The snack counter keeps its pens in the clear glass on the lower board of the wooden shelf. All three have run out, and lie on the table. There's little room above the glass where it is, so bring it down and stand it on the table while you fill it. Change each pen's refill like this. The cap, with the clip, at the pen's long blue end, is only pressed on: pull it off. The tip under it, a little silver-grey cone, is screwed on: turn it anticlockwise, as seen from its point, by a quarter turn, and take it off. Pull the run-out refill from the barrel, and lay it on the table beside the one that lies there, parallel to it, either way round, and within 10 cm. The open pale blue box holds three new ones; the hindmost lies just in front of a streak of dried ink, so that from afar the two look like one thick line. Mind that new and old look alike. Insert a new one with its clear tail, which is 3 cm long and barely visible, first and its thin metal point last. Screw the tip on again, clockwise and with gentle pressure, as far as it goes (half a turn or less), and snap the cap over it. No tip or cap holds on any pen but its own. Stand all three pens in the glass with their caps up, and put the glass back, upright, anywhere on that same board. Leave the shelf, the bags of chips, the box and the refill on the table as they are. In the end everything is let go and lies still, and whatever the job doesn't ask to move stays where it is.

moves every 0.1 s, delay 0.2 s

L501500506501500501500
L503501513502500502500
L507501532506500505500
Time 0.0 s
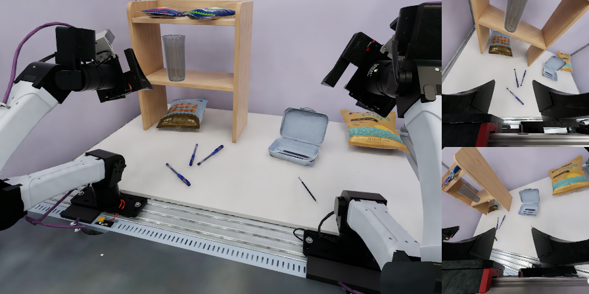C528 R568544400501520598587548489087 L445558446533521592591465476088

L513499548510502508500
L519497570515504512500
L522491583520505514500
L523483589524506514500
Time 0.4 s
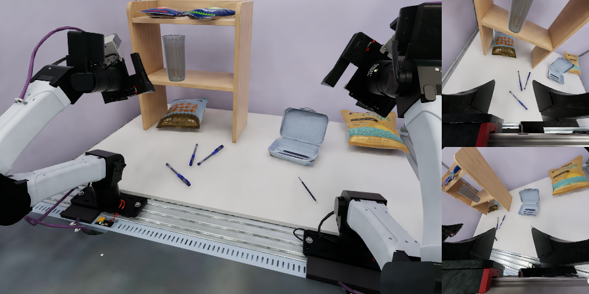C528 R568544400501520598587548489087 L446563457528523593594472479088

L523475589528506513500
L520467578529505511500
L517463568529505509500
L514461554526504505500
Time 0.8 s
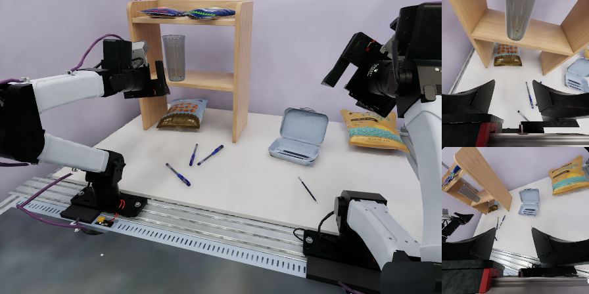C528 R568544400501520598587548489087 L453571486528520594596490473088

L512458545523503503500
L510457534519503501500
L509457527517503499500
L506459516514502499500
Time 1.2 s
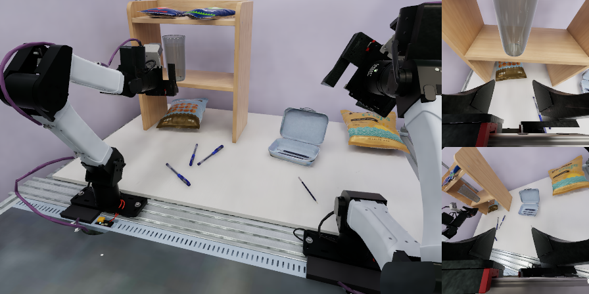C528 R568544400501520598587548489087 L456571498529514595596498471088

L504466509512502499500
L503470505510502499500
L503473505509502499500
L502475504508502499500
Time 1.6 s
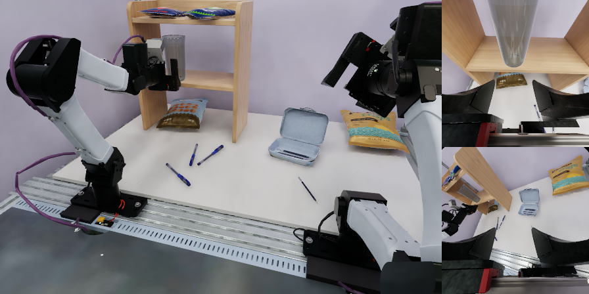C528 R568544400501520598587548489087 L457567501529508595596499471088

L502476504507502499500
L502479503506502499500
L501485502505501500500
L501493501
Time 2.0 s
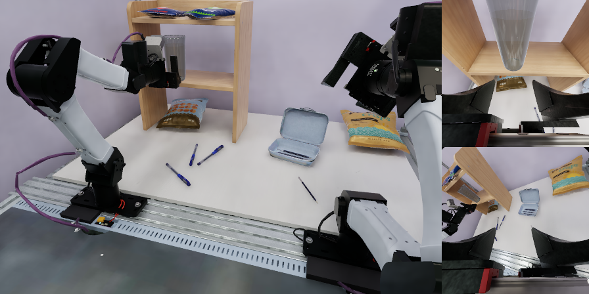C528 R568544400501520598587548489087 L457562502530503595595499470088

hold
hold
hold
hold
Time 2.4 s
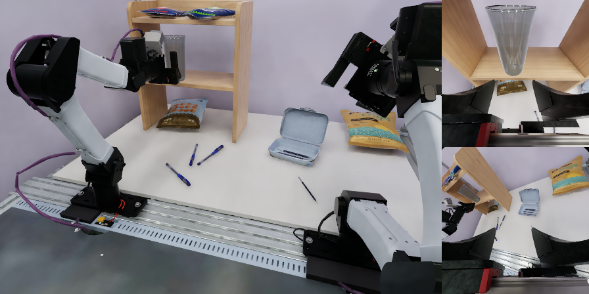C528 R568544400501520598587548489087 L457560502531501595595501469088

L501498505
L503495510
L505494519
L507497525
L508504528
L508507528
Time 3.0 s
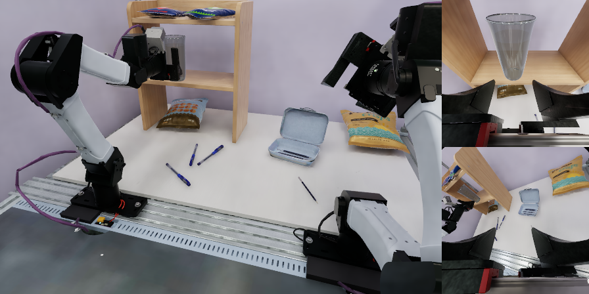C528 R568544400501520598587548489087 L459558507531500595595501469088

L508507527
L508505527
L506502523
L505500518
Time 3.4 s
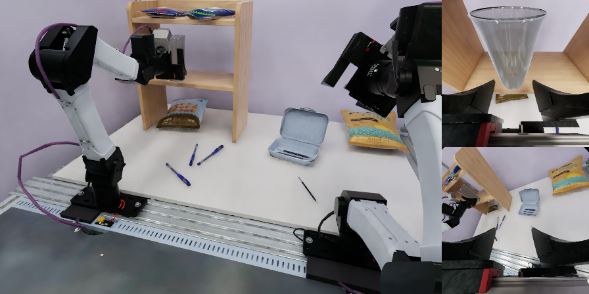C528 R568544400501521598587548489087 L461561516531503595595501469088

L503499510
L501498505
L500498502
hold
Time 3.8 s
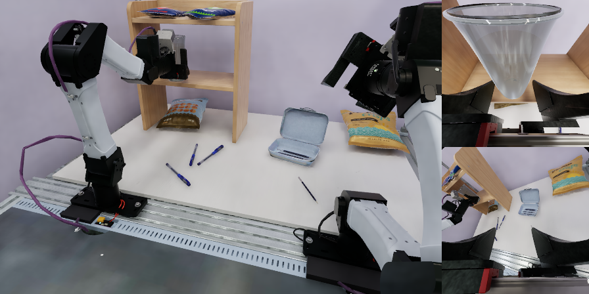C528 R568544400501521598587548489087 L463561520531502595595501469088

hold
hold
hold
L500501501499500500460
L500501501499500500460
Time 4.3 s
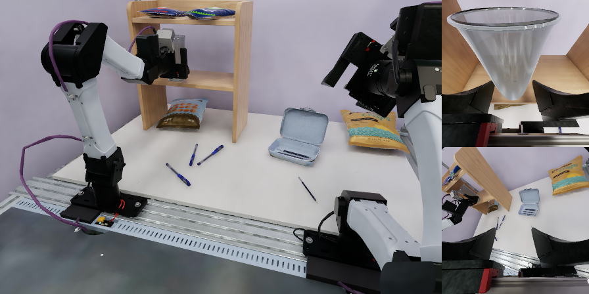C528 R568544400501521598587548489087 L463561520531501595595501469088

L500501500499500500460
L500501500499500500460
L499501500499500500460
L499501500499500500460
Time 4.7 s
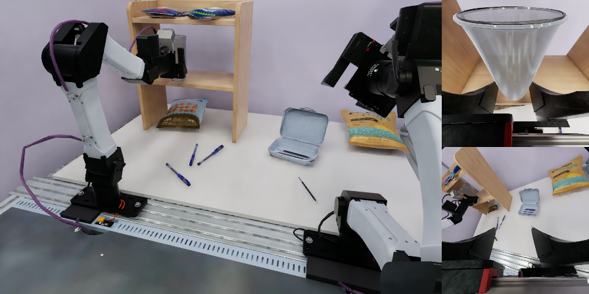C528 R568544400501521598587548489087 L463561520531501595595501469068

L499496499
L500491498
L497489489
L494486479
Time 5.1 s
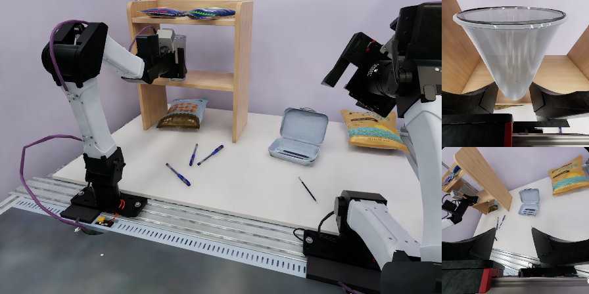C528 R568544400501521598587548489087 L463561521531502595595501469068

L490485465
L486486455
L488498445
L492508441498501500490
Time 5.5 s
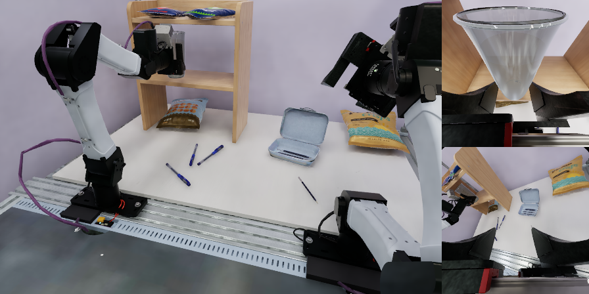C528 R568544400501521598587548489087 L461555514531500595595501469068

L520523446497505500490
L545532452496508501490
L568540459496510501490
L571544463496509501490
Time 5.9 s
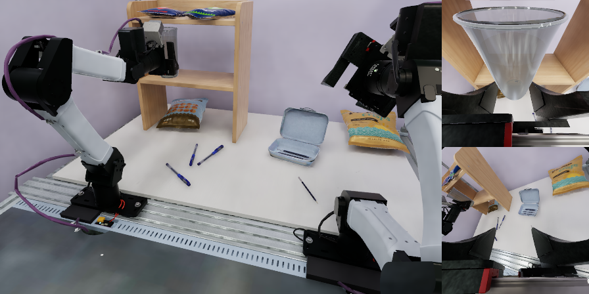C528 R568544400501521598587548489087 L464554497536498593593501464068

L566538466499506500490
L563532468501504499490
L562526468502504497490
L562524467502504496490
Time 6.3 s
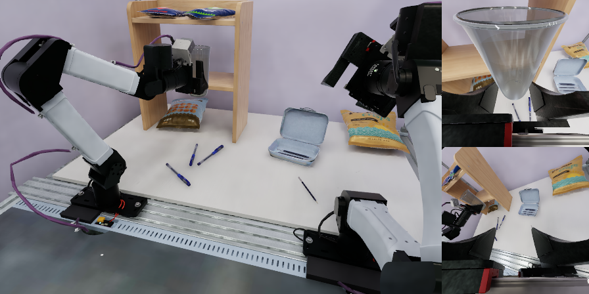C528 R568544400501521598587548489087 L493568483553505585585503447068

L562523467502504495490
L564521467502505495490
L566516468503505494490
L569507469503506491490
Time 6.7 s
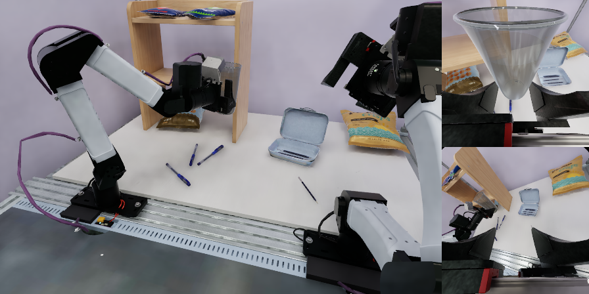C528 R568544400501521598587548489087 L513580472561509579579505439068

L571503468503506490490
L571505467502507490490
L571509465502508491490
L571513464501508492490
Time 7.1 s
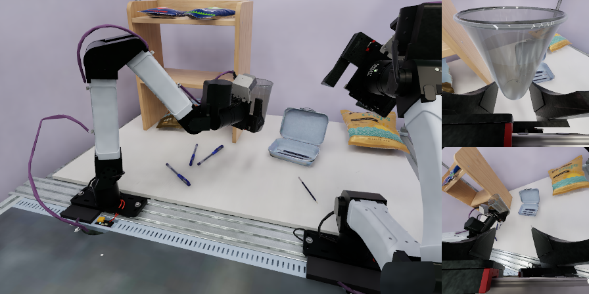C528 R568544400501521598587548489087 L536587461569507572572506430068

L571515463500509493490
L571515463500509494490
L571515462500509495490
L571517461499510496490
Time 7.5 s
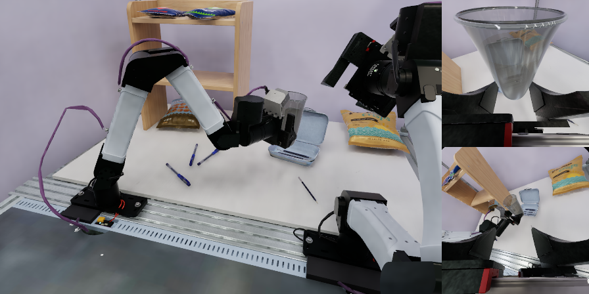C528 R568544400501521598587548489087 L561595451577504564563504423068

L569520461499510497490
L567525460499511499490
L558527463499510501490
L550528466499510502490
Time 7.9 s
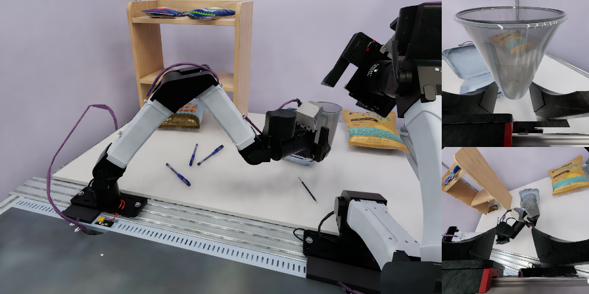C528 R568544400501521598587548489087 L584599441583499556556502417068

L534526473498507503490
L523523479498506502490
L513522484499504502490
L509521487499503501490
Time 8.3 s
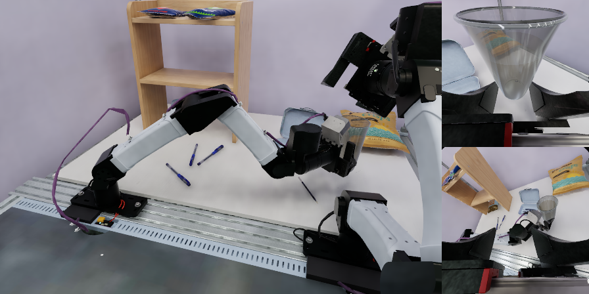C528 R568544400501521598587548489087 L598607434587500550550502413068

L506522488
L504521488
L502518488
L502513488
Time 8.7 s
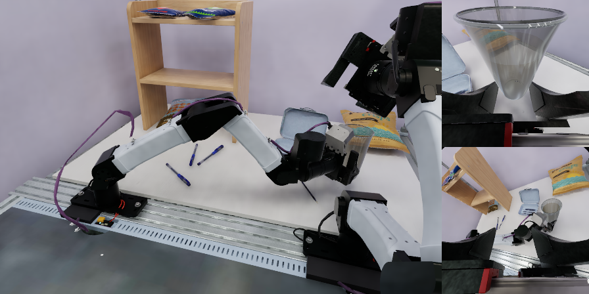C528 R568544400501521598587548489087 L599614434587503549549503413068

L502509488
L501508488
L501508488
L500508488
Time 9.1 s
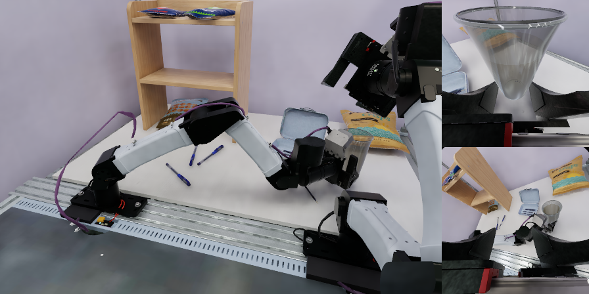C528 R568544400501521598587548489087 L600615433587501549549502413068

L500508489
L500508488
L500508489
L499508492
L499508497
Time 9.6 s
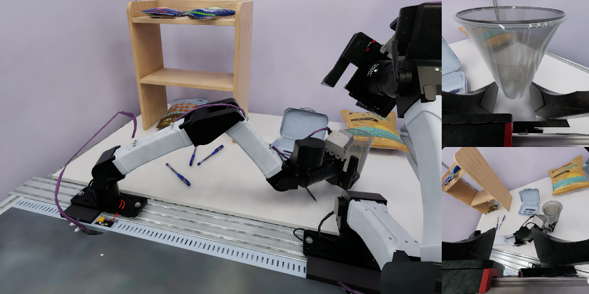C528 R568544400501521598587548489087 L600615431588500548548502412068

L498508501
L498508503
L498508503
L498507503
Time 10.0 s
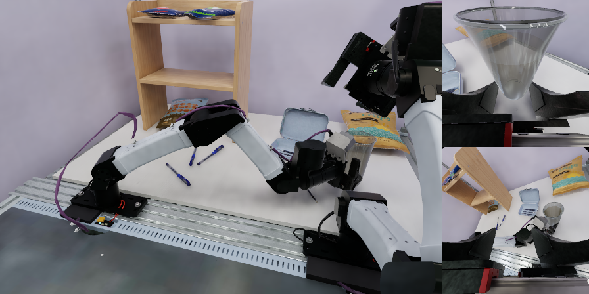C528 R568544400501521598587548489087 L601615430588499547547501412068

L498507503
L498507503
L498507503
L498507502
L498507501
L498507500
L498507500
L498506500
L498507500
L498507500
L498506500
L498506500
L498506500500500502520
L499506500500500502520
L499506500500500502519
L502491500
L505481500501500496500
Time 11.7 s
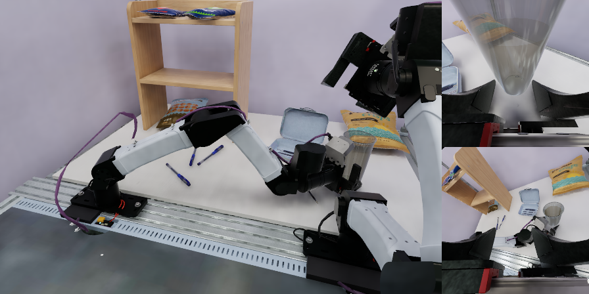C528 R568544400501521598587548489087 L599622430588505547547502412087

L505481500501500496500
L504481500501500496500
L499479497501500496500
L493476494501500496500
L481470490500500496500
L470463486500500497500
L463459485499499498500
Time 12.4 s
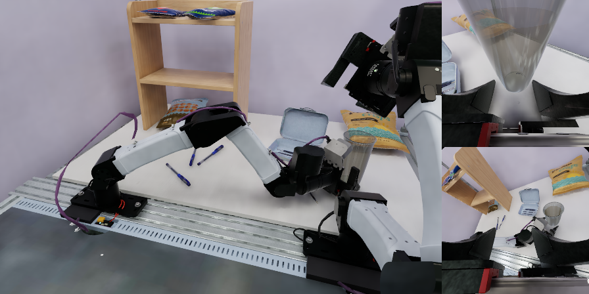C528 R568544400501521598587548489087 L597622429588505547547502412087

L462454485498498497500
L455452496495496498500
L448451508492493499500
L437454525487489503500
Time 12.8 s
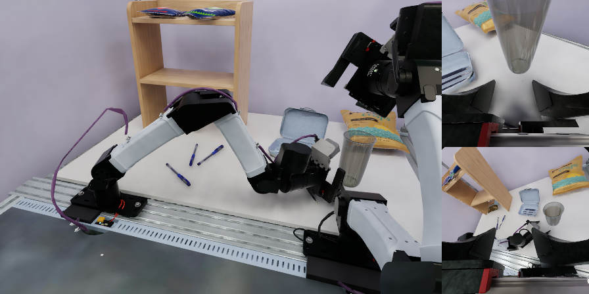C528 R568544400501521598587548489087 L580620425587516546546506411087

L430458536483487506500
L423466548481484510460
L419477553479484513460
L417487548478485516460
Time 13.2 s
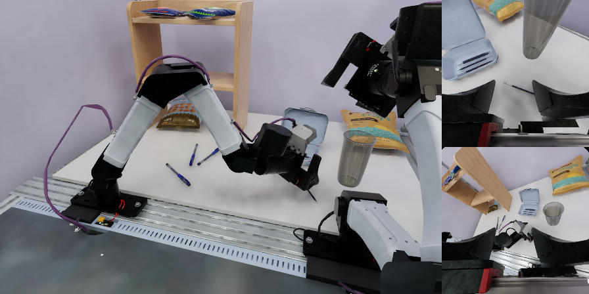C528 R568544400501521598587548489087 L557611435578533554557501418062

L415496541477487519481
L413501537477488521486
L411503536477489521500
L411503533477490521500
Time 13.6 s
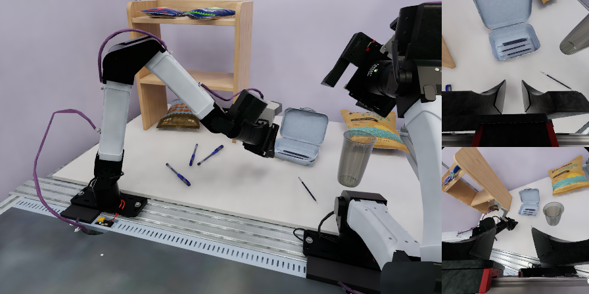C528 R568544400501521598587548489087 L535609450562554556568497427030

L412503531477490521500
L424500526480492519500
L437493523483495515500
L459497516489499509500
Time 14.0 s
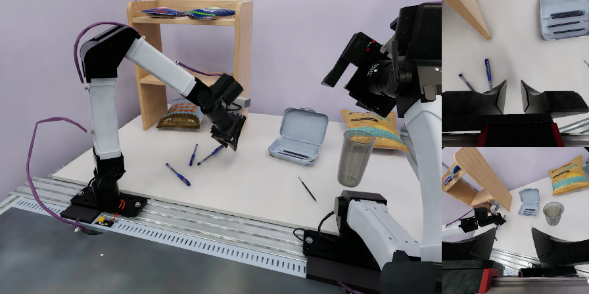C528 R568544400501521598587548489087 L506613463538579548580499440030

L473505511493501506500
L488509506497502502500
L499511504
L503508503
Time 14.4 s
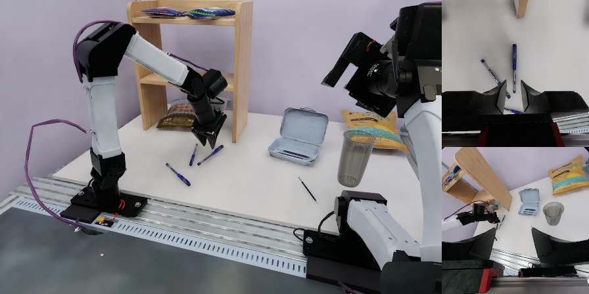C528 R568544400501521598587548489087 L493615467527588540582500443030

L504504504502502498500
L506499506503502497500
L507496507504501497500
L506497507504501497500
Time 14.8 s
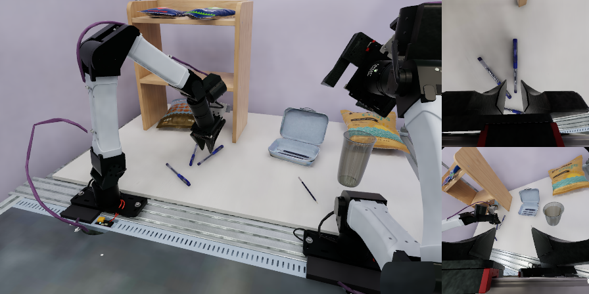C528 R568544400501521598587548489087 L492618466526589537582500442030

L506497507504501497500
L505497506503501497500
L504497504502501498500
L502498503
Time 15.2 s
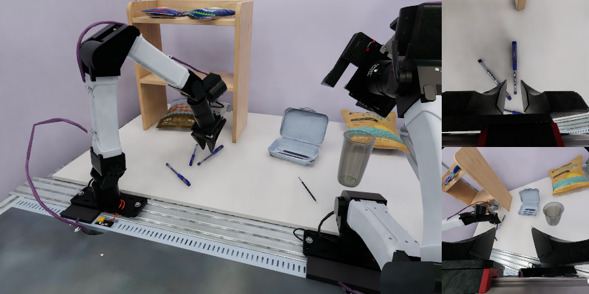C528 R568544400501521598587548489087 L493617467528588539581500441030

L501499501
hold
hold
hold
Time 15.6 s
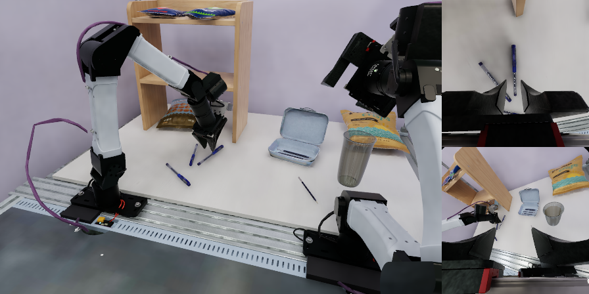C528 R568544400501521598587548489087 L494617467529587540581500441030

hold
L500504500
L501509500500499500500
L501515500
L502519500
L502519501
L503516502
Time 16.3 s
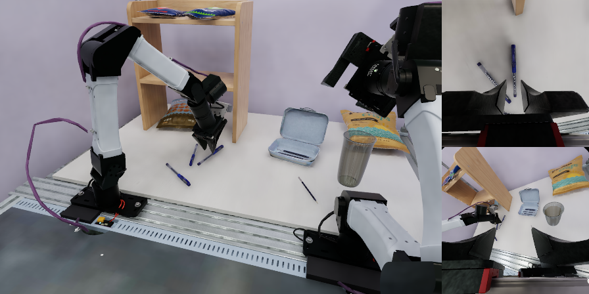C528 R568544400501521598587548489087 L494620467529587539581500441030

L503509502
L503505502
L503502501
L502502501
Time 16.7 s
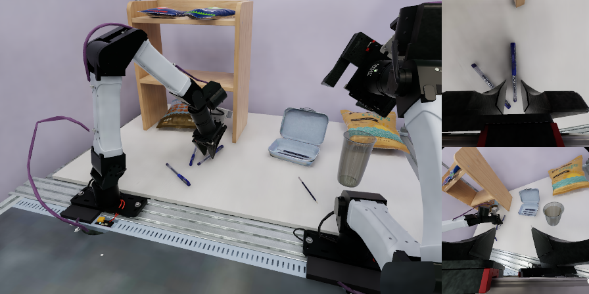C528 R568544400501521598587548489087 L494624467529587539581500441030

L501502500
L501502500
L501502500
L500502500
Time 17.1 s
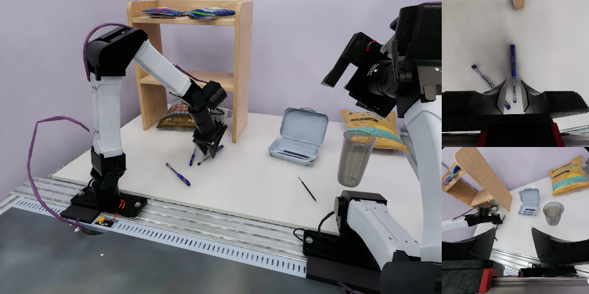C528 R568544400501521598587548489087 L494624468529587540581500441030

hold
hold
hold
L501501500
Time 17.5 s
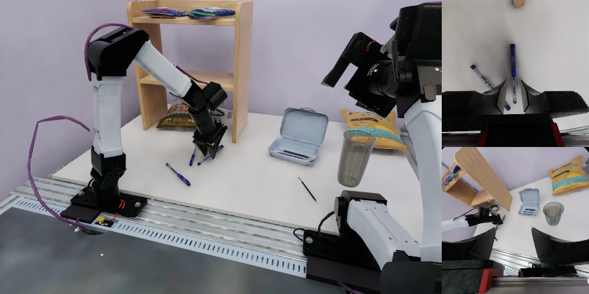C528 R568544400501521598587548489087 L494624467529587539581500441030

L501502500
L501502500
L500502500
L499502500
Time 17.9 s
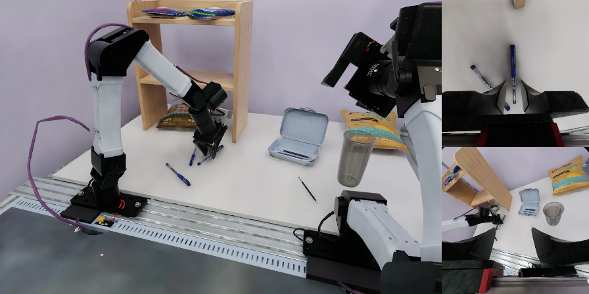C528 R568544400501521598587548489087 L494624468529587540581499441030

L499502499
L499502499
L499502499
L498502499
L498502499
L499502499
L499502499499500501469
L499502499499500501469
L498502499499500501481
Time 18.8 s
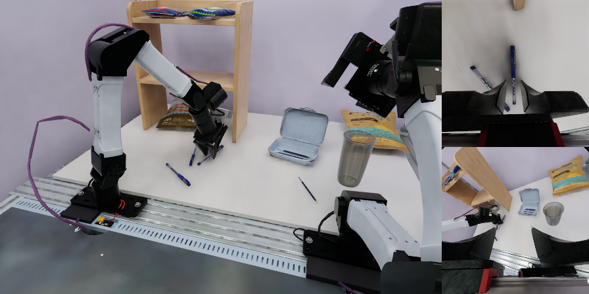C528 R568544400501521598587548489087 L495624468530587540581499441019

L497502499499500502491
L498502498499500502491
L498502498499500501491
L498495499
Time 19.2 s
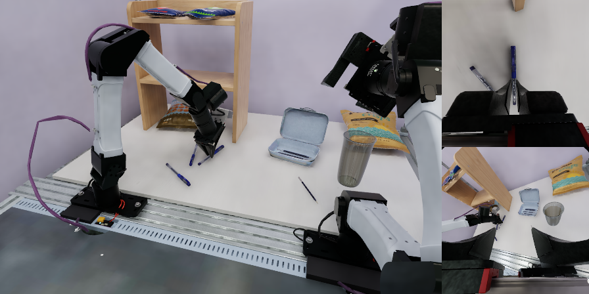C528 R568544400501521598587548489087 L495624468530587540581499442009

L497487499
L500473498503504501492
L502458498506508501491
L510448498519520498492
L520440501531532495492
L529442502541543492492
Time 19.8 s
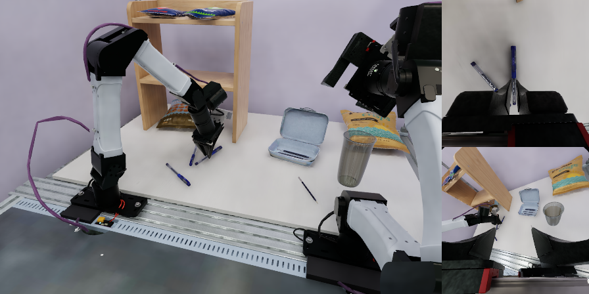C528 R568544400501521598587548489087 L493621466528588538579502438009

L530449502545548493492
R497502504498498498460 L532453506548550492492
R495504507496495498460 L536450507550551491492
R493504507496497497460 L535451508539539489492
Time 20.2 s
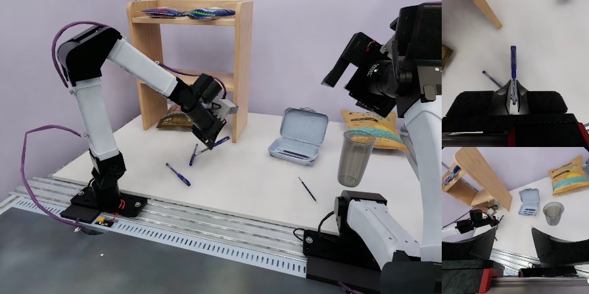C528 R568544400501521598587548489076 L496613463548573548548524416009

R485510516491493493481 L538445506540541488491
R479513523487491488485 L540442503542544487492
R475521538480490482495 L538442498546550487491
R482525552476495477500 L538440495549554487491
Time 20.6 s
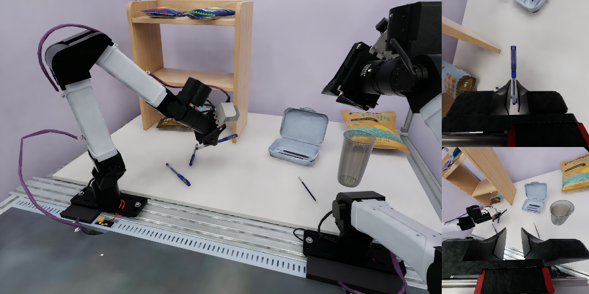C528 R557548402479530593590542507030 L502608464569557545515549414009

R471528556472486474500 L538435495551556485491
R457530554470476473500 L538435491552557485491
R450528550469470475500 L535443486548554487491
R448528544470467476500 L532449483544550488491
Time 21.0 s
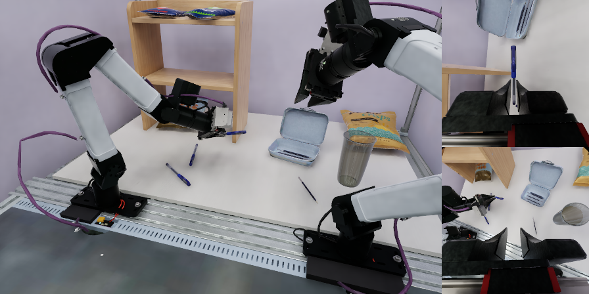C528 R549558422484563576598521504030 L510599464588539525483577438009

R455524535472469479500 L528450485537541488491
R462519527475471481500 L522452488530532488491
R473516518480477485500 L514462489521522490491
R481516511483482487500 L509472491513514493491
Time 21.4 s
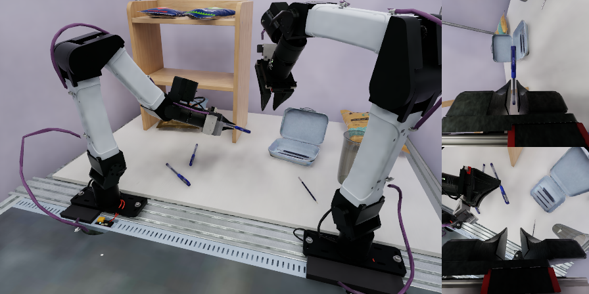C528 R531569441483587547596504528030 L516592462595531500470592473009

R489516505488488491500 L507477494508509494491
R491514506492492494500 L506479497506507495491
R494510504495494497500 L506479498505506495491
R494506504497496498500 L506479499505505495491
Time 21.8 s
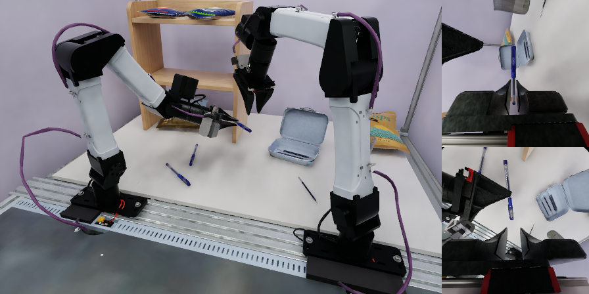C528 R525576448486594532591500541030 L517590460595529494470594482009

R496500500499497499500 L504481500504504495491
R498495498 L502487500503502497491
R499493496 L500492500
R499493495 L500493500
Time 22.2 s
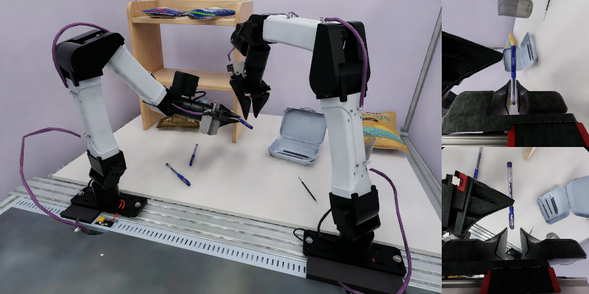C528 R524579450487595530591499542030 L519587460596526491473595486009

R499493495 L500494500
R499493495 L500495500
R499493496 L500496500
R499494496 L500498501
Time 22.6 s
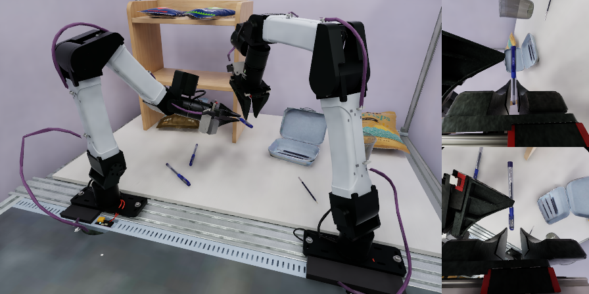C528 R524579450487595530590499543030 L519586460596526491473596487009

R500495497
R501497497
R501498498
R501498500
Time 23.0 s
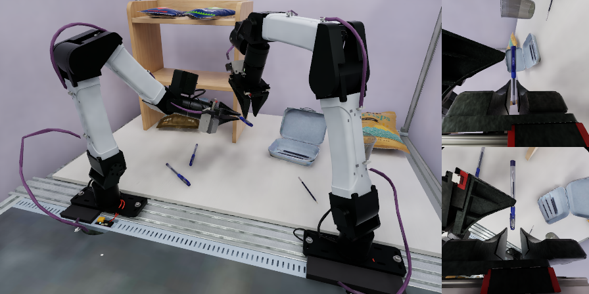C528 R524578450487595530590499544030 L519585460596525491474596488009

R501498500
R500498500
R500498500
R500498500
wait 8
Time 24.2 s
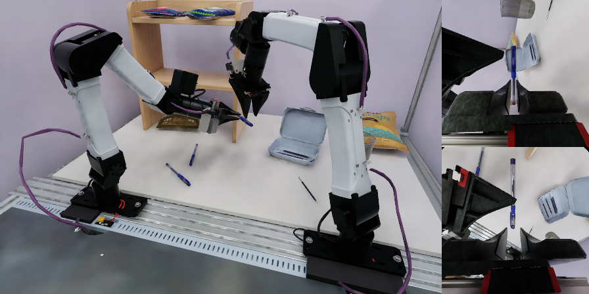C528 R524578449487595530590499544030 L519585460596525491474596488009

hold
R500504500
R500508500
R499514500500501500500
R498519500
R497519501499502500500
R497516502
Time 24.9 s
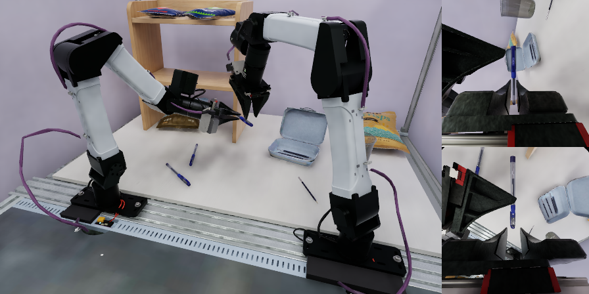C528 R524580449487595529590499544030 L519585460596525491474596488009

R497510503
R498508502
R498507502
R498506501
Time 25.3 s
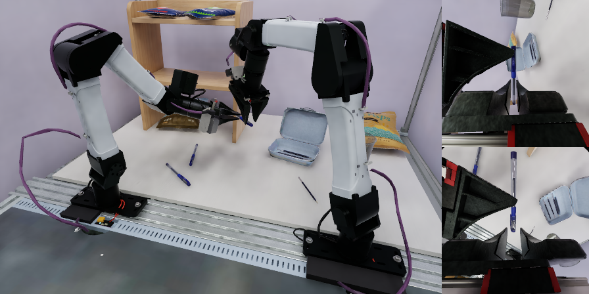C528 R524582449487595530590499544030 L519585460596525491474596488009

R499507500
R499506500
R500505500
R499503500
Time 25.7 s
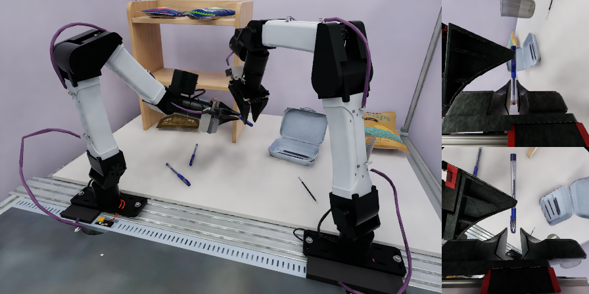C528 R524583449487595529590499543030 L519585460596525491474596488009

R499502500
R500502500
hold
hold
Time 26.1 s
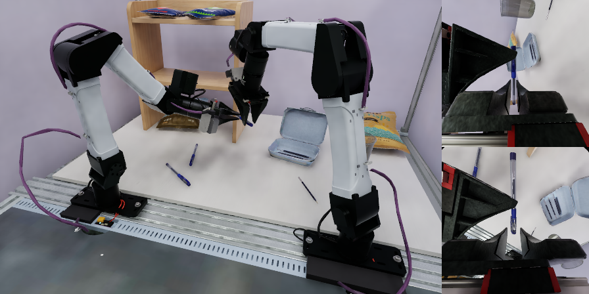C528 R523583449487595530591499542030 L519585460596525491474596488009

R501501500500500500470
R501501500500500500470
R500501500500500500481
R501501500500500500487
R501501500500500500487
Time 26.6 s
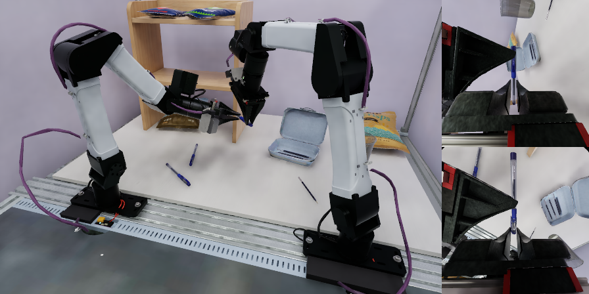C528 R523583449487595530591499542013 L519585460596525491474596488009

R501501500500500500487
R503500494 L498499505501497500491
R506499489 L497498511502495500491
R510499479 L495497517503492500491
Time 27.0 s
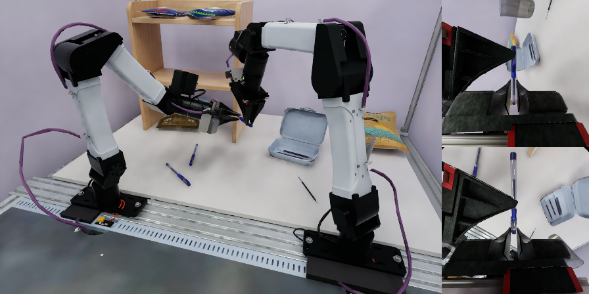C528 R523584449487595530591499542013 L518586460596526491473595487009

R515498469 L493496522504490500491
R519497461497500498490 L491496527505488500491
R523497453495500497490 L489496533505485501491
R526501446492499495490 L488498534504484501491
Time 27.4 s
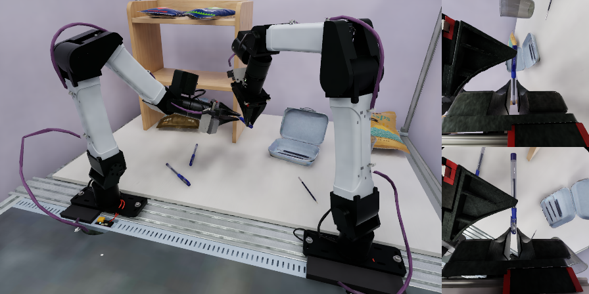C528 R524584448483591537591500542013 L519585459596525490474596488009

R520500455495499497490 L492498522502489501491
R513513467499493499490 L497500509501495500491
R509527473500487500490 L498501505500497501491
R506546476502479501490 L498501503
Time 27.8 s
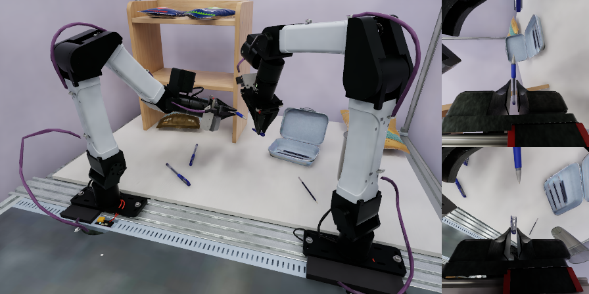C528 R531585432486594530590499543013 L516584468596526504474596489009

R501555482504472503490 L498502503
R497553488507469505490 L499502498498500500491
R493546494508469506490 L501502493497502500491
R490533502509475507490 L502502487496505499491
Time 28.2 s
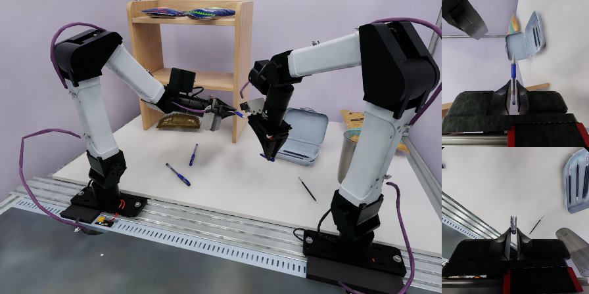C528 R537604420483596522581501559013 L516584468596527506474596489009

R490525506509479506490 L503503481495507499491
R490518508508485505490 L503503479495508499491
R492514508507489504490 L503503479495508499491
R492513508505493504490 L502504481496507499491
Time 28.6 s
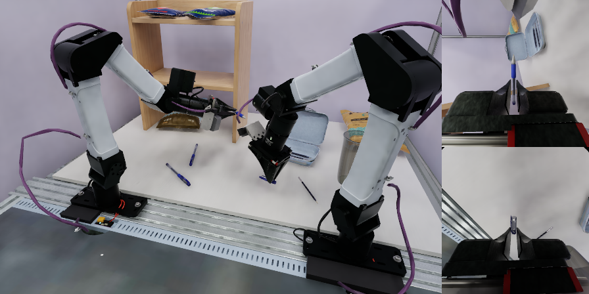C528 R536615418475595521567501574013 L516584468596526504474596489009

R493514506504495503490 L502504482496506499491
R494514505502496502490 L501504484496505500491
R496515504501497501490 L500504485497505500491
R496511503500497501490 L500505485497505500491
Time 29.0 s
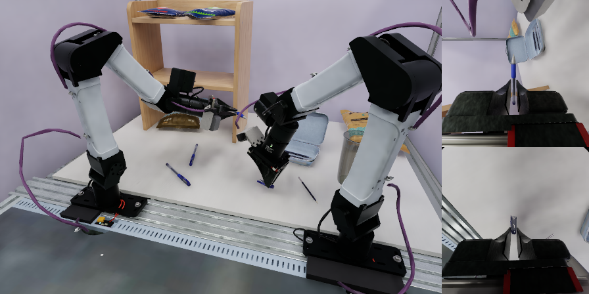C528 R535619419472593525565499576013 L517584467597525502475596488009

R496507502500497501490 L500505486497505500491
R497504502500497501490 L499505487497504500491
R497503502 L499503491498503500491
R498504500 L499500495
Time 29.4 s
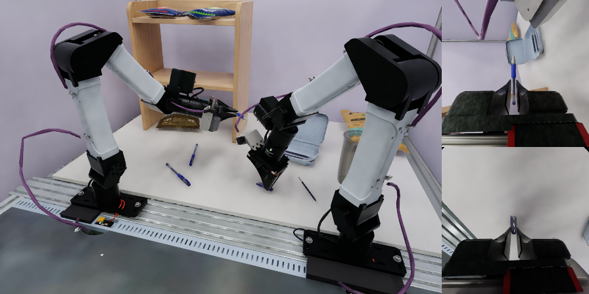C528 R535621419471592525564499577013 L517585464597526498474596487009

R498504500 L500498499
R499503500
R499502500
hold
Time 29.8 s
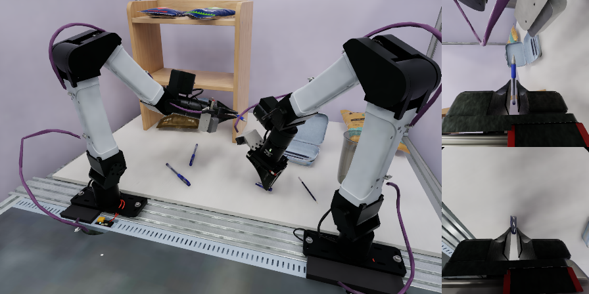C528 R535622419471592524563499578013 L517585463597525497475596487009

hold
R500500500500500500516
R500500500500500500516
R500500500500500500514
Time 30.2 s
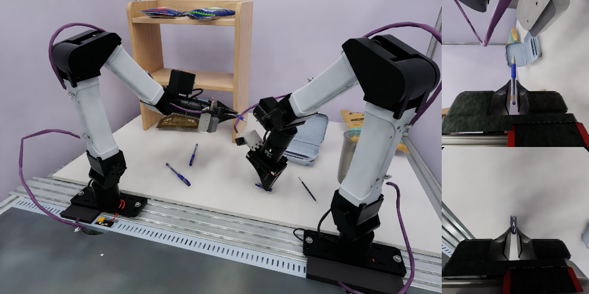C528 R534622419471592524562499578013 L517585463597525497475596487009

R500498501
R500490501
R500483501
R498469506505504506500
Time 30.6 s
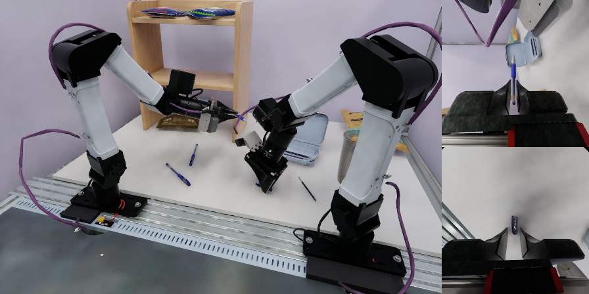C528 R535622419471593523562500578028 L517585463597525497475596487009

R496454512509507512500
R493443522519514525500
R491440530525521535500
R490442534529526543500
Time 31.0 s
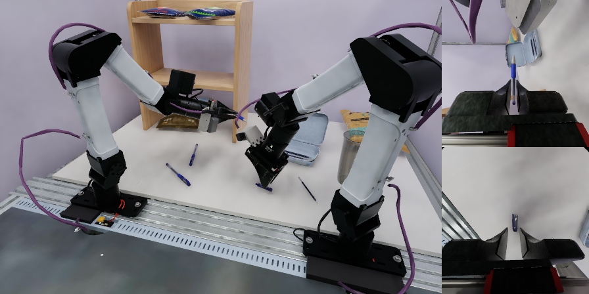C528 R534614421464588530564500577028 L517585463597525497475596487009

R487444536530527547500
R483440541532527549500
R482432546535527551500
R483429547535525548500
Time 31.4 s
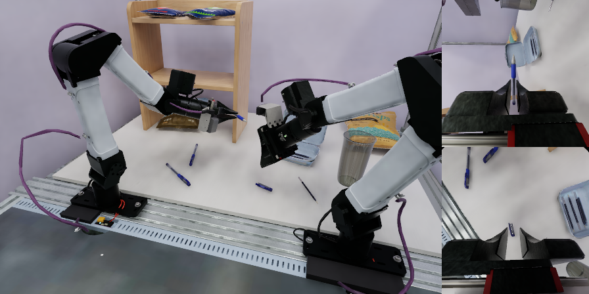C528 R533603428448559562580509559028 L517585463597525497475596487009

R486427547534524545500
R487435548528520535500
R486444546522515527500
R491453538517511519500
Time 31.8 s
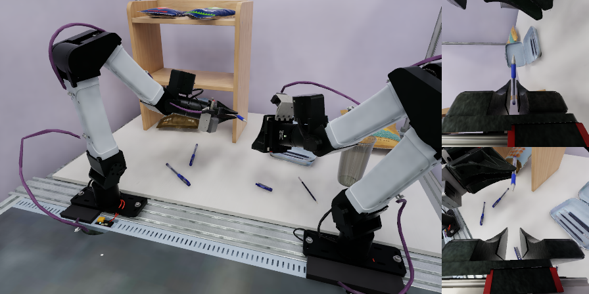C528 R528593438447523582584527547028 L517585463597525497475596487009

R493457532514508514500
R496459522512506511500
R498466515510505508500
R500474509507505506500
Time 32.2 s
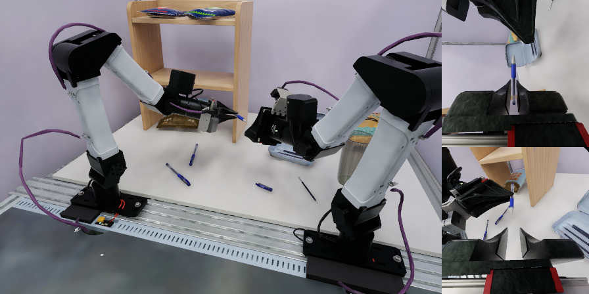C528 R525589447450510586584532544028 L517585463597525497475596487009

R501479508506504505500
R501480507505504505500
R501480507505504505500
R501483507504504505500
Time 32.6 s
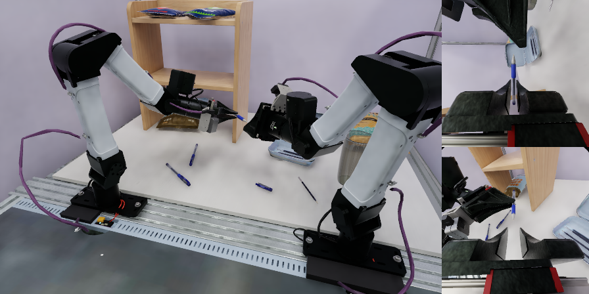C528 R525587447451508587584532544028 L517585463597525497475596487009

R501487504503503503500
R501492502502501502500
R500497500
hold
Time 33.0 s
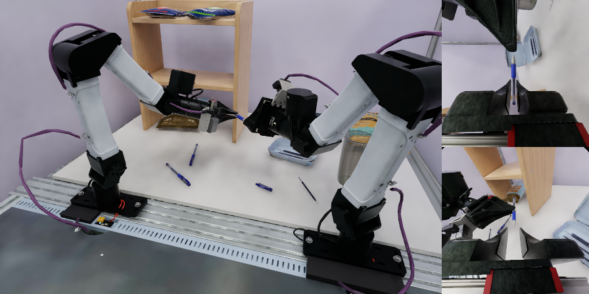C528 R525583449454503589584534543028 L517585463597525497475596487009

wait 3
R499500502
R497500505
R495501509500500500500
R493503512
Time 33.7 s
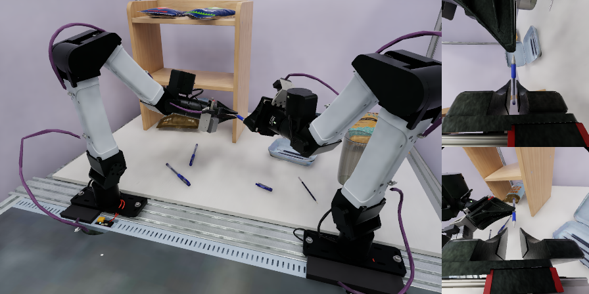C528 R525582449454502589584534543028 L517585463597525497475596487009

R493508512
R494509510
R496508506
R497507504
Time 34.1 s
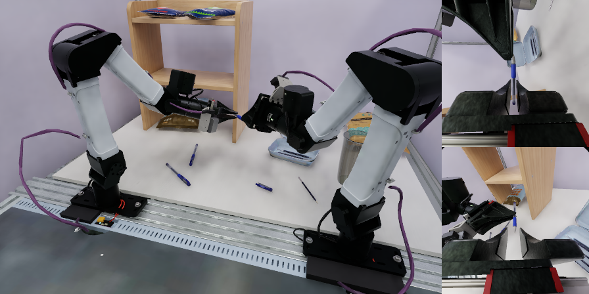C528 R523581453454501589583534543028 L517585463597525497475596487009

R498507502
R498507501
R499507501
R499507501
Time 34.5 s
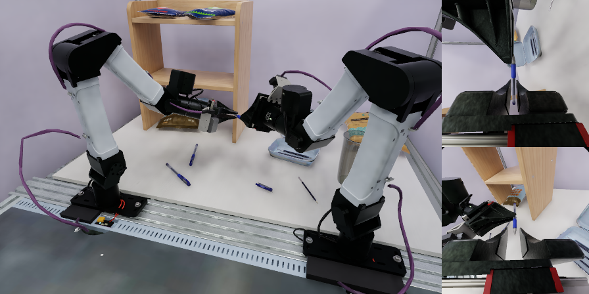C528 R522581454453501589583534543028 L517585463597525497475596487009

R499507501
R500505501
hold
hold
hold
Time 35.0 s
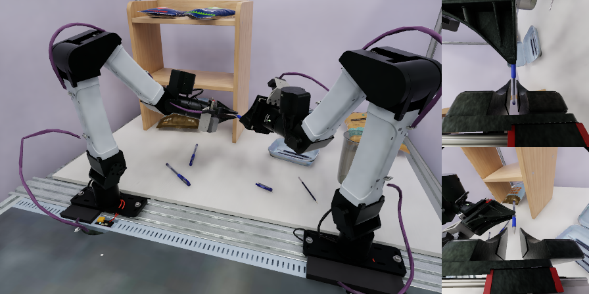C528 R522583454454503589584534543028 L517585463597525497475596487009

hold
R500499500500501500472
R500499500500501500472
R500499500500501500483
R500500500500500500493
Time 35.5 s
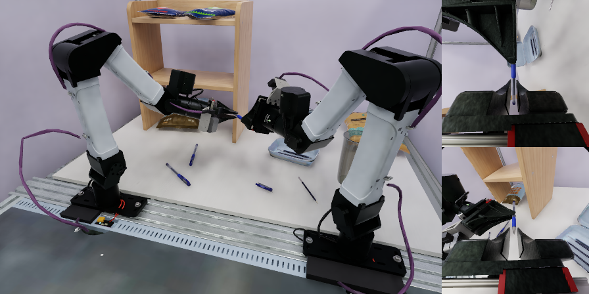C528 R522583454454502589584534542007 L517585463597525497475596487009

R500500500500500500493
R500500500500500500493
R500499499502500496493
R500500499504500492493
R499499499508500484493
R498499499512500477493
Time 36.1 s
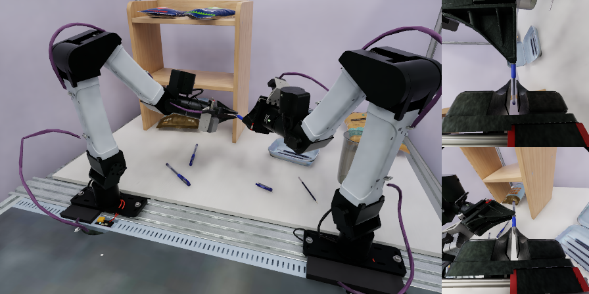C528 R522583454455502589585532542007 L517585463597525497475596487009

R498499498514500473493
R498499498515499470493
R498499497516499469493
R498499497516498469493
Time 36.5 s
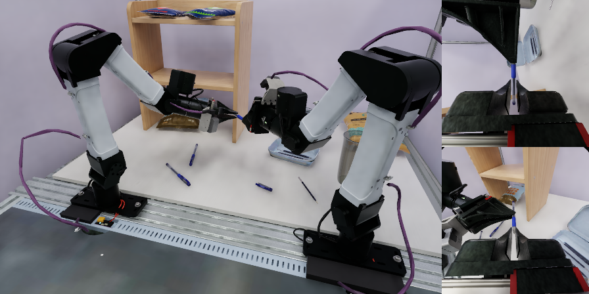C528 R522583454456502590589511544007 L517585463597526498474596487009

R498499497516499468493
R497499497516499468493
R497500498517499468493
R497500498517498468493
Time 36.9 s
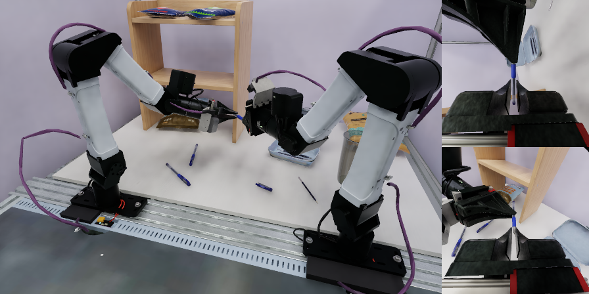C528 R521583453456502590588480543007 L517585463597526497474596487009

R497500498517498469493
R498501498517498469493
R498501497517498469493
R498501497517498469493
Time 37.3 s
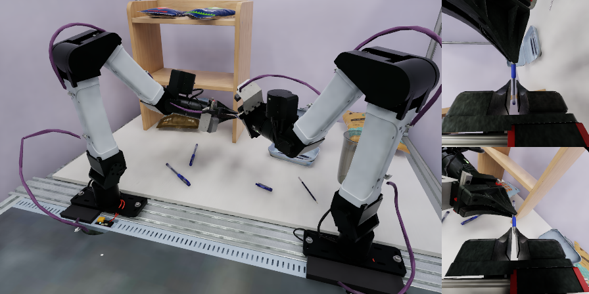C528 R520583453456502590575447538007 L517585463597525497474596487009

R498501496517498469493
R499502495517498469493
R499502495517498469493 L501500497
R499503494517498469493 L500501497
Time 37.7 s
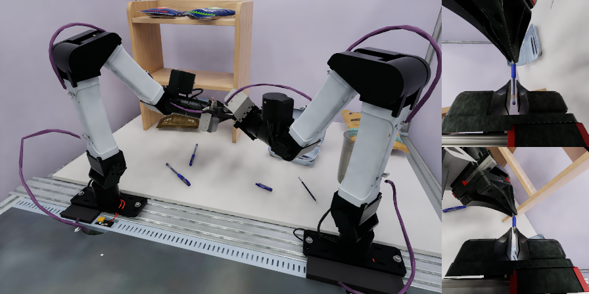C528 R520583453456501590557423529007 L516585464597525498475596487009

R499503494517498469493 L500501498
R499503494517498469493 L500501497
R499503494517497469493 L500501497
R499503495517497469493 L500501498
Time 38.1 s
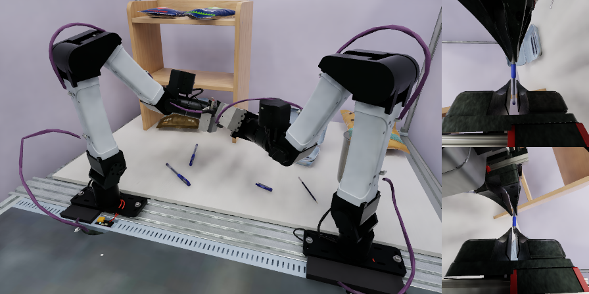C528 R519584453456501590536409519007 L516585464597525498475596487009

R499503495515497473493 L500501498
R499503495513498477493 L500501498
R499502495509498484493 L500500497
R499501495505498490493 L500501497
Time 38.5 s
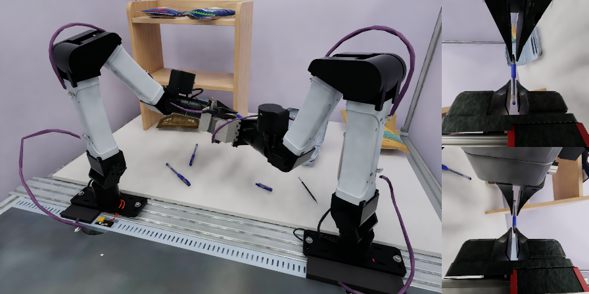C528 R519585452455500589512401506007 L516585464597525498475596487009

R500501495503498494493 L499501500499500500491
R499502495502497496493 L497501503
R499502495501497497493 L495501505499498500491
R499502495501497498493 L493501507
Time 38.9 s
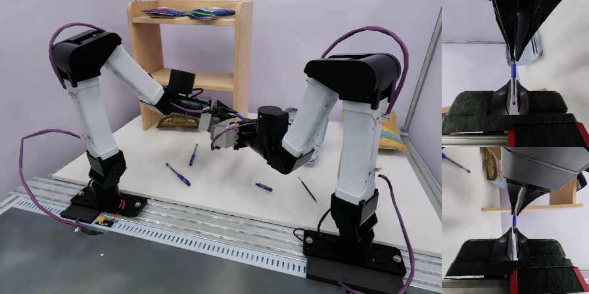C528 R519585452455500589505400502007 L517585464597525498475596487009

R499502496 L492502510499496501491
R500502497 L490502513499495501491
R500502498 L489502515499494501491
R500502499 L488502518500493501491
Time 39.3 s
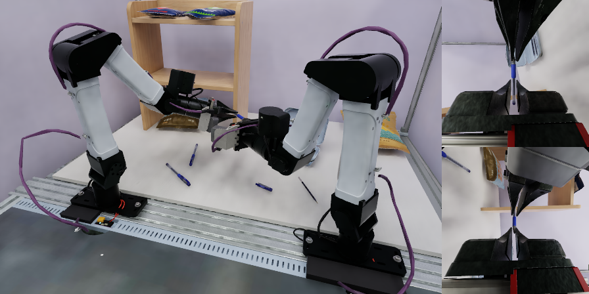C528 R519584451454499589503400501007 L517585463597524496475596487009

R500502500 L489502517500493501491
L491502514500494501491
R502501500 L493502512500494501491
R502501500 L493502512500494501491
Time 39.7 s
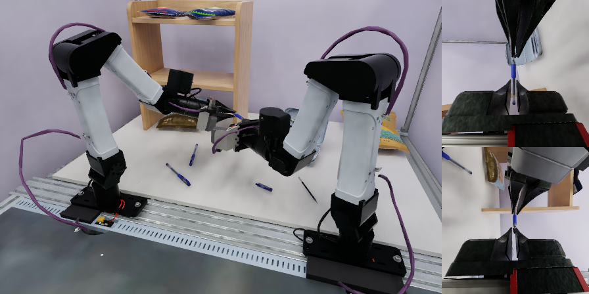C528 R519585451452499588503400501007 L515585464597524497476596486009

L493502512500494501491
L493502512500494501491
L493502511500495501491
L495502509500495501491
L497502506500497501491
L499502503
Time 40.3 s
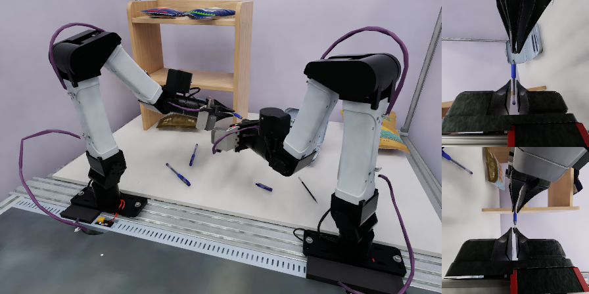C528 R519585451452500588503400501007 L514585467597525500476596486009

hold
hold
hold
hold
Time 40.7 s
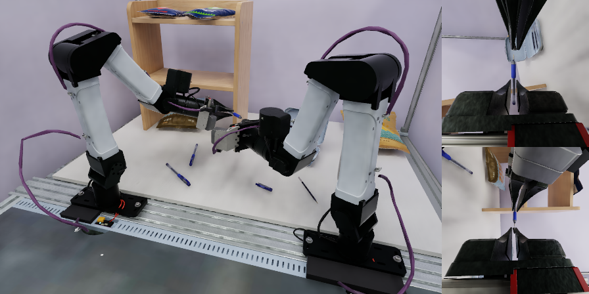C528 R519585451452500588503400501007 L514585467597525502476596486009

hold
R504501495499501500493
R507501489498502501493
R515503489485509509493
R520506491473516517493
R524510495460523524493
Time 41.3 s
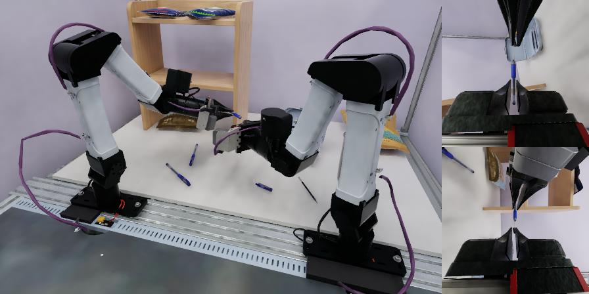C528 R521585449453502588503400504007 L514585467597525502475596485009

R527518499452528527493
R529532499446530527493
R533545494441531526493
R538553490441534525493
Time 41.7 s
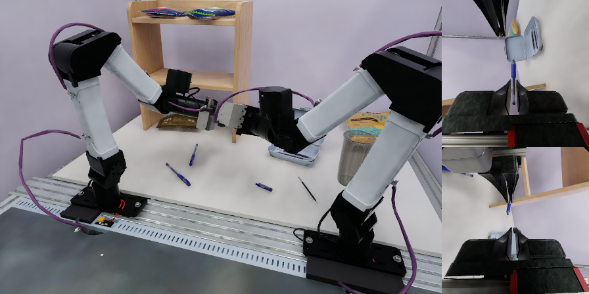C528 R524578449465520592534411532007 L514585467597525502475596485009

R537550486443537526493
R530550483447539526493
R526552480449541525493
R524552479452545523493
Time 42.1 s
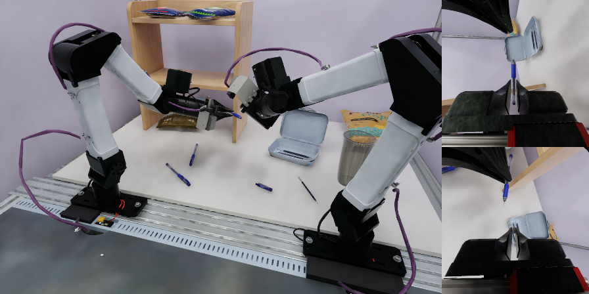C528 R535586450484556581568446550007 L514585467597525502475596485009

R524549479455548521493
R522547481458552519493
R522545481460554517493
R521543481462555516493
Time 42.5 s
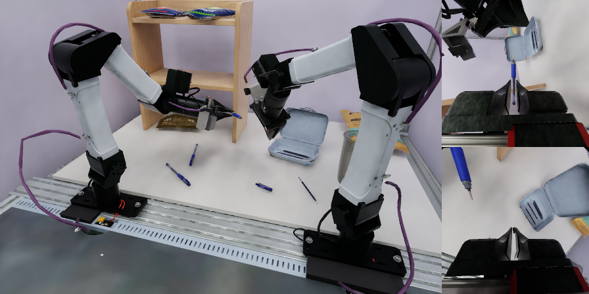C528 R542599449499584555594481530007 L514585467597525502475596485009

R520541481463556515493
R517536482466551513493
R513532483469546512493
R506526484476534509493
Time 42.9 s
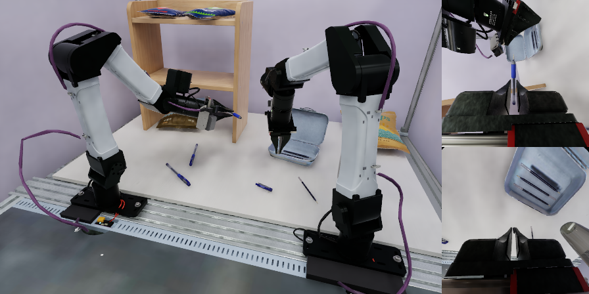C528 R550611447506597522598498481007 L514585467597525502475596485009

R502523486481524507493
R499521489487514504493
R498521493491509502493
R500520495493506501493
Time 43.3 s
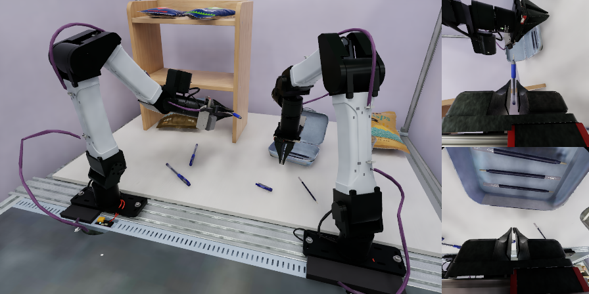C528 R552618444502600504589500455007 L514585467597525502475596485009

R501520496495504500493
R502518495495503500493
R503516493495502499493
R503513493494502499493
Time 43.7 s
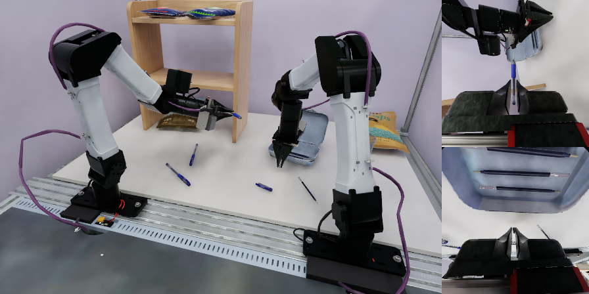C528 R551621445500600503588501452007 L514585467597525502475596485009

R503512492494502499493
R503511492494502499493
R503511492494502499493
R503510492495502499493
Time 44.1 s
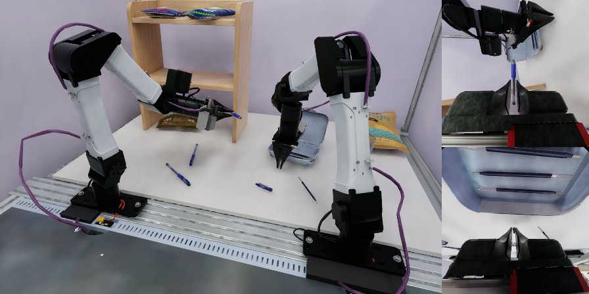C528 R551621445500600503588501452007 L514585467597525502475596485009

R503506494496501500493
R502502495
R501499497
R500500497
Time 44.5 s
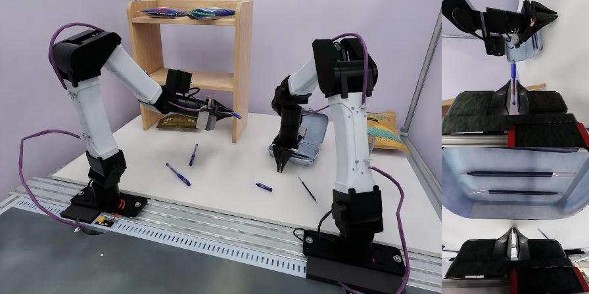C528 R552624444501600499587499450007 L514585467597525502475596485009

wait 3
R500501499
R500503499
R500502500
R500502500
R500502500
R500502500
R500502500
R500502500
R500502499
R500502499
R500502499
R500502498
R500502498
R500502498
R500501499499500500517
R500500499500500500517
R500499500500500500515
R502497501
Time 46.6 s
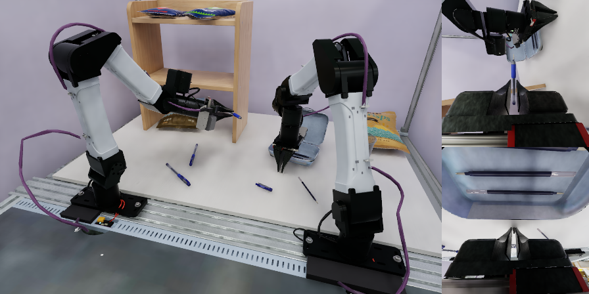C528 R551624444499600499587500450022 L514585467597525502475596485009

R502490501
R502484501
R499468502502496499500
R495454505504493499500
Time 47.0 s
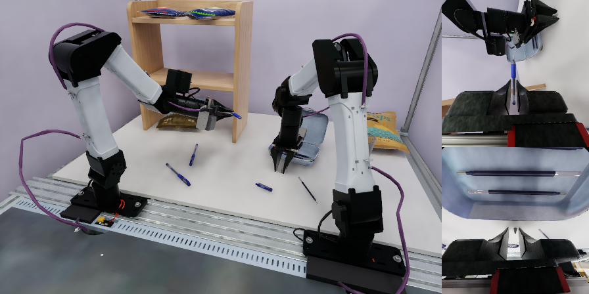C528 R551624443499600498587500450023 L514585467597525502475596485009

R483432514510482499491
R473417519515472500491
R462402519520461500493
R458395516521455500500
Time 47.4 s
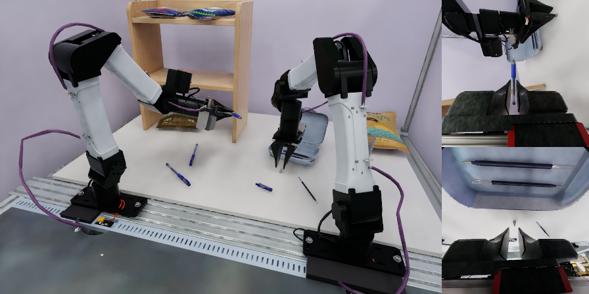C528 R548615445499600498591500459014 L514585467597525502475596485009

R458403514522450499500
R458414512522447498500
R462436509520449497500
R465451510518452497500
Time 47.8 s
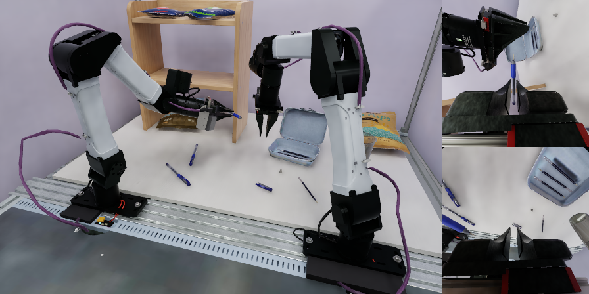C528 R530586451492598518599506512014 L514585467597525502475596485009

R472475516514463497500
R476491522511473498500
R482497522508483499500
R485496520507490501500
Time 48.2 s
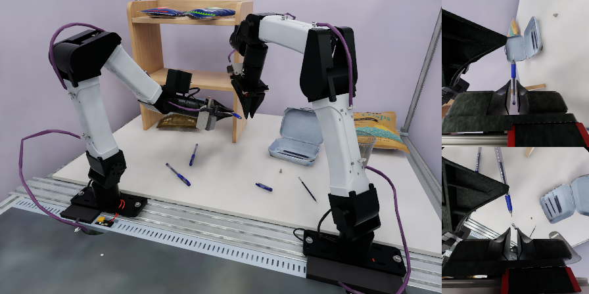C528 R522581454487596523590501544014 L514585467597525502475596485009

R488488515508494502500
R490483510508496503500
R491479508508497504500
R491479508508497504500
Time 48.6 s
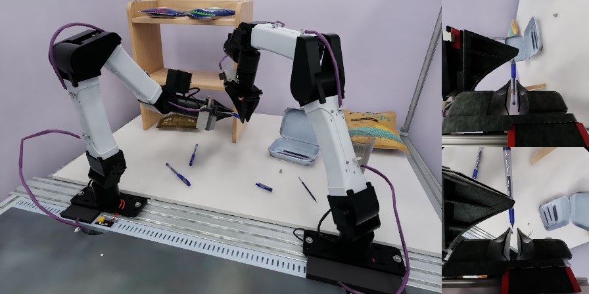C528 R521585457488597522587500549014 L514585467597525502475596485009

R492480507508498504500
R492481507507498504500
R493483506507498503500
R494485505506499503500
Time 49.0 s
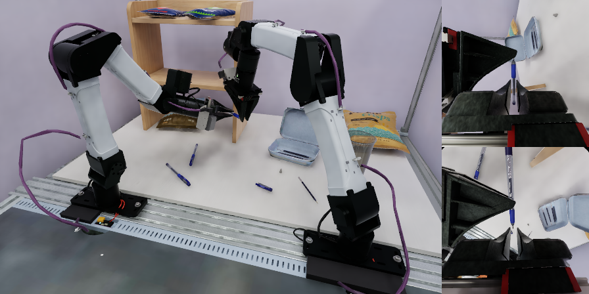C528 R520583458486596524586499551014 L514585467597525502475596485009

R497490503504499502500
R499493501503500502500
R500493501
R501493501
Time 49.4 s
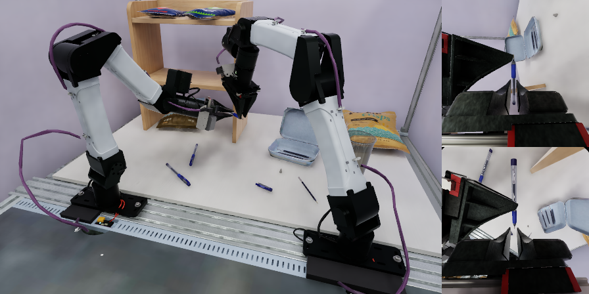C528 R518582458485595526586499552014 L514585467597525502475596485009

R502495499
R502499498
R502502499
R502504499
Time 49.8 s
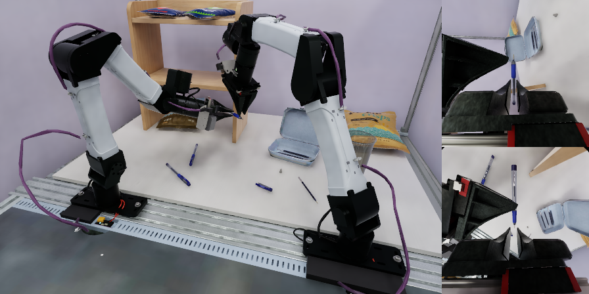C528 R518579459483594530586499552014 L514585467597525502475596485009

R502504499
R501504499
R501504499
hold
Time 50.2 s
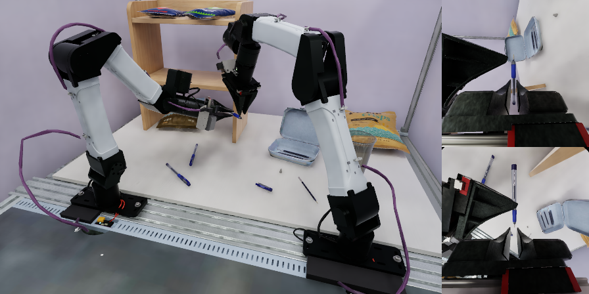C528 R518580459484594529586499552014 L514585467597525502475596485009

hold
hold
hold
hold
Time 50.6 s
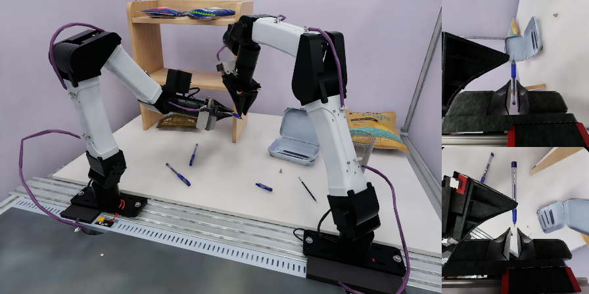C528 R518580458484595528586499552014 L514585467597525502475596485009

R500504501
R501508501
R501511501
R501510501
R500502502
R500496503
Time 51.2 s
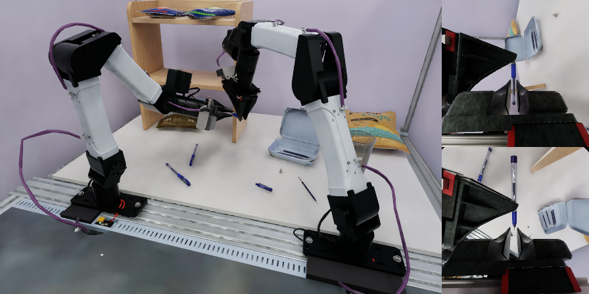C528 R519586458485596526586499552014 L514585467597525502475596485009

R500492503503499501500
R500492502
R501493501
R501494501
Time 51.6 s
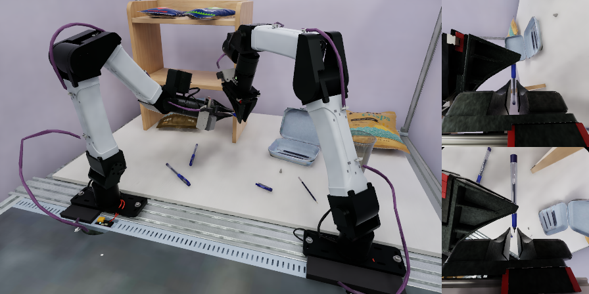C528 R518586458485595527586499552014 L514585467597525502475596485009

R501494501
R500494501
R500494501
R500495501
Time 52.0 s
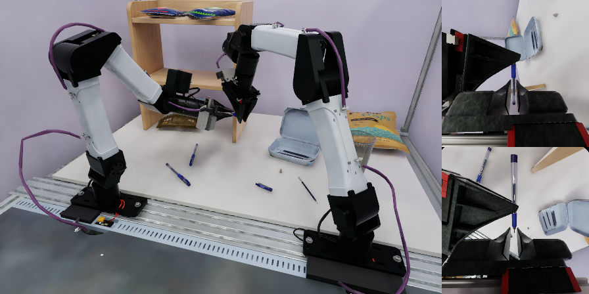C528 R518585458484595527585499552014 L514585467597525502475596485009

R501497500
hold
R501501498
R501501499
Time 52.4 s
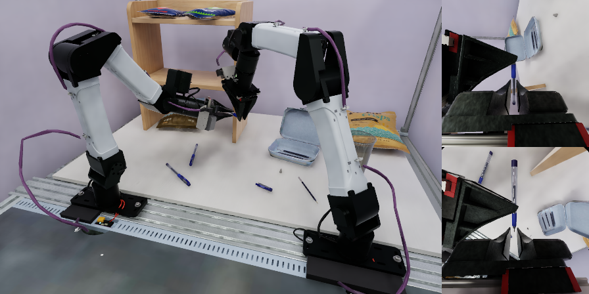C528 R518584459484594529585499553014 L514585467597525501475596485009

hold
hold
hold
hold
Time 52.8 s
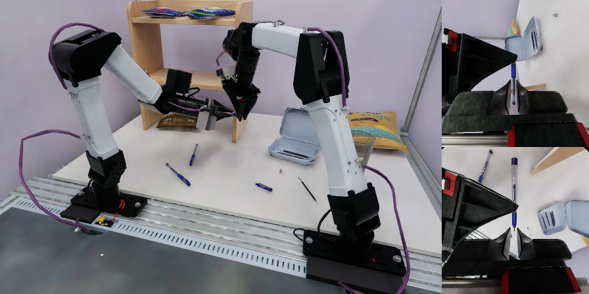C528 R518584458484595528585499553014 L514585467597525502475596485009

R500500500500501500485
R500501500500501500485
R500501500500501500492
hold
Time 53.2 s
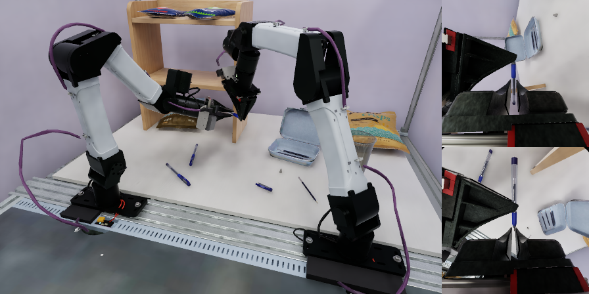C528 R518584458484595528585499553001 L514585467597525502475596485009

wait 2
R503500495
R506500490
R510501483
R512501479
R513501479
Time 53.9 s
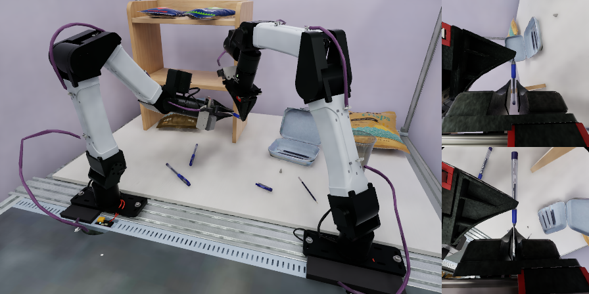C528 R521584454485595527585499553001 L514585467597525501475596485009

R513502479
R513503479
R513503479 L499502501
R513504479 L497502503500498501491
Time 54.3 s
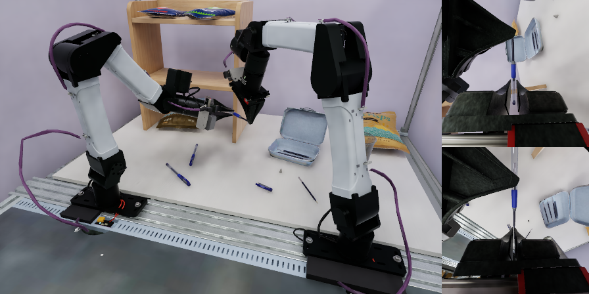C528 R525583447485595527585499552001 L514585467597525501476596486009

R513504479 L495502505500497501491
R514505478 L494502508500496501492
R515506477 L493502509500496501492
R512507481 L492501510500496501492
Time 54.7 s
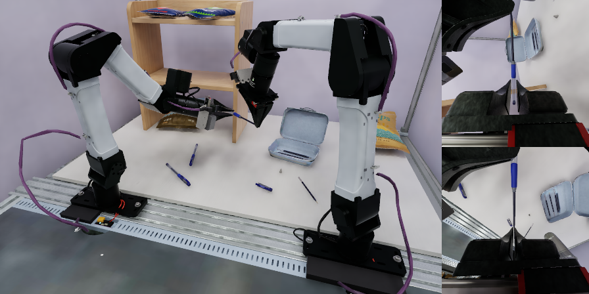C528 R529582440484594529586499552001 L513585467597525501476596485009

R509508486 L493501508500496501492
R504508494 L495501505
R502510498 L498500502
R501510501
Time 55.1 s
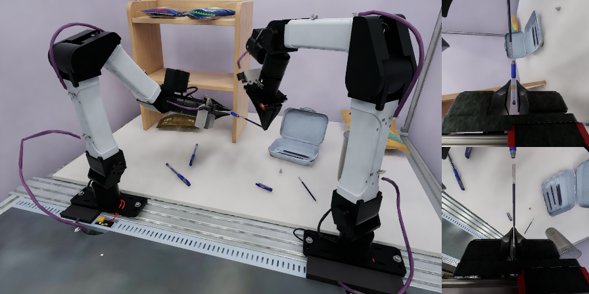C528 R533581434484594530586499551001 L511585470597525505476596484009

R500510501
R500509501
R500509501
R500508501
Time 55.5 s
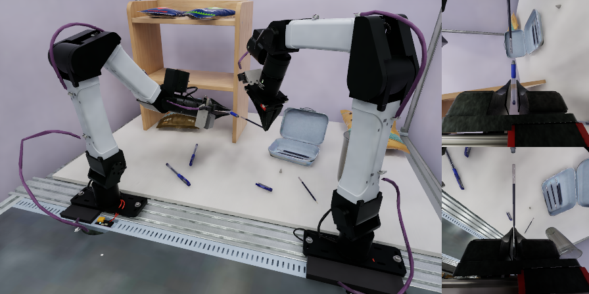C528 R533582434484594529586499551001 L511585470596526505475596484009

R500506501
R500505501
R500504501
R500504501
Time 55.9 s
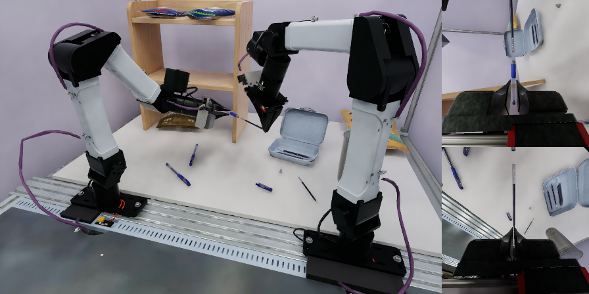C528 R533583434484594529586499552001 L511586471596526506475595484009

R500503500
R500503500
R500502500
hold
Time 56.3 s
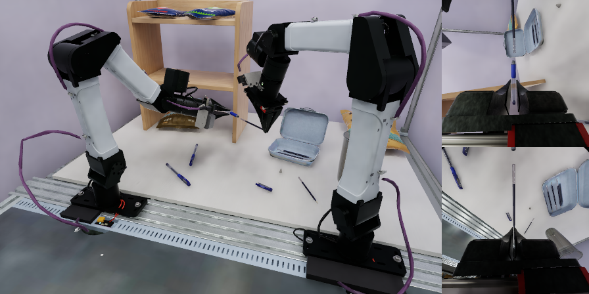C528 R533583434484594529585498552001 L511585471596526506475596484009

hold
hold
hold
hold
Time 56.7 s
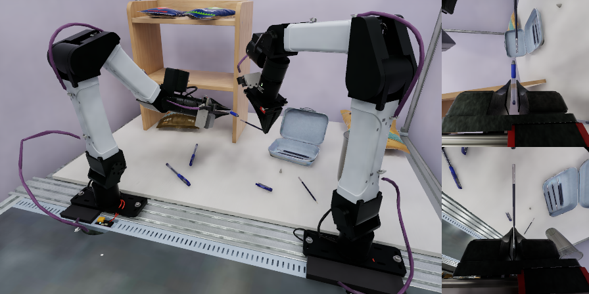C528 R533584434484595528585498552001 L511585471596526506476596484009

R504500495
R507501490
R516511481500504501499
R524517474503507502499
R534526466506512503499
R538532464508516504499
R539537465509519504499
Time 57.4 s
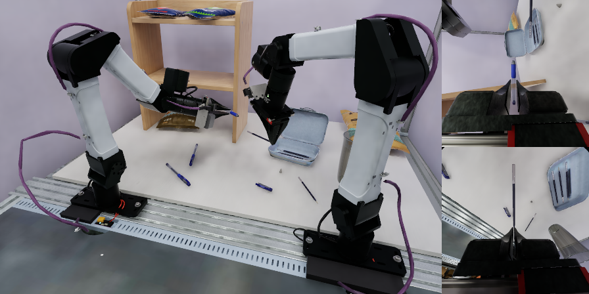C528 R541592425487596525587499548001 L511585471596526506476596484009

R539540469509521503499
R535536476510520502499
R532532481510518502499
R524524489509515501499
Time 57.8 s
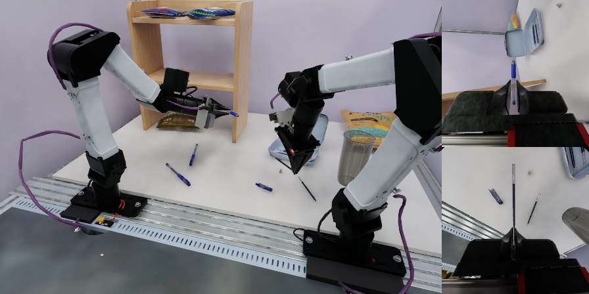C528 R555607409490595529595500532001 L511585471596526506476596484009

R518520495508512501499
R511516500506508500499
R508514503505506500499
R505513505505505500499
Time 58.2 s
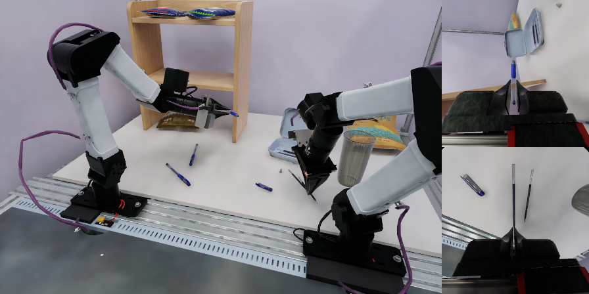C528 R561616404492594534598500521001 L511585471596526506476596484009

R503513506505504500499
R502512506505503500499
R501511507504503499499
R501506507504503499499
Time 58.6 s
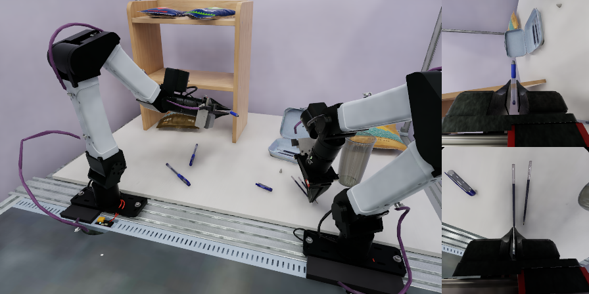C528 R562621403493593535598500520001 L511585471596526506476596484009

R501503507503503499499
R502500505503503499499
R502499504502503499499
R502500503502502499499
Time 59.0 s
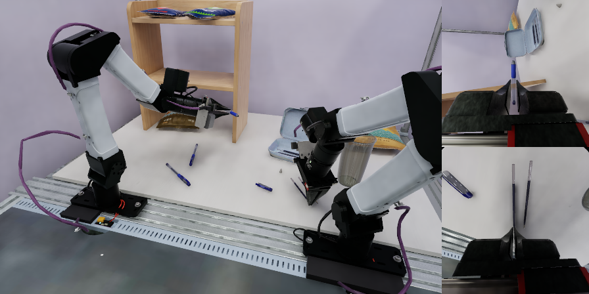C528 R562622404493593536598500519001 L511585471596526506476596484009

R502500502502502499499
R502500502
hold
R501499501
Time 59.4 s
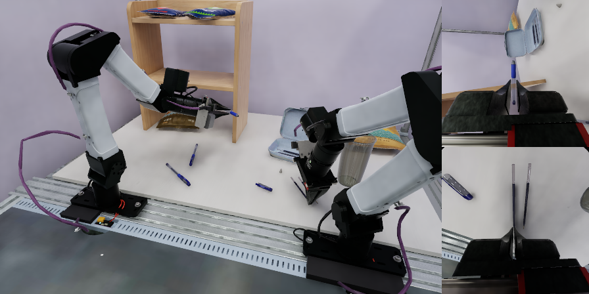C528 R562623404493593537598500518001 L511585471596526506476596484009

hold
hold
hold
hold
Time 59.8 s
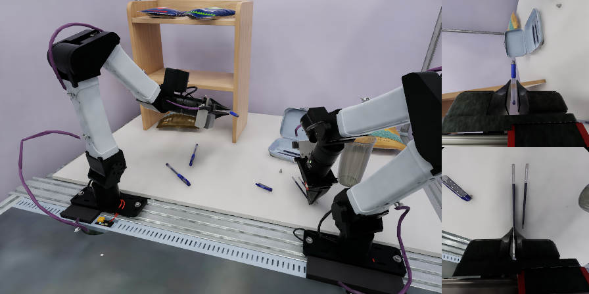C528 R563622405494592538599499517001 L511585470596526506476596484009

hold
R500500500500500500514
R500499500500500500514
R500499500500500500513
hold
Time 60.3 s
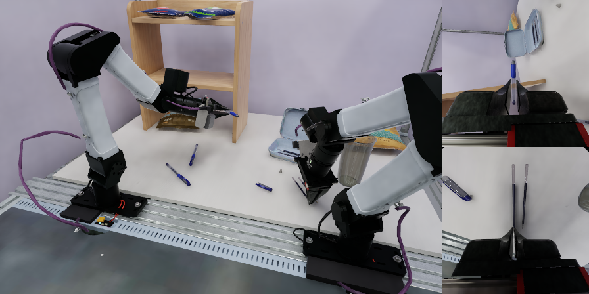C528 R563622405494592538599499517013 L511585470596526506476596484009

R500493500
R500487500
R501476508497493500500
R501467517495487500500
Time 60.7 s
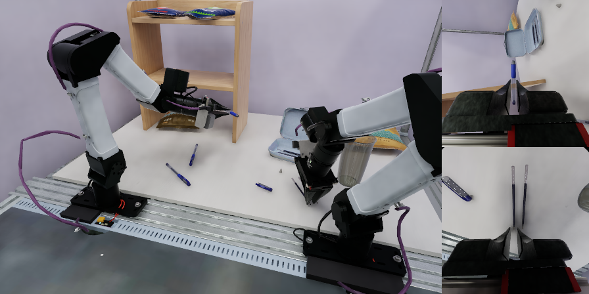C528 R563621404494592538598499517014 L511585470596526506476596484009

R503468536490471500500 L503500496500502500491
R504478545485457500500 L506501492500503500491
R505485554481446500500 L510500487500505500491
R504486559481440502500 L513501483500506500491
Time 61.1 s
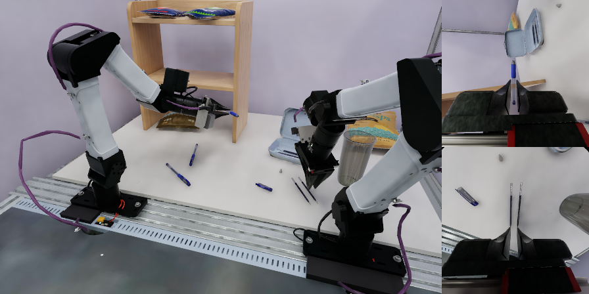C528 R565612416492594533595498531014 L511585470596526506475596484009

R504481563485446503500 L514501482500507500491
R504479564487454504500 L512501484500506500491
R505483553488466504500 L507501490500504500491
R505486542488475504500 L505501493
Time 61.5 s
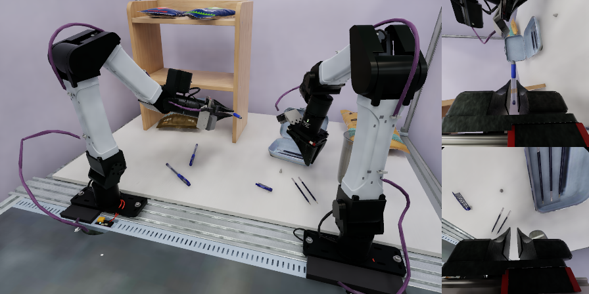C528 R568608441484598512571503571014 L514585466597526501475596486009

R503496524489483505500 L503501495
R501504514490487505500 L503501496
R498516500490491505500 L503501496
R496524494492494505500 L503501496
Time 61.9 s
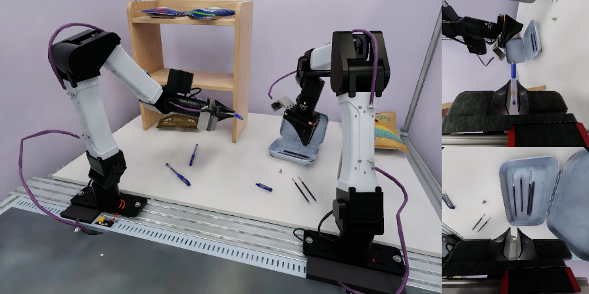C528 R571606458483598505557505582014 L515585466597526500475596486009

R495528492494496505500 L503501496
R495530492496497505500 L502501498
R495528495497498505500
R495525498498498505500
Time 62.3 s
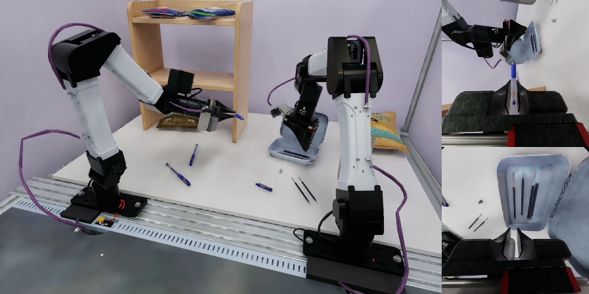C528 R571613456483599499554510584014 L515585465597526499474596486009

R495517499498498505500
R495511498498498505500
R495507497497498505500
R495507495497498505500
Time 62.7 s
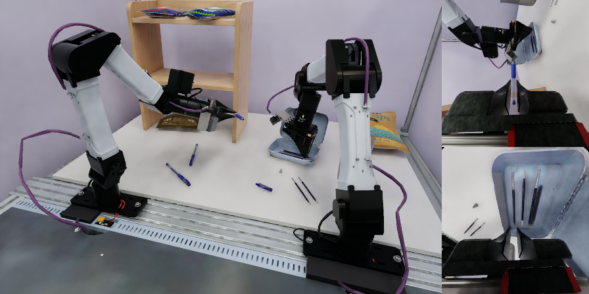C528 R571618457483599500553509584014 L516585464597526499474596486009

R495507494496499505500
R495506494496499505500
R496506494496499504500
R497503495497499503500
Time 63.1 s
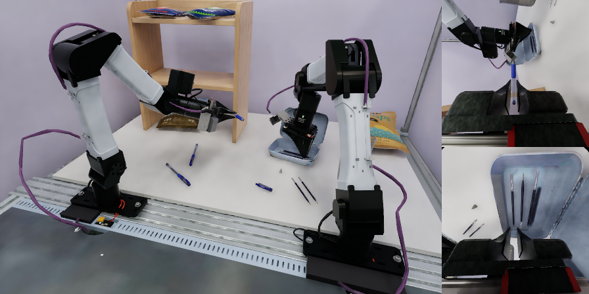C528 R571618457481598500553510584014 L516586464597526499474596486009

R497500496
R498499497
R500499498
R500499498
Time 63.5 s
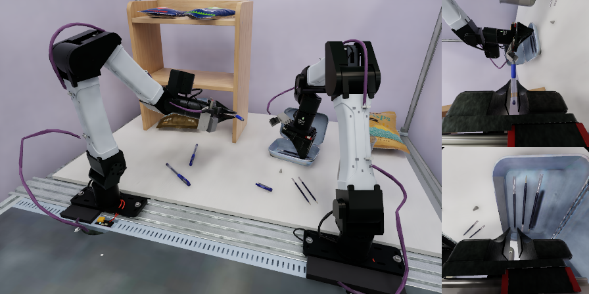C528 R570620457478598498552513584014 L516586464597526499474596486009

R501499499
R501499499
hold
hold
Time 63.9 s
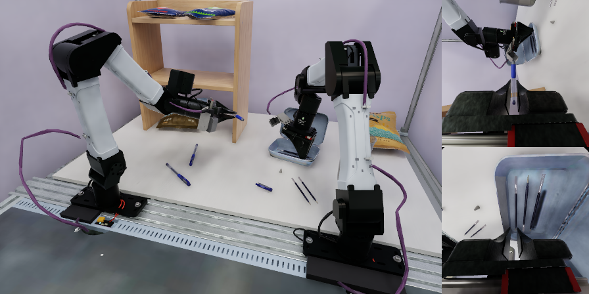C528 R570620456478598497552514584014 L516586464597526499474596486009

hold
R503502500
R505505501
R504507501
R504509502
R502508502
R501507503
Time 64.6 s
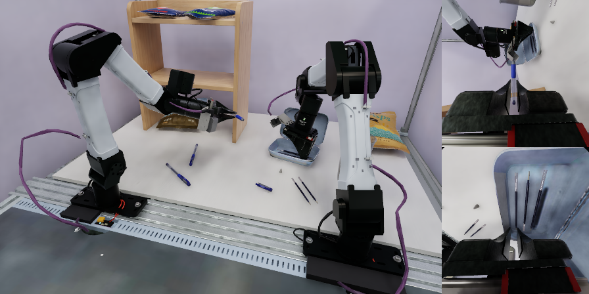C528 R571620455478598496552515584014 L516586464597526499474596486009

R501505505
R501504505
R501504504
R501504504
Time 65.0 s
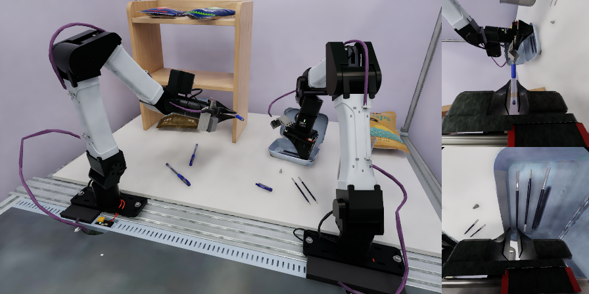C528 R571621455478598496552515584014 L516586464597526499474596486009

R501504504
R501503502
R501502501
hold
hold
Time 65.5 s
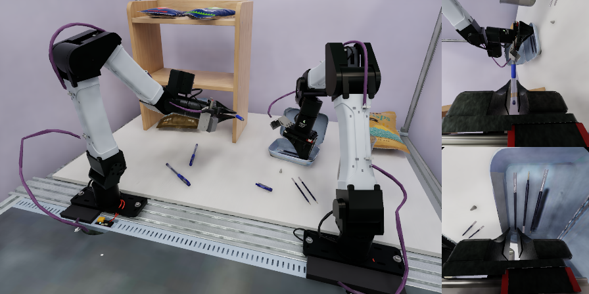C528 R571622456478598497552514584014 L516586464597526499474596486009

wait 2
R500502500
R500506500
R501505500
R500504500
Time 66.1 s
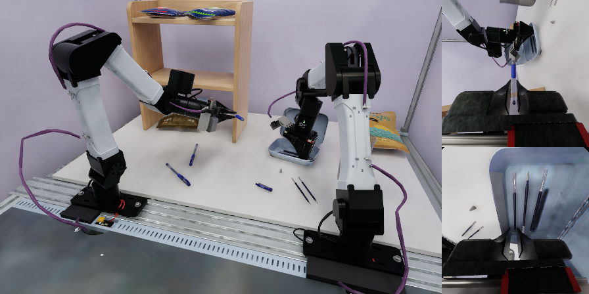C528 R571623456478598497552514584014 L516586464597526499474596486009

R500503500500500499485
R501503500500500499485
R500502500500500499492
R500502500
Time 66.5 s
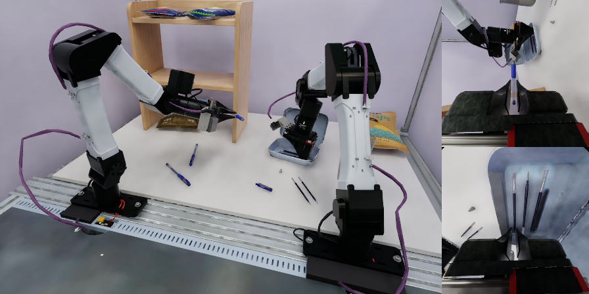C528 R571623456478598497552514584003 L516586464597526499474596486009

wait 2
R500495500
R500489500
R500479500
R500469500
R499460502
R498454502
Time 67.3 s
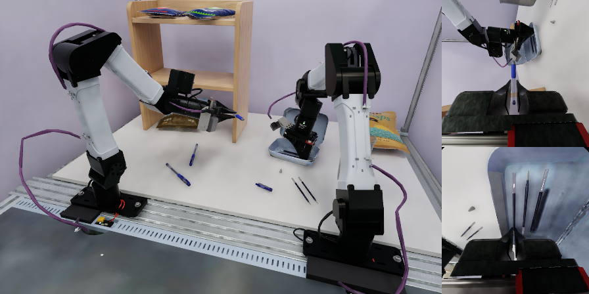C528 R571622456479598496552514584003 L516585464597526499474596486009

R491452494502503500497
R485451486502507499497
R469445472504514498497
R454441461506520497497
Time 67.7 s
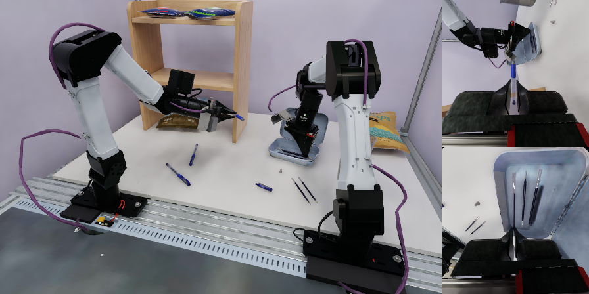C528 R571615456480598496553514583003 L516585464597526499474596486009

R441440448506525496497
R437440448507530496497
R442445451507532496497
R449451453506533496497
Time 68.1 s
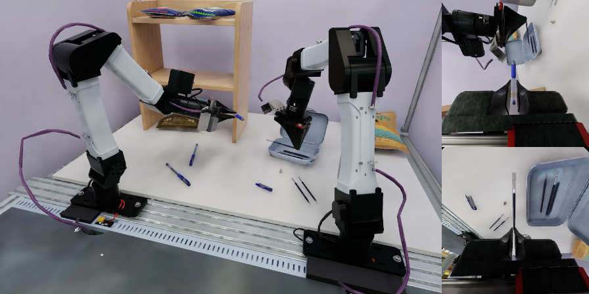C528 R555600442484599503565508575003 L516585464597526499474596486009

R461461461504530496497
R469467467503527496497
R479475483502522497497
R483477497503517498497
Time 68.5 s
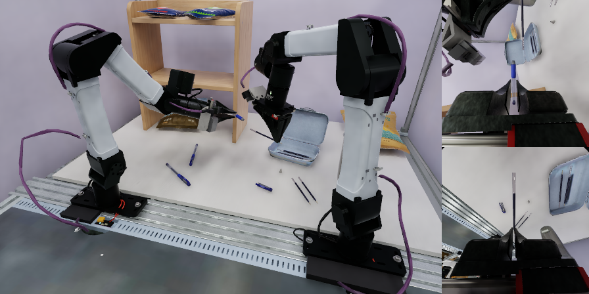C528 R539590430490599510581502559003 L516585464597526499474596486009

R487478509504512500497
R489485513503508500497
R493491508502505500497
R496492503501503500497
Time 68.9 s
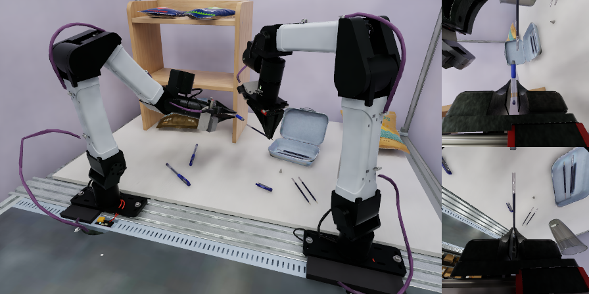C528 R535586430493599513587500549003 L516585464597526499474596486009

R498490501502502500497
R497489501503501500497
R497489502503501500497
R497489502503501500497
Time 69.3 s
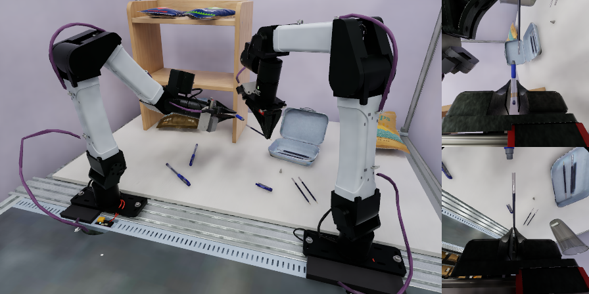C528 R534586431494599512588500547003 L516585464597526499474596486009

R497490502
R499494500
R500497499
hold
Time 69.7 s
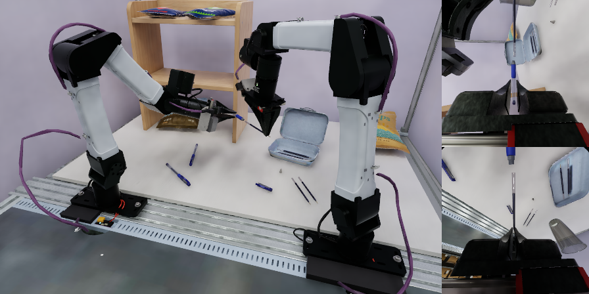C528 R533584432494599514588499547003 L516585464597526499474596486009

hold
hold
hold
L501501500
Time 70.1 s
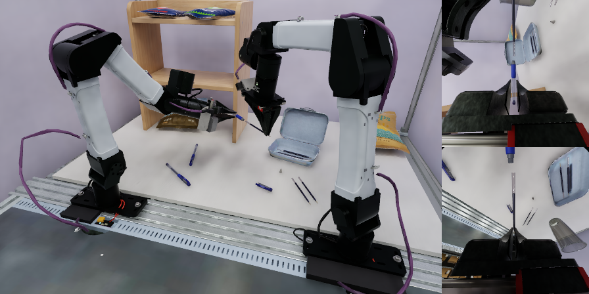C528 R534584431494599514589499547003 L516585465597526499474596486009

L502501501
L504501498
L506501495500502500491
L505501494
L504501495
L503501497
L502501497
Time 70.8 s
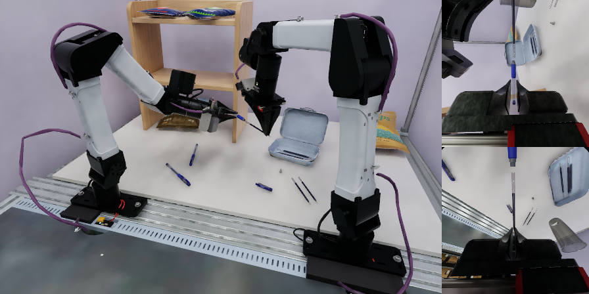C528 R534584431494599514589499547003 L517586464597526498474596487009

L502500497
L502500498
L502501498
hold
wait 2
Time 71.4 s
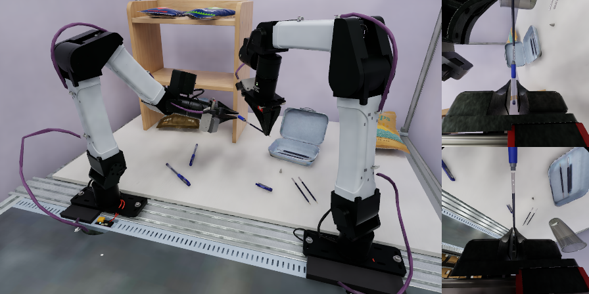C528 R534584431494599514588499547003 L517586463597526497474596487009

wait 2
L501500498
L503500495500501500491
L505500492500502500491
L505500491500503500491
L503501494
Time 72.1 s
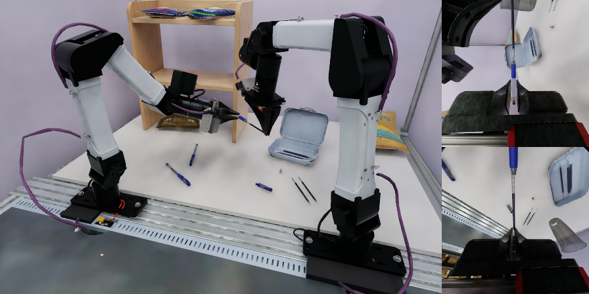C528 R534584431494599514589499547003 L518586462597525495474596487009

L502501496
hold
hold
hold
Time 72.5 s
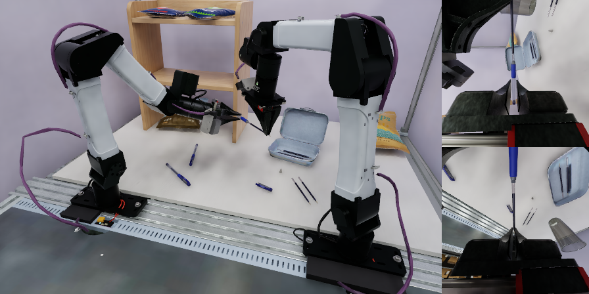C528 R534584431495599514589498546003 L519585460597525494474596488009

L500501499500500500508
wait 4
R497500504
R495501509
R492501514
R490504518 L499504499
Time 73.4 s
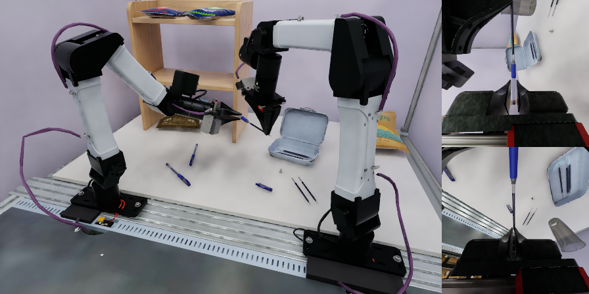C528 R534583432494599515589498546003 L520585460597524494475596489009

R489508521 L498506499497500502500
R489510521 L498506498497500502500
R486510526 L499505496497501501500
R484510531 L500503494498502501500
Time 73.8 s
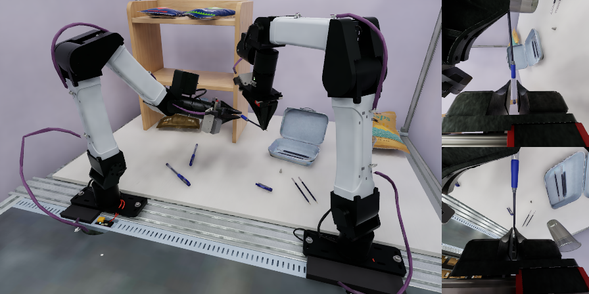C528 R532582436495599514589498546003 L519585462597525496475596489009

R482510535 L501501492498504500500
R479511539503500502497 L502501490499505500500
R479512539505500503497 L504499488499506499500
R482512535504500503497 L504498487499507499500
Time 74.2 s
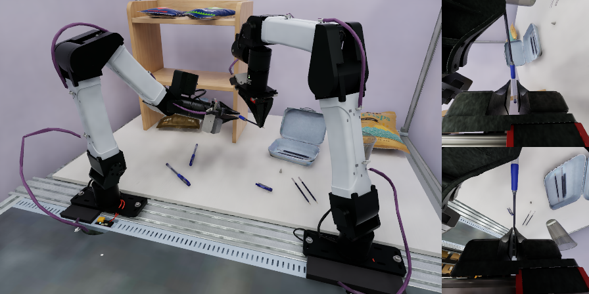C528 R529582440497599510589498546003 L518586464596527500474595486010

R488510525504500502497 L504498487500507499500
R492509518 L503498490500505499500
R495509511 L501499495
R496509510
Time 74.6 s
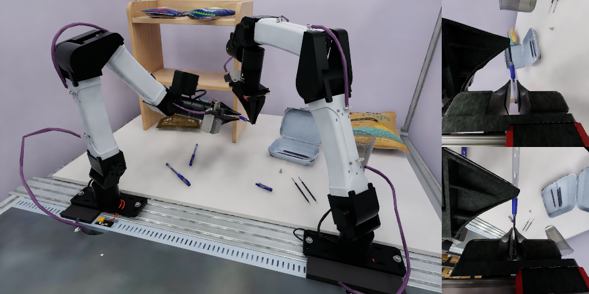C528 R525582447495599513589499546003 L519586460596526494474596487010

R496509510
R496509510 L499500502
R497508509 L499500503
R498507506 L499500503
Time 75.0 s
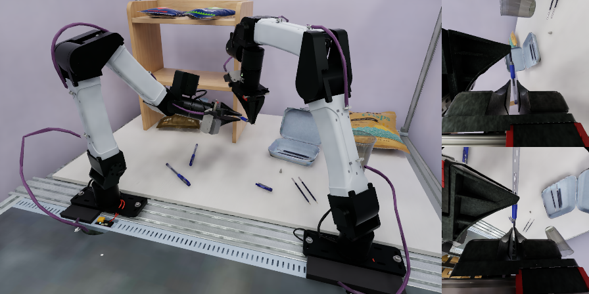C528 R525583448494599515589499546003 L520586459596525492474596487010

R500505501 L499499503
R503504497 L499499504
R504503495497500499497 L499498504
R504502495497500499497 L499498504
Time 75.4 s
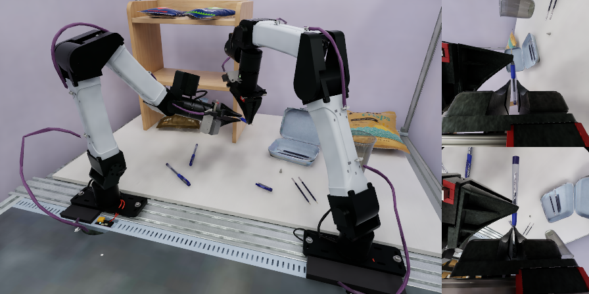C528 R523584450493598517589499546003 L520586459596526492473595487010

R504502495497500499497 L499498504
R504502495497500499497 L499498504
R503502495497500499497 L499498504
R503502495497500499497 L499498504
R502502495497499499497 L499498504
R503502495497499499497 L499498504
R502501495 L499498504
R502501496 L500497503
R502501497 L500497502
R501501497 L500497502
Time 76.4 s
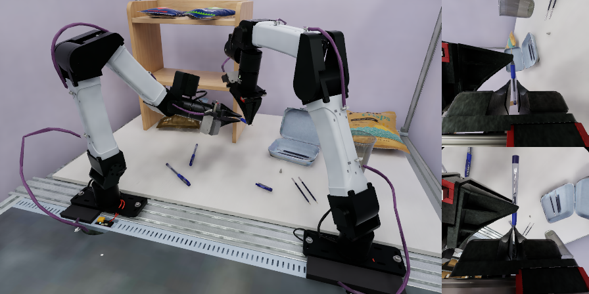C528 R523584450493598516588499547003 L519586459596526493473595487010

R501501498 L500497502
L501497501
L501497501
R500500499500501500523 L501497501
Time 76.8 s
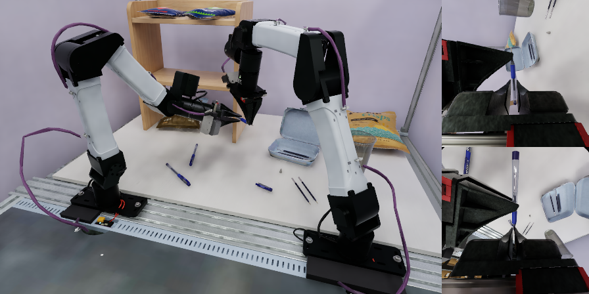C528 R524584450493599515588499547003 L519587459596526493473595487010

R500500499500501500523 L500497501
R499500500500501500520 L501498500
R498499504 L500502498
R499493501503501501500 L500503498
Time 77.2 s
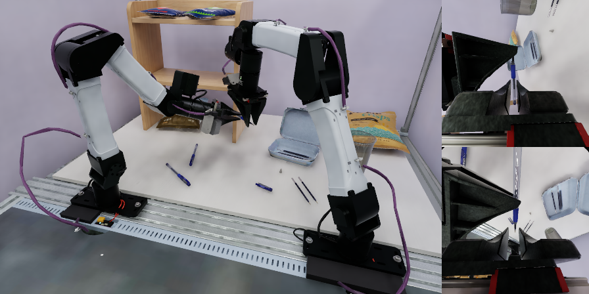C528 R525585448495599512588499547025 L520585460597525494475596489010

R502487498503501501500 L499503498
R517493504501503501500 L499503498498501501490
R532499510500506500500 L500503498
R551515523498510499500 L497502501498500501491
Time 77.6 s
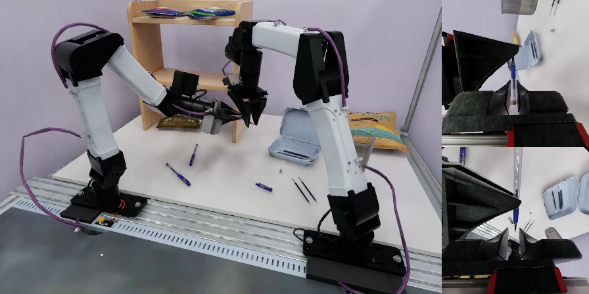C528 R525585447495599511588499547025 L520585460597525494475596489009

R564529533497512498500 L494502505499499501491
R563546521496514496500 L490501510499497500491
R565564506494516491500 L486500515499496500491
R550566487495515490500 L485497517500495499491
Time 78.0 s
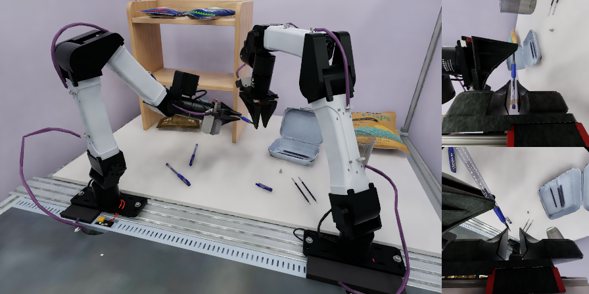C528 R537591452491599505593507536026 L519586461596526496473596487010

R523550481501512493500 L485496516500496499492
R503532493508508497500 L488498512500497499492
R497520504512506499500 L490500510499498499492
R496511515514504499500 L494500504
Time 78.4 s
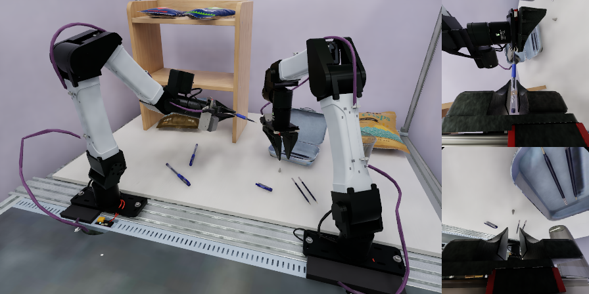C528 R551615440501599486597502523026 L514585467597526503475596486009

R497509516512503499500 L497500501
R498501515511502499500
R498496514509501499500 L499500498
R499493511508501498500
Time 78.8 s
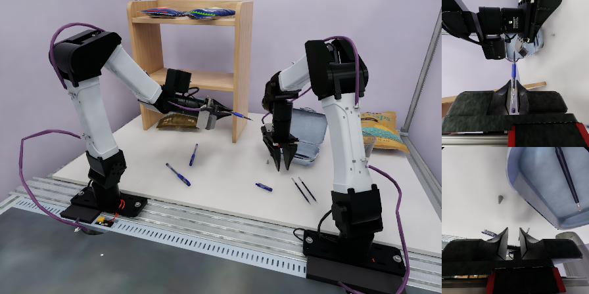C528 R550621441500600492598502520026 L513585469597525504475596485009

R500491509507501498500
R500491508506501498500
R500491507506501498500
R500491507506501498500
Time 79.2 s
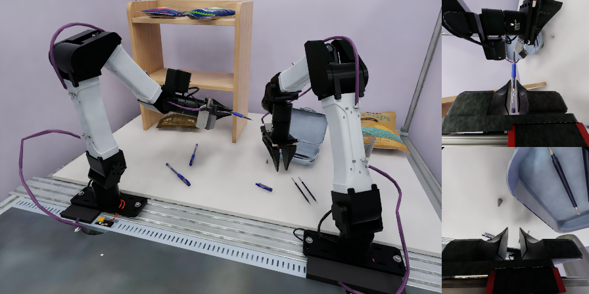C528 R550621442500600494598501520026 L513585469597525503476596485009

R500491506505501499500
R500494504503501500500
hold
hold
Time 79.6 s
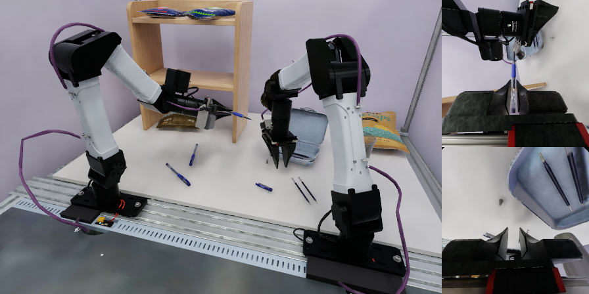C528 R550619444501600499598499519026 L513585469597525503476596485009

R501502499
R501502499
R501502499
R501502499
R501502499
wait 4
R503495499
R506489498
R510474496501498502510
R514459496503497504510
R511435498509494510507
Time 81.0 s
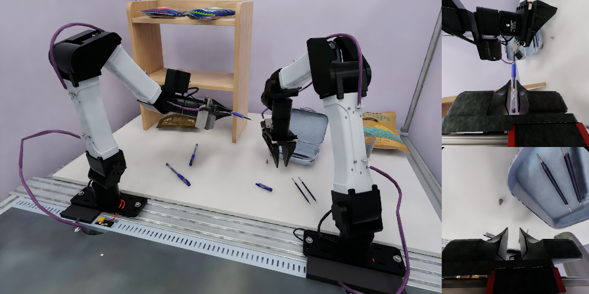C528 R551618444501600499598499519028 L513585468597525503476596485009

R505417500514491516500
R484411509517489520500 L504501495500501501492
R466413516518487522500 L508501490501503501492
R447431523515486521500 L514501480501507501492
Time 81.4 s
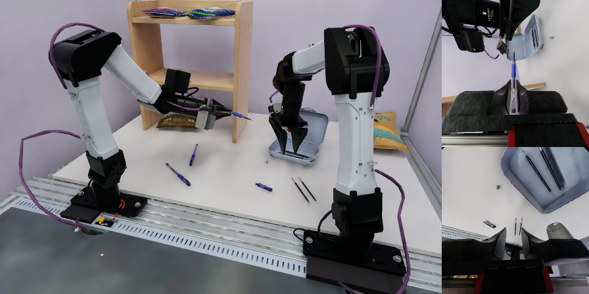C528 R555599444492599510597506522035 L513585468597525503476596485009

R436448524511487519500 L519501473500509501492
R436463520508488517500 L520502473500509501492
R442475519505490514500 L516502478500508501492
R457492513501494511500 L510502487500505501492
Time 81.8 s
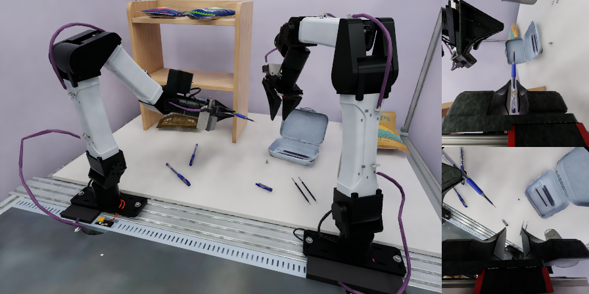C528 R540578453473592527592516536035 L517585463597525497475596487009

R467500511501497509500 L506502493
R476510506500498507500 L505502494
R480515506501499505500 L505501495
R483521505500499504500 L505502495
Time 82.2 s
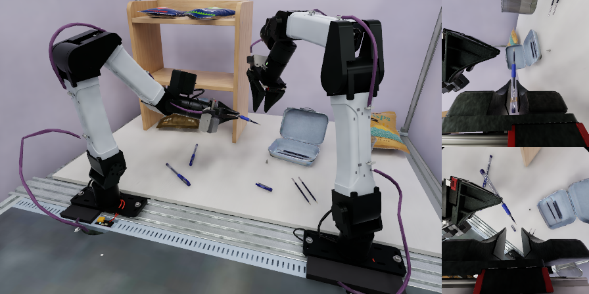C528 R531576455466590527589521540035 L518585461597525494475596487009

R483521505501499504500 L504501496
R484516506502499504500 L503501498
R485513506503499504500
R487505507504499504500 L502499501
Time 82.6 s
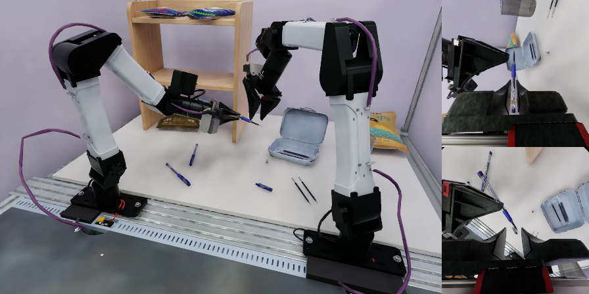C528 R529584455466591525589523540035 L518585460596525493474596487009

R489500507504499504500 L502498501
R490496506504499504500 L502498501
R491494505503499504500
R491495503502499504500
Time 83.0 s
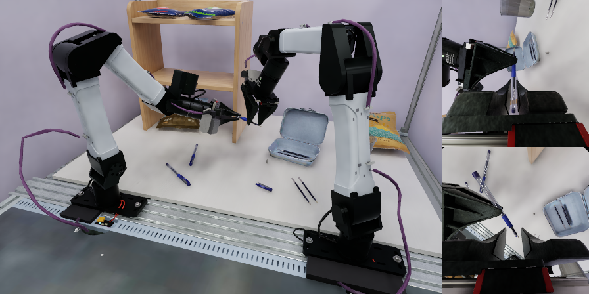C528 R528587455465590525589523540035 L519585460596525493474596488009

R492495503502499503500
R492495503502499503500
R493495502502499503500
R496496501
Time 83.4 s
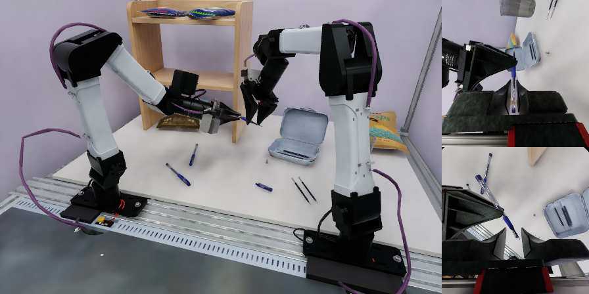C528 R527587456464590526588524540035 L519585460596526492474596487009

R498497501
R500497500
R501498500
R501498499
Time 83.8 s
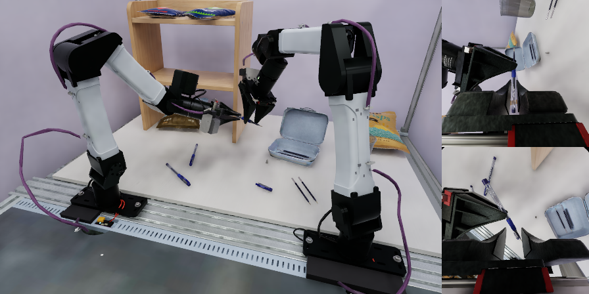C528 R525586456462589527588525541035 L519585460596526492474596487009

R501498499
R501498499
hold
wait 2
R501502500
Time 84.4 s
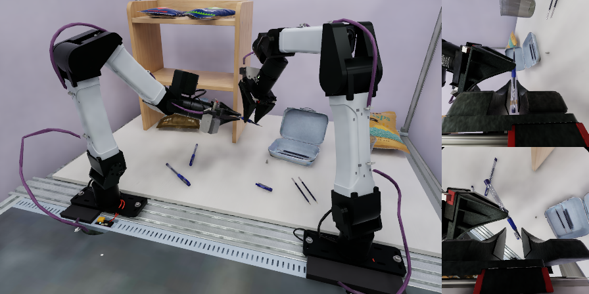C528 R525585456462588528588525541035 L519585460596526492474596487009

R501502500
R501502500
R501502500
R501502500
R501502500
R501502500
R500504502 L500500500501500499508
R498506504
R496505503499500499493
R494504502499500499493
R492504501499500499489 L499502500
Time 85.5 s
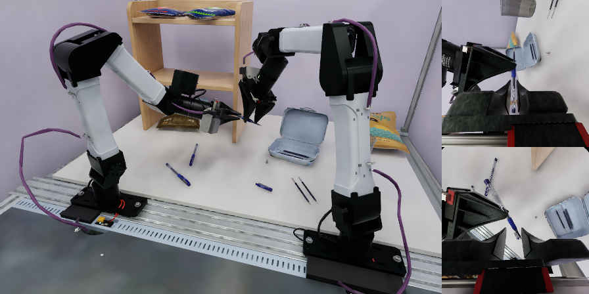C528 R525585456462588528588525541034 L519585460597525493474596488009

R491503501499500499493 L499502500
R491503501499500499488 L499503499
R489502500499500500492 L498503501
R487501499499500500488 L498503501
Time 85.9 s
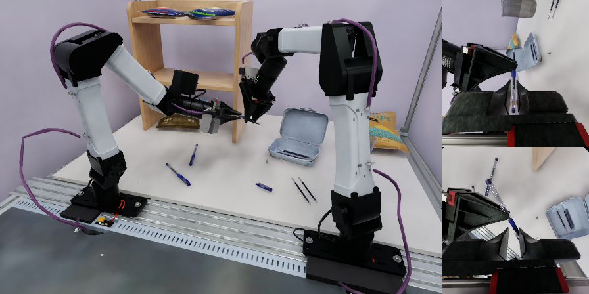C528 R525585456462588528588525541021 L519585459597524492475596488009

R485500498499499500493 L498503501
R485500498499499501495 L498502501
R486499499 L499502502
R486499500 L499501502
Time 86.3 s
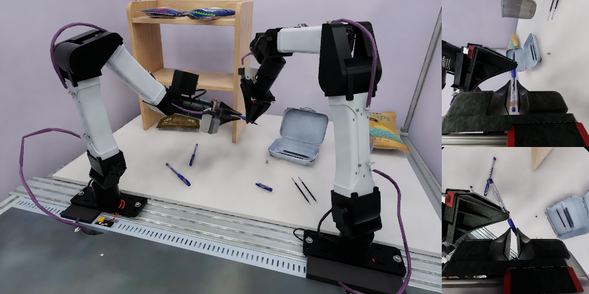C528 R524586456465589528589523540012 L519585459597524491475596488009

R486499500 L499501502
R487499500 L499501502500499501490
R487499500 L499501502
R487499500 L499501502
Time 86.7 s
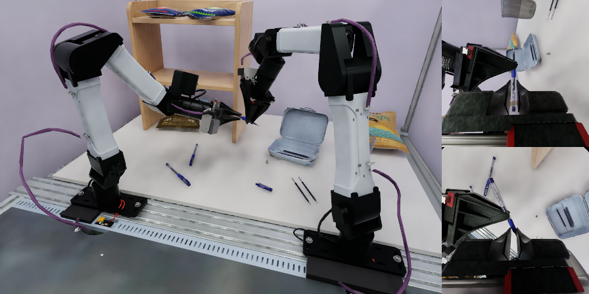C528 R524586456465589528589523539012 L519585459597524491475596488009

R487499500500498503500 L499501501
R488499499500498503500
R489499499500498503500
R489499499499498503500
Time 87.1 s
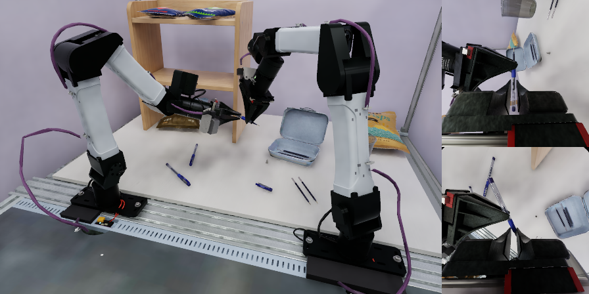C528 R524586456466590528589522540012 L519585460597524492475596489009

R488499499499498503500
R488499499500498504500
R489499498500498504500
R489499498500498504500
R489499498500498504500
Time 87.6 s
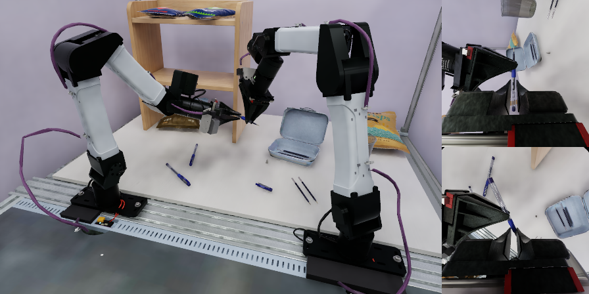C528 R524586456466590528589521539012 L519585460597525492475596488009

R489499498500498504500
R489499498500498504495
R489499498500498504490
R489499499500498504490
R489499499500498504490
R489499499500498504490
R489499498500498504490 L500501500499499501514
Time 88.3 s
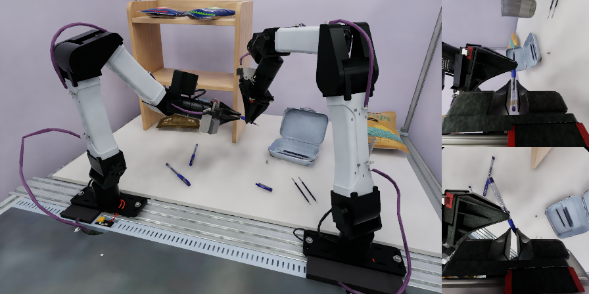C528 R524586456466590528589521539012 L519585460597525492475596489009

R489499499500498504490
R489499499500498504490
R503501503 L500500498499501500490
R514503507501503497500 L501500497499501500489
R517503507501504496500 L501500497499501500491
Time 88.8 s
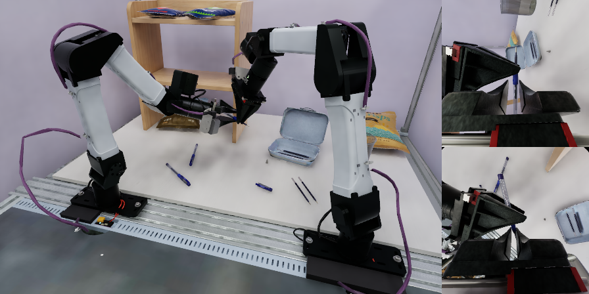C528 R516585453459588525585528544010 L519585460597525494474596488019

R516504506501504496505 L501498497
R512504504501502496500 L501498497
R508504501500501496500 L500499498
R506503500500501497500 L500499498
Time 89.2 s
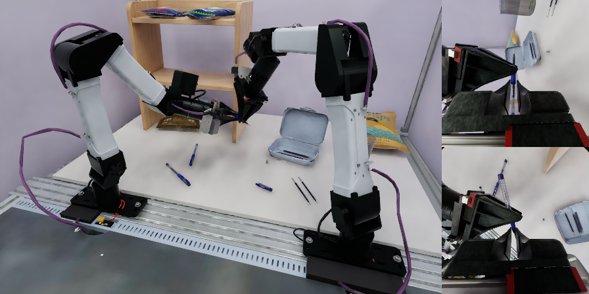C528 R518584455459587526586528542010 L519585460597525494474596488011

R504503500
R503503499
R501502498
R500502498
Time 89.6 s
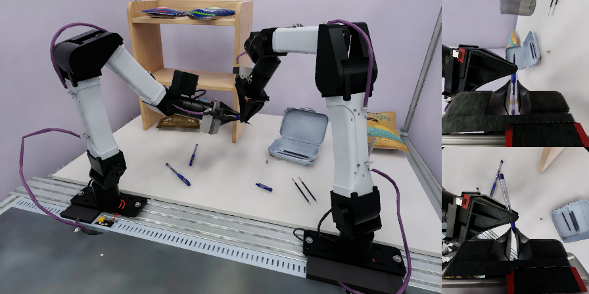C528 R520585456462588528588525541010 L519585460597525494474596488011

R499501497
R498501497
R498501497
R498501497
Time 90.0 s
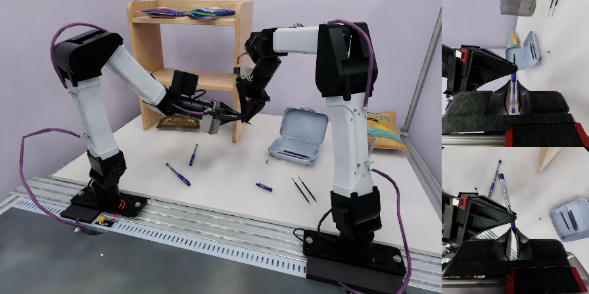C528 R521585456462588528588525540010 L519585460597525493474596488011

R498500498
R499500498
R498500498
R499500498
R499500498
hold
R500500497499502500500
R501500496498505499500
R502500493497509499500
R504499492497513498500 L500498501
R504498491497513498500 L501497501
R505496492498513498500 L501495503
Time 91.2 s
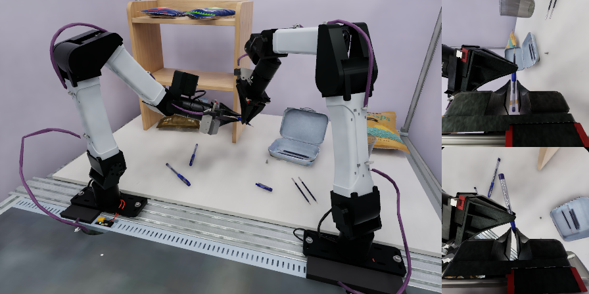C528 R521587455463589526589526537010 L519587459596526492473595486011

R505495494499510498500 L501494504
R504495495500507498500 L501494505
R504495496501505498500 L501494505
R503495497501504498500 L501494504
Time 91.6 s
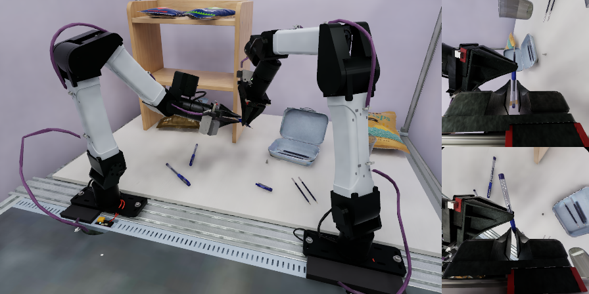C528 R521587454465590527592527529010 L519587458596526491473595486011

R503495497501504498500 L501495504
R503495497501503498500 L501495503
R502497497 L501497503
R501498497 L501499502
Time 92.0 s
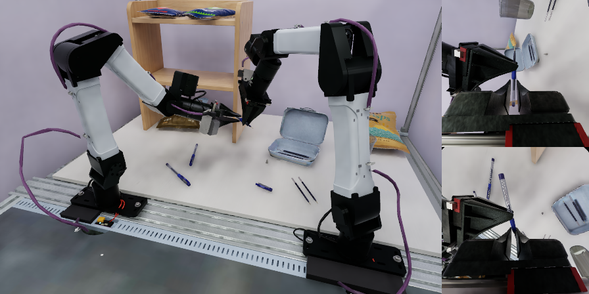C528 R522586453467590529593525527010 L519586459596525492474596487011

R500499498
hold
hold
hold
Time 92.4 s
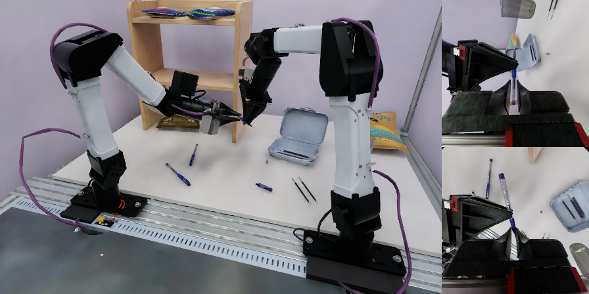C528 R522585453469590530594524526010 L519585459597525492474596488011

L501501502
L501500502
L501500502
L501501502500500501489
L501501502500500501489
L501501501500500500491
L501501501500500500491
L501501501500500500491
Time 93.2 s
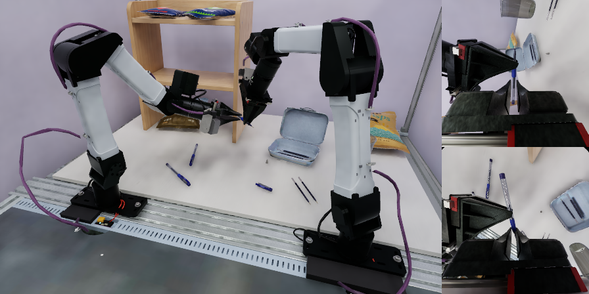C528 R522585453469590530594524526009 L519585459596525492474596488009

R499500500499499500519
R500500500499500500519
R499500501500500501515
R497498506 L498508496
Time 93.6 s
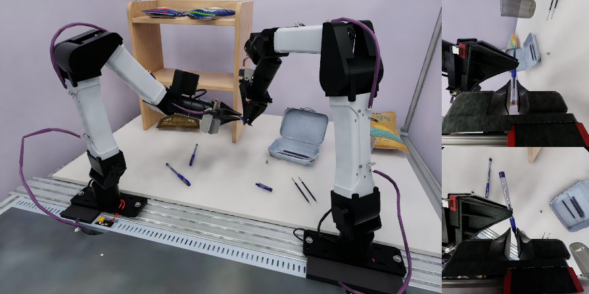C528 R523586451470592527594523525027 L520583460597524493476596490009

R496498508503500502500 L497511495497501502491
R496498508503500502500 L497510495497501502491
R497498508503500502500 L497510495497501502491
R497498507503500501500 L498510495497501502491
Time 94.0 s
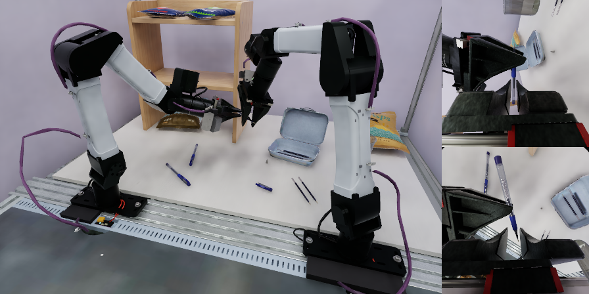C528 R523586451470592527594523525028 L520583461597524494476597490009

R498499506 L498509495497501502492
R501493505 L498507495498501502492
R503487504 L498504497
R507479504 L499502497
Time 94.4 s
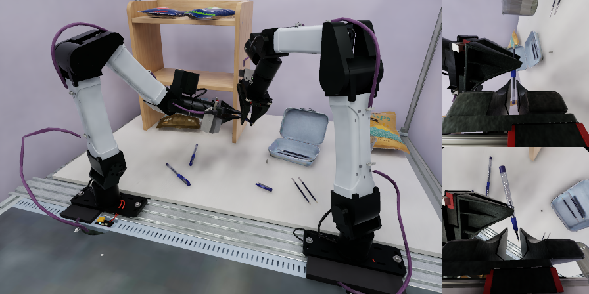C528 R522585452469590529594524526028 L520585460597525493475596489009

R512478502497499498500 L499501498
R529492500492495493500 L496499503500500500492
R547505501488492488500 L493499508500498499492
R562522500483488483491 L485497518500495499492
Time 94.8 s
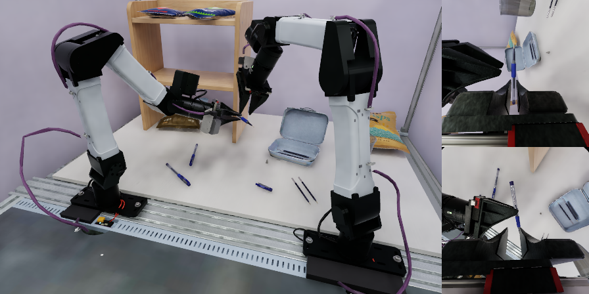C528 R522575456466588534593525528028 L519586460596526493473596488009

R567531498481486480491 L478497528500492499492
R551551494479486478493 L472495524501493499492
R534569489478488476500 L469495515501494499492
R518577487480491477500 L475495502
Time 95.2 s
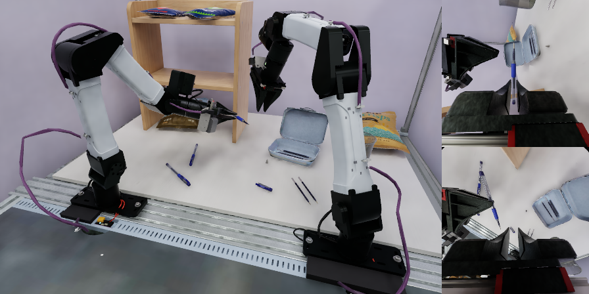C528 R538581461476595522593516533019 L514587467597526500474595484009

R509578488482494478500 L481492495
R506567489487496482500 L491491495503502498492
R506555495492498486500 L495494496502502499492
R509545496495499490500 L498495498
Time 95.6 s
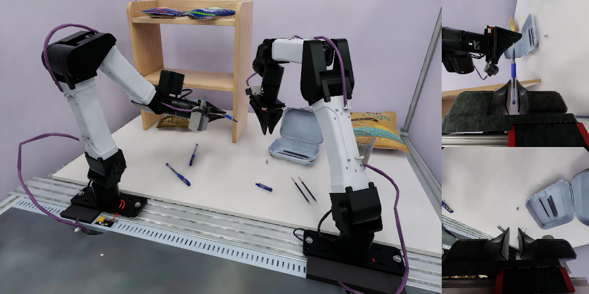C528 R539603459492600503592506538019 L507586467597526502475595483009

R510540497497500492500 L498495499
R509536496497500493500 L498494500
R509532495496500494500 L499494500
R508523495496500494500 L499494501
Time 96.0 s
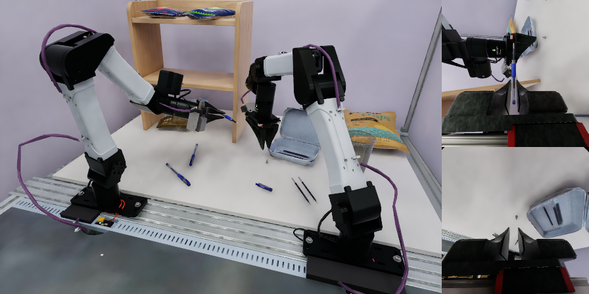C528 R539614460496600502592503539019 L507587467597526501475595483009

R508516493496500495500 L500495500
R508512491496500494500 L500497501
R509511490495500494500 L500498501
R509510489495500494500
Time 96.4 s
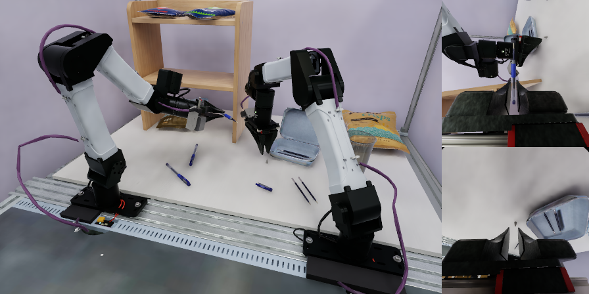C528 R539617461496600503592502539019 L506585467597525501475596485009

R509510488495500494500
R508509488495500495500
R506507491496500496500
R503503495497500498500
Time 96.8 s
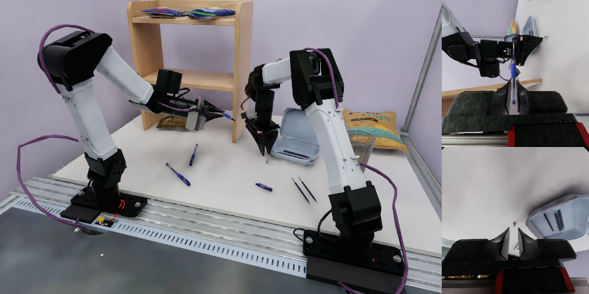C528 R540618459499600501592500540019 L506585467597525501475596485009

R502500496
R501499498
R500498499
R499498500
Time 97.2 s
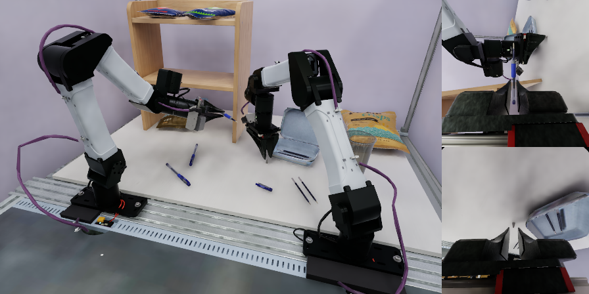C528 R541620458501600499592499540019 L506585467597525501475596485009

R499498501
R499498501
R499498501
R499498502
R499498502
R499498502
R499498502
R499498502
R499498502
R499498502
R499498501
hold
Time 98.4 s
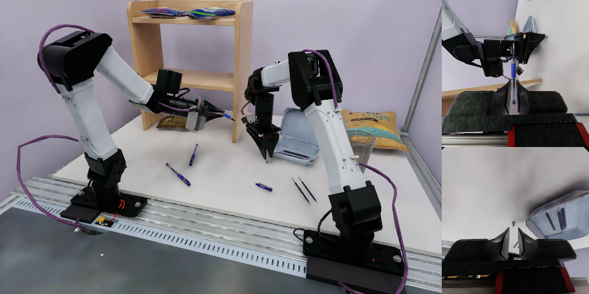C528 R541619458502600499592499540019 L506585467597525501475596485009

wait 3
R500503499
R500506497
R500511497
R501515495
R500515497
R499514499
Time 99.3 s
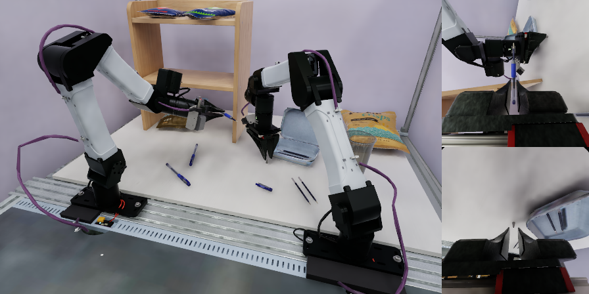C528 R541621457502600498592499540019 L506585467597525501475596485009

R499510500
R499508500
R499506499
R499506498
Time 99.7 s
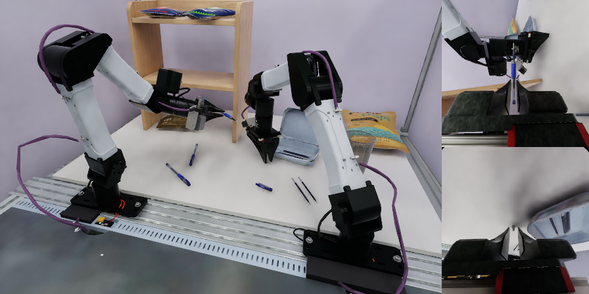C528 R541623457502600499592499540019 L506585467597525501475596485009

R500506498
R500506498
R500505498
R500503499
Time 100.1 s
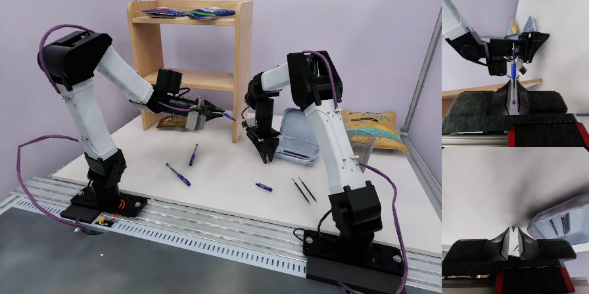C528 R541624457502600499592499540019 L506585467597525501475596485009

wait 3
R499499501
R498498503
R498498503
R498498503
R498499503
R498501503
R499501502
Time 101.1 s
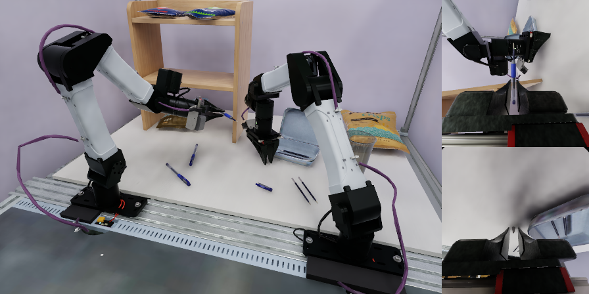C528 R541624457502600499592499540019 L506585467597525501475596485009

R500502500
R500502500499501500481
R500501500499501500481
R500501500500500500489
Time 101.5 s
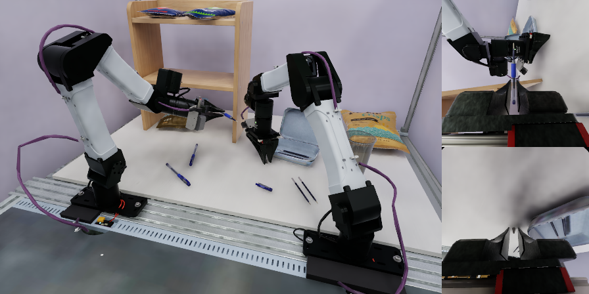C528 R541624458501600499592499540011 L506585467597525501475596485009

R501501499500500500493
R501501499500500500493
R501501499500500500493
R501495499
R501489499
R503476499506498501493
R504462500513497503493
R509451500529493507493
R511441504544489511493
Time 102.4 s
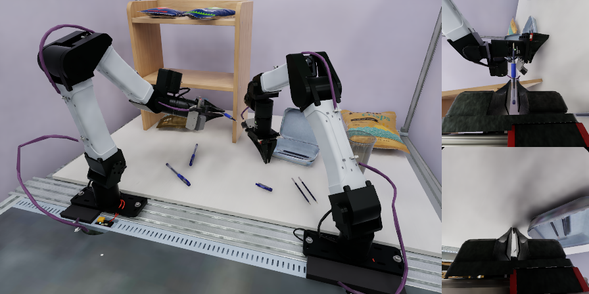C528 R542622456501600501592499540008 L506585467597525501475596485009

R509439510557486513493
R503439522564485514493
R493443526567485515493
R485443524567485515493
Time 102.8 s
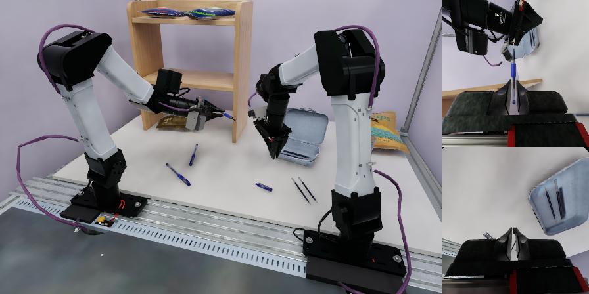C528 R545610447490593535588492547008 L506585467597525501475596485009

R470439517567485515493 L504500501
R457430511568484515493 L507500502
R450427507565485515493 L513500504
R455426505561489514493 L516502506
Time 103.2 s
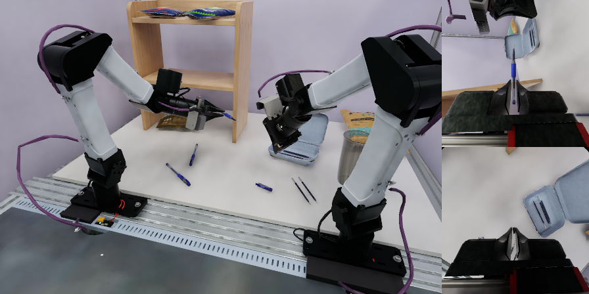C528 R541604444471562573583478552008 L507585467597525501476596485009

R467429510552495514493 L517502506
R475433512545498513493 L515501504
R482441520535501511493 L510499504
R487454523526502508493 L506499502
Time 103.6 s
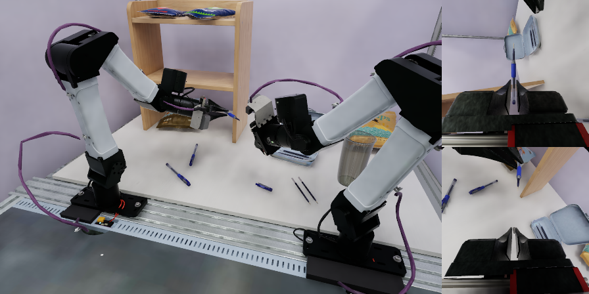C528 R527594442454524585578464552008 L510586469597526500475596485009

R492464522519503506493 L504499502
R494466521515503505493 L503500501
R496464516514503505493 L503500500
R499466512512503505493 L503500500
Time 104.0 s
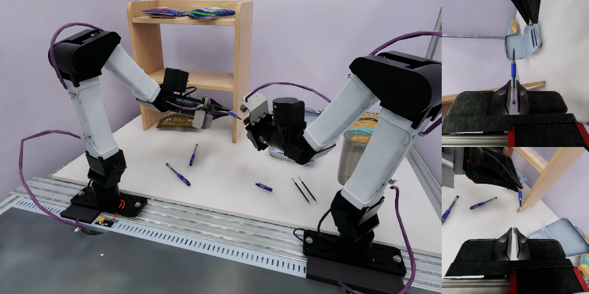C528 R523591446453513587578461548008 L511585469597525501475596486009

R502471508511503504493 L503500500
R502474507509503503493 L502501500
R502475507509503503493
R502475507509503503493
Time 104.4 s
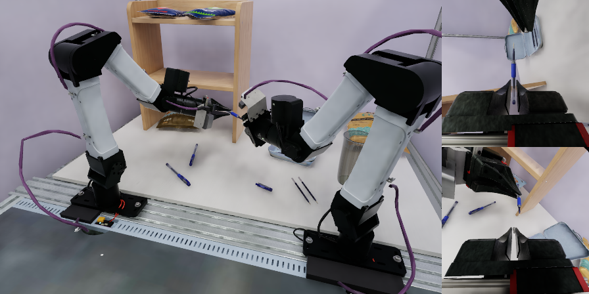C528 R522589448453510588579460547008 L512585469597525502475596485009

R502477506508503503493
R502482504507502503493
R501488502504501502493
R501493500
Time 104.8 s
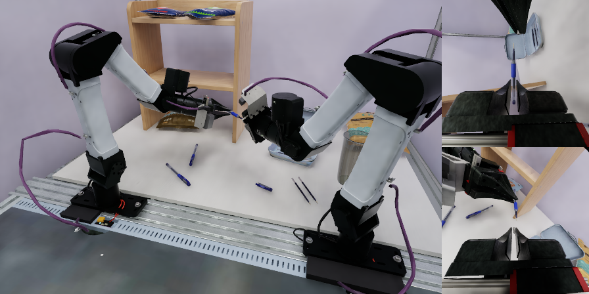C528 R523584449455504589581459543008 L512585470597525502476596485009

R500498500
hold
hold
hold
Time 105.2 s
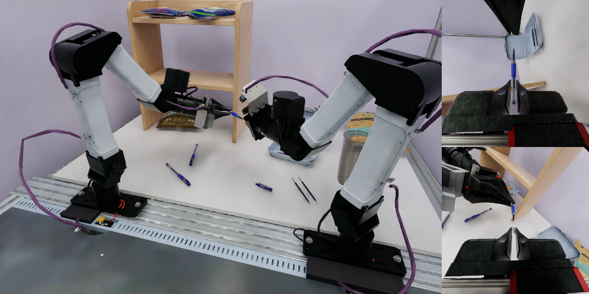C528 R523583450455501589581459542008 L512585470597525502476596485009

L500500499
L501499499
L504499495500502500491
L507499491
L509499488500504500491
L510499487500504500491
L509499488500504500491
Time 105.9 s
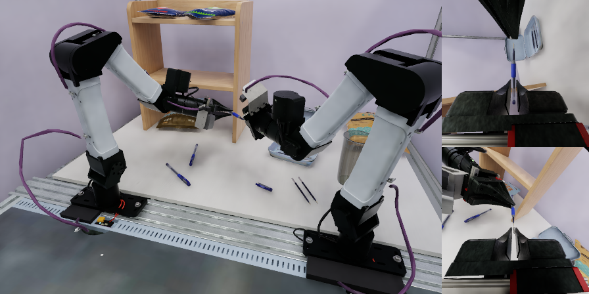C528 R523582450455501589581459541008 L514585467597525499475596486009

L509499488500504500491
L506499492
L503499496
hold
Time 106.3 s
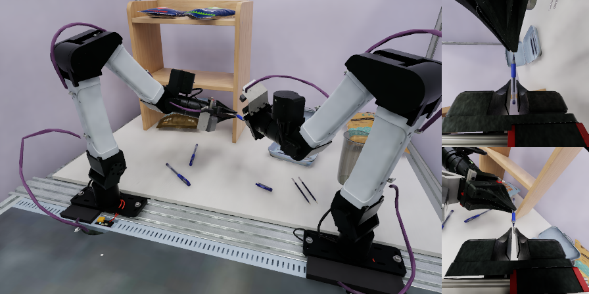C528 R523582450455501589581459541008 L517585463597525495474596487009

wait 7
L500498501
hold
hold
hold
hold
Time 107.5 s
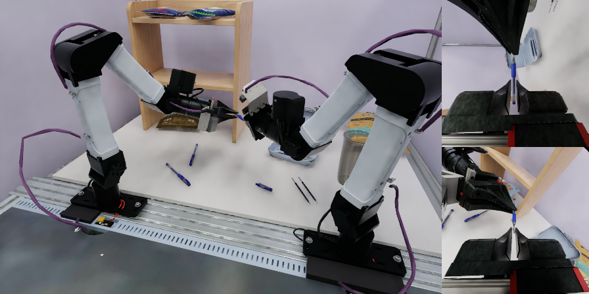C528 R523583449455502589581459542008 L517585463597525495475596487009

hold
hold
L502500497500501500491
L505499493500502500491
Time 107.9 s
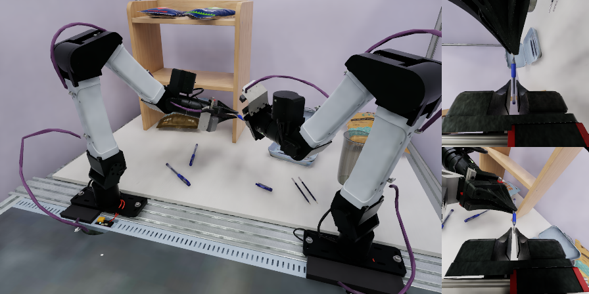C528 R523583449455502589581459542008 L517585463597525495474596487009

L507499490500503500491
L508499488500504499491
L505499492
L503500495
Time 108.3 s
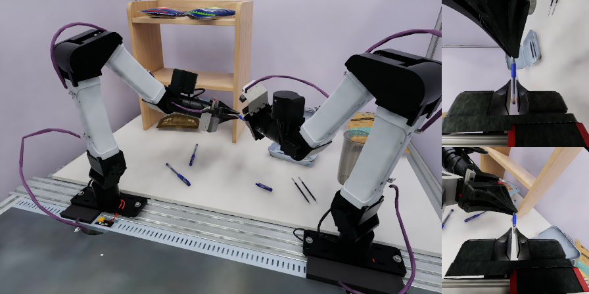C528 R523583450455502589581459542008 L519585461596525492474596487009

L502499496
L502499497
L502499497
L502499496
L502499497
L502499497
R500499500499500504493 L502500497
R501499500497500507493 L502500497
R501499500494500514493 L501500497
R500500499491500520493 L501501497
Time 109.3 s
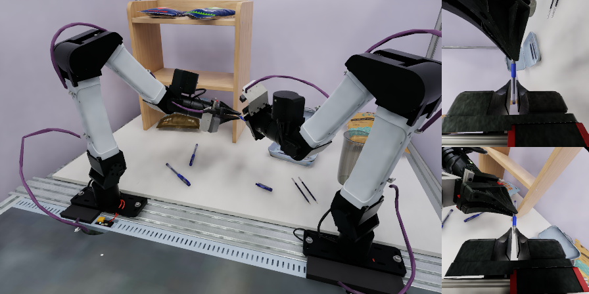C528 R523582450456501590582461541007 L519584460597525492474596488009

R499501499488499524493 L500502497
R499502499487499526493 L500503496
R499502499487498527493 L500503496
R499503499486499527493 L500504496
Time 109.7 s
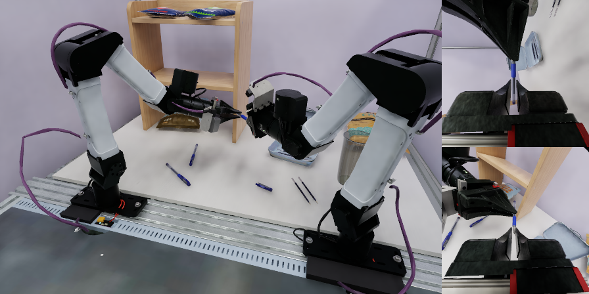C528 R524582450457500590588478542007 L519584461597524493475596489009

R499503499486499528493 L500504496
R499503499486499528493 L500504496
R499503499487499528493 L499503496
R500503499487499528493 L499503496
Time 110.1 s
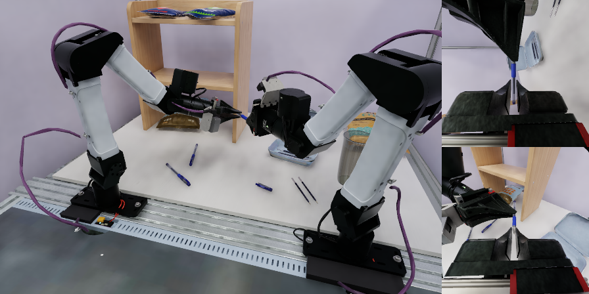C528 R524582450457500590590505543007 L519584461597524493475596489009

R500503499487499527493 L499504496
R500504499487499528493 L499504496
R500504499488499528493 L499504496
R500504499488499528493 L499504497
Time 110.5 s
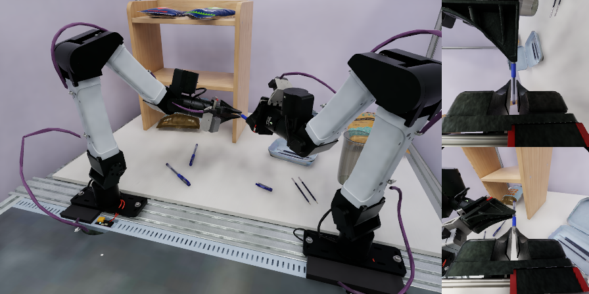C528 R525582451457501590586532540007 L519584461597524493475596489009

R501503499488500528493 L500502497
R501502499488500528493 L500501498
R501502499488500528493 L500501497
R501502499488500528493 L500501498
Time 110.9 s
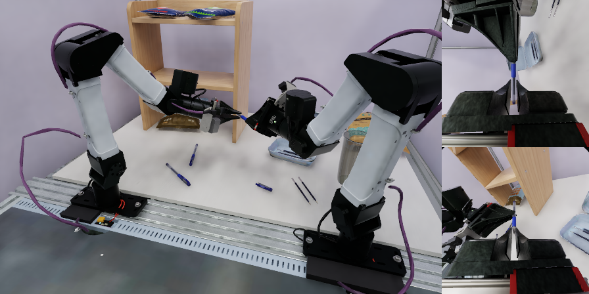C528 R525583451457502590575556535007 L519584460597524493475596489009

R501502499489501528493 L500501498
R501502499489501528493 L500501498
R501502499489501528493 L500501498
R502501500488501529493 L500500498
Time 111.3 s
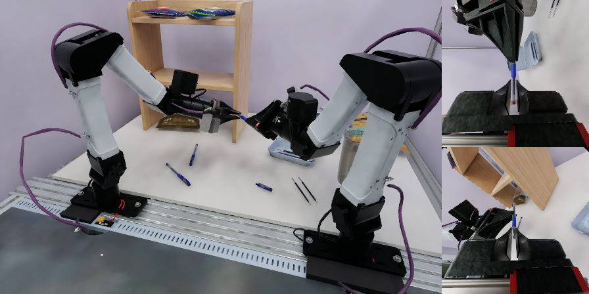C528 R525584451458502591557578525007 L519585460597525493475596488009

R502501500488500529493 L500500498
R502502499488500529493 L501499498
R502502499489501528493 L501499498
R502502499489501528493 L501499498
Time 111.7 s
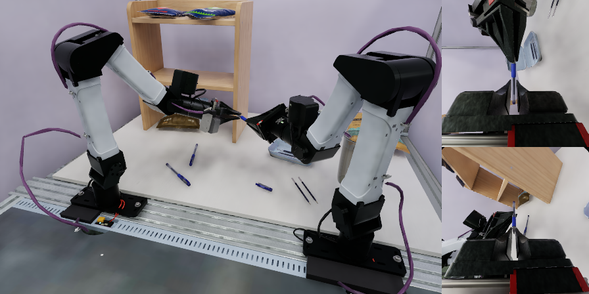C528 R525584451458502591538591516007 L519585460597525493475596488009

R502502499488501528493 L501499498
R502502499488501528493 L501499498
R502502499488501528493 L501499498
R502502499488502528493 L501499498
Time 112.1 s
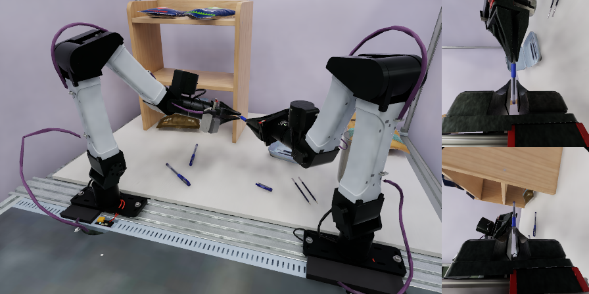C528 R525585451458502591515599505007 L519585460597525493474596488009

R502502500488502528493 L501499498
R503502500488502527493 L501499498
R503502500488502527493 L501499498
R500500500500500500493 L501499497
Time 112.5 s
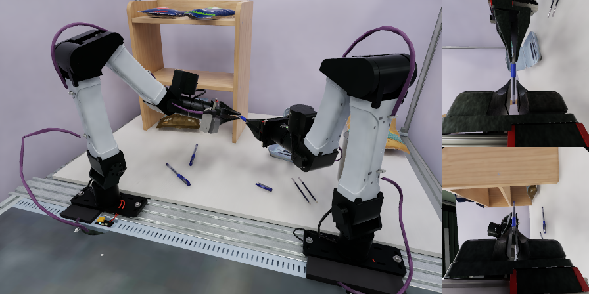C528 R525585451458502591491599494007 L519585461597525493474596488009

R500500500500500500493 L501498497
R500500500501500497493 L501498497
L501498497
L501498498
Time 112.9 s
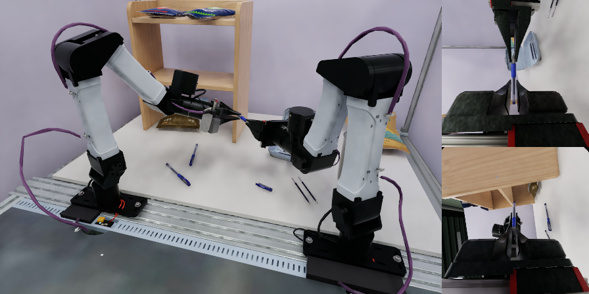C528 R525586451457502590486599491007 L519585460597525493474596487009

R500500500500500499523 L501498498
R501500500500500499523 L501498498
R501500500500500499520 L501498498
L497500511502495501492
R503502492 L494500518503492501492
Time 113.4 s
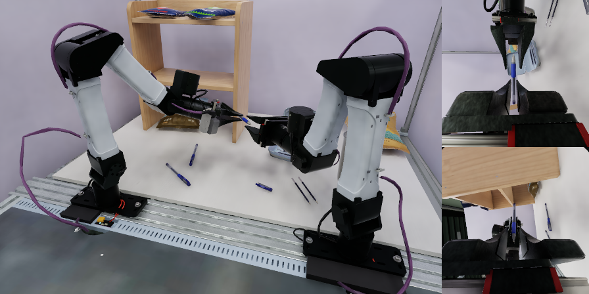C528 R525585452457502590486599491029 L521585455596523484475596488009

R506502486 L495501518503492501492
R506504473499497490500 L496500516502493501492
R505508463498493480500 L496500514502493501492
R497511460497488464500 L496500512502494501492
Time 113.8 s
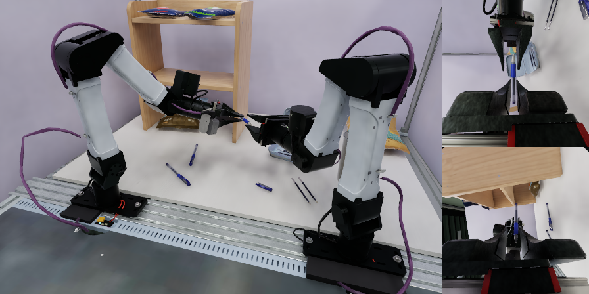C528 R526584449457502590487599492029 L520585456596524486474596487009

R490520461495484452500 L495499511501495501492
R485532463492481443500 L491500514501494501492
R482546465488479436500 L489499515501494500492
R487560464485477434500 L489498516501494499492
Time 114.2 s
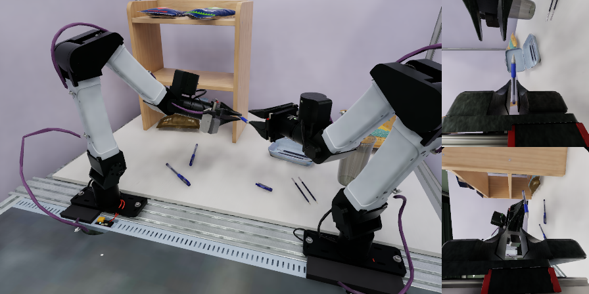C528 R524574439450508586519598502030 L519586460596526492474596487009

R496566463486476433500 L488498515501494499492
R509568466488473435500 L490498511501495499492
R516564469491469438500 L492497508501496499492
R524565475492464442500 L496496504
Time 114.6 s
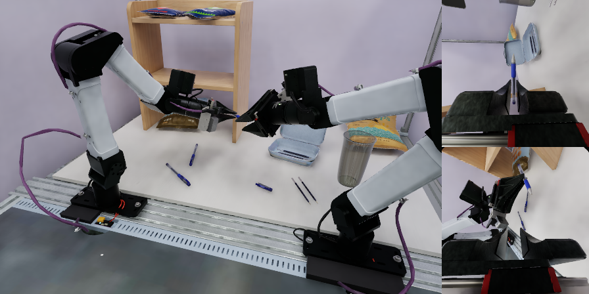C528 R517580430444542571567574509030 L515586466596526500474595485009

R529563476492460445500 L498494501
R532560477492454449500 L499494499
R534556478492451452500 L500494498
R534552480491451457500 L500494498
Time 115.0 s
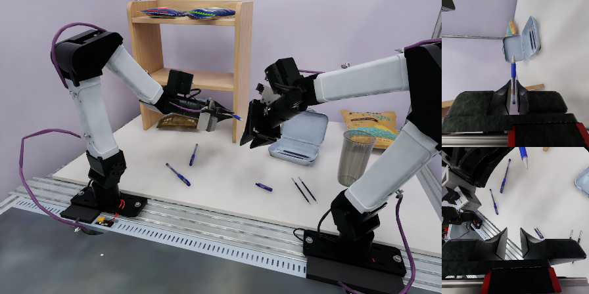C528 R522594426454573551588532534030 L514587467596527502474595485009

R534550481491453460500 L500494498
R528548484492464470500 L500494498
R523546487494473477500 L500495499
R517538491496484485500 L500496499
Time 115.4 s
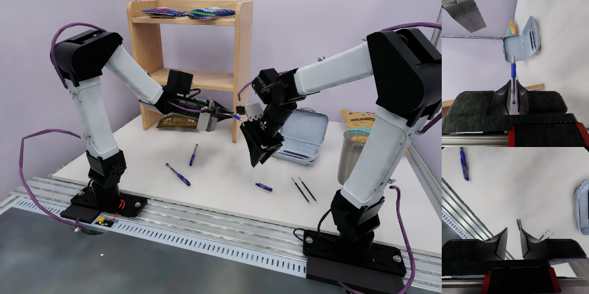C528 R529607423467590528573505569030 L514586467596526502474595485009

R513534491497491490500
R509527491497495493500
R507521493497498495500
R505516494497499495500
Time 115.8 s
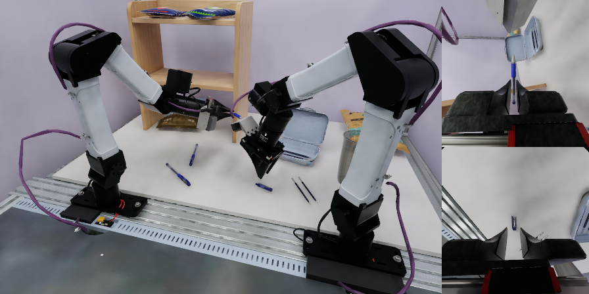C528 R532613422471593524563500577030 L514585467597525502475596486009

R506516493497500495500
R506516492496500495500
R506515492496500496500
R506514492496500496500
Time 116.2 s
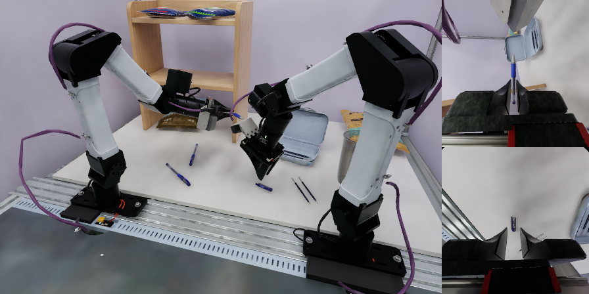C528 R532614422472593524563499578030 L514585467597525502475596486009

R505509495498500497500
R502503498
hold
hold
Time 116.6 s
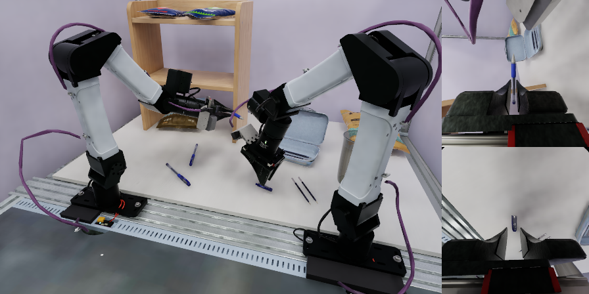C528 R533617421475594521562499578030 L514585467597525502475596486009

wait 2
R500503500
R500507500
R501511500499501501500
R501514501
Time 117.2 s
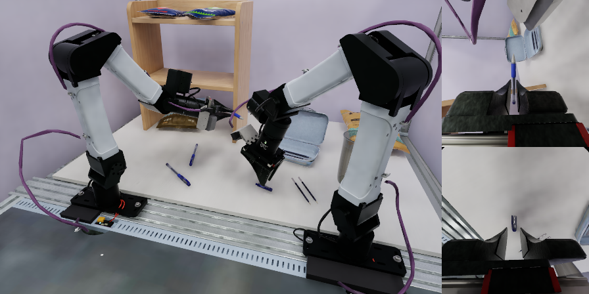C528 R533618421475594522562499578030 L514585467597525502475596486009

R500513502
R499511502
R499506503
R499503503
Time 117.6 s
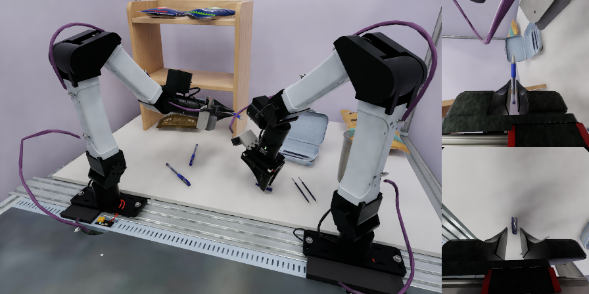C528 R533622420476595520562499578030 L514585467597525502475596486009

R499500502
hold
hold
hold
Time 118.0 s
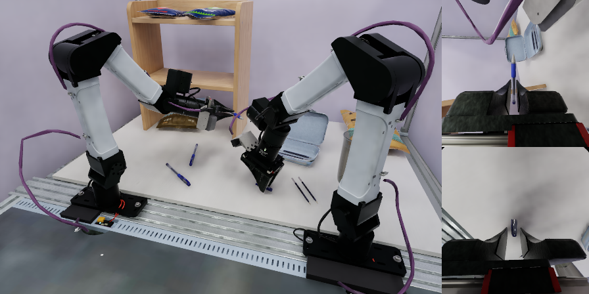C528 R533622421475595521562499578030 L514585467597525502475596486009

R500501500499501501470
R500501500499500501470
R500501500499500501482
R500500500499500501486
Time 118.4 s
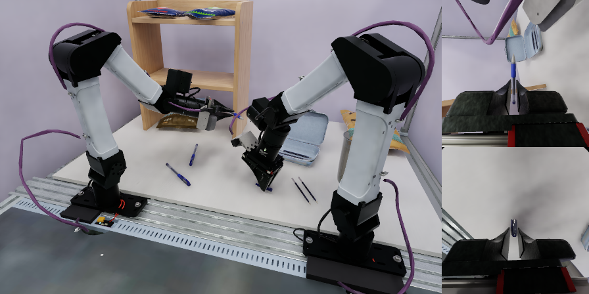C528 R533623421475595521562499578014 L514585467597525502475596486009

R500500500500500501486
R500500500500500500487
R500494500
R500487500
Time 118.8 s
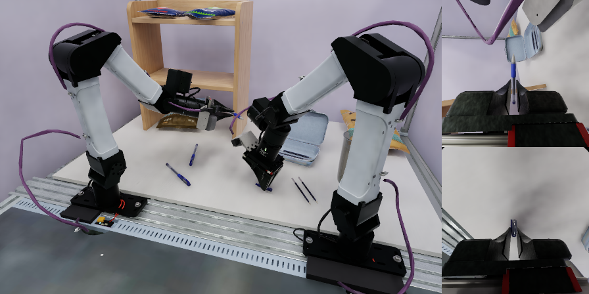C528 R533623421475594521563499578014 L514585467597525502475596486009

R499473504500503500490
R497459509500505500490
R492440525501513501490
R490429535502521501490
R491426539500527500490
R494433536497530497490
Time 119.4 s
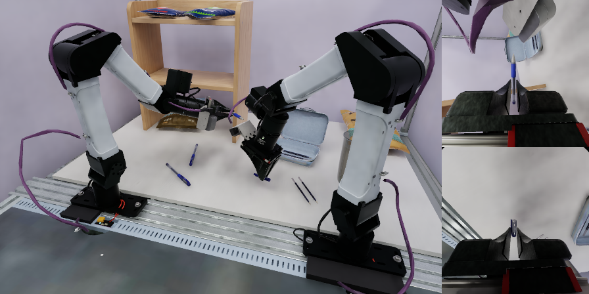C528 R529606430473593526570500572014 L514585467597525501475596486009

R499449527494528495490
R502458521493526495490
R503471516494520495490
R502479516495516495490
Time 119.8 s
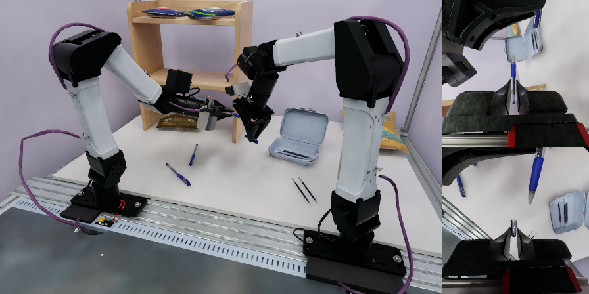C528 R524590442478593531583501556014 L514585467597525501475596486009

R502488512497511495490
R502492509498508496490
R504494504499506497490
R504492502500505497490
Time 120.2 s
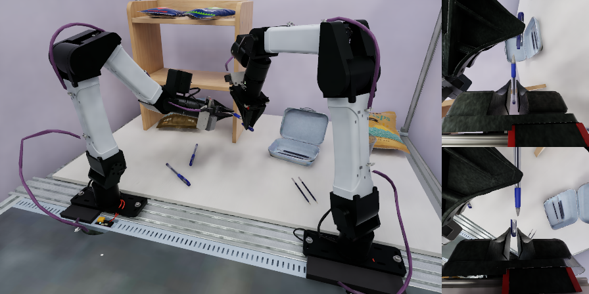C528 R522587448483594528588502548014 L514585467597525501475596486009

R505492501501504498490
R505491502501504498490
R505492502502503498490
R504492502502503498490
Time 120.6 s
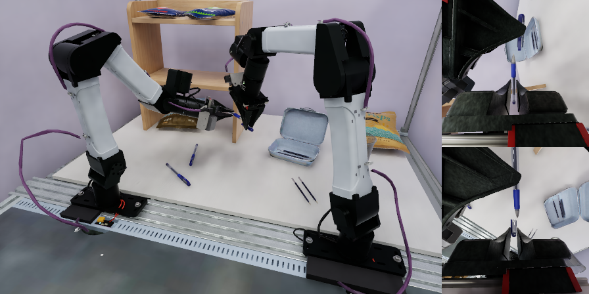C528 R523587448484595527588502547014 L514585467597525501475596486009

R503493502502503498490
R502494501
R501496500
hold
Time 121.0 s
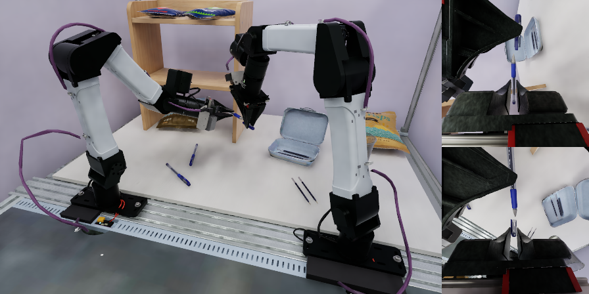C528 R524585448486595529590500544014 L514585467597525501475596486009

hold
hold
hold
hold
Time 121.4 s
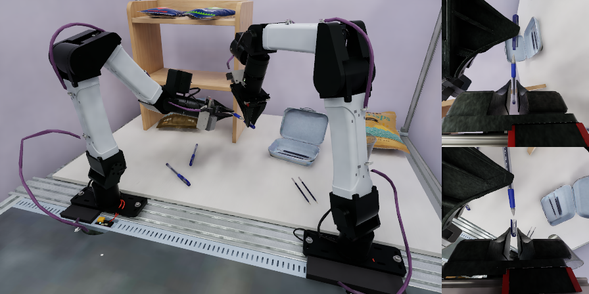C528 R524585448487595529590499543014 L514585467597525501475596486009

L500502500
L499503500
L501503497500501500492
L504502494500502500492
L504501495
L504500496
L503500497
L503500497
L503501497
L503500497
L503501497
L503500497
L502501498
hold
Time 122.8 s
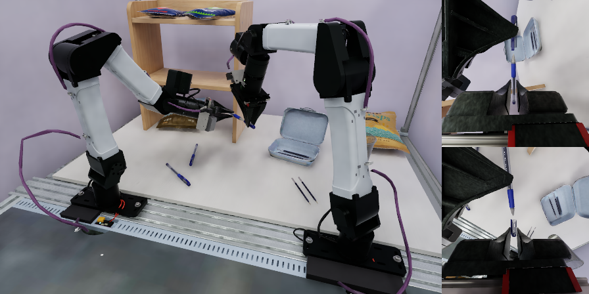C528 R524585448487595529590499543014 L514586466597526501475596485009

hold
hold
hold
L500502500
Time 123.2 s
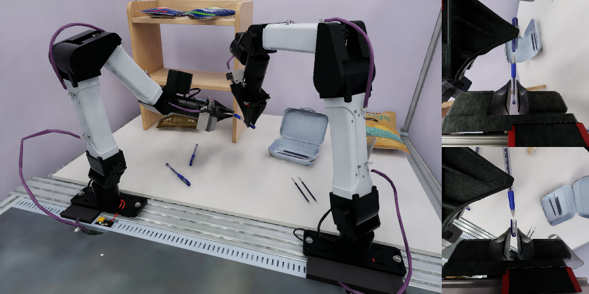C528 R524585448487595529590499543014 L514585466597525501475596486009

L500502500
L500503500
L500503500
L500503500
hold
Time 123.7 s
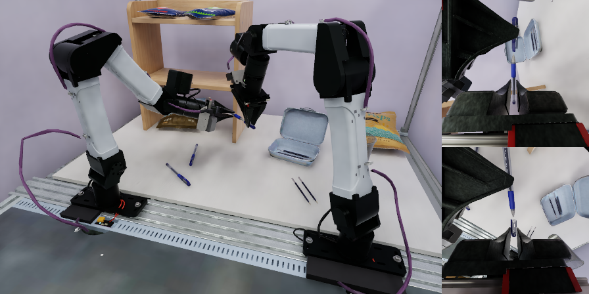C528 R524585448487595529590499543014 L514586466597525501475596486009

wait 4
L503499496500501500492
L506499492500503500492
L509499488500504500492
L510499486500505500492
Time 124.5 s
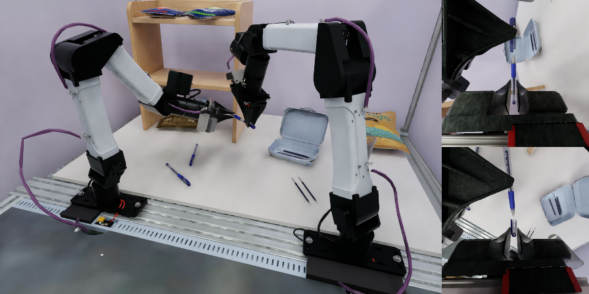C528 R524585448487595529590499543014 L515586465597525500475596486009

L510499486500505500492
L509500486500504500492
L509499486500504500492
L509500486500505500492
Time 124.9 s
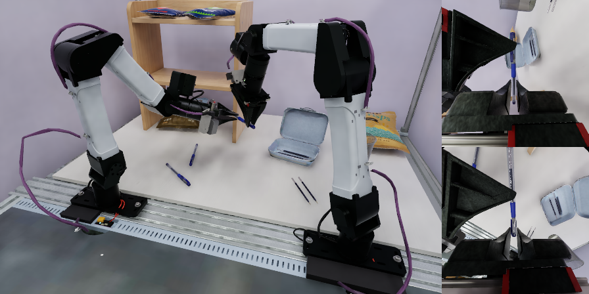C528 R524585448487595529590499543014 L518586461597525495474596487009

R495497510504500502490 L507500482499507500492
R490493520509500505490 L507500477498509499492
R484489529513500507490 L507499468497513499492
R479485538517499510490 L508499460495517498492
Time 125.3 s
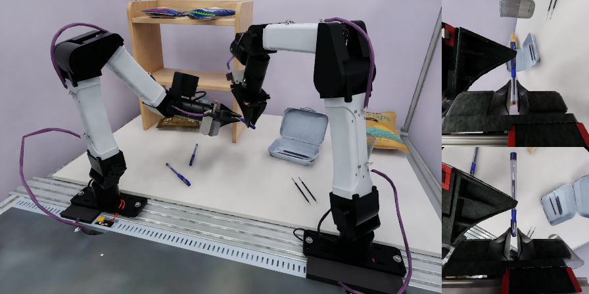C528 R524585448487595529590499543014 L519586458597525492474596488009

R479485538517499509490 L507499463495516499492
R480485537517500509490 L506499465495515499492
R480485536517500509490 L506499466495515499492
R480485537517500509490 L506499466495515499492
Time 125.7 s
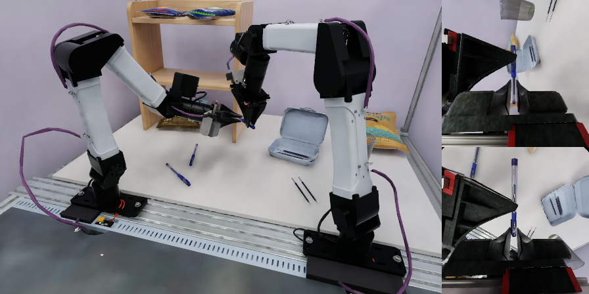C528 R524585448487595529590499544014 L520586457597525491475596489009

R480485537517500509490 L506499466495515499492
R480485537517500509490 L506499466495515499492
R491493518508500504490 L503500484497507500492
R501500500500500500490 L501500502500499501492
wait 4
R500499501500500500517
R500499501500500500517
R500499501500500500515
L500498502
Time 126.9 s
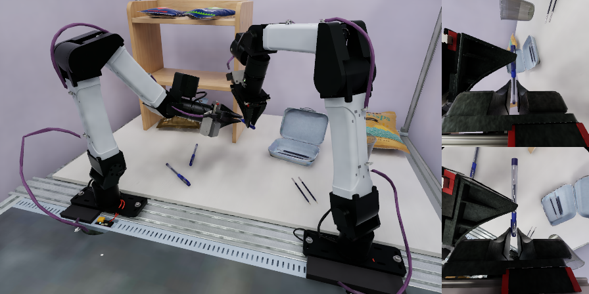C528 R524585448486595529590500544028 L520587457596525490474596488009

R501492498 L500497504
R503486495 L500496504
R507471495509502507500 L500496504
R512458495517505514500 L500496504
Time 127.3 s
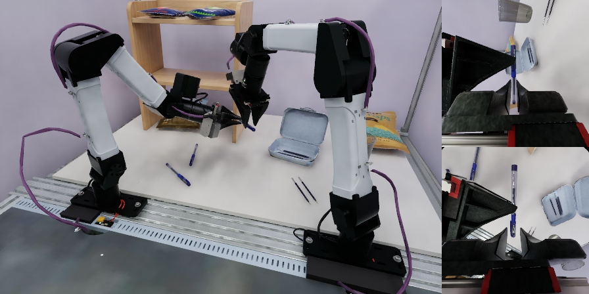C528 R524584448486595529590500544030 L520587456596526490473595488009

R518445499529510525500 L501494504496499499492
R519435509538513533500 L501492503490499498492
R516435518543515539500 L502488502479499498492
R510435525546515541500 L503486499468500497492
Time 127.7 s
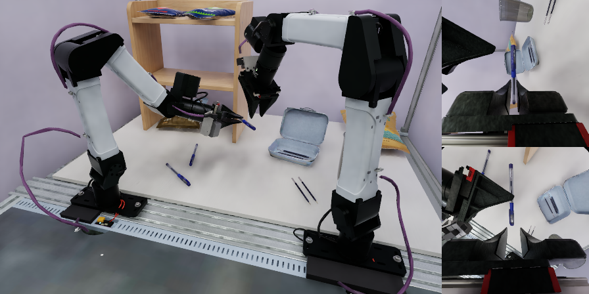C528 R531571444474582550592506538030 L521585457596525490474596487009

R505437529545514541500 L504484498460501497492
R504436530544512540500 L503484497456501496492
R498442537536509533500 L504484496454502496492
R493450541530507526500 L504483495454502496492
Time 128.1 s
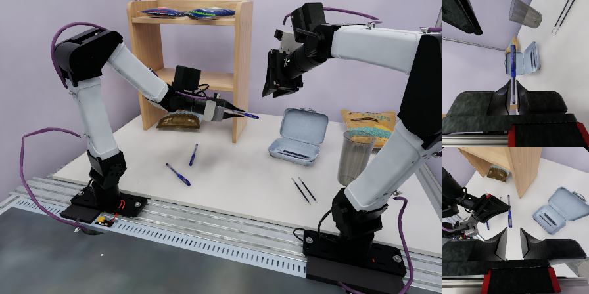C528 R537555447462537585591528529030 L522580458597518486478587455009

R489464538520504517500 L504479496454502495492
R489481533511502511500 L504477496455502495492
R493494522505501506500 L503477496455502495492
R496498516502501504500 L503476497455502495492
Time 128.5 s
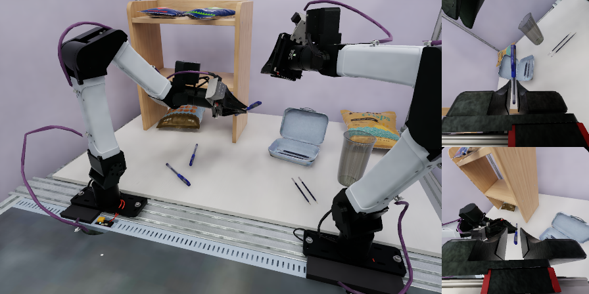C528 R536545454461514591587536532030 L524576458598508482481566427009

R498497510502501503500 L503476498455502495492
R499498509502501502500 L503475498455501495492
R499500508 L503474499456501494492
R499501508 L503473499456501494492
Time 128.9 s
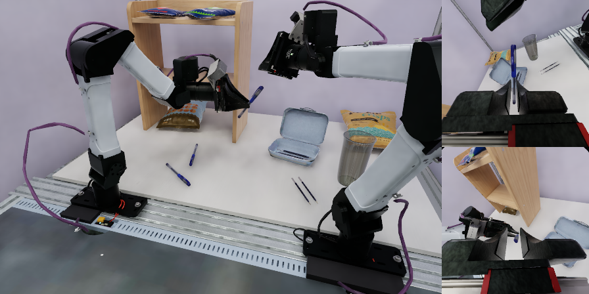C528 R535544456461511591587538533030 L526571458598497482483531406009

R499502507 L502474502457500494492
R499502505 L502474503458499495492
R500500503 L501478504466498496492
L500482505474498496492
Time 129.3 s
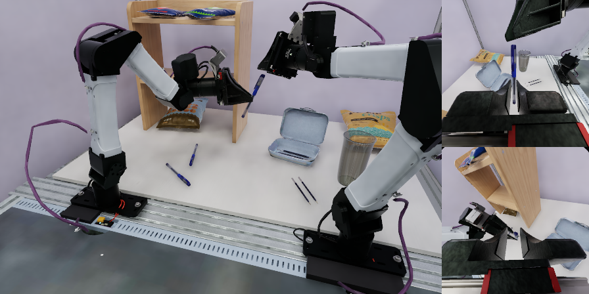C528 R534545458461511591586538533030 L528566457598486483482492402009

R501498500 L500488504483498497492
L499493504490498498492
L499495504494498498492
L499495504497498498492
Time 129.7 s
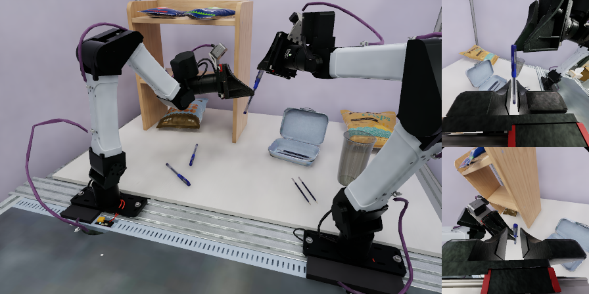C528 R534545458461510591586538533030 L528562457598482487482472406009

L499496505498497498492
L499496505499497498492
L499497504
L499498503
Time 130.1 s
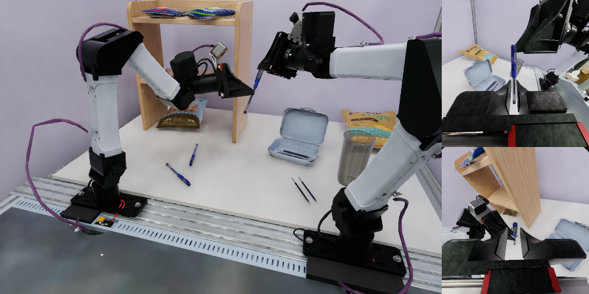C528 R535545458461510592587538532030 L528562458598481488483470406009

L499500502
hold
hold
L499502500
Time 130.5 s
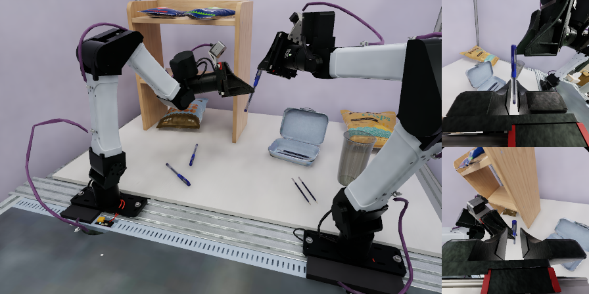C528 R535545458461510592587538532030 L528561458597480490484471406009

L500503499
L500503499
L500502499
L500503499
L500502499
L500502499
L500502499
L500502499
L500502499
L500502499
L500502499
L500502499
L500502499
R499498504 L500502499
R497498508
R495498514
R493502520
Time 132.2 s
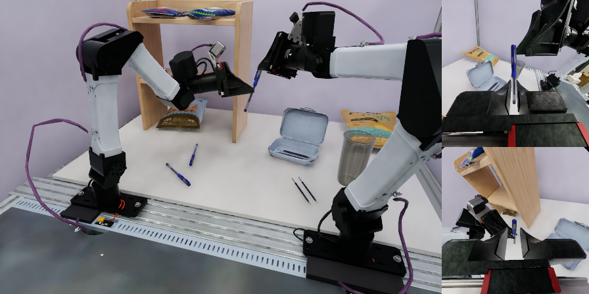C528 R535544458461510592586538532030 L528561458597480490484470406009

R493507521
R493506518
R495504512
R496501508
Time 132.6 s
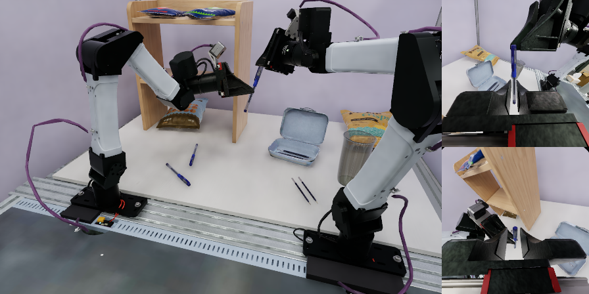C528 R533544463461511592587538532030 L528561458598480490484470406009

R497502505
R497502505
R497502505
R497503505
R497502505
R498501503
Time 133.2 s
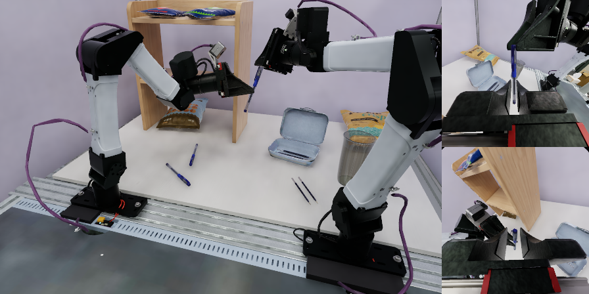C528 R533544464461511592587538532030 L528561458598480490484470406009

hold
hold
hold
hold
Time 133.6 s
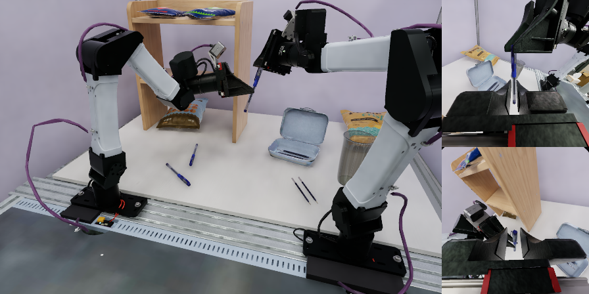C528 R532544465461511592587538532030 L528561458598480490484470406009

hold
hold
R501501500499500500470
R501500500499500500470
R500501500499500500481
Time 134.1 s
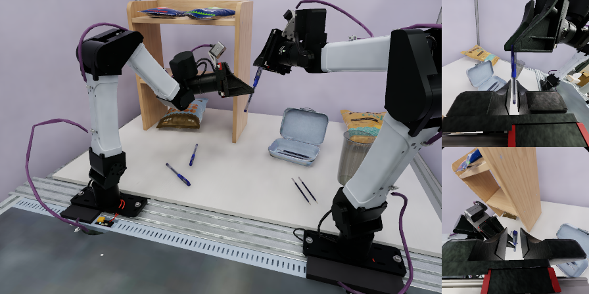C528 R532544465461510592587538532018 L528561458598480490484470406009

R500500499500500500488
R500500499500500500488
R500500499500500500488
L500500500500500500522
L500500500500500500522
L500500500500500500520
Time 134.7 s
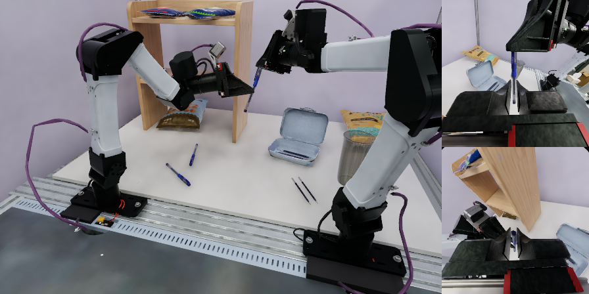C528 R532544465462510592587538532012 L528561458598480490484470406010

hold
hold
hold
hold
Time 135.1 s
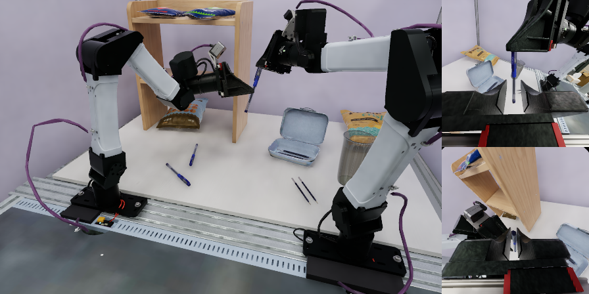C528 R532544465462510592587538532012 L528561458598480490484470406030

L493501501
L486503502
L472506504502500501500
L460505506504499501500
R500494500 L462505509514494506500
R501487499 L469505511523491511500
R515484494499505497490 L480512510529490517500
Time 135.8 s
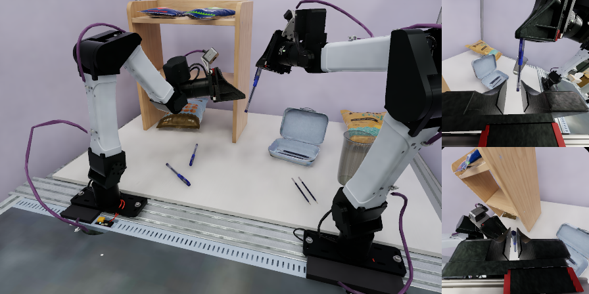C528 R532544465462511592587538532012 L517567463599486497493471405030

R528483488499510495490 L484526512531489523500
R551490479498518491490 L483546511528492530500
R568495473497524487490 L479558509526494535500
R582501471496529484490 L473559504525499538500
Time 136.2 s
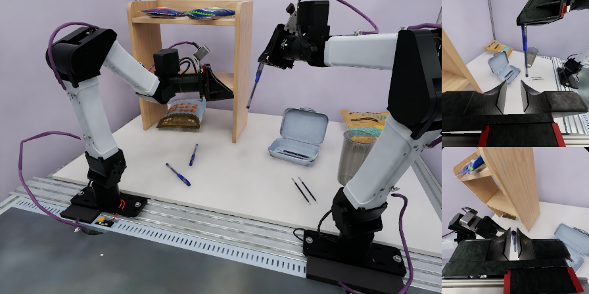C528 R536539462466511593589537528012 L512570465600501503503497400030

R586511471494532482490 L469554498525504538500
R585520471491532481490 L465550489522512538500
R585527472488532481490 L462548482520517538500
R585528471488532481490 L459545474516523537500
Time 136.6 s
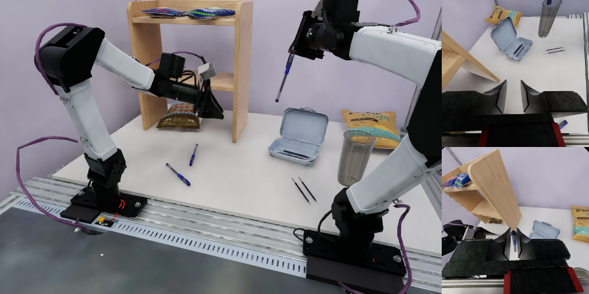C528 R558531452494510599596526503012 L503588466593535508501519402030

R585526470488532481490 L457542469513527535500
R578524470489529483490 L456535463508531532500
R572520472490527486490 L456530460505534530500
R562519476491523490490 L456525456500537528500
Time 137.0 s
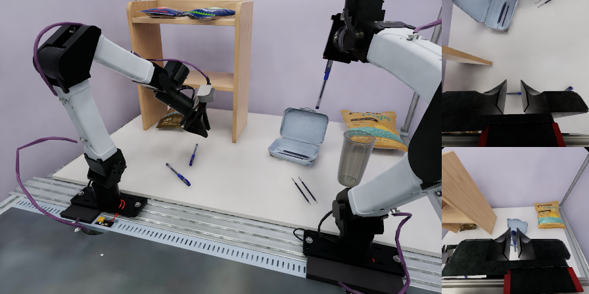C528 R582533442527513595595511472012 L491601459576565497473527408030

R555519479491521493490 L455522453496539527500
R539528486492515496490 L456518452493539525500
R525536491493510497490 L457515452491538523500
R513545497494505498490 L465518460491531518500
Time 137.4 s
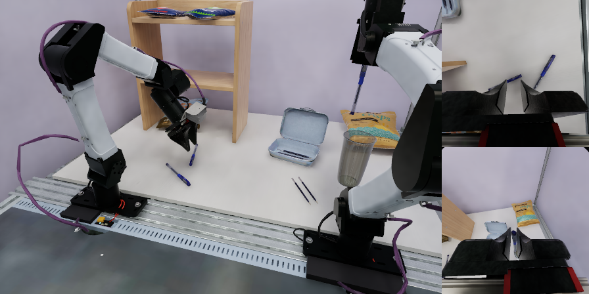C528 R599535435548513587587504451012 L479609448551582476439516423030

R509543500496503498490 L473522469492524513500
R508547501499503498490 L483521480494515508500
R508552502500503498490 L489520484495509505500
R508558502501503498490 L494513487496505503500
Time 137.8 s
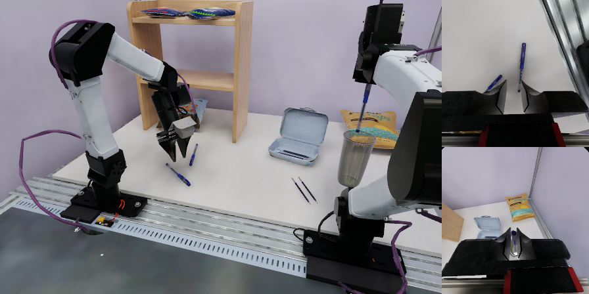C528 R600549434550519585586500449012 L470616441531587462420502440030

R507558502502502498490 L498506491497504501500
R507551503503502498490 L500503493497502501500
R507543502504502498490 L499501492496502501500
R507532503505502498490 L499501492496501501500
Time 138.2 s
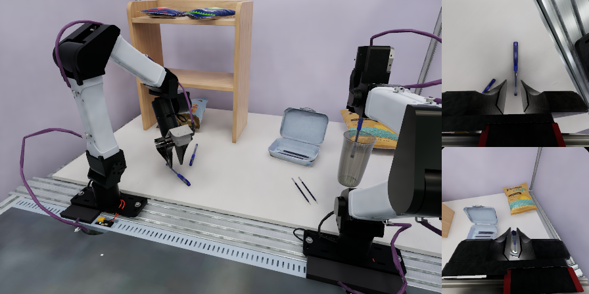C528 R600570433550522584586499449012 L469618439528588461418501443030

R507528503505502498490 L499501491495501501500
R506522503503502498490 L499501491495501501500
R506519502502502498490 L498500492496501501500
R506511501502502498490 L499499494497500501500
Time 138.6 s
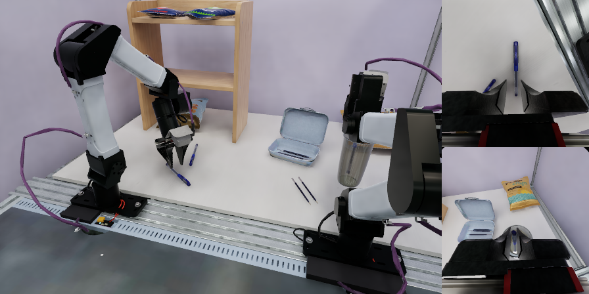C528 R600580434550520584586500449012 L469619439527588460417500444030

R506507500 L500498495
R506506499 L501498497
R505507499 L501498499
R505509498
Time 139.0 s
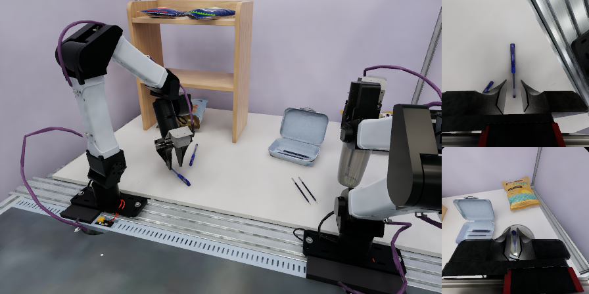C528 R600581435550516585586501449012 L468619437526587458417498445030

R505510498498502499490 L502499500
R505510497497502499490 L502499501
R504505498 L501499501
R503501499 L501499501
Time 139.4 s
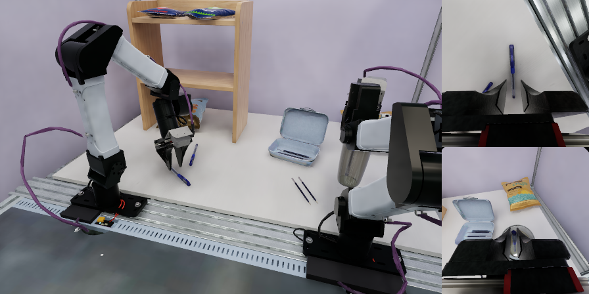C528 R601583434551517584585500448012 L468619437526587457417497445030

hold
L501499502
hold
hold
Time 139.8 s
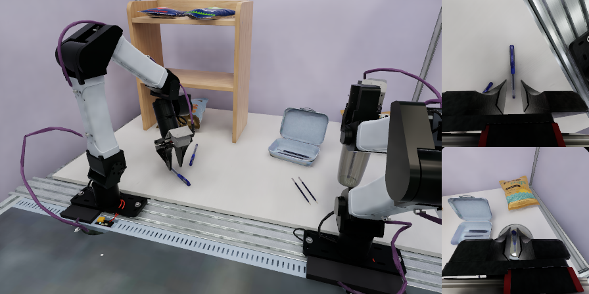C528 R602583434552517584585499447012 L468619437526587457417497444030

hold
hold
hold
L501499502
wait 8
L501502502
L502506503
L502510503
L501514502
L499516500
L498517497
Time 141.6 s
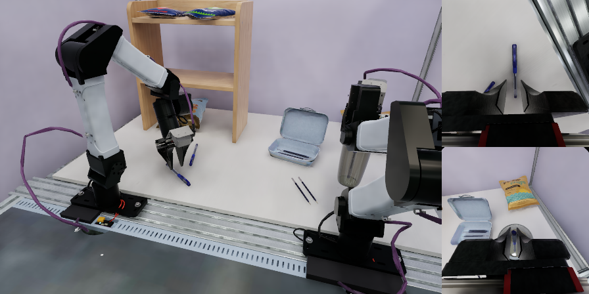C528 R602583434552517584585499447012 L470619439528587459417500444030

L496515495497501502500
L495513493497501502500
L494511492496500502500
L494510491497501502500
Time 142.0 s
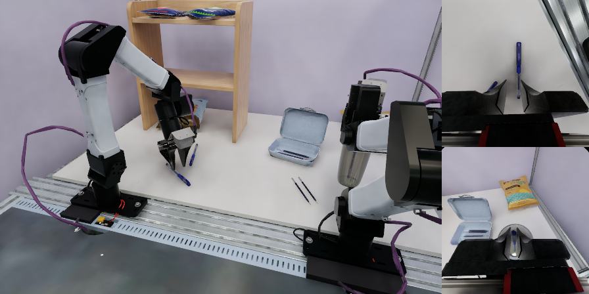C528 R602583434552517584585499447012 L471621440528587460417501444030

L494510491496501502500
L494510490496501502500
L495508492497500502500
L497505495
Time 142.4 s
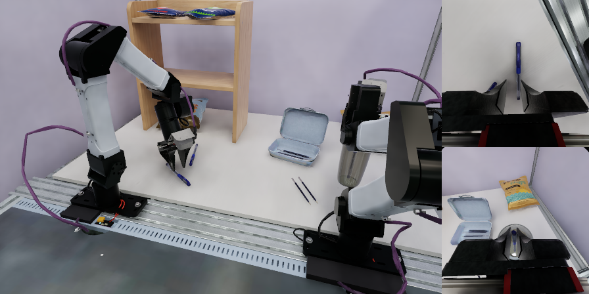C528 R602583434552517584585499447012 L470623439527587459417499444030

L499502498
hold
hold
hold
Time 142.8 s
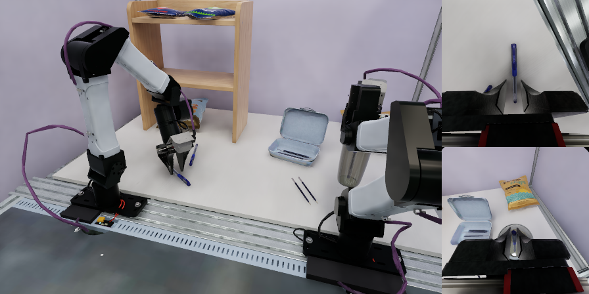C528 R602583434552518583585499447012 L469624438527587458417498444030

hold
R499499500501500500514 L500499500499500500470
R499499500501500500512 L500499500500500500470
R500499500501500500511 L500492500500500500481
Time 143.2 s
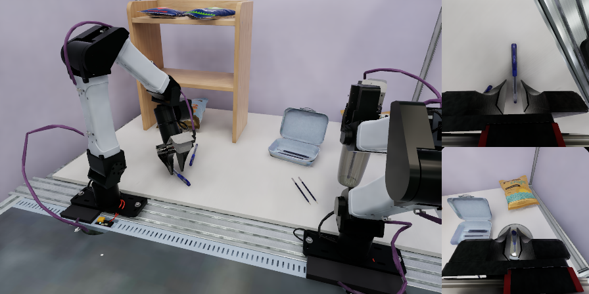C528 R602583434552518583585499447013 L469624438527587458417498444019

R500499500 L500485500500501500491
R499492500 L503471502501501498491
R499485499 L508457505503501495491
R492474498498497500506 L525449514511502484491
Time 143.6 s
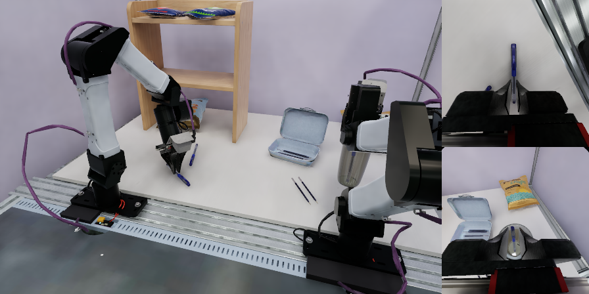C528 R602583434552518583585499447024 L469623437526586456417496444009

R486465498495496500506 L538449519516503474491
R464475500485488501500 L555451524521505463491
R445492503475482501500 L570450533527506454491
R426513503462475501500 L581449538531507447491
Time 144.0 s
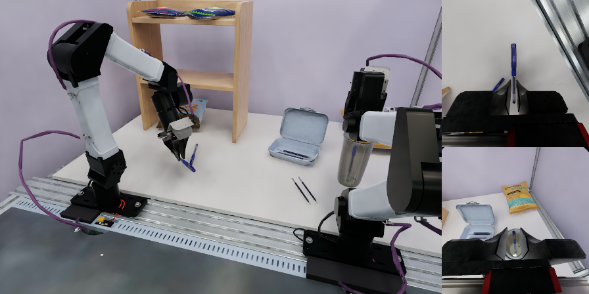C528 R599570435549516586587500450029 L476610441541585466418518445009

R418523501454472500500 L585448539533508444491
R414530499449471499500 L582448539532507446491
R413529494449470499500 L579443540532506448491
R413528490449469499500 L568443536529505454491
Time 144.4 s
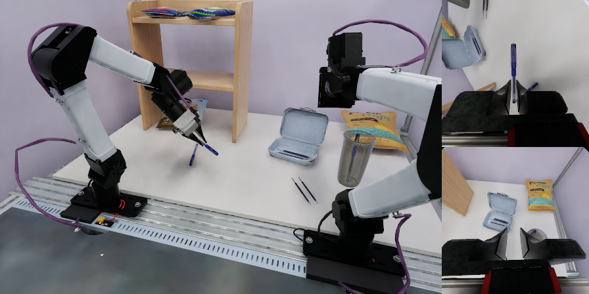C528 R573566442522544587598488481029 L496602450574565482434564460009

R414522487451469500500 L559446532525504459491
R421519485454471501500 L545452525520503468491
R428519481456472501500 L533456518517502474491
R443520479463477500500 L521461511513501482491
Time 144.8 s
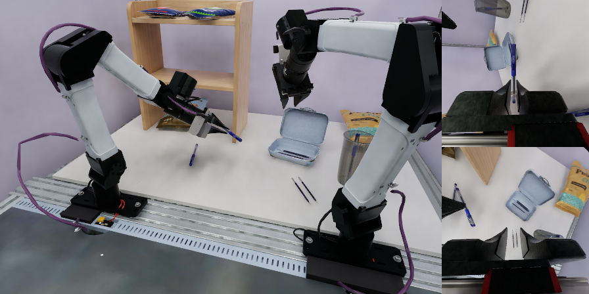C528 R545569448498576565597487518029 L513595458591539489459588477009

R454519481468480500500 L513469506509500487491
R468522486476486499500 L508478504506500491491
R477524493483490499500 L506484503504500494491
R487522495488493499500 L505488502503500495491
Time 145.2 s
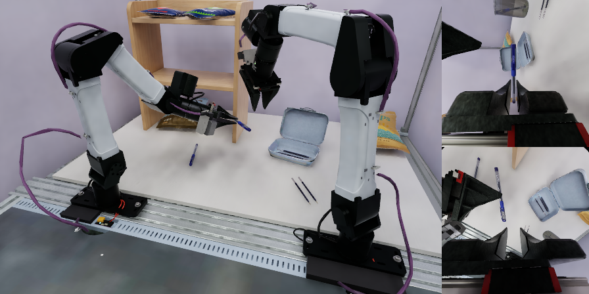C528 R528573450487591540592496538029 L517588460595529491470594485009

R490517496492495499500 L504490502503499496491
R493509495495496500500 L504491502502499497491
R495505493496496500500 L502494501
R496503492496496500500 L501497502
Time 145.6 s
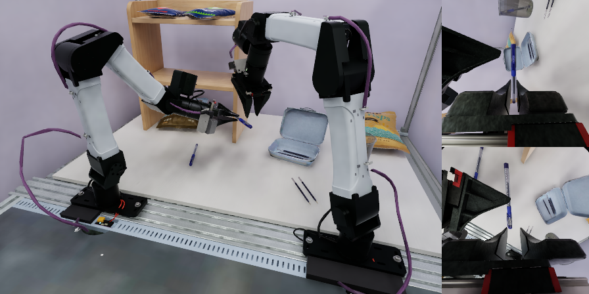C528 R525578451487594533591498541029 L518586460596525491473596487009

R496503492496496500500 L500498503
R496503492496497500500 L500499502
R496503492496497500500 L499499502
R497504492496497500500 L499500502
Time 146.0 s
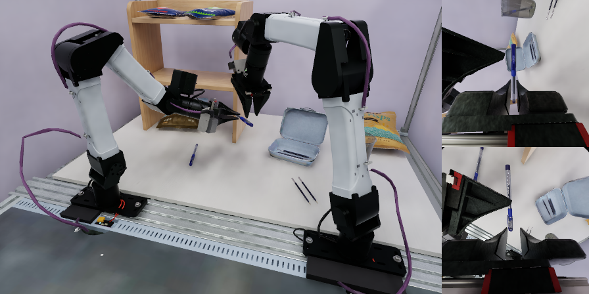C528 R525578451487593533591498542029 L518585460596525491474596487009

R498503494497498500500 L499500502
R499502496 L500499502
R500501498
hold
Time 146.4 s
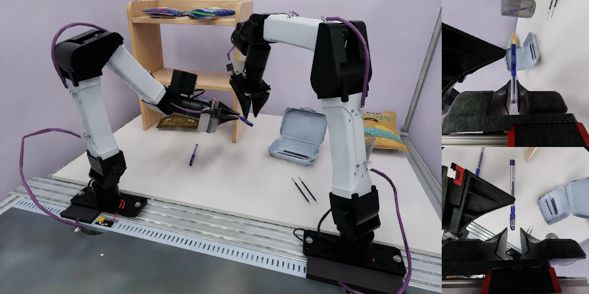C528 R524579450486594530590499544029 L518585461596525491474596487009

hold
hold
hold
hold
hold
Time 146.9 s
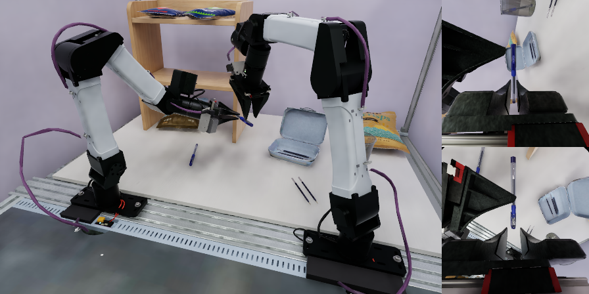C528 R524579449486594530590500544029 L518586461596525492474596487009

L500498500
R500506500 L500498500
R499512500 L500497500
R499516499 L500497500
R498517500500501500500 L500497500
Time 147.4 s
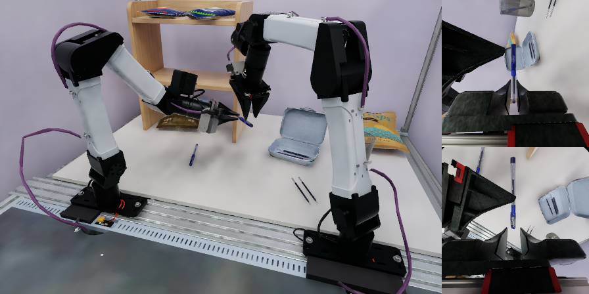C528 R524580449486595529590499544029 L518586461596526492474595487009

R498508502 L500498500
R498501504503501501500 L500498500
R498498504503501501500 L500498500
R499498502503501501500 L500498500
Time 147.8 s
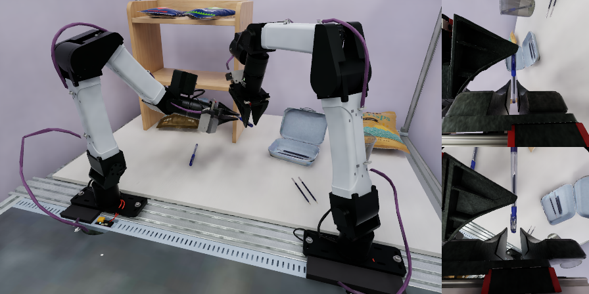C528 R524585449487595527590499544029 L518586461596525492474596487009

R500499502 L500498500
R500499502
R501497501
R501495501
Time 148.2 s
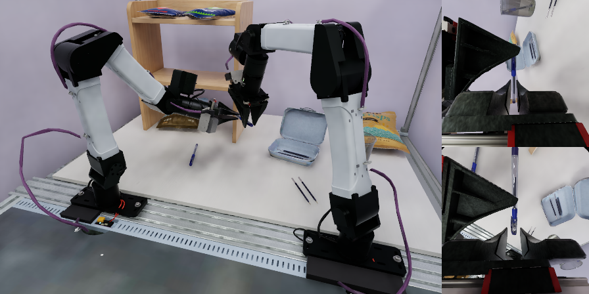C528 R523586449487595527590499545029 L518585461596525492474596487009

R501494501
R501494500
R502495500
R502497500
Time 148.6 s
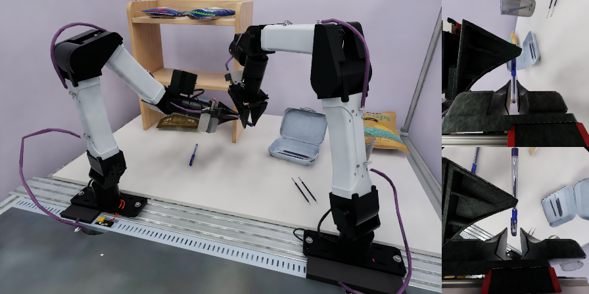C528 R523585449486595528590500544029 L518585461596525492474596487009

hold
hold
R501502500
hold
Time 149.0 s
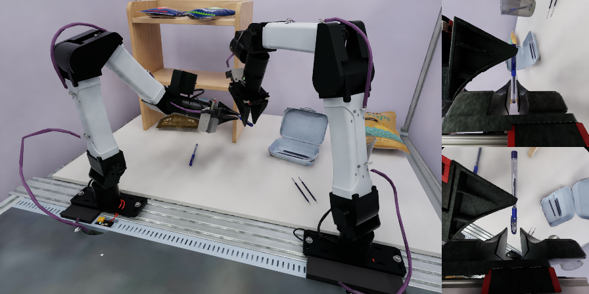C528 R523584449486594530590499544029 L518585461596525492474596487009

hold
R500501500499500500470
R500501500499500500470
R500501500499500500481
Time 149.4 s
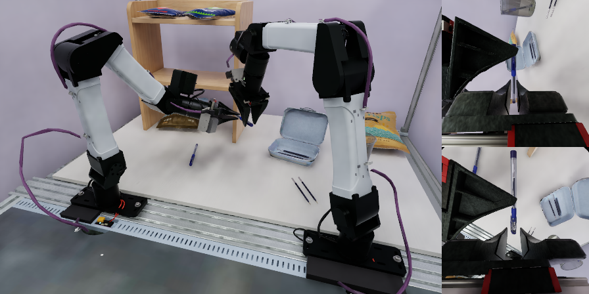C528 R524584449486594530590499544018 L518585461596525492474596487009

R500501500499500500487
R500501500499500500487
R500501500499500500487
R503501494 L499499506501498500491
R506501487 L497499512502495500491
R511501476 L495499518503492501491
R517501466 L494499522504490501491
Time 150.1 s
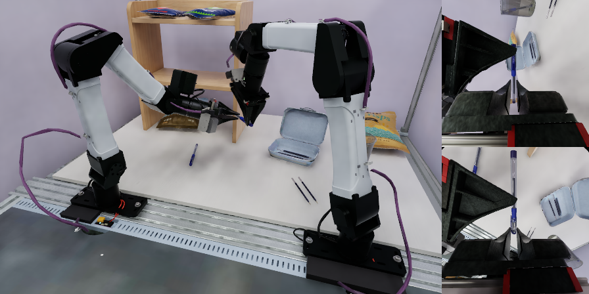C528 R524584449486594530590499544013 L518585461596525492474596487009

R521499457497500499490 L492498527505488501491
R524500451495500497490 L489498533505485501491
R518503460498498499490 L492498526504488501491
R514509465500496500490 L495499517503492501491
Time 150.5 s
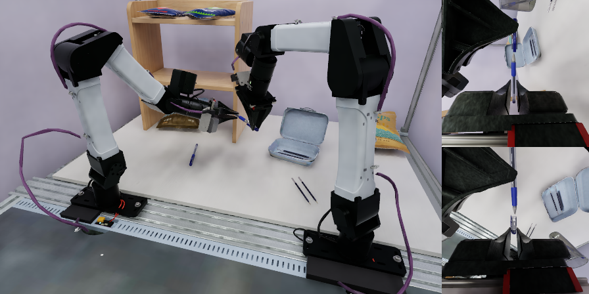C528 R529585439487595530590499543013 L516585465596526498474596488009

R509531469501487501490 L497499511502495500491
R503548474503478503490 L498500509502496500491
R498560479505470504490 L498500508501496500491
R493562484507466506490 L498500508501496500491
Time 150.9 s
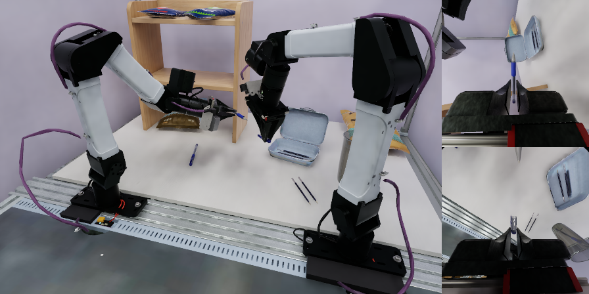C528 R536592426488596526588498548013 L516585467596526503474596488009

R489551493508469508490 L499501503500499500491
R486540498509472509490 L500501498499501500491
R485527505509479509490 L501502491497505499491
R486520506508484508490 L503503484496508499491
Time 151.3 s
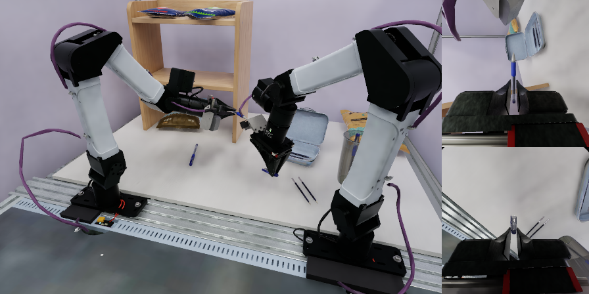C528 R538612418481596521573500568013 L515584468596526505474596489009

R487516507507489506490 L503503482496509499491
R489516506505491505490 L503503482496509499491
R491517503503493504490 L502504484496507500491
R492518501501494503490 L502504486496506500491
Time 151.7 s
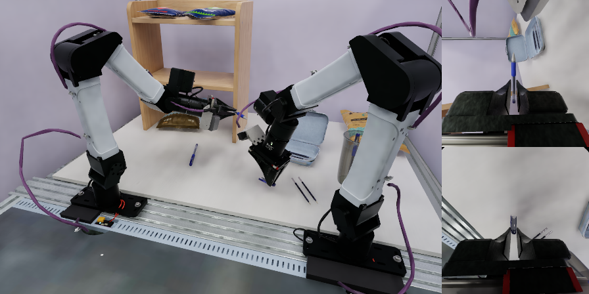C528 R536618419475594524566498575013 L516584467597525501475596489009

R493515499500495503490 L501505488497505500491
R493511499500496503490 L500505489497504500491
R493507499500496503490 L500505490497504500491
R494506498499496502490 L500505490497504500491
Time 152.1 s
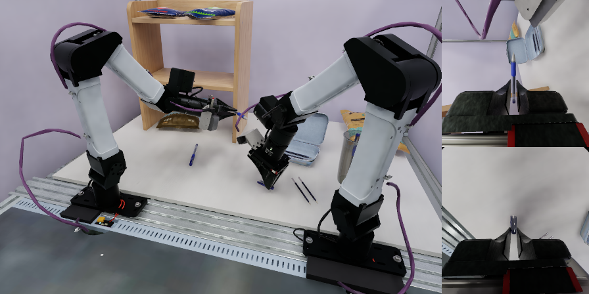C528 R536621420474593526565497576013 L516584466597525500475596489009

R494506497498496502490 L500505491497503501491
R495506496498496502490 L499505493497502501491
R495505496498496502490 L499506495
R497503497499497501490 L498506496
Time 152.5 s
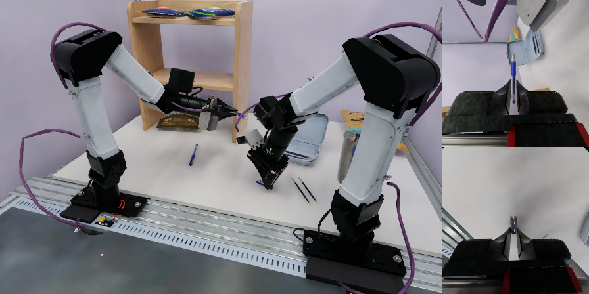C528 R535622420472593525564498577013 L517584465597524497476596489009

R498501498 L498504498
R499501498 L499502499
R499501499
hold
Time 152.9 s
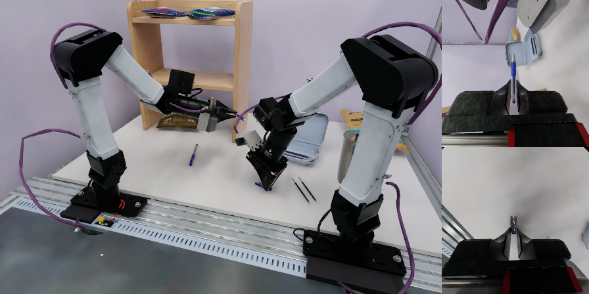C528 R535622420471593524562499578013 L516585464597525496475596487009

hold
R500501499499500500515
R500501499499500500515
R500500499499500500514
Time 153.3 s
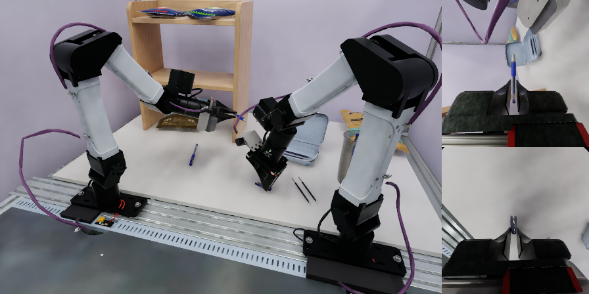C528 R534622420471592524562499578013 L516585464597525496474596486009

R501498500
R501490501
R501483502
R500468506506504506500
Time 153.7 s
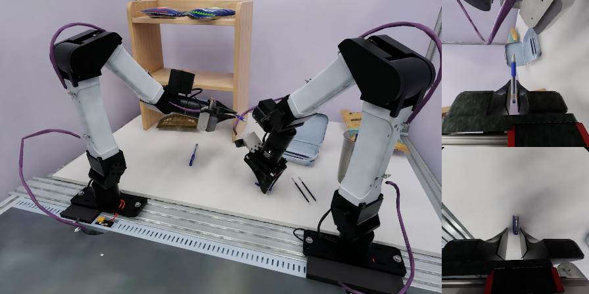C528 R534623419470593522562501579027 L516585464597525496474596486009

R497454513510508512500
R493442526520515525500
R491440533525522535500
R491443538529527543500
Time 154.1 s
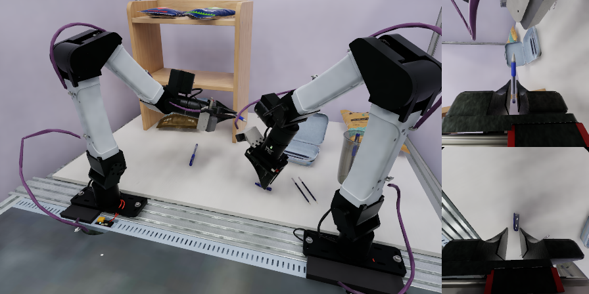C528 R533614421464588530564500577027 L516585464597525496474596486009

R488443541531528547500
R484437547534528550500
R483428553537528551500
R483425553536526548500
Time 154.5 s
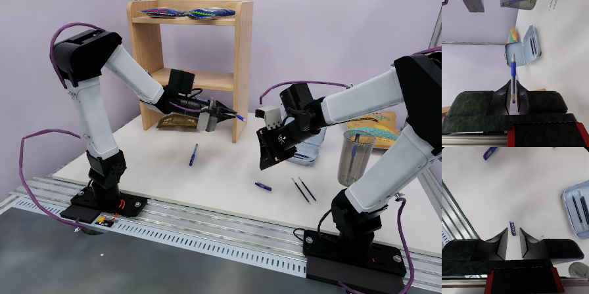C528 R532604428446555563581513558027 L516585464597525496474596486009

R487423553535525545500
R488432553529521535500
R488442550523516527500
R492450541518512519500
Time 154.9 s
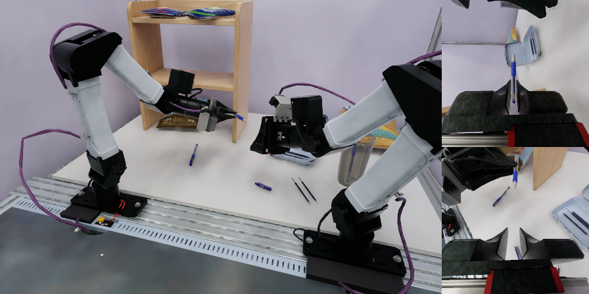C528 R527595439446524581584528547027 L516585464597525496474596486009

R495453536516510514500
R498455526514508511500
R501464519511507508500
R503471513508506507500
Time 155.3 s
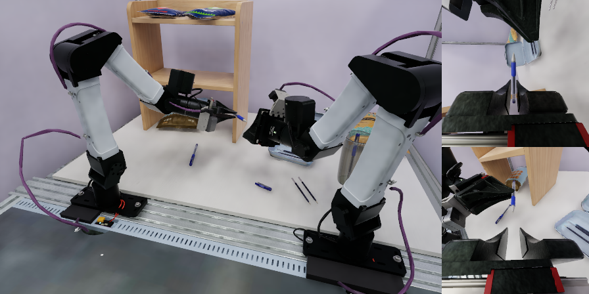C528 R524590447449511586583532545027 L516585464597525496474596486009

R503475512507505506500
R503476511506505505500
R503477511506505505500
R503480510505504504500
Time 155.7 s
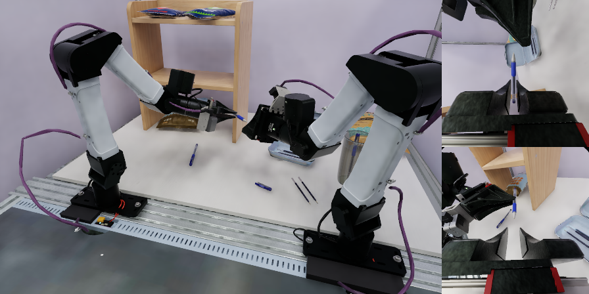C528 R523588448450508586583533545027 L516585464597525496474596486009

R503486506504503503500
R502493503502502502500
R502497501
hold
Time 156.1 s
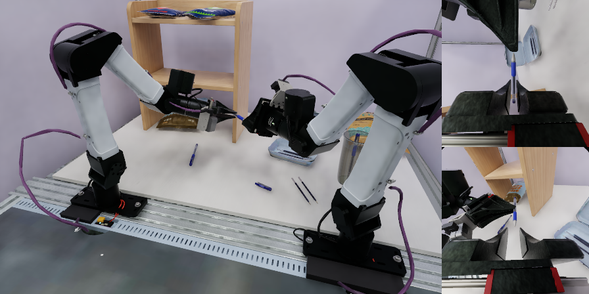C528 R524583450453502588583534543027 L516585464597525496474596486009

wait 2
R499501504
R497500508
R495500512
R493503513
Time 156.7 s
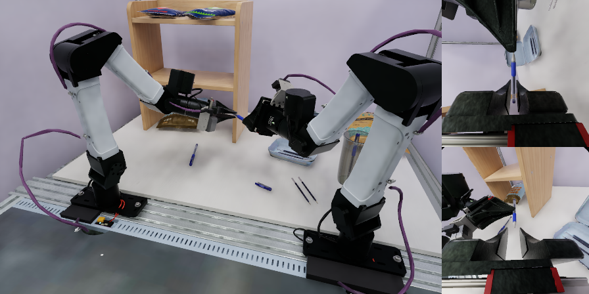C528 R524582451454501589583534543027 L516585464597525496474596486009

R495505509
R497505504
R499504501
R499503500
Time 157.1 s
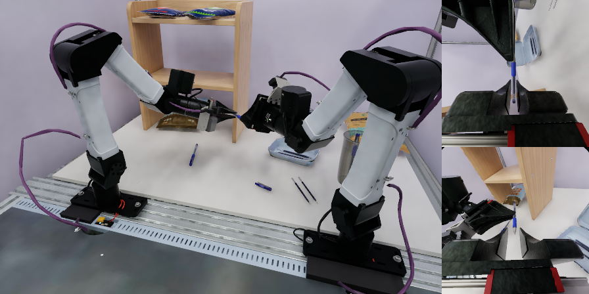C528 R522582454454502589583534543027 L516585464597525496474596486009

R499503501
R499504500
R499503500
R499503500
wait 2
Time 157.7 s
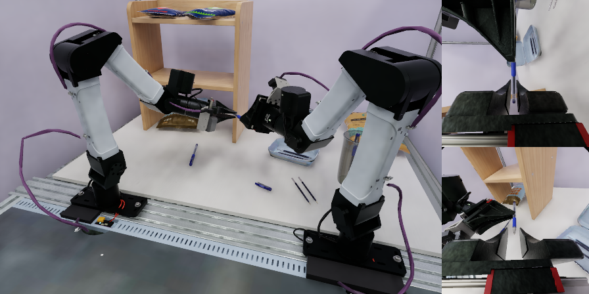C528 R522583454454502589584534543027 L516585464597525496474596486009

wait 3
R499501500
R500503500
R500502500
hold
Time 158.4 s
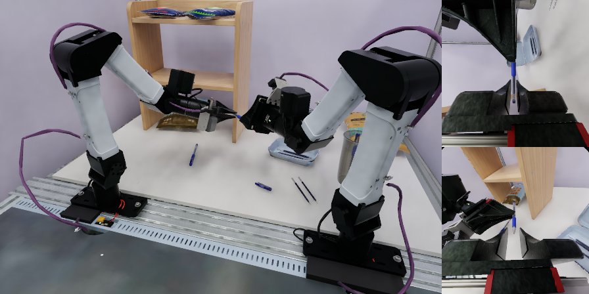C528 R522583454454502589584534543027 L516585464597525496474596486009

hold
hold
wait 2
R501501500500501499472
R501501500500501499472
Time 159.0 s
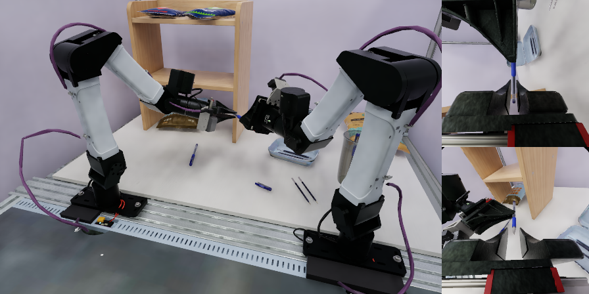C528 R522583454453502588583534543022 L516585464597525496474596486009

R501501500500501499483
R500501499500500499493
R500501499500500499493
R501501500500500499493
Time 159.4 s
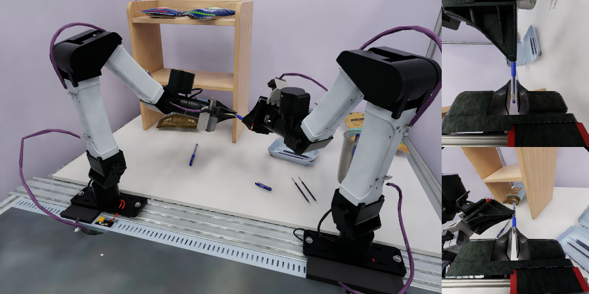C528 R522583454453502588583534543007 L516585464597525496474596486009

R500501499502500496493
R500501499504500492493
R499501499508500484493
R500501499511501478493
R499501499513501473493
R499501499514502471493
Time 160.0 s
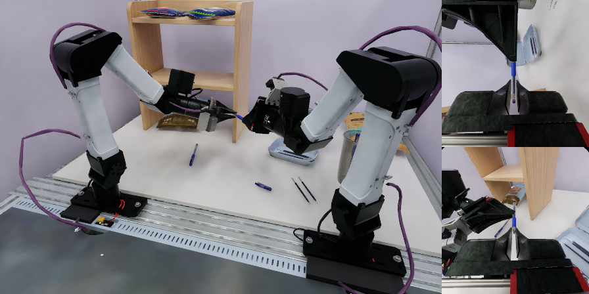C528 R522583454453501588586524545007 L516585464597525496474596486009

R499501499515501470493
R499501498515501470493
R499501498515501470493
R499501498515501470493
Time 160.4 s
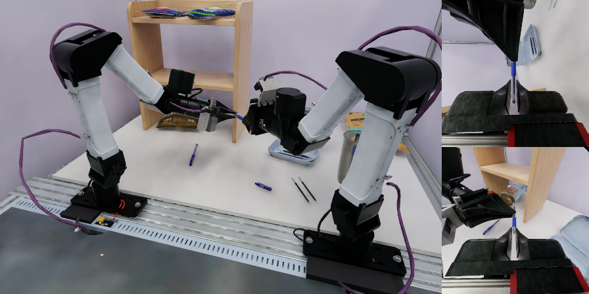C528 R521583454453501588588494547007 L516585464597526497474596486009

R499502498515501470493
R498502498515501470493
R498503498515500469493
R498504498515500469493
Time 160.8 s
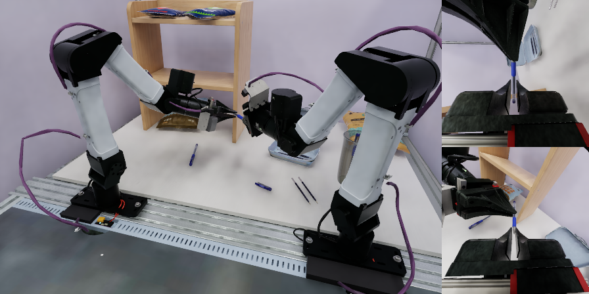C528 R521583454454501589582463543007 L516585464597525496475596487009

R498504498515500470493
R499504498516500470493
R499505497516500470493
R499505496516500470493
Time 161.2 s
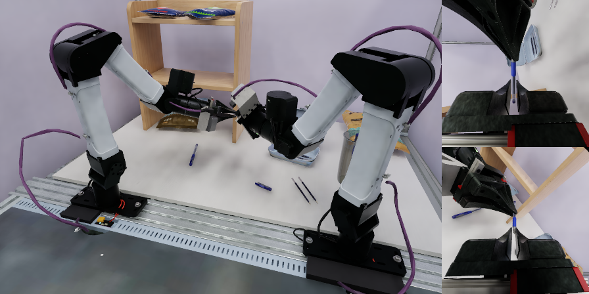C528 R520583454454501589568436536007 L516585464597525497475596487009

R499505496516500471493
R499505496516500471493
R499505496515500470493
R499505496515500470493
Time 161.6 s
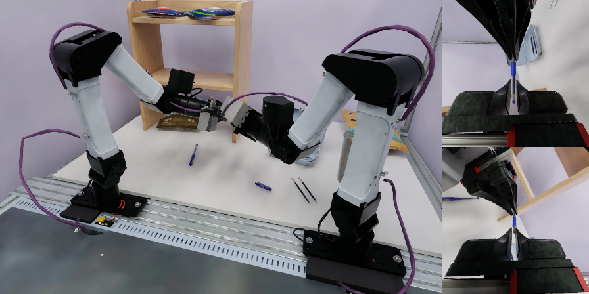C528 R520584453453500589547415525007 L516585464597525497475596487009

R500505495515500470493 L500501498
R500506495515500470493 L500501498
R500505496513500474493 L500501498
R500505496511500478493
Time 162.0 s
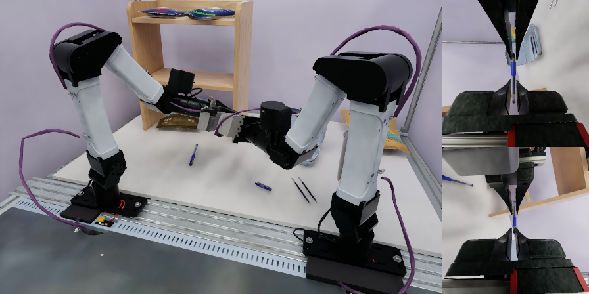C528 R520584453453500588521403512007 L516585464597525497475596487009

R500504496507500486493
R499504496504500491493
R500504496502500496493 L499501501
R500504497 L497501504500499500491
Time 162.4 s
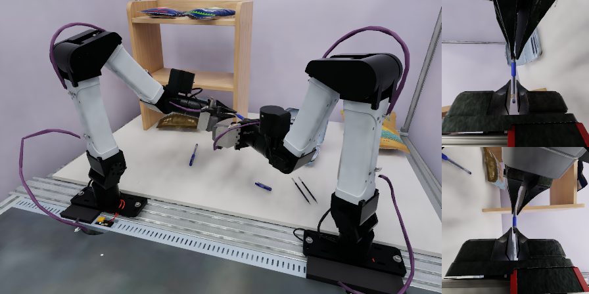C528 R519585453453500588505400503007 L516585464597525497475596487009

R500504497 L495501507
R500504497 L493501509500497500491
R500504497 L493501510500497500491
R500504498 L492502513500495500491
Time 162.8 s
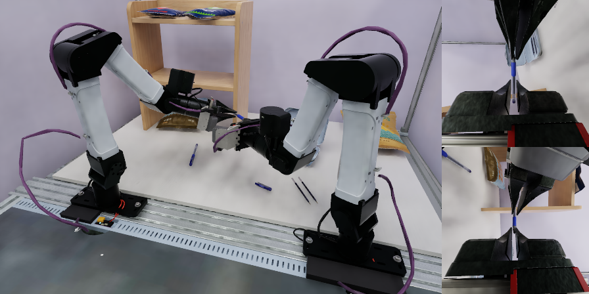C528 R519585452453500588503400501007 L516585464597525496475596487009

R500504499 L490502515500494501491
R501504500 L490502516500494501491
R502503500 L492502513500495501491
R502502501 L494502511500495501491
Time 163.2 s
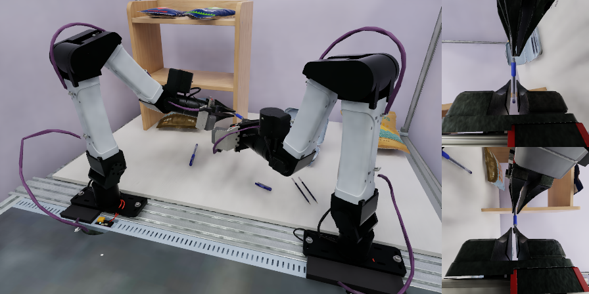C528 R519585452452500588503400501007 L514585466597524497475596486009

R501501501 L495502509500496501491
L496502508500496501491
L496502508501496501491
L496502508500496501491
L496502508500496501491
L496502507500497501491
L497502506501497501491
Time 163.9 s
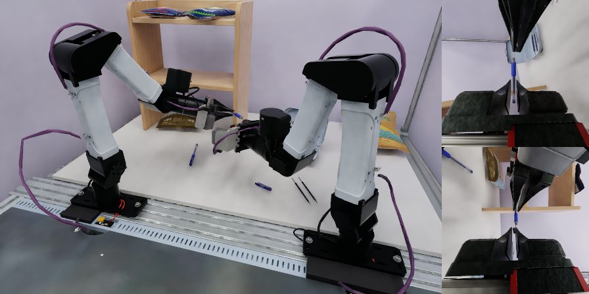C528 R519586452453500588502400502007 L513585467597524498476596486009

L499502504
L500502502
hold
hold
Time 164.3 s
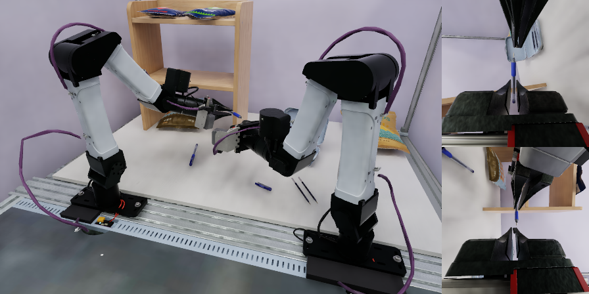C528 R519586451453501588502400502007 L513585468597525501476596485009

hold
L501501498
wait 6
R504499495499500501493
R507499489498501501493
R515503487485508509493
R522506487473515516493
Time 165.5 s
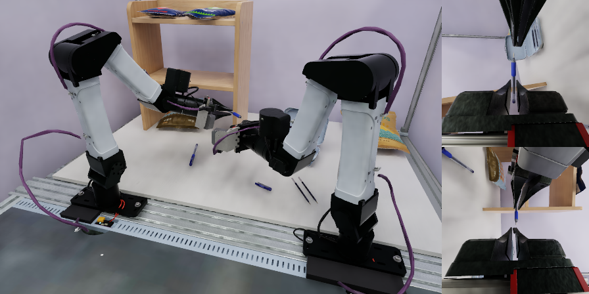C528 R519586451453501588502400503007 L513585469597525502475596486009

R526512488460521523493
R528521492452525526493
R530534492446528526493
R533547488441529525493
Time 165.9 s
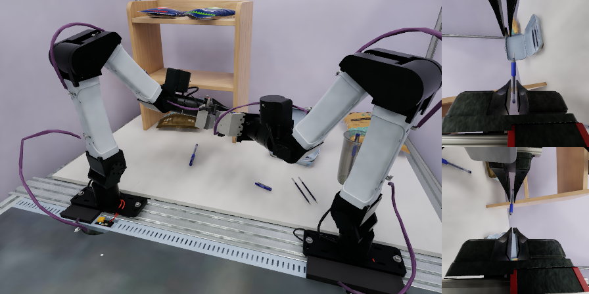C528 R524579450464512592527406523007 L513585469597525502475596486009

R538556484440531525493
R538554479442534525493
R532556476445536525493
R527557473447537525493
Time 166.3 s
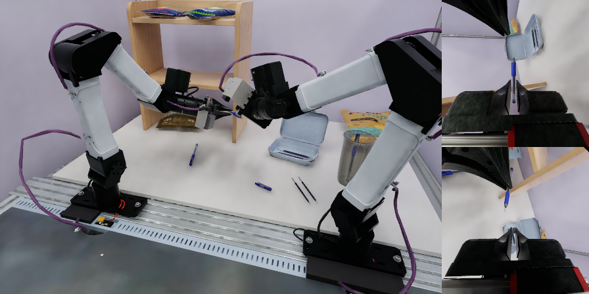C528 R532583452481546587561436547007 L513585469597525502475596486009

R525557471451541523493
R524553471454545522493
R522550472457549519493
R521547473459551518493
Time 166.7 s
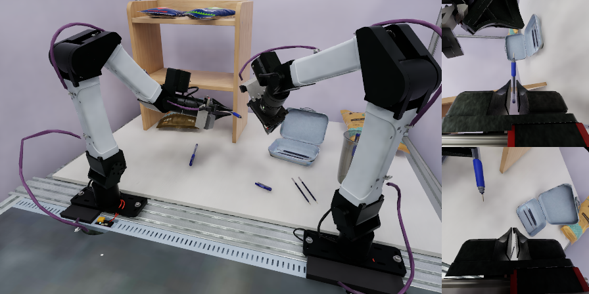C528 R541595451497577563589474537007 L513585469597525502475596486009

R521545473460553517493
R520543472461554516493
R516537472464549515493
R512532473467544514493
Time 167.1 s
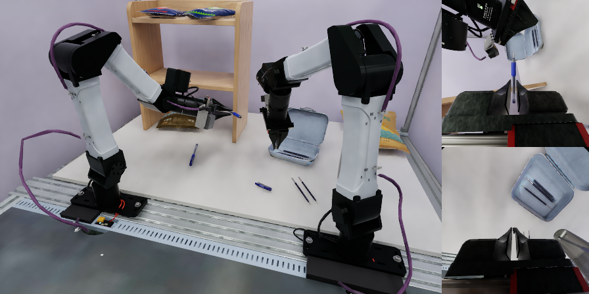C528 R549610450507596528599496486007 L513585469597525502475596486009

R506526474474532511493
R501522477481522508493
R497520480486513506493
R496519483490507504493
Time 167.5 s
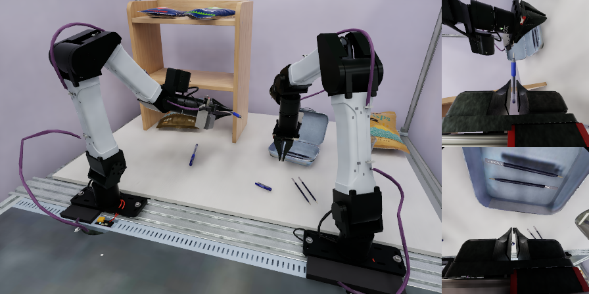C528 R553617447504600507590499456007 L513585469597525502475596486009

R497520484491504503493
R499521484492502502493
R500518484493501502493
R500514483493501502493
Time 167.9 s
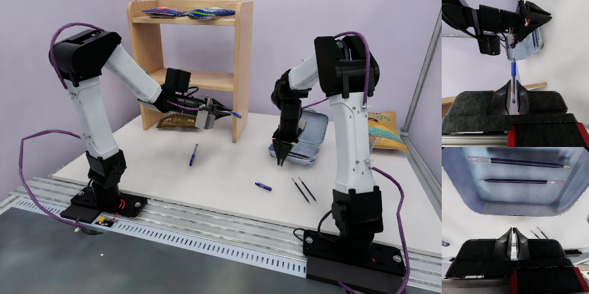C528 R552621447503600504587500451007 L513585469597525502475596486009

R500511484493500502493
R500509484493500502493
R501509484493500501493
R501509483493500501493
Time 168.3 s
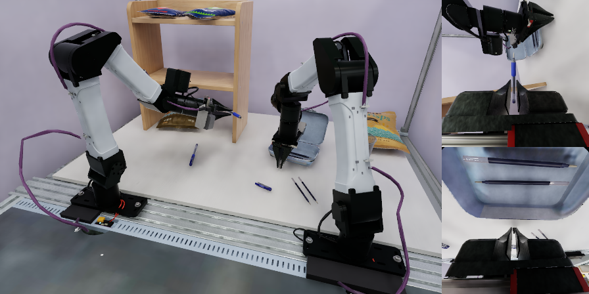C528 R552622447502600504587500451007 L513585469597525502475596486009

R501508485493500501493
R501505489495500501493
R501501493496500500493
R501500495
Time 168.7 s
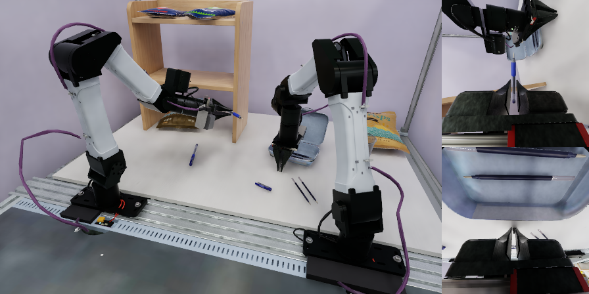C528 R552624445501600500587499450007 L513585469597525502475596486009

R501500496
R500500498
hold
hold
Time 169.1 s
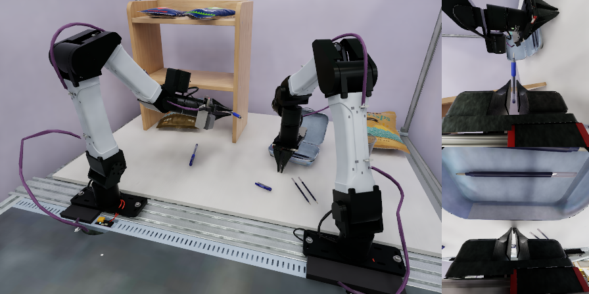C528 R552624443501600498587499450007 L513585469597525502475596486009

hold
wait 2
R500500502501500500517
R501500502501500500517
R501499502501500500515
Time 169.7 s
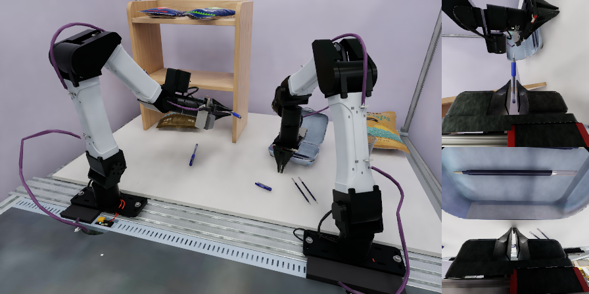C528 R552624443501600497587498450008 L513585469597525502475596486009

R500498502
R500491502
R500485502
R496470504503496500500
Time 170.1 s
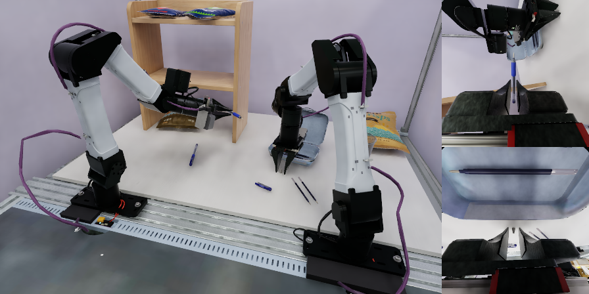C528 R552624443501600497587497450023 L513585469597525502475596486009

R492455506505493500500
R482436510509482501490
R472422511513472501490
R462409511516461501493
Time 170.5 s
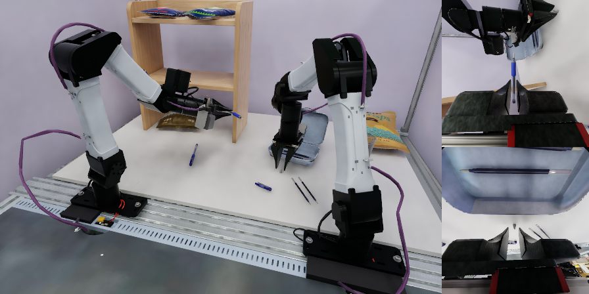C528 R551618445501600497588498453021 L513585469597525502475596486009

R458404510518454500500
R457413508518449499500
R458425507518446498500
R462445506517448497500
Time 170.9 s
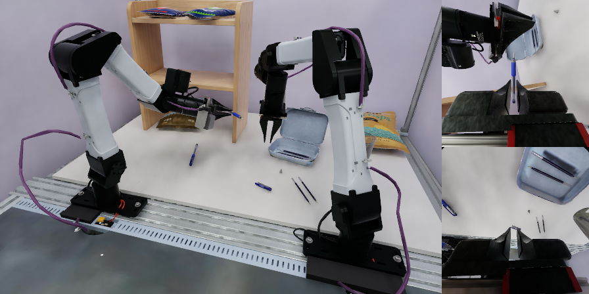C528 R536593451496599514600505492014 L513585469597525502475596486009

R465462507515451497500
R471487513510462496500
R475501519507472497500
R481507519504483499500
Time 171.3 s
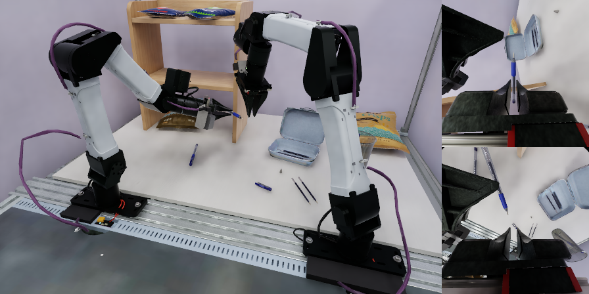C528 R523578454488595527592501538014 L513585469597525502475596486009

R485506515503489501500
R489499509503493502500
R491492506504495503500
R492490504504496504500
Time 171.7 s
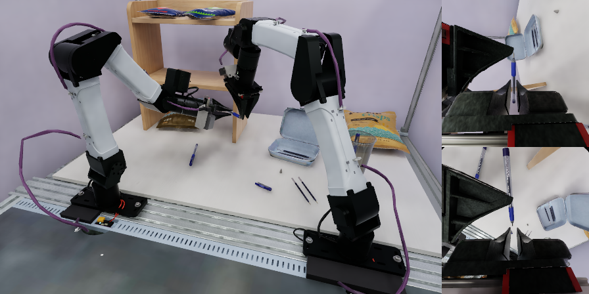C528 R520583458488596525587498549014 L513585469597525502475596486009

R492491503504497504500
R492491502503497503500
R492491502503497503500
R492492502503498503500
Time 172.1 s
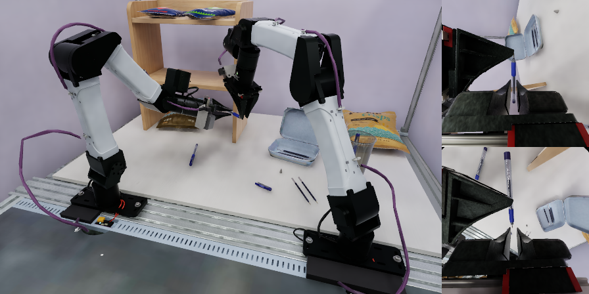C528 R520583459488596526587498550014 L513585469597525502475596486009

R494494501502498503500
R496496501
R498497502
R499497502
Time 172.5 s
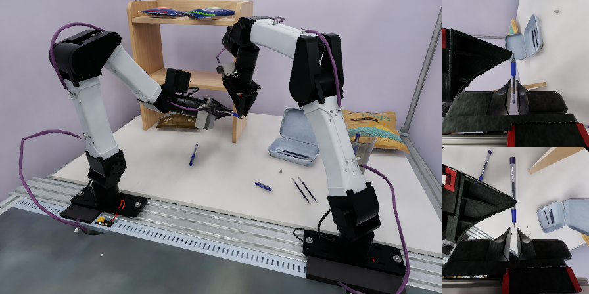C528 R518582459485595527586499552014 L513585469597525502475596486009

R500497502
R501497501
R501497500
R501497500
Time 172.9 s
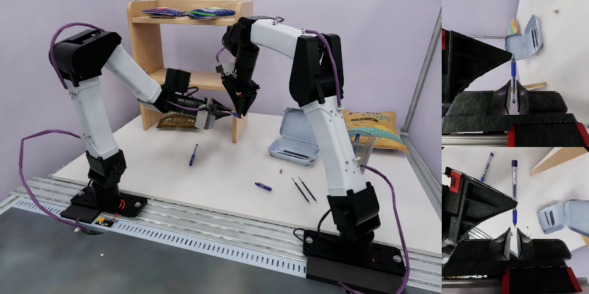C528 R518582459484595527585499552014 L513585469597525502475596486009

R501498500
R501498500
R501498500
R501498500
R501498500
R501498500
R501498500
R501498500
R501498500
R501498499
R501502500
R502506500
R502510500
R502514500500499499500
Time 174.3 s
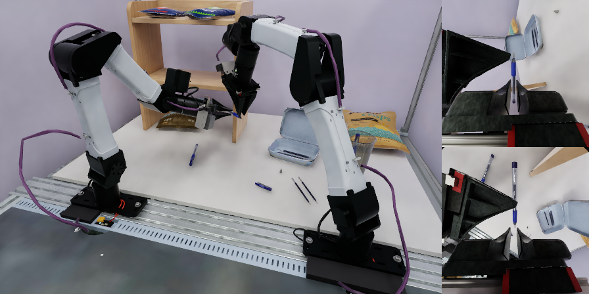C528 R518580459483594529585499552014 L513585469597525502475596486009

R501512501
R501509501
R500505501
R501505500
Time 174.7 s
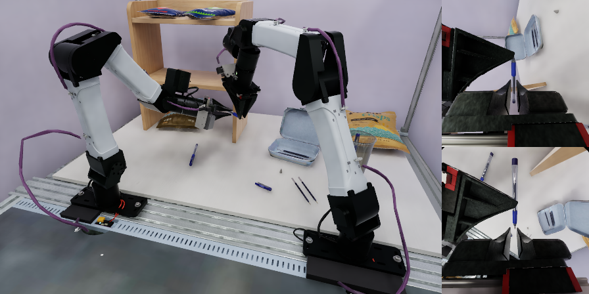C528 R518583459483594529585499553014 L513585469597525502475596486009

R501506499
R502506499
R501506499
R501505499
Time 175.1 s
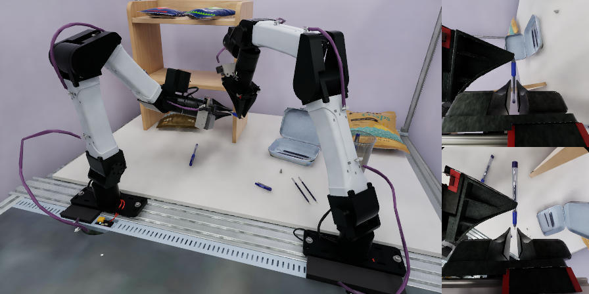C528 R518583459483594529585499553014 L513585469597525502475596486009

R501504500
R501502500
hold
hold
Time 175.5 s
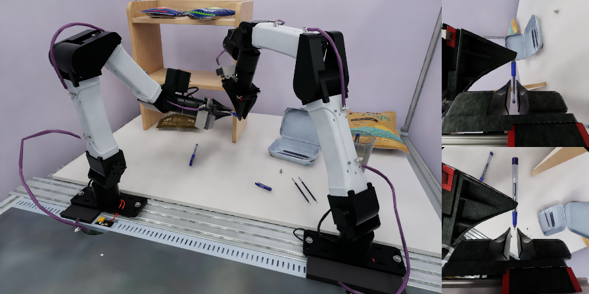C528 R518584459483594528585499553014 L513585469597525502475596486009

R500500501500500500486
R500500500500500500486
R500500500500501500493
hold
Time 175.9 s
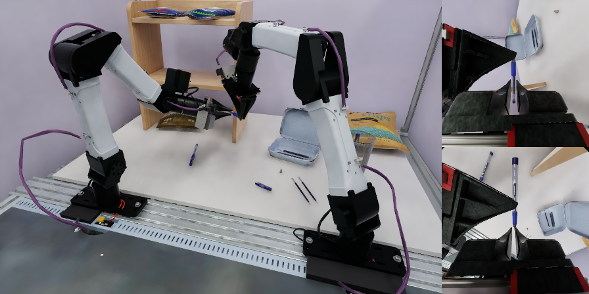C528 R518584459484594529585499553001 L513585469597525502475596486009

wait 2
R503500495
R506500491
R510500483
R514499477
R516499475 L500499502
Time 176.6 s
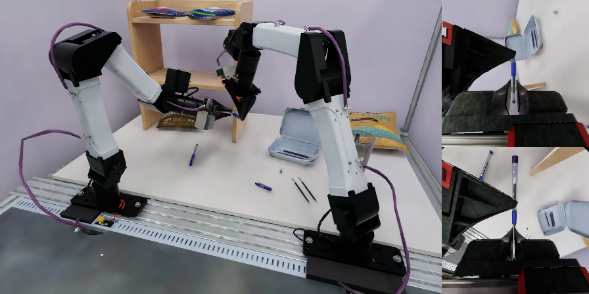C528 R519584457484594529585499553001 L513585468597525501475596485009

R516499476 L500498502
R515499478 L500498502
R515499479 L500499501
R515500479 L498499503
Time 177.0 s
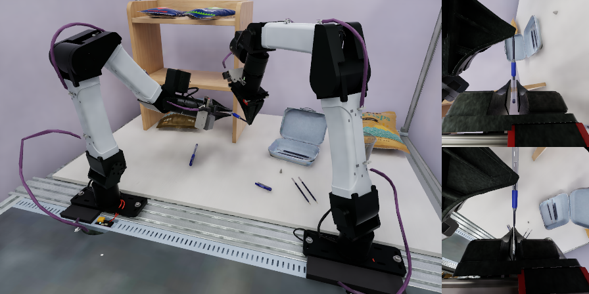C528 R525584448484595528585499553001 L513585468597525501475596486009

R515500478 L497499505500498500491
R515500478 L495500506
R515500478 L494500508500497500491
R513500483 L493500509500497500491
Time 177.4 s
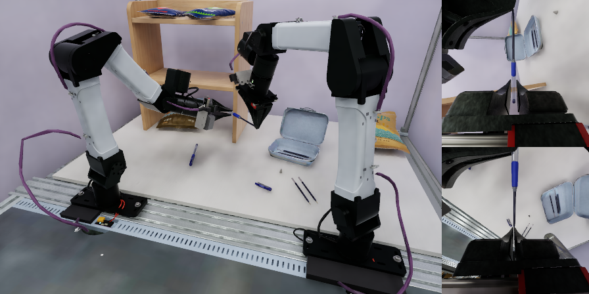C528 R529584440484595528585499552001 L513585469597525501475596486009

R510501487 L493500509499497500491
R506501494 L495501507
R503503498 L496501505
R502504500 L498501503
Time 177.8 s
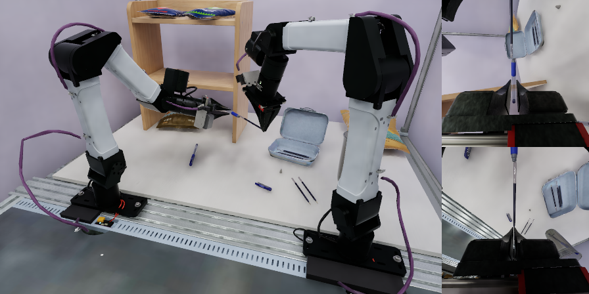C528 R533583435484594529585499552001 L511585471597525504476596485009

R502504500 L498501502
R502504500 L499501502
R502504500 L499501502
R502503500 L499501502
R501502500
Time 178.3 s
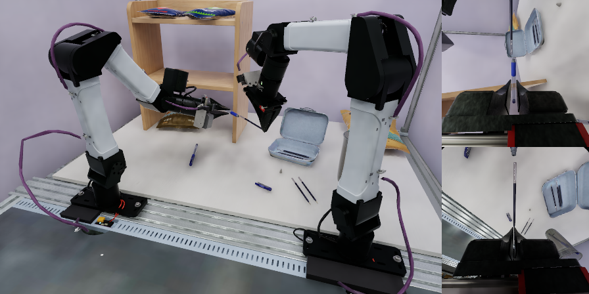C528 R533583435484594529585499552001 L511585471597525504476596485009

hold
hold
hold
R503501495
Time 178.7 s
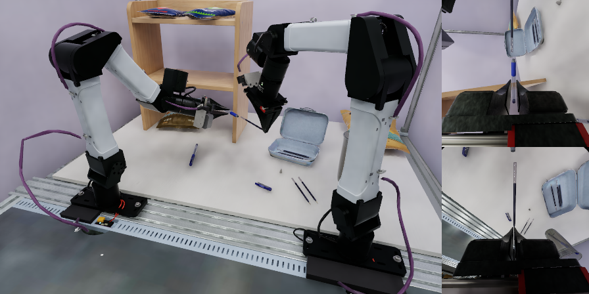C528 R533584435484594529585498552001 L510585472597525505476596485009

R506502490
R514512480499503500499
R520519474500507501499
R528532465501512501499
R532540460502517501499
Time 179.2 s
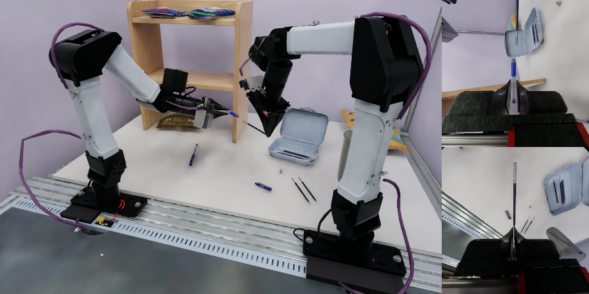C528 R537588429485595527586499552001 L510585472597525505476596484009

R533545460503520502499
R533546463504521501499
R530541471504520501499
R527536476504519500499
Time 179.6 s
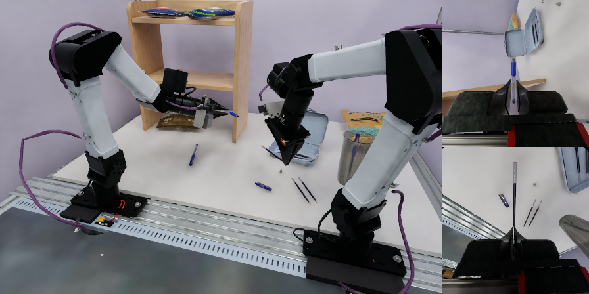C528 R548603412488596527592500539001 L510585471597525505476596484009

R520529485504516500499
R515525490504513499499
R510520497503510499499
R507517500502508499499
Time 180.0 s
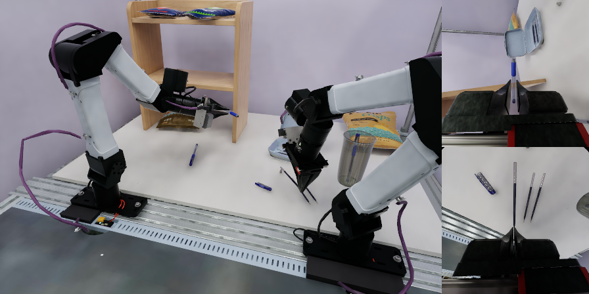C528 R556614403491595530597501526001 L510585472597525505476596484009

R505515504502506499499
R504516504502505499499
R503515504502504498499
R503514504501504498499
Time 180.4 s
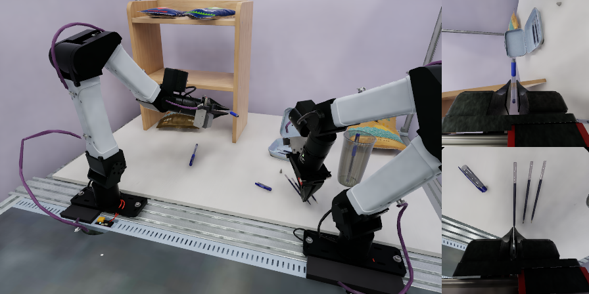C528 R557619402492595531597501523001 L510585472597525505476596484009

R502509505500503498499
R502506504500503498499
R502504503500503498499
R503503502500503498499
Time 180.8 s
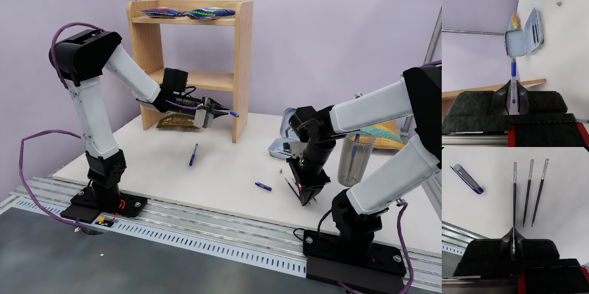C528 R557622403492594532598501522001 L510585472597525505476596484009

R504503500499503498499
R504503500499503498499
R503503499499503498499
R503502499499502498499
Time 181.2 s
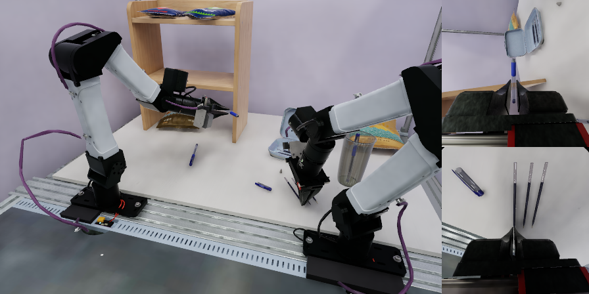C528 R557622403493594533598500521001 L510585472597525505476596484009

R502501500
hold
hold
hold
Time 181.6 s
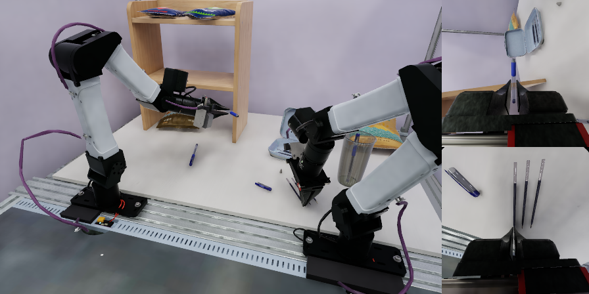C528 R558623403495595532598499519001 L510585472597525505476596484009

hold
R499499500500500500515
R499499500500500500515
R499498500500500500513
hold
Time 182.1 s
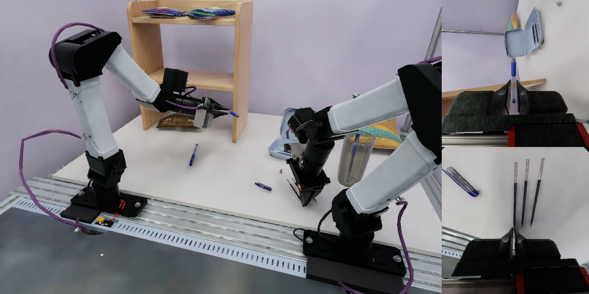C528 R558623403495595532598499519014 L510585472597525505476596484009

R500491500
R500484501
R503474512500495500500
R505467525500491499500
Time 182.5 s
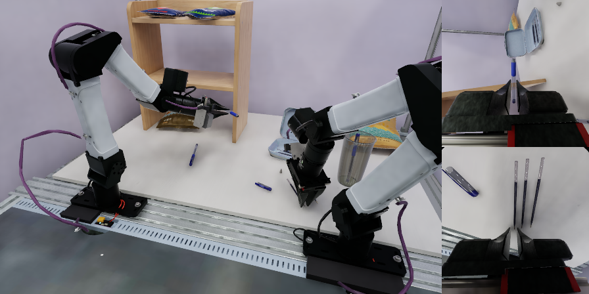C528 R558622402495595531598499519015 L510585472597525505476596484009

R512470547498481497500 L503500495501501500491
R516478561495472496500 L506500491501503500491
R520484574494463495500 L510500486501504500491
R520484580494457495500 L513500482501506500491
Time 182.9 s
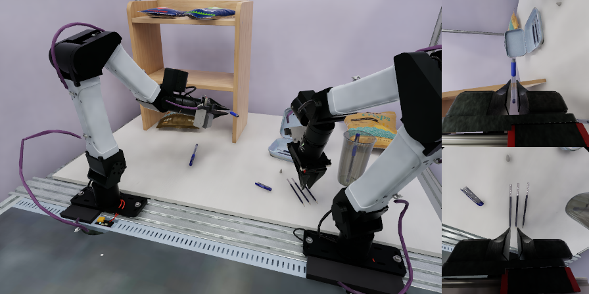C528 R562613416496595531597495526015 L510585472597525505476596484009

R518481582496454496500 L514500480501506500491
R518481581495454496500 L512500483501505500491
R517485568494458496500 L507499489501503500491
R515487557493461497500 L504500494
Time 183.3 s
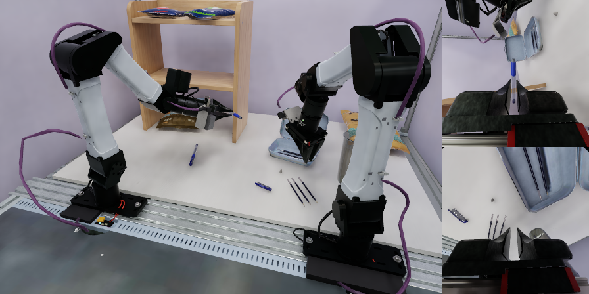C528 R569608445494597525582490557015 L514585467597525499475596486009

R511496537492468498500 L502500496
R507503525492473499500 L502500497
R503515509493481501500 L502500497
R499524500494487502500 L502499497
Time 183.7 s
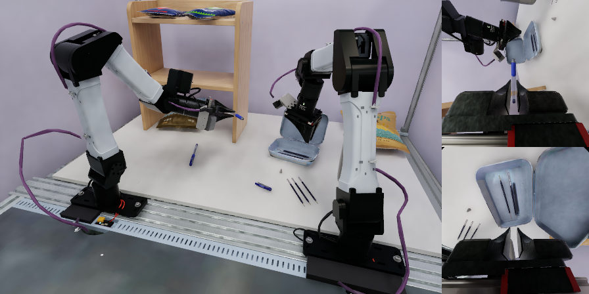C528 R574606465494598520561488578015 L515585466597525498475596486009

R498528495496492503500 L501500497
R496532496497494504500 L501500499
R496531497498496504500
R496527500499497504500
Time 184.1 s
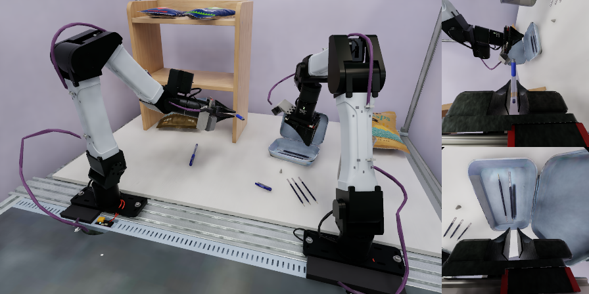C528 R575613465494599515554491584015 L515585465597525497475596486009

R496517501500497504500
R496509501501497504500
R496506500500497504500
R496506498499497504500
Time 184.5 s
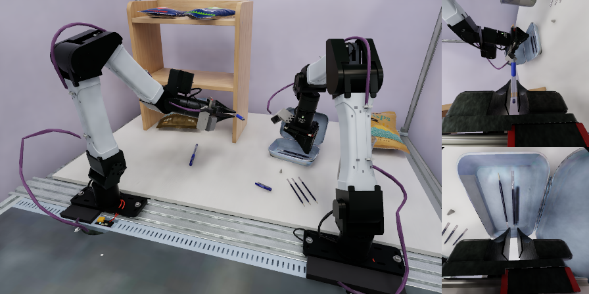C528 R575618465494599515553491584015 L515585465597525497475596486009

R496505497499498504500
R496504497499498504500
R496504497499498504500
R497503498499498503500
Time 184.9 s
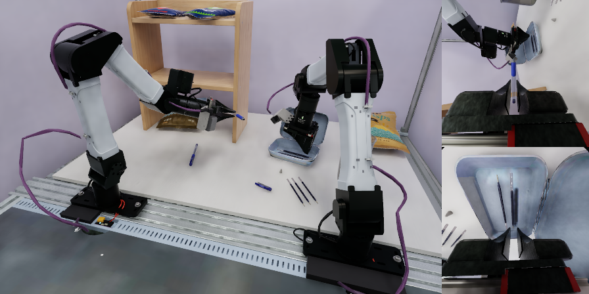C528 R575619465492599515553491584015 L515585466597525498475596487009

R498502499
hold
hold
hold
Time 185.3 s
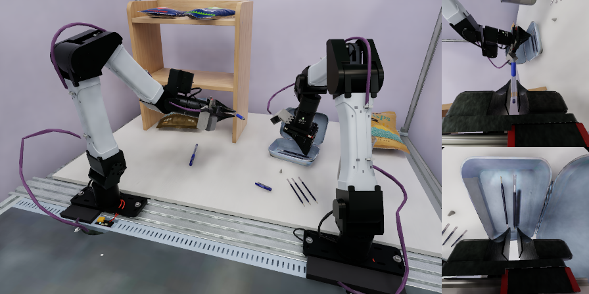C528 R574619465489598515551493585015 L515585466597525498475596487009

hold
R502503501499502500500
R503506502499503500500
R503508503
R502507504
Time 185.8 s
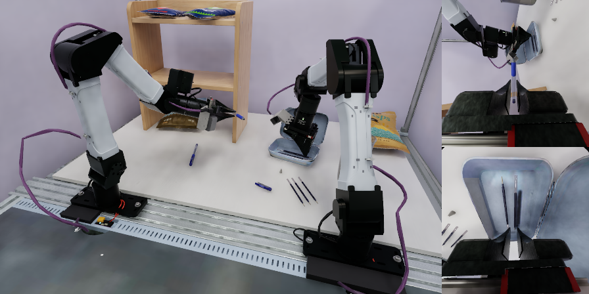C528 R574621464489598514552494585015 L515585466597525498475596487009

R501503505
R500500504
R500499503
hold
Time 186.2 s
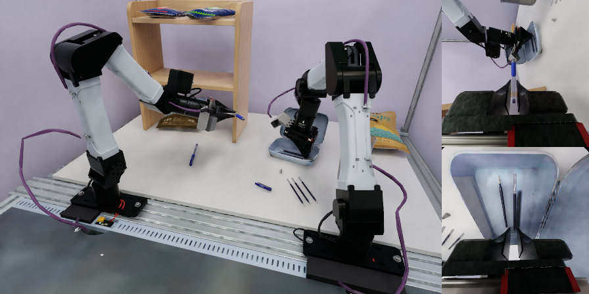C528 R575623465489599513552494585015 L515585465597525498475596486009

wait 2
R500502501
R500505500
R500505500
R500504499
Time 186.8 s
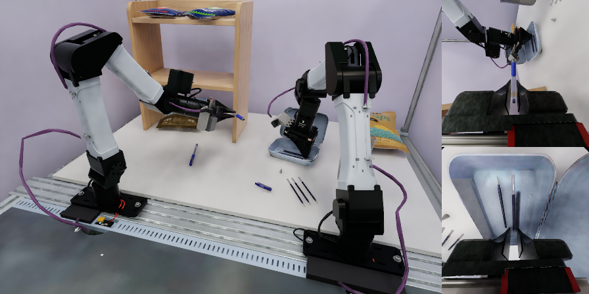C528 R575623465489598514553494585015 L515585465597525498475596486009

R500503499500501500485
R500503500500501500485
R501503500500501500491
R501502500
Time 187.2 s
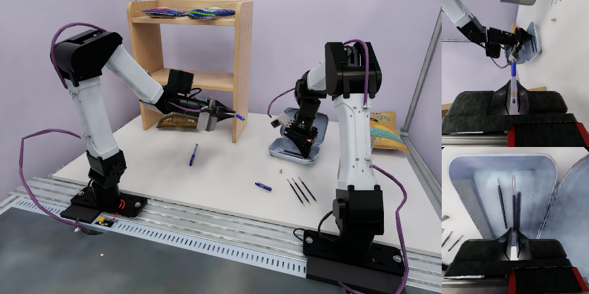C528 R575623465489598514553494584003 L515585465597525498475596486009

R501502500
R501502500
R501496500
R501490500
R501481500
R501472500
R501462500
R500455502
R495453496501502500497
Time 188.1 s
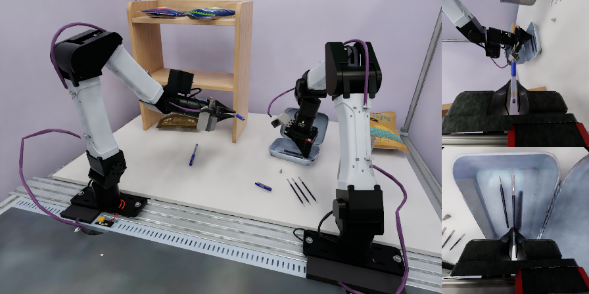C528 R575621465489599513554495584003 L515585465597525498475596486009

R490452489501504500497
R476450474501509500497
R464445464502513500497
R449442451502517500497
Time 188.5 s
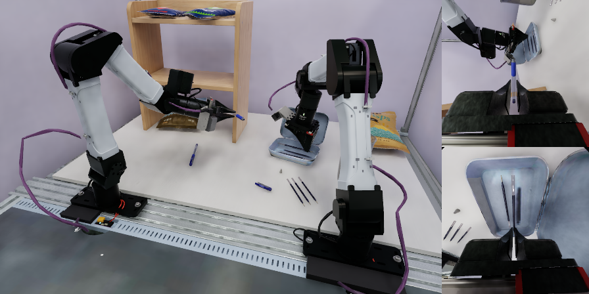C528 R574615463489599512557497582003 L515585465597525498475596486009

R442444442500521501497
R443447438498524501497
R446450437497527500497
R453455441497527500497
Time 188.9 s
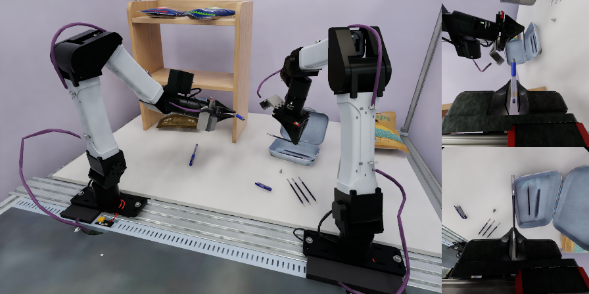C528 R556600450488598515568497573003 L515585465597525498475596486009

R459460444497526499497
R469466454498523499497
R477471463498520498497
R484475480500515498497
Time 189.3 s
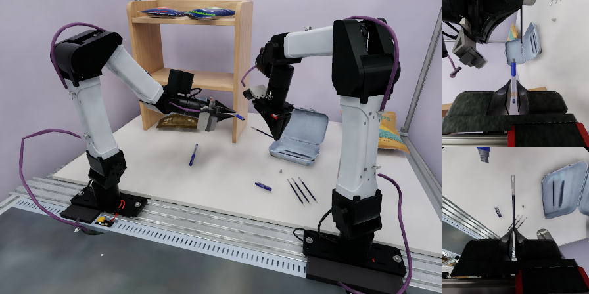C528 R539590435489598513581501558003 L515585465597525498475596486009

R487477495501511498497
R491479506503507498497
R494485510503504497497
R498492505501502496497
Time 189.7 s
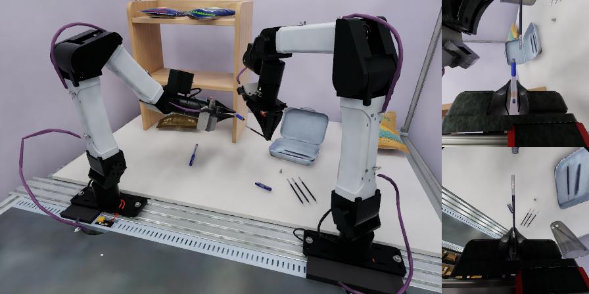C528 R533586431490599513588503548003 L515585465597525498475596486009

R501492501501501496497
R502490500502500497497
R502488500503499497497
R502489500503499497497
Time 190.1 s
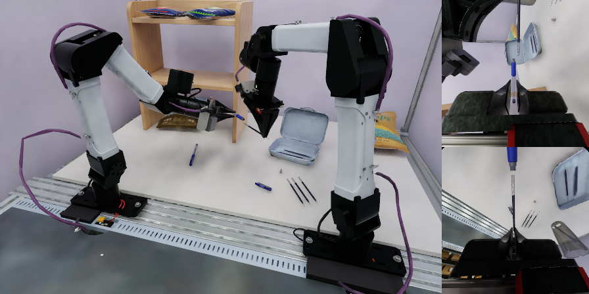C528 R533587433491599512589503546003 L515585465597525498475596486009

R502489500503499497497
R501491500503499498497
R502494499
R502496499
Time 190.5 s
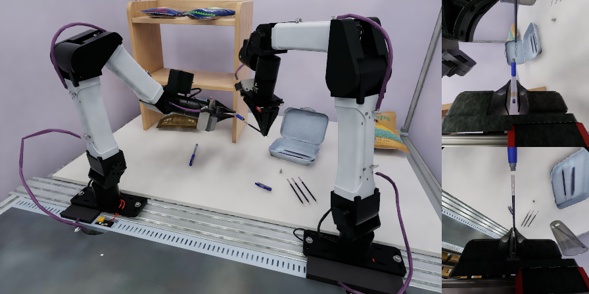C528 R532585433493599514588500547003 L515585465597525498475596486009

R501496499
R500496500
R499496500
R499496500
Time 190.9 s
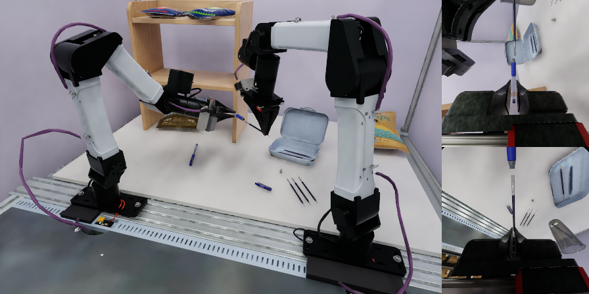C528 R533585433494599513588499547003 L515585465597525498475596486009

R499497500
R499497500
R499498500
hold
hold
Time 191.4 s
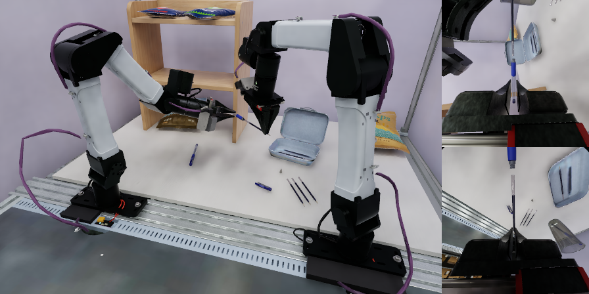C528 R533584433494599515588499547003 L515585465597525498475596486009

hold
L500499500
L500498500
L501498498
L502498496499501500491
L502499496
L501500498
hold
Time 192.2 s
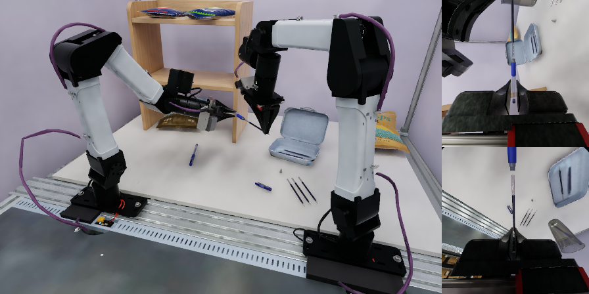C528 R533584433494599515588499547003 L516585465597525497475596487009

hold
hold
hold
hold
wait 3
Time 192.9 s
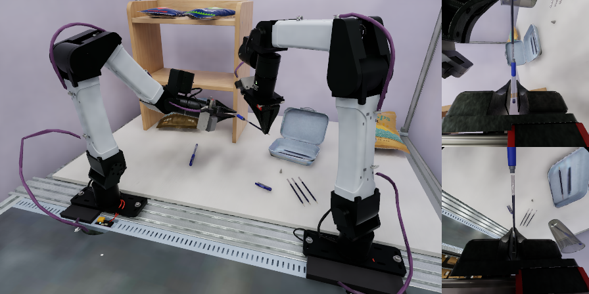C528 R533584433493599515588499547003 L516585464597525497475596487009

hold
hold
hold
hold
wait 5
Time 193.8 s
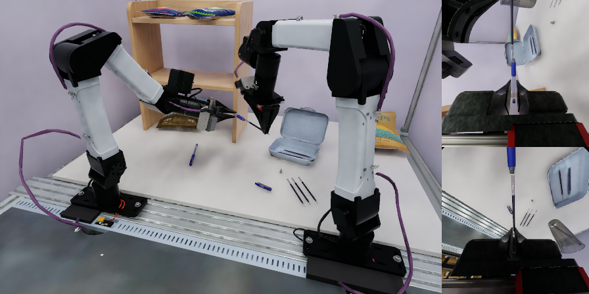C528 R533584433493599515588499547003 L516585464597525497474596486009

L502499498501501500491
L504499495501502500491
L506499492501503500491
L507499490501504500491
L505498493
L504498495
R500501502 L504498496
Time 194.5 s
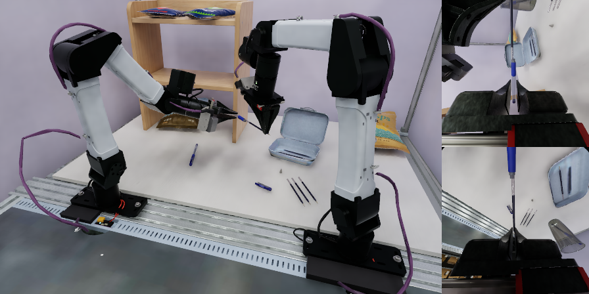C528 R533584432494599514588499547003 L517585463597526495474596486009

R499500502 L504497496
R499500502 L504497496
R499501502 L504497496
R499500502 L504497496
R499500503 L503497497
R499500503 L503497497
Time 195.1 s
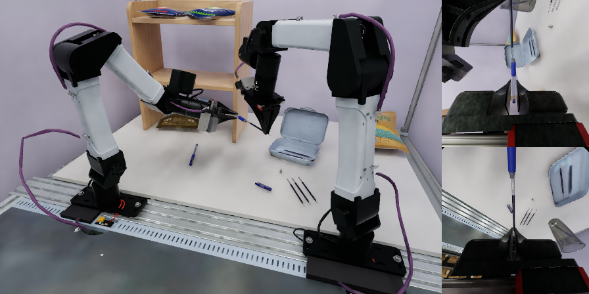C528 R533584432494599514588499547003 L517586462596526495473595486009

R499500503 L502497497
R499500503 L502497497
R499500503 L502498497
R499500503 L502498497
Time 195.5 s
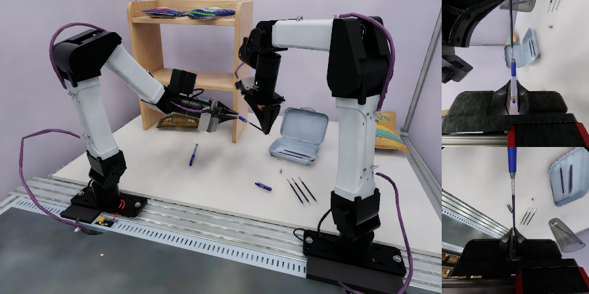C528 R533584432494599513588499547003 L517585462596526495473595486009

R499500503 L502498498
R499500503 L501498498
R499500503 L501498498
R499500503 L501498498
R499500503 L501498498
R499500503 L501498498
R499500503 L501499498
R499500503 L501498498
R499500503 L501499498
R499500503 L501499498
R503501495 L497503505499497501491
R503501494497500498497 L495504507499496501491
R503501494497500498497 L495504507499496501491
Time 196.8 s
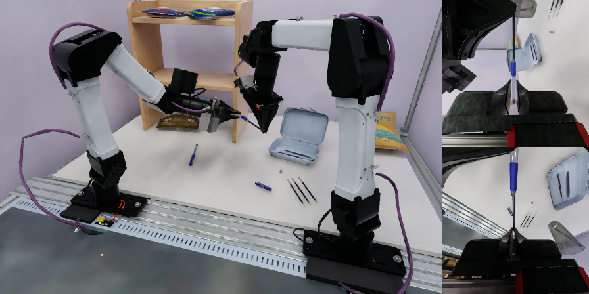C528 R532584434492598517588499547003 L519584460597525491475596489009

R503501494497500498497 L496504507499497501508
R504501494497500498497 L496504506499497501500
R503501494497500498497 L496504505499497501500
R503501494497500498497 L497504504
R503501494497500499497 L497504504
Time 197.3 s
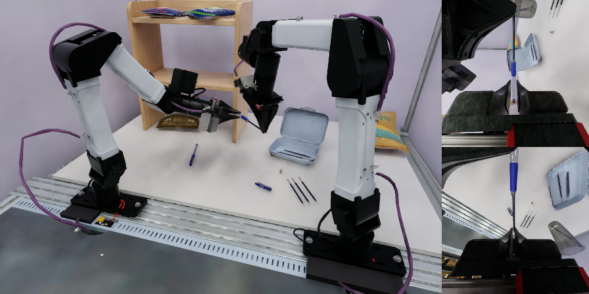C528 R532584434492598517588499547003 L519584460597524491475596489009

R501501499497500499497 L497504504
R499500503497500499497 L497504504
R495500509497500499497 L497504503
R492501513 L498504503
R491501517 L499504500
R490501518 L500503499
R489501520 L501502499
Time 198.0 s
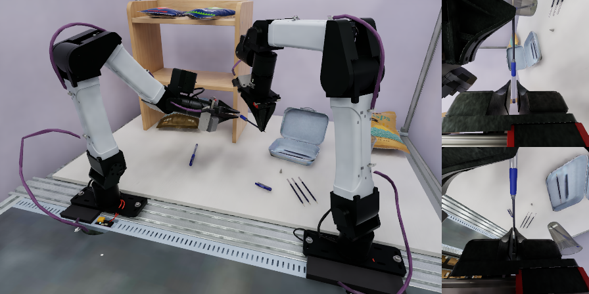C528 R530583438493599515588499547003 L518584461597525493475596488009

R488500521 L500502499
R488500522
R488500522
R490501517
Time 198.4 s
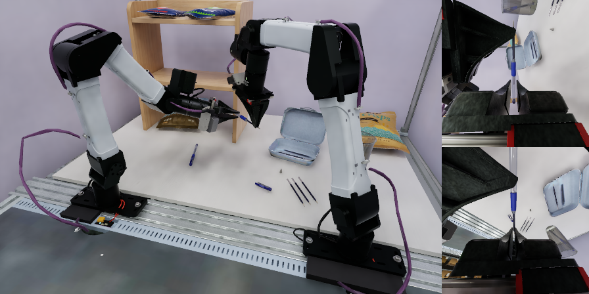C528 R526583445493598516589499546003 L518584461597525493475596488009

R493501512
R497501504
hold
R500501498
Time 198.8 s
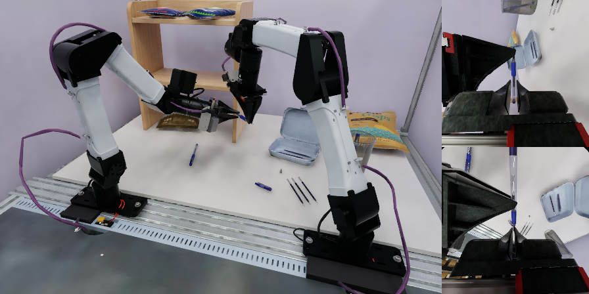C528 R523584451493598517589498546003 L518584461597525494475596488009

hold
hold
hold
hold
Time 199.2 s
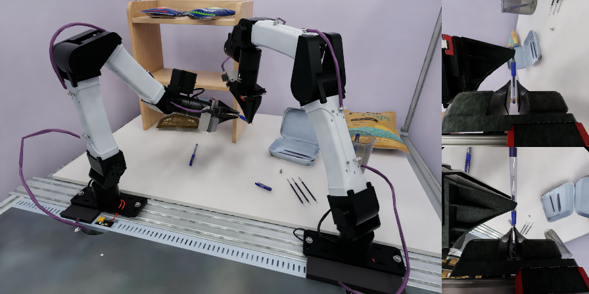C528 R523584451494599515589499546003 L518585461597525494474596487009

hold
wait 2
R500499499500500500523
R500499499500500500523
R500499499500500500520
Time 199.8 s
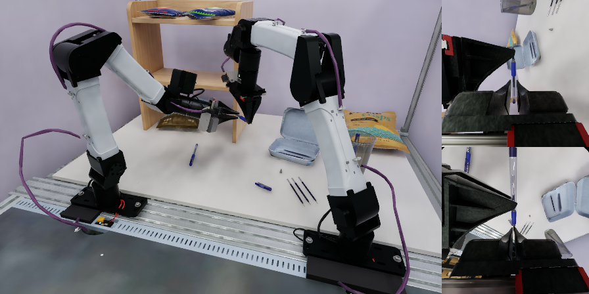C528 R523584451494599514589499547005 L518585461597525493474596487009

hold
R504496496
R506493491
R514489480 L501499500501500500490
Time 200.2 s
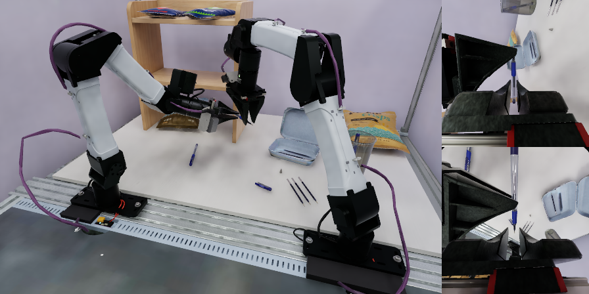C528 R523584450493599514588500547025 L518585461597525493474596487009

R522483470
R535486475502501500500 L498499504501499500491
R544493487503503501500 L495500508501498500491
R557516506501505500500 L492500512501496500491
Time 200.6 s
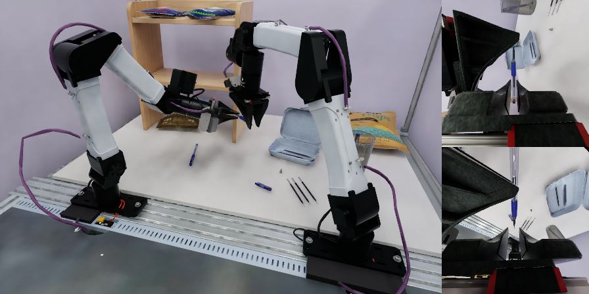C528 R528583442496599509588500547025 L518585461597525493474596487009

R566537518498505498500 L489500516500495500491
R552556518496505497500 L487500519500494500491
R536566513495504497500 L486501519500494500491
R512568505495503497500 L489501515500495500491
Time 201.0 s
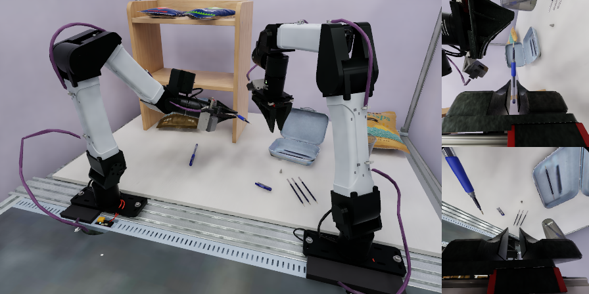C528 R548590443498600506592500539025 L515585465597525497475596486009

R497566500496502497500 L491501512500496500491
R494554501499502498500 L495501507
R493545503 L497501505
R495534504502502499500 L498501503
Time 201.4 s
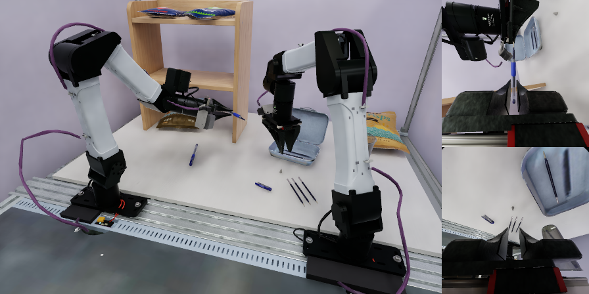C528 R551609442500600497593501538025 L512585469597525501475596485009

R497528503502503499500 L499501503
R498519502502503499500 L499501503
R499512499501503498500 L499501503
R499508498 L499501502
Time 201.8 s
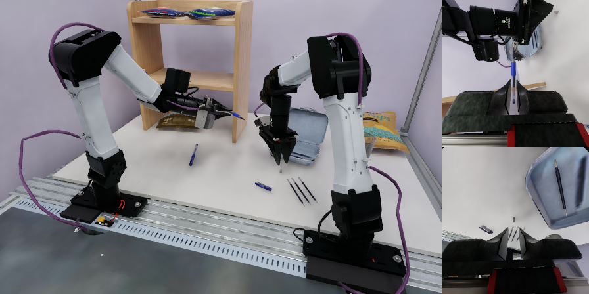C528 R550617444500600498593501538025 L512585469597525502475596485009

R500507497 L499501502
R500507496
R501507496
R501506496
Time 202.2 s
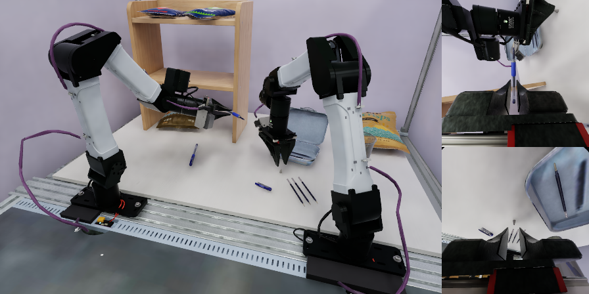C528 R550618444499600499593501537025 L512585469597525502475596485009

R502505497
R502502499
R502501500
hold
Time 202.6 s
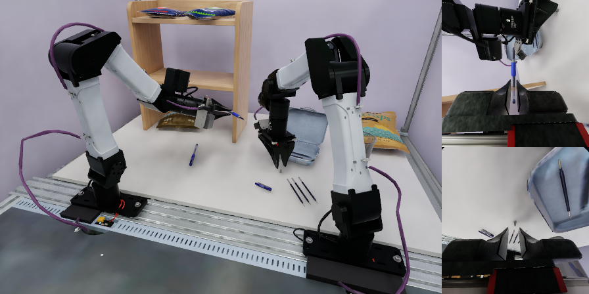C528 R549619443501600499594500535025 L512585469597525502475596485009

hold
hold
hold
hold
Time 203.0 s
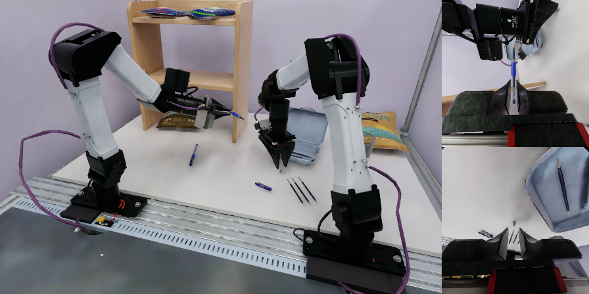C528 R550619443502600499594499535025 L512585469597525502475596485009

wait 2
R500503500
R501506500
R501510501
R501513502
R501513503
R501512504
R501507504
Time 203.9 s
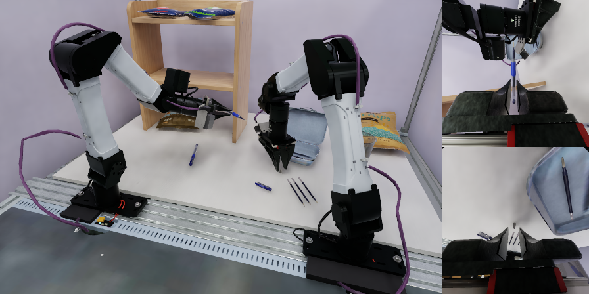C528 R550622443502600498594499535025 L512585469597525502475596485009

R501504504
R501502503
R501501502
R501501502
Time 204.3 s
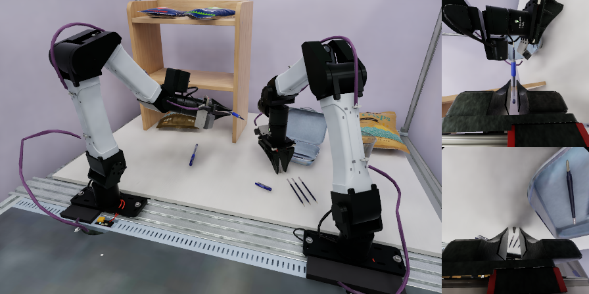C528 R550624443502600498594499535025 L512585469597525502475596485009

R501501501
R501501501
hold
R501501501500499501474
R500500500500499501474
R500500500500499501485
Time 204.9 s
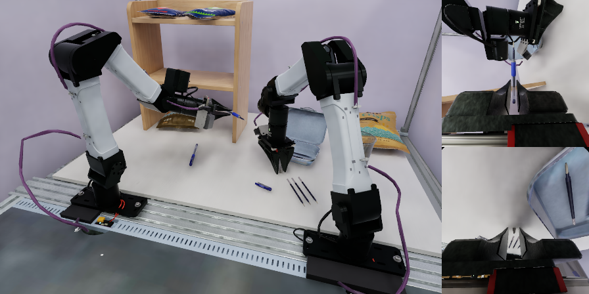C528 R550624444502600499594499535015 L512585469597525502475596485009

R500500500500499501493
R500500500500499501493
R500500500500500501493
R500493500
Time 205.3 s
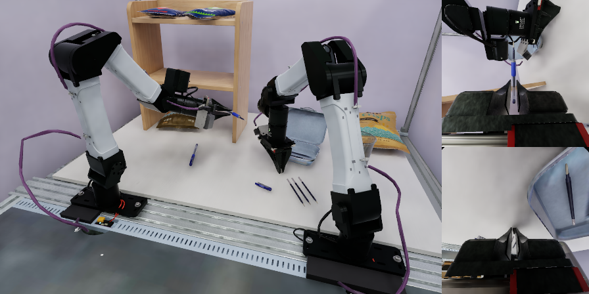C528 R550624444502600499593499536007 L512585469597525502475596485009

R500487500
R497474500510498503493
R494462502520495505493
R488455504537491509493
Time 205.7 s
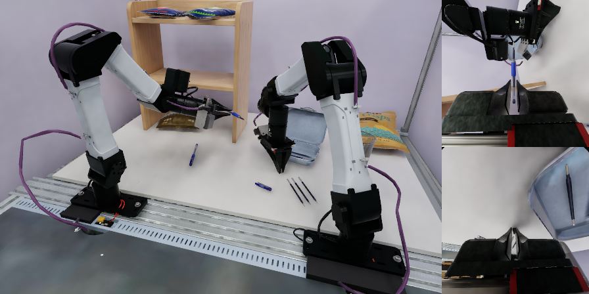C528 R550624443502600499593499536007 L512585469597525502475596485009

R481450513552488513493
R475454520561486515493
R471457529565485515493
R470456536567486516493
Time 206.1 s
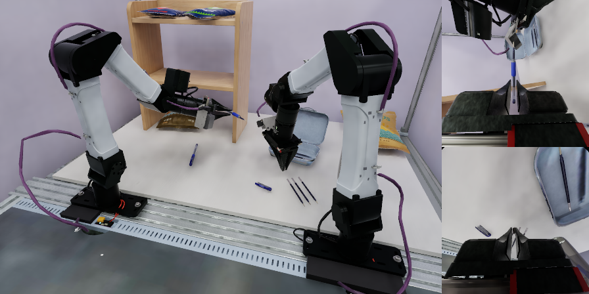C528 R549616436491595530590494544007 L512585469597525502475596485009

R470450539569486517493
R465435539571486518493
R460419538573486519493
R453405534566487518493
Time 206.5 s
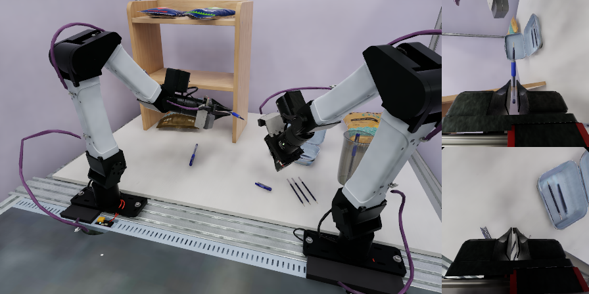C528 R544614437472563573583478551007 L512585469597525502475596485009

R451395528560489517493
R455399524549493515493
R465412523537497513493
R476437524525500510493
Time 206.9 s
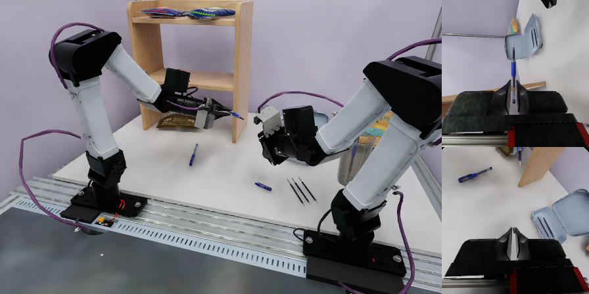C528 R532599441456525586579466550007 L512585469597525502475596485009

R480451527518502508493
R483458527514502508493
R485462523512502507493
R489465516511501507493
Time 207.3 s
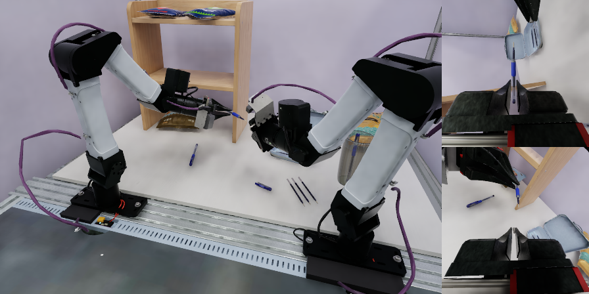C528 R526592447455512588580462546007 L512585469597525502475596485009

R492468512510501507493
R493470508509501506493
R494471508508501506493
R494472507508501506493
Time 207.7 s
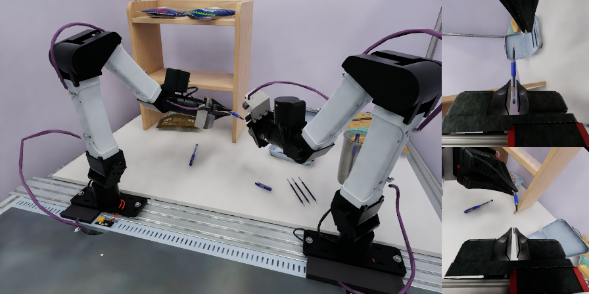C528 R525590449455510589580461545007 L512585469597525502475596485009

R493471507508501506493
R494474506507501506493
R496482504505500504493
R499491501502500502493
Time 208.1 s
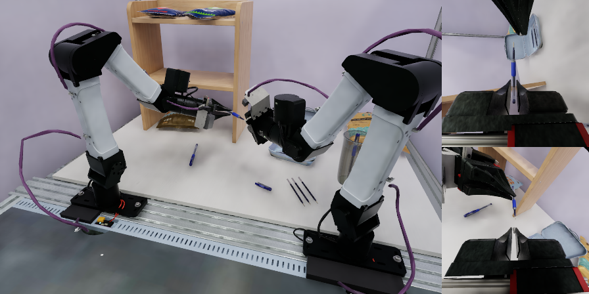C528 R524585450455504589582461543007 L512585469597525502475596485009

R501497500
hold
hold
L501500501
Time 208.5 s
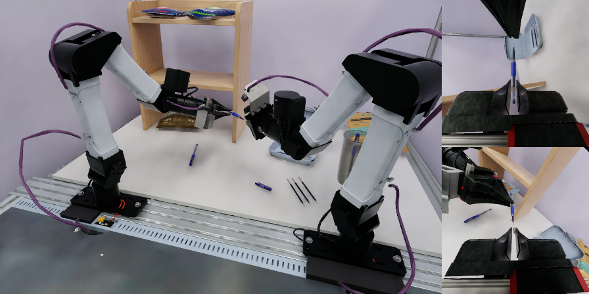C528 R523583451455501589582462542007 L512585469597525502475596485009

L503501501
L505501498500502500491
L508500494
R499503500 L509497491501504499491
R499503500 L511495489502504499491
R499502500 L512495487502505499491
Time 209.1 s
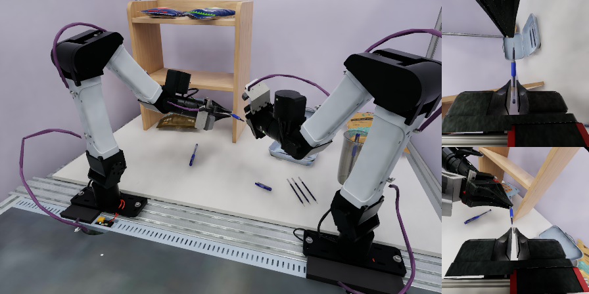C528 R523583451455501589582462542007 L512587469596526502474595484009

R500502500 L512496487501505499491
R499502499 L509496491501504499491
L506496494501502499491
L505496496
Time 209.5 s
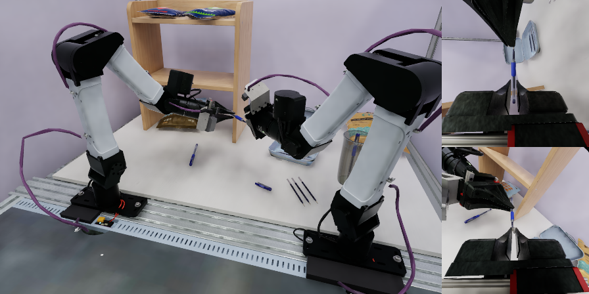C528 R523583451455502589582462542007 L515587466596526498474595485009

L504495497
L504495497
L504495497
L503495498
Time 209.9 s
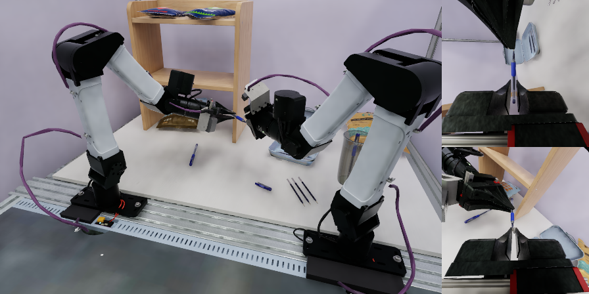C528 R523583451455502589582462542007 L515587466596526498474595485009

L502496499
L501496501
L501496501
L501497501
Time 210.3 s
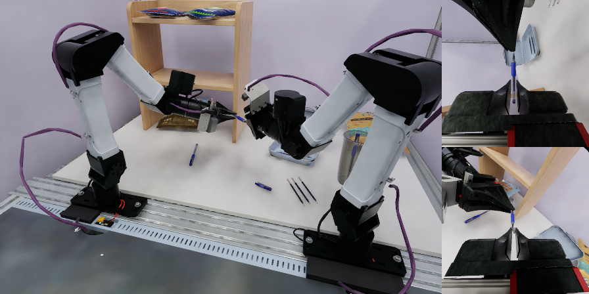C528 R523583451455502589582462542007 L516586465597526497474595486009

L501497501
L501496501
L501494501
L501494501
L501495501
L501495501
L501495501
L501496500
L500497500
R501502500 L500497500
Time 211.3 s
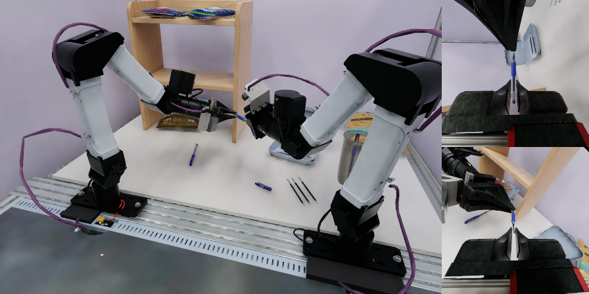C528 R523582451455501589582462542007 L516586465597526497474596486009

R501503500 L500498499
R501503500 L500498499
R500503500 L500498500
R500503500
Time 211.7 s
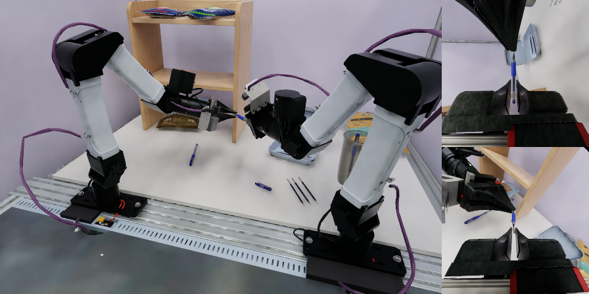C528 R523582451455501589582462542007 L516585465597526497474596486009

R500503500
R500503500
R500503499
R500503500
R500503500
R500503500
R500503500
R500503500
R500502500
R500502499
hold
hold
R501502500
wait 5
L500497499
L500496499
L500496499
L500496499
L500496499
L500496499
L500496499
L500496500
L500497500
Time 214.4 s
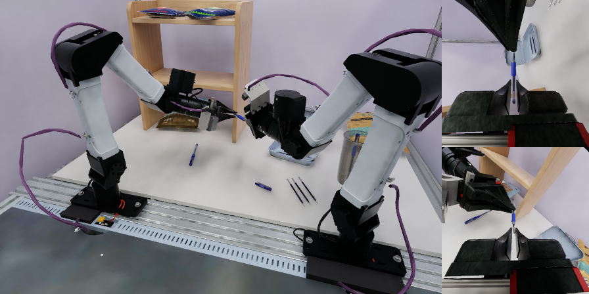C528 R523582451454501589582462542007 L516586465596526497474595485009

L501497500
L501497500
L501497500
L501497500
L500497500
L500498500
L501500500
L497500505501499499492
L494500509501498499492
L494500509
L496500507
L496500506
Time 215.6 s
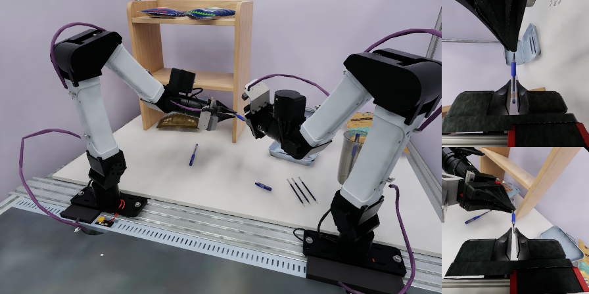C528 R523582451454501589582462543007 L516585465596526497474595485009

L497500506
L497500506
L497500506
L497501506
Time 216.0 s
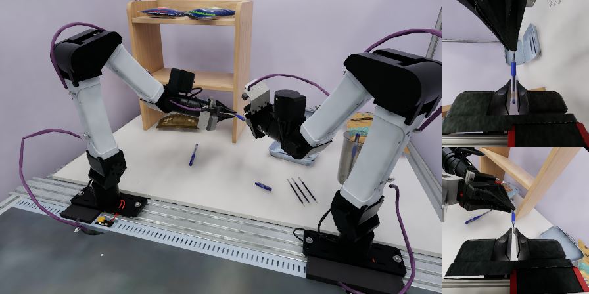C528 R523583451454501589582462543007 L516585465597526497474595485009

R499488502505501503493 L497513501497498503492
R498482503507501505493 L497521498494499505492
R498481503507501505493 L497522497494499505492
R499481504507501505493 L497521497494499505492
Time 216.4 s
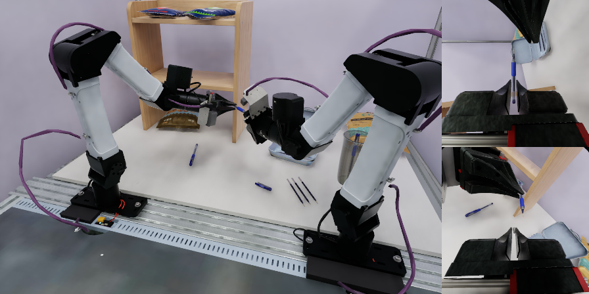C528 R524588450455509589581462545007 L516580467598521499479597491009

R499483503506500504493 L497521497494499505492
R499487502505500503493 L497520497495499505491
R500492501503500502493 L498516498496499504491
R499496501 L499509500498499502491
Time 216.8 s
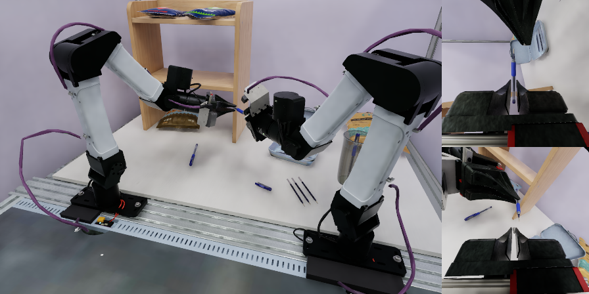C528 R523584451455502589582462542007 L515583467597524498476596487009

L500503501
hold
L500498501
L500497501
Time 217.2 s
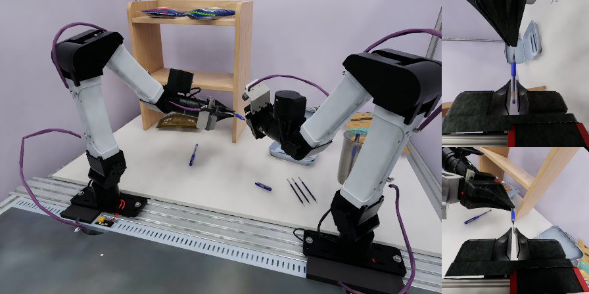C528 R523583451455500589583462542007 L515586467597525498475596485009

L500497501
L501497501
L501497500
L501497500
L500498500
hold
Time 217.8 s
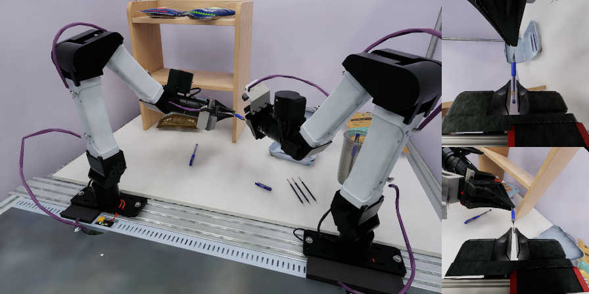C528 R523583451455501589582462542007 L515585467597525499475596486009

hold
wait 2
L500498500
L500497500
L500497500
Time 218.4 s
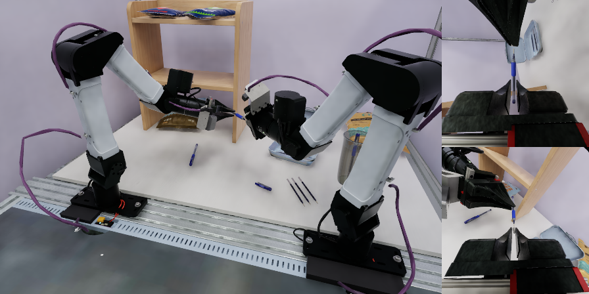C528 R523583451455501589582462542007 L515585467597525499475596486009

L500497500
L500497499
L500497499
L501497499
L500497500
L500497500
L500496500
L501495500
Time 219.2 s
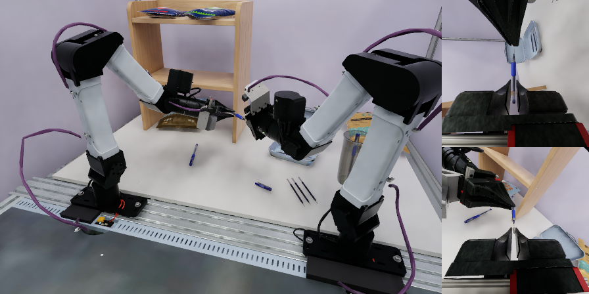C528 R523583451455502589582462542007 L515586467597525499475596485009

L501495500
L501496501
L501497501
L501497501
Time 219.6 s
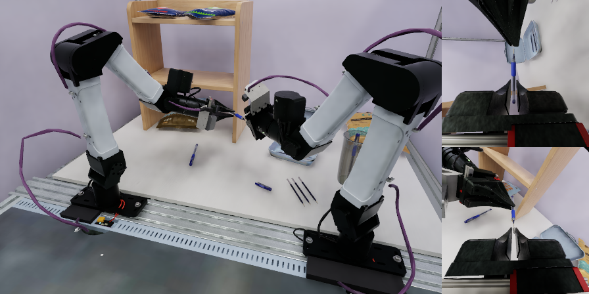C528 R523583451455502589582462542007 L514585467597525499475596485009

L501498501
L501500501
L503500499
L505500496501502500491
L506500494
L507500493501503500491
L506501493
L504501496
L503501498
L503501498
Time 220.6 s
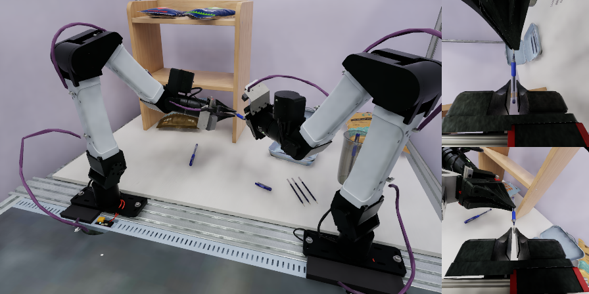C528 R523583451455501589582462542007 L516585465597525497475596486009

L503501497
L502501498
L502502498
L501502500
hold
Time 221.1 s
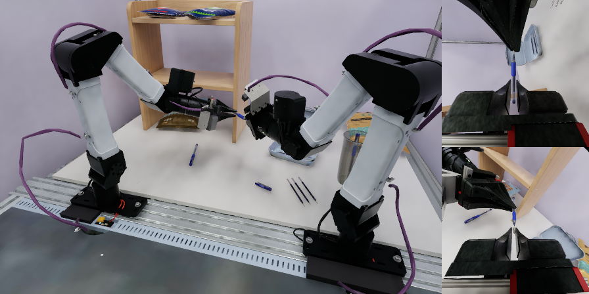C528 R523583451455501589582462542007 L516584465597525497475596486009

hold
L500502501
L500502501
hold
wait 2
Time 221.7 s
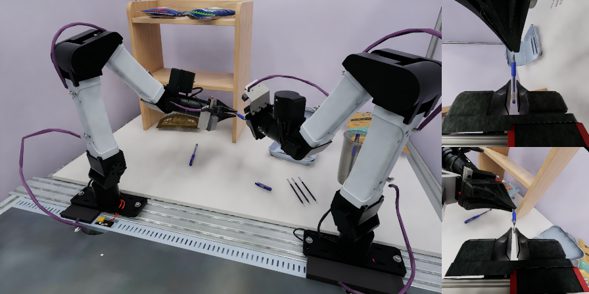C528 R523583451455501589582462542007 L516585465597525496475596487009

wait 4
L502500496500501500491
L505500492500502500491
L507500488500503500491
L509500486500504500491
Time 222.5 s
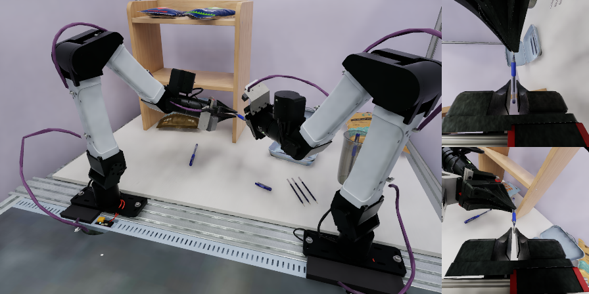C528 R523583451455501589582462542007 L517585464597525496474596487009

L506500491
L503500495
L502499496
L501499496
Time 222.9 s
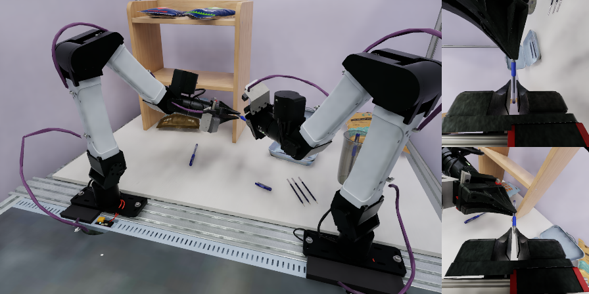C528 R523583451455501589582462542007 L518585462596525493474596488009

L501500496
L501499497
L501499497
L501499497
R501500500498500503493 L501499497
R501499500496500507493 L501500497
R501499500493500513493 L501499497
R501499500490500519493 L501499497
R501498500489499522493 L501499497
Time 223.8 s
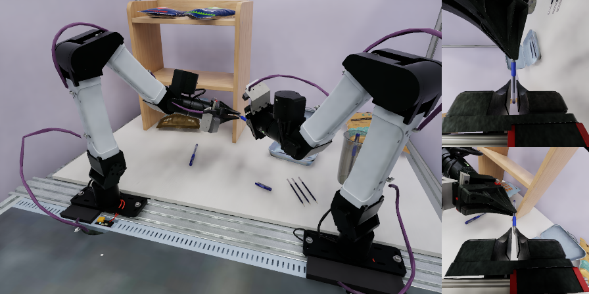C528 R524583451456501590584467542007 L519585462596526494474596488009

R501498500488499524493 L501499497
R501498500487499525493 L501499497
R501498500487499525493 L501498497
R501498500487499526493 L501499497
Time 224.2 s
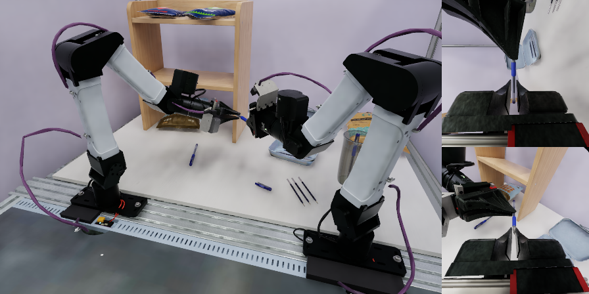C528 R524583451455501589589489544007 L519585462596526494473596488009

R502498500487499525493 L501499497
R502498500486499525493 L500499497
R502499500487499525493 L500499497
R501499500487499526493 L500499498
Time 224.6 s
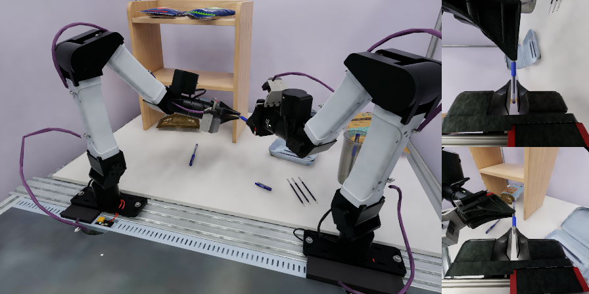C528 R525583452455502589588516544007 L519585462596526494474596488009

R502499500487500526493 L500499498
R502500501487500526493
R502501500487500525493
R502501500488500525493
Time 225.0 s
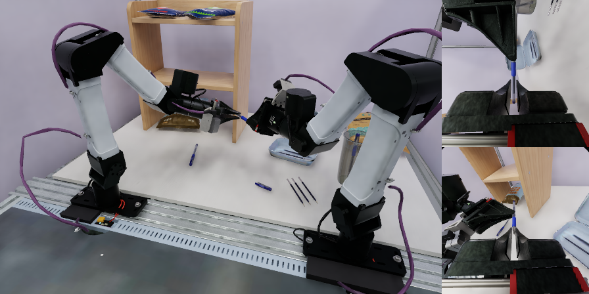C528 R525583452454502589580545540007 L519585462596526494474596488009

R502501500488500525493
R502501500488500525493
R503501500488500526493 L500500498
R503501499488500526493 L500500498
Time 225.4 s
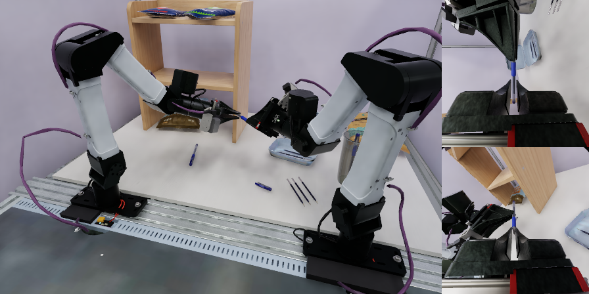C528 R525584453454503589569564534007 L519585462596526494474596488009

R503501499488500526493 L500500497
R503502499488501525493 L501500497
R503502499488501525493 L501500497
R503502499488501525493 L501500497
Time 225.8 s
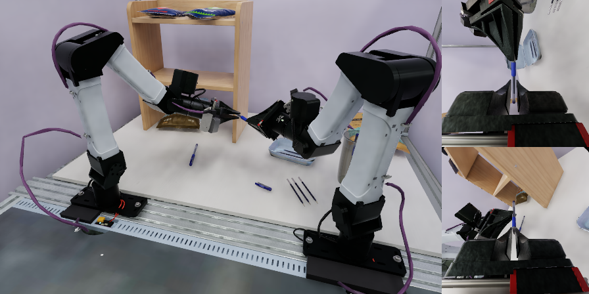C528 R526584453453503588551582525007 L519585462597526494474596488009

R503502499487501525493 L501500497
R503502498487501525493 L501500497
R503503498487501525493 L501500497
R503503498488501526493 L501500497
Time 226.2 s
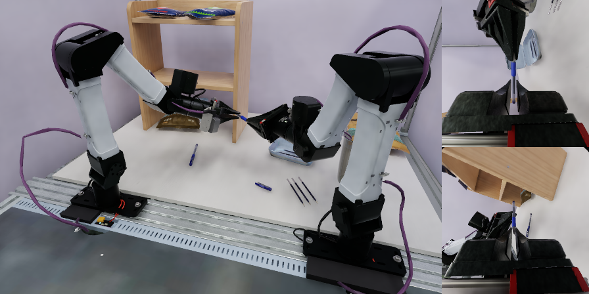C528 R526585453453503588530594513007 L518585462597526494474596488009

R503503498488501526493 L501500496
R503503498488501525493 L501500497
R503503498487501525493 L501500496
R503503498487500525493 L501500496
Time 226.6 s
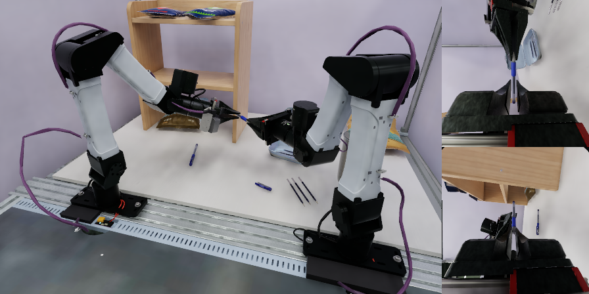C528 R526585453453502588506600501007 L518585462597526494474596488009

R503504498487500525493 L501500496
R500500500500500500493 L501500497
R500500500500500500493 L501500496
R500500500501500497493 L501500496
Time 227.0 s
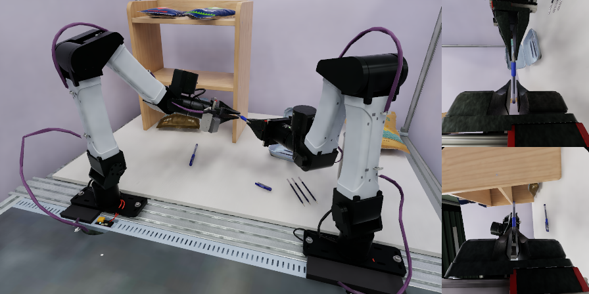C528 R526586453452501588487599492007 L518585462597526494474596488009

L501500497
L501500497
R501500500500500499523 L501500497
R500500500500500499523 L501500497
R501500499500500499520 L501500497
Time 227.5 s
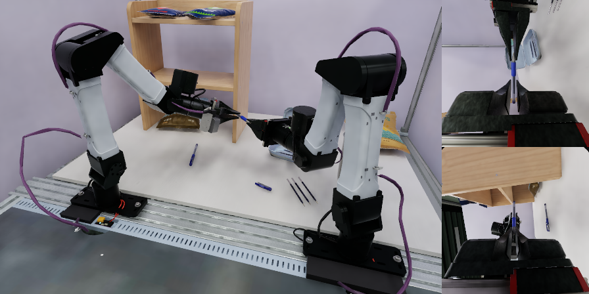C528 R526586453452501588489599493009 L518585462596526494474596488009

L496501510501495501491
R504499493 L493502518501491501491
R507498488 L494502518501492502491
R512499475502496493500 L494503516501492502491
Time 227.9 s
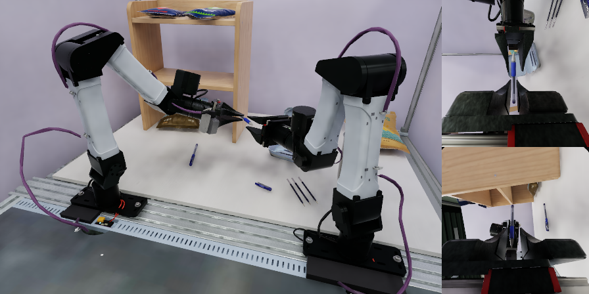C528 R526587453452502588489599492029 L521584456596524485475596489009

R516502463502492487500 L495503513501493502491
R515504456504482474500 L494503512500494501491
R511509453505473463500 L491502513500495501491
R506520451503466454500 L487501516500495500491
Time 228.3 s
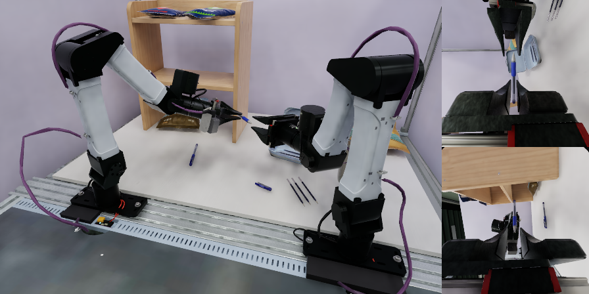C528 R531583446449501586497600496029 L519585460596525491474596488009

R502531448499462450500 L485501517499495500491
R498540449496460448500 L487501514499496500491
R500549447494460447500 L489501510499497500491
R501555449494459445500 L494501503
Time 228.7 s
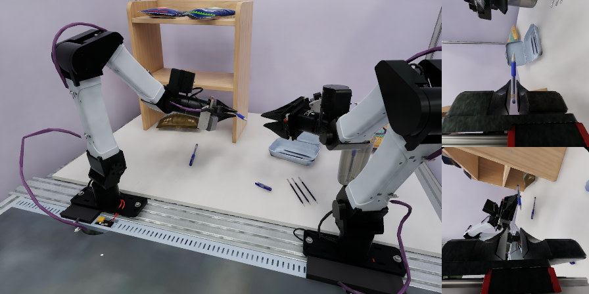C528 R535578438433517572538592513029 L515585467597525498475596487009

R503554450496459444500 L497501499
R502556455498458443500 L499501496
R502562459498459443500 L500501496
R506566468498462443500 L500501496
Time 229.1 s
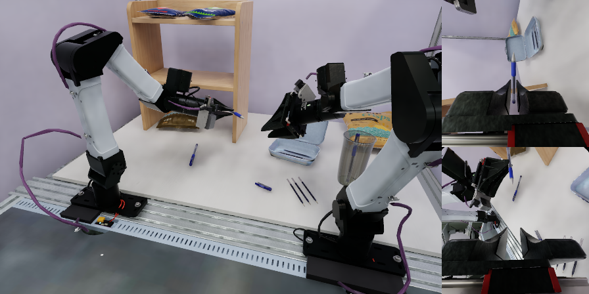C528 R533585430430551549570563534029 L514585469597525501476596486009

R509563477501464444500 L499501496
R511556485503467447500 L499501496
R513551491505470451500 L500502496
R516547495504478462500 L500503496
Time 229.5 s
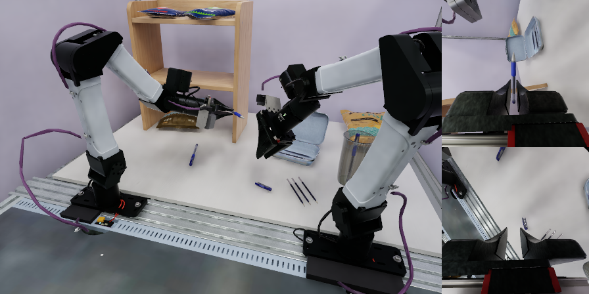C528 R530601422449582526573526563029 L514584469597525501476596486009

R516543499503485472500 L500504496
R516534500502492482500 L500504497
R512529500501496489500 L500503497
R509522497500498493500 L500502498
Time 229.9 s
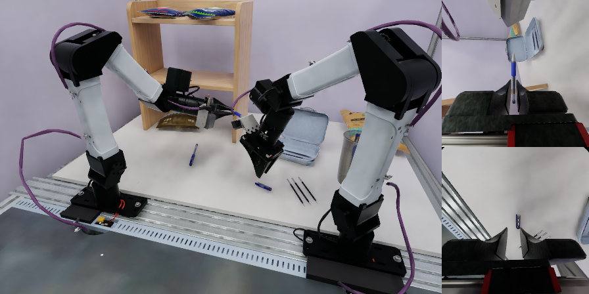C528 R532613422471593522564502577029 L514584468597524499476596486009

R506517495499498495500
R505514495499498496500
R504513494498499496500
R505513492498499496500
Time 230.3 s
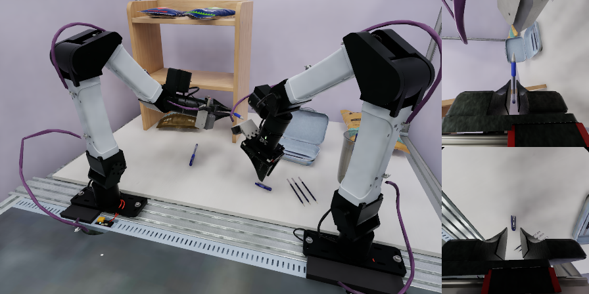C528 R532614423472593523563500578029 L513585468597525499475596486009

R505513492497499496500
R505512492497499496500
R503508496498499497500
R502503498
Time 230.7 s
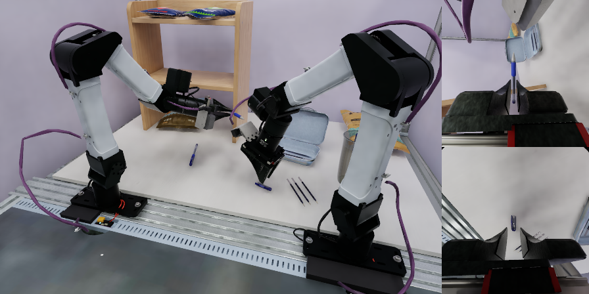C528 R533617421474594521562499578029 L513585468597525499475596486009

hold
hold
hold
R500503499
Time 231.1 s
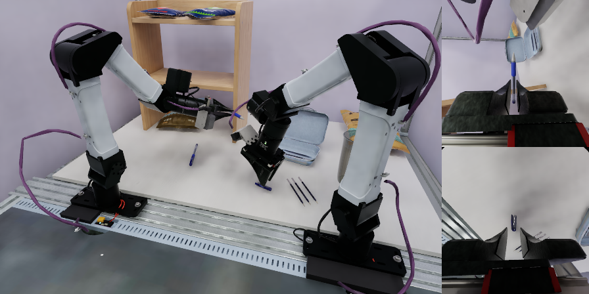C528 R533618421476595521562499579029 L513585468597525499475596486009

R500506500500501501500
R500510500500502501500
R499512501
R498511502500503501500
R498509503500503502500
R498505504501503502500
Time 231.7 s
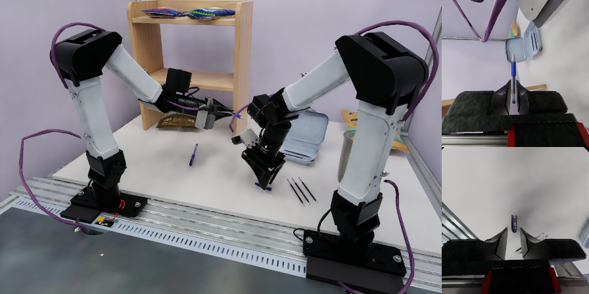C528 R534621420476595520562499579029 L513585468597525499475596486009

R498502503501503502500
R498501503500503502500
R498500502500503501500
R499500502500503501500
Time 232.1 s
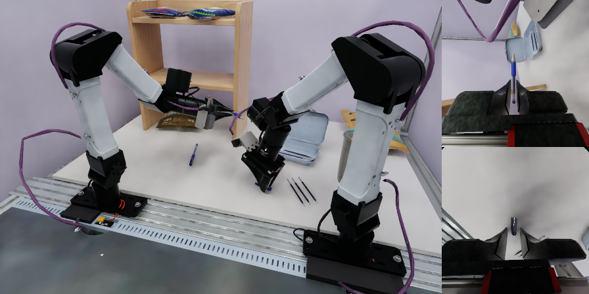C528 R534623421476595521562499578029 L513585468597525499475596486009

R499500502500503501500
hold
hold
hold
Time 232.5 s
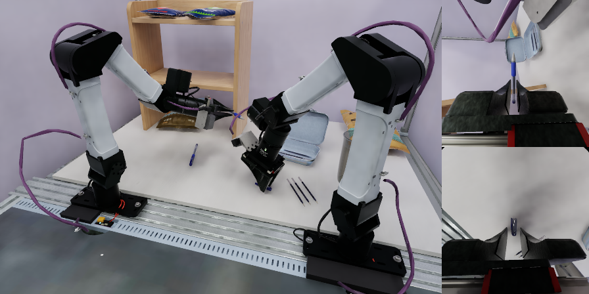C528 R533623421475594522563499578029 L513585468597525499475596486009

hold
hold
R500500500500500500470
R500500500500500500470
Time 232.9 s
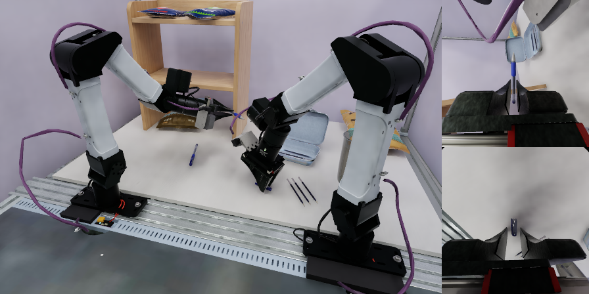C528 R533623421475594522564499577029 L513585468597525499475596486009

R500500500500500500482
R500499500500500500487
R500500500500500500487
R500500500500500500487
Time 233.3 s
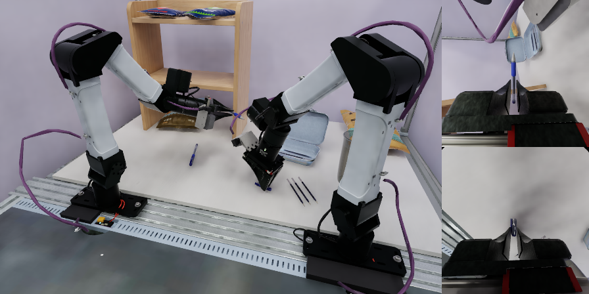C528 R533623421475594522564499577014 L513585468597525499475596486009

R500493500
R500486500
R499472505
R497457510500501500490
R492439525501504501490
R491429534501508501490
R493428537499517500490
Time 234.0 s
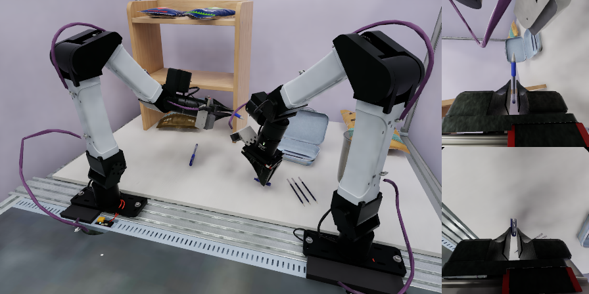C528 R531614425475594522564499577014 L513585468597525499475596486009

R496435534496525498490
R500451523493529496490
R503461517492530496490
R504474513492525496490
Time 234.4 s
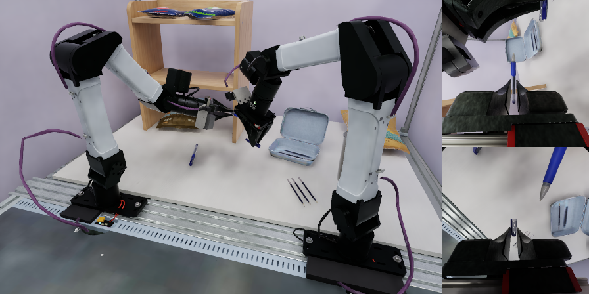C528 R525590442477592532579498561014 L513585468597525499475596486009

R502482514493519497490
R502491511495513497490
R502496509496508497490
R504497503497505497490
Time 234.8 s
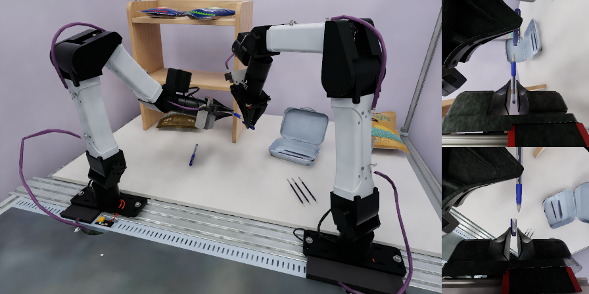C528 R523585448484594531588500547014 L513585468597525499475596486009

R504495501499503498490
R505495499
R505494499
R505494499
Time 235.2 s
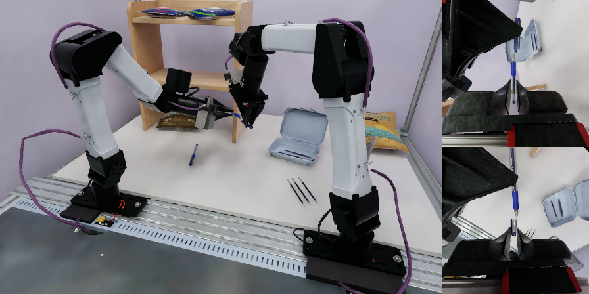C528 R523585449486595529589500545014 L513585468597525499475596486009

R505494499
R504494500
R503494501
R502495501
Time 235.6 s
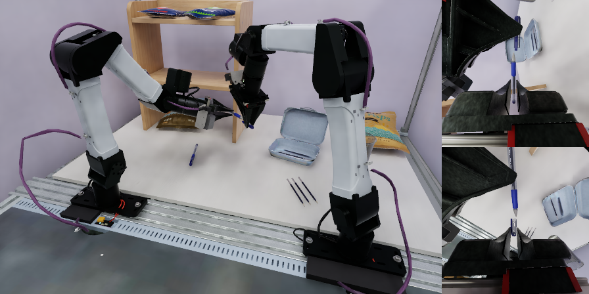C528 R523585448487595529590499544014 L513585468597525499475596486009

R501497500
R500498500
R499498500
R499498500
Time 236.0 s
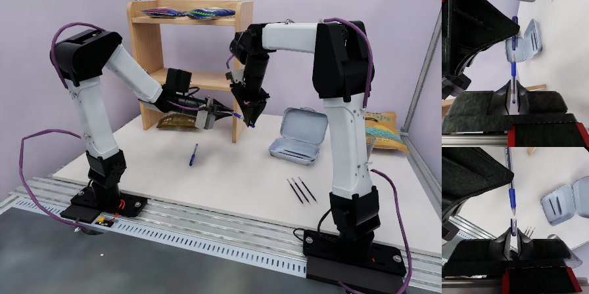C528 R524584449487595529590498544014 L513585468597525499475596486009

R500498500
R500498500
R500498500
R499498500
R499498500
R499498500
R500498500
R500498500
R500498500
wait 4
L499499500
L498499500
L500499498500501500491
L501499495
L501501496
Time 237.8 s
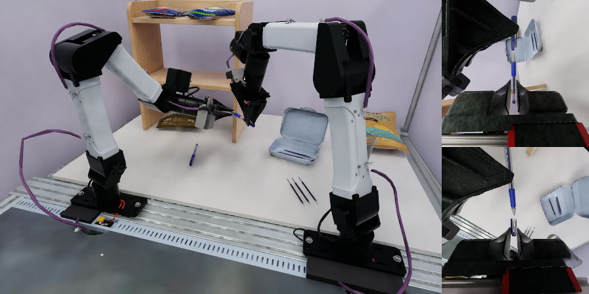C528 R524584449487595530590498544014 L513584467597524499476596486009

L501501496
L500502498
L500502498
L500502498
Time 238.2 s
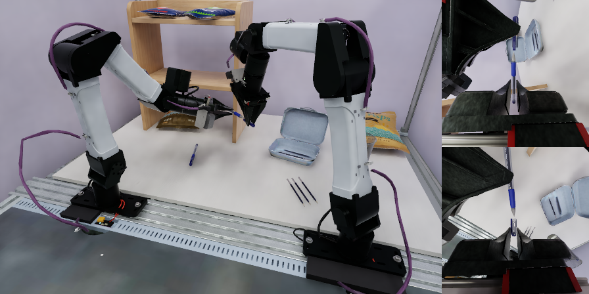C528 R524584449487595530590498544014 L513584467597524499476596486009

L500502498
L500502498
L500502498
L500502499
L500502499
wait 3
L504500495500502500491
L507500491501504500491
L509500487501505500491
L510500486501505500491
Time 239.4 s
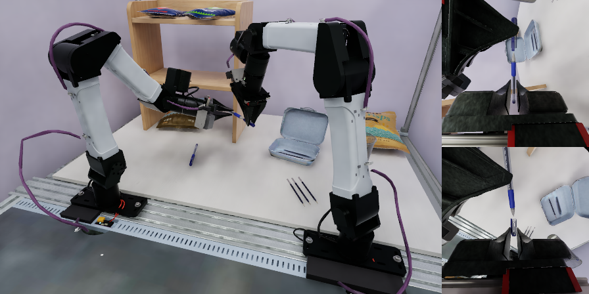C528 R524584449487595530590498544014 L514584466597525498475596486009

L509500487500505500491
L509500487501505500491
L509499487501505500491
L509499486501505499491
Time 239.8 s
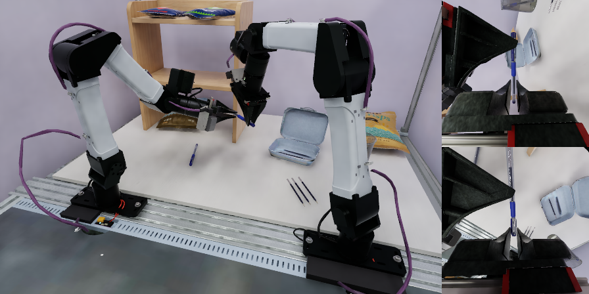C528 R524584449487595530590498544014 L517585462597525494474596487009

R494497509504500502490 L509499481499508499491
R488493521509500505490 L508498474498511498491
R483489530513500507490 L507498469497514498491
R478485539518500510490 L507498462496517497491
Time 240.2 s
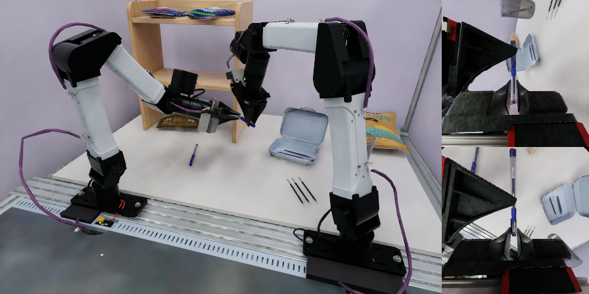C528 R524584448487595529590499544014 L518585459596525491474596488009

R479486538517500509490 L507498463496517498491
R481487536516500508490 L506500465496516498491
R481487536516500508490 L506500466496516498491
R481487536516500508490 L506500466496516498491
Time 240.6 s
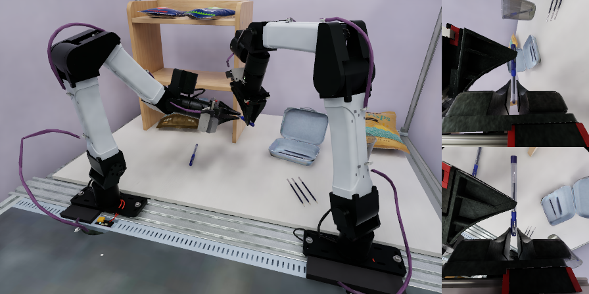C528 R524584448486595529590499544014 L519584459596525490474596488009

R481487536516500508490 L506500466496516498491
R481487536516500508490 L506500466496516498491
R491495518508500504490 L504501483498508499491
R502503499499500499490 L501501501500500500491
R501502500 L502501501
R501502500 L502501500
R501502501 L502501499
R501502501 L502501499
R501502501 L502501499
R501502501 L502501499
R501502501 L502501499
R501502501 L502501500
R500502501 L502501500
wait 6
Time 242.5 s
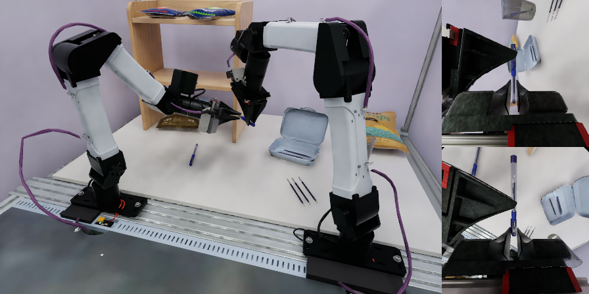C528 R524584448487595529590499544014 L519584459596524490475596489009

hold
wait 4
R499500500501500500517
R500499500501500500517
R500499500501500500515
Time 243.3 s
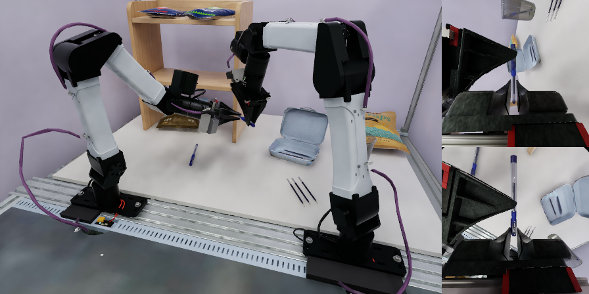C528 R524584448487595529590499544014 L519585459596525490474596488009

L500497501
R503493495 L500496502
R505487492 L500495503
R510473492508503507500 L500496503
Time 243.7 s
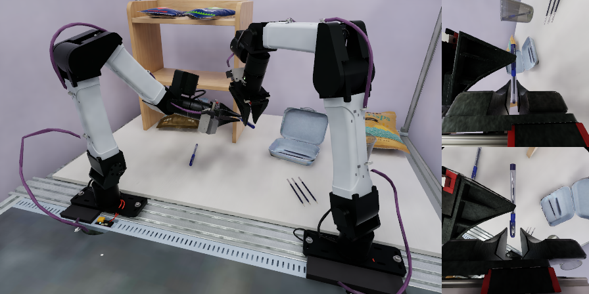C528 R524584449486594530590499544030 L519586458596525488473595487009

R515461491515506514500 L500496502
R520447494527509525500 L501493502497499498491
R520434502538513535500 L502491502491499498491
R516430510544514541500 L503486502480499497491
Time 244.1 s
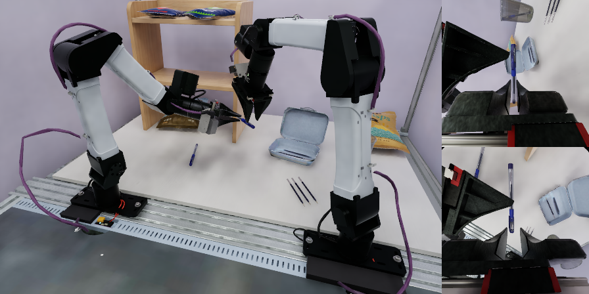C528 R528577447481589541592501540030 L519585458596525488473595487009

R510430516547513543500 L505482502470500496491
R505433521546511542500 L505481501463500496491
R503435522545509541500 L505483500458500496491
R497444527537506533500 L503485501456499497491
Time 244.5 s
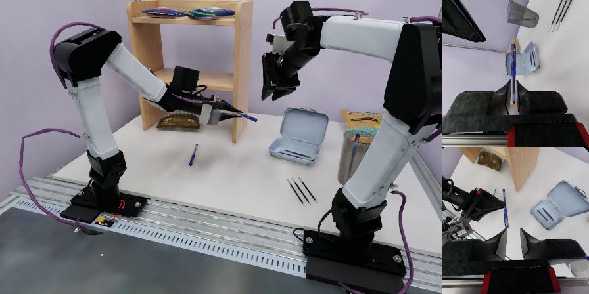C528 R537560447466554577594519528030 L521581458597519484477592468009

R491451532531504527500 L503484501455499497491
R486463530521500518500 L503482502455499497491
R487479524513499511500 L503480502455499497491
R491492513506498506500 L503479503455499496491
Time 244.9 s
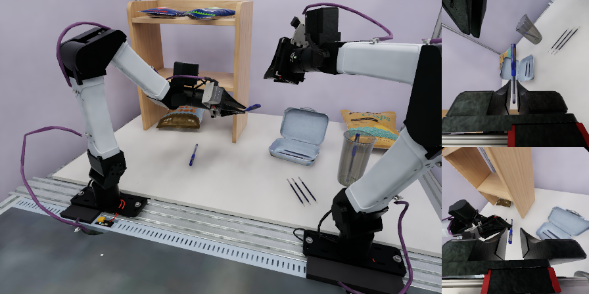C528 R537547455464518592589535529030 L523577457597509479479572434009

R493496505504498504500 L504478503456499496491
R496495501503498503500 L504477504456498496491
R496497500502498502500 L503476504456498496491
R497500499501498502500 L503475505456497496491
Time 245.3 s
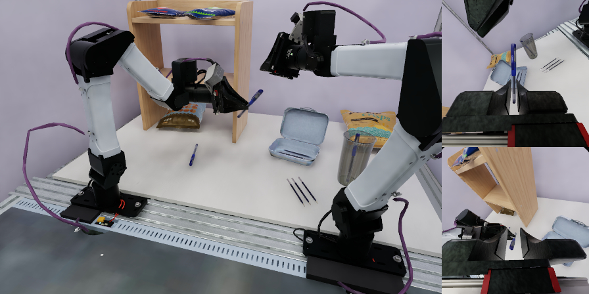C528 R536545459464512592588537530030 L525572457597497477480540411009

R496500499501498502500 L503476507456497495491
R497501499 L503477509456496496491
R497503499 L504478510457495495491
R498505499 L503480510465495496491
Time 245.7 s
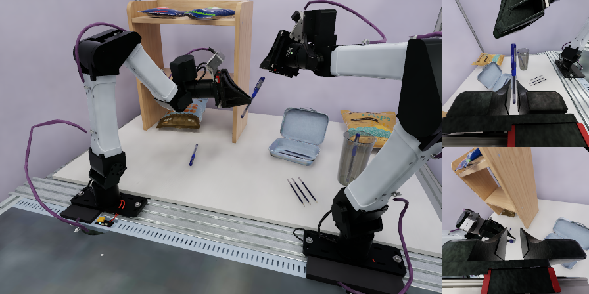C528 R536544459463510592587538530030 L526567456597487479479503402009

R499505499 L502482510473495496491
R500503499 L501487510482495497491
L500491510489495497491
L500494511494494498491
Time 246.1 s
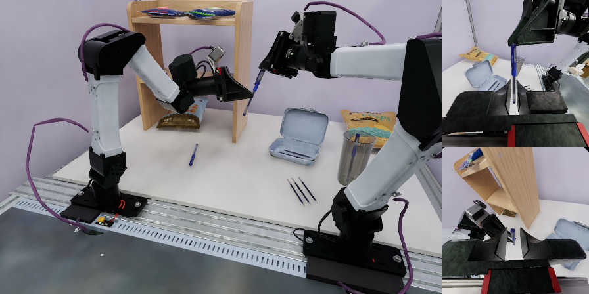C528 R535545459462510592587539531030 L527563456597481484480476405009

L500496511496494498491
L500497511497494498491
L500497510498495498491
L500497509499495498491
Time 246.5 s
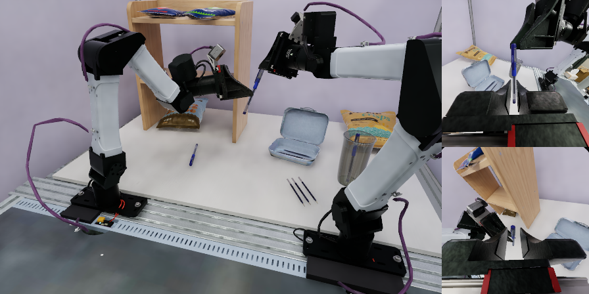C528 R535545459462510592587539532030 L527562456597480486481472406009

L501499506499497499491
L501499503
hold
hold
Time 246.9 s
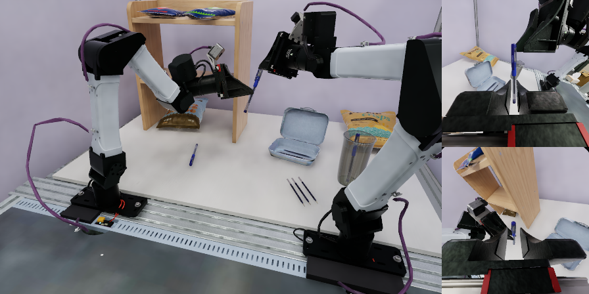C528 R535545459462510592587539532030 L527562458597478490484470406009

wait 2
R498501503
R496500507
R494500512
R492499518
R492493518
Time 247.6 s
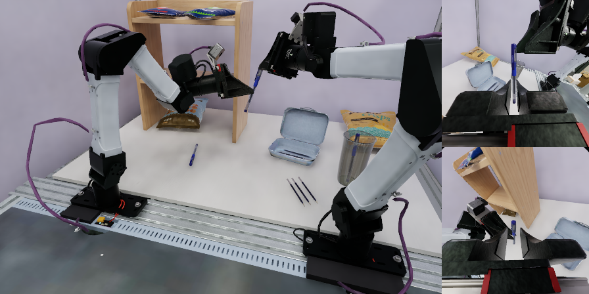C528 R535548460462513592587539531030 L527562458597478490484470406009

R492485515504500501500
R494481510505500501500
R496481507505500501500
R496482505505500501500
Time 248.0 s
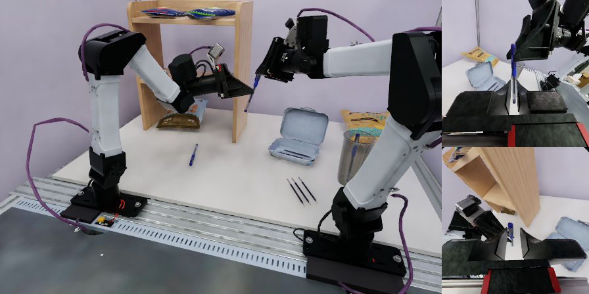C528 R534549463462515591587539530030 L527562458597478491484470406009

R497484505505500501500
R497485504505500501500
R497485504504500501500
R497487504504500501500
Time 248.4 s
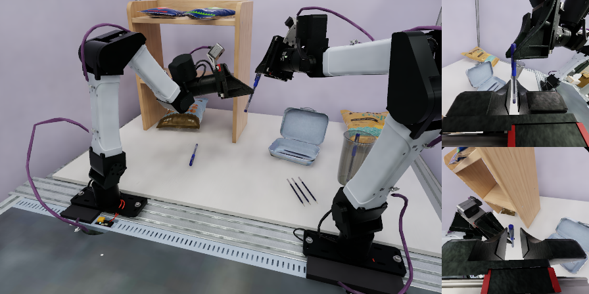C528 R534548464462514591587539531030 L527562458597478491484470406009

R498490503
R499496502
R501500501
hold
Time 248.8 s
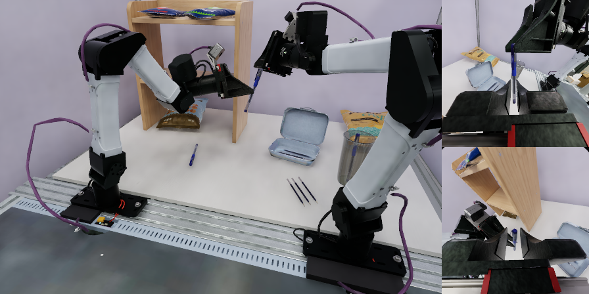C528 R532545465461510591586539533030 L527562458597478491484470406009

hold
hold
R501501500499501500470
R501501500499501500470
R501501500499501500482
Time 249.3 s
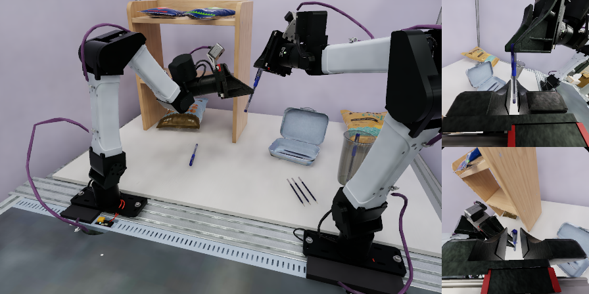C528 R533545465461510592586539532018 L527562458597478491484470406009

R500501499500500499488
R500501499500500499488
R500501499499500500488
L500501500500500500522
L500501500500500500522
L499501500500500500519
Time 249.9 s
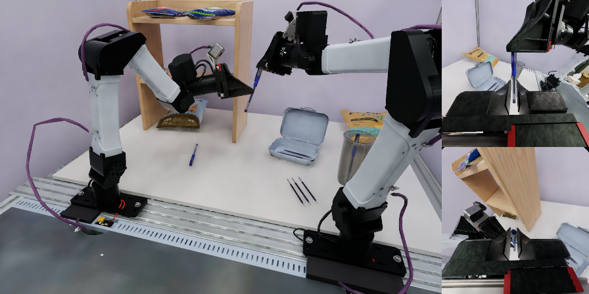C528 R533545465462510592587539532012 L527561458597478490484470406019

hold
hold
hold
hold
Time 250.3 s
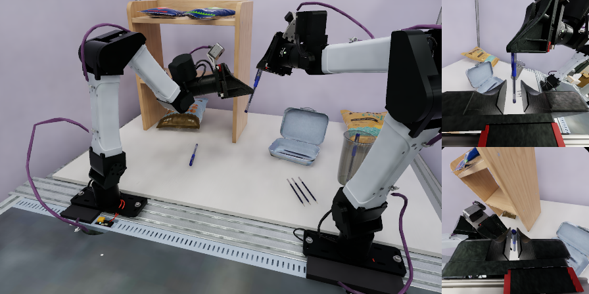C528 R533545465462511592587539531012 L527562458597478490484470406030

L494502501
L487503501
L473506503
L460509504500499500500
R500492500 L450504507502494501500
R500486500 L446493509505490501500
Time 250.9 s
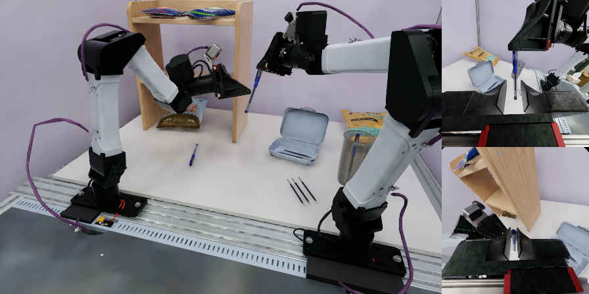C528 R533545465462511592587539531012 L522564461597479491485470406030

R513483494500505497490 L444480513509485502500
R526487489499510494490 L443477518511480504500
R548496480497518490490 L442488523509476508500
R566497473497525486490 L441500525506474510500
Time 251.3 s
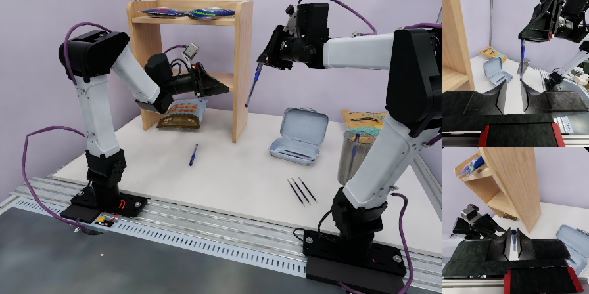C528 R534540464464511593587538530012 L505558466598479504499477403030

R579499470497530483490 L440512525503473512500
R585505469495532482490 L439520526502472513500
R586514469492533481490 L437525524501471514500
R586521470490534480490 L436527522501471515500
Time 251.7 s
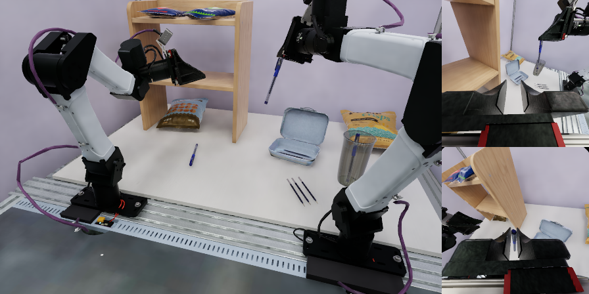C528 R554533454491511599596527506012 L483553475594485531530490405030

R585523469489533480490 L435530519500471516500
R584522468489533480490 L435532517500471516500
R577522470490530483490 L436536513498473516500
R570520472490528485490 L437538510497474516500
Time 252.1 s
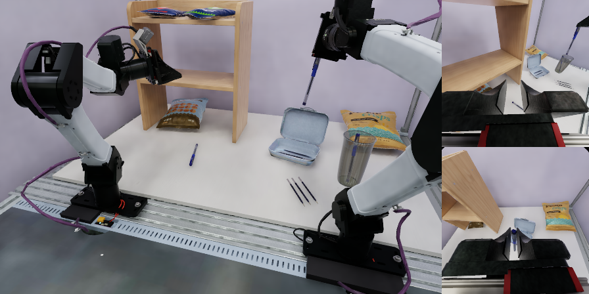C528 R575533446520514597597514478012 L465555481583492555555500416030

R559521475491523490490 L445535507497478515500
R553521478492521493490 L452532503497481514500
R537530484493514496490 L467528501497487511500
R523537490494509497490 L477524499497491508500
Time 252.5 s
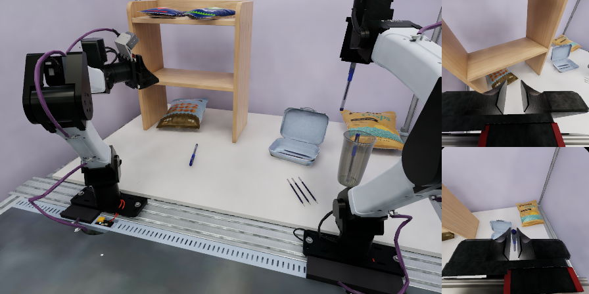C528 R593534438545514588589504454012 L446560484567501574574510433030

R511545495495504498490 L488520499497495505500
R507544499497503498490 L493517498497497503500
R507549500499502498490 L496513498497498502500
R507553501501503498490 L497512498497498501500
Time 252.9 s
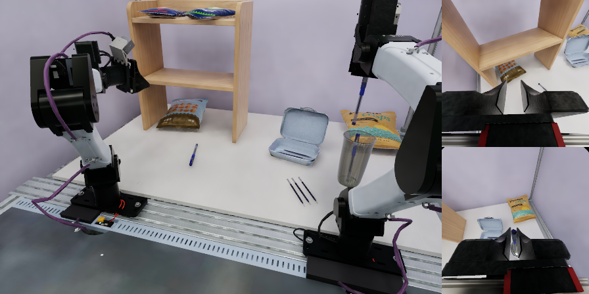C528 R597545436550519585586500449012 L441563485562506578577514438030

R507559500501502498490 L498511498
R506559501502502498490 L498510498
R506551501503502497490 L498509498
R506543502505502497490 L499506498
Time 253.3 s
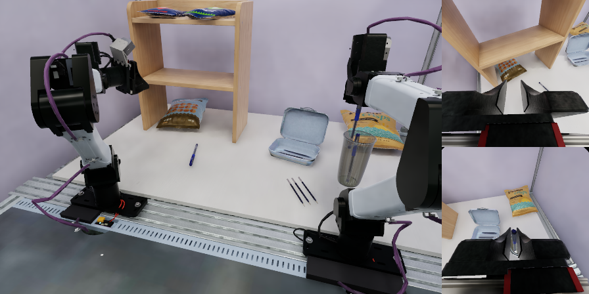C528 R598565435550522584586499449012 L441565485561507579578514439030

R506533502505502497490 L499503499
R506528502505502498490
R506523501504502498490
R506520500503502498490
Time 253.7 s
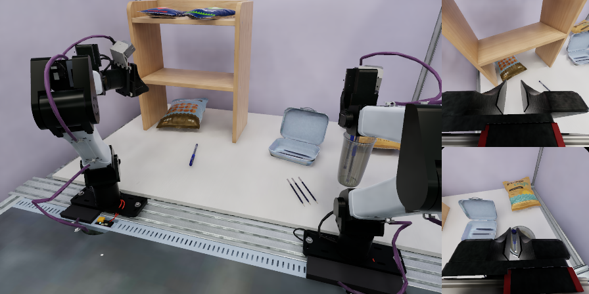C528 R598578435550520584586499449012 L440566484560509579578513439030

R506513499502502498490
R506508499501502498490
R506506498
R505509497
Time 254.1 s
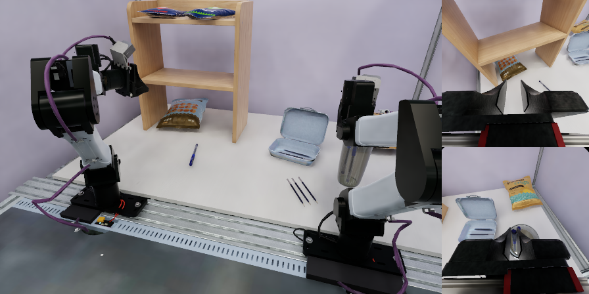C528 R598581436550518585586501449012 L440567484560509579578513439030

R505510496
R505511496498502498490
R505510496498502499490
R504507497
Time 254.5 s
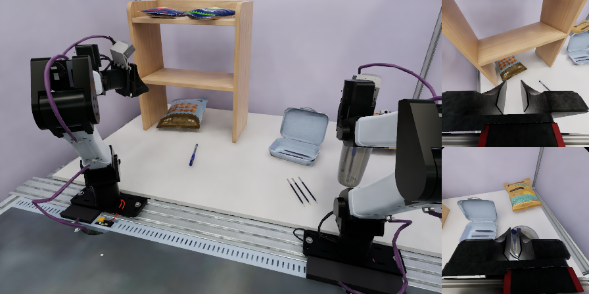C528 R598582436551517584586500448012 L440567484560509579578513439030

R502502499
hold
hold
hold
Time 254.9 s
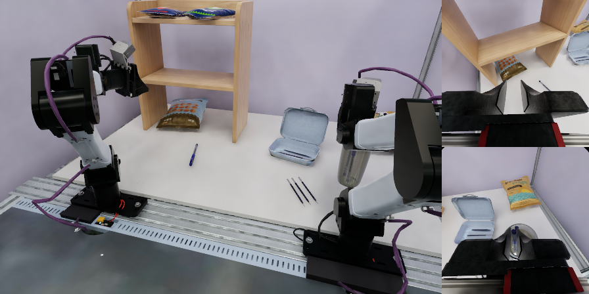C528 R599583435552517583585499447012 L440567484560509579578513439030

hold
R500501500500500500514
R500501500500500500512
R500500500500500500511
hold
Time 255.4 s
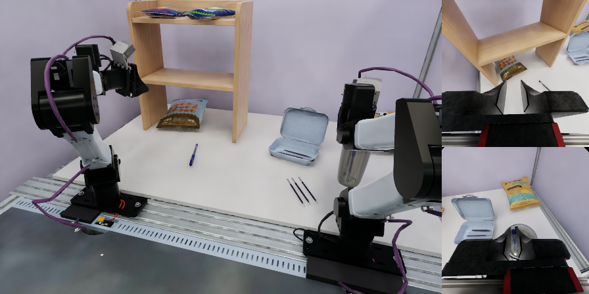C528 R599583435552517583585499447024 L440567484560509579578513439030

R499493499
R499487498
R493474499499498500506
R488461500499497500506
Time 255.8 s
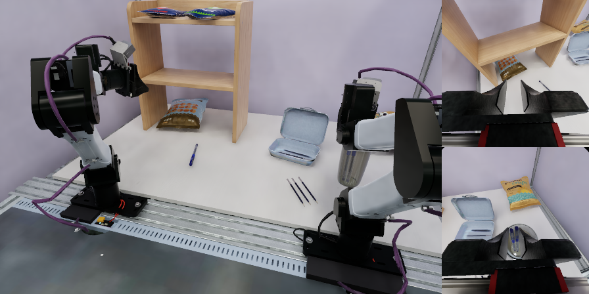C528 R599583435553517583585499447024 L440567484560509579578513439030

R468460508498490501500
R450472513496484503500
R430488518492478504500
R421494521489475505500
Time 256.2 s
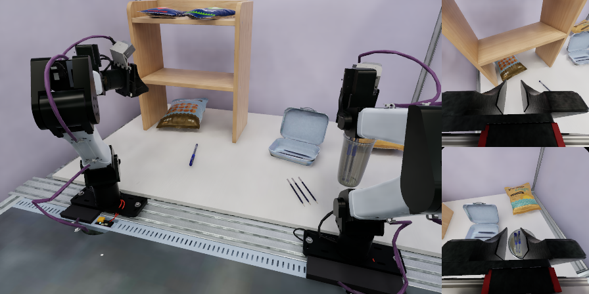C528 R592571438546515588589499454029 L440567484560509579578513439030

R416492523488476506500
R416491523488477507500
R415491522486480507500
R415489521485481508500
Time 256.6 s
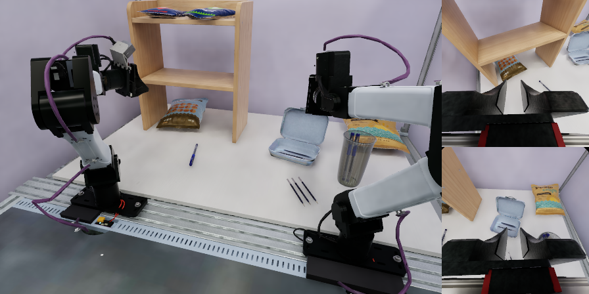C528 R566569446520526594598498480029 L440567484560509579578513439030

R413492520482484508500
R412497517479485508500
R411508513475488507500
R412516509473489506500
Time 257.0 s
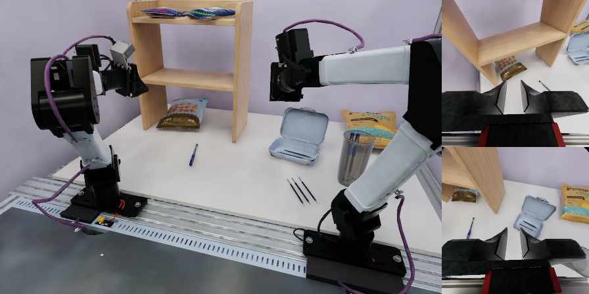C528 R540565455501540592600501498029 L440567484560509579578513439030

R415527503470493505500
R418535498468495503500
R425545490467498501500
R432553484466501500500
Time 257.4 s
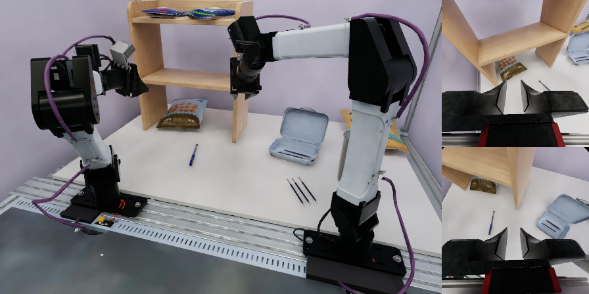C528 R511570463491559580600506507029 L440566484560508579578514439030

R446563475466504497500
R456567470466507495500
R467568465468509494500
R473566463469510493500
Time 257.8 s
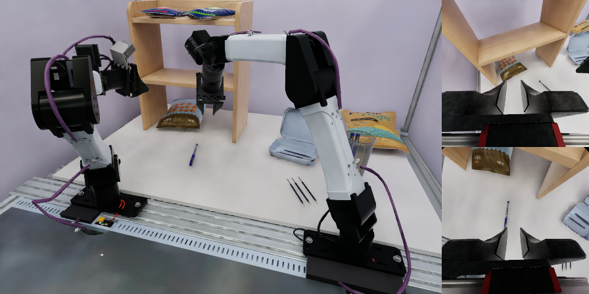C528 R489587465492579561600506505029 L440566484560508579578514439030

R482557464474509494500
R488548467478508495500
R498539469483506496500
R500531476487505497500
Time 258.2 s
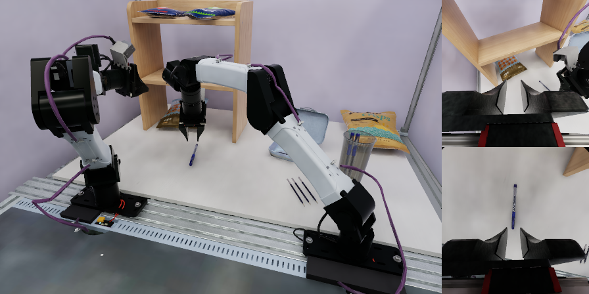C528 R480608460501591542600500498029 L440566484560508579578514439030

R501522481491504499500
R499518485494502500500
R500514486495502500500
R498504488496501501500
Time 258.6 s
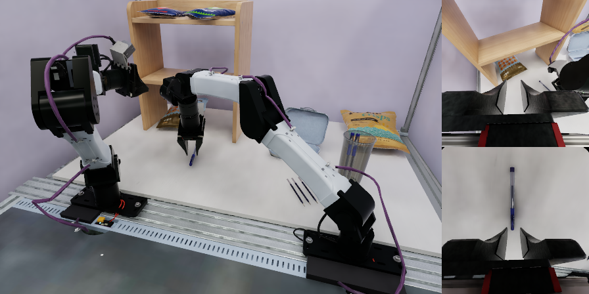C528 R480617457505593535600497494029 L440566484560508579578514439030

R494491492498501503500
R494488492499501503500
R495488492
R495488492
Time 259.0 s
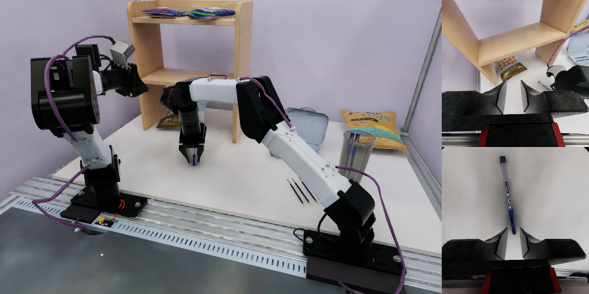C528 R481621456506594534600496494029 L440566484560508579578514439030

R496489492
R498489493
R499489496
R501489498
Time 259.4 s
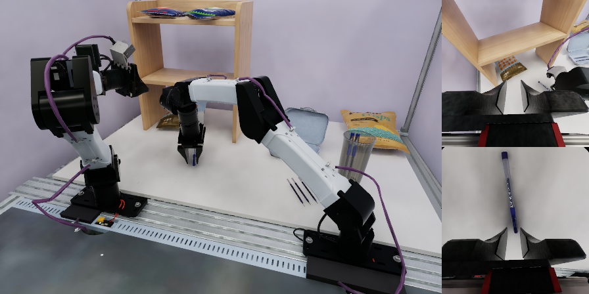C528 R480621454505595532600497493029 L440566484560508579578514439030

R501490500
R501492501
R501497501
R501503501
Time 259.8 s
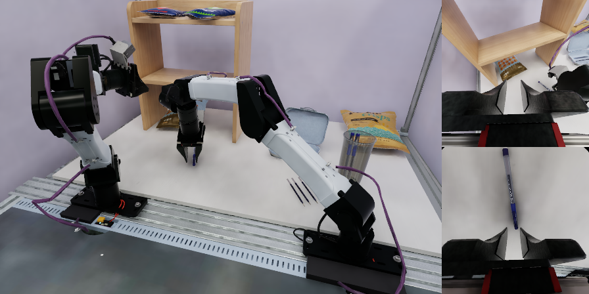C528 R479617454504594533600499493029 L440566484560508579578514439030

R502506500
R501506501
R501505501
R501505501
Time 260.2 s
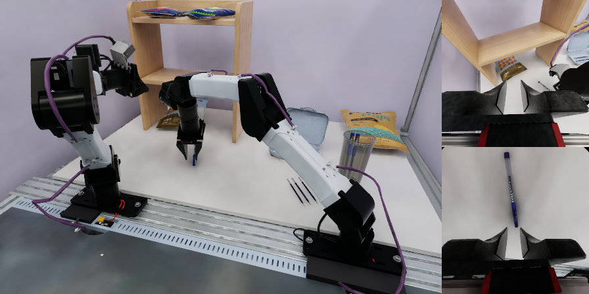C528 R479617454504594533600498493029 L440566484560508579578514439030

R501505501
R501505501
R501505501
R501505501
R501505500
R501505500
R501506500
R502508502499496499500
R503510505499491498500
R503515505499489498500
R504520506499489499500
R504522505499492499500
R503519504499495500500
R500508505500497502500
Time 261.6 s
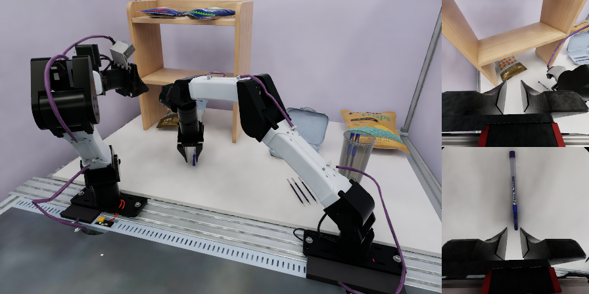C528 R480622454504595532600495502029 L440566484560508579578514439030

R499505504
R500505502
R500505502
R500505502
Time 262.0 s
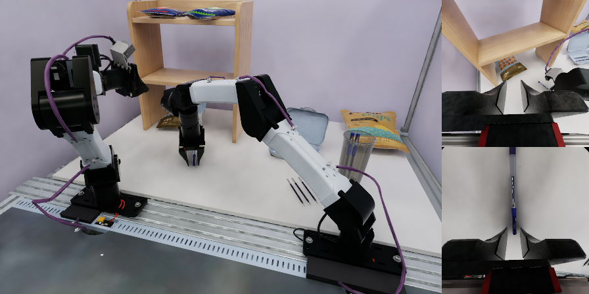C528 R480623455503595532600496504029 L440566484560508579578514439030

R500505502
R500505502
R500505502
R500505502
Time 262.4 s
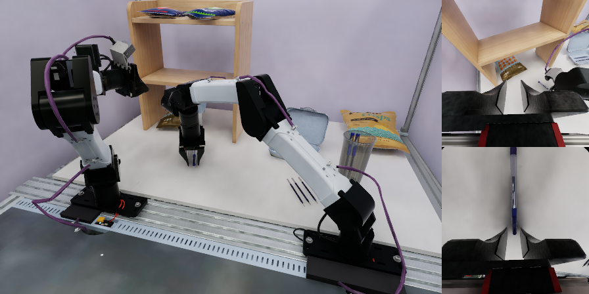C528 R480623455502595532600496505029 L440566484560508579578514439030

R500503502
R500502502
R500502502500500501470
R500502502500500501470
R501502501500500500481
R502502500500500500486
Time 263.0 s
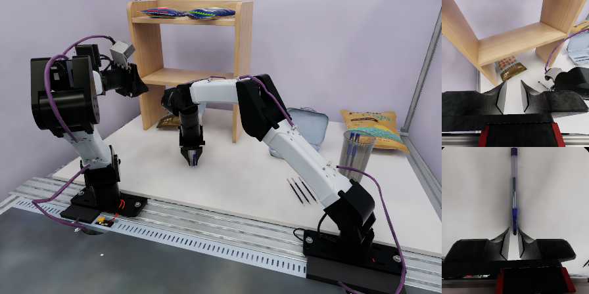C528 R480623455501595532600497505014 L440566484560508579578514439030

R502502500500500500486
R502502500499500500486
R503495499
R504489498
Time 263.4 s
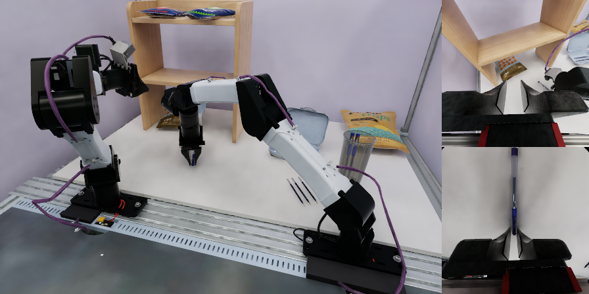C528 R480623455501595533600497505014 L440566484560508579578514439030

R507476497 L505501501503503503500
R511463495499499499490 L510502501505506506500
R523451493500495500490 L524506501512513514500
R532440493501492501490 L537511502517520521500
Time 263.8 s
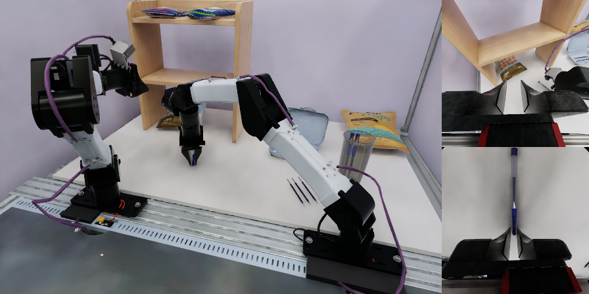C528 R481622455502595531600496505014 L440566484561508579578515439030

R546432492502487502490 L549514500523526526500
R551427497504483504490 L552513500527529529500
R556432498505481505490 L553512497532529529500
R556439498504479504490 L555510494535530529500
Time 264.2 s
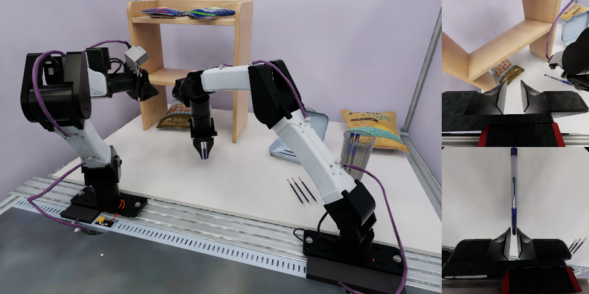C528 R495610452502596528599494512014 L453570484575511565557539427030

R553446496504478504490 L557508489538531526500
R549449495503477503490 L558508486539532524500
R542456493503479503490 L560508480539534520500
R535460493502481502490 L562508476540535518500
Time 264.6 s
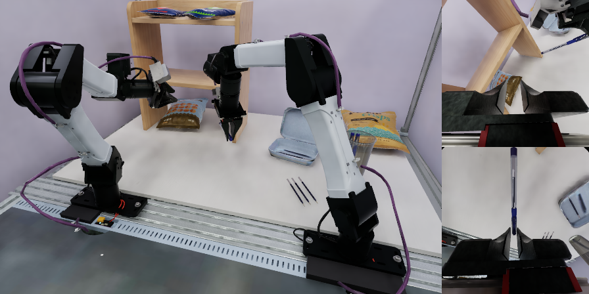C528 R514596451495596529596497527014 L471575481589516542520571432030

R525470490501485501490 L564506468538536513500
R516477490500488501490 L564505464537536510500
R508483490500491501490 L559502465532533506500
R503486491500494501490 L553501468528529504500
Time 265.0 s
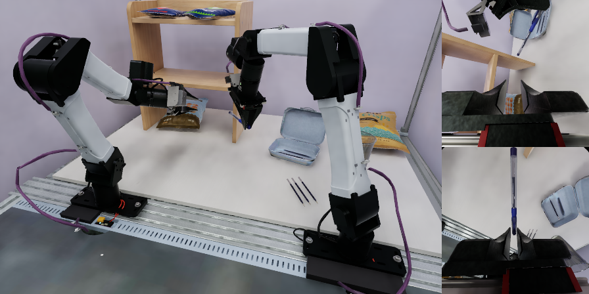C528 R524588452490595530592498540014 L490581471597522513486589457030

R501487492501496501490 L546500477521521502500
R500486493501497501490 L541500483515515501500
R500486493 L533499492510508500500
R500486494 L526496499507503499500
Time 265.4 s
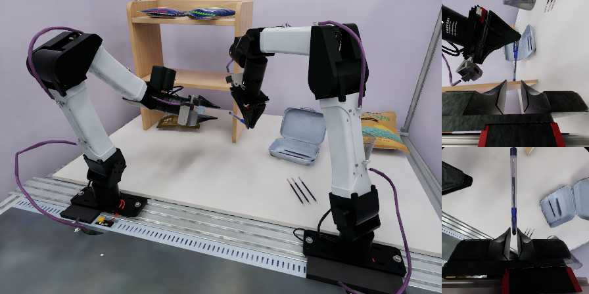C528 R525588451489595528590498543014 L505584461597525492474595481030

R499486495 L516492505506500499500
R499489497 L511490507505499498500
R498494499 L507490507504498499500
R498499501 L506492506503499499500
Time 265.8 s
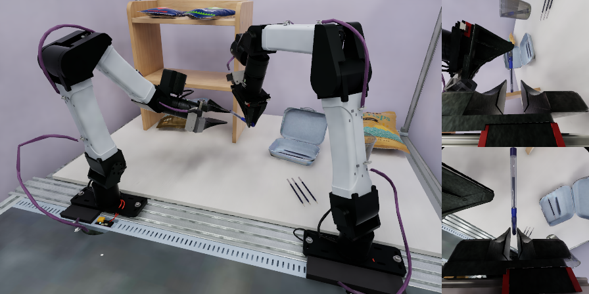C528 R525585449488595529590498544014 L510585460596525490474595486030

R498500502 L506494504
R499500503 L506494504
R499500503 L505495503
R499500503 L503497502
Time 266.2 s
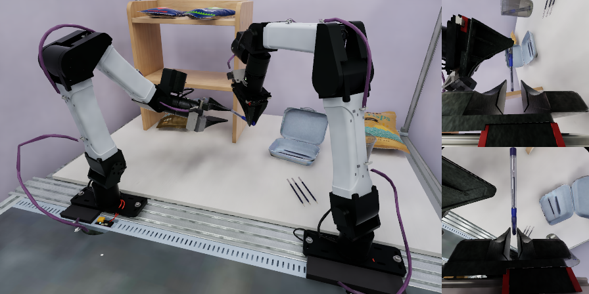C528 R525584449488595528590498544014 L511584461596525491474596488030

R499501502
R499502501
R499503501
R500503501
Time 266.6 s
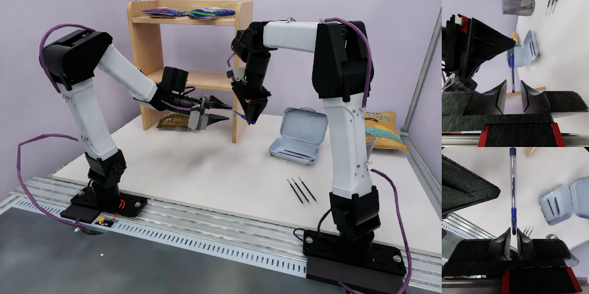C528 R525583450487595529590498544014 L511583462597525492475596489030

R500503501
R500503501
R499503500
R500503501
R500503501
R500502501
R499502500
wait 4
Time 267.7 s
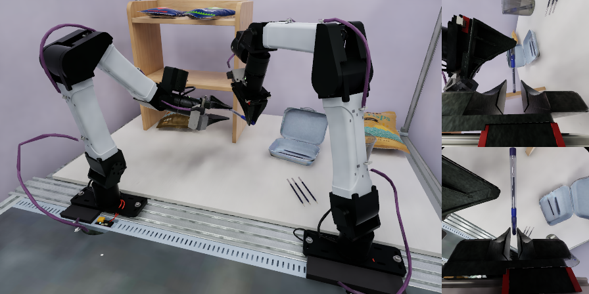C528 R525584450488595529590498544014 L512583462597525491475596489030

L505501499
L510502500
L516503500
L519502503
L518500504
L515497506502497498500
L509495506502497498500
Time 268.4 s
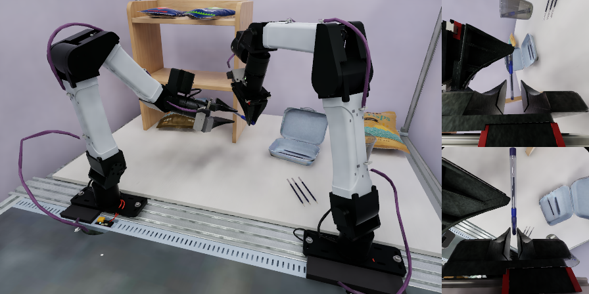C528 R525584450488595529590498544014 L517586460596526489472595487030

L504494506502497498500
L501494505502498498500
L500495504
L500495504
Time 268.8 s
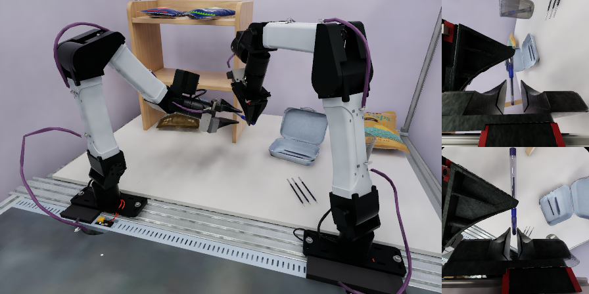C528 R525584450488595529590498544014 L519586461596526490473595487030

L500495504
L500496503
L500497503
L500498502
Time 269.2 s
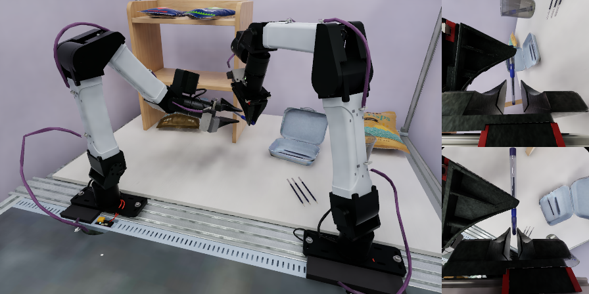C528 R525584450488595529590498544014 L519585461596525491474596488030

hold
hold
hold
hold
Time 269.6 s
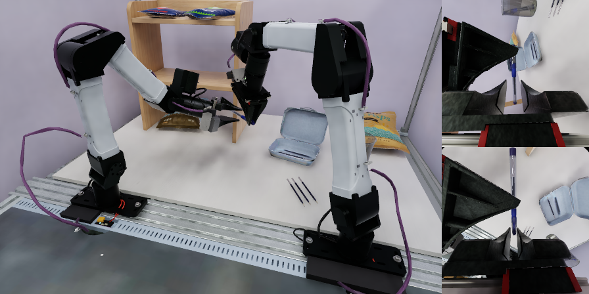C528 R525584450488595529590498544014 L519584461597525491475596488030

L499501500500500500470
L499501500500500500470
L500501500500500500482
L500500499500500500492
L500501499500500500492
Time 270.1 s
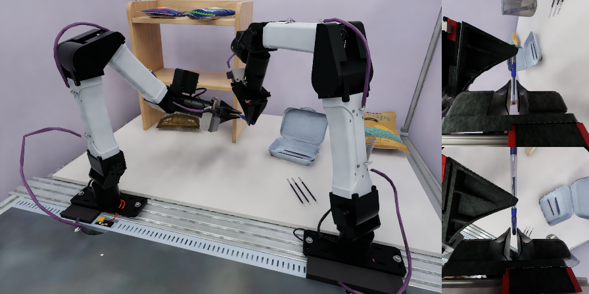C528 R525584450488595529590498544014 L519584461597525491474596488009

L500500500500500500492
R503500495 L498500506501497501492
R506500489 L496500512502494501492
R510501479 L494500517502492501492
R516499469 L493498520503491501492
R520497459 L492496525504489500492
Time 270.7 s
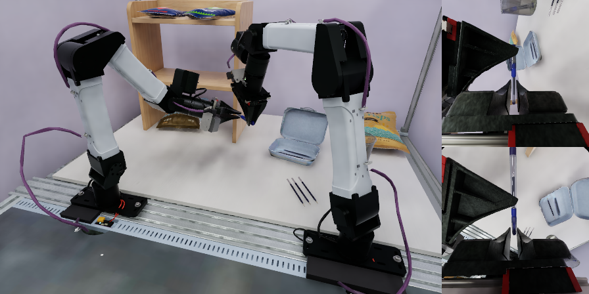C528 R525585450487594531590498544014 L519585462596526493473596487009

R524496452496500498490 L490496530505486501492
R522496454 L492495524504489500492
R519497459 L496496514503494500492
R513512464500493501490 L498496508502497500492
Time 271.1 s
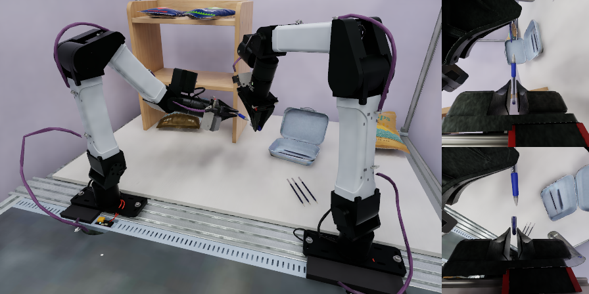C528 R530585440487595530590498544014 L517585468596527503474596488009

R508527469501488501490 L499497505
R503546472502479502490 L499497505
R499556475504473504490 L499497504
R496555480506471505490 L499498499500501499492
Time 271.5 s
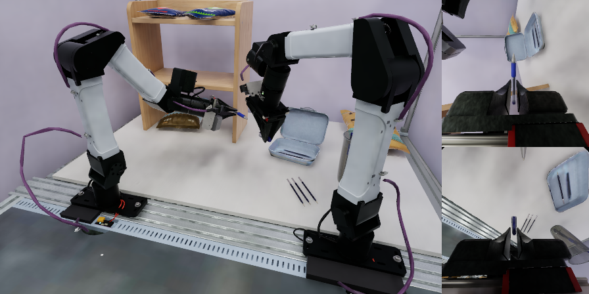C528 R535593428486596526586499550014 L517585469596527505474596488009

R493548486508472507490 L500499494499503499492
R490535495510476507490 L500501485498506499492
R490527499509481507490 L501502478497509499492
R491519502508486506490 L501503476496511498492
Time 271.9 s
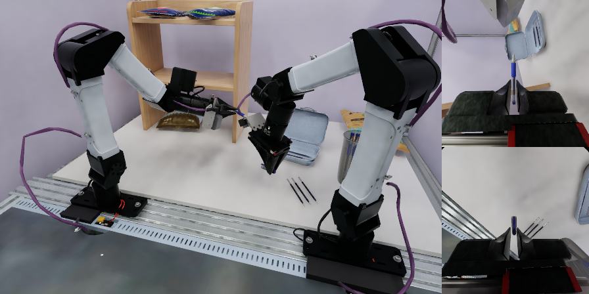C528 R537612419479596520572501569014 L517584470596527505474596488009

R492515502507490505490 L500503475496511499492
R494514501505493503490 L499504478496509499492
R496515500503495502490 L499504481497507500492
R497515499502496502490 L498505484497505500492
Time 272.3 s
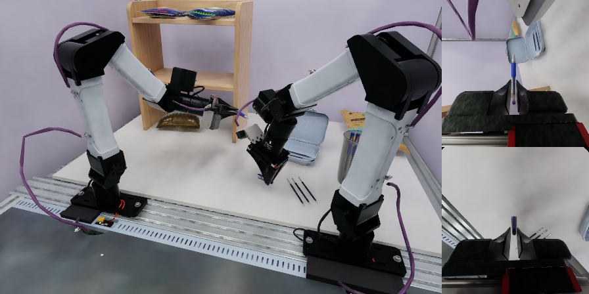C528 R535618420473593524565500576014 L517584467597525499475596488009

R498517497500497501490 L498505485497504500492
R499514496 L497505486497504500492
R499509496 L497505486497504500492
R500505496 L498504488498504500492
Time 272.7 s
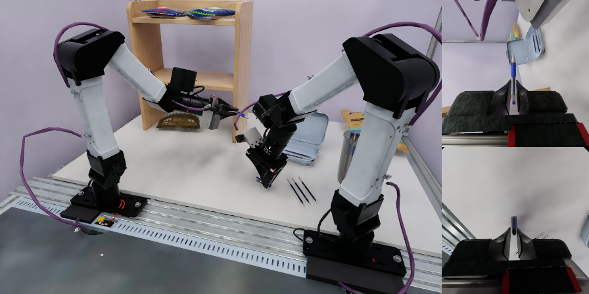C528 R534621421472593525564499577014 L517584466597525498475596488009

R500504494 L499501492
R501505493 L500501496
R501505493 L499501498
R501504494
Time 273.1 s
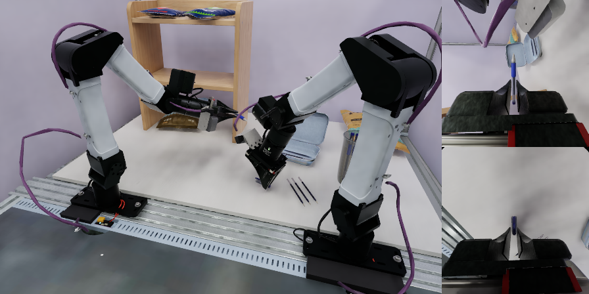C528 R534621421471592525564499577014 L517585464597524495475596487009

R500502496
hold
hold
hold
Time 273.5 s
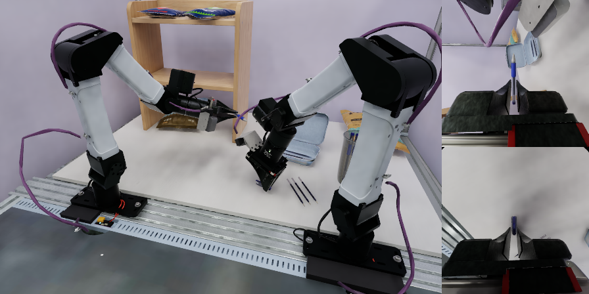C528 R534622420471593524563500578014 L517585463597524494475596487009

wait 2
R500499500501500500515
R500499501501500500515
R500498501501500500514
R500497501
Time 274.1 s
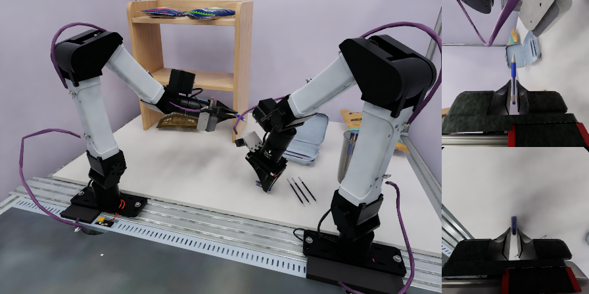C528 R534623419471593523562500578026 L517585463597525494475596487009

R500490502
R500483502
R499470506505503506500
R497458512509507512500
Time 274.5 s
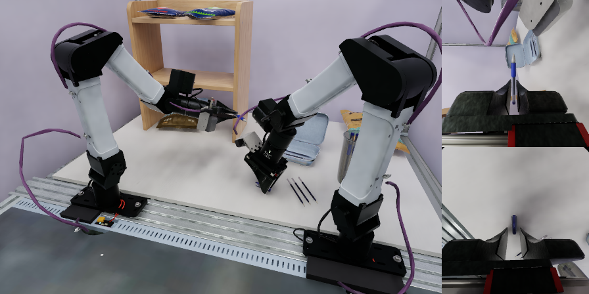C528 R534622419471593524562500578028 L516585463597525494475596487009

R494448524517514524496
R492446532523521535500
R491448537527525542500
R488450539528526547500
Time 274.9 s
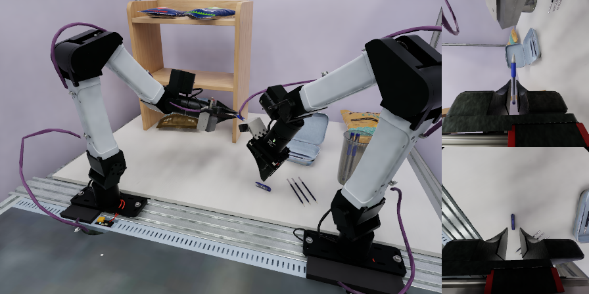C528 R534609423459582540569499573025 L516585463597525494475596487009

R483443545531526549500
R483435550534527551500
R483432552534525548500
R487430552533524545500
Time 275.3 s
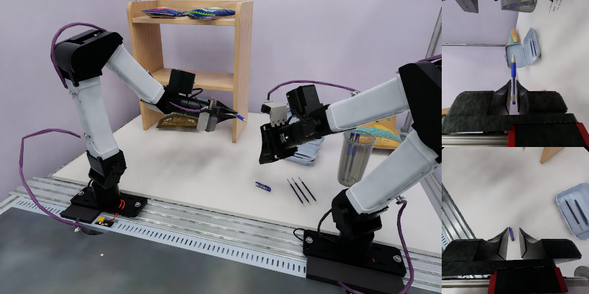C528 R531600431445544571583516554024 L516585463597525494475596487009

R487438552527519535500
R487447548521515527500
R490455540516511519500
R493460535513508513500
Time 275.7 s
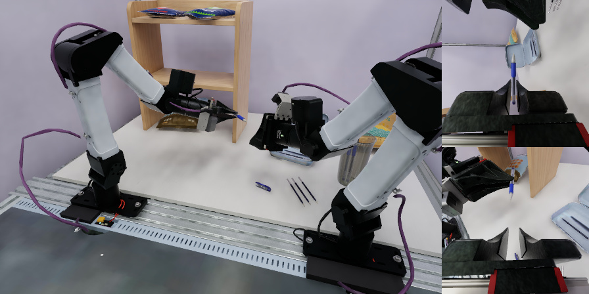C528 R527593442448518584584530545024 L517585463597525494475596487009

R497464526511506510500
R500473518508505507500
R501481512506505505500
R502484511504505504500
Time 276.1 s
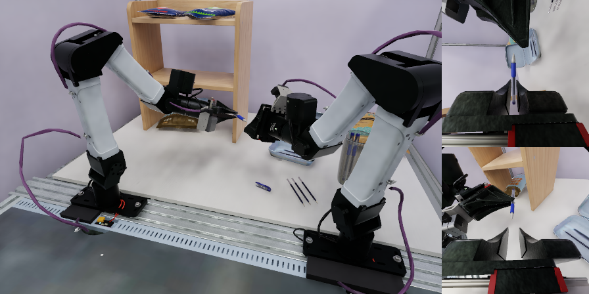C528 R525587448450507586583532545024 L516585463597525494475596487009

R502486511504504504500
R502487510503504504500
R502488509503503504500
R502491506502503503500
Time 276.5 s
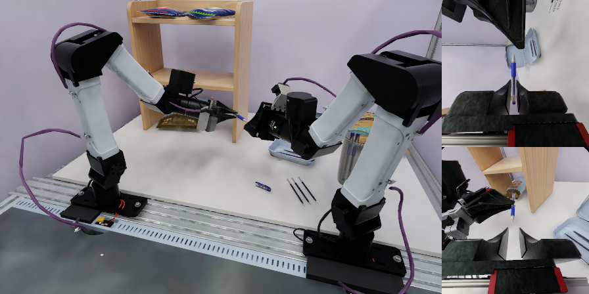C528 R525586449451505587583533544024 L516585463597525494475596487009

R502495504
R502499502
hold
hold
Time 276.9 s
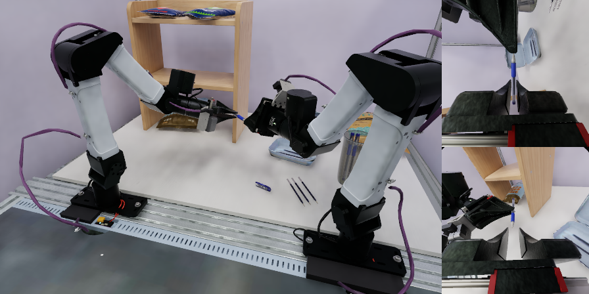C528 R525583451454502589583534543024 L516585463597525494475596487009

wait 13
R497501503
R494501506
R492500509500501499500
R491496510
R492494507
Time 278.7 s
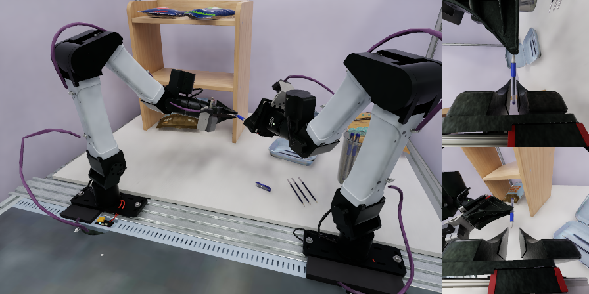C528 R524585452454503589584535542024 L516585463597525494475596487009

R496496505
R499498503
R500498502
R499497502
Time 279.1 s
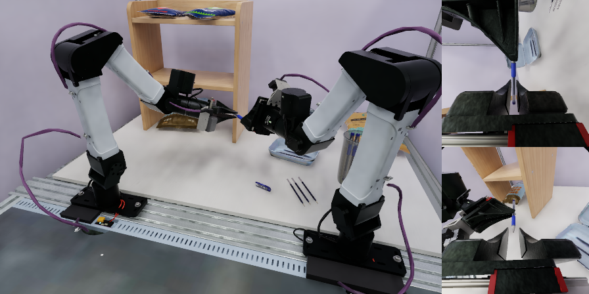C528 R523584453454503589584534543024 L516585463597525494475596487009

R499497502
R499498501
hold
hold
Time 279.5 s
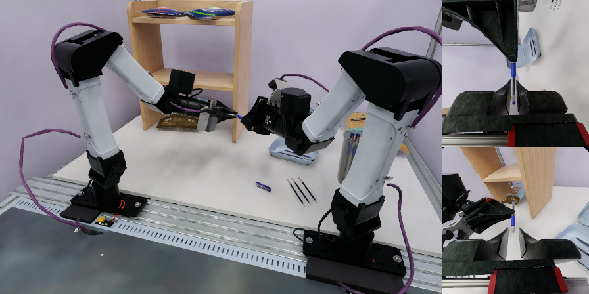C528 R522583454454502589584534542024 L516585463597525494475596487009

hold
R500501500499500500475
R500500500500500500475
R500500500500500500485
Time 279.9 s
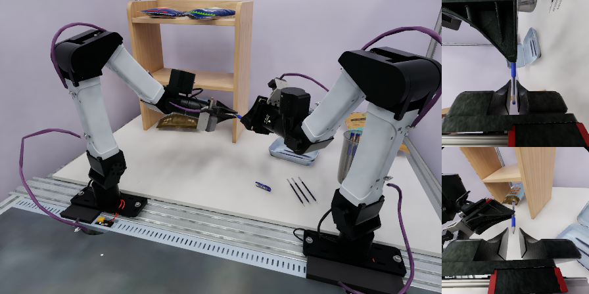C528 R522583454455502589584534542014 L516585463597525494475596487009

R500500500500500500493
R500500500500500500493
R500500500500500500493
R500500500502500496493
R500500500504500492493
R499500499508500484493
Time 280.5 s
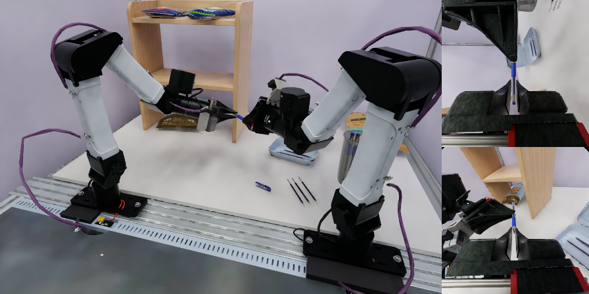C528 R522583454455502589584534542007 L516585463597525495475596487009

R499499499511500479493
R498499499513500474493
R498499498514500472493
R498499498515500471493
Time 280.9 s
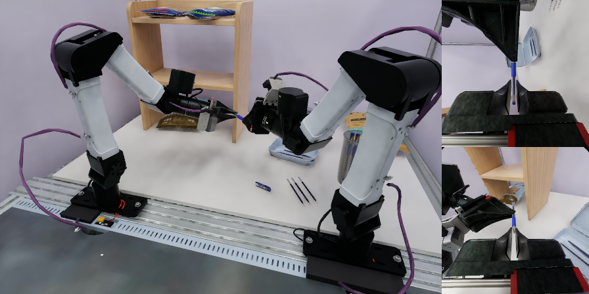C528 R522583454455502589588516544007 L516585464597525495474596487009

R498499497515499471493
R498500497515499470493
R498500497515499470493
R498500498515499470493
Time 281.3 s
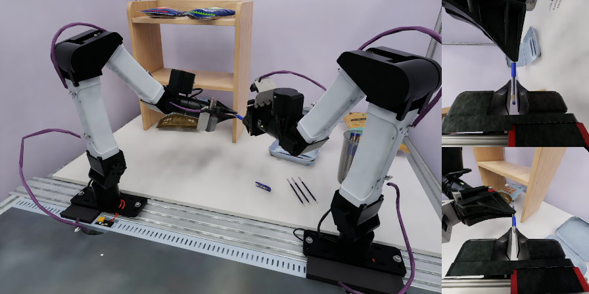C528 R521583453456502590588481544007 L516585463597525495475596487009

R498501498515499470493
R498501498515499471493
R498501498515499471493
R498502498516498471493
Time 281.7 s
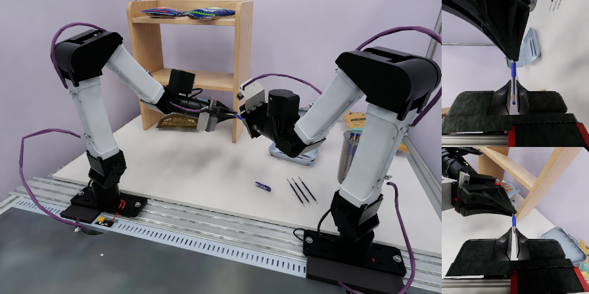C528 R521583453456502590580455540007 L516585463597525495475596487009

R498502497516498471493
R498502497516498471493
R498502495516498471493
R499503495516498471493 L502500499
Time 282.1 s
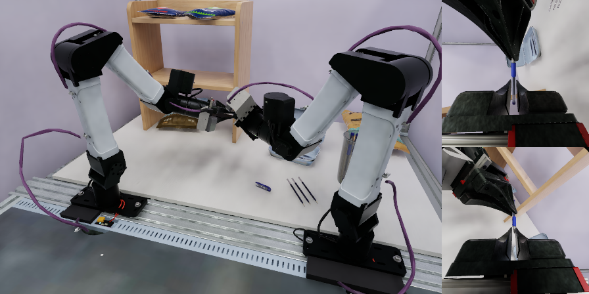C528 R520584453456502590560427531007 L516585464597525495475596487009

R499503494516498471493 L502500498
R499503494516498472493 L502500498
R499503494516498472493 L502500498
R499504494516498471493 L501500498
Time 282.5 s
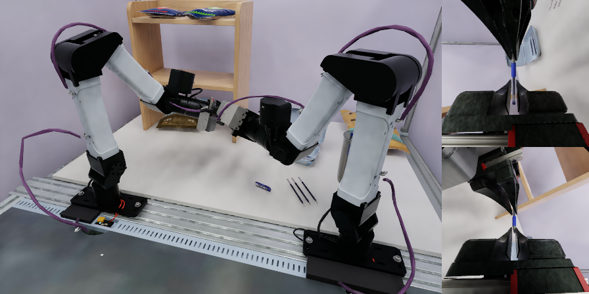C528 R520584453456501590540411521007 L516585464597525496475596487009

R499504494515498471493 L501500498
R499504494513498475493 L501500498
R499504494511497479493 L501500498
R499503495507497487493 L501500498
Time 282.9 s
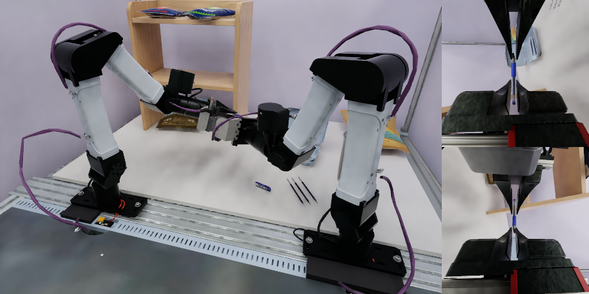C528 R519585452456501590514401508007 L516585464597525496475596487009

R499503495504497492493 L501500498
R499503495502497497493 L499501501500500500492
R499504495501497499493 L497501504499499501492
R499504495 L495501506499498501492
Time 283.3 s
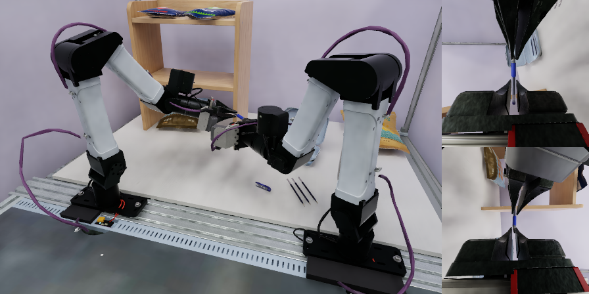C528 R520585452456501590503400502007 L516585464597524496475596487009

R499504495 L493501509499497501492
R499503496 L492502511499496501492
R499504497 L490502514499495501492
R499504498 L489502516499494501492
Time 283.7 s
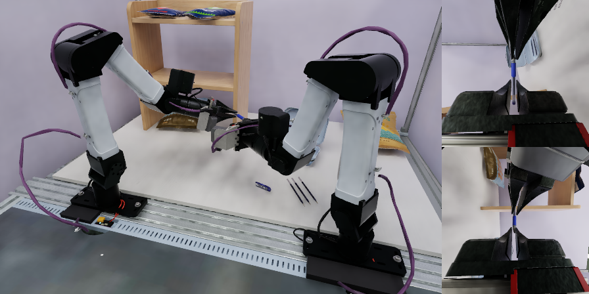C528 R520585452455499589502400501007 L516585463597524494475596487009

R499504499 L487502518499493501492
R499504499 L488502518500493501492
R500502500 L491502515500494501492
L492502513500494501492
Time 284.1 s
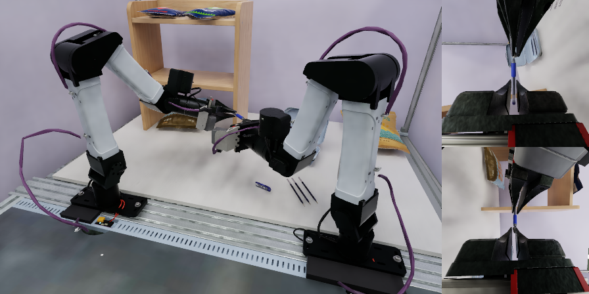C528 R519585451454499589502400501007 L515584465597524495476596487009

L492502513500494501492
L492502513500494501492
L492502513500494501492
L493502512500495501492
L495503509500496501492
R502498501 L497503505500497501492
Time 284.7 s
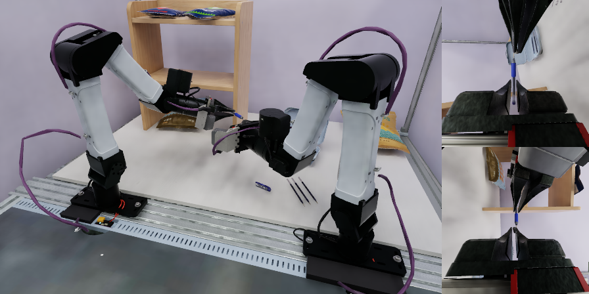C528 R519586451453501588502400502007 L514584467597524498476596486009

R501497501 L499502502
R501497501 L500502501
R501497500
R501497500
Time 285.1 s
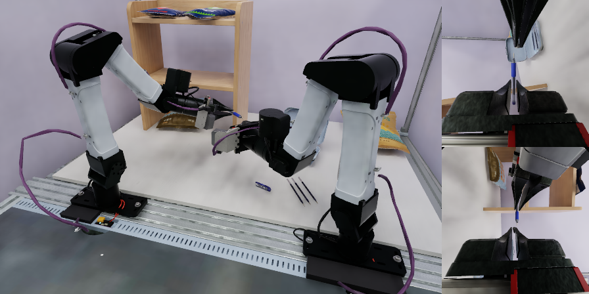C528 R519586451453501588502400502007 L513585468597524500476596486009

R501497500 L500501498
R501497501 L500501498
R501497501 L500501498
R501497500 L500501498
R500497500 L500501498
R500497500
R500497500
R500498500
R501498500
R501498501
R501498500
R500498500
R503498494499501501493
R508498489498502501493
R515502488485509509493
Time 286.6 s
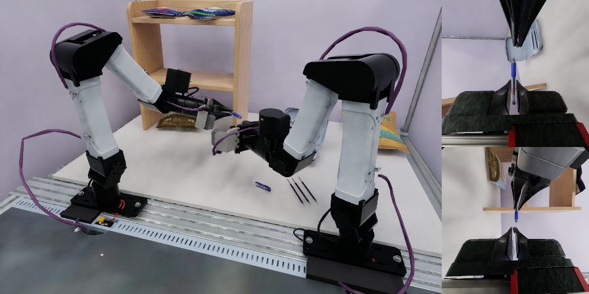C528 R519586451453501588502400502007 L513585468597525501476596486009

R520510490472515515493
R523519493458522522493
R526527497450526524493
R528539497444528525493
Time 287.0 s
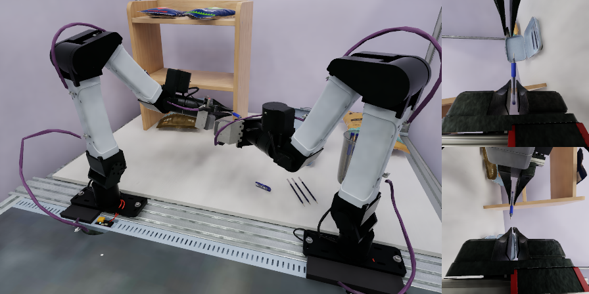C528 R524580448460505592519403514007 L513585468597525501476596486009

R532551492440528524493
R537558487439532524493
R537557482441534525493
R531557478444536525493
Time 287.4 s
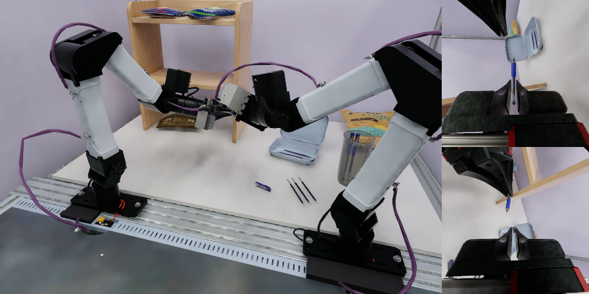C528 R530581451477537590553427543007 L513585468597525501476596486009

R527560476445537524493
R526559474448542522493
R524555474452545521493
R523552473455549519493
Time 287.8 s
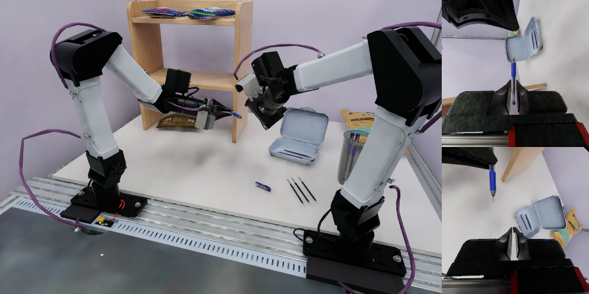C528 R539591451493570571584465543007 L513585468597525501476596486009

R522550473457551517493
R521547474458553516493
R520545474459554516493
R517539474462549514493
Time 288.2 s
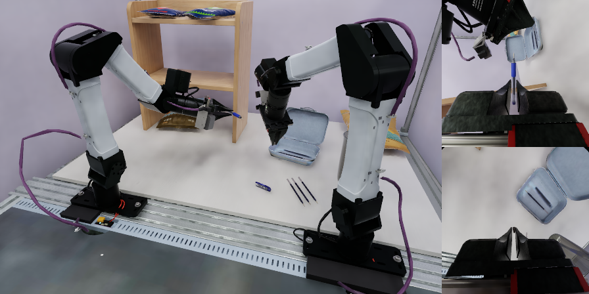C528 R546604450505591542600492505007 L513585468597525501476596486009

R514535473465544513493
R507528474472532510493
R502524477478522508493
R499522480484513505493
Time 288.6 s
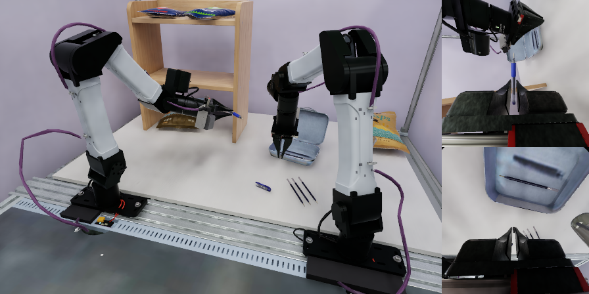C528 R552615448505599512592500461007 L513585468597525501476596486009

R498521484488508503493
R499521486490504502493
R500522486491503501493
R501520485491502501493
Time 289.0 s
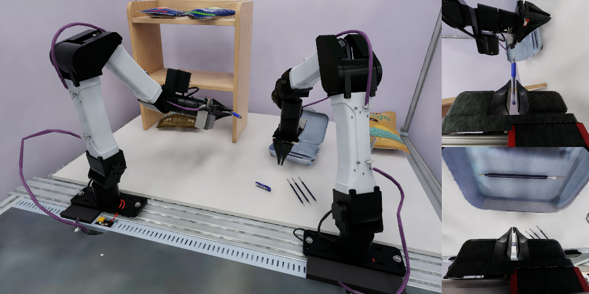C528 R552619447502600506588501452007 L513585468597525501476596486009

R502517484491501501493
R502513484491500501493
R502511484491500500493
R502511483490500500493
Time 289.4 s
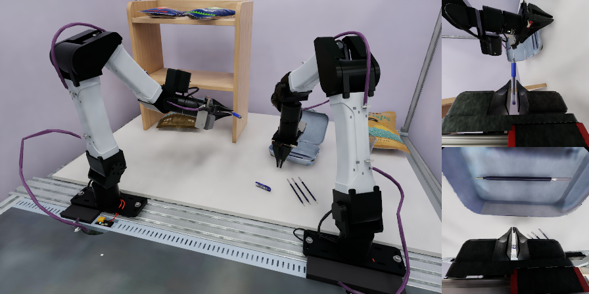C528 R551621447501600506587502451007 L513585468597525500476596486009

R503511483490500500493
R502509483491500500493
R502505486493500500493
R502502490496500500493
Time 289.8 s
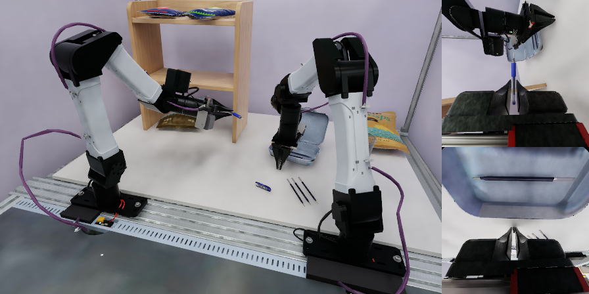C528 R551624446501600502587500450007 L513585468597525500476596486009

R501502492497500500493
R501501496
R501501497
R501501497
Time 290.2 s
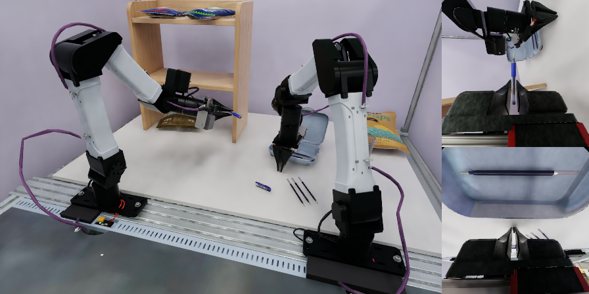C528 R552624444500600499587499450007 L513585468597525500476596486009

R501501498
hold
R501503499
R501504499
R501504499
R501504499
R501504499
R501504499
R501504499
R501504499
R501504499
R501504499
R501502499500500499517
R500501499500500499517
R500500500500500500516
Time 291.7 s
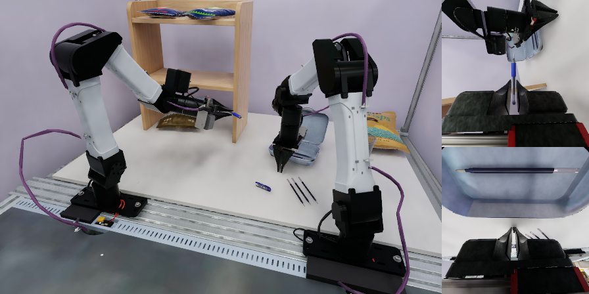C528 R552624444500600499587499450008 L513585468597525500476596486009

R500496504
R500490504
R500484505
R495470509504496500500
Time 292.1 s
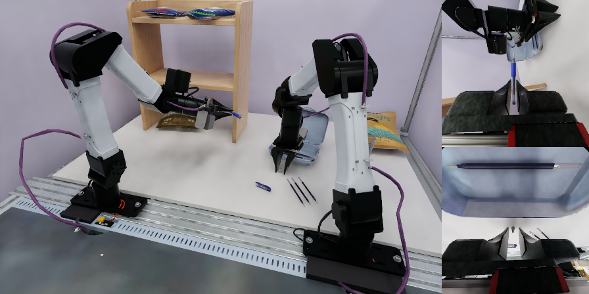C528 R552624442500600497587498450023 L513585468597525500476596486009

R490457515507491501500
R477442526513478502490
R466433531517466503490
R453422531520454503493
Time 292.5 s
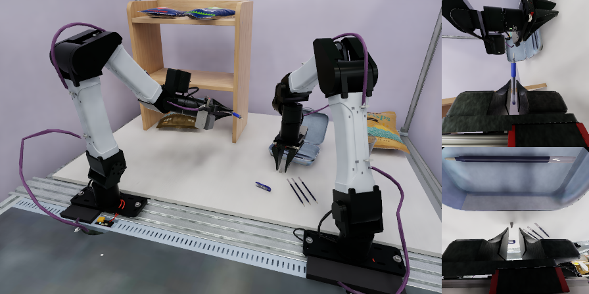C528 R551619443501600495588497453021 L513585468597525500476596486009

R447416528522446502500
R449416520522445501500
R453421513521446500500
R460432507518452499500
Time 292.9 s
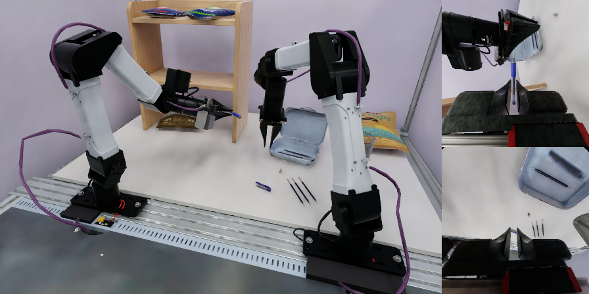C528 R536598452495599513600505498014 L513585468597525500476596486009

R465440505517457499500
R470463511513467499500
R473484517509475499500
R479499519506484500500
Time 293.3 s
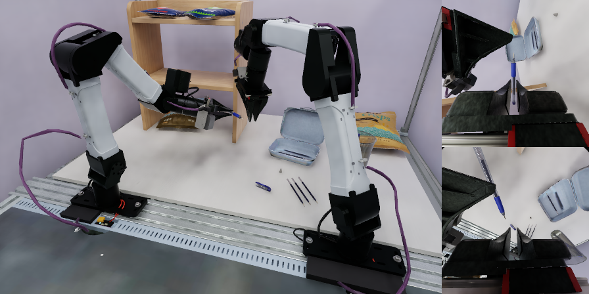C528 R524580454487596526591501541014 L513585468597525500476596486009

R483503518504490500500
R487496512505494502500
R487487511507496503500
R488485508507496504500
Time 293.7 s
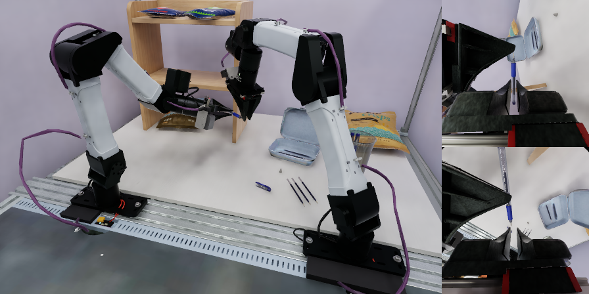C528 R522584457489597522587499548014 L513585468597525500476596486009

R488484508508496504500
R488485508507496504500
R488485508507497504500
R489486508507497504500
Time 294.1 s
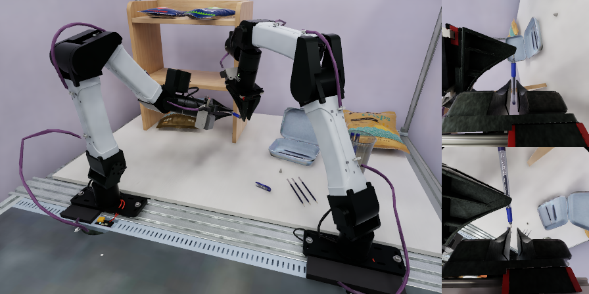C528 R521584457488597523587499549014 L513585468597525500476596486009

R492490506505498503500
R496495504503499502500
R498495503
R499496502
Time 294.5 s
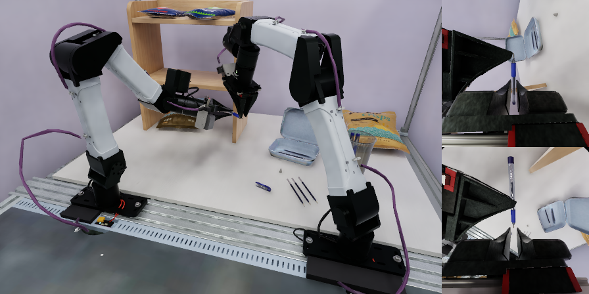C528 R519582459485595526586499552014 L513585468597525500476596486009

R500496501
R501498501
R501498500
R501498500
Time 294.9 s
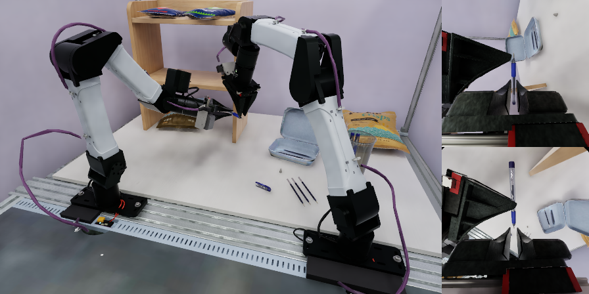C528 R518581459485595527586499552014 L513585468597525500476596486009

R501498500
R501498500
R501498500
R501498500
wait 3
R501500498
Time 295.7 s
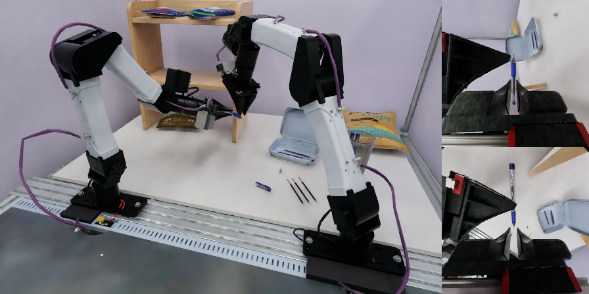C528 R518581460484595528586499552014 L513585468597525500476596486009

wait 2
R501504498
R502507498500499500500
R502510497
R501511498
R499508501
R498505502
R498503502
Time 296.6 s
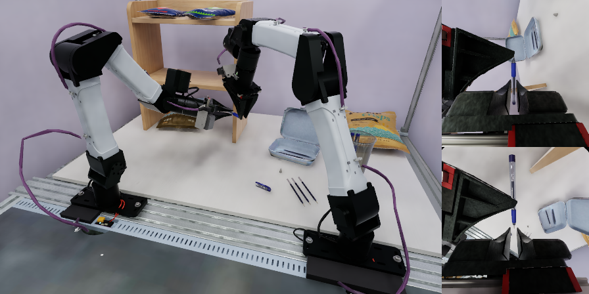C528 R519583458485595527585499552014 L513585468597525500476596486009

R499503501
R500503501
R501503500
hold
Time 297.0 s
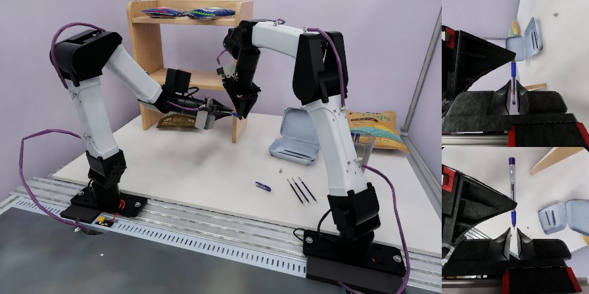C528 R519584459484595528585499552014 L513585468597525500476596486009

hold
hold
hold
hold
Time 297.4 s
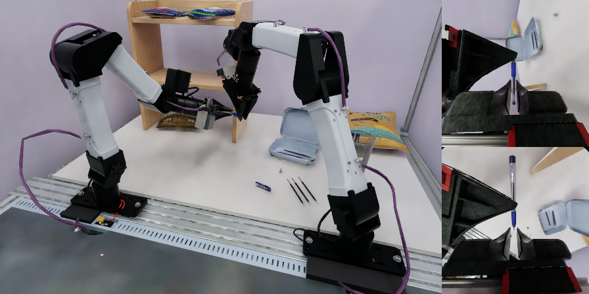C528 R519584459484595528585499552014 L513585468597525500476596486009

hold
R500500499500500500486 L500500500500500500507
R500500500500500500486
R500500500500500500492
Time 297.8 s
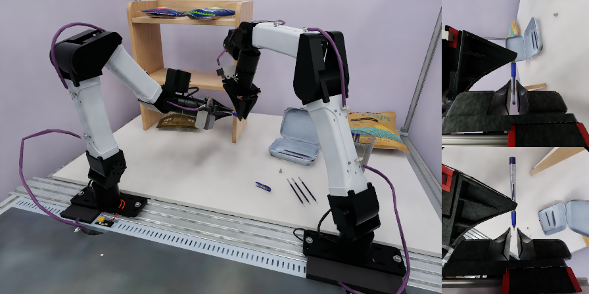C528 R519584459484595528585499553004 L513585468597525500476596486009

hold
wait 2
R503500495
R506500491
R511500483
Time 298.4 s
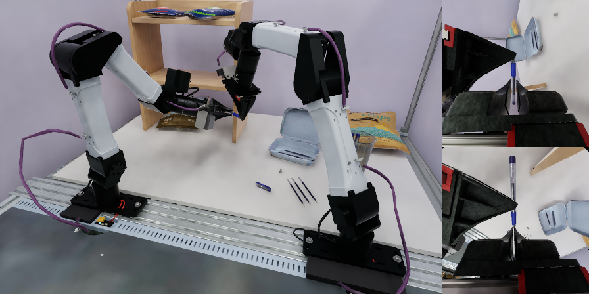C528 R519584459484595528585499553001 L513585468597525500476596486009

R513499479
R514499478
R514499478
R514500480
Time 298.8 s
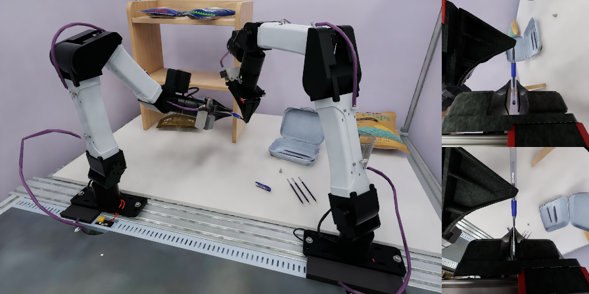C528 R523584452484595527585499553001 L513585468597525500475596485009

R514500480
R514500480 L498500504
R515501480 L497500506500498500500
R515501480 L496500508
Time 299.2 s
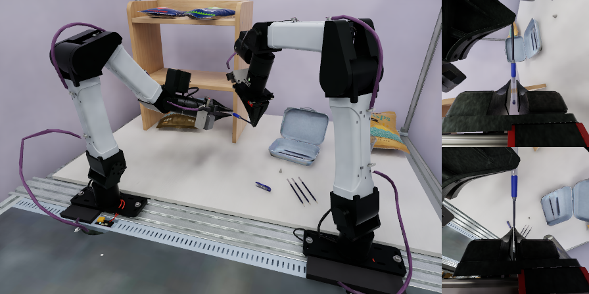C528 R528583442484595528585499553001 L513585468597525500476596486009

R515502481 L494500509500497500500
R513502485 L493500510500497501500
R510503489 L494501510500497501500
R506503496 L495500507
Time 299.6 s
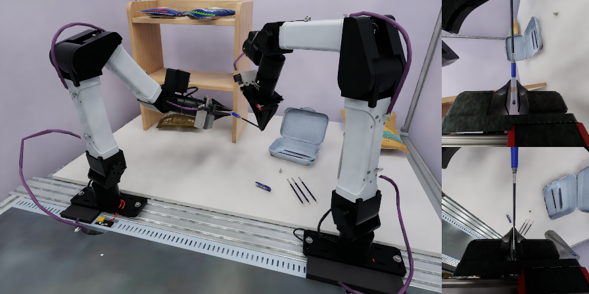C528 R532583436484594528585499553001 L512585469597524501476596485009

R503505500 L497500505
R502506502 L498500504
R502506502 L499500504
R502506501 L499500504
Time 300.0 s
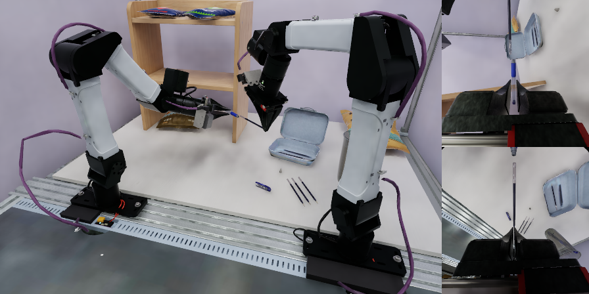C528 R533582434483594529585499553001 L511585470597525502476596485009

R502506501 L499500504
R501505501 L499499504
R500504501 L500499503
R500504501 L500498503
R500504501 L501497502
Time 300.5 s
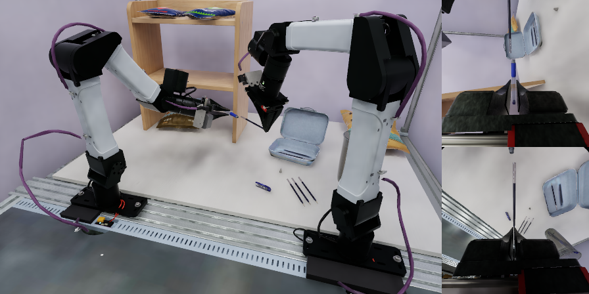C528 R534583435483594529585499553001 L511586471597526503475595484009

R500504501 L501497502
R500504501 L501498502
R500503500
R500502500
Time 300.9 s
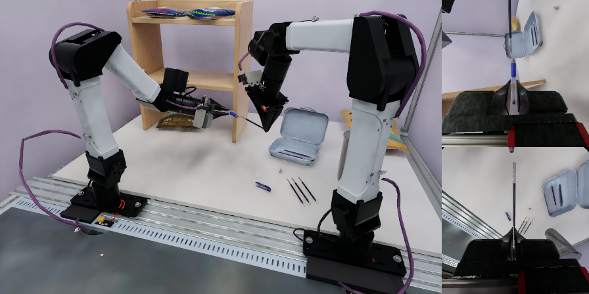C528 R534583435483594529585499553001 L511585471597525503476596484009

hold
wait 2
R504501494
R507502488
R515516475501505500499
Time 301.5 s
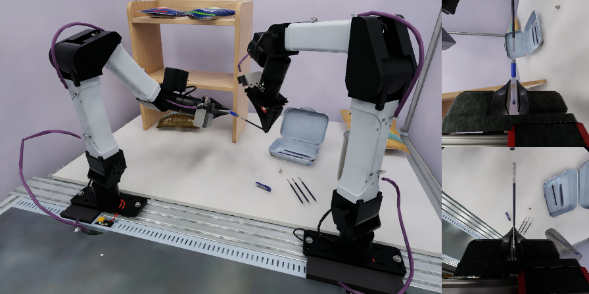C528 R534584435484594528585499553001 L511585471597525503476596485009

R521523466503510501499
R527534455505517502499
R529540454507522502499
R529543458508524502499
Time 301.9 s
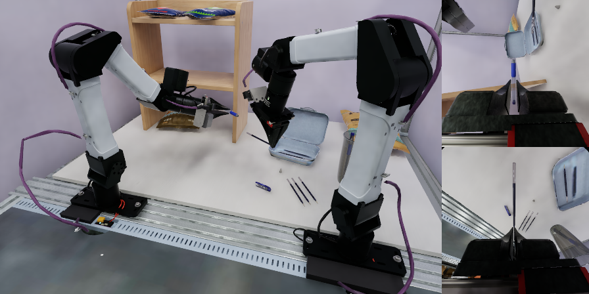C528 R540594422486596523587500549001 L511585471597525503476596485009

R527542464509525501499
R521534476510522501499
R517529484509519501499
R510521494508515501499
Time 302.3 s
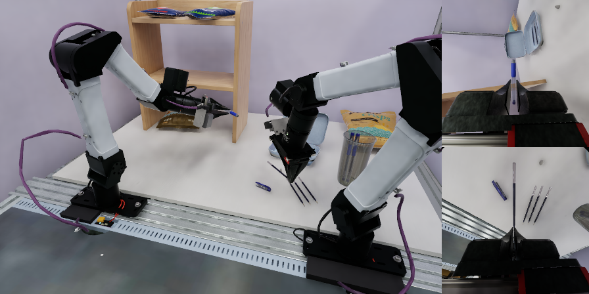C528 R550610405491596527595500531001 L511585471597525503475596484009

R506517500507511501499
R503514505507508500499
R502513507506506500499
R501512508506505499499
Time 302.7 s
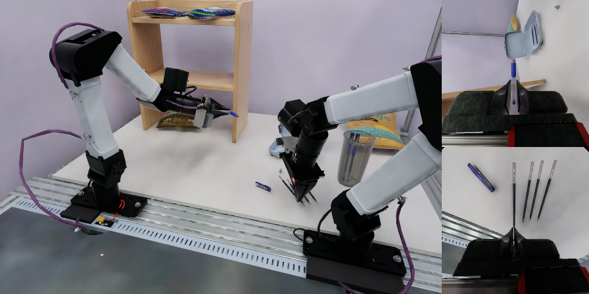C528 R553618400493595529598500522001 L511585471597525503475596484009

R501510508505504499499
R501507508504504499499
R501503507504503499499
R501500506504503499499
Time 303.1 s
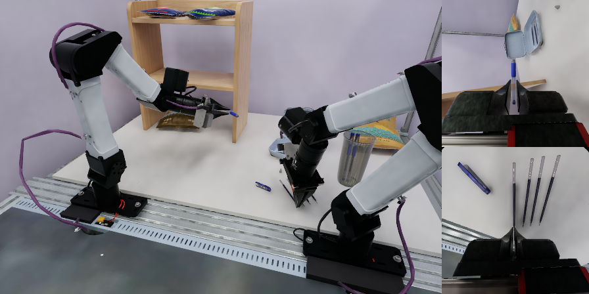C528 R553622401493595531598500520001 L511585471597525503475596484009

R502499505503503498499
R502499504503503498499
R503499503503503498499
R502499503502502498499
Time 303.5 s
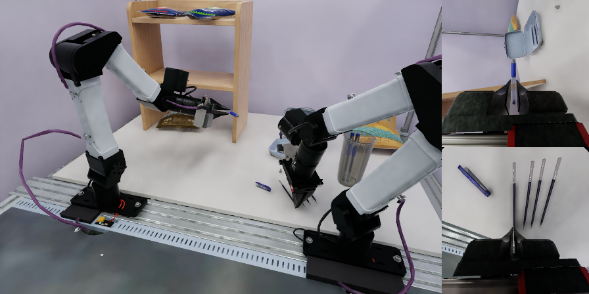C528 R553623402493594533598500519001 L511585471597525503475596484009

R501499501
hold
hold
hold
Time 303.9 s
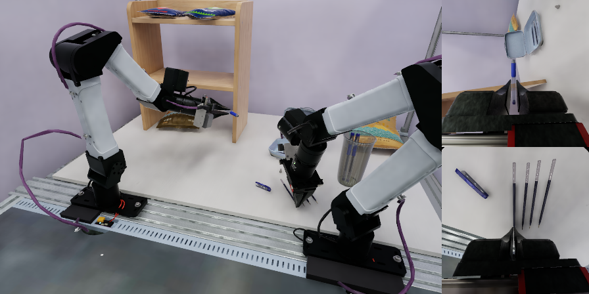C528 R553623402495594534598498518001 L511585471597525503476596485009

hold
R500499500500500501515
R500498500500500501515
R500498500500500501513
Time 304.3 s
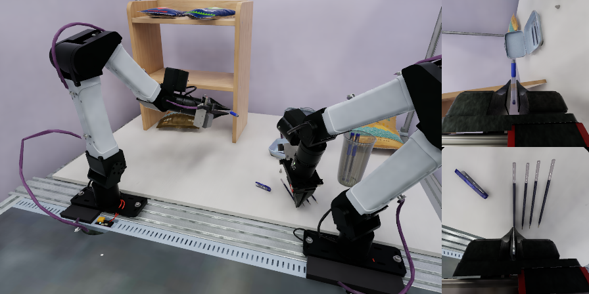C528 R553623402496594534598498517002 L511585471597525503476596485009

hold
R500493499
R500487499
R499474504499503501500 L500500499500500500490
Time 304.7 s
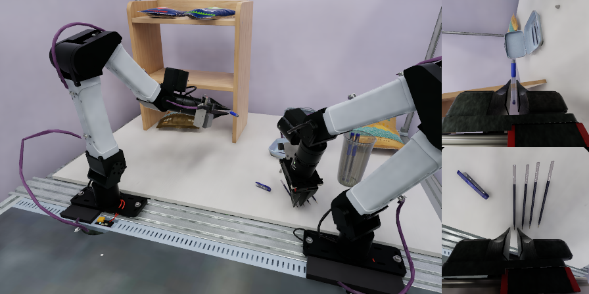C528 R553622402495594535598498517015 L511585471597525503476596485009

R498463510500508501500
R499459525499523503500 L503500495500501500492
R502463534497537504500 L506500491500503500492
R506468543494549504500 L510500486500505500492
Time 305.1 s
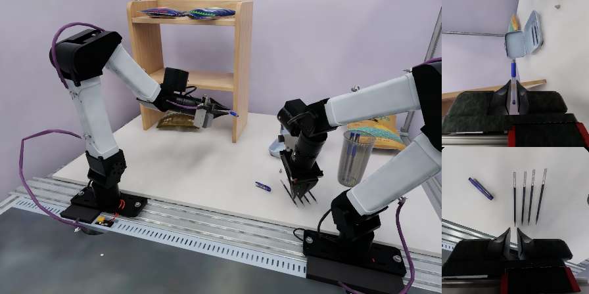C528 R551613406495593537599501513015 L511585471597525503476596485009

R506471547494555505500 L513501481500507500492
R505472549495559506500 L514501479500508500492
R506474550496561506500 L513501481499507500492
R508482548495562505500 L509501487499505500492
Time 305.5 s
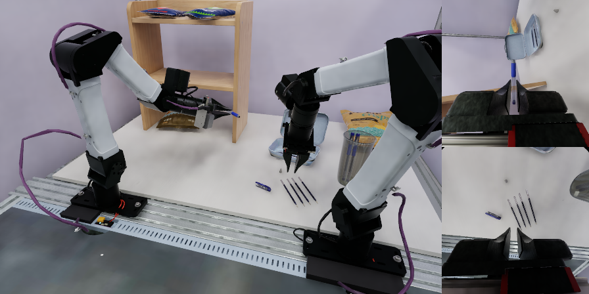C528 R551603422506594533594506465015 L513585468597525500475596486009

R510488547494561505500 L506501490499504500492
R512495546494561505500 L504500492499503499492
R514500545494561505500 L504500493499503499492
R514502545494560504500 L504500493499503499492
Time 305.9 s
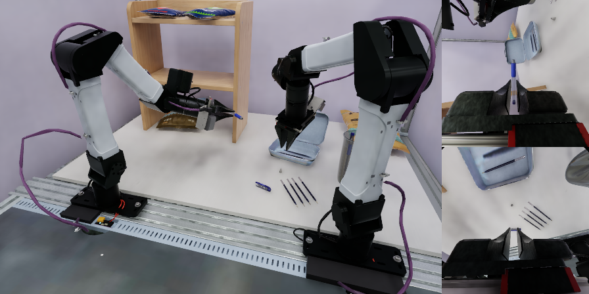C528 R552597440515596523560510420015 L514585467597525498475596486009

R514503545494560504500 L503501493499503500492
R515510544494556504500 L503501493499503500492
R516517541494552504500 L502501494
R516528530493539503500 L501501496
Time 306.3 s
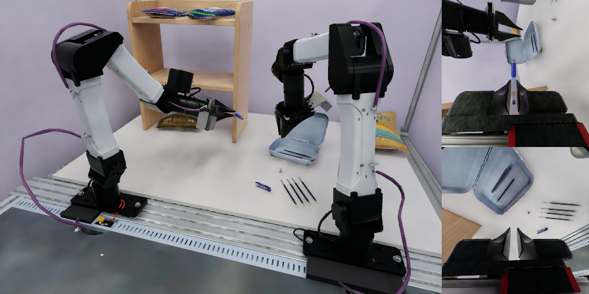C528 R554598458518598512508511401015 L515585466597525497475596487009

R513535521493528502500 L500501498
R509536510494517502500
R505533506495511502500
R503530505498507502500
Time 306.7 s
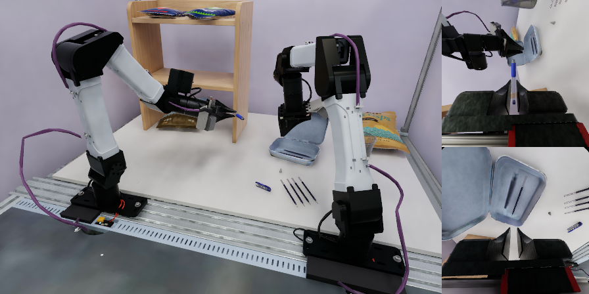C528 R558607468520598502476507403015 L515585465597524495475596487009

R502532503498505502500
R502531500497503502500
R502530498497502501500
R502522498497502501500
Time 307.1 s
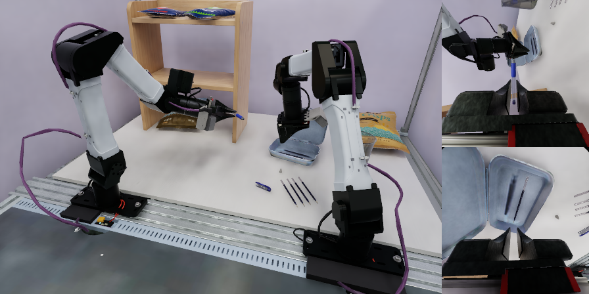C528 R558615470519598502472507404015 L516585465597524495475596487009

R502515496497502501500
R502511496497502501500
R502510495496502501500
R502510493495501501500
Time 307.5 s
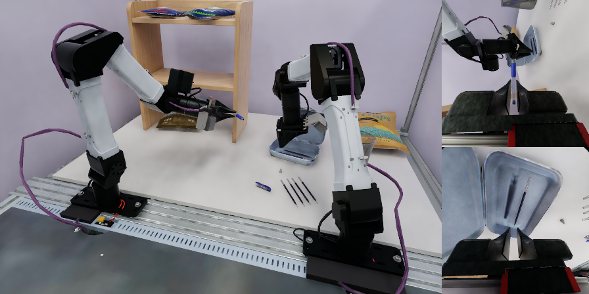C528 R558617471519598503472508404015 L515585465597525495475596487009

R502510493495501501500
R502509493496501501500
R502506495497501501500
R501502496
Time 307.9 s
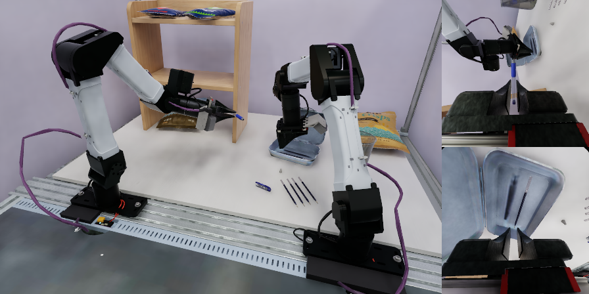C528 R559619471519598501471507405015 L515585465597525495475596487009

R500500498
R499500498
R500500498
hold
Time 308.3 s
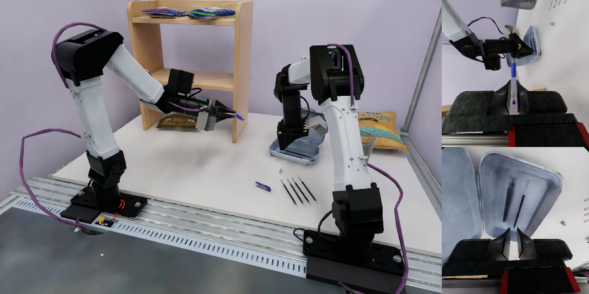C528 R559619470518598500470505405015 L515585465597525495475596487009

hold
hold
hold
hold
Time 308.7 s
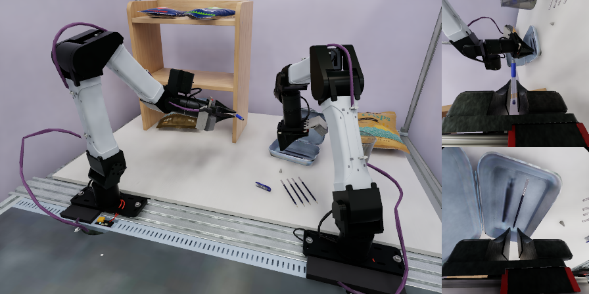C528 R559619470518598499470505405015 L515585465597525495475596487009

hold
R499503501
R499507501
R498509502
R498511503
R498509504
R498506503
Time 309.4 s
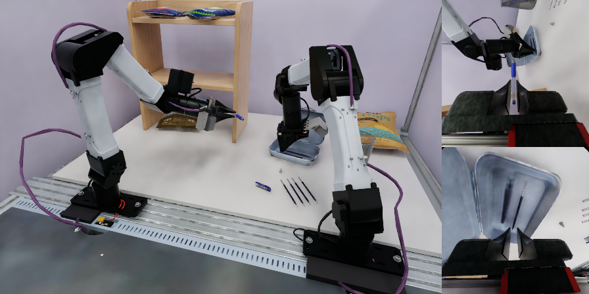C528 R559621469518598498470503405015 L515585465597525495475596487009

R498503503
R498501503
R498500504
R498500504
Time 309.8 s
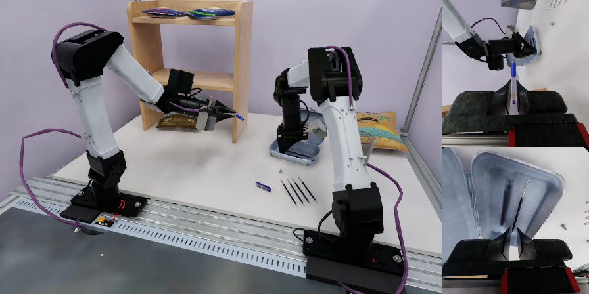C528 R559622469518598498470503405015 L515585465597525495475596487009

R498500503
R499500502
hold
hold
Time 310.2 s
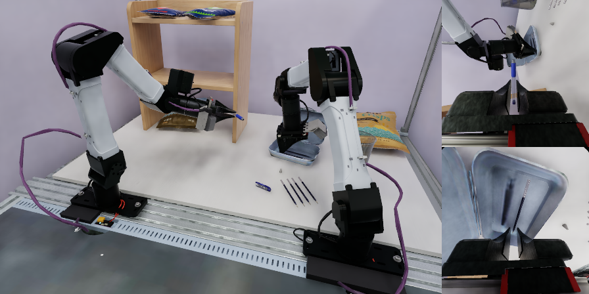C528 R559622470518598499470504405015 L515585465597525495475596487009

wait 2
R500502499
R500505500
R500504500
R500503501
R500502500500500500485
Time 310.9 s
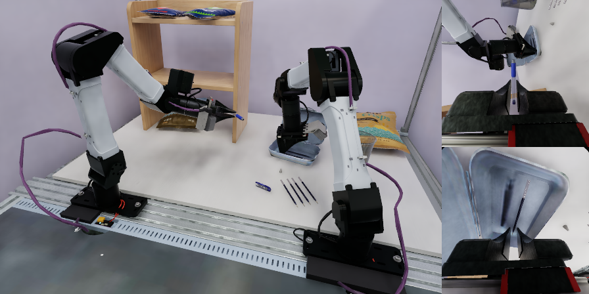C528 R559623470518598499470504405015 L515585465597525495475596487009

R500502500500500500485
R500502500500500500491
hold
hold
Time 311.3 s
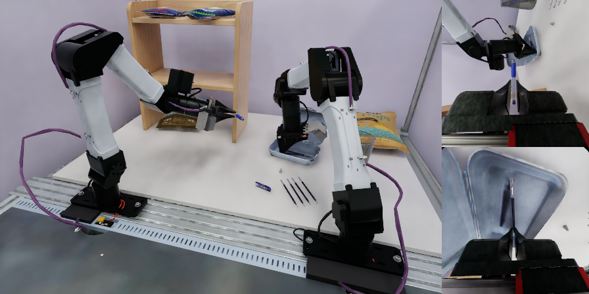C528 R559623470518598498470504405003 L515585465597525495475596487009

hold
R500495500
R500489500
R500480499
R500470499
R499461499501499500497
R499454498
R497449492501493500497
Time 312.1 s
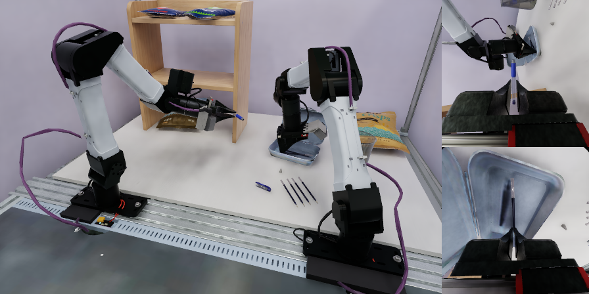C528 R559621469518598498470503405003 L515585465597525495475596487009

R495445485502487500497
R490437472502473500497
R485432460502461499497
R481435450500450499497
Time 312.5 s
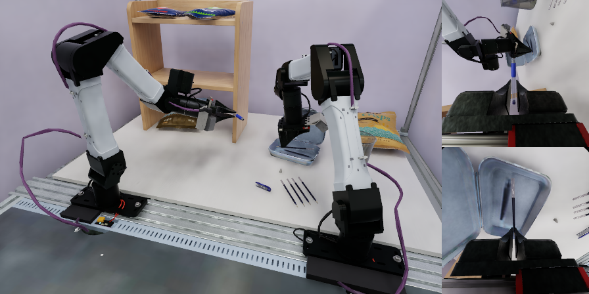C528 R559612467518598499476503403003 L515585465597525495475596487009

R480442446499443498497
R482455450498439497497
R483465454497437497497
R483472460498436497497
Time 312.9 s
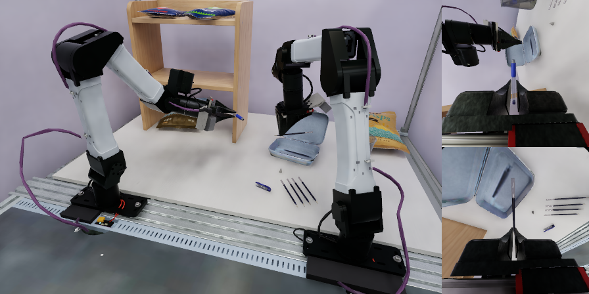C528 R552596454517598508522505403003 L515585465597525495475596487009

R482477465498435498497
R482479467499435499497
R481479472500435500497
R481479473501435500497
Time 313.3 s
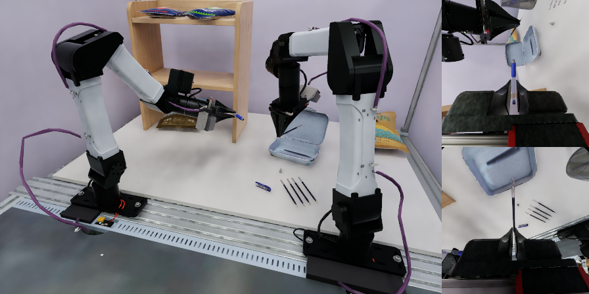C528 R547592443513598511572498431003 L515585465597525495475596487009

R480479474502435501497
R480479474502435501497
R480479475502435502497
R481480480502441502497
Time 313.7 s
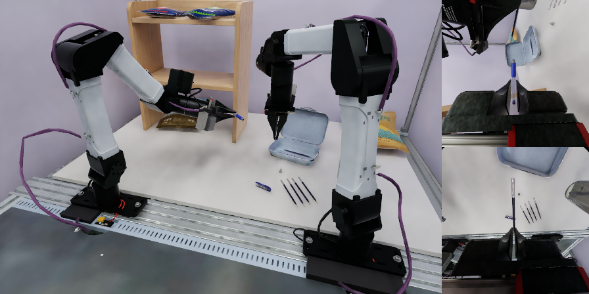C528 R542589434505599514598497483003 L515585465597525495475596487009

R483482483501446502497
R485485493501460501497
R486485503502471502497
R487485511503483502497
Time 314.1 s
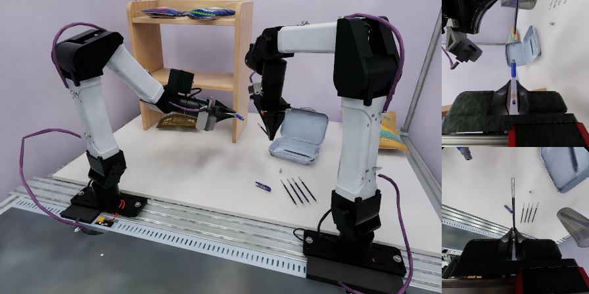C528 R536587429498599513595498532003 L515585465597525495475596487009

R487488515502489502497
R490492510501493502497
R492492504501494502497
R494491501501495502497
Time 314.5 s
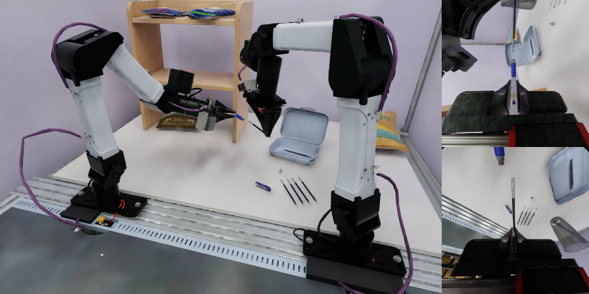C528 R534586433496599514590498543003 L515585465597525495475596487009

R494489501502496502497
R494489501502496502497
R494489501502496503497
R495491501502497502497
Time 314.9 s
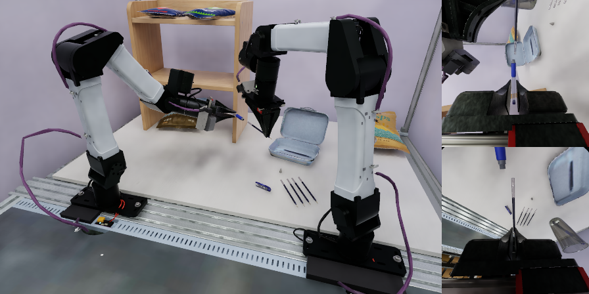C528 R534586433496599513590498544003 L515585465597525495475596487009

R497495500
R499497499
R500498499
hold
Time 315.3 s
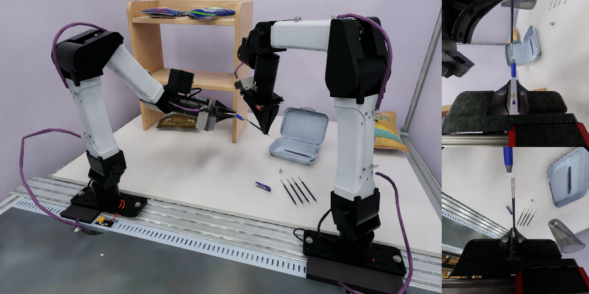C528 R533584433495599514589498546003 L515585465597525495475596487009

hold
hold
hold
hold
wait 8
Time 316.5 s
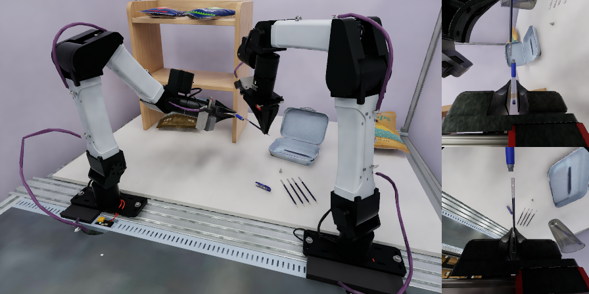C528 R533584433494599515589498546003 L515585465597525495475596487009

hold
R499501500498501500497
R497502499497502499497
R497502499496502499497
R496503499495502498497
R497506498495502498497
R497508498495502498497
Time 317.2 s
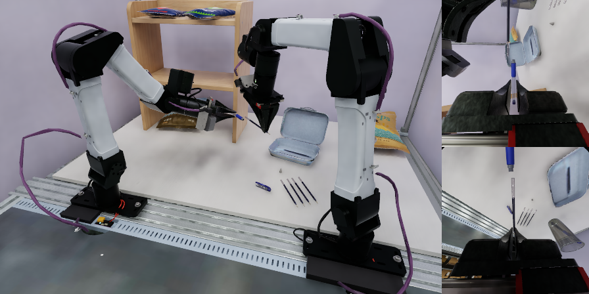C528 R533582433494599515589499546003 L515585465597525495475596487009

R497509498495501498497
R497508498496501498497
R498507499497500498497
R498504499
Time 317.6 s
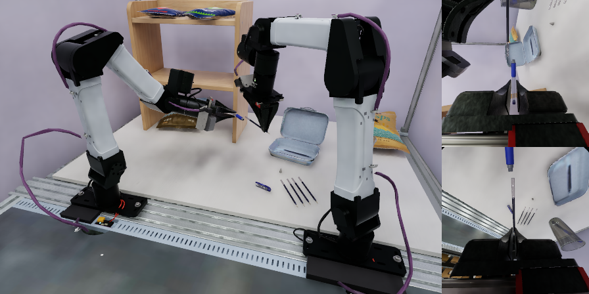C528 R532583433495599513589499545003 L515585465597525495475596487009

hold
hold
hold
hold
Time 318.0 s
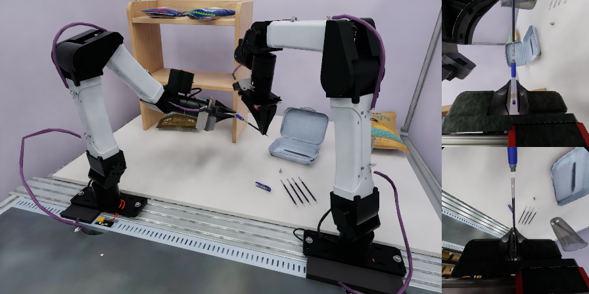C528 R532584432496599511589499545003 L515585465597525495475596487009

L500500499
L499500499
L500500497
L501500496500501500492
L501500496
L501500496
L501500496
L501500496
L501500496
L501500496
L500500497
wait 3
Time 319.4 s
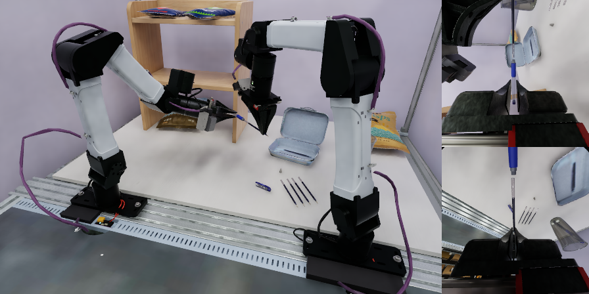C528 R532584432496599511589499545003 L516585464597525494475596487009

hold
hold
hold
hold
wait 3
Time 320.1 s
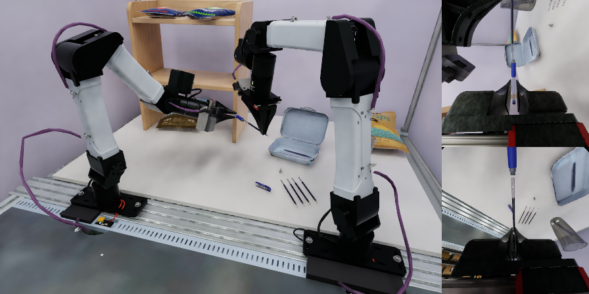C528 R532584432496599511589499545003 L516585464597525494475596487009

L503500496500501500492
L505500493500502500492
L507500490500503500492
L507500489500504500492
L505500493
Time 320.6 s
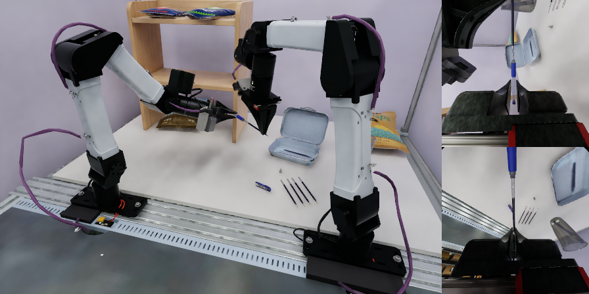C528 R531584432496599511589499545003 L517585462597525493474596487009

L503500496
L502500498
L501500499
L501501499
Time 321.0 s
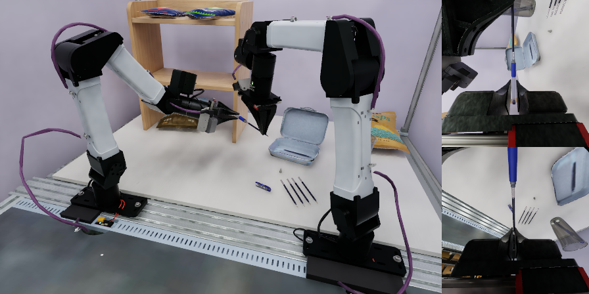C528 R532584432496599511589499545003 L518585461596525491474596488009

L501500499
L501500499
hold
L501500499499500500508
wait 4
R498500505
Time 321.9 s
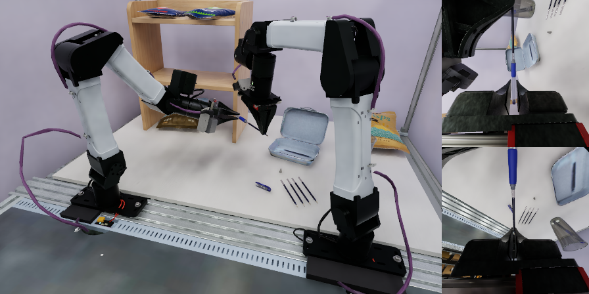C528 R531584432496599511589499545003 L518585460596525491474596488009

R496500509
R494500514
R493500515
R493500515
R493500515
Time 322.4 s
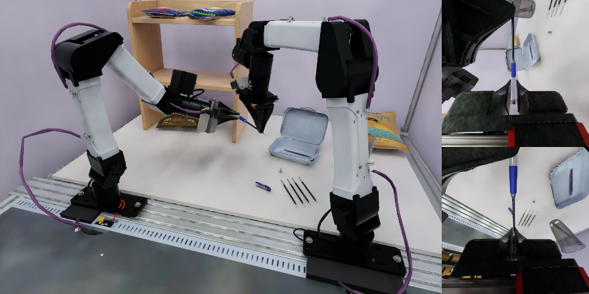C528 R529584438495599512589499545003 L518585461596525491474596488009

R493500516
R492500518
R492501519
R492501519
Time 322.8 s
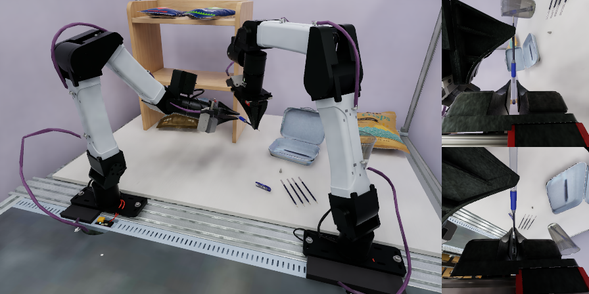C528 R526584443496599513590498544003 L518585461596525491474596487009

R495501514497500500497
R496501510496500500497
R501500501496500500497
R502500497496500500497
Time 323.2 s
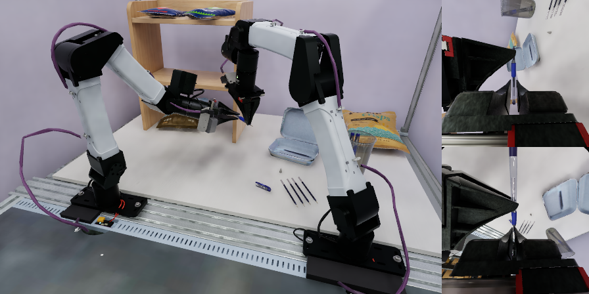C528 R522584451496599514590497544003 L518585461596525491474596487009

R503500494496500500497
R503500494496500500497
R503501494496500500497
R504501494497500500497
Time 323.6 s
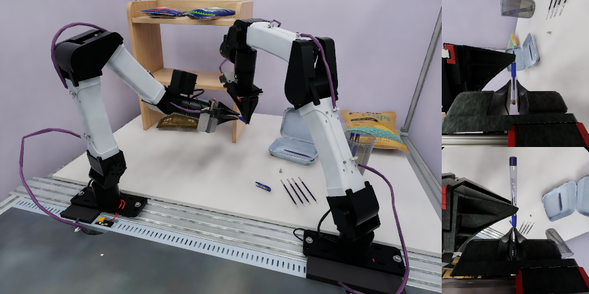C528 R522584451496599514590497544003 L518585461596525491474596487009

R503501494497500500497
R503501494497500500497
R502501494
R502501496
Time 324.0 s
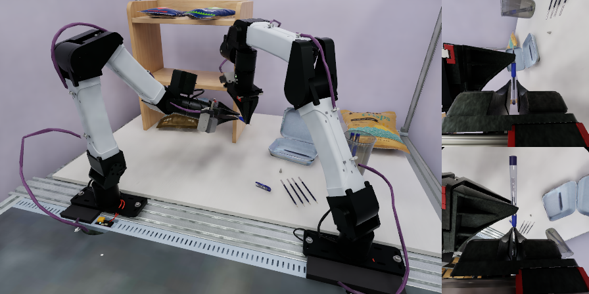C528 R522584451496599513590498544003 L518585460596525491474596487009

R502501496
R501501497
R501500498
L501498501
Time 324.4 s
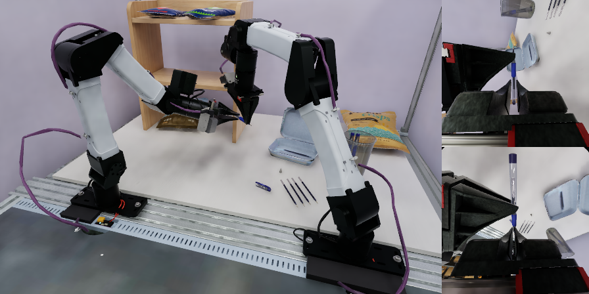C528 R522585451496599511590499544003 L518586460596525490473595486009

L501497501
R501499499500500500523 L501498501
R501499499500500500523 L501498501
R501498500501500500520 L500498501
R500496503 L500502500
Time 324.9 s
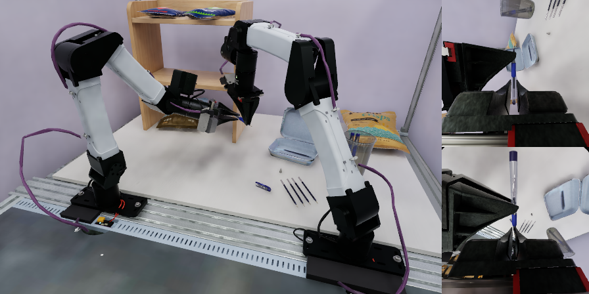C528 R523585449496600508590500544024 L518585461597524491475596488009

R502493499503500500500 L499505499
R505490494503500500500 L499505499
R512484485504500501500 L499505499499501502490
R518480478504500501500 L499505499
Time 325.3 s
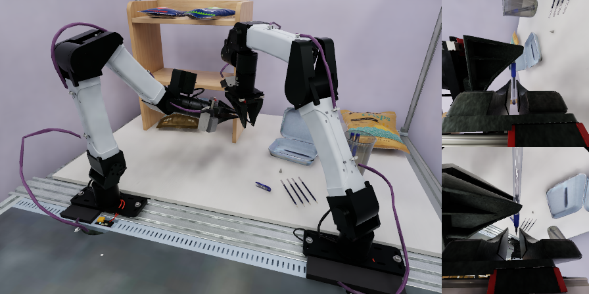C528 R524586446497600506589500545025 L518584461597523491476596489009

R530488483504501501500 L497505502498499502492
R540499495504502501500 L494503507498498501492
R554522513502504500500 L491501512499496500492
R562539527500504499500 L488501517499494500492
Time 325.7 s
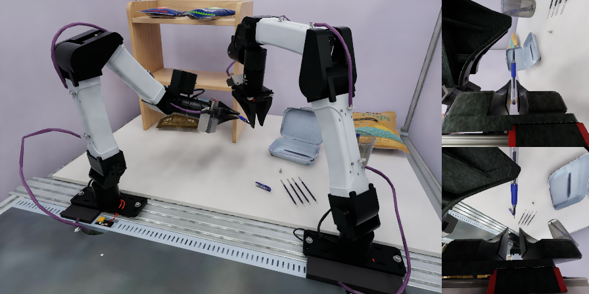C528 R534582438498600505590500544025 L518585461597525491474596488008

R550556528499503499500 L486501520499493500492
R535565524499502498500 L485501521499492500492
R512568515499501498500 L487501518499493500492
R496566511499501498500 L489501516499494500492
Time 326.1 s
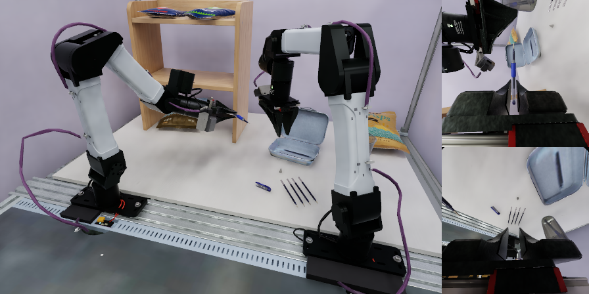C528 R551595442500600501593500537025 L515585465597525496475596487008

R493557511 L492500511499496500492
R492550511 L495500507
R493538511503501500500 L496500505
R494531510502502500500 L497500504
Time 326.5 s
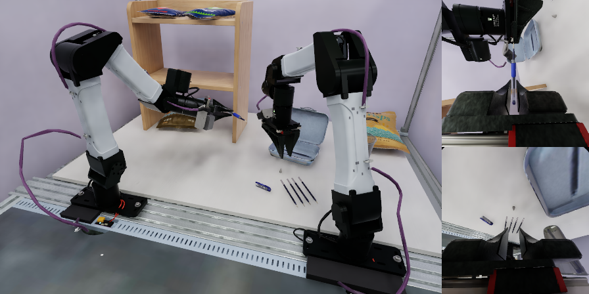C528 R551611441501600497593501537025 L513585468597525499475596486008

R495521510 L497500504
R496516507 L497500504
R497512504 L497500504
R497511503 L498500503
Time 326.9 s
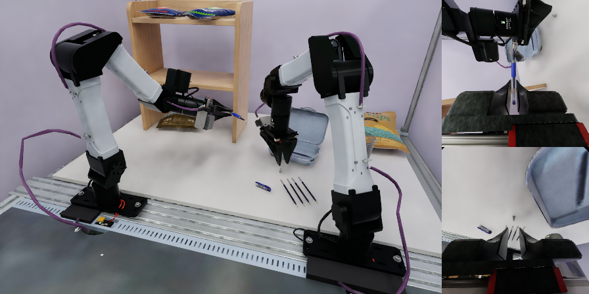C528 R550616443500600499593500538025 L513585468597525500475596486008

R498511501
R498511501
R498510501
R498506500
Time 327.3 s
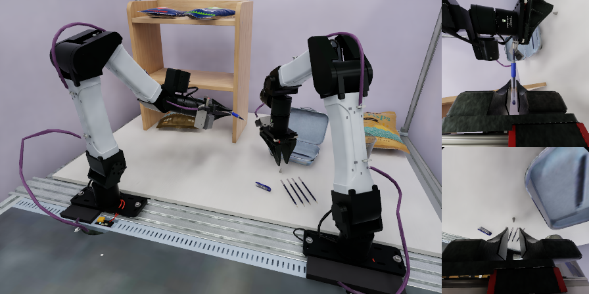C528 R550617444500600499593500537025 L512585469597525501475596485008

R499502500
hold
hold
hold
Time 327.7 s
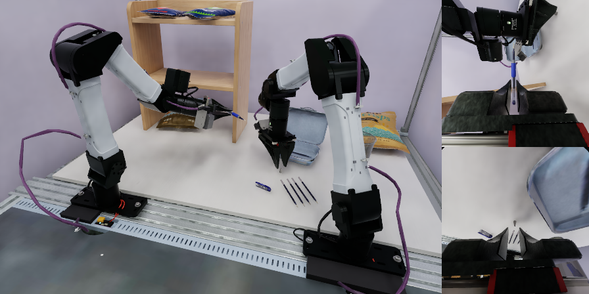C528 R549619444500600498593500536025 L512585469597525501475596485008

R501493502502499500493
R502488504503499500493
R503471509506497502494
R503453513510496503500
R496428518515494506500 L504500495501502500492
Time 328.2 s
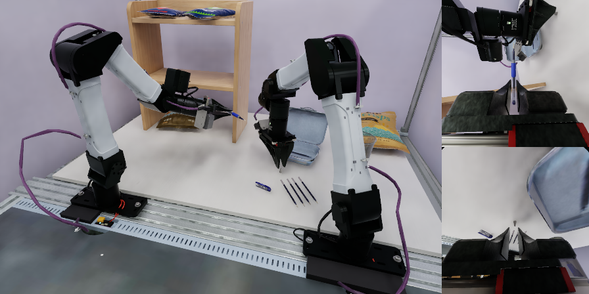C528 R549619444500600498593500536018 L512585469597525501475596485008

R487407520520492508500 L507500490501503500492
R472402513520491509500 L510500486501505500492
R459408502518491508500 L512499485501505500492
R449426490512490507500 L510500486501505500492
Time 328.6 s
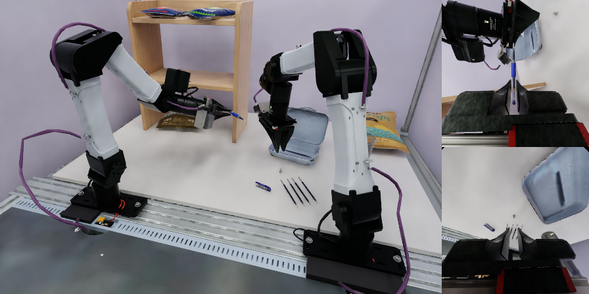C528 R547599450496599514592498539018 L513585468597525500475596485008

R448439484509492506500 L507500491501503500492
R459459485507496505500 L504499495
R470473488506499505500 L503499496
R484487492505501504500 L503499496
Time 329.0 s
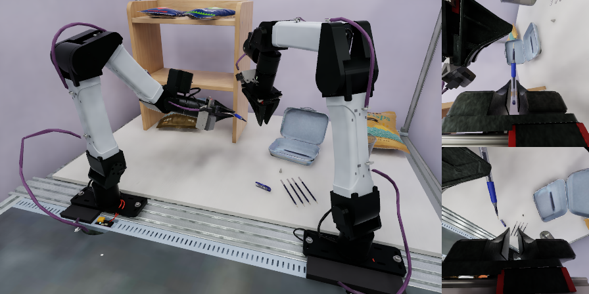C528 R529582448488596525587498550018 L515585466597525498475596486008

R493492497505502503500 L503499496
R499492501505502503500 L503499496
R500489504506501503500 L502499497
R499487505506501503500
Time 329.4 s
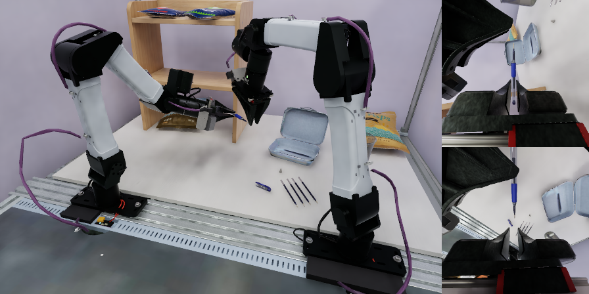C528 R526583445487596524587499549018 L515585465597525497475596486008

R500486504506501503500
R500486503506501503500
R501486503505500502500
R501487503505500502500
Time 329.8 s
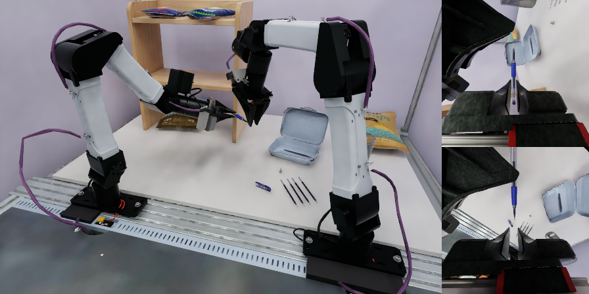C528 R526582445486596525587500549018 L515585465597525496475596486008

R501491503504500501500
R500495504
R500498503
R501500502
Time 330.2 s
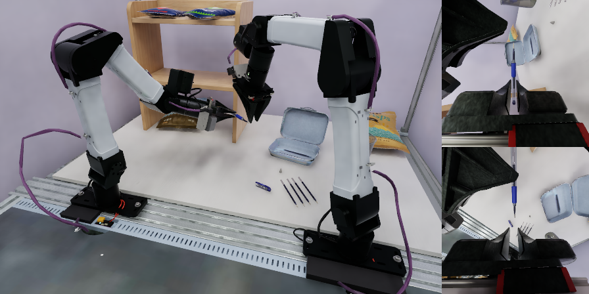C528 R526580446485595529587499549018 L515585465597525496475596486008

R501500502
hold
R500503502
R500506502
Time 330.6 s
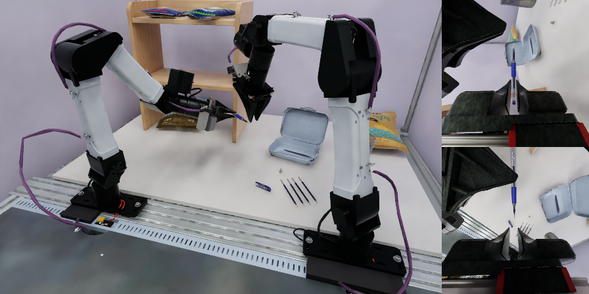C528 R526580446485595529587499549018 L515585465597525497475596486008

R499511502
R500515501
R501517499
R501514499
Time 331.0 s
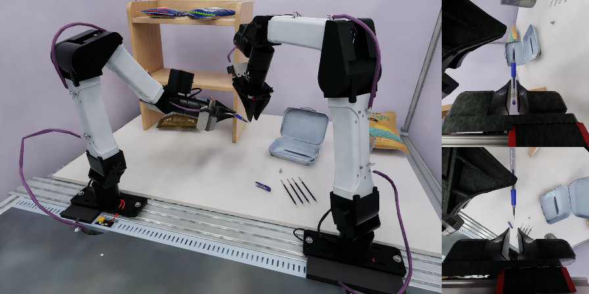C528 R525581447485594530587499549018 L515585465597525497475596486008

R500509500
R500506499
R501504498
R501504497
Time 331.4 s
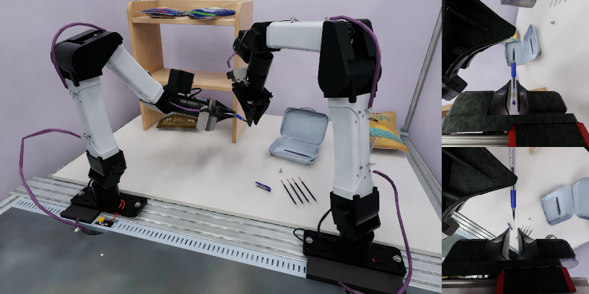C528 R525583447485594530587499549018 L515585465597525497475596486008

R502504497
R502504497
R502503497
R501501498
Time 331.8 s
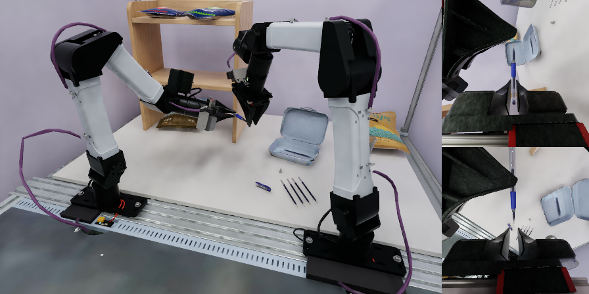C528 R525584447485594530587499549018 L515585465597525497475596487008

hold
hold
hold
hold
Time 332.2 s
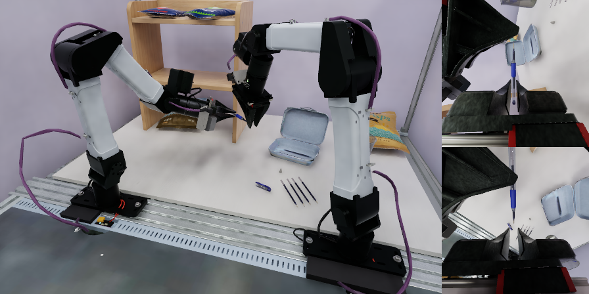C528 R526585447485595529587499549018 L515585465597525497475596487008

hold
hold
R500499500
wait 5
R500499500500500501482
R500499500500500501482
R500499500500500501490
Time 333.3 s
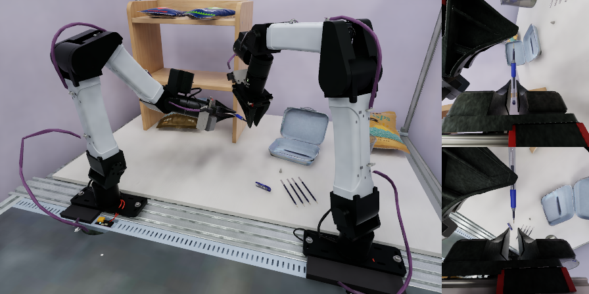C528 R526584447485594529587499549010 L515585465597525497475596487008

hold
hold
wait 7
L500501500500500500508
hold
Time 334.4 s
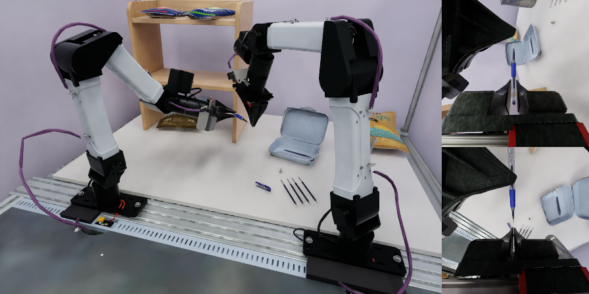C528 R526584447485594530587499549000 L515585465597525497475596487008

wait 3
R498500503
R496500506
R494500510
R492501513
R491505515
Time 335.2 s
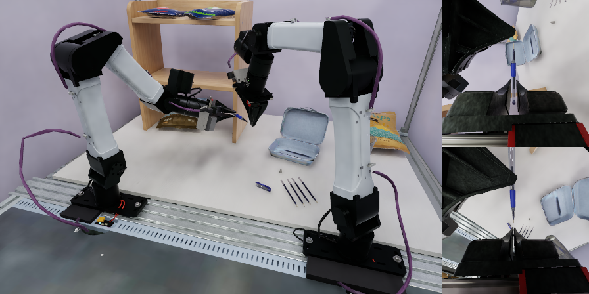C528 R525583447484594531587499549000 L515585465597525497475596487009

R492511513496500498500
R492513512496500497500
R493512511496500497500
R493510511496500498500
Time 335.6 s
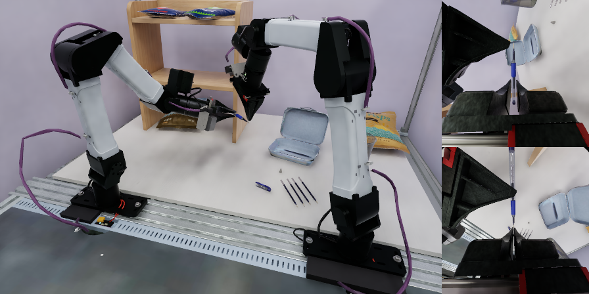C528 R523581453483593532587499549000 L515585465597525497475596487009

R493510510496500498500
R495511506496500498500
R498512502496500498500
R499511499496500498500
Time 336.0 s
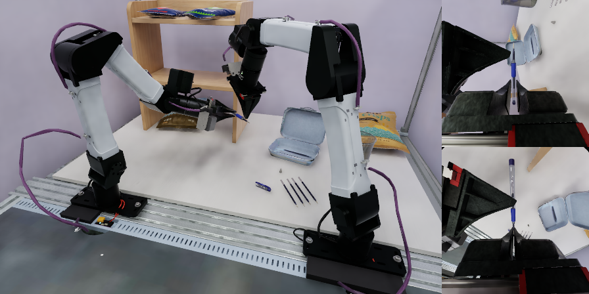C528 R521581456483593533587499549000 L515585465597525497475596487009

R499510500497500498500
R499510500497500498500
R498510500497500498500
R498510500497500498500
R499508500
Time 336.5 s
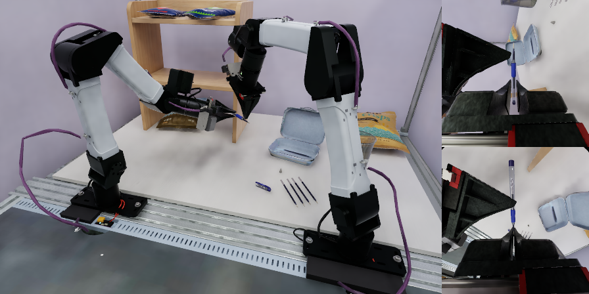C528 R521582455484593532587499549000 L515585465597525497475596487009

R499504500
hold
hold
R500501500499500500526
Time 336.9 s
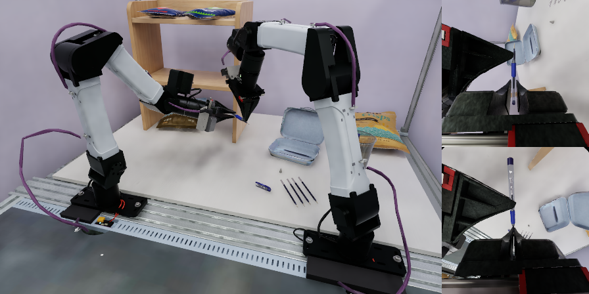C528 R521584456484594530587499549000 L515586465597525497475596487009

R500501500500500500526 L501498500
R500500500500500500522 L501497500
L501497500
R503493495 L501497500
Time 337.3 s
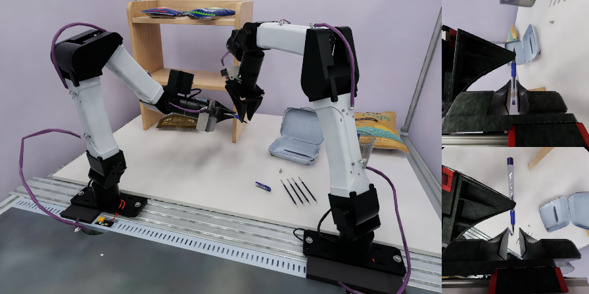C528 R521584456485594529587499549025 L515586465597525497474596486009

R506487492 L501498500
R522492490498501499500 L501497500500501499490
R538497489496502498500 L501497500
R560513492492504496500 L497498505500499499492
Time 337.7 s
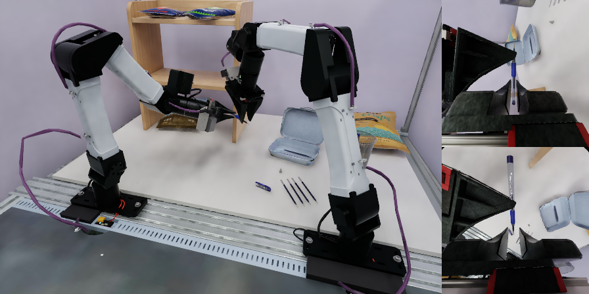C528 R521584455485595528587499549025 L515586465597525497474596486008

R577525495490505495500 L493498511500497499492
R577543490487506491500 L490498515500496500492
R574557484484507487500 L488497516500496500492
R547558477485505488500 L490497514500496499492
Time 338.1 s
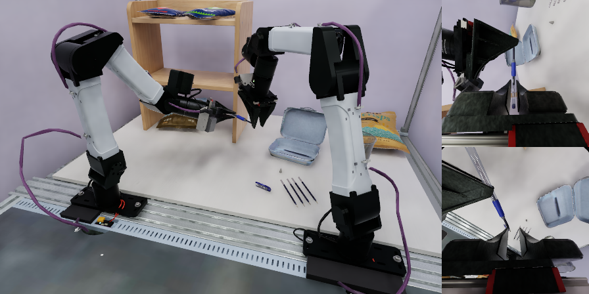C528 R538592453487598517590504543026 L515586466597525497475596486008

R518555476488503490500 L494498508
R503550482492501493500 L497499503
R500546488495501494500 L498499502
R500534496499501496500 L498499503
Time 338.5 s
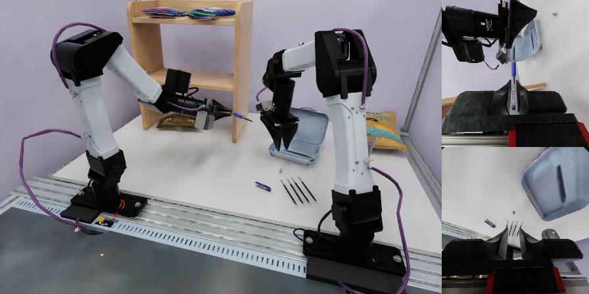C528 R550609445498600500593502537026 L513585468597525500475596486008

R501526500501502497500 L498499503
R501515501502501498500 L498499502
R501509501 L499499501
R502506499
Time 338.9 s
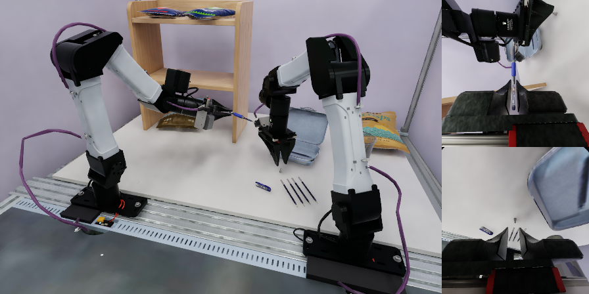C528 R549618444499600498593502537026 L512585469597525501476596486008

R502505497
R502504496
R503504495499501497500
R502504495
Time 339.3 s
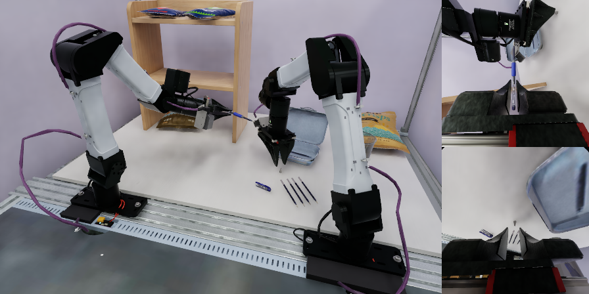C528 R549618445499600500593501537026 L512585469597525501476596486008

R501503496
R501501499
hold
hold
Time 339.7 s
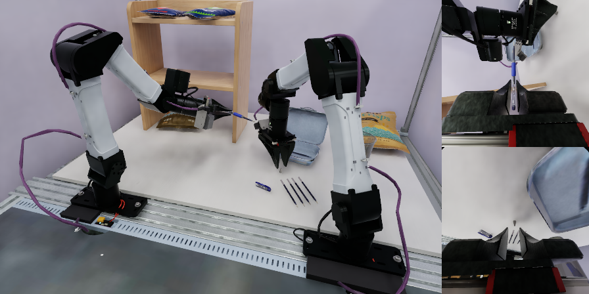C528 R550619443501600499593499536026 L512585469597525501476596485008

hold
R500494502501499501492
R501488504502499502492
R502471509506497503494
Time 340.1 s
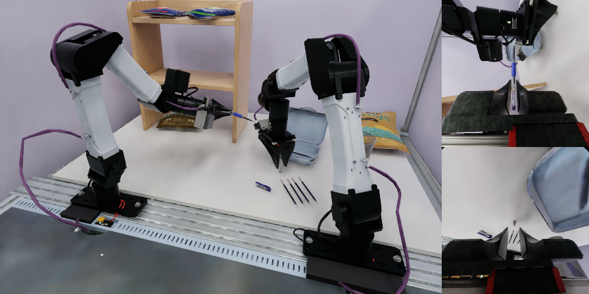C528 R550619443502600499593499536024 L512585469597525501476596485008

R503454514509496505500
R494429518514493507500 L503500495500502500492
R487408520519492509500 L507500491500504500492
R470402511519491510500 L509500487500505500492
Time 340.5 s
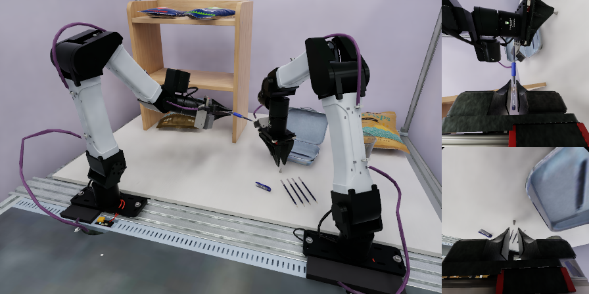C528 R549614446501600502593499538018 L512585469597525501476596485008

R457407501517491510500 L511500485500506501492
R447424489512491509500 L510500487500505501492
R445438483509492508500 L507500491500504500492
R456458483506496507500 L504500495
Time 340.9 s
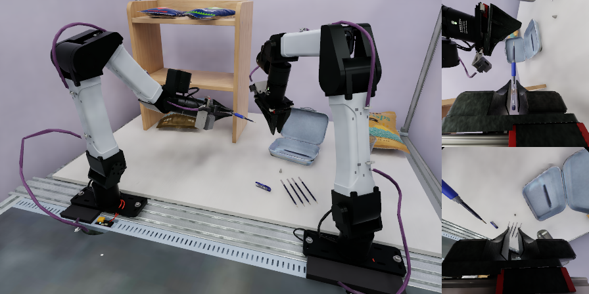C528 R539588451493597523589496545018 L514585467597525498475596486008

R466471486506498507500 L503499497
R480485491504500506500 L503499497
R490491495504501505500 L503499497
R496492498504501505500 L503500497
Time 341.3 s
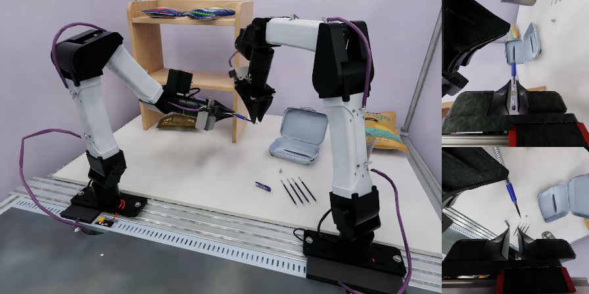C528 R527582447488596525587498549018 L514585466597525497475596486008

R497490500505500504500 L502500498
R496486502506500505500 L502500499
R496484502506500505500
R497484501505500504500
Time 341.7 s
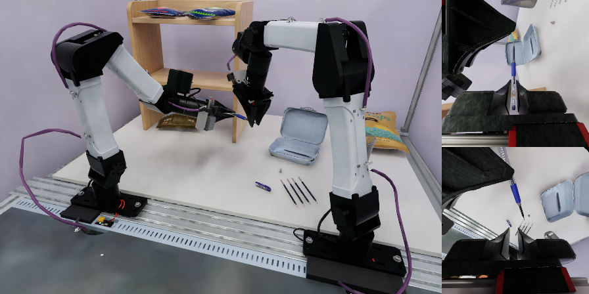C528 R527584446489596524587498548018 L515585465597524496475596486008

R497484501505499504500
R497486501504499504500 L500502500
R497490501503499503500 L500502500
R497495501 L500502500
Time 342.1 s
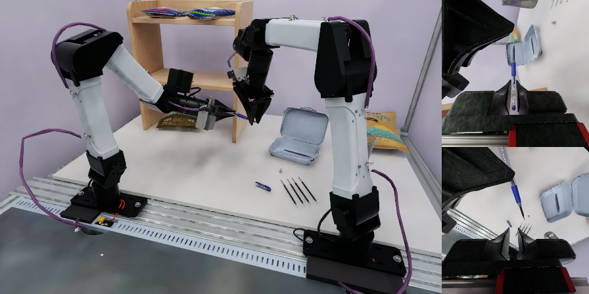C528 R527580447487595528588498548018 L515584465597524496476596487008

R498500501 L500502500
R498501501 L499502500
L499502500
L500502500
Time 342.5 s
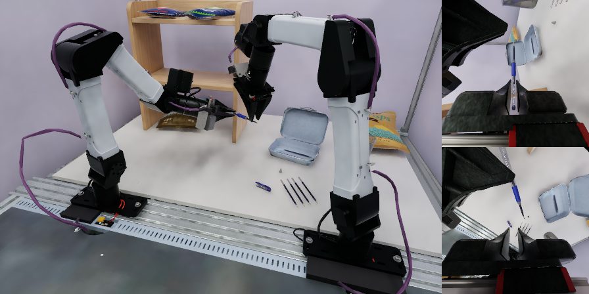C528 R526579447486595529588498548018 L515584465597524496476596487008

L500502500
hold
hold
hold
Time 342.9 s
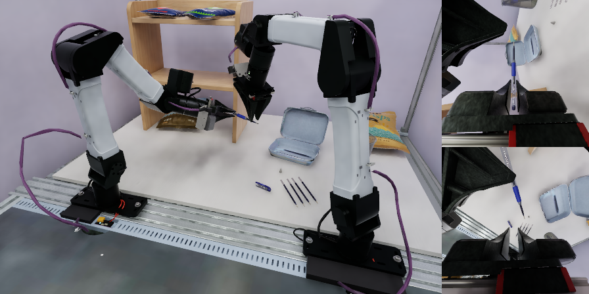C528 R526579446485595529588499548018 L515585465597524495475596486008

hold
R502504502500497500500
R505506502501495500500
R508510503501491501500
R511514503501488501500
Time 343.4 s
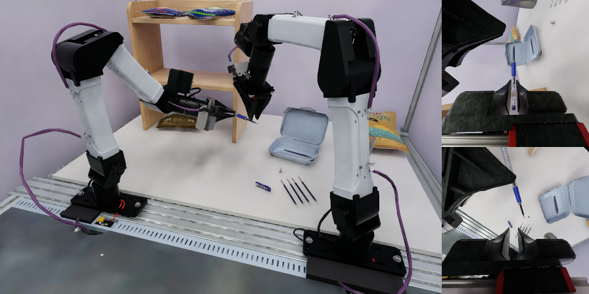C528 R526579447484594530587499550018 L515585465597524495475596486008

R515513503501487501500
R516509504503486502500
R513504503504487502500
R510502501504488502500
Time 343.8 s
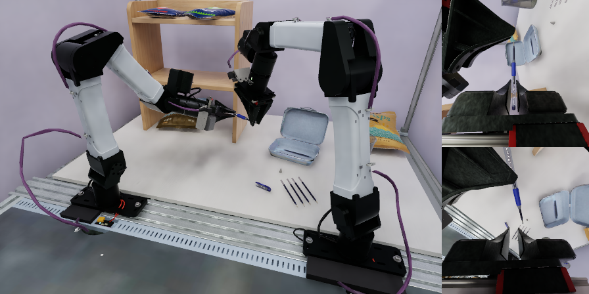C528 R528584448481594527581500558018 L515585465597524495475596486008

R506499500504491502500
R505499498502494501500
R505499497501497501500
R505498497
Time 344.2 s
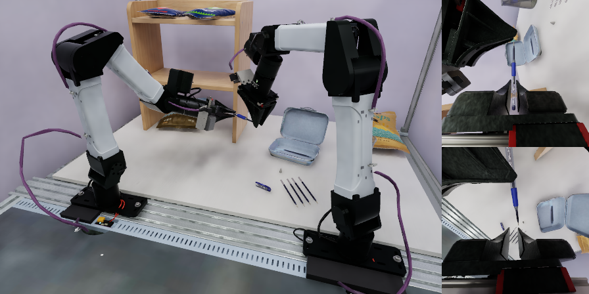C528 R530585449477593528575499566018 L515585465597524495475596486008

R505499497
R506499497
R505499497
R504498497
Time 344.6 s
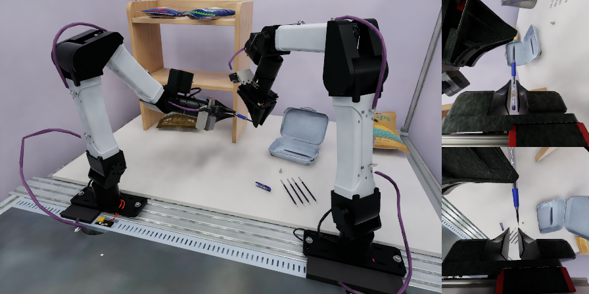C528 R530585449476593528575500566018 L515585465597524495475596486008

R501499498
hold
hold
hold
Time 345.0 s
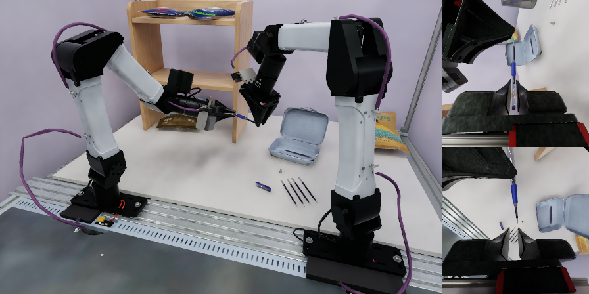C528 R531585449476593528575499567018 L515585465597524495475596486008

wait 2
R503505504
R506509507
R505509507
R503508506
R500506504
R499506502
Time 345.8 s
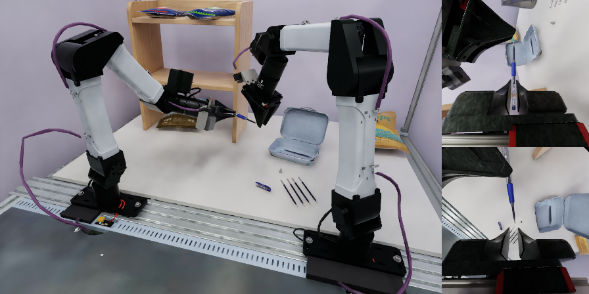C528 R533585450476593529575499566018 L515585465597524495475596486008

R499506502499499499481
R499506502499500499481
R499506501499500499490
R499506501
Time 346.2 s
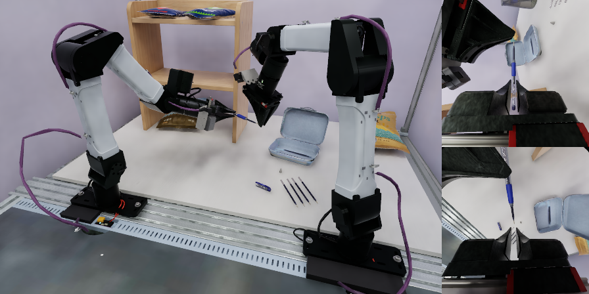C528 R533585450475592529575499566000 L515585465597524495475596486008

R500505501
R500504500
R500502500
hold
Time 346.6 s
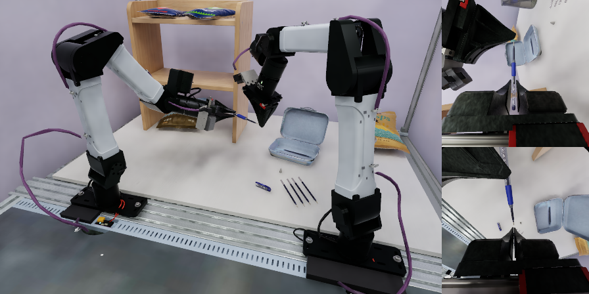C528 R532587451476593528575499566000 L515585465597524495475596486008

hold
hold
L499500500500500501508
hold
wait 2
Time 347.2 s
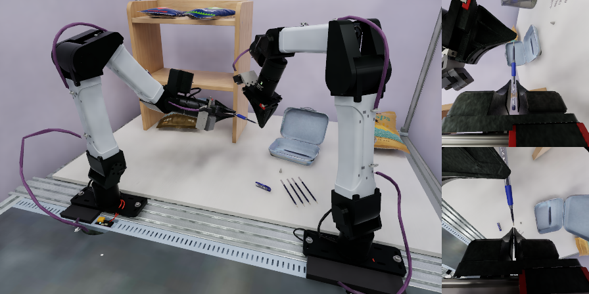C528 R532587451476593528575499566000 L515585465597525495475596486008

hold
R498499502 L500498501
R495499505 L500497501
R492499508 L501496501
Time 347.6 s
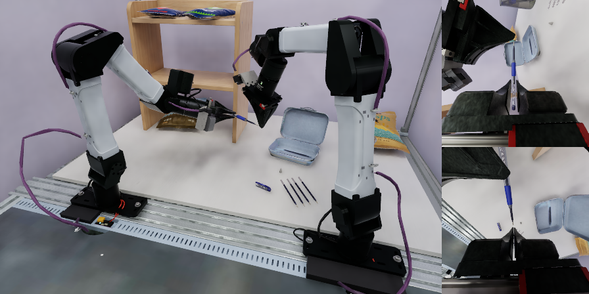C528 R532587451476593528575499566000 L515586465597526495474595486008

R489496511 L501496501
R488493511 L501496501
R487492509 L500497501
R487493508 L500497500
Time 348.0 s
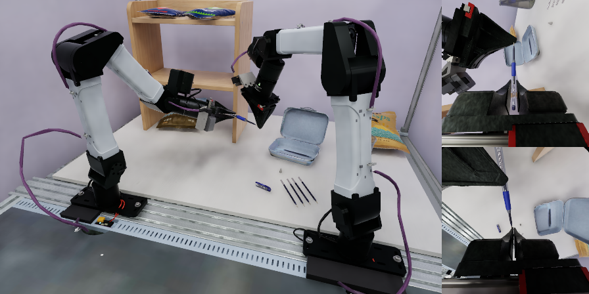C528 R531588454476593528574500567000 L515586465597526495474595486008

R488494508 L500497500
R489494507 L500498500
R490494505 L500497500
R492494502 L500497500
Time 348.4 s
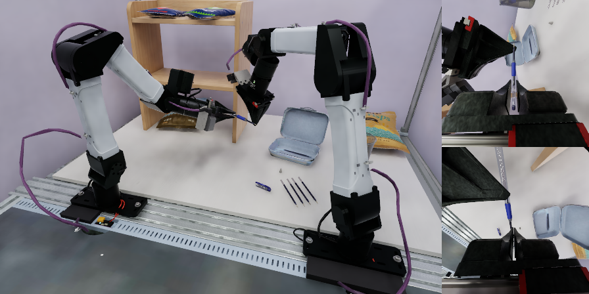C528 R527587457475593528574499567000 L515586465597526495474595486008

R495495499 L500498500
R496495497
R496496497
R496495497
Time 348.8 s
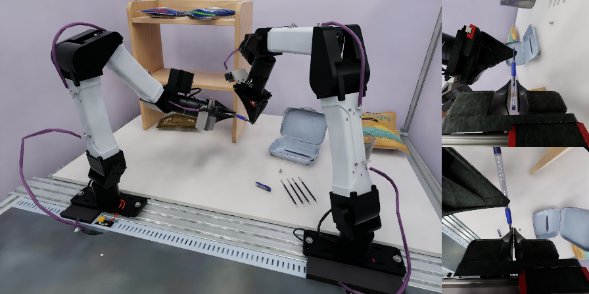C528 R526587458476593528574499567000 L515585465597526495474596486008

R496495497
R497496497
R497497498
R498499498
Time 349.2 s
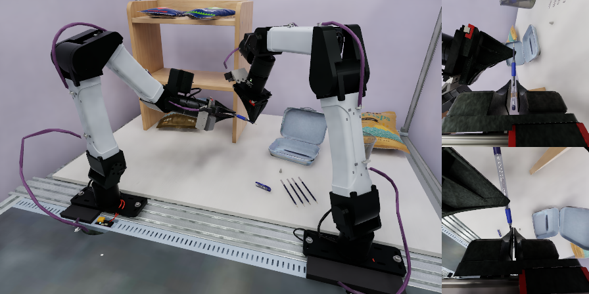C528 R526586458477593529575498566000 L515585465597526495474596486008

R498499498
R498500498
R498500499
R498501499
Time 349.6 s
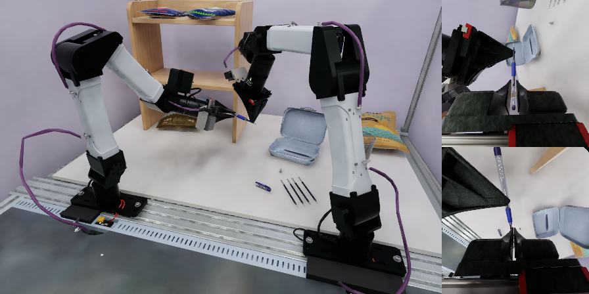C528 R526586458477593529575498566000 L515585465597525495474596486008

R498500499
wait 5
R500500501500500501526
R500500501500500501526
R500500500500500501522
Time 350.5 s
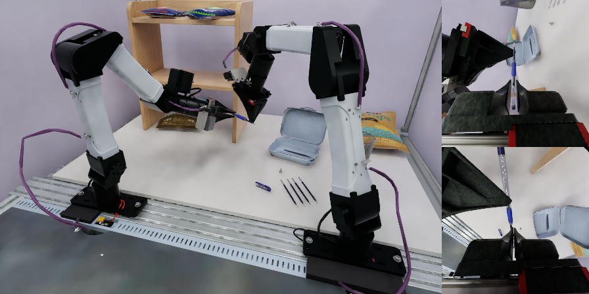C528 R526586458477593528575498566003 L515585465597525495474596486009

hold
R504494498
R508489495
R524494493498503498500 L500500500500500499490
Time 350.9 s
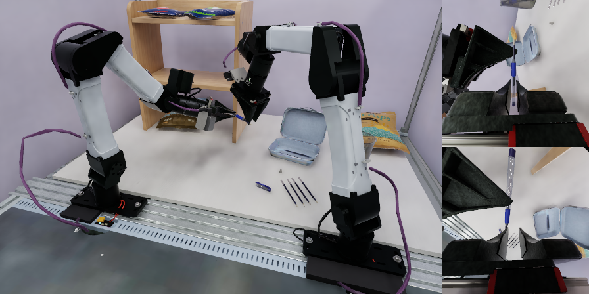C528 R525586457476593528575499566025 L515585465597525495474596486008

R540499491495506497500
R562515490491510494500 L498500503499504499493
R579529491488514490500 L495503504496508500493
R571544482484517487500 L491505506493516499493
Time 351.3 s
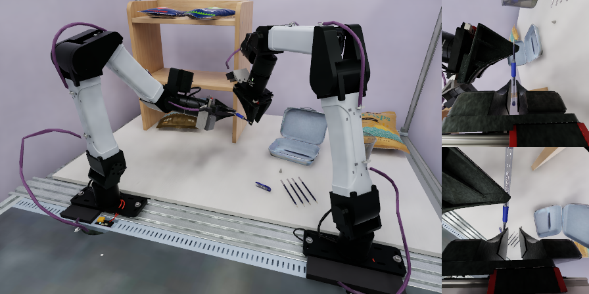C528 R531588456477595524578503563025 L515584466597524496476596488008

R555552474482519484500 L487509508491522499493
R531556468483517484500 L488513502489522500493
R514556468484516484500 L490515493489521500493
R508549478490512487500 L494514482489516501493
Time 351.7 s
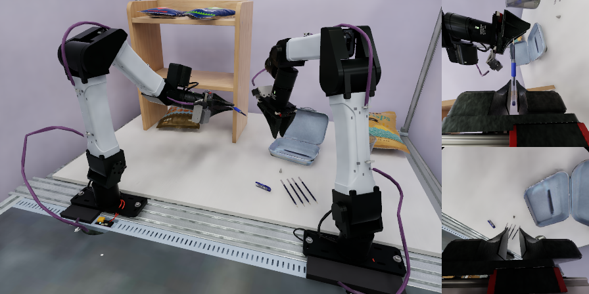C528 R548604448490599506589506545025 L513582474596521483477597492008

R506542488495509489500 L496513481490512501493
R508533496499506491500 L497512483490508501493
R511526500501504492500 L497510487491506501493
R511517501502502493500 L498509490492505501493
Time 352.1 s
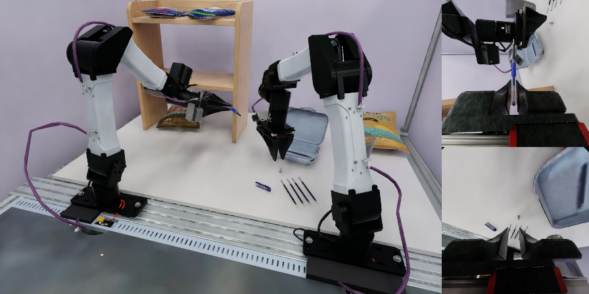C528 R547616444495600497593505537025 L512583471595520475477597491008

R511510500502501494500 L498509491492504501493
R511506499501500494500 L498508493493503501493
R512505498500500493500 L498506495495502501493
R512505497500500493500 L499503497497501501493
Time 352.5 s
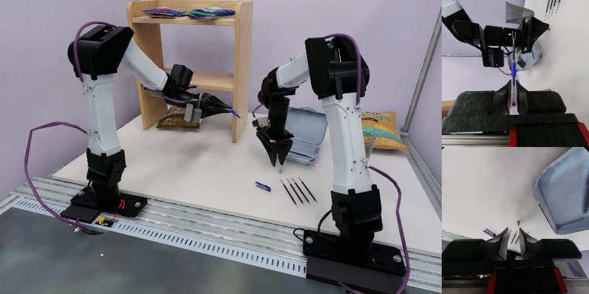C528 R547618444495600499593505536025 L512584470594519471476596488008

R512505497500500493500
R511504497499500494500
R508502498500500496500
R505501499
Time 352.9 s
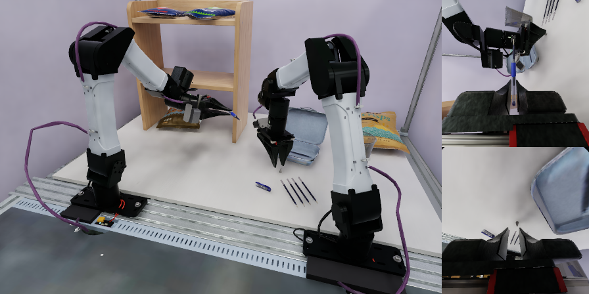C528 R549619444499600499593501536025 L512585468593519469476596485008

R503501499
hold
hold
hold
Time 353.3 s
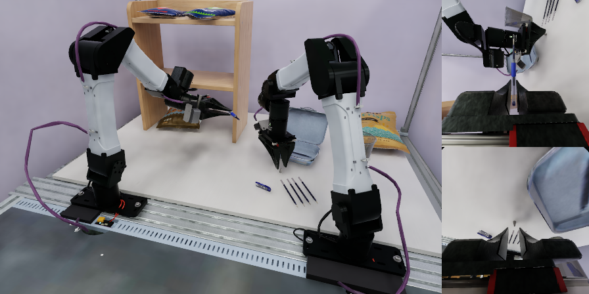C528 R550619443502600499593499536025 L512585468593519469476596485008

R499498501
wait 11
R499502501
R500505502
R500510502
R501514502
R501516501
R502518499
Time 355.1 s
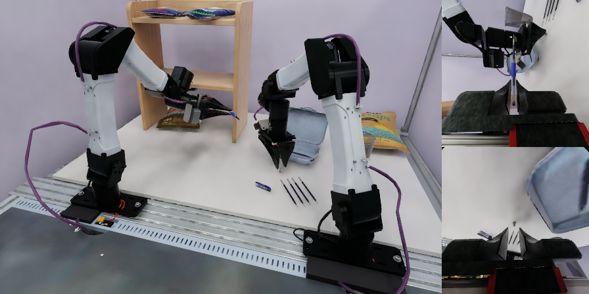C528 R549620445501600501593499536025 L512585469593519470476596486008

R502517497
R502515496497500499500
R502513495497500499500
R502512495497500499500
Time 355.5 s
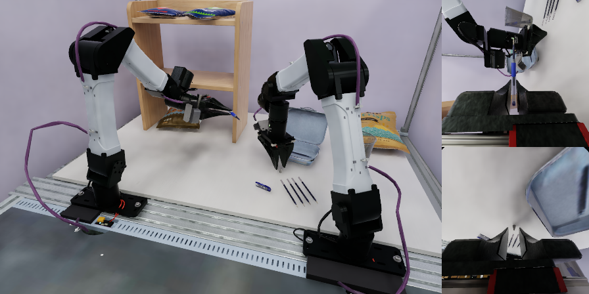C528 R549621445501600502593499536025 L512585469593519470476596486008

R502511495497500499500
R502511495496500499500
R502510495497500499500
R502507497
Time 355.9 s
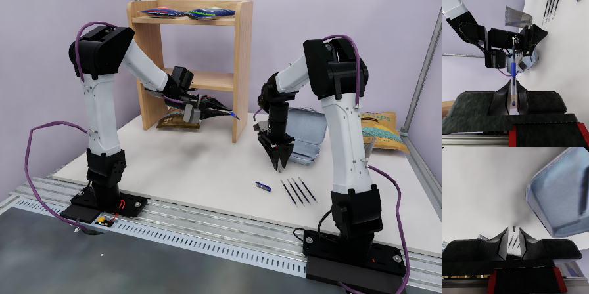C528 R549623445501600501593499536025 L512585469593519470476596486008

R501502498
hold
hold
R500500500500500500474
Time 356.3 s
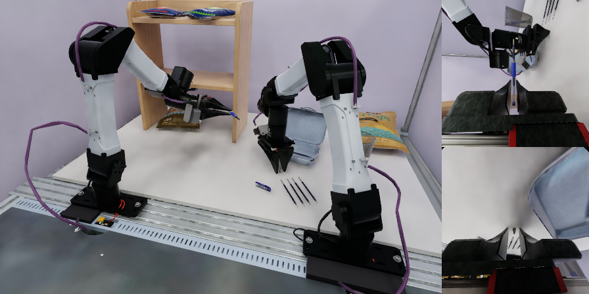C528 R550624444501600499593499536025 L512585469593519470476596486008

R500500500500500500474
R500500500500500500484
R500500500500500501493
R500500500500500501493
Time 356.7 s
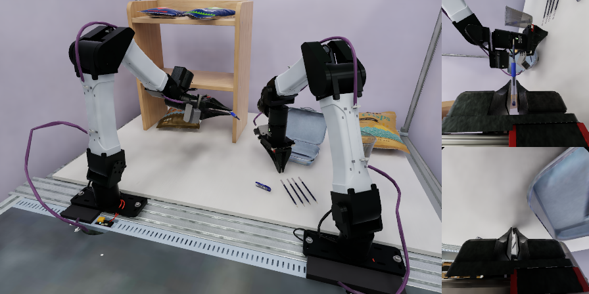C528 R550624444502600499593498536007 L512585469593519470476596486008

R500499500500500501493
R500492500
R500485500
R495471500509498502493
R490457501518495505493
R482445502535491508493
R473437509550487512493
R465438515561485514493
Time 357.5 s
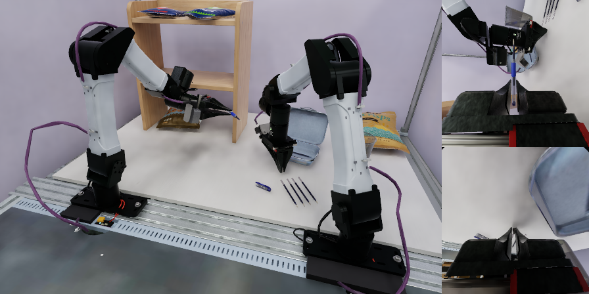C528 R550619441499600507593498537007 L512585469593519470476596486008

R462440523566484515493
R462440530568485515493
R463435534570487515493
R463428535570488516493
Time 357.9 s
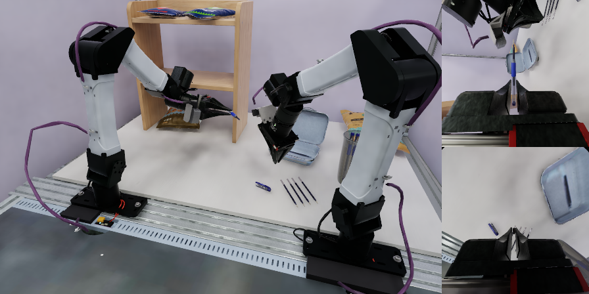C528 R541608435480583553586489550007 L512585469593519470476596486008

R463420533571489518493
R466419532565491517493
R469418531559493517493
R473425532547496514493
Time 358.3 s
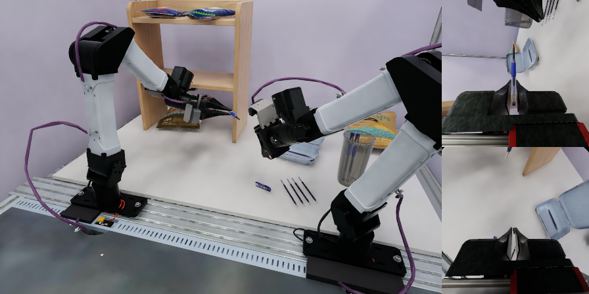C528 R532601438462544581580472553007 L512585469593519470476596486008

R477435532536498512493
R482444529526500510493
R485452525520501508493
R488455520516501507493
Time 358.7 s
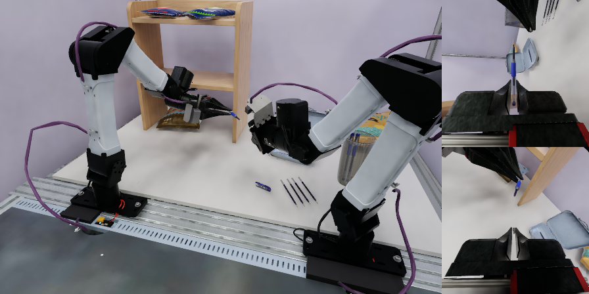C528 R526594444455517588580464548007 L512585469593519470476596486008

R490458515514501507493
R493464511512501506493
R494468509510501505493
R495471509509501504493
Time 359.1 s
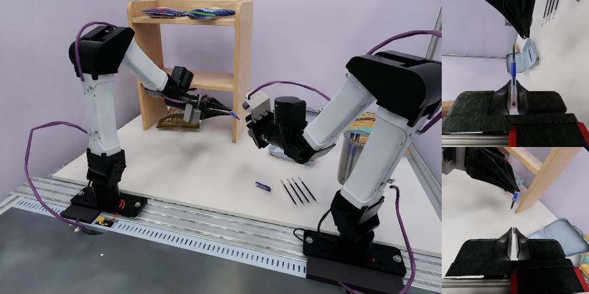C528 R525590447454510588581463546007 L512585469593519470476596486008

R495471508509501504493
R495474507508501504493
R497483504506501503493
R500492502503502502493
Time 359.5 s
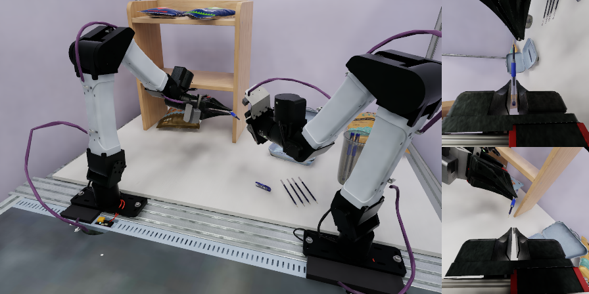C528 R523585449454504589581462544007 L512585469593519470476596486008

R502498501
R502501501
R501503500
R500504500
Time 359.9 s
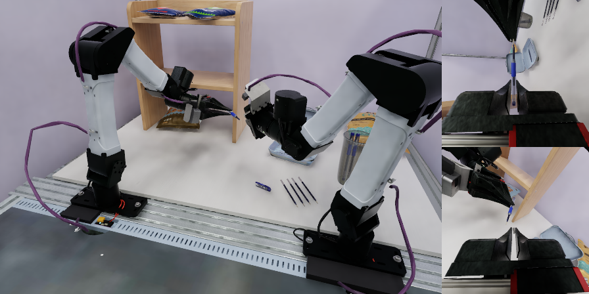C528 R523582450455500589583462542007 L512585469593519470476596486008

R500503500
R500503500
R500502499
R500502499
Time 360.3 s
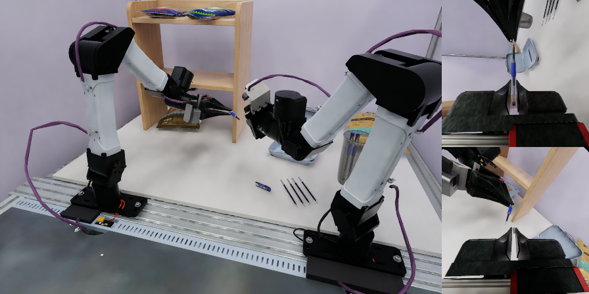C528 R523582450456500590583462541007 L512585469593519470476596486008

hold
R500502499
R500502499
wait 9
L499500502501497500492
L498500503501493501492
L498500504502489502492
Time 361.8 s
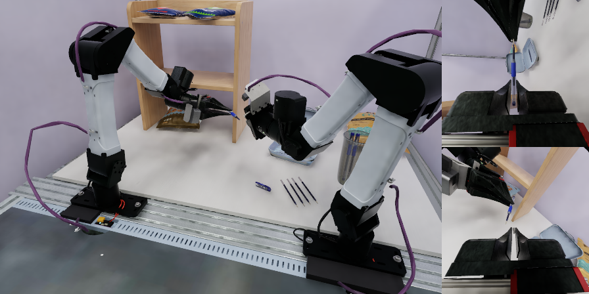C528 R523582450456501590583462541007 L512585469593519470476596486008

L497502502501486502492
L499499501502485502492
L500497501503484502492
L503498499503485502492
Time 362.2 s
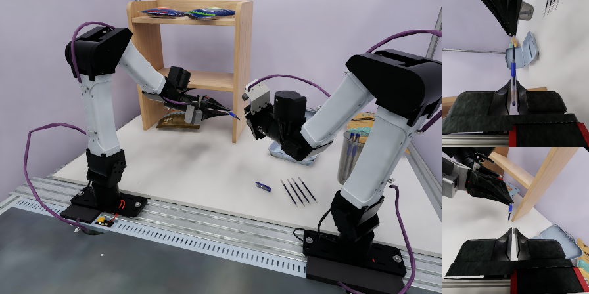C528 R523582450456501590583462541007 L510586471596522481475596485008

L503498498503485501492
L502500499501489501492
L500500500500492500492
L500499500500495500492
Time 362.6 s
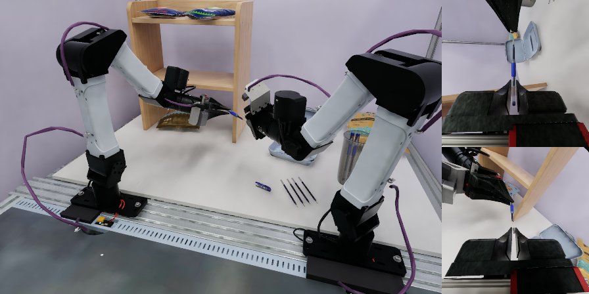C528 R523582450456501590583462541007 L511585471597524494475596485008

L499500497
L500500495
L500500494
L500500494
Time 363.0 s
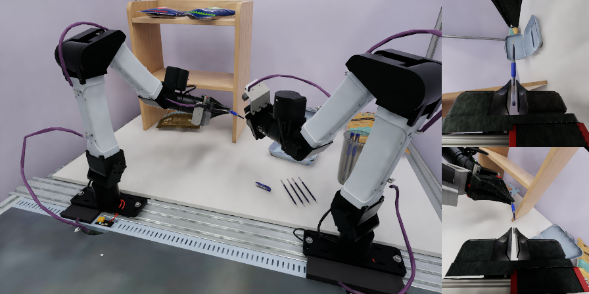C528 R523582450455501590583462541007 L511585472597525498475596484008

L501499496
hold
hold
hold
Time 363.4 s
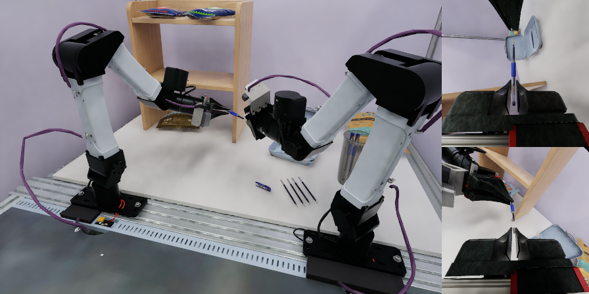C528 R523583450455501590583462542007 L511585471597524498476596484008

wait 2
L502501495500502500492
L504501491500503500492
L507501488500504500492
L509500486500505500492
L510499487500505500492
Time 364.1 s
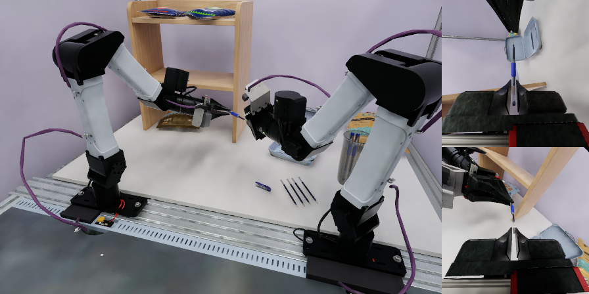C528 R523583450455501590583462542007 L512585469597524496475596484008

L510499487500505500492
L510499487500505500492
L510499488500505499492
L507499492500504499492
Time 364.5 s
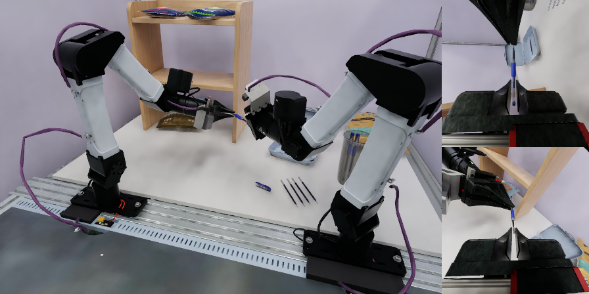C528 R523583450455501590583462542007 L515585465597524491475596486008

L504499496
L502500499
hold
hold
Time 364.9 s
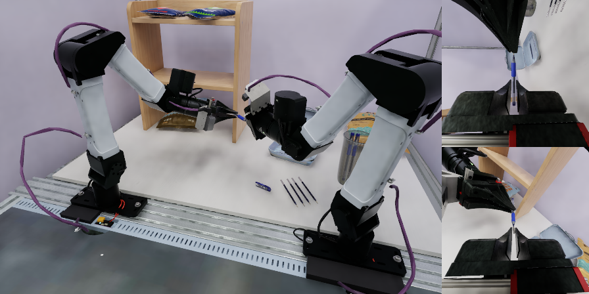C528 R523583450455501590583462542007 L517585463597524490475596487008

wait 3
L501500499
L501499500
hold
hold
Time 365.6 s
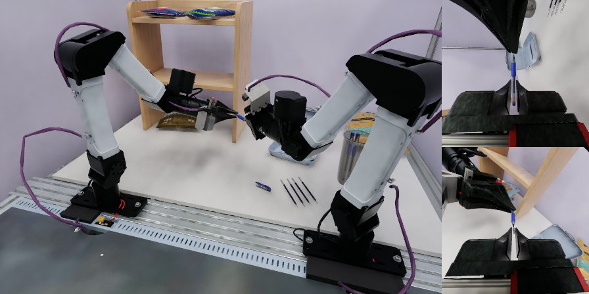C528 R523583450455501590583462542007 L517585463597524488475596487008

L501499501
L501499502
L501499502
L501498502
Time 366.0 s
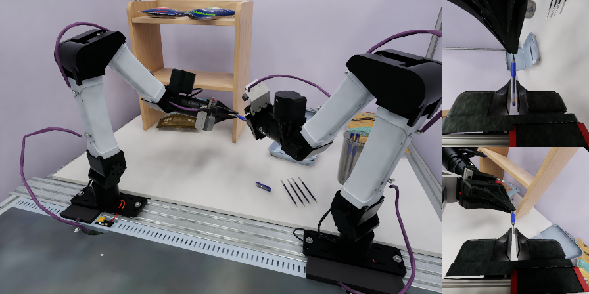C528 R523583450455501590583462542007 L517585463596524488475596487008

L503498498
L505499494500502501492
L507500490500503501492
L508500488500503501492
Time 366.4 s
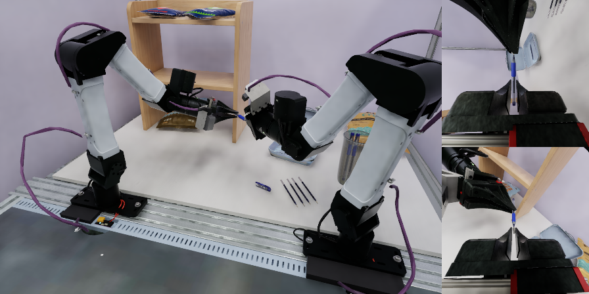C528 R523583450455501590583462542007 L518585462596523487475596487008

L505500491
L502501495
L501500497
L501500497
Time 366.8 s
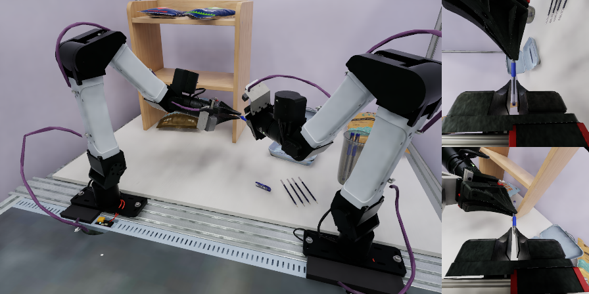C528 R523583449455501589583462542007 L519585460596524485474596487008

L501500497
L501500497
L501500497
L501500497
L501500497
L500499498
R499498501 L500499498
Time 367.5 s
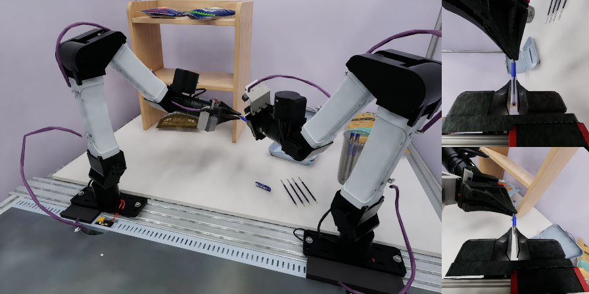C528 R524583449456501590583462542007 L519585460596524486474596487008

R499498501 L500499498
R500498501499500503493 L500499498
R500498501497500507493 L500499498
R500498502493500514493 L500499498
R501497502490500520493 L500499498
R500497501488499524493 L500498498
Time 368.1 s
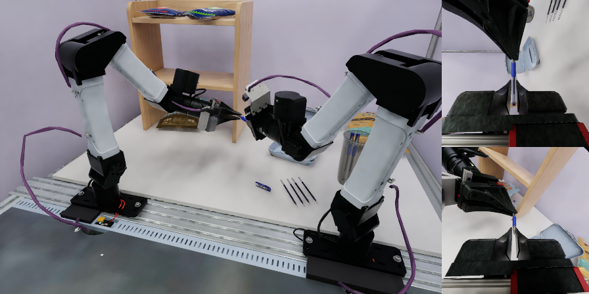C528 R524583449456502590584465542007 L519585460596525486473595487008

R500497502487499525493 L500498498
R500497502487499526493
R500498502487499527493
R500499503486499527493
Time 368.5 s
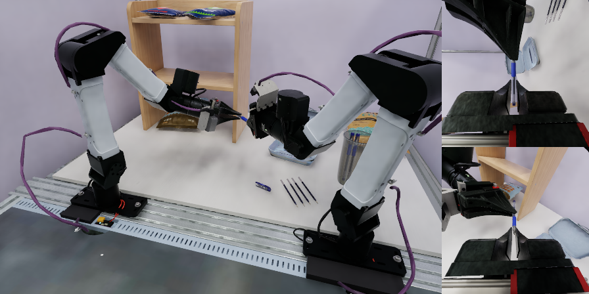C528 R524583449456501590589488544007 L519585460596525486474596487008

R500499503486499527493
R500499503486500527493
R500499502486500527493
R500499503486500527493
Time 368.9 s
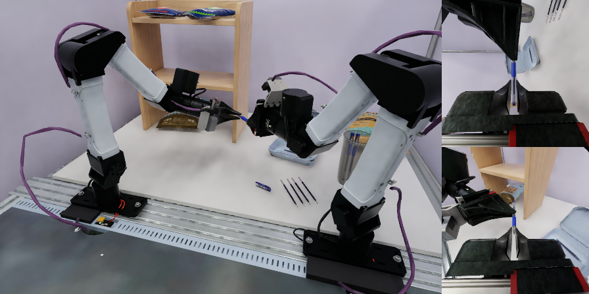C528 R525583450456502590588518543007 L519585460596525486474596487008

R501500503486500527493
R501501503486499527493
R500502503486499527493 L500502499
R500502503487500527493 L500502499
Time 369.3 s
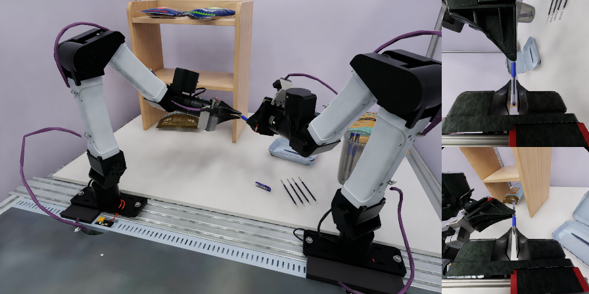C528 R525582450456502590582540539007 L519584460596524486474596488008

R500502502487500527493 L500502499
R501502502487500527493 L500502499
R501503502486500527493 L500502499
R501503502486500527493 L500502499
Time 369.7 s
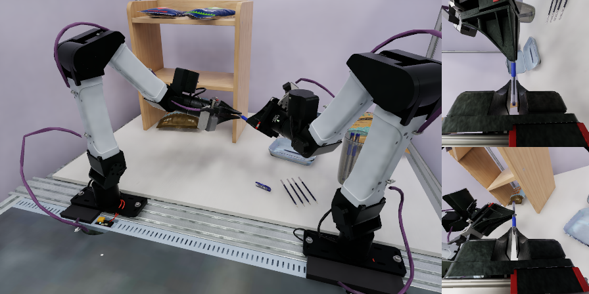C528 R526583451456503590570563533007 L519584460596524486474596488008

R501503502486500527493 L500502499
R501503502487500526493 L500502499
R501503502487500526493 L500502499
R501503501487500526493 L500502499
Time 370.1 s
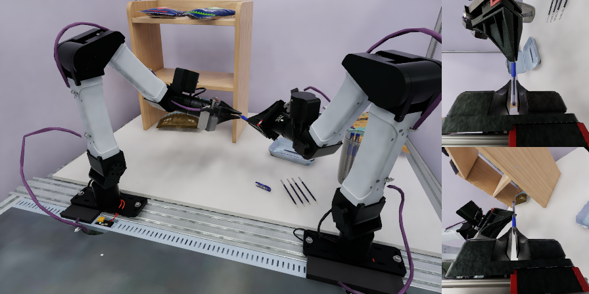C528 R526583451456503590553582523007 L519584460596524486474596488008

R501503502487500527493 L500502499
R501503502486500527493 L500502499
R501503502486500527493
R501503502486500527493
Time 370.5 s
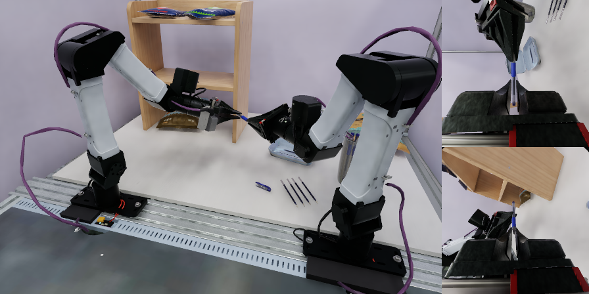C528 R526584451456503590532594513007 L519584460596524486474596488008

R501503502487500527493
R501503502487500527493
R501503502487500526493
R501503502486500526493
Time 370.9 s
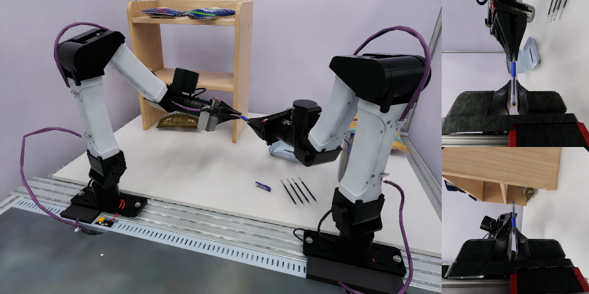C528 R526585451455503589508600501007 L519584460596524486474596488008

R502503502486500526493
R502503502486501526493
R502504502486501526493
R502503502488501523493
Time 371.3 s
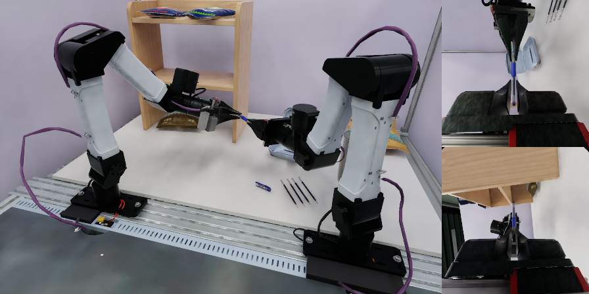C528 R526585451454504589485598488007 L519584460596524486474596488008

R501503502490501520493
R501503502493501514493
R502503502495502509493
R502502502497502505493
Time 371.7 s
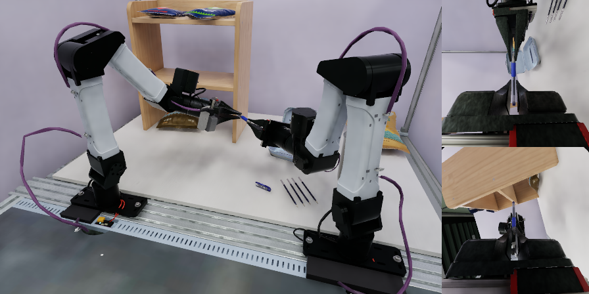C528 R526586451453503588468592480007 L519584460596524486474596488008

R500500500500500500493
hold
hold
hold
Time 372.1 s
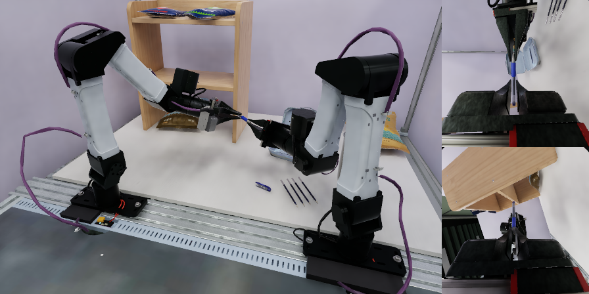C528 R526586451453503588466591478007 L519585460596524485474596488008

R500500500500500500523
R500500500500500500523
R500500500500500500521
R500501499 L498500507501497500493
R503501493 L496501513502494501492
R506501487 L496501513502494501492
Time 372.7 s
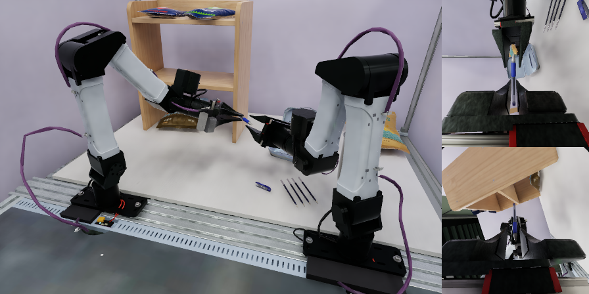C528 R526585451453503588465591479029 L520584456595523479474596488008

R508501472501494493500 L497501511502495501492
R509500462504489486500 L497501510502495501492
R502501454508479473500 L495501512501495501492
R496508451510471461500 L493501513501495500492
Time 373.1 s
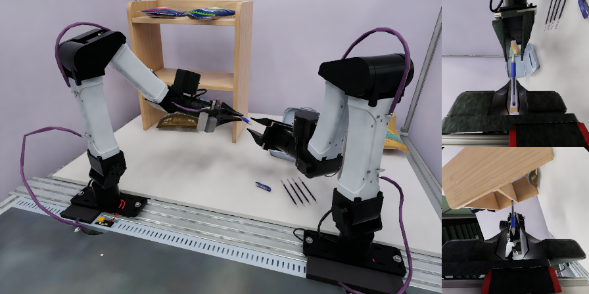C528 R527585444450503586469593479029 L520585457595523481474596488008

R488520447508465452500 L490500515501495500492
R485532444506461447500 L489500516501496500492
R487540448503460445500 L488500516501496500492
R492548450502460443500 L488500516500496500492
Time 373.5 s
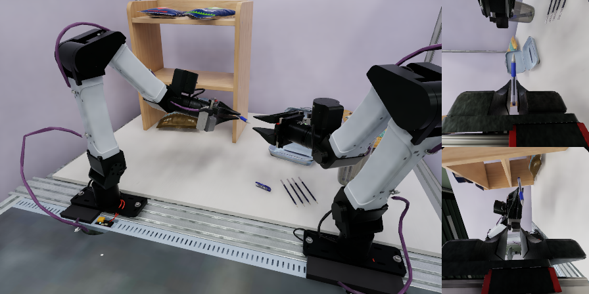C528 R527577432432509573508600496029 L518585462596524487474596487008

R499554455502460441500 L491501512
R505554458504459440500 L493501508499498500492
R510556465505457440500 L497501503
R517562474505458441500
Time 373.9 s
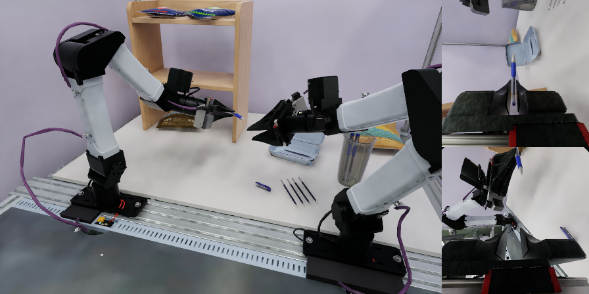C528 R523583424424540552554583516029 L514585467597524493475596486008

R525565484506460441500
R530562491508461442500
R532555497510462445500
R534549502511464448500
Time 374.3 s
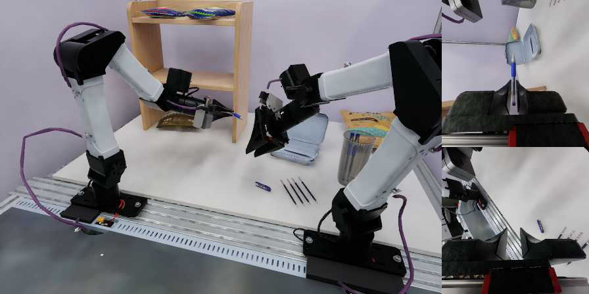C528 R524597420439574528576544548029 L514585468597524493475596486008

R531546503509472458500
R527543503506480468500
R522534502504489479500
R517529501502494487500
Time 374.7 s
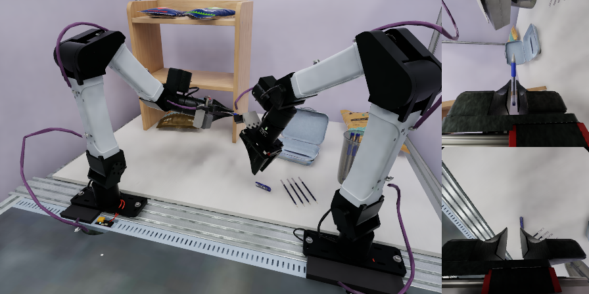C528 R528610421465591521566509574029 L514585468597524493475596486008

R513521499500497491500
R509515498499499494500
R507511497498500495500
R507509496498500496500
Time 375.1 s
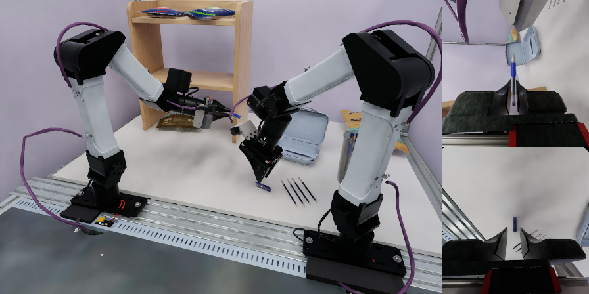C528 R531615422471593523563501578029 L514585467597524492475596485008

R507510494497500496500
R507510494497500496500
R507509493497500496500
R505506495497500497500
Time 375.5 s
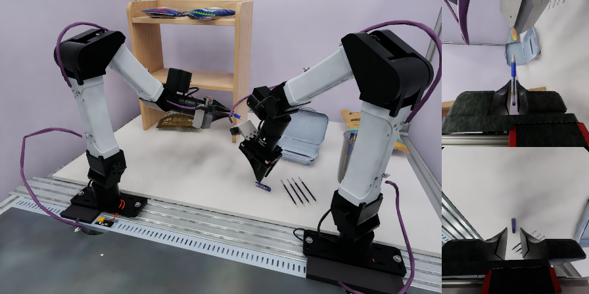C528 R531616422472593523563500578029 L514585467597524492475596485008

R503503497
R502501497
R501500498
R501499498
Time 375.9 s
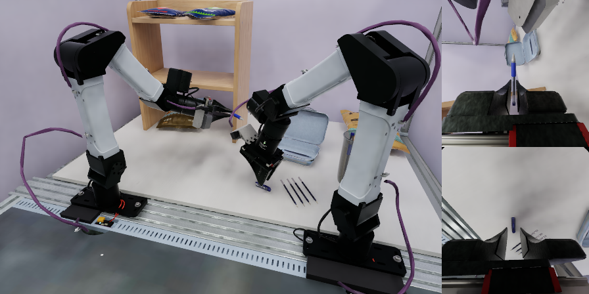C528 R532618422474594522563500578029 L514585467597524492475596485008

hold
hold
hold
hold
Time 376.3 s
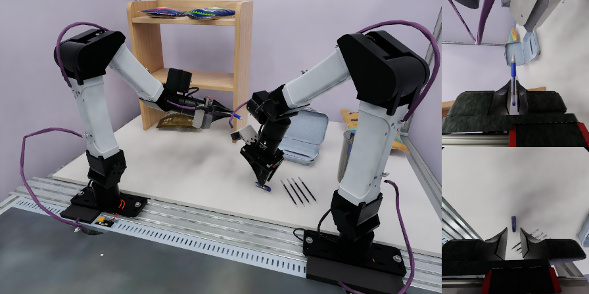C528 R533618421474595520563500578029 L514585467597524492475596485008

R499498502
R499498502
R499498502
R499498502
R499498502
R499498502
R499499502
R499499502
R499499501
R500504501
R500509502501499500500
R501513502501498500500
R501518501501497500500
R502517498
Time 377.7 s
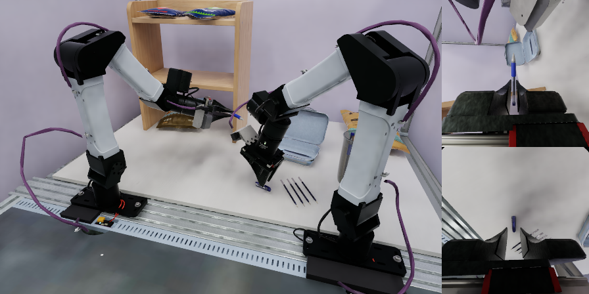C528 R532619422474594521562500578029 L514585467597524492475596485008

R503514496
R502509497
R502508498
R502508496
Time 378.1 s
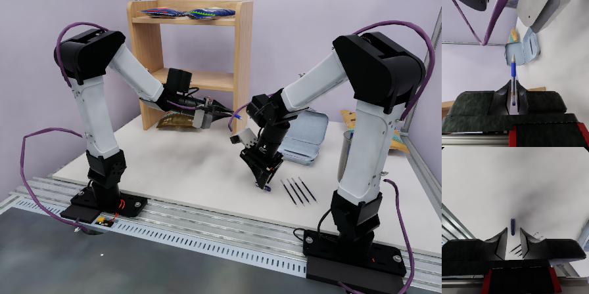C528 R532620422474594521561499580029 L514585467597524492475596485008

R503508496
R503507496
R501505498
R500502499
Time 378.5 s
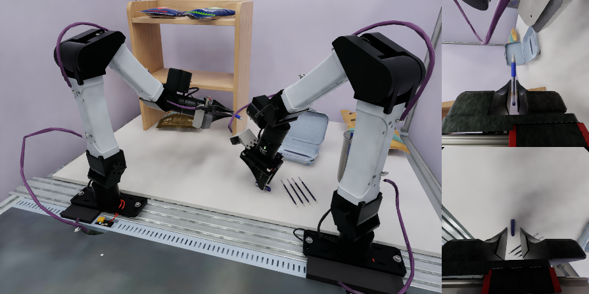C528 R533622421474594521560499580029 L514585467597524492475596485008

hold
hold
hold
R500500500500500500470
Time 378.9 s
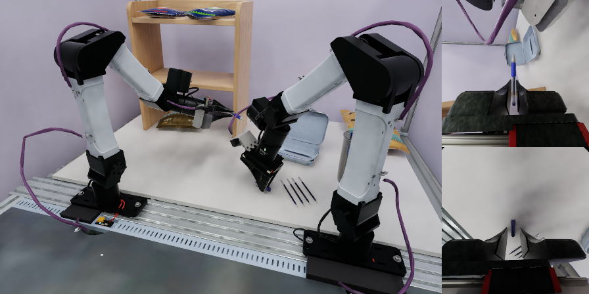C528 R533623421474594521560499580029 L514585467597524492475596485008

R500499500500500500470
R500500500500500500481
R500500500500500500487
R500500500500500500487
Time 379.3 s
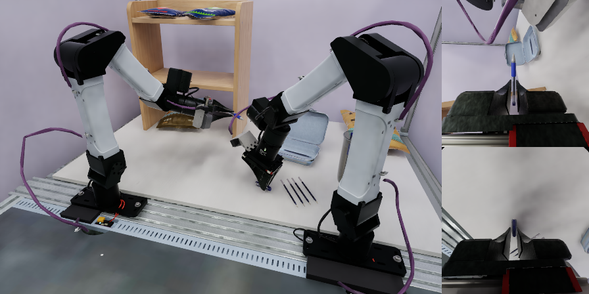C528 R533623421474594521560499580014 L514585467597524492475596485008

R500500500500500500487
R500493500
R500486500
R499470503500503500490
R498454507500505500490
R494431521502511501490
R492418528502517501490
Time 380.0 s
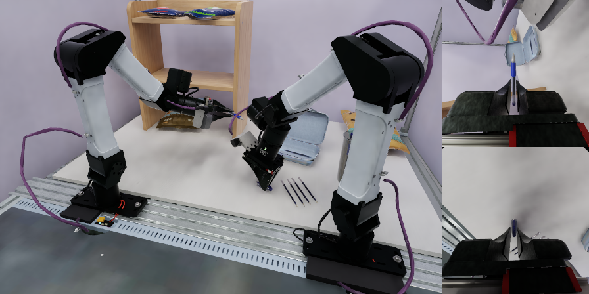C528 R533619421475595519561500580014 L514585467597524492475596485008

R494418533500524500490
R496425533497528498490
R499450532494530496490
R500470531492531495490
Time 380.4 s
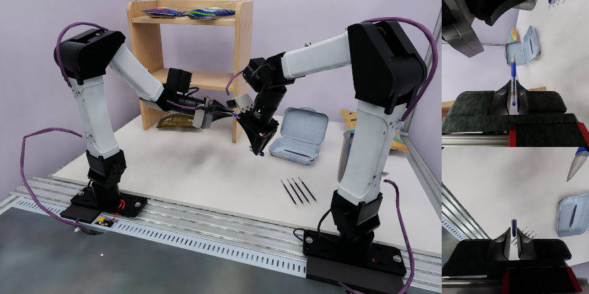C528 R526592435472591531572499569014 L514585467597524492475596485008

R501486525492526495490
R500491523494520496490
R500493518497514496490
R500494514499509497490
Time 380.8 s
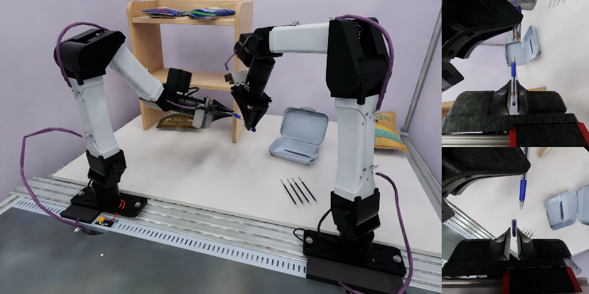C528 R523585446481593530586501551014 L514585467597524492475596485008

R502494508500507497490
R504495504500505497490
R504494502500504497490
R504494502501504498490
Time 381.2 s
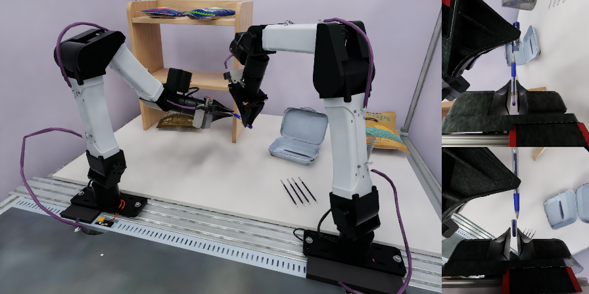C528 R522585449483594529588501547014 L514585467597524492475596485008

R504495503501503498490
R504495503501503498490
R503495503501503498490
R503497502
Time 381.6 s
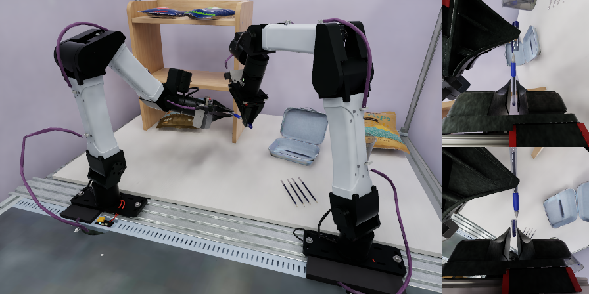C528 R522585449484594529589501546014 L514585467597524492475596485008

R502500501
hold
hold
hold
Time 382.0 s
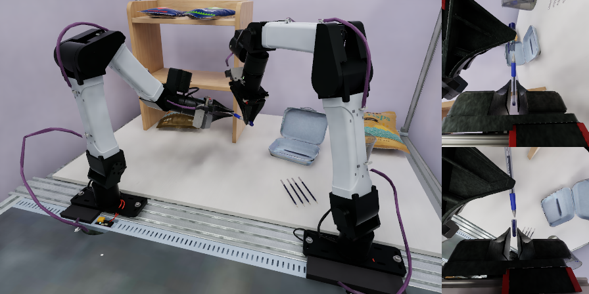C528 R523584450486594530590499544014 L514585467597524492475596485008

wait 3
L499499500
L499498500
hold
hold
L502499495500502500492
L505499491500503500492
L508499487500504500492
L510499484500505500492
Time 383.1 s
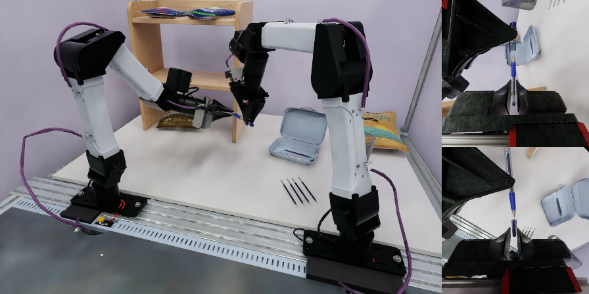C528 R523584450487594530590499544014 L514585467597524492475596485008

L512498482500506500492
L512499481500506500492
L512498481500506500492
L511499481500506500492
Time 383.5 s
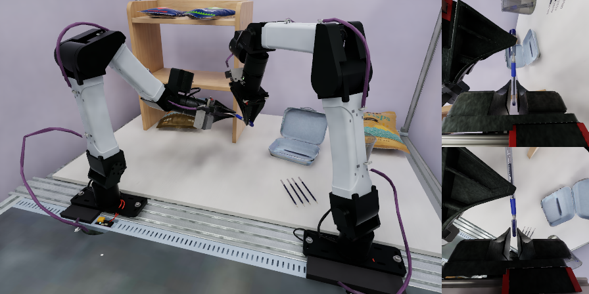C528 R523584450487594530590499544014 L516585464596524489475596486008

R494496509505499503490 L510499476499509499492
R488493518509499505490 L508498472498511499492
R483488527513499508490 L507498466496514498492
R478485535517499510490 L507498459495517498492
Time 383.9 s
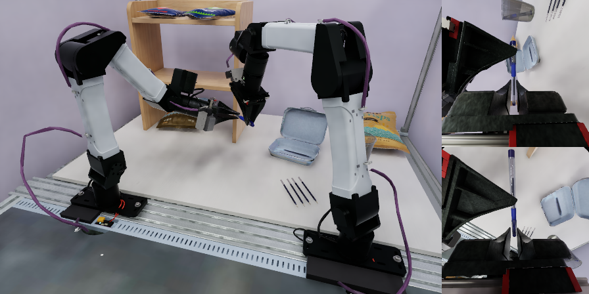C528 R523584450487594530590499543014 L518585461596524485474596488008

R478485535517499510490 L507498459495516498493
R479485534516499510490 L506498460495516498493
R480485532515499509490 L505499462495515498493
R480485532515499509490 L505499462495515498492
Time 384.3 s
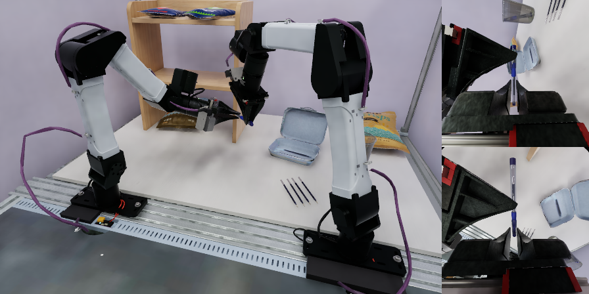C528 R523584451486594531590499544014 L518585460596524484475596488008

R480485532516499509490 L506499462495515498492
R480485532516499509490 L505499462495515499492
R491493513507499504490 L503500480497508500492
R501500495499499500490 L501501497500500501492
R501500496 L501501496
R500500496 L502501495
R500500497 L502501495
R500500497 L502501495
R500500497 L502501495
R500500497 L502501495
R500500497 L502501495
R500500497 L501501496
R499499498 L500500496
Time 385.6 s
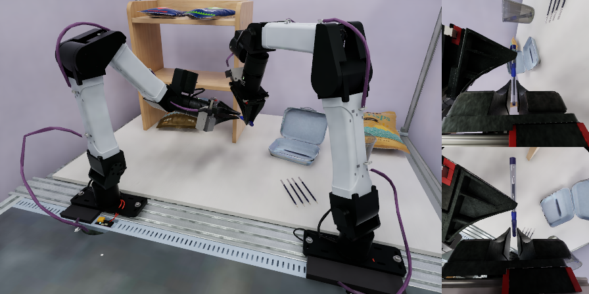C528 R523584450486594530590499543014 L519585460596524484474596488008

R499498499 L500499497
R499497499 L500498498
R499497500 L500497498
R499497500 L500497499
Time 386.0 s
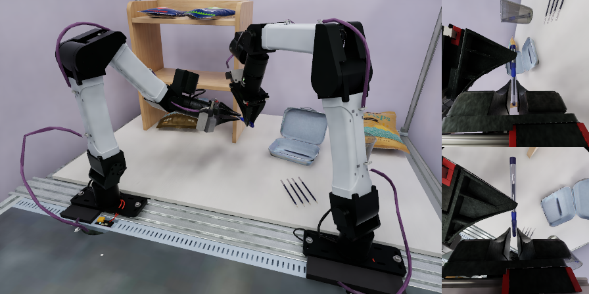C528 R523585450487595530590499544014 L519586460596525484473595488008

R499497501 L499497499
R499497501 L499498499
R499498501
hold
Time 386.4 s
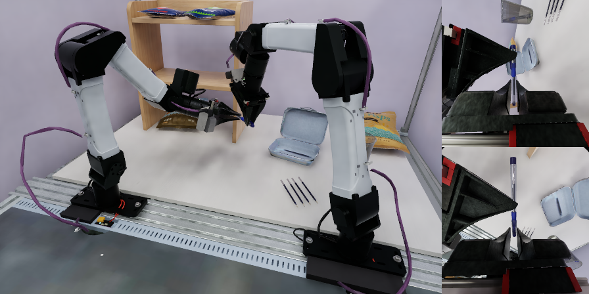C528 R524584450486594530590499544014 L519585459596525484473596488008

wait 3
R499500501500501500517
R499499501500501500517
R500499501500501500515
hold
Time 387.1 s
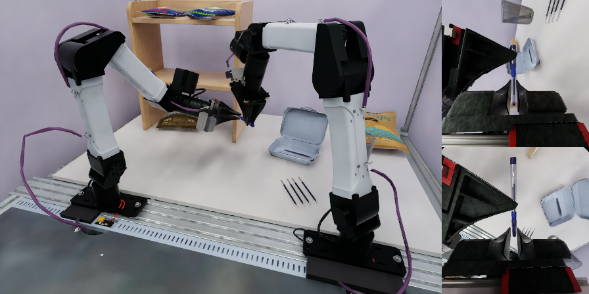C528 R523584450486594531590499544028 L519585459596524484474596488008

R503493496
R504487493 L499502501
R509472492507503507500 L499502501
R514460492515506514500 L499502501
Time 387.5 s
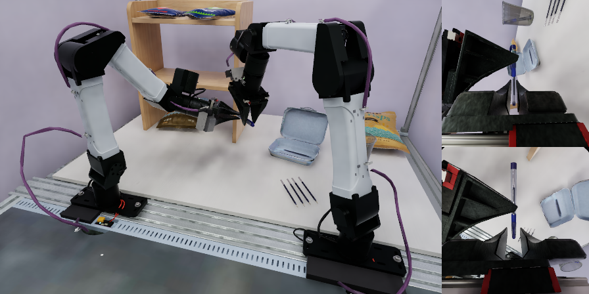C528 R523582450485594532590499544030 L519585459596524483474596489008

R520447494527510525500 L500499501494499500492
R521438503537514533500 L502496501489499499492
R518437513543515539500 L504491501478500498493
R512436521545515541500 L506486500468500497493
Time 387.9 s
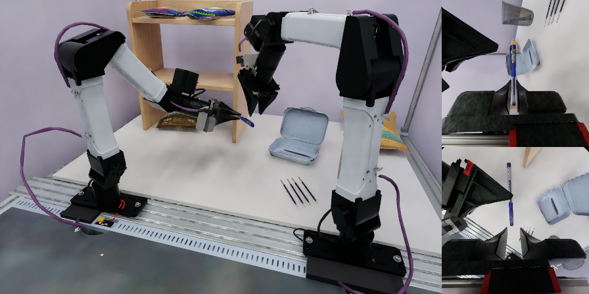C528 R531570445474582551592506538030 L519585459596523483474596486008

R508438525544513540500 L508482500461500497493
R507437526543512539500 L509480503458500496493
R500446532536509532500 L509478505457499496493
R494454537529507526500 L509478506456499496493
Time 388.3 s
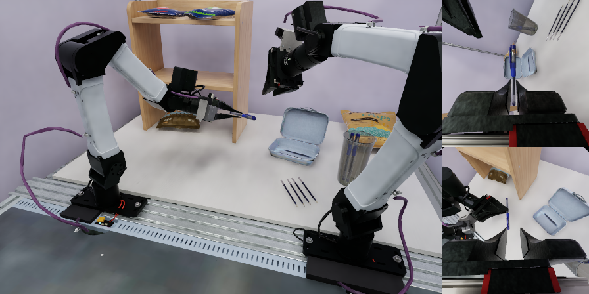C528 R537556446462542583592526529030 L520581457596514477477588459008

R490467537519504518500 L509476506455499496493
R490483532511502511500 L510474506456499496493
R494495521505501506500 L510473507456499495493
R496500513502501503500 L510473507456499495492
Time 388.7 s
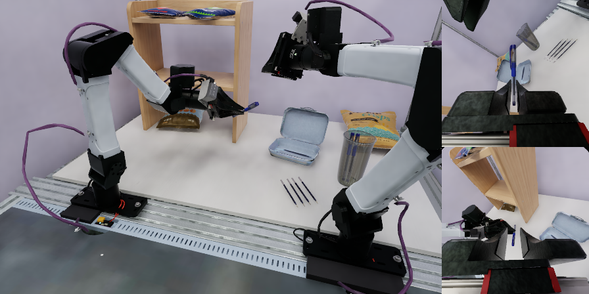C528 R536544455461513591587537532030 L522577457597502475480565427008

R498500508502501502500 L509473508456498495492
R499502507 L509473508455498495492
R500504507 L510471509455497495492
R500505507 L511471511455496495492
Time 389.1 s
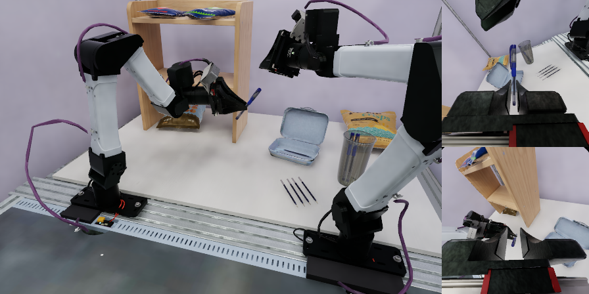C528 R535543456461510591587537533030 L524572455596489475479532407008

R500507506 L511473512456495495492
R500508505 L511475513456495495492
R501506503 L511480512464495495492
R501504501 L511484511471496495492
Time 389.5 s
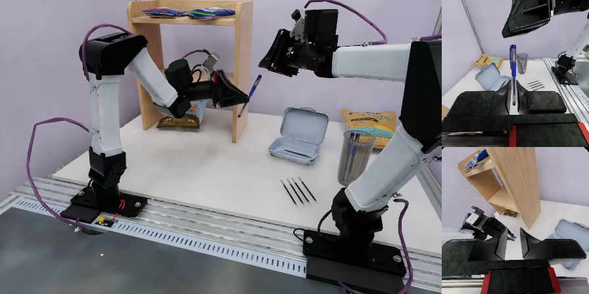C528 R535544458461509591586538533030 L524566456596479483481495402008

R502502500 L509488511481496496492
L508491511488496497492
L507492511493496497492
L507493511495496497492
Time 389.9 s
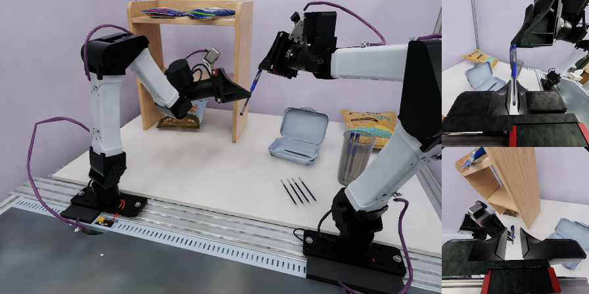C528 R535545458461510592586538533030 L525563456596475488482474405008

L507493511497496497492
L507494511497496497492
L506495509498496498492
L504497506499497499492
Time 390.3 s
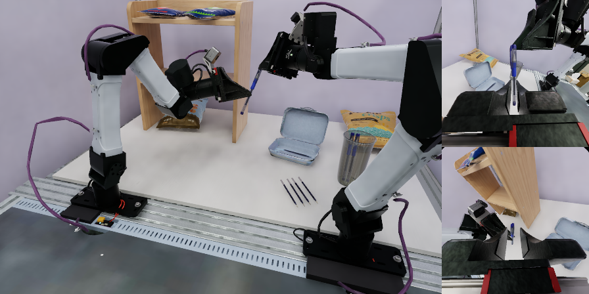C528 R535545458461510592587538532030 L526562458596473490483472406008

L502499503
L501499502
hold
L500502500
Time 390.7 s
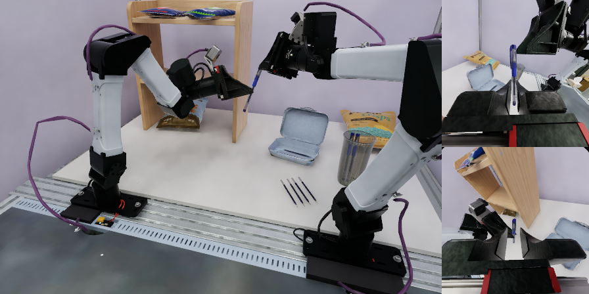C528 R535545458461510592587538532030 L527561459596472493485471406008

L500502499
L500502499
hold
hold
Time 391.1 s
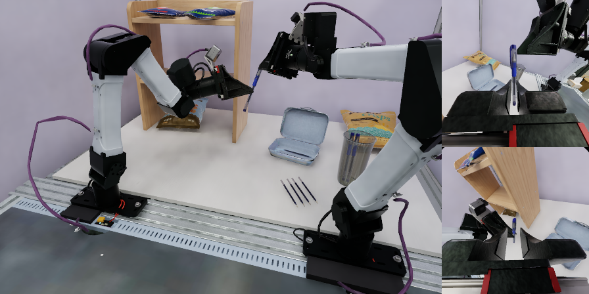C528 R535545458461510592587538532030 L527561459596472493485470406008

hold
hold
hold
R498499504
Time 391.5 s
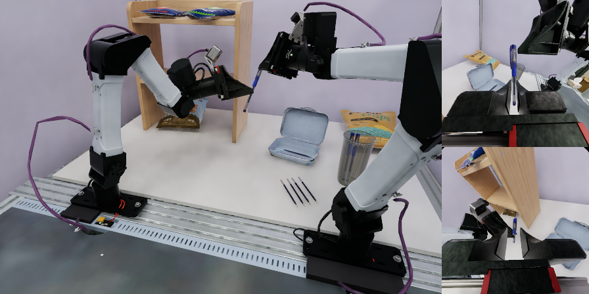C528 R535545458461510592587538532030 L527562459596473494485470406008

R497500509
R495500516
R494500523
R493496524
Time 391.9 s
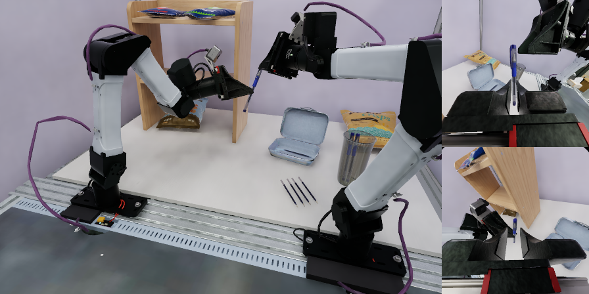C528 R535546459461511592587538532030 L527562459596473494485470406008

R494489522503500501500
R496484515504500502500
R497483511504500502500
R498485508504500502500
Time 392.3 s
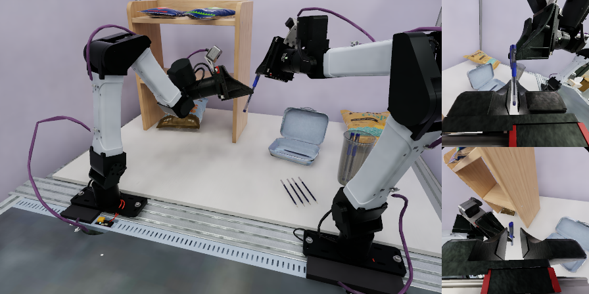C528 R534549464462514591587539531030 L527562459596473493485470406008

R497487507504500502500
R497488507503500501500
R497489507503500501500
R499490506
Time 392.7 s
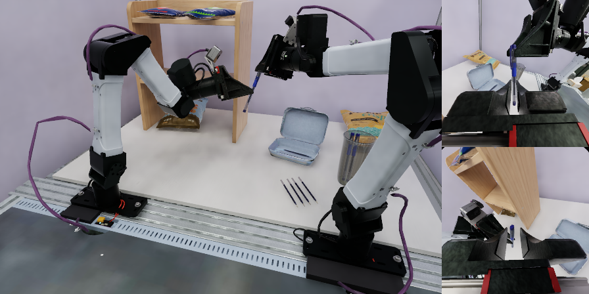C528 R533547464462513591587539531030 L527562459596473493485470406008

R500494503
R500497501
hold
hold
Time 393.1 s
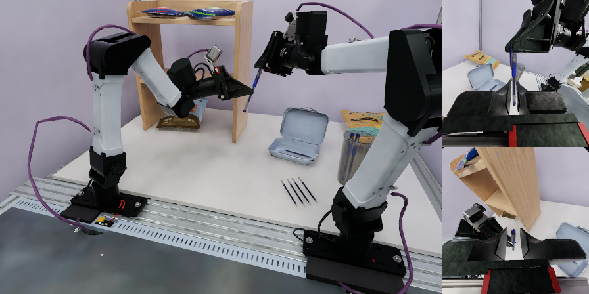C528 R533545466461510592587538532030 L527562459596473493485470406008

hold
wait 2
R500500500500500500470
R500500500500500500470
R500500500500500500482
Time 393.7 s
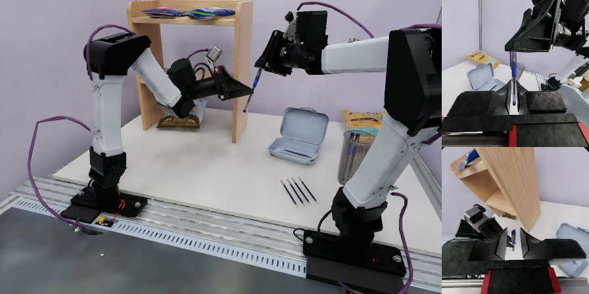C528 R533545466462510592587538532018 L527562459596473493485470406008

R500500500500500500487
R500500500500500500487
R500500500500500500487
L500500500500500500523
L500500500500500500523
L500500500500500500520
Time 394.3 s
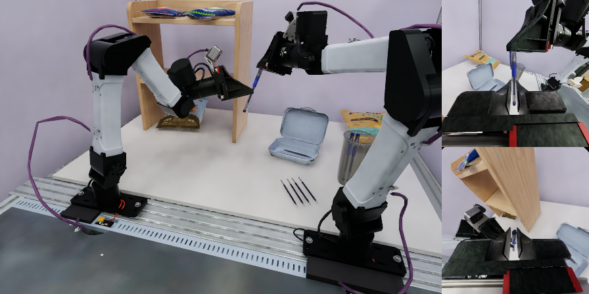C528 R533545466462510592587539532013 L527562459596473493485470406009

hold
hold
hold
hold
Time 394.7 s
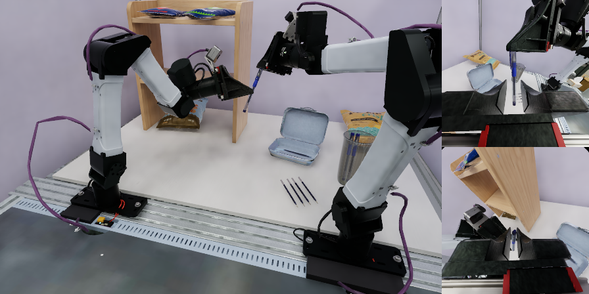C528 R533545466462510592587539532013 L527562459596473493485471406030

L494502500501499501500
L488504500502499502500
L475508500504497505500
L465512502506495508500
R500493500 L462519500508492512500
R501486500 L466523496510490515500
R515484493499505497490 L480529487511490519500
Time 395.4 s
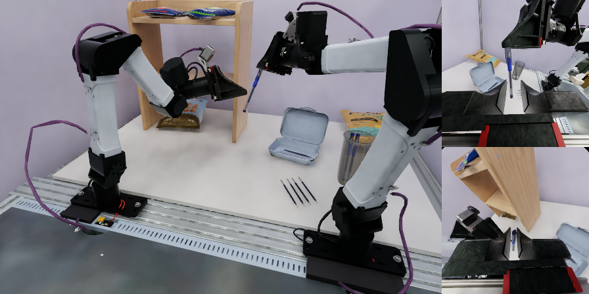C528 R533545466462510592587539532013 L519561458597476495489477403030

R529489486497510494490 L490534484511488522500
R551500475495517490490 L499541482510487524500
R569501467495523487490 L504548481509485525500
R579502462495527484490 L508554484507483525500
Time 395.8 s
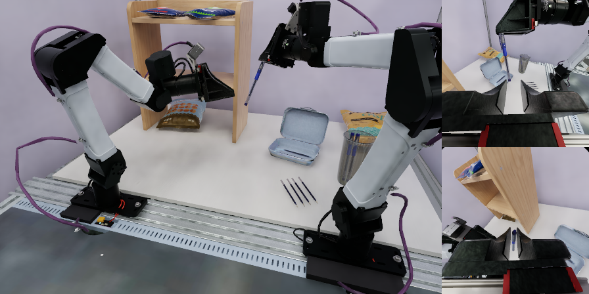C528 R540538463470510595590536524013 L514562448599490501500495400030

R581512461493529483490 L511556487506482525500
R580524462489529482490 L521556488504482521500
R581531464487530481490 L528554489503482517500
R581531463486530481490 L536552491501483512540
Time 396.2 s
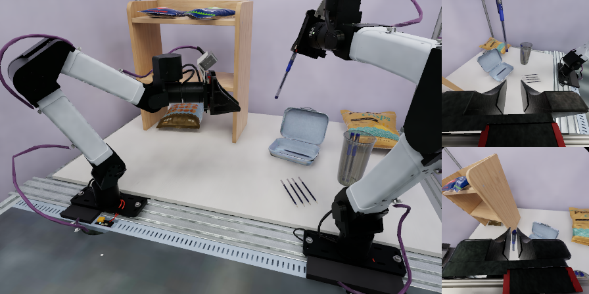C528 R561531453495508600596527502013 L518570440600504509509503400030

R580527462487529482490 L541548494499483509540
R575525463487527484490 L544538496499484503540
R569523465488525486490 L548524495499485498519
R558524469489521490490 L553510494499486493515
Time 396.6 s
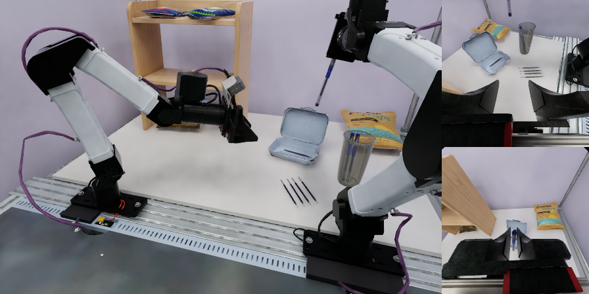C528 R585532443528512595595512471013 L529589431596521517516506401072

R551524472490519493490 L556504492499486491505
R536531480491513496490 L556505490498487491500
R523538486492509497490 L555510488497487492500
R510546492493504499490 L553514489497488492500
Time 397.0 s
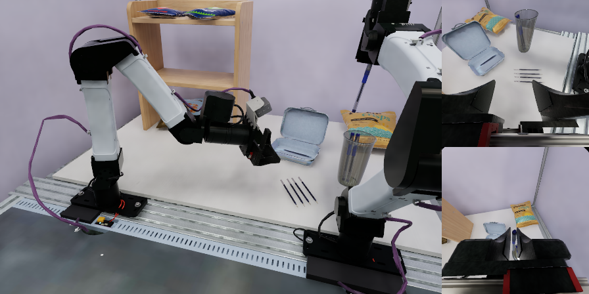C528 R602534435549512586587504450013 L545597424595520524524507403086

R504546496495501499490 L550517490497488492500
R503551497498501498490 L544518494497490492500
R503556498 L538518498498491492500
R502563499 L533517501498493491500
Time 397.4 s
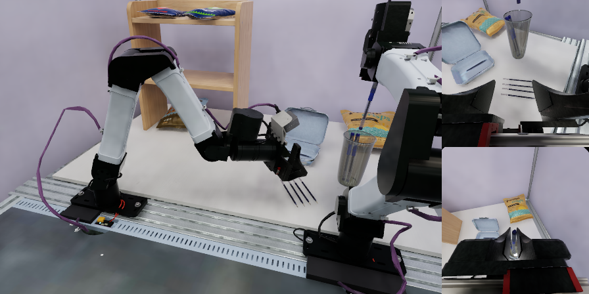C528 R604547433551518584585502448013 L560604418594518530530505405086

R502562500 L531517502499494491500
R502554500 L526514502499495492500
R502546500503500497490 L521511501499496492500
R502535500503500497490 L513504501499497494500
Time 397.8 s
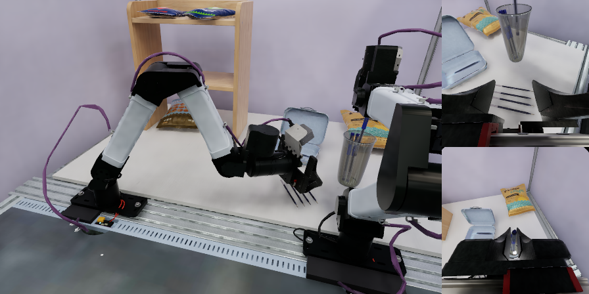C528 R604569433551521583585500448013 L569610418593514535534504406086

R502529501504500497490 L509499502499498494500
R502524501503500498490 L506499502499498496500
R502523500 L506500502499498496500
R501515499 L506501502499498497500
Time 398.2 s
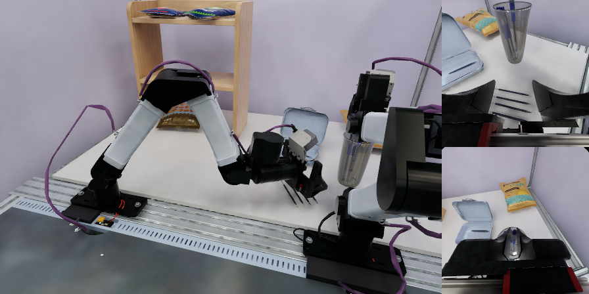C528 R604579433551518584585501448013 L571611418593510536536503407086

R501509498 L506502502499499497500
R501508497 L504503501
R501510496 L502504501
R501512496497500499490 L501502501
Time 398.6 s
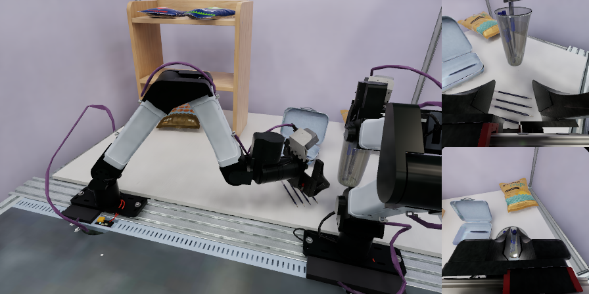C528 R604580434551516584585502448013 L572611418593508537536502407086

R500513496497500499490
R500512496497500499490
R500507498
R500502499
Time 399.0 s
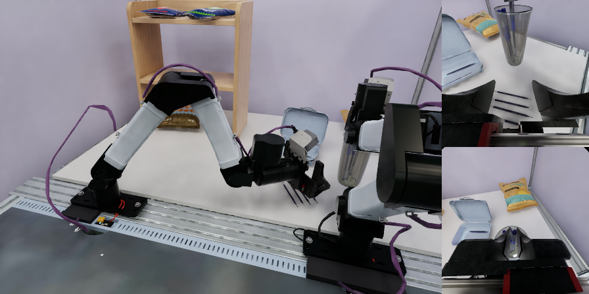C528 R604583433552517584585501447013 L572611418593508537537501407086

hold
hold
hold
hold
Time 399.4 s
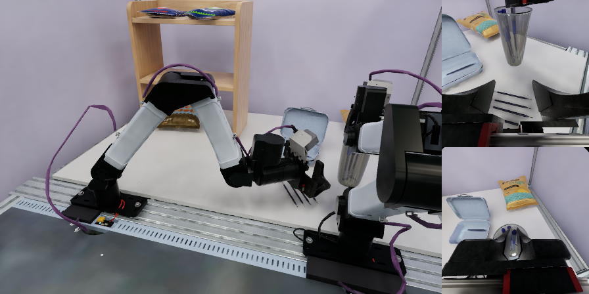C528 R604583433552517584585500448013 L572611418593508537537501407086

R500499500500500500514
R500499500500500500511
R500499500500500500510
hold
R500491499
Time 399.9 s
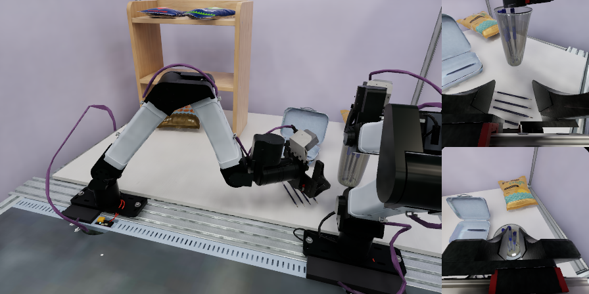C528 R604583433552517584585500448024 L572611418593508537537501407086

R499484498
R499470496
R499457494499501500500
R502445489499503501540 L505502502
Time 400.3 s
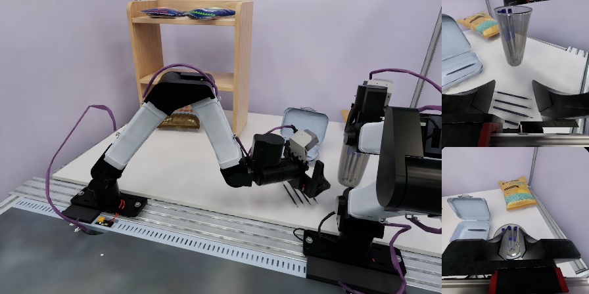C528 R604580432552516584585500448024 L572611418593508537537501407086

R504443482497505501540 L511503504501500499500
R506445477494506502540 L522505509
R507449474493507503525 L528510512502500498500
R507458474492507503520 L532511516502499498500
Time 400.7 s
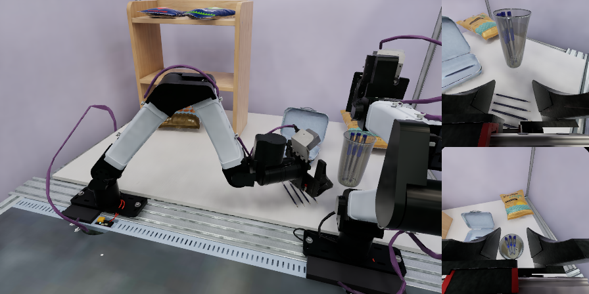C528 R605558430554510583584502445066 L575611418593506537537500407086

R506466476492506503509 L533512518503500498500
R504481482491504503500 L530510516
R503490486492503503500 L528508513503502501500
R502502493492502503500 L525507511502502502500
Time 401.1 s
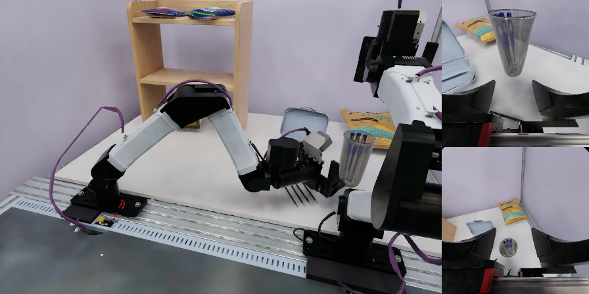C528 R607540423559509580580502440086 L586613423592501539539499408086

R501508496493501503500 L524507510502502503500
R501507497495501503500 L523509510502502504500
R501503498497501502500 L523512511502502505500
L519513510502502505500
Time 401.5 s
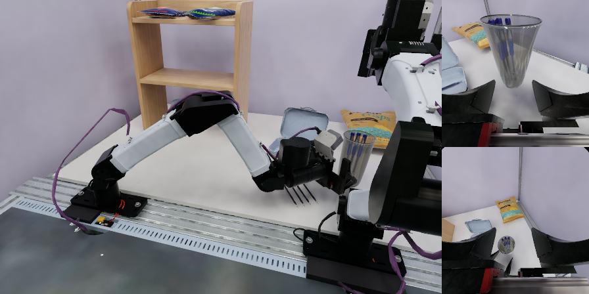C528 R607540421560514579580500439086 L595612426592498539539498408086

L515513509502502505500
L508512506502502505500
L504510503502502505500
L501508501502502504500
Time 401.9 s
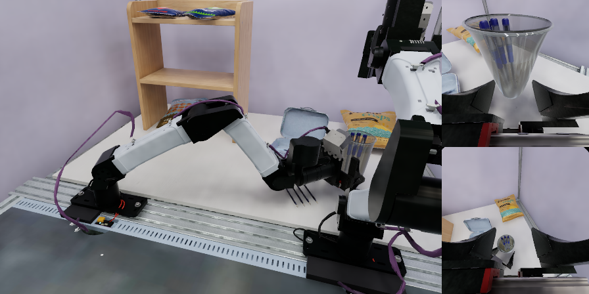C528 R607540421560516578579499439086 L601614428592499539539498408086

L500506501502502503500
L500505501502502503500
L500505501502502503500
L500504501501502502500
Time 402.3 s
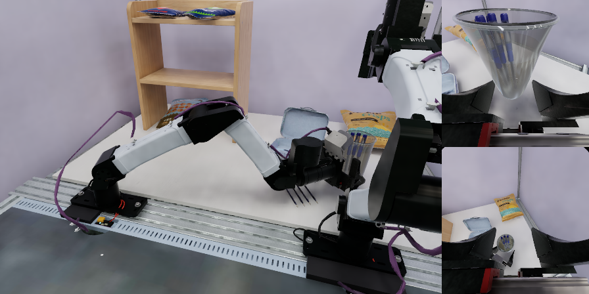C528 R607541421560517578579499439086 L601615428592500539539499408086

L500503502
L500502501
hold
hold
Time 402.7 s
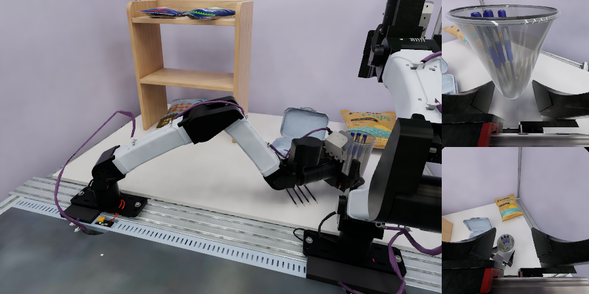C528 R607541421560517578579499439086 L601616429593501537537501407086

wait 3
L501500501
L502500502
L502500502
L502499502
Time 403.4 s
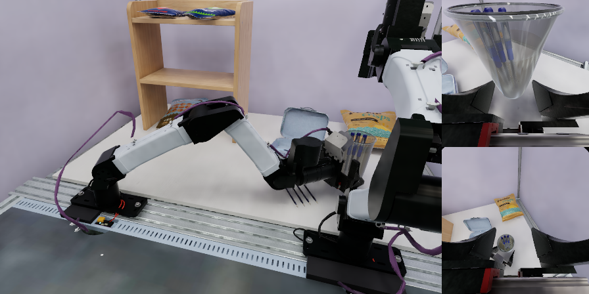C528 R607541421560517578579499439086 L601616429593502537537501407086

L501498502500500500460
L501497502500500500460
L501497502500500500460
L501497502500499500460
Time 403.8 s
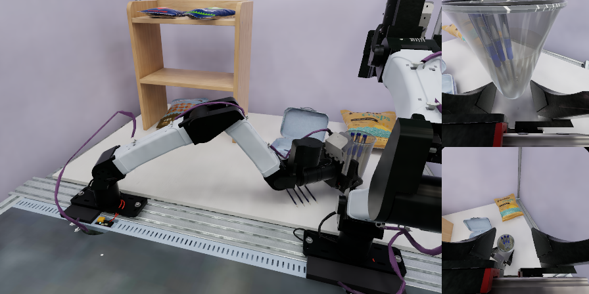C528 R607541421560517578579499439086 L601617429593502537537501407067

L501497502500499500460
L500497501500499499460
L499491501
L499485501
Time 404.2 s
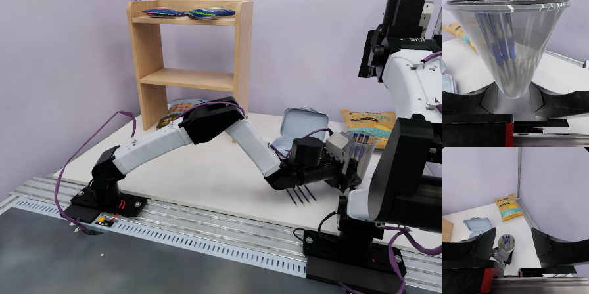C528 R607541421560517578579499439086 L601617429593503537537501407067

L495474501
L491464501
L477455503
L466446505
L452438508500499496490
L444432509501499492490
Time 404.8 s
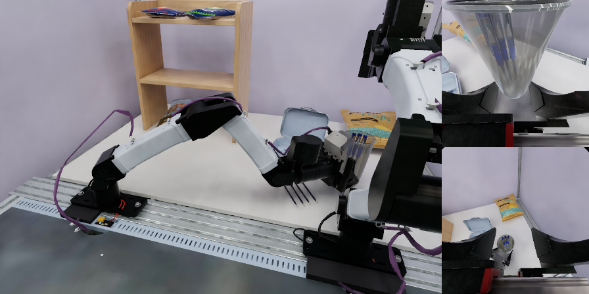C528 R607541421560516578579500439086 L596616429592508537537503407067

L439431511501498490490
L439430512501498488490
L439431515501497488490
L438434518502496489490
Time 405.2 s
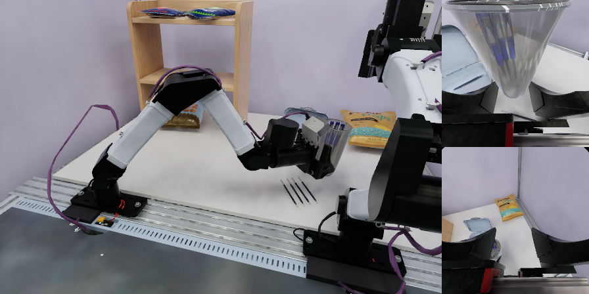C528 R607540421560516578579500439086 L577606433591511539539504408067

L437436522502494489490
L437439525502493490490
L437444526502493491490
L436448526502492492490
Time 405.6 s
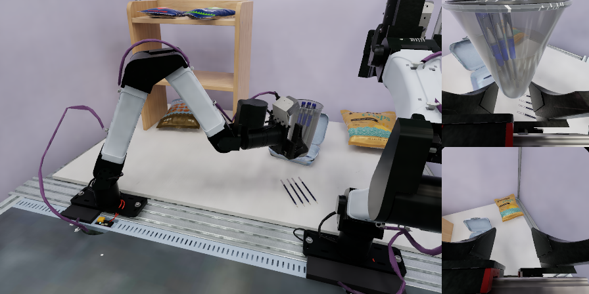C528 R607540421560516578579500439086 L557593441589508545545503411067

L435455526502492495490
L435462525501492497490
L434468525501492498490
L434472525500492500490
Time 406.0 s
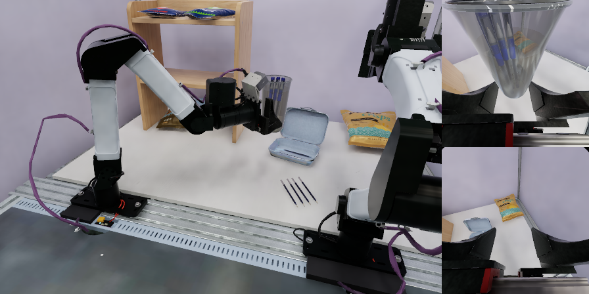C528 R607540421560516578579500439086 L538578452584502554554501416067

L434478524500491501490
L434481524500490501490
L435487523499489502490
L436492523499489503490
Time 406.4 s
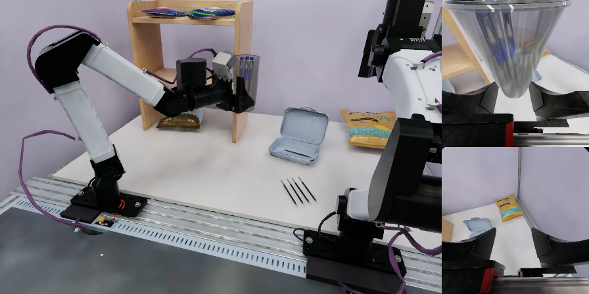C528 R607540421560516578579500439086 L517566462576499565565500424067

L437495524498488503490
L437497524498487503490
L438499524498486503490
L439500523498486503490
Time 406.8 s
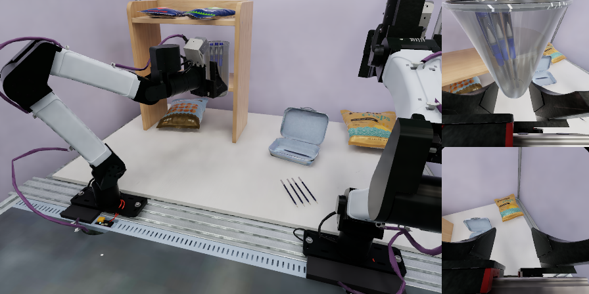C528 R607540421560516578579500439086 L496560473564499577577500436067

L440499524498485502490
L440497524499485502490
L442493524500486501490
L445487524501487500490
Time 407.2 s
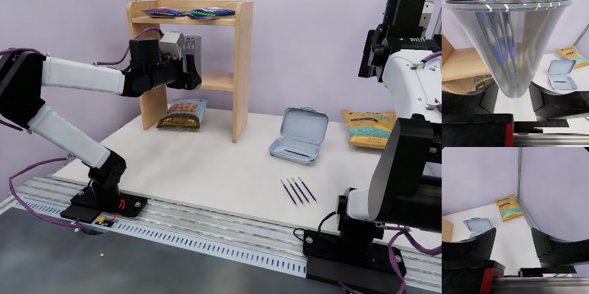C528 R607540421560516578579500439086 L474559483547502588588500453067

L458482524503490499490
L470477524504493499490
L488481525505497499490
L498485526504499499490
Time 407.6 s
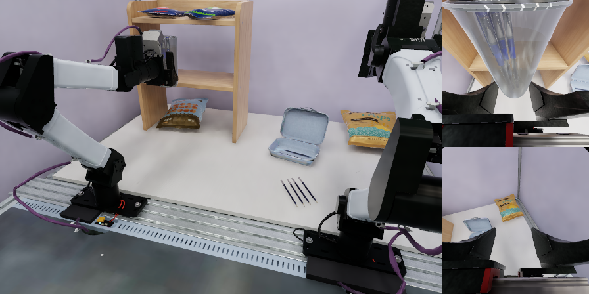C528 R607540421560516578579500439086 L456558492531505595595500469067

L504486522505501499490
L507481518507501498490
L505476511509501498490
L504473506510501497490
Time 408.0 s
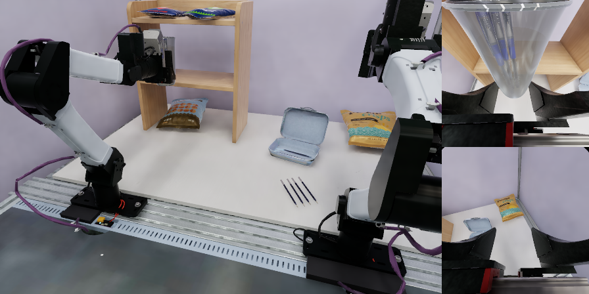C528 R607540421560516578579500439086 L456561499530510595595500470067

L503474503510501497490
L503476502509501498490
L503477501508501498490
L502478501508501498490
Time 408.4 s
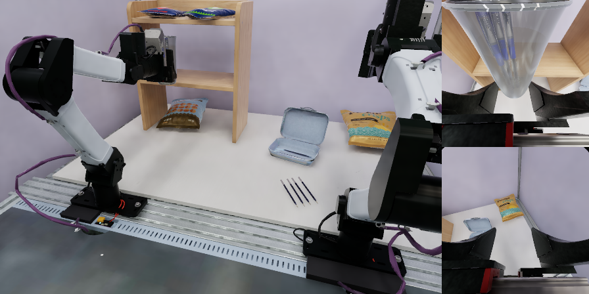C528 R607540421560516578579500439086 L456560500530509595595500470067

L502480501507501498490
L502485500506501499490
L501490499504500499490
L501495499
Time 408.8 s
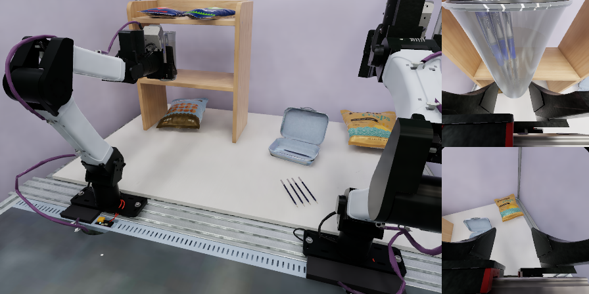C528 R607540421560516578579500439086 L457556501531503595595500469067

L500498499
hold
L499501499
L499502499
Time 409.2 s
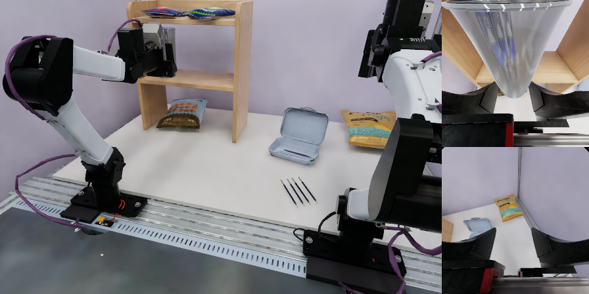C528 R607540421560516578579500439086 L457554501531501595595500469067

L499503499
L499504500
L499504500
L499504500
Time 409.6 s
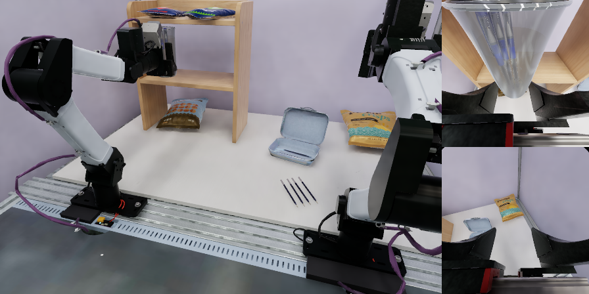C528 R607540421560516578579500439086 L456554501531500595595500469067

L499504500
L499504500
L500504500
L500504500
L500504500
L500504500
L500504500
L500507500
L500510501
L500511501
L501512503
L502511506
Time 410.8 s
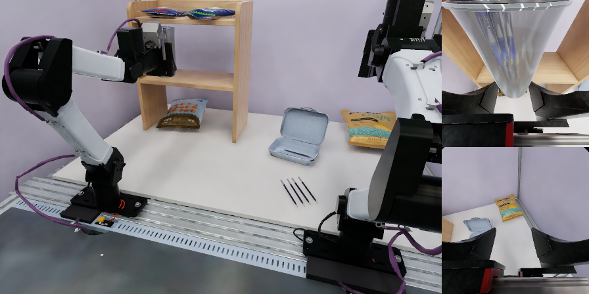C528 R607540421560516578579500439086 L456554501530501595595500470067

L503509507
L503508509
L503506509
L503504509
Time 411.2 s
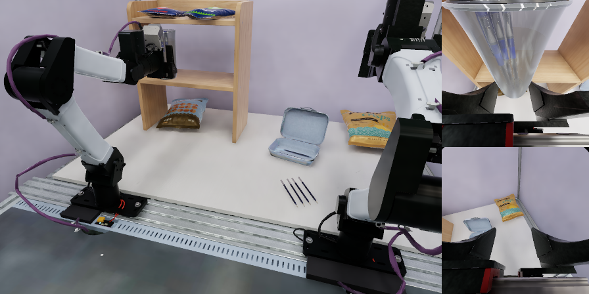C528 R607540421560516578579500439086 L457556502530502595595500470067

L503501510
L504498511
L504495511
L504492512
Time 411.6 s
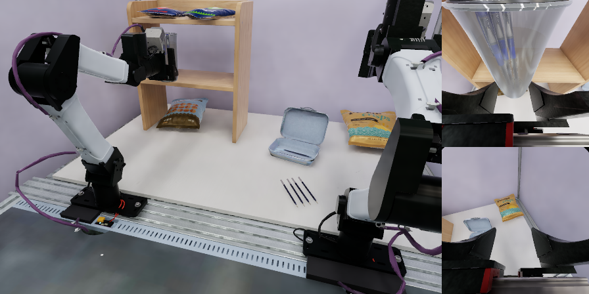C528 R607540421560516578579500439086 L457559504530504595595500470067

L504488513503500499490
L504484513504500498490
L504484513505500498490
L504486513504500498490
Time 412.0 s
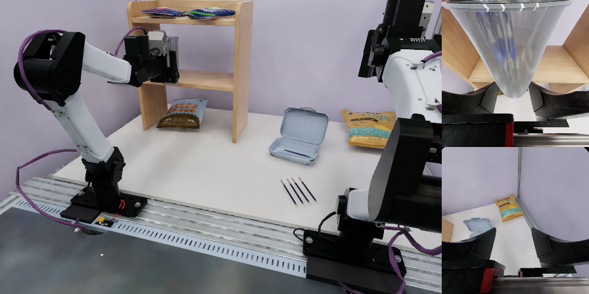C528 R607540421560516578579500439086 L458561507530506595595500470067

L504488512504500498490
L504487513504500498490
L504486513504500498490
L504485513504500498490
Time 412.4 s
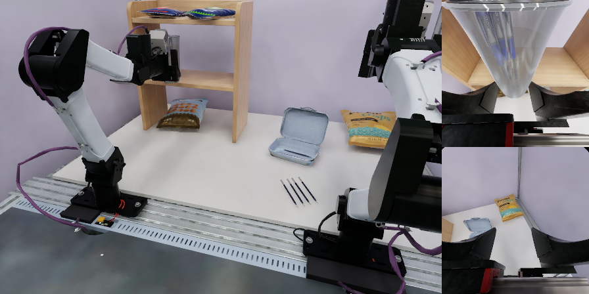C528 R607540421560516578579500439086 L459561509530506595595500470067

L504486513504500498490
L504486513504500498490
L504487513504500498490
L504487513504500498490
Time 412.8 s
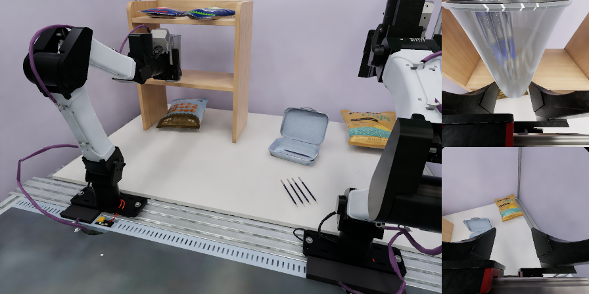C528 R607540421560516578579500439086 L459561511530506595595500470067

L504487513504500498490
L504487513505500498490
L504487514505500498490
L505487514504500498490
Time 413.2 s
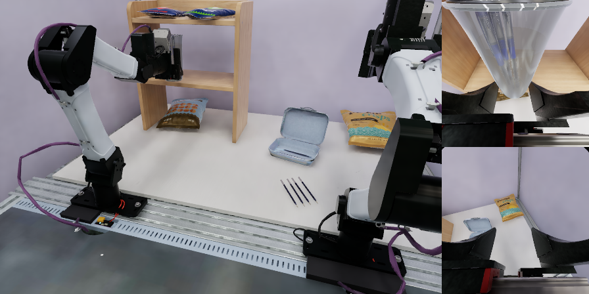C528 R607540421560516578579500439086 L460561514530506595595500470067

L504486513504500498490
L504485513504500498490
L504487513504500498490
L504489513504500499490
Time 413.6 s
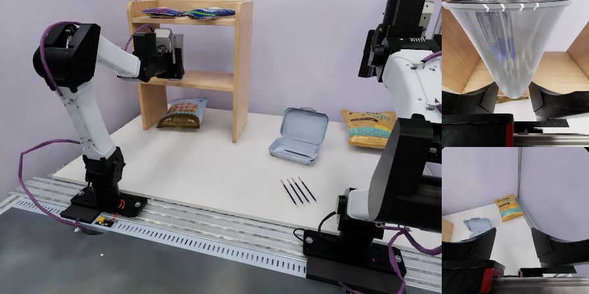C528 R607540421560516578579500439086 L461561517530505595595500470067

L504489513504500499490
L504488513504500499490
L504487513504500498490
L505487513504500498490
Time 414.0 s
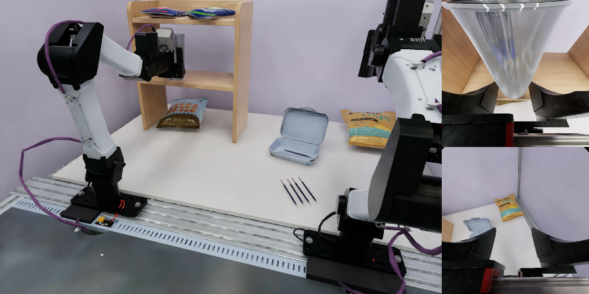C528 R607540421560516578579500439086 L462561519530506595595500470067

L505488513504500498490
L504488512504500498490
L503488510504500498490
L503487507504500498490
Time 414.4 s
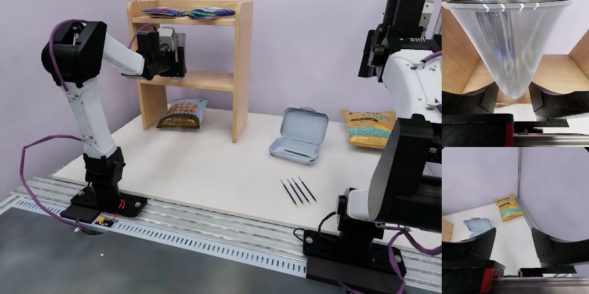C528 R607540421560516578579500439086 L463561522530506595595500470067

L502490506504500498490
L502493506504500498490
L502494506504500498490
L502498505504500499490
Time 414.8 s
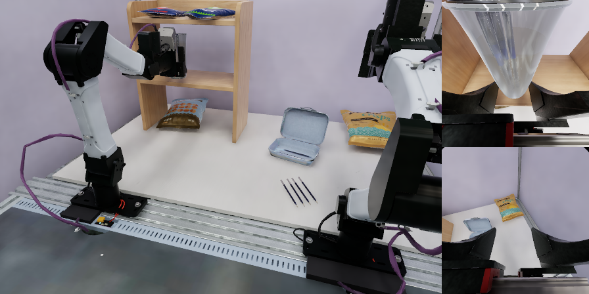C528 R607540421560516578579500439086 L463561522530505595595500470067

L502501504503500499490
L502502503
L502507503
L501511502
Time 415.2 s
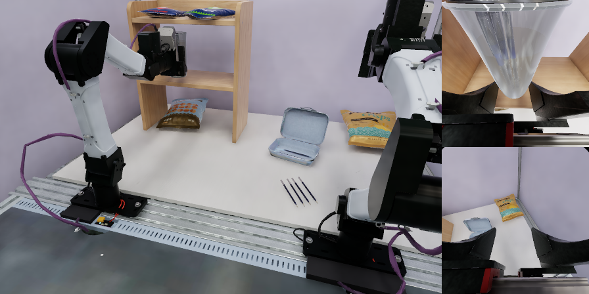C528 R607540421560516578579500439086 L463560523530502595595500470067

L501513502
L501515501
L501514501
L501512501
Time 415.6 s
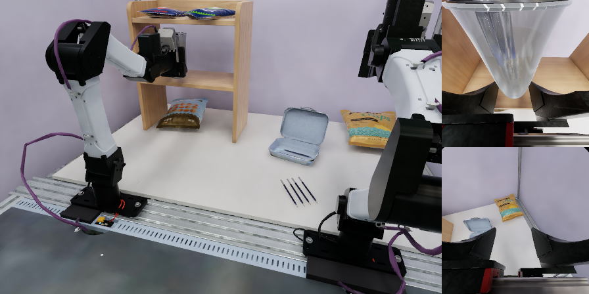C528 R607540421560516578579500439086 L463561523530502595595500470067

L501513501
L501513501
L501513501
L501513501
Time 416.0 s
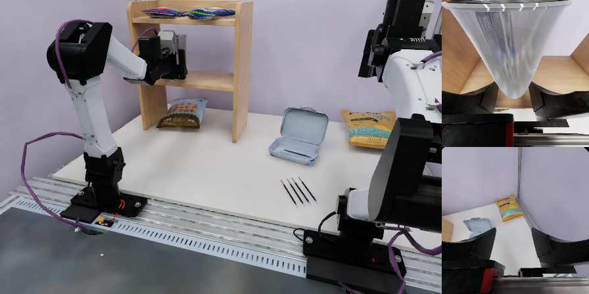C528 R607540421560516578579500439086 L463562523530501595595500470067

L501514501
L501514501
L501514500
L501513500
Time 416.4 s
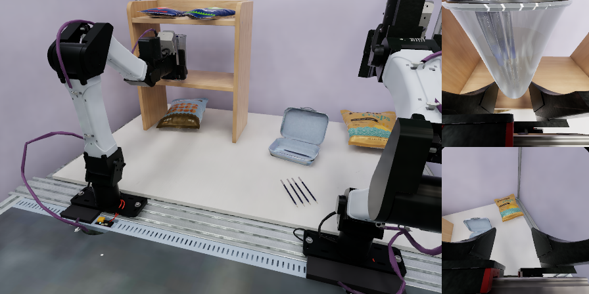C528 R607540421560516578579500439086 L463562523530499595595500470067

L501514500497501501490
L501514500496501501490
L500500500500500500490
hold
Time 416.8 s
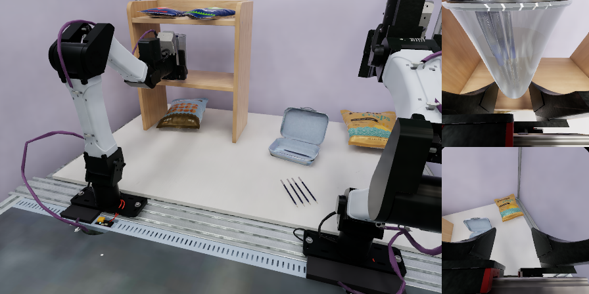C528 R607540421560516578579500439086 L463562524530497595595500470067

hold
hold
L500500500500500500521
L500500500500500500521
L500500500500500500520
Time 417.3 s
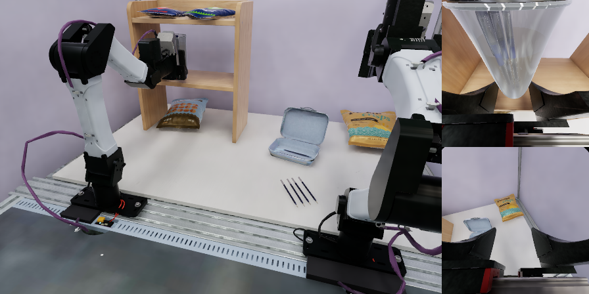C528 R607540421560516578579500439086 L463562524530497595595500470067

L500498500
L500495500
L500495500
L500495500
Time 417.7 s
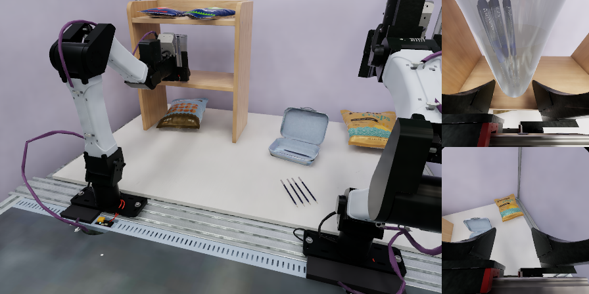C528 R607540421560516578579500439086 L463564524530498595595500470087

L498494494
L496494487
L492492473
L488486462
L486479455504500499500
L485478454504500499500
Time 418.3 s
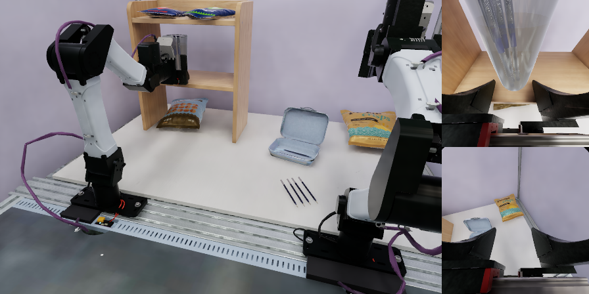C528 R607540421560516578579500439086 L461566518530501595595500470087

L484482450
L483487445
L483490447
L485491452
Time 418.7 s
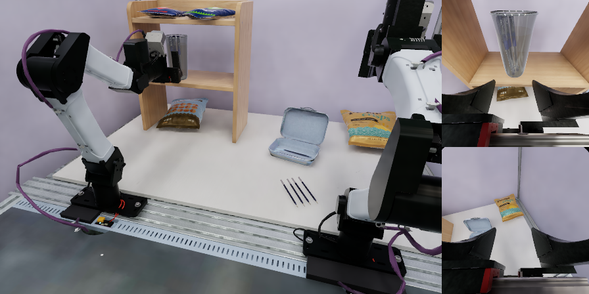C528 R607540421560516578579500439086 L457558502530495595595500470087

L489499466496500501500
L493508477494500502500
L496515489493500502500
L498515496494500502500
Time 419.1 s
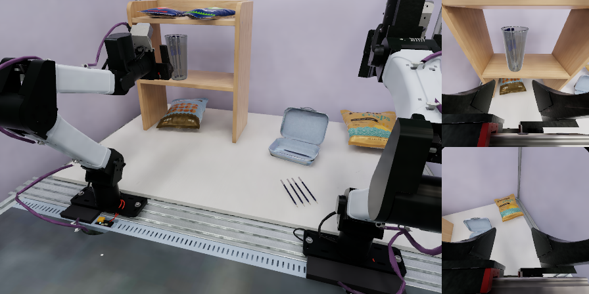C528 R607540421560516578579500439086 L452551489530491595595500470087

L499512499495500501500
L500506499
L500504499
L500502499
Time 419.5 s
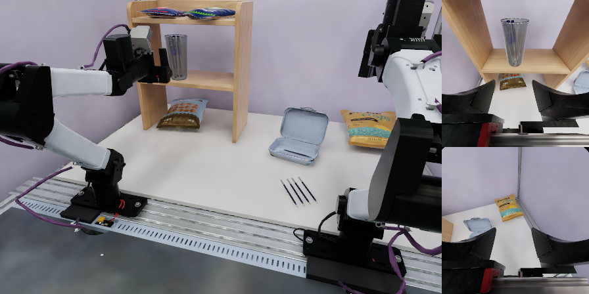C528 R607540421560516578579500439086 L452555488530496595595500470087

hold
hold
hold
hold
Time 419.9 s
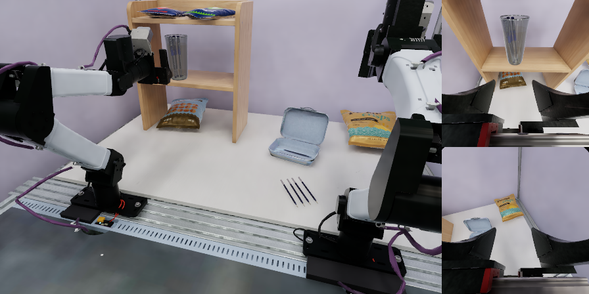C528 R607540421560516578579500439086 L452556488530498595595500470087

hold
hold
hold
hold
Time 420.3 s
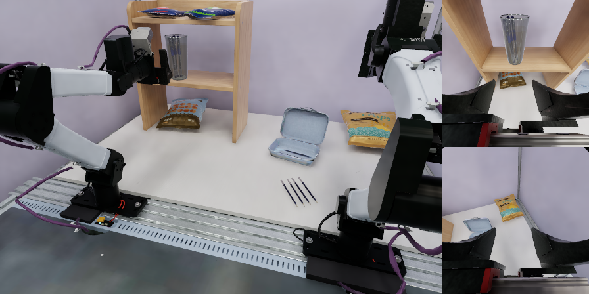C528 R607540421560516578579500439086 L452556488530497595595500470087

hold
hold
hold
hold
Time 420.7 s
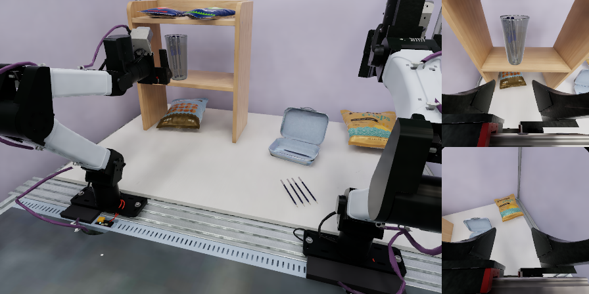C528 R607540421560516578579500439086 L452556488530497595595500470087

hold
hold
hold
hold
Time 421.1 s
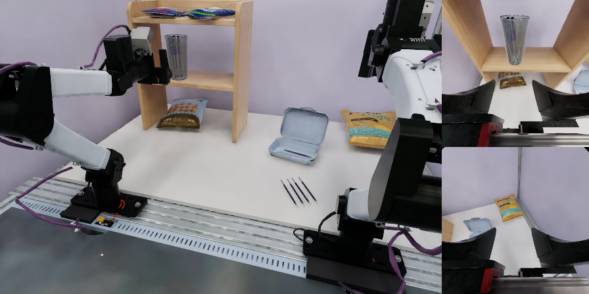C528 R607540421560516578579500439086 L452556488530497595595500470087

done
